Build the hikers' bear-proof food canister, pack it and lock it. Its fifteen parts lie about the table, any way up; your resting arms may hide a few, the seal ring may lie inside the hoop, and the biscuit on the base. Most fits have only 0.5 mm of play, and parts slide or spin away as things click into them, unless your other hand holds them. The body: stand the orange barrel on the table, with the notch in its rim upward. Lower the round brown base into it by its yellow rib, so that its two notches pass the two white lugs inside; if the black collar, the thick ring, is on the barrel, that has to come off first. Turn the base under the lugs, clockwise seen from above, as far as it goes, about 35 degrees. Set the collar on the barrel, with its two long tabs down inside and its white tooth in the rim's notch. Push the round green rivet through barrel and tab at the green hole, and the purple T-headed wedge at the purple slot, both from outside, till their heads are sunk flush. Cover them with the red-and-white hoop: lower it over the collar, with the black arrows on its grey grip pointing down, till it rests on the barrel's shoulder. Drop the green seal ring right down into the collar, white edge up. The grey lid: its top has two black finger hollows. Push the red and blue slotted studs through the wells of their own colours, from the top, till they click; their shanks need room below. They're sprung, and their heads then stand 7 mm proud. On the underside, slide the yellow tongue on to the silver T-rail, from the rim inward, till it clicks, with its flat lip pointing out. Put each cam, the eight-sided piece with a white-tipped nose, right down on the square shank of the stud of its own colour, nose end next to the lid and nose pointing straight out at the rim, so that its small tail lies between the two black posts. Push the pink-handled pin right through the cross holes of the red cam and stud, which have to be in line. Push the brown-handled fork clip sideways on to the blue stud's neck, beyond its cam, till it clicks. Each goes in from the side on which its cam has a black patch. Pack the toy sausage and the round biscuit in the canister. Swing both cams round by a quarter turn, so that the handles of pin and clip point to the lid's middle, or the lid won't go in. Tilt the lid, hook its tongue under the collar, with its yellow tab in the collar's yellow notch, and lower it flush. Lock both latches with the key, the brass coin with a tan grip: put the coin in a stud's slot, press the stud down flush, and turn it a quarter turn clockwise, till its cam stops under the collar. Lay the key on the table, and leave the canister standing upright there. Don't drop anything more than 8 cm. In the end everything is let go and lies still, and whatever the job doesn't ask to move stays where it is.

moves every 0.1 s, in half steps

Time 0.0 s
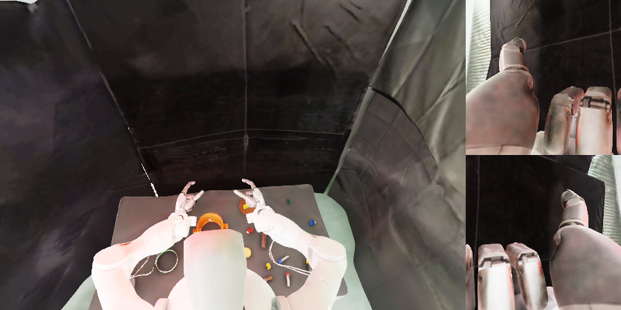C549 R505748408409493541465461415095e585718313 L453749407580489559449541576095e392713303

L506498499500502502500e500498502
L523494493503508506500e501492506
L546488483507514511500e505482513
L567482476508520515500e508472519
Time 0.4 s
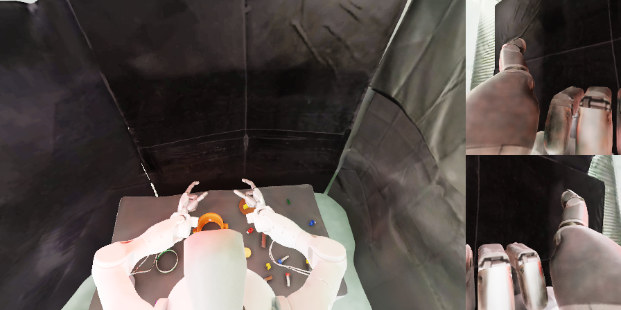C549 R505748408409493541465461415095e585718313 L460748404585493552453535581095e393710305

L581478466509526521500e509464523
L588480454513530528500e509456525
L585486444514534532500e511448528
L579492433516536534500e513438526
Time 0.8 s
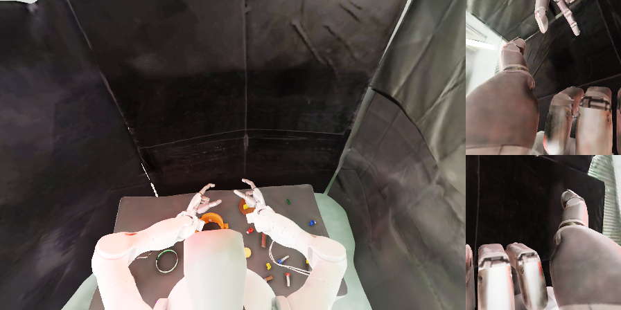C549 R505748408409493541465461415095e585718313 L478745393595509530469518593095e395700310

L567498426518536536500e515430524
L550504419519536541500e516424520
L528512417519536545500e514418514
L504520420519534545500e515414508
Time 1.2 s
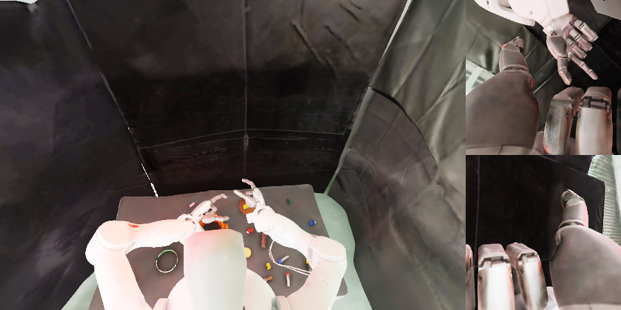C549 R505748408409493541465461415095e585718313 L488747377594533509490501600095e398686314

L479522425519532545500e516412502
L460522429517528544500e517412494
L441518438515524544500e516412488
L428512445513520542500e516416482
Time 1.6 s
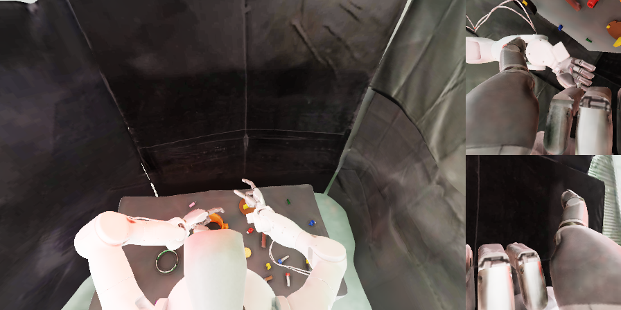C549 R505748408409493541465461415095e585718313 L477752359575566495517489598095e402665312

L417508452514516538500e515420476
L415502457512512534500e516428472
L420494462510510531500e514434469
L423490468509508527500e512442469
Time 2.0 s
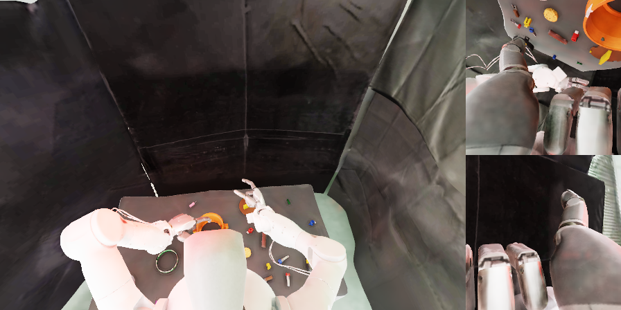C549 R505748408409493541465461415095e585718313 L459753350555583495529487595095e405650307

L435488474506504521500e510454471
L448488478504502517500e509462475
L462490485505500513500e506474481
L479494491503500506500e503486488
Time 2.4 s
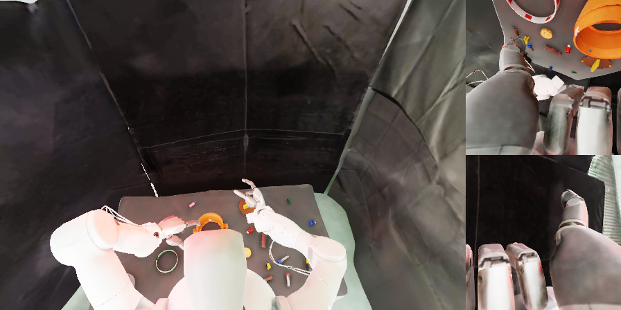C549 R505748408409493541465461415095e585718313 L449751345546589497532487594095e406642302

L494498497e502496496
hold
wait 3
L476506501499498510500e508492499
L410518509499494540500e535474496
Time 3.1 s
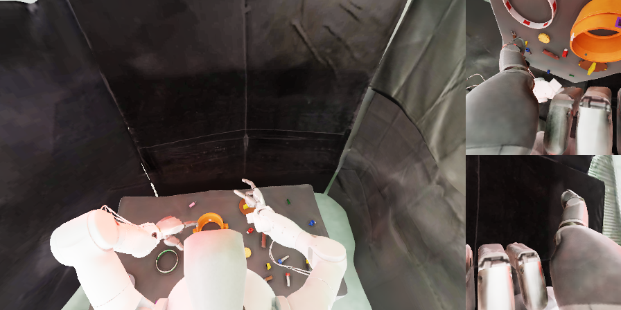C549 R505748408409493541465461415095e585718313 L443752345538593497531490594095e409640301

L330514520503490573500e564454490
L273480531509484592500e583446482
L256430533515480594500e588448474
L289398525518482583500e578458473
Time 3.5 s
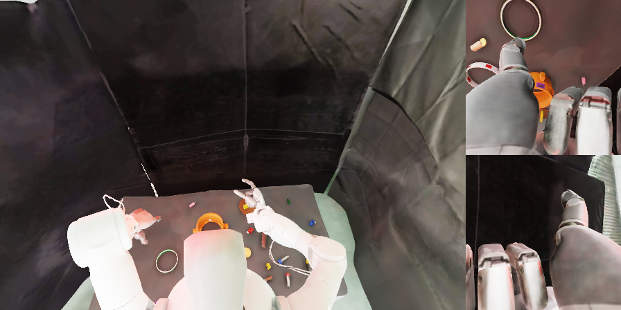C549 R505748408409493541465461415095e585718313 L402747350480598504523501597095e423631298

L369416514514488552500e551476480
L453464506504496519500e519492492
L492494501
hold
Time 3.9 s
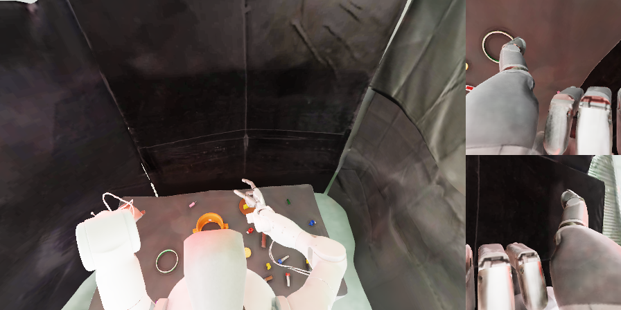C549 R505748408409493541465461415095e585718313 L385736352458591507518500598095e430628295

hold
hold
R498498500502498498500e500498500
R493488495504494497500e502492502
R485476490509488493500e506484503
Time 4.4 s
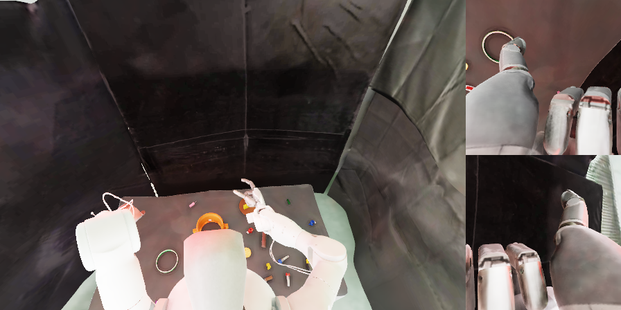C549 R504746407408494537467464413095e586716313 L385736352458591507518500598095e430628295

R482468484514482486500e509476505
R479464477516478482500e511468505
R475460471519472478500e513464506
R476462465521468472500e516458504
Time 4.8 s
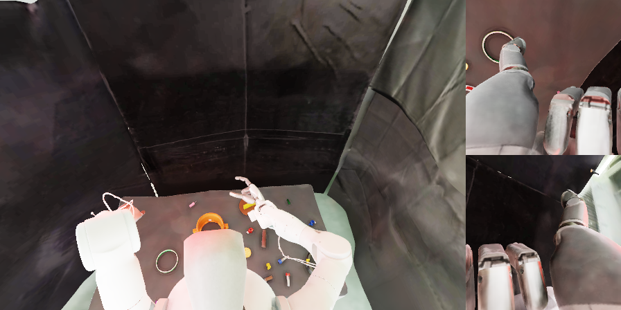C549 R499738401402504519481480404095e588709314 L385736352458591507518500598095e430628295

R481466459524468469500e518452502
R486472452524466465500e518448500
R496480449525466459500e521446496
R508492449524466455500e521444491
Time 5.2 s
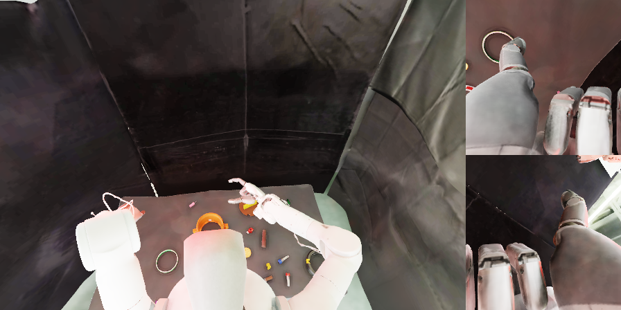C549 R496733390405532496504501400095e592698313 L385736352458591507518501598095e430628295

R520502450522468450500e522444489
R536510454522470448500e522444483
R551518458523472446500e523446479
R565522466523476442500e523448473
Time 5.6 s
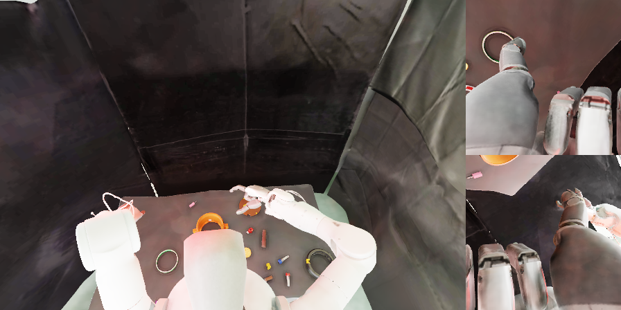C549 R505737380429568485530510405095e597686309 L385736352458591507518501598095e430628295

R578522473521482442500e524452469
R589520481519486442500e522456466
R596518486519488442500e522460464
R602512492519492444500e521464462
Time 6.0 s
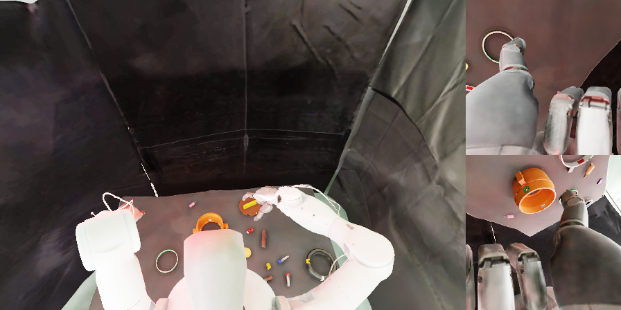C549 R525742375467594491544507411095e602677302 L385736352458591507518501598095e430628295

R605506497519496446500e521470460
R606500503520498448500e519476460
R600494504520500454500e517480464
R594488505517502458500e514486465
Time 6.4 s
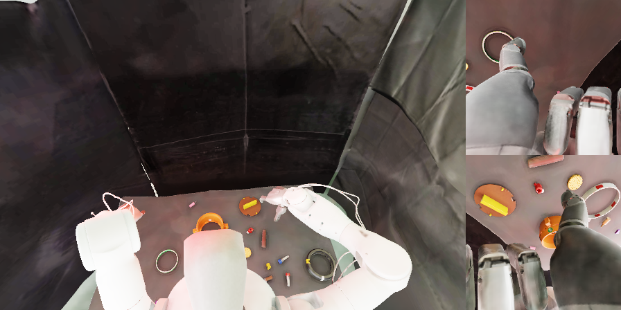C549 R544742375501600503548503412095e606672295 L385736352458591507518501598095e430628295

R588484507517504460500e514490469
R578480507516504466500e512492471
R566478506514504469500e509496475
R556480507511504475500e508498481
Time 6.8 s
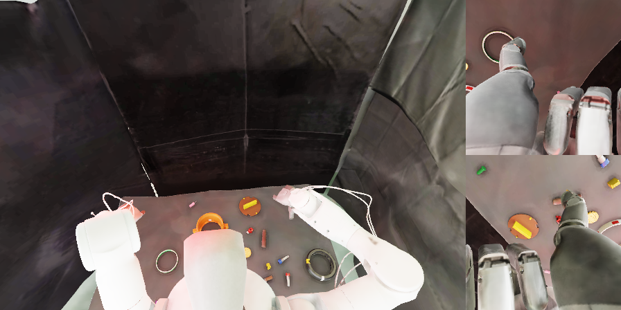C549 R563738377530594515545500411095e608671288 L385736352458591507518501598095e430628295

R544484505508504481500e506498485
R530488502508504487500e503500488
R518492502505502493500e503500492
R508496501e500500498
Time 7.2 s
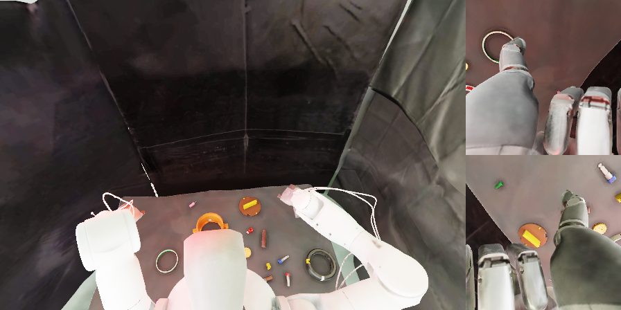C549 R568736377538591519544500410095e609671286 L385736352458591507518501598095e430628295

hold
hold
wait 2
R503502504e498498504
R506504517498502498500e492494515
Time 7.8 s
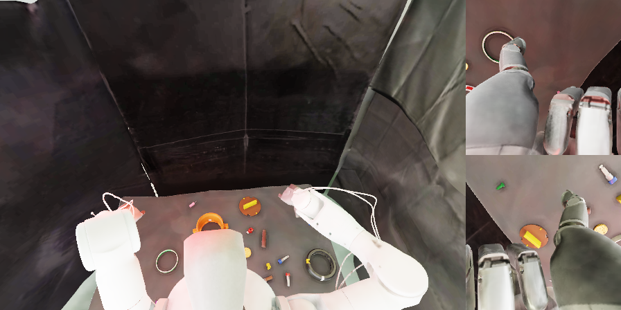C549 R569736377538591519543500410095e609670286 L385736352458591507518501598095e430628295

R506508533e484492532
R506516547498502498500e476490545
R499522560496500498500e466494560
R485530571e457502571
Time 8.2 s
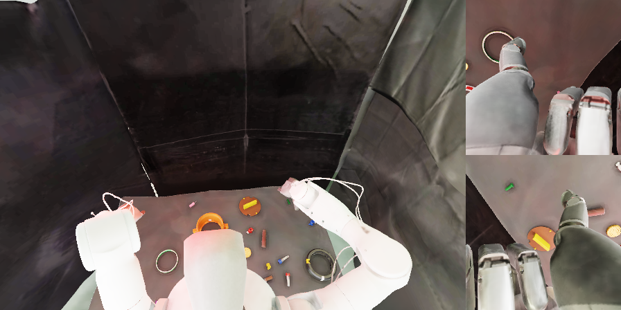C549 R570739388540590517542498409095e604669295 L385736352458591507518501598095e430628295

R467540575496498502500e450512579
R448552576495498505500e441526584
R429566574495496509500e434542583
R412580564494494513500e430556576
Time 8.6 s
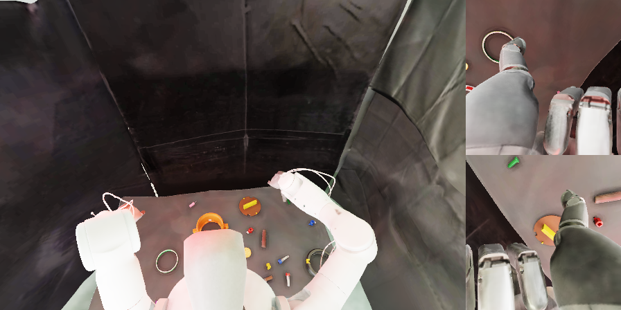C549 R558751407535593515544498410095e590676314 L385736352458591507518501598095e430628295

R397590552494494517500e427568568
R393598535494496519500e427578556
R393602521491498521500e428582542
R400600508489500521500e432580530
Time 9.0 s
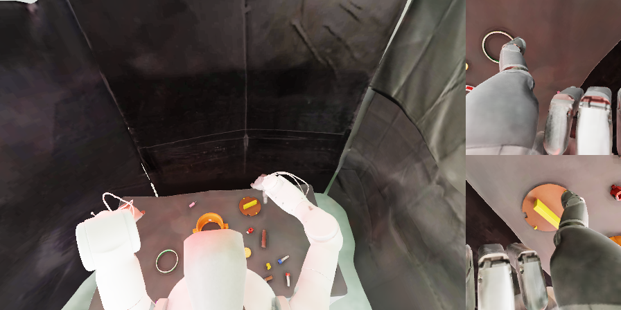C549 R536772414521597510546500411095e575692326 L385736352458591507518501598095e430628295

R412590495491502521500e442572517
R427576489492502517500e453562508
R447558489494502513500e463546504
R469534490497502508500e480526502
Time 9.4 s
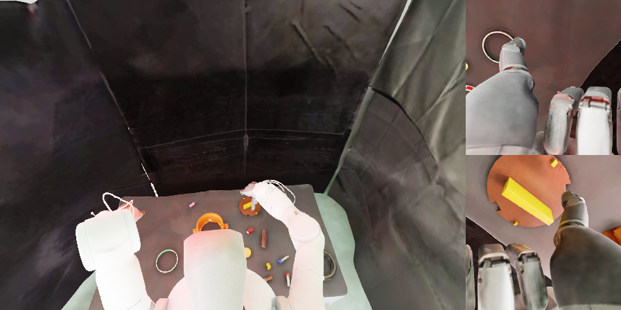C549 R522786412509599505544500410095e565704328 L385736352458591507518501598095e430628295

R490512497e492510499
hold
hold
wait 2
R498514500e490510501
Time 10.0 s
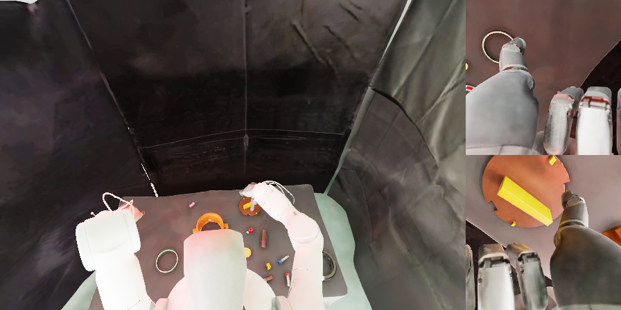C549 R521787412509600505543500410095e564705328 L385736352458591507518501598095e430628295

R498540500e476526499
R498546500e474530499
R496524498e486516498
R498504500
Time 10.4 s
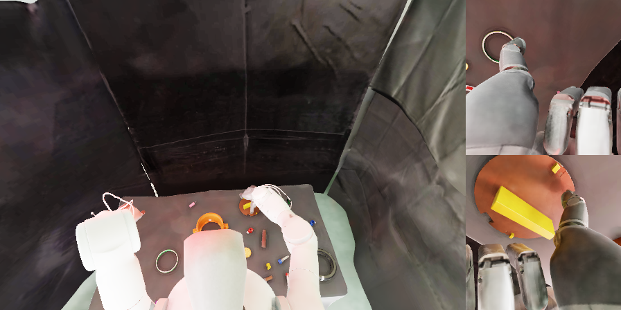C549 R521794412509600504543500410095e561709328 L385736352458591507518501598095e430628295

R500498500
hold
hold
R500500502500500500460
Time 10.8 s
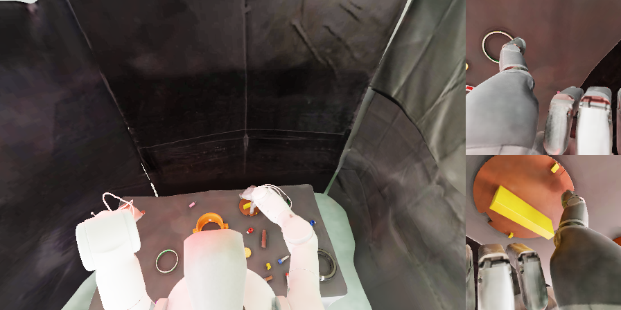C549 R521794412509600504544500410082e561709328 L385736352458591507518501598095e430628295

R500500502500500500460
R498500500500500502460
R500500500500500502460
R500500500500500500467
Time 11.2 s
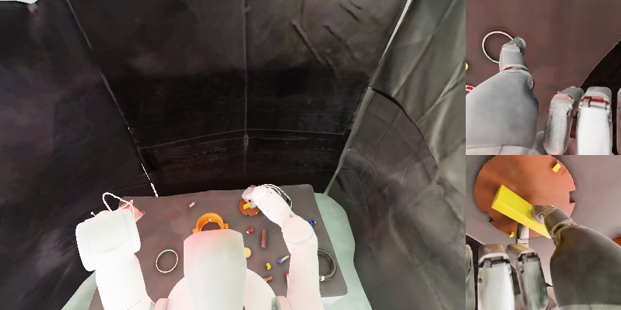C549 R521794412508600504544500410013e561709328 L385736352458591507518501598095e430628296

R500500500500500500487
R500500500500500500493
R500500500500500500493
R500500500500500500493
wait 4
L510510503500500496500e497504506
L538542517497502488500e485520522
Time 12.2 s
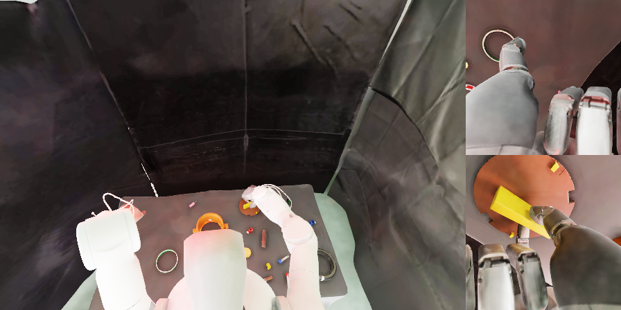C549 R521794412508600505544500410011e561709328 L387738353461592507519500598095e428630297

L573580529495504473500e469540543
L605608533495502461500e455560555
L631624532494498451500e446578562
L644626528493492445500e440596559
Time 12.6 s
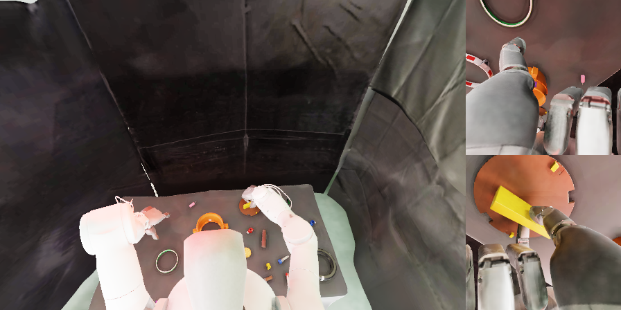C549 R521794412508600505544500410011e561709328 L412762361491600504518498598095e419643308

L643618519493486441500e437606551
L631598518495478441500e439612537
L609578517495470445500e443608523
L580560518494468451500e450600510
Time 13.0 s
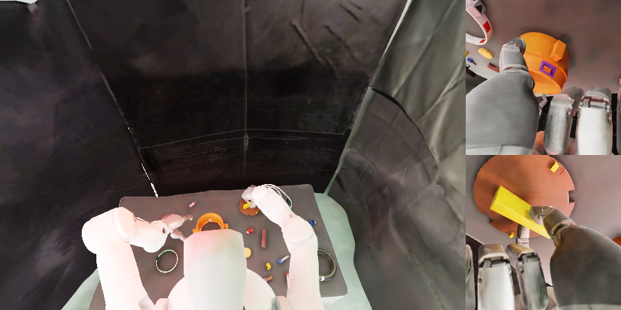C549 R521794412508600505544500410011e561709328 L439781366533594503499497600095e407665316

L552546518495470459500e458584501
L528532518497474471500e468564496
L511518509500484486500e482536496
L502506504500494496500e494512497
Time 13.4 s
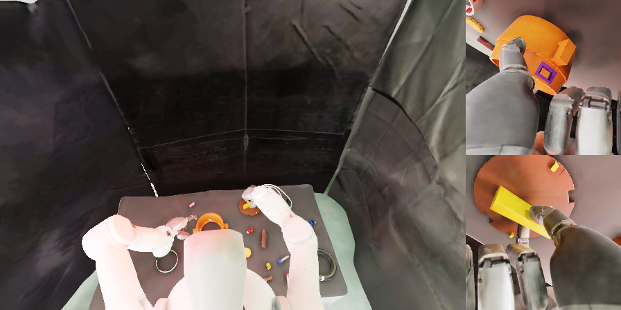C549 R521794412508600505544500410011e561709328 L444787369549587508484500599095e401677315

hold
hold
hold
hold
L500502500500500500460
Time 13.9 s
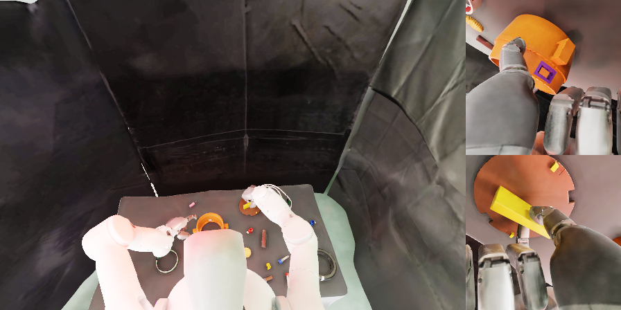C549 R521794412508600505544500410011e561709328 L444787369549587508484500599095e401678315

L502506500500500500460
L504508500500500498468
L504508500500500498483
L504508500500500500495
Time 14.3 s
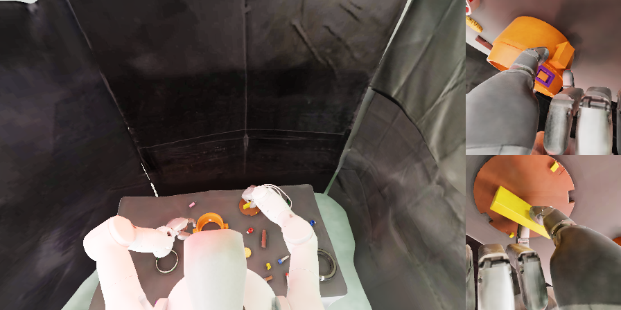C549 R521794412508600505544500410011e561709328 L445788369549587508483500599035e401680316

L504508502
L504508502e489512495
L502508500e487514492
L500508500
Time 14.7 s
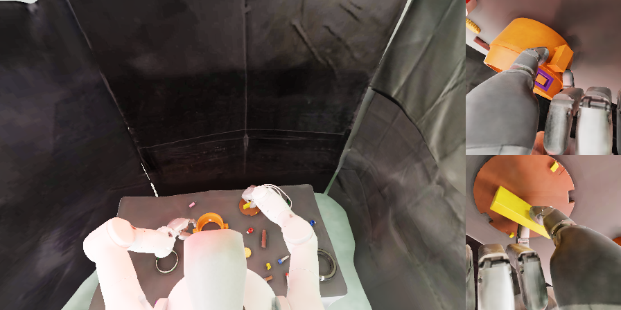C549 R521794412508600505544500410011e561709328 L445790369549587508483500599035e400682315

L504508500
L504508500
L502506500
hold
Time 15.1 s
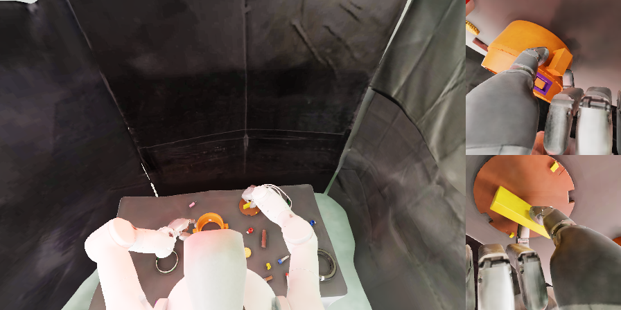C549 R521794412508600505544500410011e561709328 L446791369549587508483500599035e400683315

Le493504495
Le493504495
hold
hold
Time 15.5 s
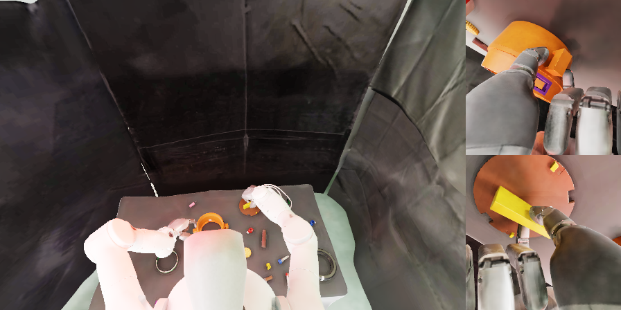C549 R521794412508600505544500410011e561709328 L446791369549587508483500599035e399683315

hold
L500500500500500500465
L500500500500500500465
L500500500500500500490
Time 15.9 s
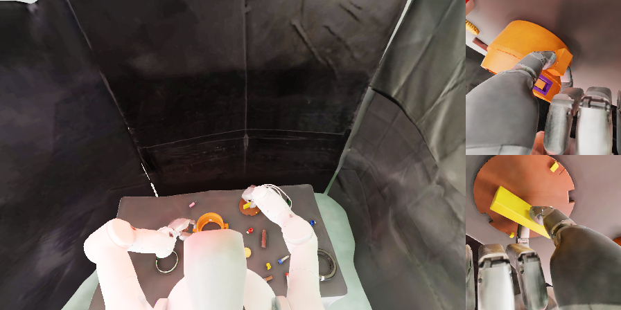C549 R521794412508600505544500410011e561709328 L446791370549587508483500599014e400683315

L500500498500500500490
L500500498500500500490
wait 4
L512498503500498500490
L523498507500494500490
L527498507500494500490
L525498507500494500490
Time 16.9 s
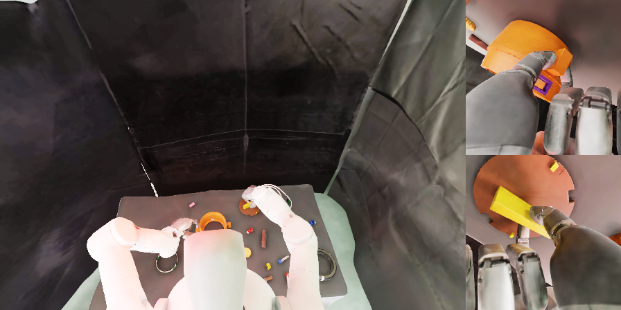C549 R521794412508600505544500410011e561709328 L450791371549587510480500598014e401683316

L521498507500494498490e502506500
L520498504e498508500
L516500504500496500490
L518500504
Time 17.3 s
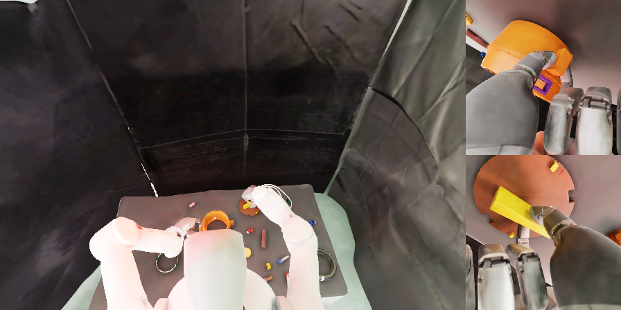C549 R521794412508600505544500410011e561709328 L454791372549587511477500597014e402684317

L516498504500496500490
L514498504
L514500504500496500490e494510497
L511500505e491512495
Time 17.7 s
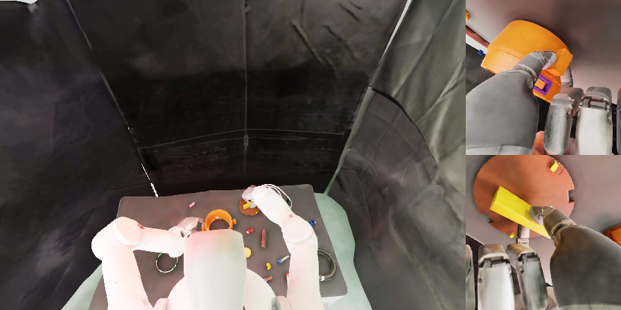C549 R521794412508600505544500410011e561709328 L457790372548587513474500597014e403685317

L508500503
L508500503
L508500503500498500490
L508500503
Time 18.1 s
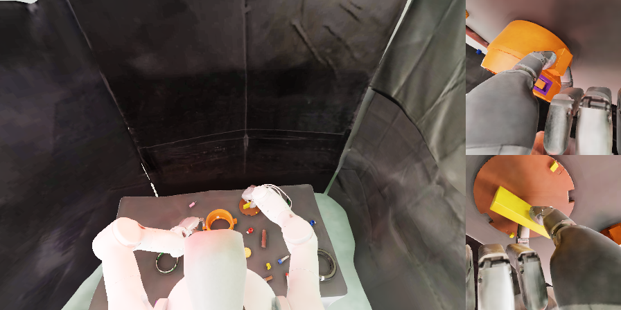C549 R521794412508600505544500410011e561709328 L458791373548587513473501596014e403686317

L510500503500496498490e492510497
L510500503e491512495
L506500503
L508500503
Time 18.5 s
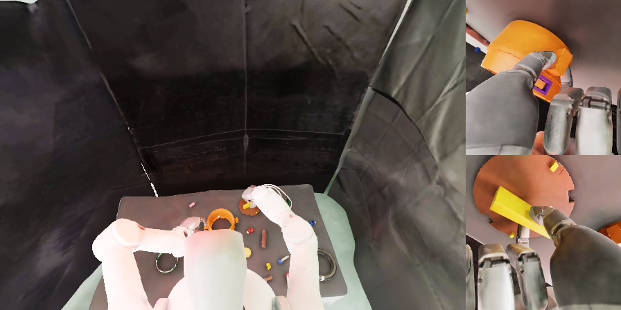C549 R521794412508600505544500410011e561709328 L460791373549586514471501596014e403688317

L508500503500498500490
L508500503
L510500503500498500490
L508500501e491512495
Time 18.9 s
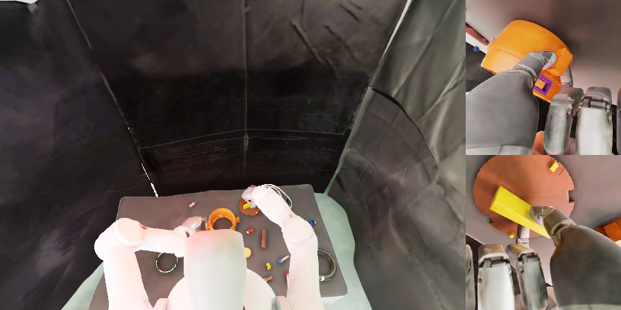C549 R521794412508600505544500410011e561709328 L462791374548586514471501596014e404688318

Le489512493
hold
hold
hold
R500454500
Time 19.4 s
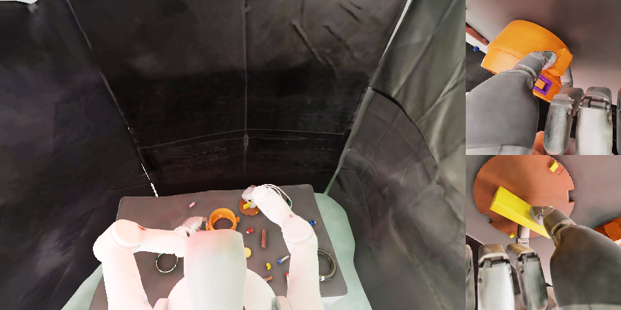C549 R521792412508600504544500410011e562708328 L462791374548586514470501596014e402689317

R500410500
R507392507
R506396503
R504396502
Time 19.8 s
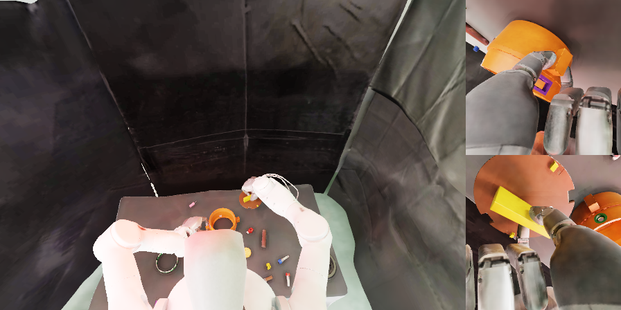C549 R521770412508600504544500410011e570696327 L462791374548586514470501595014e402689317

R502394504
R502440502
R502486500
hold
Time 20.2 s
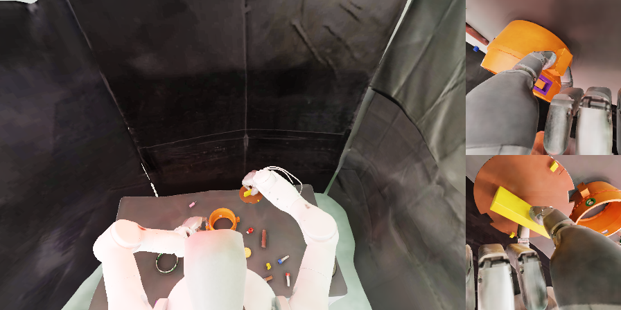C549 R521760412508600505544501410011e573691327 L462791374548586514470501595014e402689317

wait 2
R473506487500494500493e494500503
R407522450500476498493e481498508
R345536402502456500493e466494514
R329542366502448502493e462492514
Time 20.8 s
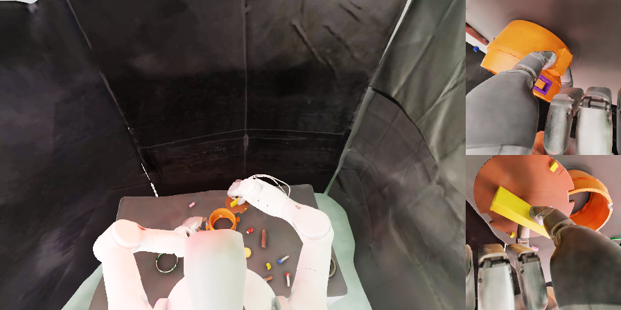C549 R498766397507600507563501422011e569690328 L462791374548586514470501595014e402689317

R360540362498454502493e464492512
R415526403498470500493e475496507
R470508464500490500493e492498503
R495500495
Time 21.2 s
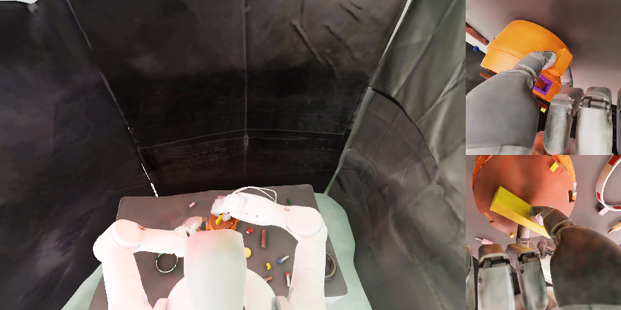C549 R482771380506600507576500435011e564689330 L462791374548586514470501595014e402689317

hold
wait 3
R500500498500504498493
R500504498
R500506500
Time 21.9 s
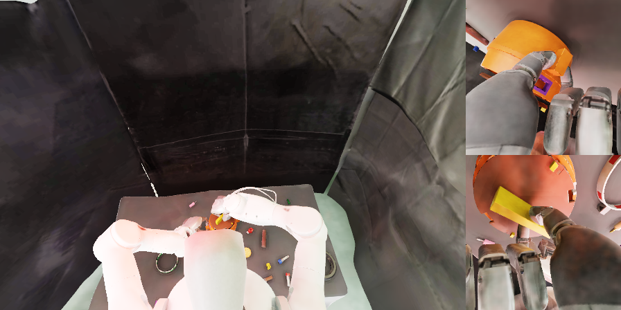C549 R482771380506600507575500434011e564689330 L462791374548586514470501595014e402689317

R500508498
R500510498
R500508500
R500506500
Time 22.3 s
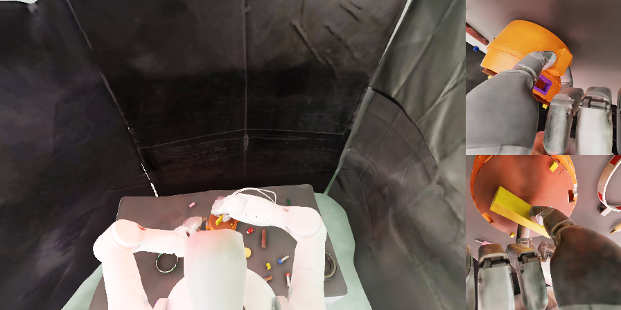C549 R482772380506600506575500434011e564690330 L462791374548586514470501595014e402689317

R500508500
R500508500
R500508500
R500508500
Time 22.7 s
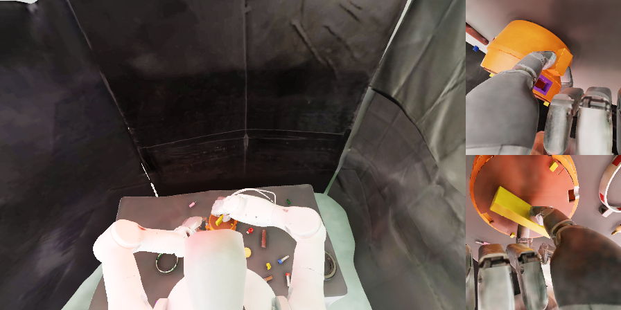C549 R482773380506600507575500434011e563691330 L462791374548586514470501595014e402689317

R500500500
R500500500
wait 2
R500504498
R500508498
R500510500
R500500500
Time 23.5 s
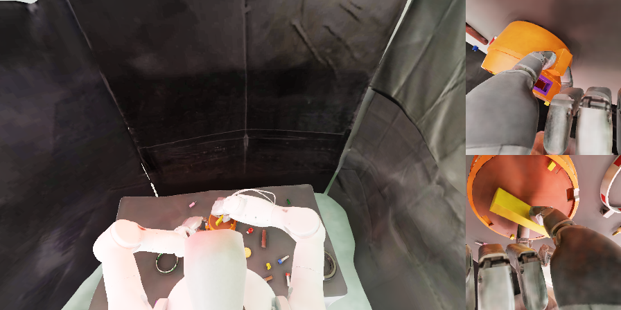C549 R482775380506600507575500434011e563691330 L462791374548586514470501595014e402689317

R500500500
hold
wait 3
R500504500
R500508500
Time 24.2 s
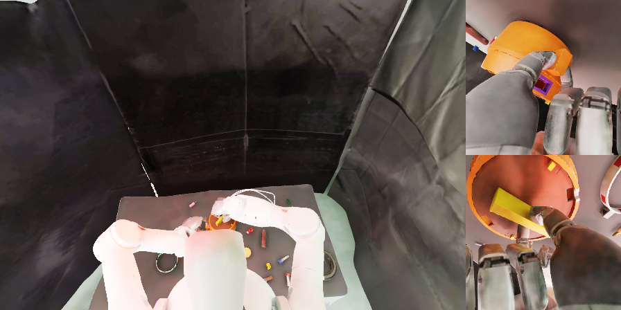C549 R482775380507600506575499434011e563692330 L462791374548586514470501595014e402689317

R500508500
R500508500
R500508500
R500508500
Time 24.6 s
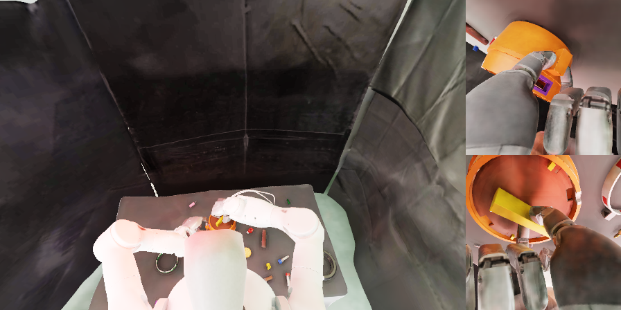C549 R482777380507600506575499433011e562692330 L462791374548586514470501595014e402689317

R500508500
R500508500
R500508500498500500493
R500508500
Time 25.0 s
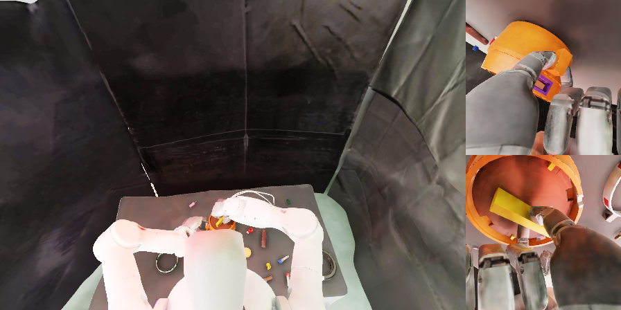C549 R482778380507600506575499434011e562693330 L462791374548586514470501595014e402689317

R500508498
R500508498
R500510500
R500510500
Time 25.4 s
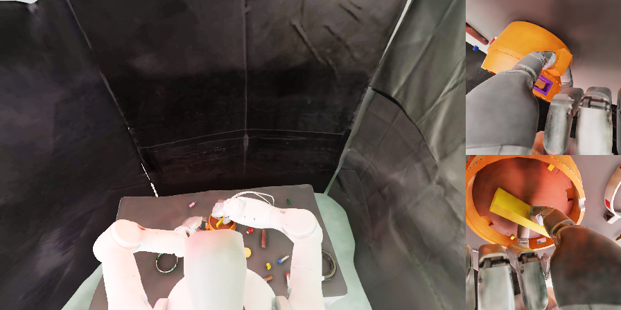C549 R482780380507600506575499433011e561694330 L462791374548586514470501595014e402689317

R500508498
R500508498498500498493
R500508500
R500508498
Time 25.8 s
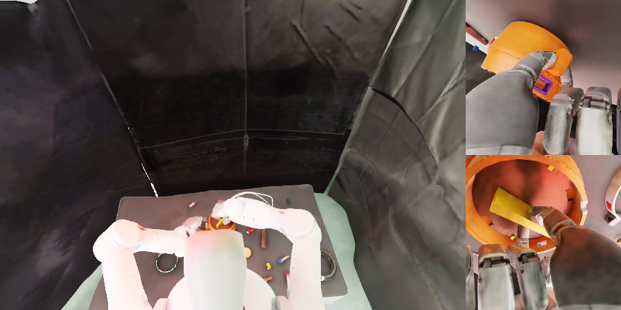C549 R482782380508600505575498433011e560695331 L462791374548586514470501595014e402689317

R500508498
R500508500
R500508500
R500508498
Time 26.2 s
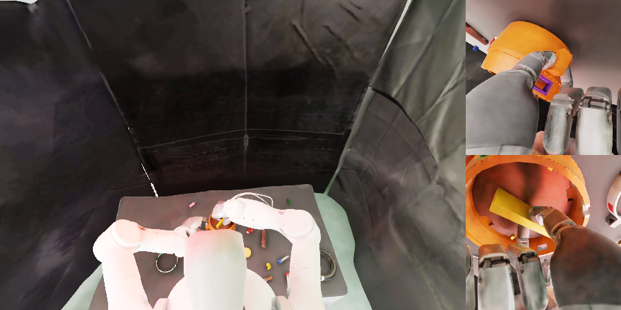C549 R482783380507600505574498433011e560696331 L462791374548586514470501595014e402689317

R500508498
R500510500
R500510500
R500508498498500500493
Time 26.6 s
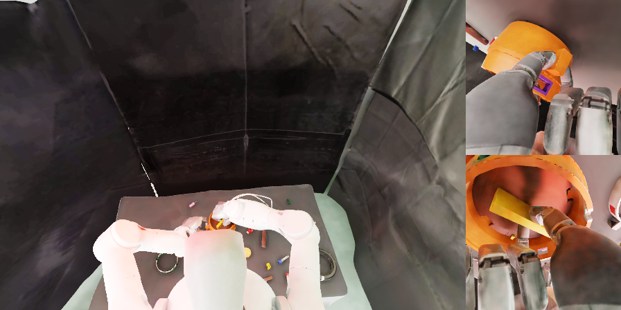C549 R482785380508600505574498433011e559697331 L462791374548586514470501595014e402689317

R500508498
R500508498
R500508498
R500510498
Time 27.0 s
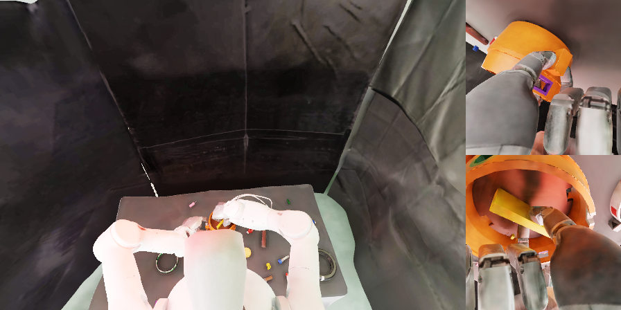C549 R482787380508600504574497433011e559698331 L462791374548586514470501595014e402689317

R500510498
R500508498498500498493
R500508500
R500510498
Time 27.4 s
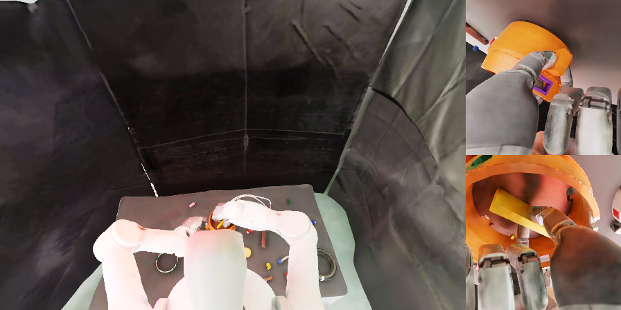C549 R482789380508600504574496433011e558699331 L462791374548586514470501595014e402689317

R500510498
R500508498
R500508498
R500508498
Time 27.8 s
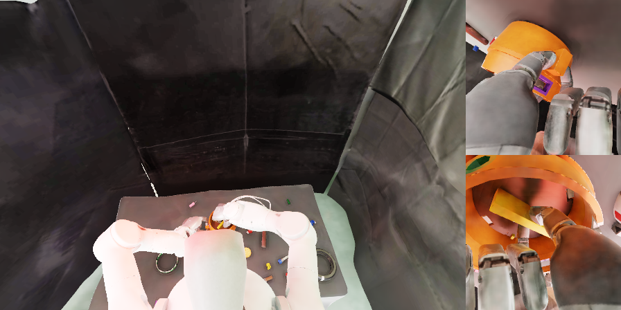C549 R483790380508600504574496433011e557700331 L462791374548586514470501595014e402689317

R500508498
R500506500
R502506498498500500493
R502508498
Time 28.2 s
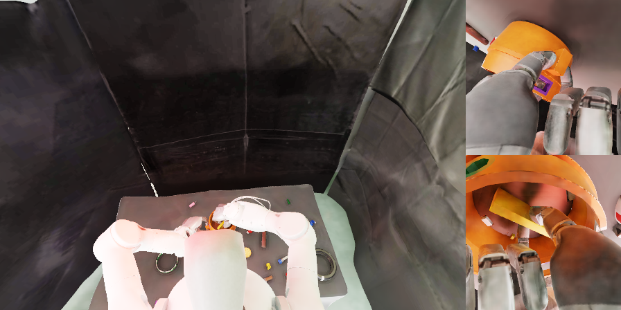C549 R483792380508600503574496433011e557701331 L462791374548586514470501595014e402689317

R500508498
R500508498
R500506498
R502504498
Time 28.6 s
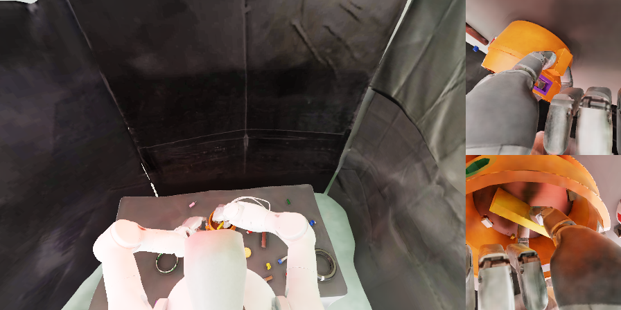C549 R482793380508600503574496433011e556702330 L462791374548586514470501595014e402689317

R500500500
hold
R502500498
hold
R500500498500516500493
R500500498498532498493
R500502498498536498493
R500502498500536500493
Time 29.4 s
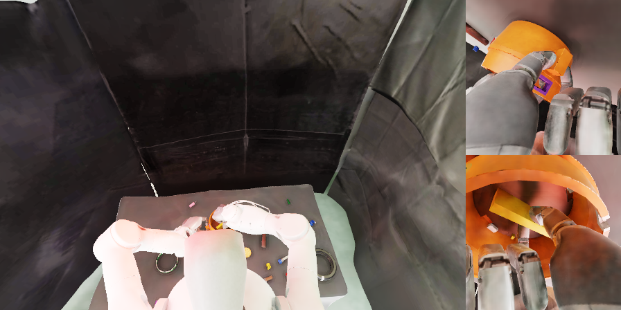C549 R482793380509600501557495418011e557703330 L462791374548586514470501595014e402689317

R500500498500534500493
R500500498500534500493
R500502498500534500493
R500502498498532498493
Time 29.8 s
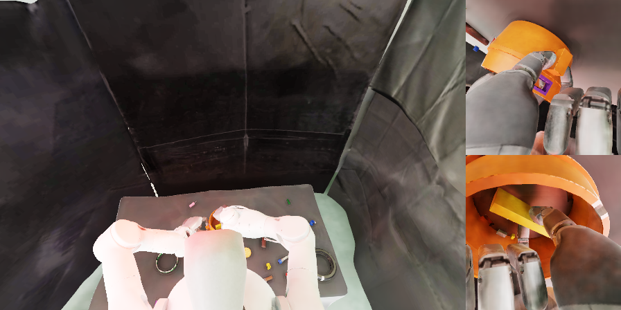C549 R482793380509600499533496406011e558706329 L462791374548586514470501595014e402689317

R500502498498526498493
R498500498500522500493
R500500496500520500493
R500502498500518500493
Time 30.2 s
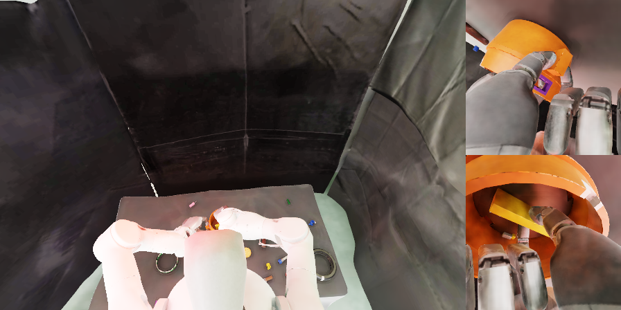C549 R482793380509600497517495402011e556708329 L462791374548586514470501595014e402689317

R500500500500500500493
R500500500500500500493
hold
hold
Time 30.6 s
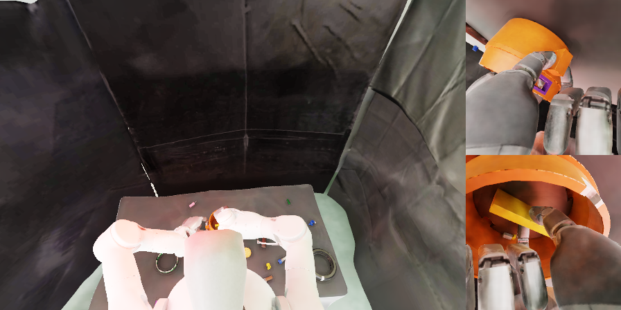C549 R482793380509600497516495401011e555706330 L462791374548586515470501595013e402689317

hold
R500502500500500500521 L502500500500500500525
R500502500500500500521 L502500500500500500525
R502500498500500500512 L500500500500500500517
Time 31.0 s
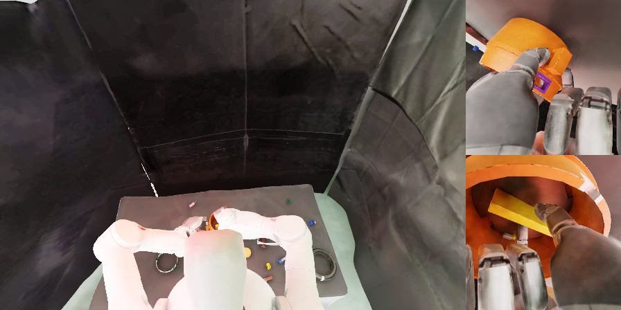C549 R482793380509600497515495401024e555706330 L462791374548586514470501595031e403689317

R500500498
hold
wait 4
R500488500 L498494500
R500478500 L494486497
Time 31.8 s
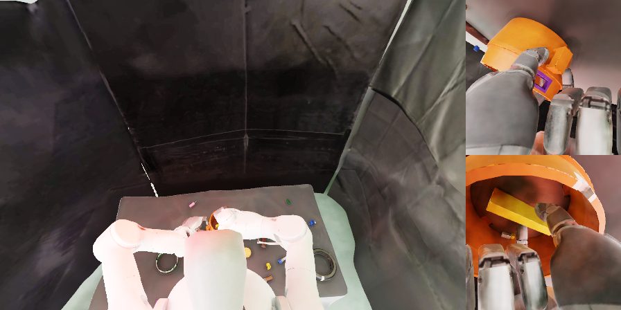C549 R482791380509600497516495401025e555704330 L462790374548586514470501595032e402688316

R502458502 L488474497
R500444502 L486466496
R500426504 L482454498
R500414504 L480448498e463468473
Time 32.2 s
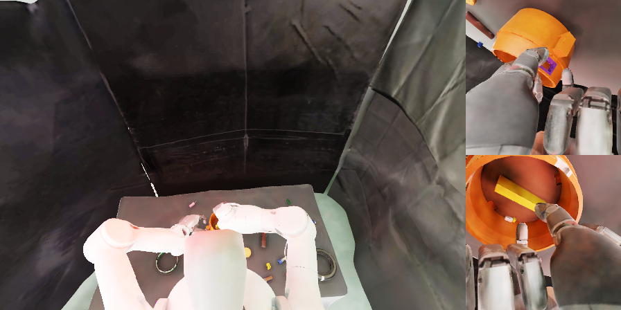C549 R482778379509600496515495401025e555690332 L459782372548586514470501595032e398682314

R500448504 L488468501e474486481
R502488502 L494492501
hold
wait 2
R507496505e506496499
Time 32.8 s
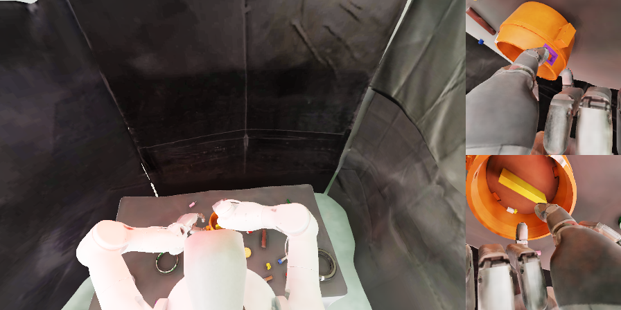C549 R483774380509600497515496401025e556685331 L458779372548586514470501595032e395681312

R530482518504494498500e525488495
R562464534509488495500e550478488
R593448544511486491500e571468478
R617436545513484490500e589464466
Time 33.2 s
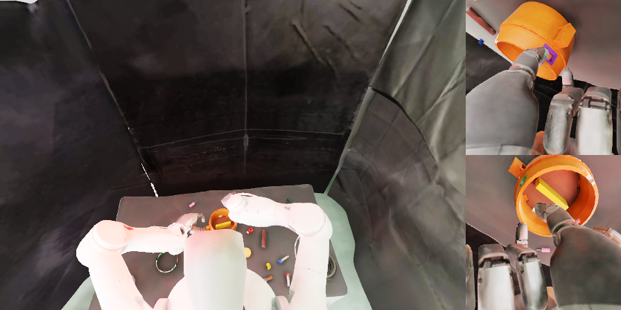C549 R498765387513599505525501403025e568680328 L458779372548586514470501595032e395681312

R637428537512482487500e600464454
R650426522510482485500e606466438
R656426507510484483500e608472424
R658428491508488481500e603482414
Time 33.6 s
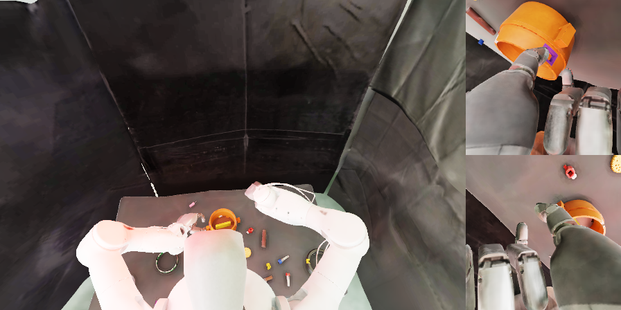C549 R530750390524596515539505408025e589673314 L458779372548586514470501595032e395681312

R652438476504492482500e594496407
R637448464502494484500e582506405
R622458458502496486500e568516408
R600466458501498488500e555522416
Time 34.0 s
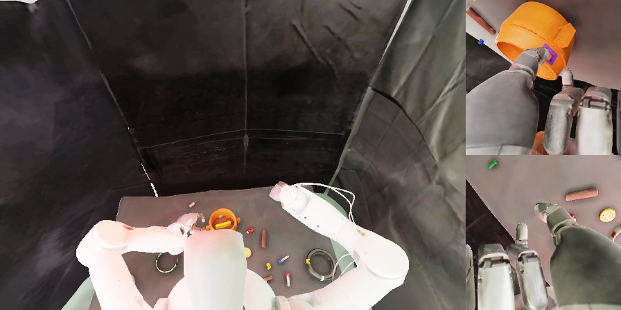C549 R559739383535592518544501410025e606675295 L458779372548586514470501595032e395681312

R580478459501502492500e538524432
R556486469501502494500e526522449
R530492482e514514471
R511496493e505504491
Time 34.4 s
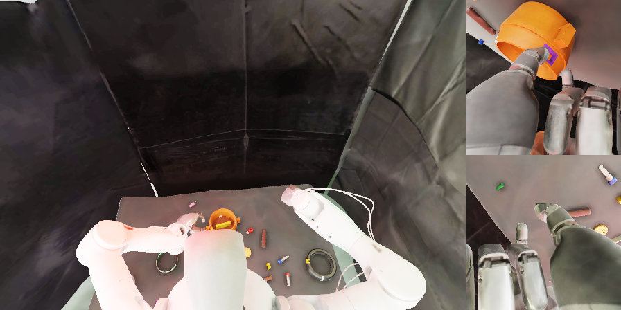C549 R569736377539590519543500410025e611678285 L458779372548586514470501595032e395681312

hold
hold
hold
hold
L500480500500500500524
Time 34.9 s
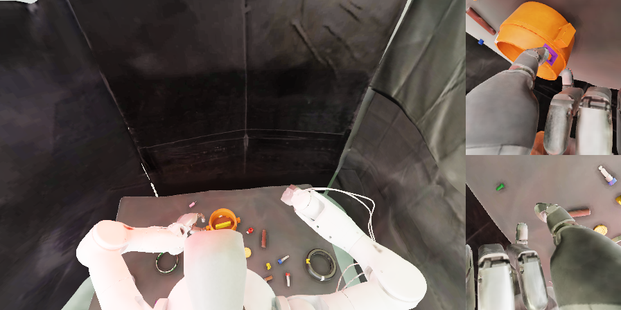C549 R569736377539590519544500410025e611678285 L458778372548586514470501595039e395680312

L500460500500500500524
L500474502502498500511
L500494500
hold
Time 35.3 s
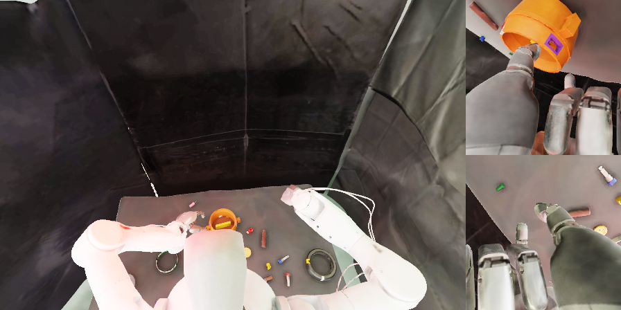C549 R569736377539590519543500410025e611678285 L458774372548586515469500595055e394677311

hold
L533486496502514500500e507494505
L610448477508548503500e524478515
L674412445517582508500e544462521
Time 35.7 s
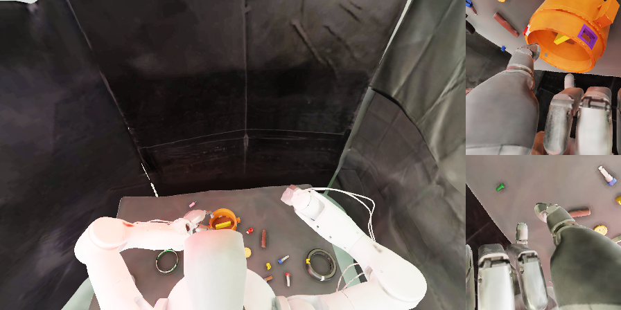C549 R569736377539590519543500410025e611678285 L474766368549587506495496600055e398674312

L684406416522596515500e554452523
L646424411522586519500e550456518
L584454436516556516500e535470510
L529484473505520507500e514488504
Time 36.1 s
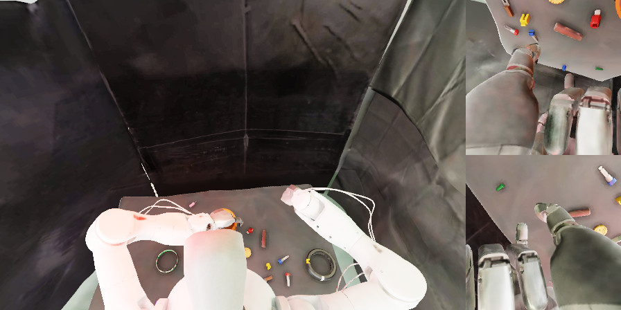C549 R569736377539590518543500410025e611678285 L500753353539592495546486588055e406666316

L504496497
hold
hold
hold
L504526500499502506500e513512510
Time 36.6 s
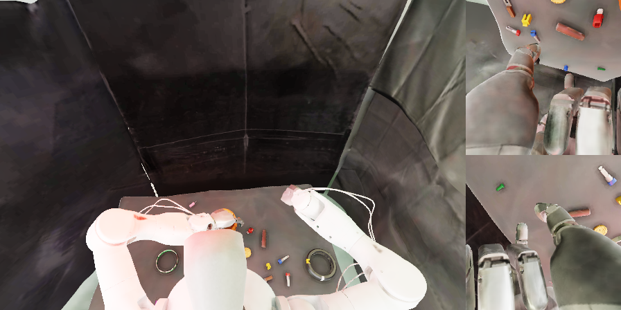C549 R569736377539590518543500410025e611678285 L500754353538592494547486587055e408668317

L514590498498508518500e546544532
L532652484497514528500e581582548
L549676464496518532500e599606544
L554654452497518526500e595602528
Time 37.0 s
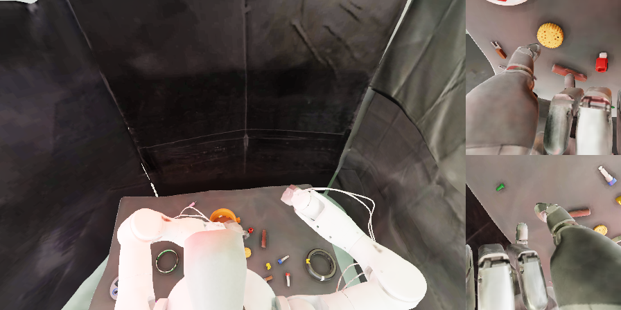C549 R569736377539590518543500410025e611678285 L507784349518598490557498582055e422683324

L543596459498514516500e565568512
L521536480499506506500e526526503
L504506497
hold
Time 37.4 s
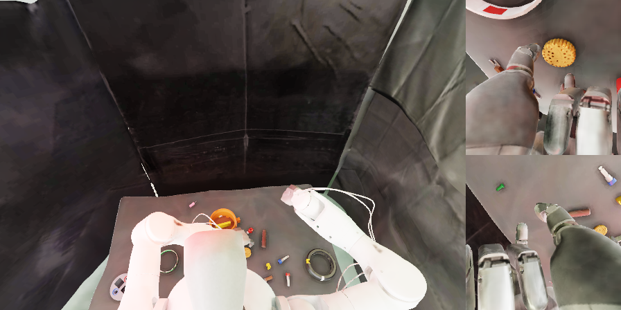C549 R569736377539590518543500410025e611678285 L511793346513599489560501580055e430690326

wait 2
L500502500
L500506500
L500508500500498502500
L500508500
L500508498e488520497
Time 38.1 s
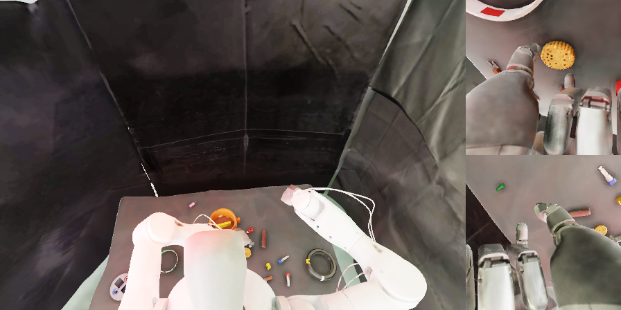C549 R569736377539590518543500410025e611678285 L511794346512599489559501580055e430691326

L500508498e486524496
L500510500
L500508500
L500508500
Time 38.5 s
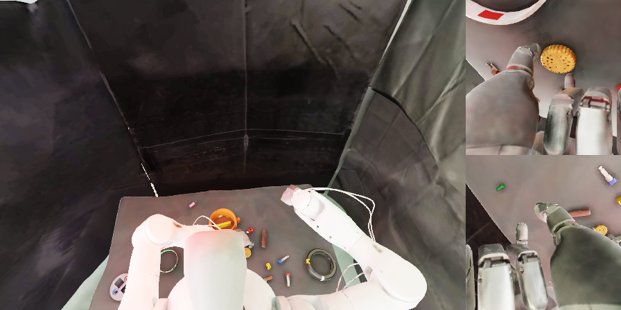C549 R569736377539590518543500410025e611678285 L511796345512599489559502581055e428695325

L502508500
L502508498e492518497
L500506498e488518497
L498504500
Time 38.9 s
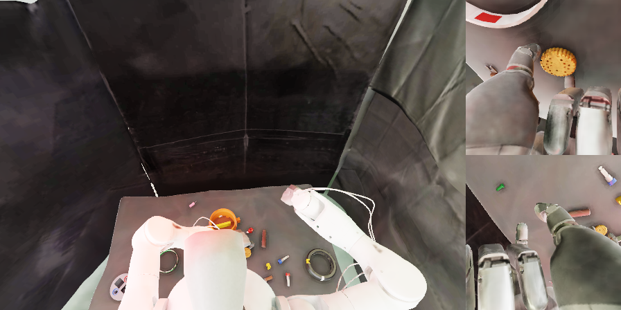C549 R569736377539590518543500410025e611678285 L512797345512599489560502580055e428697325

hold
hold
hold
L500502500500500500483
L500504500500500500483
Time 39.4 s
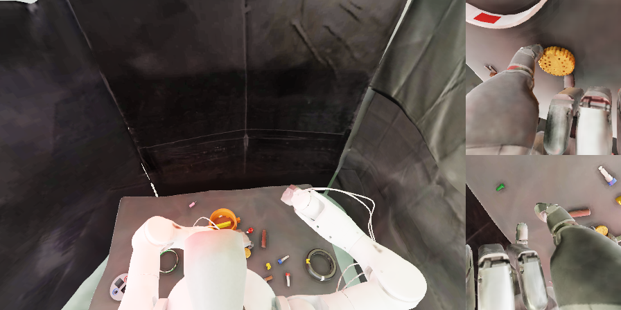C549 R569736377539590518543500410025e611678285 L512798345512599489559502580048e427697325

L500502500500500500495
hold
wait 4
L500456500
L500410500
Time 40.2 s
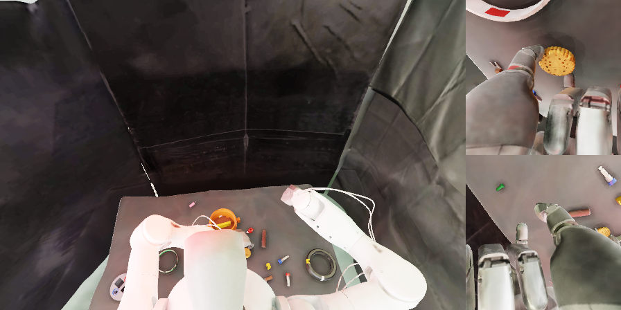C549 R569736377539590518543500410025e611678285 L512791344512599488560502580046e426693325

L499394508
L498398504
L500396504
L500396504
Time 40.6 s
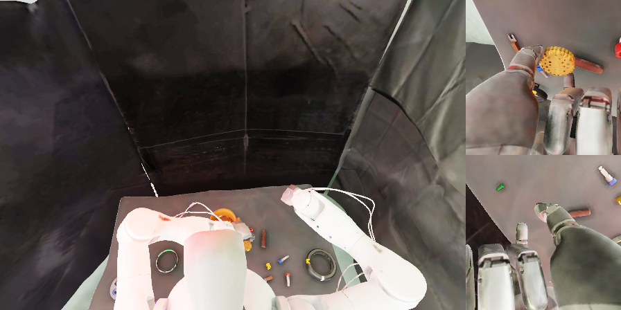C549 R569736377539590518543500410025e611678285 L512769345512599489560502580046e420680324

L500442504
L500486504
hold
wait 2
L499498508502502498500e498500500
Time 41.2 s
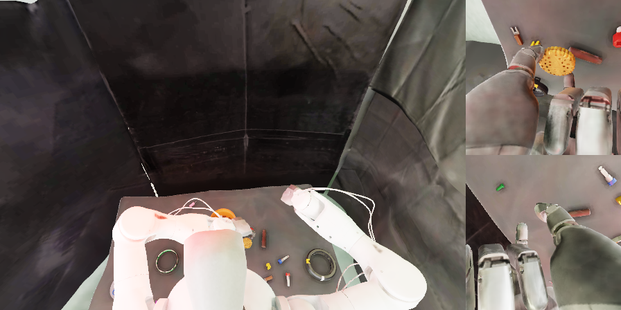C549 R569736377539590518543500410025e611678285 L512764345512599489559502580046e418676323

L499496528508508497500e498502500
L495496554517516496500e498506500
L489498571525522497500e496508500
L476500582528528499500e496508500
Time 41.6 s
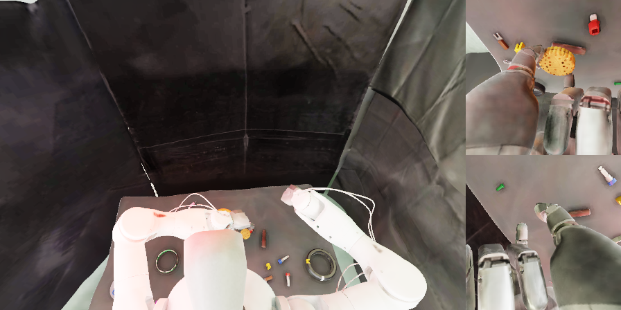C549 R569736377539590518543500410025e611678285 L510764358514599502570489570046e418677323

L461502588532534506500e494510499
L447508586531536512500e494512499
L432516580530536520500e496510500
L419520573527534525500e496510500
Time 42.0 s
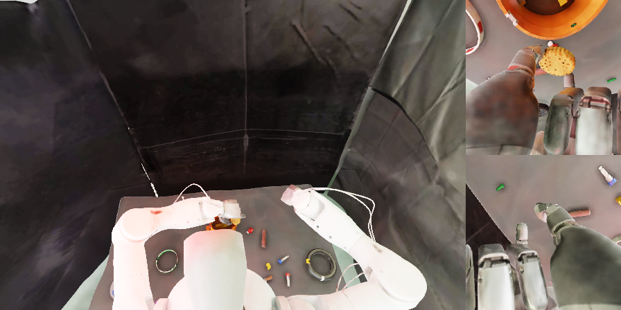C549 R569736377539590518543500410025e611678285 L499766375507598520586484548046e417679323

L414520564521532529500e496510500
L419518551515526528500e496508500
L435514536511518524500e498506500
L459508521506510515500e498504500
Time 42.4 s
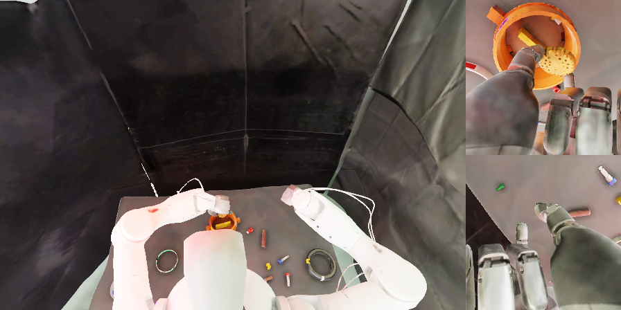C549 R569736377539590518543500410025e611678285 L482769386493594532596498528046e416681323

L485504506e500502500
hold
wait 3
L502502500
L502506500500500498500
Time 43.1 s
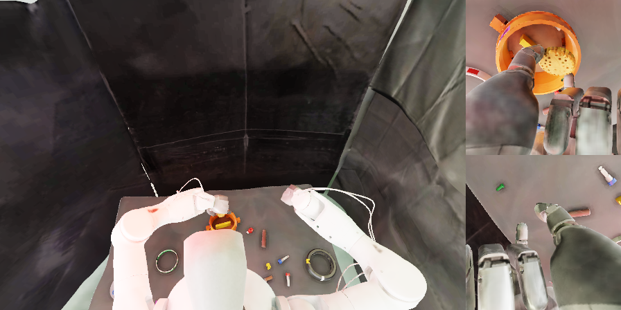C549 R569736377539590518543500410025e611678285 L480770387491594533596499527046e416681323

L500508500498500496500
L500508500
L500508500500500498500
L500510500500500496500
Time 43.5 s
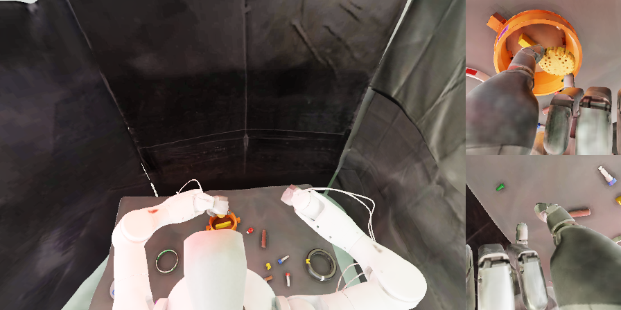C549 R569736377539590518543500410025e611678285 L480772387493594533596498527046e416682323

L500510500
L500508500500498498500e508496503
L500506500e510494503
L502506502
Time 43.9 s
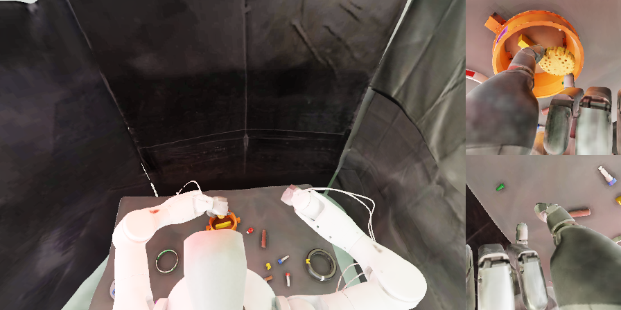C549 R569736377539590518543500410025e611678285 L480774387495594533596496528046e417683323

L502508500
L500510498
L500508500
L500508502
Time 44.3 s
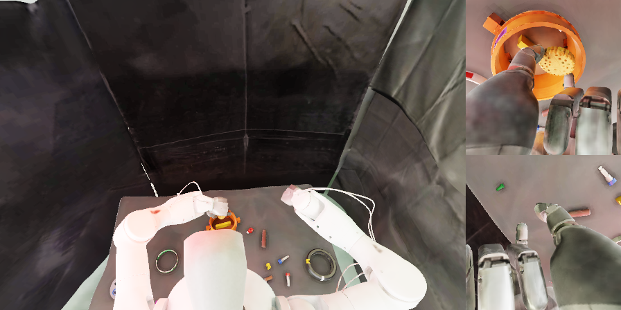C549 R569736377539590518543500410025e611678285 L480775387495594533596496528046e417684323

L500510500
L500510500
L500508500
L500508500
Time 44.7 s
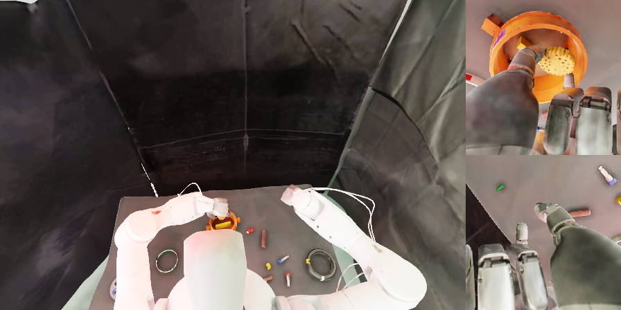C549 R569736377539590518543500410025e611678285 L480777387495594533596496528046e418685323

L500508500
L500510500
L500510500e512498503
L500508500e512496503
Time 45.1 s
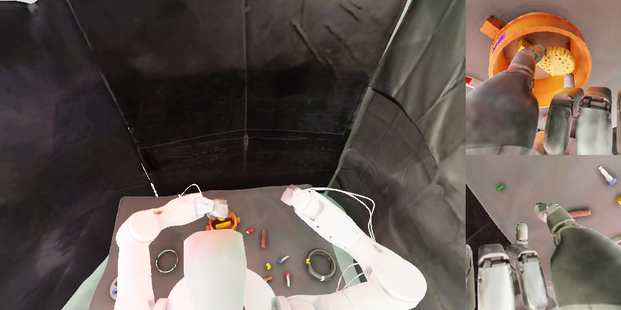C549 R569736377539590518543500410025e611678285 L480779387495594533596496528046e419685324

L502506502
L502508500
L500510498
L500508500
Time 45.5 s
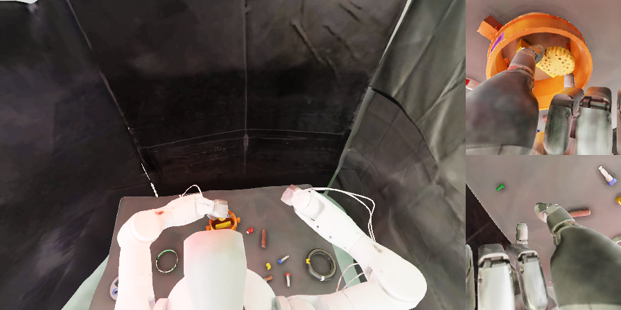C549 R569736377539590518543500410025e611678285 L480781387495594533596496528046e420686324

L500508500
L500508500
L500508500
L500508500
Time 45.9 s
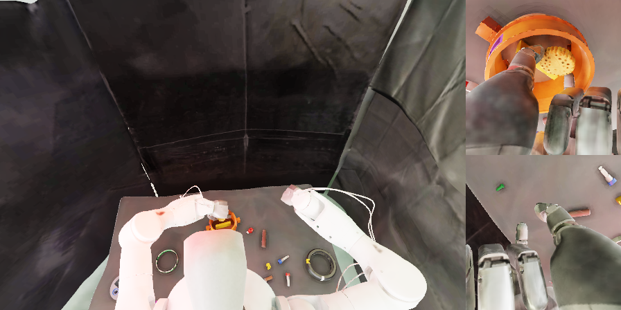C549 R569736377539590518543500410025e611678285 L480782387495594533596496528046e420687324

L500510500
L500510500
L500508500
L500508500
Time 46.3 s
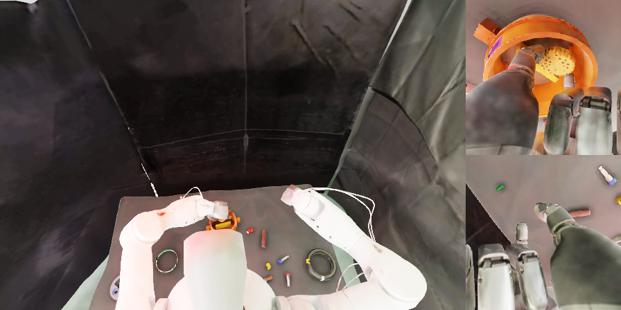C549 R569736377539590518543500410025e611678285 L480784387495594533596496528046e421688324

L500508500
L500508500
L500510500
L502510500
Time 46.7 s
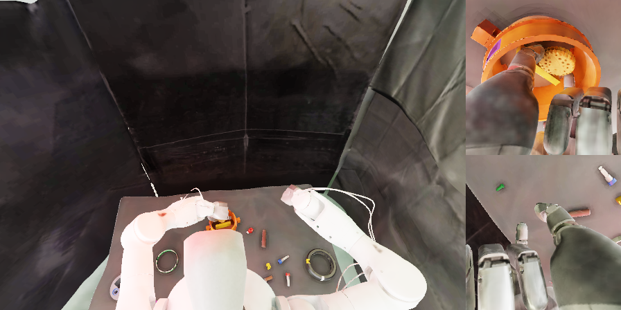C549 R569736377539590518543500410025e611678285 L480786387495594533596496528046e421690324

L502508500
L500508500
L500510500
L500510500
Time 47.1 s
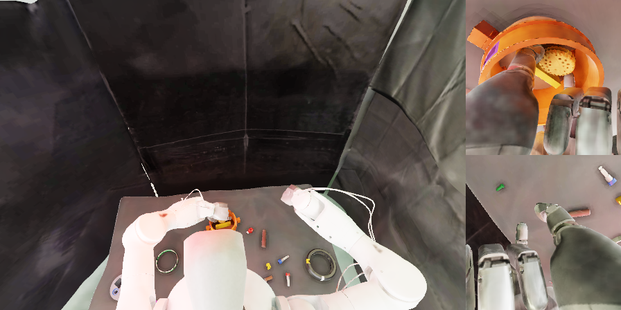C549 R569736377539590518543500410025e611678285 L480788387495594533596496528046e422691324

L500506500
L500506500
L500508500
L500508500
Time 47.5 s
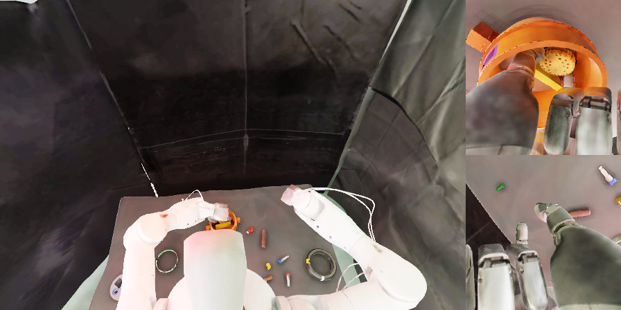C549 R569736377539590518543500410025e611678285 L480789387495594533596496528046e422692324

L500508500
L500508500
L500506500
hold
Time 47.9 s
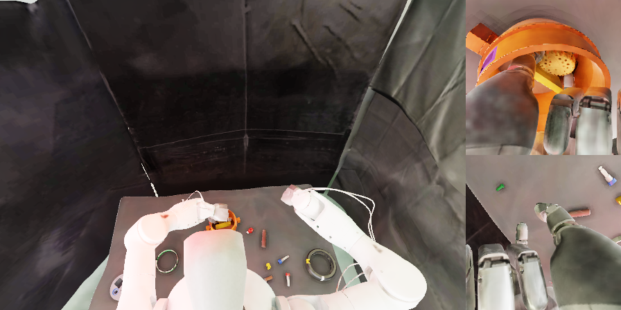C549 R569736377539590518543500410025e611678285 L480790387495594533596496528046e423693324

hold
hold
hold
L500502500500500500514
L500502500498500500514
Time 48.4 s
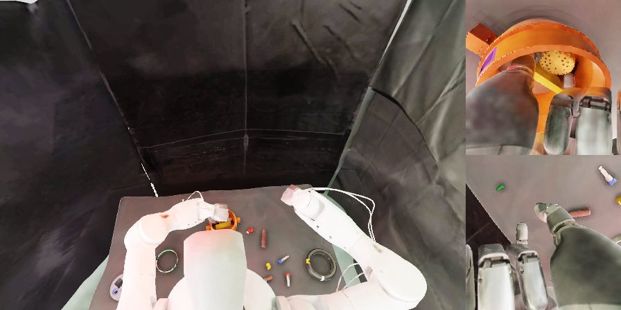C549 R569736377539590518543500410025e611678285 L480791387495594533596496528050e423693324

L500500500498500500506
hold
hold
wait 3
L500482500
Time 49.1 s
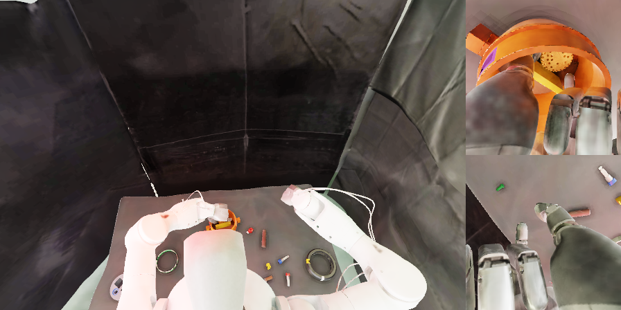C549 R569736377539590518543500410025e611678285 L480790387495595532596496528053e423692324

L500462500
L500446504
L500438502
L498434502
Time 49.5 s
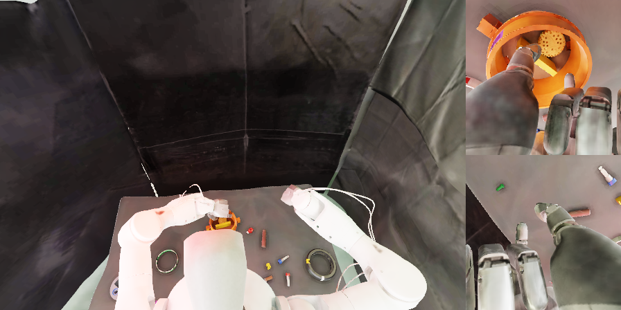C549 R569736377539590518543500410025e611678285 L481778387495595532596496528053e420684324

L496436502
L498418502
L498400502
L500440504
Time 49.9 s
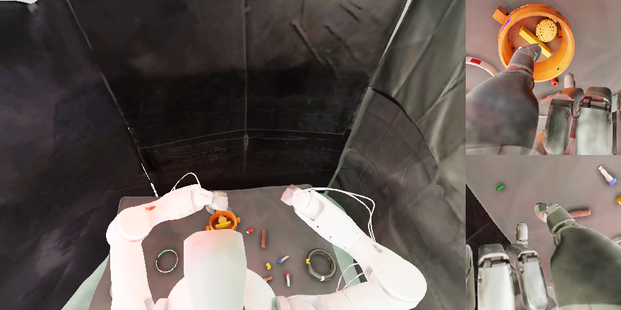C549 R569736377539590518543500410025e611678285 L481761387495595532596496528053e416674322

L498486504
hold
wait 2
R498504502e498498504
R489516505498494502500e495496511
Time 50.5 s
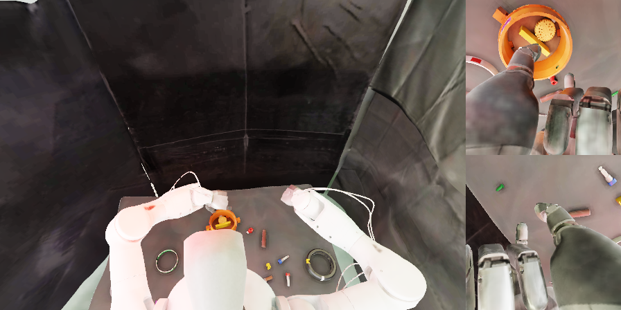C549 R568737377539590519544500410025e611678286 L480761387495595532596496528053e415673321

R479530509496486502500e491494521
R471546511496478502500e486494529
R464558512496472503500e484492534
R459568507493470505500e479494542
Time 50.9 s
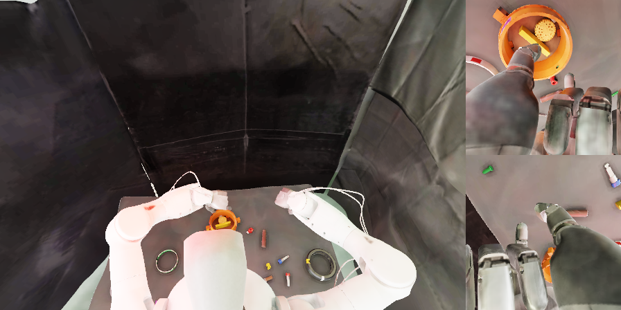C549 R562748380533592522559498419025e608677292 L480761387495595532596496528053e415673321

R454576500491466505500e474496547
R450582494491460505500e470498551
R451586486489458505500e465504552
R451586476487458505500e463508554
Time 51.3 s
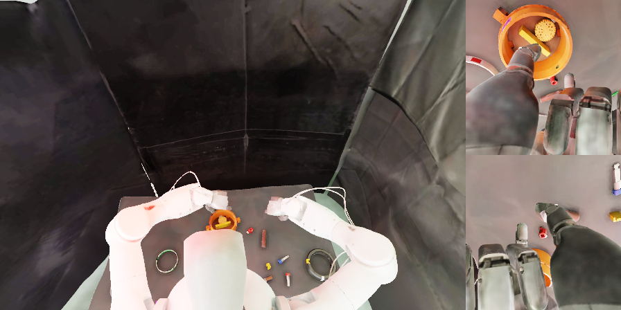C549 R551765378522595523580496441025e601677303 L480761387495595532596496528053e415673321

R452584468489458507500e462512550
R456580462489456507500e462516548
R463574457487458506500e462518544
R467564456489462507500e465518538
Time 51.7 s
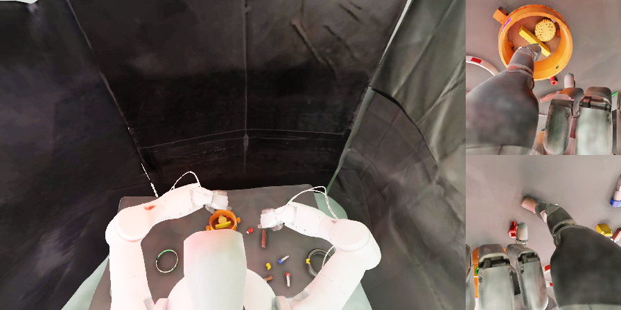C549 R543782370510597520595497469025e594680312 L480761387495595532596496528053e415673321

R473554458489466507500e468518530
R478542463491472505500e473516525
R483530472494480503500e480512518
R492518483496490503500e489508511
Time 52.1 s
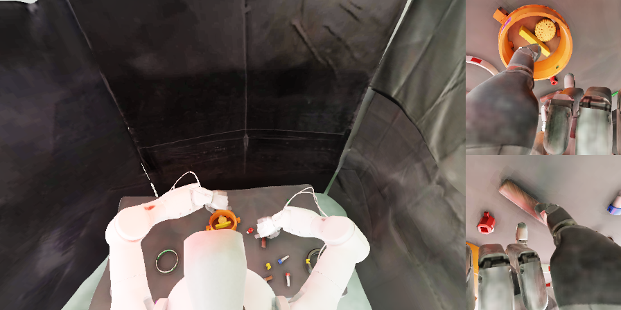C549 R539790363503599516599499486025e589683317 L480761387495595532596496528053e415673321

R497508492e496504503
hold
hold
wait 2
R498502502500500500507
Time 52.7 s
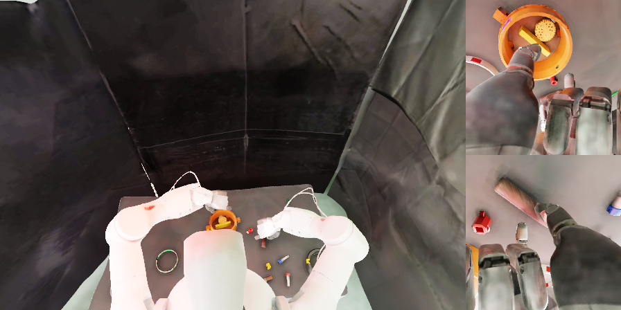C549 R539791362503599515599499488027e588683318 L480761387495595532596496528053e415673321

R500506502500498500507
R500508502
R500508500e480492514
R500508500e476488515
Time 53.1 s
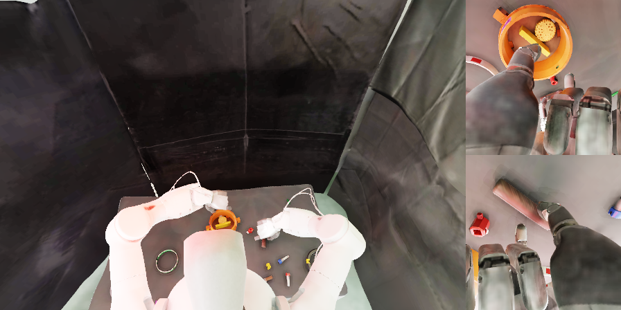C549 R538792362502599515599500489031e586683319 L480761387495595532596496528053e415673321

R498506504
R500508502
R500510502
R500508502
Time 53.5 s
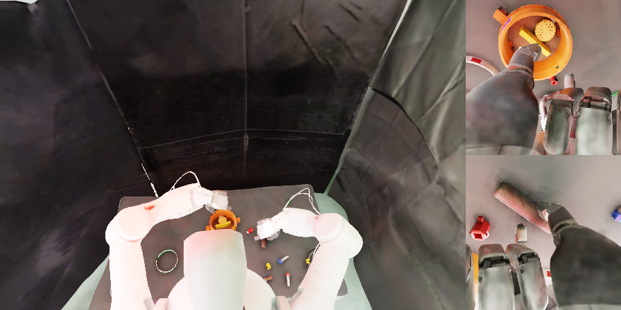C549 R538794363502599515599499489031e584683321 L480761387495595532596496528053e415673321

R500506502e485498510
R500508502e483498510
R500508502
R500508500
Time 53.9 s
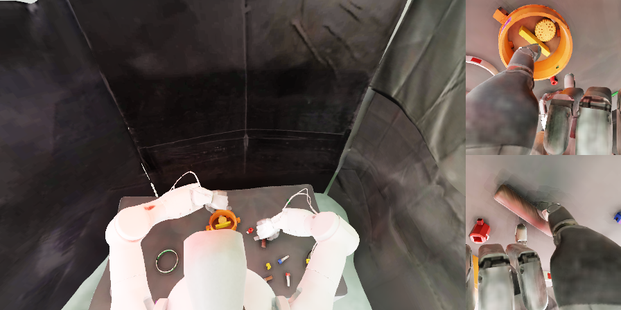C549 R538796363502599515599500489031e582684322 L480761387495595532596496528053e415673321

R500508500
R500508502
R500508502
R500508500
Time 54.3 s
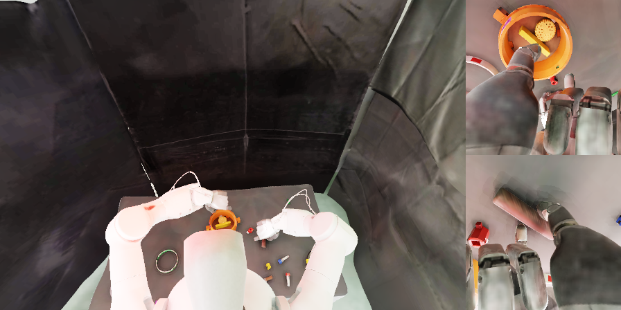C549 R538797363502599515599499488031e581685322 L480761387495595532596496528053e415673321

R500508500
R500504500
hold
hold
hold
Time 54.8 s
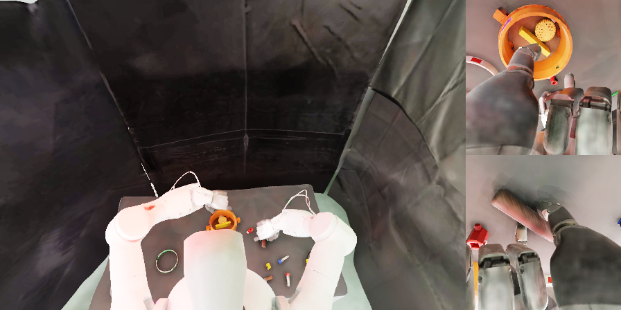C549 R538798363502599515599499488031e581685323 L480761387495595532596496528053e415673321

R500502502500498500467
R500502502500500500467
R500502498498500500488
R500502500500500500488
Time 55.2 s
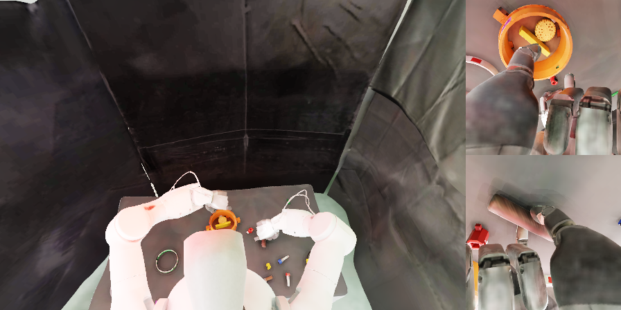C549 R538798364502599515599500489016e581686323 L480761387495595532596496528053e415673321

R500500500500500500488
hold
hold
hold
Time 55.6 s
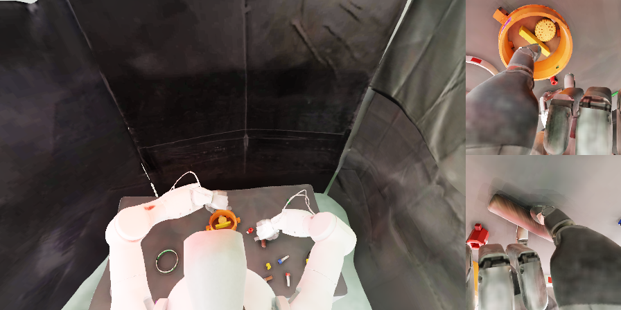C549 R538798364502599515599500489016e581686323 L480761387495595532596496528053e415673321

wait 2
L500502496e500498500
L497506488e502490498
L491510479496500502500e504482498
L481512472491500505500e508474497
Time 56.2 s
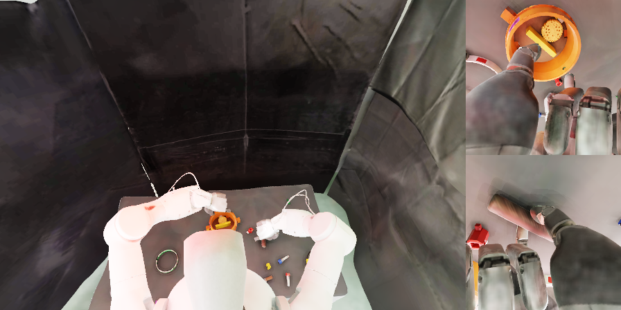C549 R538798364502599515599500489015e581686323 L479762384494595531596497528053e416671321

L472516464491498507500e513464495
L457518458491496507500e513458492
L443516459489492507500e514452488
L426510461489484509500e516448486
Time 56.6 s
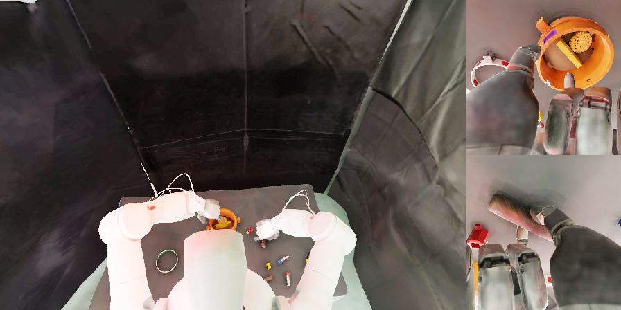C549 R538798364502599515599500489015e581686323 L467767374487597521594506533053e419661319

L408504461491478511500e517442480
L391496465493472511500e517440476
L379484469495464511500e518440472
L368472472499458512500e518440468
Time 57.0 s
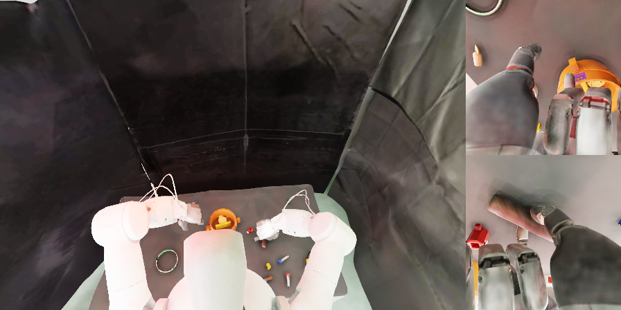C549 R538798364502599515599500489015e581686323 L442765366475596510582516555053e422649313

L364460475505456511500e518442464
L362450477509452509500e519444462
L364440475513450510500e519448460
L372432474515450508500e519452460
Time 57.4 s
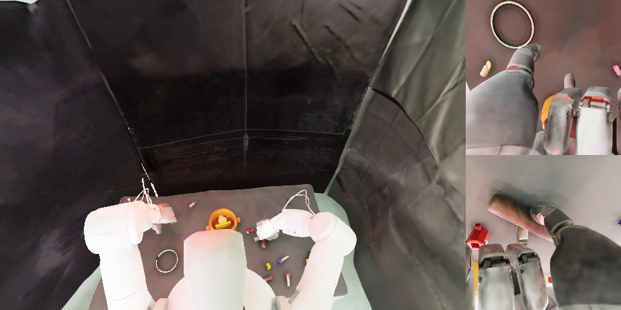C549 R538798364502599515599500489015e581686323 L412754360465594505555516582053e426637305

L382430474517452506500e517458460
L394434473519458506500e515464463
L411440473519462506500e512470467
L430448475518468504500e511476473
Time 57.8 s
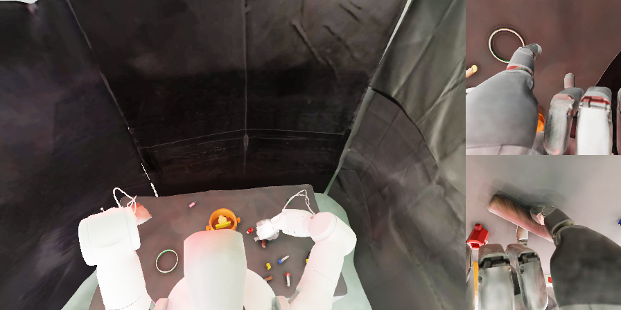C549 R538798364502599515599500489015e581686323 L390740354459591506526505596053e429630298

L452460482512478501500e508484481
L473478491508488501500e503492488
L490492497e500496496
hold
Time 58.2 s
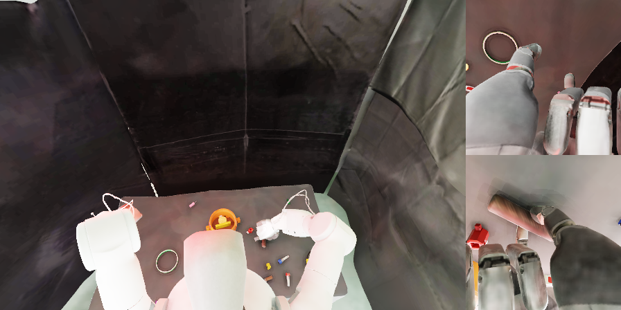C549 R538798364502599515599500489015e581685322 L385736352458591507518501598053e430628296

hold
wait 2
R500456500
R500410500
R502440504
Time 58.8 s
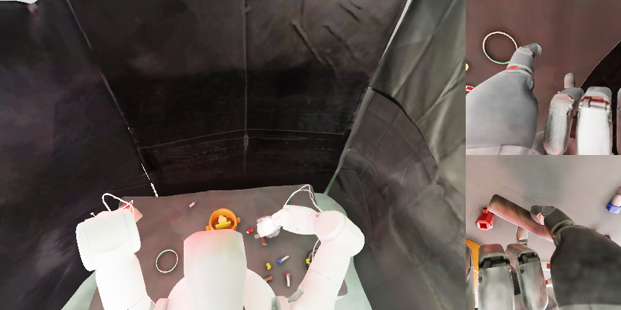C549 R538788363502599515599500489015e584679320 L385736352458591507518500598053e430628296

R502486504
hold
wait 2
R495496505500502498490e498498502
R481484524500510498490e489494505
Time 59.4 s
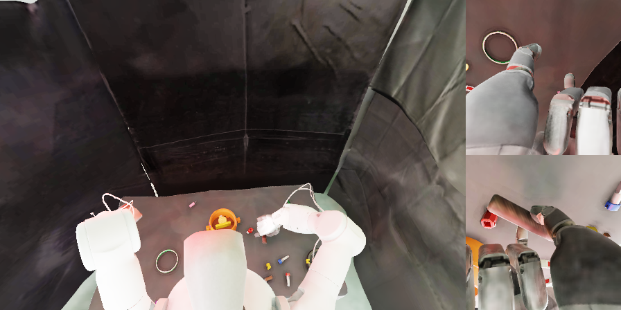C549 R537786365503599515599499486015e583677320 L385736352458591507518500598053e430628296

R464466546500522498490e481488510
R449450558498530498490e474484513
R434438558494532499490e468480514
R423430551488534501490e462478515
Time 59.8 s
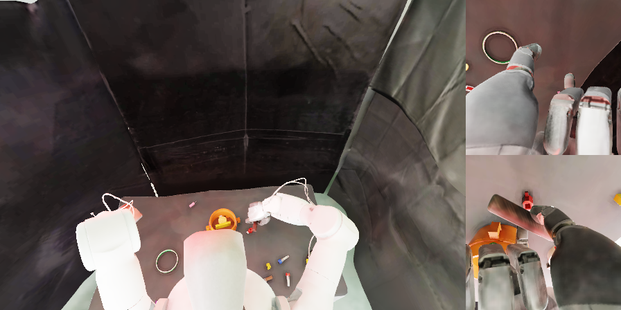C549 R525775377507599509593497464015e578674323 L385736352458591507518500598053e430628296

R415424536484534502490e460476513
R411422519479530504490e462476512
R415426504477524505490e465480510
R426434493479518506490e469482506
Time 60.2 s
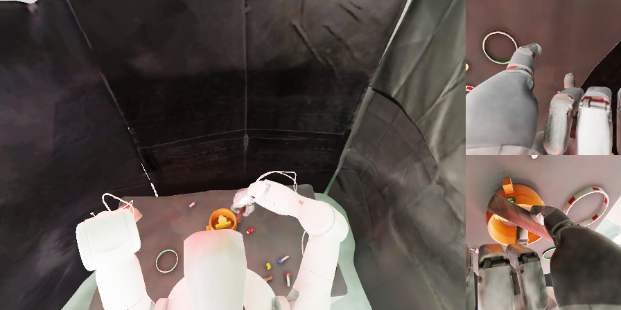C549 R507759380504600492583492445015e570669325 L385736352458591507518500598053e430628296

R443448489483512504490e477486505
R465470492490506503490e486492502
R488490499e494498501
hold
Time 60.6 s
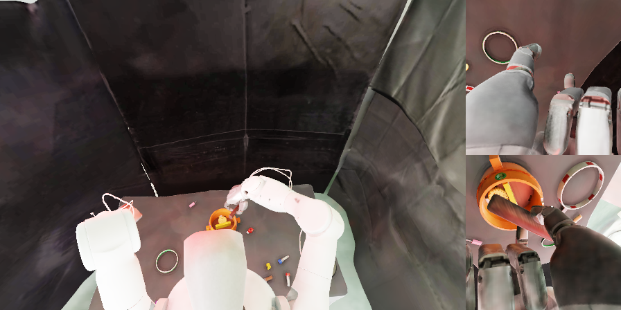C549 R501753379502599485581490442015e566668326 L385736352458591507518500598053e430628296

hold
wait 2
R482526502493510495490e478516511
R442582499478528485490e429556534
R410622479466536478490e396588540
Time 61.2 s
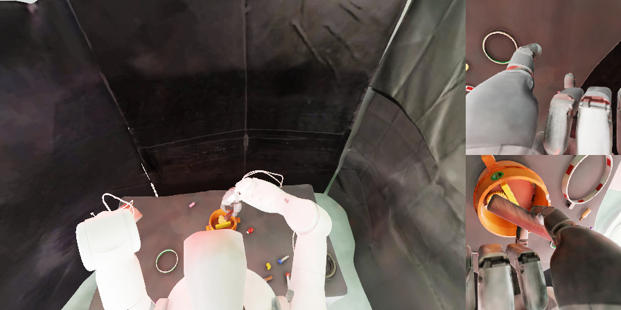C549 R492764379506596473570477433015e559674329 L385736352458591507518500598053e430628296

R422602464470526482490e414576524
R464544478487508494490e463532508
R494508497
hold
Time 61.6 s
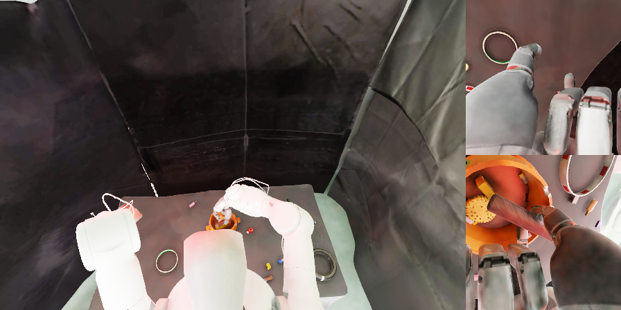C549 R485774375509593464564467431015e549683332 L385736352458591507518500598053e430628296

hold
hold
R500502500500504498490
R500506498500508496490
R500508498500508496490
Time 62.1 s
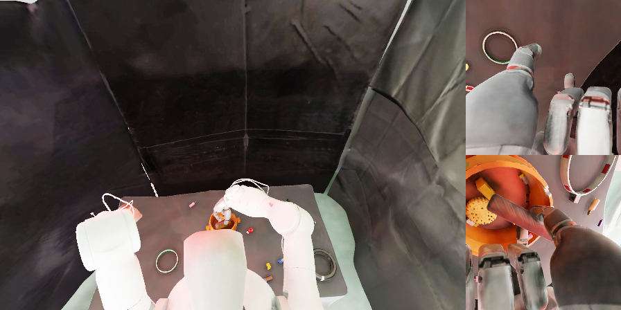C549 R485774375509593464561466429015e549682332 L385736352458591507518500598053e430628296

R500508498500508496490
R500506500500506496490
R500506500500506496490
R500508498500508496490
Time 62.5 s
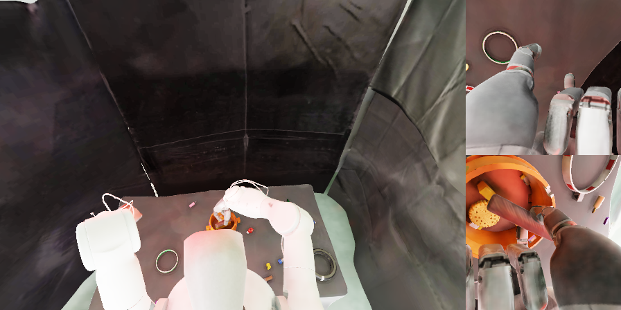C549 R485776375509593464557465426015e549683332 L385736352458591507518500598053e430628296

R500510496498508496490
R500510498498508496490
R500506498500506496490
R500506498
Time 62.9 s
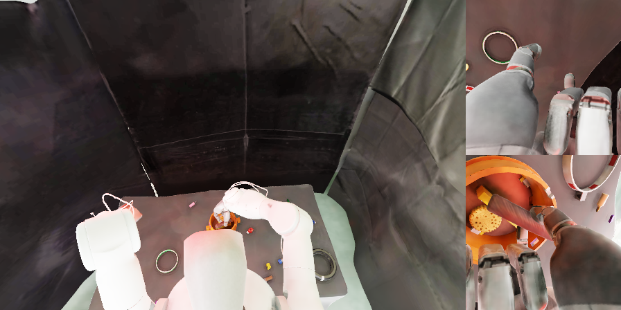C549 R485777374510592463553464423015e549684332 L385736352458591507518500598053e430628296

R500508500
R500508500e506514501
R500508500e508516501
R504510500
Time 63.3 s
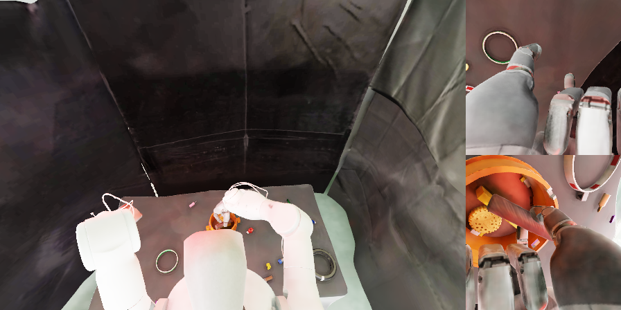C549 R485779374510592463553464423015e549686332 L385736352458591507518500598053e430628296

R502510500
R500510500
R500510500
R502510500
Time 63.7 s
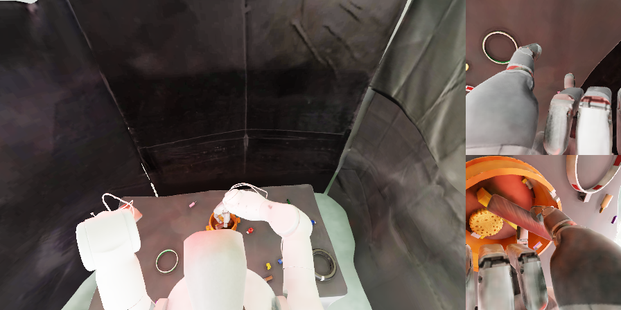C549 R485781374510592463553464423015e549687332 L385736352458591507518500598053e430628296

R500508500
R500508500
R500510500
R500510500
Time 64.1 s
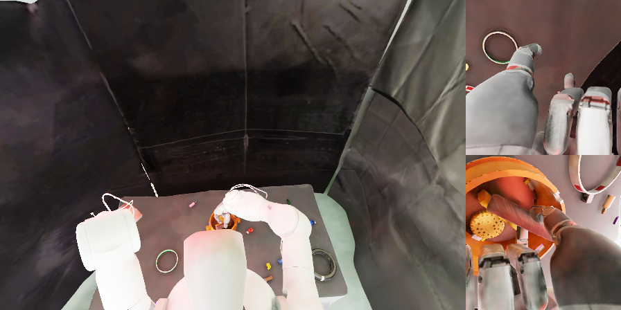C549 R485782374510592463553464423015e549688332 L385736352458591507518500598053e430628296

R500506500
R500506500
R500508500
R500508498
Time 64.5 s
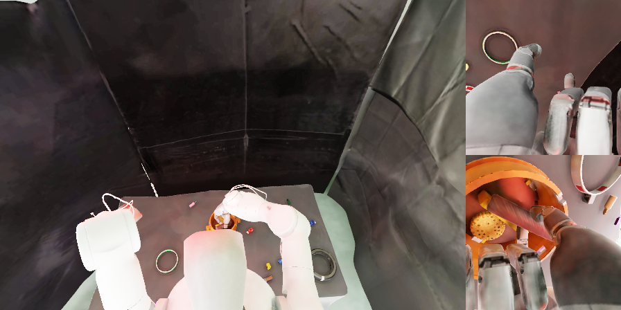C549 R485784374510592463553464423015e548689333 L385736352458591507518500598053e430628296

R500508500
R502508500
R502508498e508512499
R500504500e508512499
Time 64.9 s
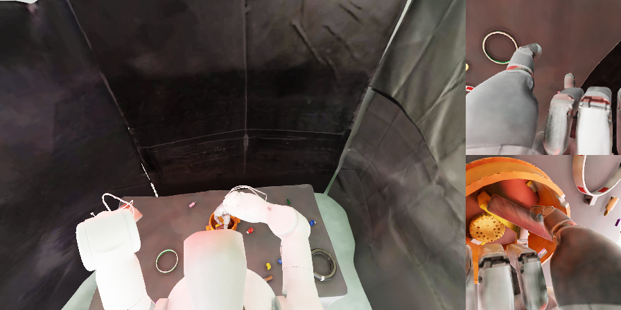C549 R485785374510592463553464424015e549691332 L385736352458591507518500598053e430628296

hold
hold
hold
R502502500500502500519
R502502500500500500519
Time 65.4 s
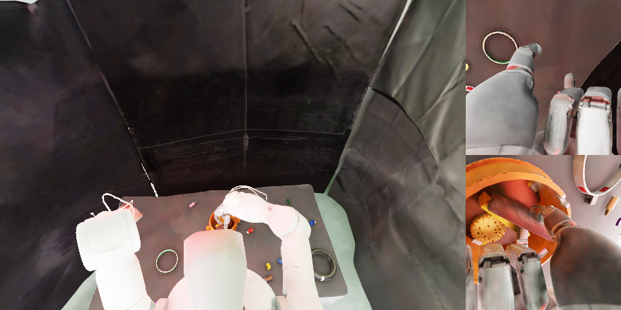C549 R485785374510592463553464423015e549691332 L385736352458591507518500598053e430628296

R500500500500500500513
hold
hold
hold
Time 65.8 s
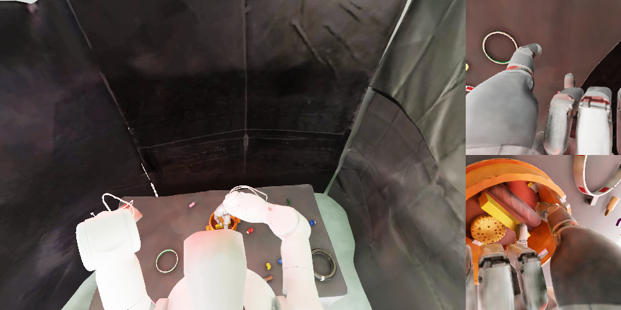C549 R485785374510592463553464423028e549691332 L385736352458591507518500598053e430628296

hold
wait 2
R500482500
R500464500
R502446502
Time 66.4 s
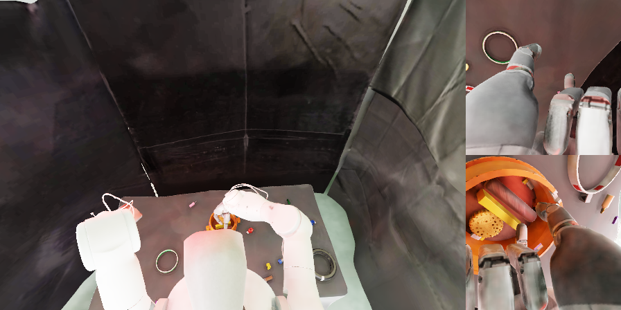C549 R485780374510592463553463423028e550688332 L385736352458591507518500598054e430628296

R502438500
R502434502
R500436502
R500418502
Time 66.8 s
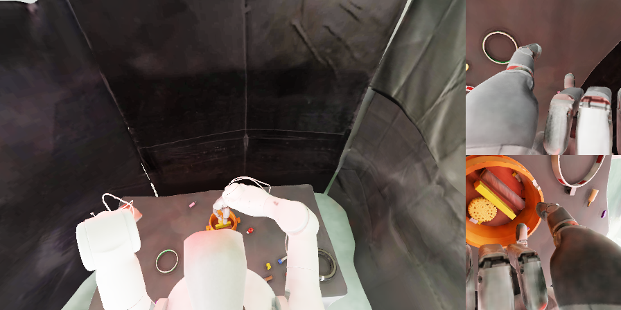C549 R485765374510592463553463423028e554679331 L385736352458591507518500598054e430628296

R502402500
R502442504
R502488502
hold
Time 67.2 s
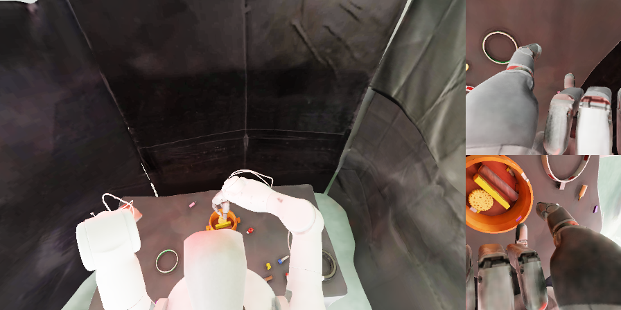C549 R485755374510592463553464423028e556673330 L385736352458591507518500598054e430628296

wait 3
R508502503e502498498
R527506513502504500500e510494497
R553512529506510501500e525490493
R580518536508512501500e538488488
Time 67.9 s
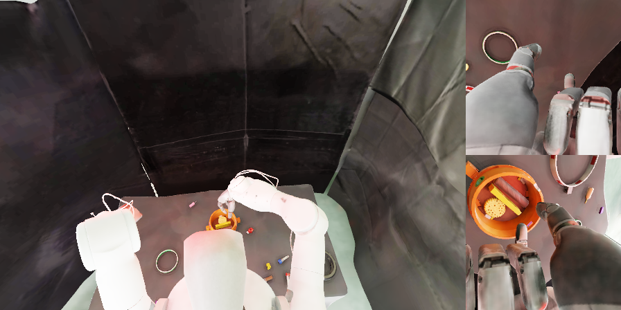C549 R491757377508593464550465421028e558672329 L385736352458591507518500598054e430628296

R608520541510514503500e548484484
R632522542511518505500e557482479
R651524535511520505500e564482472
R667526522511520505500e569484466
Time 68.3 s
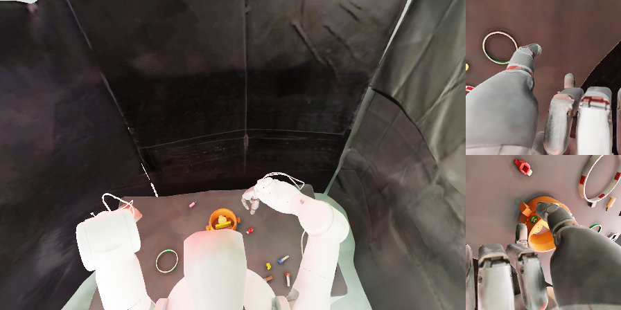C549 R524763386501596472539474411028e572668324 L385736352458591507518500598054e430628296

R676526509513522508500e571486460
R680526492513522508500e572488454
R679526471513522508500e571492450
R671530450513522510500e569496446
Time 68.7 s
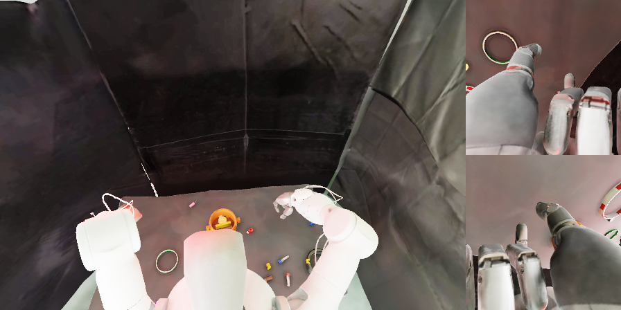C549 R563770382491598483525485404028e587666314 L385736352458591507518500598054e430628296

R657532433511522511500e565502443
R639534420511520511500e559506443
R616534411511518511500e553510444
R594534407509516509500e545512447
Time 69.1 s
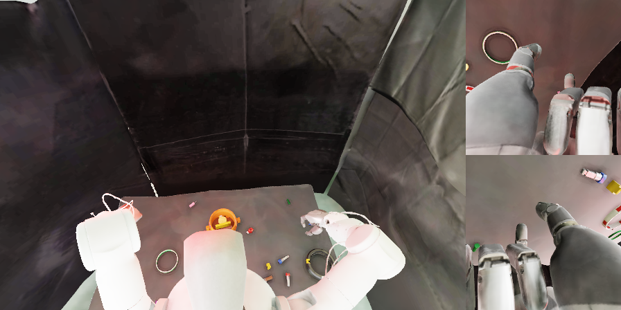C549 R592777364482598492511494401028e600668302 L385736352458591507518500598054e430628296

R573532412507514509500e538514452
R554528420507510509500e531516457
R537524432505508507500e524512467
R522518450503506504500e515510476
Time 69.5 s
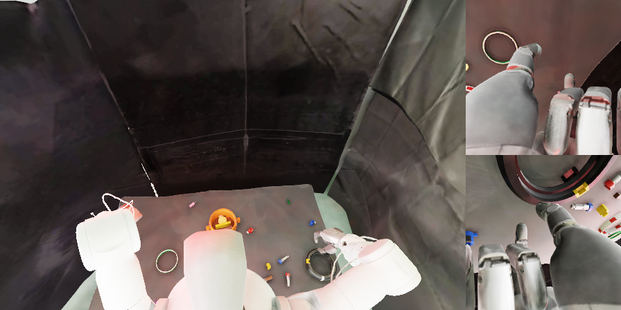C549 R603783347476597498504499400028e606670294 L385736352458591507518500598054e430628296

R511508473502504504500e510506485
R503502492e503502494
hold
hold
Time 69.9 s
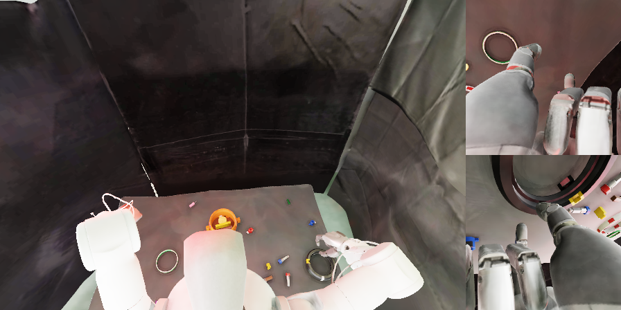C549 R604784345475597498502499400028e607672292 L385736352458591507518500598054e430628296

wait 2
R496516502e502514504
R490546501e505538507
R492550499e507542505
R498526496e504522502
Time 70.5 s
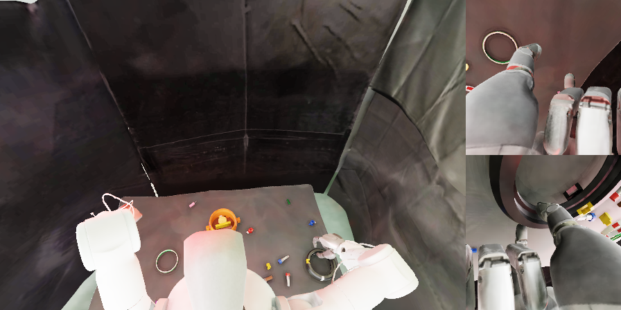C549 R602791345474597499503499400028e608677293 L385736352458591507518500598054e430628296

R500506498
hold
hold
hold
R500500500502500498471
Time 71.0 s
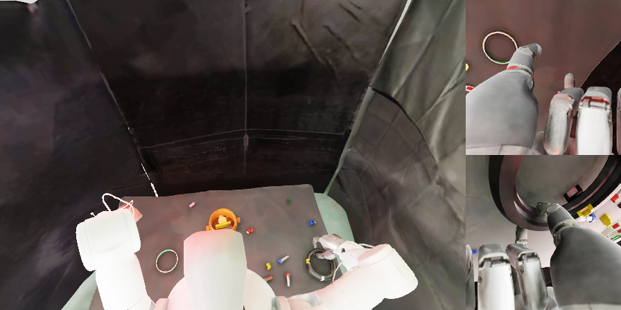C549 R602792345474597499502499400028e608678293 L385736352458591507518500598054e430628296

R500500500502500498471
R500500500500500500487
R500500500500500500487
R500500500500500500487
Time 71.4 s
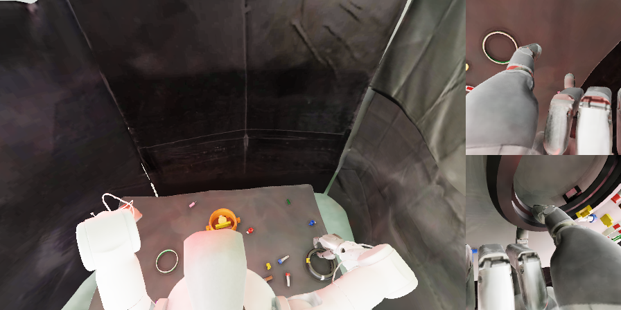C549 R602792346475597499502500400017e608678293 L385736352458591507518500598054e430628296

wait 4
R500456500
R500410498
R499436508
R499484506
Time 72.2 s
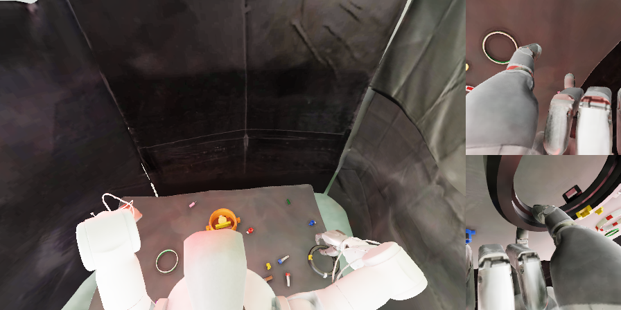C549 R602780345475597499503500400017e606668291 L385736352458591507518500598054e430628296

Re505502493
Re505502493
hold
hold
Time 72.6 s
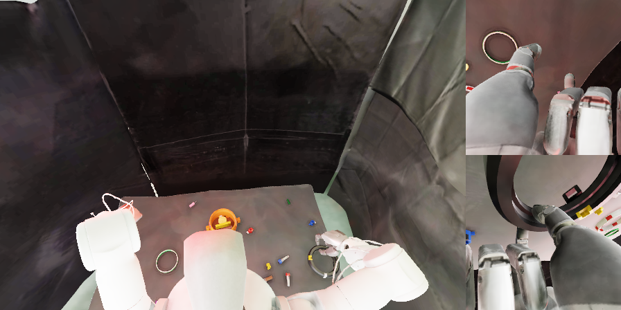C549 R602781345475597499502500400017e606668291 L385736352458591507518500598054e430628296

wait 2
R501494510e498498504
R499482538503496494490e488490517
R491468573503492488490e476482535
R475456606504492484490e461476552
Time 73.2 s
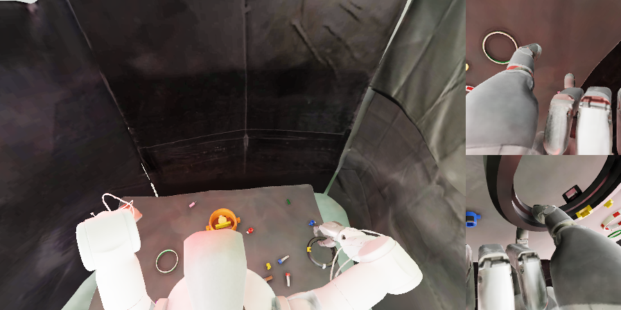C549 R601775357481598500506502400017e602666296 L385736352458591507518500598054e430628296

R446448628506488483490e448476564
R408444642508484485490e433480572
R368448643507482489490e422486579
R329460628505480493490e412496578
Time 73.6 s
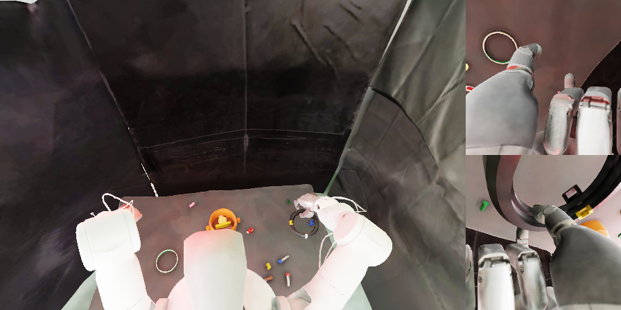C549 R577764388490599504518506402017e588662311 L385736352458591507518500598054e430628296

R296474604500478498490e406508573
R275486575498478502490e403516565
R271494547497478506490e407522555
R284500516495480509490e416524542
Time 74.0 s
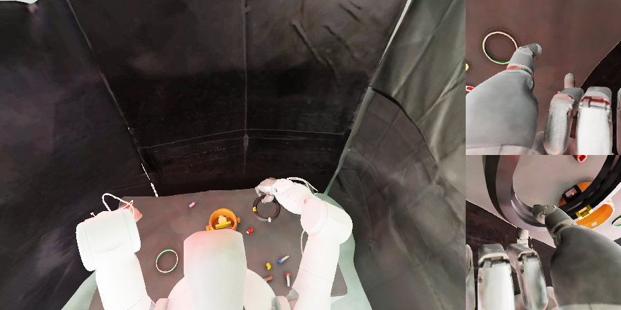C549 R529760402486599501533506406017e568665324 L385736352458591507518500598054e430628296

R317504496493486509490e428524531
R363504487493490507490e445520520
R421504488496492503490e469512510
R474502495e489504505
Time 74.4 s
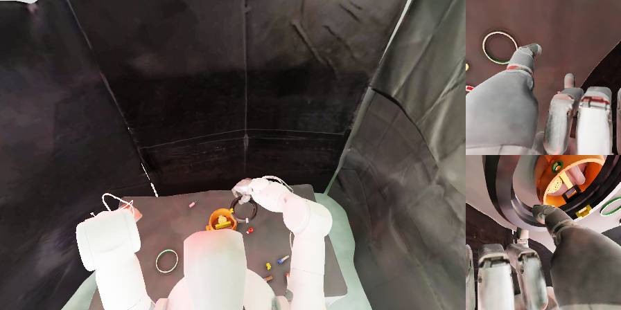C549 R504761401482598497540504408017e558669329 L385736352458591507518500598054e430628296

hold
hold
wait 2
R443516491496498502490e473518509
R335544462489492507490e425554521
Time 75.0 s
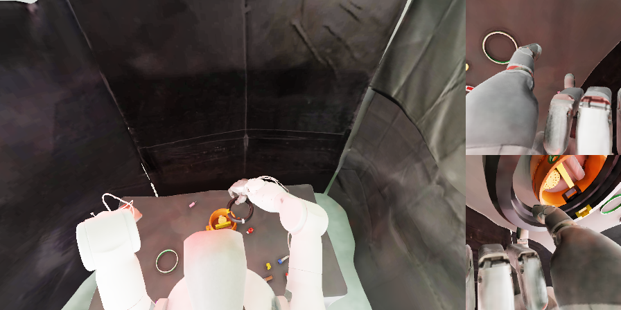C549 R494764399481598494541502409017e554671330 L385736352458591507518500598054e430628296

R316550443485490508490e417560520
R410526463492494503490e459530507
R485506494
hold
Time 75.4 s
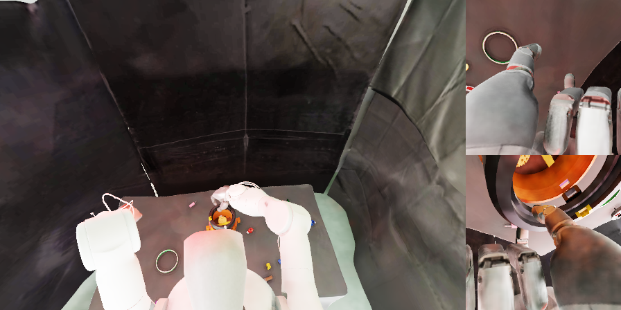C549 R477768393479597488544499410017e545678332 L385736352458591507518500598054e430628296

hold
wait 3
R500500500498500502490
R500504500
R500508500
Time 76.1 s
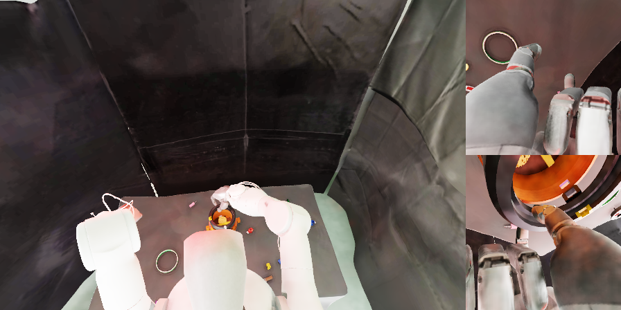C549 R477769393478597488544498410017e545679332 L385736352458591507518500598054e430628296

R500508500
R500506500
R500506500e512514501
R498506500e514516502
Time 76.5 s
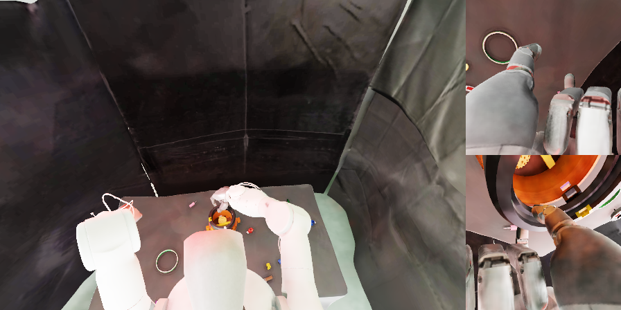C549 R476771393478597488544499410017e546681332 L385736352458591507518500598054e430628296

R502508500
R502508500
R502506502
R500506500
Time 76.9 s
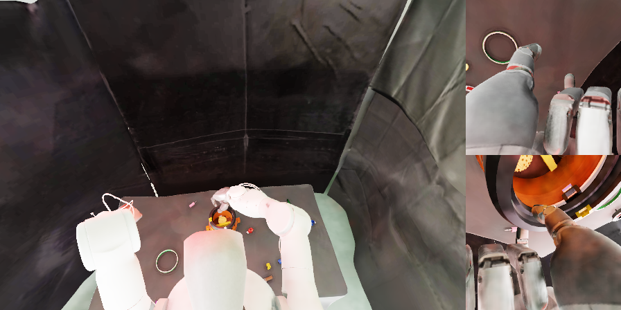C549 R477772393478597488544498410017e546682332 L385736352458591507518500598054e430628296

R500508500
R500508500
R500508500
R498508500e508516501
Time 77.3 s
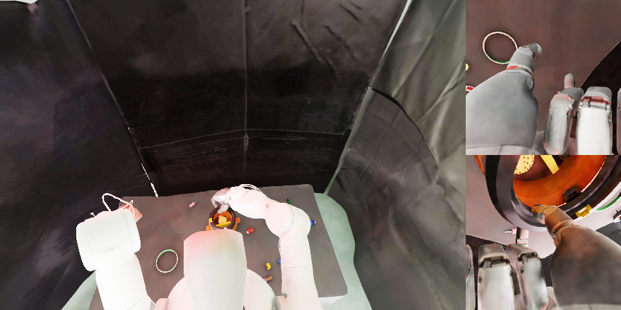C549 R476774393478597488544498410017e546684332 L385736352458591507518500598054e430628296

R498508500e510516501
R502508502
R502508502
R500508500
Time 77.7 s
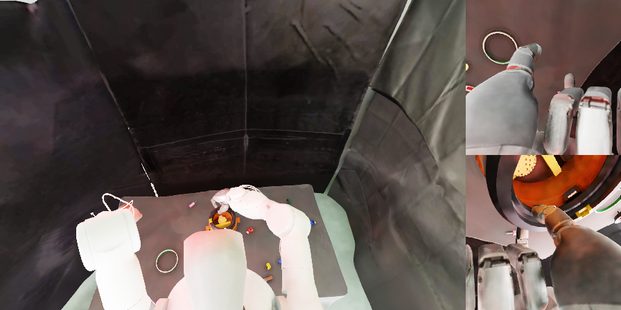C549 R476775393478597488544498410017e547686333 L385736352458591507518500598054e430628296

R500506498
R500506500
R500508500
R500508500
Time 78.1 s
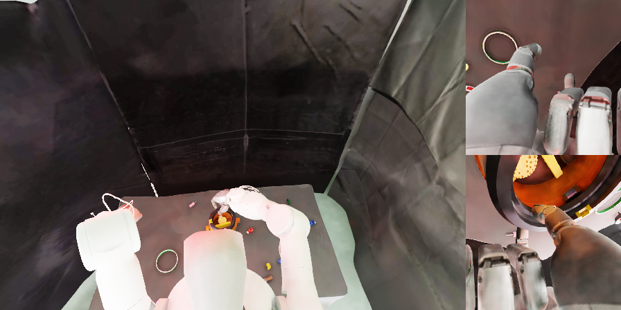C549 R476777393478597488544498410017e547687333 L385736352458591507518500598054e430628296

hold
R500500500
hold
R502500500
hold
R500500500500500500519
R500500500500500500519
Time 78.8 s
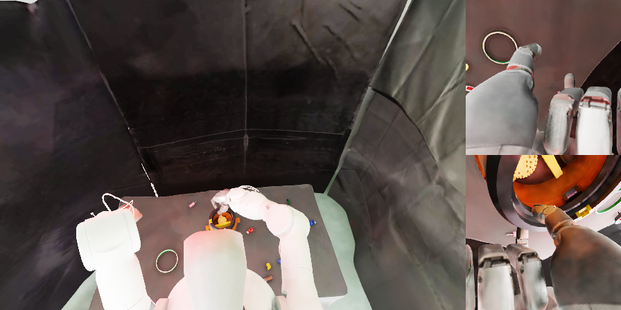C549 R476777393478597488544499410023e547687333 L385736352458591507518500598054e430628296

R500500500500500500513
hold
hold
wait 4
R502490500
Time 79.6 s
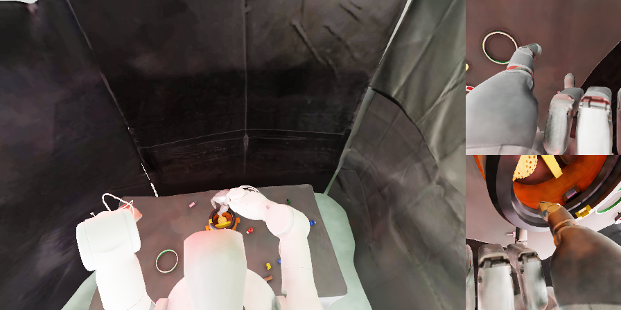C549 R476776393478597488544499410030e547686332 L385736352458591507518500598054e430628296

R504478500
R509452505
R511430507
R507408507
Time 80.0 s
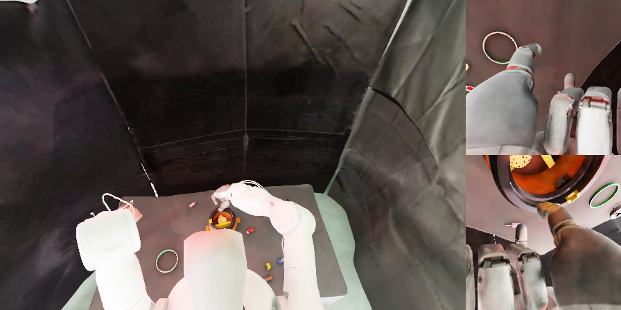C549 R478765394478597487544498410030e550679332 L385736352458591507518500598054e430628296

R502398502
R502440504
R502486502
hold
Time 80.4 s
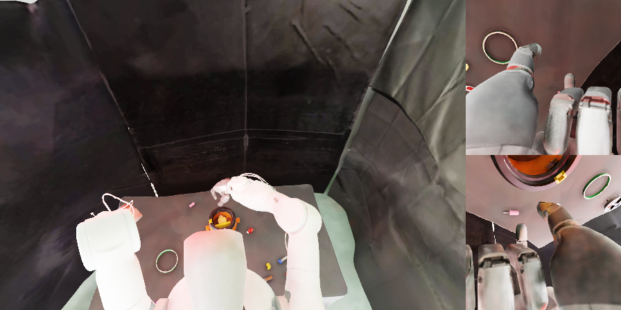C549 R478754394478597488544499410030e552673330 L385736352458591507518500598054e430628296

hold
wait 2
R501502506500504502500e502504500
R509506525503516510500e510514501
R524514551504532521500e522528503
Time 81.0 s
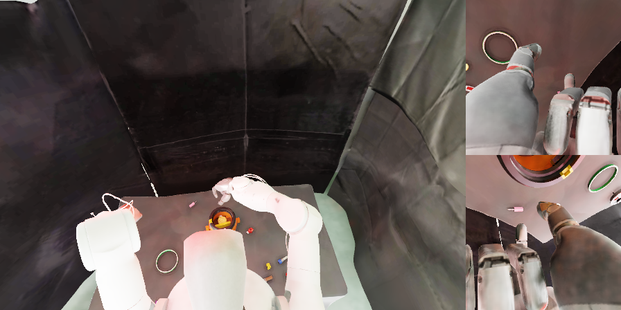C549 R480755398471595491536502407030e554675330 L385736352458591507518500598054e430628296

R546524572505548525500e530542504
R576534586507562527500e536550500
R609544594507574529500e543556497
R648558591505584529500e545562491
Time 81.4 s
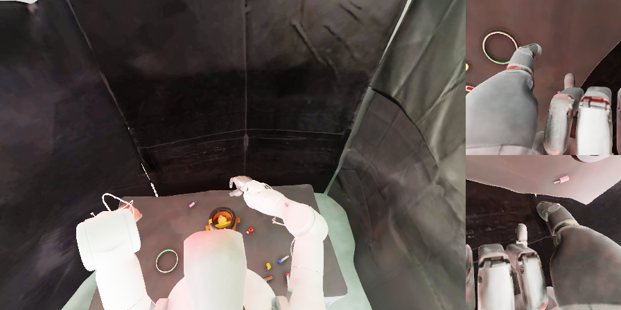C549 R499763418453587516484509402030e562686330 L385736352458591507518500598054e430628296

R684572575501592524500e548564488
R712584548500596518500e549564482
R724588517498594514500e547558478
R723588487497590510500e541552475
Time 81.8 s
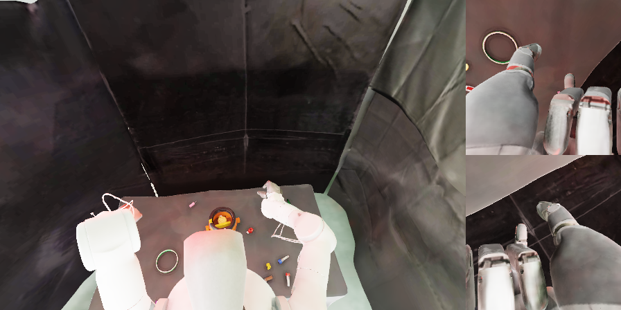C549 R545781426465581547422503438030e572699326 L385736352458591507518500598054e430628296

R706578463497580506500e537544476
R673566451498566504500e531534478
R629548453498550502500e522526483
R572526469498530500500e513516490
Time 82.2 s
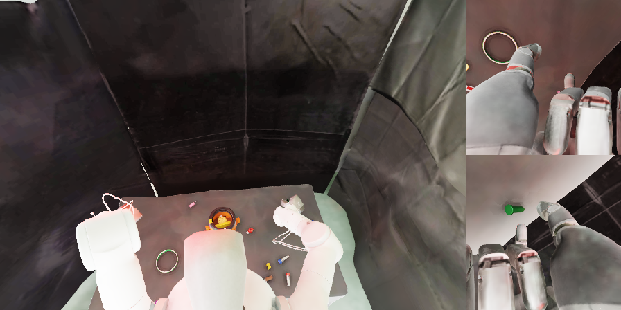C549 R579793417487581557402500478030e578705322 L385736352458591507518500598054e430628296

R526508489498510500500e504506497
R504502498
hold
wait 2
R500502502500502498491
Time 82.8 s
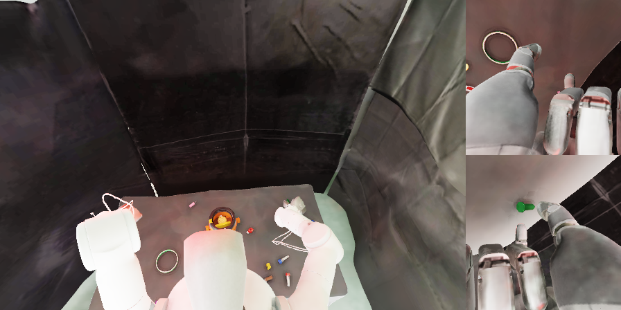C549 R580794416489582556402500481029e578706322 L385736352458591507518500598054e430628296

R502504504500502498491
R499506506
R500506504500502500500
R498508504
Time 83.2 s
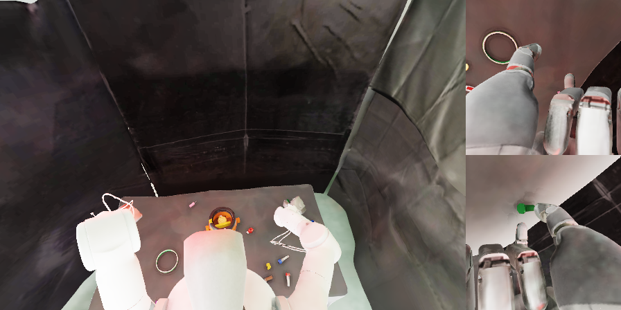C549 R581795417490582557402501482024e577707322 L385736352458591507518500598054e430628296

R500508504e481500510
R498508504e481498510
R497504508
R500506504
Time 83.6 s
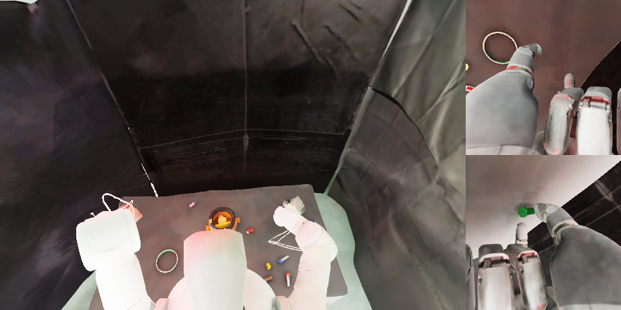C549 R581796418490582557402501482024e574708323 L385736352458591507518500598054e430628296

R498508504
R498508504
R498508502
R500506504
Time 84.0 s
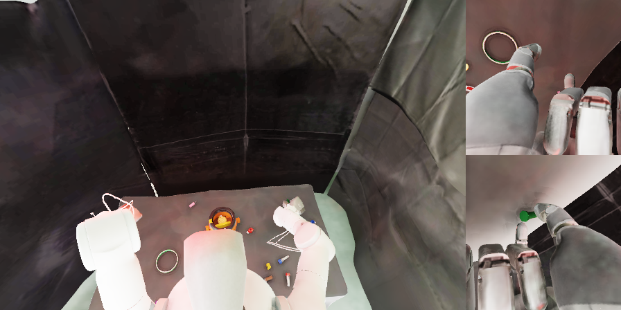C549 R581798419490582557402501482024e572710324 L385736352458591507518500598054e430628296

R498504502e487498506
Re489496507
hold
hold
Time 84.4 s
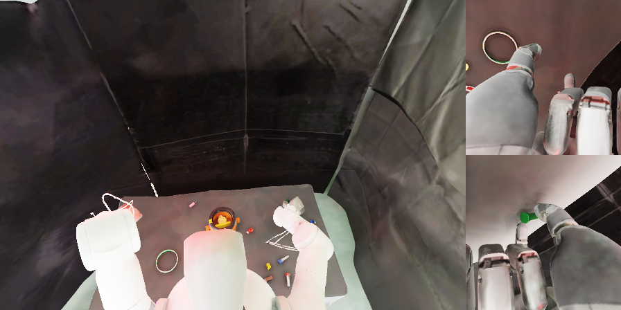C549 R580798419490582557402500482024e571710324 L385736352458591507518500598054e430628296

R500500502500500500478
R502502500500500500478
hold
hold
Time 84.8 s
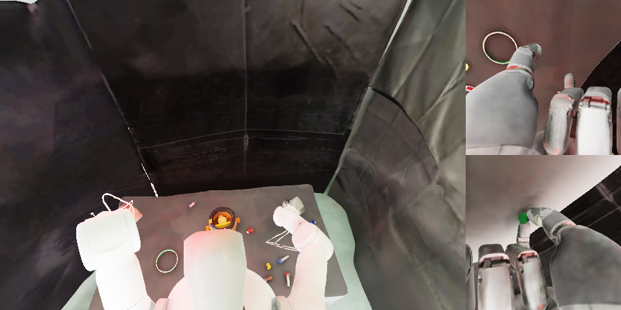C549 R580798419490582557402500482005e571710324 L385736352458591507518500598054e429628296

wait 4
L498506496e496502502
L494522483496500498500e480504502
L488542466493500493500e455510503
L486560450489498489500e434516500
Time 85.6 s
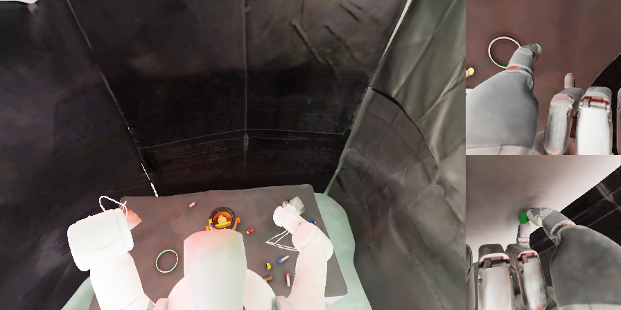C549 R580798419490582557402501482005e571710324 L383742347461592504519503598054e423630296

L488576436488500484500e418526498
L493588423488500482500e404536492
L503596412490500481500e397544485
L514600403491500477500e394556479
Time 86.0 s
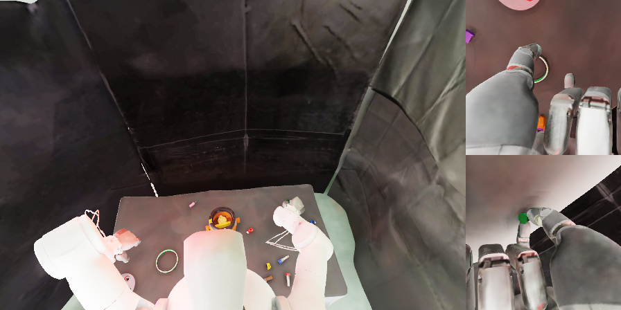C549 R580798419490582557402500482005e571710324 L382759332472596497520509598054e405636294

L528600399491500473500e395566469
L545596399493500473500e400572460
L556586400495498471500e409576453
L564574405499498472500e422578446
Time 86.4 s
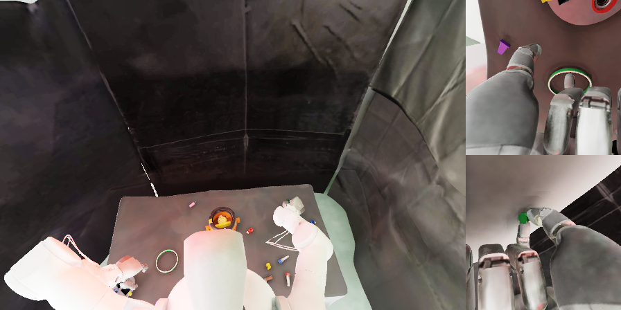C549 R580798419490582557402500482005e571710324 L393781308494600493523509597054e382653285

L571564414501498474500e434576444
L571552426501496474500e446572443
L566536440503496478500e460562447
L558526453504496482500e471552454
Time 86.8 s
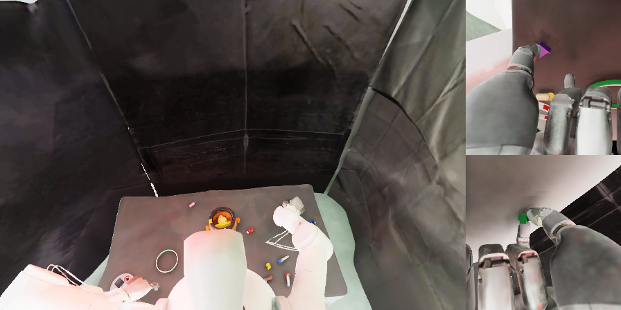C549 R580798419490582557402500482005e571710324 L406791294510599494523504597054e372666274

L544518467504496486500e480538465
L524508481503498492500e491522479
L509502493e497508492
hold
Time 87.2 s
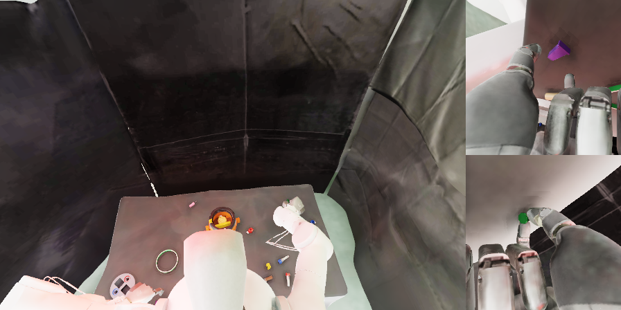C549 R580798419490582557402500482005e571710324 L412793289516599496521500598054e369672269

hold
hold
hold
L500504500500494500474
L500508500498490500474
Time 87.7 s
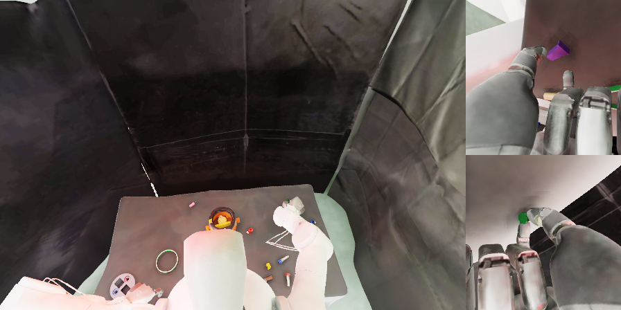C549 R580798419490582557402501482005e571710324 L412793289516599497520500598041e369672269

L500508498498490500492
L502508498500494500500
L502508498e494512479
L500508500
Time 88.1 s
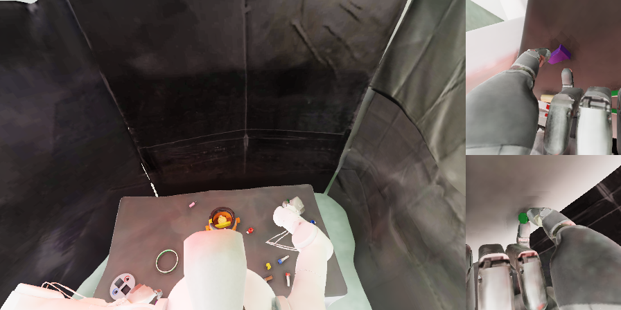C549 R580798419490582557402501482005e571710324 L412795289517599497515501599029e368675266

L502508502
L502508500
L500508498
L500508498
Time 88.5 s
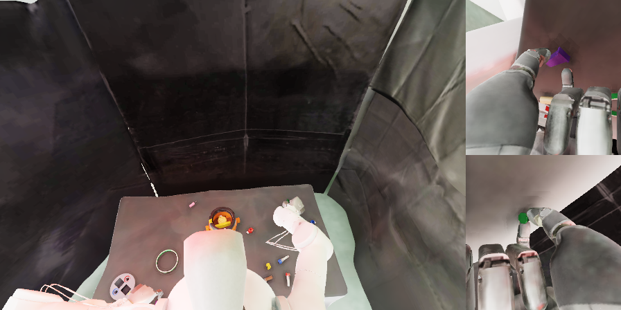C549 R580798419490582557402501482005e571710324 L412797289517599497515500599029e367677264

L500506498
L500506498
L500504500
L502502500
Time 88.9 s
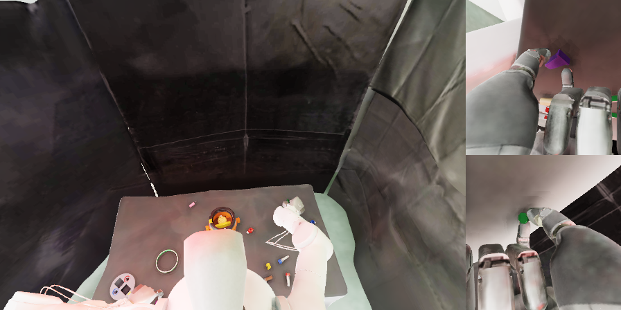C549 R580798419490582557402501482005e571710324 L412798289517599497515500599029e367678262

hold
hold
L500502498500500500471
L500504498500500500471
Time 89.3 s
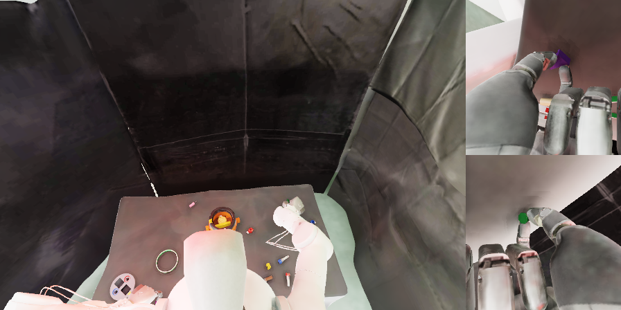C549 R580798419490582557402501482005e571709324 L413798289517599497515500599011e367678262

L498502500500500500492
L498500500500500500492
L498500500500500500492
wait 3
R498456500
R498410500
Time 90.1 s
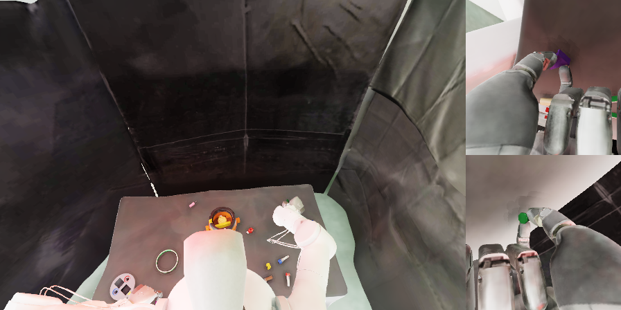C549 R579793418489582556402500481005e573705325 L412798289517598497515500599011e367678262

R507432507
R505480505
hold
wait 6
R489500505502494498499e498502500
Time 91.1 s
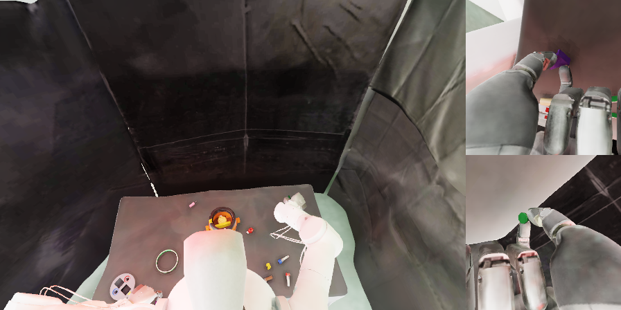C549 R580787419490582557402501481005e576699325 L412798289517598497515500599011e367678262

R458498513502476498499e500502500
R415496518502450498499e504502498
R379496514502430498499e506502497
R351494498504418500499e506504497
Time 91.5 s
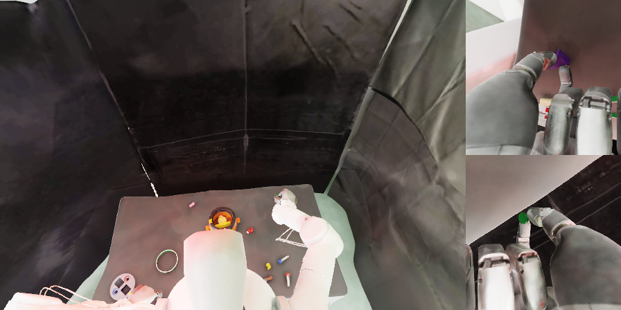C549 R563786422472581552414503449005e576700324 L412798289517598497515500599011e367678262

R332492471504408502499e509504495
R328492443502402502499e509504495
R341492416500404504499e509506495
R363492397497408506499e509504495
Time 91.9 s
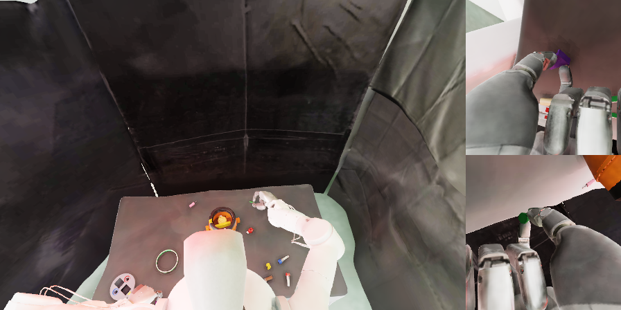C549 R522784407441579515480503402005e578700323 L412798289517598497515500599011e367678262

R394492390498418504499e507504495
R424492396496434503499e507502495
R454494418494450503499e504502497
R478496453496472502499e502502498
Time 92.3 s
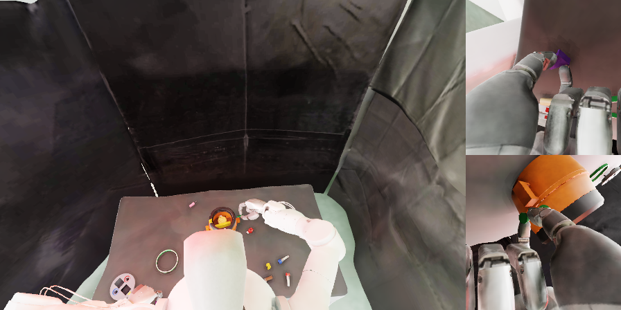C549 R508782388439578484525500403005e579701322 L412798289517598497515500599011e367678262

R492500483500492500499e502500500
R498500496
hold
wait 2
L500456500
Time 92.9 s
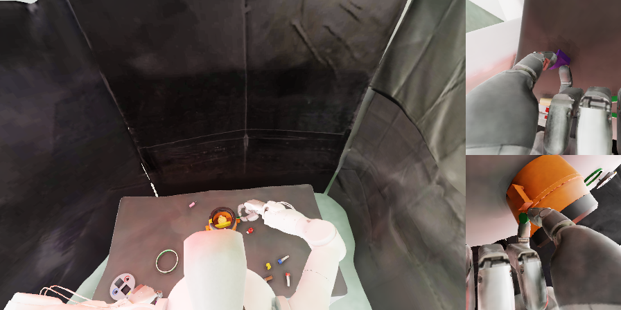C549 R507782387439578483527500404005e580701322 L413796289517598497515500599011e368676264

L500410500
L504420519
L511444529
L518448532
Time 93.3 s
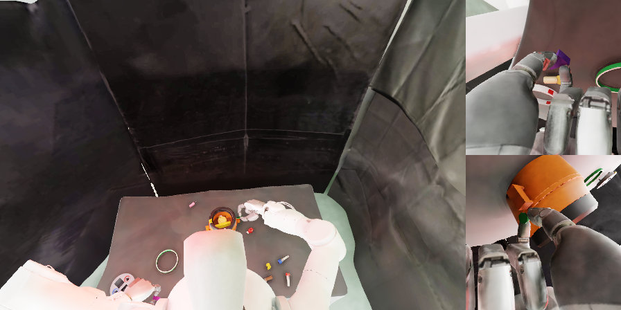C549 R507782387439578483527500404005e580701322 L414782292517599497515501599011e374661275

L518448532
L510470519
L501492506
hold
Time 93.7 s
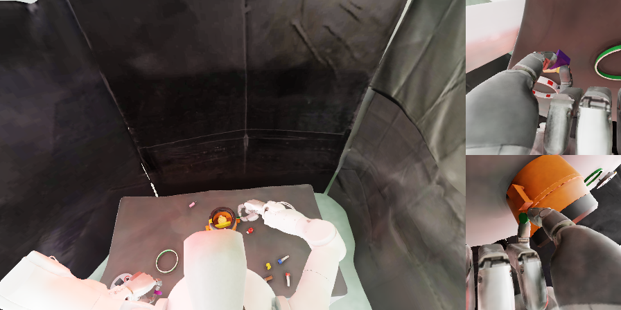C549 R507782387439578483527500404005e580701322 L416776296517599497515500599011e378654279

hold
L498500504e502500502
L488504517500498504492e505498511
L474506535501496512492e512496520
L461508554502494516492e517494528
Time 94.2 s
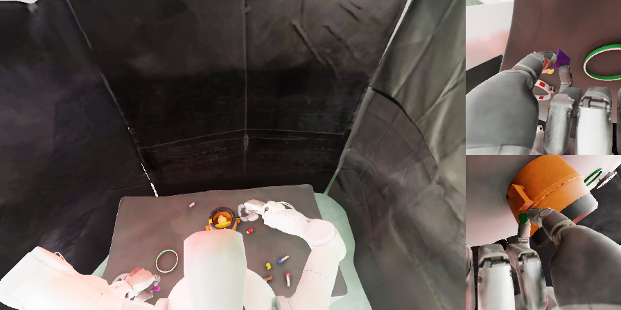C549 R507782387439578483527500404005e580701322 L412777302511599498512501599011e380653282

L455508571504492517492e522496537
L457506587504492519492e527496546
L465504603506490519492e534498552
L480502612508490515492e537504557
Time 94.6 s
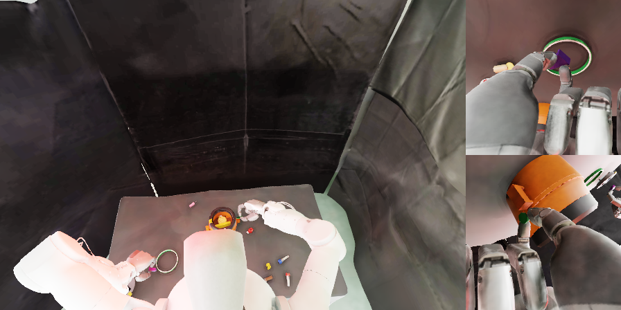C549 R507782387439578483527500404005e580701322 L403778322498600502505498600011e387653292

L499502621509488511492e541508559
L521502623507488507492e545512560
L546502620508488503492e549516560
L573504614506488497492e551522559
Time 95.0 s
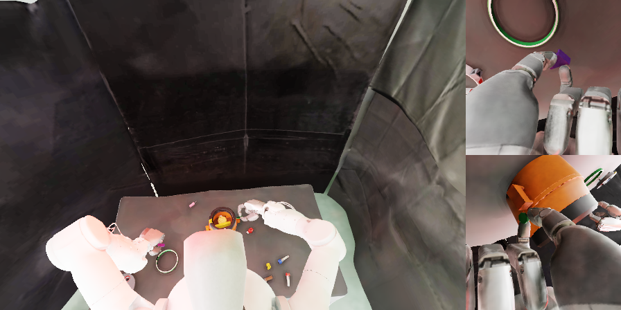C549 R507782387439578483527500404005e580701322 L410778350493599508494492599011e397656304

L594508602505486493492e552528555
L610510586501486488492e552530549
L619512569500488484492e551532544
L622512553498488482492e548532538
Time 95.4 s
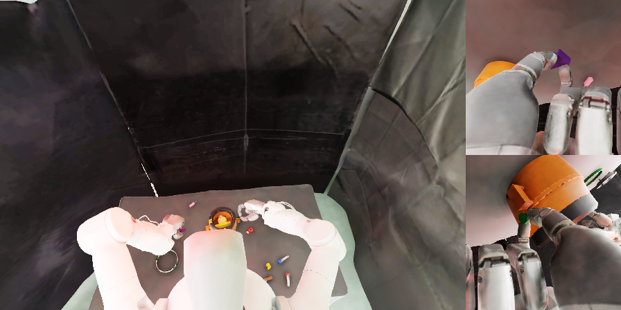C549 R507782387439578483527500404005e580701322 L434780368503600509483492598011e407662315

L618512539494488481492e543532531
L608510523494490481492e537528525
L591508513494492483492e532522520
L568504508494494487492e523516513
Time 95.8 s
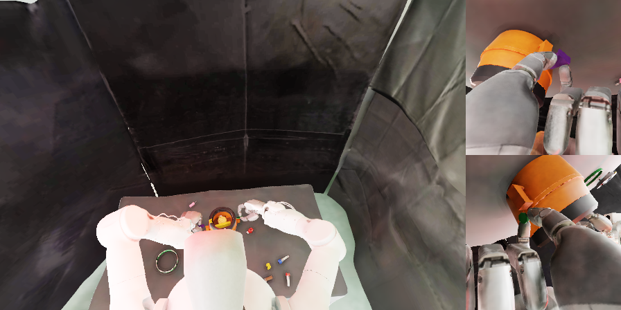C549 R507782387439578483527500404005e580701322 L455782373515599505474499597011e415668320

L538502503497498494492e511510507
L514502500e504504502
hold
hold
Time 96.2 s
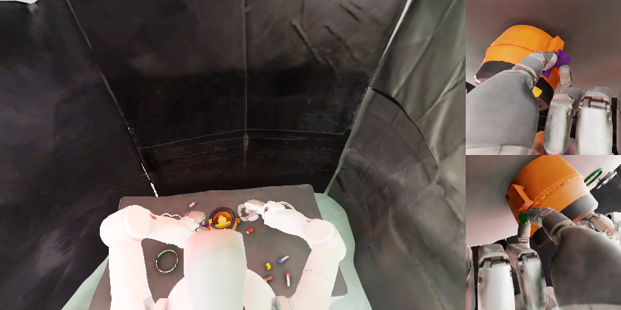C549 R507782387439578483527500404005e580701322 L458782373517598504474500597011e416669321

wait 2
R498500500498502500499 L504498500
R496500502498504500499 L506496501504502500492
R496500502498506500499 L506498501
R494498499 L506500503e526490505
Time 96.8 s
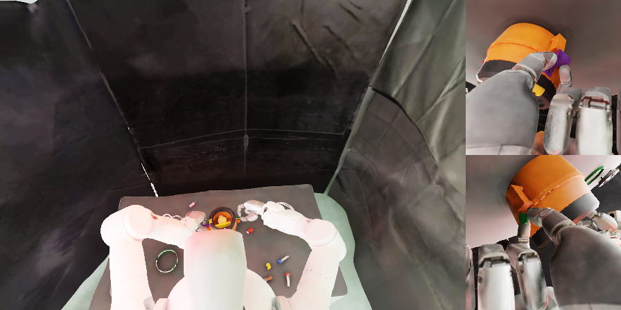C549 R506783386439578483525499403005e580701322 L459782373517598506475499597011e417669321

R492498499 L508500503e532490506
R494500501 L506498503
R494500501 L504500500
R492500499 L506500501
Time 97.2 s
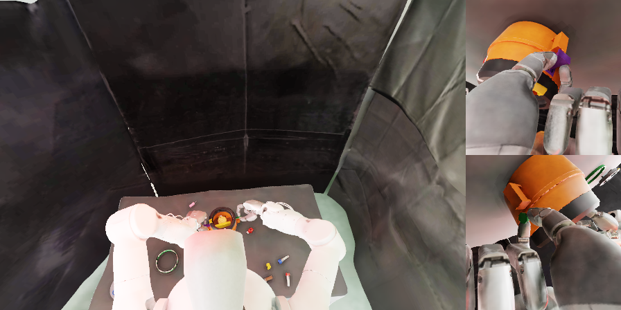C549 R505782386439578484524499403005e579701322 L461782373517598506475498597011e421667322

R492500497 L508498503
R492500497 L508500503e520496502
R492500499 L506500501e522496503
R492500499 L508498503
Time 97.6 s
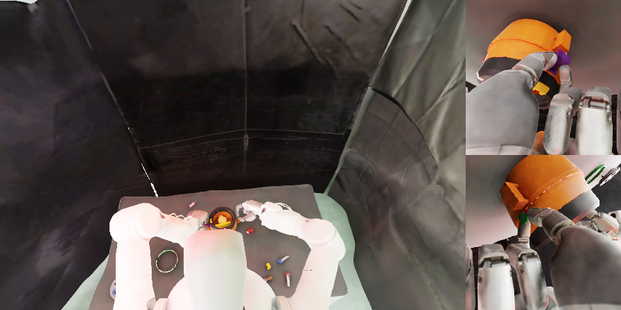C549 R504782386439578484524499403005e579701323 L462782374517598506475498597011e424667322

R490500497 L510500503
R490500497 L510500501
R490500497 L508500501
R492502499 L508500501
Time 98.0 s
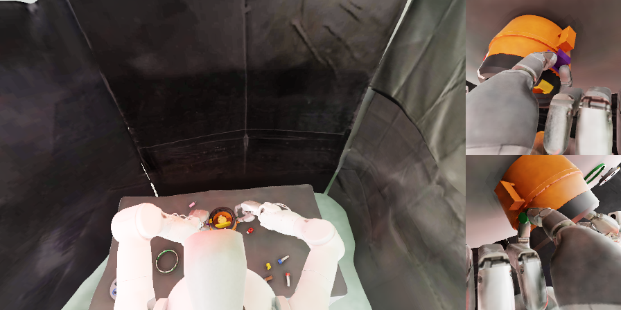C549 R502782385439578484524499403005e579701323 L464782375517598506475498597011e425667322

R494502499 L506500501
hold
hold
R500500500 L500500500
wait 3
R500500500500500500520 L500500500500500500520
R500500500500500500520 L500500500500500500520
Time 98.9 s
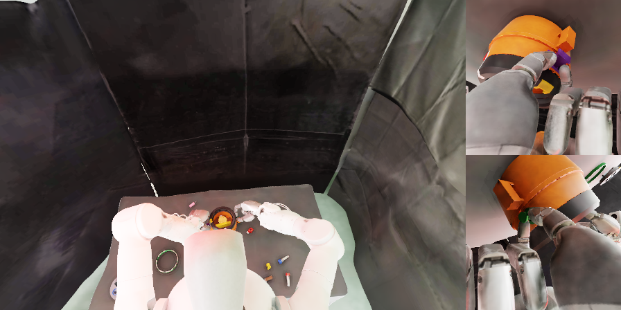C549 R502782386439578484524499403007e578701323 L464782375517598506474498597012e425667322

R498500500500500500511 L500500500500500500512
R496500498
R497500496
R497500496
R496500498
R496500498
R497500496
R508500499 L496500498503500494500
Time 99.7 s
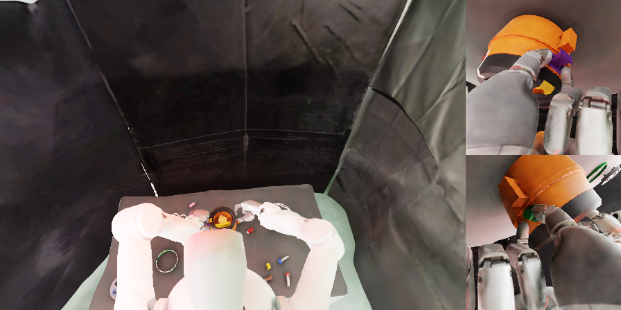C549 R502782386439578485523499403018e578701323 L464782375516598506474498597024e425667322

R520500502 L490500497503500488500
R524500505 L484500496503500488500
R523500507 L484500496503500490500
R519500506 L486500498501500492500
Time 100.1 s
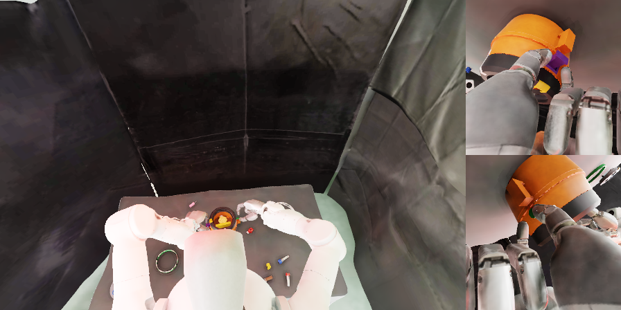C549 R507782387439578484524499403019e580701322 L462781374526596508475498597024e419669321

R509502509 L484502498503498490500
R499504512 L484502496503498488500
R495504511 L484502496501500490500
R497504512 L486500498503500492500
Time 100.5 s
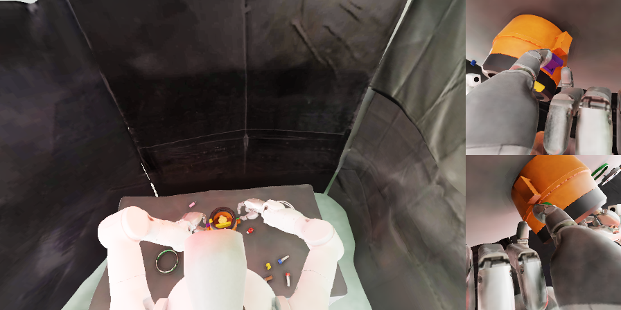C549 R507783390439578484524499403019e578702323 L459782373533594510475498597024e413671320

R497504512 L488500499503498492500
R497502508 L488502497501498492500e465516490
L492502503503500492500e463522487
L493504507503498492500
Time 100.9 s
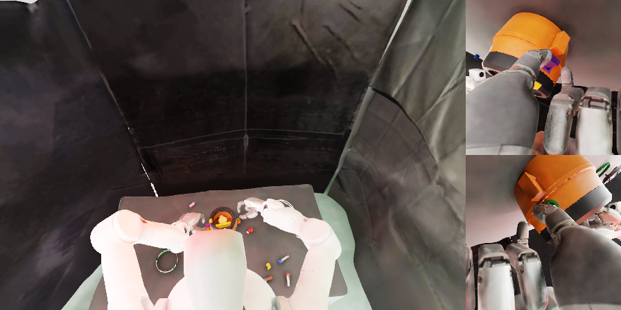C549 R507783391439578484524499403019e577703323 L458782373539591512475498597024e407674318

Re505510495 L495504507501498490500
Re507510495 L493504507501500490500
L493504507503500492500
L495504505503498492500
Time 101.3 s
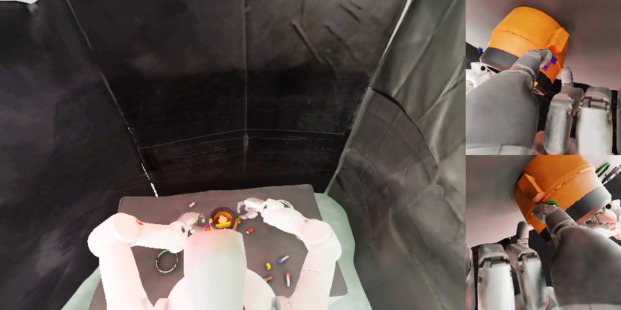C549 R507783391439578484524499403019e577704323 L458782375545588514475498597024e404678317

L495504505501498492500e473524489
L493504507501498492500e471526486
L493504507503498490500
L495506505503500490500
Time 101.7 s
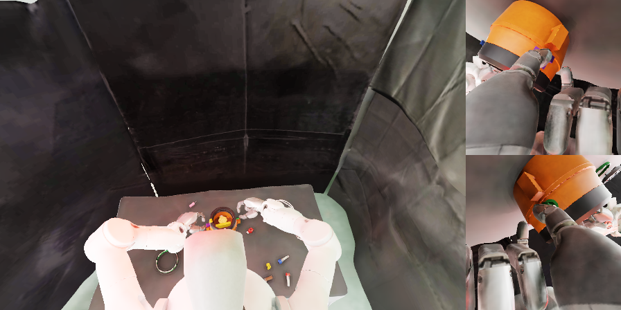C549 R506783391439578484524499403019e577704323 L457783376551585516474498597024e400682315

L493506507503500492500
L495504507501498492500
L496502503
L496502500e491508493
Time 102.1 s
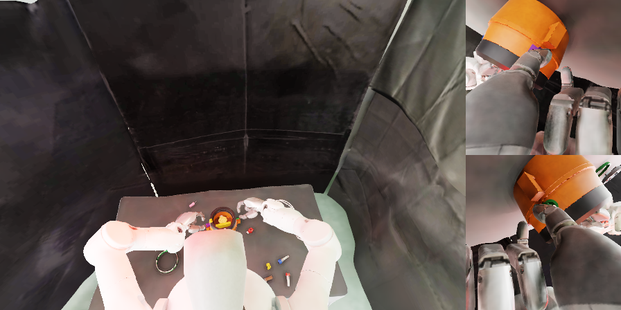C549 R506783391439578484524499403019e577704323 L457783377555582517474498597024e398686314

hold
L496502500
hold
hold
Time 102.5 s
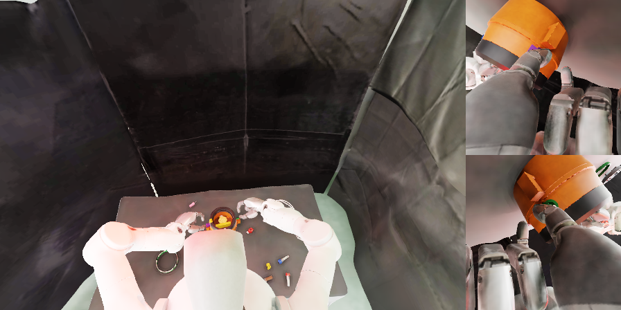C549 R506783391439578484524499403019e577704323 L457784377555582517474498596024e397686313

R496500500 L502500500
R494500499 L506500503
R492500497 L508500503
R492500497 L508500503
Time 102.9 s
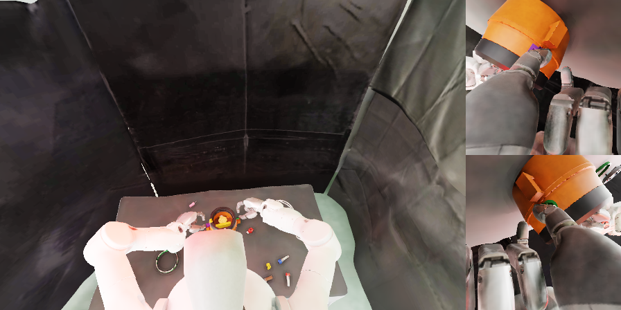C549 R506783391439578484524499403019e577704323 L458783378555582517473498596024e397686314

R492498499 L508502501
R492498499 L508502501
R500500500 L500500500
L500500500
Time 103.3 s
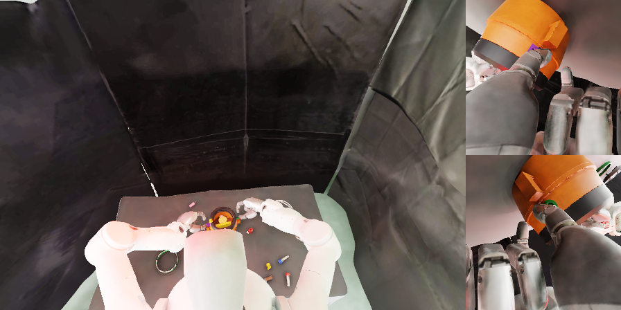C549 R505783391439578484524499403019e577704323 L458784378555582517473498596024e398687314

hold
hold
R504500500 L494500497
R512500503 L488500497
R517492506 L482492496
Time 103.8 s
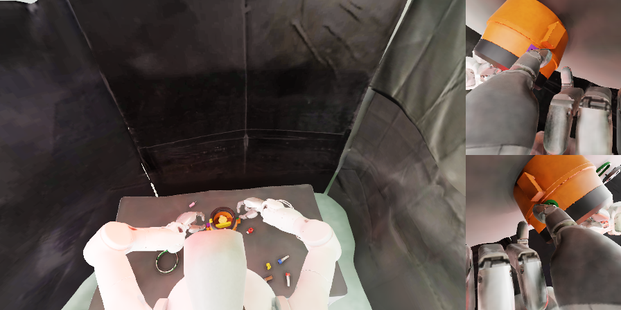C549 R506783391439578484524499403019e577704323 L457784378555582517473498596024e397687314

R519484506 L481484494
R523450507 L476452495
R525422507 L475424493
R517450508 L482450500e471472472
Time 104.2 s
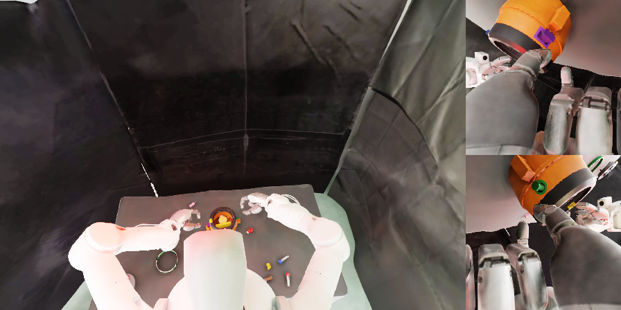C549 R511773393439577484524499403019e582698321 L452773376555582517474498596024e392679309

R506490503 L494488501e485500488
hold
hold
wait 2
R493522495e494514503
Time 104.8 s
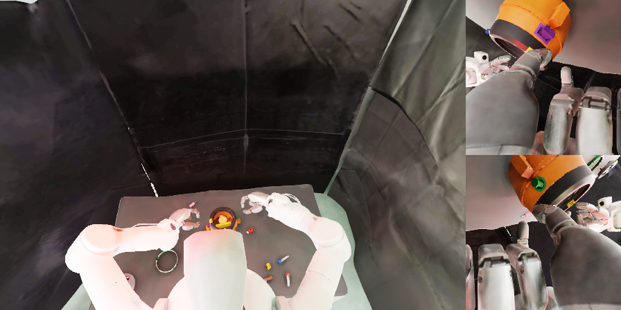C549 R511773392439578484524499403019e582698321 L452772376555582517473498596024e390678307

R476566485e477542505
R470574480e473548505
R483538488e488524503
R496506500
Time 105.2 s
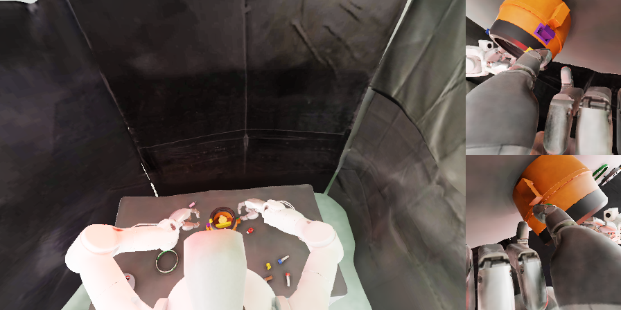C549 R507783390439578484524498403019e579704322 L452772376555582517473498596024e391679308

hold
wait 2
L509524507e512518514
L527566513e536552533
L535576508e540558533
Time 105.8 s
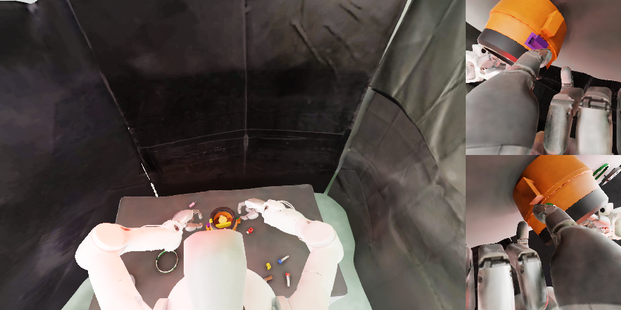C549 R507783390439578484524499403019e579704322 L455781378555582517473498596024e394684311

L522538499e520530517
L506506499
hold
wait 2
R498500500 L504500502
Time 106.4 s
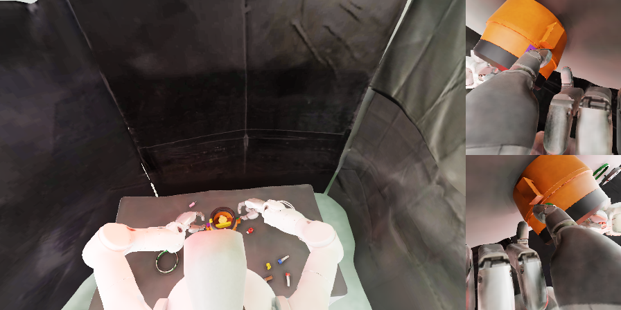C549 R507783390439578484524499403019e579704322 L457784378555582517473498596024e396687313

R494500499 L506500503
R492500499 L508500501
R490500499 L508500501
R490500497 L508500501
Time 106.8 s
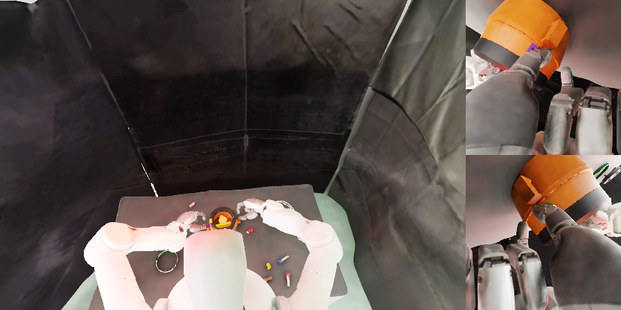C549 R506783390439578484524499403019e578704322 L458784378555582517473498596024e397688313

R492500497 L508502503
R492500499 L508502503e495512495
R492500499 L508500501e493512495
R492500499 L506500501
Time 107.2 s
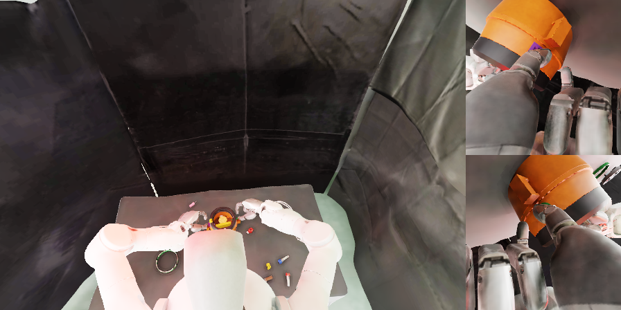C549 R504783389439578484524499403019e578704322 L460783379555582517473498596024e397689313

R492500499 L508500501
R492500497 L508502501
R492500497 L508502501
R492500499 L506500501
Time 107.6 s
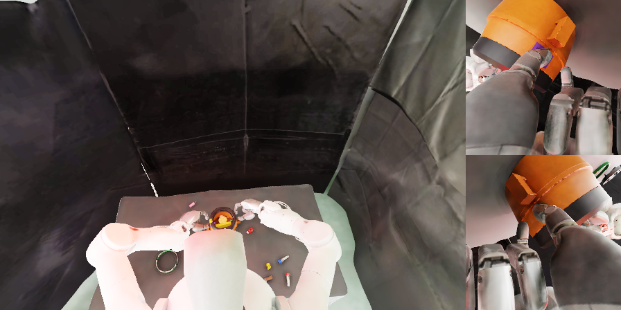C549 R502783389439578484524499403019e578704323 L462784379555582517474498596024e397689314

R494500499 L506500501
R496500500 L506500503
R494500497 L504500502e495510495
R494500497 L504500500e493512493
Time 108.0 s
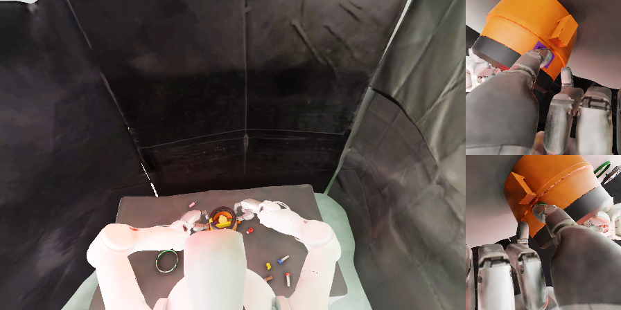C549 R502783389439578485523499403019e577704323 L462784380555582517473498596024e397690313

R496500498
R496500498
R496498498
R496498498
R496500498
R496500498
R496500498
R496498498
R502498498 L496500498
R510500499 L489500495
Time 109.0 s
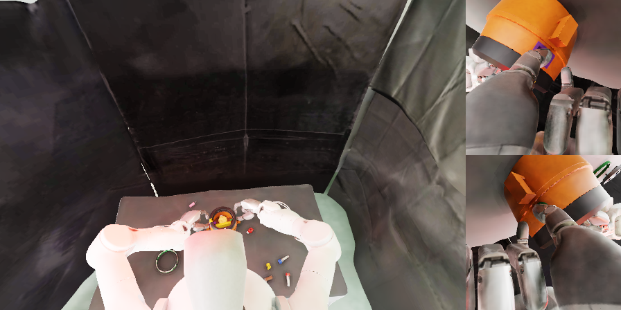C549 R502783389439578484524499403019e578704323 L462784380555582517473498596024e396690313

R516492502 L485492494
R520484504 L480486496
R524452505 L476454495
R526424505 L473424493
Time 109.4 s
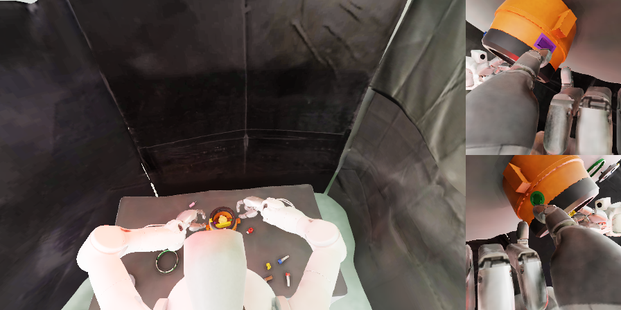C549 R506776390439577484524499403019e581701321 L458776378555582516474498596024e392686310

R517452506 L482450500
R506490501 L494488501
hold
hold
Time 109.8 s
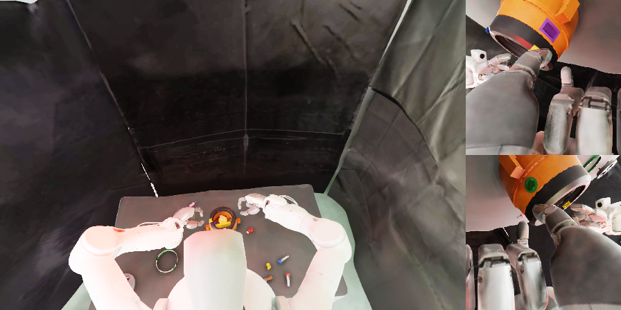C549 R508772390439578484524499403019e584697320 L456772378555582517473498596024e390682308

hold
L504508484502508504500e502496502
L509520443503526512500e509480505
L508530400504542521500e515460508
L495534378501548524500e519452508
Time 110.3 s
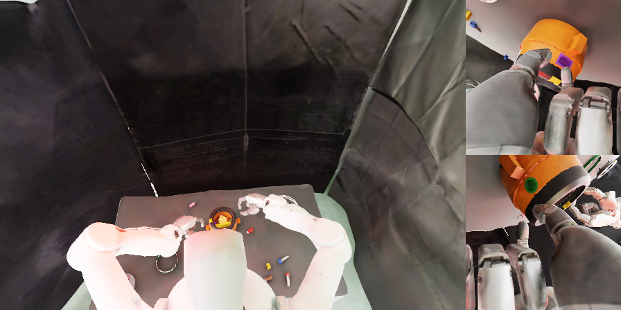C549 R508772390439578484524499403019e584697320 L457778362548587506496495600024e392677309

L484524387499544522500e517454506
L483512427498528514500e512468503
L493504475500510504500e506488501
hold
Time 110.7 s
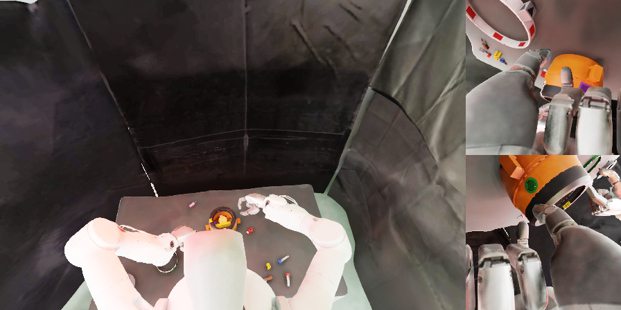C549 R508772390439578484524499403019e584697320 L454780349541591498514496599024e395671310

hold
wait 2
L514514482499512506500e520498515
L541544441500538520500e567500546
L555562412501556528500e601504561
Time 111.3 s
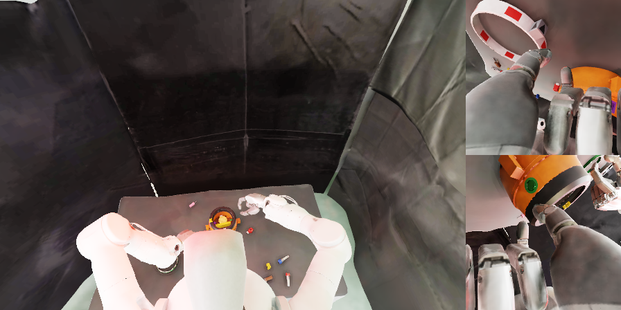C549 R508772390439578484524499403019e584697320 L458785344534594493527497596024e401671314

L543548427501548522500e587506545
L516520470501520508500e538502517
L502504496
hold
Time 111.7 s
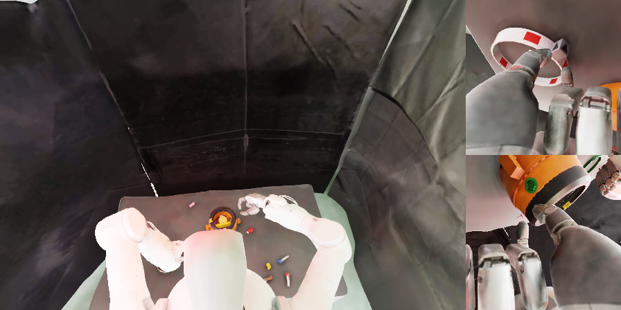C549 R508772390439578484524499403019e584697320 L464791334523597488546500589024e412672320

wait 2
L500502500500500500509
L500506500500500502509
L500508500500500502505
L502510500e471518490
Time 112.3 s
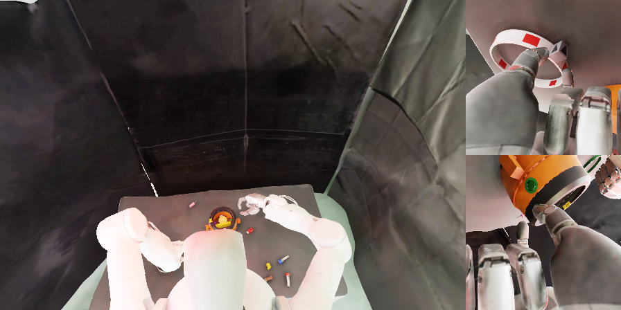C549 R508772390439578484524499403019e584697320 L464792334522597488547501589032e412673320

L502510500e465522490
L498508502
L500506500
L500508498
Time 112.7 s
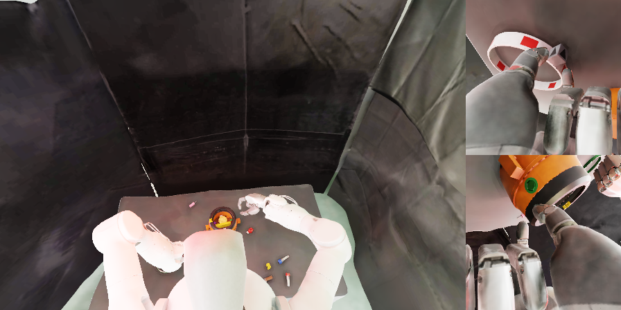C549 R508772390439578484524499403019e584697320 L464794334522597488546501589032e408676319

L502510500e485516494
L502508500e481516494
L498508500
L500508498
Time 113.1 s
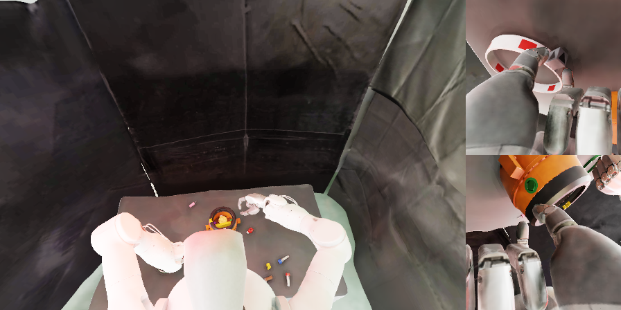C549 R508772390439578484524499403019e584697320 L464795334522597488546501589032e406679318

L502508498
L502508500
L500506500e487512494
L502506498e485514494
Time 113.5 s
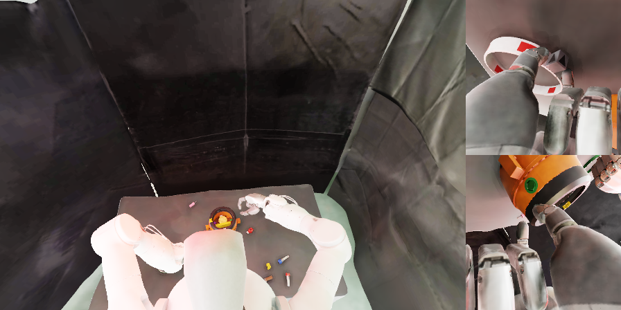C549 R508772390439578484524499403019e584697320 L465797334522597488547501588032e405680318

L500508500
L500504500
hold
hold
hold
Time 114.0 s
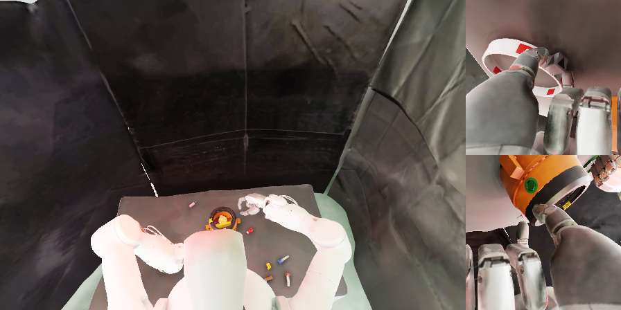C549 R508772390439578484524499403019e584697320 L465798334522597488546501589032e404682318

L500500500500500500466
L500500500500500500466
L500500500500500500488
L500500500500500500488
L500500500500500500488
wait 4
R504496498502498496500e502494498
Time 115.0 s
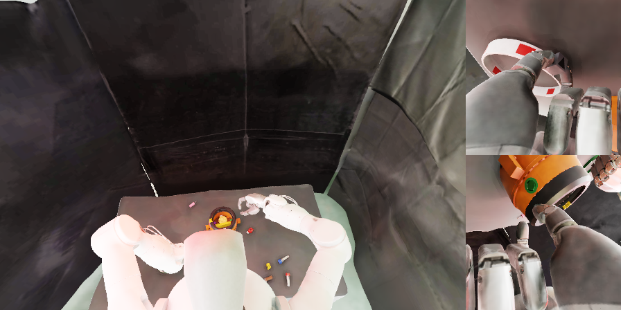C549 R508772390439578484524499403019e584697320 L465798334522597488546500589016e404682318

R519488496503494488500e511482495
R539476493506488481500e522464489
R562466487510484471500e530448482
R581456484513484461500e538438470
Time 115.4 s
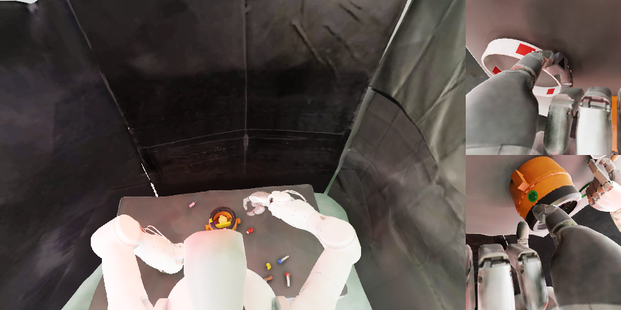C549 R518767387457589483534499406019e589689317 L465798334522597488546501589016e404682318

R595450481515484456500e543434461
R607444481516486452500e544436451
R613440480518488450500e545442441
R613438480520490452500e544450435
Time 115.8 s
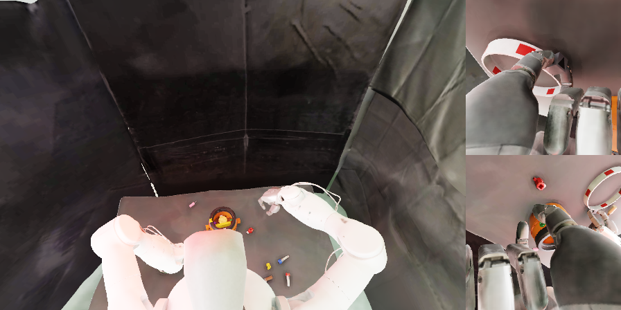C549 R542755382495600493543495410019e599676306 L465798334522597488546501589016e404682318

R609436481522494452500e543462431
R599436484523498457500e539474430
R582440486523500462500e534484436
R566444490522500468500e527494445
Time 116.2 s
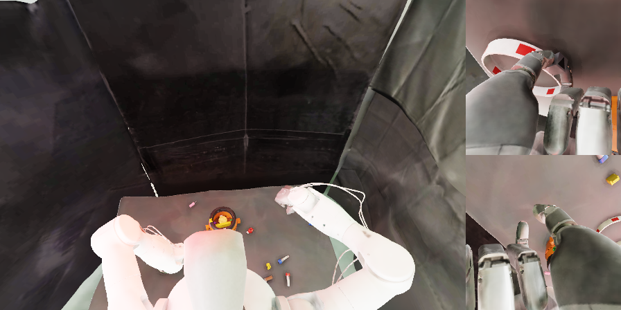C549 R562743378527596509544496410019e606670292 L465798334522597488546501589016e404682318

R549450494519500474500e522500454
R535462494514502482500e514502467
R519478496509500491500e509502479
R506490501e503502492
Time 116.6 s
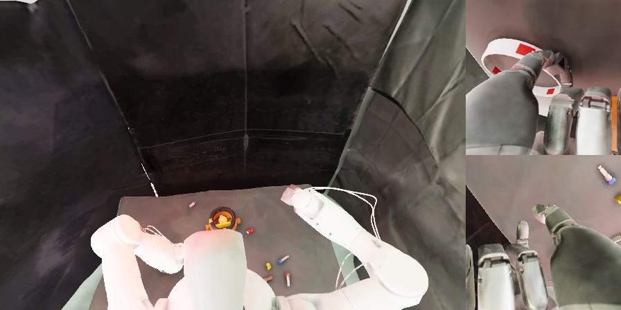C549 R569736377538591518543499410019e609671286 L465798334522597488546501589016e404681318

hold
hold
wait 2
L500456500
L500410500
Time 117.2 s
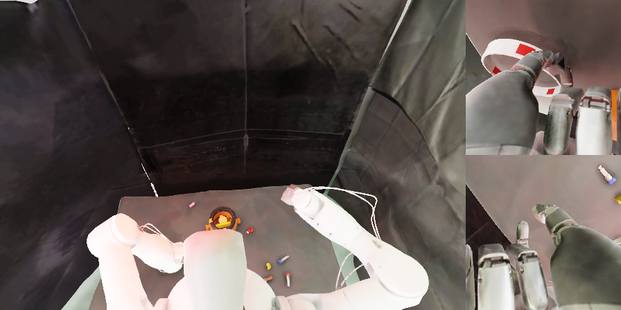C549 R569736377538591518544500410019e609671286 L465791334522597487547501588016e403677316

L497408528
L496420552
L497422556
L499420556
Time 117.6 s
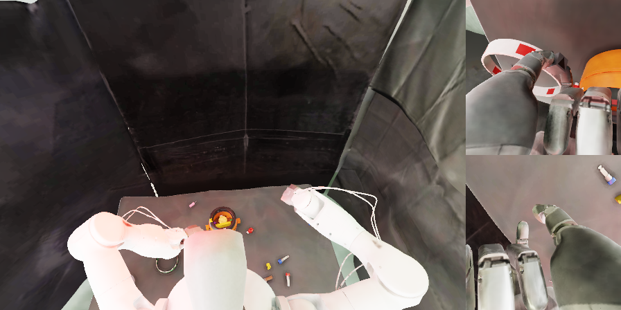C549 R569736377538591518544500410019e609671286 L464773343522597487547501589016e399663310

L499420556
L497422554
L497422554
L497422556
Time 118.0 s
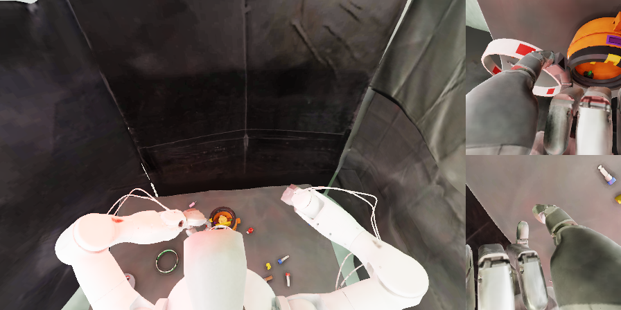C549 R569736377538591518544500410019e609671286 L464756355522597487546501589016e398655305

L498456532
L501490506
hold
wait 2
L503502508e500508504
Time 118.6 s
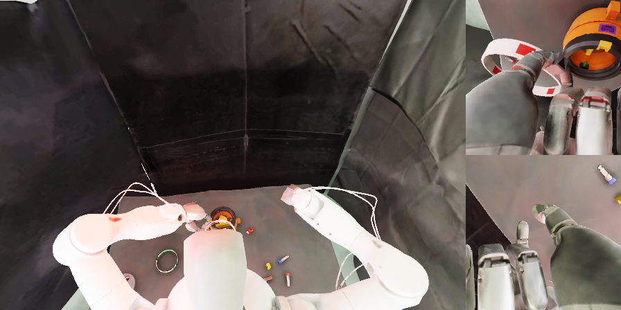C549 R569736377538591518544500410019e609671286 L464753358522597488546501589016e398654305

L508512531502498500490e500528516
L511526558502496500490e501552528
L511538576502492498490e500572534
L506544581502488498490e500584532
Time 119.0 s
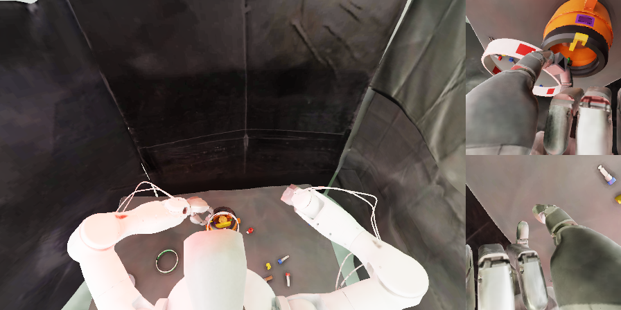C549 R569736377538591518544500410019e609671286 L466757370523597490543499590016e398663310

L495552578500484500490e501588526
L486552569498480500490e502582518
L480548548496482500490e501566510
L484530528498488500490e500540504
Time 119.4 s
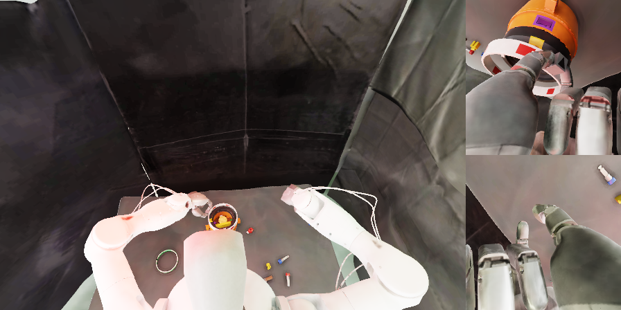C549 R569736377538591518544500410019e609671286 L463768385524597493530499595016e398681314

L493512511e500516502
hold
hold
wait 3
L498500500502500498490
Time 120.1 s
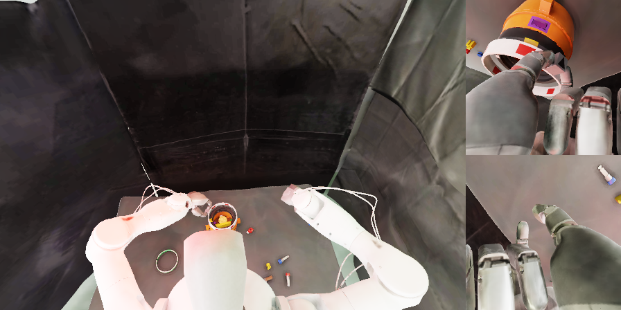C549 R569736377538591518544500410019e609671286 L462769386525597494529499596016e398682314

L498504500
L500508500
L500508500
L502508498
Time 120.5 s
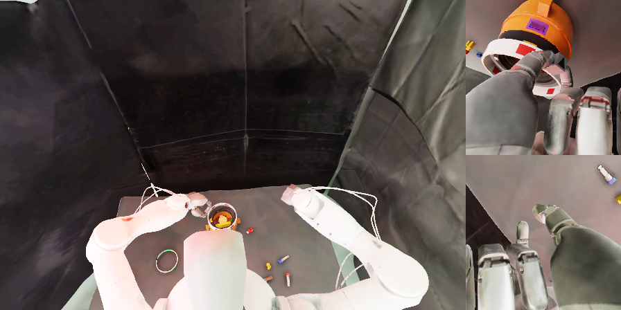C549 R569736377538591518544500410019e609671286 L462770386525597494529498596016e398683314

L502506498
L500506500
L500506502
L500506500
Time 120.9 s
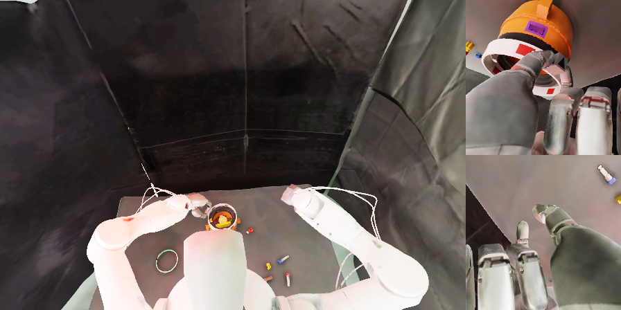C549 R569736377538591518544500410019e609671286 L462771386525597494529499596016e398684314

L500506500
L500508500
L502508500
L502508500
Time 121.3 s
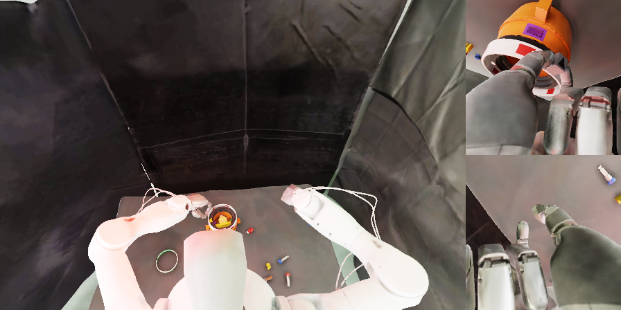C549 R569736377538591518544500410019e609671286 L462773386525597494529499596016e399685315

L500508500
L500508500
L502508498
L502510498
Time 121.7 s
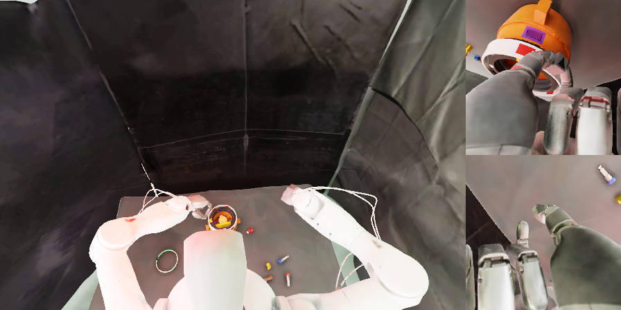C549 R569736377538591518544500410019e609671286 L462775386525597494529498596016e399686315

L500510500
L500508500
L500508500
L500508500
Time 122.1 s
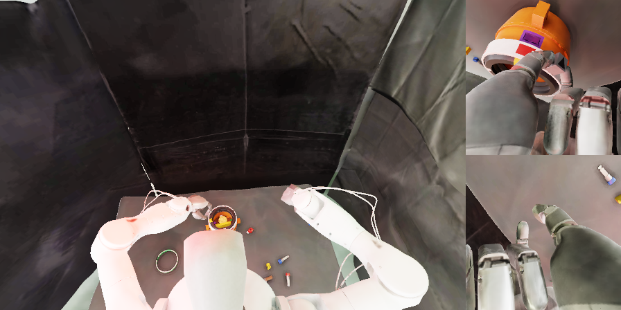C549 R569736377538591518544500410019e609671286 L462776386525597494529498596016e400687315

L502508500
L502508500
L500508500
L500508500
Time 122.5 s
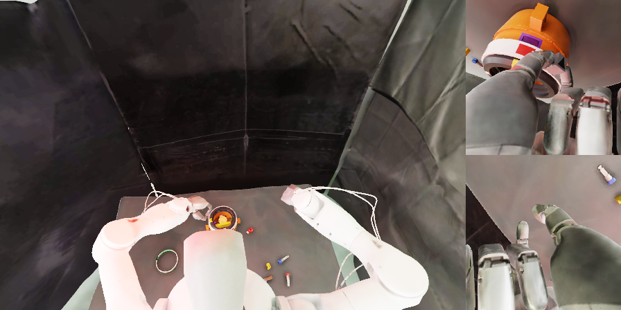C549 R569736377538591518544500410019e609671286 L462778386525597494529498596016e400688316

L500508498
L500508498
L502510500
L502510500
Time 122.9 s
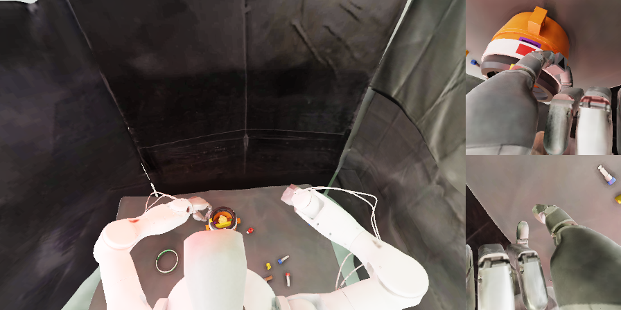C549 R569736377538591518544500410019e609671286 L462780386525597494529498596016e401689316

L500508500
L500508500
L502508500
L502506500
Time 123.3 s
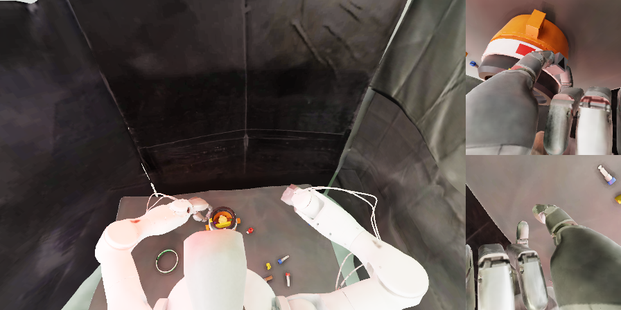C549 R569736377538591518544500410019e609671286 L462782386525597494529499596016e402690316

L500506500
L500506500
L500506500
L500508500
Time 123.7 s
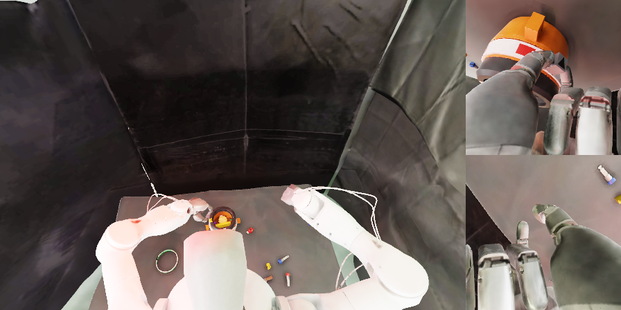C549 R569736377538591518544500410019e609671286 L462783386525597494529499596016e402691316

L500508500
L500506500
L500500500
hold
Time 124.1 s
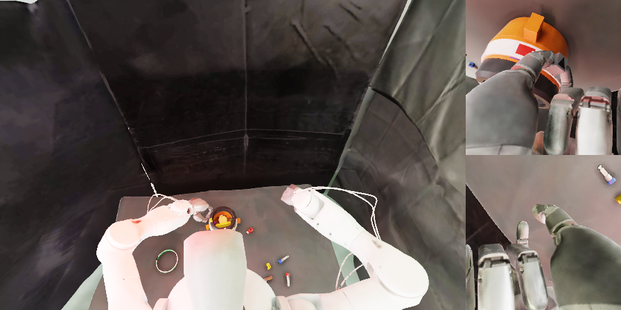C549 R569736377538591518544500410019e609671286 L462784387525597494529498596016e402692316

hold
hold
L500502500500500500523
L500502500500500500523
L500500500500500500515
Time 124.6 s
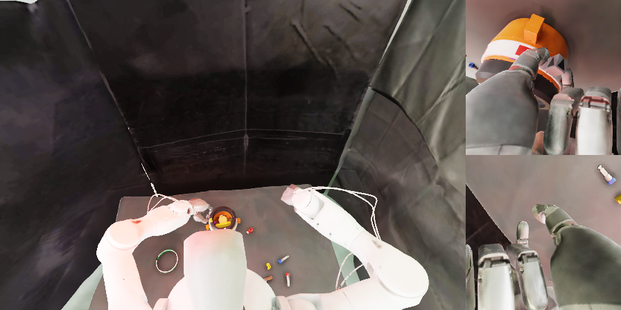C549 R569736377538591518544500410019e609671286 L462784386525597494529498596031e402692316

hold
hold
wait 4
L498490500
L496478502
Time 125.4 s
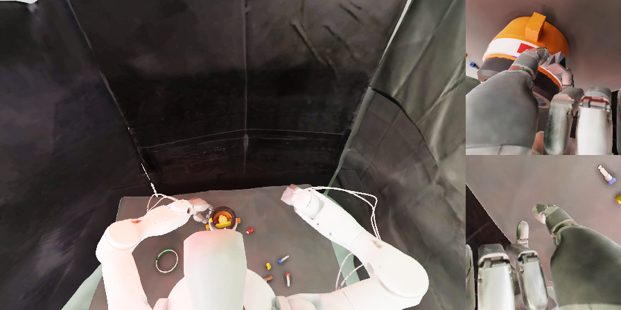C549 R569736377538591518544500410019e609671286 L462782386525597494529498596032e401690316

L490452503
L486430502
L489410505
L498400504
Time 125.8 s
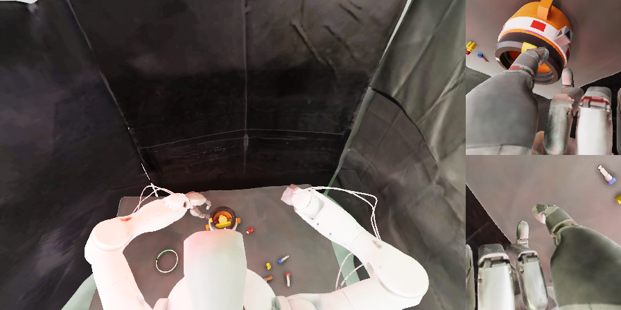C549 R569736377538591518544500410019e609671286 L460766386525597494529499596032e397682313

L500440504
L498486502
hold
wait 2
L489510495498498498500e493506495
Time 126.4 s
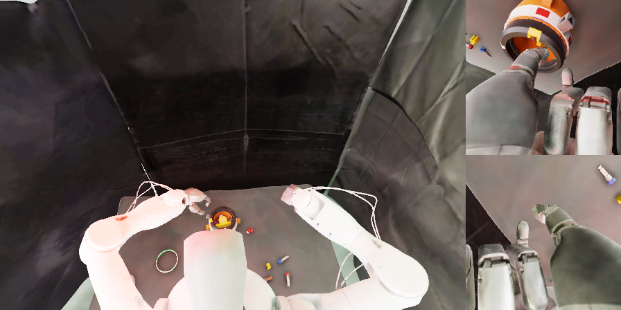C549 R569736377538591518544500410019e609671286 L460762387525597494529498596032e394680311

L458534481497492490500e470520480
L420562460496484483500e447536457
L389584436492476479500e429546435
L372594412494470479500e426548416
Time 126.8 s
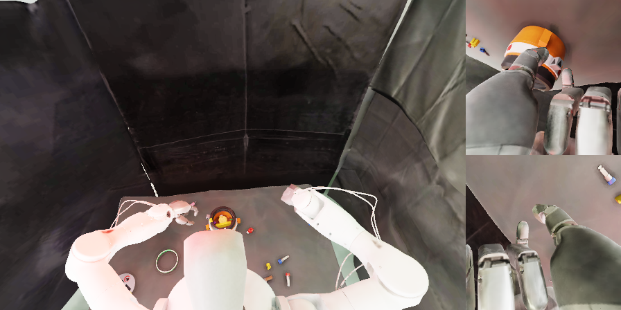C549 R569736377538591518544500410019e609671286 L441776376539592496515498599032e384687301

L364594393496466481500e427542402
L369582383496468483500e438532398
L387562387497472488500e453520406
L413544405499478494500e467510423
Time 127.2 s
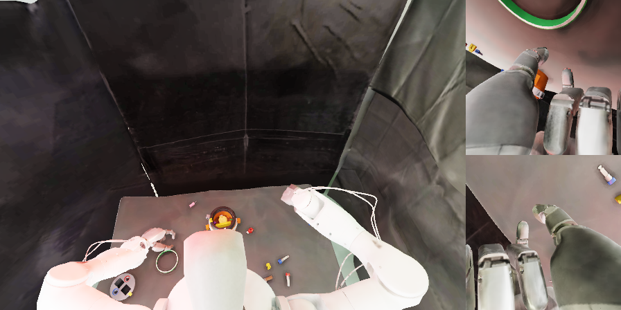C549 R569736377538591518544500410019e609671286 L416792352549587504492500600032e372693282

L449524441500486498500e482504451
L483508478e494500481
hold
hold
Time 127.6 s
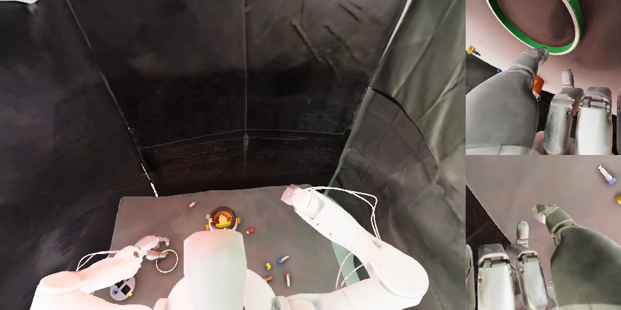C549 R569736377538591518544500410019e609671286 L411794347549587506488500599032e370693277

hold
hold
L502502500500500500486
L502506500500498500486
L502508500500498498495
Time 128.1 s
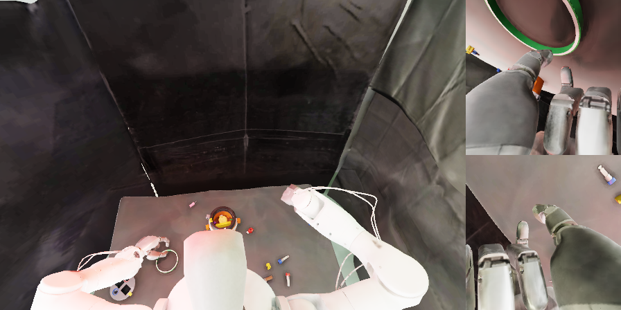C549 R569736377538591518544500410019e609671286 L411795347549587507487500599021e370694277

L502508500
L504508500
L504508500
L504508500
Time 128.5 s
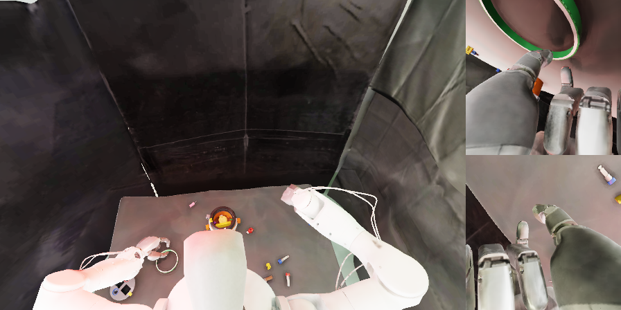C549 R569736377538591518544500410019e609671286 L412797347550587507487500599021e371695278

L504508500
L504508500
L504506500
L504506500
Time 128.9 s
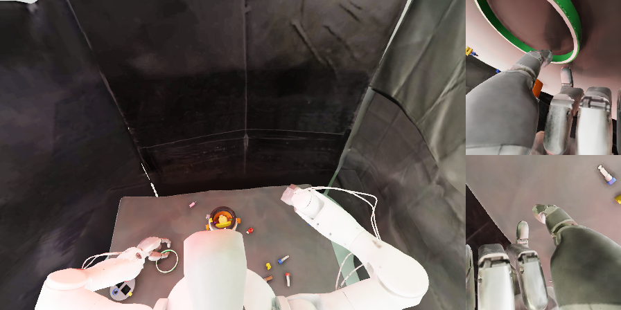C549 R569736377538591518544500410019e609671286 L413798347550587507487500599021e371696280

L502506500
hold
hold
hold
hold
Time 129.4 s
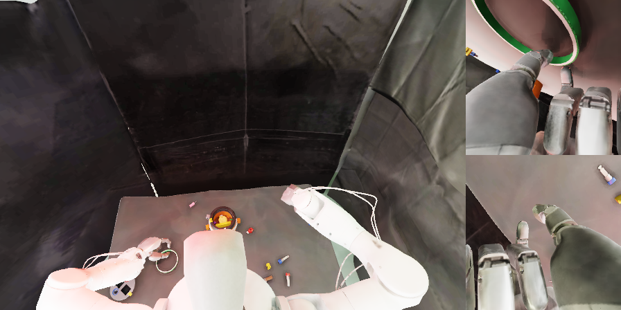C549 R569736377538591518544500410019e609671286 L413799347550587507487500599021e371696280

L500502500500500500481
L500502500500500500481
hold
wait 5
L500456500
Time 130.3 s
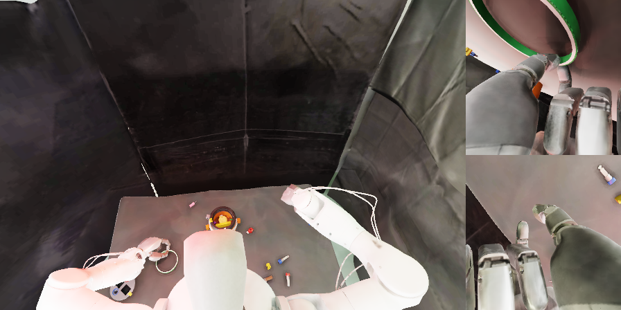C549 R569736377538591518544500410019e609671286 L413797347550586506487500599002e371696279

L500412500
L494442503
L496486503
hold
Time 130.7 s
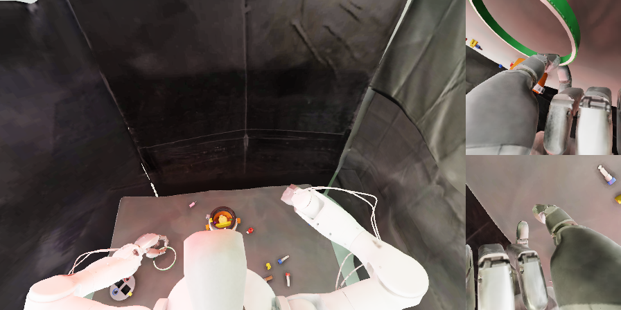C549 R569736377538591518544500410019e609671286 L413788348550586507487500599002e369691274

hold
L508496515e503500508
L535480557503504504500e510504533
L574458606507510505500e523510563
L613438633510512503500e536516585
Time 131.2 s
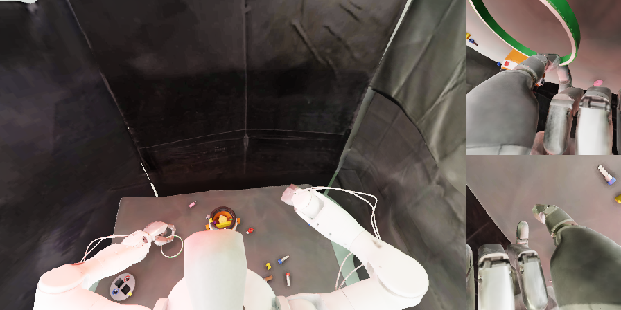C549 R569736377538591518544500410019e609671286 L424781364548587508491496600002e372692282

L643422636512510499500e547518592
L658410622513510495500e556520589
L654414595509508495500e557522577
L627426566505506495500e549518558
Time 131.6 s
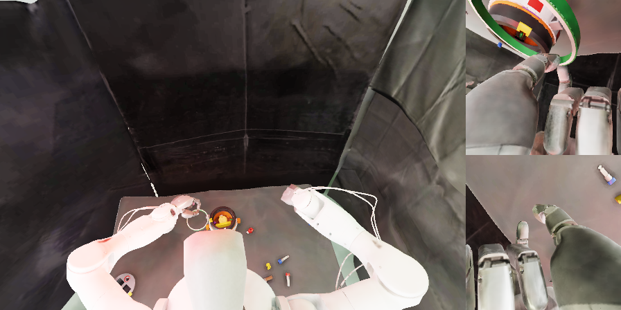C549 R569736377538591518544500410019e609671286 L456762388551585512497488599002e383696299

L578454534503504494500e532512534
L531484512e513504512
L504498502
hold
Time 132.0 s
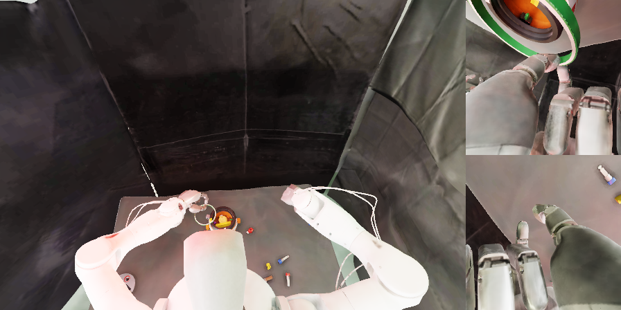C549 R569736377538591518544500410019e609671286 L463759391552584512498487599002e388698304

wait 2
L526512505496498502500e516512514
L581538516487496505500e555542541
L624556511479496504500e584564553
L607546499482498502500e574554537
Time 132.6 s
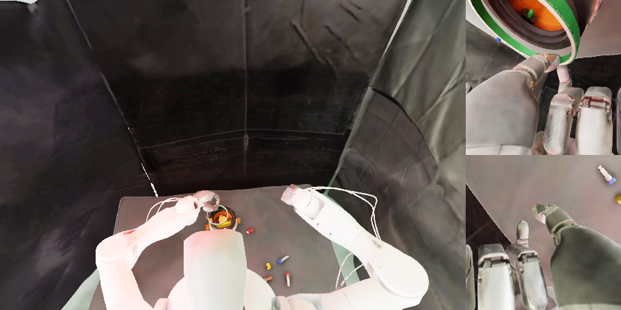C549 R569736377538591518544500410019e609671286 L477765394550586506495496600002e397705310

L549520496492500501500e533524514
L510504499
hold
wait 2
L500504502502500500500
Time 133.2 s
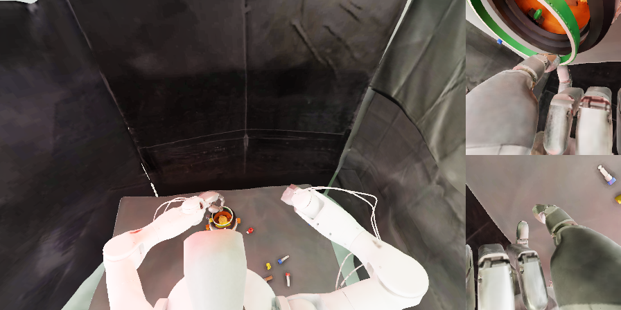C549 R569736377538591518544500410019e609671286 L483768394550587503495499600002e401708312

L500506502504498498500
L500504500
L498506500
L498506500
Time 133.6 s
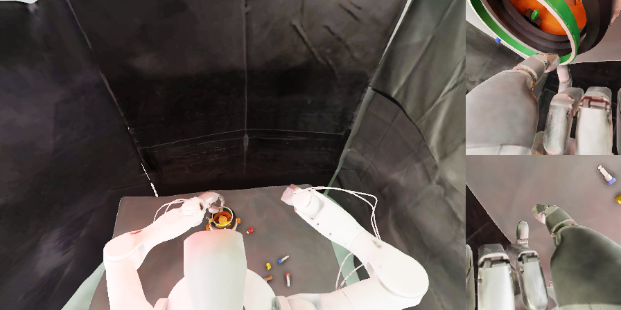C549 R569736377538591518544500410019e609671286 L483769394550586505494498600002e401709311

L500506500
L502506500
L502506498
L500506500
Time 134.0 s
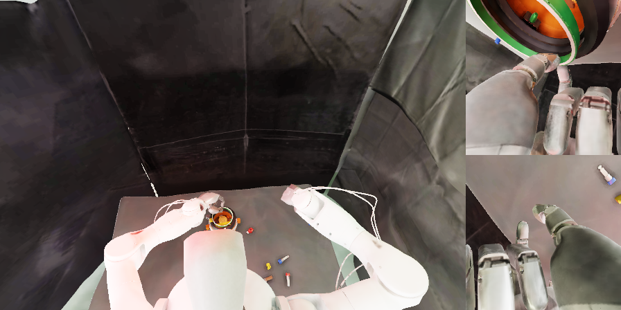C549 R569736377538591518544500410019e609671286 L483770394550586505494498600002e401710311

L500506500
L500506500
L500504500
hold
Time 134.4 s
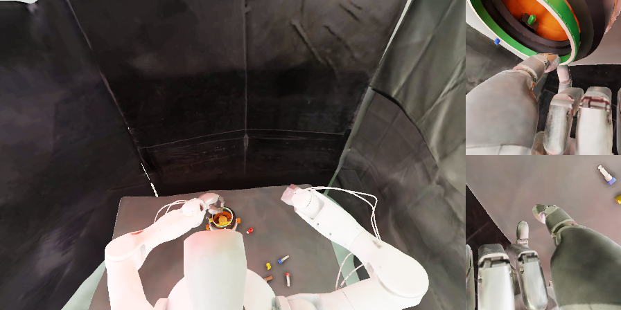C549 R569736377538591518544500410019e609671286 L483771394550586505494498600002e401710311

hold
hold
L502500500500502500519
L502500500500502500519
L500500498500500500512
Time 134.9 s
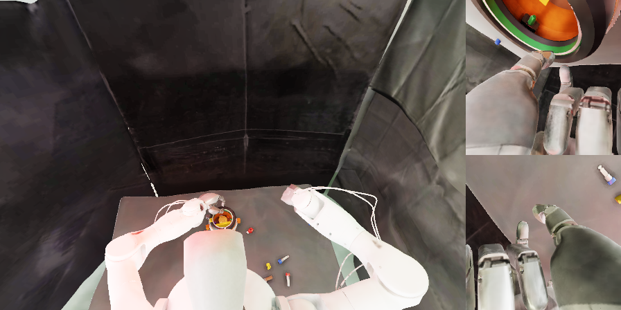C549 R569736377538591518544500410019e609671286 L483771394551586504494498600016e402710311

hold
hold
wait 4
L496488500
L492478501
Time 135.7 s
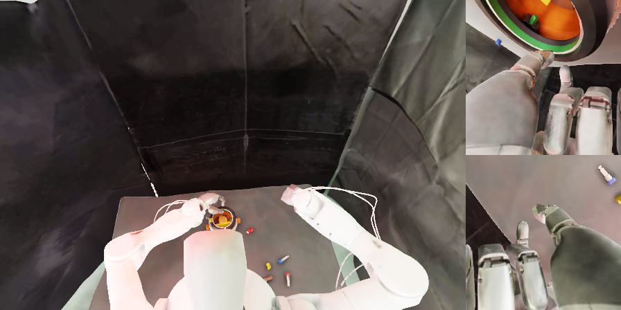C549 R569736377538591518544500410019e609671286 L483770393550586504495498600017e400709311

L482454500
L474434497
L480414502
L494400501
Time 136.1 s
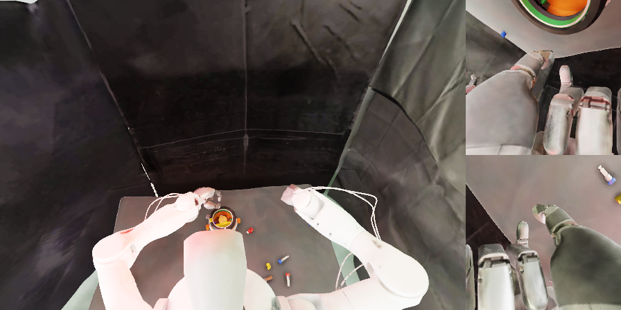C549 R569736377538591518544500410019e609671286 L479754393550586504495498600017e395703310

L500440502
L498488502
hold
hold
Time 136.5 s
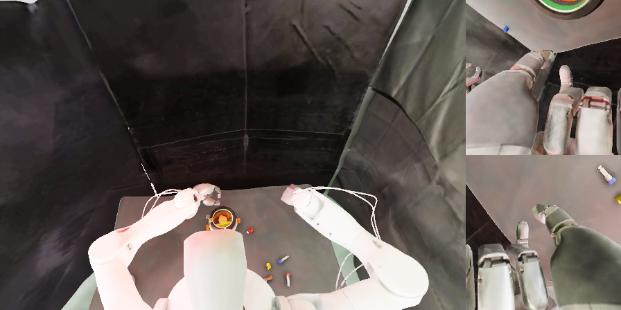C549 R569736377538591518544500410019e609671286 L479749393550586505495498600017e394701309

hold
L504502497e500502500
L512504487498502498500e500512498
L521508476498506496500e501524494
L530512465497508496500e501534490
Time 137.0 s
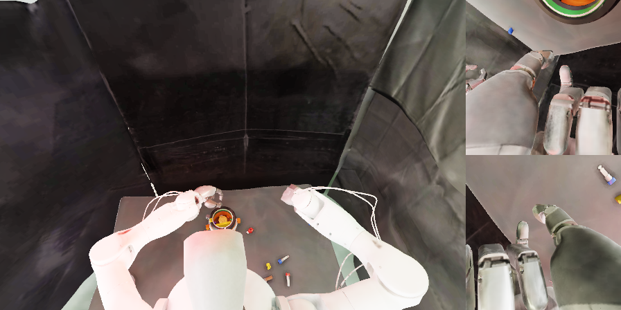C549 R569736377538591518544500410019e609671286 L482751390552585502497499600017e394705308

L536512456495508493500e502544484
L536512452495508491500e503554478
L535512448497508492500e503560472
L529508447497506490500e502566464
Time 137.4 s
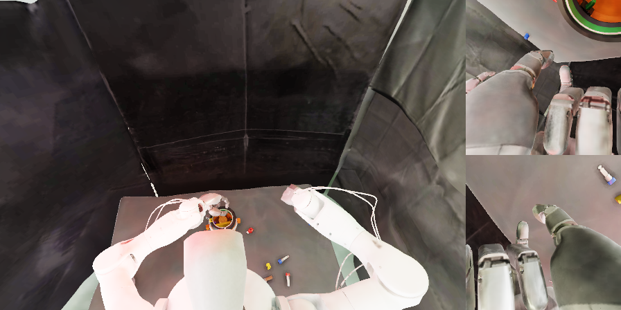C549 R569736377538591518544500410019e609671286 L490753379558582497503502600017e395716303

L516504450497504490500e504568454
L504504454499500492500e503570446
L489504458499496492500e504568436
L470506462499492494500e503566426
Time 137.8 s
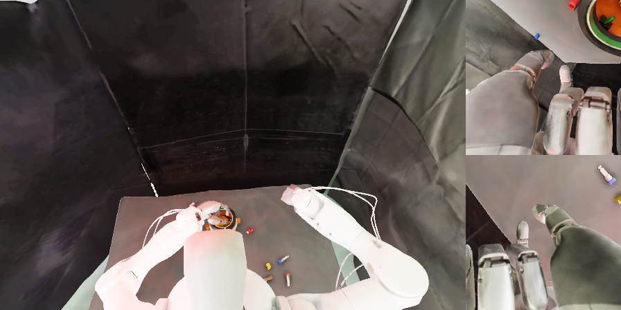C549 R569736377538591518544500410019e609671286 L489753370563578497502502600017e395731290

L452510468500486498500e504560418
L435518470500482502500e503554410
L417522472499478508500e503544406
L401526470499476512500e504536402
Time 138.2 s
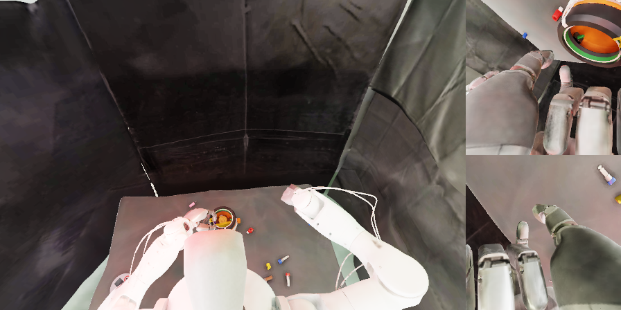C549 R569736377538591518544500410019e609671286 L472756364559580507488501599017e396741271

L389532464498474516500e504526398
L380534459496472520500e502516398
L375534453493472523500e504506402
L374532446493472525500e504498404
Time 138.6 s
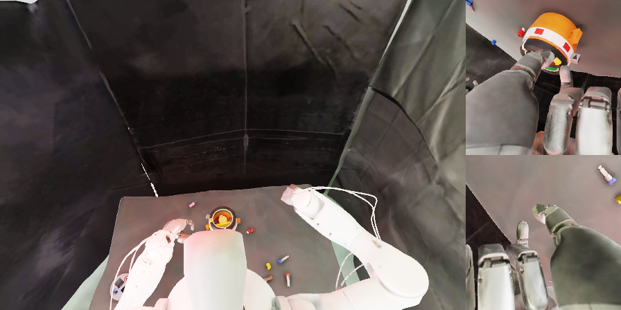C549 R569736377538591518544500410019e609671286 L446762354543589515467500594017e397744250

L376528441493472527500e503490410
L381524437490474529500e502484418
L391516438490478529500e503480430
L404510442491482527500e504480438
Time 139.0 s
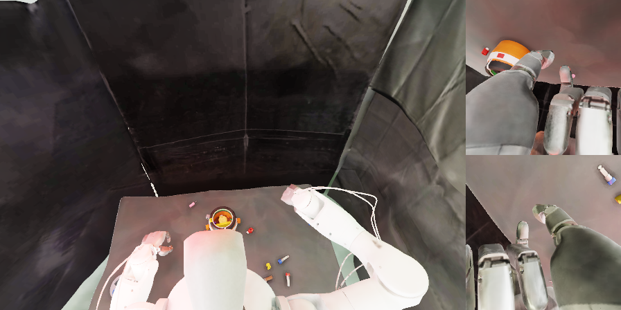C549 R569736377538591518544500410019e609671286 L420766341520597515451496587017e397741233

L420504448491484523500e502480450
L437500456494488519500e501482460
L455500468494492513500e501486472
L476500481497496508500e502492486
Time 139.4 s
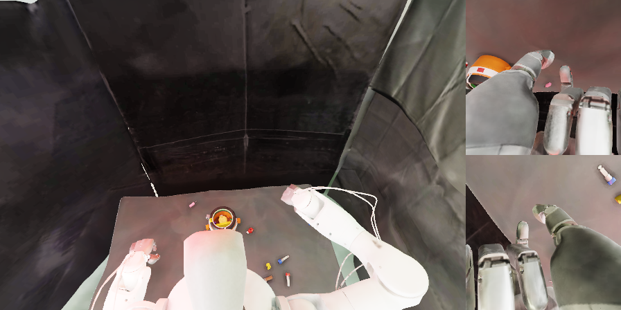C549 R569736377538591518544500410019e609671286 L408766333506599512445494583017e397738225

L491498493e501498494
hold
hold
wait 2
L452532478491484505500e510498485
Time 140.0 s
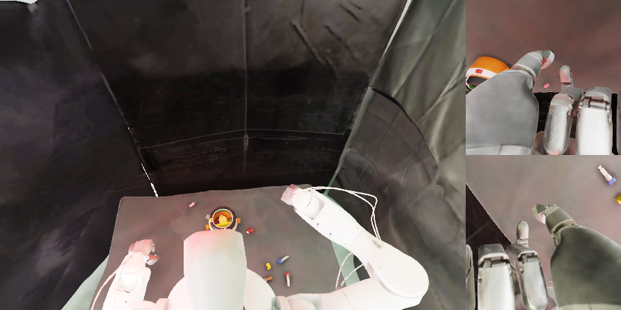C549 R569736377538591518544500410019e609671286 L405768332504599510442494582017e398737223

L345600413472454517500e526486449
L280636334457434525500e539472424
L329600336463448522500e534474438
L431540423485480508500e515486474
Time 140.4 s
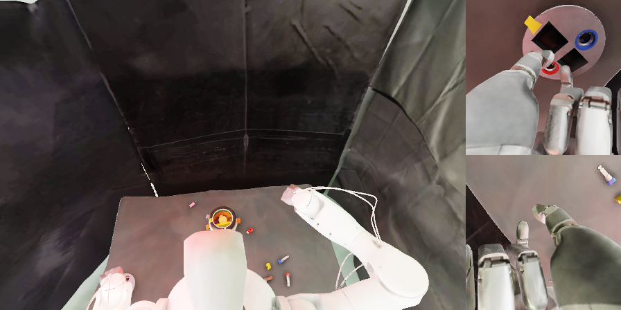C549 R569736377538591518544500410019e609671286 L371788305490598485418500557017e404733212

L490506487
hold
hold
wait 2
L500504500
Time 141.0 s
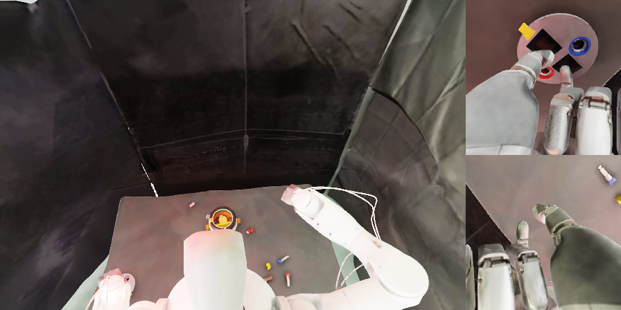C549 R569736377538591518544500410019e609671286 L370789304490598485417500556017e404732211

L500508500
L498508500
L498508498e484488500
L498506498e482486500
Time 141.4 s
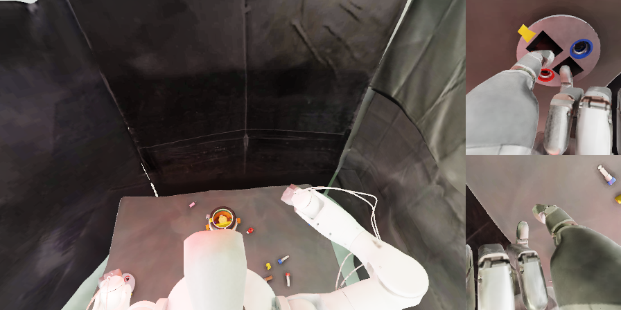C549 R569736377538591518544500410019e609671286 L370791304491599486417500556017e403731211

L498506498
L498508500
L498508500
L498508500
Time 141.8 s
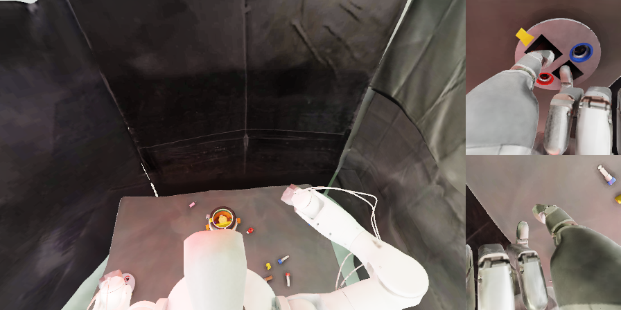C549 R569736377538591518544500410019e609671286 L370792304491598485417501556017e402731211

L498508498
L500508500
L500508500
L498504500
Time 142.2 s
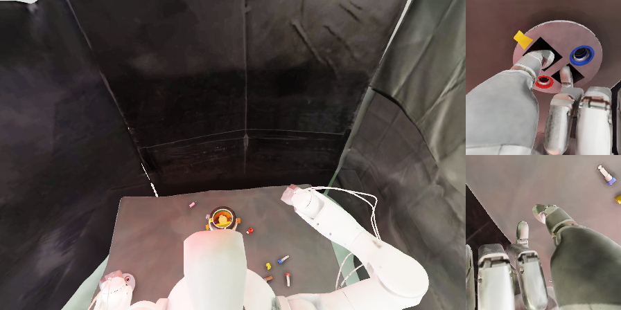C549 R569736377538591518544500410019e609671286 L370794303491598485417501556017e402731211

L498504498
L498506500
L498506500
hold
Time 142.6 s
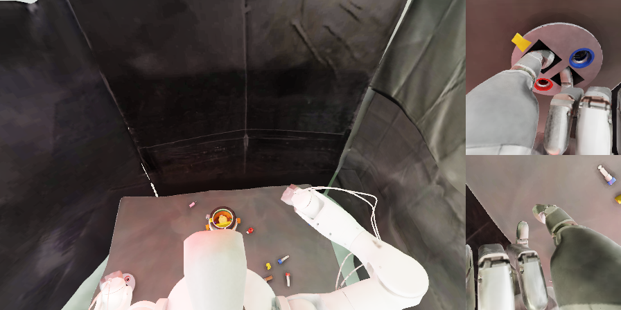C549 R569736377538591518544500410019e609671286 L370795303491598485417501556017e402731211

hold
hold
L500500500498500502481
L500500500498500500481
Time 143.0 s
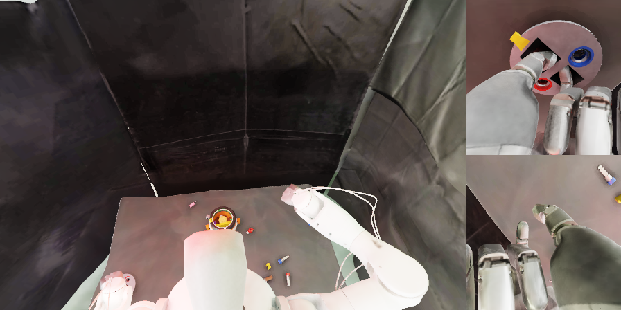C549 R569736377538591518544500410019e609671286 L370795303490598485417501556011e402731211

L500498500500500500493
L500500500500500500493
L500500500500500500493
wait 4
L500454500
L500410500
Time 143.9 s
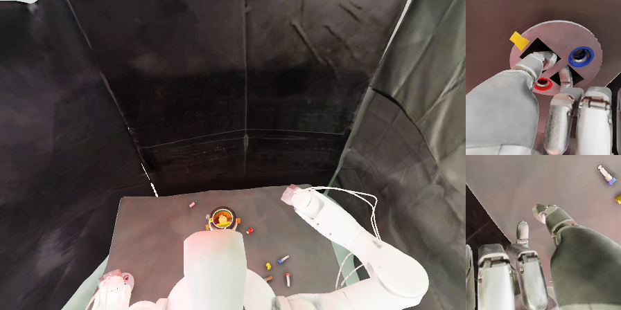C549 R569736377538591518544500410019e609671286 L370788303491598485417501556011e402730211

L500444500
L500490498
hold
hold
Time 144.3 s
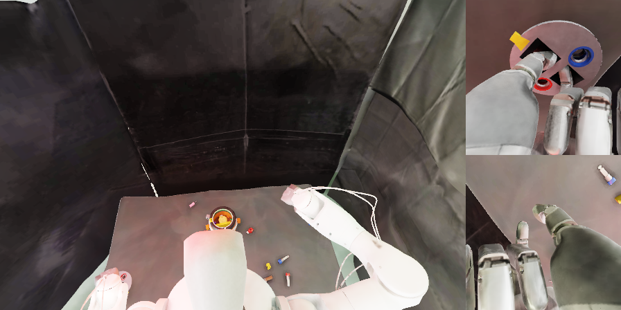C549 R569736377538591518544500410019e609671286 L369784303490598485417501556011e402730210

hold
L507504507502500498493e502504504
L529508530507504491493e503514512
L559512558514510482493e505526525
L588514585521516474493e506536535
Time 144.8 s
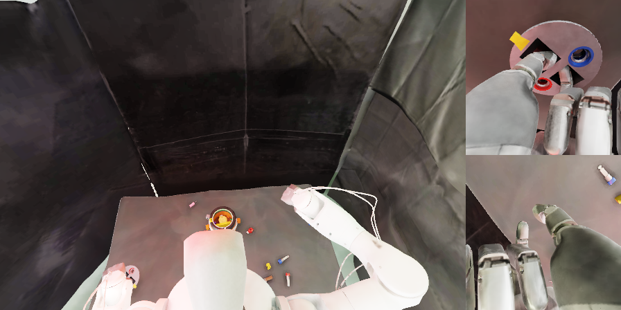C549 R569736377538591518544500410019e609671286 L379786312499600493421504561011e403734214

L616508609528520467493e508544549
L642492626533526464493e511548562
L665472635537530460493e511548572
L685446637541534459493e512546582
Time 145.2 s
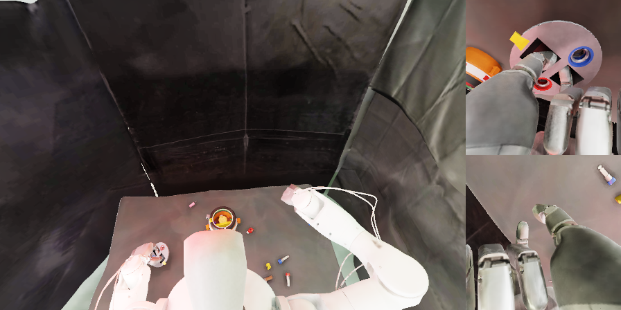C549 R569736377538591518544500410019e609671286 L412782340529594515437507577011e405744228

L698422631543540459493e513542594
L706398616543544459493e514536602
L708380594543546461493e513526608
L705368569543548465493e513516610
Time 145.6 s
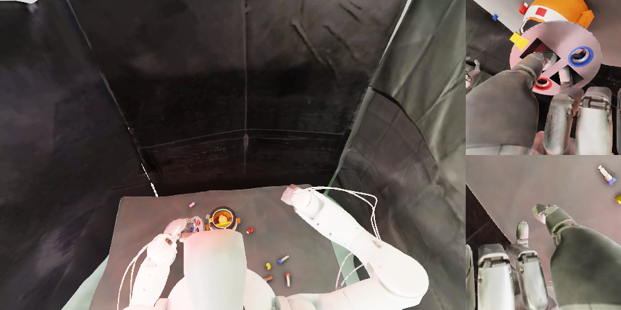C549 R569736377538591518544500410019e609671286 L458760363563573527468493594011e408751250

L694362542542548471493e515506611
L679364516539546475493e513496606
L662376492535546478493e512488600
L642392475532544484493e513482590
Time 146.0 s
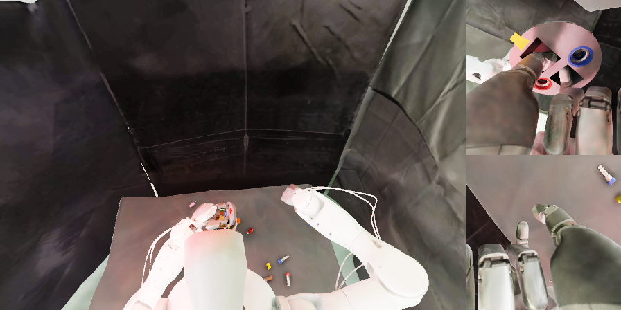C549 R569736377538591518544500410019e609671286 L496732364583553518499469595011e411750272

L621408466528538487493e512478580
L599426462523532491493e510476568
L573446465519526494493e506478553
L550464472513518495493e504482537
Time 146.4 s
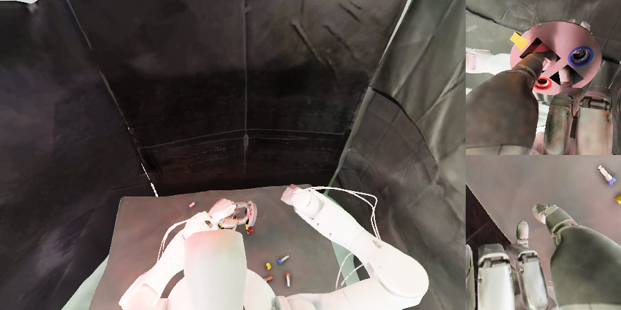C549 R569736377538591518544500410019e609671286 L515718357589545506517454587011e413745286

L528480483506510497493e504490521
L511492493e503496508
hold
hold
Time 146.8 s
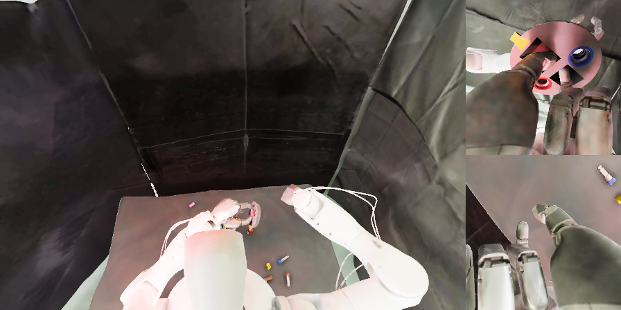C549 R569736377538591518544500410019e609671286 L518717355589544505519452586011e413744288

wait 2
L504498498502502500493e499496506
L519496490506508501493e500490516
L539494477510516503493e502482531
L554496466513524506493e505472545
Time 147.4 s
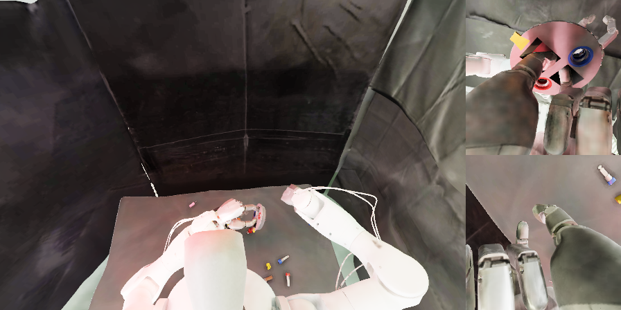C549 R569736377538591518544500410019e609671286 L524716352589546499528448581011e413741293

L564500457515528506493e505460555
L564508451519532510493e506450563
L561520449522534515493e508438567
L550534454524534517493e508428565
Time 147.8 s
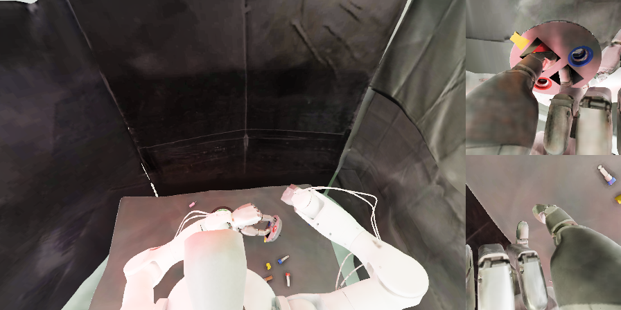C549 R569736377538591518544500410019e609671286 L538720341582555485551441563011e415729306

L537548462526534521493e508420563
L519560474525530525493e509412558
L499564492527528527493e508406551
L478566511529524530493e509404541
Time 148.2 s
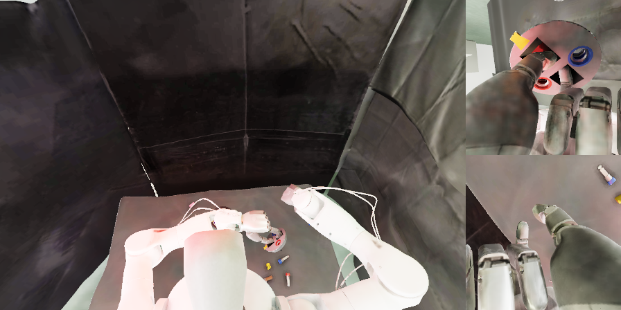C549 R569736377538591518544500410019e609671286 L540733337565573480574444537011e417710318

L462564528527520529493e506406531
L450552544527516529493e507410523
L443540552525512527493e506416515
L441528553521508525493e505426509
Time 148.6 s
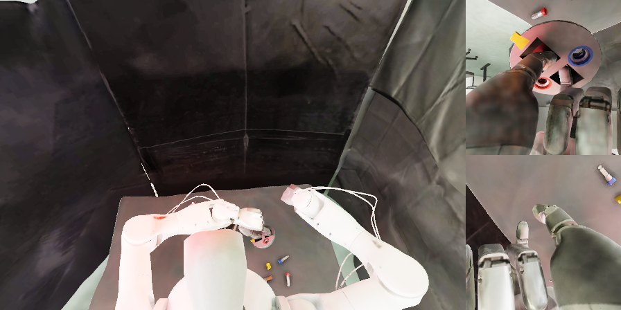C549 R569736377538591518544500410019e609671286 L529744346546588489588456518011e418692323

L446518550518504520493e503440504
L459510539512504514493e502456500
L475504523507502507493e502476500
L491500507e498490500
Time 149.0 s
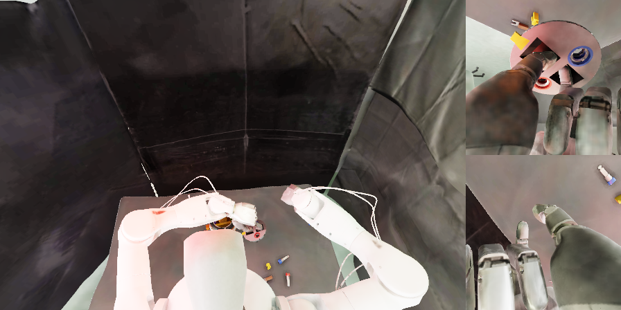C549 R569736377538591518544500410019e609671286 L522747353538592495592463513011e419684324

hold
hold
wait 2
L482516518505498509493e502494500
L432556560513492526493e502486500
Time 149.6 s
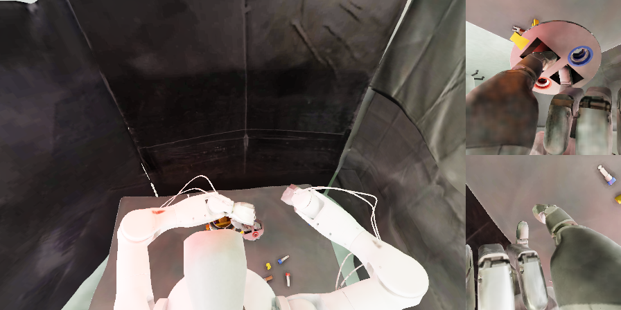C549 R569736377538591518544500410019e609671286 L517750357533595499594468514011e419682324

L375588602521488543493e502480500
L336586619524486551493e504478498
L340560607522488547493e502478498
L387532571514492532493e502486498
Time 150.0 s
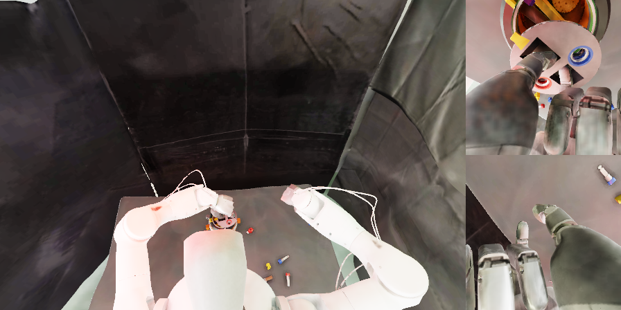C549 R569736377538591518544500410019e609671286 L486765379499599516598498520011e419678323

L457510525506498513493e502494500
L494500503
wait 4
L500504500
L502508502498500500493
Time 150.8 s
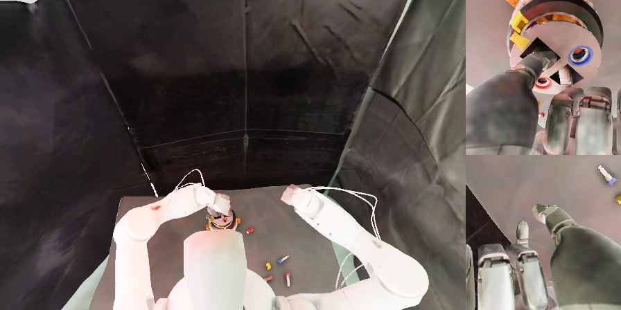C549 R569736377538591518544500410019e609671286 L483766381495598518598501521011e420678323

L502508502
L502506498
L502506498e514492502
L500508500e516492502
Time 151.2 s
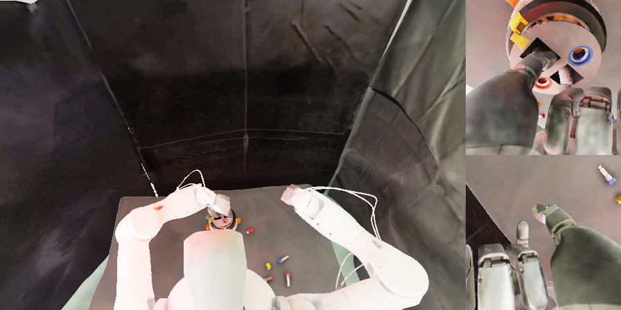C549 R569736377538591518544500410019e609671286 L483768381496598517598501521011e421678324

L500508502
L502508500
L502508500
L500508500
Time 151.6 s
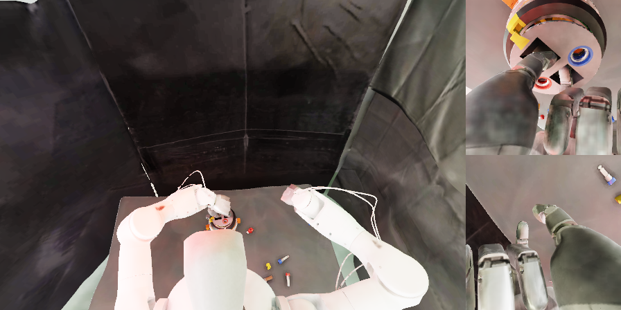C549 R569736377538591518544500410020e609671286 L483770381496598517598501521011e422678324

L500508500
L500508500e514494502
L500508500e516494502
L502504502
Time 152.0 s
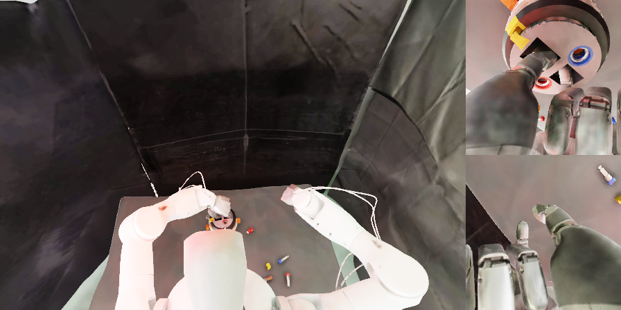C549 R569736377538591518544500410020e609671286 L483771381496598517598501521011e424678324

L502506500
L500508500
L500508500
L500506500
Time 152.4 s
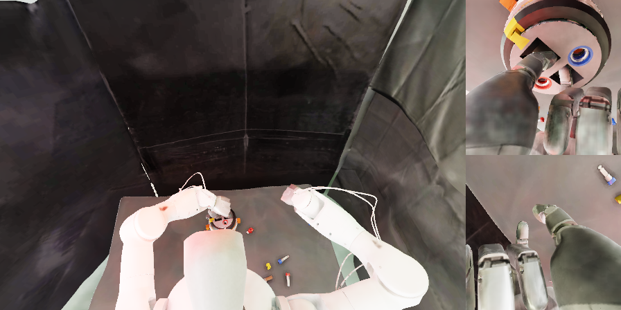C549 R569736377538591518544500410020e609671286 L483773381496598517598501521011e425679325

L500506500
L500508500
L502508500
L500508500
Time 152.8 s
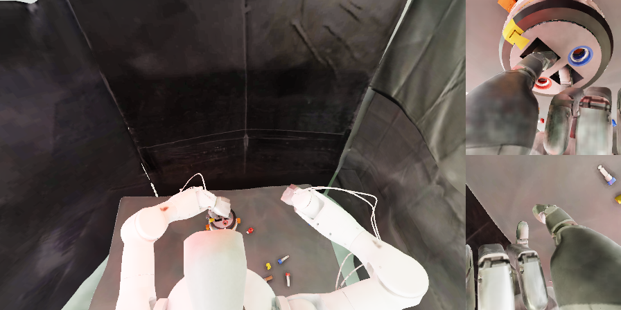C549 R569736377538591518544500410020e609671286 L483774381496598517598501521011e425680325

L500508500
L500508500e512498501
L500500500
L500500500
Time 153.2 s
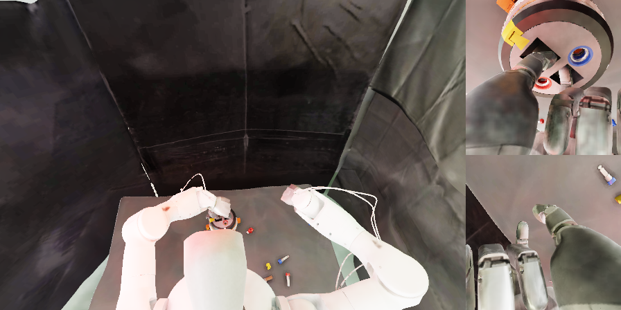C549 R569736377538591518544500410020e609671286 L483774381496598517598500521011e426679325

hold
hold
L500502500500500500514
L500502500500500500514
L500502498500500500507
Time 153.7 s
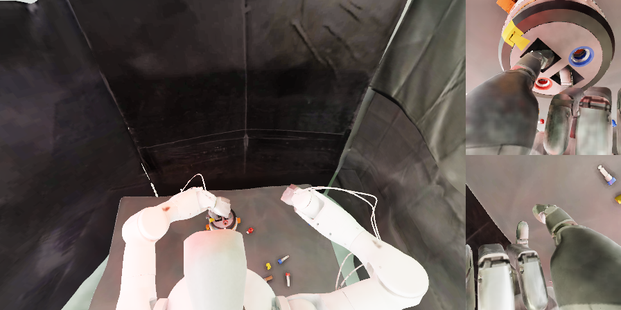C549 R569736377538591518544500410020e609671286 L483775381496598517598500521018e426679325

hold
hold
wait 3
L500488500
L500474500
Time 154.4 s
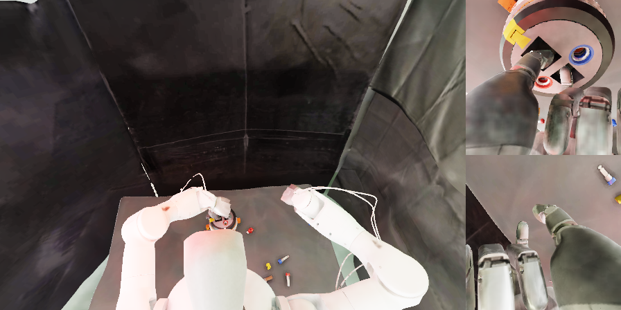C549 R569736377538591518544500410020e609671286 L483773381496598517598501520018e426678325

L500444502
L500420502
L500450504
L498488502
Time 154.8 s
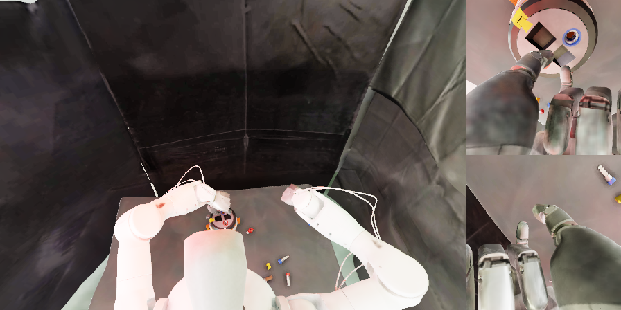C549 R569736377538591518544500410020e609671286 L483762382496598518598500520018e424671323

hold
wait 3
R498502500e500500500
R490504499500500502500e498498504
R482504498497500508500e495492505
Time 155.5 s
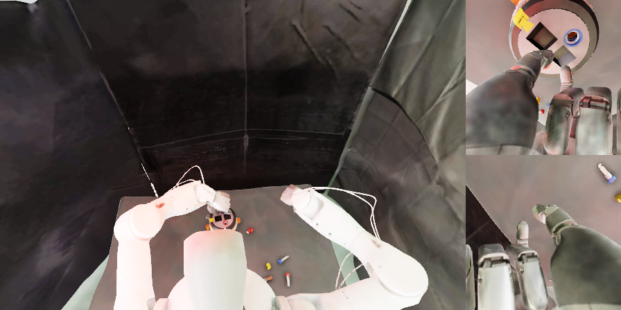C549 R567737377537591517543500410020e609670286 L483762381496598517598500521018e424671323

R472506495497500512500e493488509
R464508496496502514500e491486511
R458508495494502515500e488486517
R455510492492502517500e486482516
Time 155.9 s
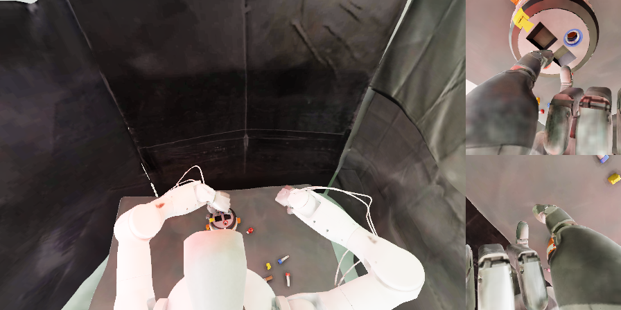C549 R559738375526596513542501409020e607667289 L483762381496598517598500521018e424671323

R451510492492504519500e484480518
R448510494491508521500e481478520
R448510494491510523500e479476522
R448510494491514523500e477474521
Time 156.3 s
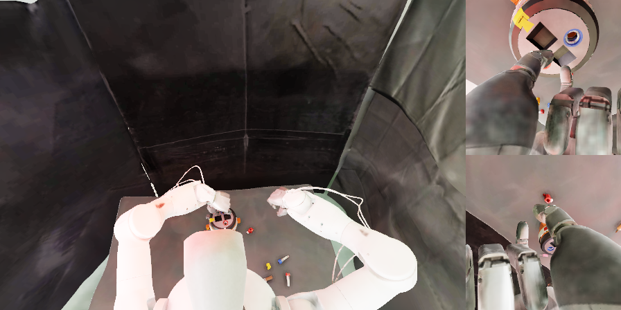C549 R548741374510599505536501407020e603662293 L483762381496598517598500521018e424671323

R450508496489518523500e475474523
R454508498489520523500e473474523
R460508501489524523500e469474522
R463508504489528521500e467474524
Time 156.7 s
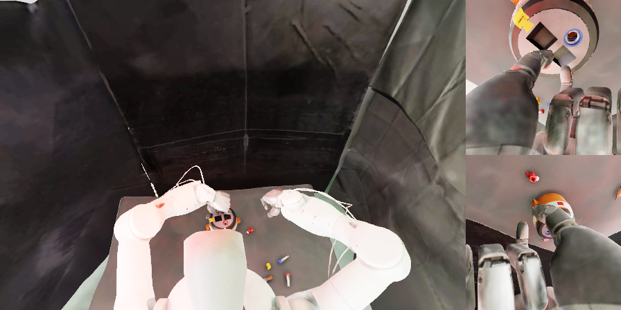C549 R539742373493600497522498402020e598657298 L483762381496598517598500521018e424671323

R471510509490532519500e467476524
R479512509490536517500e465476524
R485514510490538515500e463476522
R492514513491540511500e461478521
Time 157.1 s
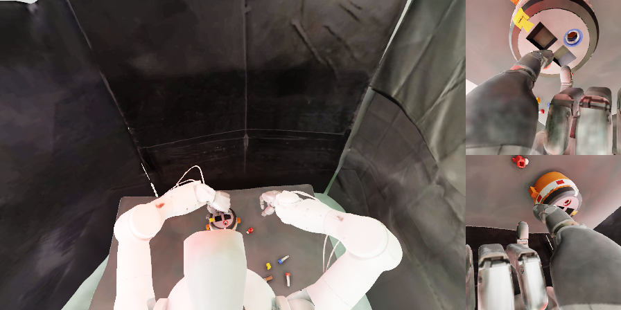C549 R534745376477597493491491401020e589651303 L483762381496598517598500521018e424671323

R500516514491542509500e461480519
R508516513491542507500e462480517
R515516512492542503500e462482517
R521516511494542501500e462484515
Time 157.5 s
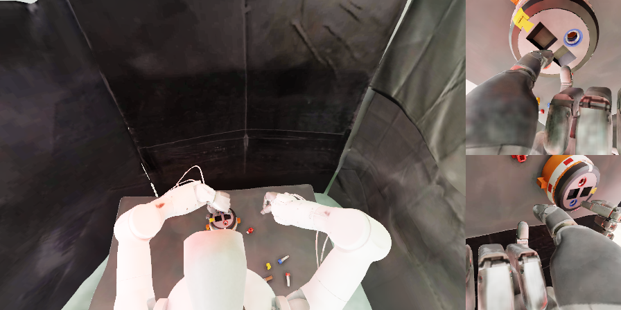C549 R535748378470595495463484408020e582648306 L483762381496598517598500521018e424671323

R525516509494542501500e464486514
R527516507494542499500e466488514
R528514503494538497500e466490512
R528512501496536498500e469490510
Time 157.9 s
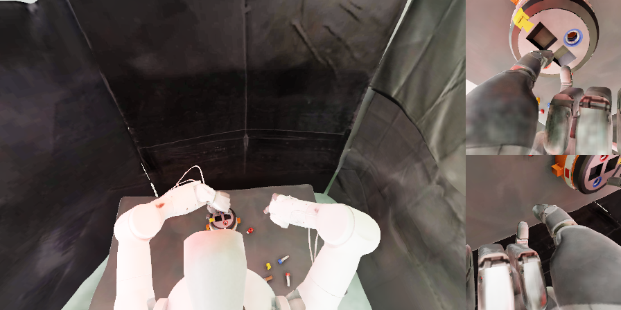C549 R542751380470595501434480428020e574644309 L483762381496598517598500521018e424671323

R528510499496532498500e473492509
R527510497497528496500e477494507
R522508499498524496500e479496506
R518506498498518498500e483496504
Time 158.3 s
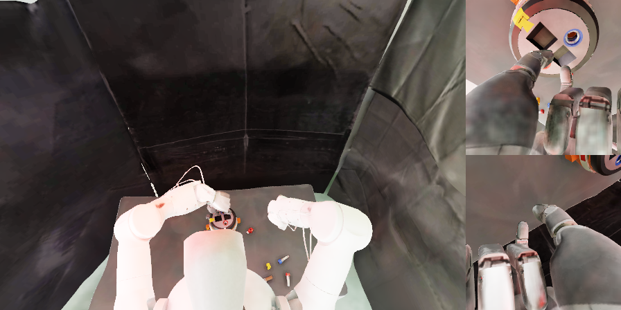C549 R547753380472596505420480443020e569643311 L483762381496598517598500521018e424671323

R512504497498514498500e488496503
R506502497500508498500e494498501
Re498500500
hold
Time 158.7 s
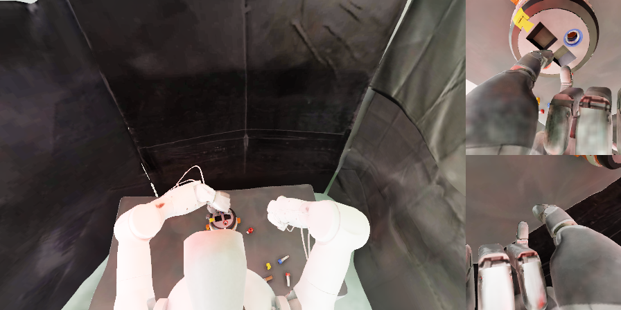C549 R548753379474596507418481447020e567643311 L483762381496598517598500521018e424671323

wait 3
R501508494498502500500e498502504
R501530478492508501500e488508513
R502556454486516500500e475514523
R502576432482524498500e464522532
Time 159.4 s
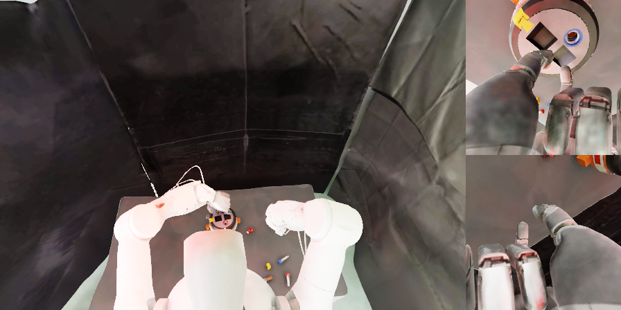C549 R549762372474596502413477457020e563645314 L483762381496598517598500521018e424671323

R509590412477528493500e457530537
R517594395475530489500e451538540
R526588382476534485500e447542538
R533578375474534481500e447546536
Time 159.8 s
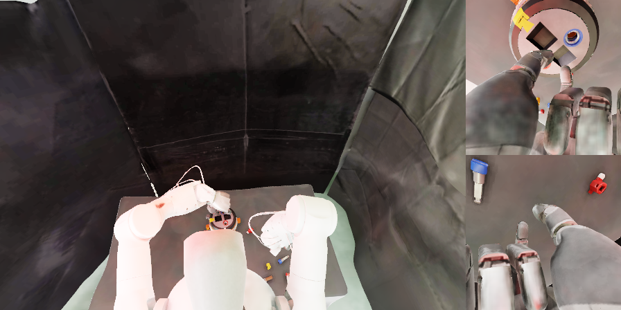C549 R554781349482598490403480485020e553653322 L483762381496598517598500521018e424671323

R537564376477530477500e450548530
R538548384481526476500e453546524
R534532399483520478500e459540519
R528518423486514482500e470530512
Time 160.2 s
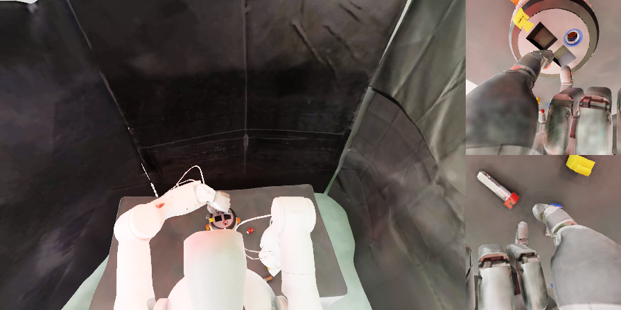C549 R561790325496597478400497505020e544662327 L483762381496598517598500521018e424671323

R517508456493508489500e483518506
R506502485e494506503
hold
hold
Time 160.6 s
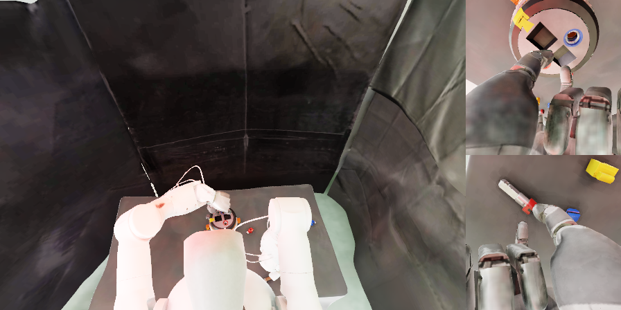C549 R563791321498597476400500508020e542664328 L483762381496598517598500521018e424671323

hold
hold
R500504500500500500512
R500508500500498500512
R500508500500498500506
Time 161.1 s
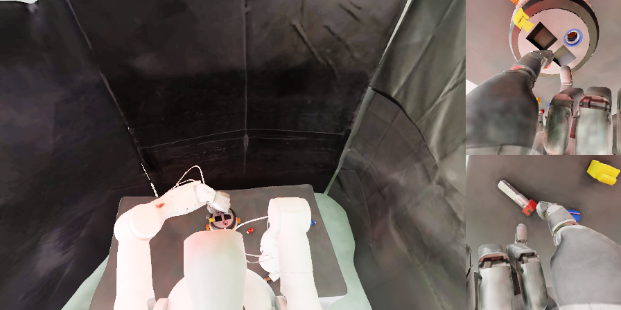C549 R563792321498597476400500507030e542665328 L483762381496598517598500521018e424671323

R500508500
R500508500e484510502
R500508498500498498500e484510502
R498508498
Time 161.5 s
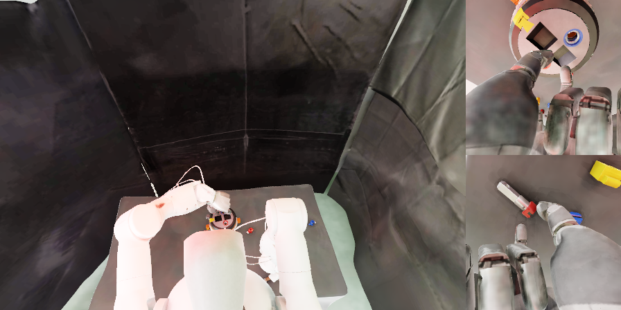C549 R563793321499597476400501506030e540666329 L483762381496598517598500521018e424671323

R498506500
R500506500
R500508498
R500508498
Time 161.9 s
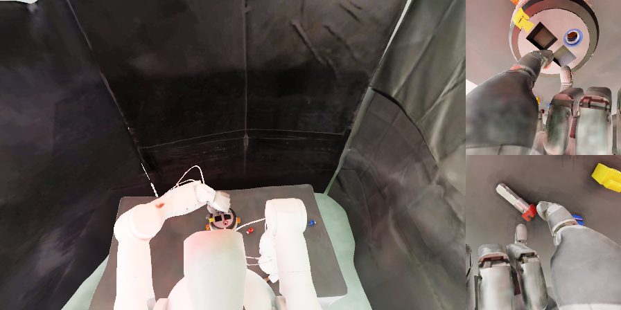C549 R563795321500597476400501506030e540668329 L483762381496598517598500521018e424671323

R500508498
R500508500
R498508500
R498508498
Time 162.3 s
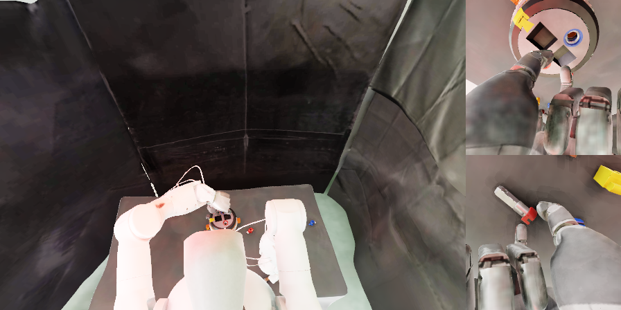C549 R563796320500597476400501506030e540670330 L483762381496598517598500521018e424671323

R500508498
R500506498
hold
hold
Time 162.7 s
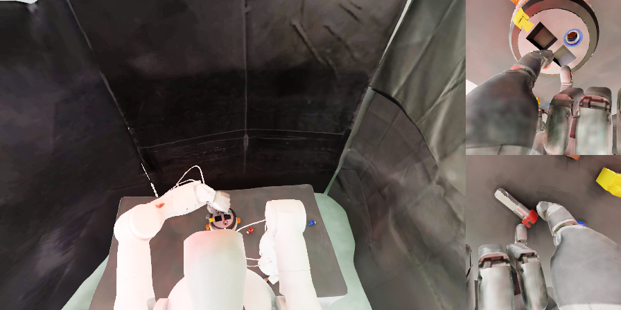C549 R563797320500597476400501506030e541671330 L483762381496598517598500521018e424671323

hold
hold
R500502500500500500468
R500504500500500500468
R500502500500500500487
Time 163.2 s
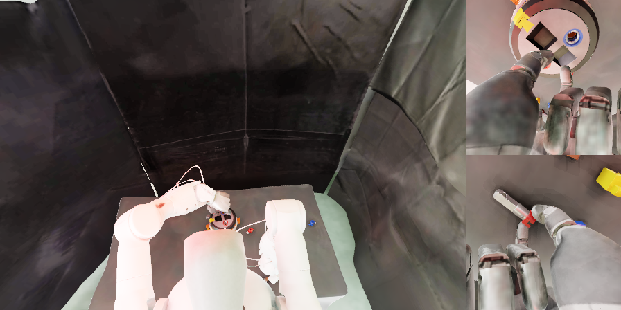C549 R563798320500597476400501506017e541671330 L483762381496598517598500521018e424671323

R500502500500500502487
R500502500500500502487
hold
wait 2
L500470500
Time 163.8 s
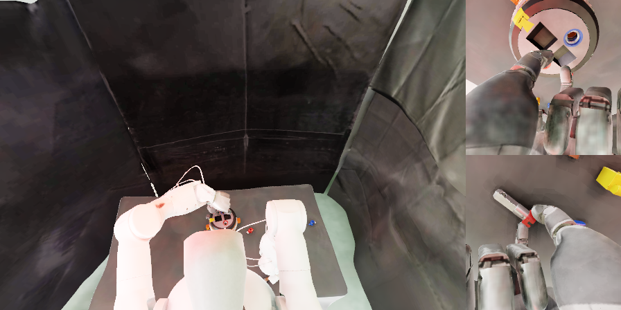C549 R563798320499597476400501507017e541671330 L483761381496598517598500520018e423671323

L500440500
L502460502
L500492500
hold
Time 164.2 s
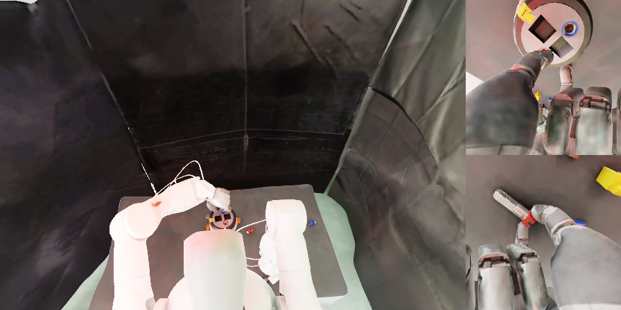C549 R563798320499597476400501507017e541671330 L483755381496598517598500520018e422667322

hold
hold
L498502500e502498500
L489506493498498502500e502490498
L476512483497496506500e505480495
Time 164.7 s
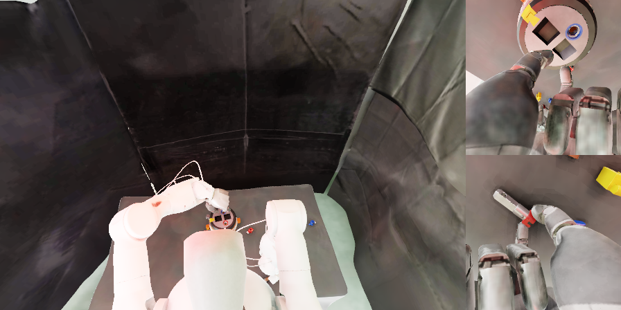C549 R563798320499597476400501507017e541671330 L482756380495599516598501521018e422666322

L460518479497492508500e505470491
L443518475497488508500e508462487
L423518472497484510500e508452483
L402514474499476512500e511448479
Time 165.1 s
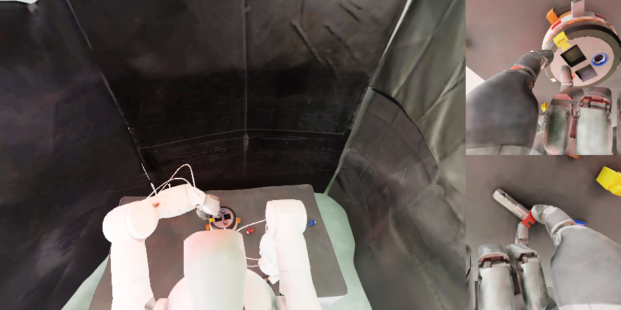C549 R563798320499597476400501507017e541671330 L466760374486598512594509532018e424656318

L384504474500468514500e511444473
L366492474500462514500e510442469
L350480476505454513500e510442465
L344466475511448511500e513442461
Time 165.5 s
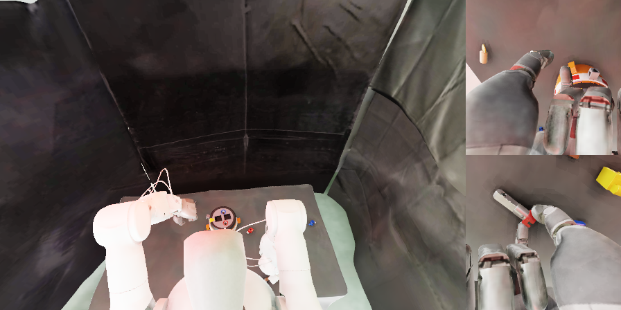C549 R563798320499597476400501507017e541671330 L436758368473596507578517561018e426644311

L342454471515446512500e511444457
L345444465517444510500e511448457
L354438462519444508500e511454457
L366436461521448509500e509460459
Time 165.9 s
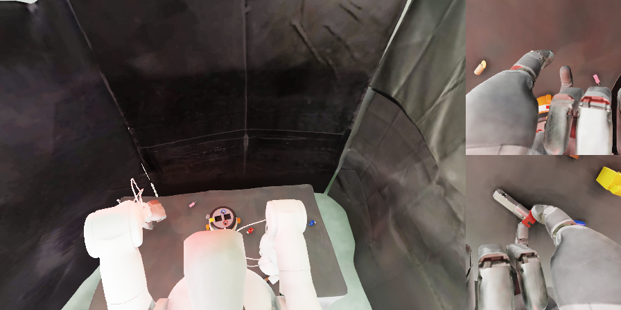C549 R563798320499597476400501507017e541671330 L403747360464593506544512589018e428633302

L388438460521454509500e509466463
L410448463519462506500e508474469
L433460470514472504500e505482476
L464476483508482501500e504490486
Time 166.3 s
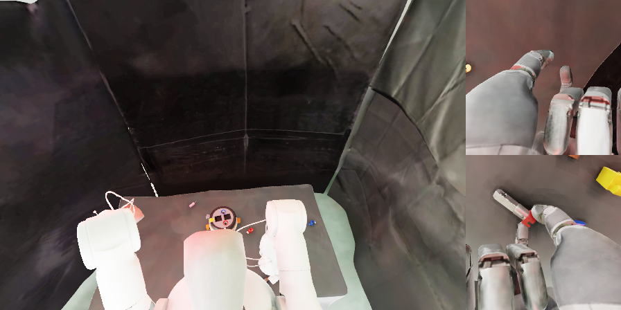C549 R563798320499597476400501507017e541671330 L386737352458591507520502598018e430628296

L489490495504494500500e503496494
L496496500
hold
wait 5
R498470502497494506490
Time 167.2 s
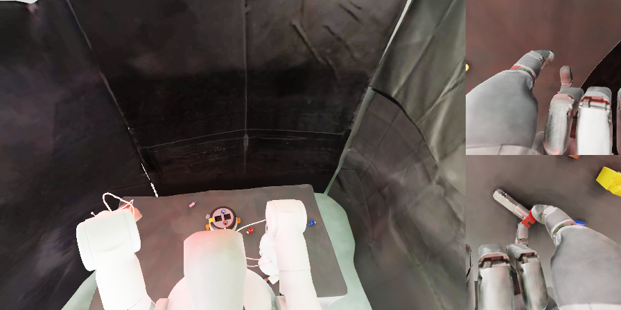C549 R563798320499597476400501506017e541671330 L385736352458590507518501598018e430628296

R496438503495488511490
R493448509490482517490
R489472511487478523490
R487482508487476525490
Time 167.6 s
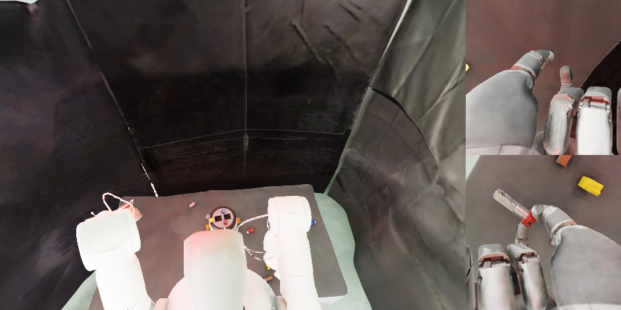C549 R561788321490594468401488494017e541658326 L385736352458590507519501598018e430628296

R484484512487476525490e536472486
R482486514487478527490e544476487
R482486514487480527490
R482488514489480527490
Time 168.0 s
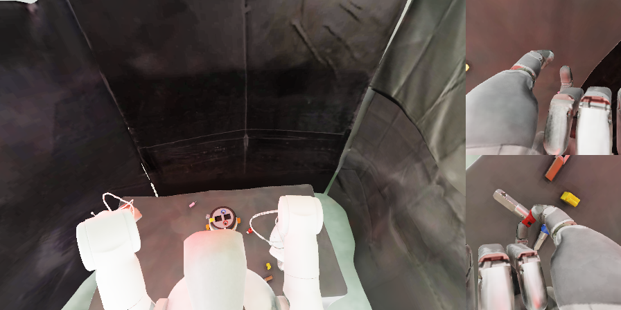C549 R557785324477586455409464477017e548653323 L385736352458590507519501598018e430628296

R480490514490480529490
R480490514490480529490
R480490514490480529490e543500493
R489494509494490517490e535500496
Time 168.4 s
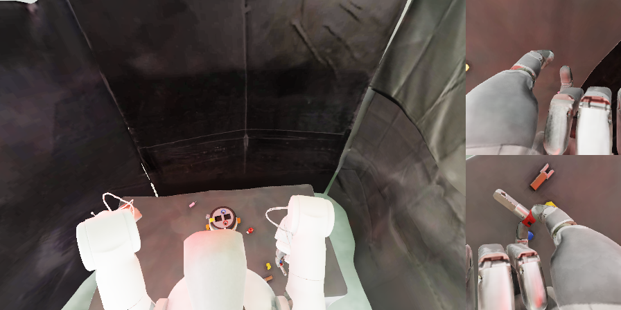C549 R553783327467577445423445469017e554652322 L385736352458590507519501598018e430628296

R489494509494492517490
R480492512493484527490
R489496507496490518490
R489496507496490518490
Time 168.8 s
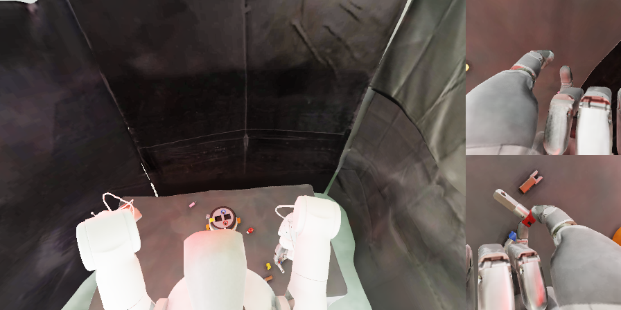C549 R550781329461569439435433465017e559654322 L385736352458590507519501598018e430628296

R480492512493486527490
R489494509496492520490
R489494509498492520490
R482492512495488528490
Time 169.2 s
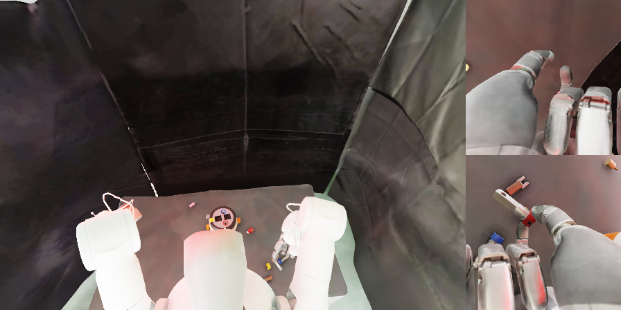C549 R546780332455559434452421463017e564656322 L385736352458590507519501598018e430628296

R487496508496492520490
R487496508498492520490
R482492512499490528490
R487494506498494520490
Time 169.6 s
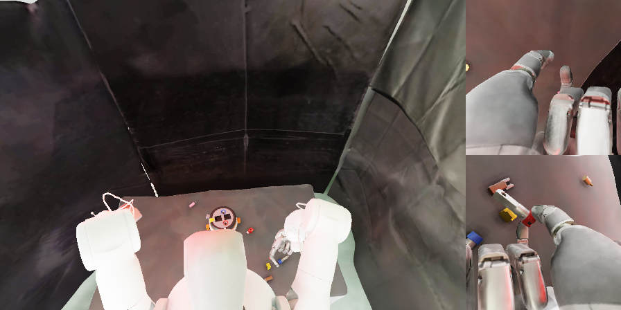C549 R543778334449550430468413461017e568661323 L385736352458590507519501598018e430628296

R487494506498494520490
R482492512499494528490
R487496508499496522490
R487496506500496518490
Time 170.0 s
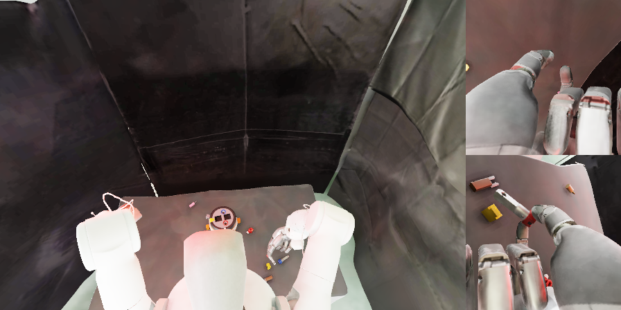C549 R540777337444540427485409461017e572666323 L385736352458590507519501598018e430628296

R485494508500496520490
R487494508500498520490
R491496507500498516490
R493498505500498514490
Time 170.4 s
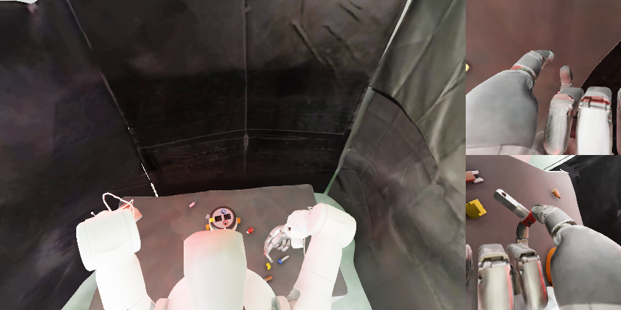C549 R537776339441533426499408460017e575670323 L385736352458590507519501598018e430628296

R491496505500498514490
R492496503501500512490e532520488
R492498503501500510490e538522485
R495498505501500510490
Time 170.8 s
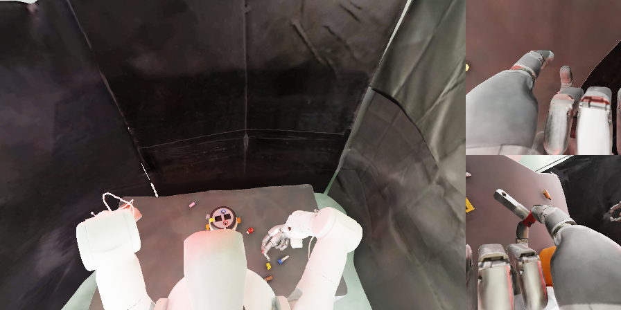C549 R535775340438528426508409459017e580674321 L385736352458590507519501598018e430628296

R496498503501500510490
R496498502501500506490
R496498502501500506490e524516489
R496498503501500508490e530522486
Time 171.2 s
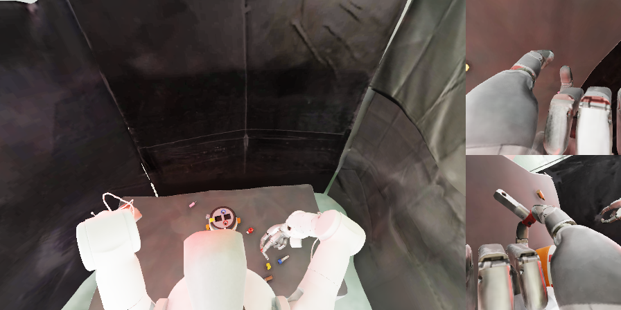C549 R533774341436525427513410458017e583677320 L385736352458590507519501598018e430628296

R498500502501500508490
R496498503501500508490
R496498503501500508490
R496498502501500506490e522520487
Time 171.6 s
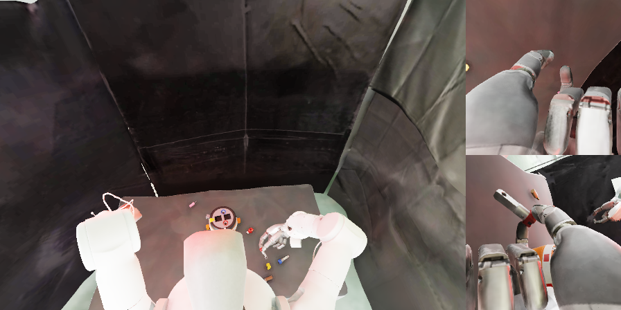C549 R532774342435522427519412457017e585680319 L385736352458590507519501598018e430628296

R494498501501500506490e526524483
R496498503501502508490
R496498503499500508490
hold
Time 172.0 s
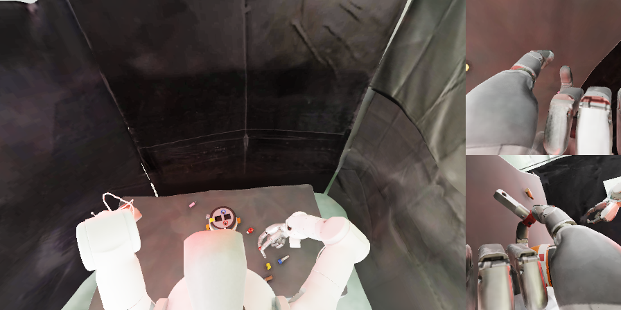C549 R531773342433518428523413457017e589684317 L385736352458590507519501598018e430628296

Re509508493
Re511506493
hold
R491498505505502513490
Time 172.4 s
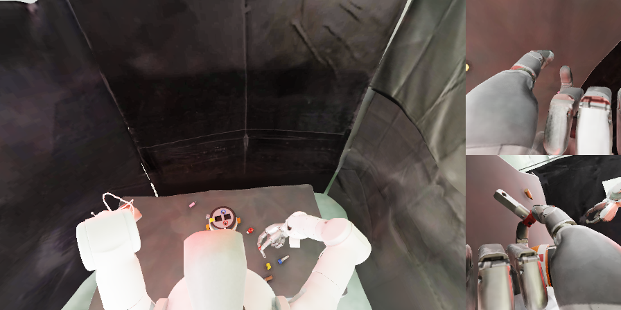C549 R531773343433517428525414456017e590686316 L385736352458590507519501598018e430628296

R482494512507506523490
R485494510506506521490
R485494510506506521490e521540480
R482492514507508523490e525546477
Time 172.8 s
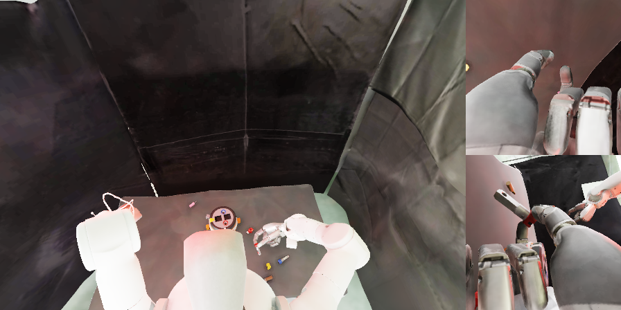C549 R526771346427509432537422450017e591692315 L385736352458590507519501598018e430628296

R486494512508510521490
R482494512510510519490
R480492514510512517490
R480492514508512517490e515536480
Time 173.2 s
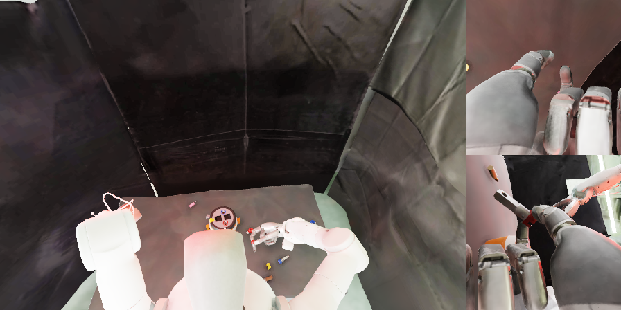C549 R522769349421502438544432441017e593698313 L385736352458590507519501598018e430628296

R482492514510514517490e519540474
R484494512510516517490
R482492514510516515490
R480492514510518513490
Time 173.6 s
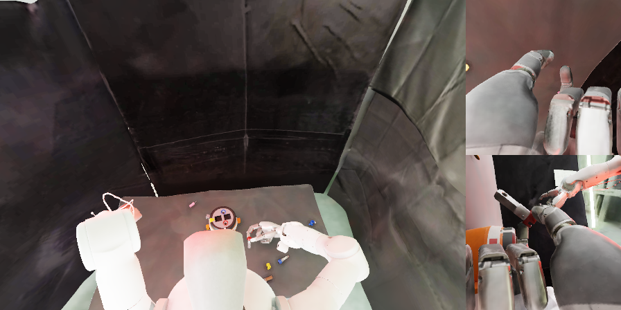C549 R518767352415496448544443431017e596705309 L385736352458590507519501598018e430628296

R480492514511518511490
R482492514511518511490
R491496509507512507490e511526477
R491498507506512503490
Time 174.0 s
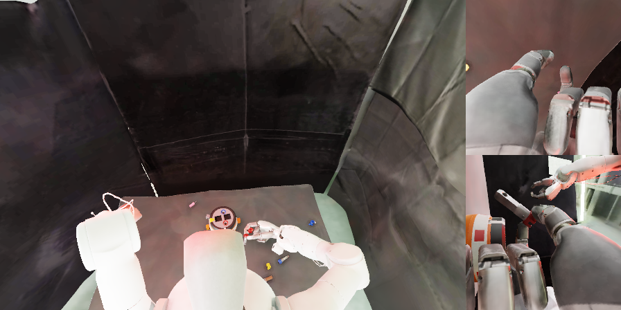C549 R514766354410493458540451422017e597710305 L385736352458590507519501598018e430628296

R484494514509518505490
R482490516511522505490
R482490514512522503490e509524475
R482492514512522503490e510528471
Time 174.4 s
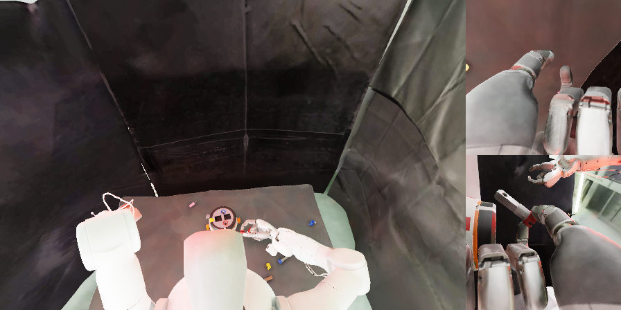C549 R510763357404493472528460413017e599713301 L385736352458590507519501598018e430628296

R482496512510522501490
R482494514510522499490
R482490516510524497490
R484492514509524495490
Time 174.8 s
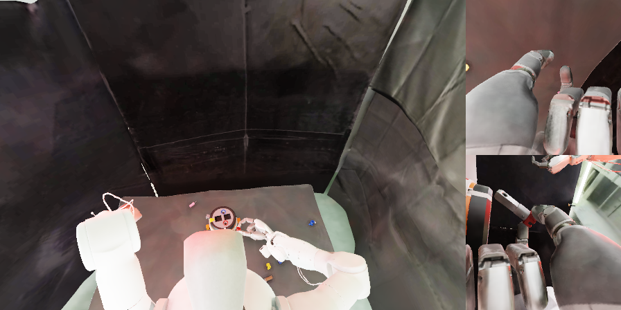C549 R505762360401495489512467406017e599716299 L385736352458590507519501598018e430628296

R484492514509524495490e504520480
R482492516509524493490e502524480
R484494512507520493490
R484492514507520491490
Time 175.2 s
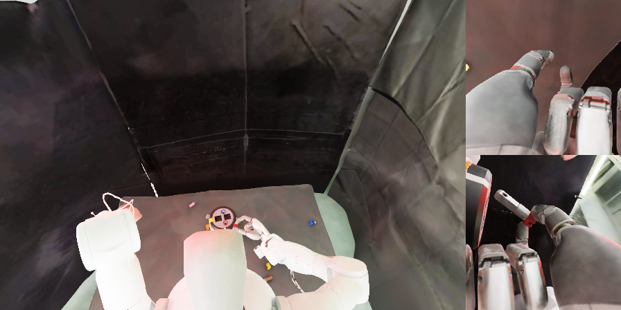C549 R501760363400501506494473404017e599719297 L385736352458590507519501598018e430628296

R482492516508524487490
R482492512507520489490
R482490512507520489490e492514499
R482490514506522487490e490514501
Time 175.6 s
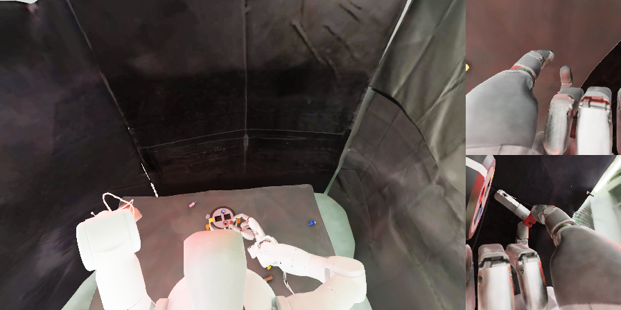C549 R497758366403509522476480405017e597720298 L385736352458590507519501598018e430628296

R486494512503520488490
R486494512504518486490
R486494512504516486490
R486492512503514488490
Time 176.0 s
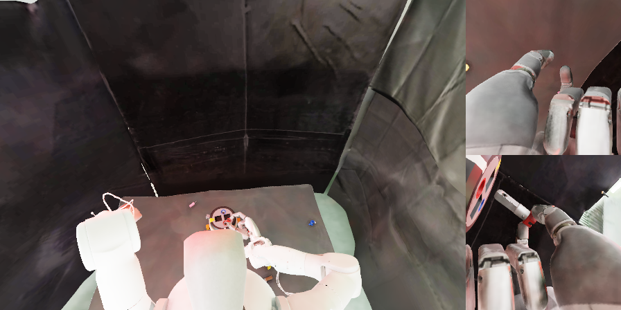C549 R494757369408518535462485409017e595721301 L385736352458590507519501598018e430628296

R491494509503512490490
R491494509503512490490e491542473
R493498509499512488490
R491500505499510490490
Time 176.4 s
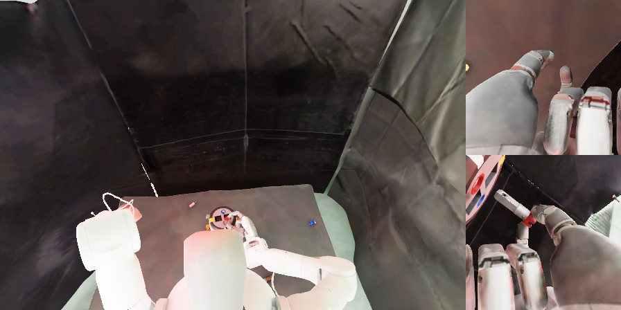C549 R491756370413525543454491412017e592726299 L385736352458590507519501598018e430628296

R493498507501510492490e487528488
R495500505501510492490
R497498506501508494490
R497502506500506496490
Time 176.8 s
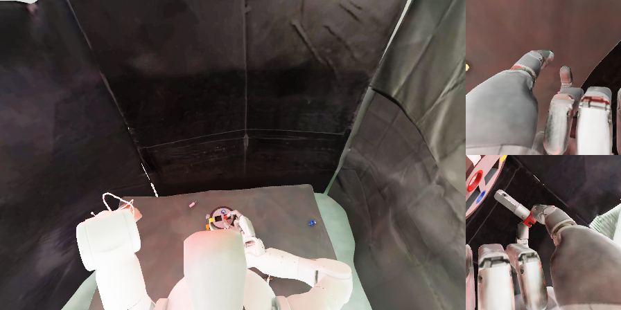C549 R490756371417529548448494415017e590730298 L385736352458590507519501598018e430628296

R497504506501504494490
R500506504499504494490e492522485
R500506504500504496490e489528478
R500510504498506496490
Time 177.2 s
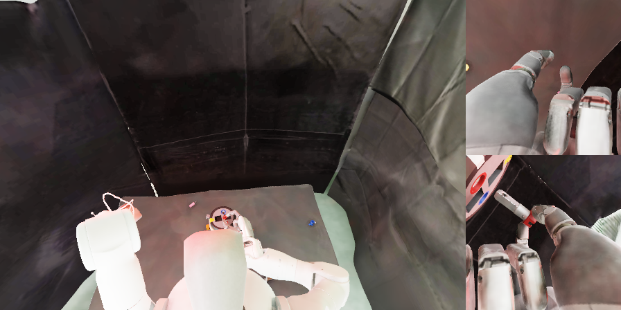C549 R489757372420532550446496416017e587735295 L385736352458590507519501598018e430628296

R499508506498506496490
R499506506500504496490e472564434
R498508504501504494490e449598393
R502512502498506496490
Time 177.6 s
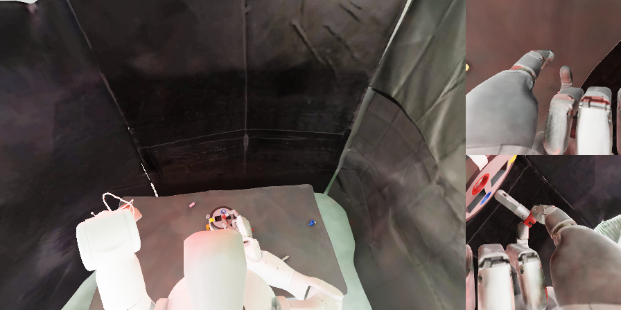C549 R487758372422534553443498418017e581746284 L385736352458590507519501598018e430628296

R498510500498506496490
R504504502e476524467
R502504500
R504502502
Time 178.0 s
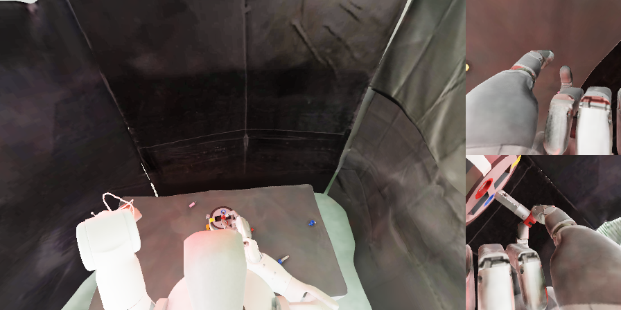C549 R487759373424535554442499419017e576750279 L385736352458590507519501598018e430628296

R504502502
R506500503
hold
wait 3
R502502500498498502490
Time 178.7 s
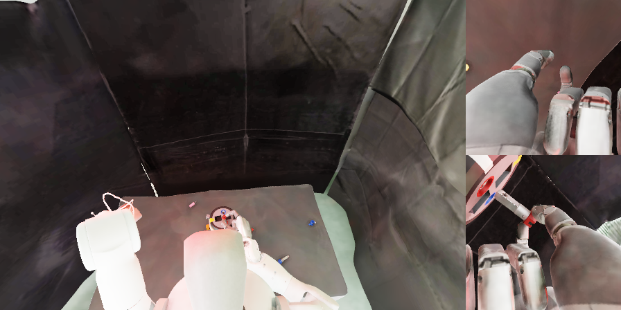C549 R488759373424536554442499419017e577750279 L385736352458590507519501598018e430628296

R506504499495496505490
R506504499495496505490
R504506498e487514476
R500508500e479518471
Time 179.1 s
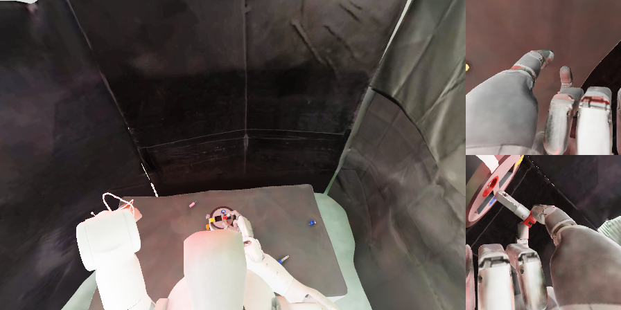C549 R489760373422535552443496418017e576751276 L385736352458590507519501598018e430628296

R496510498
R500506500
R500508500
R500508500e484512482
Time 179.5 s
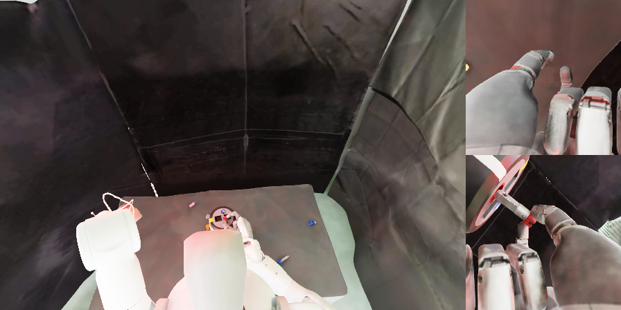C549 R489762373422535552443496418017e575752275 L385736352458590507519501598018e430628296

R500506500e481514477
R500506500
R500506500
R500508498
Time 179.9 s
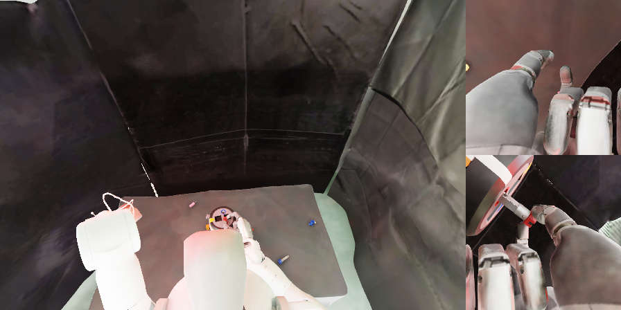C549 R489763373422535552443495418017e572754272 L385736352458590507519501598018e430628296

R500506500e484510482
R500506500e478512479
R498508500
R498508500
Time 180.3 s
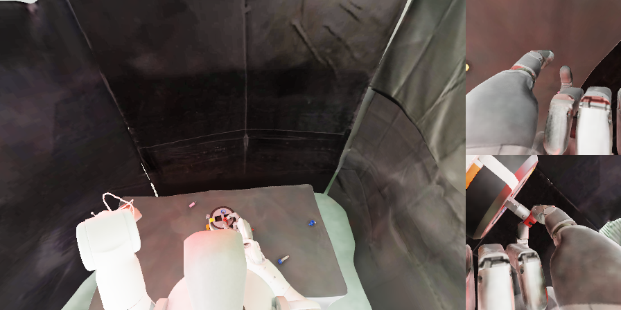C549 R489765373422535552443495418017e569756269 L385736352458590507519501598018e430628296

R500506500
R500506500
R500508500e482508484
R500508500e480510481
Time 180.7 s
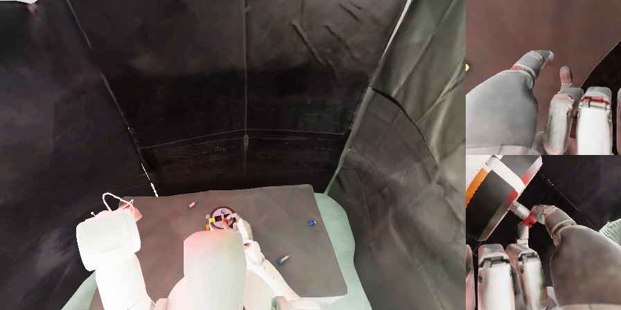C549 R489767373422535552443495418017e568756268 L385736352458590507519501598018e430628296

R498508498
R500508498
R500508500
R500506500
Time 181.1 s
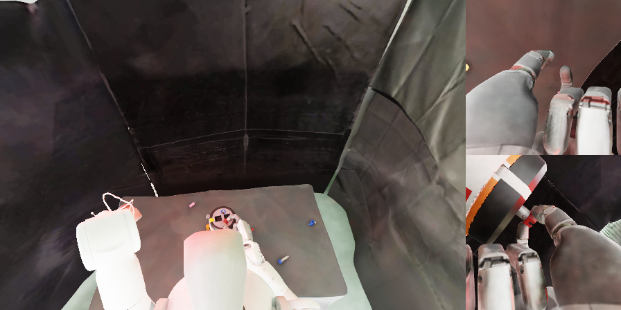C549 R489769373422535552443495418017e566757266 L385736352458590507519501598019e430628296

Re483506488
R500504500e482506486
R498508500
R500506500
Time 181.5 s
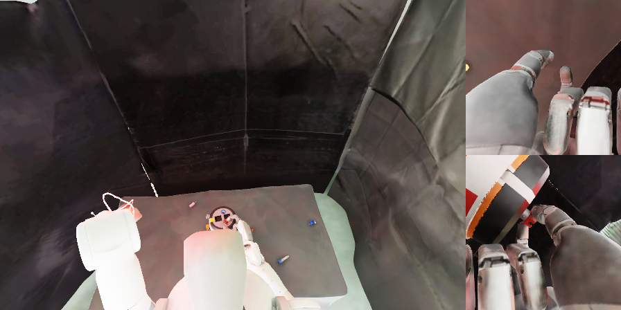C549 R489770373422535552443495418017e564758265 L385736352458590507519501598019e430628296

R500504500
R500506500
R500506500e487504490
Re487504490
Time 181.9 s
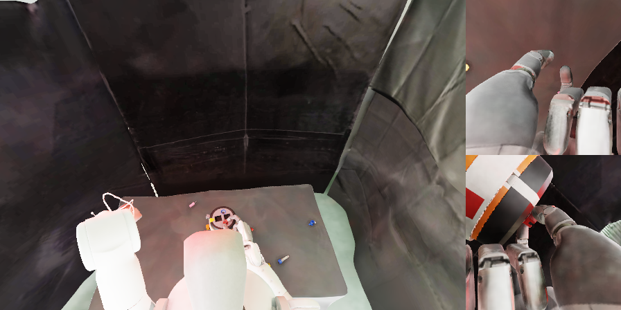C549 R489771373422535552443495418017e563758264 L385736352458590507519501598019e430628296

hold
hold
hold
R500500500500500500516
R500500500500500500516
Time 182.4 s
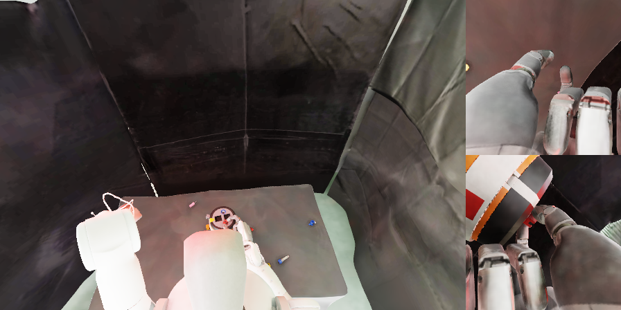C549 R489771373422535552443495418021e563758263 L385736352458590507519501598019e430628296

R500500500500500500512
hold
hold
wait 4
R500496500
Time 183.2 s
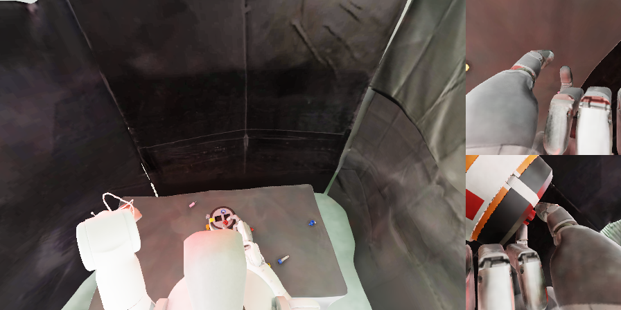C549 R489771373422535552443495418026e563758263 L385736352458590507519501598019e430628296

R500490500
R500474500
R500460500
R502476500
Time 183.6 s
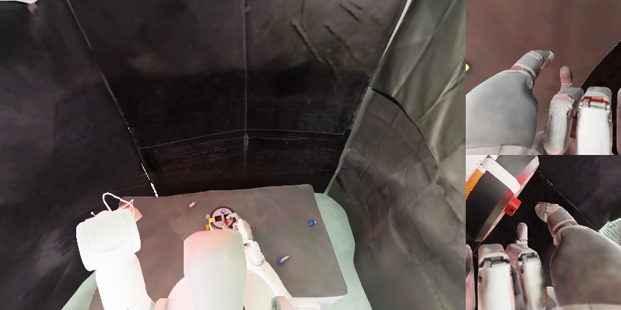C549 R489765372422535552443495418026e563758263 L385736352458590507519501598019e430628296

R502496500
Re493502495
Re493502495
hold
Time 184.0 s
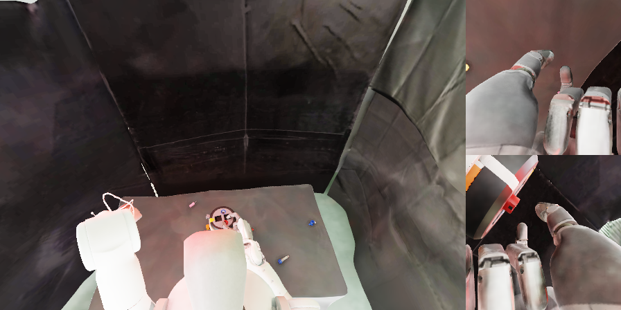C549 R489765372422535552443495418026e563758263 L385736352458590507519501598019e430628296

hold
R496498498503496492500e506498503
R488498484507480473500e527492513
R485502472512466453500e551482524
R496512467515464443500e561474530
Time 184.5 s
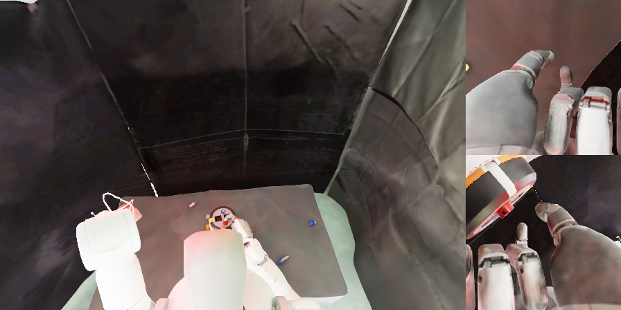C549 R486766368425552541460514409026e570756267 L385736352458590507519501598019e430628296

R506518468512470447500e555474525
R509514479506480465500e536482517
R507506495502492486500e513492506
hold
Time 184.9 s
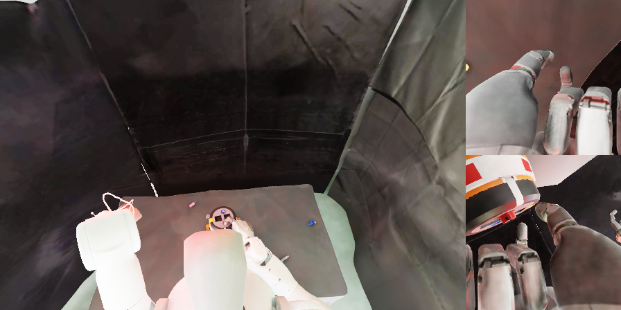C549 R488768364432565535476524406026e577752270 L385736352458590507519501598019e430628296

hold
hold
hold
R500504500500500500522
R500508500500500500522
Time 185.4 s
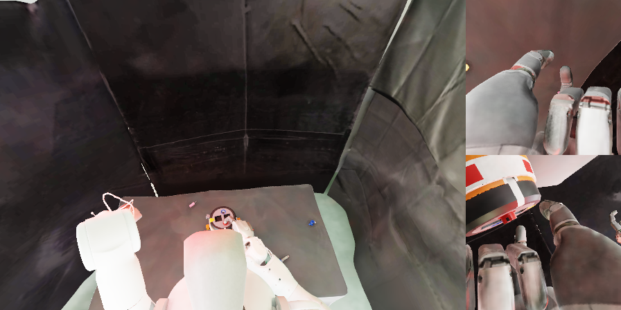C549 R488768365433565535476525406041e577752270 L385736352458590507519501598019e430628296

R500508500500500500510
R500508498
R498508498
R498508500e489506491
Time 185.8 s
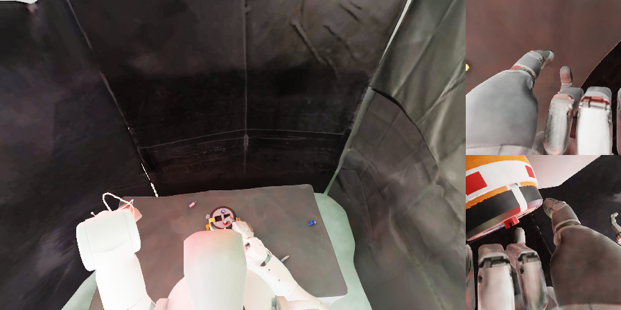C549 R488770364433565535476525406047e576753269 L385736352458590507519501598019e430628296

R500506500e489506489
R500508500
R500510500
R500508500
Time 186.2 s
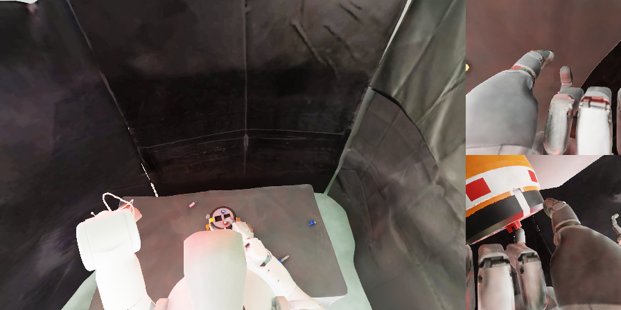C549 R488772365433565535476525406047e575753268 L385736352458590507519501598019e430628296

R500504500
R500504500
R500506500
R498508498
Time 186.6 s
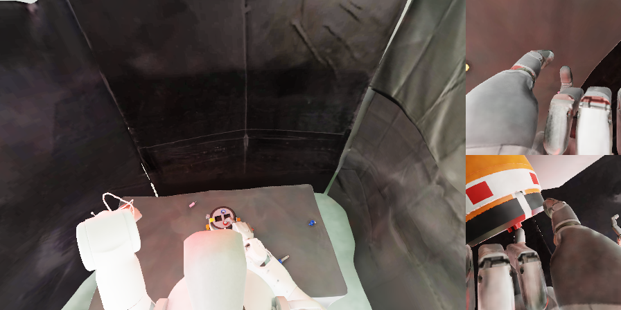C549 R488772365432565535476525406047e575753268 L385736352458590507519501598019e430628296

R498508498
R500508500
R500508500
R500508498
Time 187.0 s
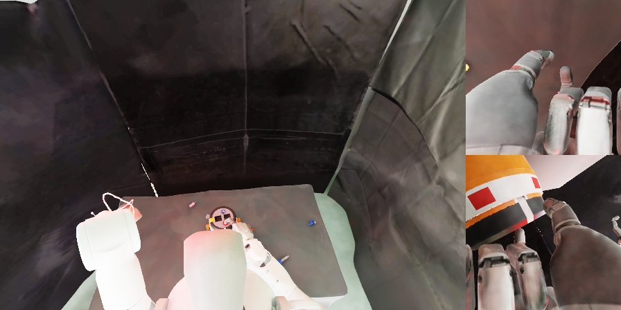C549 R488774365432565535476525406047e575754268 L385736352458590507519501598019e430628296

R500508498
R500506500
R500504500
R500504498
R500504498
R500504498
R500504498
R500504500
R500504498
R500480498
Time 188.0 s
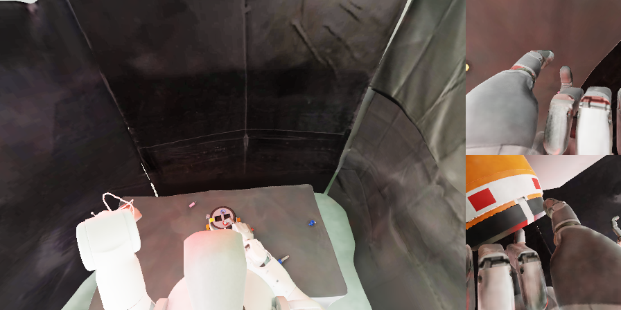C549 R487773365432565535476525406047e575754268 L385736352458590507519501598019e430628296

R500454498
R500444500
R500444502
R502470500
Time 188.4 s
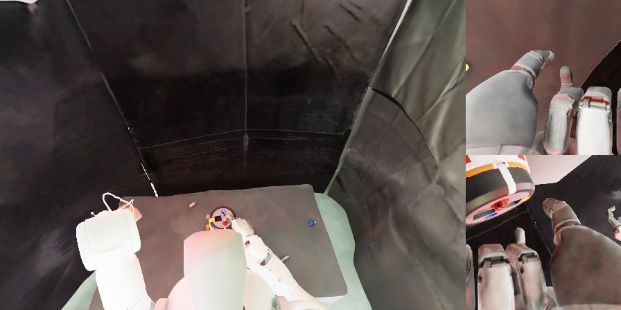C549 R487763364432565535476525406047e576753269 L385736352458590507519501598019e430628296

R502494500
Re493504493
hold
hold
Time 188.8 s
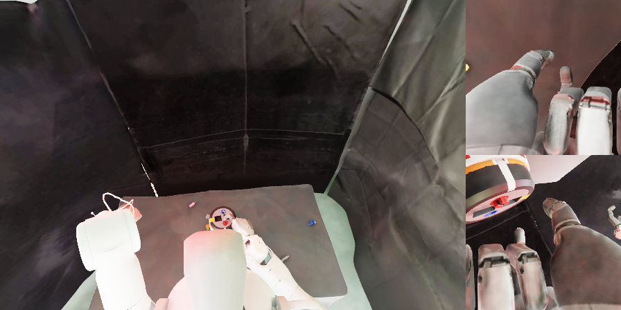C549 R487763364432565535476525406047e575753269 L385736352458590507519501598019e430628296

hold
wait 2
R496496498502498498500e502500502
R487490492507492493500e510492515
R477482487512484485500e524482535
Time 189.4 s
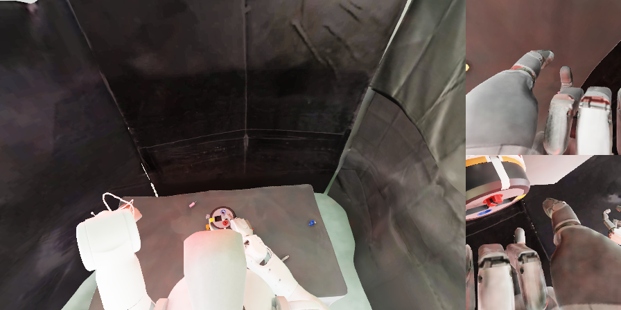C549 R485761363433567534481529406047e577752272 L385736352458590507519501598019e430628296

R476480481515478478500e536470551
R479482473518474472500e547456558
R492490469518472464500e553444561
R510502469519472458500e559430560
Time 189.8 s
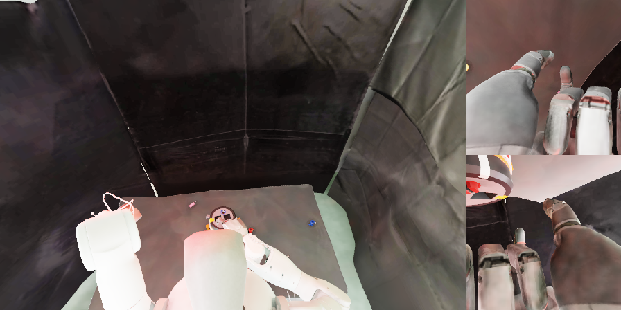C549 R482759356444577530509542410047e587741283 L385736352458590507519501598019e430628296

R534514472520474454500e562416552
R557526475518478452500e564408540
R583528484514486451500e561402526
R604526490512494451500e557400509
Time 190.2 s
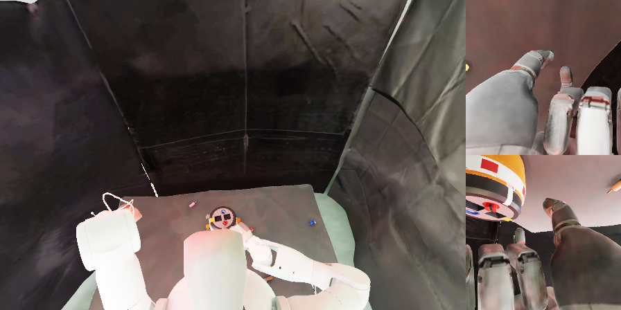C549 R496764351470589533537543418047e600722291 L385736352458590507519501598019e430628296

R615520496510498453500e553404492
R621514499507504459500e545412477
R619506498506508465500e540424467
R611502495504510470500e533436460
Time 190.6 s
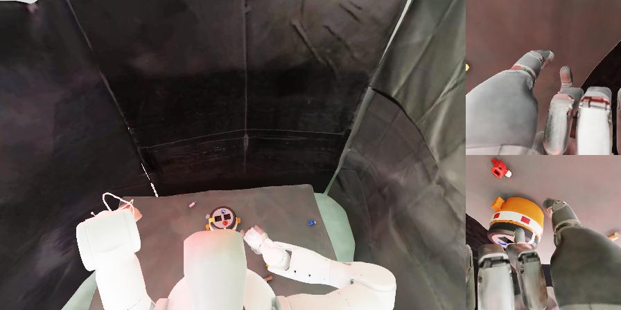C549 R521767349498593537547534418047e610704286 L385736352458590507519501598019e430628296

R594500493501512478500e525450459
R573496493502512484500e519466462
R553498492501510488500e512476469
R531498496501506494500e506486483
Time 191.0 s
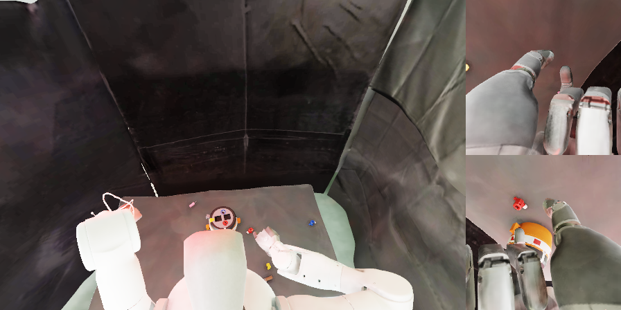C549 R535767348511592537544529415047e613697279 L385736352458590507519501598019e430628296

R510498499e503494492
hold
hold
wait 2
R511516493497500496500e500500500
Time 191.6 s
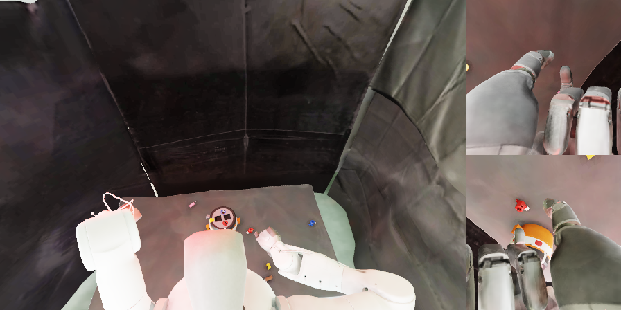C549 R536768347512592537543529415047e614696279 L385736352458590507519501598019e430628296

R535554474488498482500e500500500
R562592453479498471500e500502502
R576604441476498467500e500504502
R572588440480496469500e500502502
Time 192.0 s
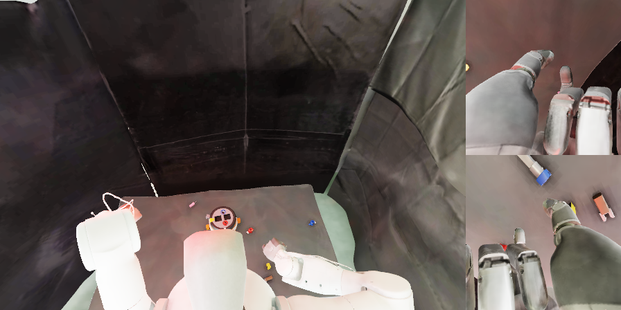C549 R550786337531592524549506413047e614697279 L385736352458590507519501598019e430628296

R550556456487498478500e500500502
R520520482495500491500e500500502
hold
hold
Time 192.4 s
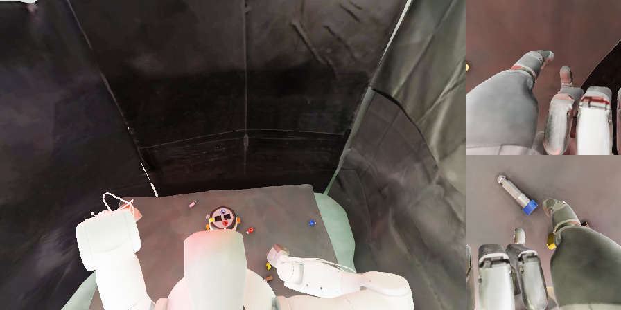C549 R554791333537590521549499413047e614697279 L385736352458590507519501598019e430628296

hold
hold
R500504502500500500484
R502508502498498500484
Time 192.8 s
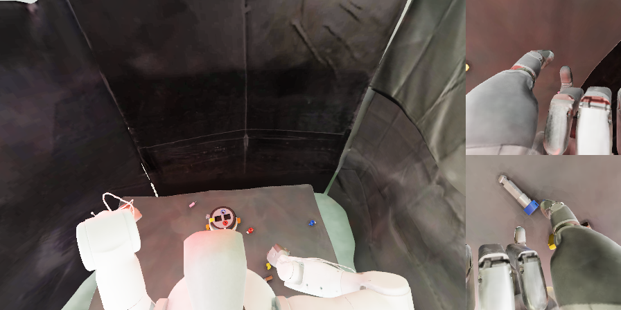C549 R554791333537590521549499413037e613697279 L385736352458590507519501598019e430628296

R502508500498498502495
R500508500
R500508500
R502508500
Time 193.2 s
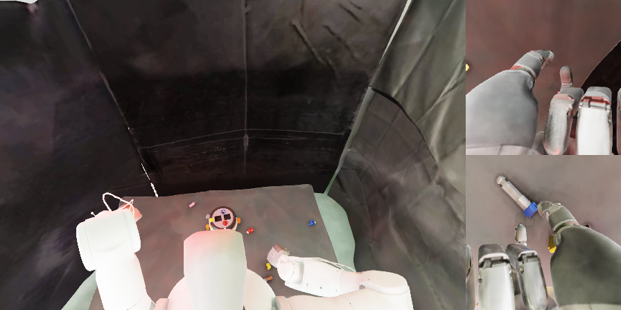C549 R554793334537591520550499413033e613697280 L385736352458590507519501598019e430628296

R502508500
R502506500
R502506500
R502508500
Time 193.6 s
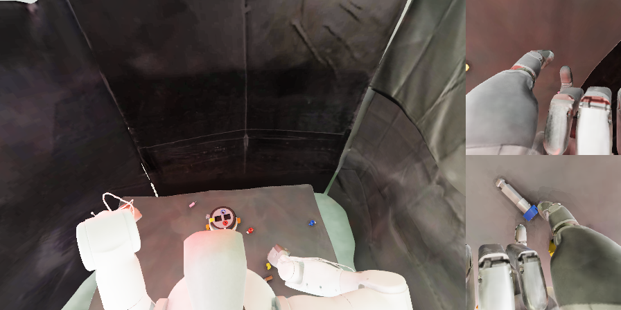C549 R555794334537591520550499413033e613697281 L385736352458590507519501598019e430628296

R502510500
R502508500
R500508500
R502508500
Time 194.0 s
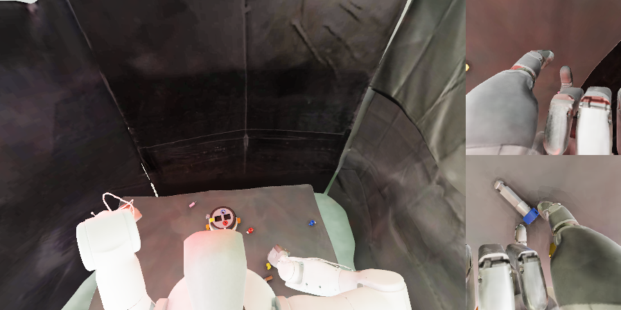C549 R556796334537591520550499413033e613698281 L385736352458590507519501598019e430628296

R502508500
R502506500
R502506500
R500504500e497496512
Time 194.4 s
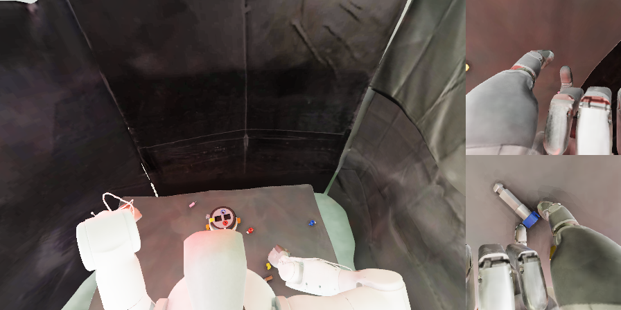C549 R556798334537591520550499413033e612698282 L385736352458590507519501598019e430628296

Re497494510
R500498504
hold
R500502500500500500467
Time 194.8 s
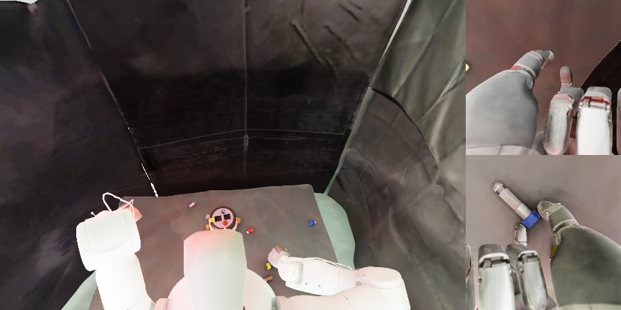C549 R556798334537591520550499413025e612698283 L385736352458590507519501598019e430628296

R500504498500500500467
R500502500500500500487
R500500500500500500487
R500500500500500500487
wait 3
R500456500
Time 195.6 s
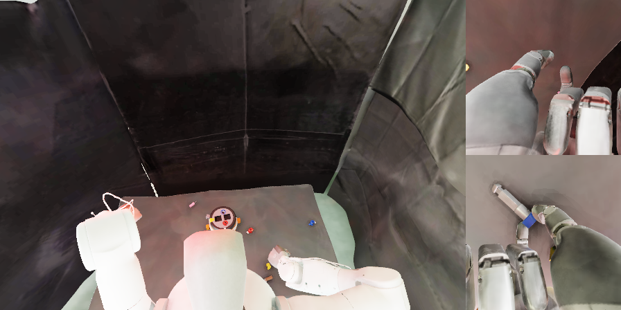C549 R556796334536591520550499413017e612697282 L385736352458590507519501598019e430628296

R500412500
R490420513
R477442521
R471448523
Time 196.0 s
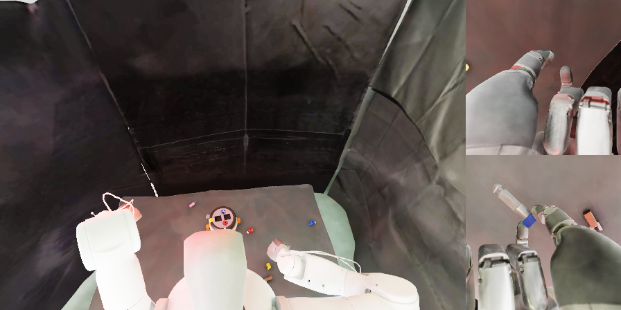C549 R553781337537591520550499413017e614694277 L385736352458590507519501598019e430628296

R471448523
R484470512
R498494504
hold
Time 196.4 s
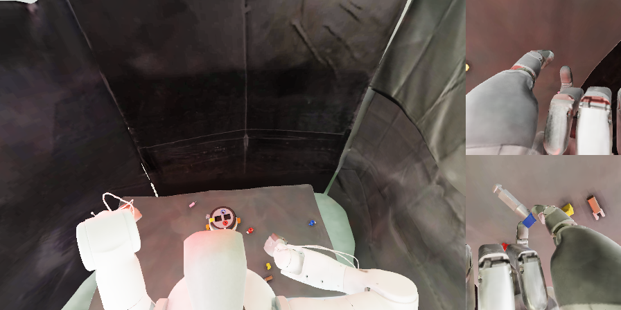C549 R550776339537591521550500413017e614693279 L385736352458590507519501598019e430628296

hold
R498500504498500502490e500500504
R492504519493500505490e496502518
R481506540491500511490e490506535
R465504554488500519490e484510548
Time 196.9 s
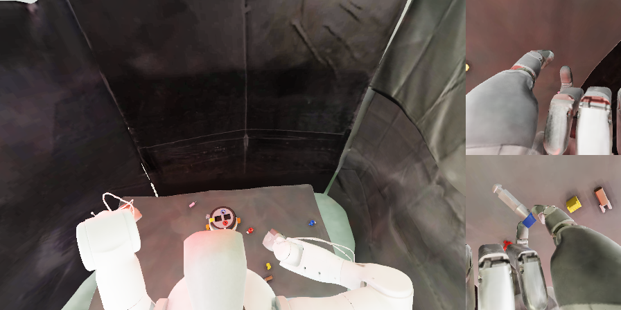C549 R547776345531594515549498413017e612694284 L385736352458590507519501598019e430628296

R447494570485502526490e477514558
R424480581482502536490e470522565
R399462588482500546490e463528568
R381444586483500554490e458532565
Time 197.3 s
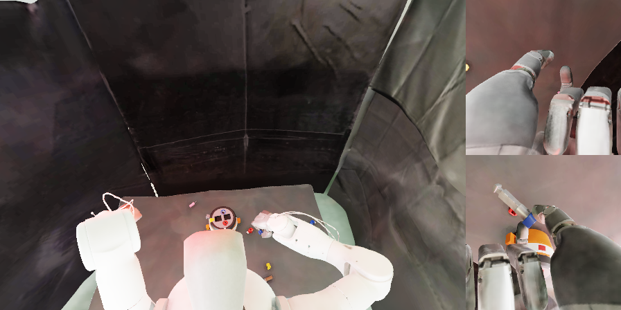C549 R529770363500600501549501413017e605699297 L385736352458590507519501598019e430628296

R373422585484502563490e454536561
R373402581488502569490e451540552
R388392575490502569490e452540545
R410396564490502563490e455536537
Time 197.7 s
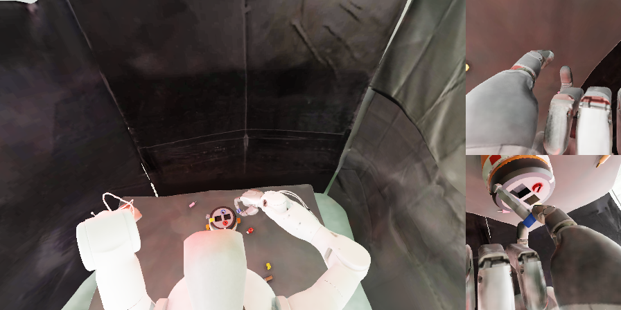C549 R504748381451587492542516411017e596707308 L385736352458590507519501598019e430628296

R435406555493502556490e460532527
R459426539495502544490e470526518
R479458522497502524490e483514510
R491486507499500508490e494504503
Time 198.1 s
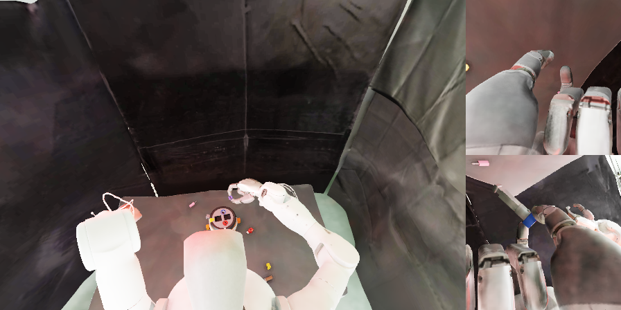C549 R496736388430571491536524410017e590712311 L385736352458590507519501598019e430628296

hold
hold
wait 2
R486526502489504509490e487516505
R455586507463512524490e457552509
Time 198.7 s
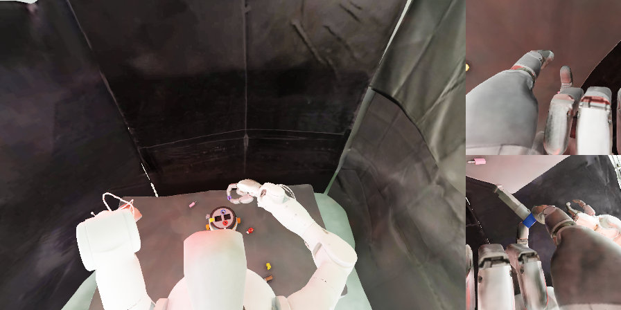C549 R493740389425565487532518407017e588714312 L385736352458590507519501598019e430628296

R435634504446520532490e435578508
R448612498457518525490e445564501
R476550495483508510490e476528499
R494508499
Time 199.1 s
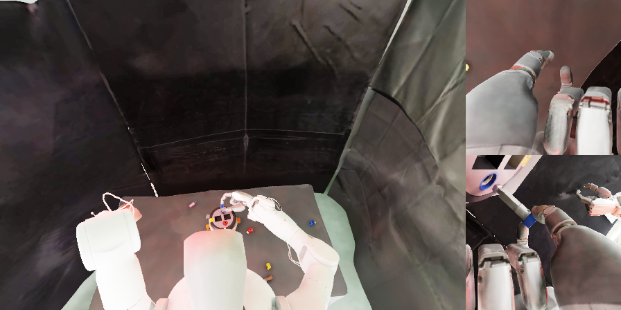C549 R485758389416550481522500402017e579725313 L385736352458590507519501598019e430628296

hold
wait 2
R504500502496502498490
R506500503493502495490
R504504500
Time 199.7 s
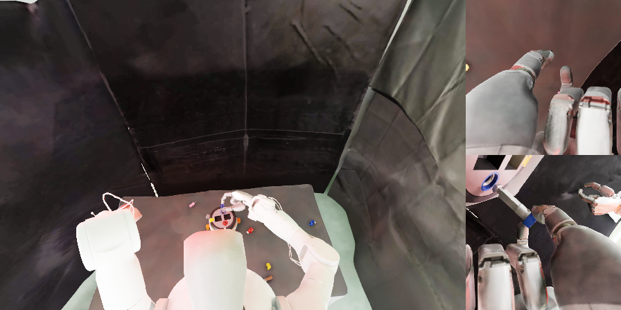C549 R485758389416551480521496402017e579724313 L385736352458590507519501598019e430628296

R500506500
R500508500
R498508498
R500508498
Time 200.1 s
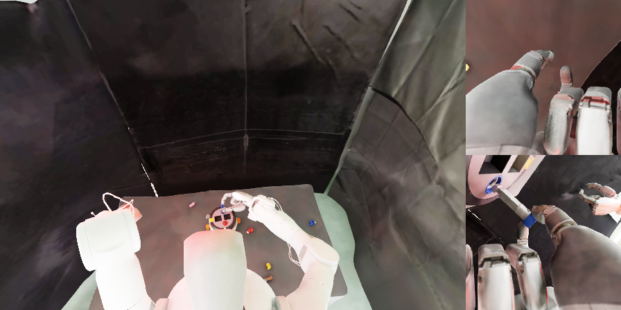C549 R485759389416551480520496402017e579725313 L385736352458590507519501598019e430628296

R500508500
R500508500
R498508498
R500508500
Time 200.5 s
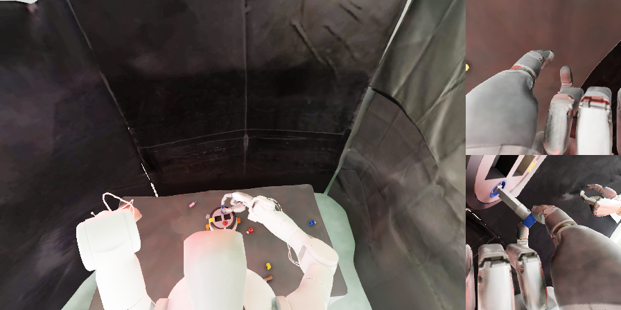C549 R485761389416551480520496402017e578725313 L385736352458590507519501598019e430628296

R500508500
R500508498
R498508498
R500508500
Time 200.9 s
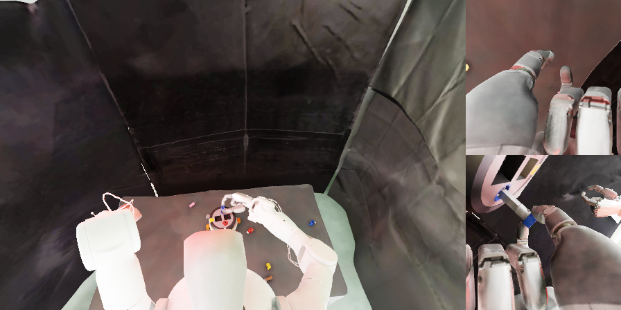C549 R485762389416551480520496402017e578726313 L385736352458590507519501598019e430628296

R500508500
R500508500
R498508498
R498510498
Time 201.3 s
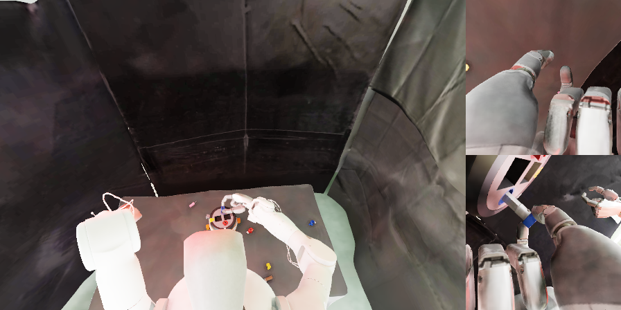C549 R485764389416551480520496402017e577726313 L385736352458590507519501598019e430628296

R500510500
R500508500
R500508498
R500510498
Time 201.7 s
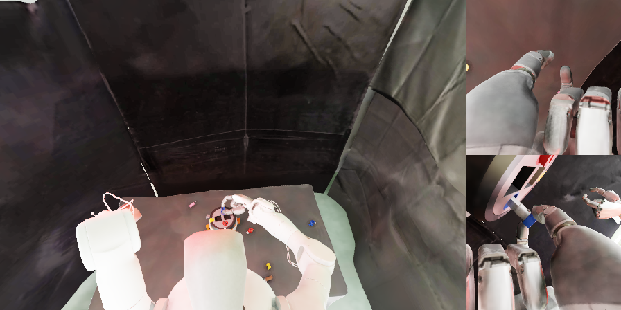C549 R485766389416551480520496402017e577727313 L385736352458590507519501598019e430628296

R500510500
R498508500
R498508500
R500510498
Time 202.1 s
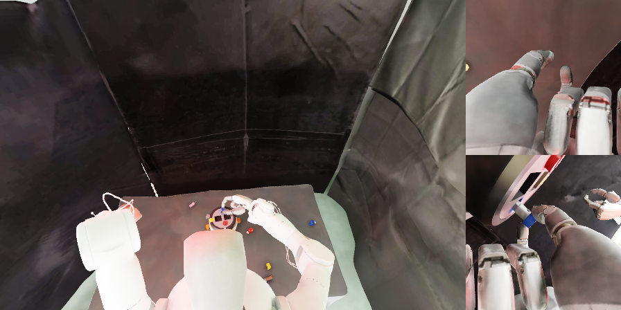C549 R485767389416551480520496402017e576727313 L385736352458590507519501598019e430628296

R500510498
R500506500
R500506500
R500508498
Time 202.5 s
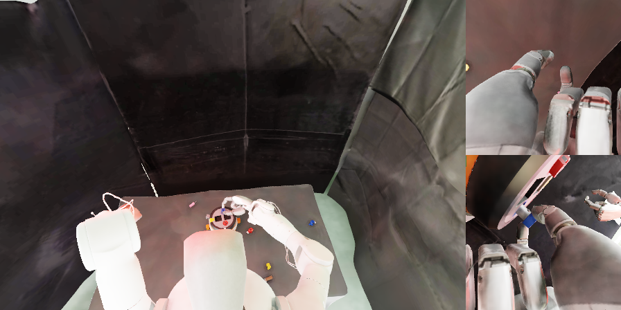C549 R485769389416551480521496402017e575728313 L385736352458590507519501598019e430628296

R500508498
R500508500
R498508500
R498508500
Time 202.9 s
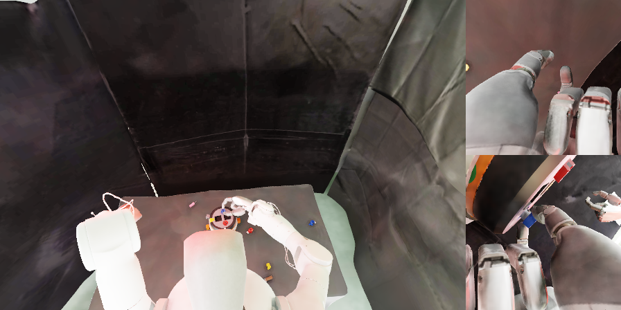C549 R485770389416551480520496402017e575728313 L385736352458590507519501598019e430628296

R500504500
hold
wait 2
R500500498500500500516
R500500498500500500516
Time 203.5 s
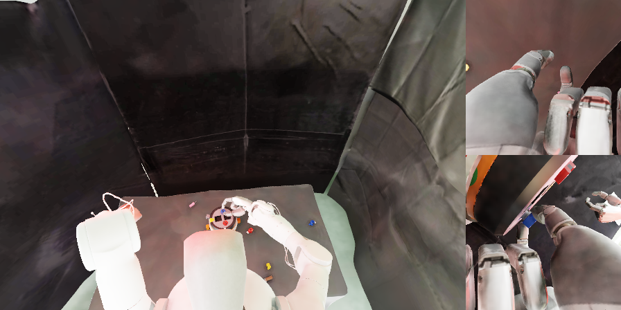C549 R485771389416551480521496402021e574728313 L385736352458590507519501598019e430628296

R500502500500500500510
hold
hold
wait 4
R500494500
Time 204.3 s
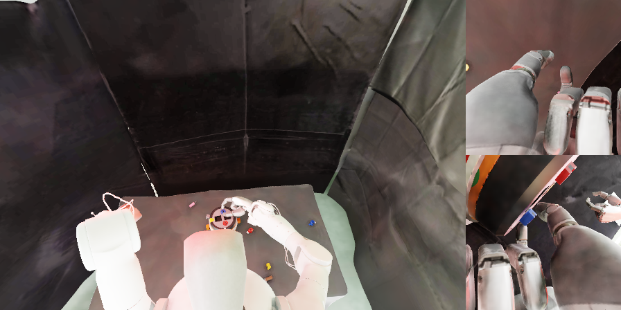C549 R485771389416551480521496402026e575728313 L385736352458590507519501598019e430628296

R500490500
R502474502
R502460502
R502474502
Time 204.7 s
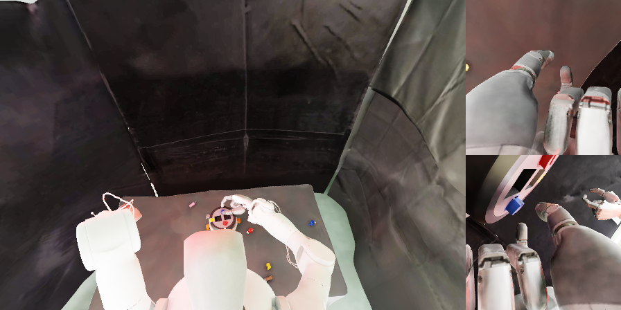C549 R485765389417551480521496402026e576727313 L385736352458590507519501598019e430628296

R502494500
hold
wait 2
R492500503497500494500e497492508
R477502509492500479500e488468529
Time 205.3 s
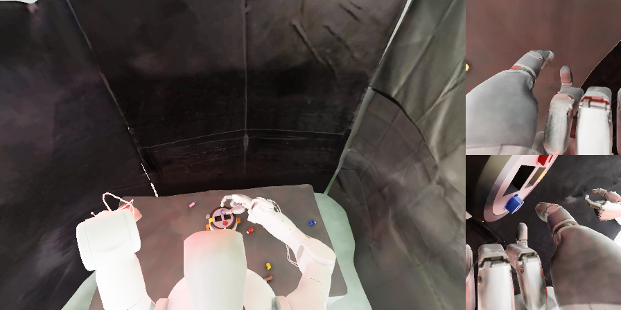C549 R484766389419555479520493402027e576724315 L385736352458590507519501598019e430628296

R470504514488500462500e478438548
R483504520490502448500e473416555
R509502527495506441500e474408549
R529498530498508447500e477418538
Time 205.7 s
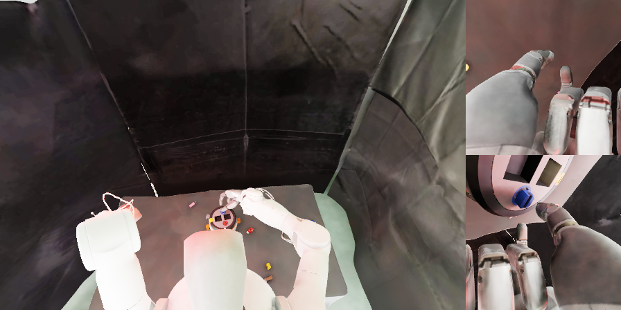C549 R483767394445580477511480403027e571709324 L385736352458590507519501598019e430628296

R528494521500506466500e483444520
R511496509499502488500e493478507
hold
hold
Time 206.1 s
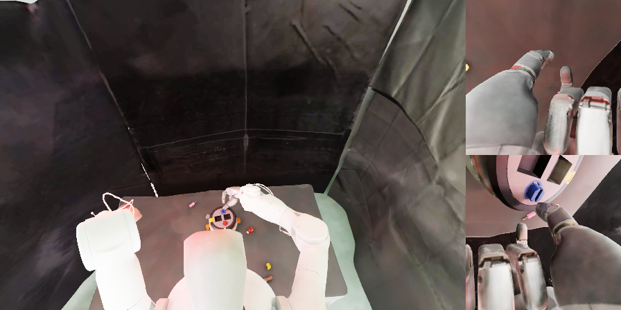C549 R486767396453585478507479403027e569703327 L385736352458590507519501598019e430628296

hold
hold
R500502500500500500522
R500506500500500500522
R500508500500500500510
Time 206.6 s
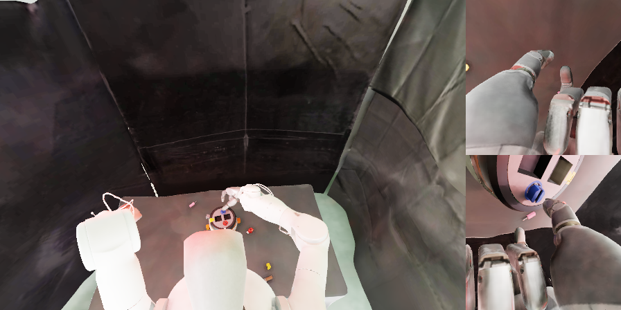C549 R486767396453585478508478403047e569703327 L385736352458590507519501598019e430628296

R500510500
R500510500
R500508500
R500508502
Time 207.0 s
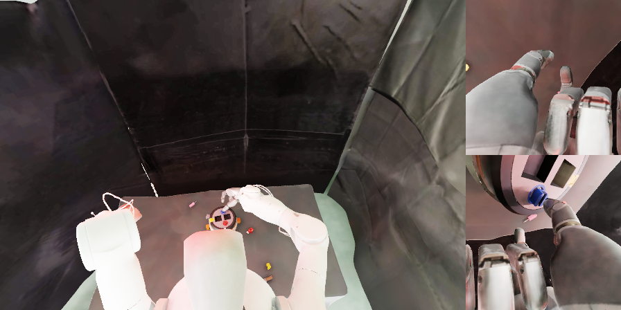C549 R486769396453585477508478403047e569704327 L385736352458590507519501598019e430628296

R500510502
R500510500
R500508500
R500506500
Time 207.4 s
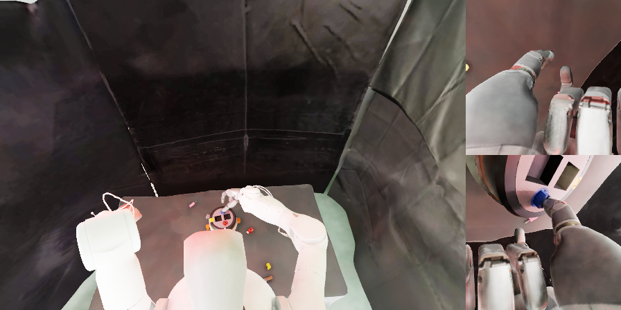C549 R486771396453585477508478403048e568704327 L385736352458590507519501598019e430628296

R500506500
R500506500
R502508500
R502510500
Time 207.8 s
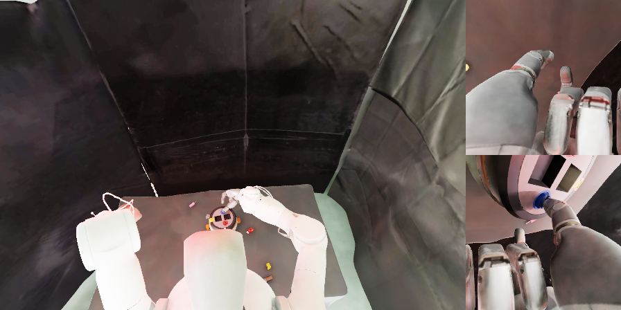C549 R486772396453585478508479403048e568705327 L385736352458590507519501598019e430628296

R500508500
R500508500
R500510500
R500510500
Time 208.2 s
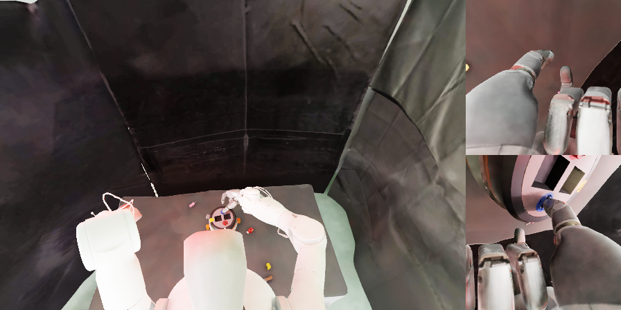C549 R486773396452585478508479403048e568705327 L385736352458590507519501598019e430628296

R500506500
R502504500
R500500500
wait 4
R502476500
R502452500
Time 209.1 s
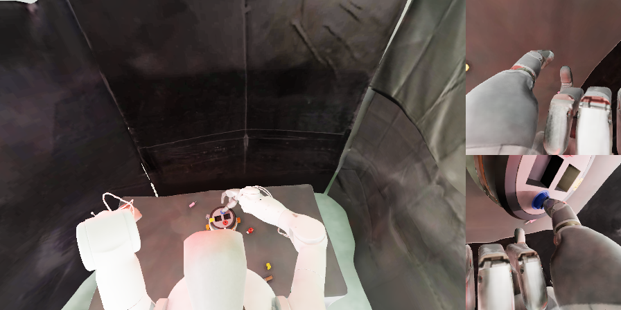C549 R485770396453585477508478403048e568704327 L385736352458590507519501598019e430628296

R502444502
R502444502
R502468502
R502492502
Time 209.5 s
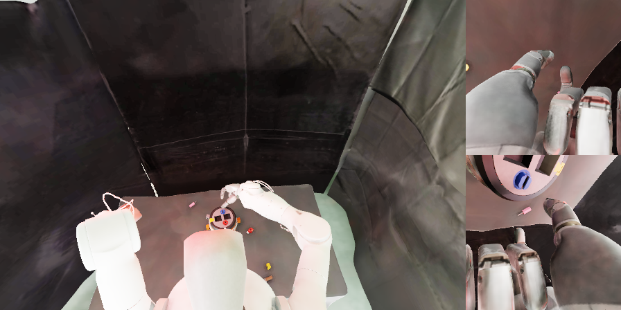C549 R485761396453585478508479403048e571700327 L385736352458590507519501598019e430628296

hold
hold
L503502508e502504504
L506510533504498500500e500512516
L515520562508496501500e498524530
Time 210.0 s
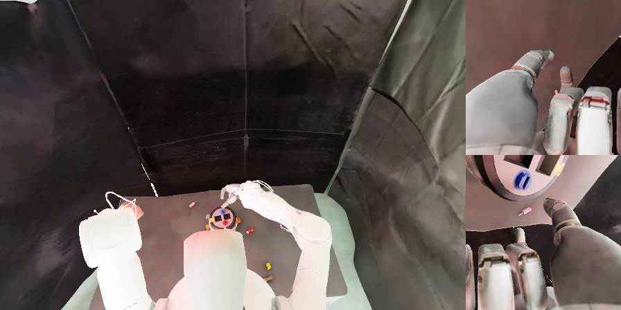C549 R486761396453585478508479403048e571700327 L386737358458590509518498598019e430630299

L526530588510496499500e497536544
L541542610513494495500e495550554
L558554622517490492500e495562560
L574566624518486486500e494574562
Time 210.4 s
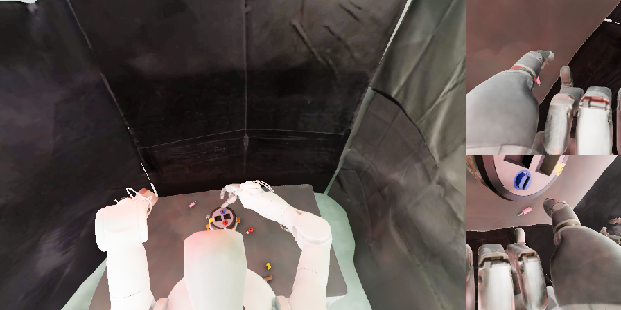C549 R486761396453585478508479403048e571700327 L397747383461590517511486598019e429642310

L588576620517480480500e493584560
L596584606515476474500e493594556
L600590593512470467500e494602550
L594590576508462465500e495604540
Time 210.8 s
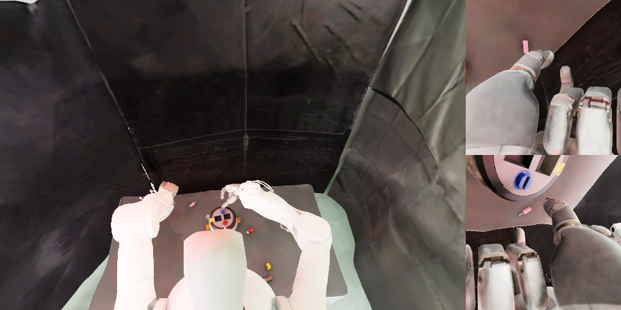C549 R486761396453585478508479403048e571700327 L418764406477595521486475596019e428662321

L580590556505458462500e496604530
L566590536499456462500e495602522
L550586518494454463500e497596512
L534578506494456467500e497586506
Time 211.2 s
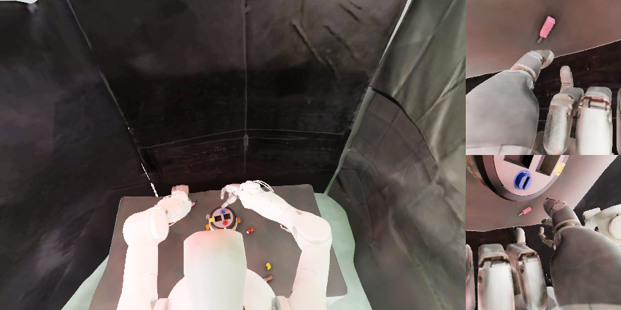C549 R486761396453585478508479403048e571700327 L431782414499599517448485584019e427683325

L520570498491460471500e498576500
L511558491491466477500e498560496
L505544491494476483500e498544496
L501526494495486489500e498526498
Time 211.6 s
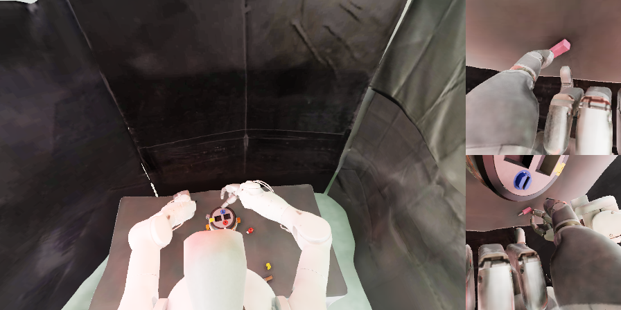C549 R486761396453585478508479403048e571700327 L434793413511599513430499571019e427695325

L498510496497494496500e500510498
hold
hold
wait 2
L500504500502500500506
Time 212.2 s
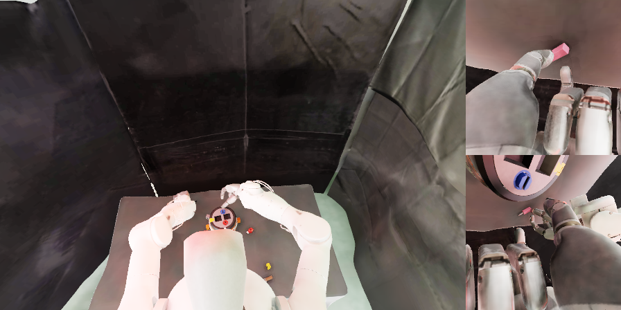C549 R486761396453585478508479403048e571700327 L433794412512599512429500570020e427696325

L500508500502502500506
L500508500
L500508500
L502508500
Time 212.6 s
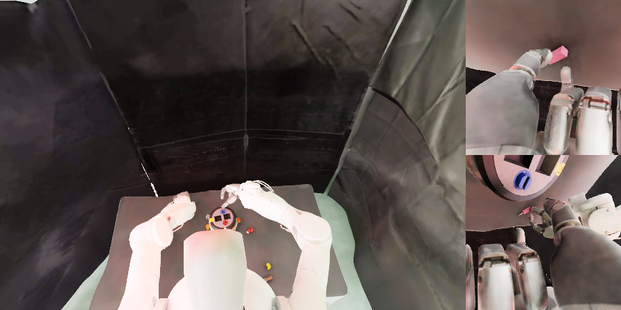C549 R486761396453585478508479403048e571700327 L433795412512598513429500570023e427697324

L502508500
L502508500
L502510500
L502510502
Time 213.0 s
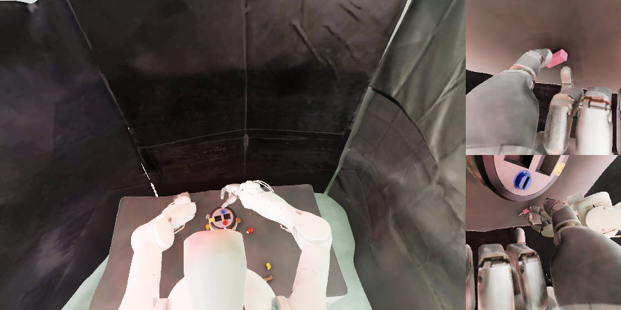C549 R486761396453585478508479403048e571700327 L433797413512598513429499570023e428699324

L502508500
L502506500
L502506500
L502504500
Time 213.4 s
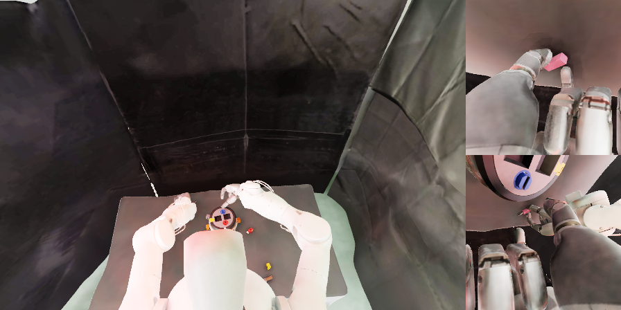C549 R486761396453585478508479403048e571700327 L433798413512598513429499570023e428701324

hold
hold
hold
L502502500500500500475
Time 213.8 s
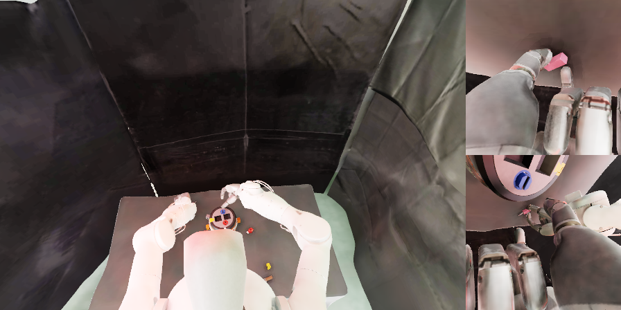C549 R486761396453585478508479403048e571700327 L434798413512598513429499571016e428701324

L500504500500500500475
L500502498500500500495
L500502498500500500495
L500502500500500500495
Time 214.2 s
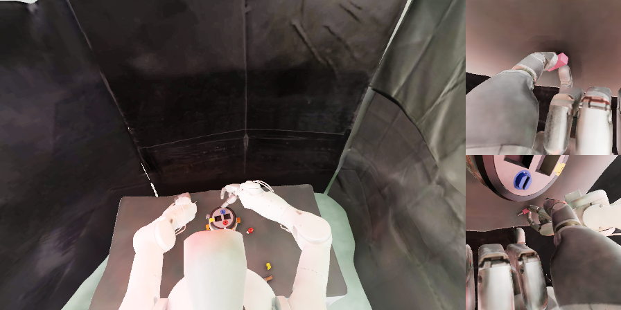C549 R486761396453585478508479403048e571700327 L434799413512598513429499571009e428701324

hold
hold
hold
L500456500
L500410500
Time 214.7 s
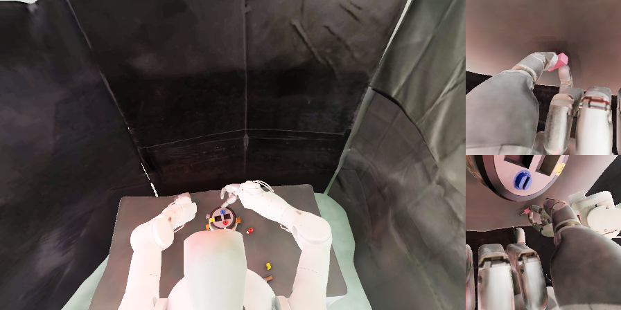C549 R486761396453585478508479403048e571700327 L435793412512599512429501571009e427697324

L495432507
L495480505
hold
hold
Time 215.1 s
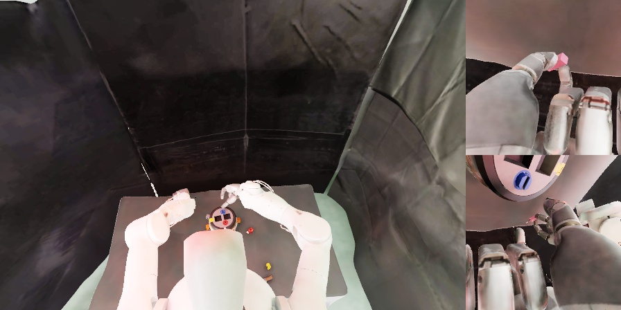C549 R486761396453585478508479403048e571700327 L434788413512598513429500571009e425690325

hold
L499494506502504502495e500498500
L496484514507512505495e496492500
L493470521513524508495e492482499
L493456525517536510495e486474498
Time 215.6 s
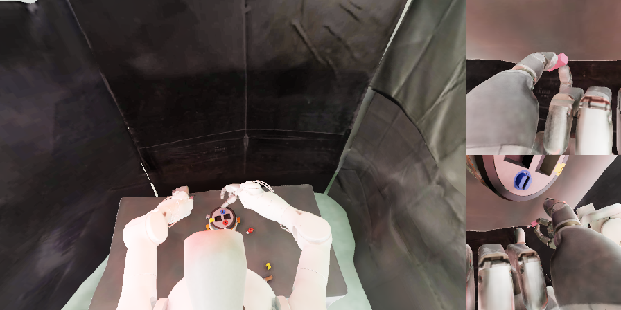C549 R486761396453585478508479403048e571700327 L433784415510598517437493577009e425688325

L495446526520546515495e482468496
L496440518520554517495e479462493
L502442504518560518495e477458491
L501446488516566520495e477456489
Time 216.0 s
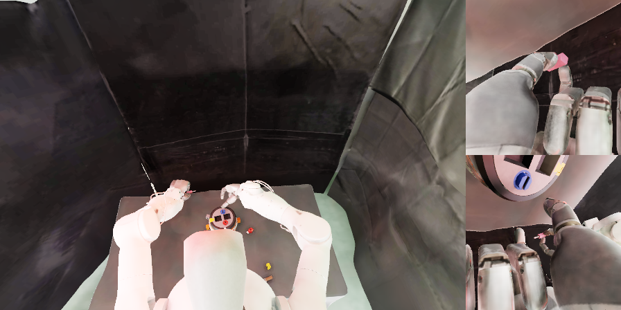C549 R486761396453585478508479403048e571700327 L433771418507596528482473595009e419679323

L502456468509572521495e475456487
L496466447503572523495e474454485
L491476428499572524495e476454483
L482484415493570523495e476458481
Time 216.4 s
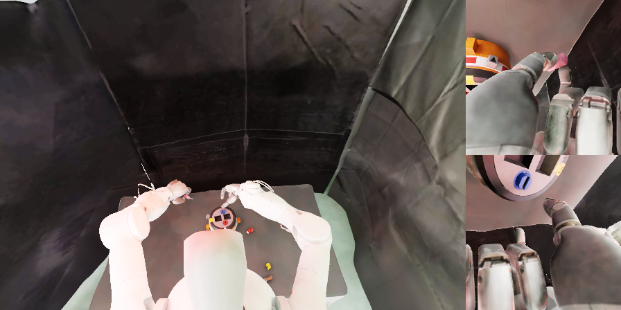C549 R486761396453585478508479403048e571700327 L433765407506596527533472590009e415671321

L471490408489564523495e478460481
L465494407487558521495e480466481
L464496413488550517495e482472484
L465498425488540515495e486478486
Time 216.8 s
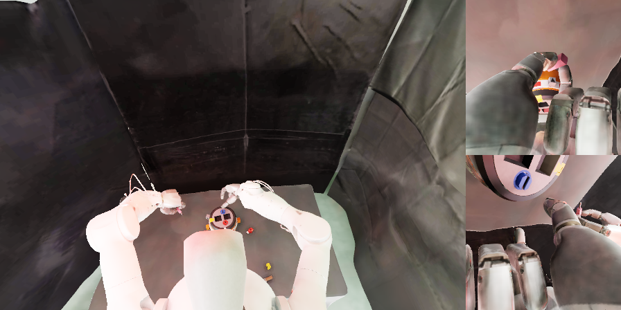C549 R486761396453585478508479403048e571700327 L425764385500599515575490565009e410663316

L473498444491528511495e489484489
L484498468493516505495e495490493
L493498489498506502495e498498498
hold
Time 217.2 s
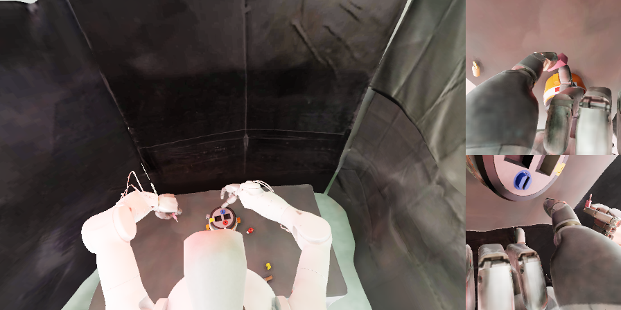C549 R486761396453585478508479403048e571700327 L422764379497599512582496557009e410661315

hold
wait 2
L532522484494508499495e513508510
L608576439482528500495e545532530
L686628378470548498495e579558548
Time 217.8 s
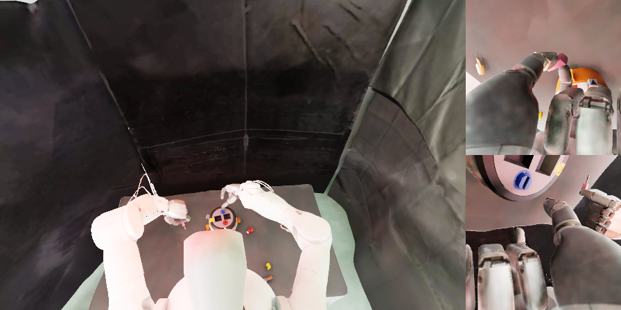C549 R486761396453585478508479403048e571700327 L438775369499600503590500544009e415665319

L717640325465558494495e599576548
L692612310467554490495e593574533
L624566362477536491495e562550518
L547524445490514497495e526522505
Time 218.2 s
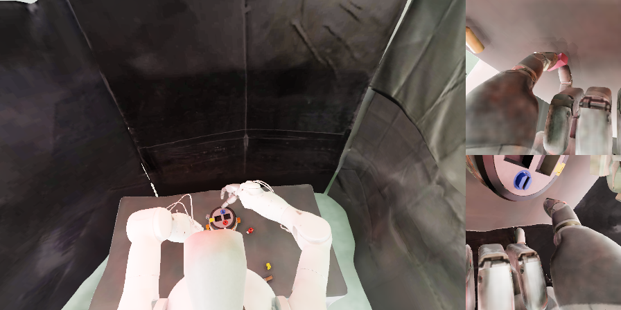C549 R486761396453585478508479403048e571700327 L471795338502598483599500514009e431678325

L507504491
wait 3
L500504500
L500508500
L500508500e470516498
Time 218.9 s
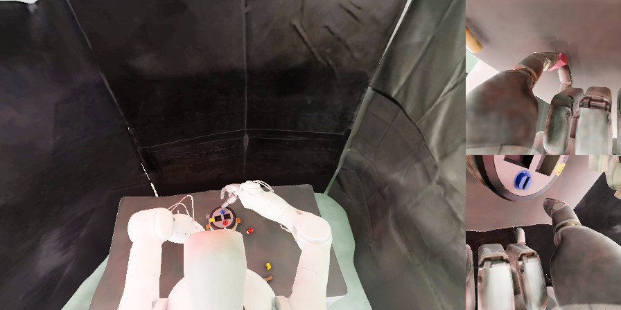C549 R486761396453585478508479403048e571700327 L472796337502598482599501513009e431679325

L500506500e460516497
L498506502
L500508500
L500508500
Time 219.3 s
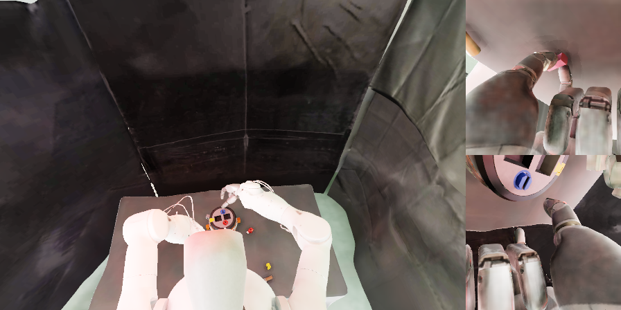C549 R486761396453585478508479403048e571700327 L471797337502598482599501513009e427682325

L500508500e474516497
L500506498e472516495
hold
hold
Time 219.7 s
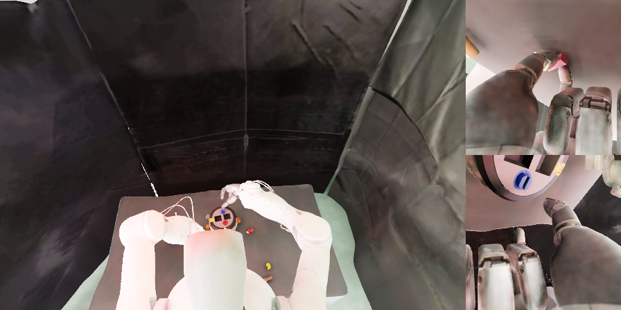C549 R486761396453585478508479403048e571700327 L471798337502598482599501513009e423684325

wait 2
L500502500500500498521
L500502500500500498521
L500500500500500500513
hold
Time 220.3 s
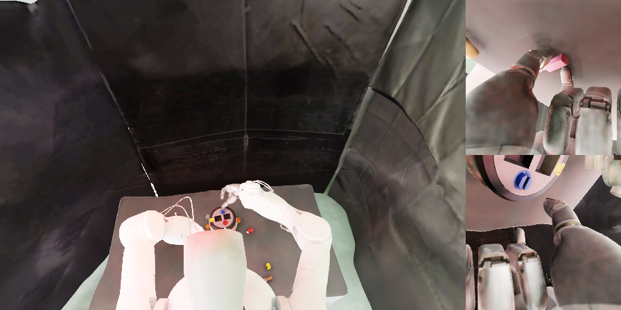C549 R486761396453585478508479403048e571700327 L471799337502598482599500513023e423684325

hold
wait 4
L500490502
L500478502
L499452506
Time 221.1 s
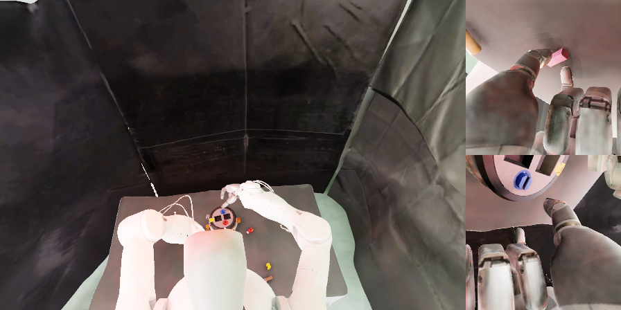C549 R486761396453585478508479403048e571700327 L471796337502598482599500513023e423682324

L499430510
L499410510
L498400504
L498442502
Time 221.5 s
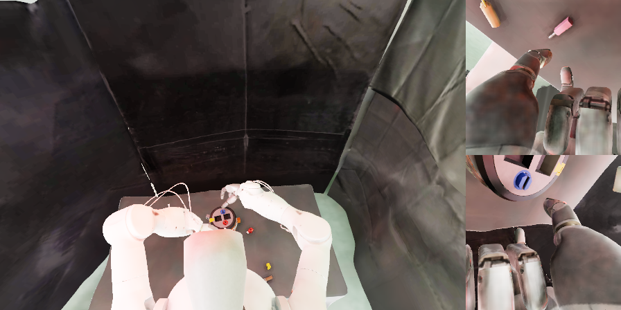C549 R486761396453585478508479403048e571700327 L471777338503598482599500513023e419667321

L500486502
hold
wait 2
R510502499502500502500e508500497
R538506499506498503500e530494488
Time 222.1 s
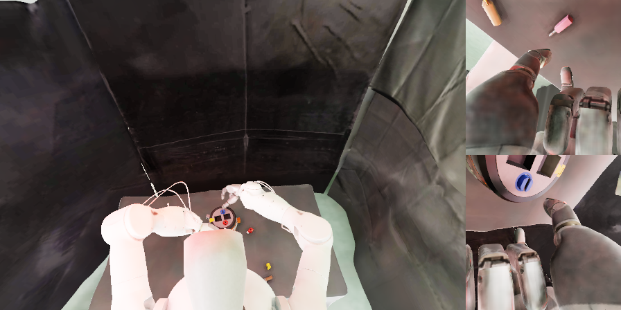C549 R488761396452585478508480402048e573699325 L471776339502598482599500513023e418666320

R573510495512494503500e555488477
R603514484518492504500e577482461
R621518464517490506500e589478446
R628520441515488510500e595478431
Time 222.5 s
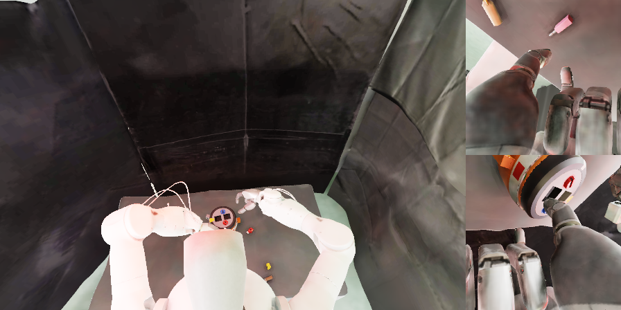C549 R510765389450585484516492402048e589696316 L471776339502598482599500513023e418666320

R625518420515486512500e593480419
R608512404512486514500e581482413
R587508398510486515500e569486414
R564504403508488517500e552492420
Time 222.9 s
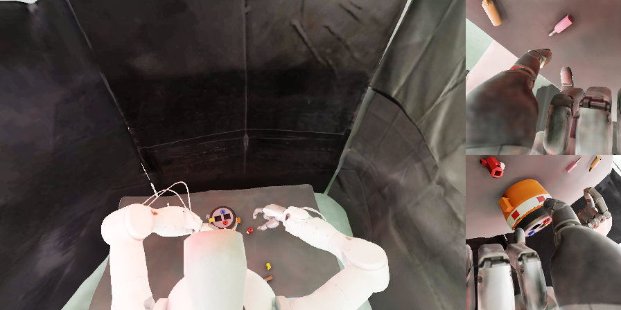C549 R531768368442580486528503404048e605693299 L471776339502598482599500513023e418666320

R544498423506492515500e536496436
R524498455503496508500e521498462
R508498485e506498487
hold
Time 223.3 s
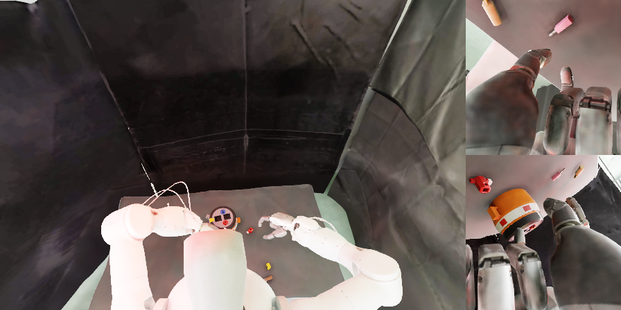C549 R535767360438577485530506405048e609692291 L471776339502598482599500513023e418666320

hold
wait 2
R512534467498496498500e503504492
R542602390493492495500e511512475
R560638324488488497500e515518462
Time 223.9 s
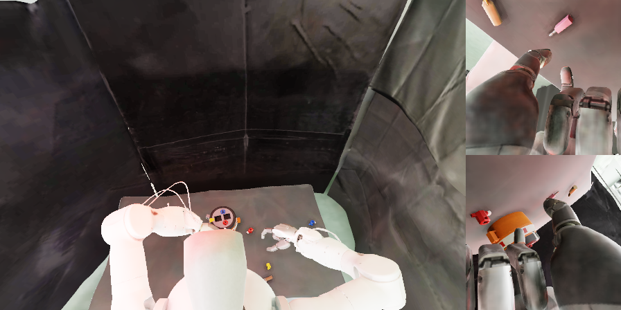C549 R541782344440578480535503406048e610693289 L471776339502598482599500513023e418666320

R545600346490488499500e512514469
R518538434494496499500e504504486
R503506490
hold
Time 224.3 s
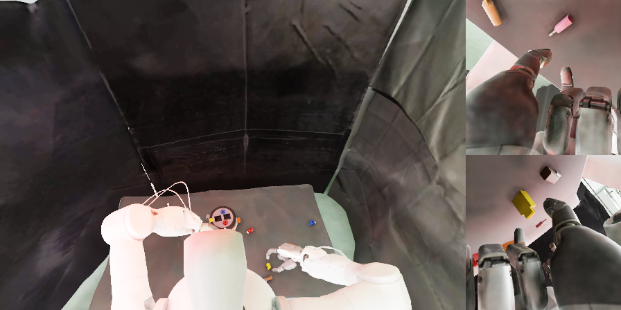C549 R545790330442577475538499407048e611695286 L471776339502598482599500513023e418666320

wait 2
R494514499e494506515
R481542494500498500500e481518542
R477548489e479524544
R487524492e489512521
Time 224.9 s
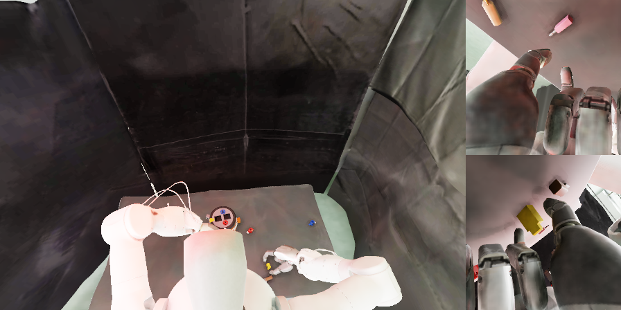C549 R542797329442577475539499408048e609698292 L471776339502598482599500513023e418666320

R496504500
hold
hold
hold
R500500500500500500460
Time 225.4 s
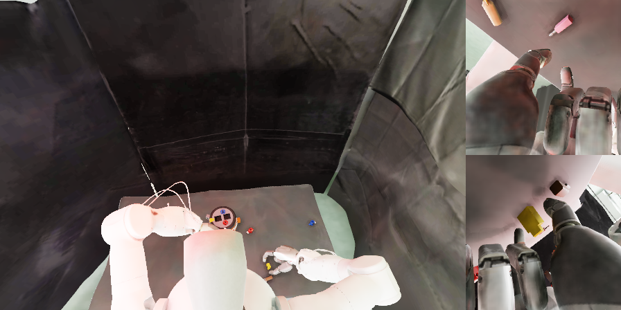C549 R541797329442577475539499408036e608698292 L471776339502598482599500513023e418666320

R500500500500500500460
R500500500500500500479
R500500500500500500484
R500500500500500500484
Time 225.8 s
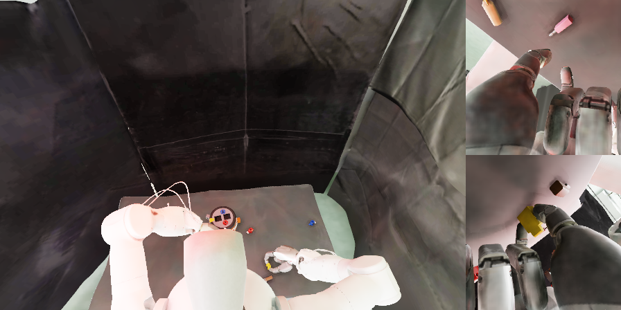C549 R541797329442577475539499408020e608698292 L471776339502598482599500513024e419665320

R500500500500500500484
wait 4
L511482546512498501500e510490499
L539434644536496502500e532474500
L566384703552496500500e547462498
L558394654543498497500e539470497
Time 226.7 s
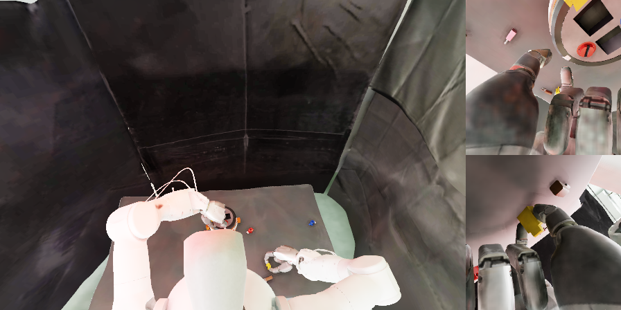C549 R541797329442577475539499408020e608698292 L480760368502600509599496515024e425661320

L525452557516500498500e516486498
L505492507
hold
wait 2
L500526520503494504500e513520510
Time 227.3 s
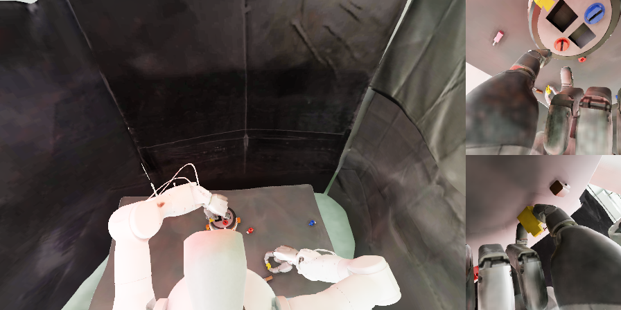C549 R541797329442577475539499408020e608698292 L482756373503599513599495515024e426659320

L502576551507486511500e535560524
L504584549505486511500e537570525
L504544517501494506500e519534510
L502508502
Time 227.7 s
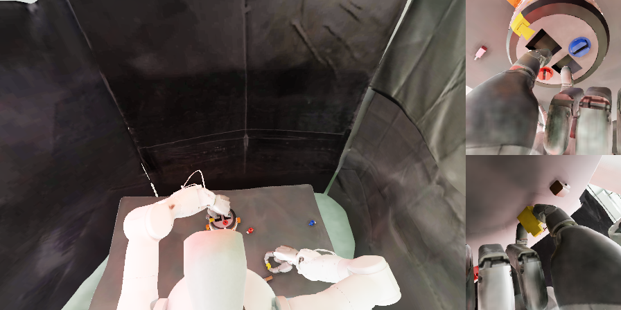C549 R541797329442577475539499408020e608698292 L483769381495599517597501523024e432670324

hold
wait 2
L500504500500500500496
L498508500
L498508500
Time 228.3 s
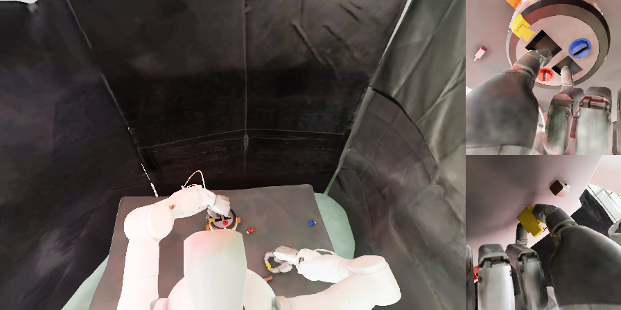C549 R541797329442577475539499408020e608698292 L482770381495598517597501524023e432671324

L500508502
L500508502e484516502
L500508500e482516502
L498508502
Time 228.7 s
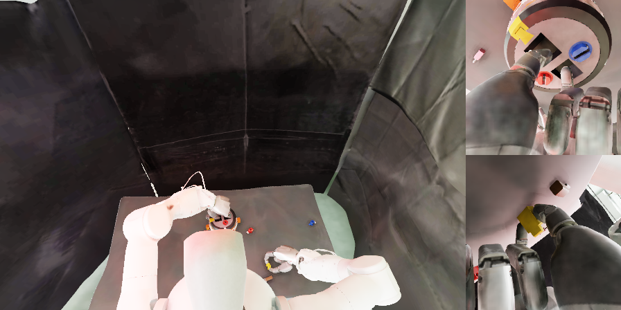C549 R541797329442577475539499408020e608698292 L482772381495598517597501523023e430673325

L500508502
L500508500
L500508500
L500508502
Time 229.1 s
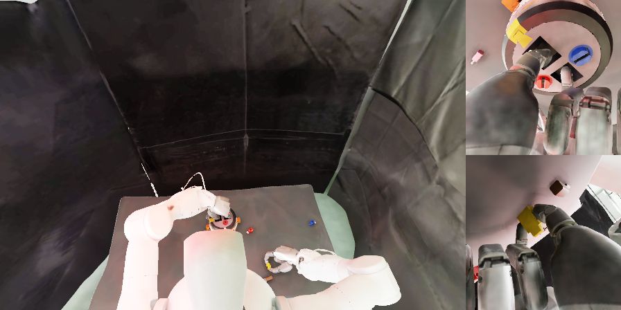C549 R541797329442577475539499408020e608698292 L482773381495598517597501524023e430674325

L500508500e488514501
L500506500e486514500
L496506502
L498508500
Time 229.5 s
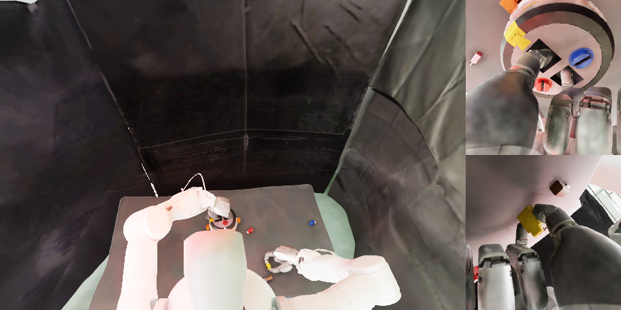C549 R541797329442577475539499408020e608698292 L482775382495598517597501523023e429677325

L500504500
hold
hold
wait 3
L500500500500500500479
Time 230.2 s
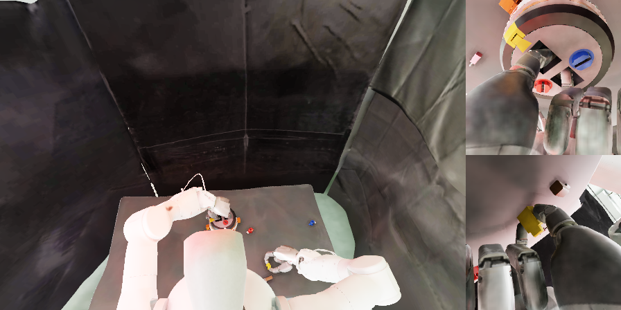C549 R541797329442577475539499408020e608698292 L482775382495598517597501524017e429677325

L500500500500500500479
L500498500500500500493
L500498500500500500493
L500500500500500500493
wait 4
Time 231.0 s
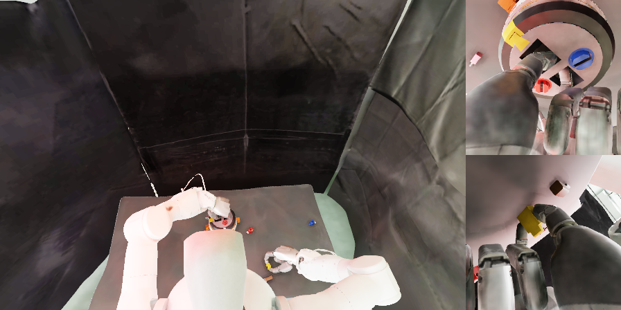C549 R541797329442577475539499408020e608698292 L482775382495598517597501523011e429676325

L500464500
L500430500
L500418504
L500418502
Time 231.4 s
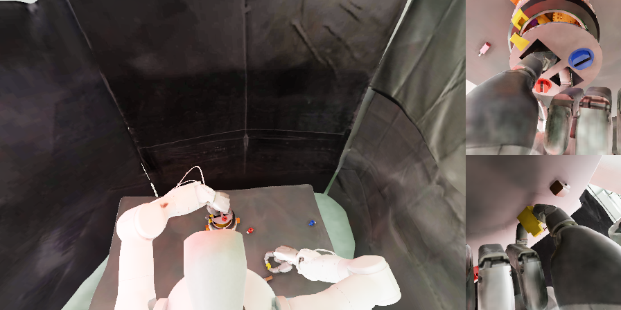C549 R541797329442577475539499408020e608698292 L482761381495598516597501523011e427668323

L500452502
L500488502
hold
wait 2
L506500497495494493493e492506501
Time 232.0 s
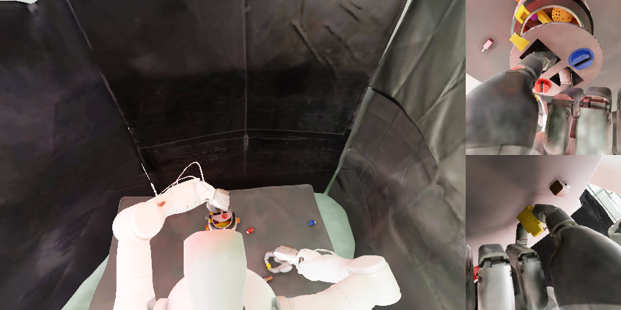C549 R541797329442577475539499408020e608698292 L483757381496599516597500524011e425666322

L522494489482476480493e472520501
L532482482466458464493e446536497
L534466482453446452493e429550491
L524448487444442447493e421556484
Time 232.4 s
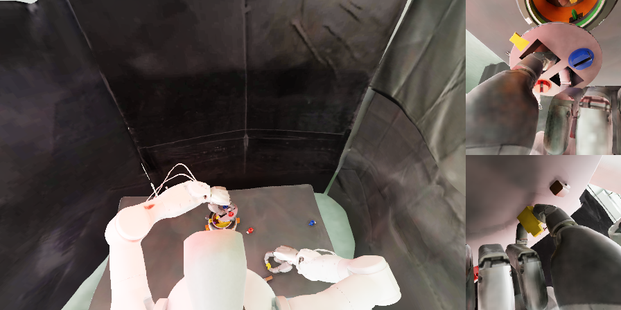C549 R541797329442577475539499408020e608698292 L490751378524597490581486557011e414674321

L505432495442446447493e420556476
L488430501446456451493e429550471
L479438504456468460493e445540473
L481460504475482477493e466522482
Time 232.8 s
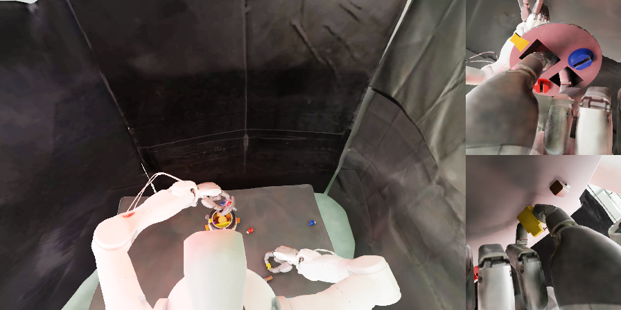C549 R541797329442577475539499408020e608698292 L488737378559575471556489582011e401683316

L490486503491494493493e487508492
hold
hold
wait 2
L506500497497498496493e498506500
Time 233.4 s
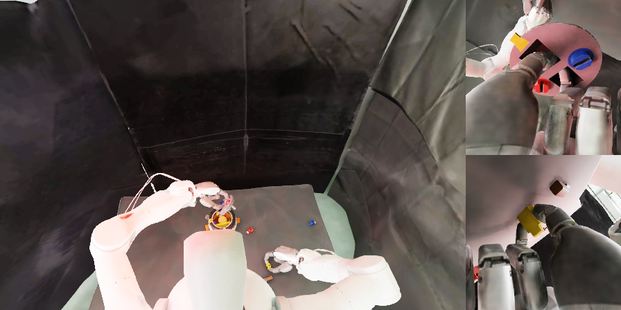C549 R541797329442577475539499408020e608698292 L487736378561573469554490584011e399685315

L521496491488494484493e496524498
L536490482473490473493e495544495
L543488479460486461493e493562491
L541480481451482452493e492578485
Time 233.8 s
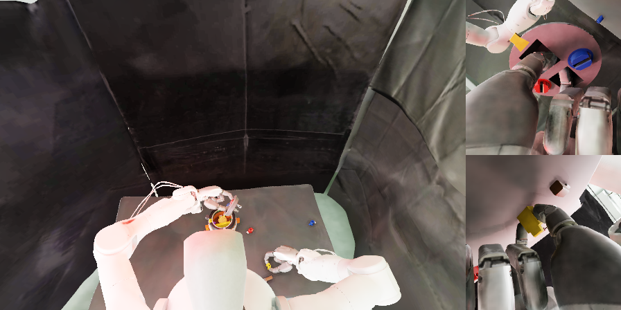C549 R541797329442577475539499408020e608698292 L494734375576553463546496589011e398693314

L528474485442478447493e489586474
L511472493436478444493e490590465
L488478501435480442493e491592455
L467482510435480442493e490588446
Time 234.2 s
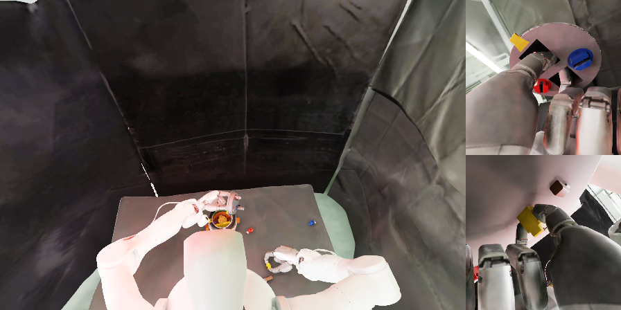C549 R541797329442577475539499408020e608698292 L496727374594490467534525591011e396714305

L448488516438482444493e491578440
L434496516446484447493e491568439
L430502516453484454493e491556440
L434508510462488463493e492542449
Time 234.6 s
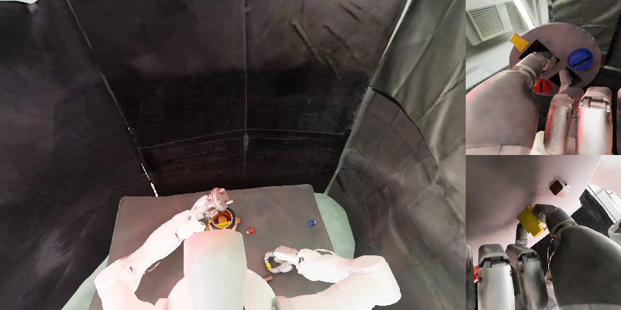C549 R541797329442577475539499408020e608698292 L482725378584447492537546581011e394728293

L447508508475492473493e495528461
L467504504486494484493e499516478
L488500501495498493493e499506490
hold
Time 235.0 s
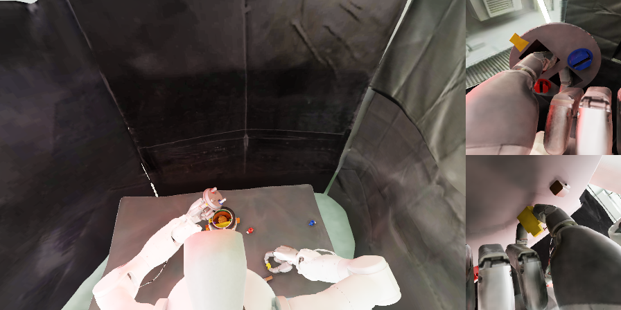C549 R541797329442577475539499408020e609698291 L476726378579438500539549577011e394731288

hold
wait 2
R500456500
R500410500
R503396504
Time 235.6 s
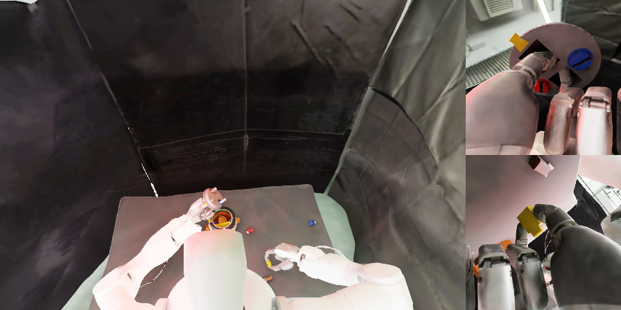C549 R541785328442577474539498408020e613694283 L476726378578438499540549577011e394731288

R504398502
R504444502
R503488504
hold
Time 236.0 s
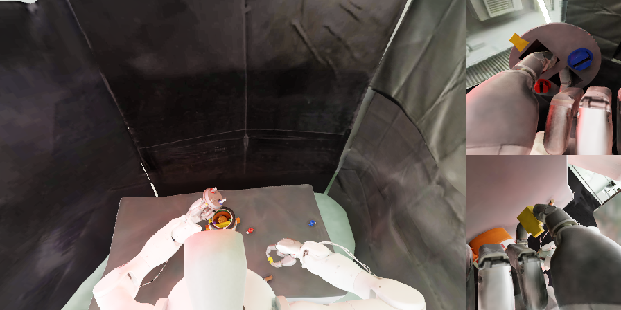C549 R541775329442577475538499408020e615692272 L476726378578438499540549577011e394731288

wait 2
R496496503502498498490e500500504
R481486520507494493490e498498516
R465472542512488487490e494494534
R447458556518484482490e490492547
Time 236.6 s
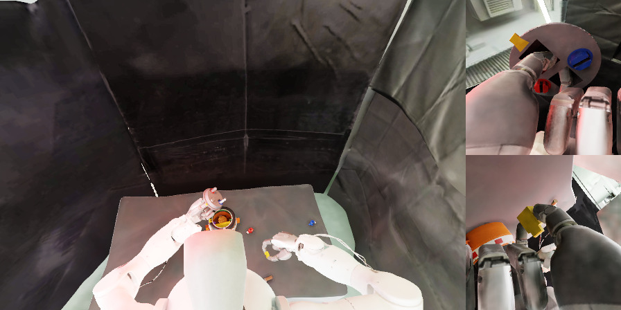C549 R536770335449583477544503410020e614691277 L476726378578438499540549577011e394731288

R430444562525482477490e485490557
R415428566531480476490e480490566
R403414567537480476490e473490571
R396400560543482477490e469490571
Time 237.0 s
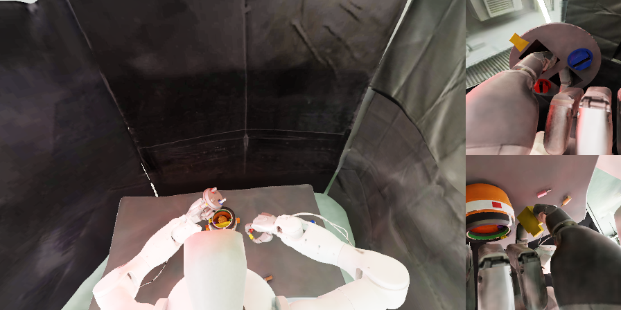C549 R517753350468595495558515420020e610689291 L476726378578438499540549577011e394731288

R393390549547486481490e465492568
R393382537550488488490e462492566
R402382524549492492490e461494558
R416386514545496495490e464496550
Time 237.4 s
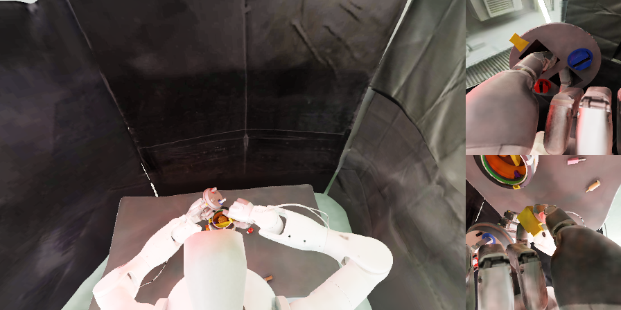C549 R495727358476593528565537434020e602688304 L476726378578438499540549577011e394731288

R431400504536496500490e467498540
R450420498528498503490e476498529
R472454499518500502490e486498516
R490484499506498501490e495500505
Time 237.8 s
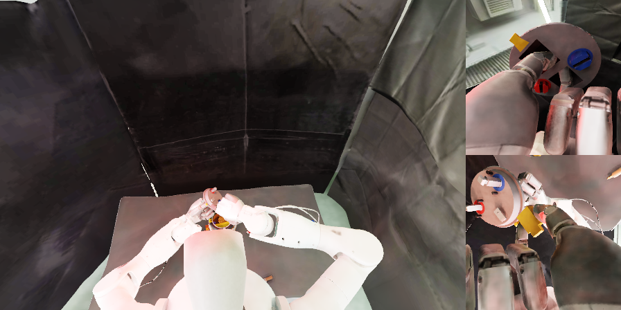C549 R486714358475586544566549442020e597687309 L476726378578438499540549577011e394731288

hold
hold
hold
hold
R493502507500504498490e491504511
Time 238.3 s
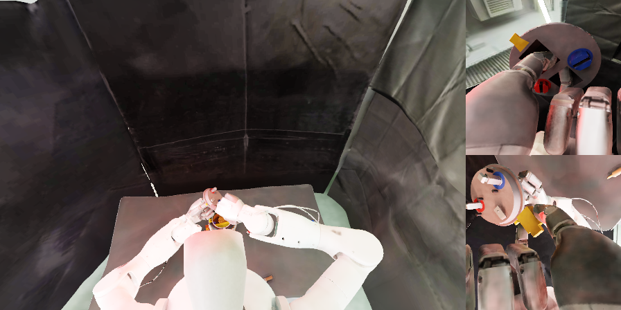C549 R486713358475586544566549442020e596688311 L476726378578438499540549577011e394731288

R475502523505508495490e466512534
R455498537509512491490e439524555
R443496539509516491490e424534561
R444494531507514495490e425534551
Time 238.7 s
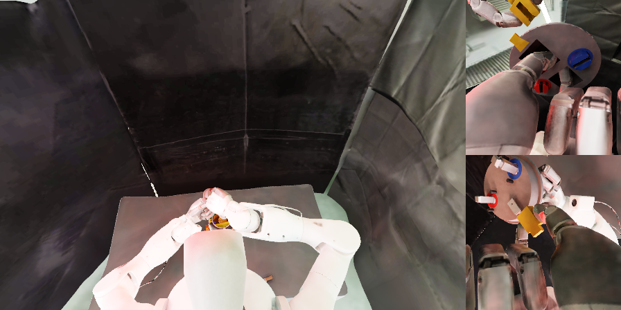C549 R477712366485584551562548438020e585692320 L476726378578438499540549577011e394731288

R462496517502508498490e450524530
R483498504e478510511
hold
hold
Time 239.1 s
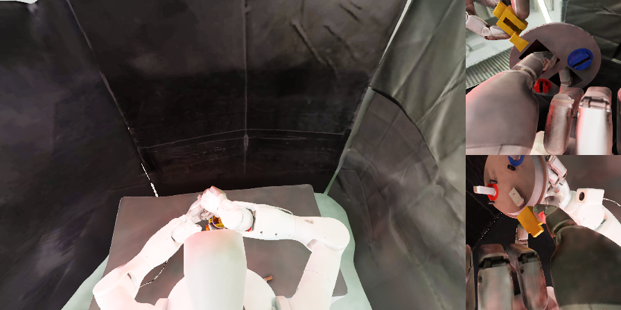C549 R473712367487584552561548437020e580695323 L476726378578438499540549577011e394731288

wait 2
R500500500500502504490
R500500500497506506490
R502504502
R503504504
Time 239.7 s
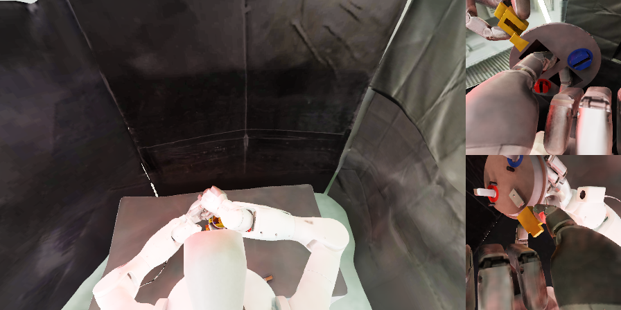C549 R474712368486585552558549435020e580696323 L476726378578438499540549577011e394731288

R503504506e500524496
R501504506e498528496
R502508504
R503504504
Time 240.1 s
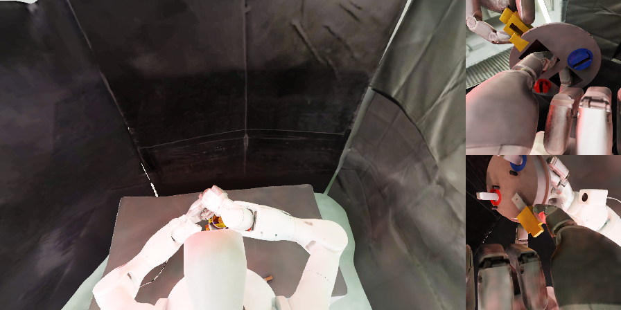C549 R474713369486585552558549435020e579700323 L476726378578438499540549577011e394731288

R503502504
R502504504
R502504504e500520496
R501504506e498522496
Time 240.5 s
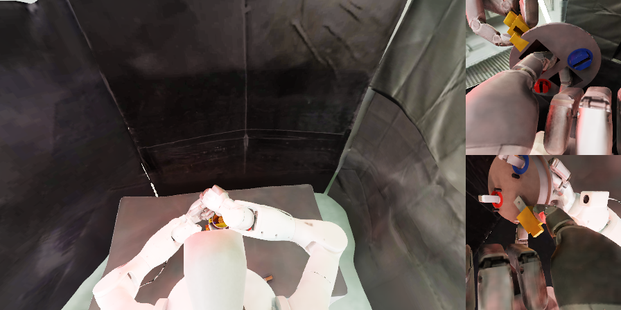C549 R475714370486585551558549435020e580701322 L476726378578438499540549577011e394731288

R503506506
R503504506
R503502506
R503504506
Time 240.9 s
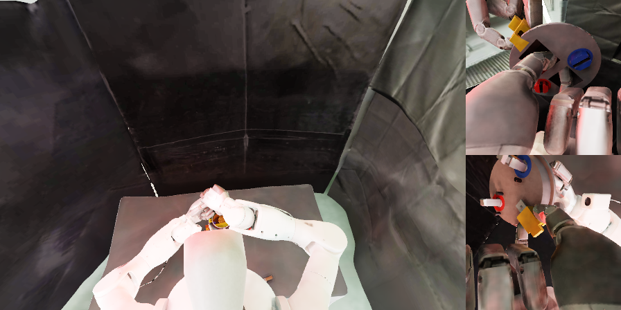C549 R475715371486585551558549435020e580702322 L476726378578438499540549577011e394731288

R505504507
R505504507e500518496
R503504508e500520496
R503504506
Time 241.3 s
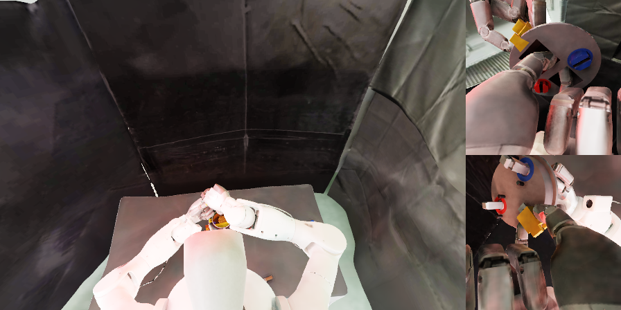C549 R476716372485585551559549435020e580704321 L476726379578438500539549578011e394731288

R505504507
R505504509
R507504509
R500500500
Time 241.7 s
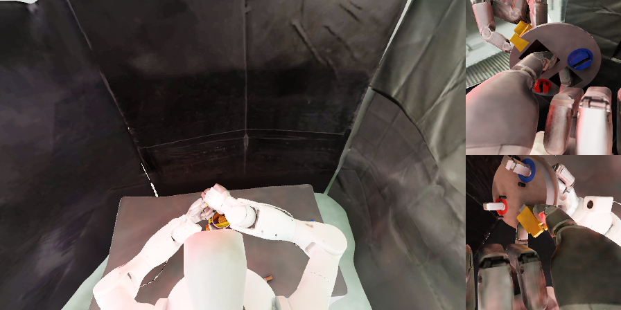C549 R476716373485585551559549436020e580704321 L476726379579438500539550577011e394731288

R500500500500500500490
hold
hold
hold
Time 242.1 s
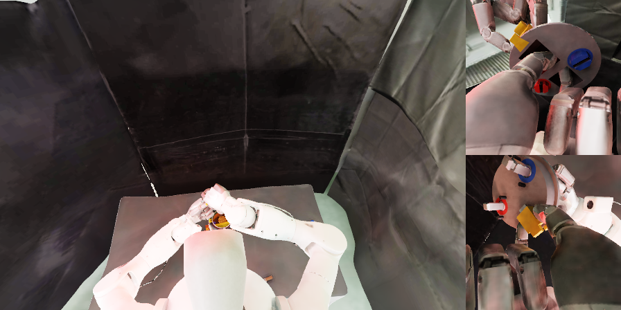C549 R476716373485585551559549436020e580704321 L476726379579438500539550577011e394731288

hold
R502502504
R503502504
R505504507
R505504507498500500490
R505504507
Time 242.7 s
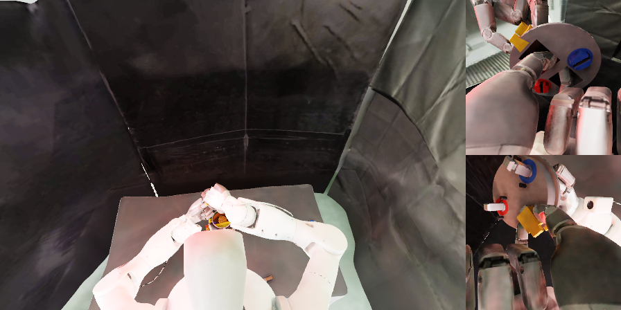C549 R476716373484585550559549436020e580704321 L476727379579438500539550577011e394731288

R507504509
R507504509498500500490
R500500500
R500500500500500500490
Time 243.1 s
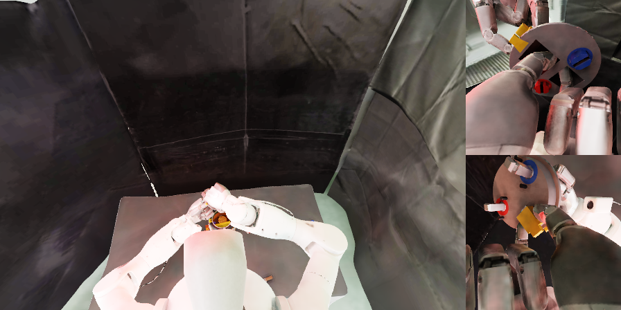C549 R476716374484585549560548436020e580704321 L476727379579438500539550577011e394731288

hold
hold
hold
hold
R503502504
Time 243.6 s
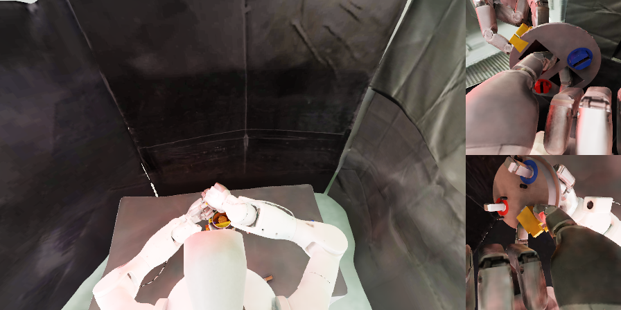C549 R476716374483585549560549436020e580704321 L476727379579438500539550577011e394731288

R505502505498502496490
R505502507
R505504507498502496490
R507504507497502496490
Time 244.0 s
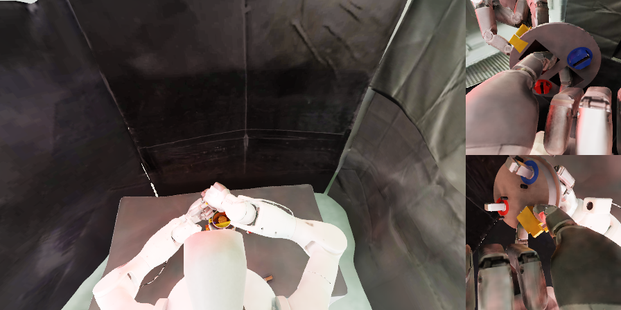C549 R476716374485586548561546436020e580703322 L476727379579438500539550577011e394731288

R509504507497504496490
R507504507
R507504507
R507504507
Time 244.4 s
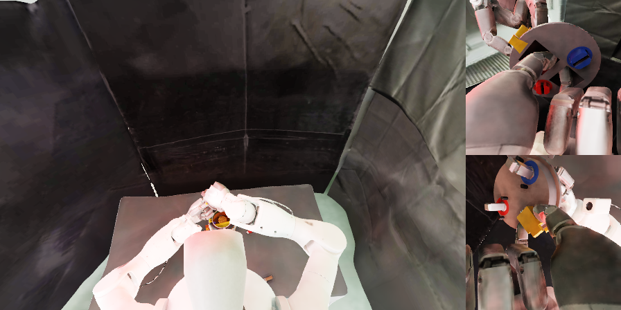C549 R476716374486587547561545435020e579703322 L476727379579438500539550577011e394731288

R507504507
R500500500500500500490
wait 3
R502502502500500500516
R502502502500500500516
R504502502500502500512
hold
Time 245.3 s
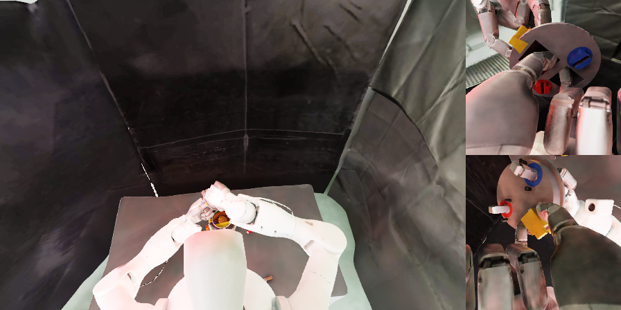C549 R477716375487587548561545435029e579703322 L476727378579438500539550577011e394731288

hold
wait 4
R501494494
R501488490
R504468480
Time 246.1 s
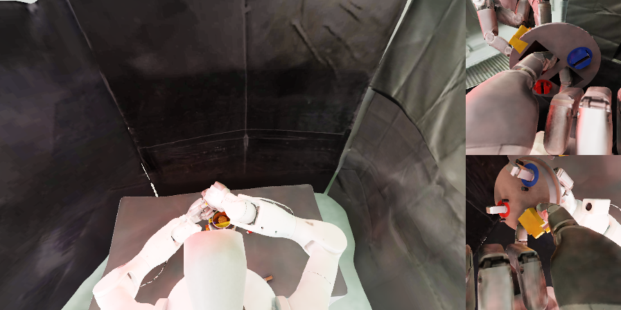C549 R477714373487587547561545435029e580702322 L476726378578438499540549578011e394731288

R507450475
R504470484
R500494496
hold
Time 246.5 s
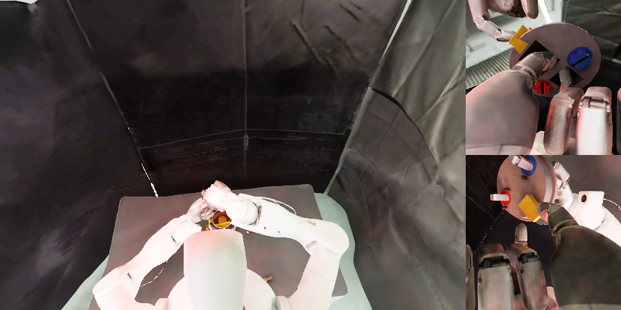C549 R478709370487587548561545435029e580701322 L476726378578438499540549578011e393731288

hold
L502520498504494515493e495498495
L504550497513484542493e483490490
L498552498517482544493e481488490
L496522500510492519493e493494495
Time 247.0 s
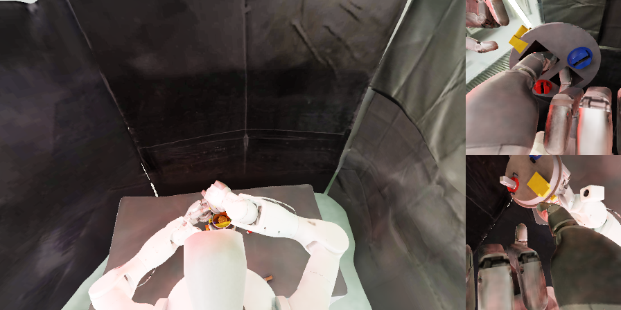C549 R478709370487587548561545435029e580701322 L476734378590457503520550584011e391730287

hold
hold
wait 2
L505500495501502506493e494496499
L512502483503502523493e482482498
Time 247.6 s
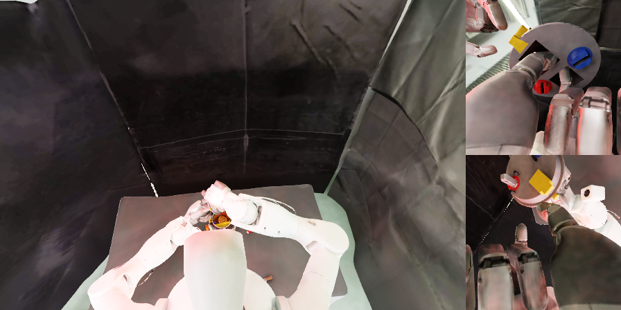C549 R478709370487587548561545435029e580701322 L477734377593462502519549585011e390728286

L518504472507502541493e466464494
L515506462509500556493e457452489
L503506458513496562493e452444482
L487502458515490558493e452438478
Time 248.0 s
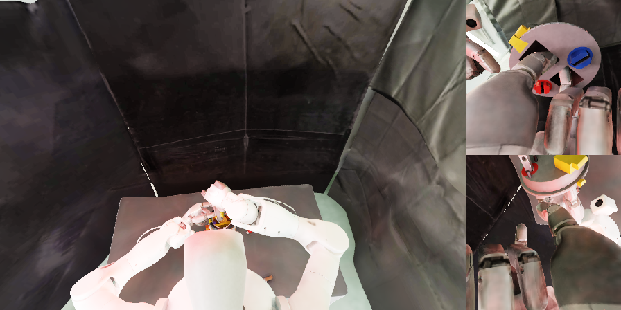C549 R478709370487587548561545435029e580701322 L480735368600503502497546589011e381718284

L477496461516486552493e457440473
L472488466515484542493e465448472
L473484475512486530493e473458475
L482490486508492517493e484474484
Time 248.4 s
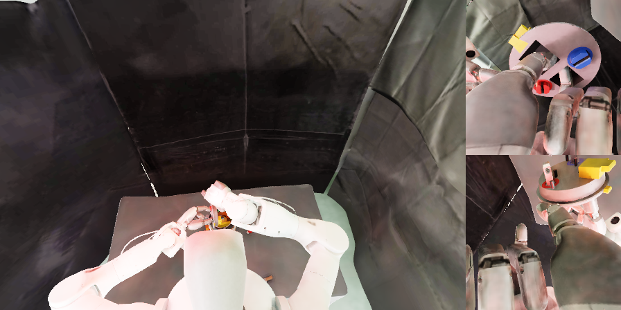C549 R478709370487587548561545435029e580701322 L475733361595530513477533592011e374708279

L493496495503496504493e495492493
hold
hold
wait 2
R498498502500498502500e500502500
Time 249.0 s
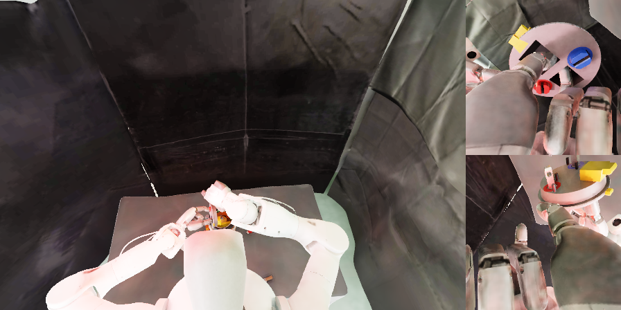C549 R478709370486587547561545435029e580701322 L474732361594531514476532592011e374708278

R490494503499496510500e500510498
R481486506499494522500e498524496
R475480509500494530500e499536492
R474474513499492538500e497544488
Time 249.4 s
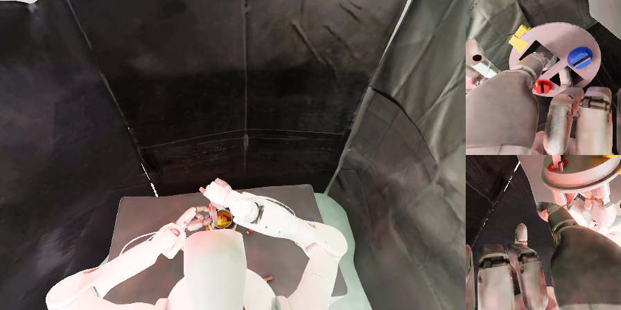C549 R473705372468583546554556437029e580707320 L474732361594531514476532592011e374708278

R478466517501490544500e498552484
R489460525504494549500e499556478
R504458531506496551500e499560472
R522458535510498552500e500562466
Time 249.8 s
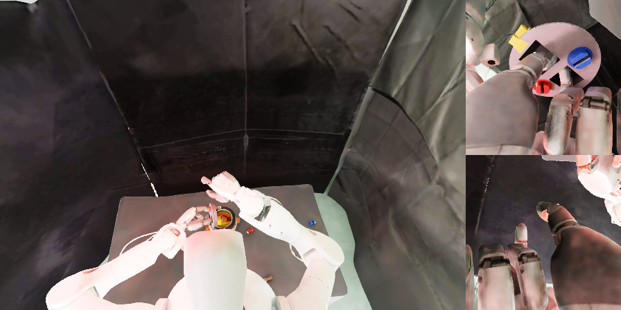C549 R472697377441566546535573441029e580718316 L474732361594531514476532592011e374708278

R538464537514502550500e501562462
R554470537515504546500e501560458
R570478535517508542500e502556454
R581486532519512539500e504550452
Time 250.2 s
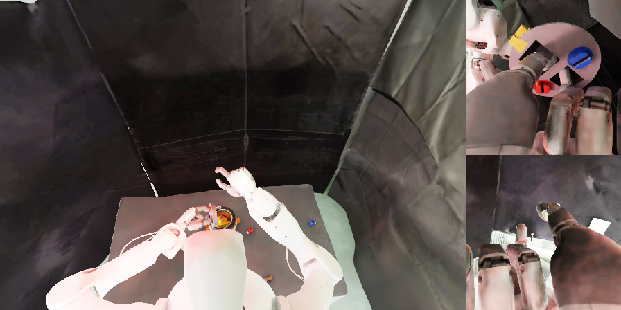C549 R486689386423530557499588453029e580732306 L474732361594531514476532592011e374708278

R581496526520512533500e502544452
R580504518519514526500e502538454
R573510511516514518500e503530458
R564512508514512514500e502524466
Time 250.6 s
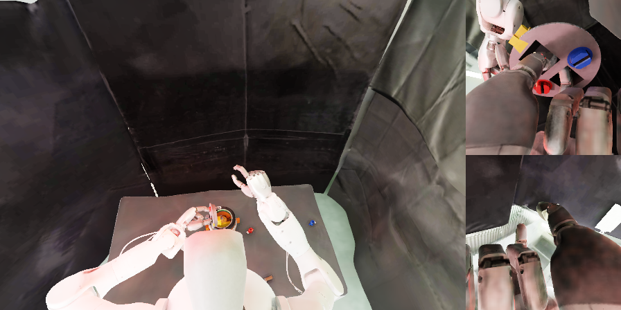C549 R503689390426507567478592467029e581739297 L474732361594531514476532592011e374708278

R548510504511510509500e501516474
R524508501505506505500e500510486
R508502499e500504496
hold
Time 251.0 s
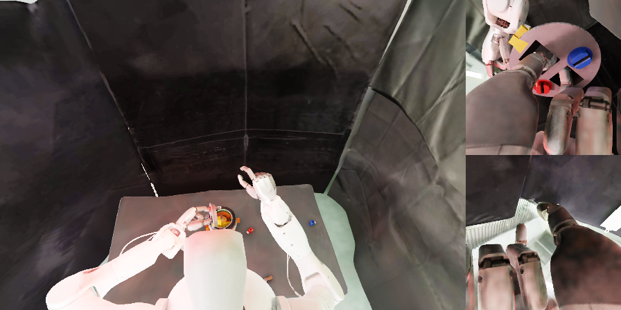C549 R508690390429502570474592471029e581741293 L474732361594531514476532592011e374708278

hold
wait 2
R486526484500496496500e505502489
R455590438499484488500e521508460
R428650382496472481500e535510430
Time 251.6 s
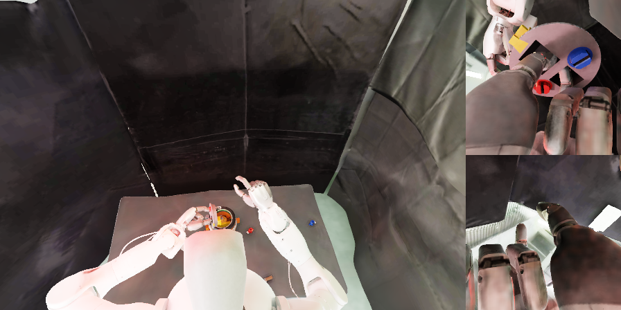C549 R501703380423506563482593469029e584742288 L474732361594531514476532592011e374708278

R424668344494466481500e540506416
R439642339492468487500e538498422
R465586387493478495500e526494449
R489532454498492498500e510496481
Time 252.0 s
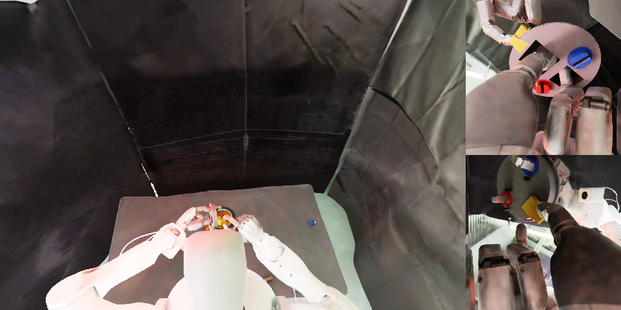C549 R490728353413515547496593463029e590742275 L474732361594531514476532592011e374708278

R499506494
hold
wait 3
R498498502
R494498503
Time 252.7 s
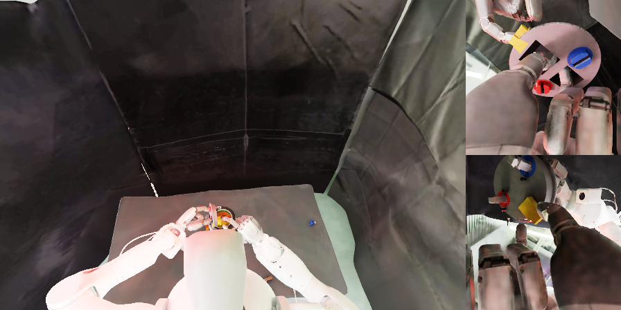C549 R489728353413515547496593463029e590742274 L474732361594531514476532592011e374708278

R494500503
R494500503498502498500
R491500505e485514492
R491500505e483516494
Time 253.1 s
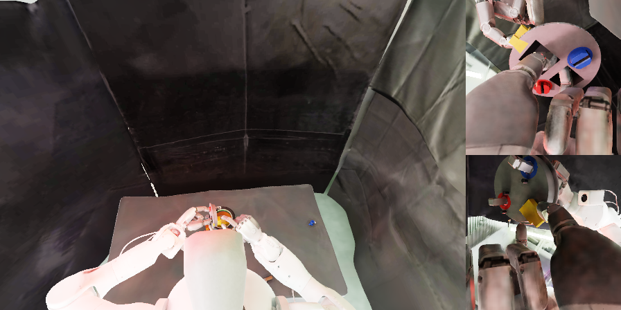C549 R488728353414516548497593463029e588744274 L474732361594531514476532592011e374708278

R492502503
R496500502
R496500502
R494502503
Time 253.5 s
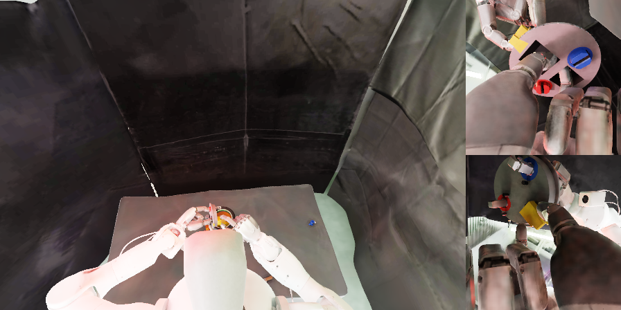C549 R487728354414516548497593463029e587745275 L474732361594531514476532592011e374708278

R491502505
R492500503
R492500503
R491502505
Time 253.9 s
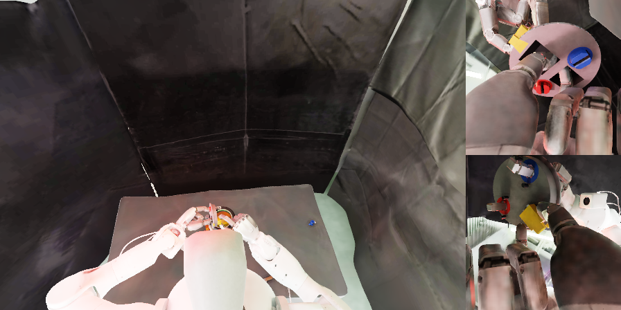C549 R485728355414516548497593463029e585746275 L474732361594531514476532592011e374708278

R491502505
R494502503
R494502503
R492500503
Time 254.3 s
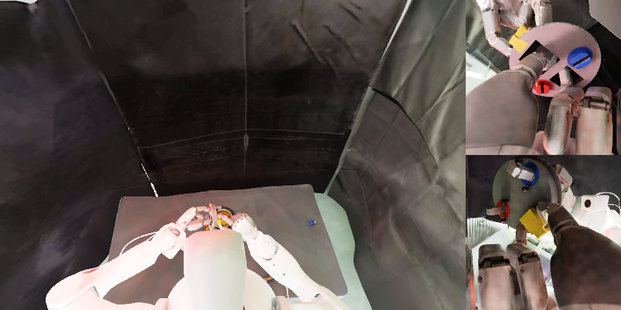C549 R484729356414516548497593463029e584747276 L474732361594531515476532592011e373707278

R494500503
hold
R500500500
hold
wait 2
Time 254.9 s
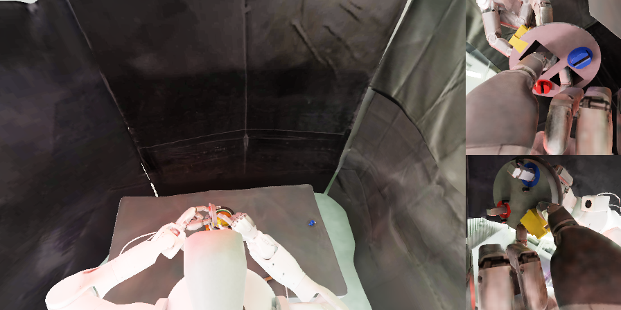C549 R483729356414516548497593463029e584747277 L474732361594531515475531592011e373707278

R500500500500500500469
R500500500500500500469
R500500500500500500484
R500500500500500500484
R500500500500500500484
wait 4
L500500500500500500514
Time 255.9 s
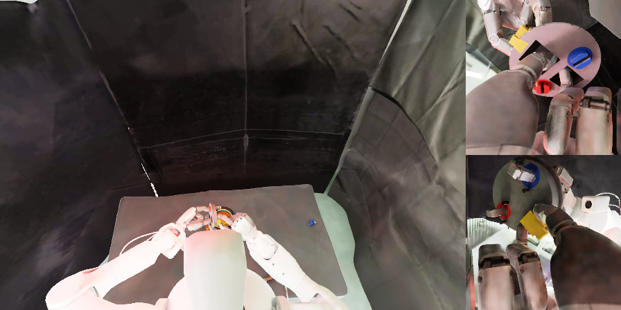C549 R483729356414517548497593463020e584747277 L474732361594531514476532592011e373707278

L500500500500500500514
L500500500500500500509
hold
hold
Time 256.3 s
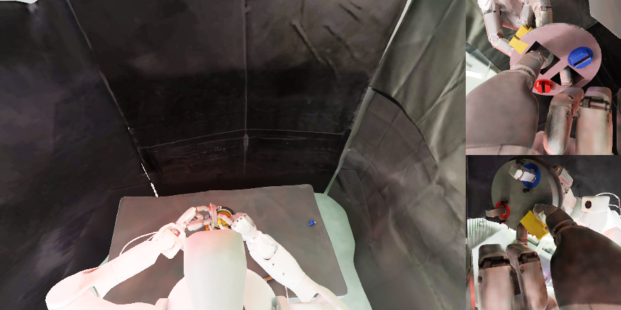C549 R483729356414517548497593463020e584747277 L474732361594530514476531592018e373707277

hold
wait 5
L476494497e490486485
L436482492e475462455
L431478490e474456450
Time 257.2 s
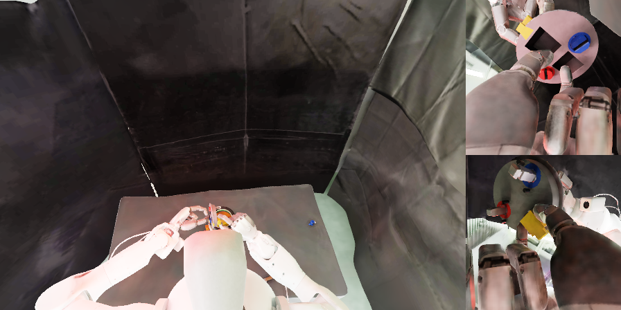C549 R483729356414517548497593462020e584747277 L467730360594530514476532592018e371703273

L465490494e487478474
L494498499
hold
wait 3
R505504509501502494490e509490509
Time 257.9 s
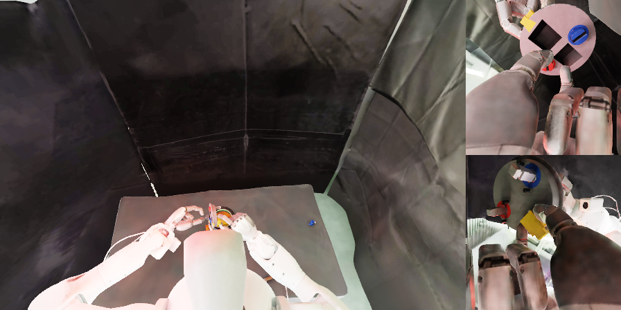C549 R483729356414517548498593463020e585745278 L464729359594530514476531592018e369701270

R520516533501506478490e535464530
R549528564503514458490e560432550
R584526591508524449490e574406551
R614514603510532449490e572396537
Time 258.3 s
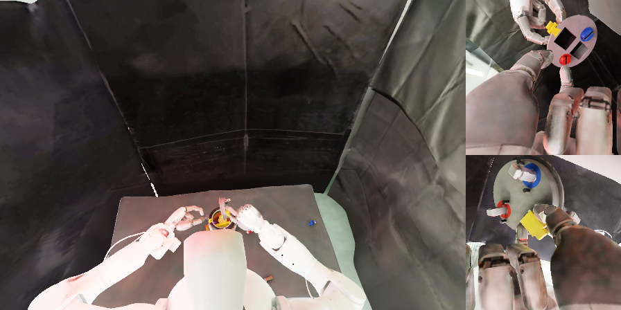C549 R497734371430540559522591464020e596732286 L464729359594530515476531592018e369701270

R620500591509534457490e558408517
R588492559507524473490e536440504
R536496522503510490490e514476500
R507500505
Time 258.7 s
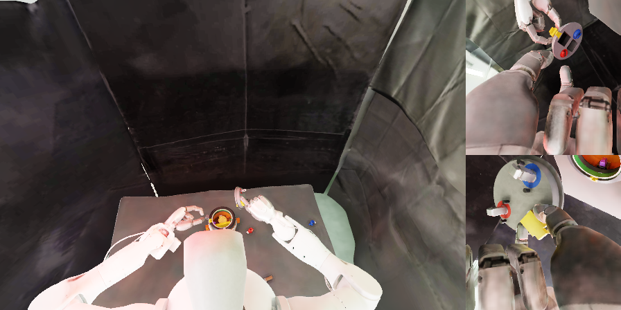C549 R511734382447548570532588464020e603720288 L464729359594530515476531592018e369701270

hold
hold
hold
R498500500e500498502
R490506501498498498490e497496510
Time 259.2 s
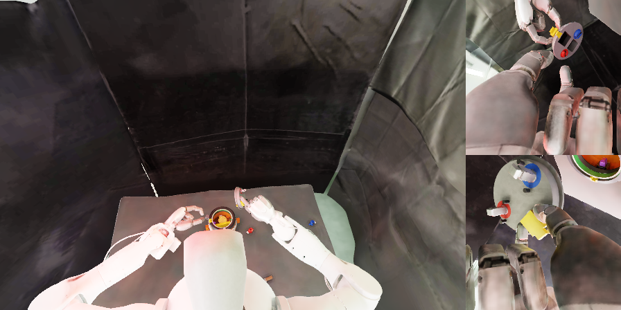C549 R511734382447548570531588464020e603720288 L464729359594530514476531592018e369701270

R480514502495496493490e494492519
R473522503493496489490e493488527
R469528502494494487490e490484533
R467532504492494485490e489478539
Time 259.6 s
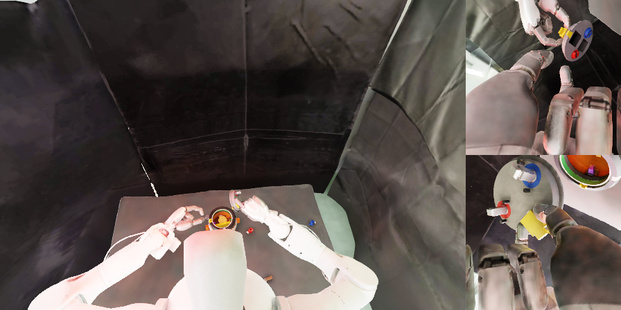C549 R505739382448555566539583461020e602718293 L464729359594530514476531592018e369701270

R469538504492494481490e487472543
R477540507495494477490e487464543
R489542511495496473490e487458543
R502542514496498469490e487454539
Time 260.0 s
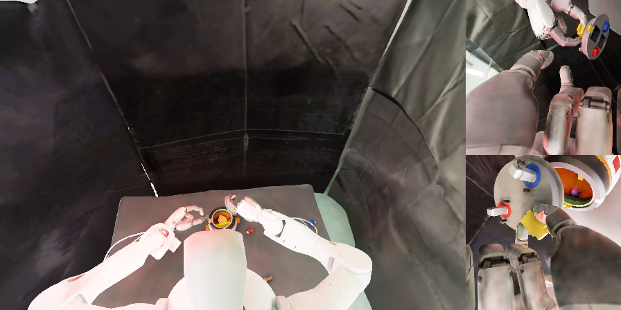C549 R501750383458569560557571459020e599709303 L464729359594530514476531592018e369701270

R516540518496498467490e488450535
R528536521498500468490e488446531
R539530525500504468490e489446525
R547522528502506470490e492450519
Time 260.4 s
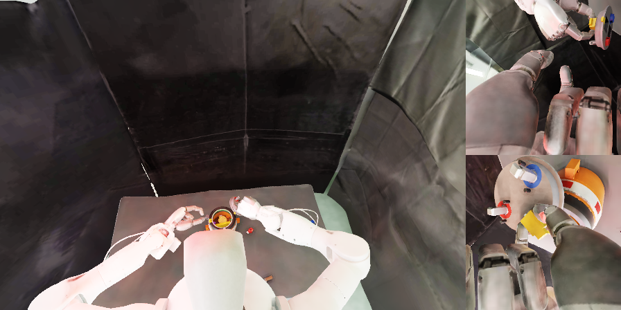C549 R508758388478578559572554457020e596698310 L464729359594530514476531592018e369701270

R549514528503506474490e492454515
R545510524503506478490e495462509
R536504518502504484490e495472505
R523502513501502490490e498484504
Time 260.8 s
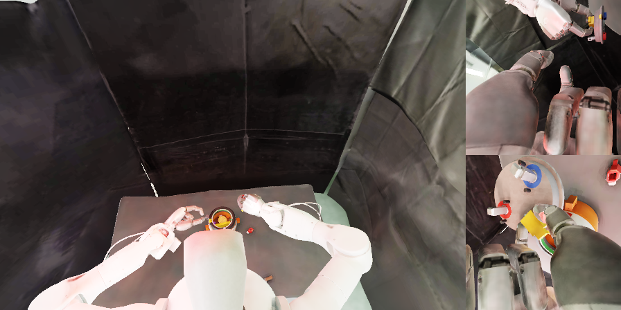C549 R517760392491579561578544455020e595691312 L464729359594530514476531592018e369701270

R507500505e498494502
hold
hold
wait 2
R502520500497502496490e491500509
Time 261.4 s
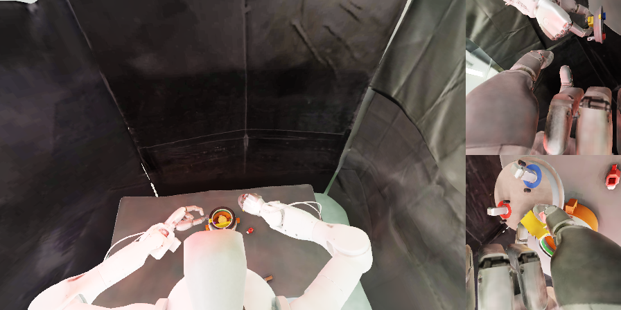C549 R517761393493579560578542454020e594690313 L464729359594530514476531592018e369701270

R506566499492506481490e468496530
R518608498490510463490e439490551
R538618503496508449490e418484559
R555594515505506444490e413482554
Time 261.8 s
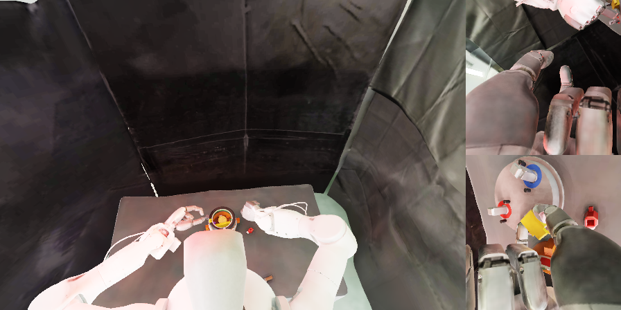C549 R524783393521579557584515448020e582688322 L464729359594530514476531592018e369701270

R556560521508504449490e422484541
R536526518508502467490e449490524
R513506510505500489490e479496509
hold
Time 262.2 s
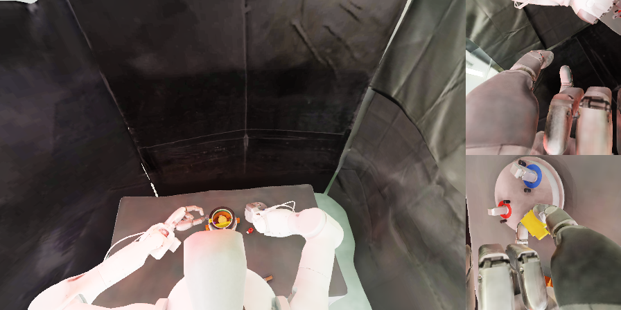C549 R531788396537571560585500447020e572686327 L464729359594530514476531592018e369701270

hold
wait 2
R500504500502500498490
R500506500505498495490
R500508500507496493490
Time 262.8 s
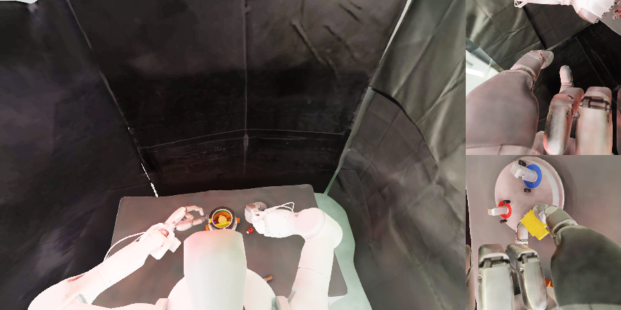C549 R531789396538568562585500447020e571686327 L464729359594530514476531592018e369701270

R498506500
R500508498e481494508
R502508500e479492508
R498506502
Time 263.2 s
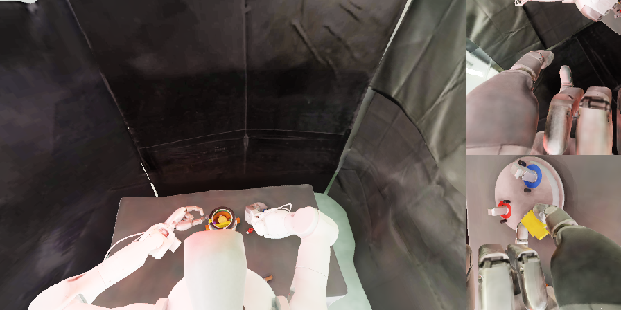C549 R531791396539567563585500448020e568686329 L464729359594530514476531592018e369701270

R498508500
R500508498
hold
hold
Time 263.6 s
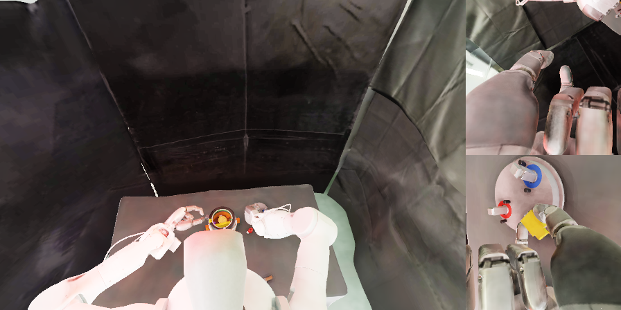C549 R531791396539567563585500448020e568686329 L464729359594530514476531592019e369701270

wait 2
R500502500500500500517
R500500500500500500517
R500500500498500500514
hold
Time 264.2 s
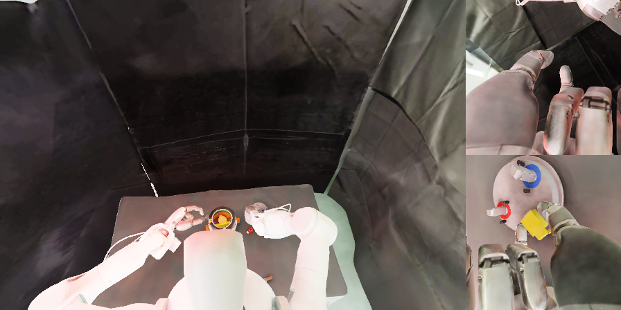C549 R531792396539567563585499448031e568686329 L464729359594530514476531592019e369701270

hold
hold
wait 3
R497490494
R493482489
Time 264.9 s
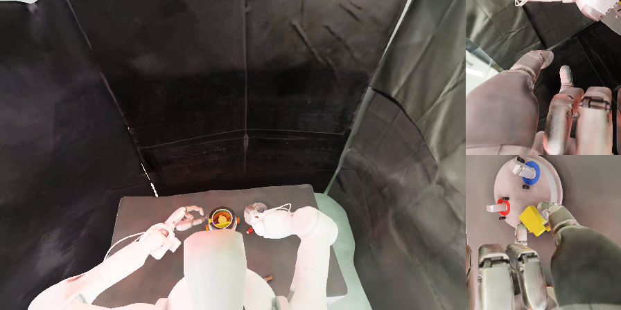C549 R530790395539568563586499448032e568684328 L464729359594530514476531592019e369701270

R489460478
R482440468
R490416485
R498400500
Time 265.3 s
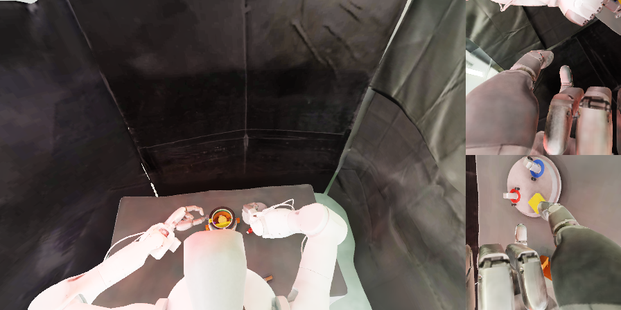C549 R527776391539568563586499448032e571675326 L464729359594530514476531592019e369701270

R502438504
R502484502
hold
hold
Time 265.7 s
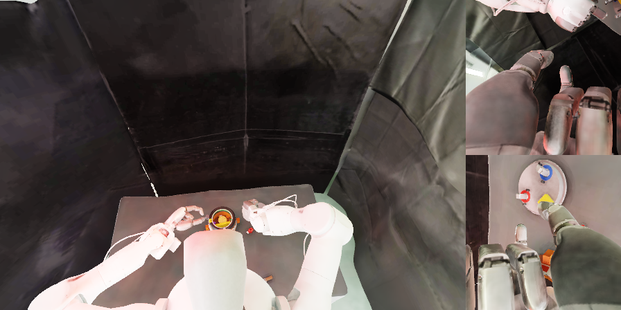C549 R527771391539567563586500448032e573671324 L464729359594530514476531592019e369701270

hold
R502506498498500500500e502504500
R501518494490502503500e502508502
R499532488479502506500e502514504
R498542482471500509500e502520504
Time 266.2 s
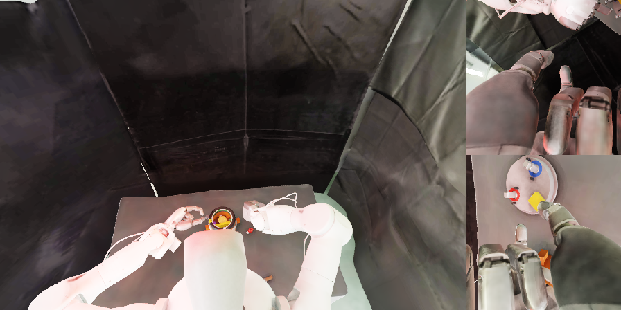C549 R528775390538573557585497448032e573672324 L464729359594530514476531592019e369701270

R495548475464500512500e503524504
R491550471462498515500e503530504
R488546466459496519500e503532504
R486538466459494521500e503532504
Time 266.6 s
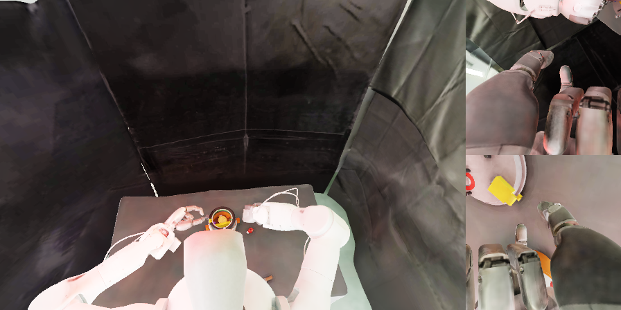C549 R526785383528590533587491451032e574678325 L464729359594530514476531592019e369701270

R484528468463492522500e504534502
R484520470469492522500e504532500
R487514474473490523500e504530500
R491508479477490519500e502528500
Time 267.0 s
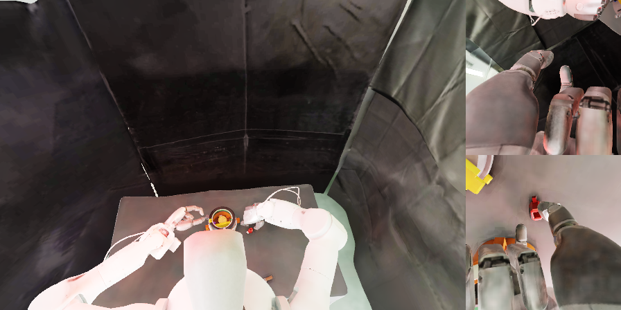C549 R522790377508599508591496460032e575685326 L464729359594530514476531592019e369701270

R494504483484492516500e502522500
R495502487488492513500e502516500
R499502494493496507500e502510500
Re502504500
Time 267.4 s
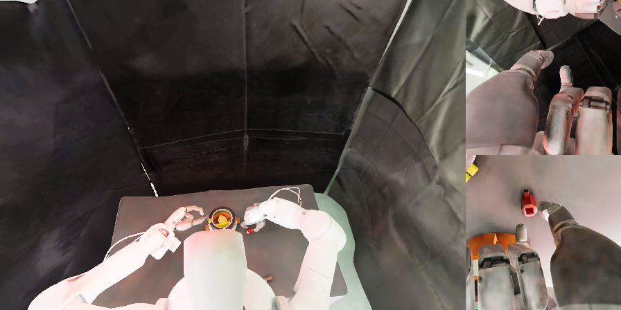C549 R521790374500600501593500463032e575689326 L464729359594530514476531592019e369701270

hold
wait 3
R500514500500498500500e496510502
R500542500502494502500e485532506
R500548498502494502500e483536506
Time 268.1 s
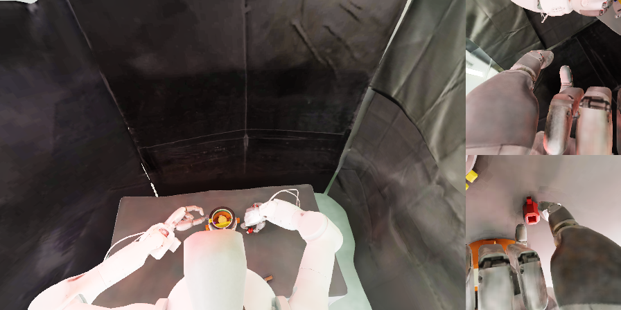C549 R522795375499600501594502465032e574692326 L464729359594530514476531592019e369701270

R498524496e492516503
R498504498
hold
hold
hold
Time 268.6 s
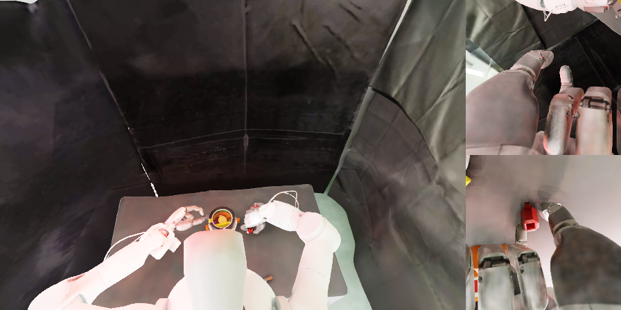C549 R521797374499600501594502466032e573694327 L464729359594530514476531592019e369701270

R500500500500500500467
R500500500500500500467
R500500500500500500485
R500500500500500500485
R500500500500500500485
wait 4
R500454500
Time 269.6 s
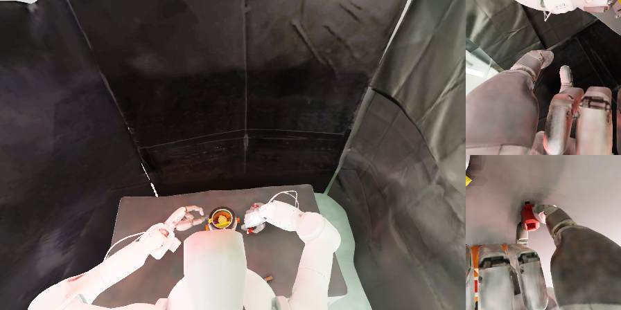C549 R521795374499600501594502466019e574692326 L464729359594530514476531592019e369701270

R500410500
R502396504
R502396502
R500396502
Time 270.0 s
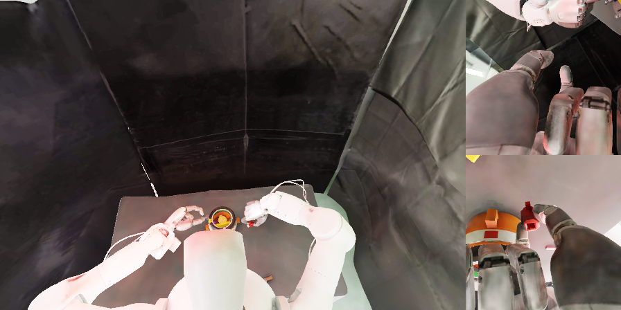C549 R521774374499600501594501466019e579679323 L464729359594530514476531592019e369701270

R502396502e513432477
R502442500e503456488
R500486502
hold
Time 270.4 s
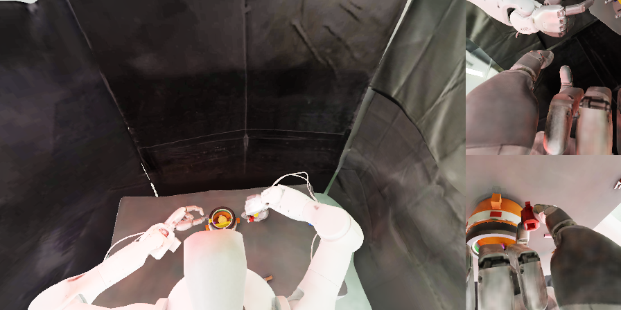C549 R521763374499600501594502466019e581671320 L464729359594530514476531592019e369701270

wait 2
R498502502500504500490e498500502
R490502513500512504490e496502503
R482502528501522508490e489504507
R477504543501534508490e483506510
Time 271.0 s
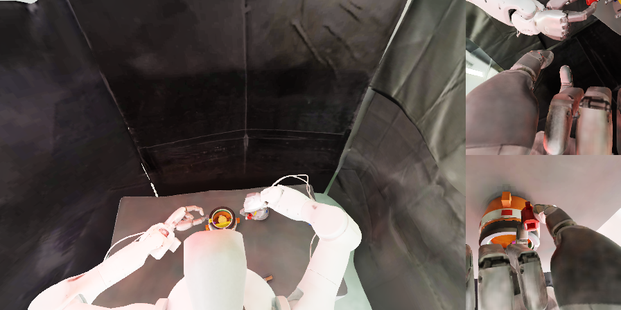C549 R519764379495600502589506454019e579672321 L464729359594530514476531592019e369701270

R473506555501544510490e478508513
R476510564501552512490e476510515
R483514571501558510490e472512517
R493518574499562508490e470512516
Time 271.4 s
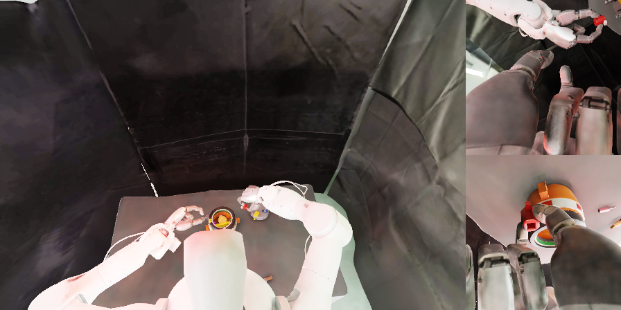C549 R514766394488599507561513422019e574674325 L464729359594530514476531592019e369701270

R505522571497566506490e468514518
R516526564496568502490e466514516
R526530554494566499490e466516516
R531534542494566499490e466516514
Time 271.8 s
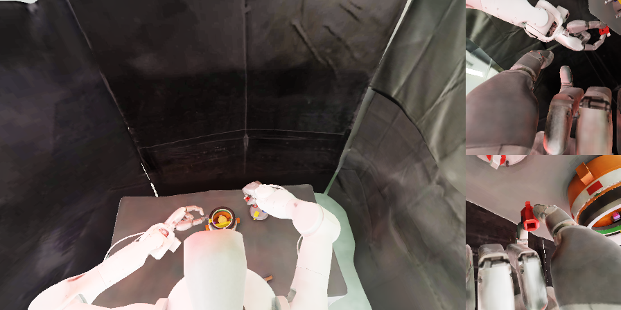C549 R519771408490599509513510401019e566677328 L464729359594530514476531592019e369701270

R535536528492564497490e466518512
R537536515489556495490e469516510
R536534504489550493490e471516509
R529530497491544493490e475514507
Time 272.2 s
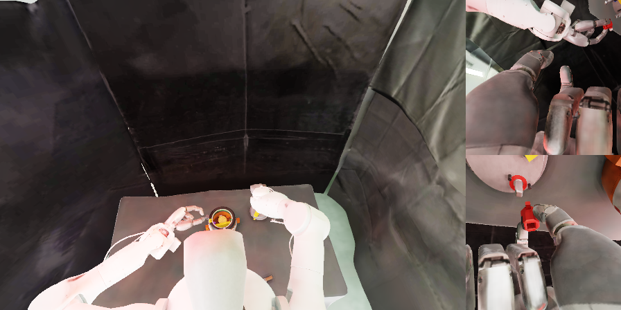C549 R527779411497600504471503404019e560681330 L464729359594530514476531592019e369701270

R523524493491534495490e479512506
R517518490493524495490e485508504
R509510493496514498490e492504503
R502504498e496502502
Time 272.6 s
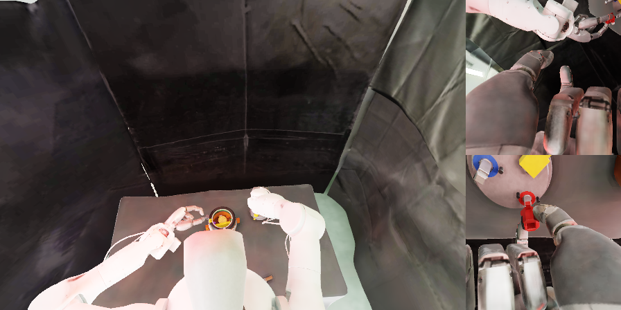C549 R529782409500600500456500410019e557682331 L464729359594530514476531592019e369701270

hold
hold
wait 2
R500500500498500500490
R498500502496498500490
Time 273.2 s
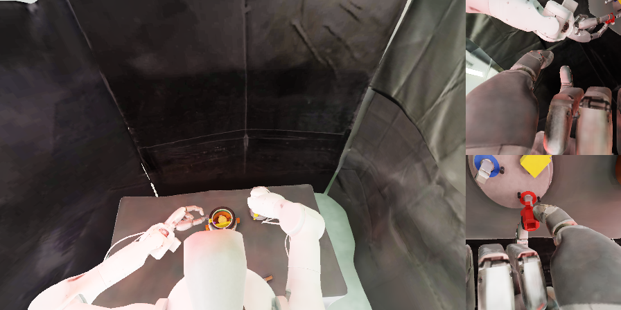C549 R530782409500600499456500410019e557682331 L464729359594530514476531592019e369701270

R498504502
R500508500e479494504
R500508500e475492503
R496504503
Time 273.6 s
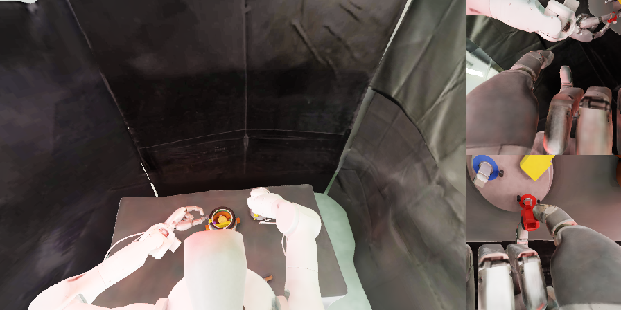C549 R530784409500600499456499410019e554682332 L464729359594530514476531592019e369701270

R498502502
R500504500
R500506502
R498506502e480498502
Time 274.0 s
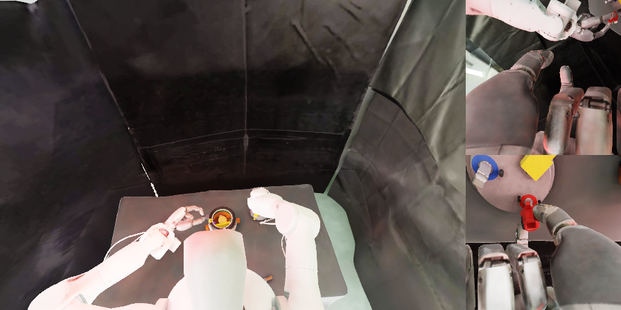C549 R530785409500600499456499410019e553683332 L464729359594530514476531592019e369701270

R498506500e478496501
R500506502
R500506502
R498508500
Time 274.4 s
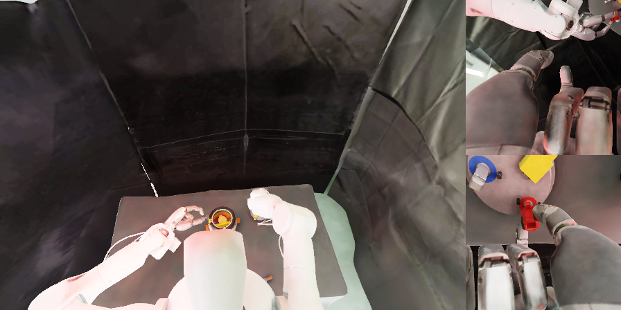C549 R530786409500600499456499410019e550683332 L464729359594530514476531592019e369701270

R498508502
R498508502
R498508500e486502500
R498508500e484500500
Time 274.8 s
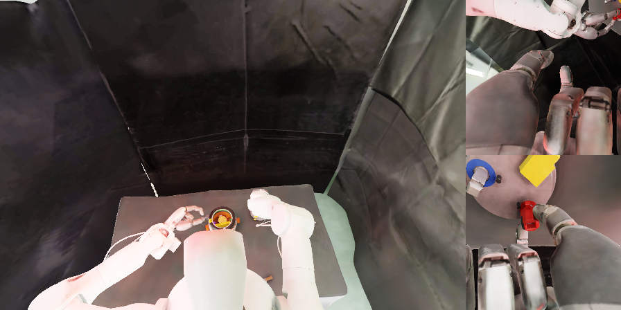C549 R530788409500600499456499410019e549684332 L464729359594530514476531592019e369701270

R500504502
R500504502
R498506500
R498506500
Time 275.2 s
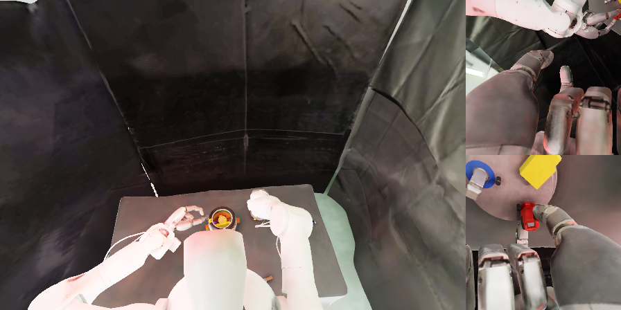C549 R530789409500600499456499410019e548685332 L464729359594530514476531592019e369701270

R498506502
R498506502
R498506500
hold
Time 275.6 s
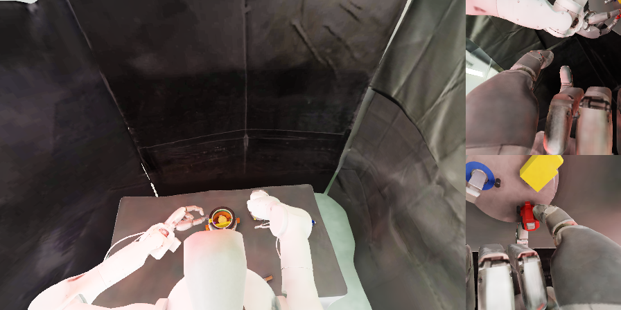C549 R530790409500600499456499410019e548686332 L464729359594530514476531592019e369701270

hold
R500500500
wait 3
R498500500500500500520
R498500500500500500520
R500500500500500500513
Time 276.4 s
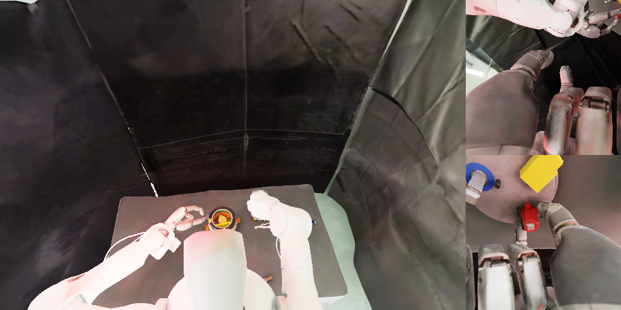C549 R530791409500600499456499410032e548686332 L464729359594530514476531592019e369701270

hold
hold
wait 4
R500490500
R500478500
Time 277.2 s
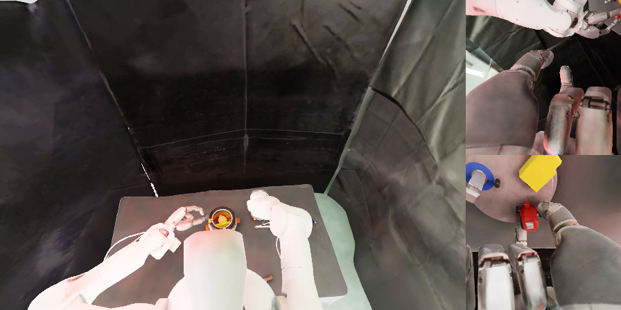C549 R529789409500600499457499410032e548684332 L464729359594530514476531592019e369701270

R500450502
R500428502
R502408504
R502396502
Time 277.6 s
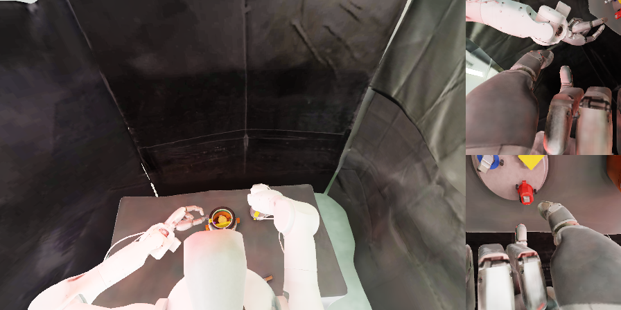C549 R529773409500600499457499410032e550673331 L464729359594530514476531592019e369701270

R502438504
R502484502e490486497
Re490496501
hold
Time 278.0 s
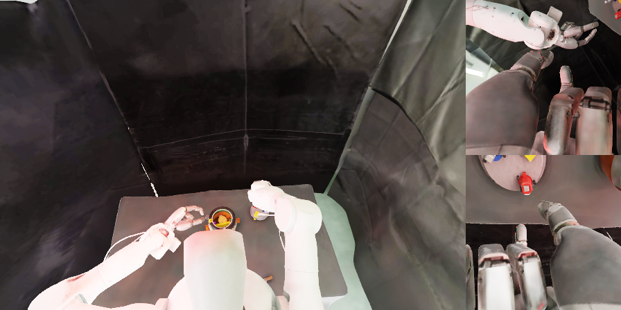C549 R530768409500600499456499410032e550668329 L464729359594530514476531592019e369701270

hold
hold
hold
hold
R509500507502498500500e504502500
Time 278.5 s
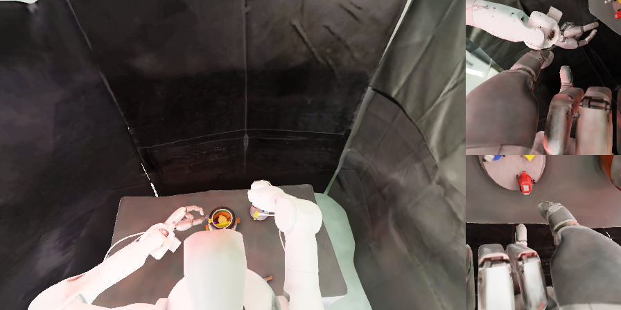C549 R530768410500600499457500410032e551668329 L464729359594530514476531592019e369701270

R538502521508492499500e520508500
R577506532514484498500e540516499
R611512534517478496500e559522497
R638520523517472492500e571528493
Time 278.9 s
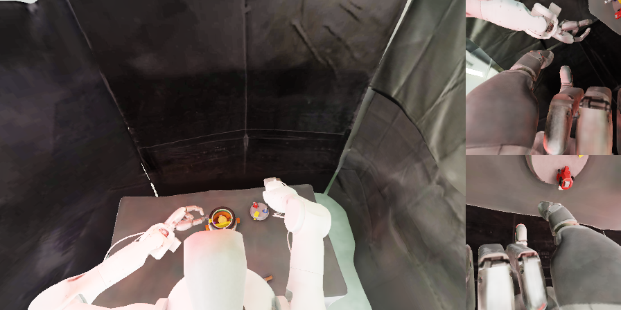C549 R549770416502599511471511405032e560671328 L464729359594530514476531592019e369701270

R653532499514464488500e578532485
R661542467506458485500e581534480
R663552435498454482500e580534473
R654560410490454481500e576534469
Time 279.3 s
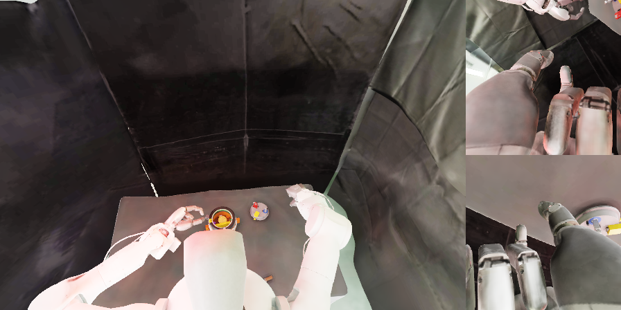C549 R583779407510598516506516401032e577678324 L464729359594530514476531592019e369701270

R638562392484458484500e566530468
R614554389481464488500e554524468
R584540403483472490500e539516475
R550522440489484495500e522510485
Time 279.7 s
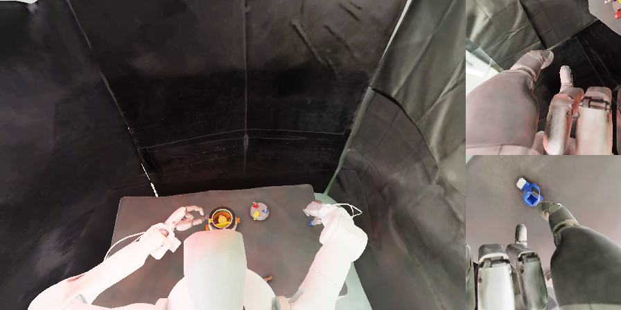C549 R605789386516598507531502405032e587683318 L464729359594530514476531592019e369701270

R519508478496496498500e509504495
R502502496
hold
hold
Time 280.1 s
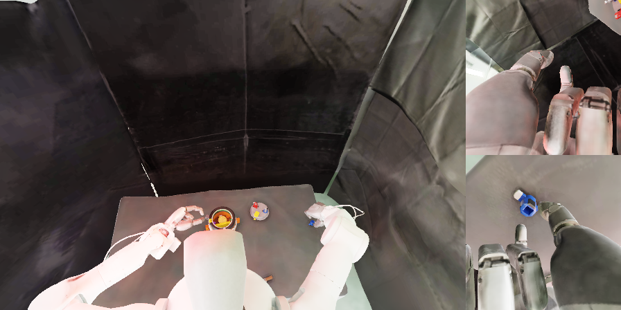C549 R606790384517598507532501405032e588683318 L464729359594530514476531592019e369701270

hold
R502504502500498500500
R502508502
R500510498498498502500
R500508500
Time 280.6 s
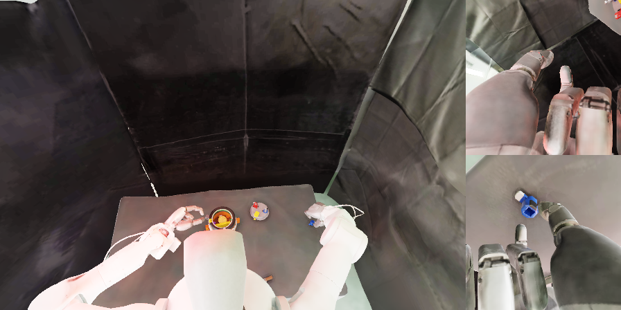C549 R606791385517598507533501406032e588685318 L464729359594530514476531592019e369701270

R502508500498498500500
R500508498
R500510498500498500500
R500508500
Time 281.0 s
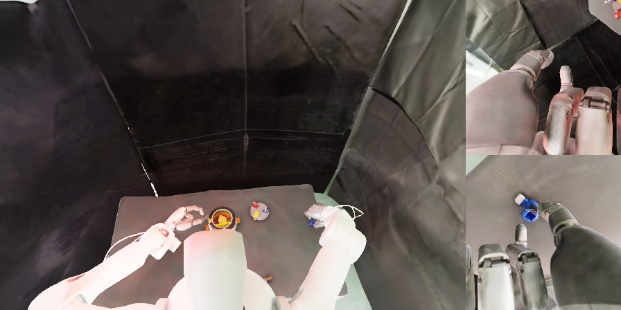C549 R607793385517598506535500406032e588687318 L464729359594530514476531592019e369701270

R500508500
R500508500e509512493
R500508500e511512491
R504508500
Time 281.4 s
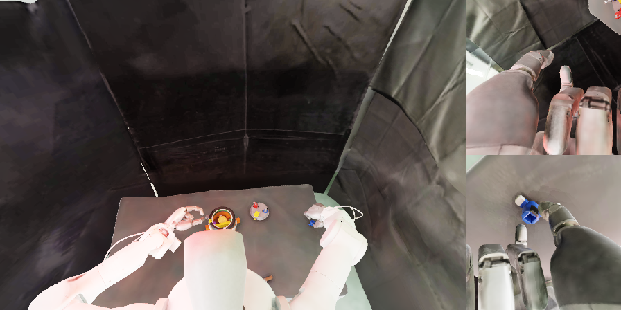C549 R607794385517598507535501406032e589689317 L464729359594530514476531592019e369701270

R502510498
R500510498
R500508500
R500506500
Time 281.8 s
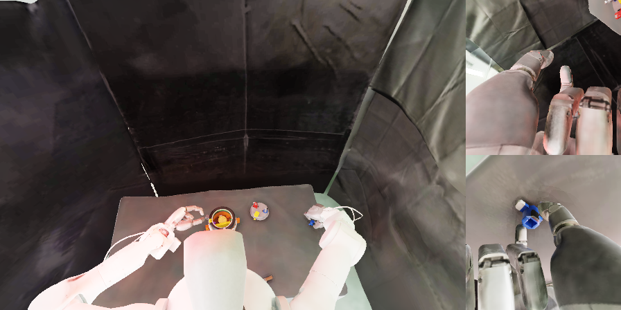C549 R607796385517598507535500406032e589691317 L464729359594530514476531592019e369701270

R500506498
R500508500
R500504500
hold
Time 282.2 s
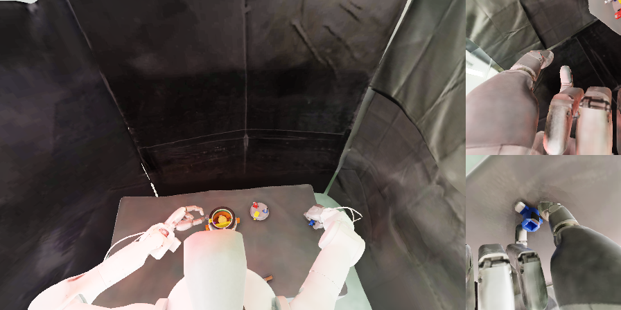C549 R607797385517598507535500406032e589692317 L464729359594530514476531592019e369701270

hold
hold
R498500500500498502466
R498500500500498502466
R500502498500500500485
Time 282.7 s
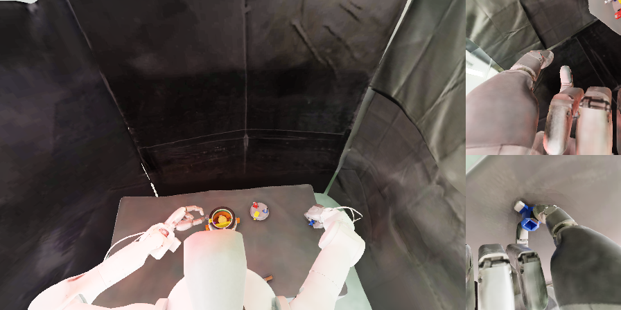C549 R607797385516598507536500407019e589692317 L464729359594530514476531592019e369701270

R500500500500500500485
R500500500500500500485
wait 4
R500456500
R500410500
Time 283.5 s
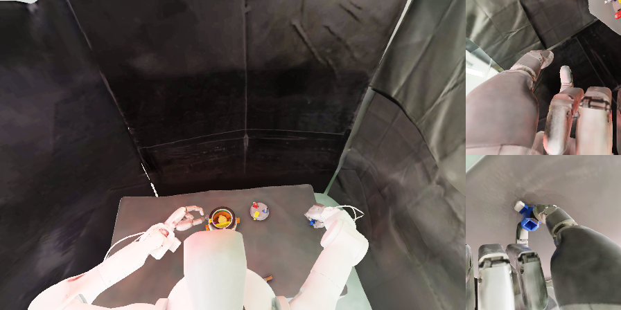C549 R607791384516599506536500407019e590688317 L464729359594530514476531592019e369701270

R503436508
R502484504
hold
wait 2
R491496511502504500490e496498503
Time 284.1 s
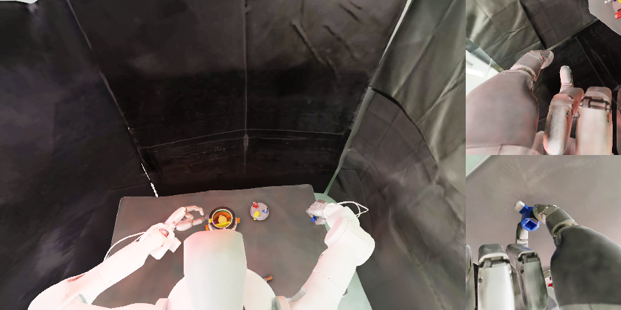C549 R607786386516598507535501406019e590681316 L464729359594530514476531592019e369701270

R463488538506512503490e482492514
R427478570511522507490e462488528
R399472588515532510490e445482536
R376470590513538510490e431478540
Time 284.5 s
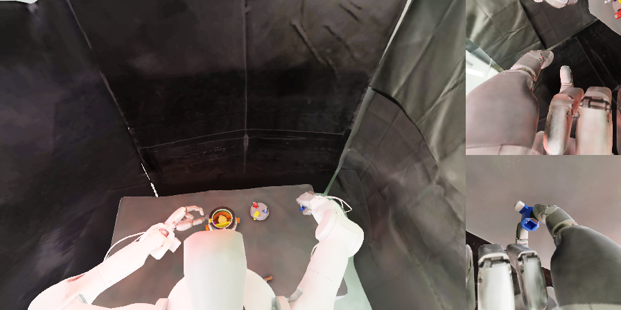C549 R590781401512598512514510402019e581678321 L464729359594530514476531592019e369701270

R364474574507542509490e419476540
R361482550501546508490e409476535
R364492522494544503490e406476529
R374500493488540499490e409478521
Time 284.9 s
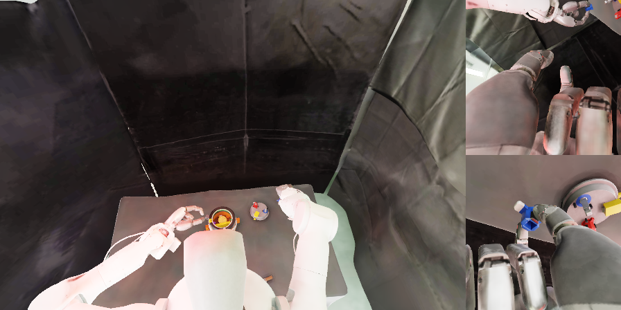C549 R561778409512599507479509403019e563673328 L464729359594530514476531592019e369701270

R391506471484536496490e416480514
R412510459485528494490e429486507
R436508462487520492490e445490503
R465504474491512495490e468494500
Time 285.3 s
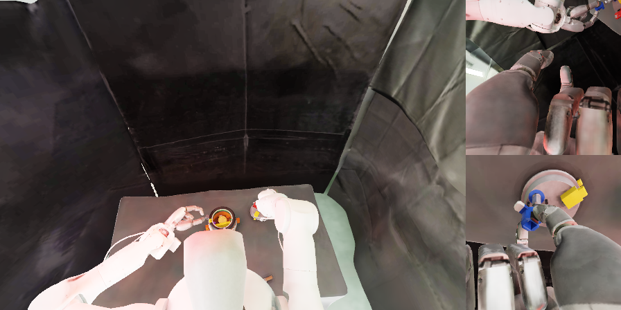C549 R544780401516599493460500408019e549670330 L464729359594530514476531592019e369701270

R487500490e488496501
hold
hold
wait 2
R502500500504502498490
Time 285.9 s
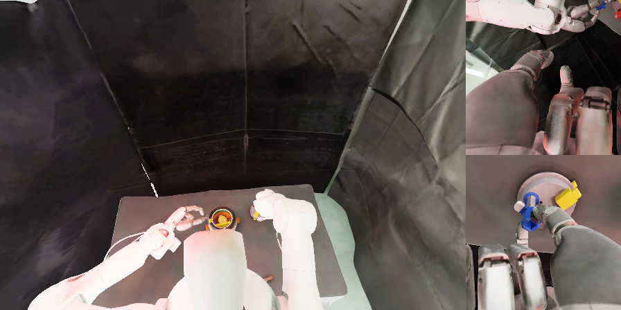C549 R543780401516598492459499409019e548670330 L464729359594530514476531592019e369701270

R502500502508506497490
R500504502506504497490
R500508500
R500508498
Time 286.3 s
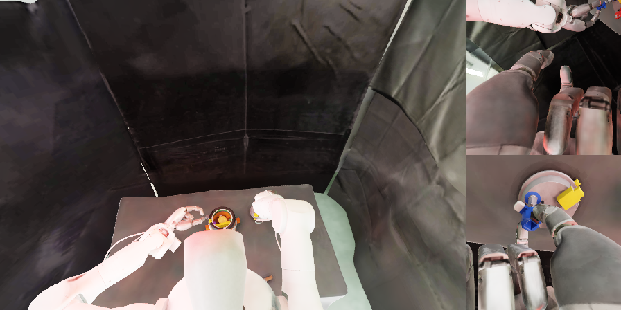C549 R543781401518598495457503410019e547671330 L464729359594530514476531592019e369701270

R500506500
R500508500
R500508500
R500508500
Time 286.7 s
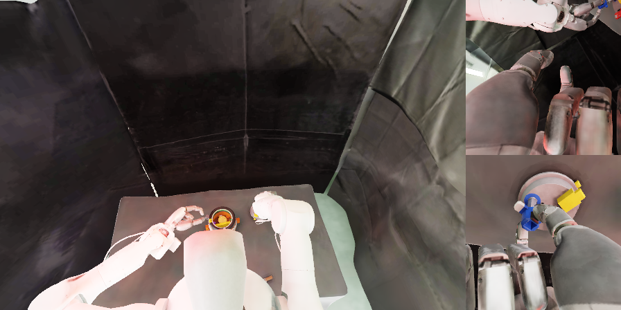C549 R543782401518598495457503410019e546672331 L464729359594530514476531592019e369701270

R502508500
R502508500
R500508500e488506501
R500508500e488506501
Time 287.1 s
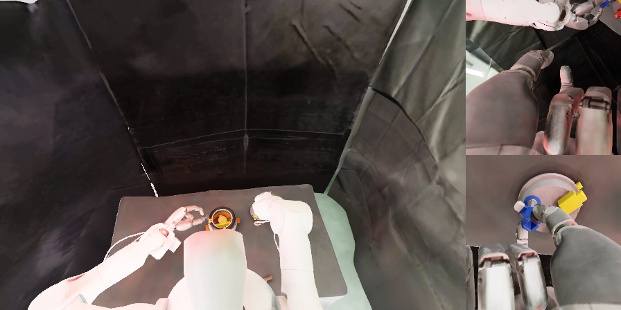C549 R543784401518598496457504410019e545673331 L464729359594530514476531592019e369701270

R498508500
R500510500
R500510500
R500508500
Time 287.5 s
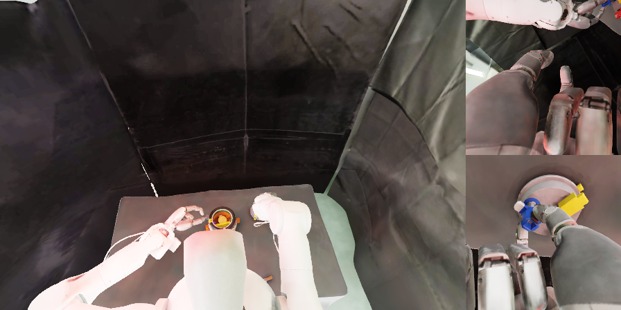C549 R543786401518598496457504410019e545675331 L464729359594530514476531592019e369701270

R500508500
R498510500
R498510500
R500508500
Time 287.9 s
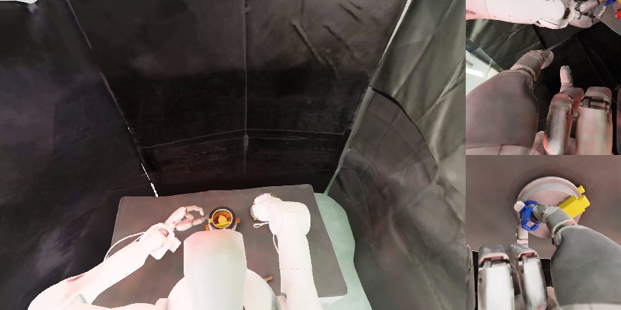C549 R543788401518598496457504410019e545676332 L464729359594530514476531592019e369701270

R500508500
R500508500
R500508500
R500508500
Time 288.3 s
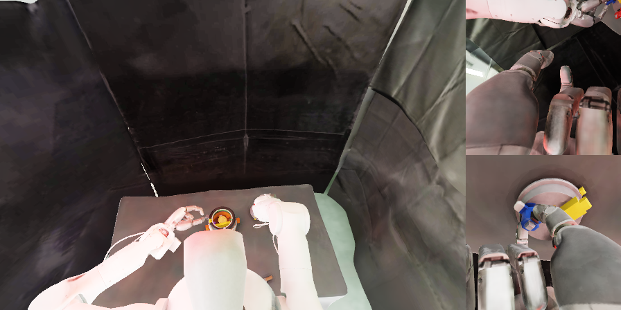C549 R543789401518598496457504410019e545678332 L464729359594530514476531592019e369701270

R500508500
R498508500
R498508500
R500500500
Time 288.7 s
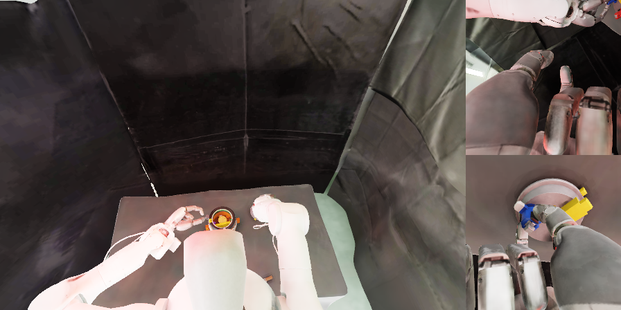C549 R543790401518598496457504410019e544679332 L464729359594530514476531592019e369701270

R500500500
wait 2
R500502498500500500520
R500502498500500500520
R500502500500500500513
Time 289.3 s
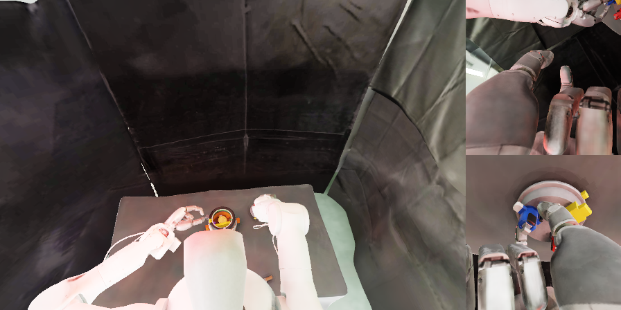C549 R543790401518598496457504410032e544679332 L464729359594530514476531592019e369701270

hold
hold
hold
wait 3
R498488500
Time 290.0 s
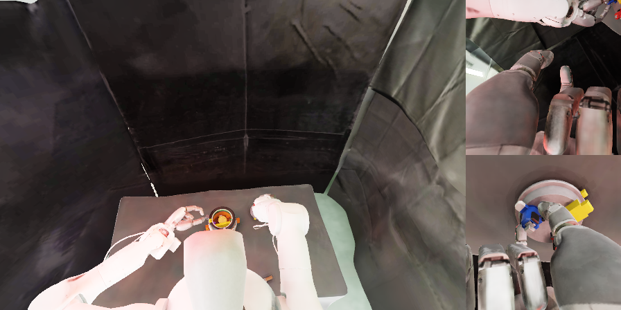C549 R543790401518598496457504410032e544678332 L464729359594530514476531592019e369701270

R496478500
R494450503
R492428503
R495408505
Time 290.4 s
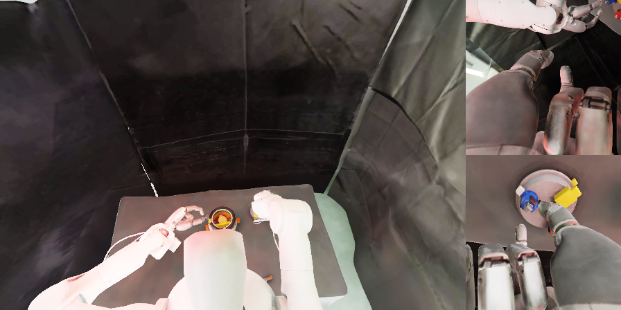C549 R542781401518598495457504410032e545671330 L464729359594530514476531592019e369701270

R500398504
R502438504
R500484504
hold
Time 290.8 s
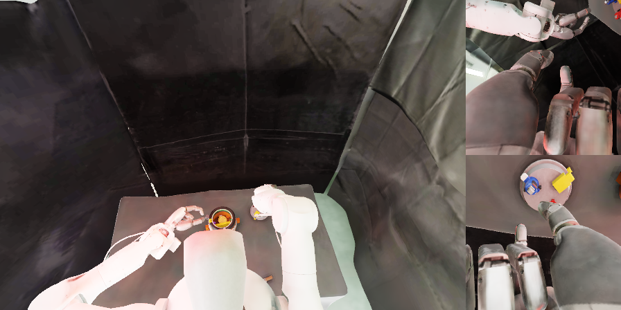C549 R542768402518598496457504410032e545661327 L464729359594530514476531592019e369701270

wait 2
R500500504502496500500e500500500
R496502516506486501500e502506502
R490504529510474499500e503512504
R483506536512460497500e505518507
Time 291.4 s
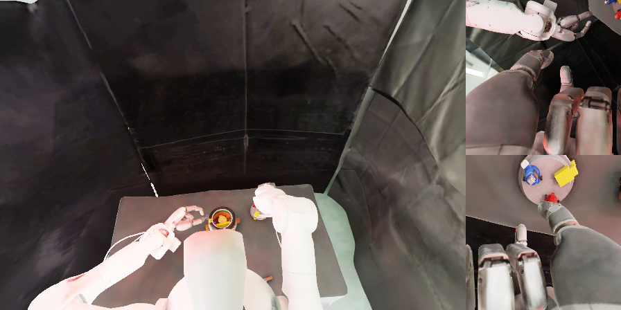C549 R540768406518598504472509404032e546663328 L464729359594530514476531592019e369701270

R476510535512448497500e505522509
R469516526511440495500e505526509
R466524514509432493500e505528509
R468530498505428493500e507530509
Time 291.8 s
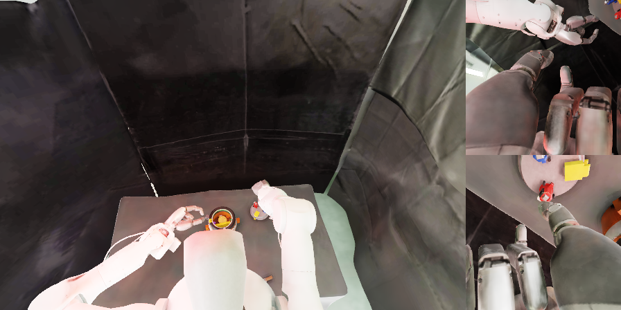C549 R533772411516597520521517404032e547668330 L464729359594530514476531592019e369701270

R470536480499426490500e507530509
R478542467494428487500e507530507
R489544456492432487500e505528507
R500542452492438487500e505524505
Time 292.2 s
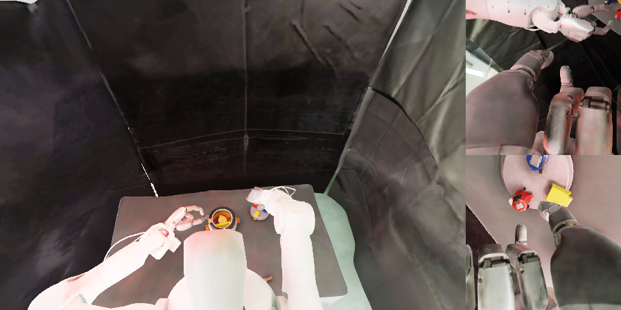C549 R529781403513596524569508428032e548674331 L464729359594530514476531592019e369701270

R508538453490450487500e506520503
R511528463491464489500e504514502
R507516479495478493500e502508502
R503506492498492498500e500504500
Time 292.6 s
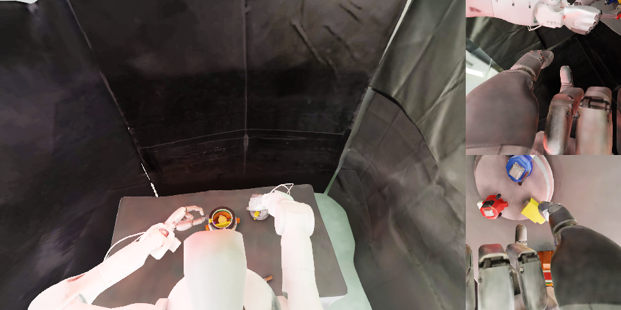C549 R531786396515597522584500446032e549678332 L464729359594530514476531592019e369701270

hold
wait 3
R500502500
R502506500
R502508500
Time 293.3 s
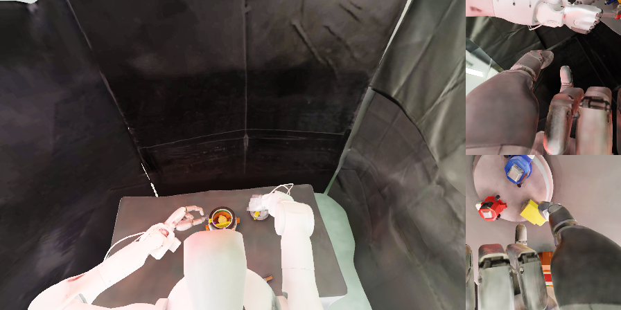C549 R531787396514597522584500446032e549678332 L464729359594530514476531592019e369701270

R502508502e518510500
R502508502e520512500
R502508500
R500508500
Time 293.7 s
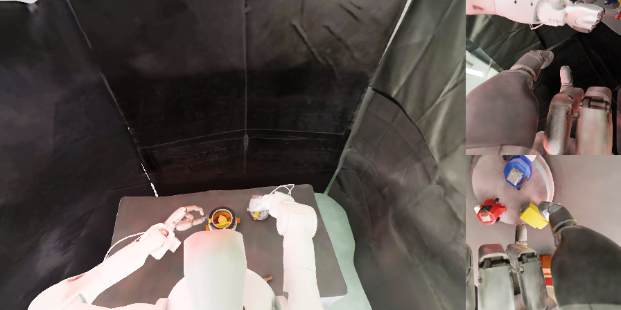C549 R531789397514597522584500446032e551680332 L464729359594530514476531592019e369701270

R502508502
R502508502
R500510500
R500508500
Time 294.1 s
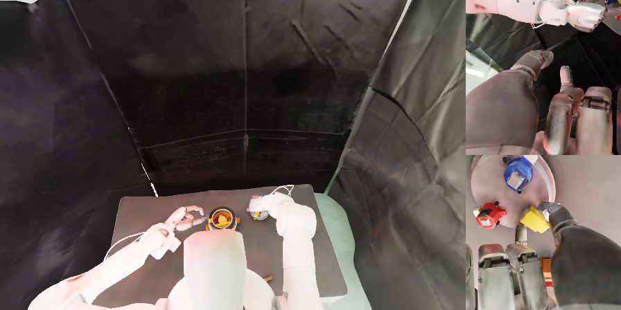C549 R531791397515596522584500446032e552682332 L464729359594530514476531592019e369701270

R500506500e514508500
R502506500e514510500
R504504500
hold
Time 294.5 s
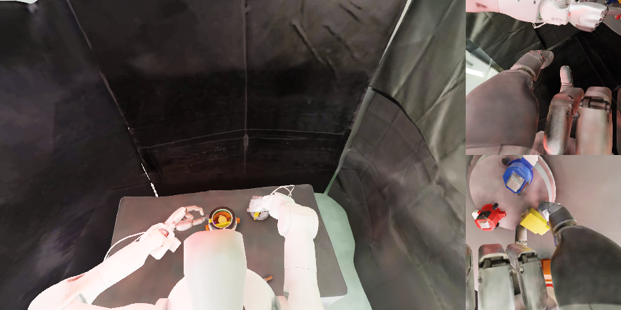C549 R532791397514596522584500446032e553683332 L464729359594530514476531592019e369701270

hold
hold
R500500500500500502466
R500500500500500502466
R500500500498500500483
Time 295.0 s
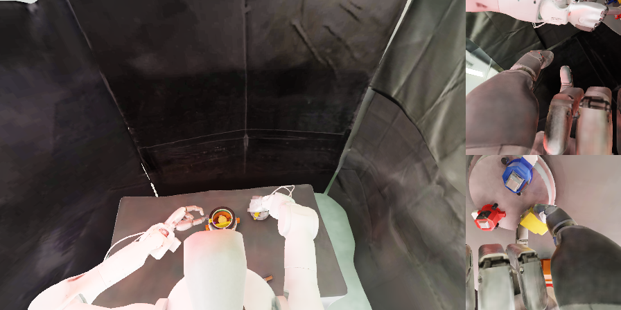C549 R532791397514597522584500446021e553683332 L464729359594530514476531592019e369701270

R500500500500500500483
R500500500500500500483
hold
hold
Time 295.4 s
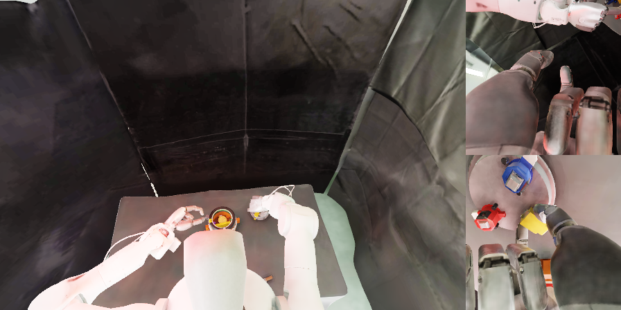C549 R532791397514597521584500446021e553683332 L464729359594530514476531592019e369701270

hold
hold
R500456500
R500412500
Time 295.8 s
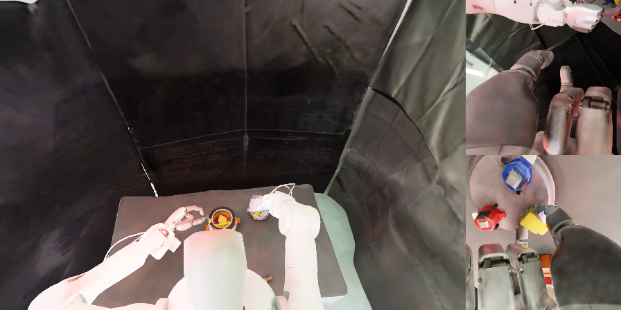C549 R531788396514597520585499447020e554680331 L464729359594530514476531592019e369701270

R488414499
R474440485
R468448482
R469444486
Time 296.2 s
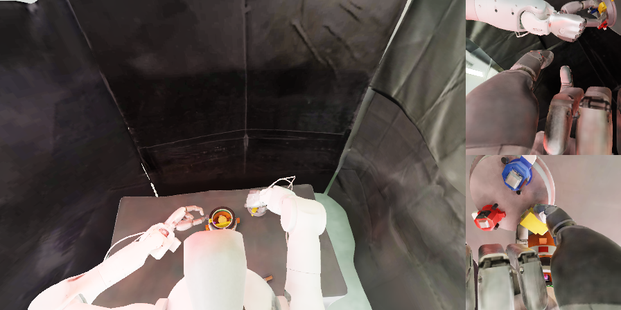C549 R526772393514597521584499446020e553665328 L464729359594530514476531592019e369701270

R483468494
R496492502
hold
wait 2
R493498495502498504490e508498499
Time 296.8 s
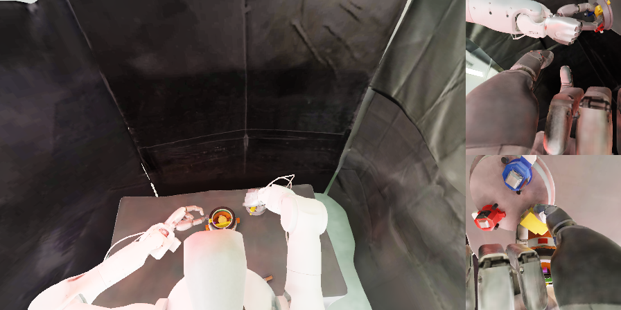C549 R524769393513597521585500447020e554662327 L464729359594530514476531592019e369701270

R466490480502496516490e533498494
R434470466506492533490e562496487
R410440461511486546490e581498480
R396404461518484553490e590502471
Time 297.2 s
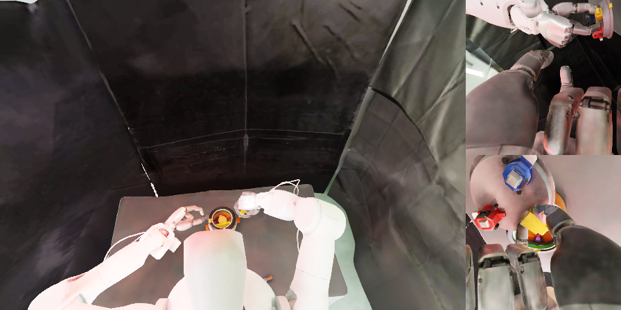C549 R508760385485595527585526455020e566662323 L464729359594530514476531592019e369701270

R395370465523484555490e591504465
R413356469526486552490e581506462
R439370474525488541490e565506466
R468414484517492524490e539506479
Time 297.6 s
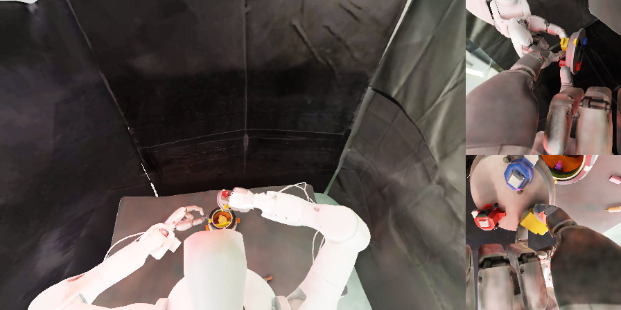C549 R492733378452579539575560471020e581663317 L464729359594530514476531592019e369701270

R491466495507498509490e515502492
R498494500
hold
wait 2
R488478486505496509490e513506494
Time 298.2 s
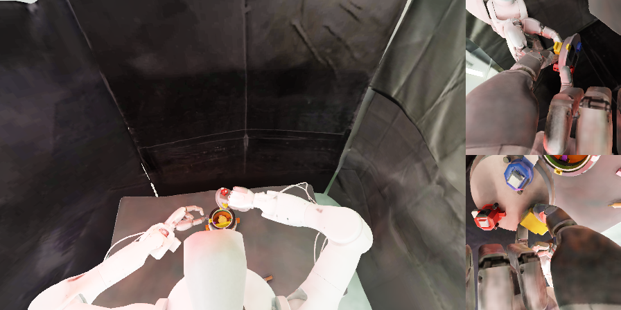C549 R490730377449576541573563473020e584664315 L464729359594530514476531592019e369701270

R464428461515490526490e537520480
R458388445524488537490e552528470
R473404454521490529490e542522473
R492458481508496513490e518510488
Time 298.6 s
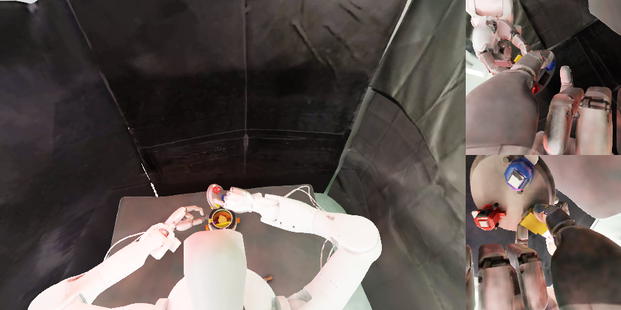C549 R483711368432558546560579488020e591668311 L464729359594530514476531592019e369701270

R500494496
hold
hold
hold
L504496502502504498500e502506502
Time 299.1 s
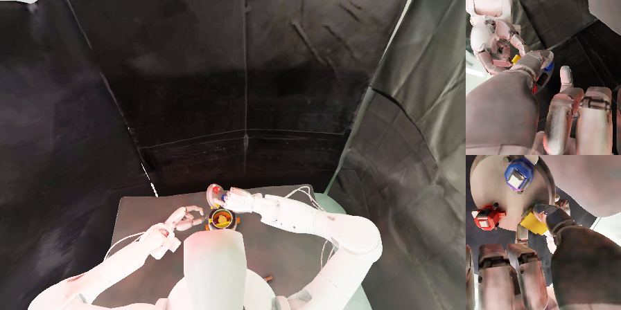C549 R483711368432557546559580488020e592668311 L464729360594530514476531592019e370702271

L517488506507512491500e509526509
L531480512513518479500e518550516
L529474514514522471500e528570516
L514474514514520465500e536582504
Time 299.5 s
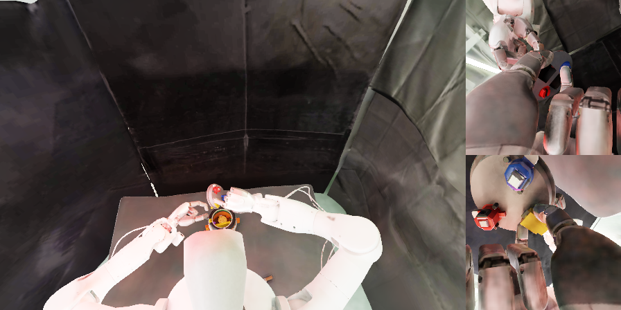C549 R483711368432557546559580488020e592668311 L469724362599513503494524597019e374713273

L494480513513514461500e539586493
L477490509511510461500e540580483
L469500506506504468500e535562480
L475504503502500482500e522538485
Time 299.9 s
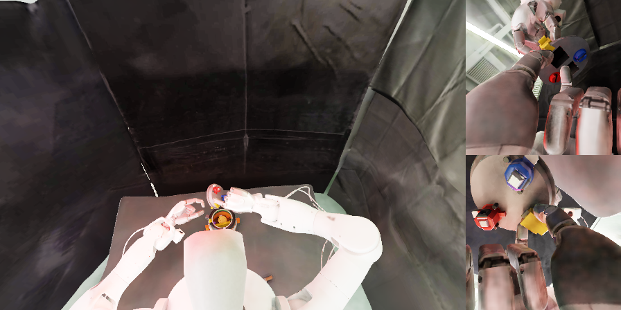C549 R483711368432557546559580488020e592668311 L464722364599488497505518598019e381727270

L490502501501500494500e509514493
hold
hold
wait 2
L501498506502500496500e507508505
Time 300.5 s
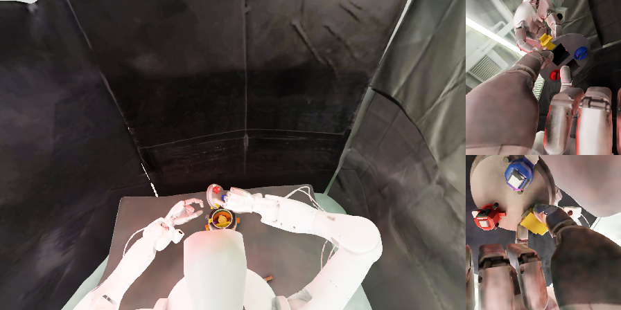C549 R483711368432557546559580488020e592668311 L463722365599486497505517598019e384730270

L502494520509502491500e526526519
L506490535514506484500e550544534
L515490542515510476500e573552549
L527490542516514470500e588552557
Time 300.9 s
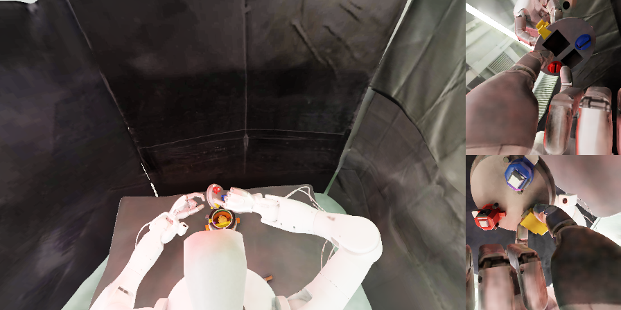C549 R483711368432557546559580488020e592668311 L465721373596473490513506599019e395738277

L536492537512516469500e596544556
L541496527508516471500e593532550
L540498517505514474500e576520539
L529498510502508484500e547510524
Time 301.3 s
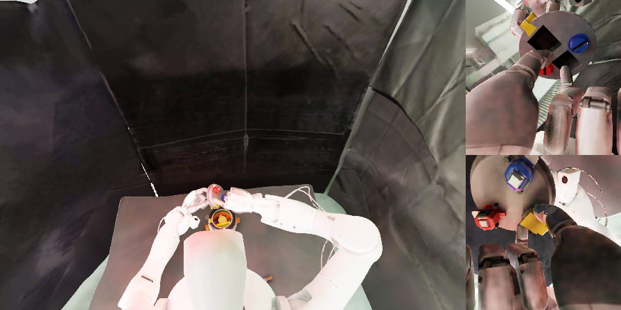C549 R483711368432557546559580488020e592668311 L473720378587456478523498597019e412744287

L512496501501504494500e517502508
hold
hold
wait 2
L502498498500498502500
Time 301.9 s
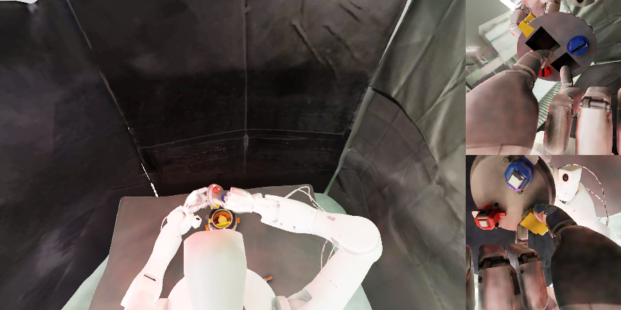C549 R483711368432557546559580488020e592668311 L474720378586454477524497597019e414745288

L504496498500496504500
L504496498499496506500
L504496497
L504496497498498504500e514512488
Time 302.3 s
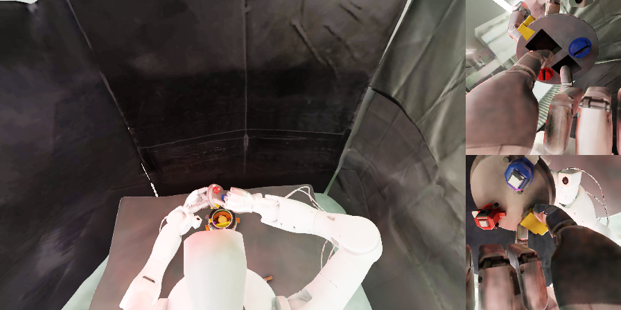C549 R483711368432557546559580488020e592668311 L475718377588457479522498598019e413745286

L506496497497496506500e516514486
L506496497
L504498498
L506498499
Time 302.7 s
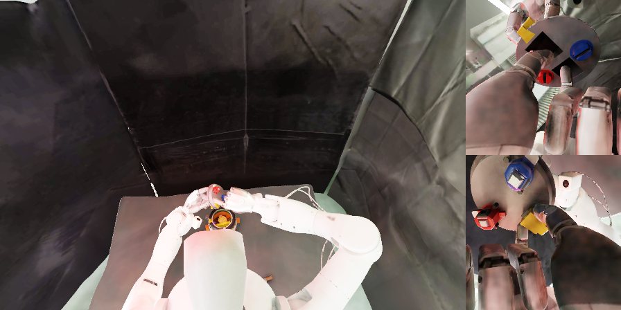C549 R483711368432557546559580488020e592668311 L476718377589459481521499598019e415747284

L508498499
L508498499
L508498499e517508496
L508498499e519508496
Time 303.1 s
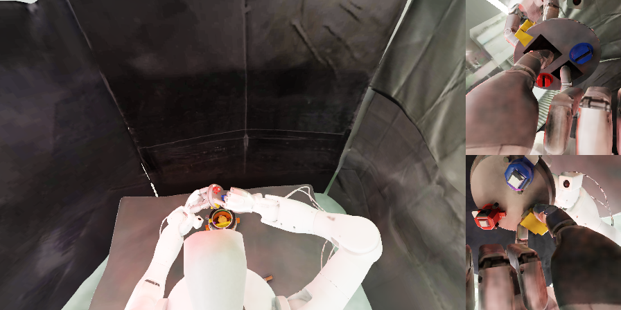C549 R483711368432557546559580488020e592668311 L477717377589459481520499598019e416748284

L508496499
L508496497
L508498497
L508498499
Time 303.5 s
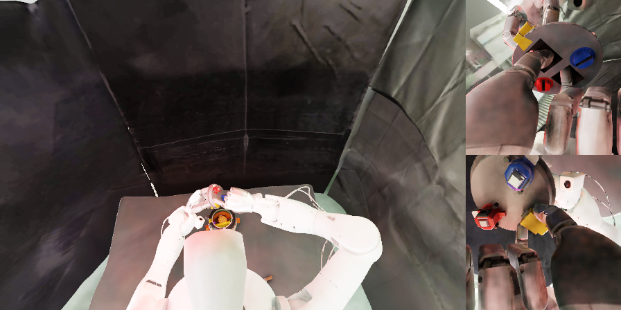C549 R483711368432557546559580488020e592668311 L479716376589459481521499598019e418748284

L504500500
L502500500
hold
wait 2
L500502500500500502480
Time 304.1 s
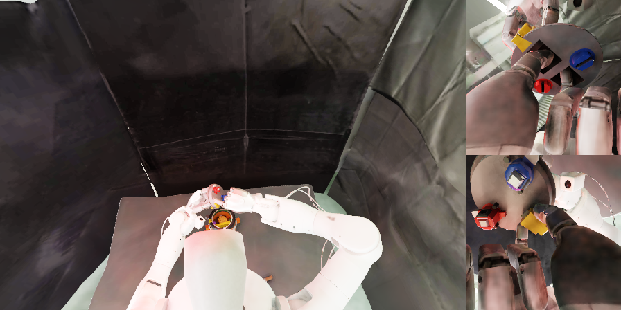C549 R483711368432557546559580488020e592668311 L479716376589459481520499598015e418748284

L500500500500500502480
L500500500500500500493
L500500500500500500493
L500500500500500500493
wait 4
R502500504
R501500506
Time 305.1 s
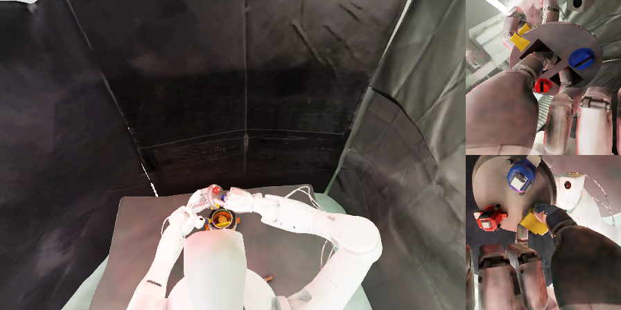C549 R484711368432557546559580488020e592668311 L480716376589459481520500598011e418748284

R501500506
R501500506
R501500508e508520501
R501500508e510524499
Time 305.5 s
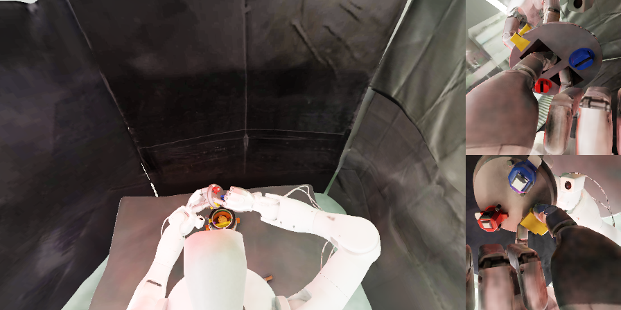C549 R483711369431557545559580489020e592670311 L479716377589459482520500598011e418748284

R503502506
R500500500
L500500496
L500500496
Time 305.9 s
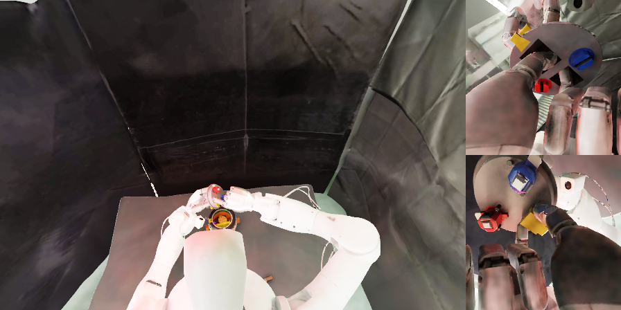C549 R483711369431557545559580489020e593671311 L479716377589459482520500598011e418748284

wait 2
R502500502500500500518
R502500502500500500518
R500500502500500500514
hold
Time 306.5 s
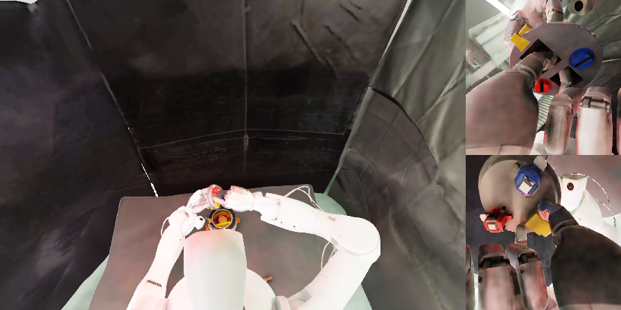C549 R484711370432557546559580489032e593671311 L479716376589459481520500598011e418748284

hold
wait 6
R517486490e516496482
R546462469e546494449
R550458468e549496442
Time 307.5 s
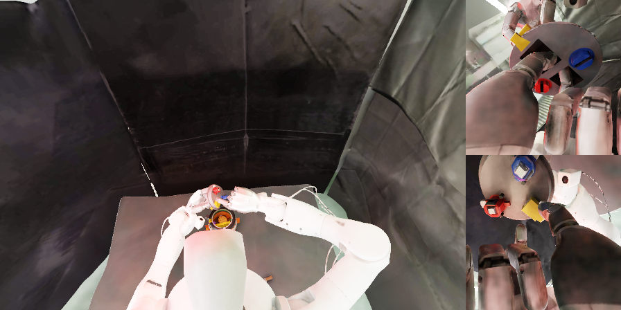C549 R489707365431557545559580489032e597670306 L479716376589459481520500598011e418748284

R526476485e524500469
R506494499
hold
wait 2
R538514517506502497500e516516486
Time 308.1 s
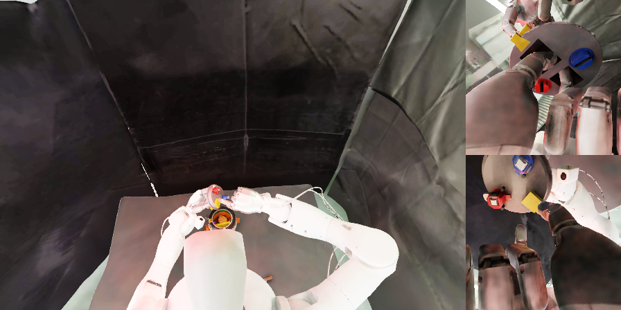C549 R493705365432557546560580490032e601671302 L479716376589459481520500598011e418748284

R612548538520504488500e542544455
R629560536520504484500e545548447
R567532516507502493500e521524472
R512504503
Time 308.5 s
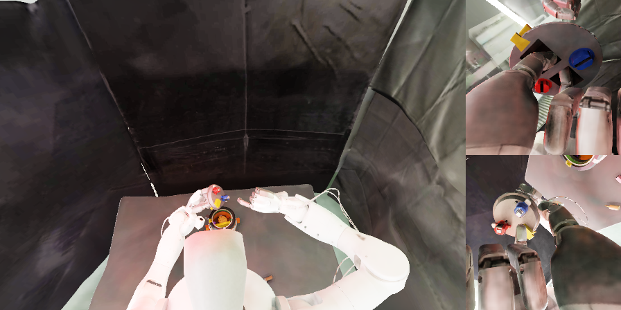C549 R510714370437557552565576496032e607678295 L479716376589459481520500598011e418748284

hold
hold
hold
R494514499498500496500e497500506
R478550499492498485500e485498526
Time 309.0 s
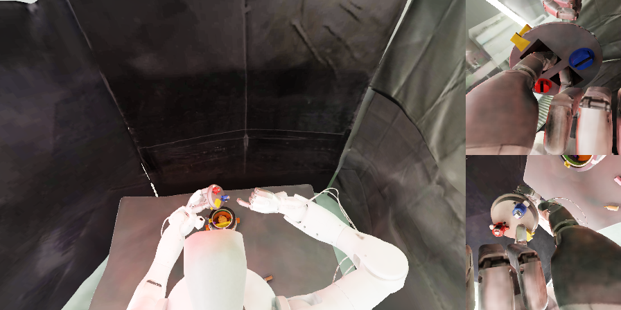C549 R509716370438560551567574495032e605678297 L479716376589459481520500598011e418748284

R460594499486494470500e465496554
R445632489481488459500e447500574
R433660474478484451500e427508588
R425674457478480447500e410522594
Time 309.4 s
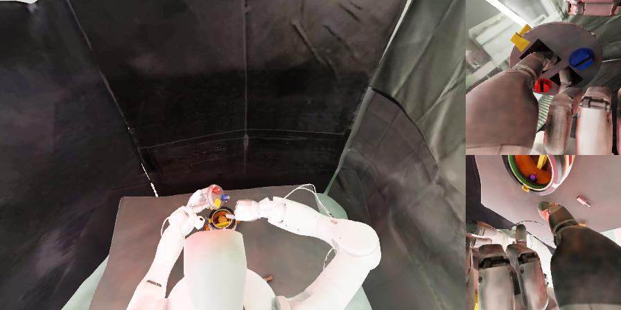C549 R497747367458583536588547493032e592679312 L479716376589459481520500598011e418748284

R421676436480478447500e396538590
R419668420484476450500e388550577
R420650410487474454500e386558563
R429624407490476463500e392558543
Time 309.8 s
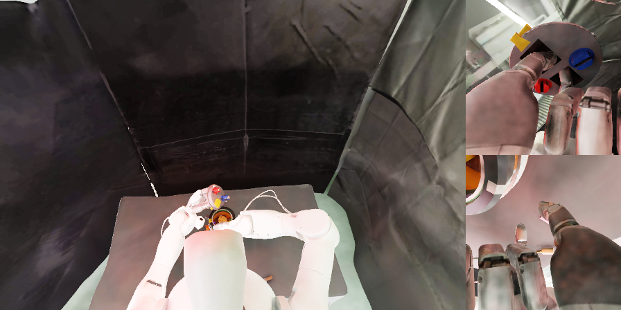C549 R481781350487597521599512506032e570689328 L479716376589459481520500598011e418748284

R438596410493480471500e406554527
R452566430496484479500e430542514
R471538458497490490500e457526507
R490514485e484510502
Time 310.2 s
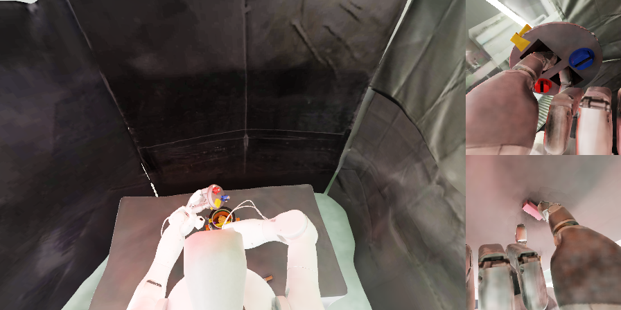C549 R472793338497598517599500516032e557697331 L479716376589459481520500598011e418748284

hold
hold
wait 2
R500504500502502498493
R502506500502502498493
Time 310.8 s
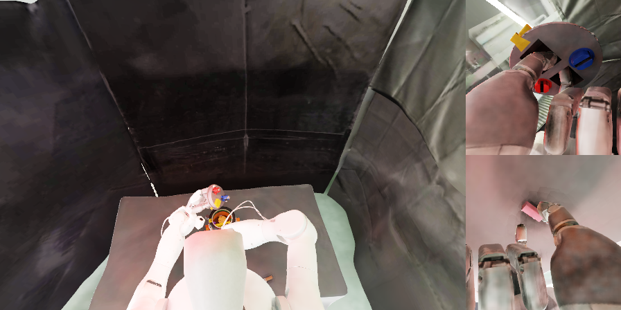C549 R472794337498598518599499515029e556697331 L479716376589459481520500598011e418748284

R500506500500502500500
R500508502e483486504
R500508502e477482505
R496506503
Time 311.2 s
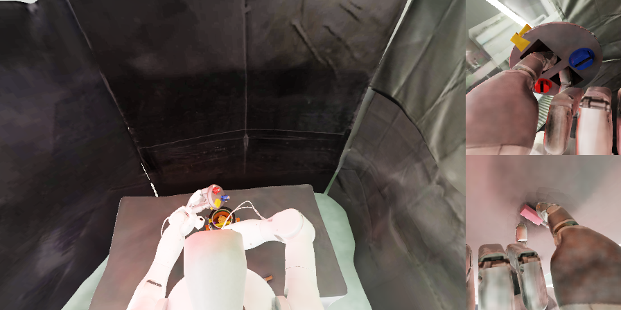C549 R472796338499598518599499514028e553696332 L479716376589459481520500598011e418748284

R498506502
R498506500
R498508502e486492502
R498508502e484488502
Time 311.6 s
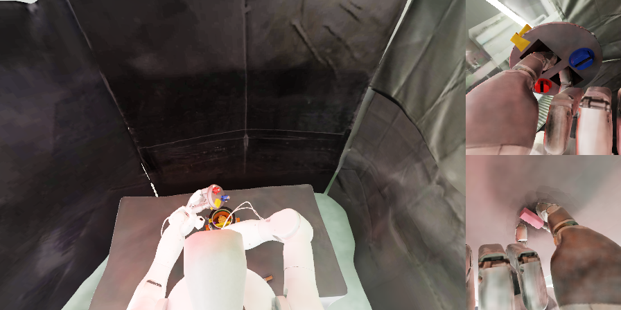C549 R472798338499598517599499514028e552695332 L479716376589459481520500598011e418748284

R498504502
R500504502
R498502502
hold
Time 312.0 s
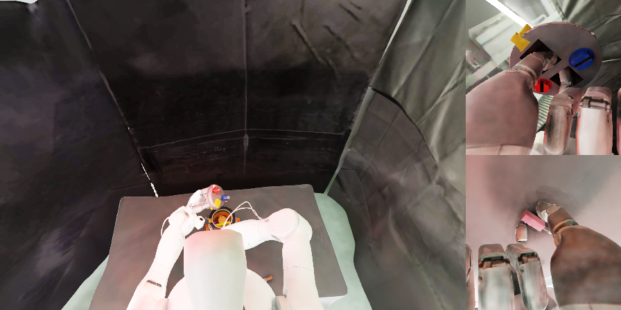C549 R472798338499598518599499514028e551695332 L479716376589459481520500598011e418748284

hold
hold
R500502500500500500474
R500502500500500500474
R498502500500500500495
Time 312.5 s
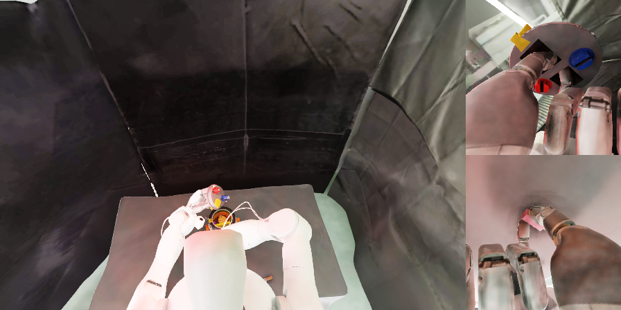C549 R472798338499598518599499514009e551695332 L479716376589459481520500598011e417748283

R500502500500500500495
R500500500500500500495
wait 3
L469524488490504503493e478502479
L407570452466512512493e430500431
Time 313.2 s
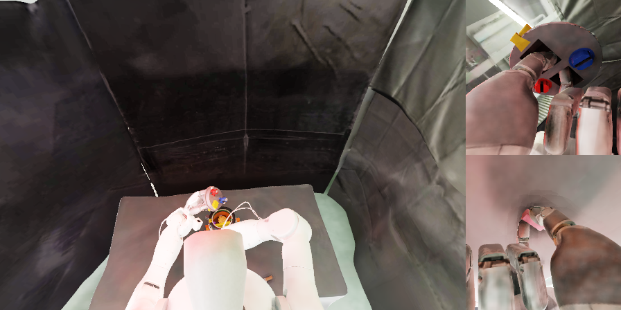C549 R472798338499598518599499514009e550695332 L474720373590460481524507597011e414748280

L373592416453520520493e398490397
L405568420464520518493e419482418
L462528463485510506493e468490466
L495506493
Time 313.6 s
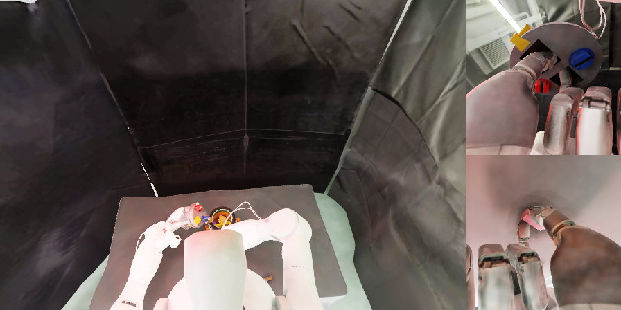C549 R472798338499598518599499514009e551695332 L458732361591464480532529590011e401746266

hold
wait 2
R500456500
R500410500
R500440504
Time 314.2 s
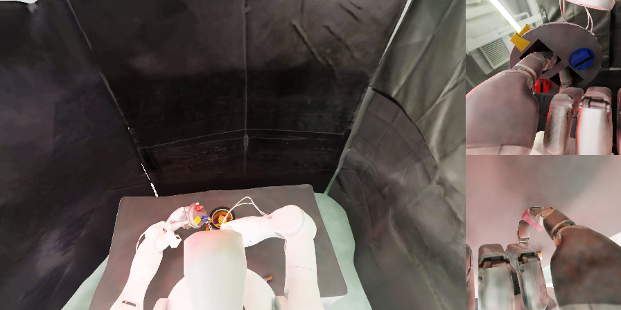C549 R472788338499598518599499515009e553689332 L458732361591464480532529590011e401746266

R502488502
hold
hold
hold
R502494504500504502495e510500499
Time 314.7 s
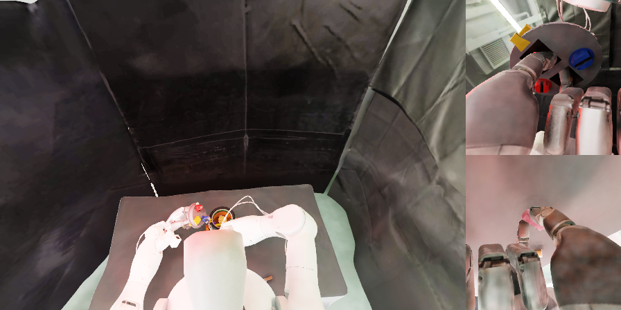C549 R472787338498598518599499514009e555688332 L458732361591464480532529590011e401746266

R509478511495514509495e531498496
R518458520490524517495e560494489
R524438531489534523495e581492480
R531420540488542529495e599492468
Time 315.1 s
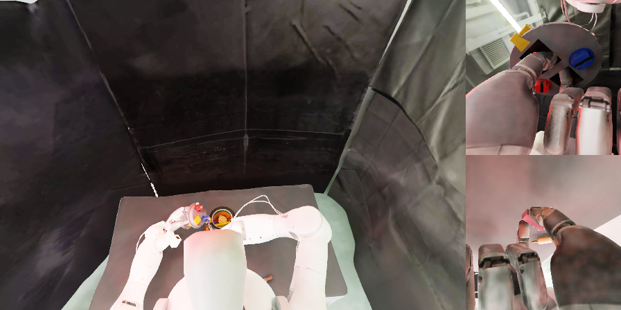C549 R476777343488599512599513493009e568687328 L458732361591464480532529590011e401746266

R541406547488546533495e608492455
R550396552490548535495e610494441
R554390549492548535495e605496430
R561392546494546534495e596498423
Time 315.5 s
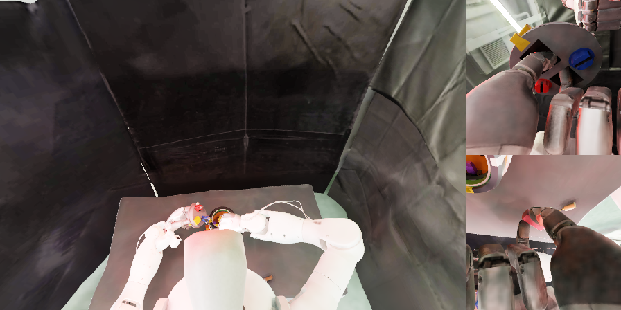C549 R487754352466593512583536458009e591686315 L458732361591464480532529590011e401746266

R560402540496540532495e580502423
R555416531497534528495e563504431
R542436521500524520495e543502445
R525462513501514512495e524502469
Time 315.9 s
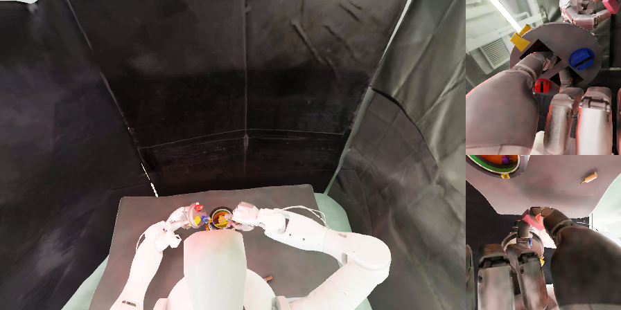C549 R497738358453586519565548441009e603686303 L458732361591464480532529590011e401746266

R509486505500506504495e508500487
R502496500
hold
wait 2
R487496508499504506495e495506509
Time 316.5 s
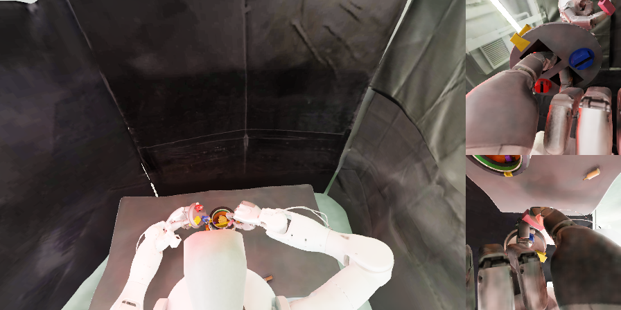C549 R497737359452586520562549439009e603687302 L458732361591464480532529590011e401746266

R452486526494514519495e478520532
R418478542483526536495e459542551
R401478548472534545495e445562558
R404484547466536546495e439574553
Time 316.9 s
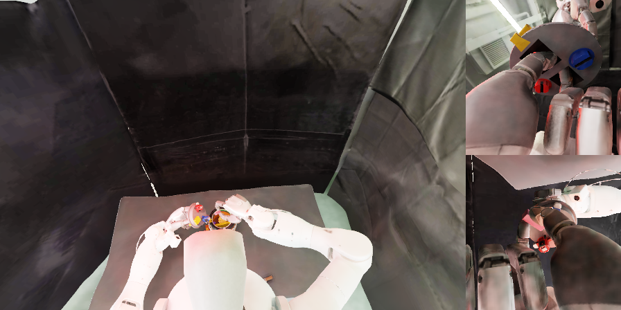C549 R480732369435573521532552421009e595696311 L458732361591464480532529590011e401746266

R423492537467534542495e445572538
R455500521475522527495e466548518
R483502506489508509495e487518506
hold
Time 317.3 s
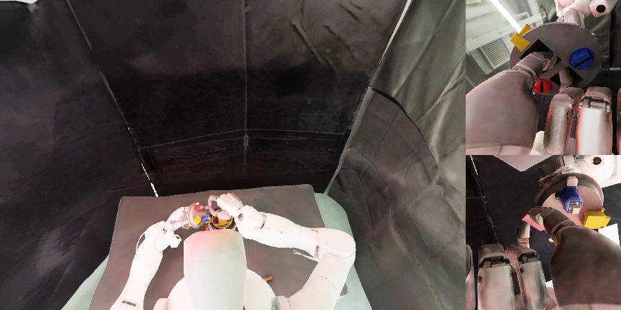C549 R472731373427565521513543411009e588705315 L458732361591464480532529590011e401746266

hold
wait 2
R500500498494502501495
R503502494488506503495
R503504492488508503495
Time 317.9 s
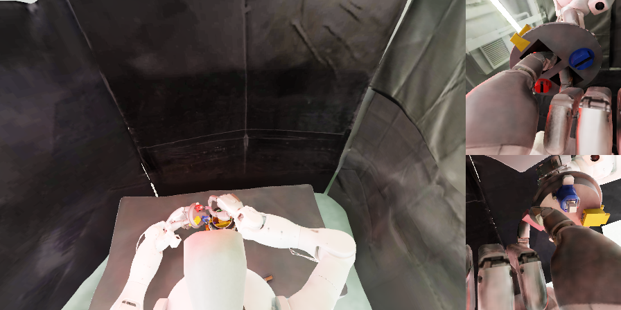C549 R472731372426565519511539409009e588705315 L458732361591464480532529590011e401746266

R502502496492504501495
R500498498
R496494498
R496494498
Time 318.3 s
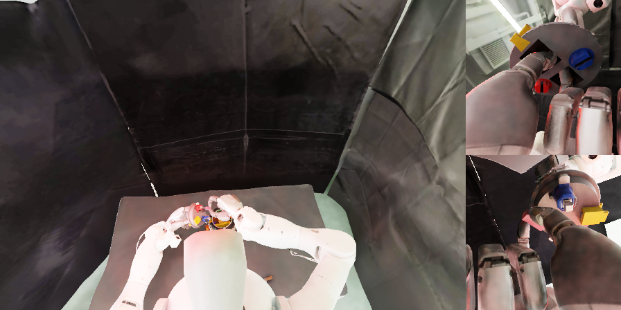C549 R472731371426565518509536407009e589705315 L458732361591464480532529590011e401746266

R496494498
R496494498
R494492497
R496496498
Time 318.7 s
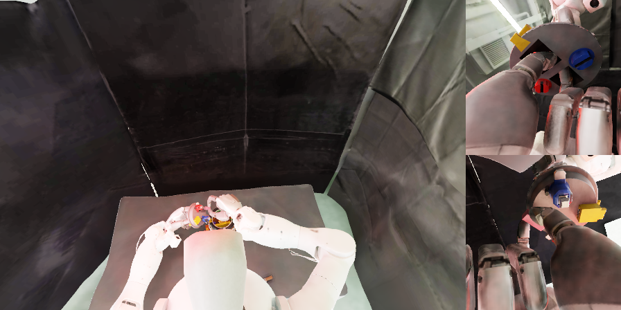C549 R471730371426565518509536407009e588704316 L458732361591464480532529590011e401746266

R498496498
R498496498
R496494500
R496494500
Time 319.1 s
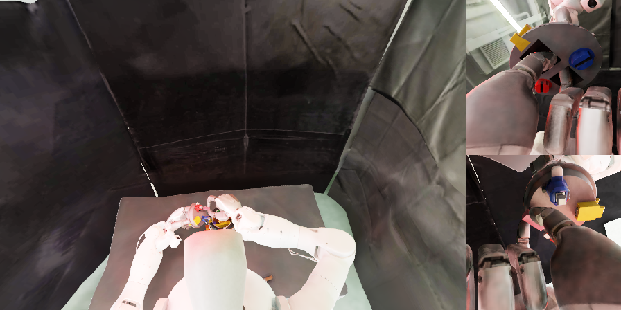C549 R470729370426565518509536407009e588704316 L458731361591464480532529590011e401746266

R496494498
R495494495
R494494497
R496494498
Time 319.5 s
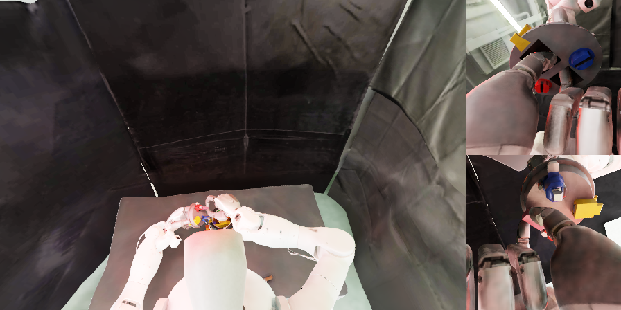C549 R469728370426565518509536407009e587704316 L458731361591463480532529590011e401746266

R497492496
R496494498
R496496498
R496496498e497486506
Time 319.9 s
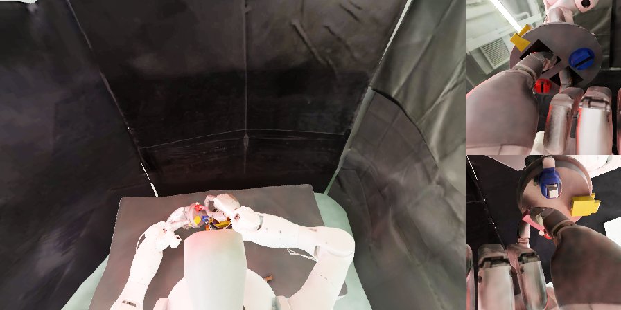C549 R469727369426565518509536407009e587703317 L458731361591463480532529590011e401746266

R496494498e497486506
R496492498
R496494498
R496494498
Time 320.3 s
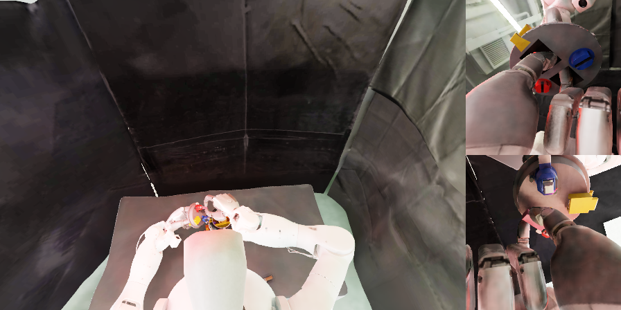C549 R468726369426565518509536407009e587702317 L458732361591464480532529590011e401746266

R498496500
hold
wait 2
R498498498502500500516
R498498498502500500516
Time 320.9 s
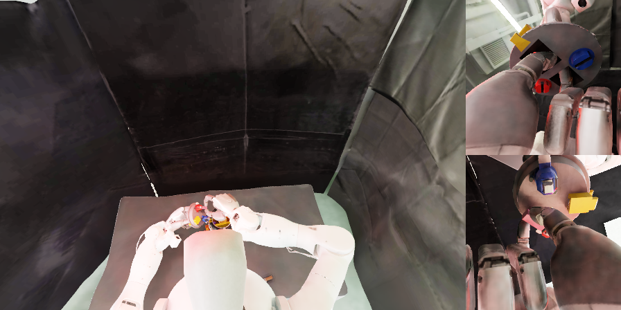C549 R468725368427565519508536407013e587701318 L458731361591464480532529590011e401746267

R498500500500500502509
hold
hold
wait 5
R503506494490500499500
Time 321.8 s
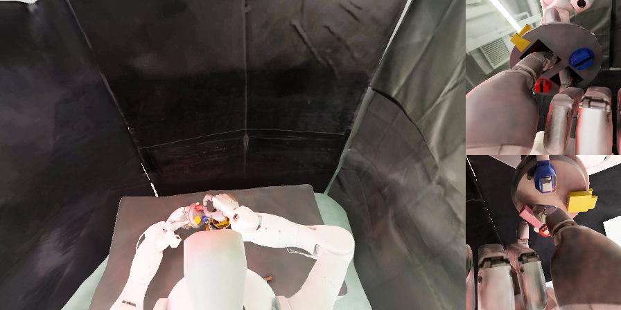C549 R468725368426565517508534406018e587702318 L458732361591464480532529590011e401746267

R503514490480500500500
R503512494484500500500
R503506494484500502500
R501502492477500503500
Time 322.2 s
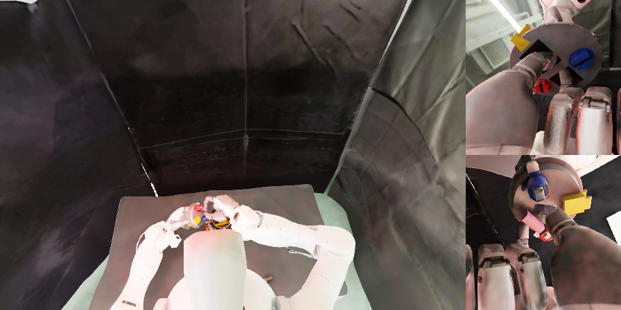C549 R468727367426566510508523403018e587702317 L458732361591464480532529590011e401746267

R501502490475500503500
R501500490475498503500e502484502
R501500492473498505500e502482502
R501498494475500505500
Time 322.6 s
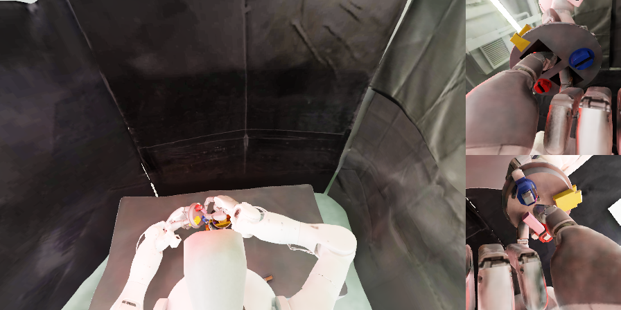C549 R468727365423564494508501400018e587700317 L458732361591464480532529590011e401746267

R501500492477500505500
R501500492477500507500
R501500492475500507500
R501498492475500507500e502484502
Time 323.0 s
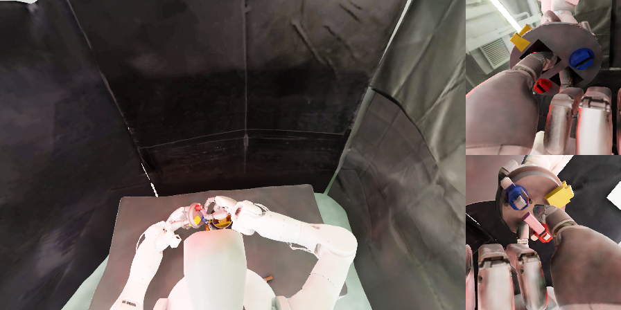C549 R468727363420558483508482402018e588700317 L458732361591464480532529590011e401746267

R499498492477500509500e502482502
R499494494479502509500
R500498496487502506500
R500500496487500506500
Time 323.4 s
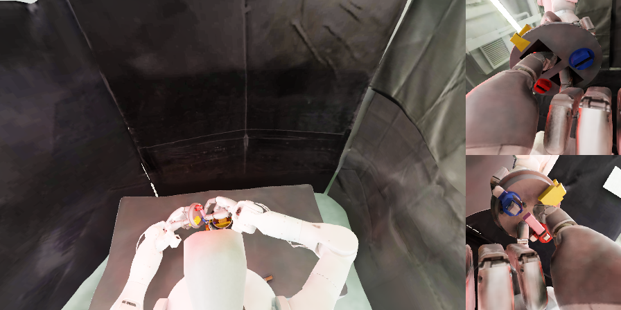C549 R468727361417550476509470405018e588699317 L458732361591464480532529590011e401746267

R499498494481500510500e502490500
R498498496487500506500e502484502
R500496496487502506500
R499496494481502510500
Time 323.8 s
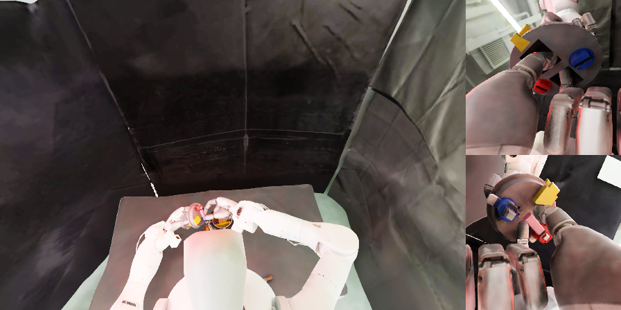C549 R468726360414541471510458410018e588698317 L458732361591464480532529590011e401746267

R500498496489500507500
R500498496491500505500
R499496494487502508500e502490500
R498498496491502505500e500486502
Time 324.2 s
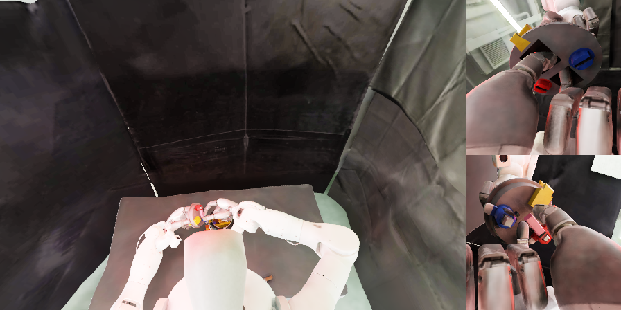C549 R468726359412535469512451413018e589698317 L458732361591464480532529590011e401746267

R498496498
R498498496
R498498496
hold
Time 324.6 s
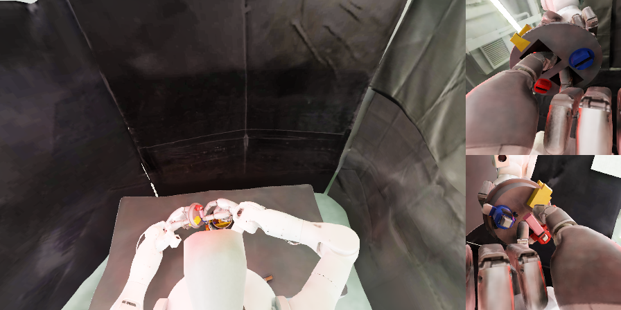C549 R467726359411534469511451414018e589697317 L458731361591464480532529590011e401746267

hold
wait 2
R502502502
R502504504
R510498503
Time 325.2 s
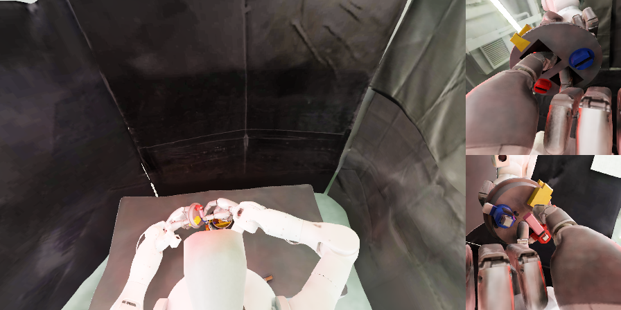C549 R468726359411534469511451414018e589697317 L458731361591464480532529590011e401746267

R516492502
R518492504
R516494502e509482495
R514494502e509480495
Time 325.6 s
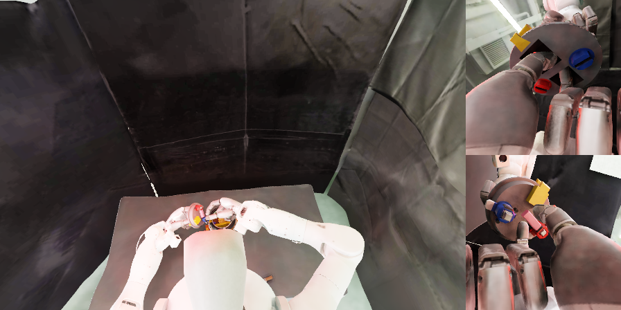C549 R471724359411534469512451414018e591695315 L458731361591464480532529590011e401746267

R512492503
R510494501
R510494501
R510496503
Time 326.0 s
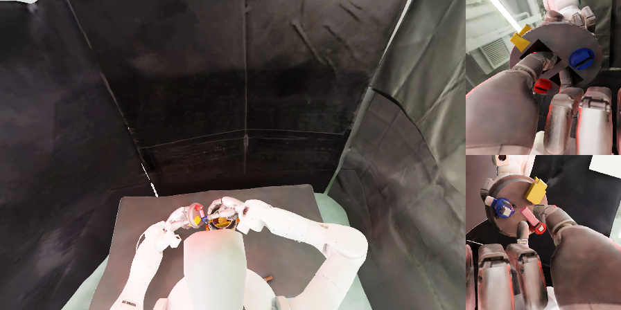C549 R473723359411534469511451414018e593694314 L458731361591464480532529590011e401746267

R508496503
R508496501
R508496501
R508496503e504486498
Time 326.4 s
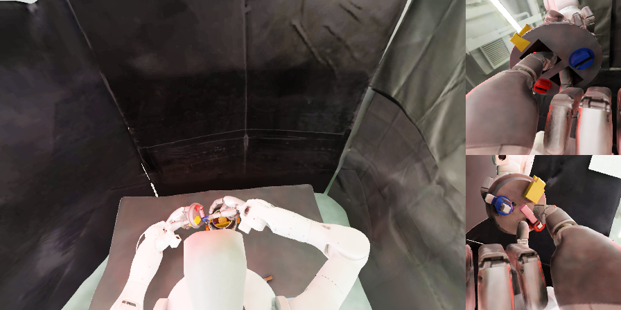C549 R475723360411534469512451414018e594693313 L458731361591464480532529590011e401746267

R508496501e504484498
R508496501
R508496503
R508496503
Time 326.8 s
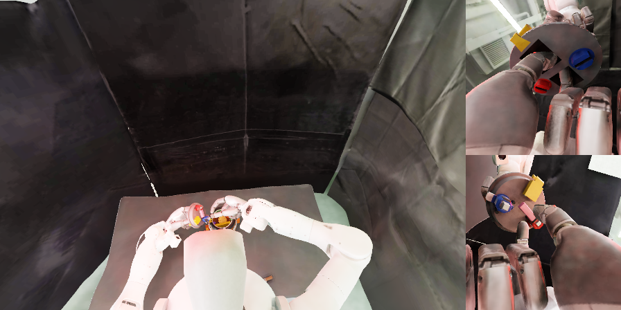C549 R477722360411534469511451414018e594691312 L458731361591464480532529590011e401746267

R508496501
R508496501
R504498500
hold
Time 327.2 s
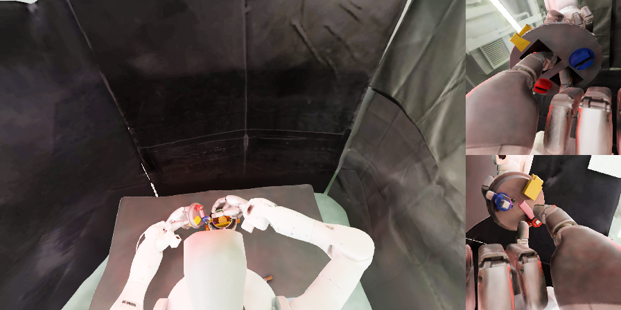C549 R478721360411534469511451414018e595691312 L458731361591464480532529590011e401746267

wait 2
R504504502502500498500e500500500
R510520501505500495500e502498496
R520540500508500487500e505496495
R530556502510500481500e509494491
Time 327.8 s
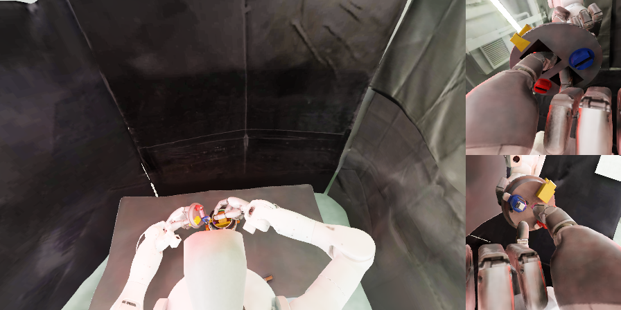C549 R481727360414542470508454412018e596690311 L458731361591464480532529590011e401746267

R542570501515502476500e511492489
R553580498518500472500e514490486
R561588495518498468500e514490484
R572592491520498466500e516490482
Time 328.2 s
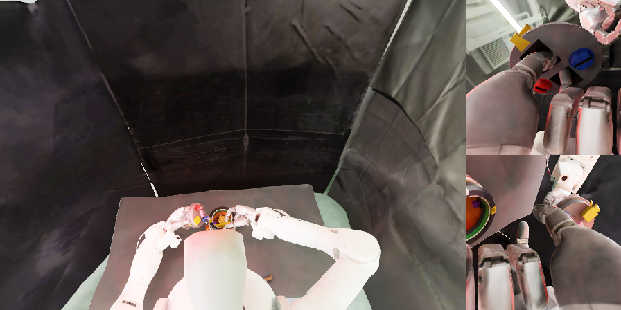C549 R491743359424561475501464407018e599688308 L458731361591464480532529590011e401746267

R580594486520496466500e519490478
R585592480520492464500e519490476
R588588472520490466500e519490476
R589584464520488468500e520492472
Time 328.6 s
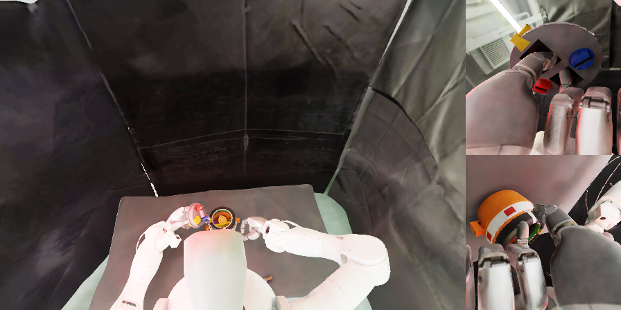C549 R512766353448584484500481402018e603686302 L458731361591464480532529590011e401746267

R586578456518486468500e520494472
R580570451516486472500e518494472
R575562447515484476500e518494472
R568556440513480477500e516496470
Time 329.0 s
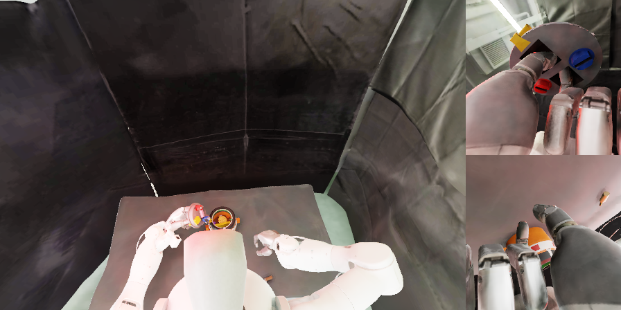C549 R529781342469594490510492401018e607685296 L458731361591464480532529590011e401746267

R558548437510480481500e516498472
R546540435510482485500e514500471
R538534436507482489500e513500473
R530528439505482491500e511500477
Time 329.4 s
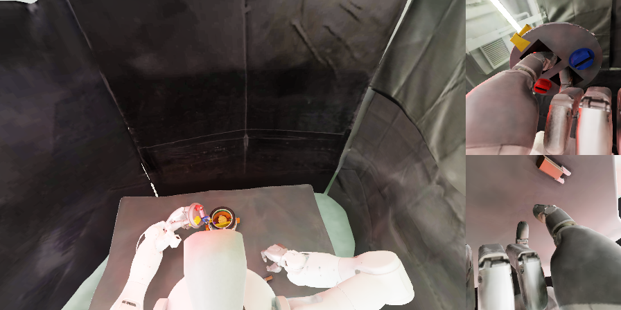C549 R539790327481598492524497403018e610685290 L458731361591464480532529590011e401746267

R521520444505484495500e509500479
R516516454504486497500e508502481
R509512461504488497500e506502485
R506506470502492498500e503500490
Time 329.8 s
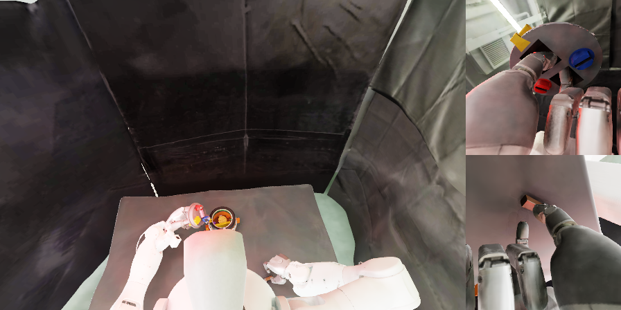C549 R541793318484598493533499406018e611685287 L458731361591464480532529590011e401746267

R504504484e503500494
Re500502498
hold
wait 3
R500502502502498500506
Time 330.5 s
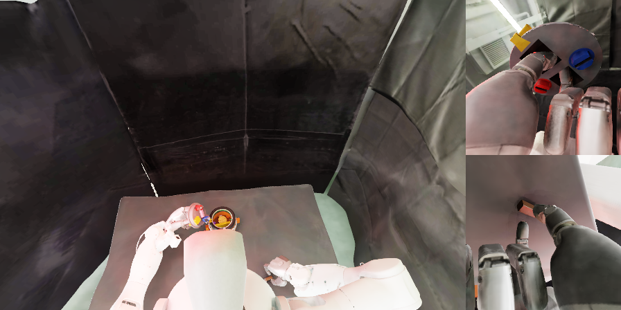C549 R542794316484599493535499406020e612685286 L458731361591464480532529590011e401746267

R500506502502496500506
R500508500
R498508500
R498508500
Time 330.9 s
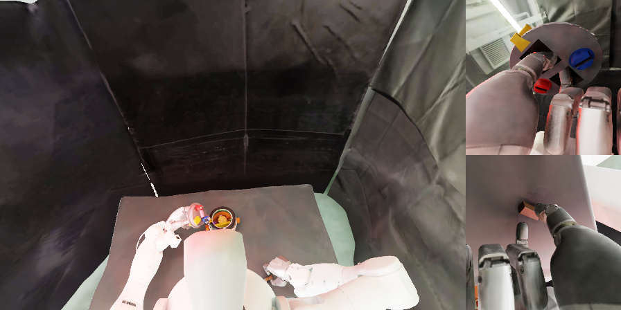C549 R542795316484599494536500407023e611686288 L458731361591464480532529590011e401746267

R498508500e502510498
R500510500e502512496
R500510498
R498508498
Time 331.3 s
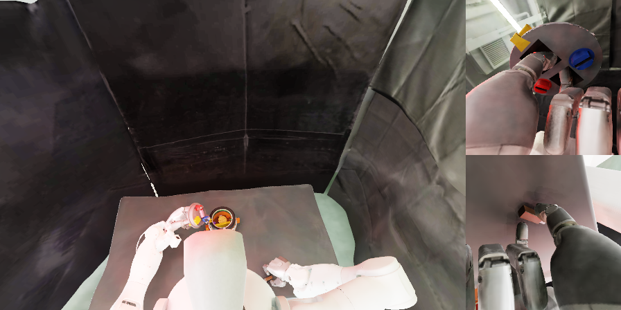C549 R541797316484599493536500407023e611688288 L458731361591464480532529590011e401746267

R498508500
R500508500
R500506500
Re503506494
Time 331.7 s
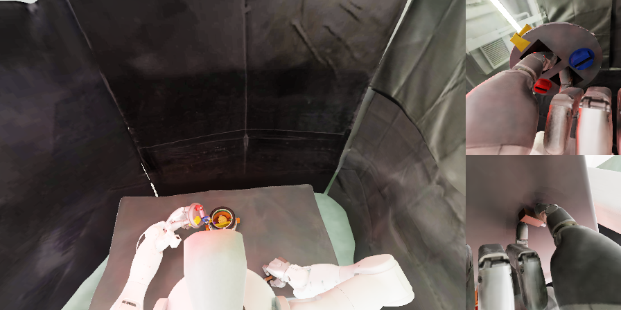C549 R541798316484599494536500407023e610688290 L458731361591464480532529590011e401746267

Re503506490
hold
hold
R500502500500498500475
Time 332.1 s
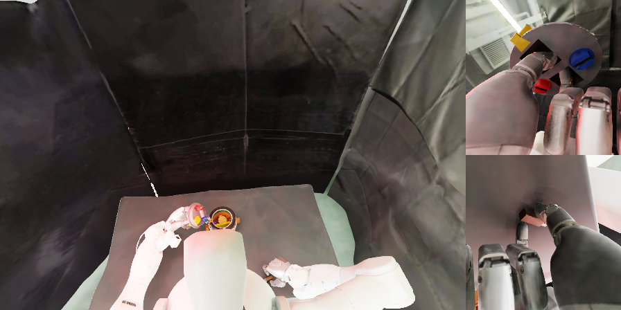C549 R541798316484599494536500407017e611689289 L458731361591464480532529590011e401746267

R500504500500498500475
R500502500500500500493
R500502500500500500493
R500502500500500500493
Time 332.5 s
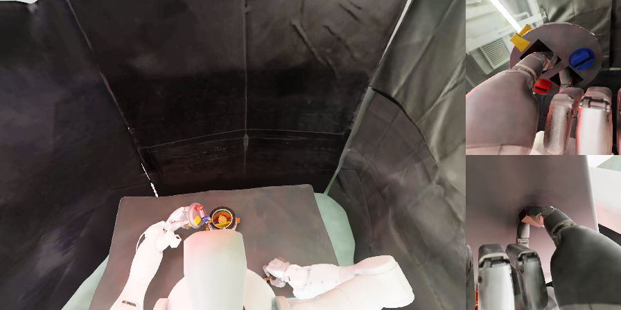C549 R541799316484598494537500407011e610689289 L458731361591464480532529590011e401747267

hold
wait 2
L505500511502494500493e507504505
L521498539510482497493e528512518
L543492564523472495493e554520537
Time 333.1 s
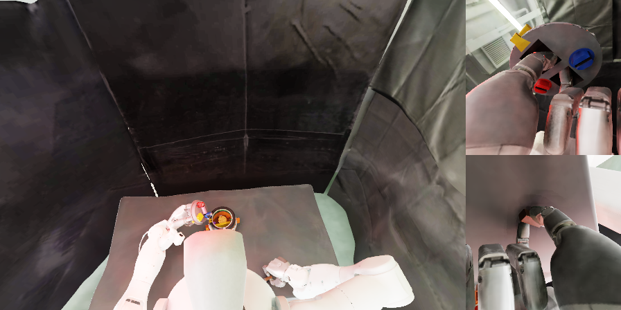C549 R541799316484598494537500407011e610689289 L462732367592464486523523595011e405748269

L560484570531466494493e571522545
L569476563533468494493e577518546
L567474544531476498493e568510540
L545480524520486498493e543504525
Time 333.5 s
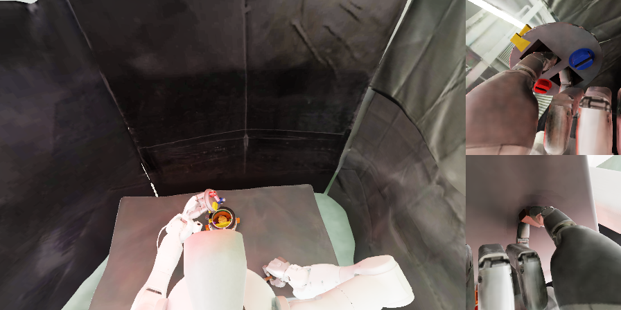C549 R541799316484598494537500407011e610689289 L475727379593463498503501600011e419751278

L517492508508494499493e515502510
L504498502
hold
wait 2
R502456500
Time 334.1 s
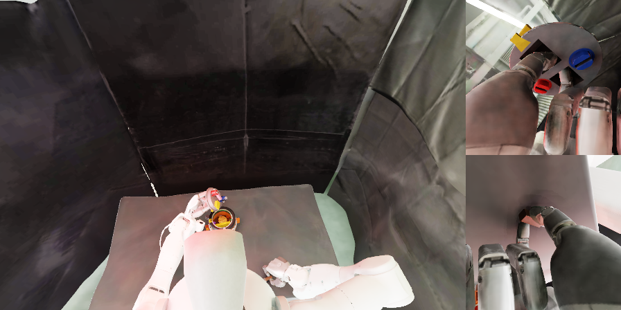C549 R541797316485599493537499407011e611688288 L476727379593463498501499600011e421751279

R502410498
R485416520
R473426527e490444515
R476442531
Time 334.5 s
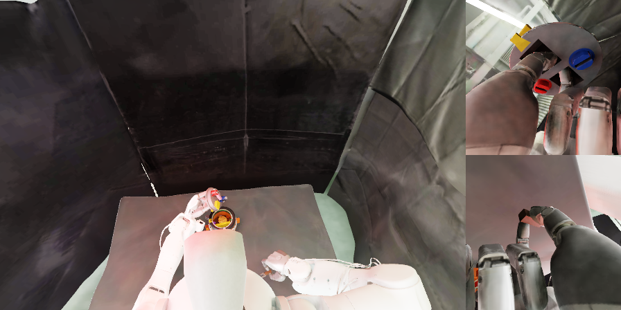C549 R538781319484598493536500407011e613679280 L476727379593463498501498600011e421751279

R477450525
R488472517
R499494506e495490507
Re497494508
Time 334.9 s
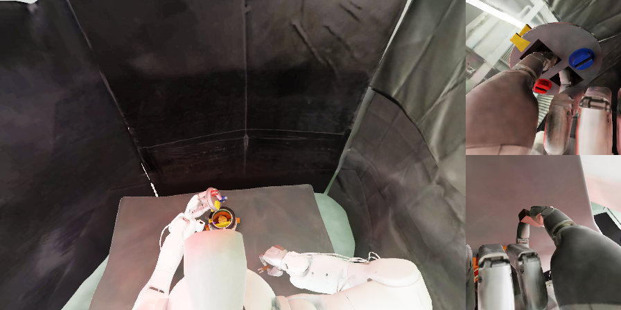C549 R536776322484599494537500407011e612675282 L476727379593463498501498600011e421751279

hold
Re500500500
R500498502498502500493e500498502
R501496506496506502493e498494504
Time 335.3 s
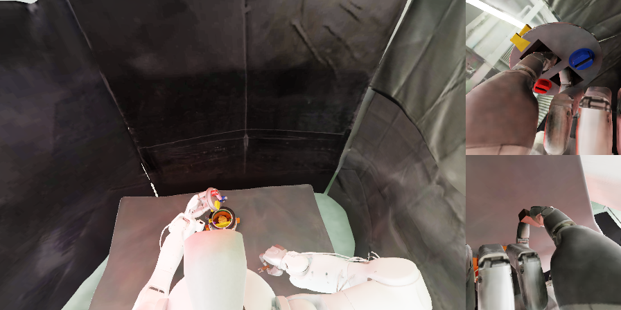C549 R536776322484598493535499406011e611675283 L476727379593463498501498600011e421751279

R503496510496508502493e497492506
R500494514496508502493e495492507
R500492516496510503493e495488509
R502490518493514505493e493486509
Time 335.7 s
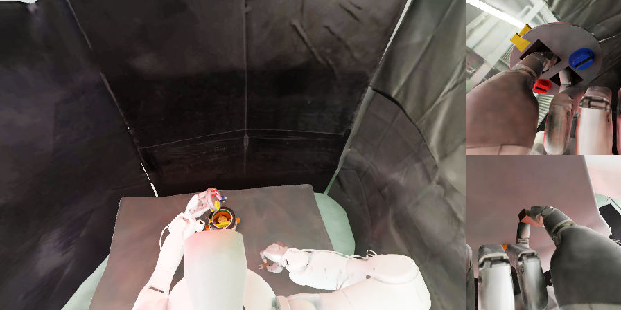C549 R536775325481598490528496404011e610673284 L476727379593463498501498600011e421751279

R502488520491516505493e493484511
R499484524491516505493e490484513
R497482526491518505493e490482513
R496482530493520507493e488482515
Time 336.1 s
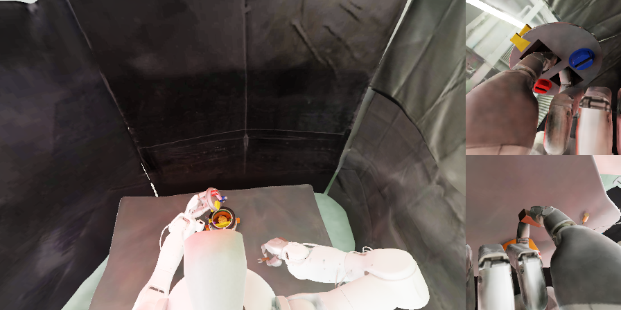C549 R536771330475596487515490402011e609669287 L476727379593463498501498600011e421751279

R496480532491520507493e488480515
R496478534491522507493e486478516
R494476535491524509493e484478516
R491474537491524509493e484478516
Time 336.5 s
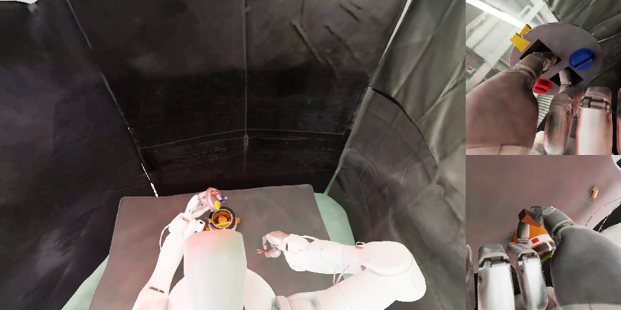C549 R535767338467593485498484401011e605665290 L476727379593463498501498600011e421751279

R487472537491524509493e482476516
R487470539491526511493e480476518
R485468540490528513493e480476518
R481466540490528513493e478476517
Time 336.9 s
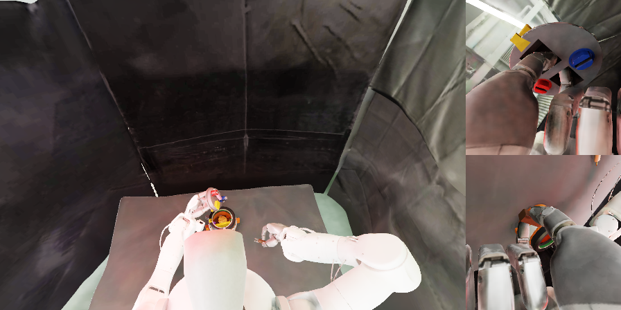C549 R532760346456589486479475405011e601660294 L476727379593463498501498600011e421751279

R479466540490528513493e476476517
R479464540490528513493e476476517
R477464540490528513493e474476515
R473464537490530515493e474476517
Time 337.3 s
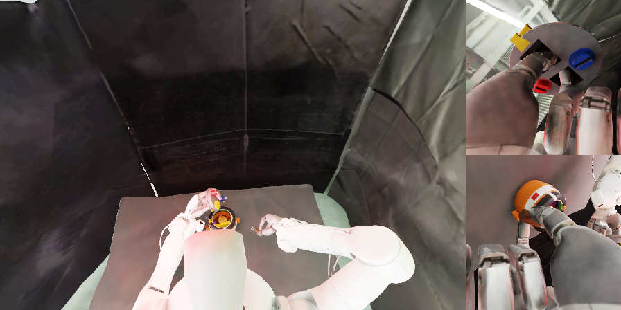C549 R527753355444582491462465415011e596655297 L476727379593463498501498600011e421751279

R472464535488530515493e472476515
R470464533488528515493e472478515
R468464530490526515493e472478513
R466466528490526515493e470478512
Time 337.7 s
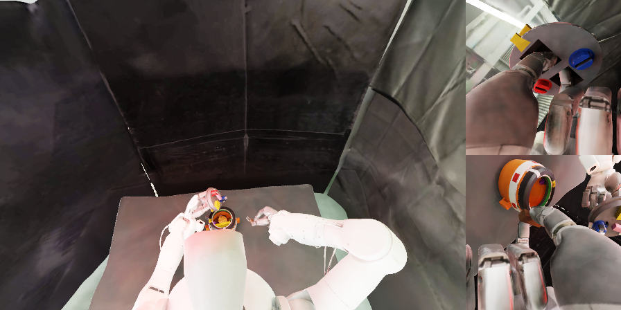C549 R521745362434575498449452428011e590650300 L476727379593463498501498600011e421751279

R465466524488526515493e470480512
R463468522488526515493e471480511
R464470518488526515493e471482511
R462472514488524515493e471482509
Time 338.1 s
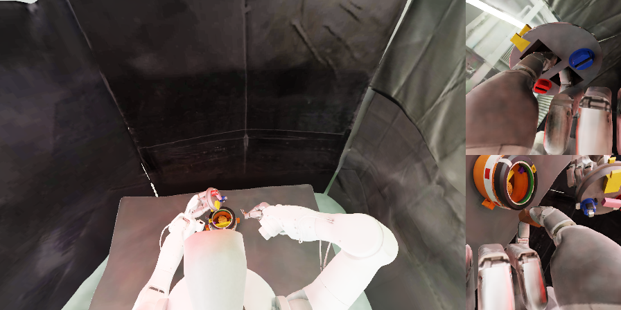C549 R513738366426567505442440445011e584646303 L476727379593463498501498600011e421751279

R462472514486522514493e471482509
R461474509486520514493e471484509
R461478505486520512493e473486507
R463478504488520513493e473486507
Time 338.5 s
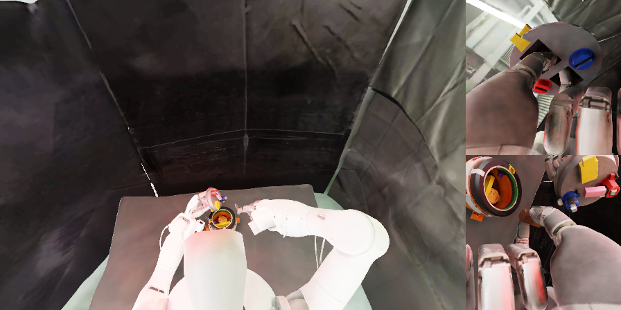C549 R505733368420559512441429461011e578643305 L476727379593463498501498600011e421751279

R464482500488518513493e475488505
R466482500489516511493e477490505
R468484498487514510493e477490503
R468488494487514508493e477490503
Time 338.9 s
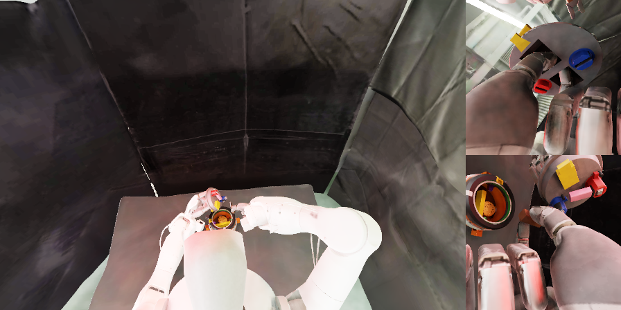C549 R498730368417554516444421476011e573641306 L476727379593463498501498600011e421751279

R470488494489512507493e479492504
R474490495491510507493e484494502
R477492493491510507493e486494502
R480494496493508505493e488496503
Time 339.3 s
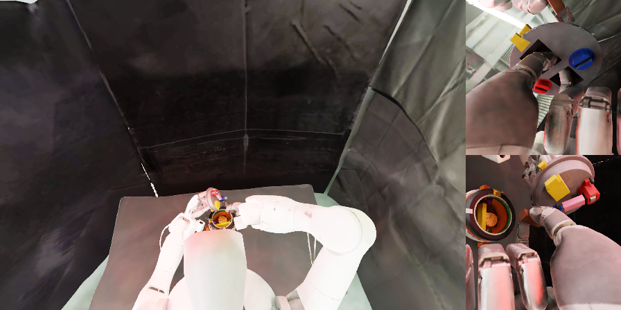C549 R493728367416551519446417486011e570639306 L476727379593463498501498600011e421751279

R484494496496504503493e490496501
R488496497496504503493e494496499
R492498497e496498500
R496498498e498498500
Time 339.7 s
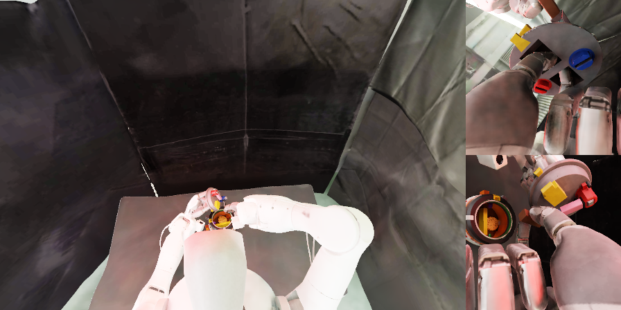C549 R491727366416550520447416489011e569639306 L476727379593463498501498600011e421751279

hold
hold
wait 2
R500496500496504502493
R500494500490508501493
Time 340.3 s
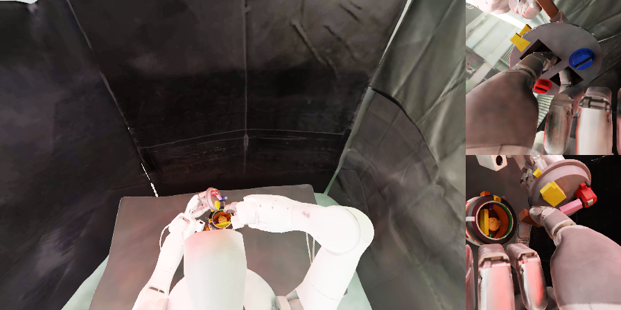C549 R491727366416550520447415493011e569639306 L476727379593463498501498600011e421751279

R500496504492504499493
R499498506
R499500506e509512507
R499500508e511512507
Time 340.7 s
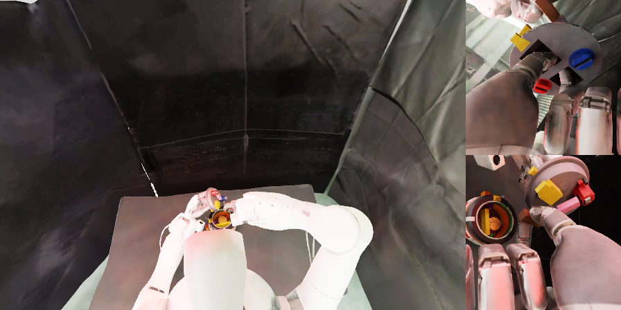C549 R491726368416551520447415495011e569639307 L476727379593463498501498600011e421751279

R501500508
R501500506
R499500506
R499502506
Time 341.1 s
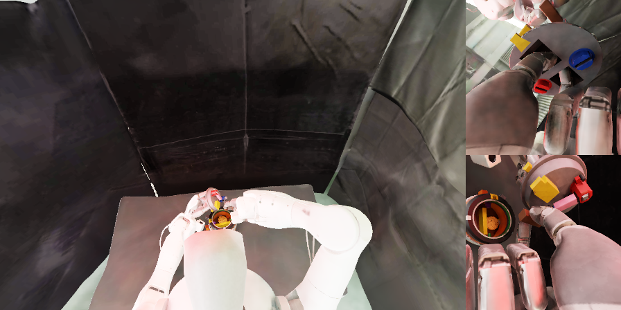C549 R491726369416551520447415495011e569640307 L476727379593463498501498600011e421751279

R499502506
R499500506
R499500506
R499500508
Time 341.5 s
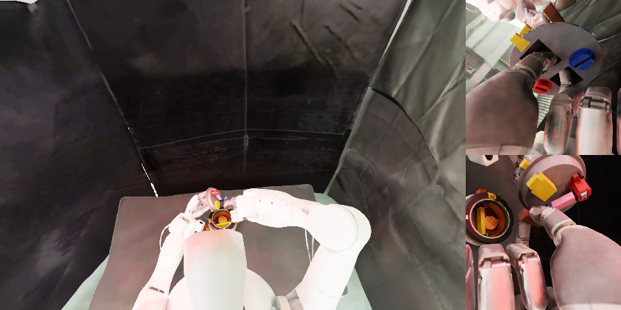C549 R491726371416551520447415495011e568640308 L476727379593463498501498600011e421751279

R499500508
R499500508
R501500508
R501500506
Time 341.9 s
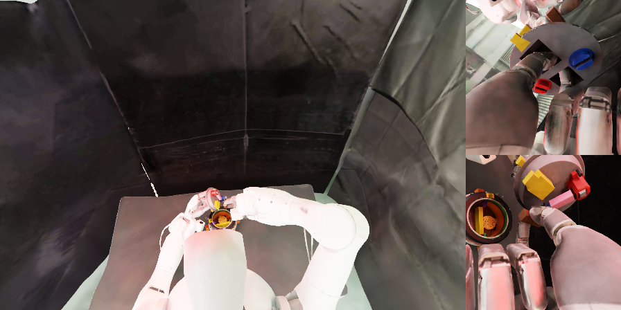C549 R491726372416551520447415495011e568640309 L476727379593463498501498600011e421751279

R499500506
R499500508
R501498508
R501498508
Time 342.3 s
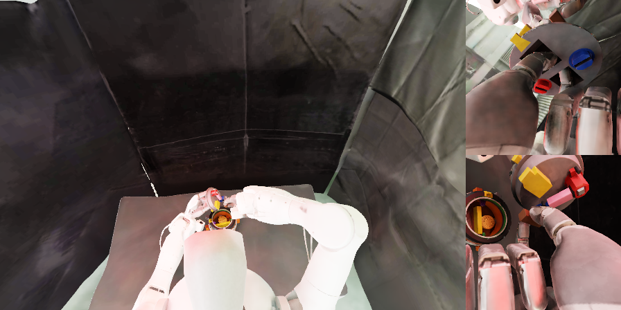C549 R491726374416551520447415495011e567641309 L476727379593463498501498600011e421751279

R499500508
R499500508
R500500504
hold
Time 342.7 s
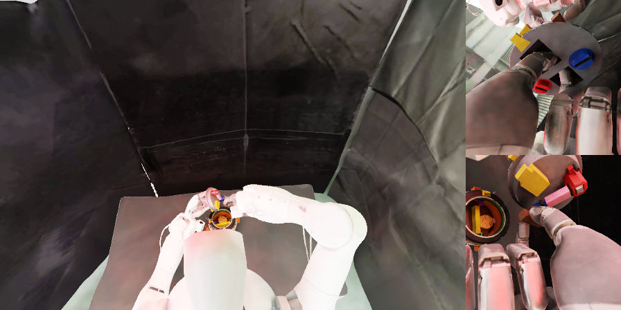C549 R491726375416551520447415495011e567641310 L476727380593463499501498600011e421751279

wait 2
R500500502502500500519
R500500502502500500519
R500500500500500500511
R500500498
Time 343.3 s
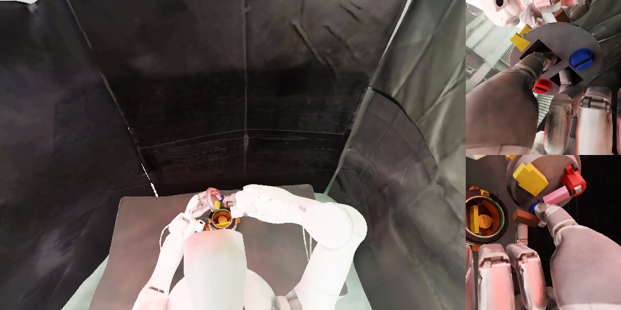C549 R491726375416551520447415495023e567641310 L476727379593463498501499600011e421751279

hold
hold
hold
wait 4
R493492489500502500500
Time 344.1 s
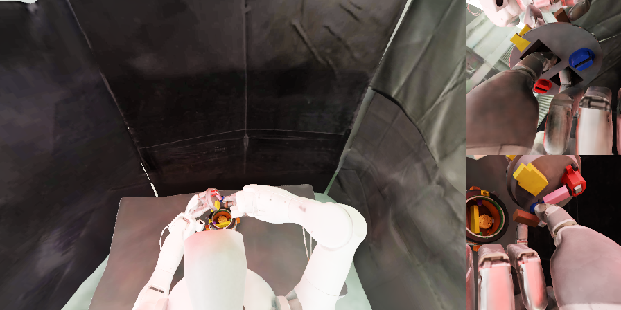C549 R491725375416551520447415495024e567641309 L476727379593463498501498600011e421751279

R485484478498504500500
R488484486
R492490497498504500500
R494492499498506500500
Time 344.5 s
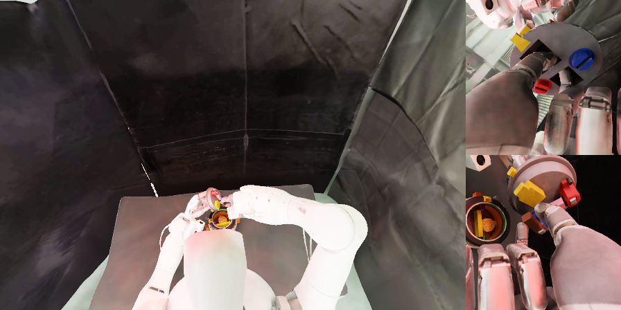C549 R489723372417551522447415498024e566639308 L476727379593463498501498600011e421751279

R494492499498504500500
R496492500498504500500
R496492502498504500500
R496492502498504500500
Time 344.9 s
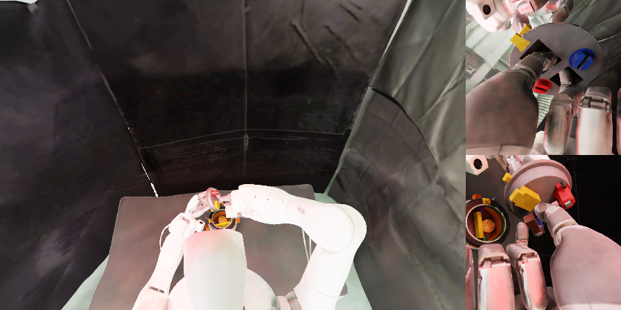C549 R488721372418552524447415501024e565638308 L476727379593463498501498600011e421751279

R496492502498506500500
R496492502
R496492503500504500500
R496492503498506500500
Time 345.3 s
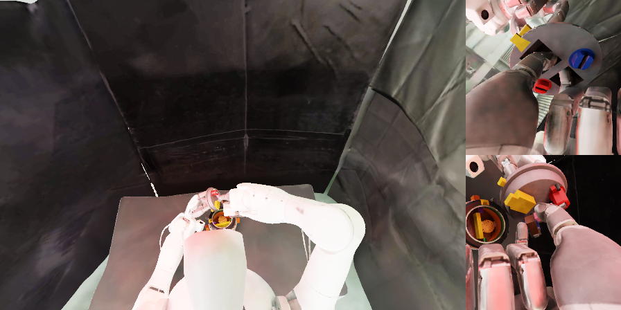C549 R487719373419552526447415504024e564638308 L476727379593463498501498600011e421751279

R494492503
R495492505498504500500
R495492505
R495492505498504500500
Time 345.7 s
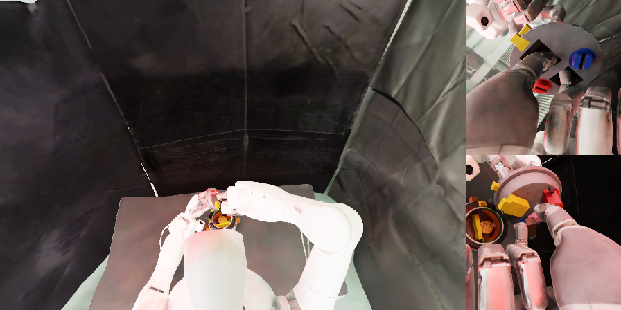C549 R486717374420553528447416506024e562637308 L476727379593463498501498600011e421751279

R495494505498506500500e483490494
R495494505e481488494
R495492507500504500500
R497494508
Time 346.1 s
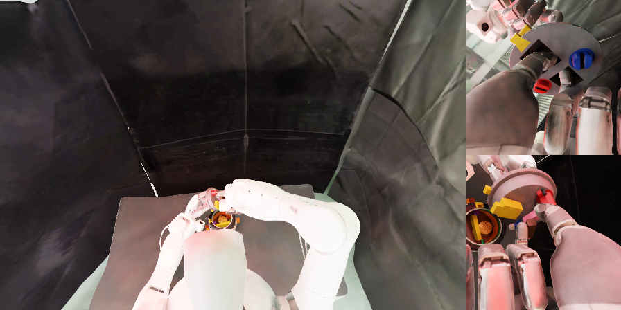C549 R485716375421553530447416509024e559636307 L476727379593463498501498600011e421751279

R497496506498504500500
R497496506
R497496506498502500500
R500498504
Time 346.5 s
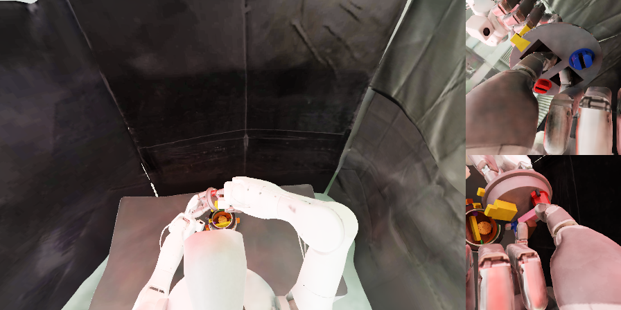C549 R484715376421553531447416511024e558636307 L476727379593463498501498600011e421751279

R500500504
R500500504e486492496
R500498504e487492494
R498498502
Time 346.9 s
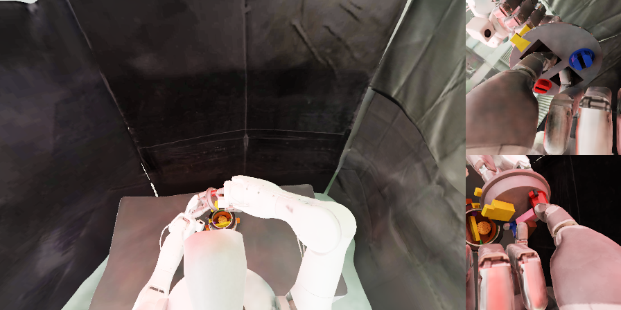C549 R484715377421553531447416511024e557635307 L476727379593463498501498600011e421751279

hold
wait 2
R500500498
R501500494
R538476488
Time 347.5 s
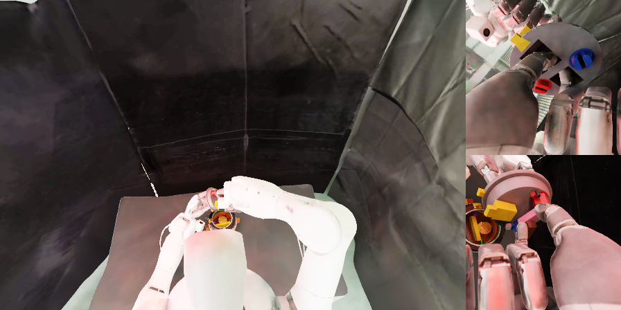C549 R486714376421554531447416511024e558634306 L476727379593463498501498600011e421751279

R574452485
R547466492
R510490497
hold
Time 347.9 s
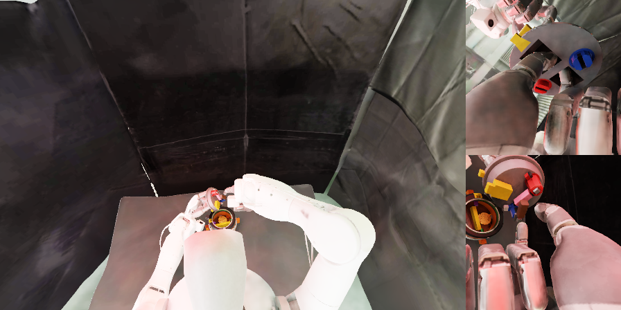C549 R493709374421553531447416511024e564632300 L476727379593463498501498600011e421751279

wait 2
R502502500e500500500
R507504507504500497500e500500500
R516508514509498491500e498500502
R526512519512496485500e496500502
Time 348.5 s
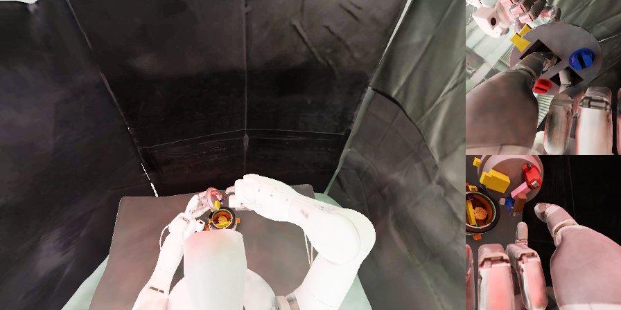C549 R496710377423555533443418507024e563632300 L476727379593463498501498600011e421751279

R533512524514494482500e496500502
R541514529517492480500e494500501
R544514534521490476500e494500503
R548514536523488473500e492500503
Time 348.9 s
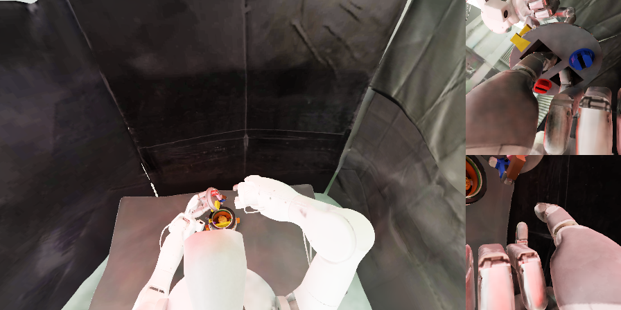C549 R505713383431563536430429491024e562631300 L476727379593463498501498600011e421751279

R552512539524488471500e492500503
R554510539524484467500e492500503
R556508537525480463500e490500503
R556508535525478463500e490498503
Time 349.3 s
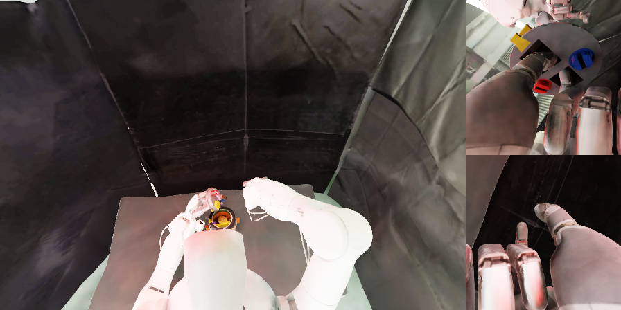C549 R517714392444572541417454469024e560631301 L476727379593463498501498600011e421751279

R552506535525476461500e490500503
R551502530523472459500e490500503
R549502526521470458500e490498503
R543504523519468458500e488500503
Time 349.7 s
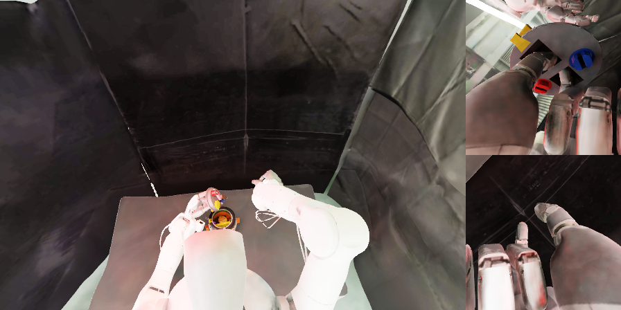C549 R528715398459580544417489445024e558631301 L476727379593463498501498600011e421751279

R538506519515466456500e488500503
R537508511512464455500e488500503
R536512504510462455500e488498501
R532516500508460455500e488500503
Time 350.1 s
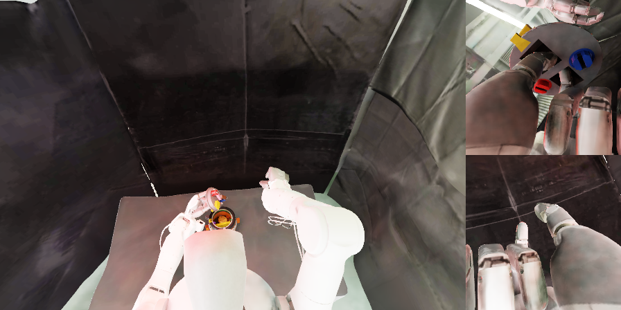C549 R536717401477587543439521424024e555631302 L476727379593463498501498600011e421751279

R531518494503460456500e488500503
R532522488499460458500e488500503
R534526482497460457500e490500503
R535530478495462459500e490500503
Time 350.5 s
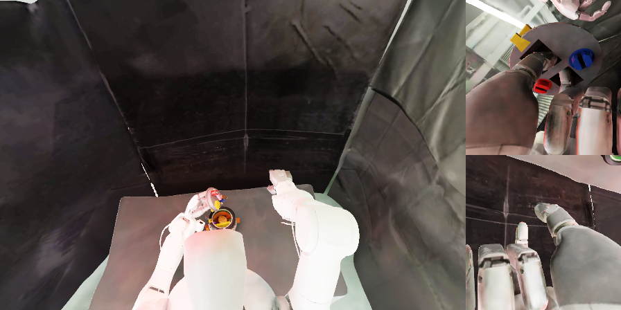C549 R544722398494592538475535410024e553631302 L476727379593463498501498600011e421751279

R535532474491464461500e490500503
R540532469489464460500e490500501
R541530465486466464500e490500501
R541530463486470466500e490500501
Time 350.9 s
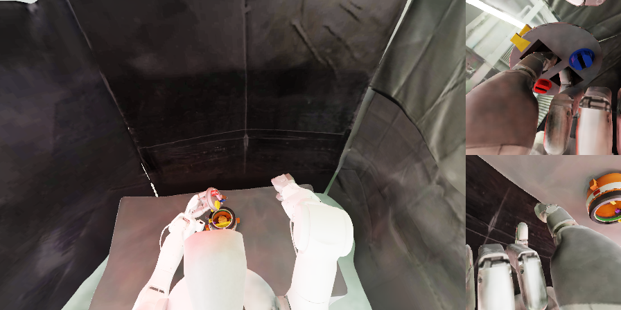C549 R552728391513594530510529405024e551631302 L476727379593463498501498600011e421751279

R543528463486472468500e490500501
R543524463483474472500e492500501
R543522465483478474500e492500501
R540518467485480476500e492500501
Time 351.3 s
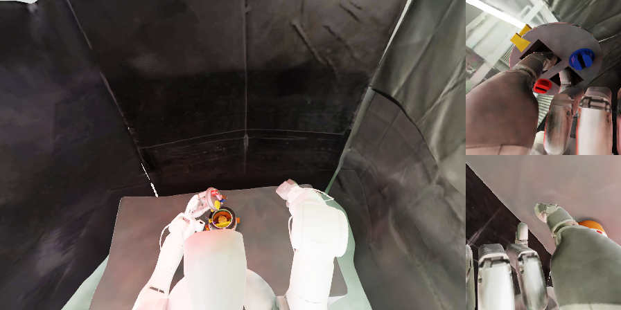C549 R561733383528593523532513406024e549630303 L476727379593463498501498600011e421751279

R536514470487484478500e494500499
R531512474490486483500e496500500
R525508479492490487500e496500502
R518506484493494491500e496500500
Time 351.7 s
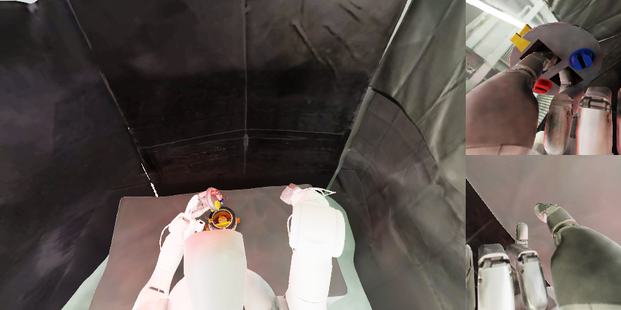C549 R568735378537591519542502409024e548630303 L476727379593463498501498600011e421751279

R511504491495496495500e498500502
R504502497e500500500
hold
hold
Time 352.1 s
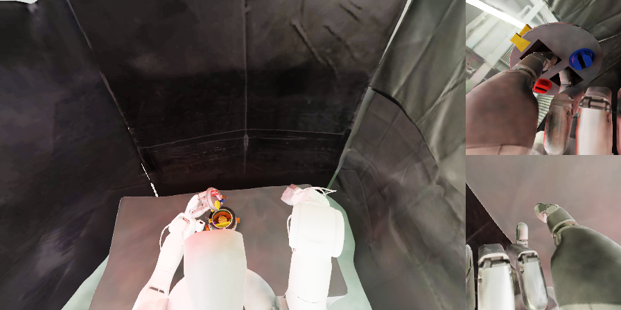C549 R569736377538591518543500410024e548630303 L476727379593463498501498600011e421751279

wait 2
L506498501e500498502
L522494503502502504493e499494512
L543486507505506511493e499488526
L566482508510508515493e499482540
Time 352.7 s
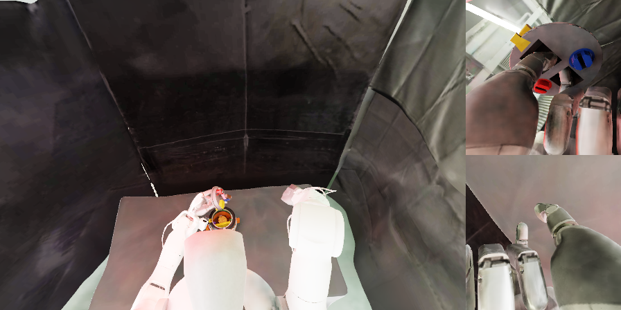C549 R569736377538591518543500410024e548630303 L484725380595468495504496600011e421749283

L584480508514508520493e498476550
L594480505515508526493e497468558
L596482504518508530493e496460562
L597488502524508533493e498452566
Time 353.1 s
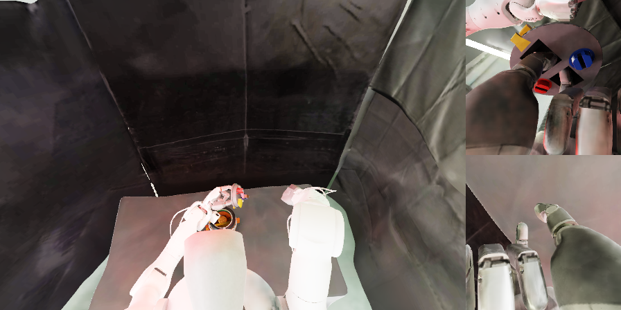C549 R569736377538591518543500410024e548630303 L504722381598490486513485598011e420742296

L595494499528506536493e498444568
L585504500529504540493e496438566
L570512504533502542493e496430562
L553516512537500541493e497426558
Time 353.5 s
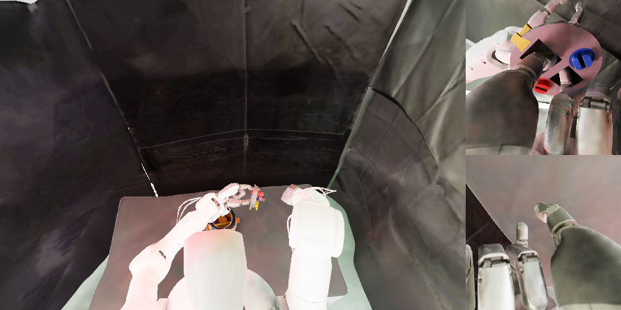C549 R569736377538591518543500410024e548630303 L522724381596524484523467592011e419728309

L534520518539498541493e498422552
L517520526539498541493e494420546
L500520534540496539493e497422538
L487514541540494537493e496424530
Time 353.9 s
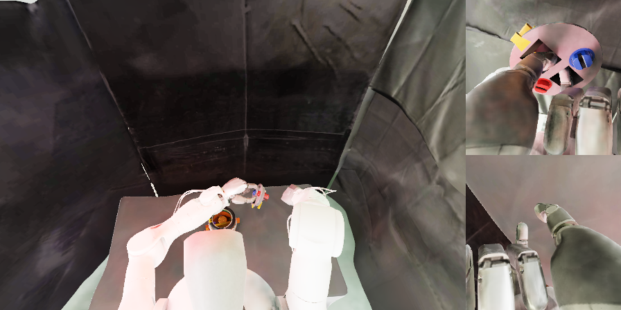C549 R569736377538591518543500410024e548630303 L525729387584554498534450580011e419711319

L475510543538494533493e495428524
L468502545535496528493e496436518
L467496542529496526493e499444512
L469492537524496519493e497454508
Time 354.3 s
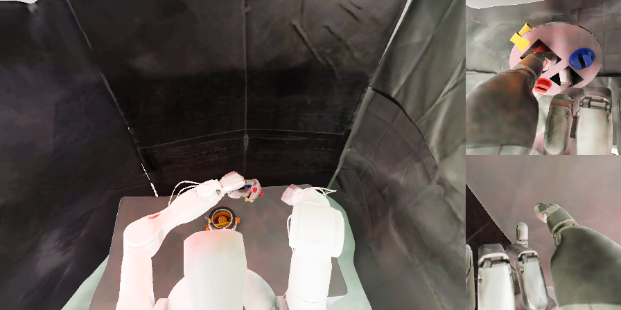C549 R569736377538591518543500410024e548630303 L519729396571569516544440567011e418699322

L475494527519496512493e498468504
L484496516511498507493e498482502
L493496507e500492500
hold
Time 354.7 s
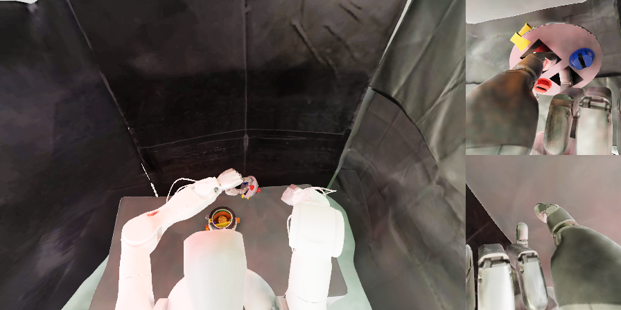C549 R569736377538591518543500410024e548630303 L516729399567571521546438564011e418694323

hold
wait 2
L498506496502502504493e500494500
L494526481508510517493e498482502
L482552466514520530493e496468502
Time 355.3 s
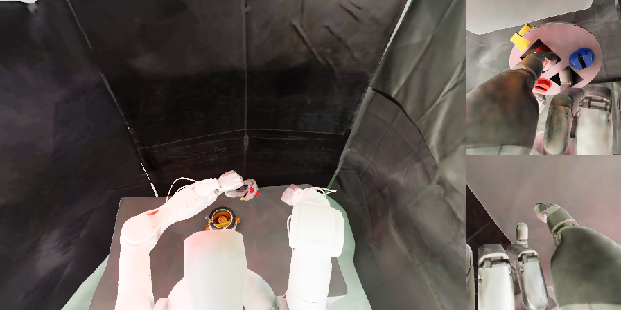C549 R569736377538591518543500410024e548630303 L515733395561576521555440558011e417691323

L461574457519526543493e492456501
L435584456520528549493e490448499
L411586457518528551493e489444495
L394582463514526550493e489446493
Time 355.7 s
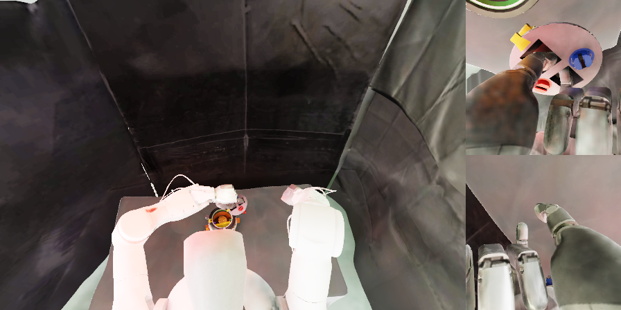C549 R569736377538591518543500410024e548630303 L499752386535591522584460535011e415681322

L391566469509524545493e491454493
L406546476506518535493e493464493
L441526489504508521493e497478496
L478508497501502508493e498492498
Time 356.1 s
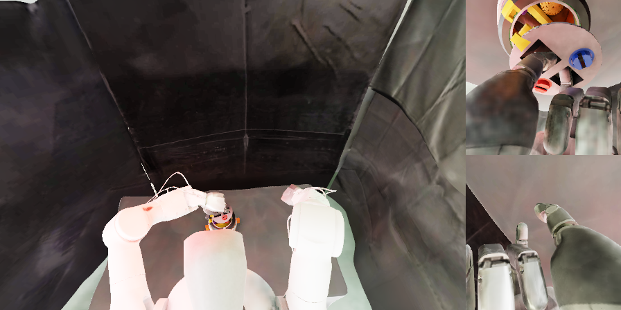C549 R569736377538591518543500410024e548630303 L483761381516596522594478525011e414674321

hold
hold
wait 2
L498504498500500498493
L498508498
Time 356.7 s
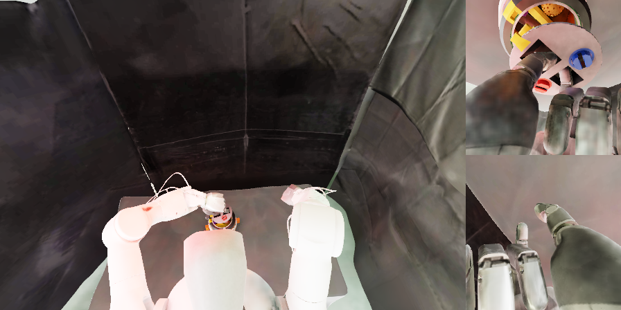C549 R569736377538591518543500410024e548630303 L482761381517596522594478524011e413674321

L500508500502502498493
L500508500
L500508500
L500508500
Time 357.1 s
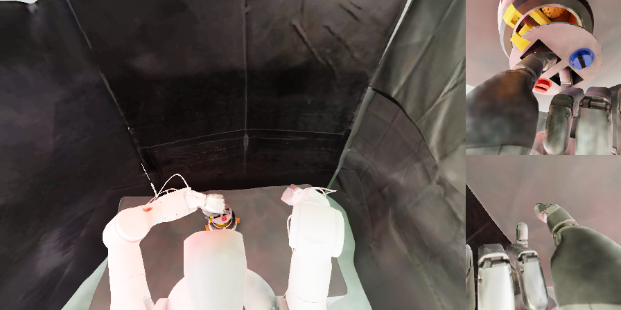C549 R569736377538591518543500410024e548630303 L482763381518596523594477523011e414675321

L502508500
L502508500e512496503
L500508500e514494504
L502506502
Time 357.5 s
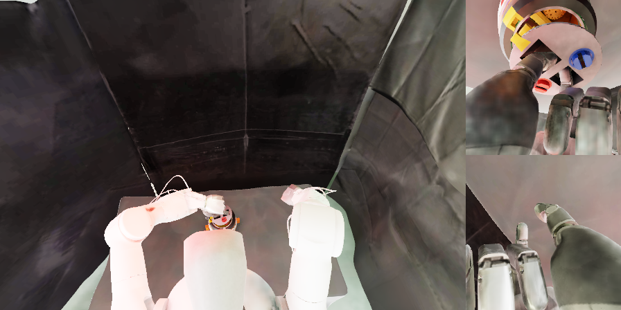C549 R569736377538591518543500410024e548630303 L482765381517596523595477523011e415675322

L502506500
L502506500
L500506500
L500508500
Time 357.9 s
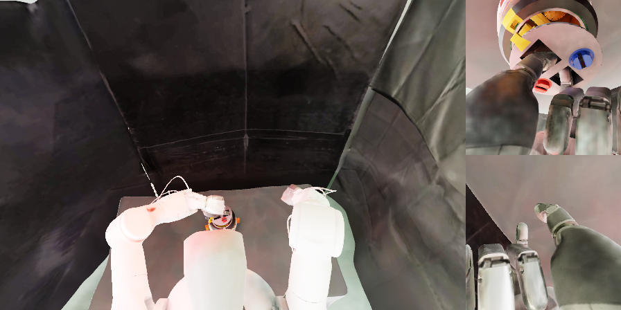C549 R569736377538591518543500410024e548630303 L482766381518596523594477523011e416676322

L502508500
L502508500
L500508500
L500508500
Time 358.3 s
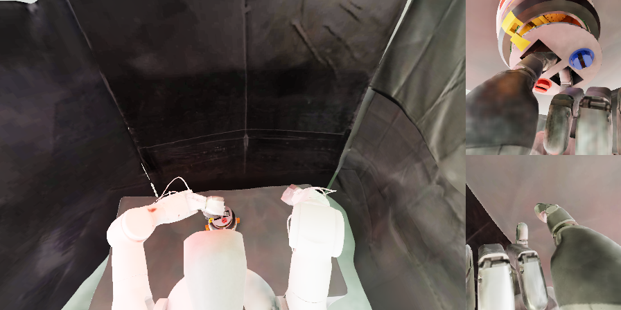C549 R569736377538591518543500410024e548630303 L482768381518596523594477523011e416677322

L500508500e512498503
L502508500e514498504
L502506502
L502506502
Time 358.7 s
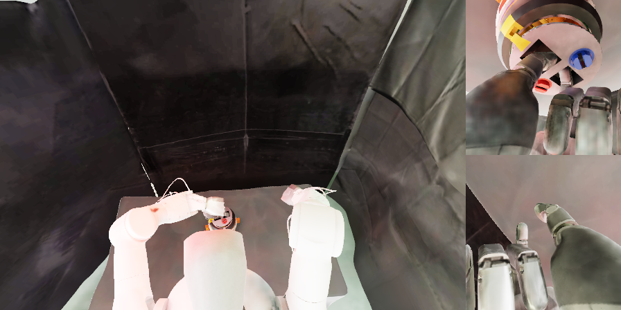C549 R569736377538591518543500410024e548630303 L482769381517596523595477523011e418677323

L502508500
L500508500
L500506500
L502506500
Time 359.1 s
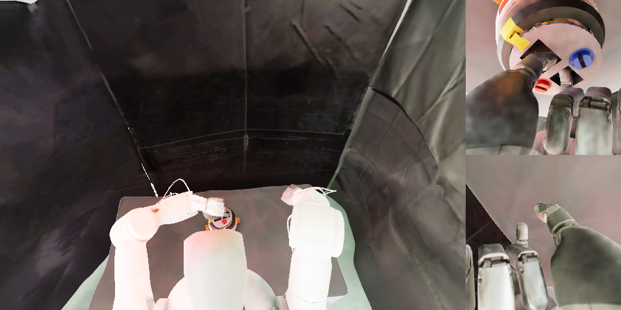C549 R569736377538591518543500410024e548630303 L482771381517596523594477523011e418678323

L502508500
L500504500
hold
hold
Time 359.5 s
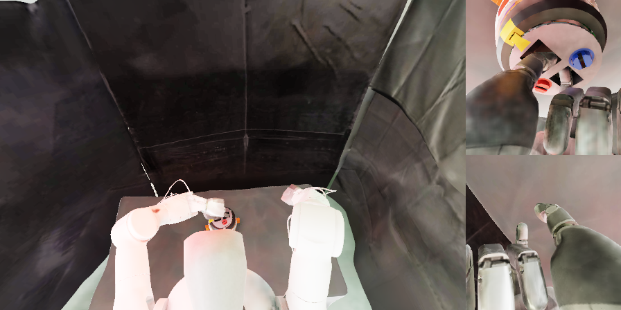C549 R569736377538591518543500410024e548630303 L482772381517596523594477523011e418679323

hold
L502502500500500502493
L502504500499500506493
L500504500497500510493
L500506500497500510493
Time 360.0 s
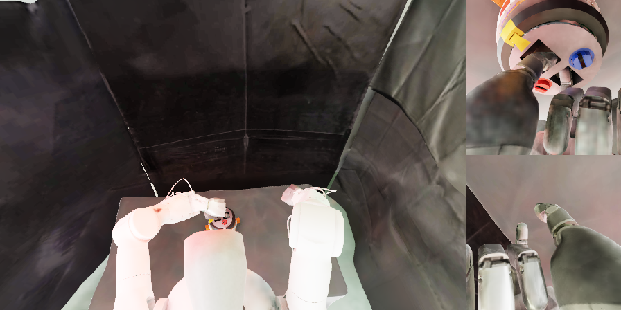C549 R569736377538591518543500410024e548630303 L482772381514597522595481524011e420678323

L502506500499500508493
L500506500497500510493
L500504500497500510493
L500504500499500508493
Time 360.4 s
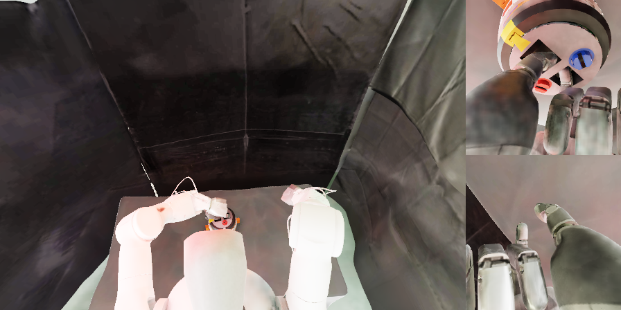C549 R569736377538591518543500410024e548630303 L482774381507598520596489524011e423678324

L500506500499500510493
L500506500497500510493
L500504500497500508493
L500506500497498510493
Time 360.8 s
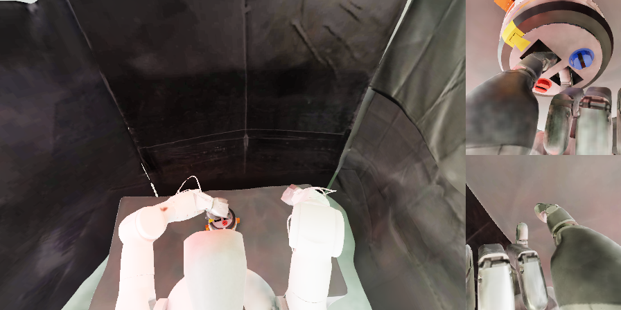C549 R569736377538591518543500410024e548630303 L482775381500598519597496524011e425678324

L500506498499500506493
hold
L500504500
L500506500
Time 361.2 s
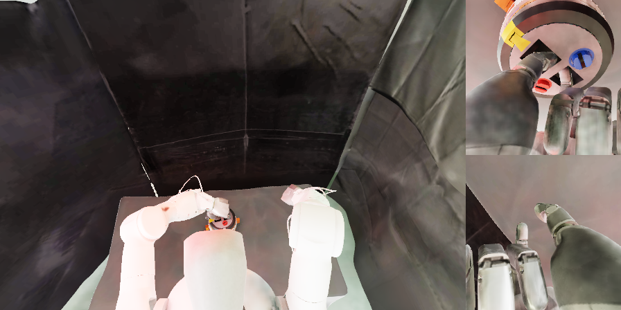C549 R569736377538591518543500410024e548630303 L482775381499598519597497524010e426678325

L498504500
L500500500
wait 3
L498502500500500500514
L500500500500500500514
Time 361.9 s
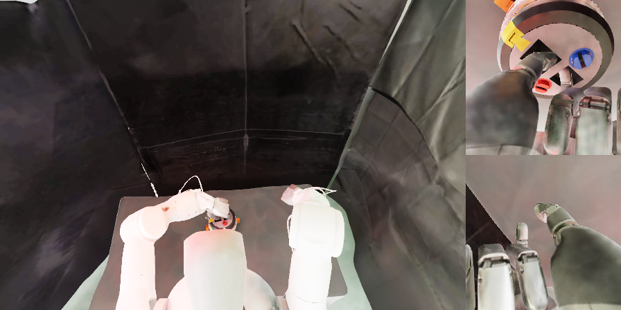C549 R569736377538591518543500410024e548630303 L482775381499598519597497524014e426678325

L500500500500500500511
hold
hold
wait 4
L500488500
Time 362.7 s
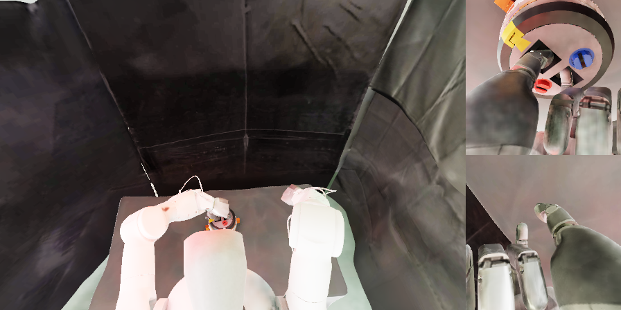C549 R569736377538591518543500410024e548630303 L482775381499598519597497524018e426677324

L500476500
L500446500
L500420500
L500404504
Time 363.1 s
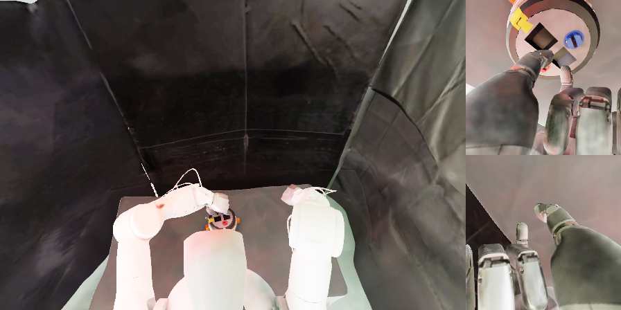C549 R569736377538591518543500410024e548630303 L482764381499598519597497524018e424670323

L498398502
L500440502
L500486502
hold
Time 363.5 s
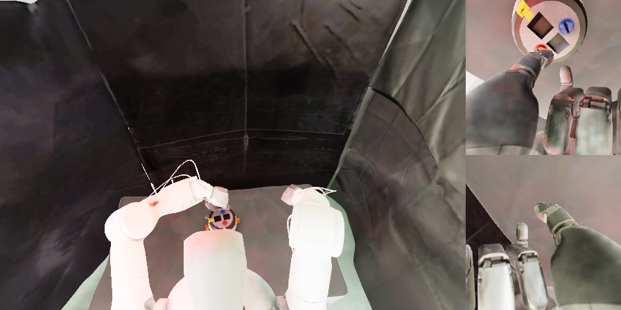C549 R569736377538591518543500410024e548630303 L482751381499598519597496524019e420663320

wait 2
L478516485494496497500e484502496
L426556445481486488500e443510485
L382588397468474478500e401520470
L374592362461464471500e385528454
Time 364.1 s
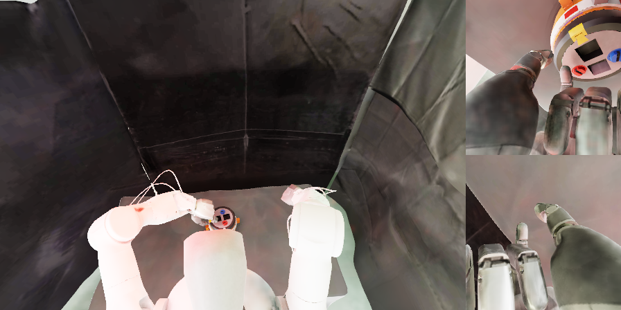C549 R569736377538591518543500410024e548630303 L468763369506600506594492534019e410665317

L406572360463462469500e399526449
L448540401477474477500e434520462
L484512464493490491500e476508485
hold
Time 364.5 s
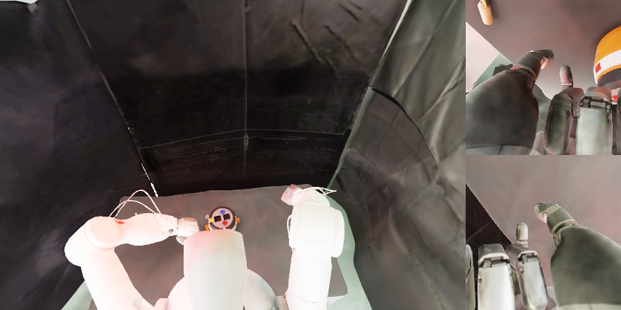C549 R569736377538591518543500410024e548630303 L455773348522597490584486553019e394669309

hold
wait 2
L485530462489486495500e483518492
L451590369462450483500e446556467
L434618299444424477500e422578442
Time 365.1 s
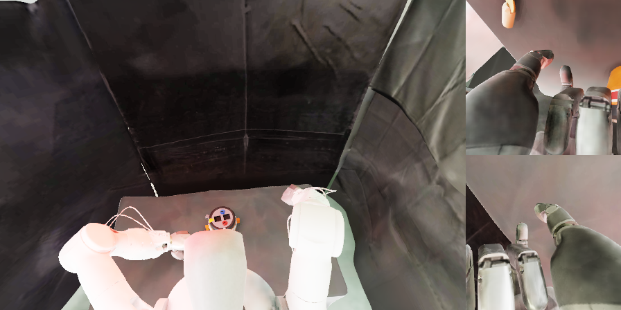C549 R569736377538591518543500410024e548630303 L448785329534592480567492574019e389675306

L452582331454436484500e440562446
L483530427478472495500e475526475
L497506490498494500500
hold
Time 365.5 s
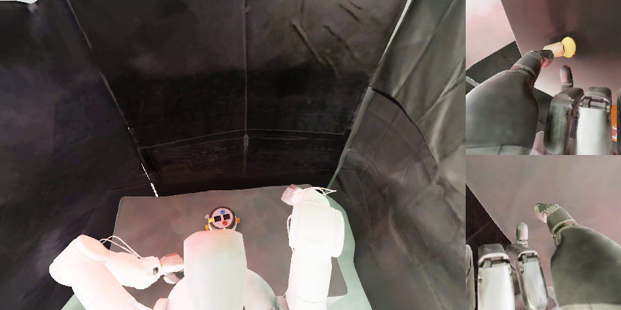C549 R569736377538591518543500410024e548630303 L444792314543587475550501587019e382682300

hold
hold
hold
L500502498500500500513
L502506498500500500513
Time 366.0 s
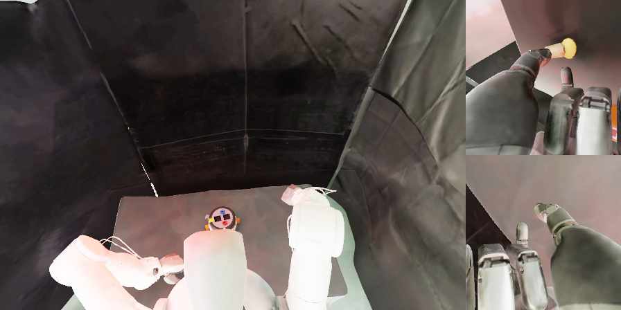C549 R569736377538591518543500410024e548630303 L444793314543587475550501587027e382682299

L502508498500500500506
L502508498e484516482
L502508498e481516477
L502508498
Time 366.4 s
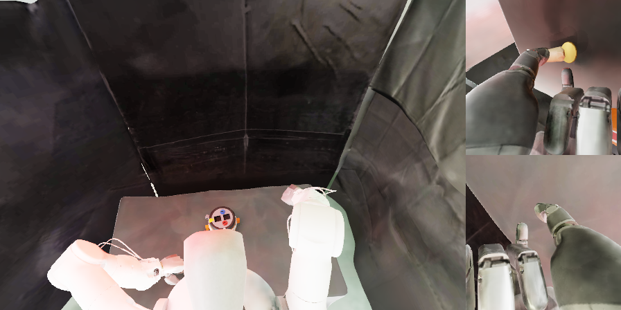C549 R569736377538591518543500410024e548630303 L445794313543587475550501587030e380685297

L502508498
L502508498
L502508498e491512489
L502508498e490514487
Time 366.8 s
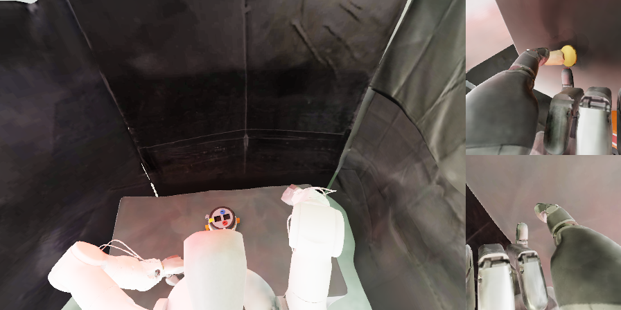C549 R569736377538591518543500410024e548630303 L446796313543587475550500586030e380687297

L500508498
L502508498
L504508498
L504508498
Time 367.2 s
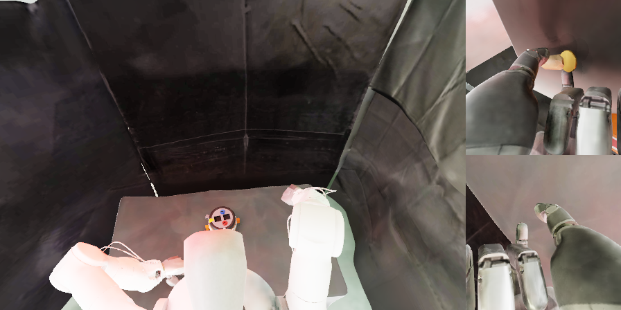C549 R569736377538591518543500410024e548630303 L446798312543587475550501587030e380689296

L502506500e491510489
L500504500e490510487
L500506498
L502504498
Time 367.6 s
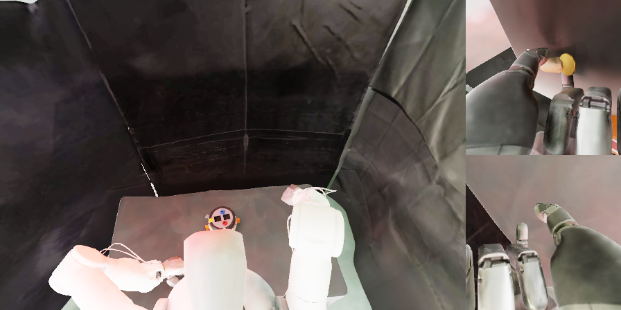C549 R569736377538591518543500410024e548630303 L446799312543587475550501587030e379690295

hold
hold
hold
L500500500500502502468
L500500500500502502468
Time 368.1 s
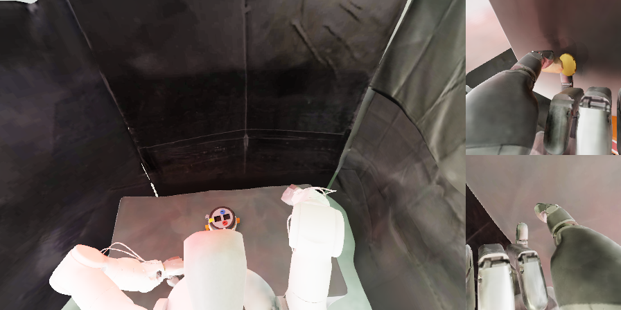C549 R569736377538591518543500410024e548630303 L446799312542587475550501586017e379689295

L500500500500500500487
L500500500500500500487
L500500500500500500487
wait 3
L500456500
L500410500
L499442506
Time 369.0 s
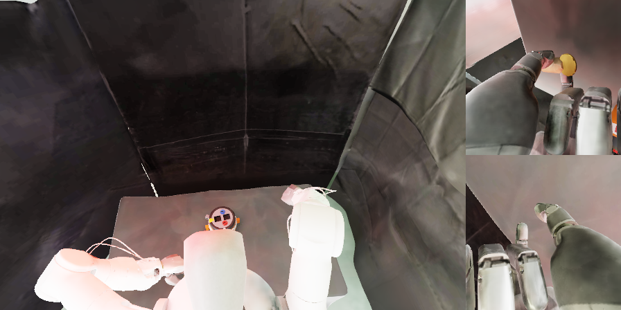C549 R569736377538591518543500410024e548630303 L447788312542587474551501586017e376683290

L499486508
hold
hold
L501494528510504501490e503496506
L506470601536518502490e515488524
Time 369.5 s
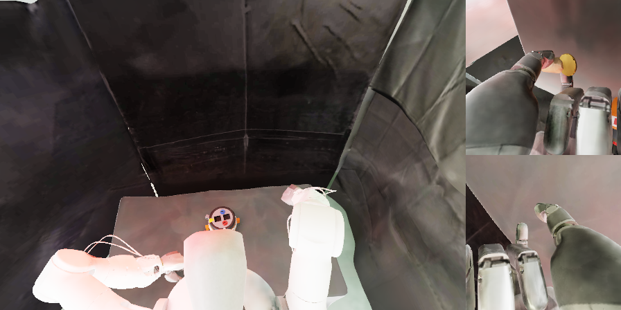C549 R569736377538591518543500410024e548630303 L447786318541589480553495584017e376681291

L520428684566532502490e529476542
L544376731588542503490e542464553
L569326740598548504490e551456559
L591292713597550502490e558454553
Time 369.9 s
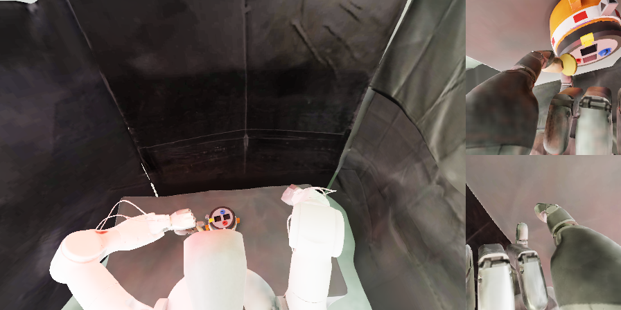C549 R569736377538591518543500410024e548630303 L458755367540587528576451543017e385674301

L597288663586544502490e555456545
L586320607566534502490e546464532
L556388555540520501490e530478520
L520460517514508500490e511492507
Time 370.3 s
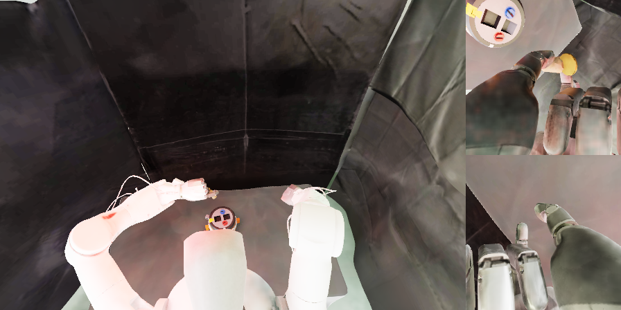C549 R569736377538591518543500410024e548630303 L472724387548570552581442503017e393667307

L504494502
hold
hold
hold
R488510501500500504500e503504504
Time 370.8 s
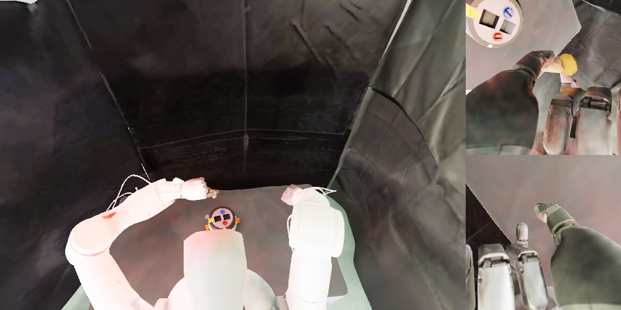C549 R568736377538591518543500410024e549631304 L473723387548570552581442503017e394667308

R453534504498500518500e512516520
R413564505494500535500e524532537
R377584501490502549500e536550551
R351590498487508561500e545566558
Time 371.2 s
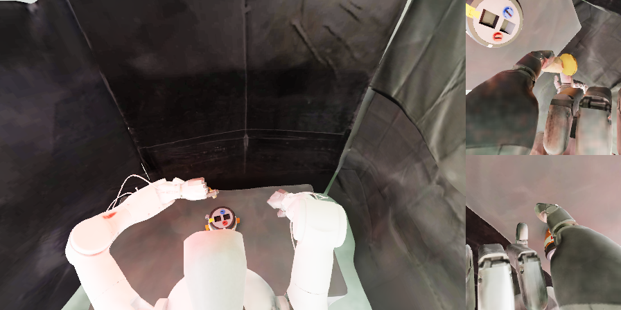C549 R546751378509599512540508409024e554640311 L473723387549570552581442503017e394667308

R341582497486516569500e551580559
R345568499485526575500e556592555
R362548505485534577500e559600545
R391532515483540572500e558604533
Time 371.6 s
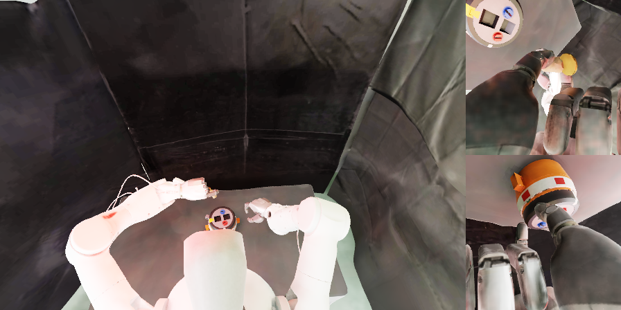C549 R514763379456589506513513402024e566659322 L473723387549570552581442503017e394667308

R424518527484546567500e556602521
R461512536485550559500e553594509
R493512537486550549500e546584500
R512512536487544539500e539568493
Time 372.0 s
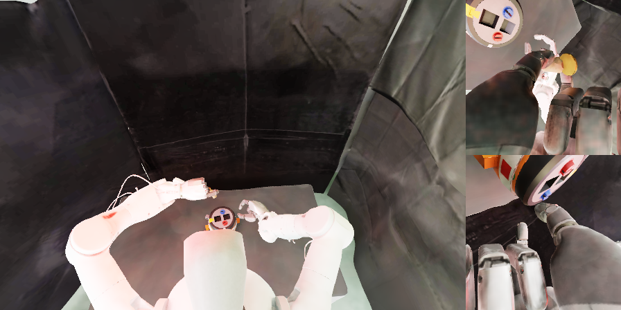C549 R507766387427565520473499404024e576678324 L473723387549570552581442503017e394667308

R519510526491532527500e527550491
R516508516496520514500e517528494
R507504507500508504500e506510499
hold
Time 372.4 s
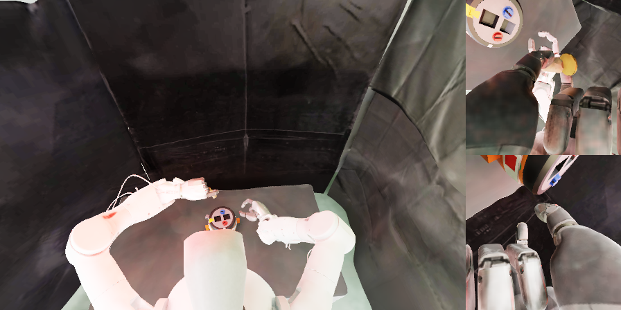C549 R509767389424559527462494408024e580684323 L473723387549570552581442503017e394667308

hold
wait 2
R490492497499500506500e504502498
R461470489495502522500e509512495
R430442479491504539500e515520492
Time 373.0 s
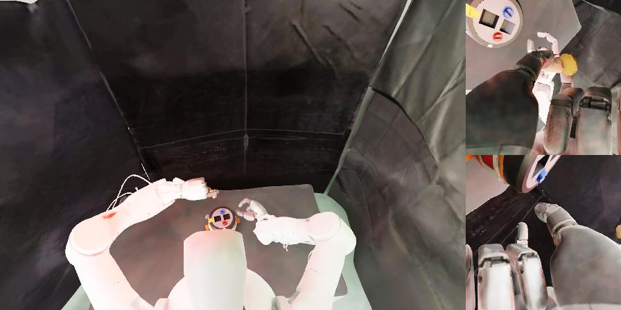C549 R503762388418550527462487408024e581686322 L473723387549570552581442503017e394667308

R414414475490504551500e520526488
R418392476491504557500e524530485
R434380480493504558500e524528483
R454380484494504550500e522524485
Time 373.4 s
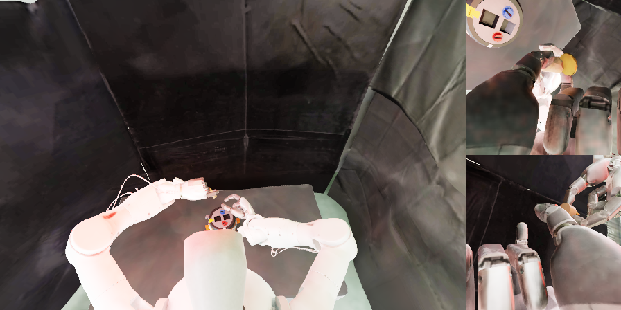C549 R487738383405514528469466411024e586691320 L473723387549570552581442503017e394667308

R473402489495504538500e518518486
R491440495499502524500e511510491
R498480498501500510500e504504497
hold
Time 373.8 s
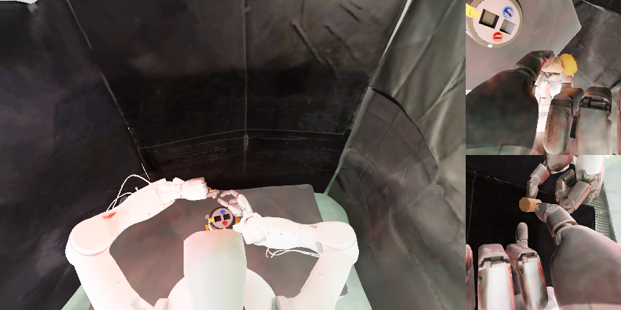C549 R484727382404500529474461412024e588694318 L473723387549570552581442503017e394667308

hold
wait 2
R496500500500500502508
R494500501500498504508
R494500503500496504500
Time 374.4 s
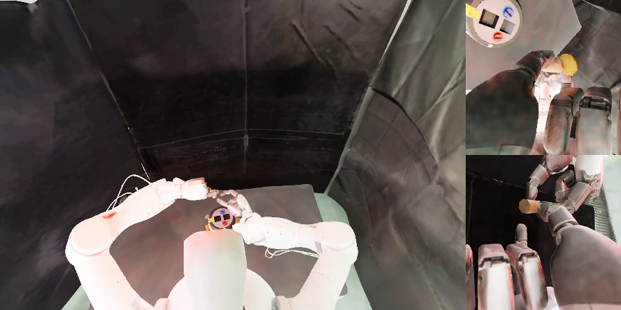C549 R484727382404498528475460412031e587695318 L473723387549570552581442503017e394667308

R492500503500498504500
R492502503499498506500e500528496
R492502503499498506500e503530494
R496504503498498504500
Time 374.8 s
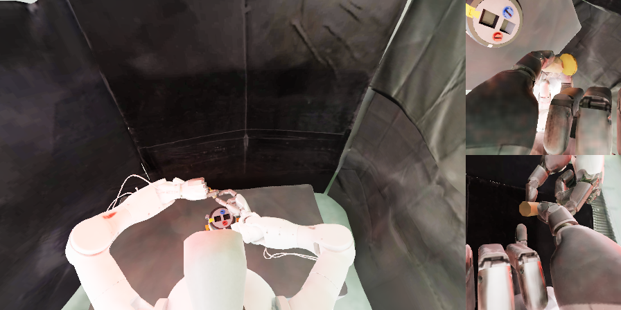C549 R482727383404494526478459411031e587699318 L473723387549570552581442503017e394667308

R494502503500498504500
R492502503500498504500
R494500501
R494500501e501522494
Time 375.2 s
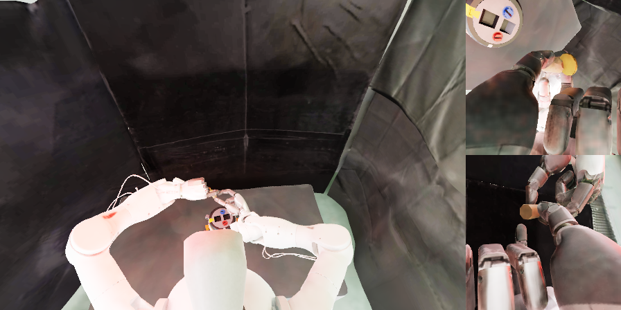C549 R480727384403492525481458411031e586700318 L473723387549570552581442503017e394667308

R492500501e501524494
R494502503
R494500503
R494500501
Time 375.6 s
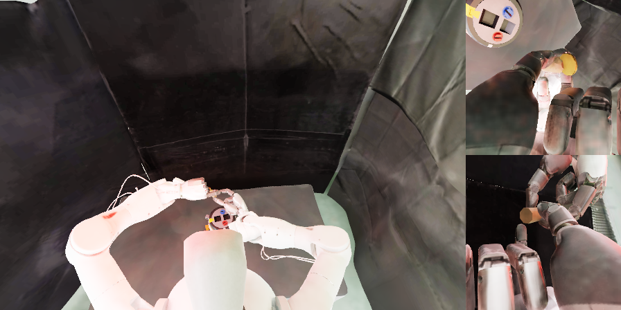C549 R479727384403492525481458411031e585703318 L473723387549570552581442503017e394667308

R492500503
R492500503
R492500501e496514498
R494500503e496516498
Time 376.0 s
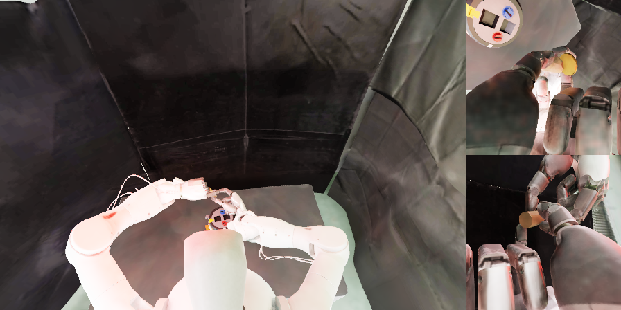C549 R477727385403492525480458411031e584704319 L473723387549570552581442503017e394667308

R494502503
R494500501
hold
hold
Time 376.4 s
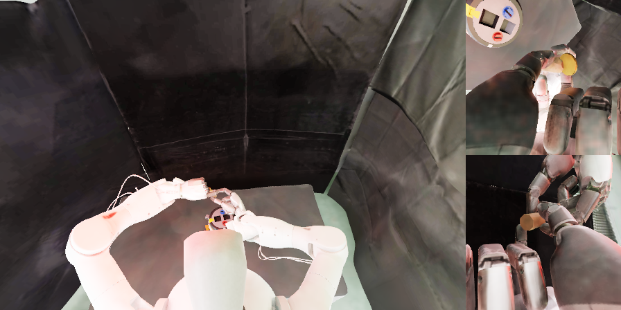C549 R476727385403492525481458411031e584705319 L473723387549570552581442503017e394667308

hold
hold
R500500500500500502468
R500500500500500502468
R500500498500500500486
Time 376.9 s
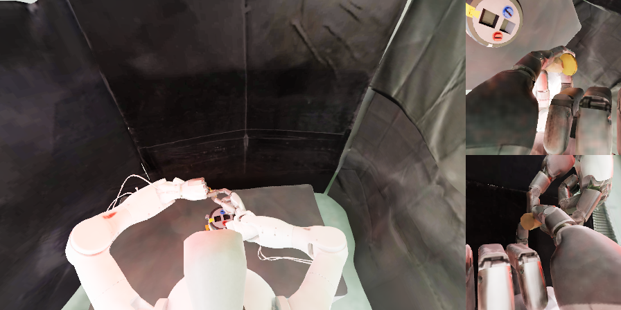C549 R476727385404492525480458411017e584705319 L473723387549570552581442503017e394667308

R500500500500500500486
R500500500500500500486
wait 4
L498500500500500500520
L498500500500500500520
L500500500500500500513
hold
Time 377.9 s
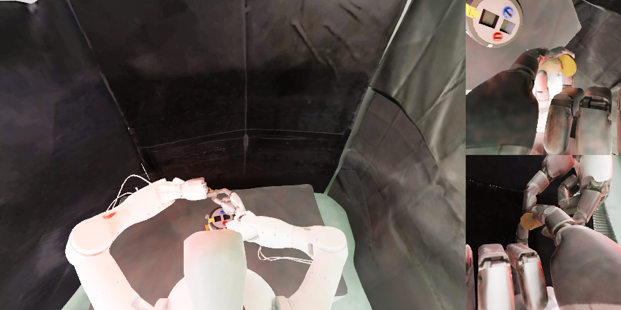C549 R476727385404492525480458411017e584705319 L473723387549570552581442503030e393667307

hold
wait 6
L487484490e486490484
L466454468e463476457
L462448463e460476449
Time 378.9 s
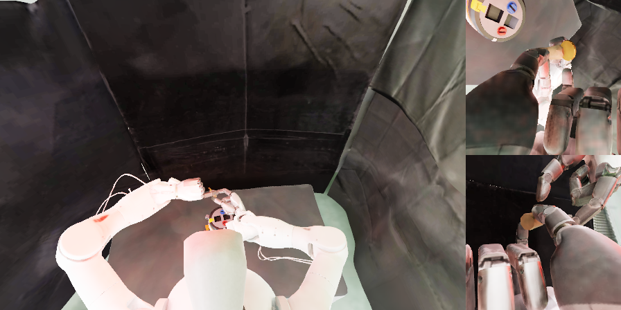C549 R476727385404492525480458411017e584705319 L469718383549570552581442503030e390665303

L482472484e479490473
L497494496
hold
hold
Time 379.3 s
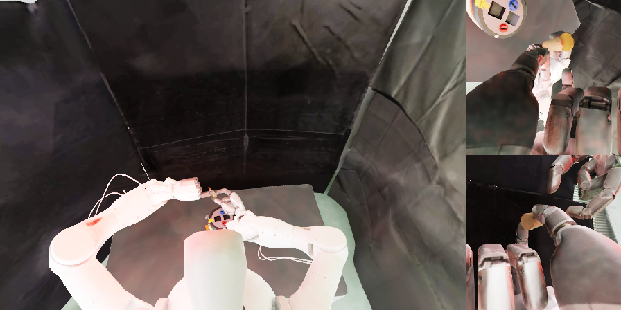C549 R476727385404492525480458411017e584705319 L467715381549570552581441503030e387663300

hold
R503506504502500496490e500498500
R516526520508504487490e498496502
R531550540514508471490e495490505
R552568557519510458490e495486507
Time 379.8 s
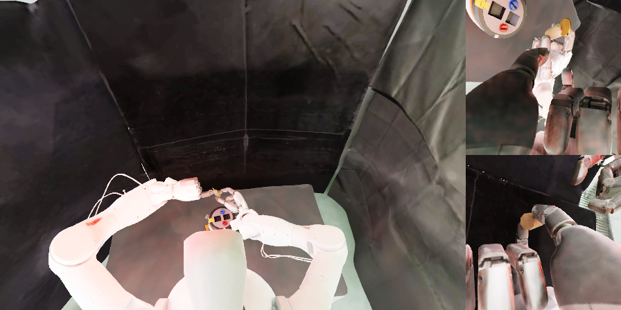C549 R482736391404505529471469409017e583704320 L467715381549570552581441503030e387663300

R572576569527512447490e493482509
R593578580532514439490e491480511
R610568586536514434490e491478511
R628552588539514428490e491476509
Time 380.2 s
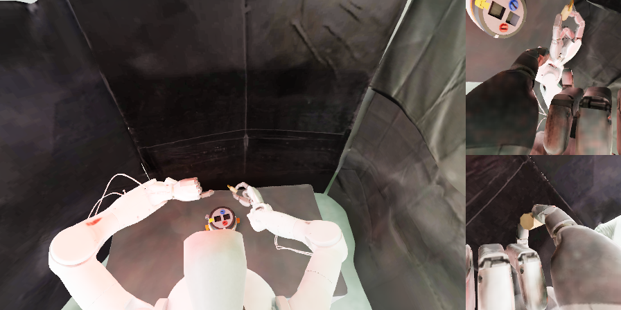C549 R504752409420540544456511411017e581699322 L467715381549570552581441503030e387663300

R634530587541512428490e491474509
R635508583541510430490e491476509
R628490572536508436490e493476507
R615474562533506442490e493478505
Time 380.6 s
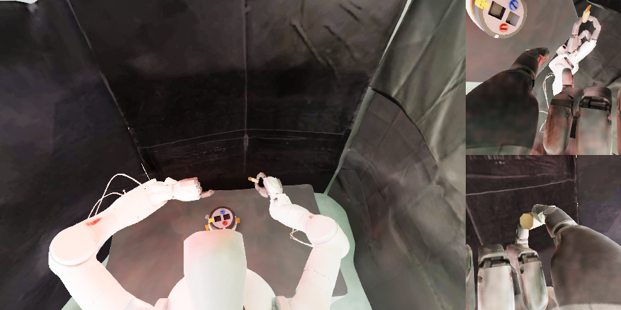C549 R530754424446557562466552422017e580695323 L467715381549570552581441503030e387663300

R591468549528504451490e493482505
R564470534520502464490e496486503
R536480518513500479490e498492502
R513492508505500495490e498498502
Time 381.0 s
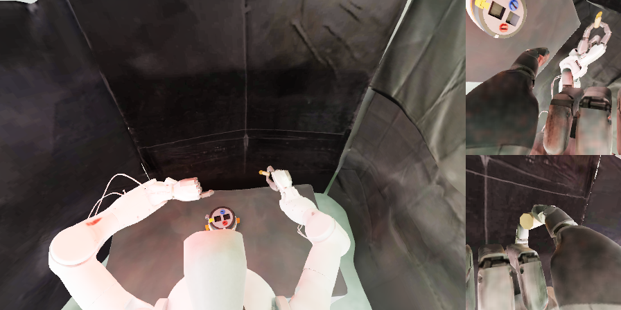C549 R545748432464559572482572433017e579692324 L467715381549570552581441503030e387663300

hold
hold
hold
hold
R492498499500498498490e498498502
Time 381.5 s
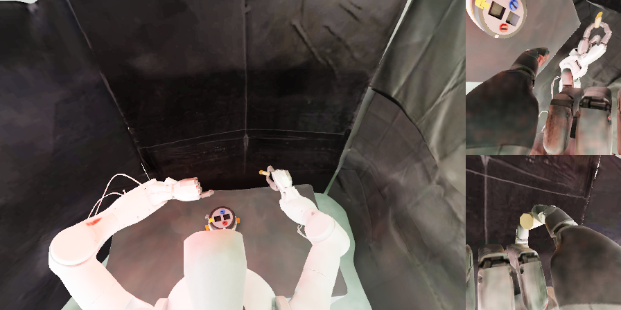C549 R545748433464559572483572433017e579691324 L467715381549570552581441503030e387663300

R474496497503490494490e494496503
R449492492505482489490e487494506
R423488487506472481490e483488510
R405486482509466477490e476486511
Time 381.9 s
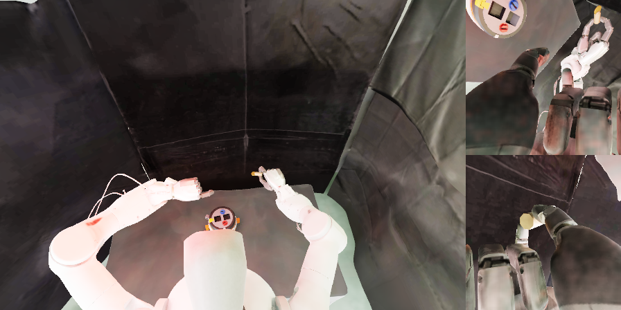C549 R532746430459560569502576435017e575689326 L467715381549570552581441503030e387663300

R393488473511460473490e470484512
R382492461512452467490e466480514
R377494451515448463490e462478514
R380500441517446460490e460476513
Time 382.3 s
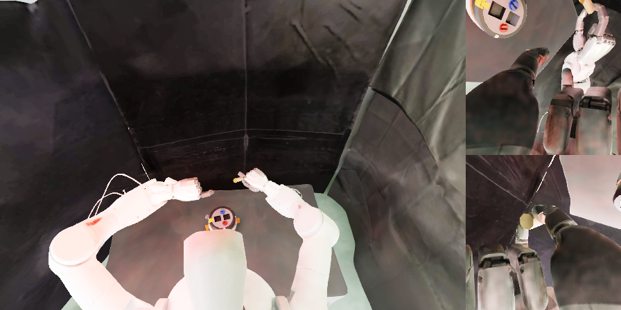C549 R506745421452565558544576452017e568685328 L467715381549570552581441503030e387663300

R385508434519442456490e456474513
R398514429520442454490e452472510
R412518427522442452490e453470508
R426524429524442451490e451472506
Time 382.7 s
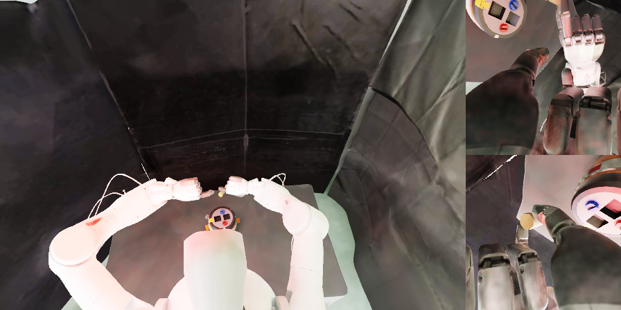C549 R485748405453574548582556493017e558679331 L467715381549570552581441503030e387663300

R443528435524444451490e451472504
R461528441524446451490e451472502
R474526450526450451490e454472498
R485524460526452453490e456474497
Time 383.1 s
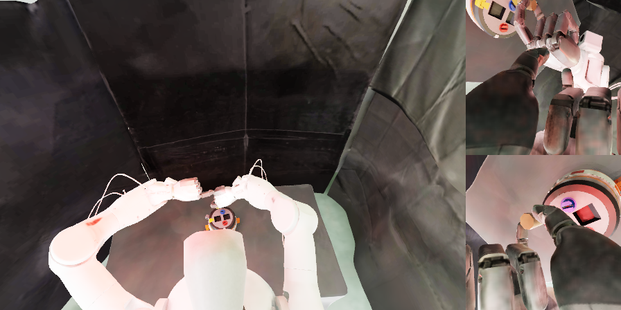C549 R478754393464581546591519537017e548673331 L467715381549570552581441503030e387663300

R495520471526456455490e458476495
R502514482525462459490e463478493
R505510491522466464490e466482494
R507506495518472468490e470486494
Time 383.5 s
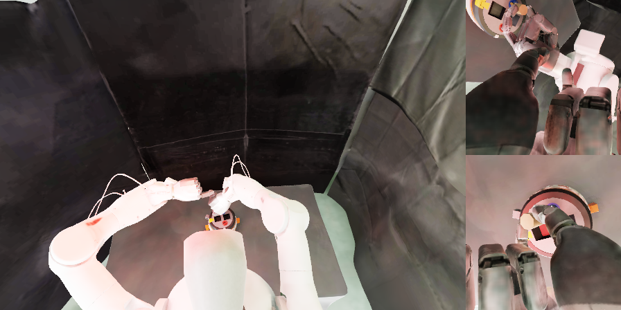C549 R479758389475582552577484561017e540669330 L467715381549570552581441503030e387663300

R506502497515478474490e478488495
R506500501512484483490e484490496
R504500502507492491490e490496497
Re496500500
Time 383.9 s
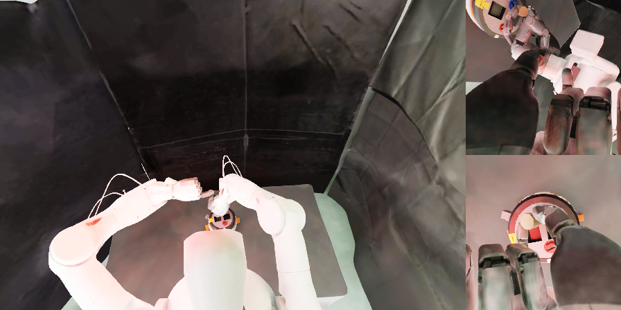C549 R480758389479580556568471567017e537667329 L467715381549570552581441503030e387664300

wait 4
L498502502e498500500
L490506503498494502500e495504495
L479510504496488503500e485508488
L469514504493484505500e480512483
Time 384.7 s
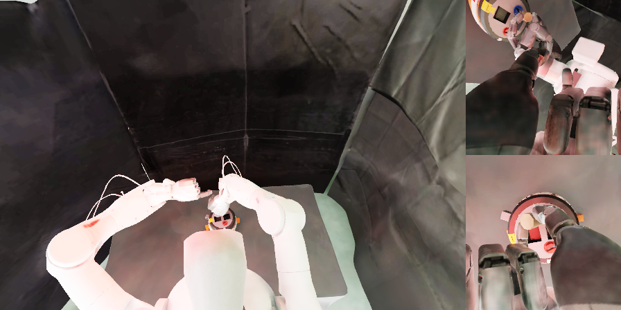C549 R480758389479580556568471567017e537667329 L464717382544572553582444509030e385665298

L457518505489480507500e477514477
L447522506487474506500e473518473
L439524503487470508500e468520466
L432526498487468510500e467524460
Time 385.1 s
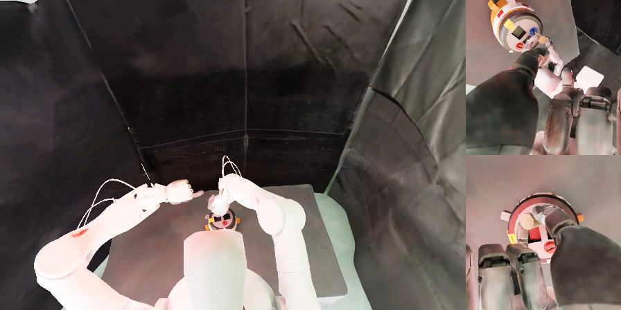C549 R480758389479580556568471567017e537667329 L454721383530579553582450528031e380668293

L422528495486466512500e467526456
L412528491484464512500e468526452
L409528485484462512500e470526448
L406528476484460514500e471526444
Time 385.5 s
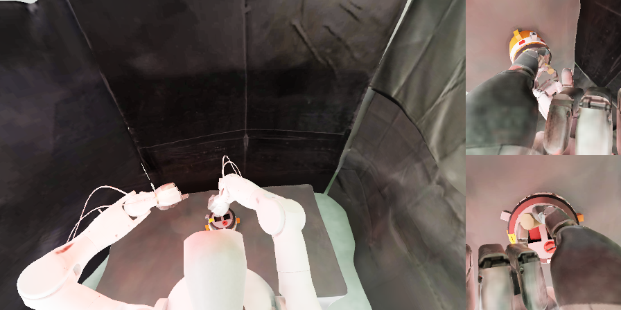C549 R480758389479580556568471567017e537667329 L433728380504588548573465558031e372674281

L401526470484458514500e475528443
L397524465484458514500e477528441
L400520458484460514500e481526441
L403518452484460514500e485524442
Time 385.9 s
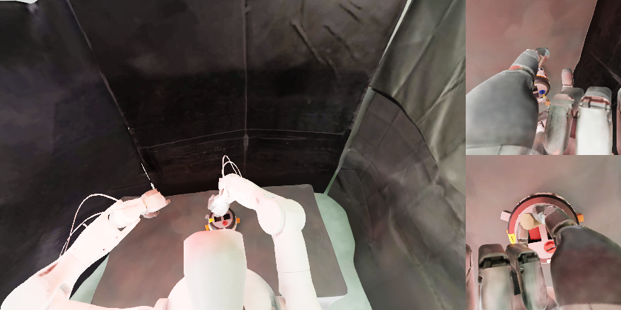C549 R480758389479580556568471567017e537667329 L411733371481592534554481582031e368680269

L408514448486460514500e489522444
L414512447486462512500e492520447
L422510446487466510500e496516451
L432506447489470511500e497514455
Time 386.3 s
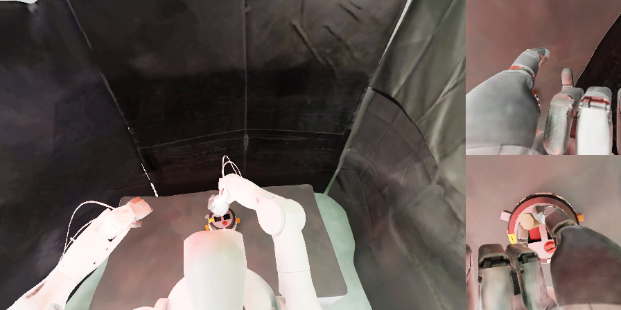C549 R480758389479580556568471567017e537667329 L394736359465592517531495595031e366684258

L443504455491474511500e499512462
L456504462493480507500e500510470
L469502470495484505500e501508478
L482500484498490504500e499504488
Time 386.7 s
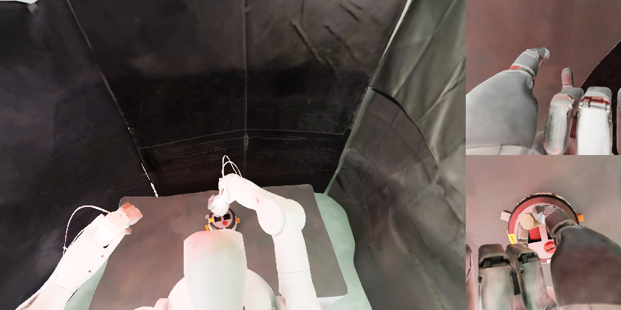C549 R480758389479580556568471567017e537667329 L385736352458591507518501598031e366686252

L493498495e500500496
hold
hold
hold
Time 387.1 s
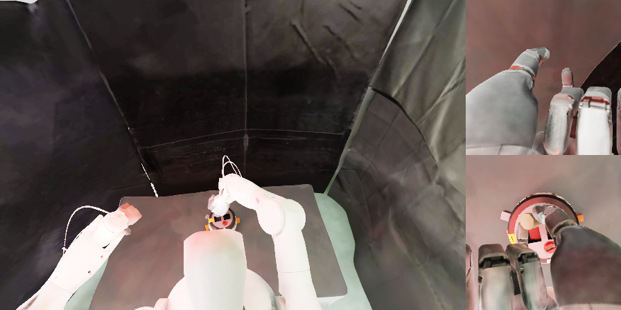C549 R480758389479580556568471567017e537667329 L384736352458590506517501599031e366686251

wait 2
R498500500500498498490
R498504500
R500508498
R500508498
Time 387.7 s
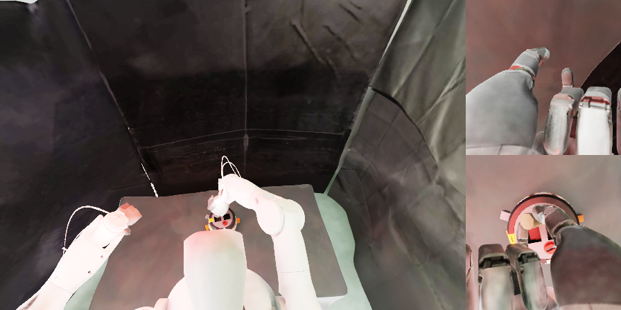C549 R480759389479580556567470568017e537668329 L384736352458590506517501599031e366686251

R500508500
R500508500
R500508500
R500508500
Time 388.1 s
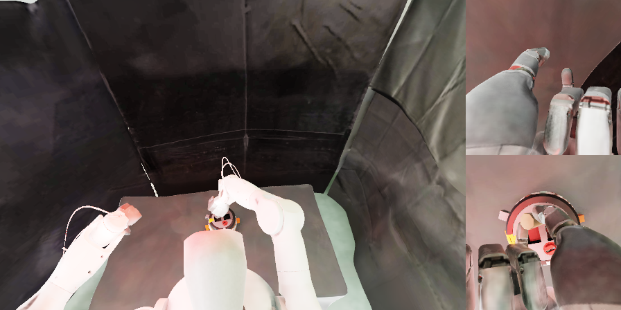C549 R480760389479580556567470568017e537668329 L384736352458590506517501599031e366686251

R500508500
R500506502
R500506502
R498508500
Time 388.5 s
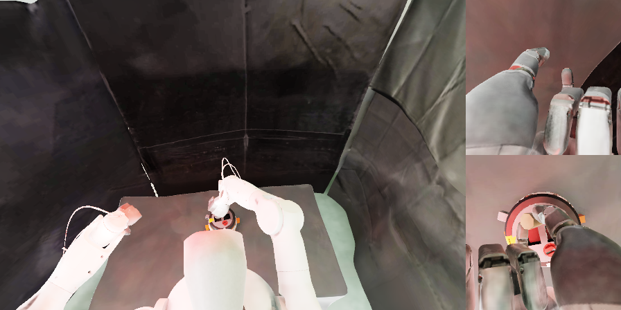C549 R480761389479580556568470568017e537669330 L384736352458590506517501599031e366686251

R500508500
R500508500
R500508500
R500506500
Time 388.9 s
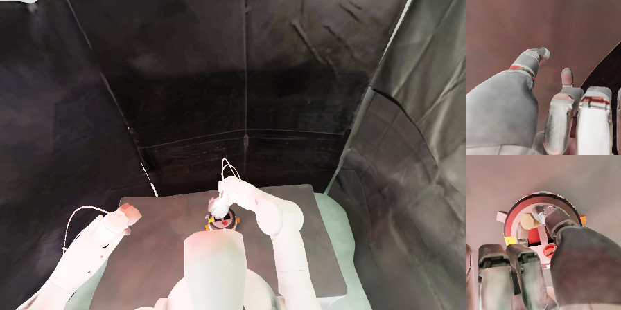C549 R480763389479580556568470568017e537670330 L384736352458590506517501599031e366686251

R500500500
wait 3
R500502502500516500490
R502502504500532502490
R504502502501536506490
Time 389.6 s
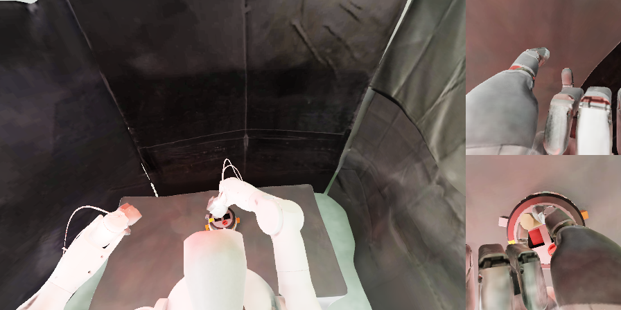C549 R480763390487580559578471556017e537669329 L384736352458590506517501599031e366686251

R506500503503536510490
R508500501504534515490
R500500500500500500490
R500500500500500500490
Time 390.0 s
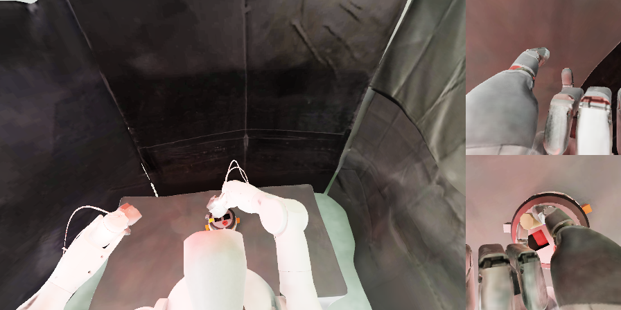C549 R480762390491578562586475544017e539667329 L384736352458590506517501599031e366686251

R500502500502510504490
R502498500
hold
R504500498503512506490
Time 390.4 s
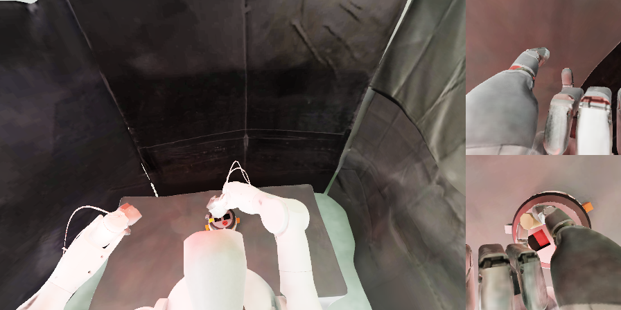C549 R481762390492577563589477539017e541666329 L384736352458590506517501599031e366686251

R508502499506526515490
R508500499508530517490
R508500499508530515490
R506500499509532511490
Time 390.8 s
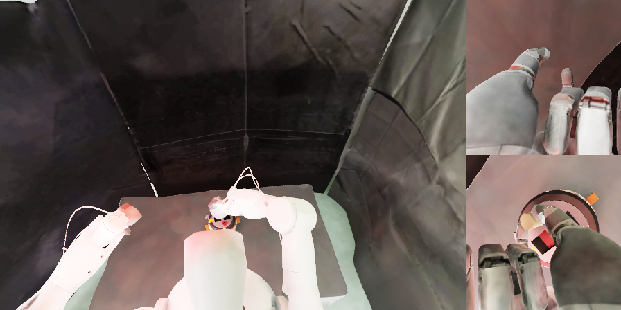C549 R482762390497573568597485520017e545664328 L384736352458590506517501599031e366686251

R506500497507532509490e498490496
R504502498503534506490e492494497
R502502500502534502490
R502502498502534500490
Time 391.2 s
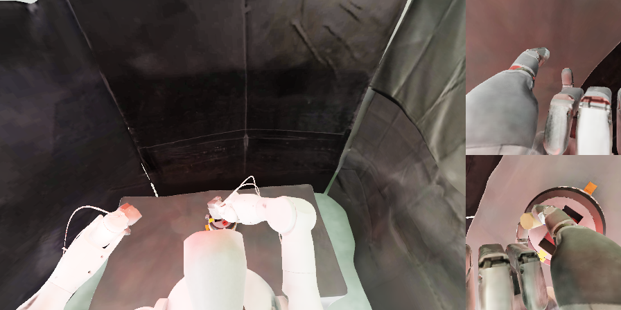C549 R483762390514570570599490490017e544664328 L384736352458590506517501599031e366686251

R502502498500536500490
R500502498498536500490e503522508
R500502498498534500490e507526509
R502502498498536500490
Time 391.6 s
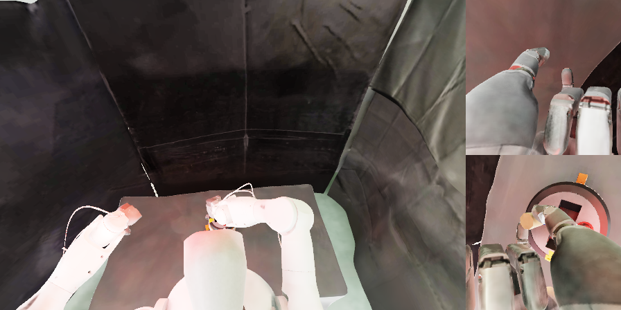C549 R483762390533571563592490463017e544667329 L384736352458590506517501599031e366686251

R500504498500536500490
R500504498500534500490
R500502498500534500490e497534510
R500502498500536500490e497540510
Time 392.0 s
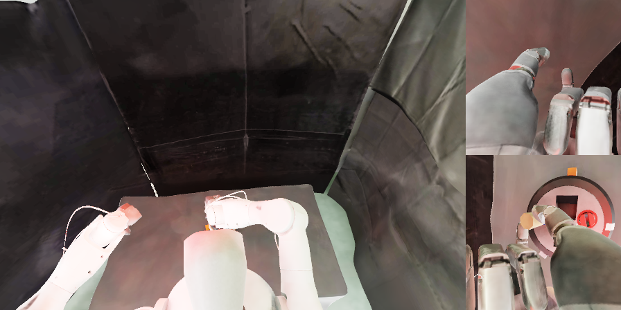C549 R484762390549570552579490440017e541672331 L384736352458590506517501599031e366686251

R502504496498536500490
R500502496498534500490
R498504498498534500490
R498504498500532500490e487542505
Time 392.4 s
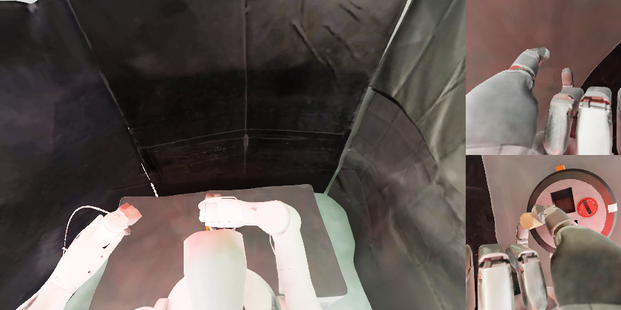C549 R484762390561570537560490421017e538678331 L384736352458590506517501599031e366686251

R498504496500532500490e489544505
R500506496498520502490
R498502498
R498502498
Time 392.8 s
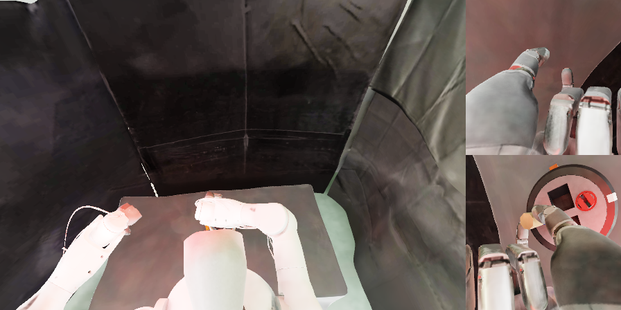C549 R484762390564570530551490414017e537682332 L384736352458590506517501599031e366686251

R498504496
R500504496
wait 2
R498480498
R498458498
R500468502
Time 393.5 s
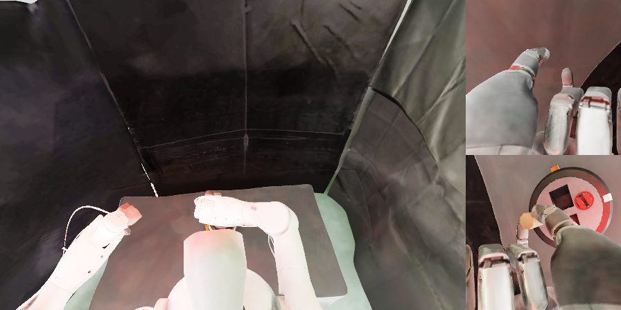C549 R484758389564571529551489414017e537680332 L384736352458590506517501599031e366686251

R502492502
R502500502
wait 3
R502498500e500498500
R504498497496506502490e500494500
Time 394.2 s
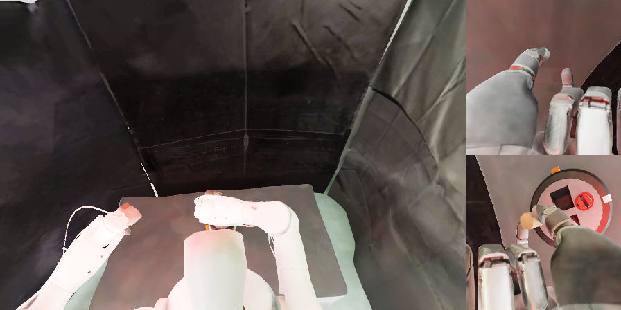C549 R484757389564571528550489414017e538679332 L384736352458590506517501599031e366686251

R507496493491512505490e500490498
R510494487489516507490e502484498
R512492483485522510490e502480496
R510490481482526512490e502478496
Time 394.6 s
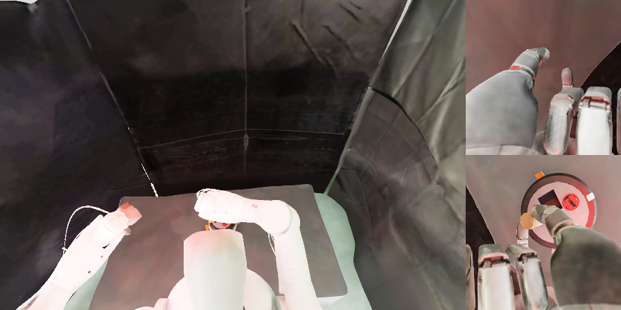C549 R486756385562578511538482409017e538676331 L384736352458590506517501599031e366686251

R507486479482526514490e500476496
R503482476480526514490e503474494
R501478476480528514490e501476494
R497478473482528514490e503478494
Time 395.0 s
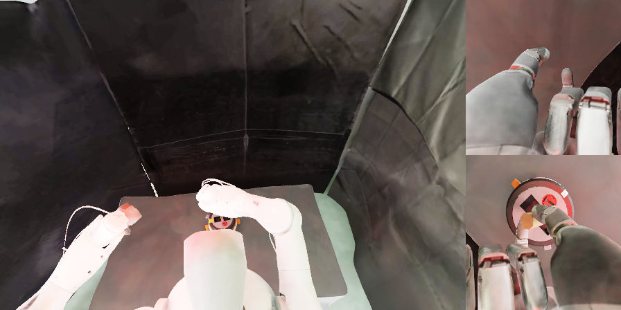C549 R486752379553584486521471407017e538671330 L384736352458590506517501599031e366686251

R493478477482524514490e503478494
R490478481484520514490e501480494
R490480483487518510490e501484494
R493484489491514507490e500488496
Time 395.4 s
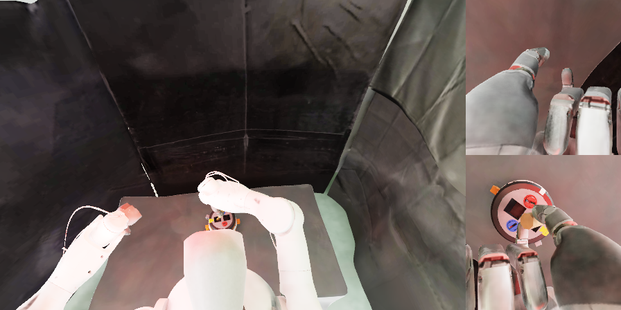C549 R484748375541585469510462408017e538667329 L384736352458590506517501599031e366686251

R497490494496506503490e502492498
R500496498e502496498
hold
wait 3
R518528500487514506490e509512505
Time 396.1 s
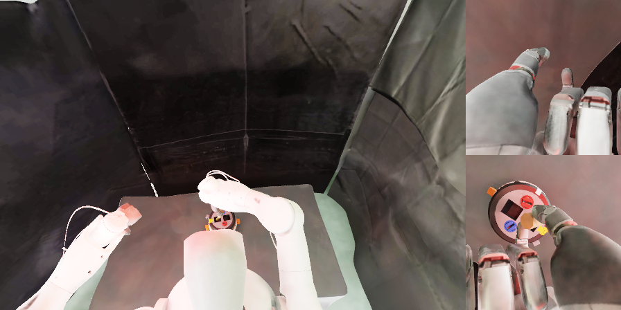C549 R484747375540585467509461409017e538667329 L384736352458590506517501599031e366686251

R554578505467540520490e525536513
R559584509469544522490e527540511
R530538506487522510490e513518506
R504506500
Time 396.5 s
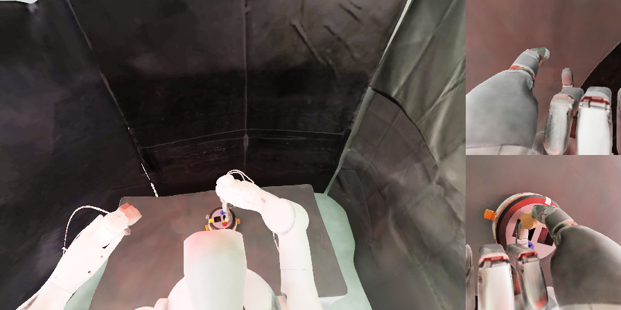C549 R493760376519581445493445417017e542673331 L384736352458590506517501599031e366686251

hold
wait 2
R498500500502498502490
R498500500501498506490
R500504500
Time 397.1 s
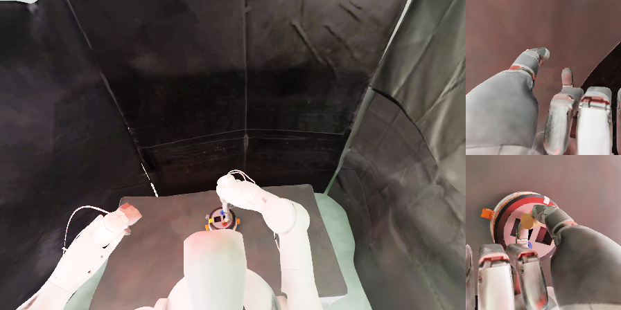C549 R493760376517582445495445417017e543672331 L384736352458590506517501599031e366686251

R500508500e488492499
R498510500e484492498
R498506502
R500504500
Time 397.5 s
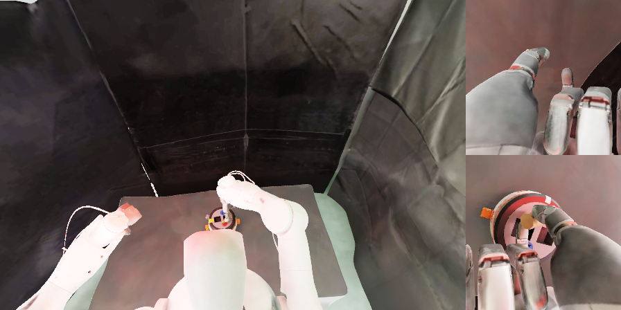C549 R493762376517582445495445417017e541672331 L384736352458590506517501599031e366686251

R500506500
R500508500
R500508498
R500508500
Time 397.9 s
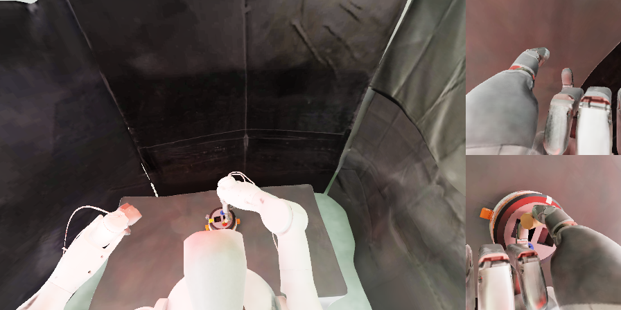C549 R493763376517582445495445417017e541672331 L384736352458590506517501599031e366686251

R500508500
R500508498
R498508500
R498508500
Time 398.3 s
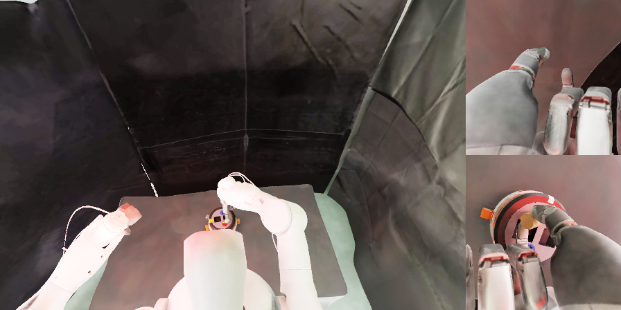C549 R493764376517582445495445417017e541673331 L384736352458590506517501599031e366686251

R500508498
R500508498
R500506498
hold
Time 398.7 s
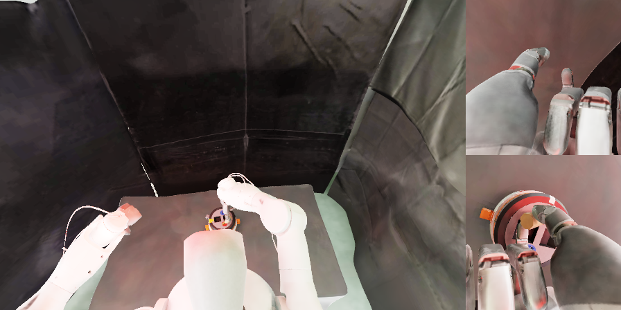C549 R493765376517582445495445416017e542674331 L384736352458590506517501599031e366686251

R500500500
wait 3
R502502496498514504490
R505504493495530509490
R507506493495532511490
R507506493494532513490
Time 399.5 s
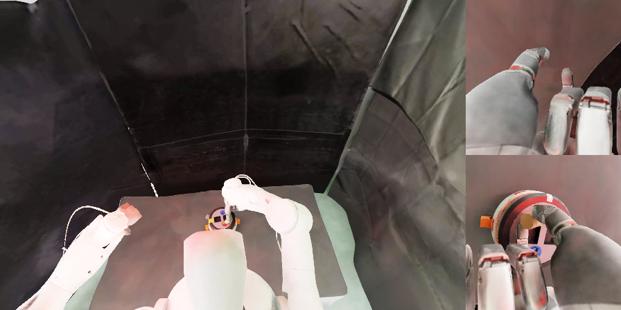C549 R494766375500581441483442421017e546673331 L384736352458590506517501599031e366686251

R505504491497534512490e513478494
R505504491499534510490e503468492
R501502490499532506490
R501502490500534500490
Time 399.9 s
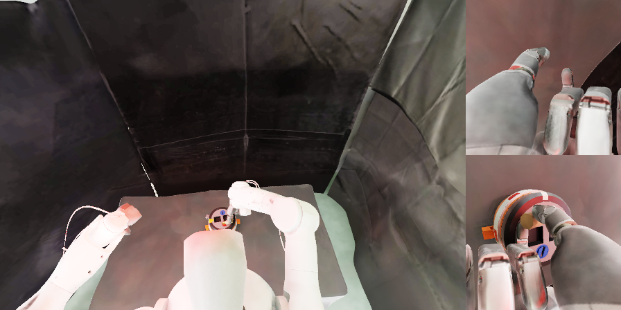C549 R495766373479579443466439428017e549669330 L384736352458590506517501599031e366686251

R501500490500536498490
R499500488500536500490e485466490
R499502488500534500490e475462489
R499500490500532498490
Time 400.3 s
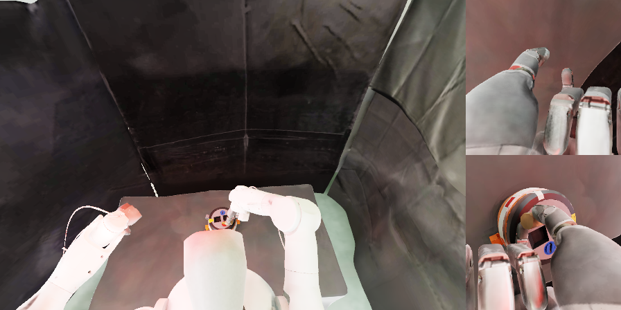C549 R495766370465579450448439440017e548663328 L384736352458590506517501599031e366686251

R497500490500534500490
R497500490500536500490
R497500490500536498490e475472489
R495500489500534498490e475476489
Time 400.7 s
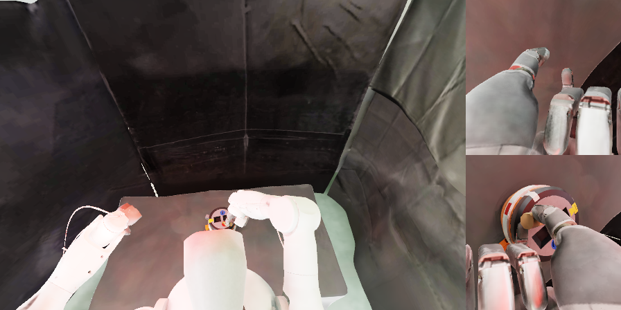C549 R494766368452579462434439456017e546659326 L384736352458590506517501599031e366686251

R495500489500534500490
R495502489500534500490
R495502491500534500490e481486492
R495500491500532498490e477484491
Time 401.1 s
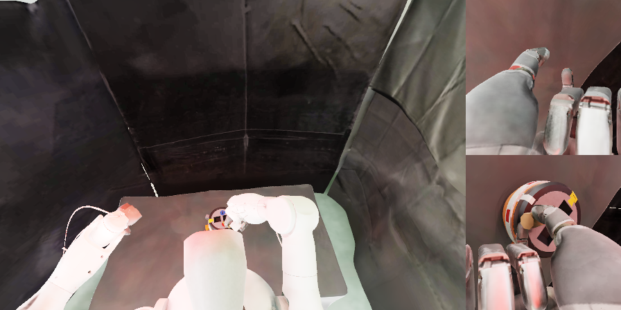C549 R492766366444579476425439475017e543656325 L384736352458590506517501599031e366686251

R497500494500520498490
R497500496500518500490
R495500495498524500490
R497502496498522500490
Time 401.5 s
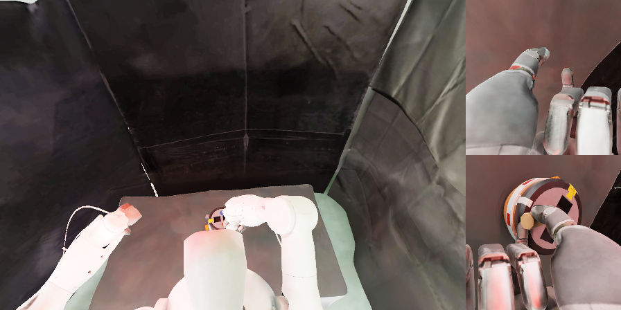C549 R491766366441579485421439488017e542655324 L384736352458590506517501599031e366686251

R495502493500522500490e488494497
R495500493500526500490e486494496
R495500495500522498490
R495500495500522500490
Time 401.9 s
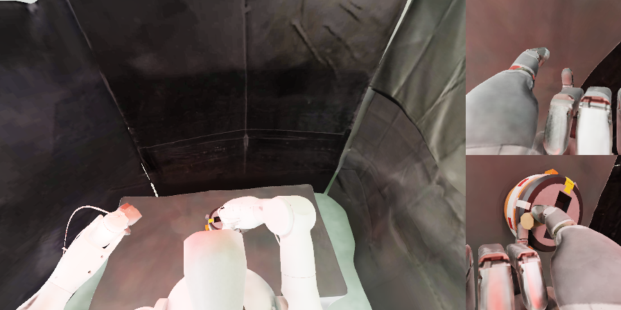C549 R490766365439580496420440502017e541655324 L384736352458590506517501599031e366686251

R493500495500526500490
R495502495500520500490
R494502497500520500490
R492500497498526500490
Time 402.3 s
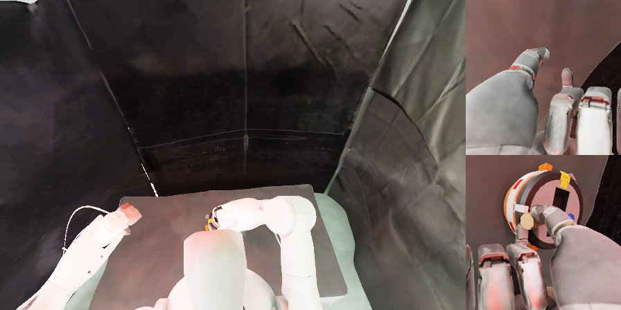C549 R489766364440580507422440516017e542656325 L384736352458590506517501599031e366686251

R494500497498522500490
R498500498500510500490
R500500500500500500490
hold
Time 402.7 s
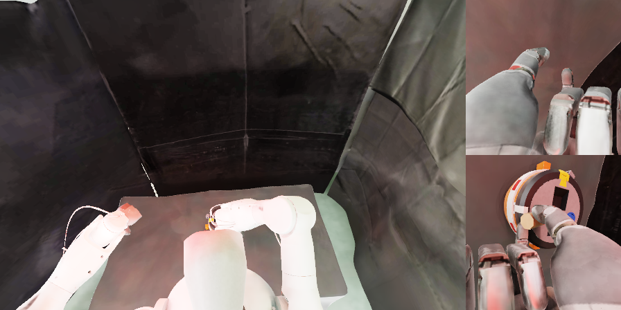C549 R488766364440580511423439521017e542657325 L384736352458590506517501599031e366686251

R500498498
R500496498
hold
hold
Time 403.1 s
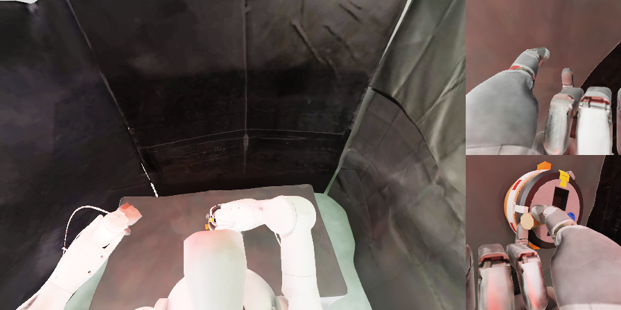C549 R488766364440580511423440521017e542656325 L384736352458590506517501599031e366686251

R500476500
R500456500
R500470502
R500492502e491488493
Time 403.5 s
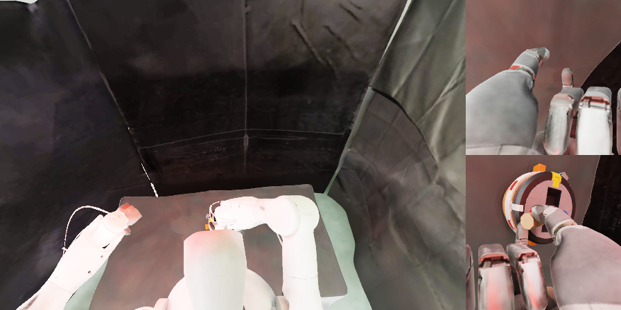C549 R488761364441580510423440521017e542652323 L384736352458590506517501599031e366686251

Re491494495
hold
hold
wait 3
R502500504502500500490e502500500
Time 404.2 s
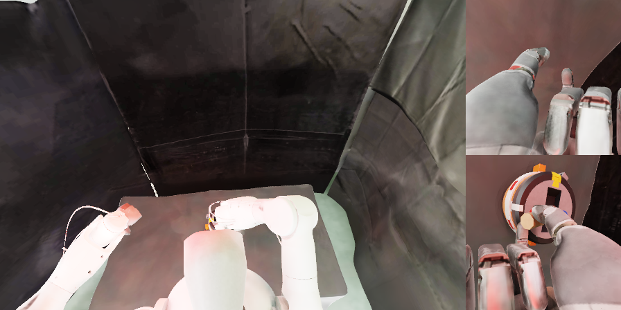C549 R488761364440580511423440521017e542652322 L384736352458590506517501599031e366686251

R506500513506498499490e508504503
R515500526510496499490e516508504
R523500539514494500490e523512507
R530500552520490498490e529516508
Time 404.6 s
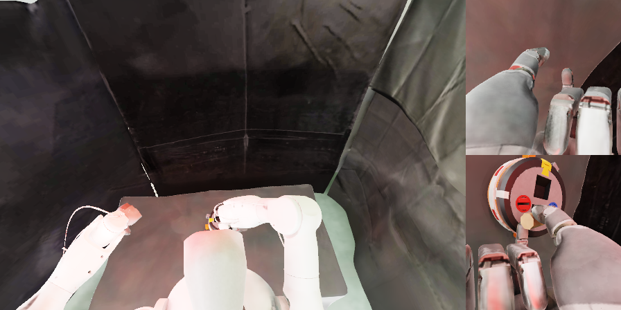C549 R492760371440579516422439511017e546654323 L384736352458590506517501599031e366686251

R537502561525490497490e535520510
R544502566527488495490e539524509
R550500571529486493490e545526508
R556498573531486494490e550530506
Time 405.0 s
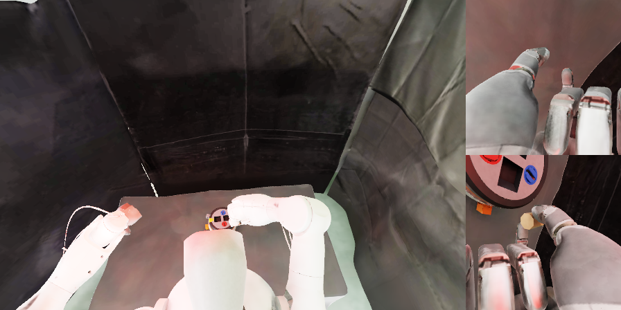C549 R500760384441577525420441492017e553658325 L384736352458590506517501599031e366686251

R562498572533486492490e552530504
R566498569535484490490e552532502
R571500563535484490490e555534499
R572500555534484488490e555536495
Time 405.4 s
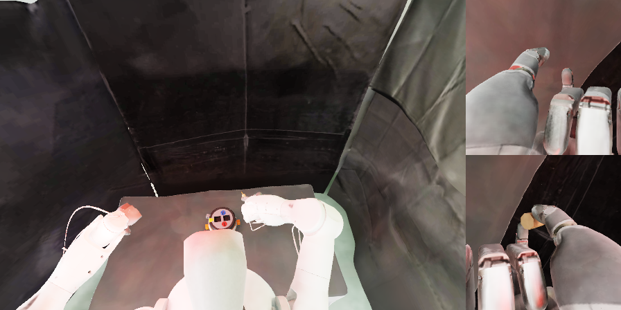C549 R516759401443572540419455464017e566666325 L384736352458590506517501599031e366686251

R571500547532482486490e555538493
R572502539532482484490e554538488
R569506529530482484490e550536486
R566508518528482485490e546534483
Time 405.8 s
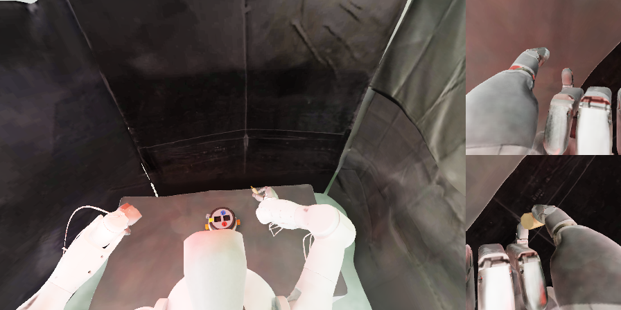C549 R531759409444568548421476443017e577674323 L384736352458590506517501599031e366686251

R561508511526482485490e544530483
R556510503522484483490e541528481
R551512496518484484490e537526480
R543512493516484486490e530522482
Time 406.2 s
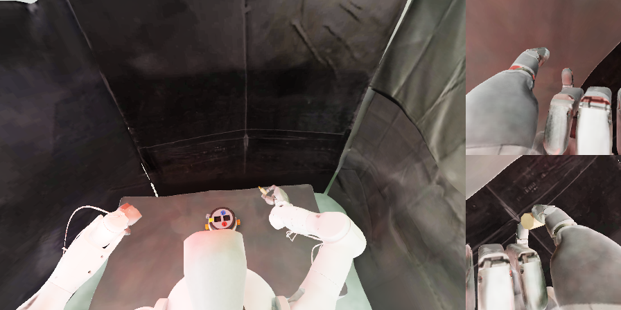C549 R542761410446566552428496430017e585679319 L384736352458590506517501599031e366686251

R535512490514488488490e526518485
R527510491509490491490e520516486
R521508492507492493490e515510490
R511506495502496496490e509506495
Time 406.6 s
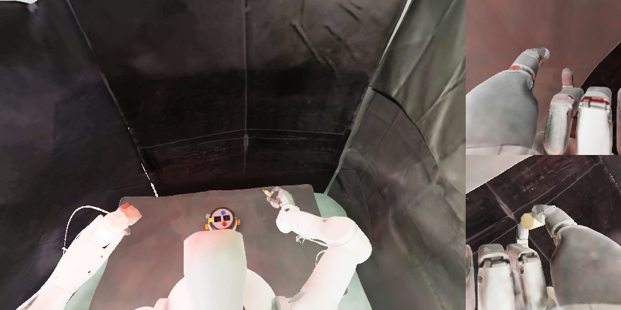C549 R547763408446566553433505426017e589682316 L384736352458590506517501599031e366686251

R504504498e502502498
hold
hold
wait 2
R495510491500498498490e500504500
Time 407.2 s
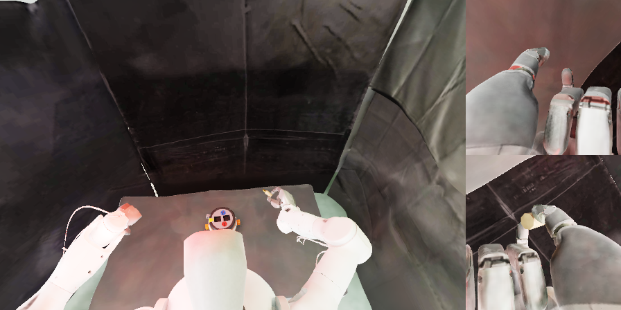C549 R548764408446566552434506425017e590683316 L384736352458590506517501599031e366686251

R483536474497490496490e504518498
R472566450491480495490e509534495
R467590427487474492490e511544491
R464598413487470490490e511550489
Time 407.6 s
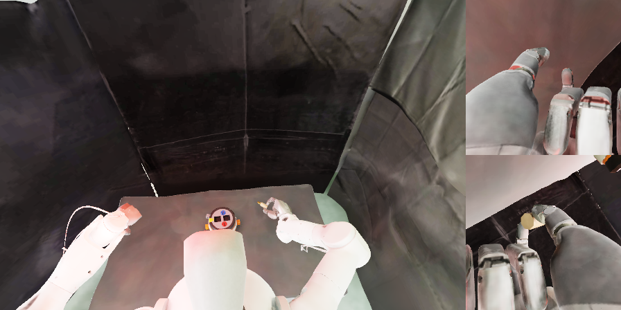C549 R541779395442572538448504415017e591690315 L384736352458590506517501599031e366686251

R467596407487470490490e514550486
R474586412487474490490e512544483
R483564427489480493490e510534485
R489538454494488497490e505520491
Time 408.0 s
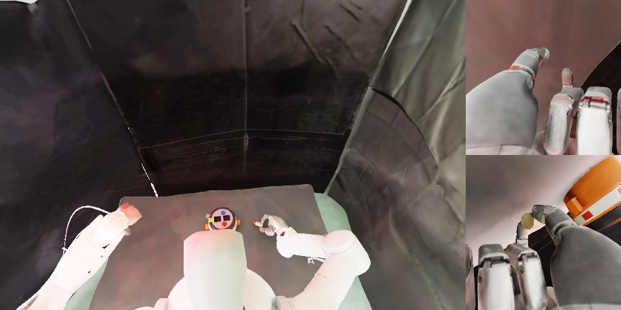C549 R536794379441578522464499407017e594698312 L384736352458590506517501599031e366686251

R498514484e502508496
hold
hold
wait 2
R500504500
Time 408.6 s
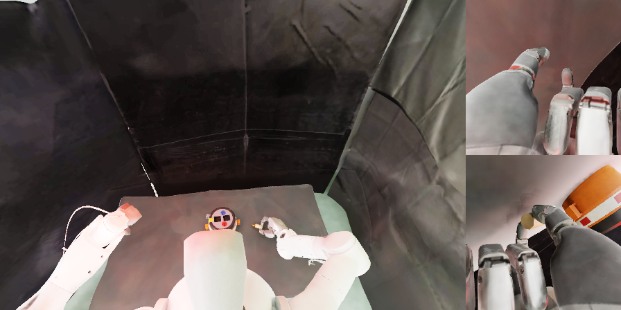C549 R536796378441578521465499406017e594700312 L384736352458590506517501599031e366686251

R500508500
R498508500
R498506502
R500506500
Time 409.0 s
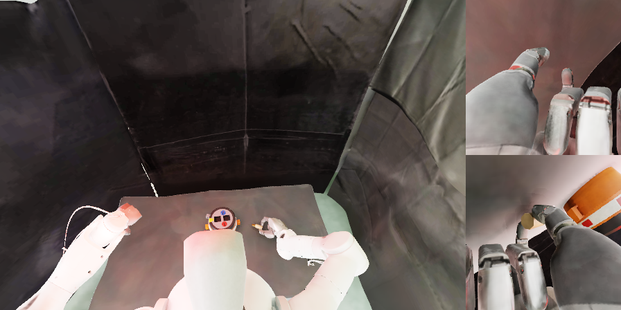C549 R536797378441578521465499406017e593701312 L384736352458590506517501599031e366686251

R500508500
R500508500e505514491
R500508500e507514491
R502508498
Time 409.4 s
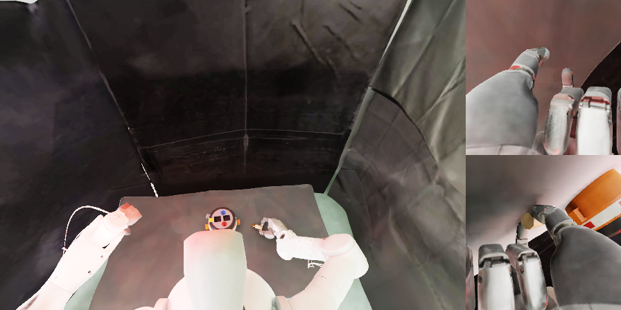C549 R536799378441578521465499406017e594703311 L384736352458590506517501599031e366686251

R500500500
R500500500
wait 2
R500500500500500500520
R500500500500500500520
R500500500500500500513
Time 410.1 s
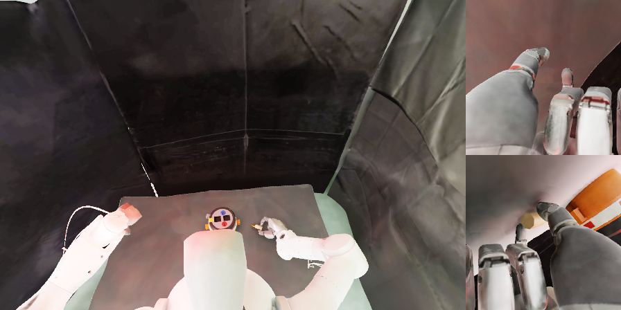C549 R536799378441578521465499406030e594703311 L384736352458590506517501599031e366686251

hold
hold
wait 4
R504490498
R511480495
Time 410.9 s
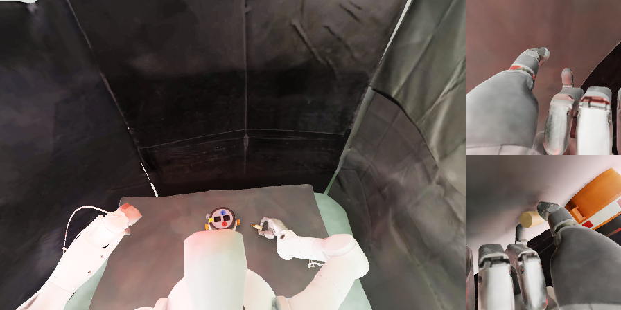C549 R536797377441578521465499406030e595701310 L384736352458590506517501599031e366686251

R523458493
R531438490
R521414496
R506400503
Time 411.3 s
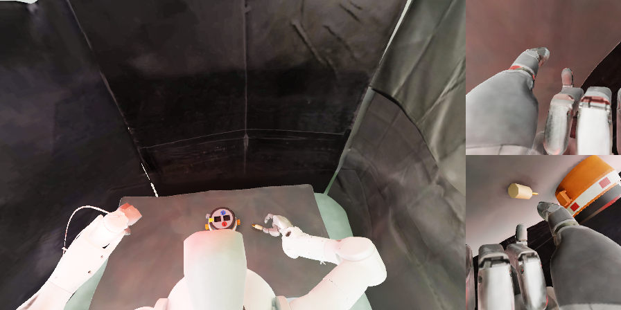C549 R540782376441578521465499406030e602693304 L384736352458590506517501599031e366686251

R502438504
R504486502e510500487
Re505506493
hold
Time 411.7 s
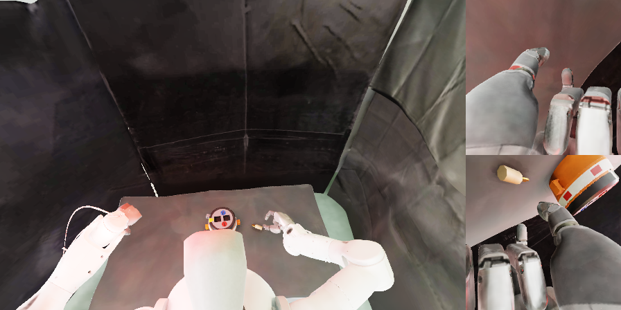C549 R540777376441578521465499406030e605690300 L384736352458590506517501599031e366686251

hold
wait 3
R514460502
R530420504
R537404509
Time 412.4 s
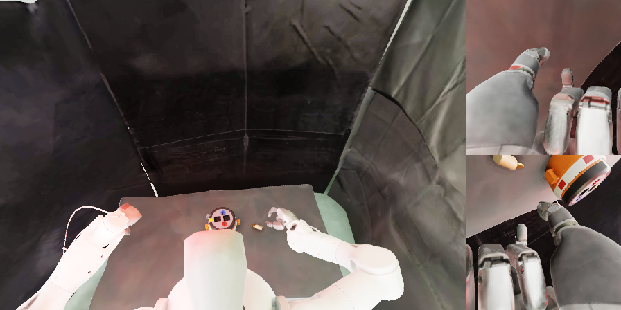C549 R544767376441578521466499406030e608687293 L384736352458590506517501599031e366686251

R535406506
R520446504
R506486503
hold
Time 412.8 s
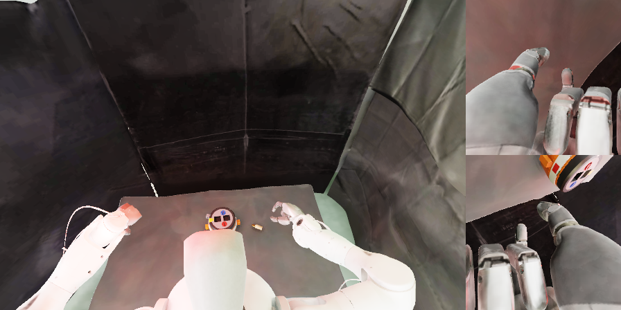C549 R548757377441578521465499406030e612686286 L384736352458590506517501599031e366686251

hold
hold
hold
hold
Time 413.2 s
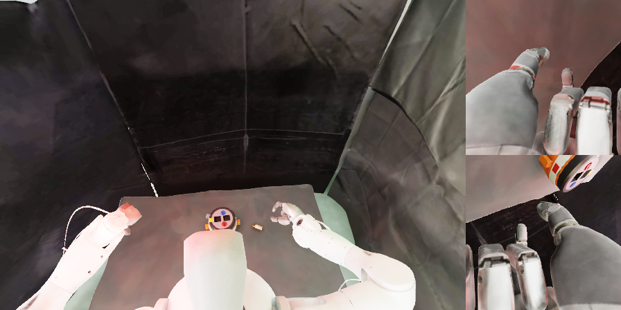C549 R548757377441578521465499406030e612686286 L384736352458590506517501599031e366686251

hold
hold
hold
hold
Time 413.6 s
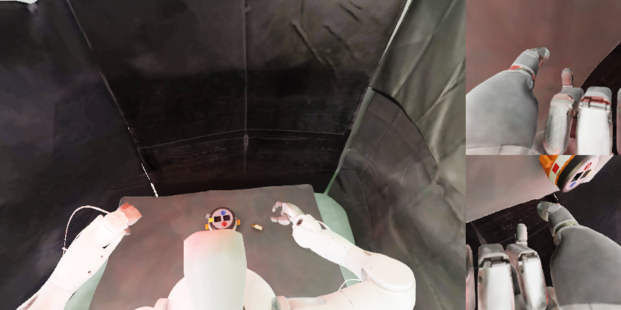C549 R548757377441578521465499406030e612686286 L384736352458590506517501599031e366686251

hold
hold
hold
hold
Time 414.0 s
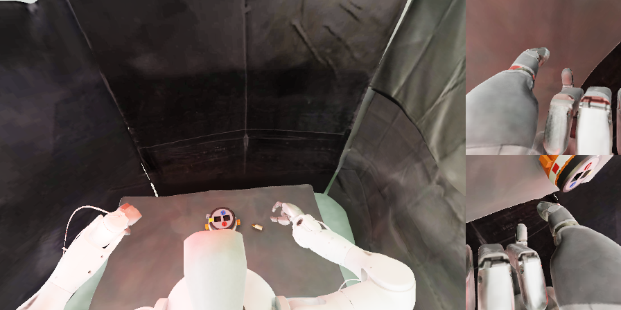C549 R548757377441578521465499406030e612686286 L384736352458590506517501599031e366686251

done
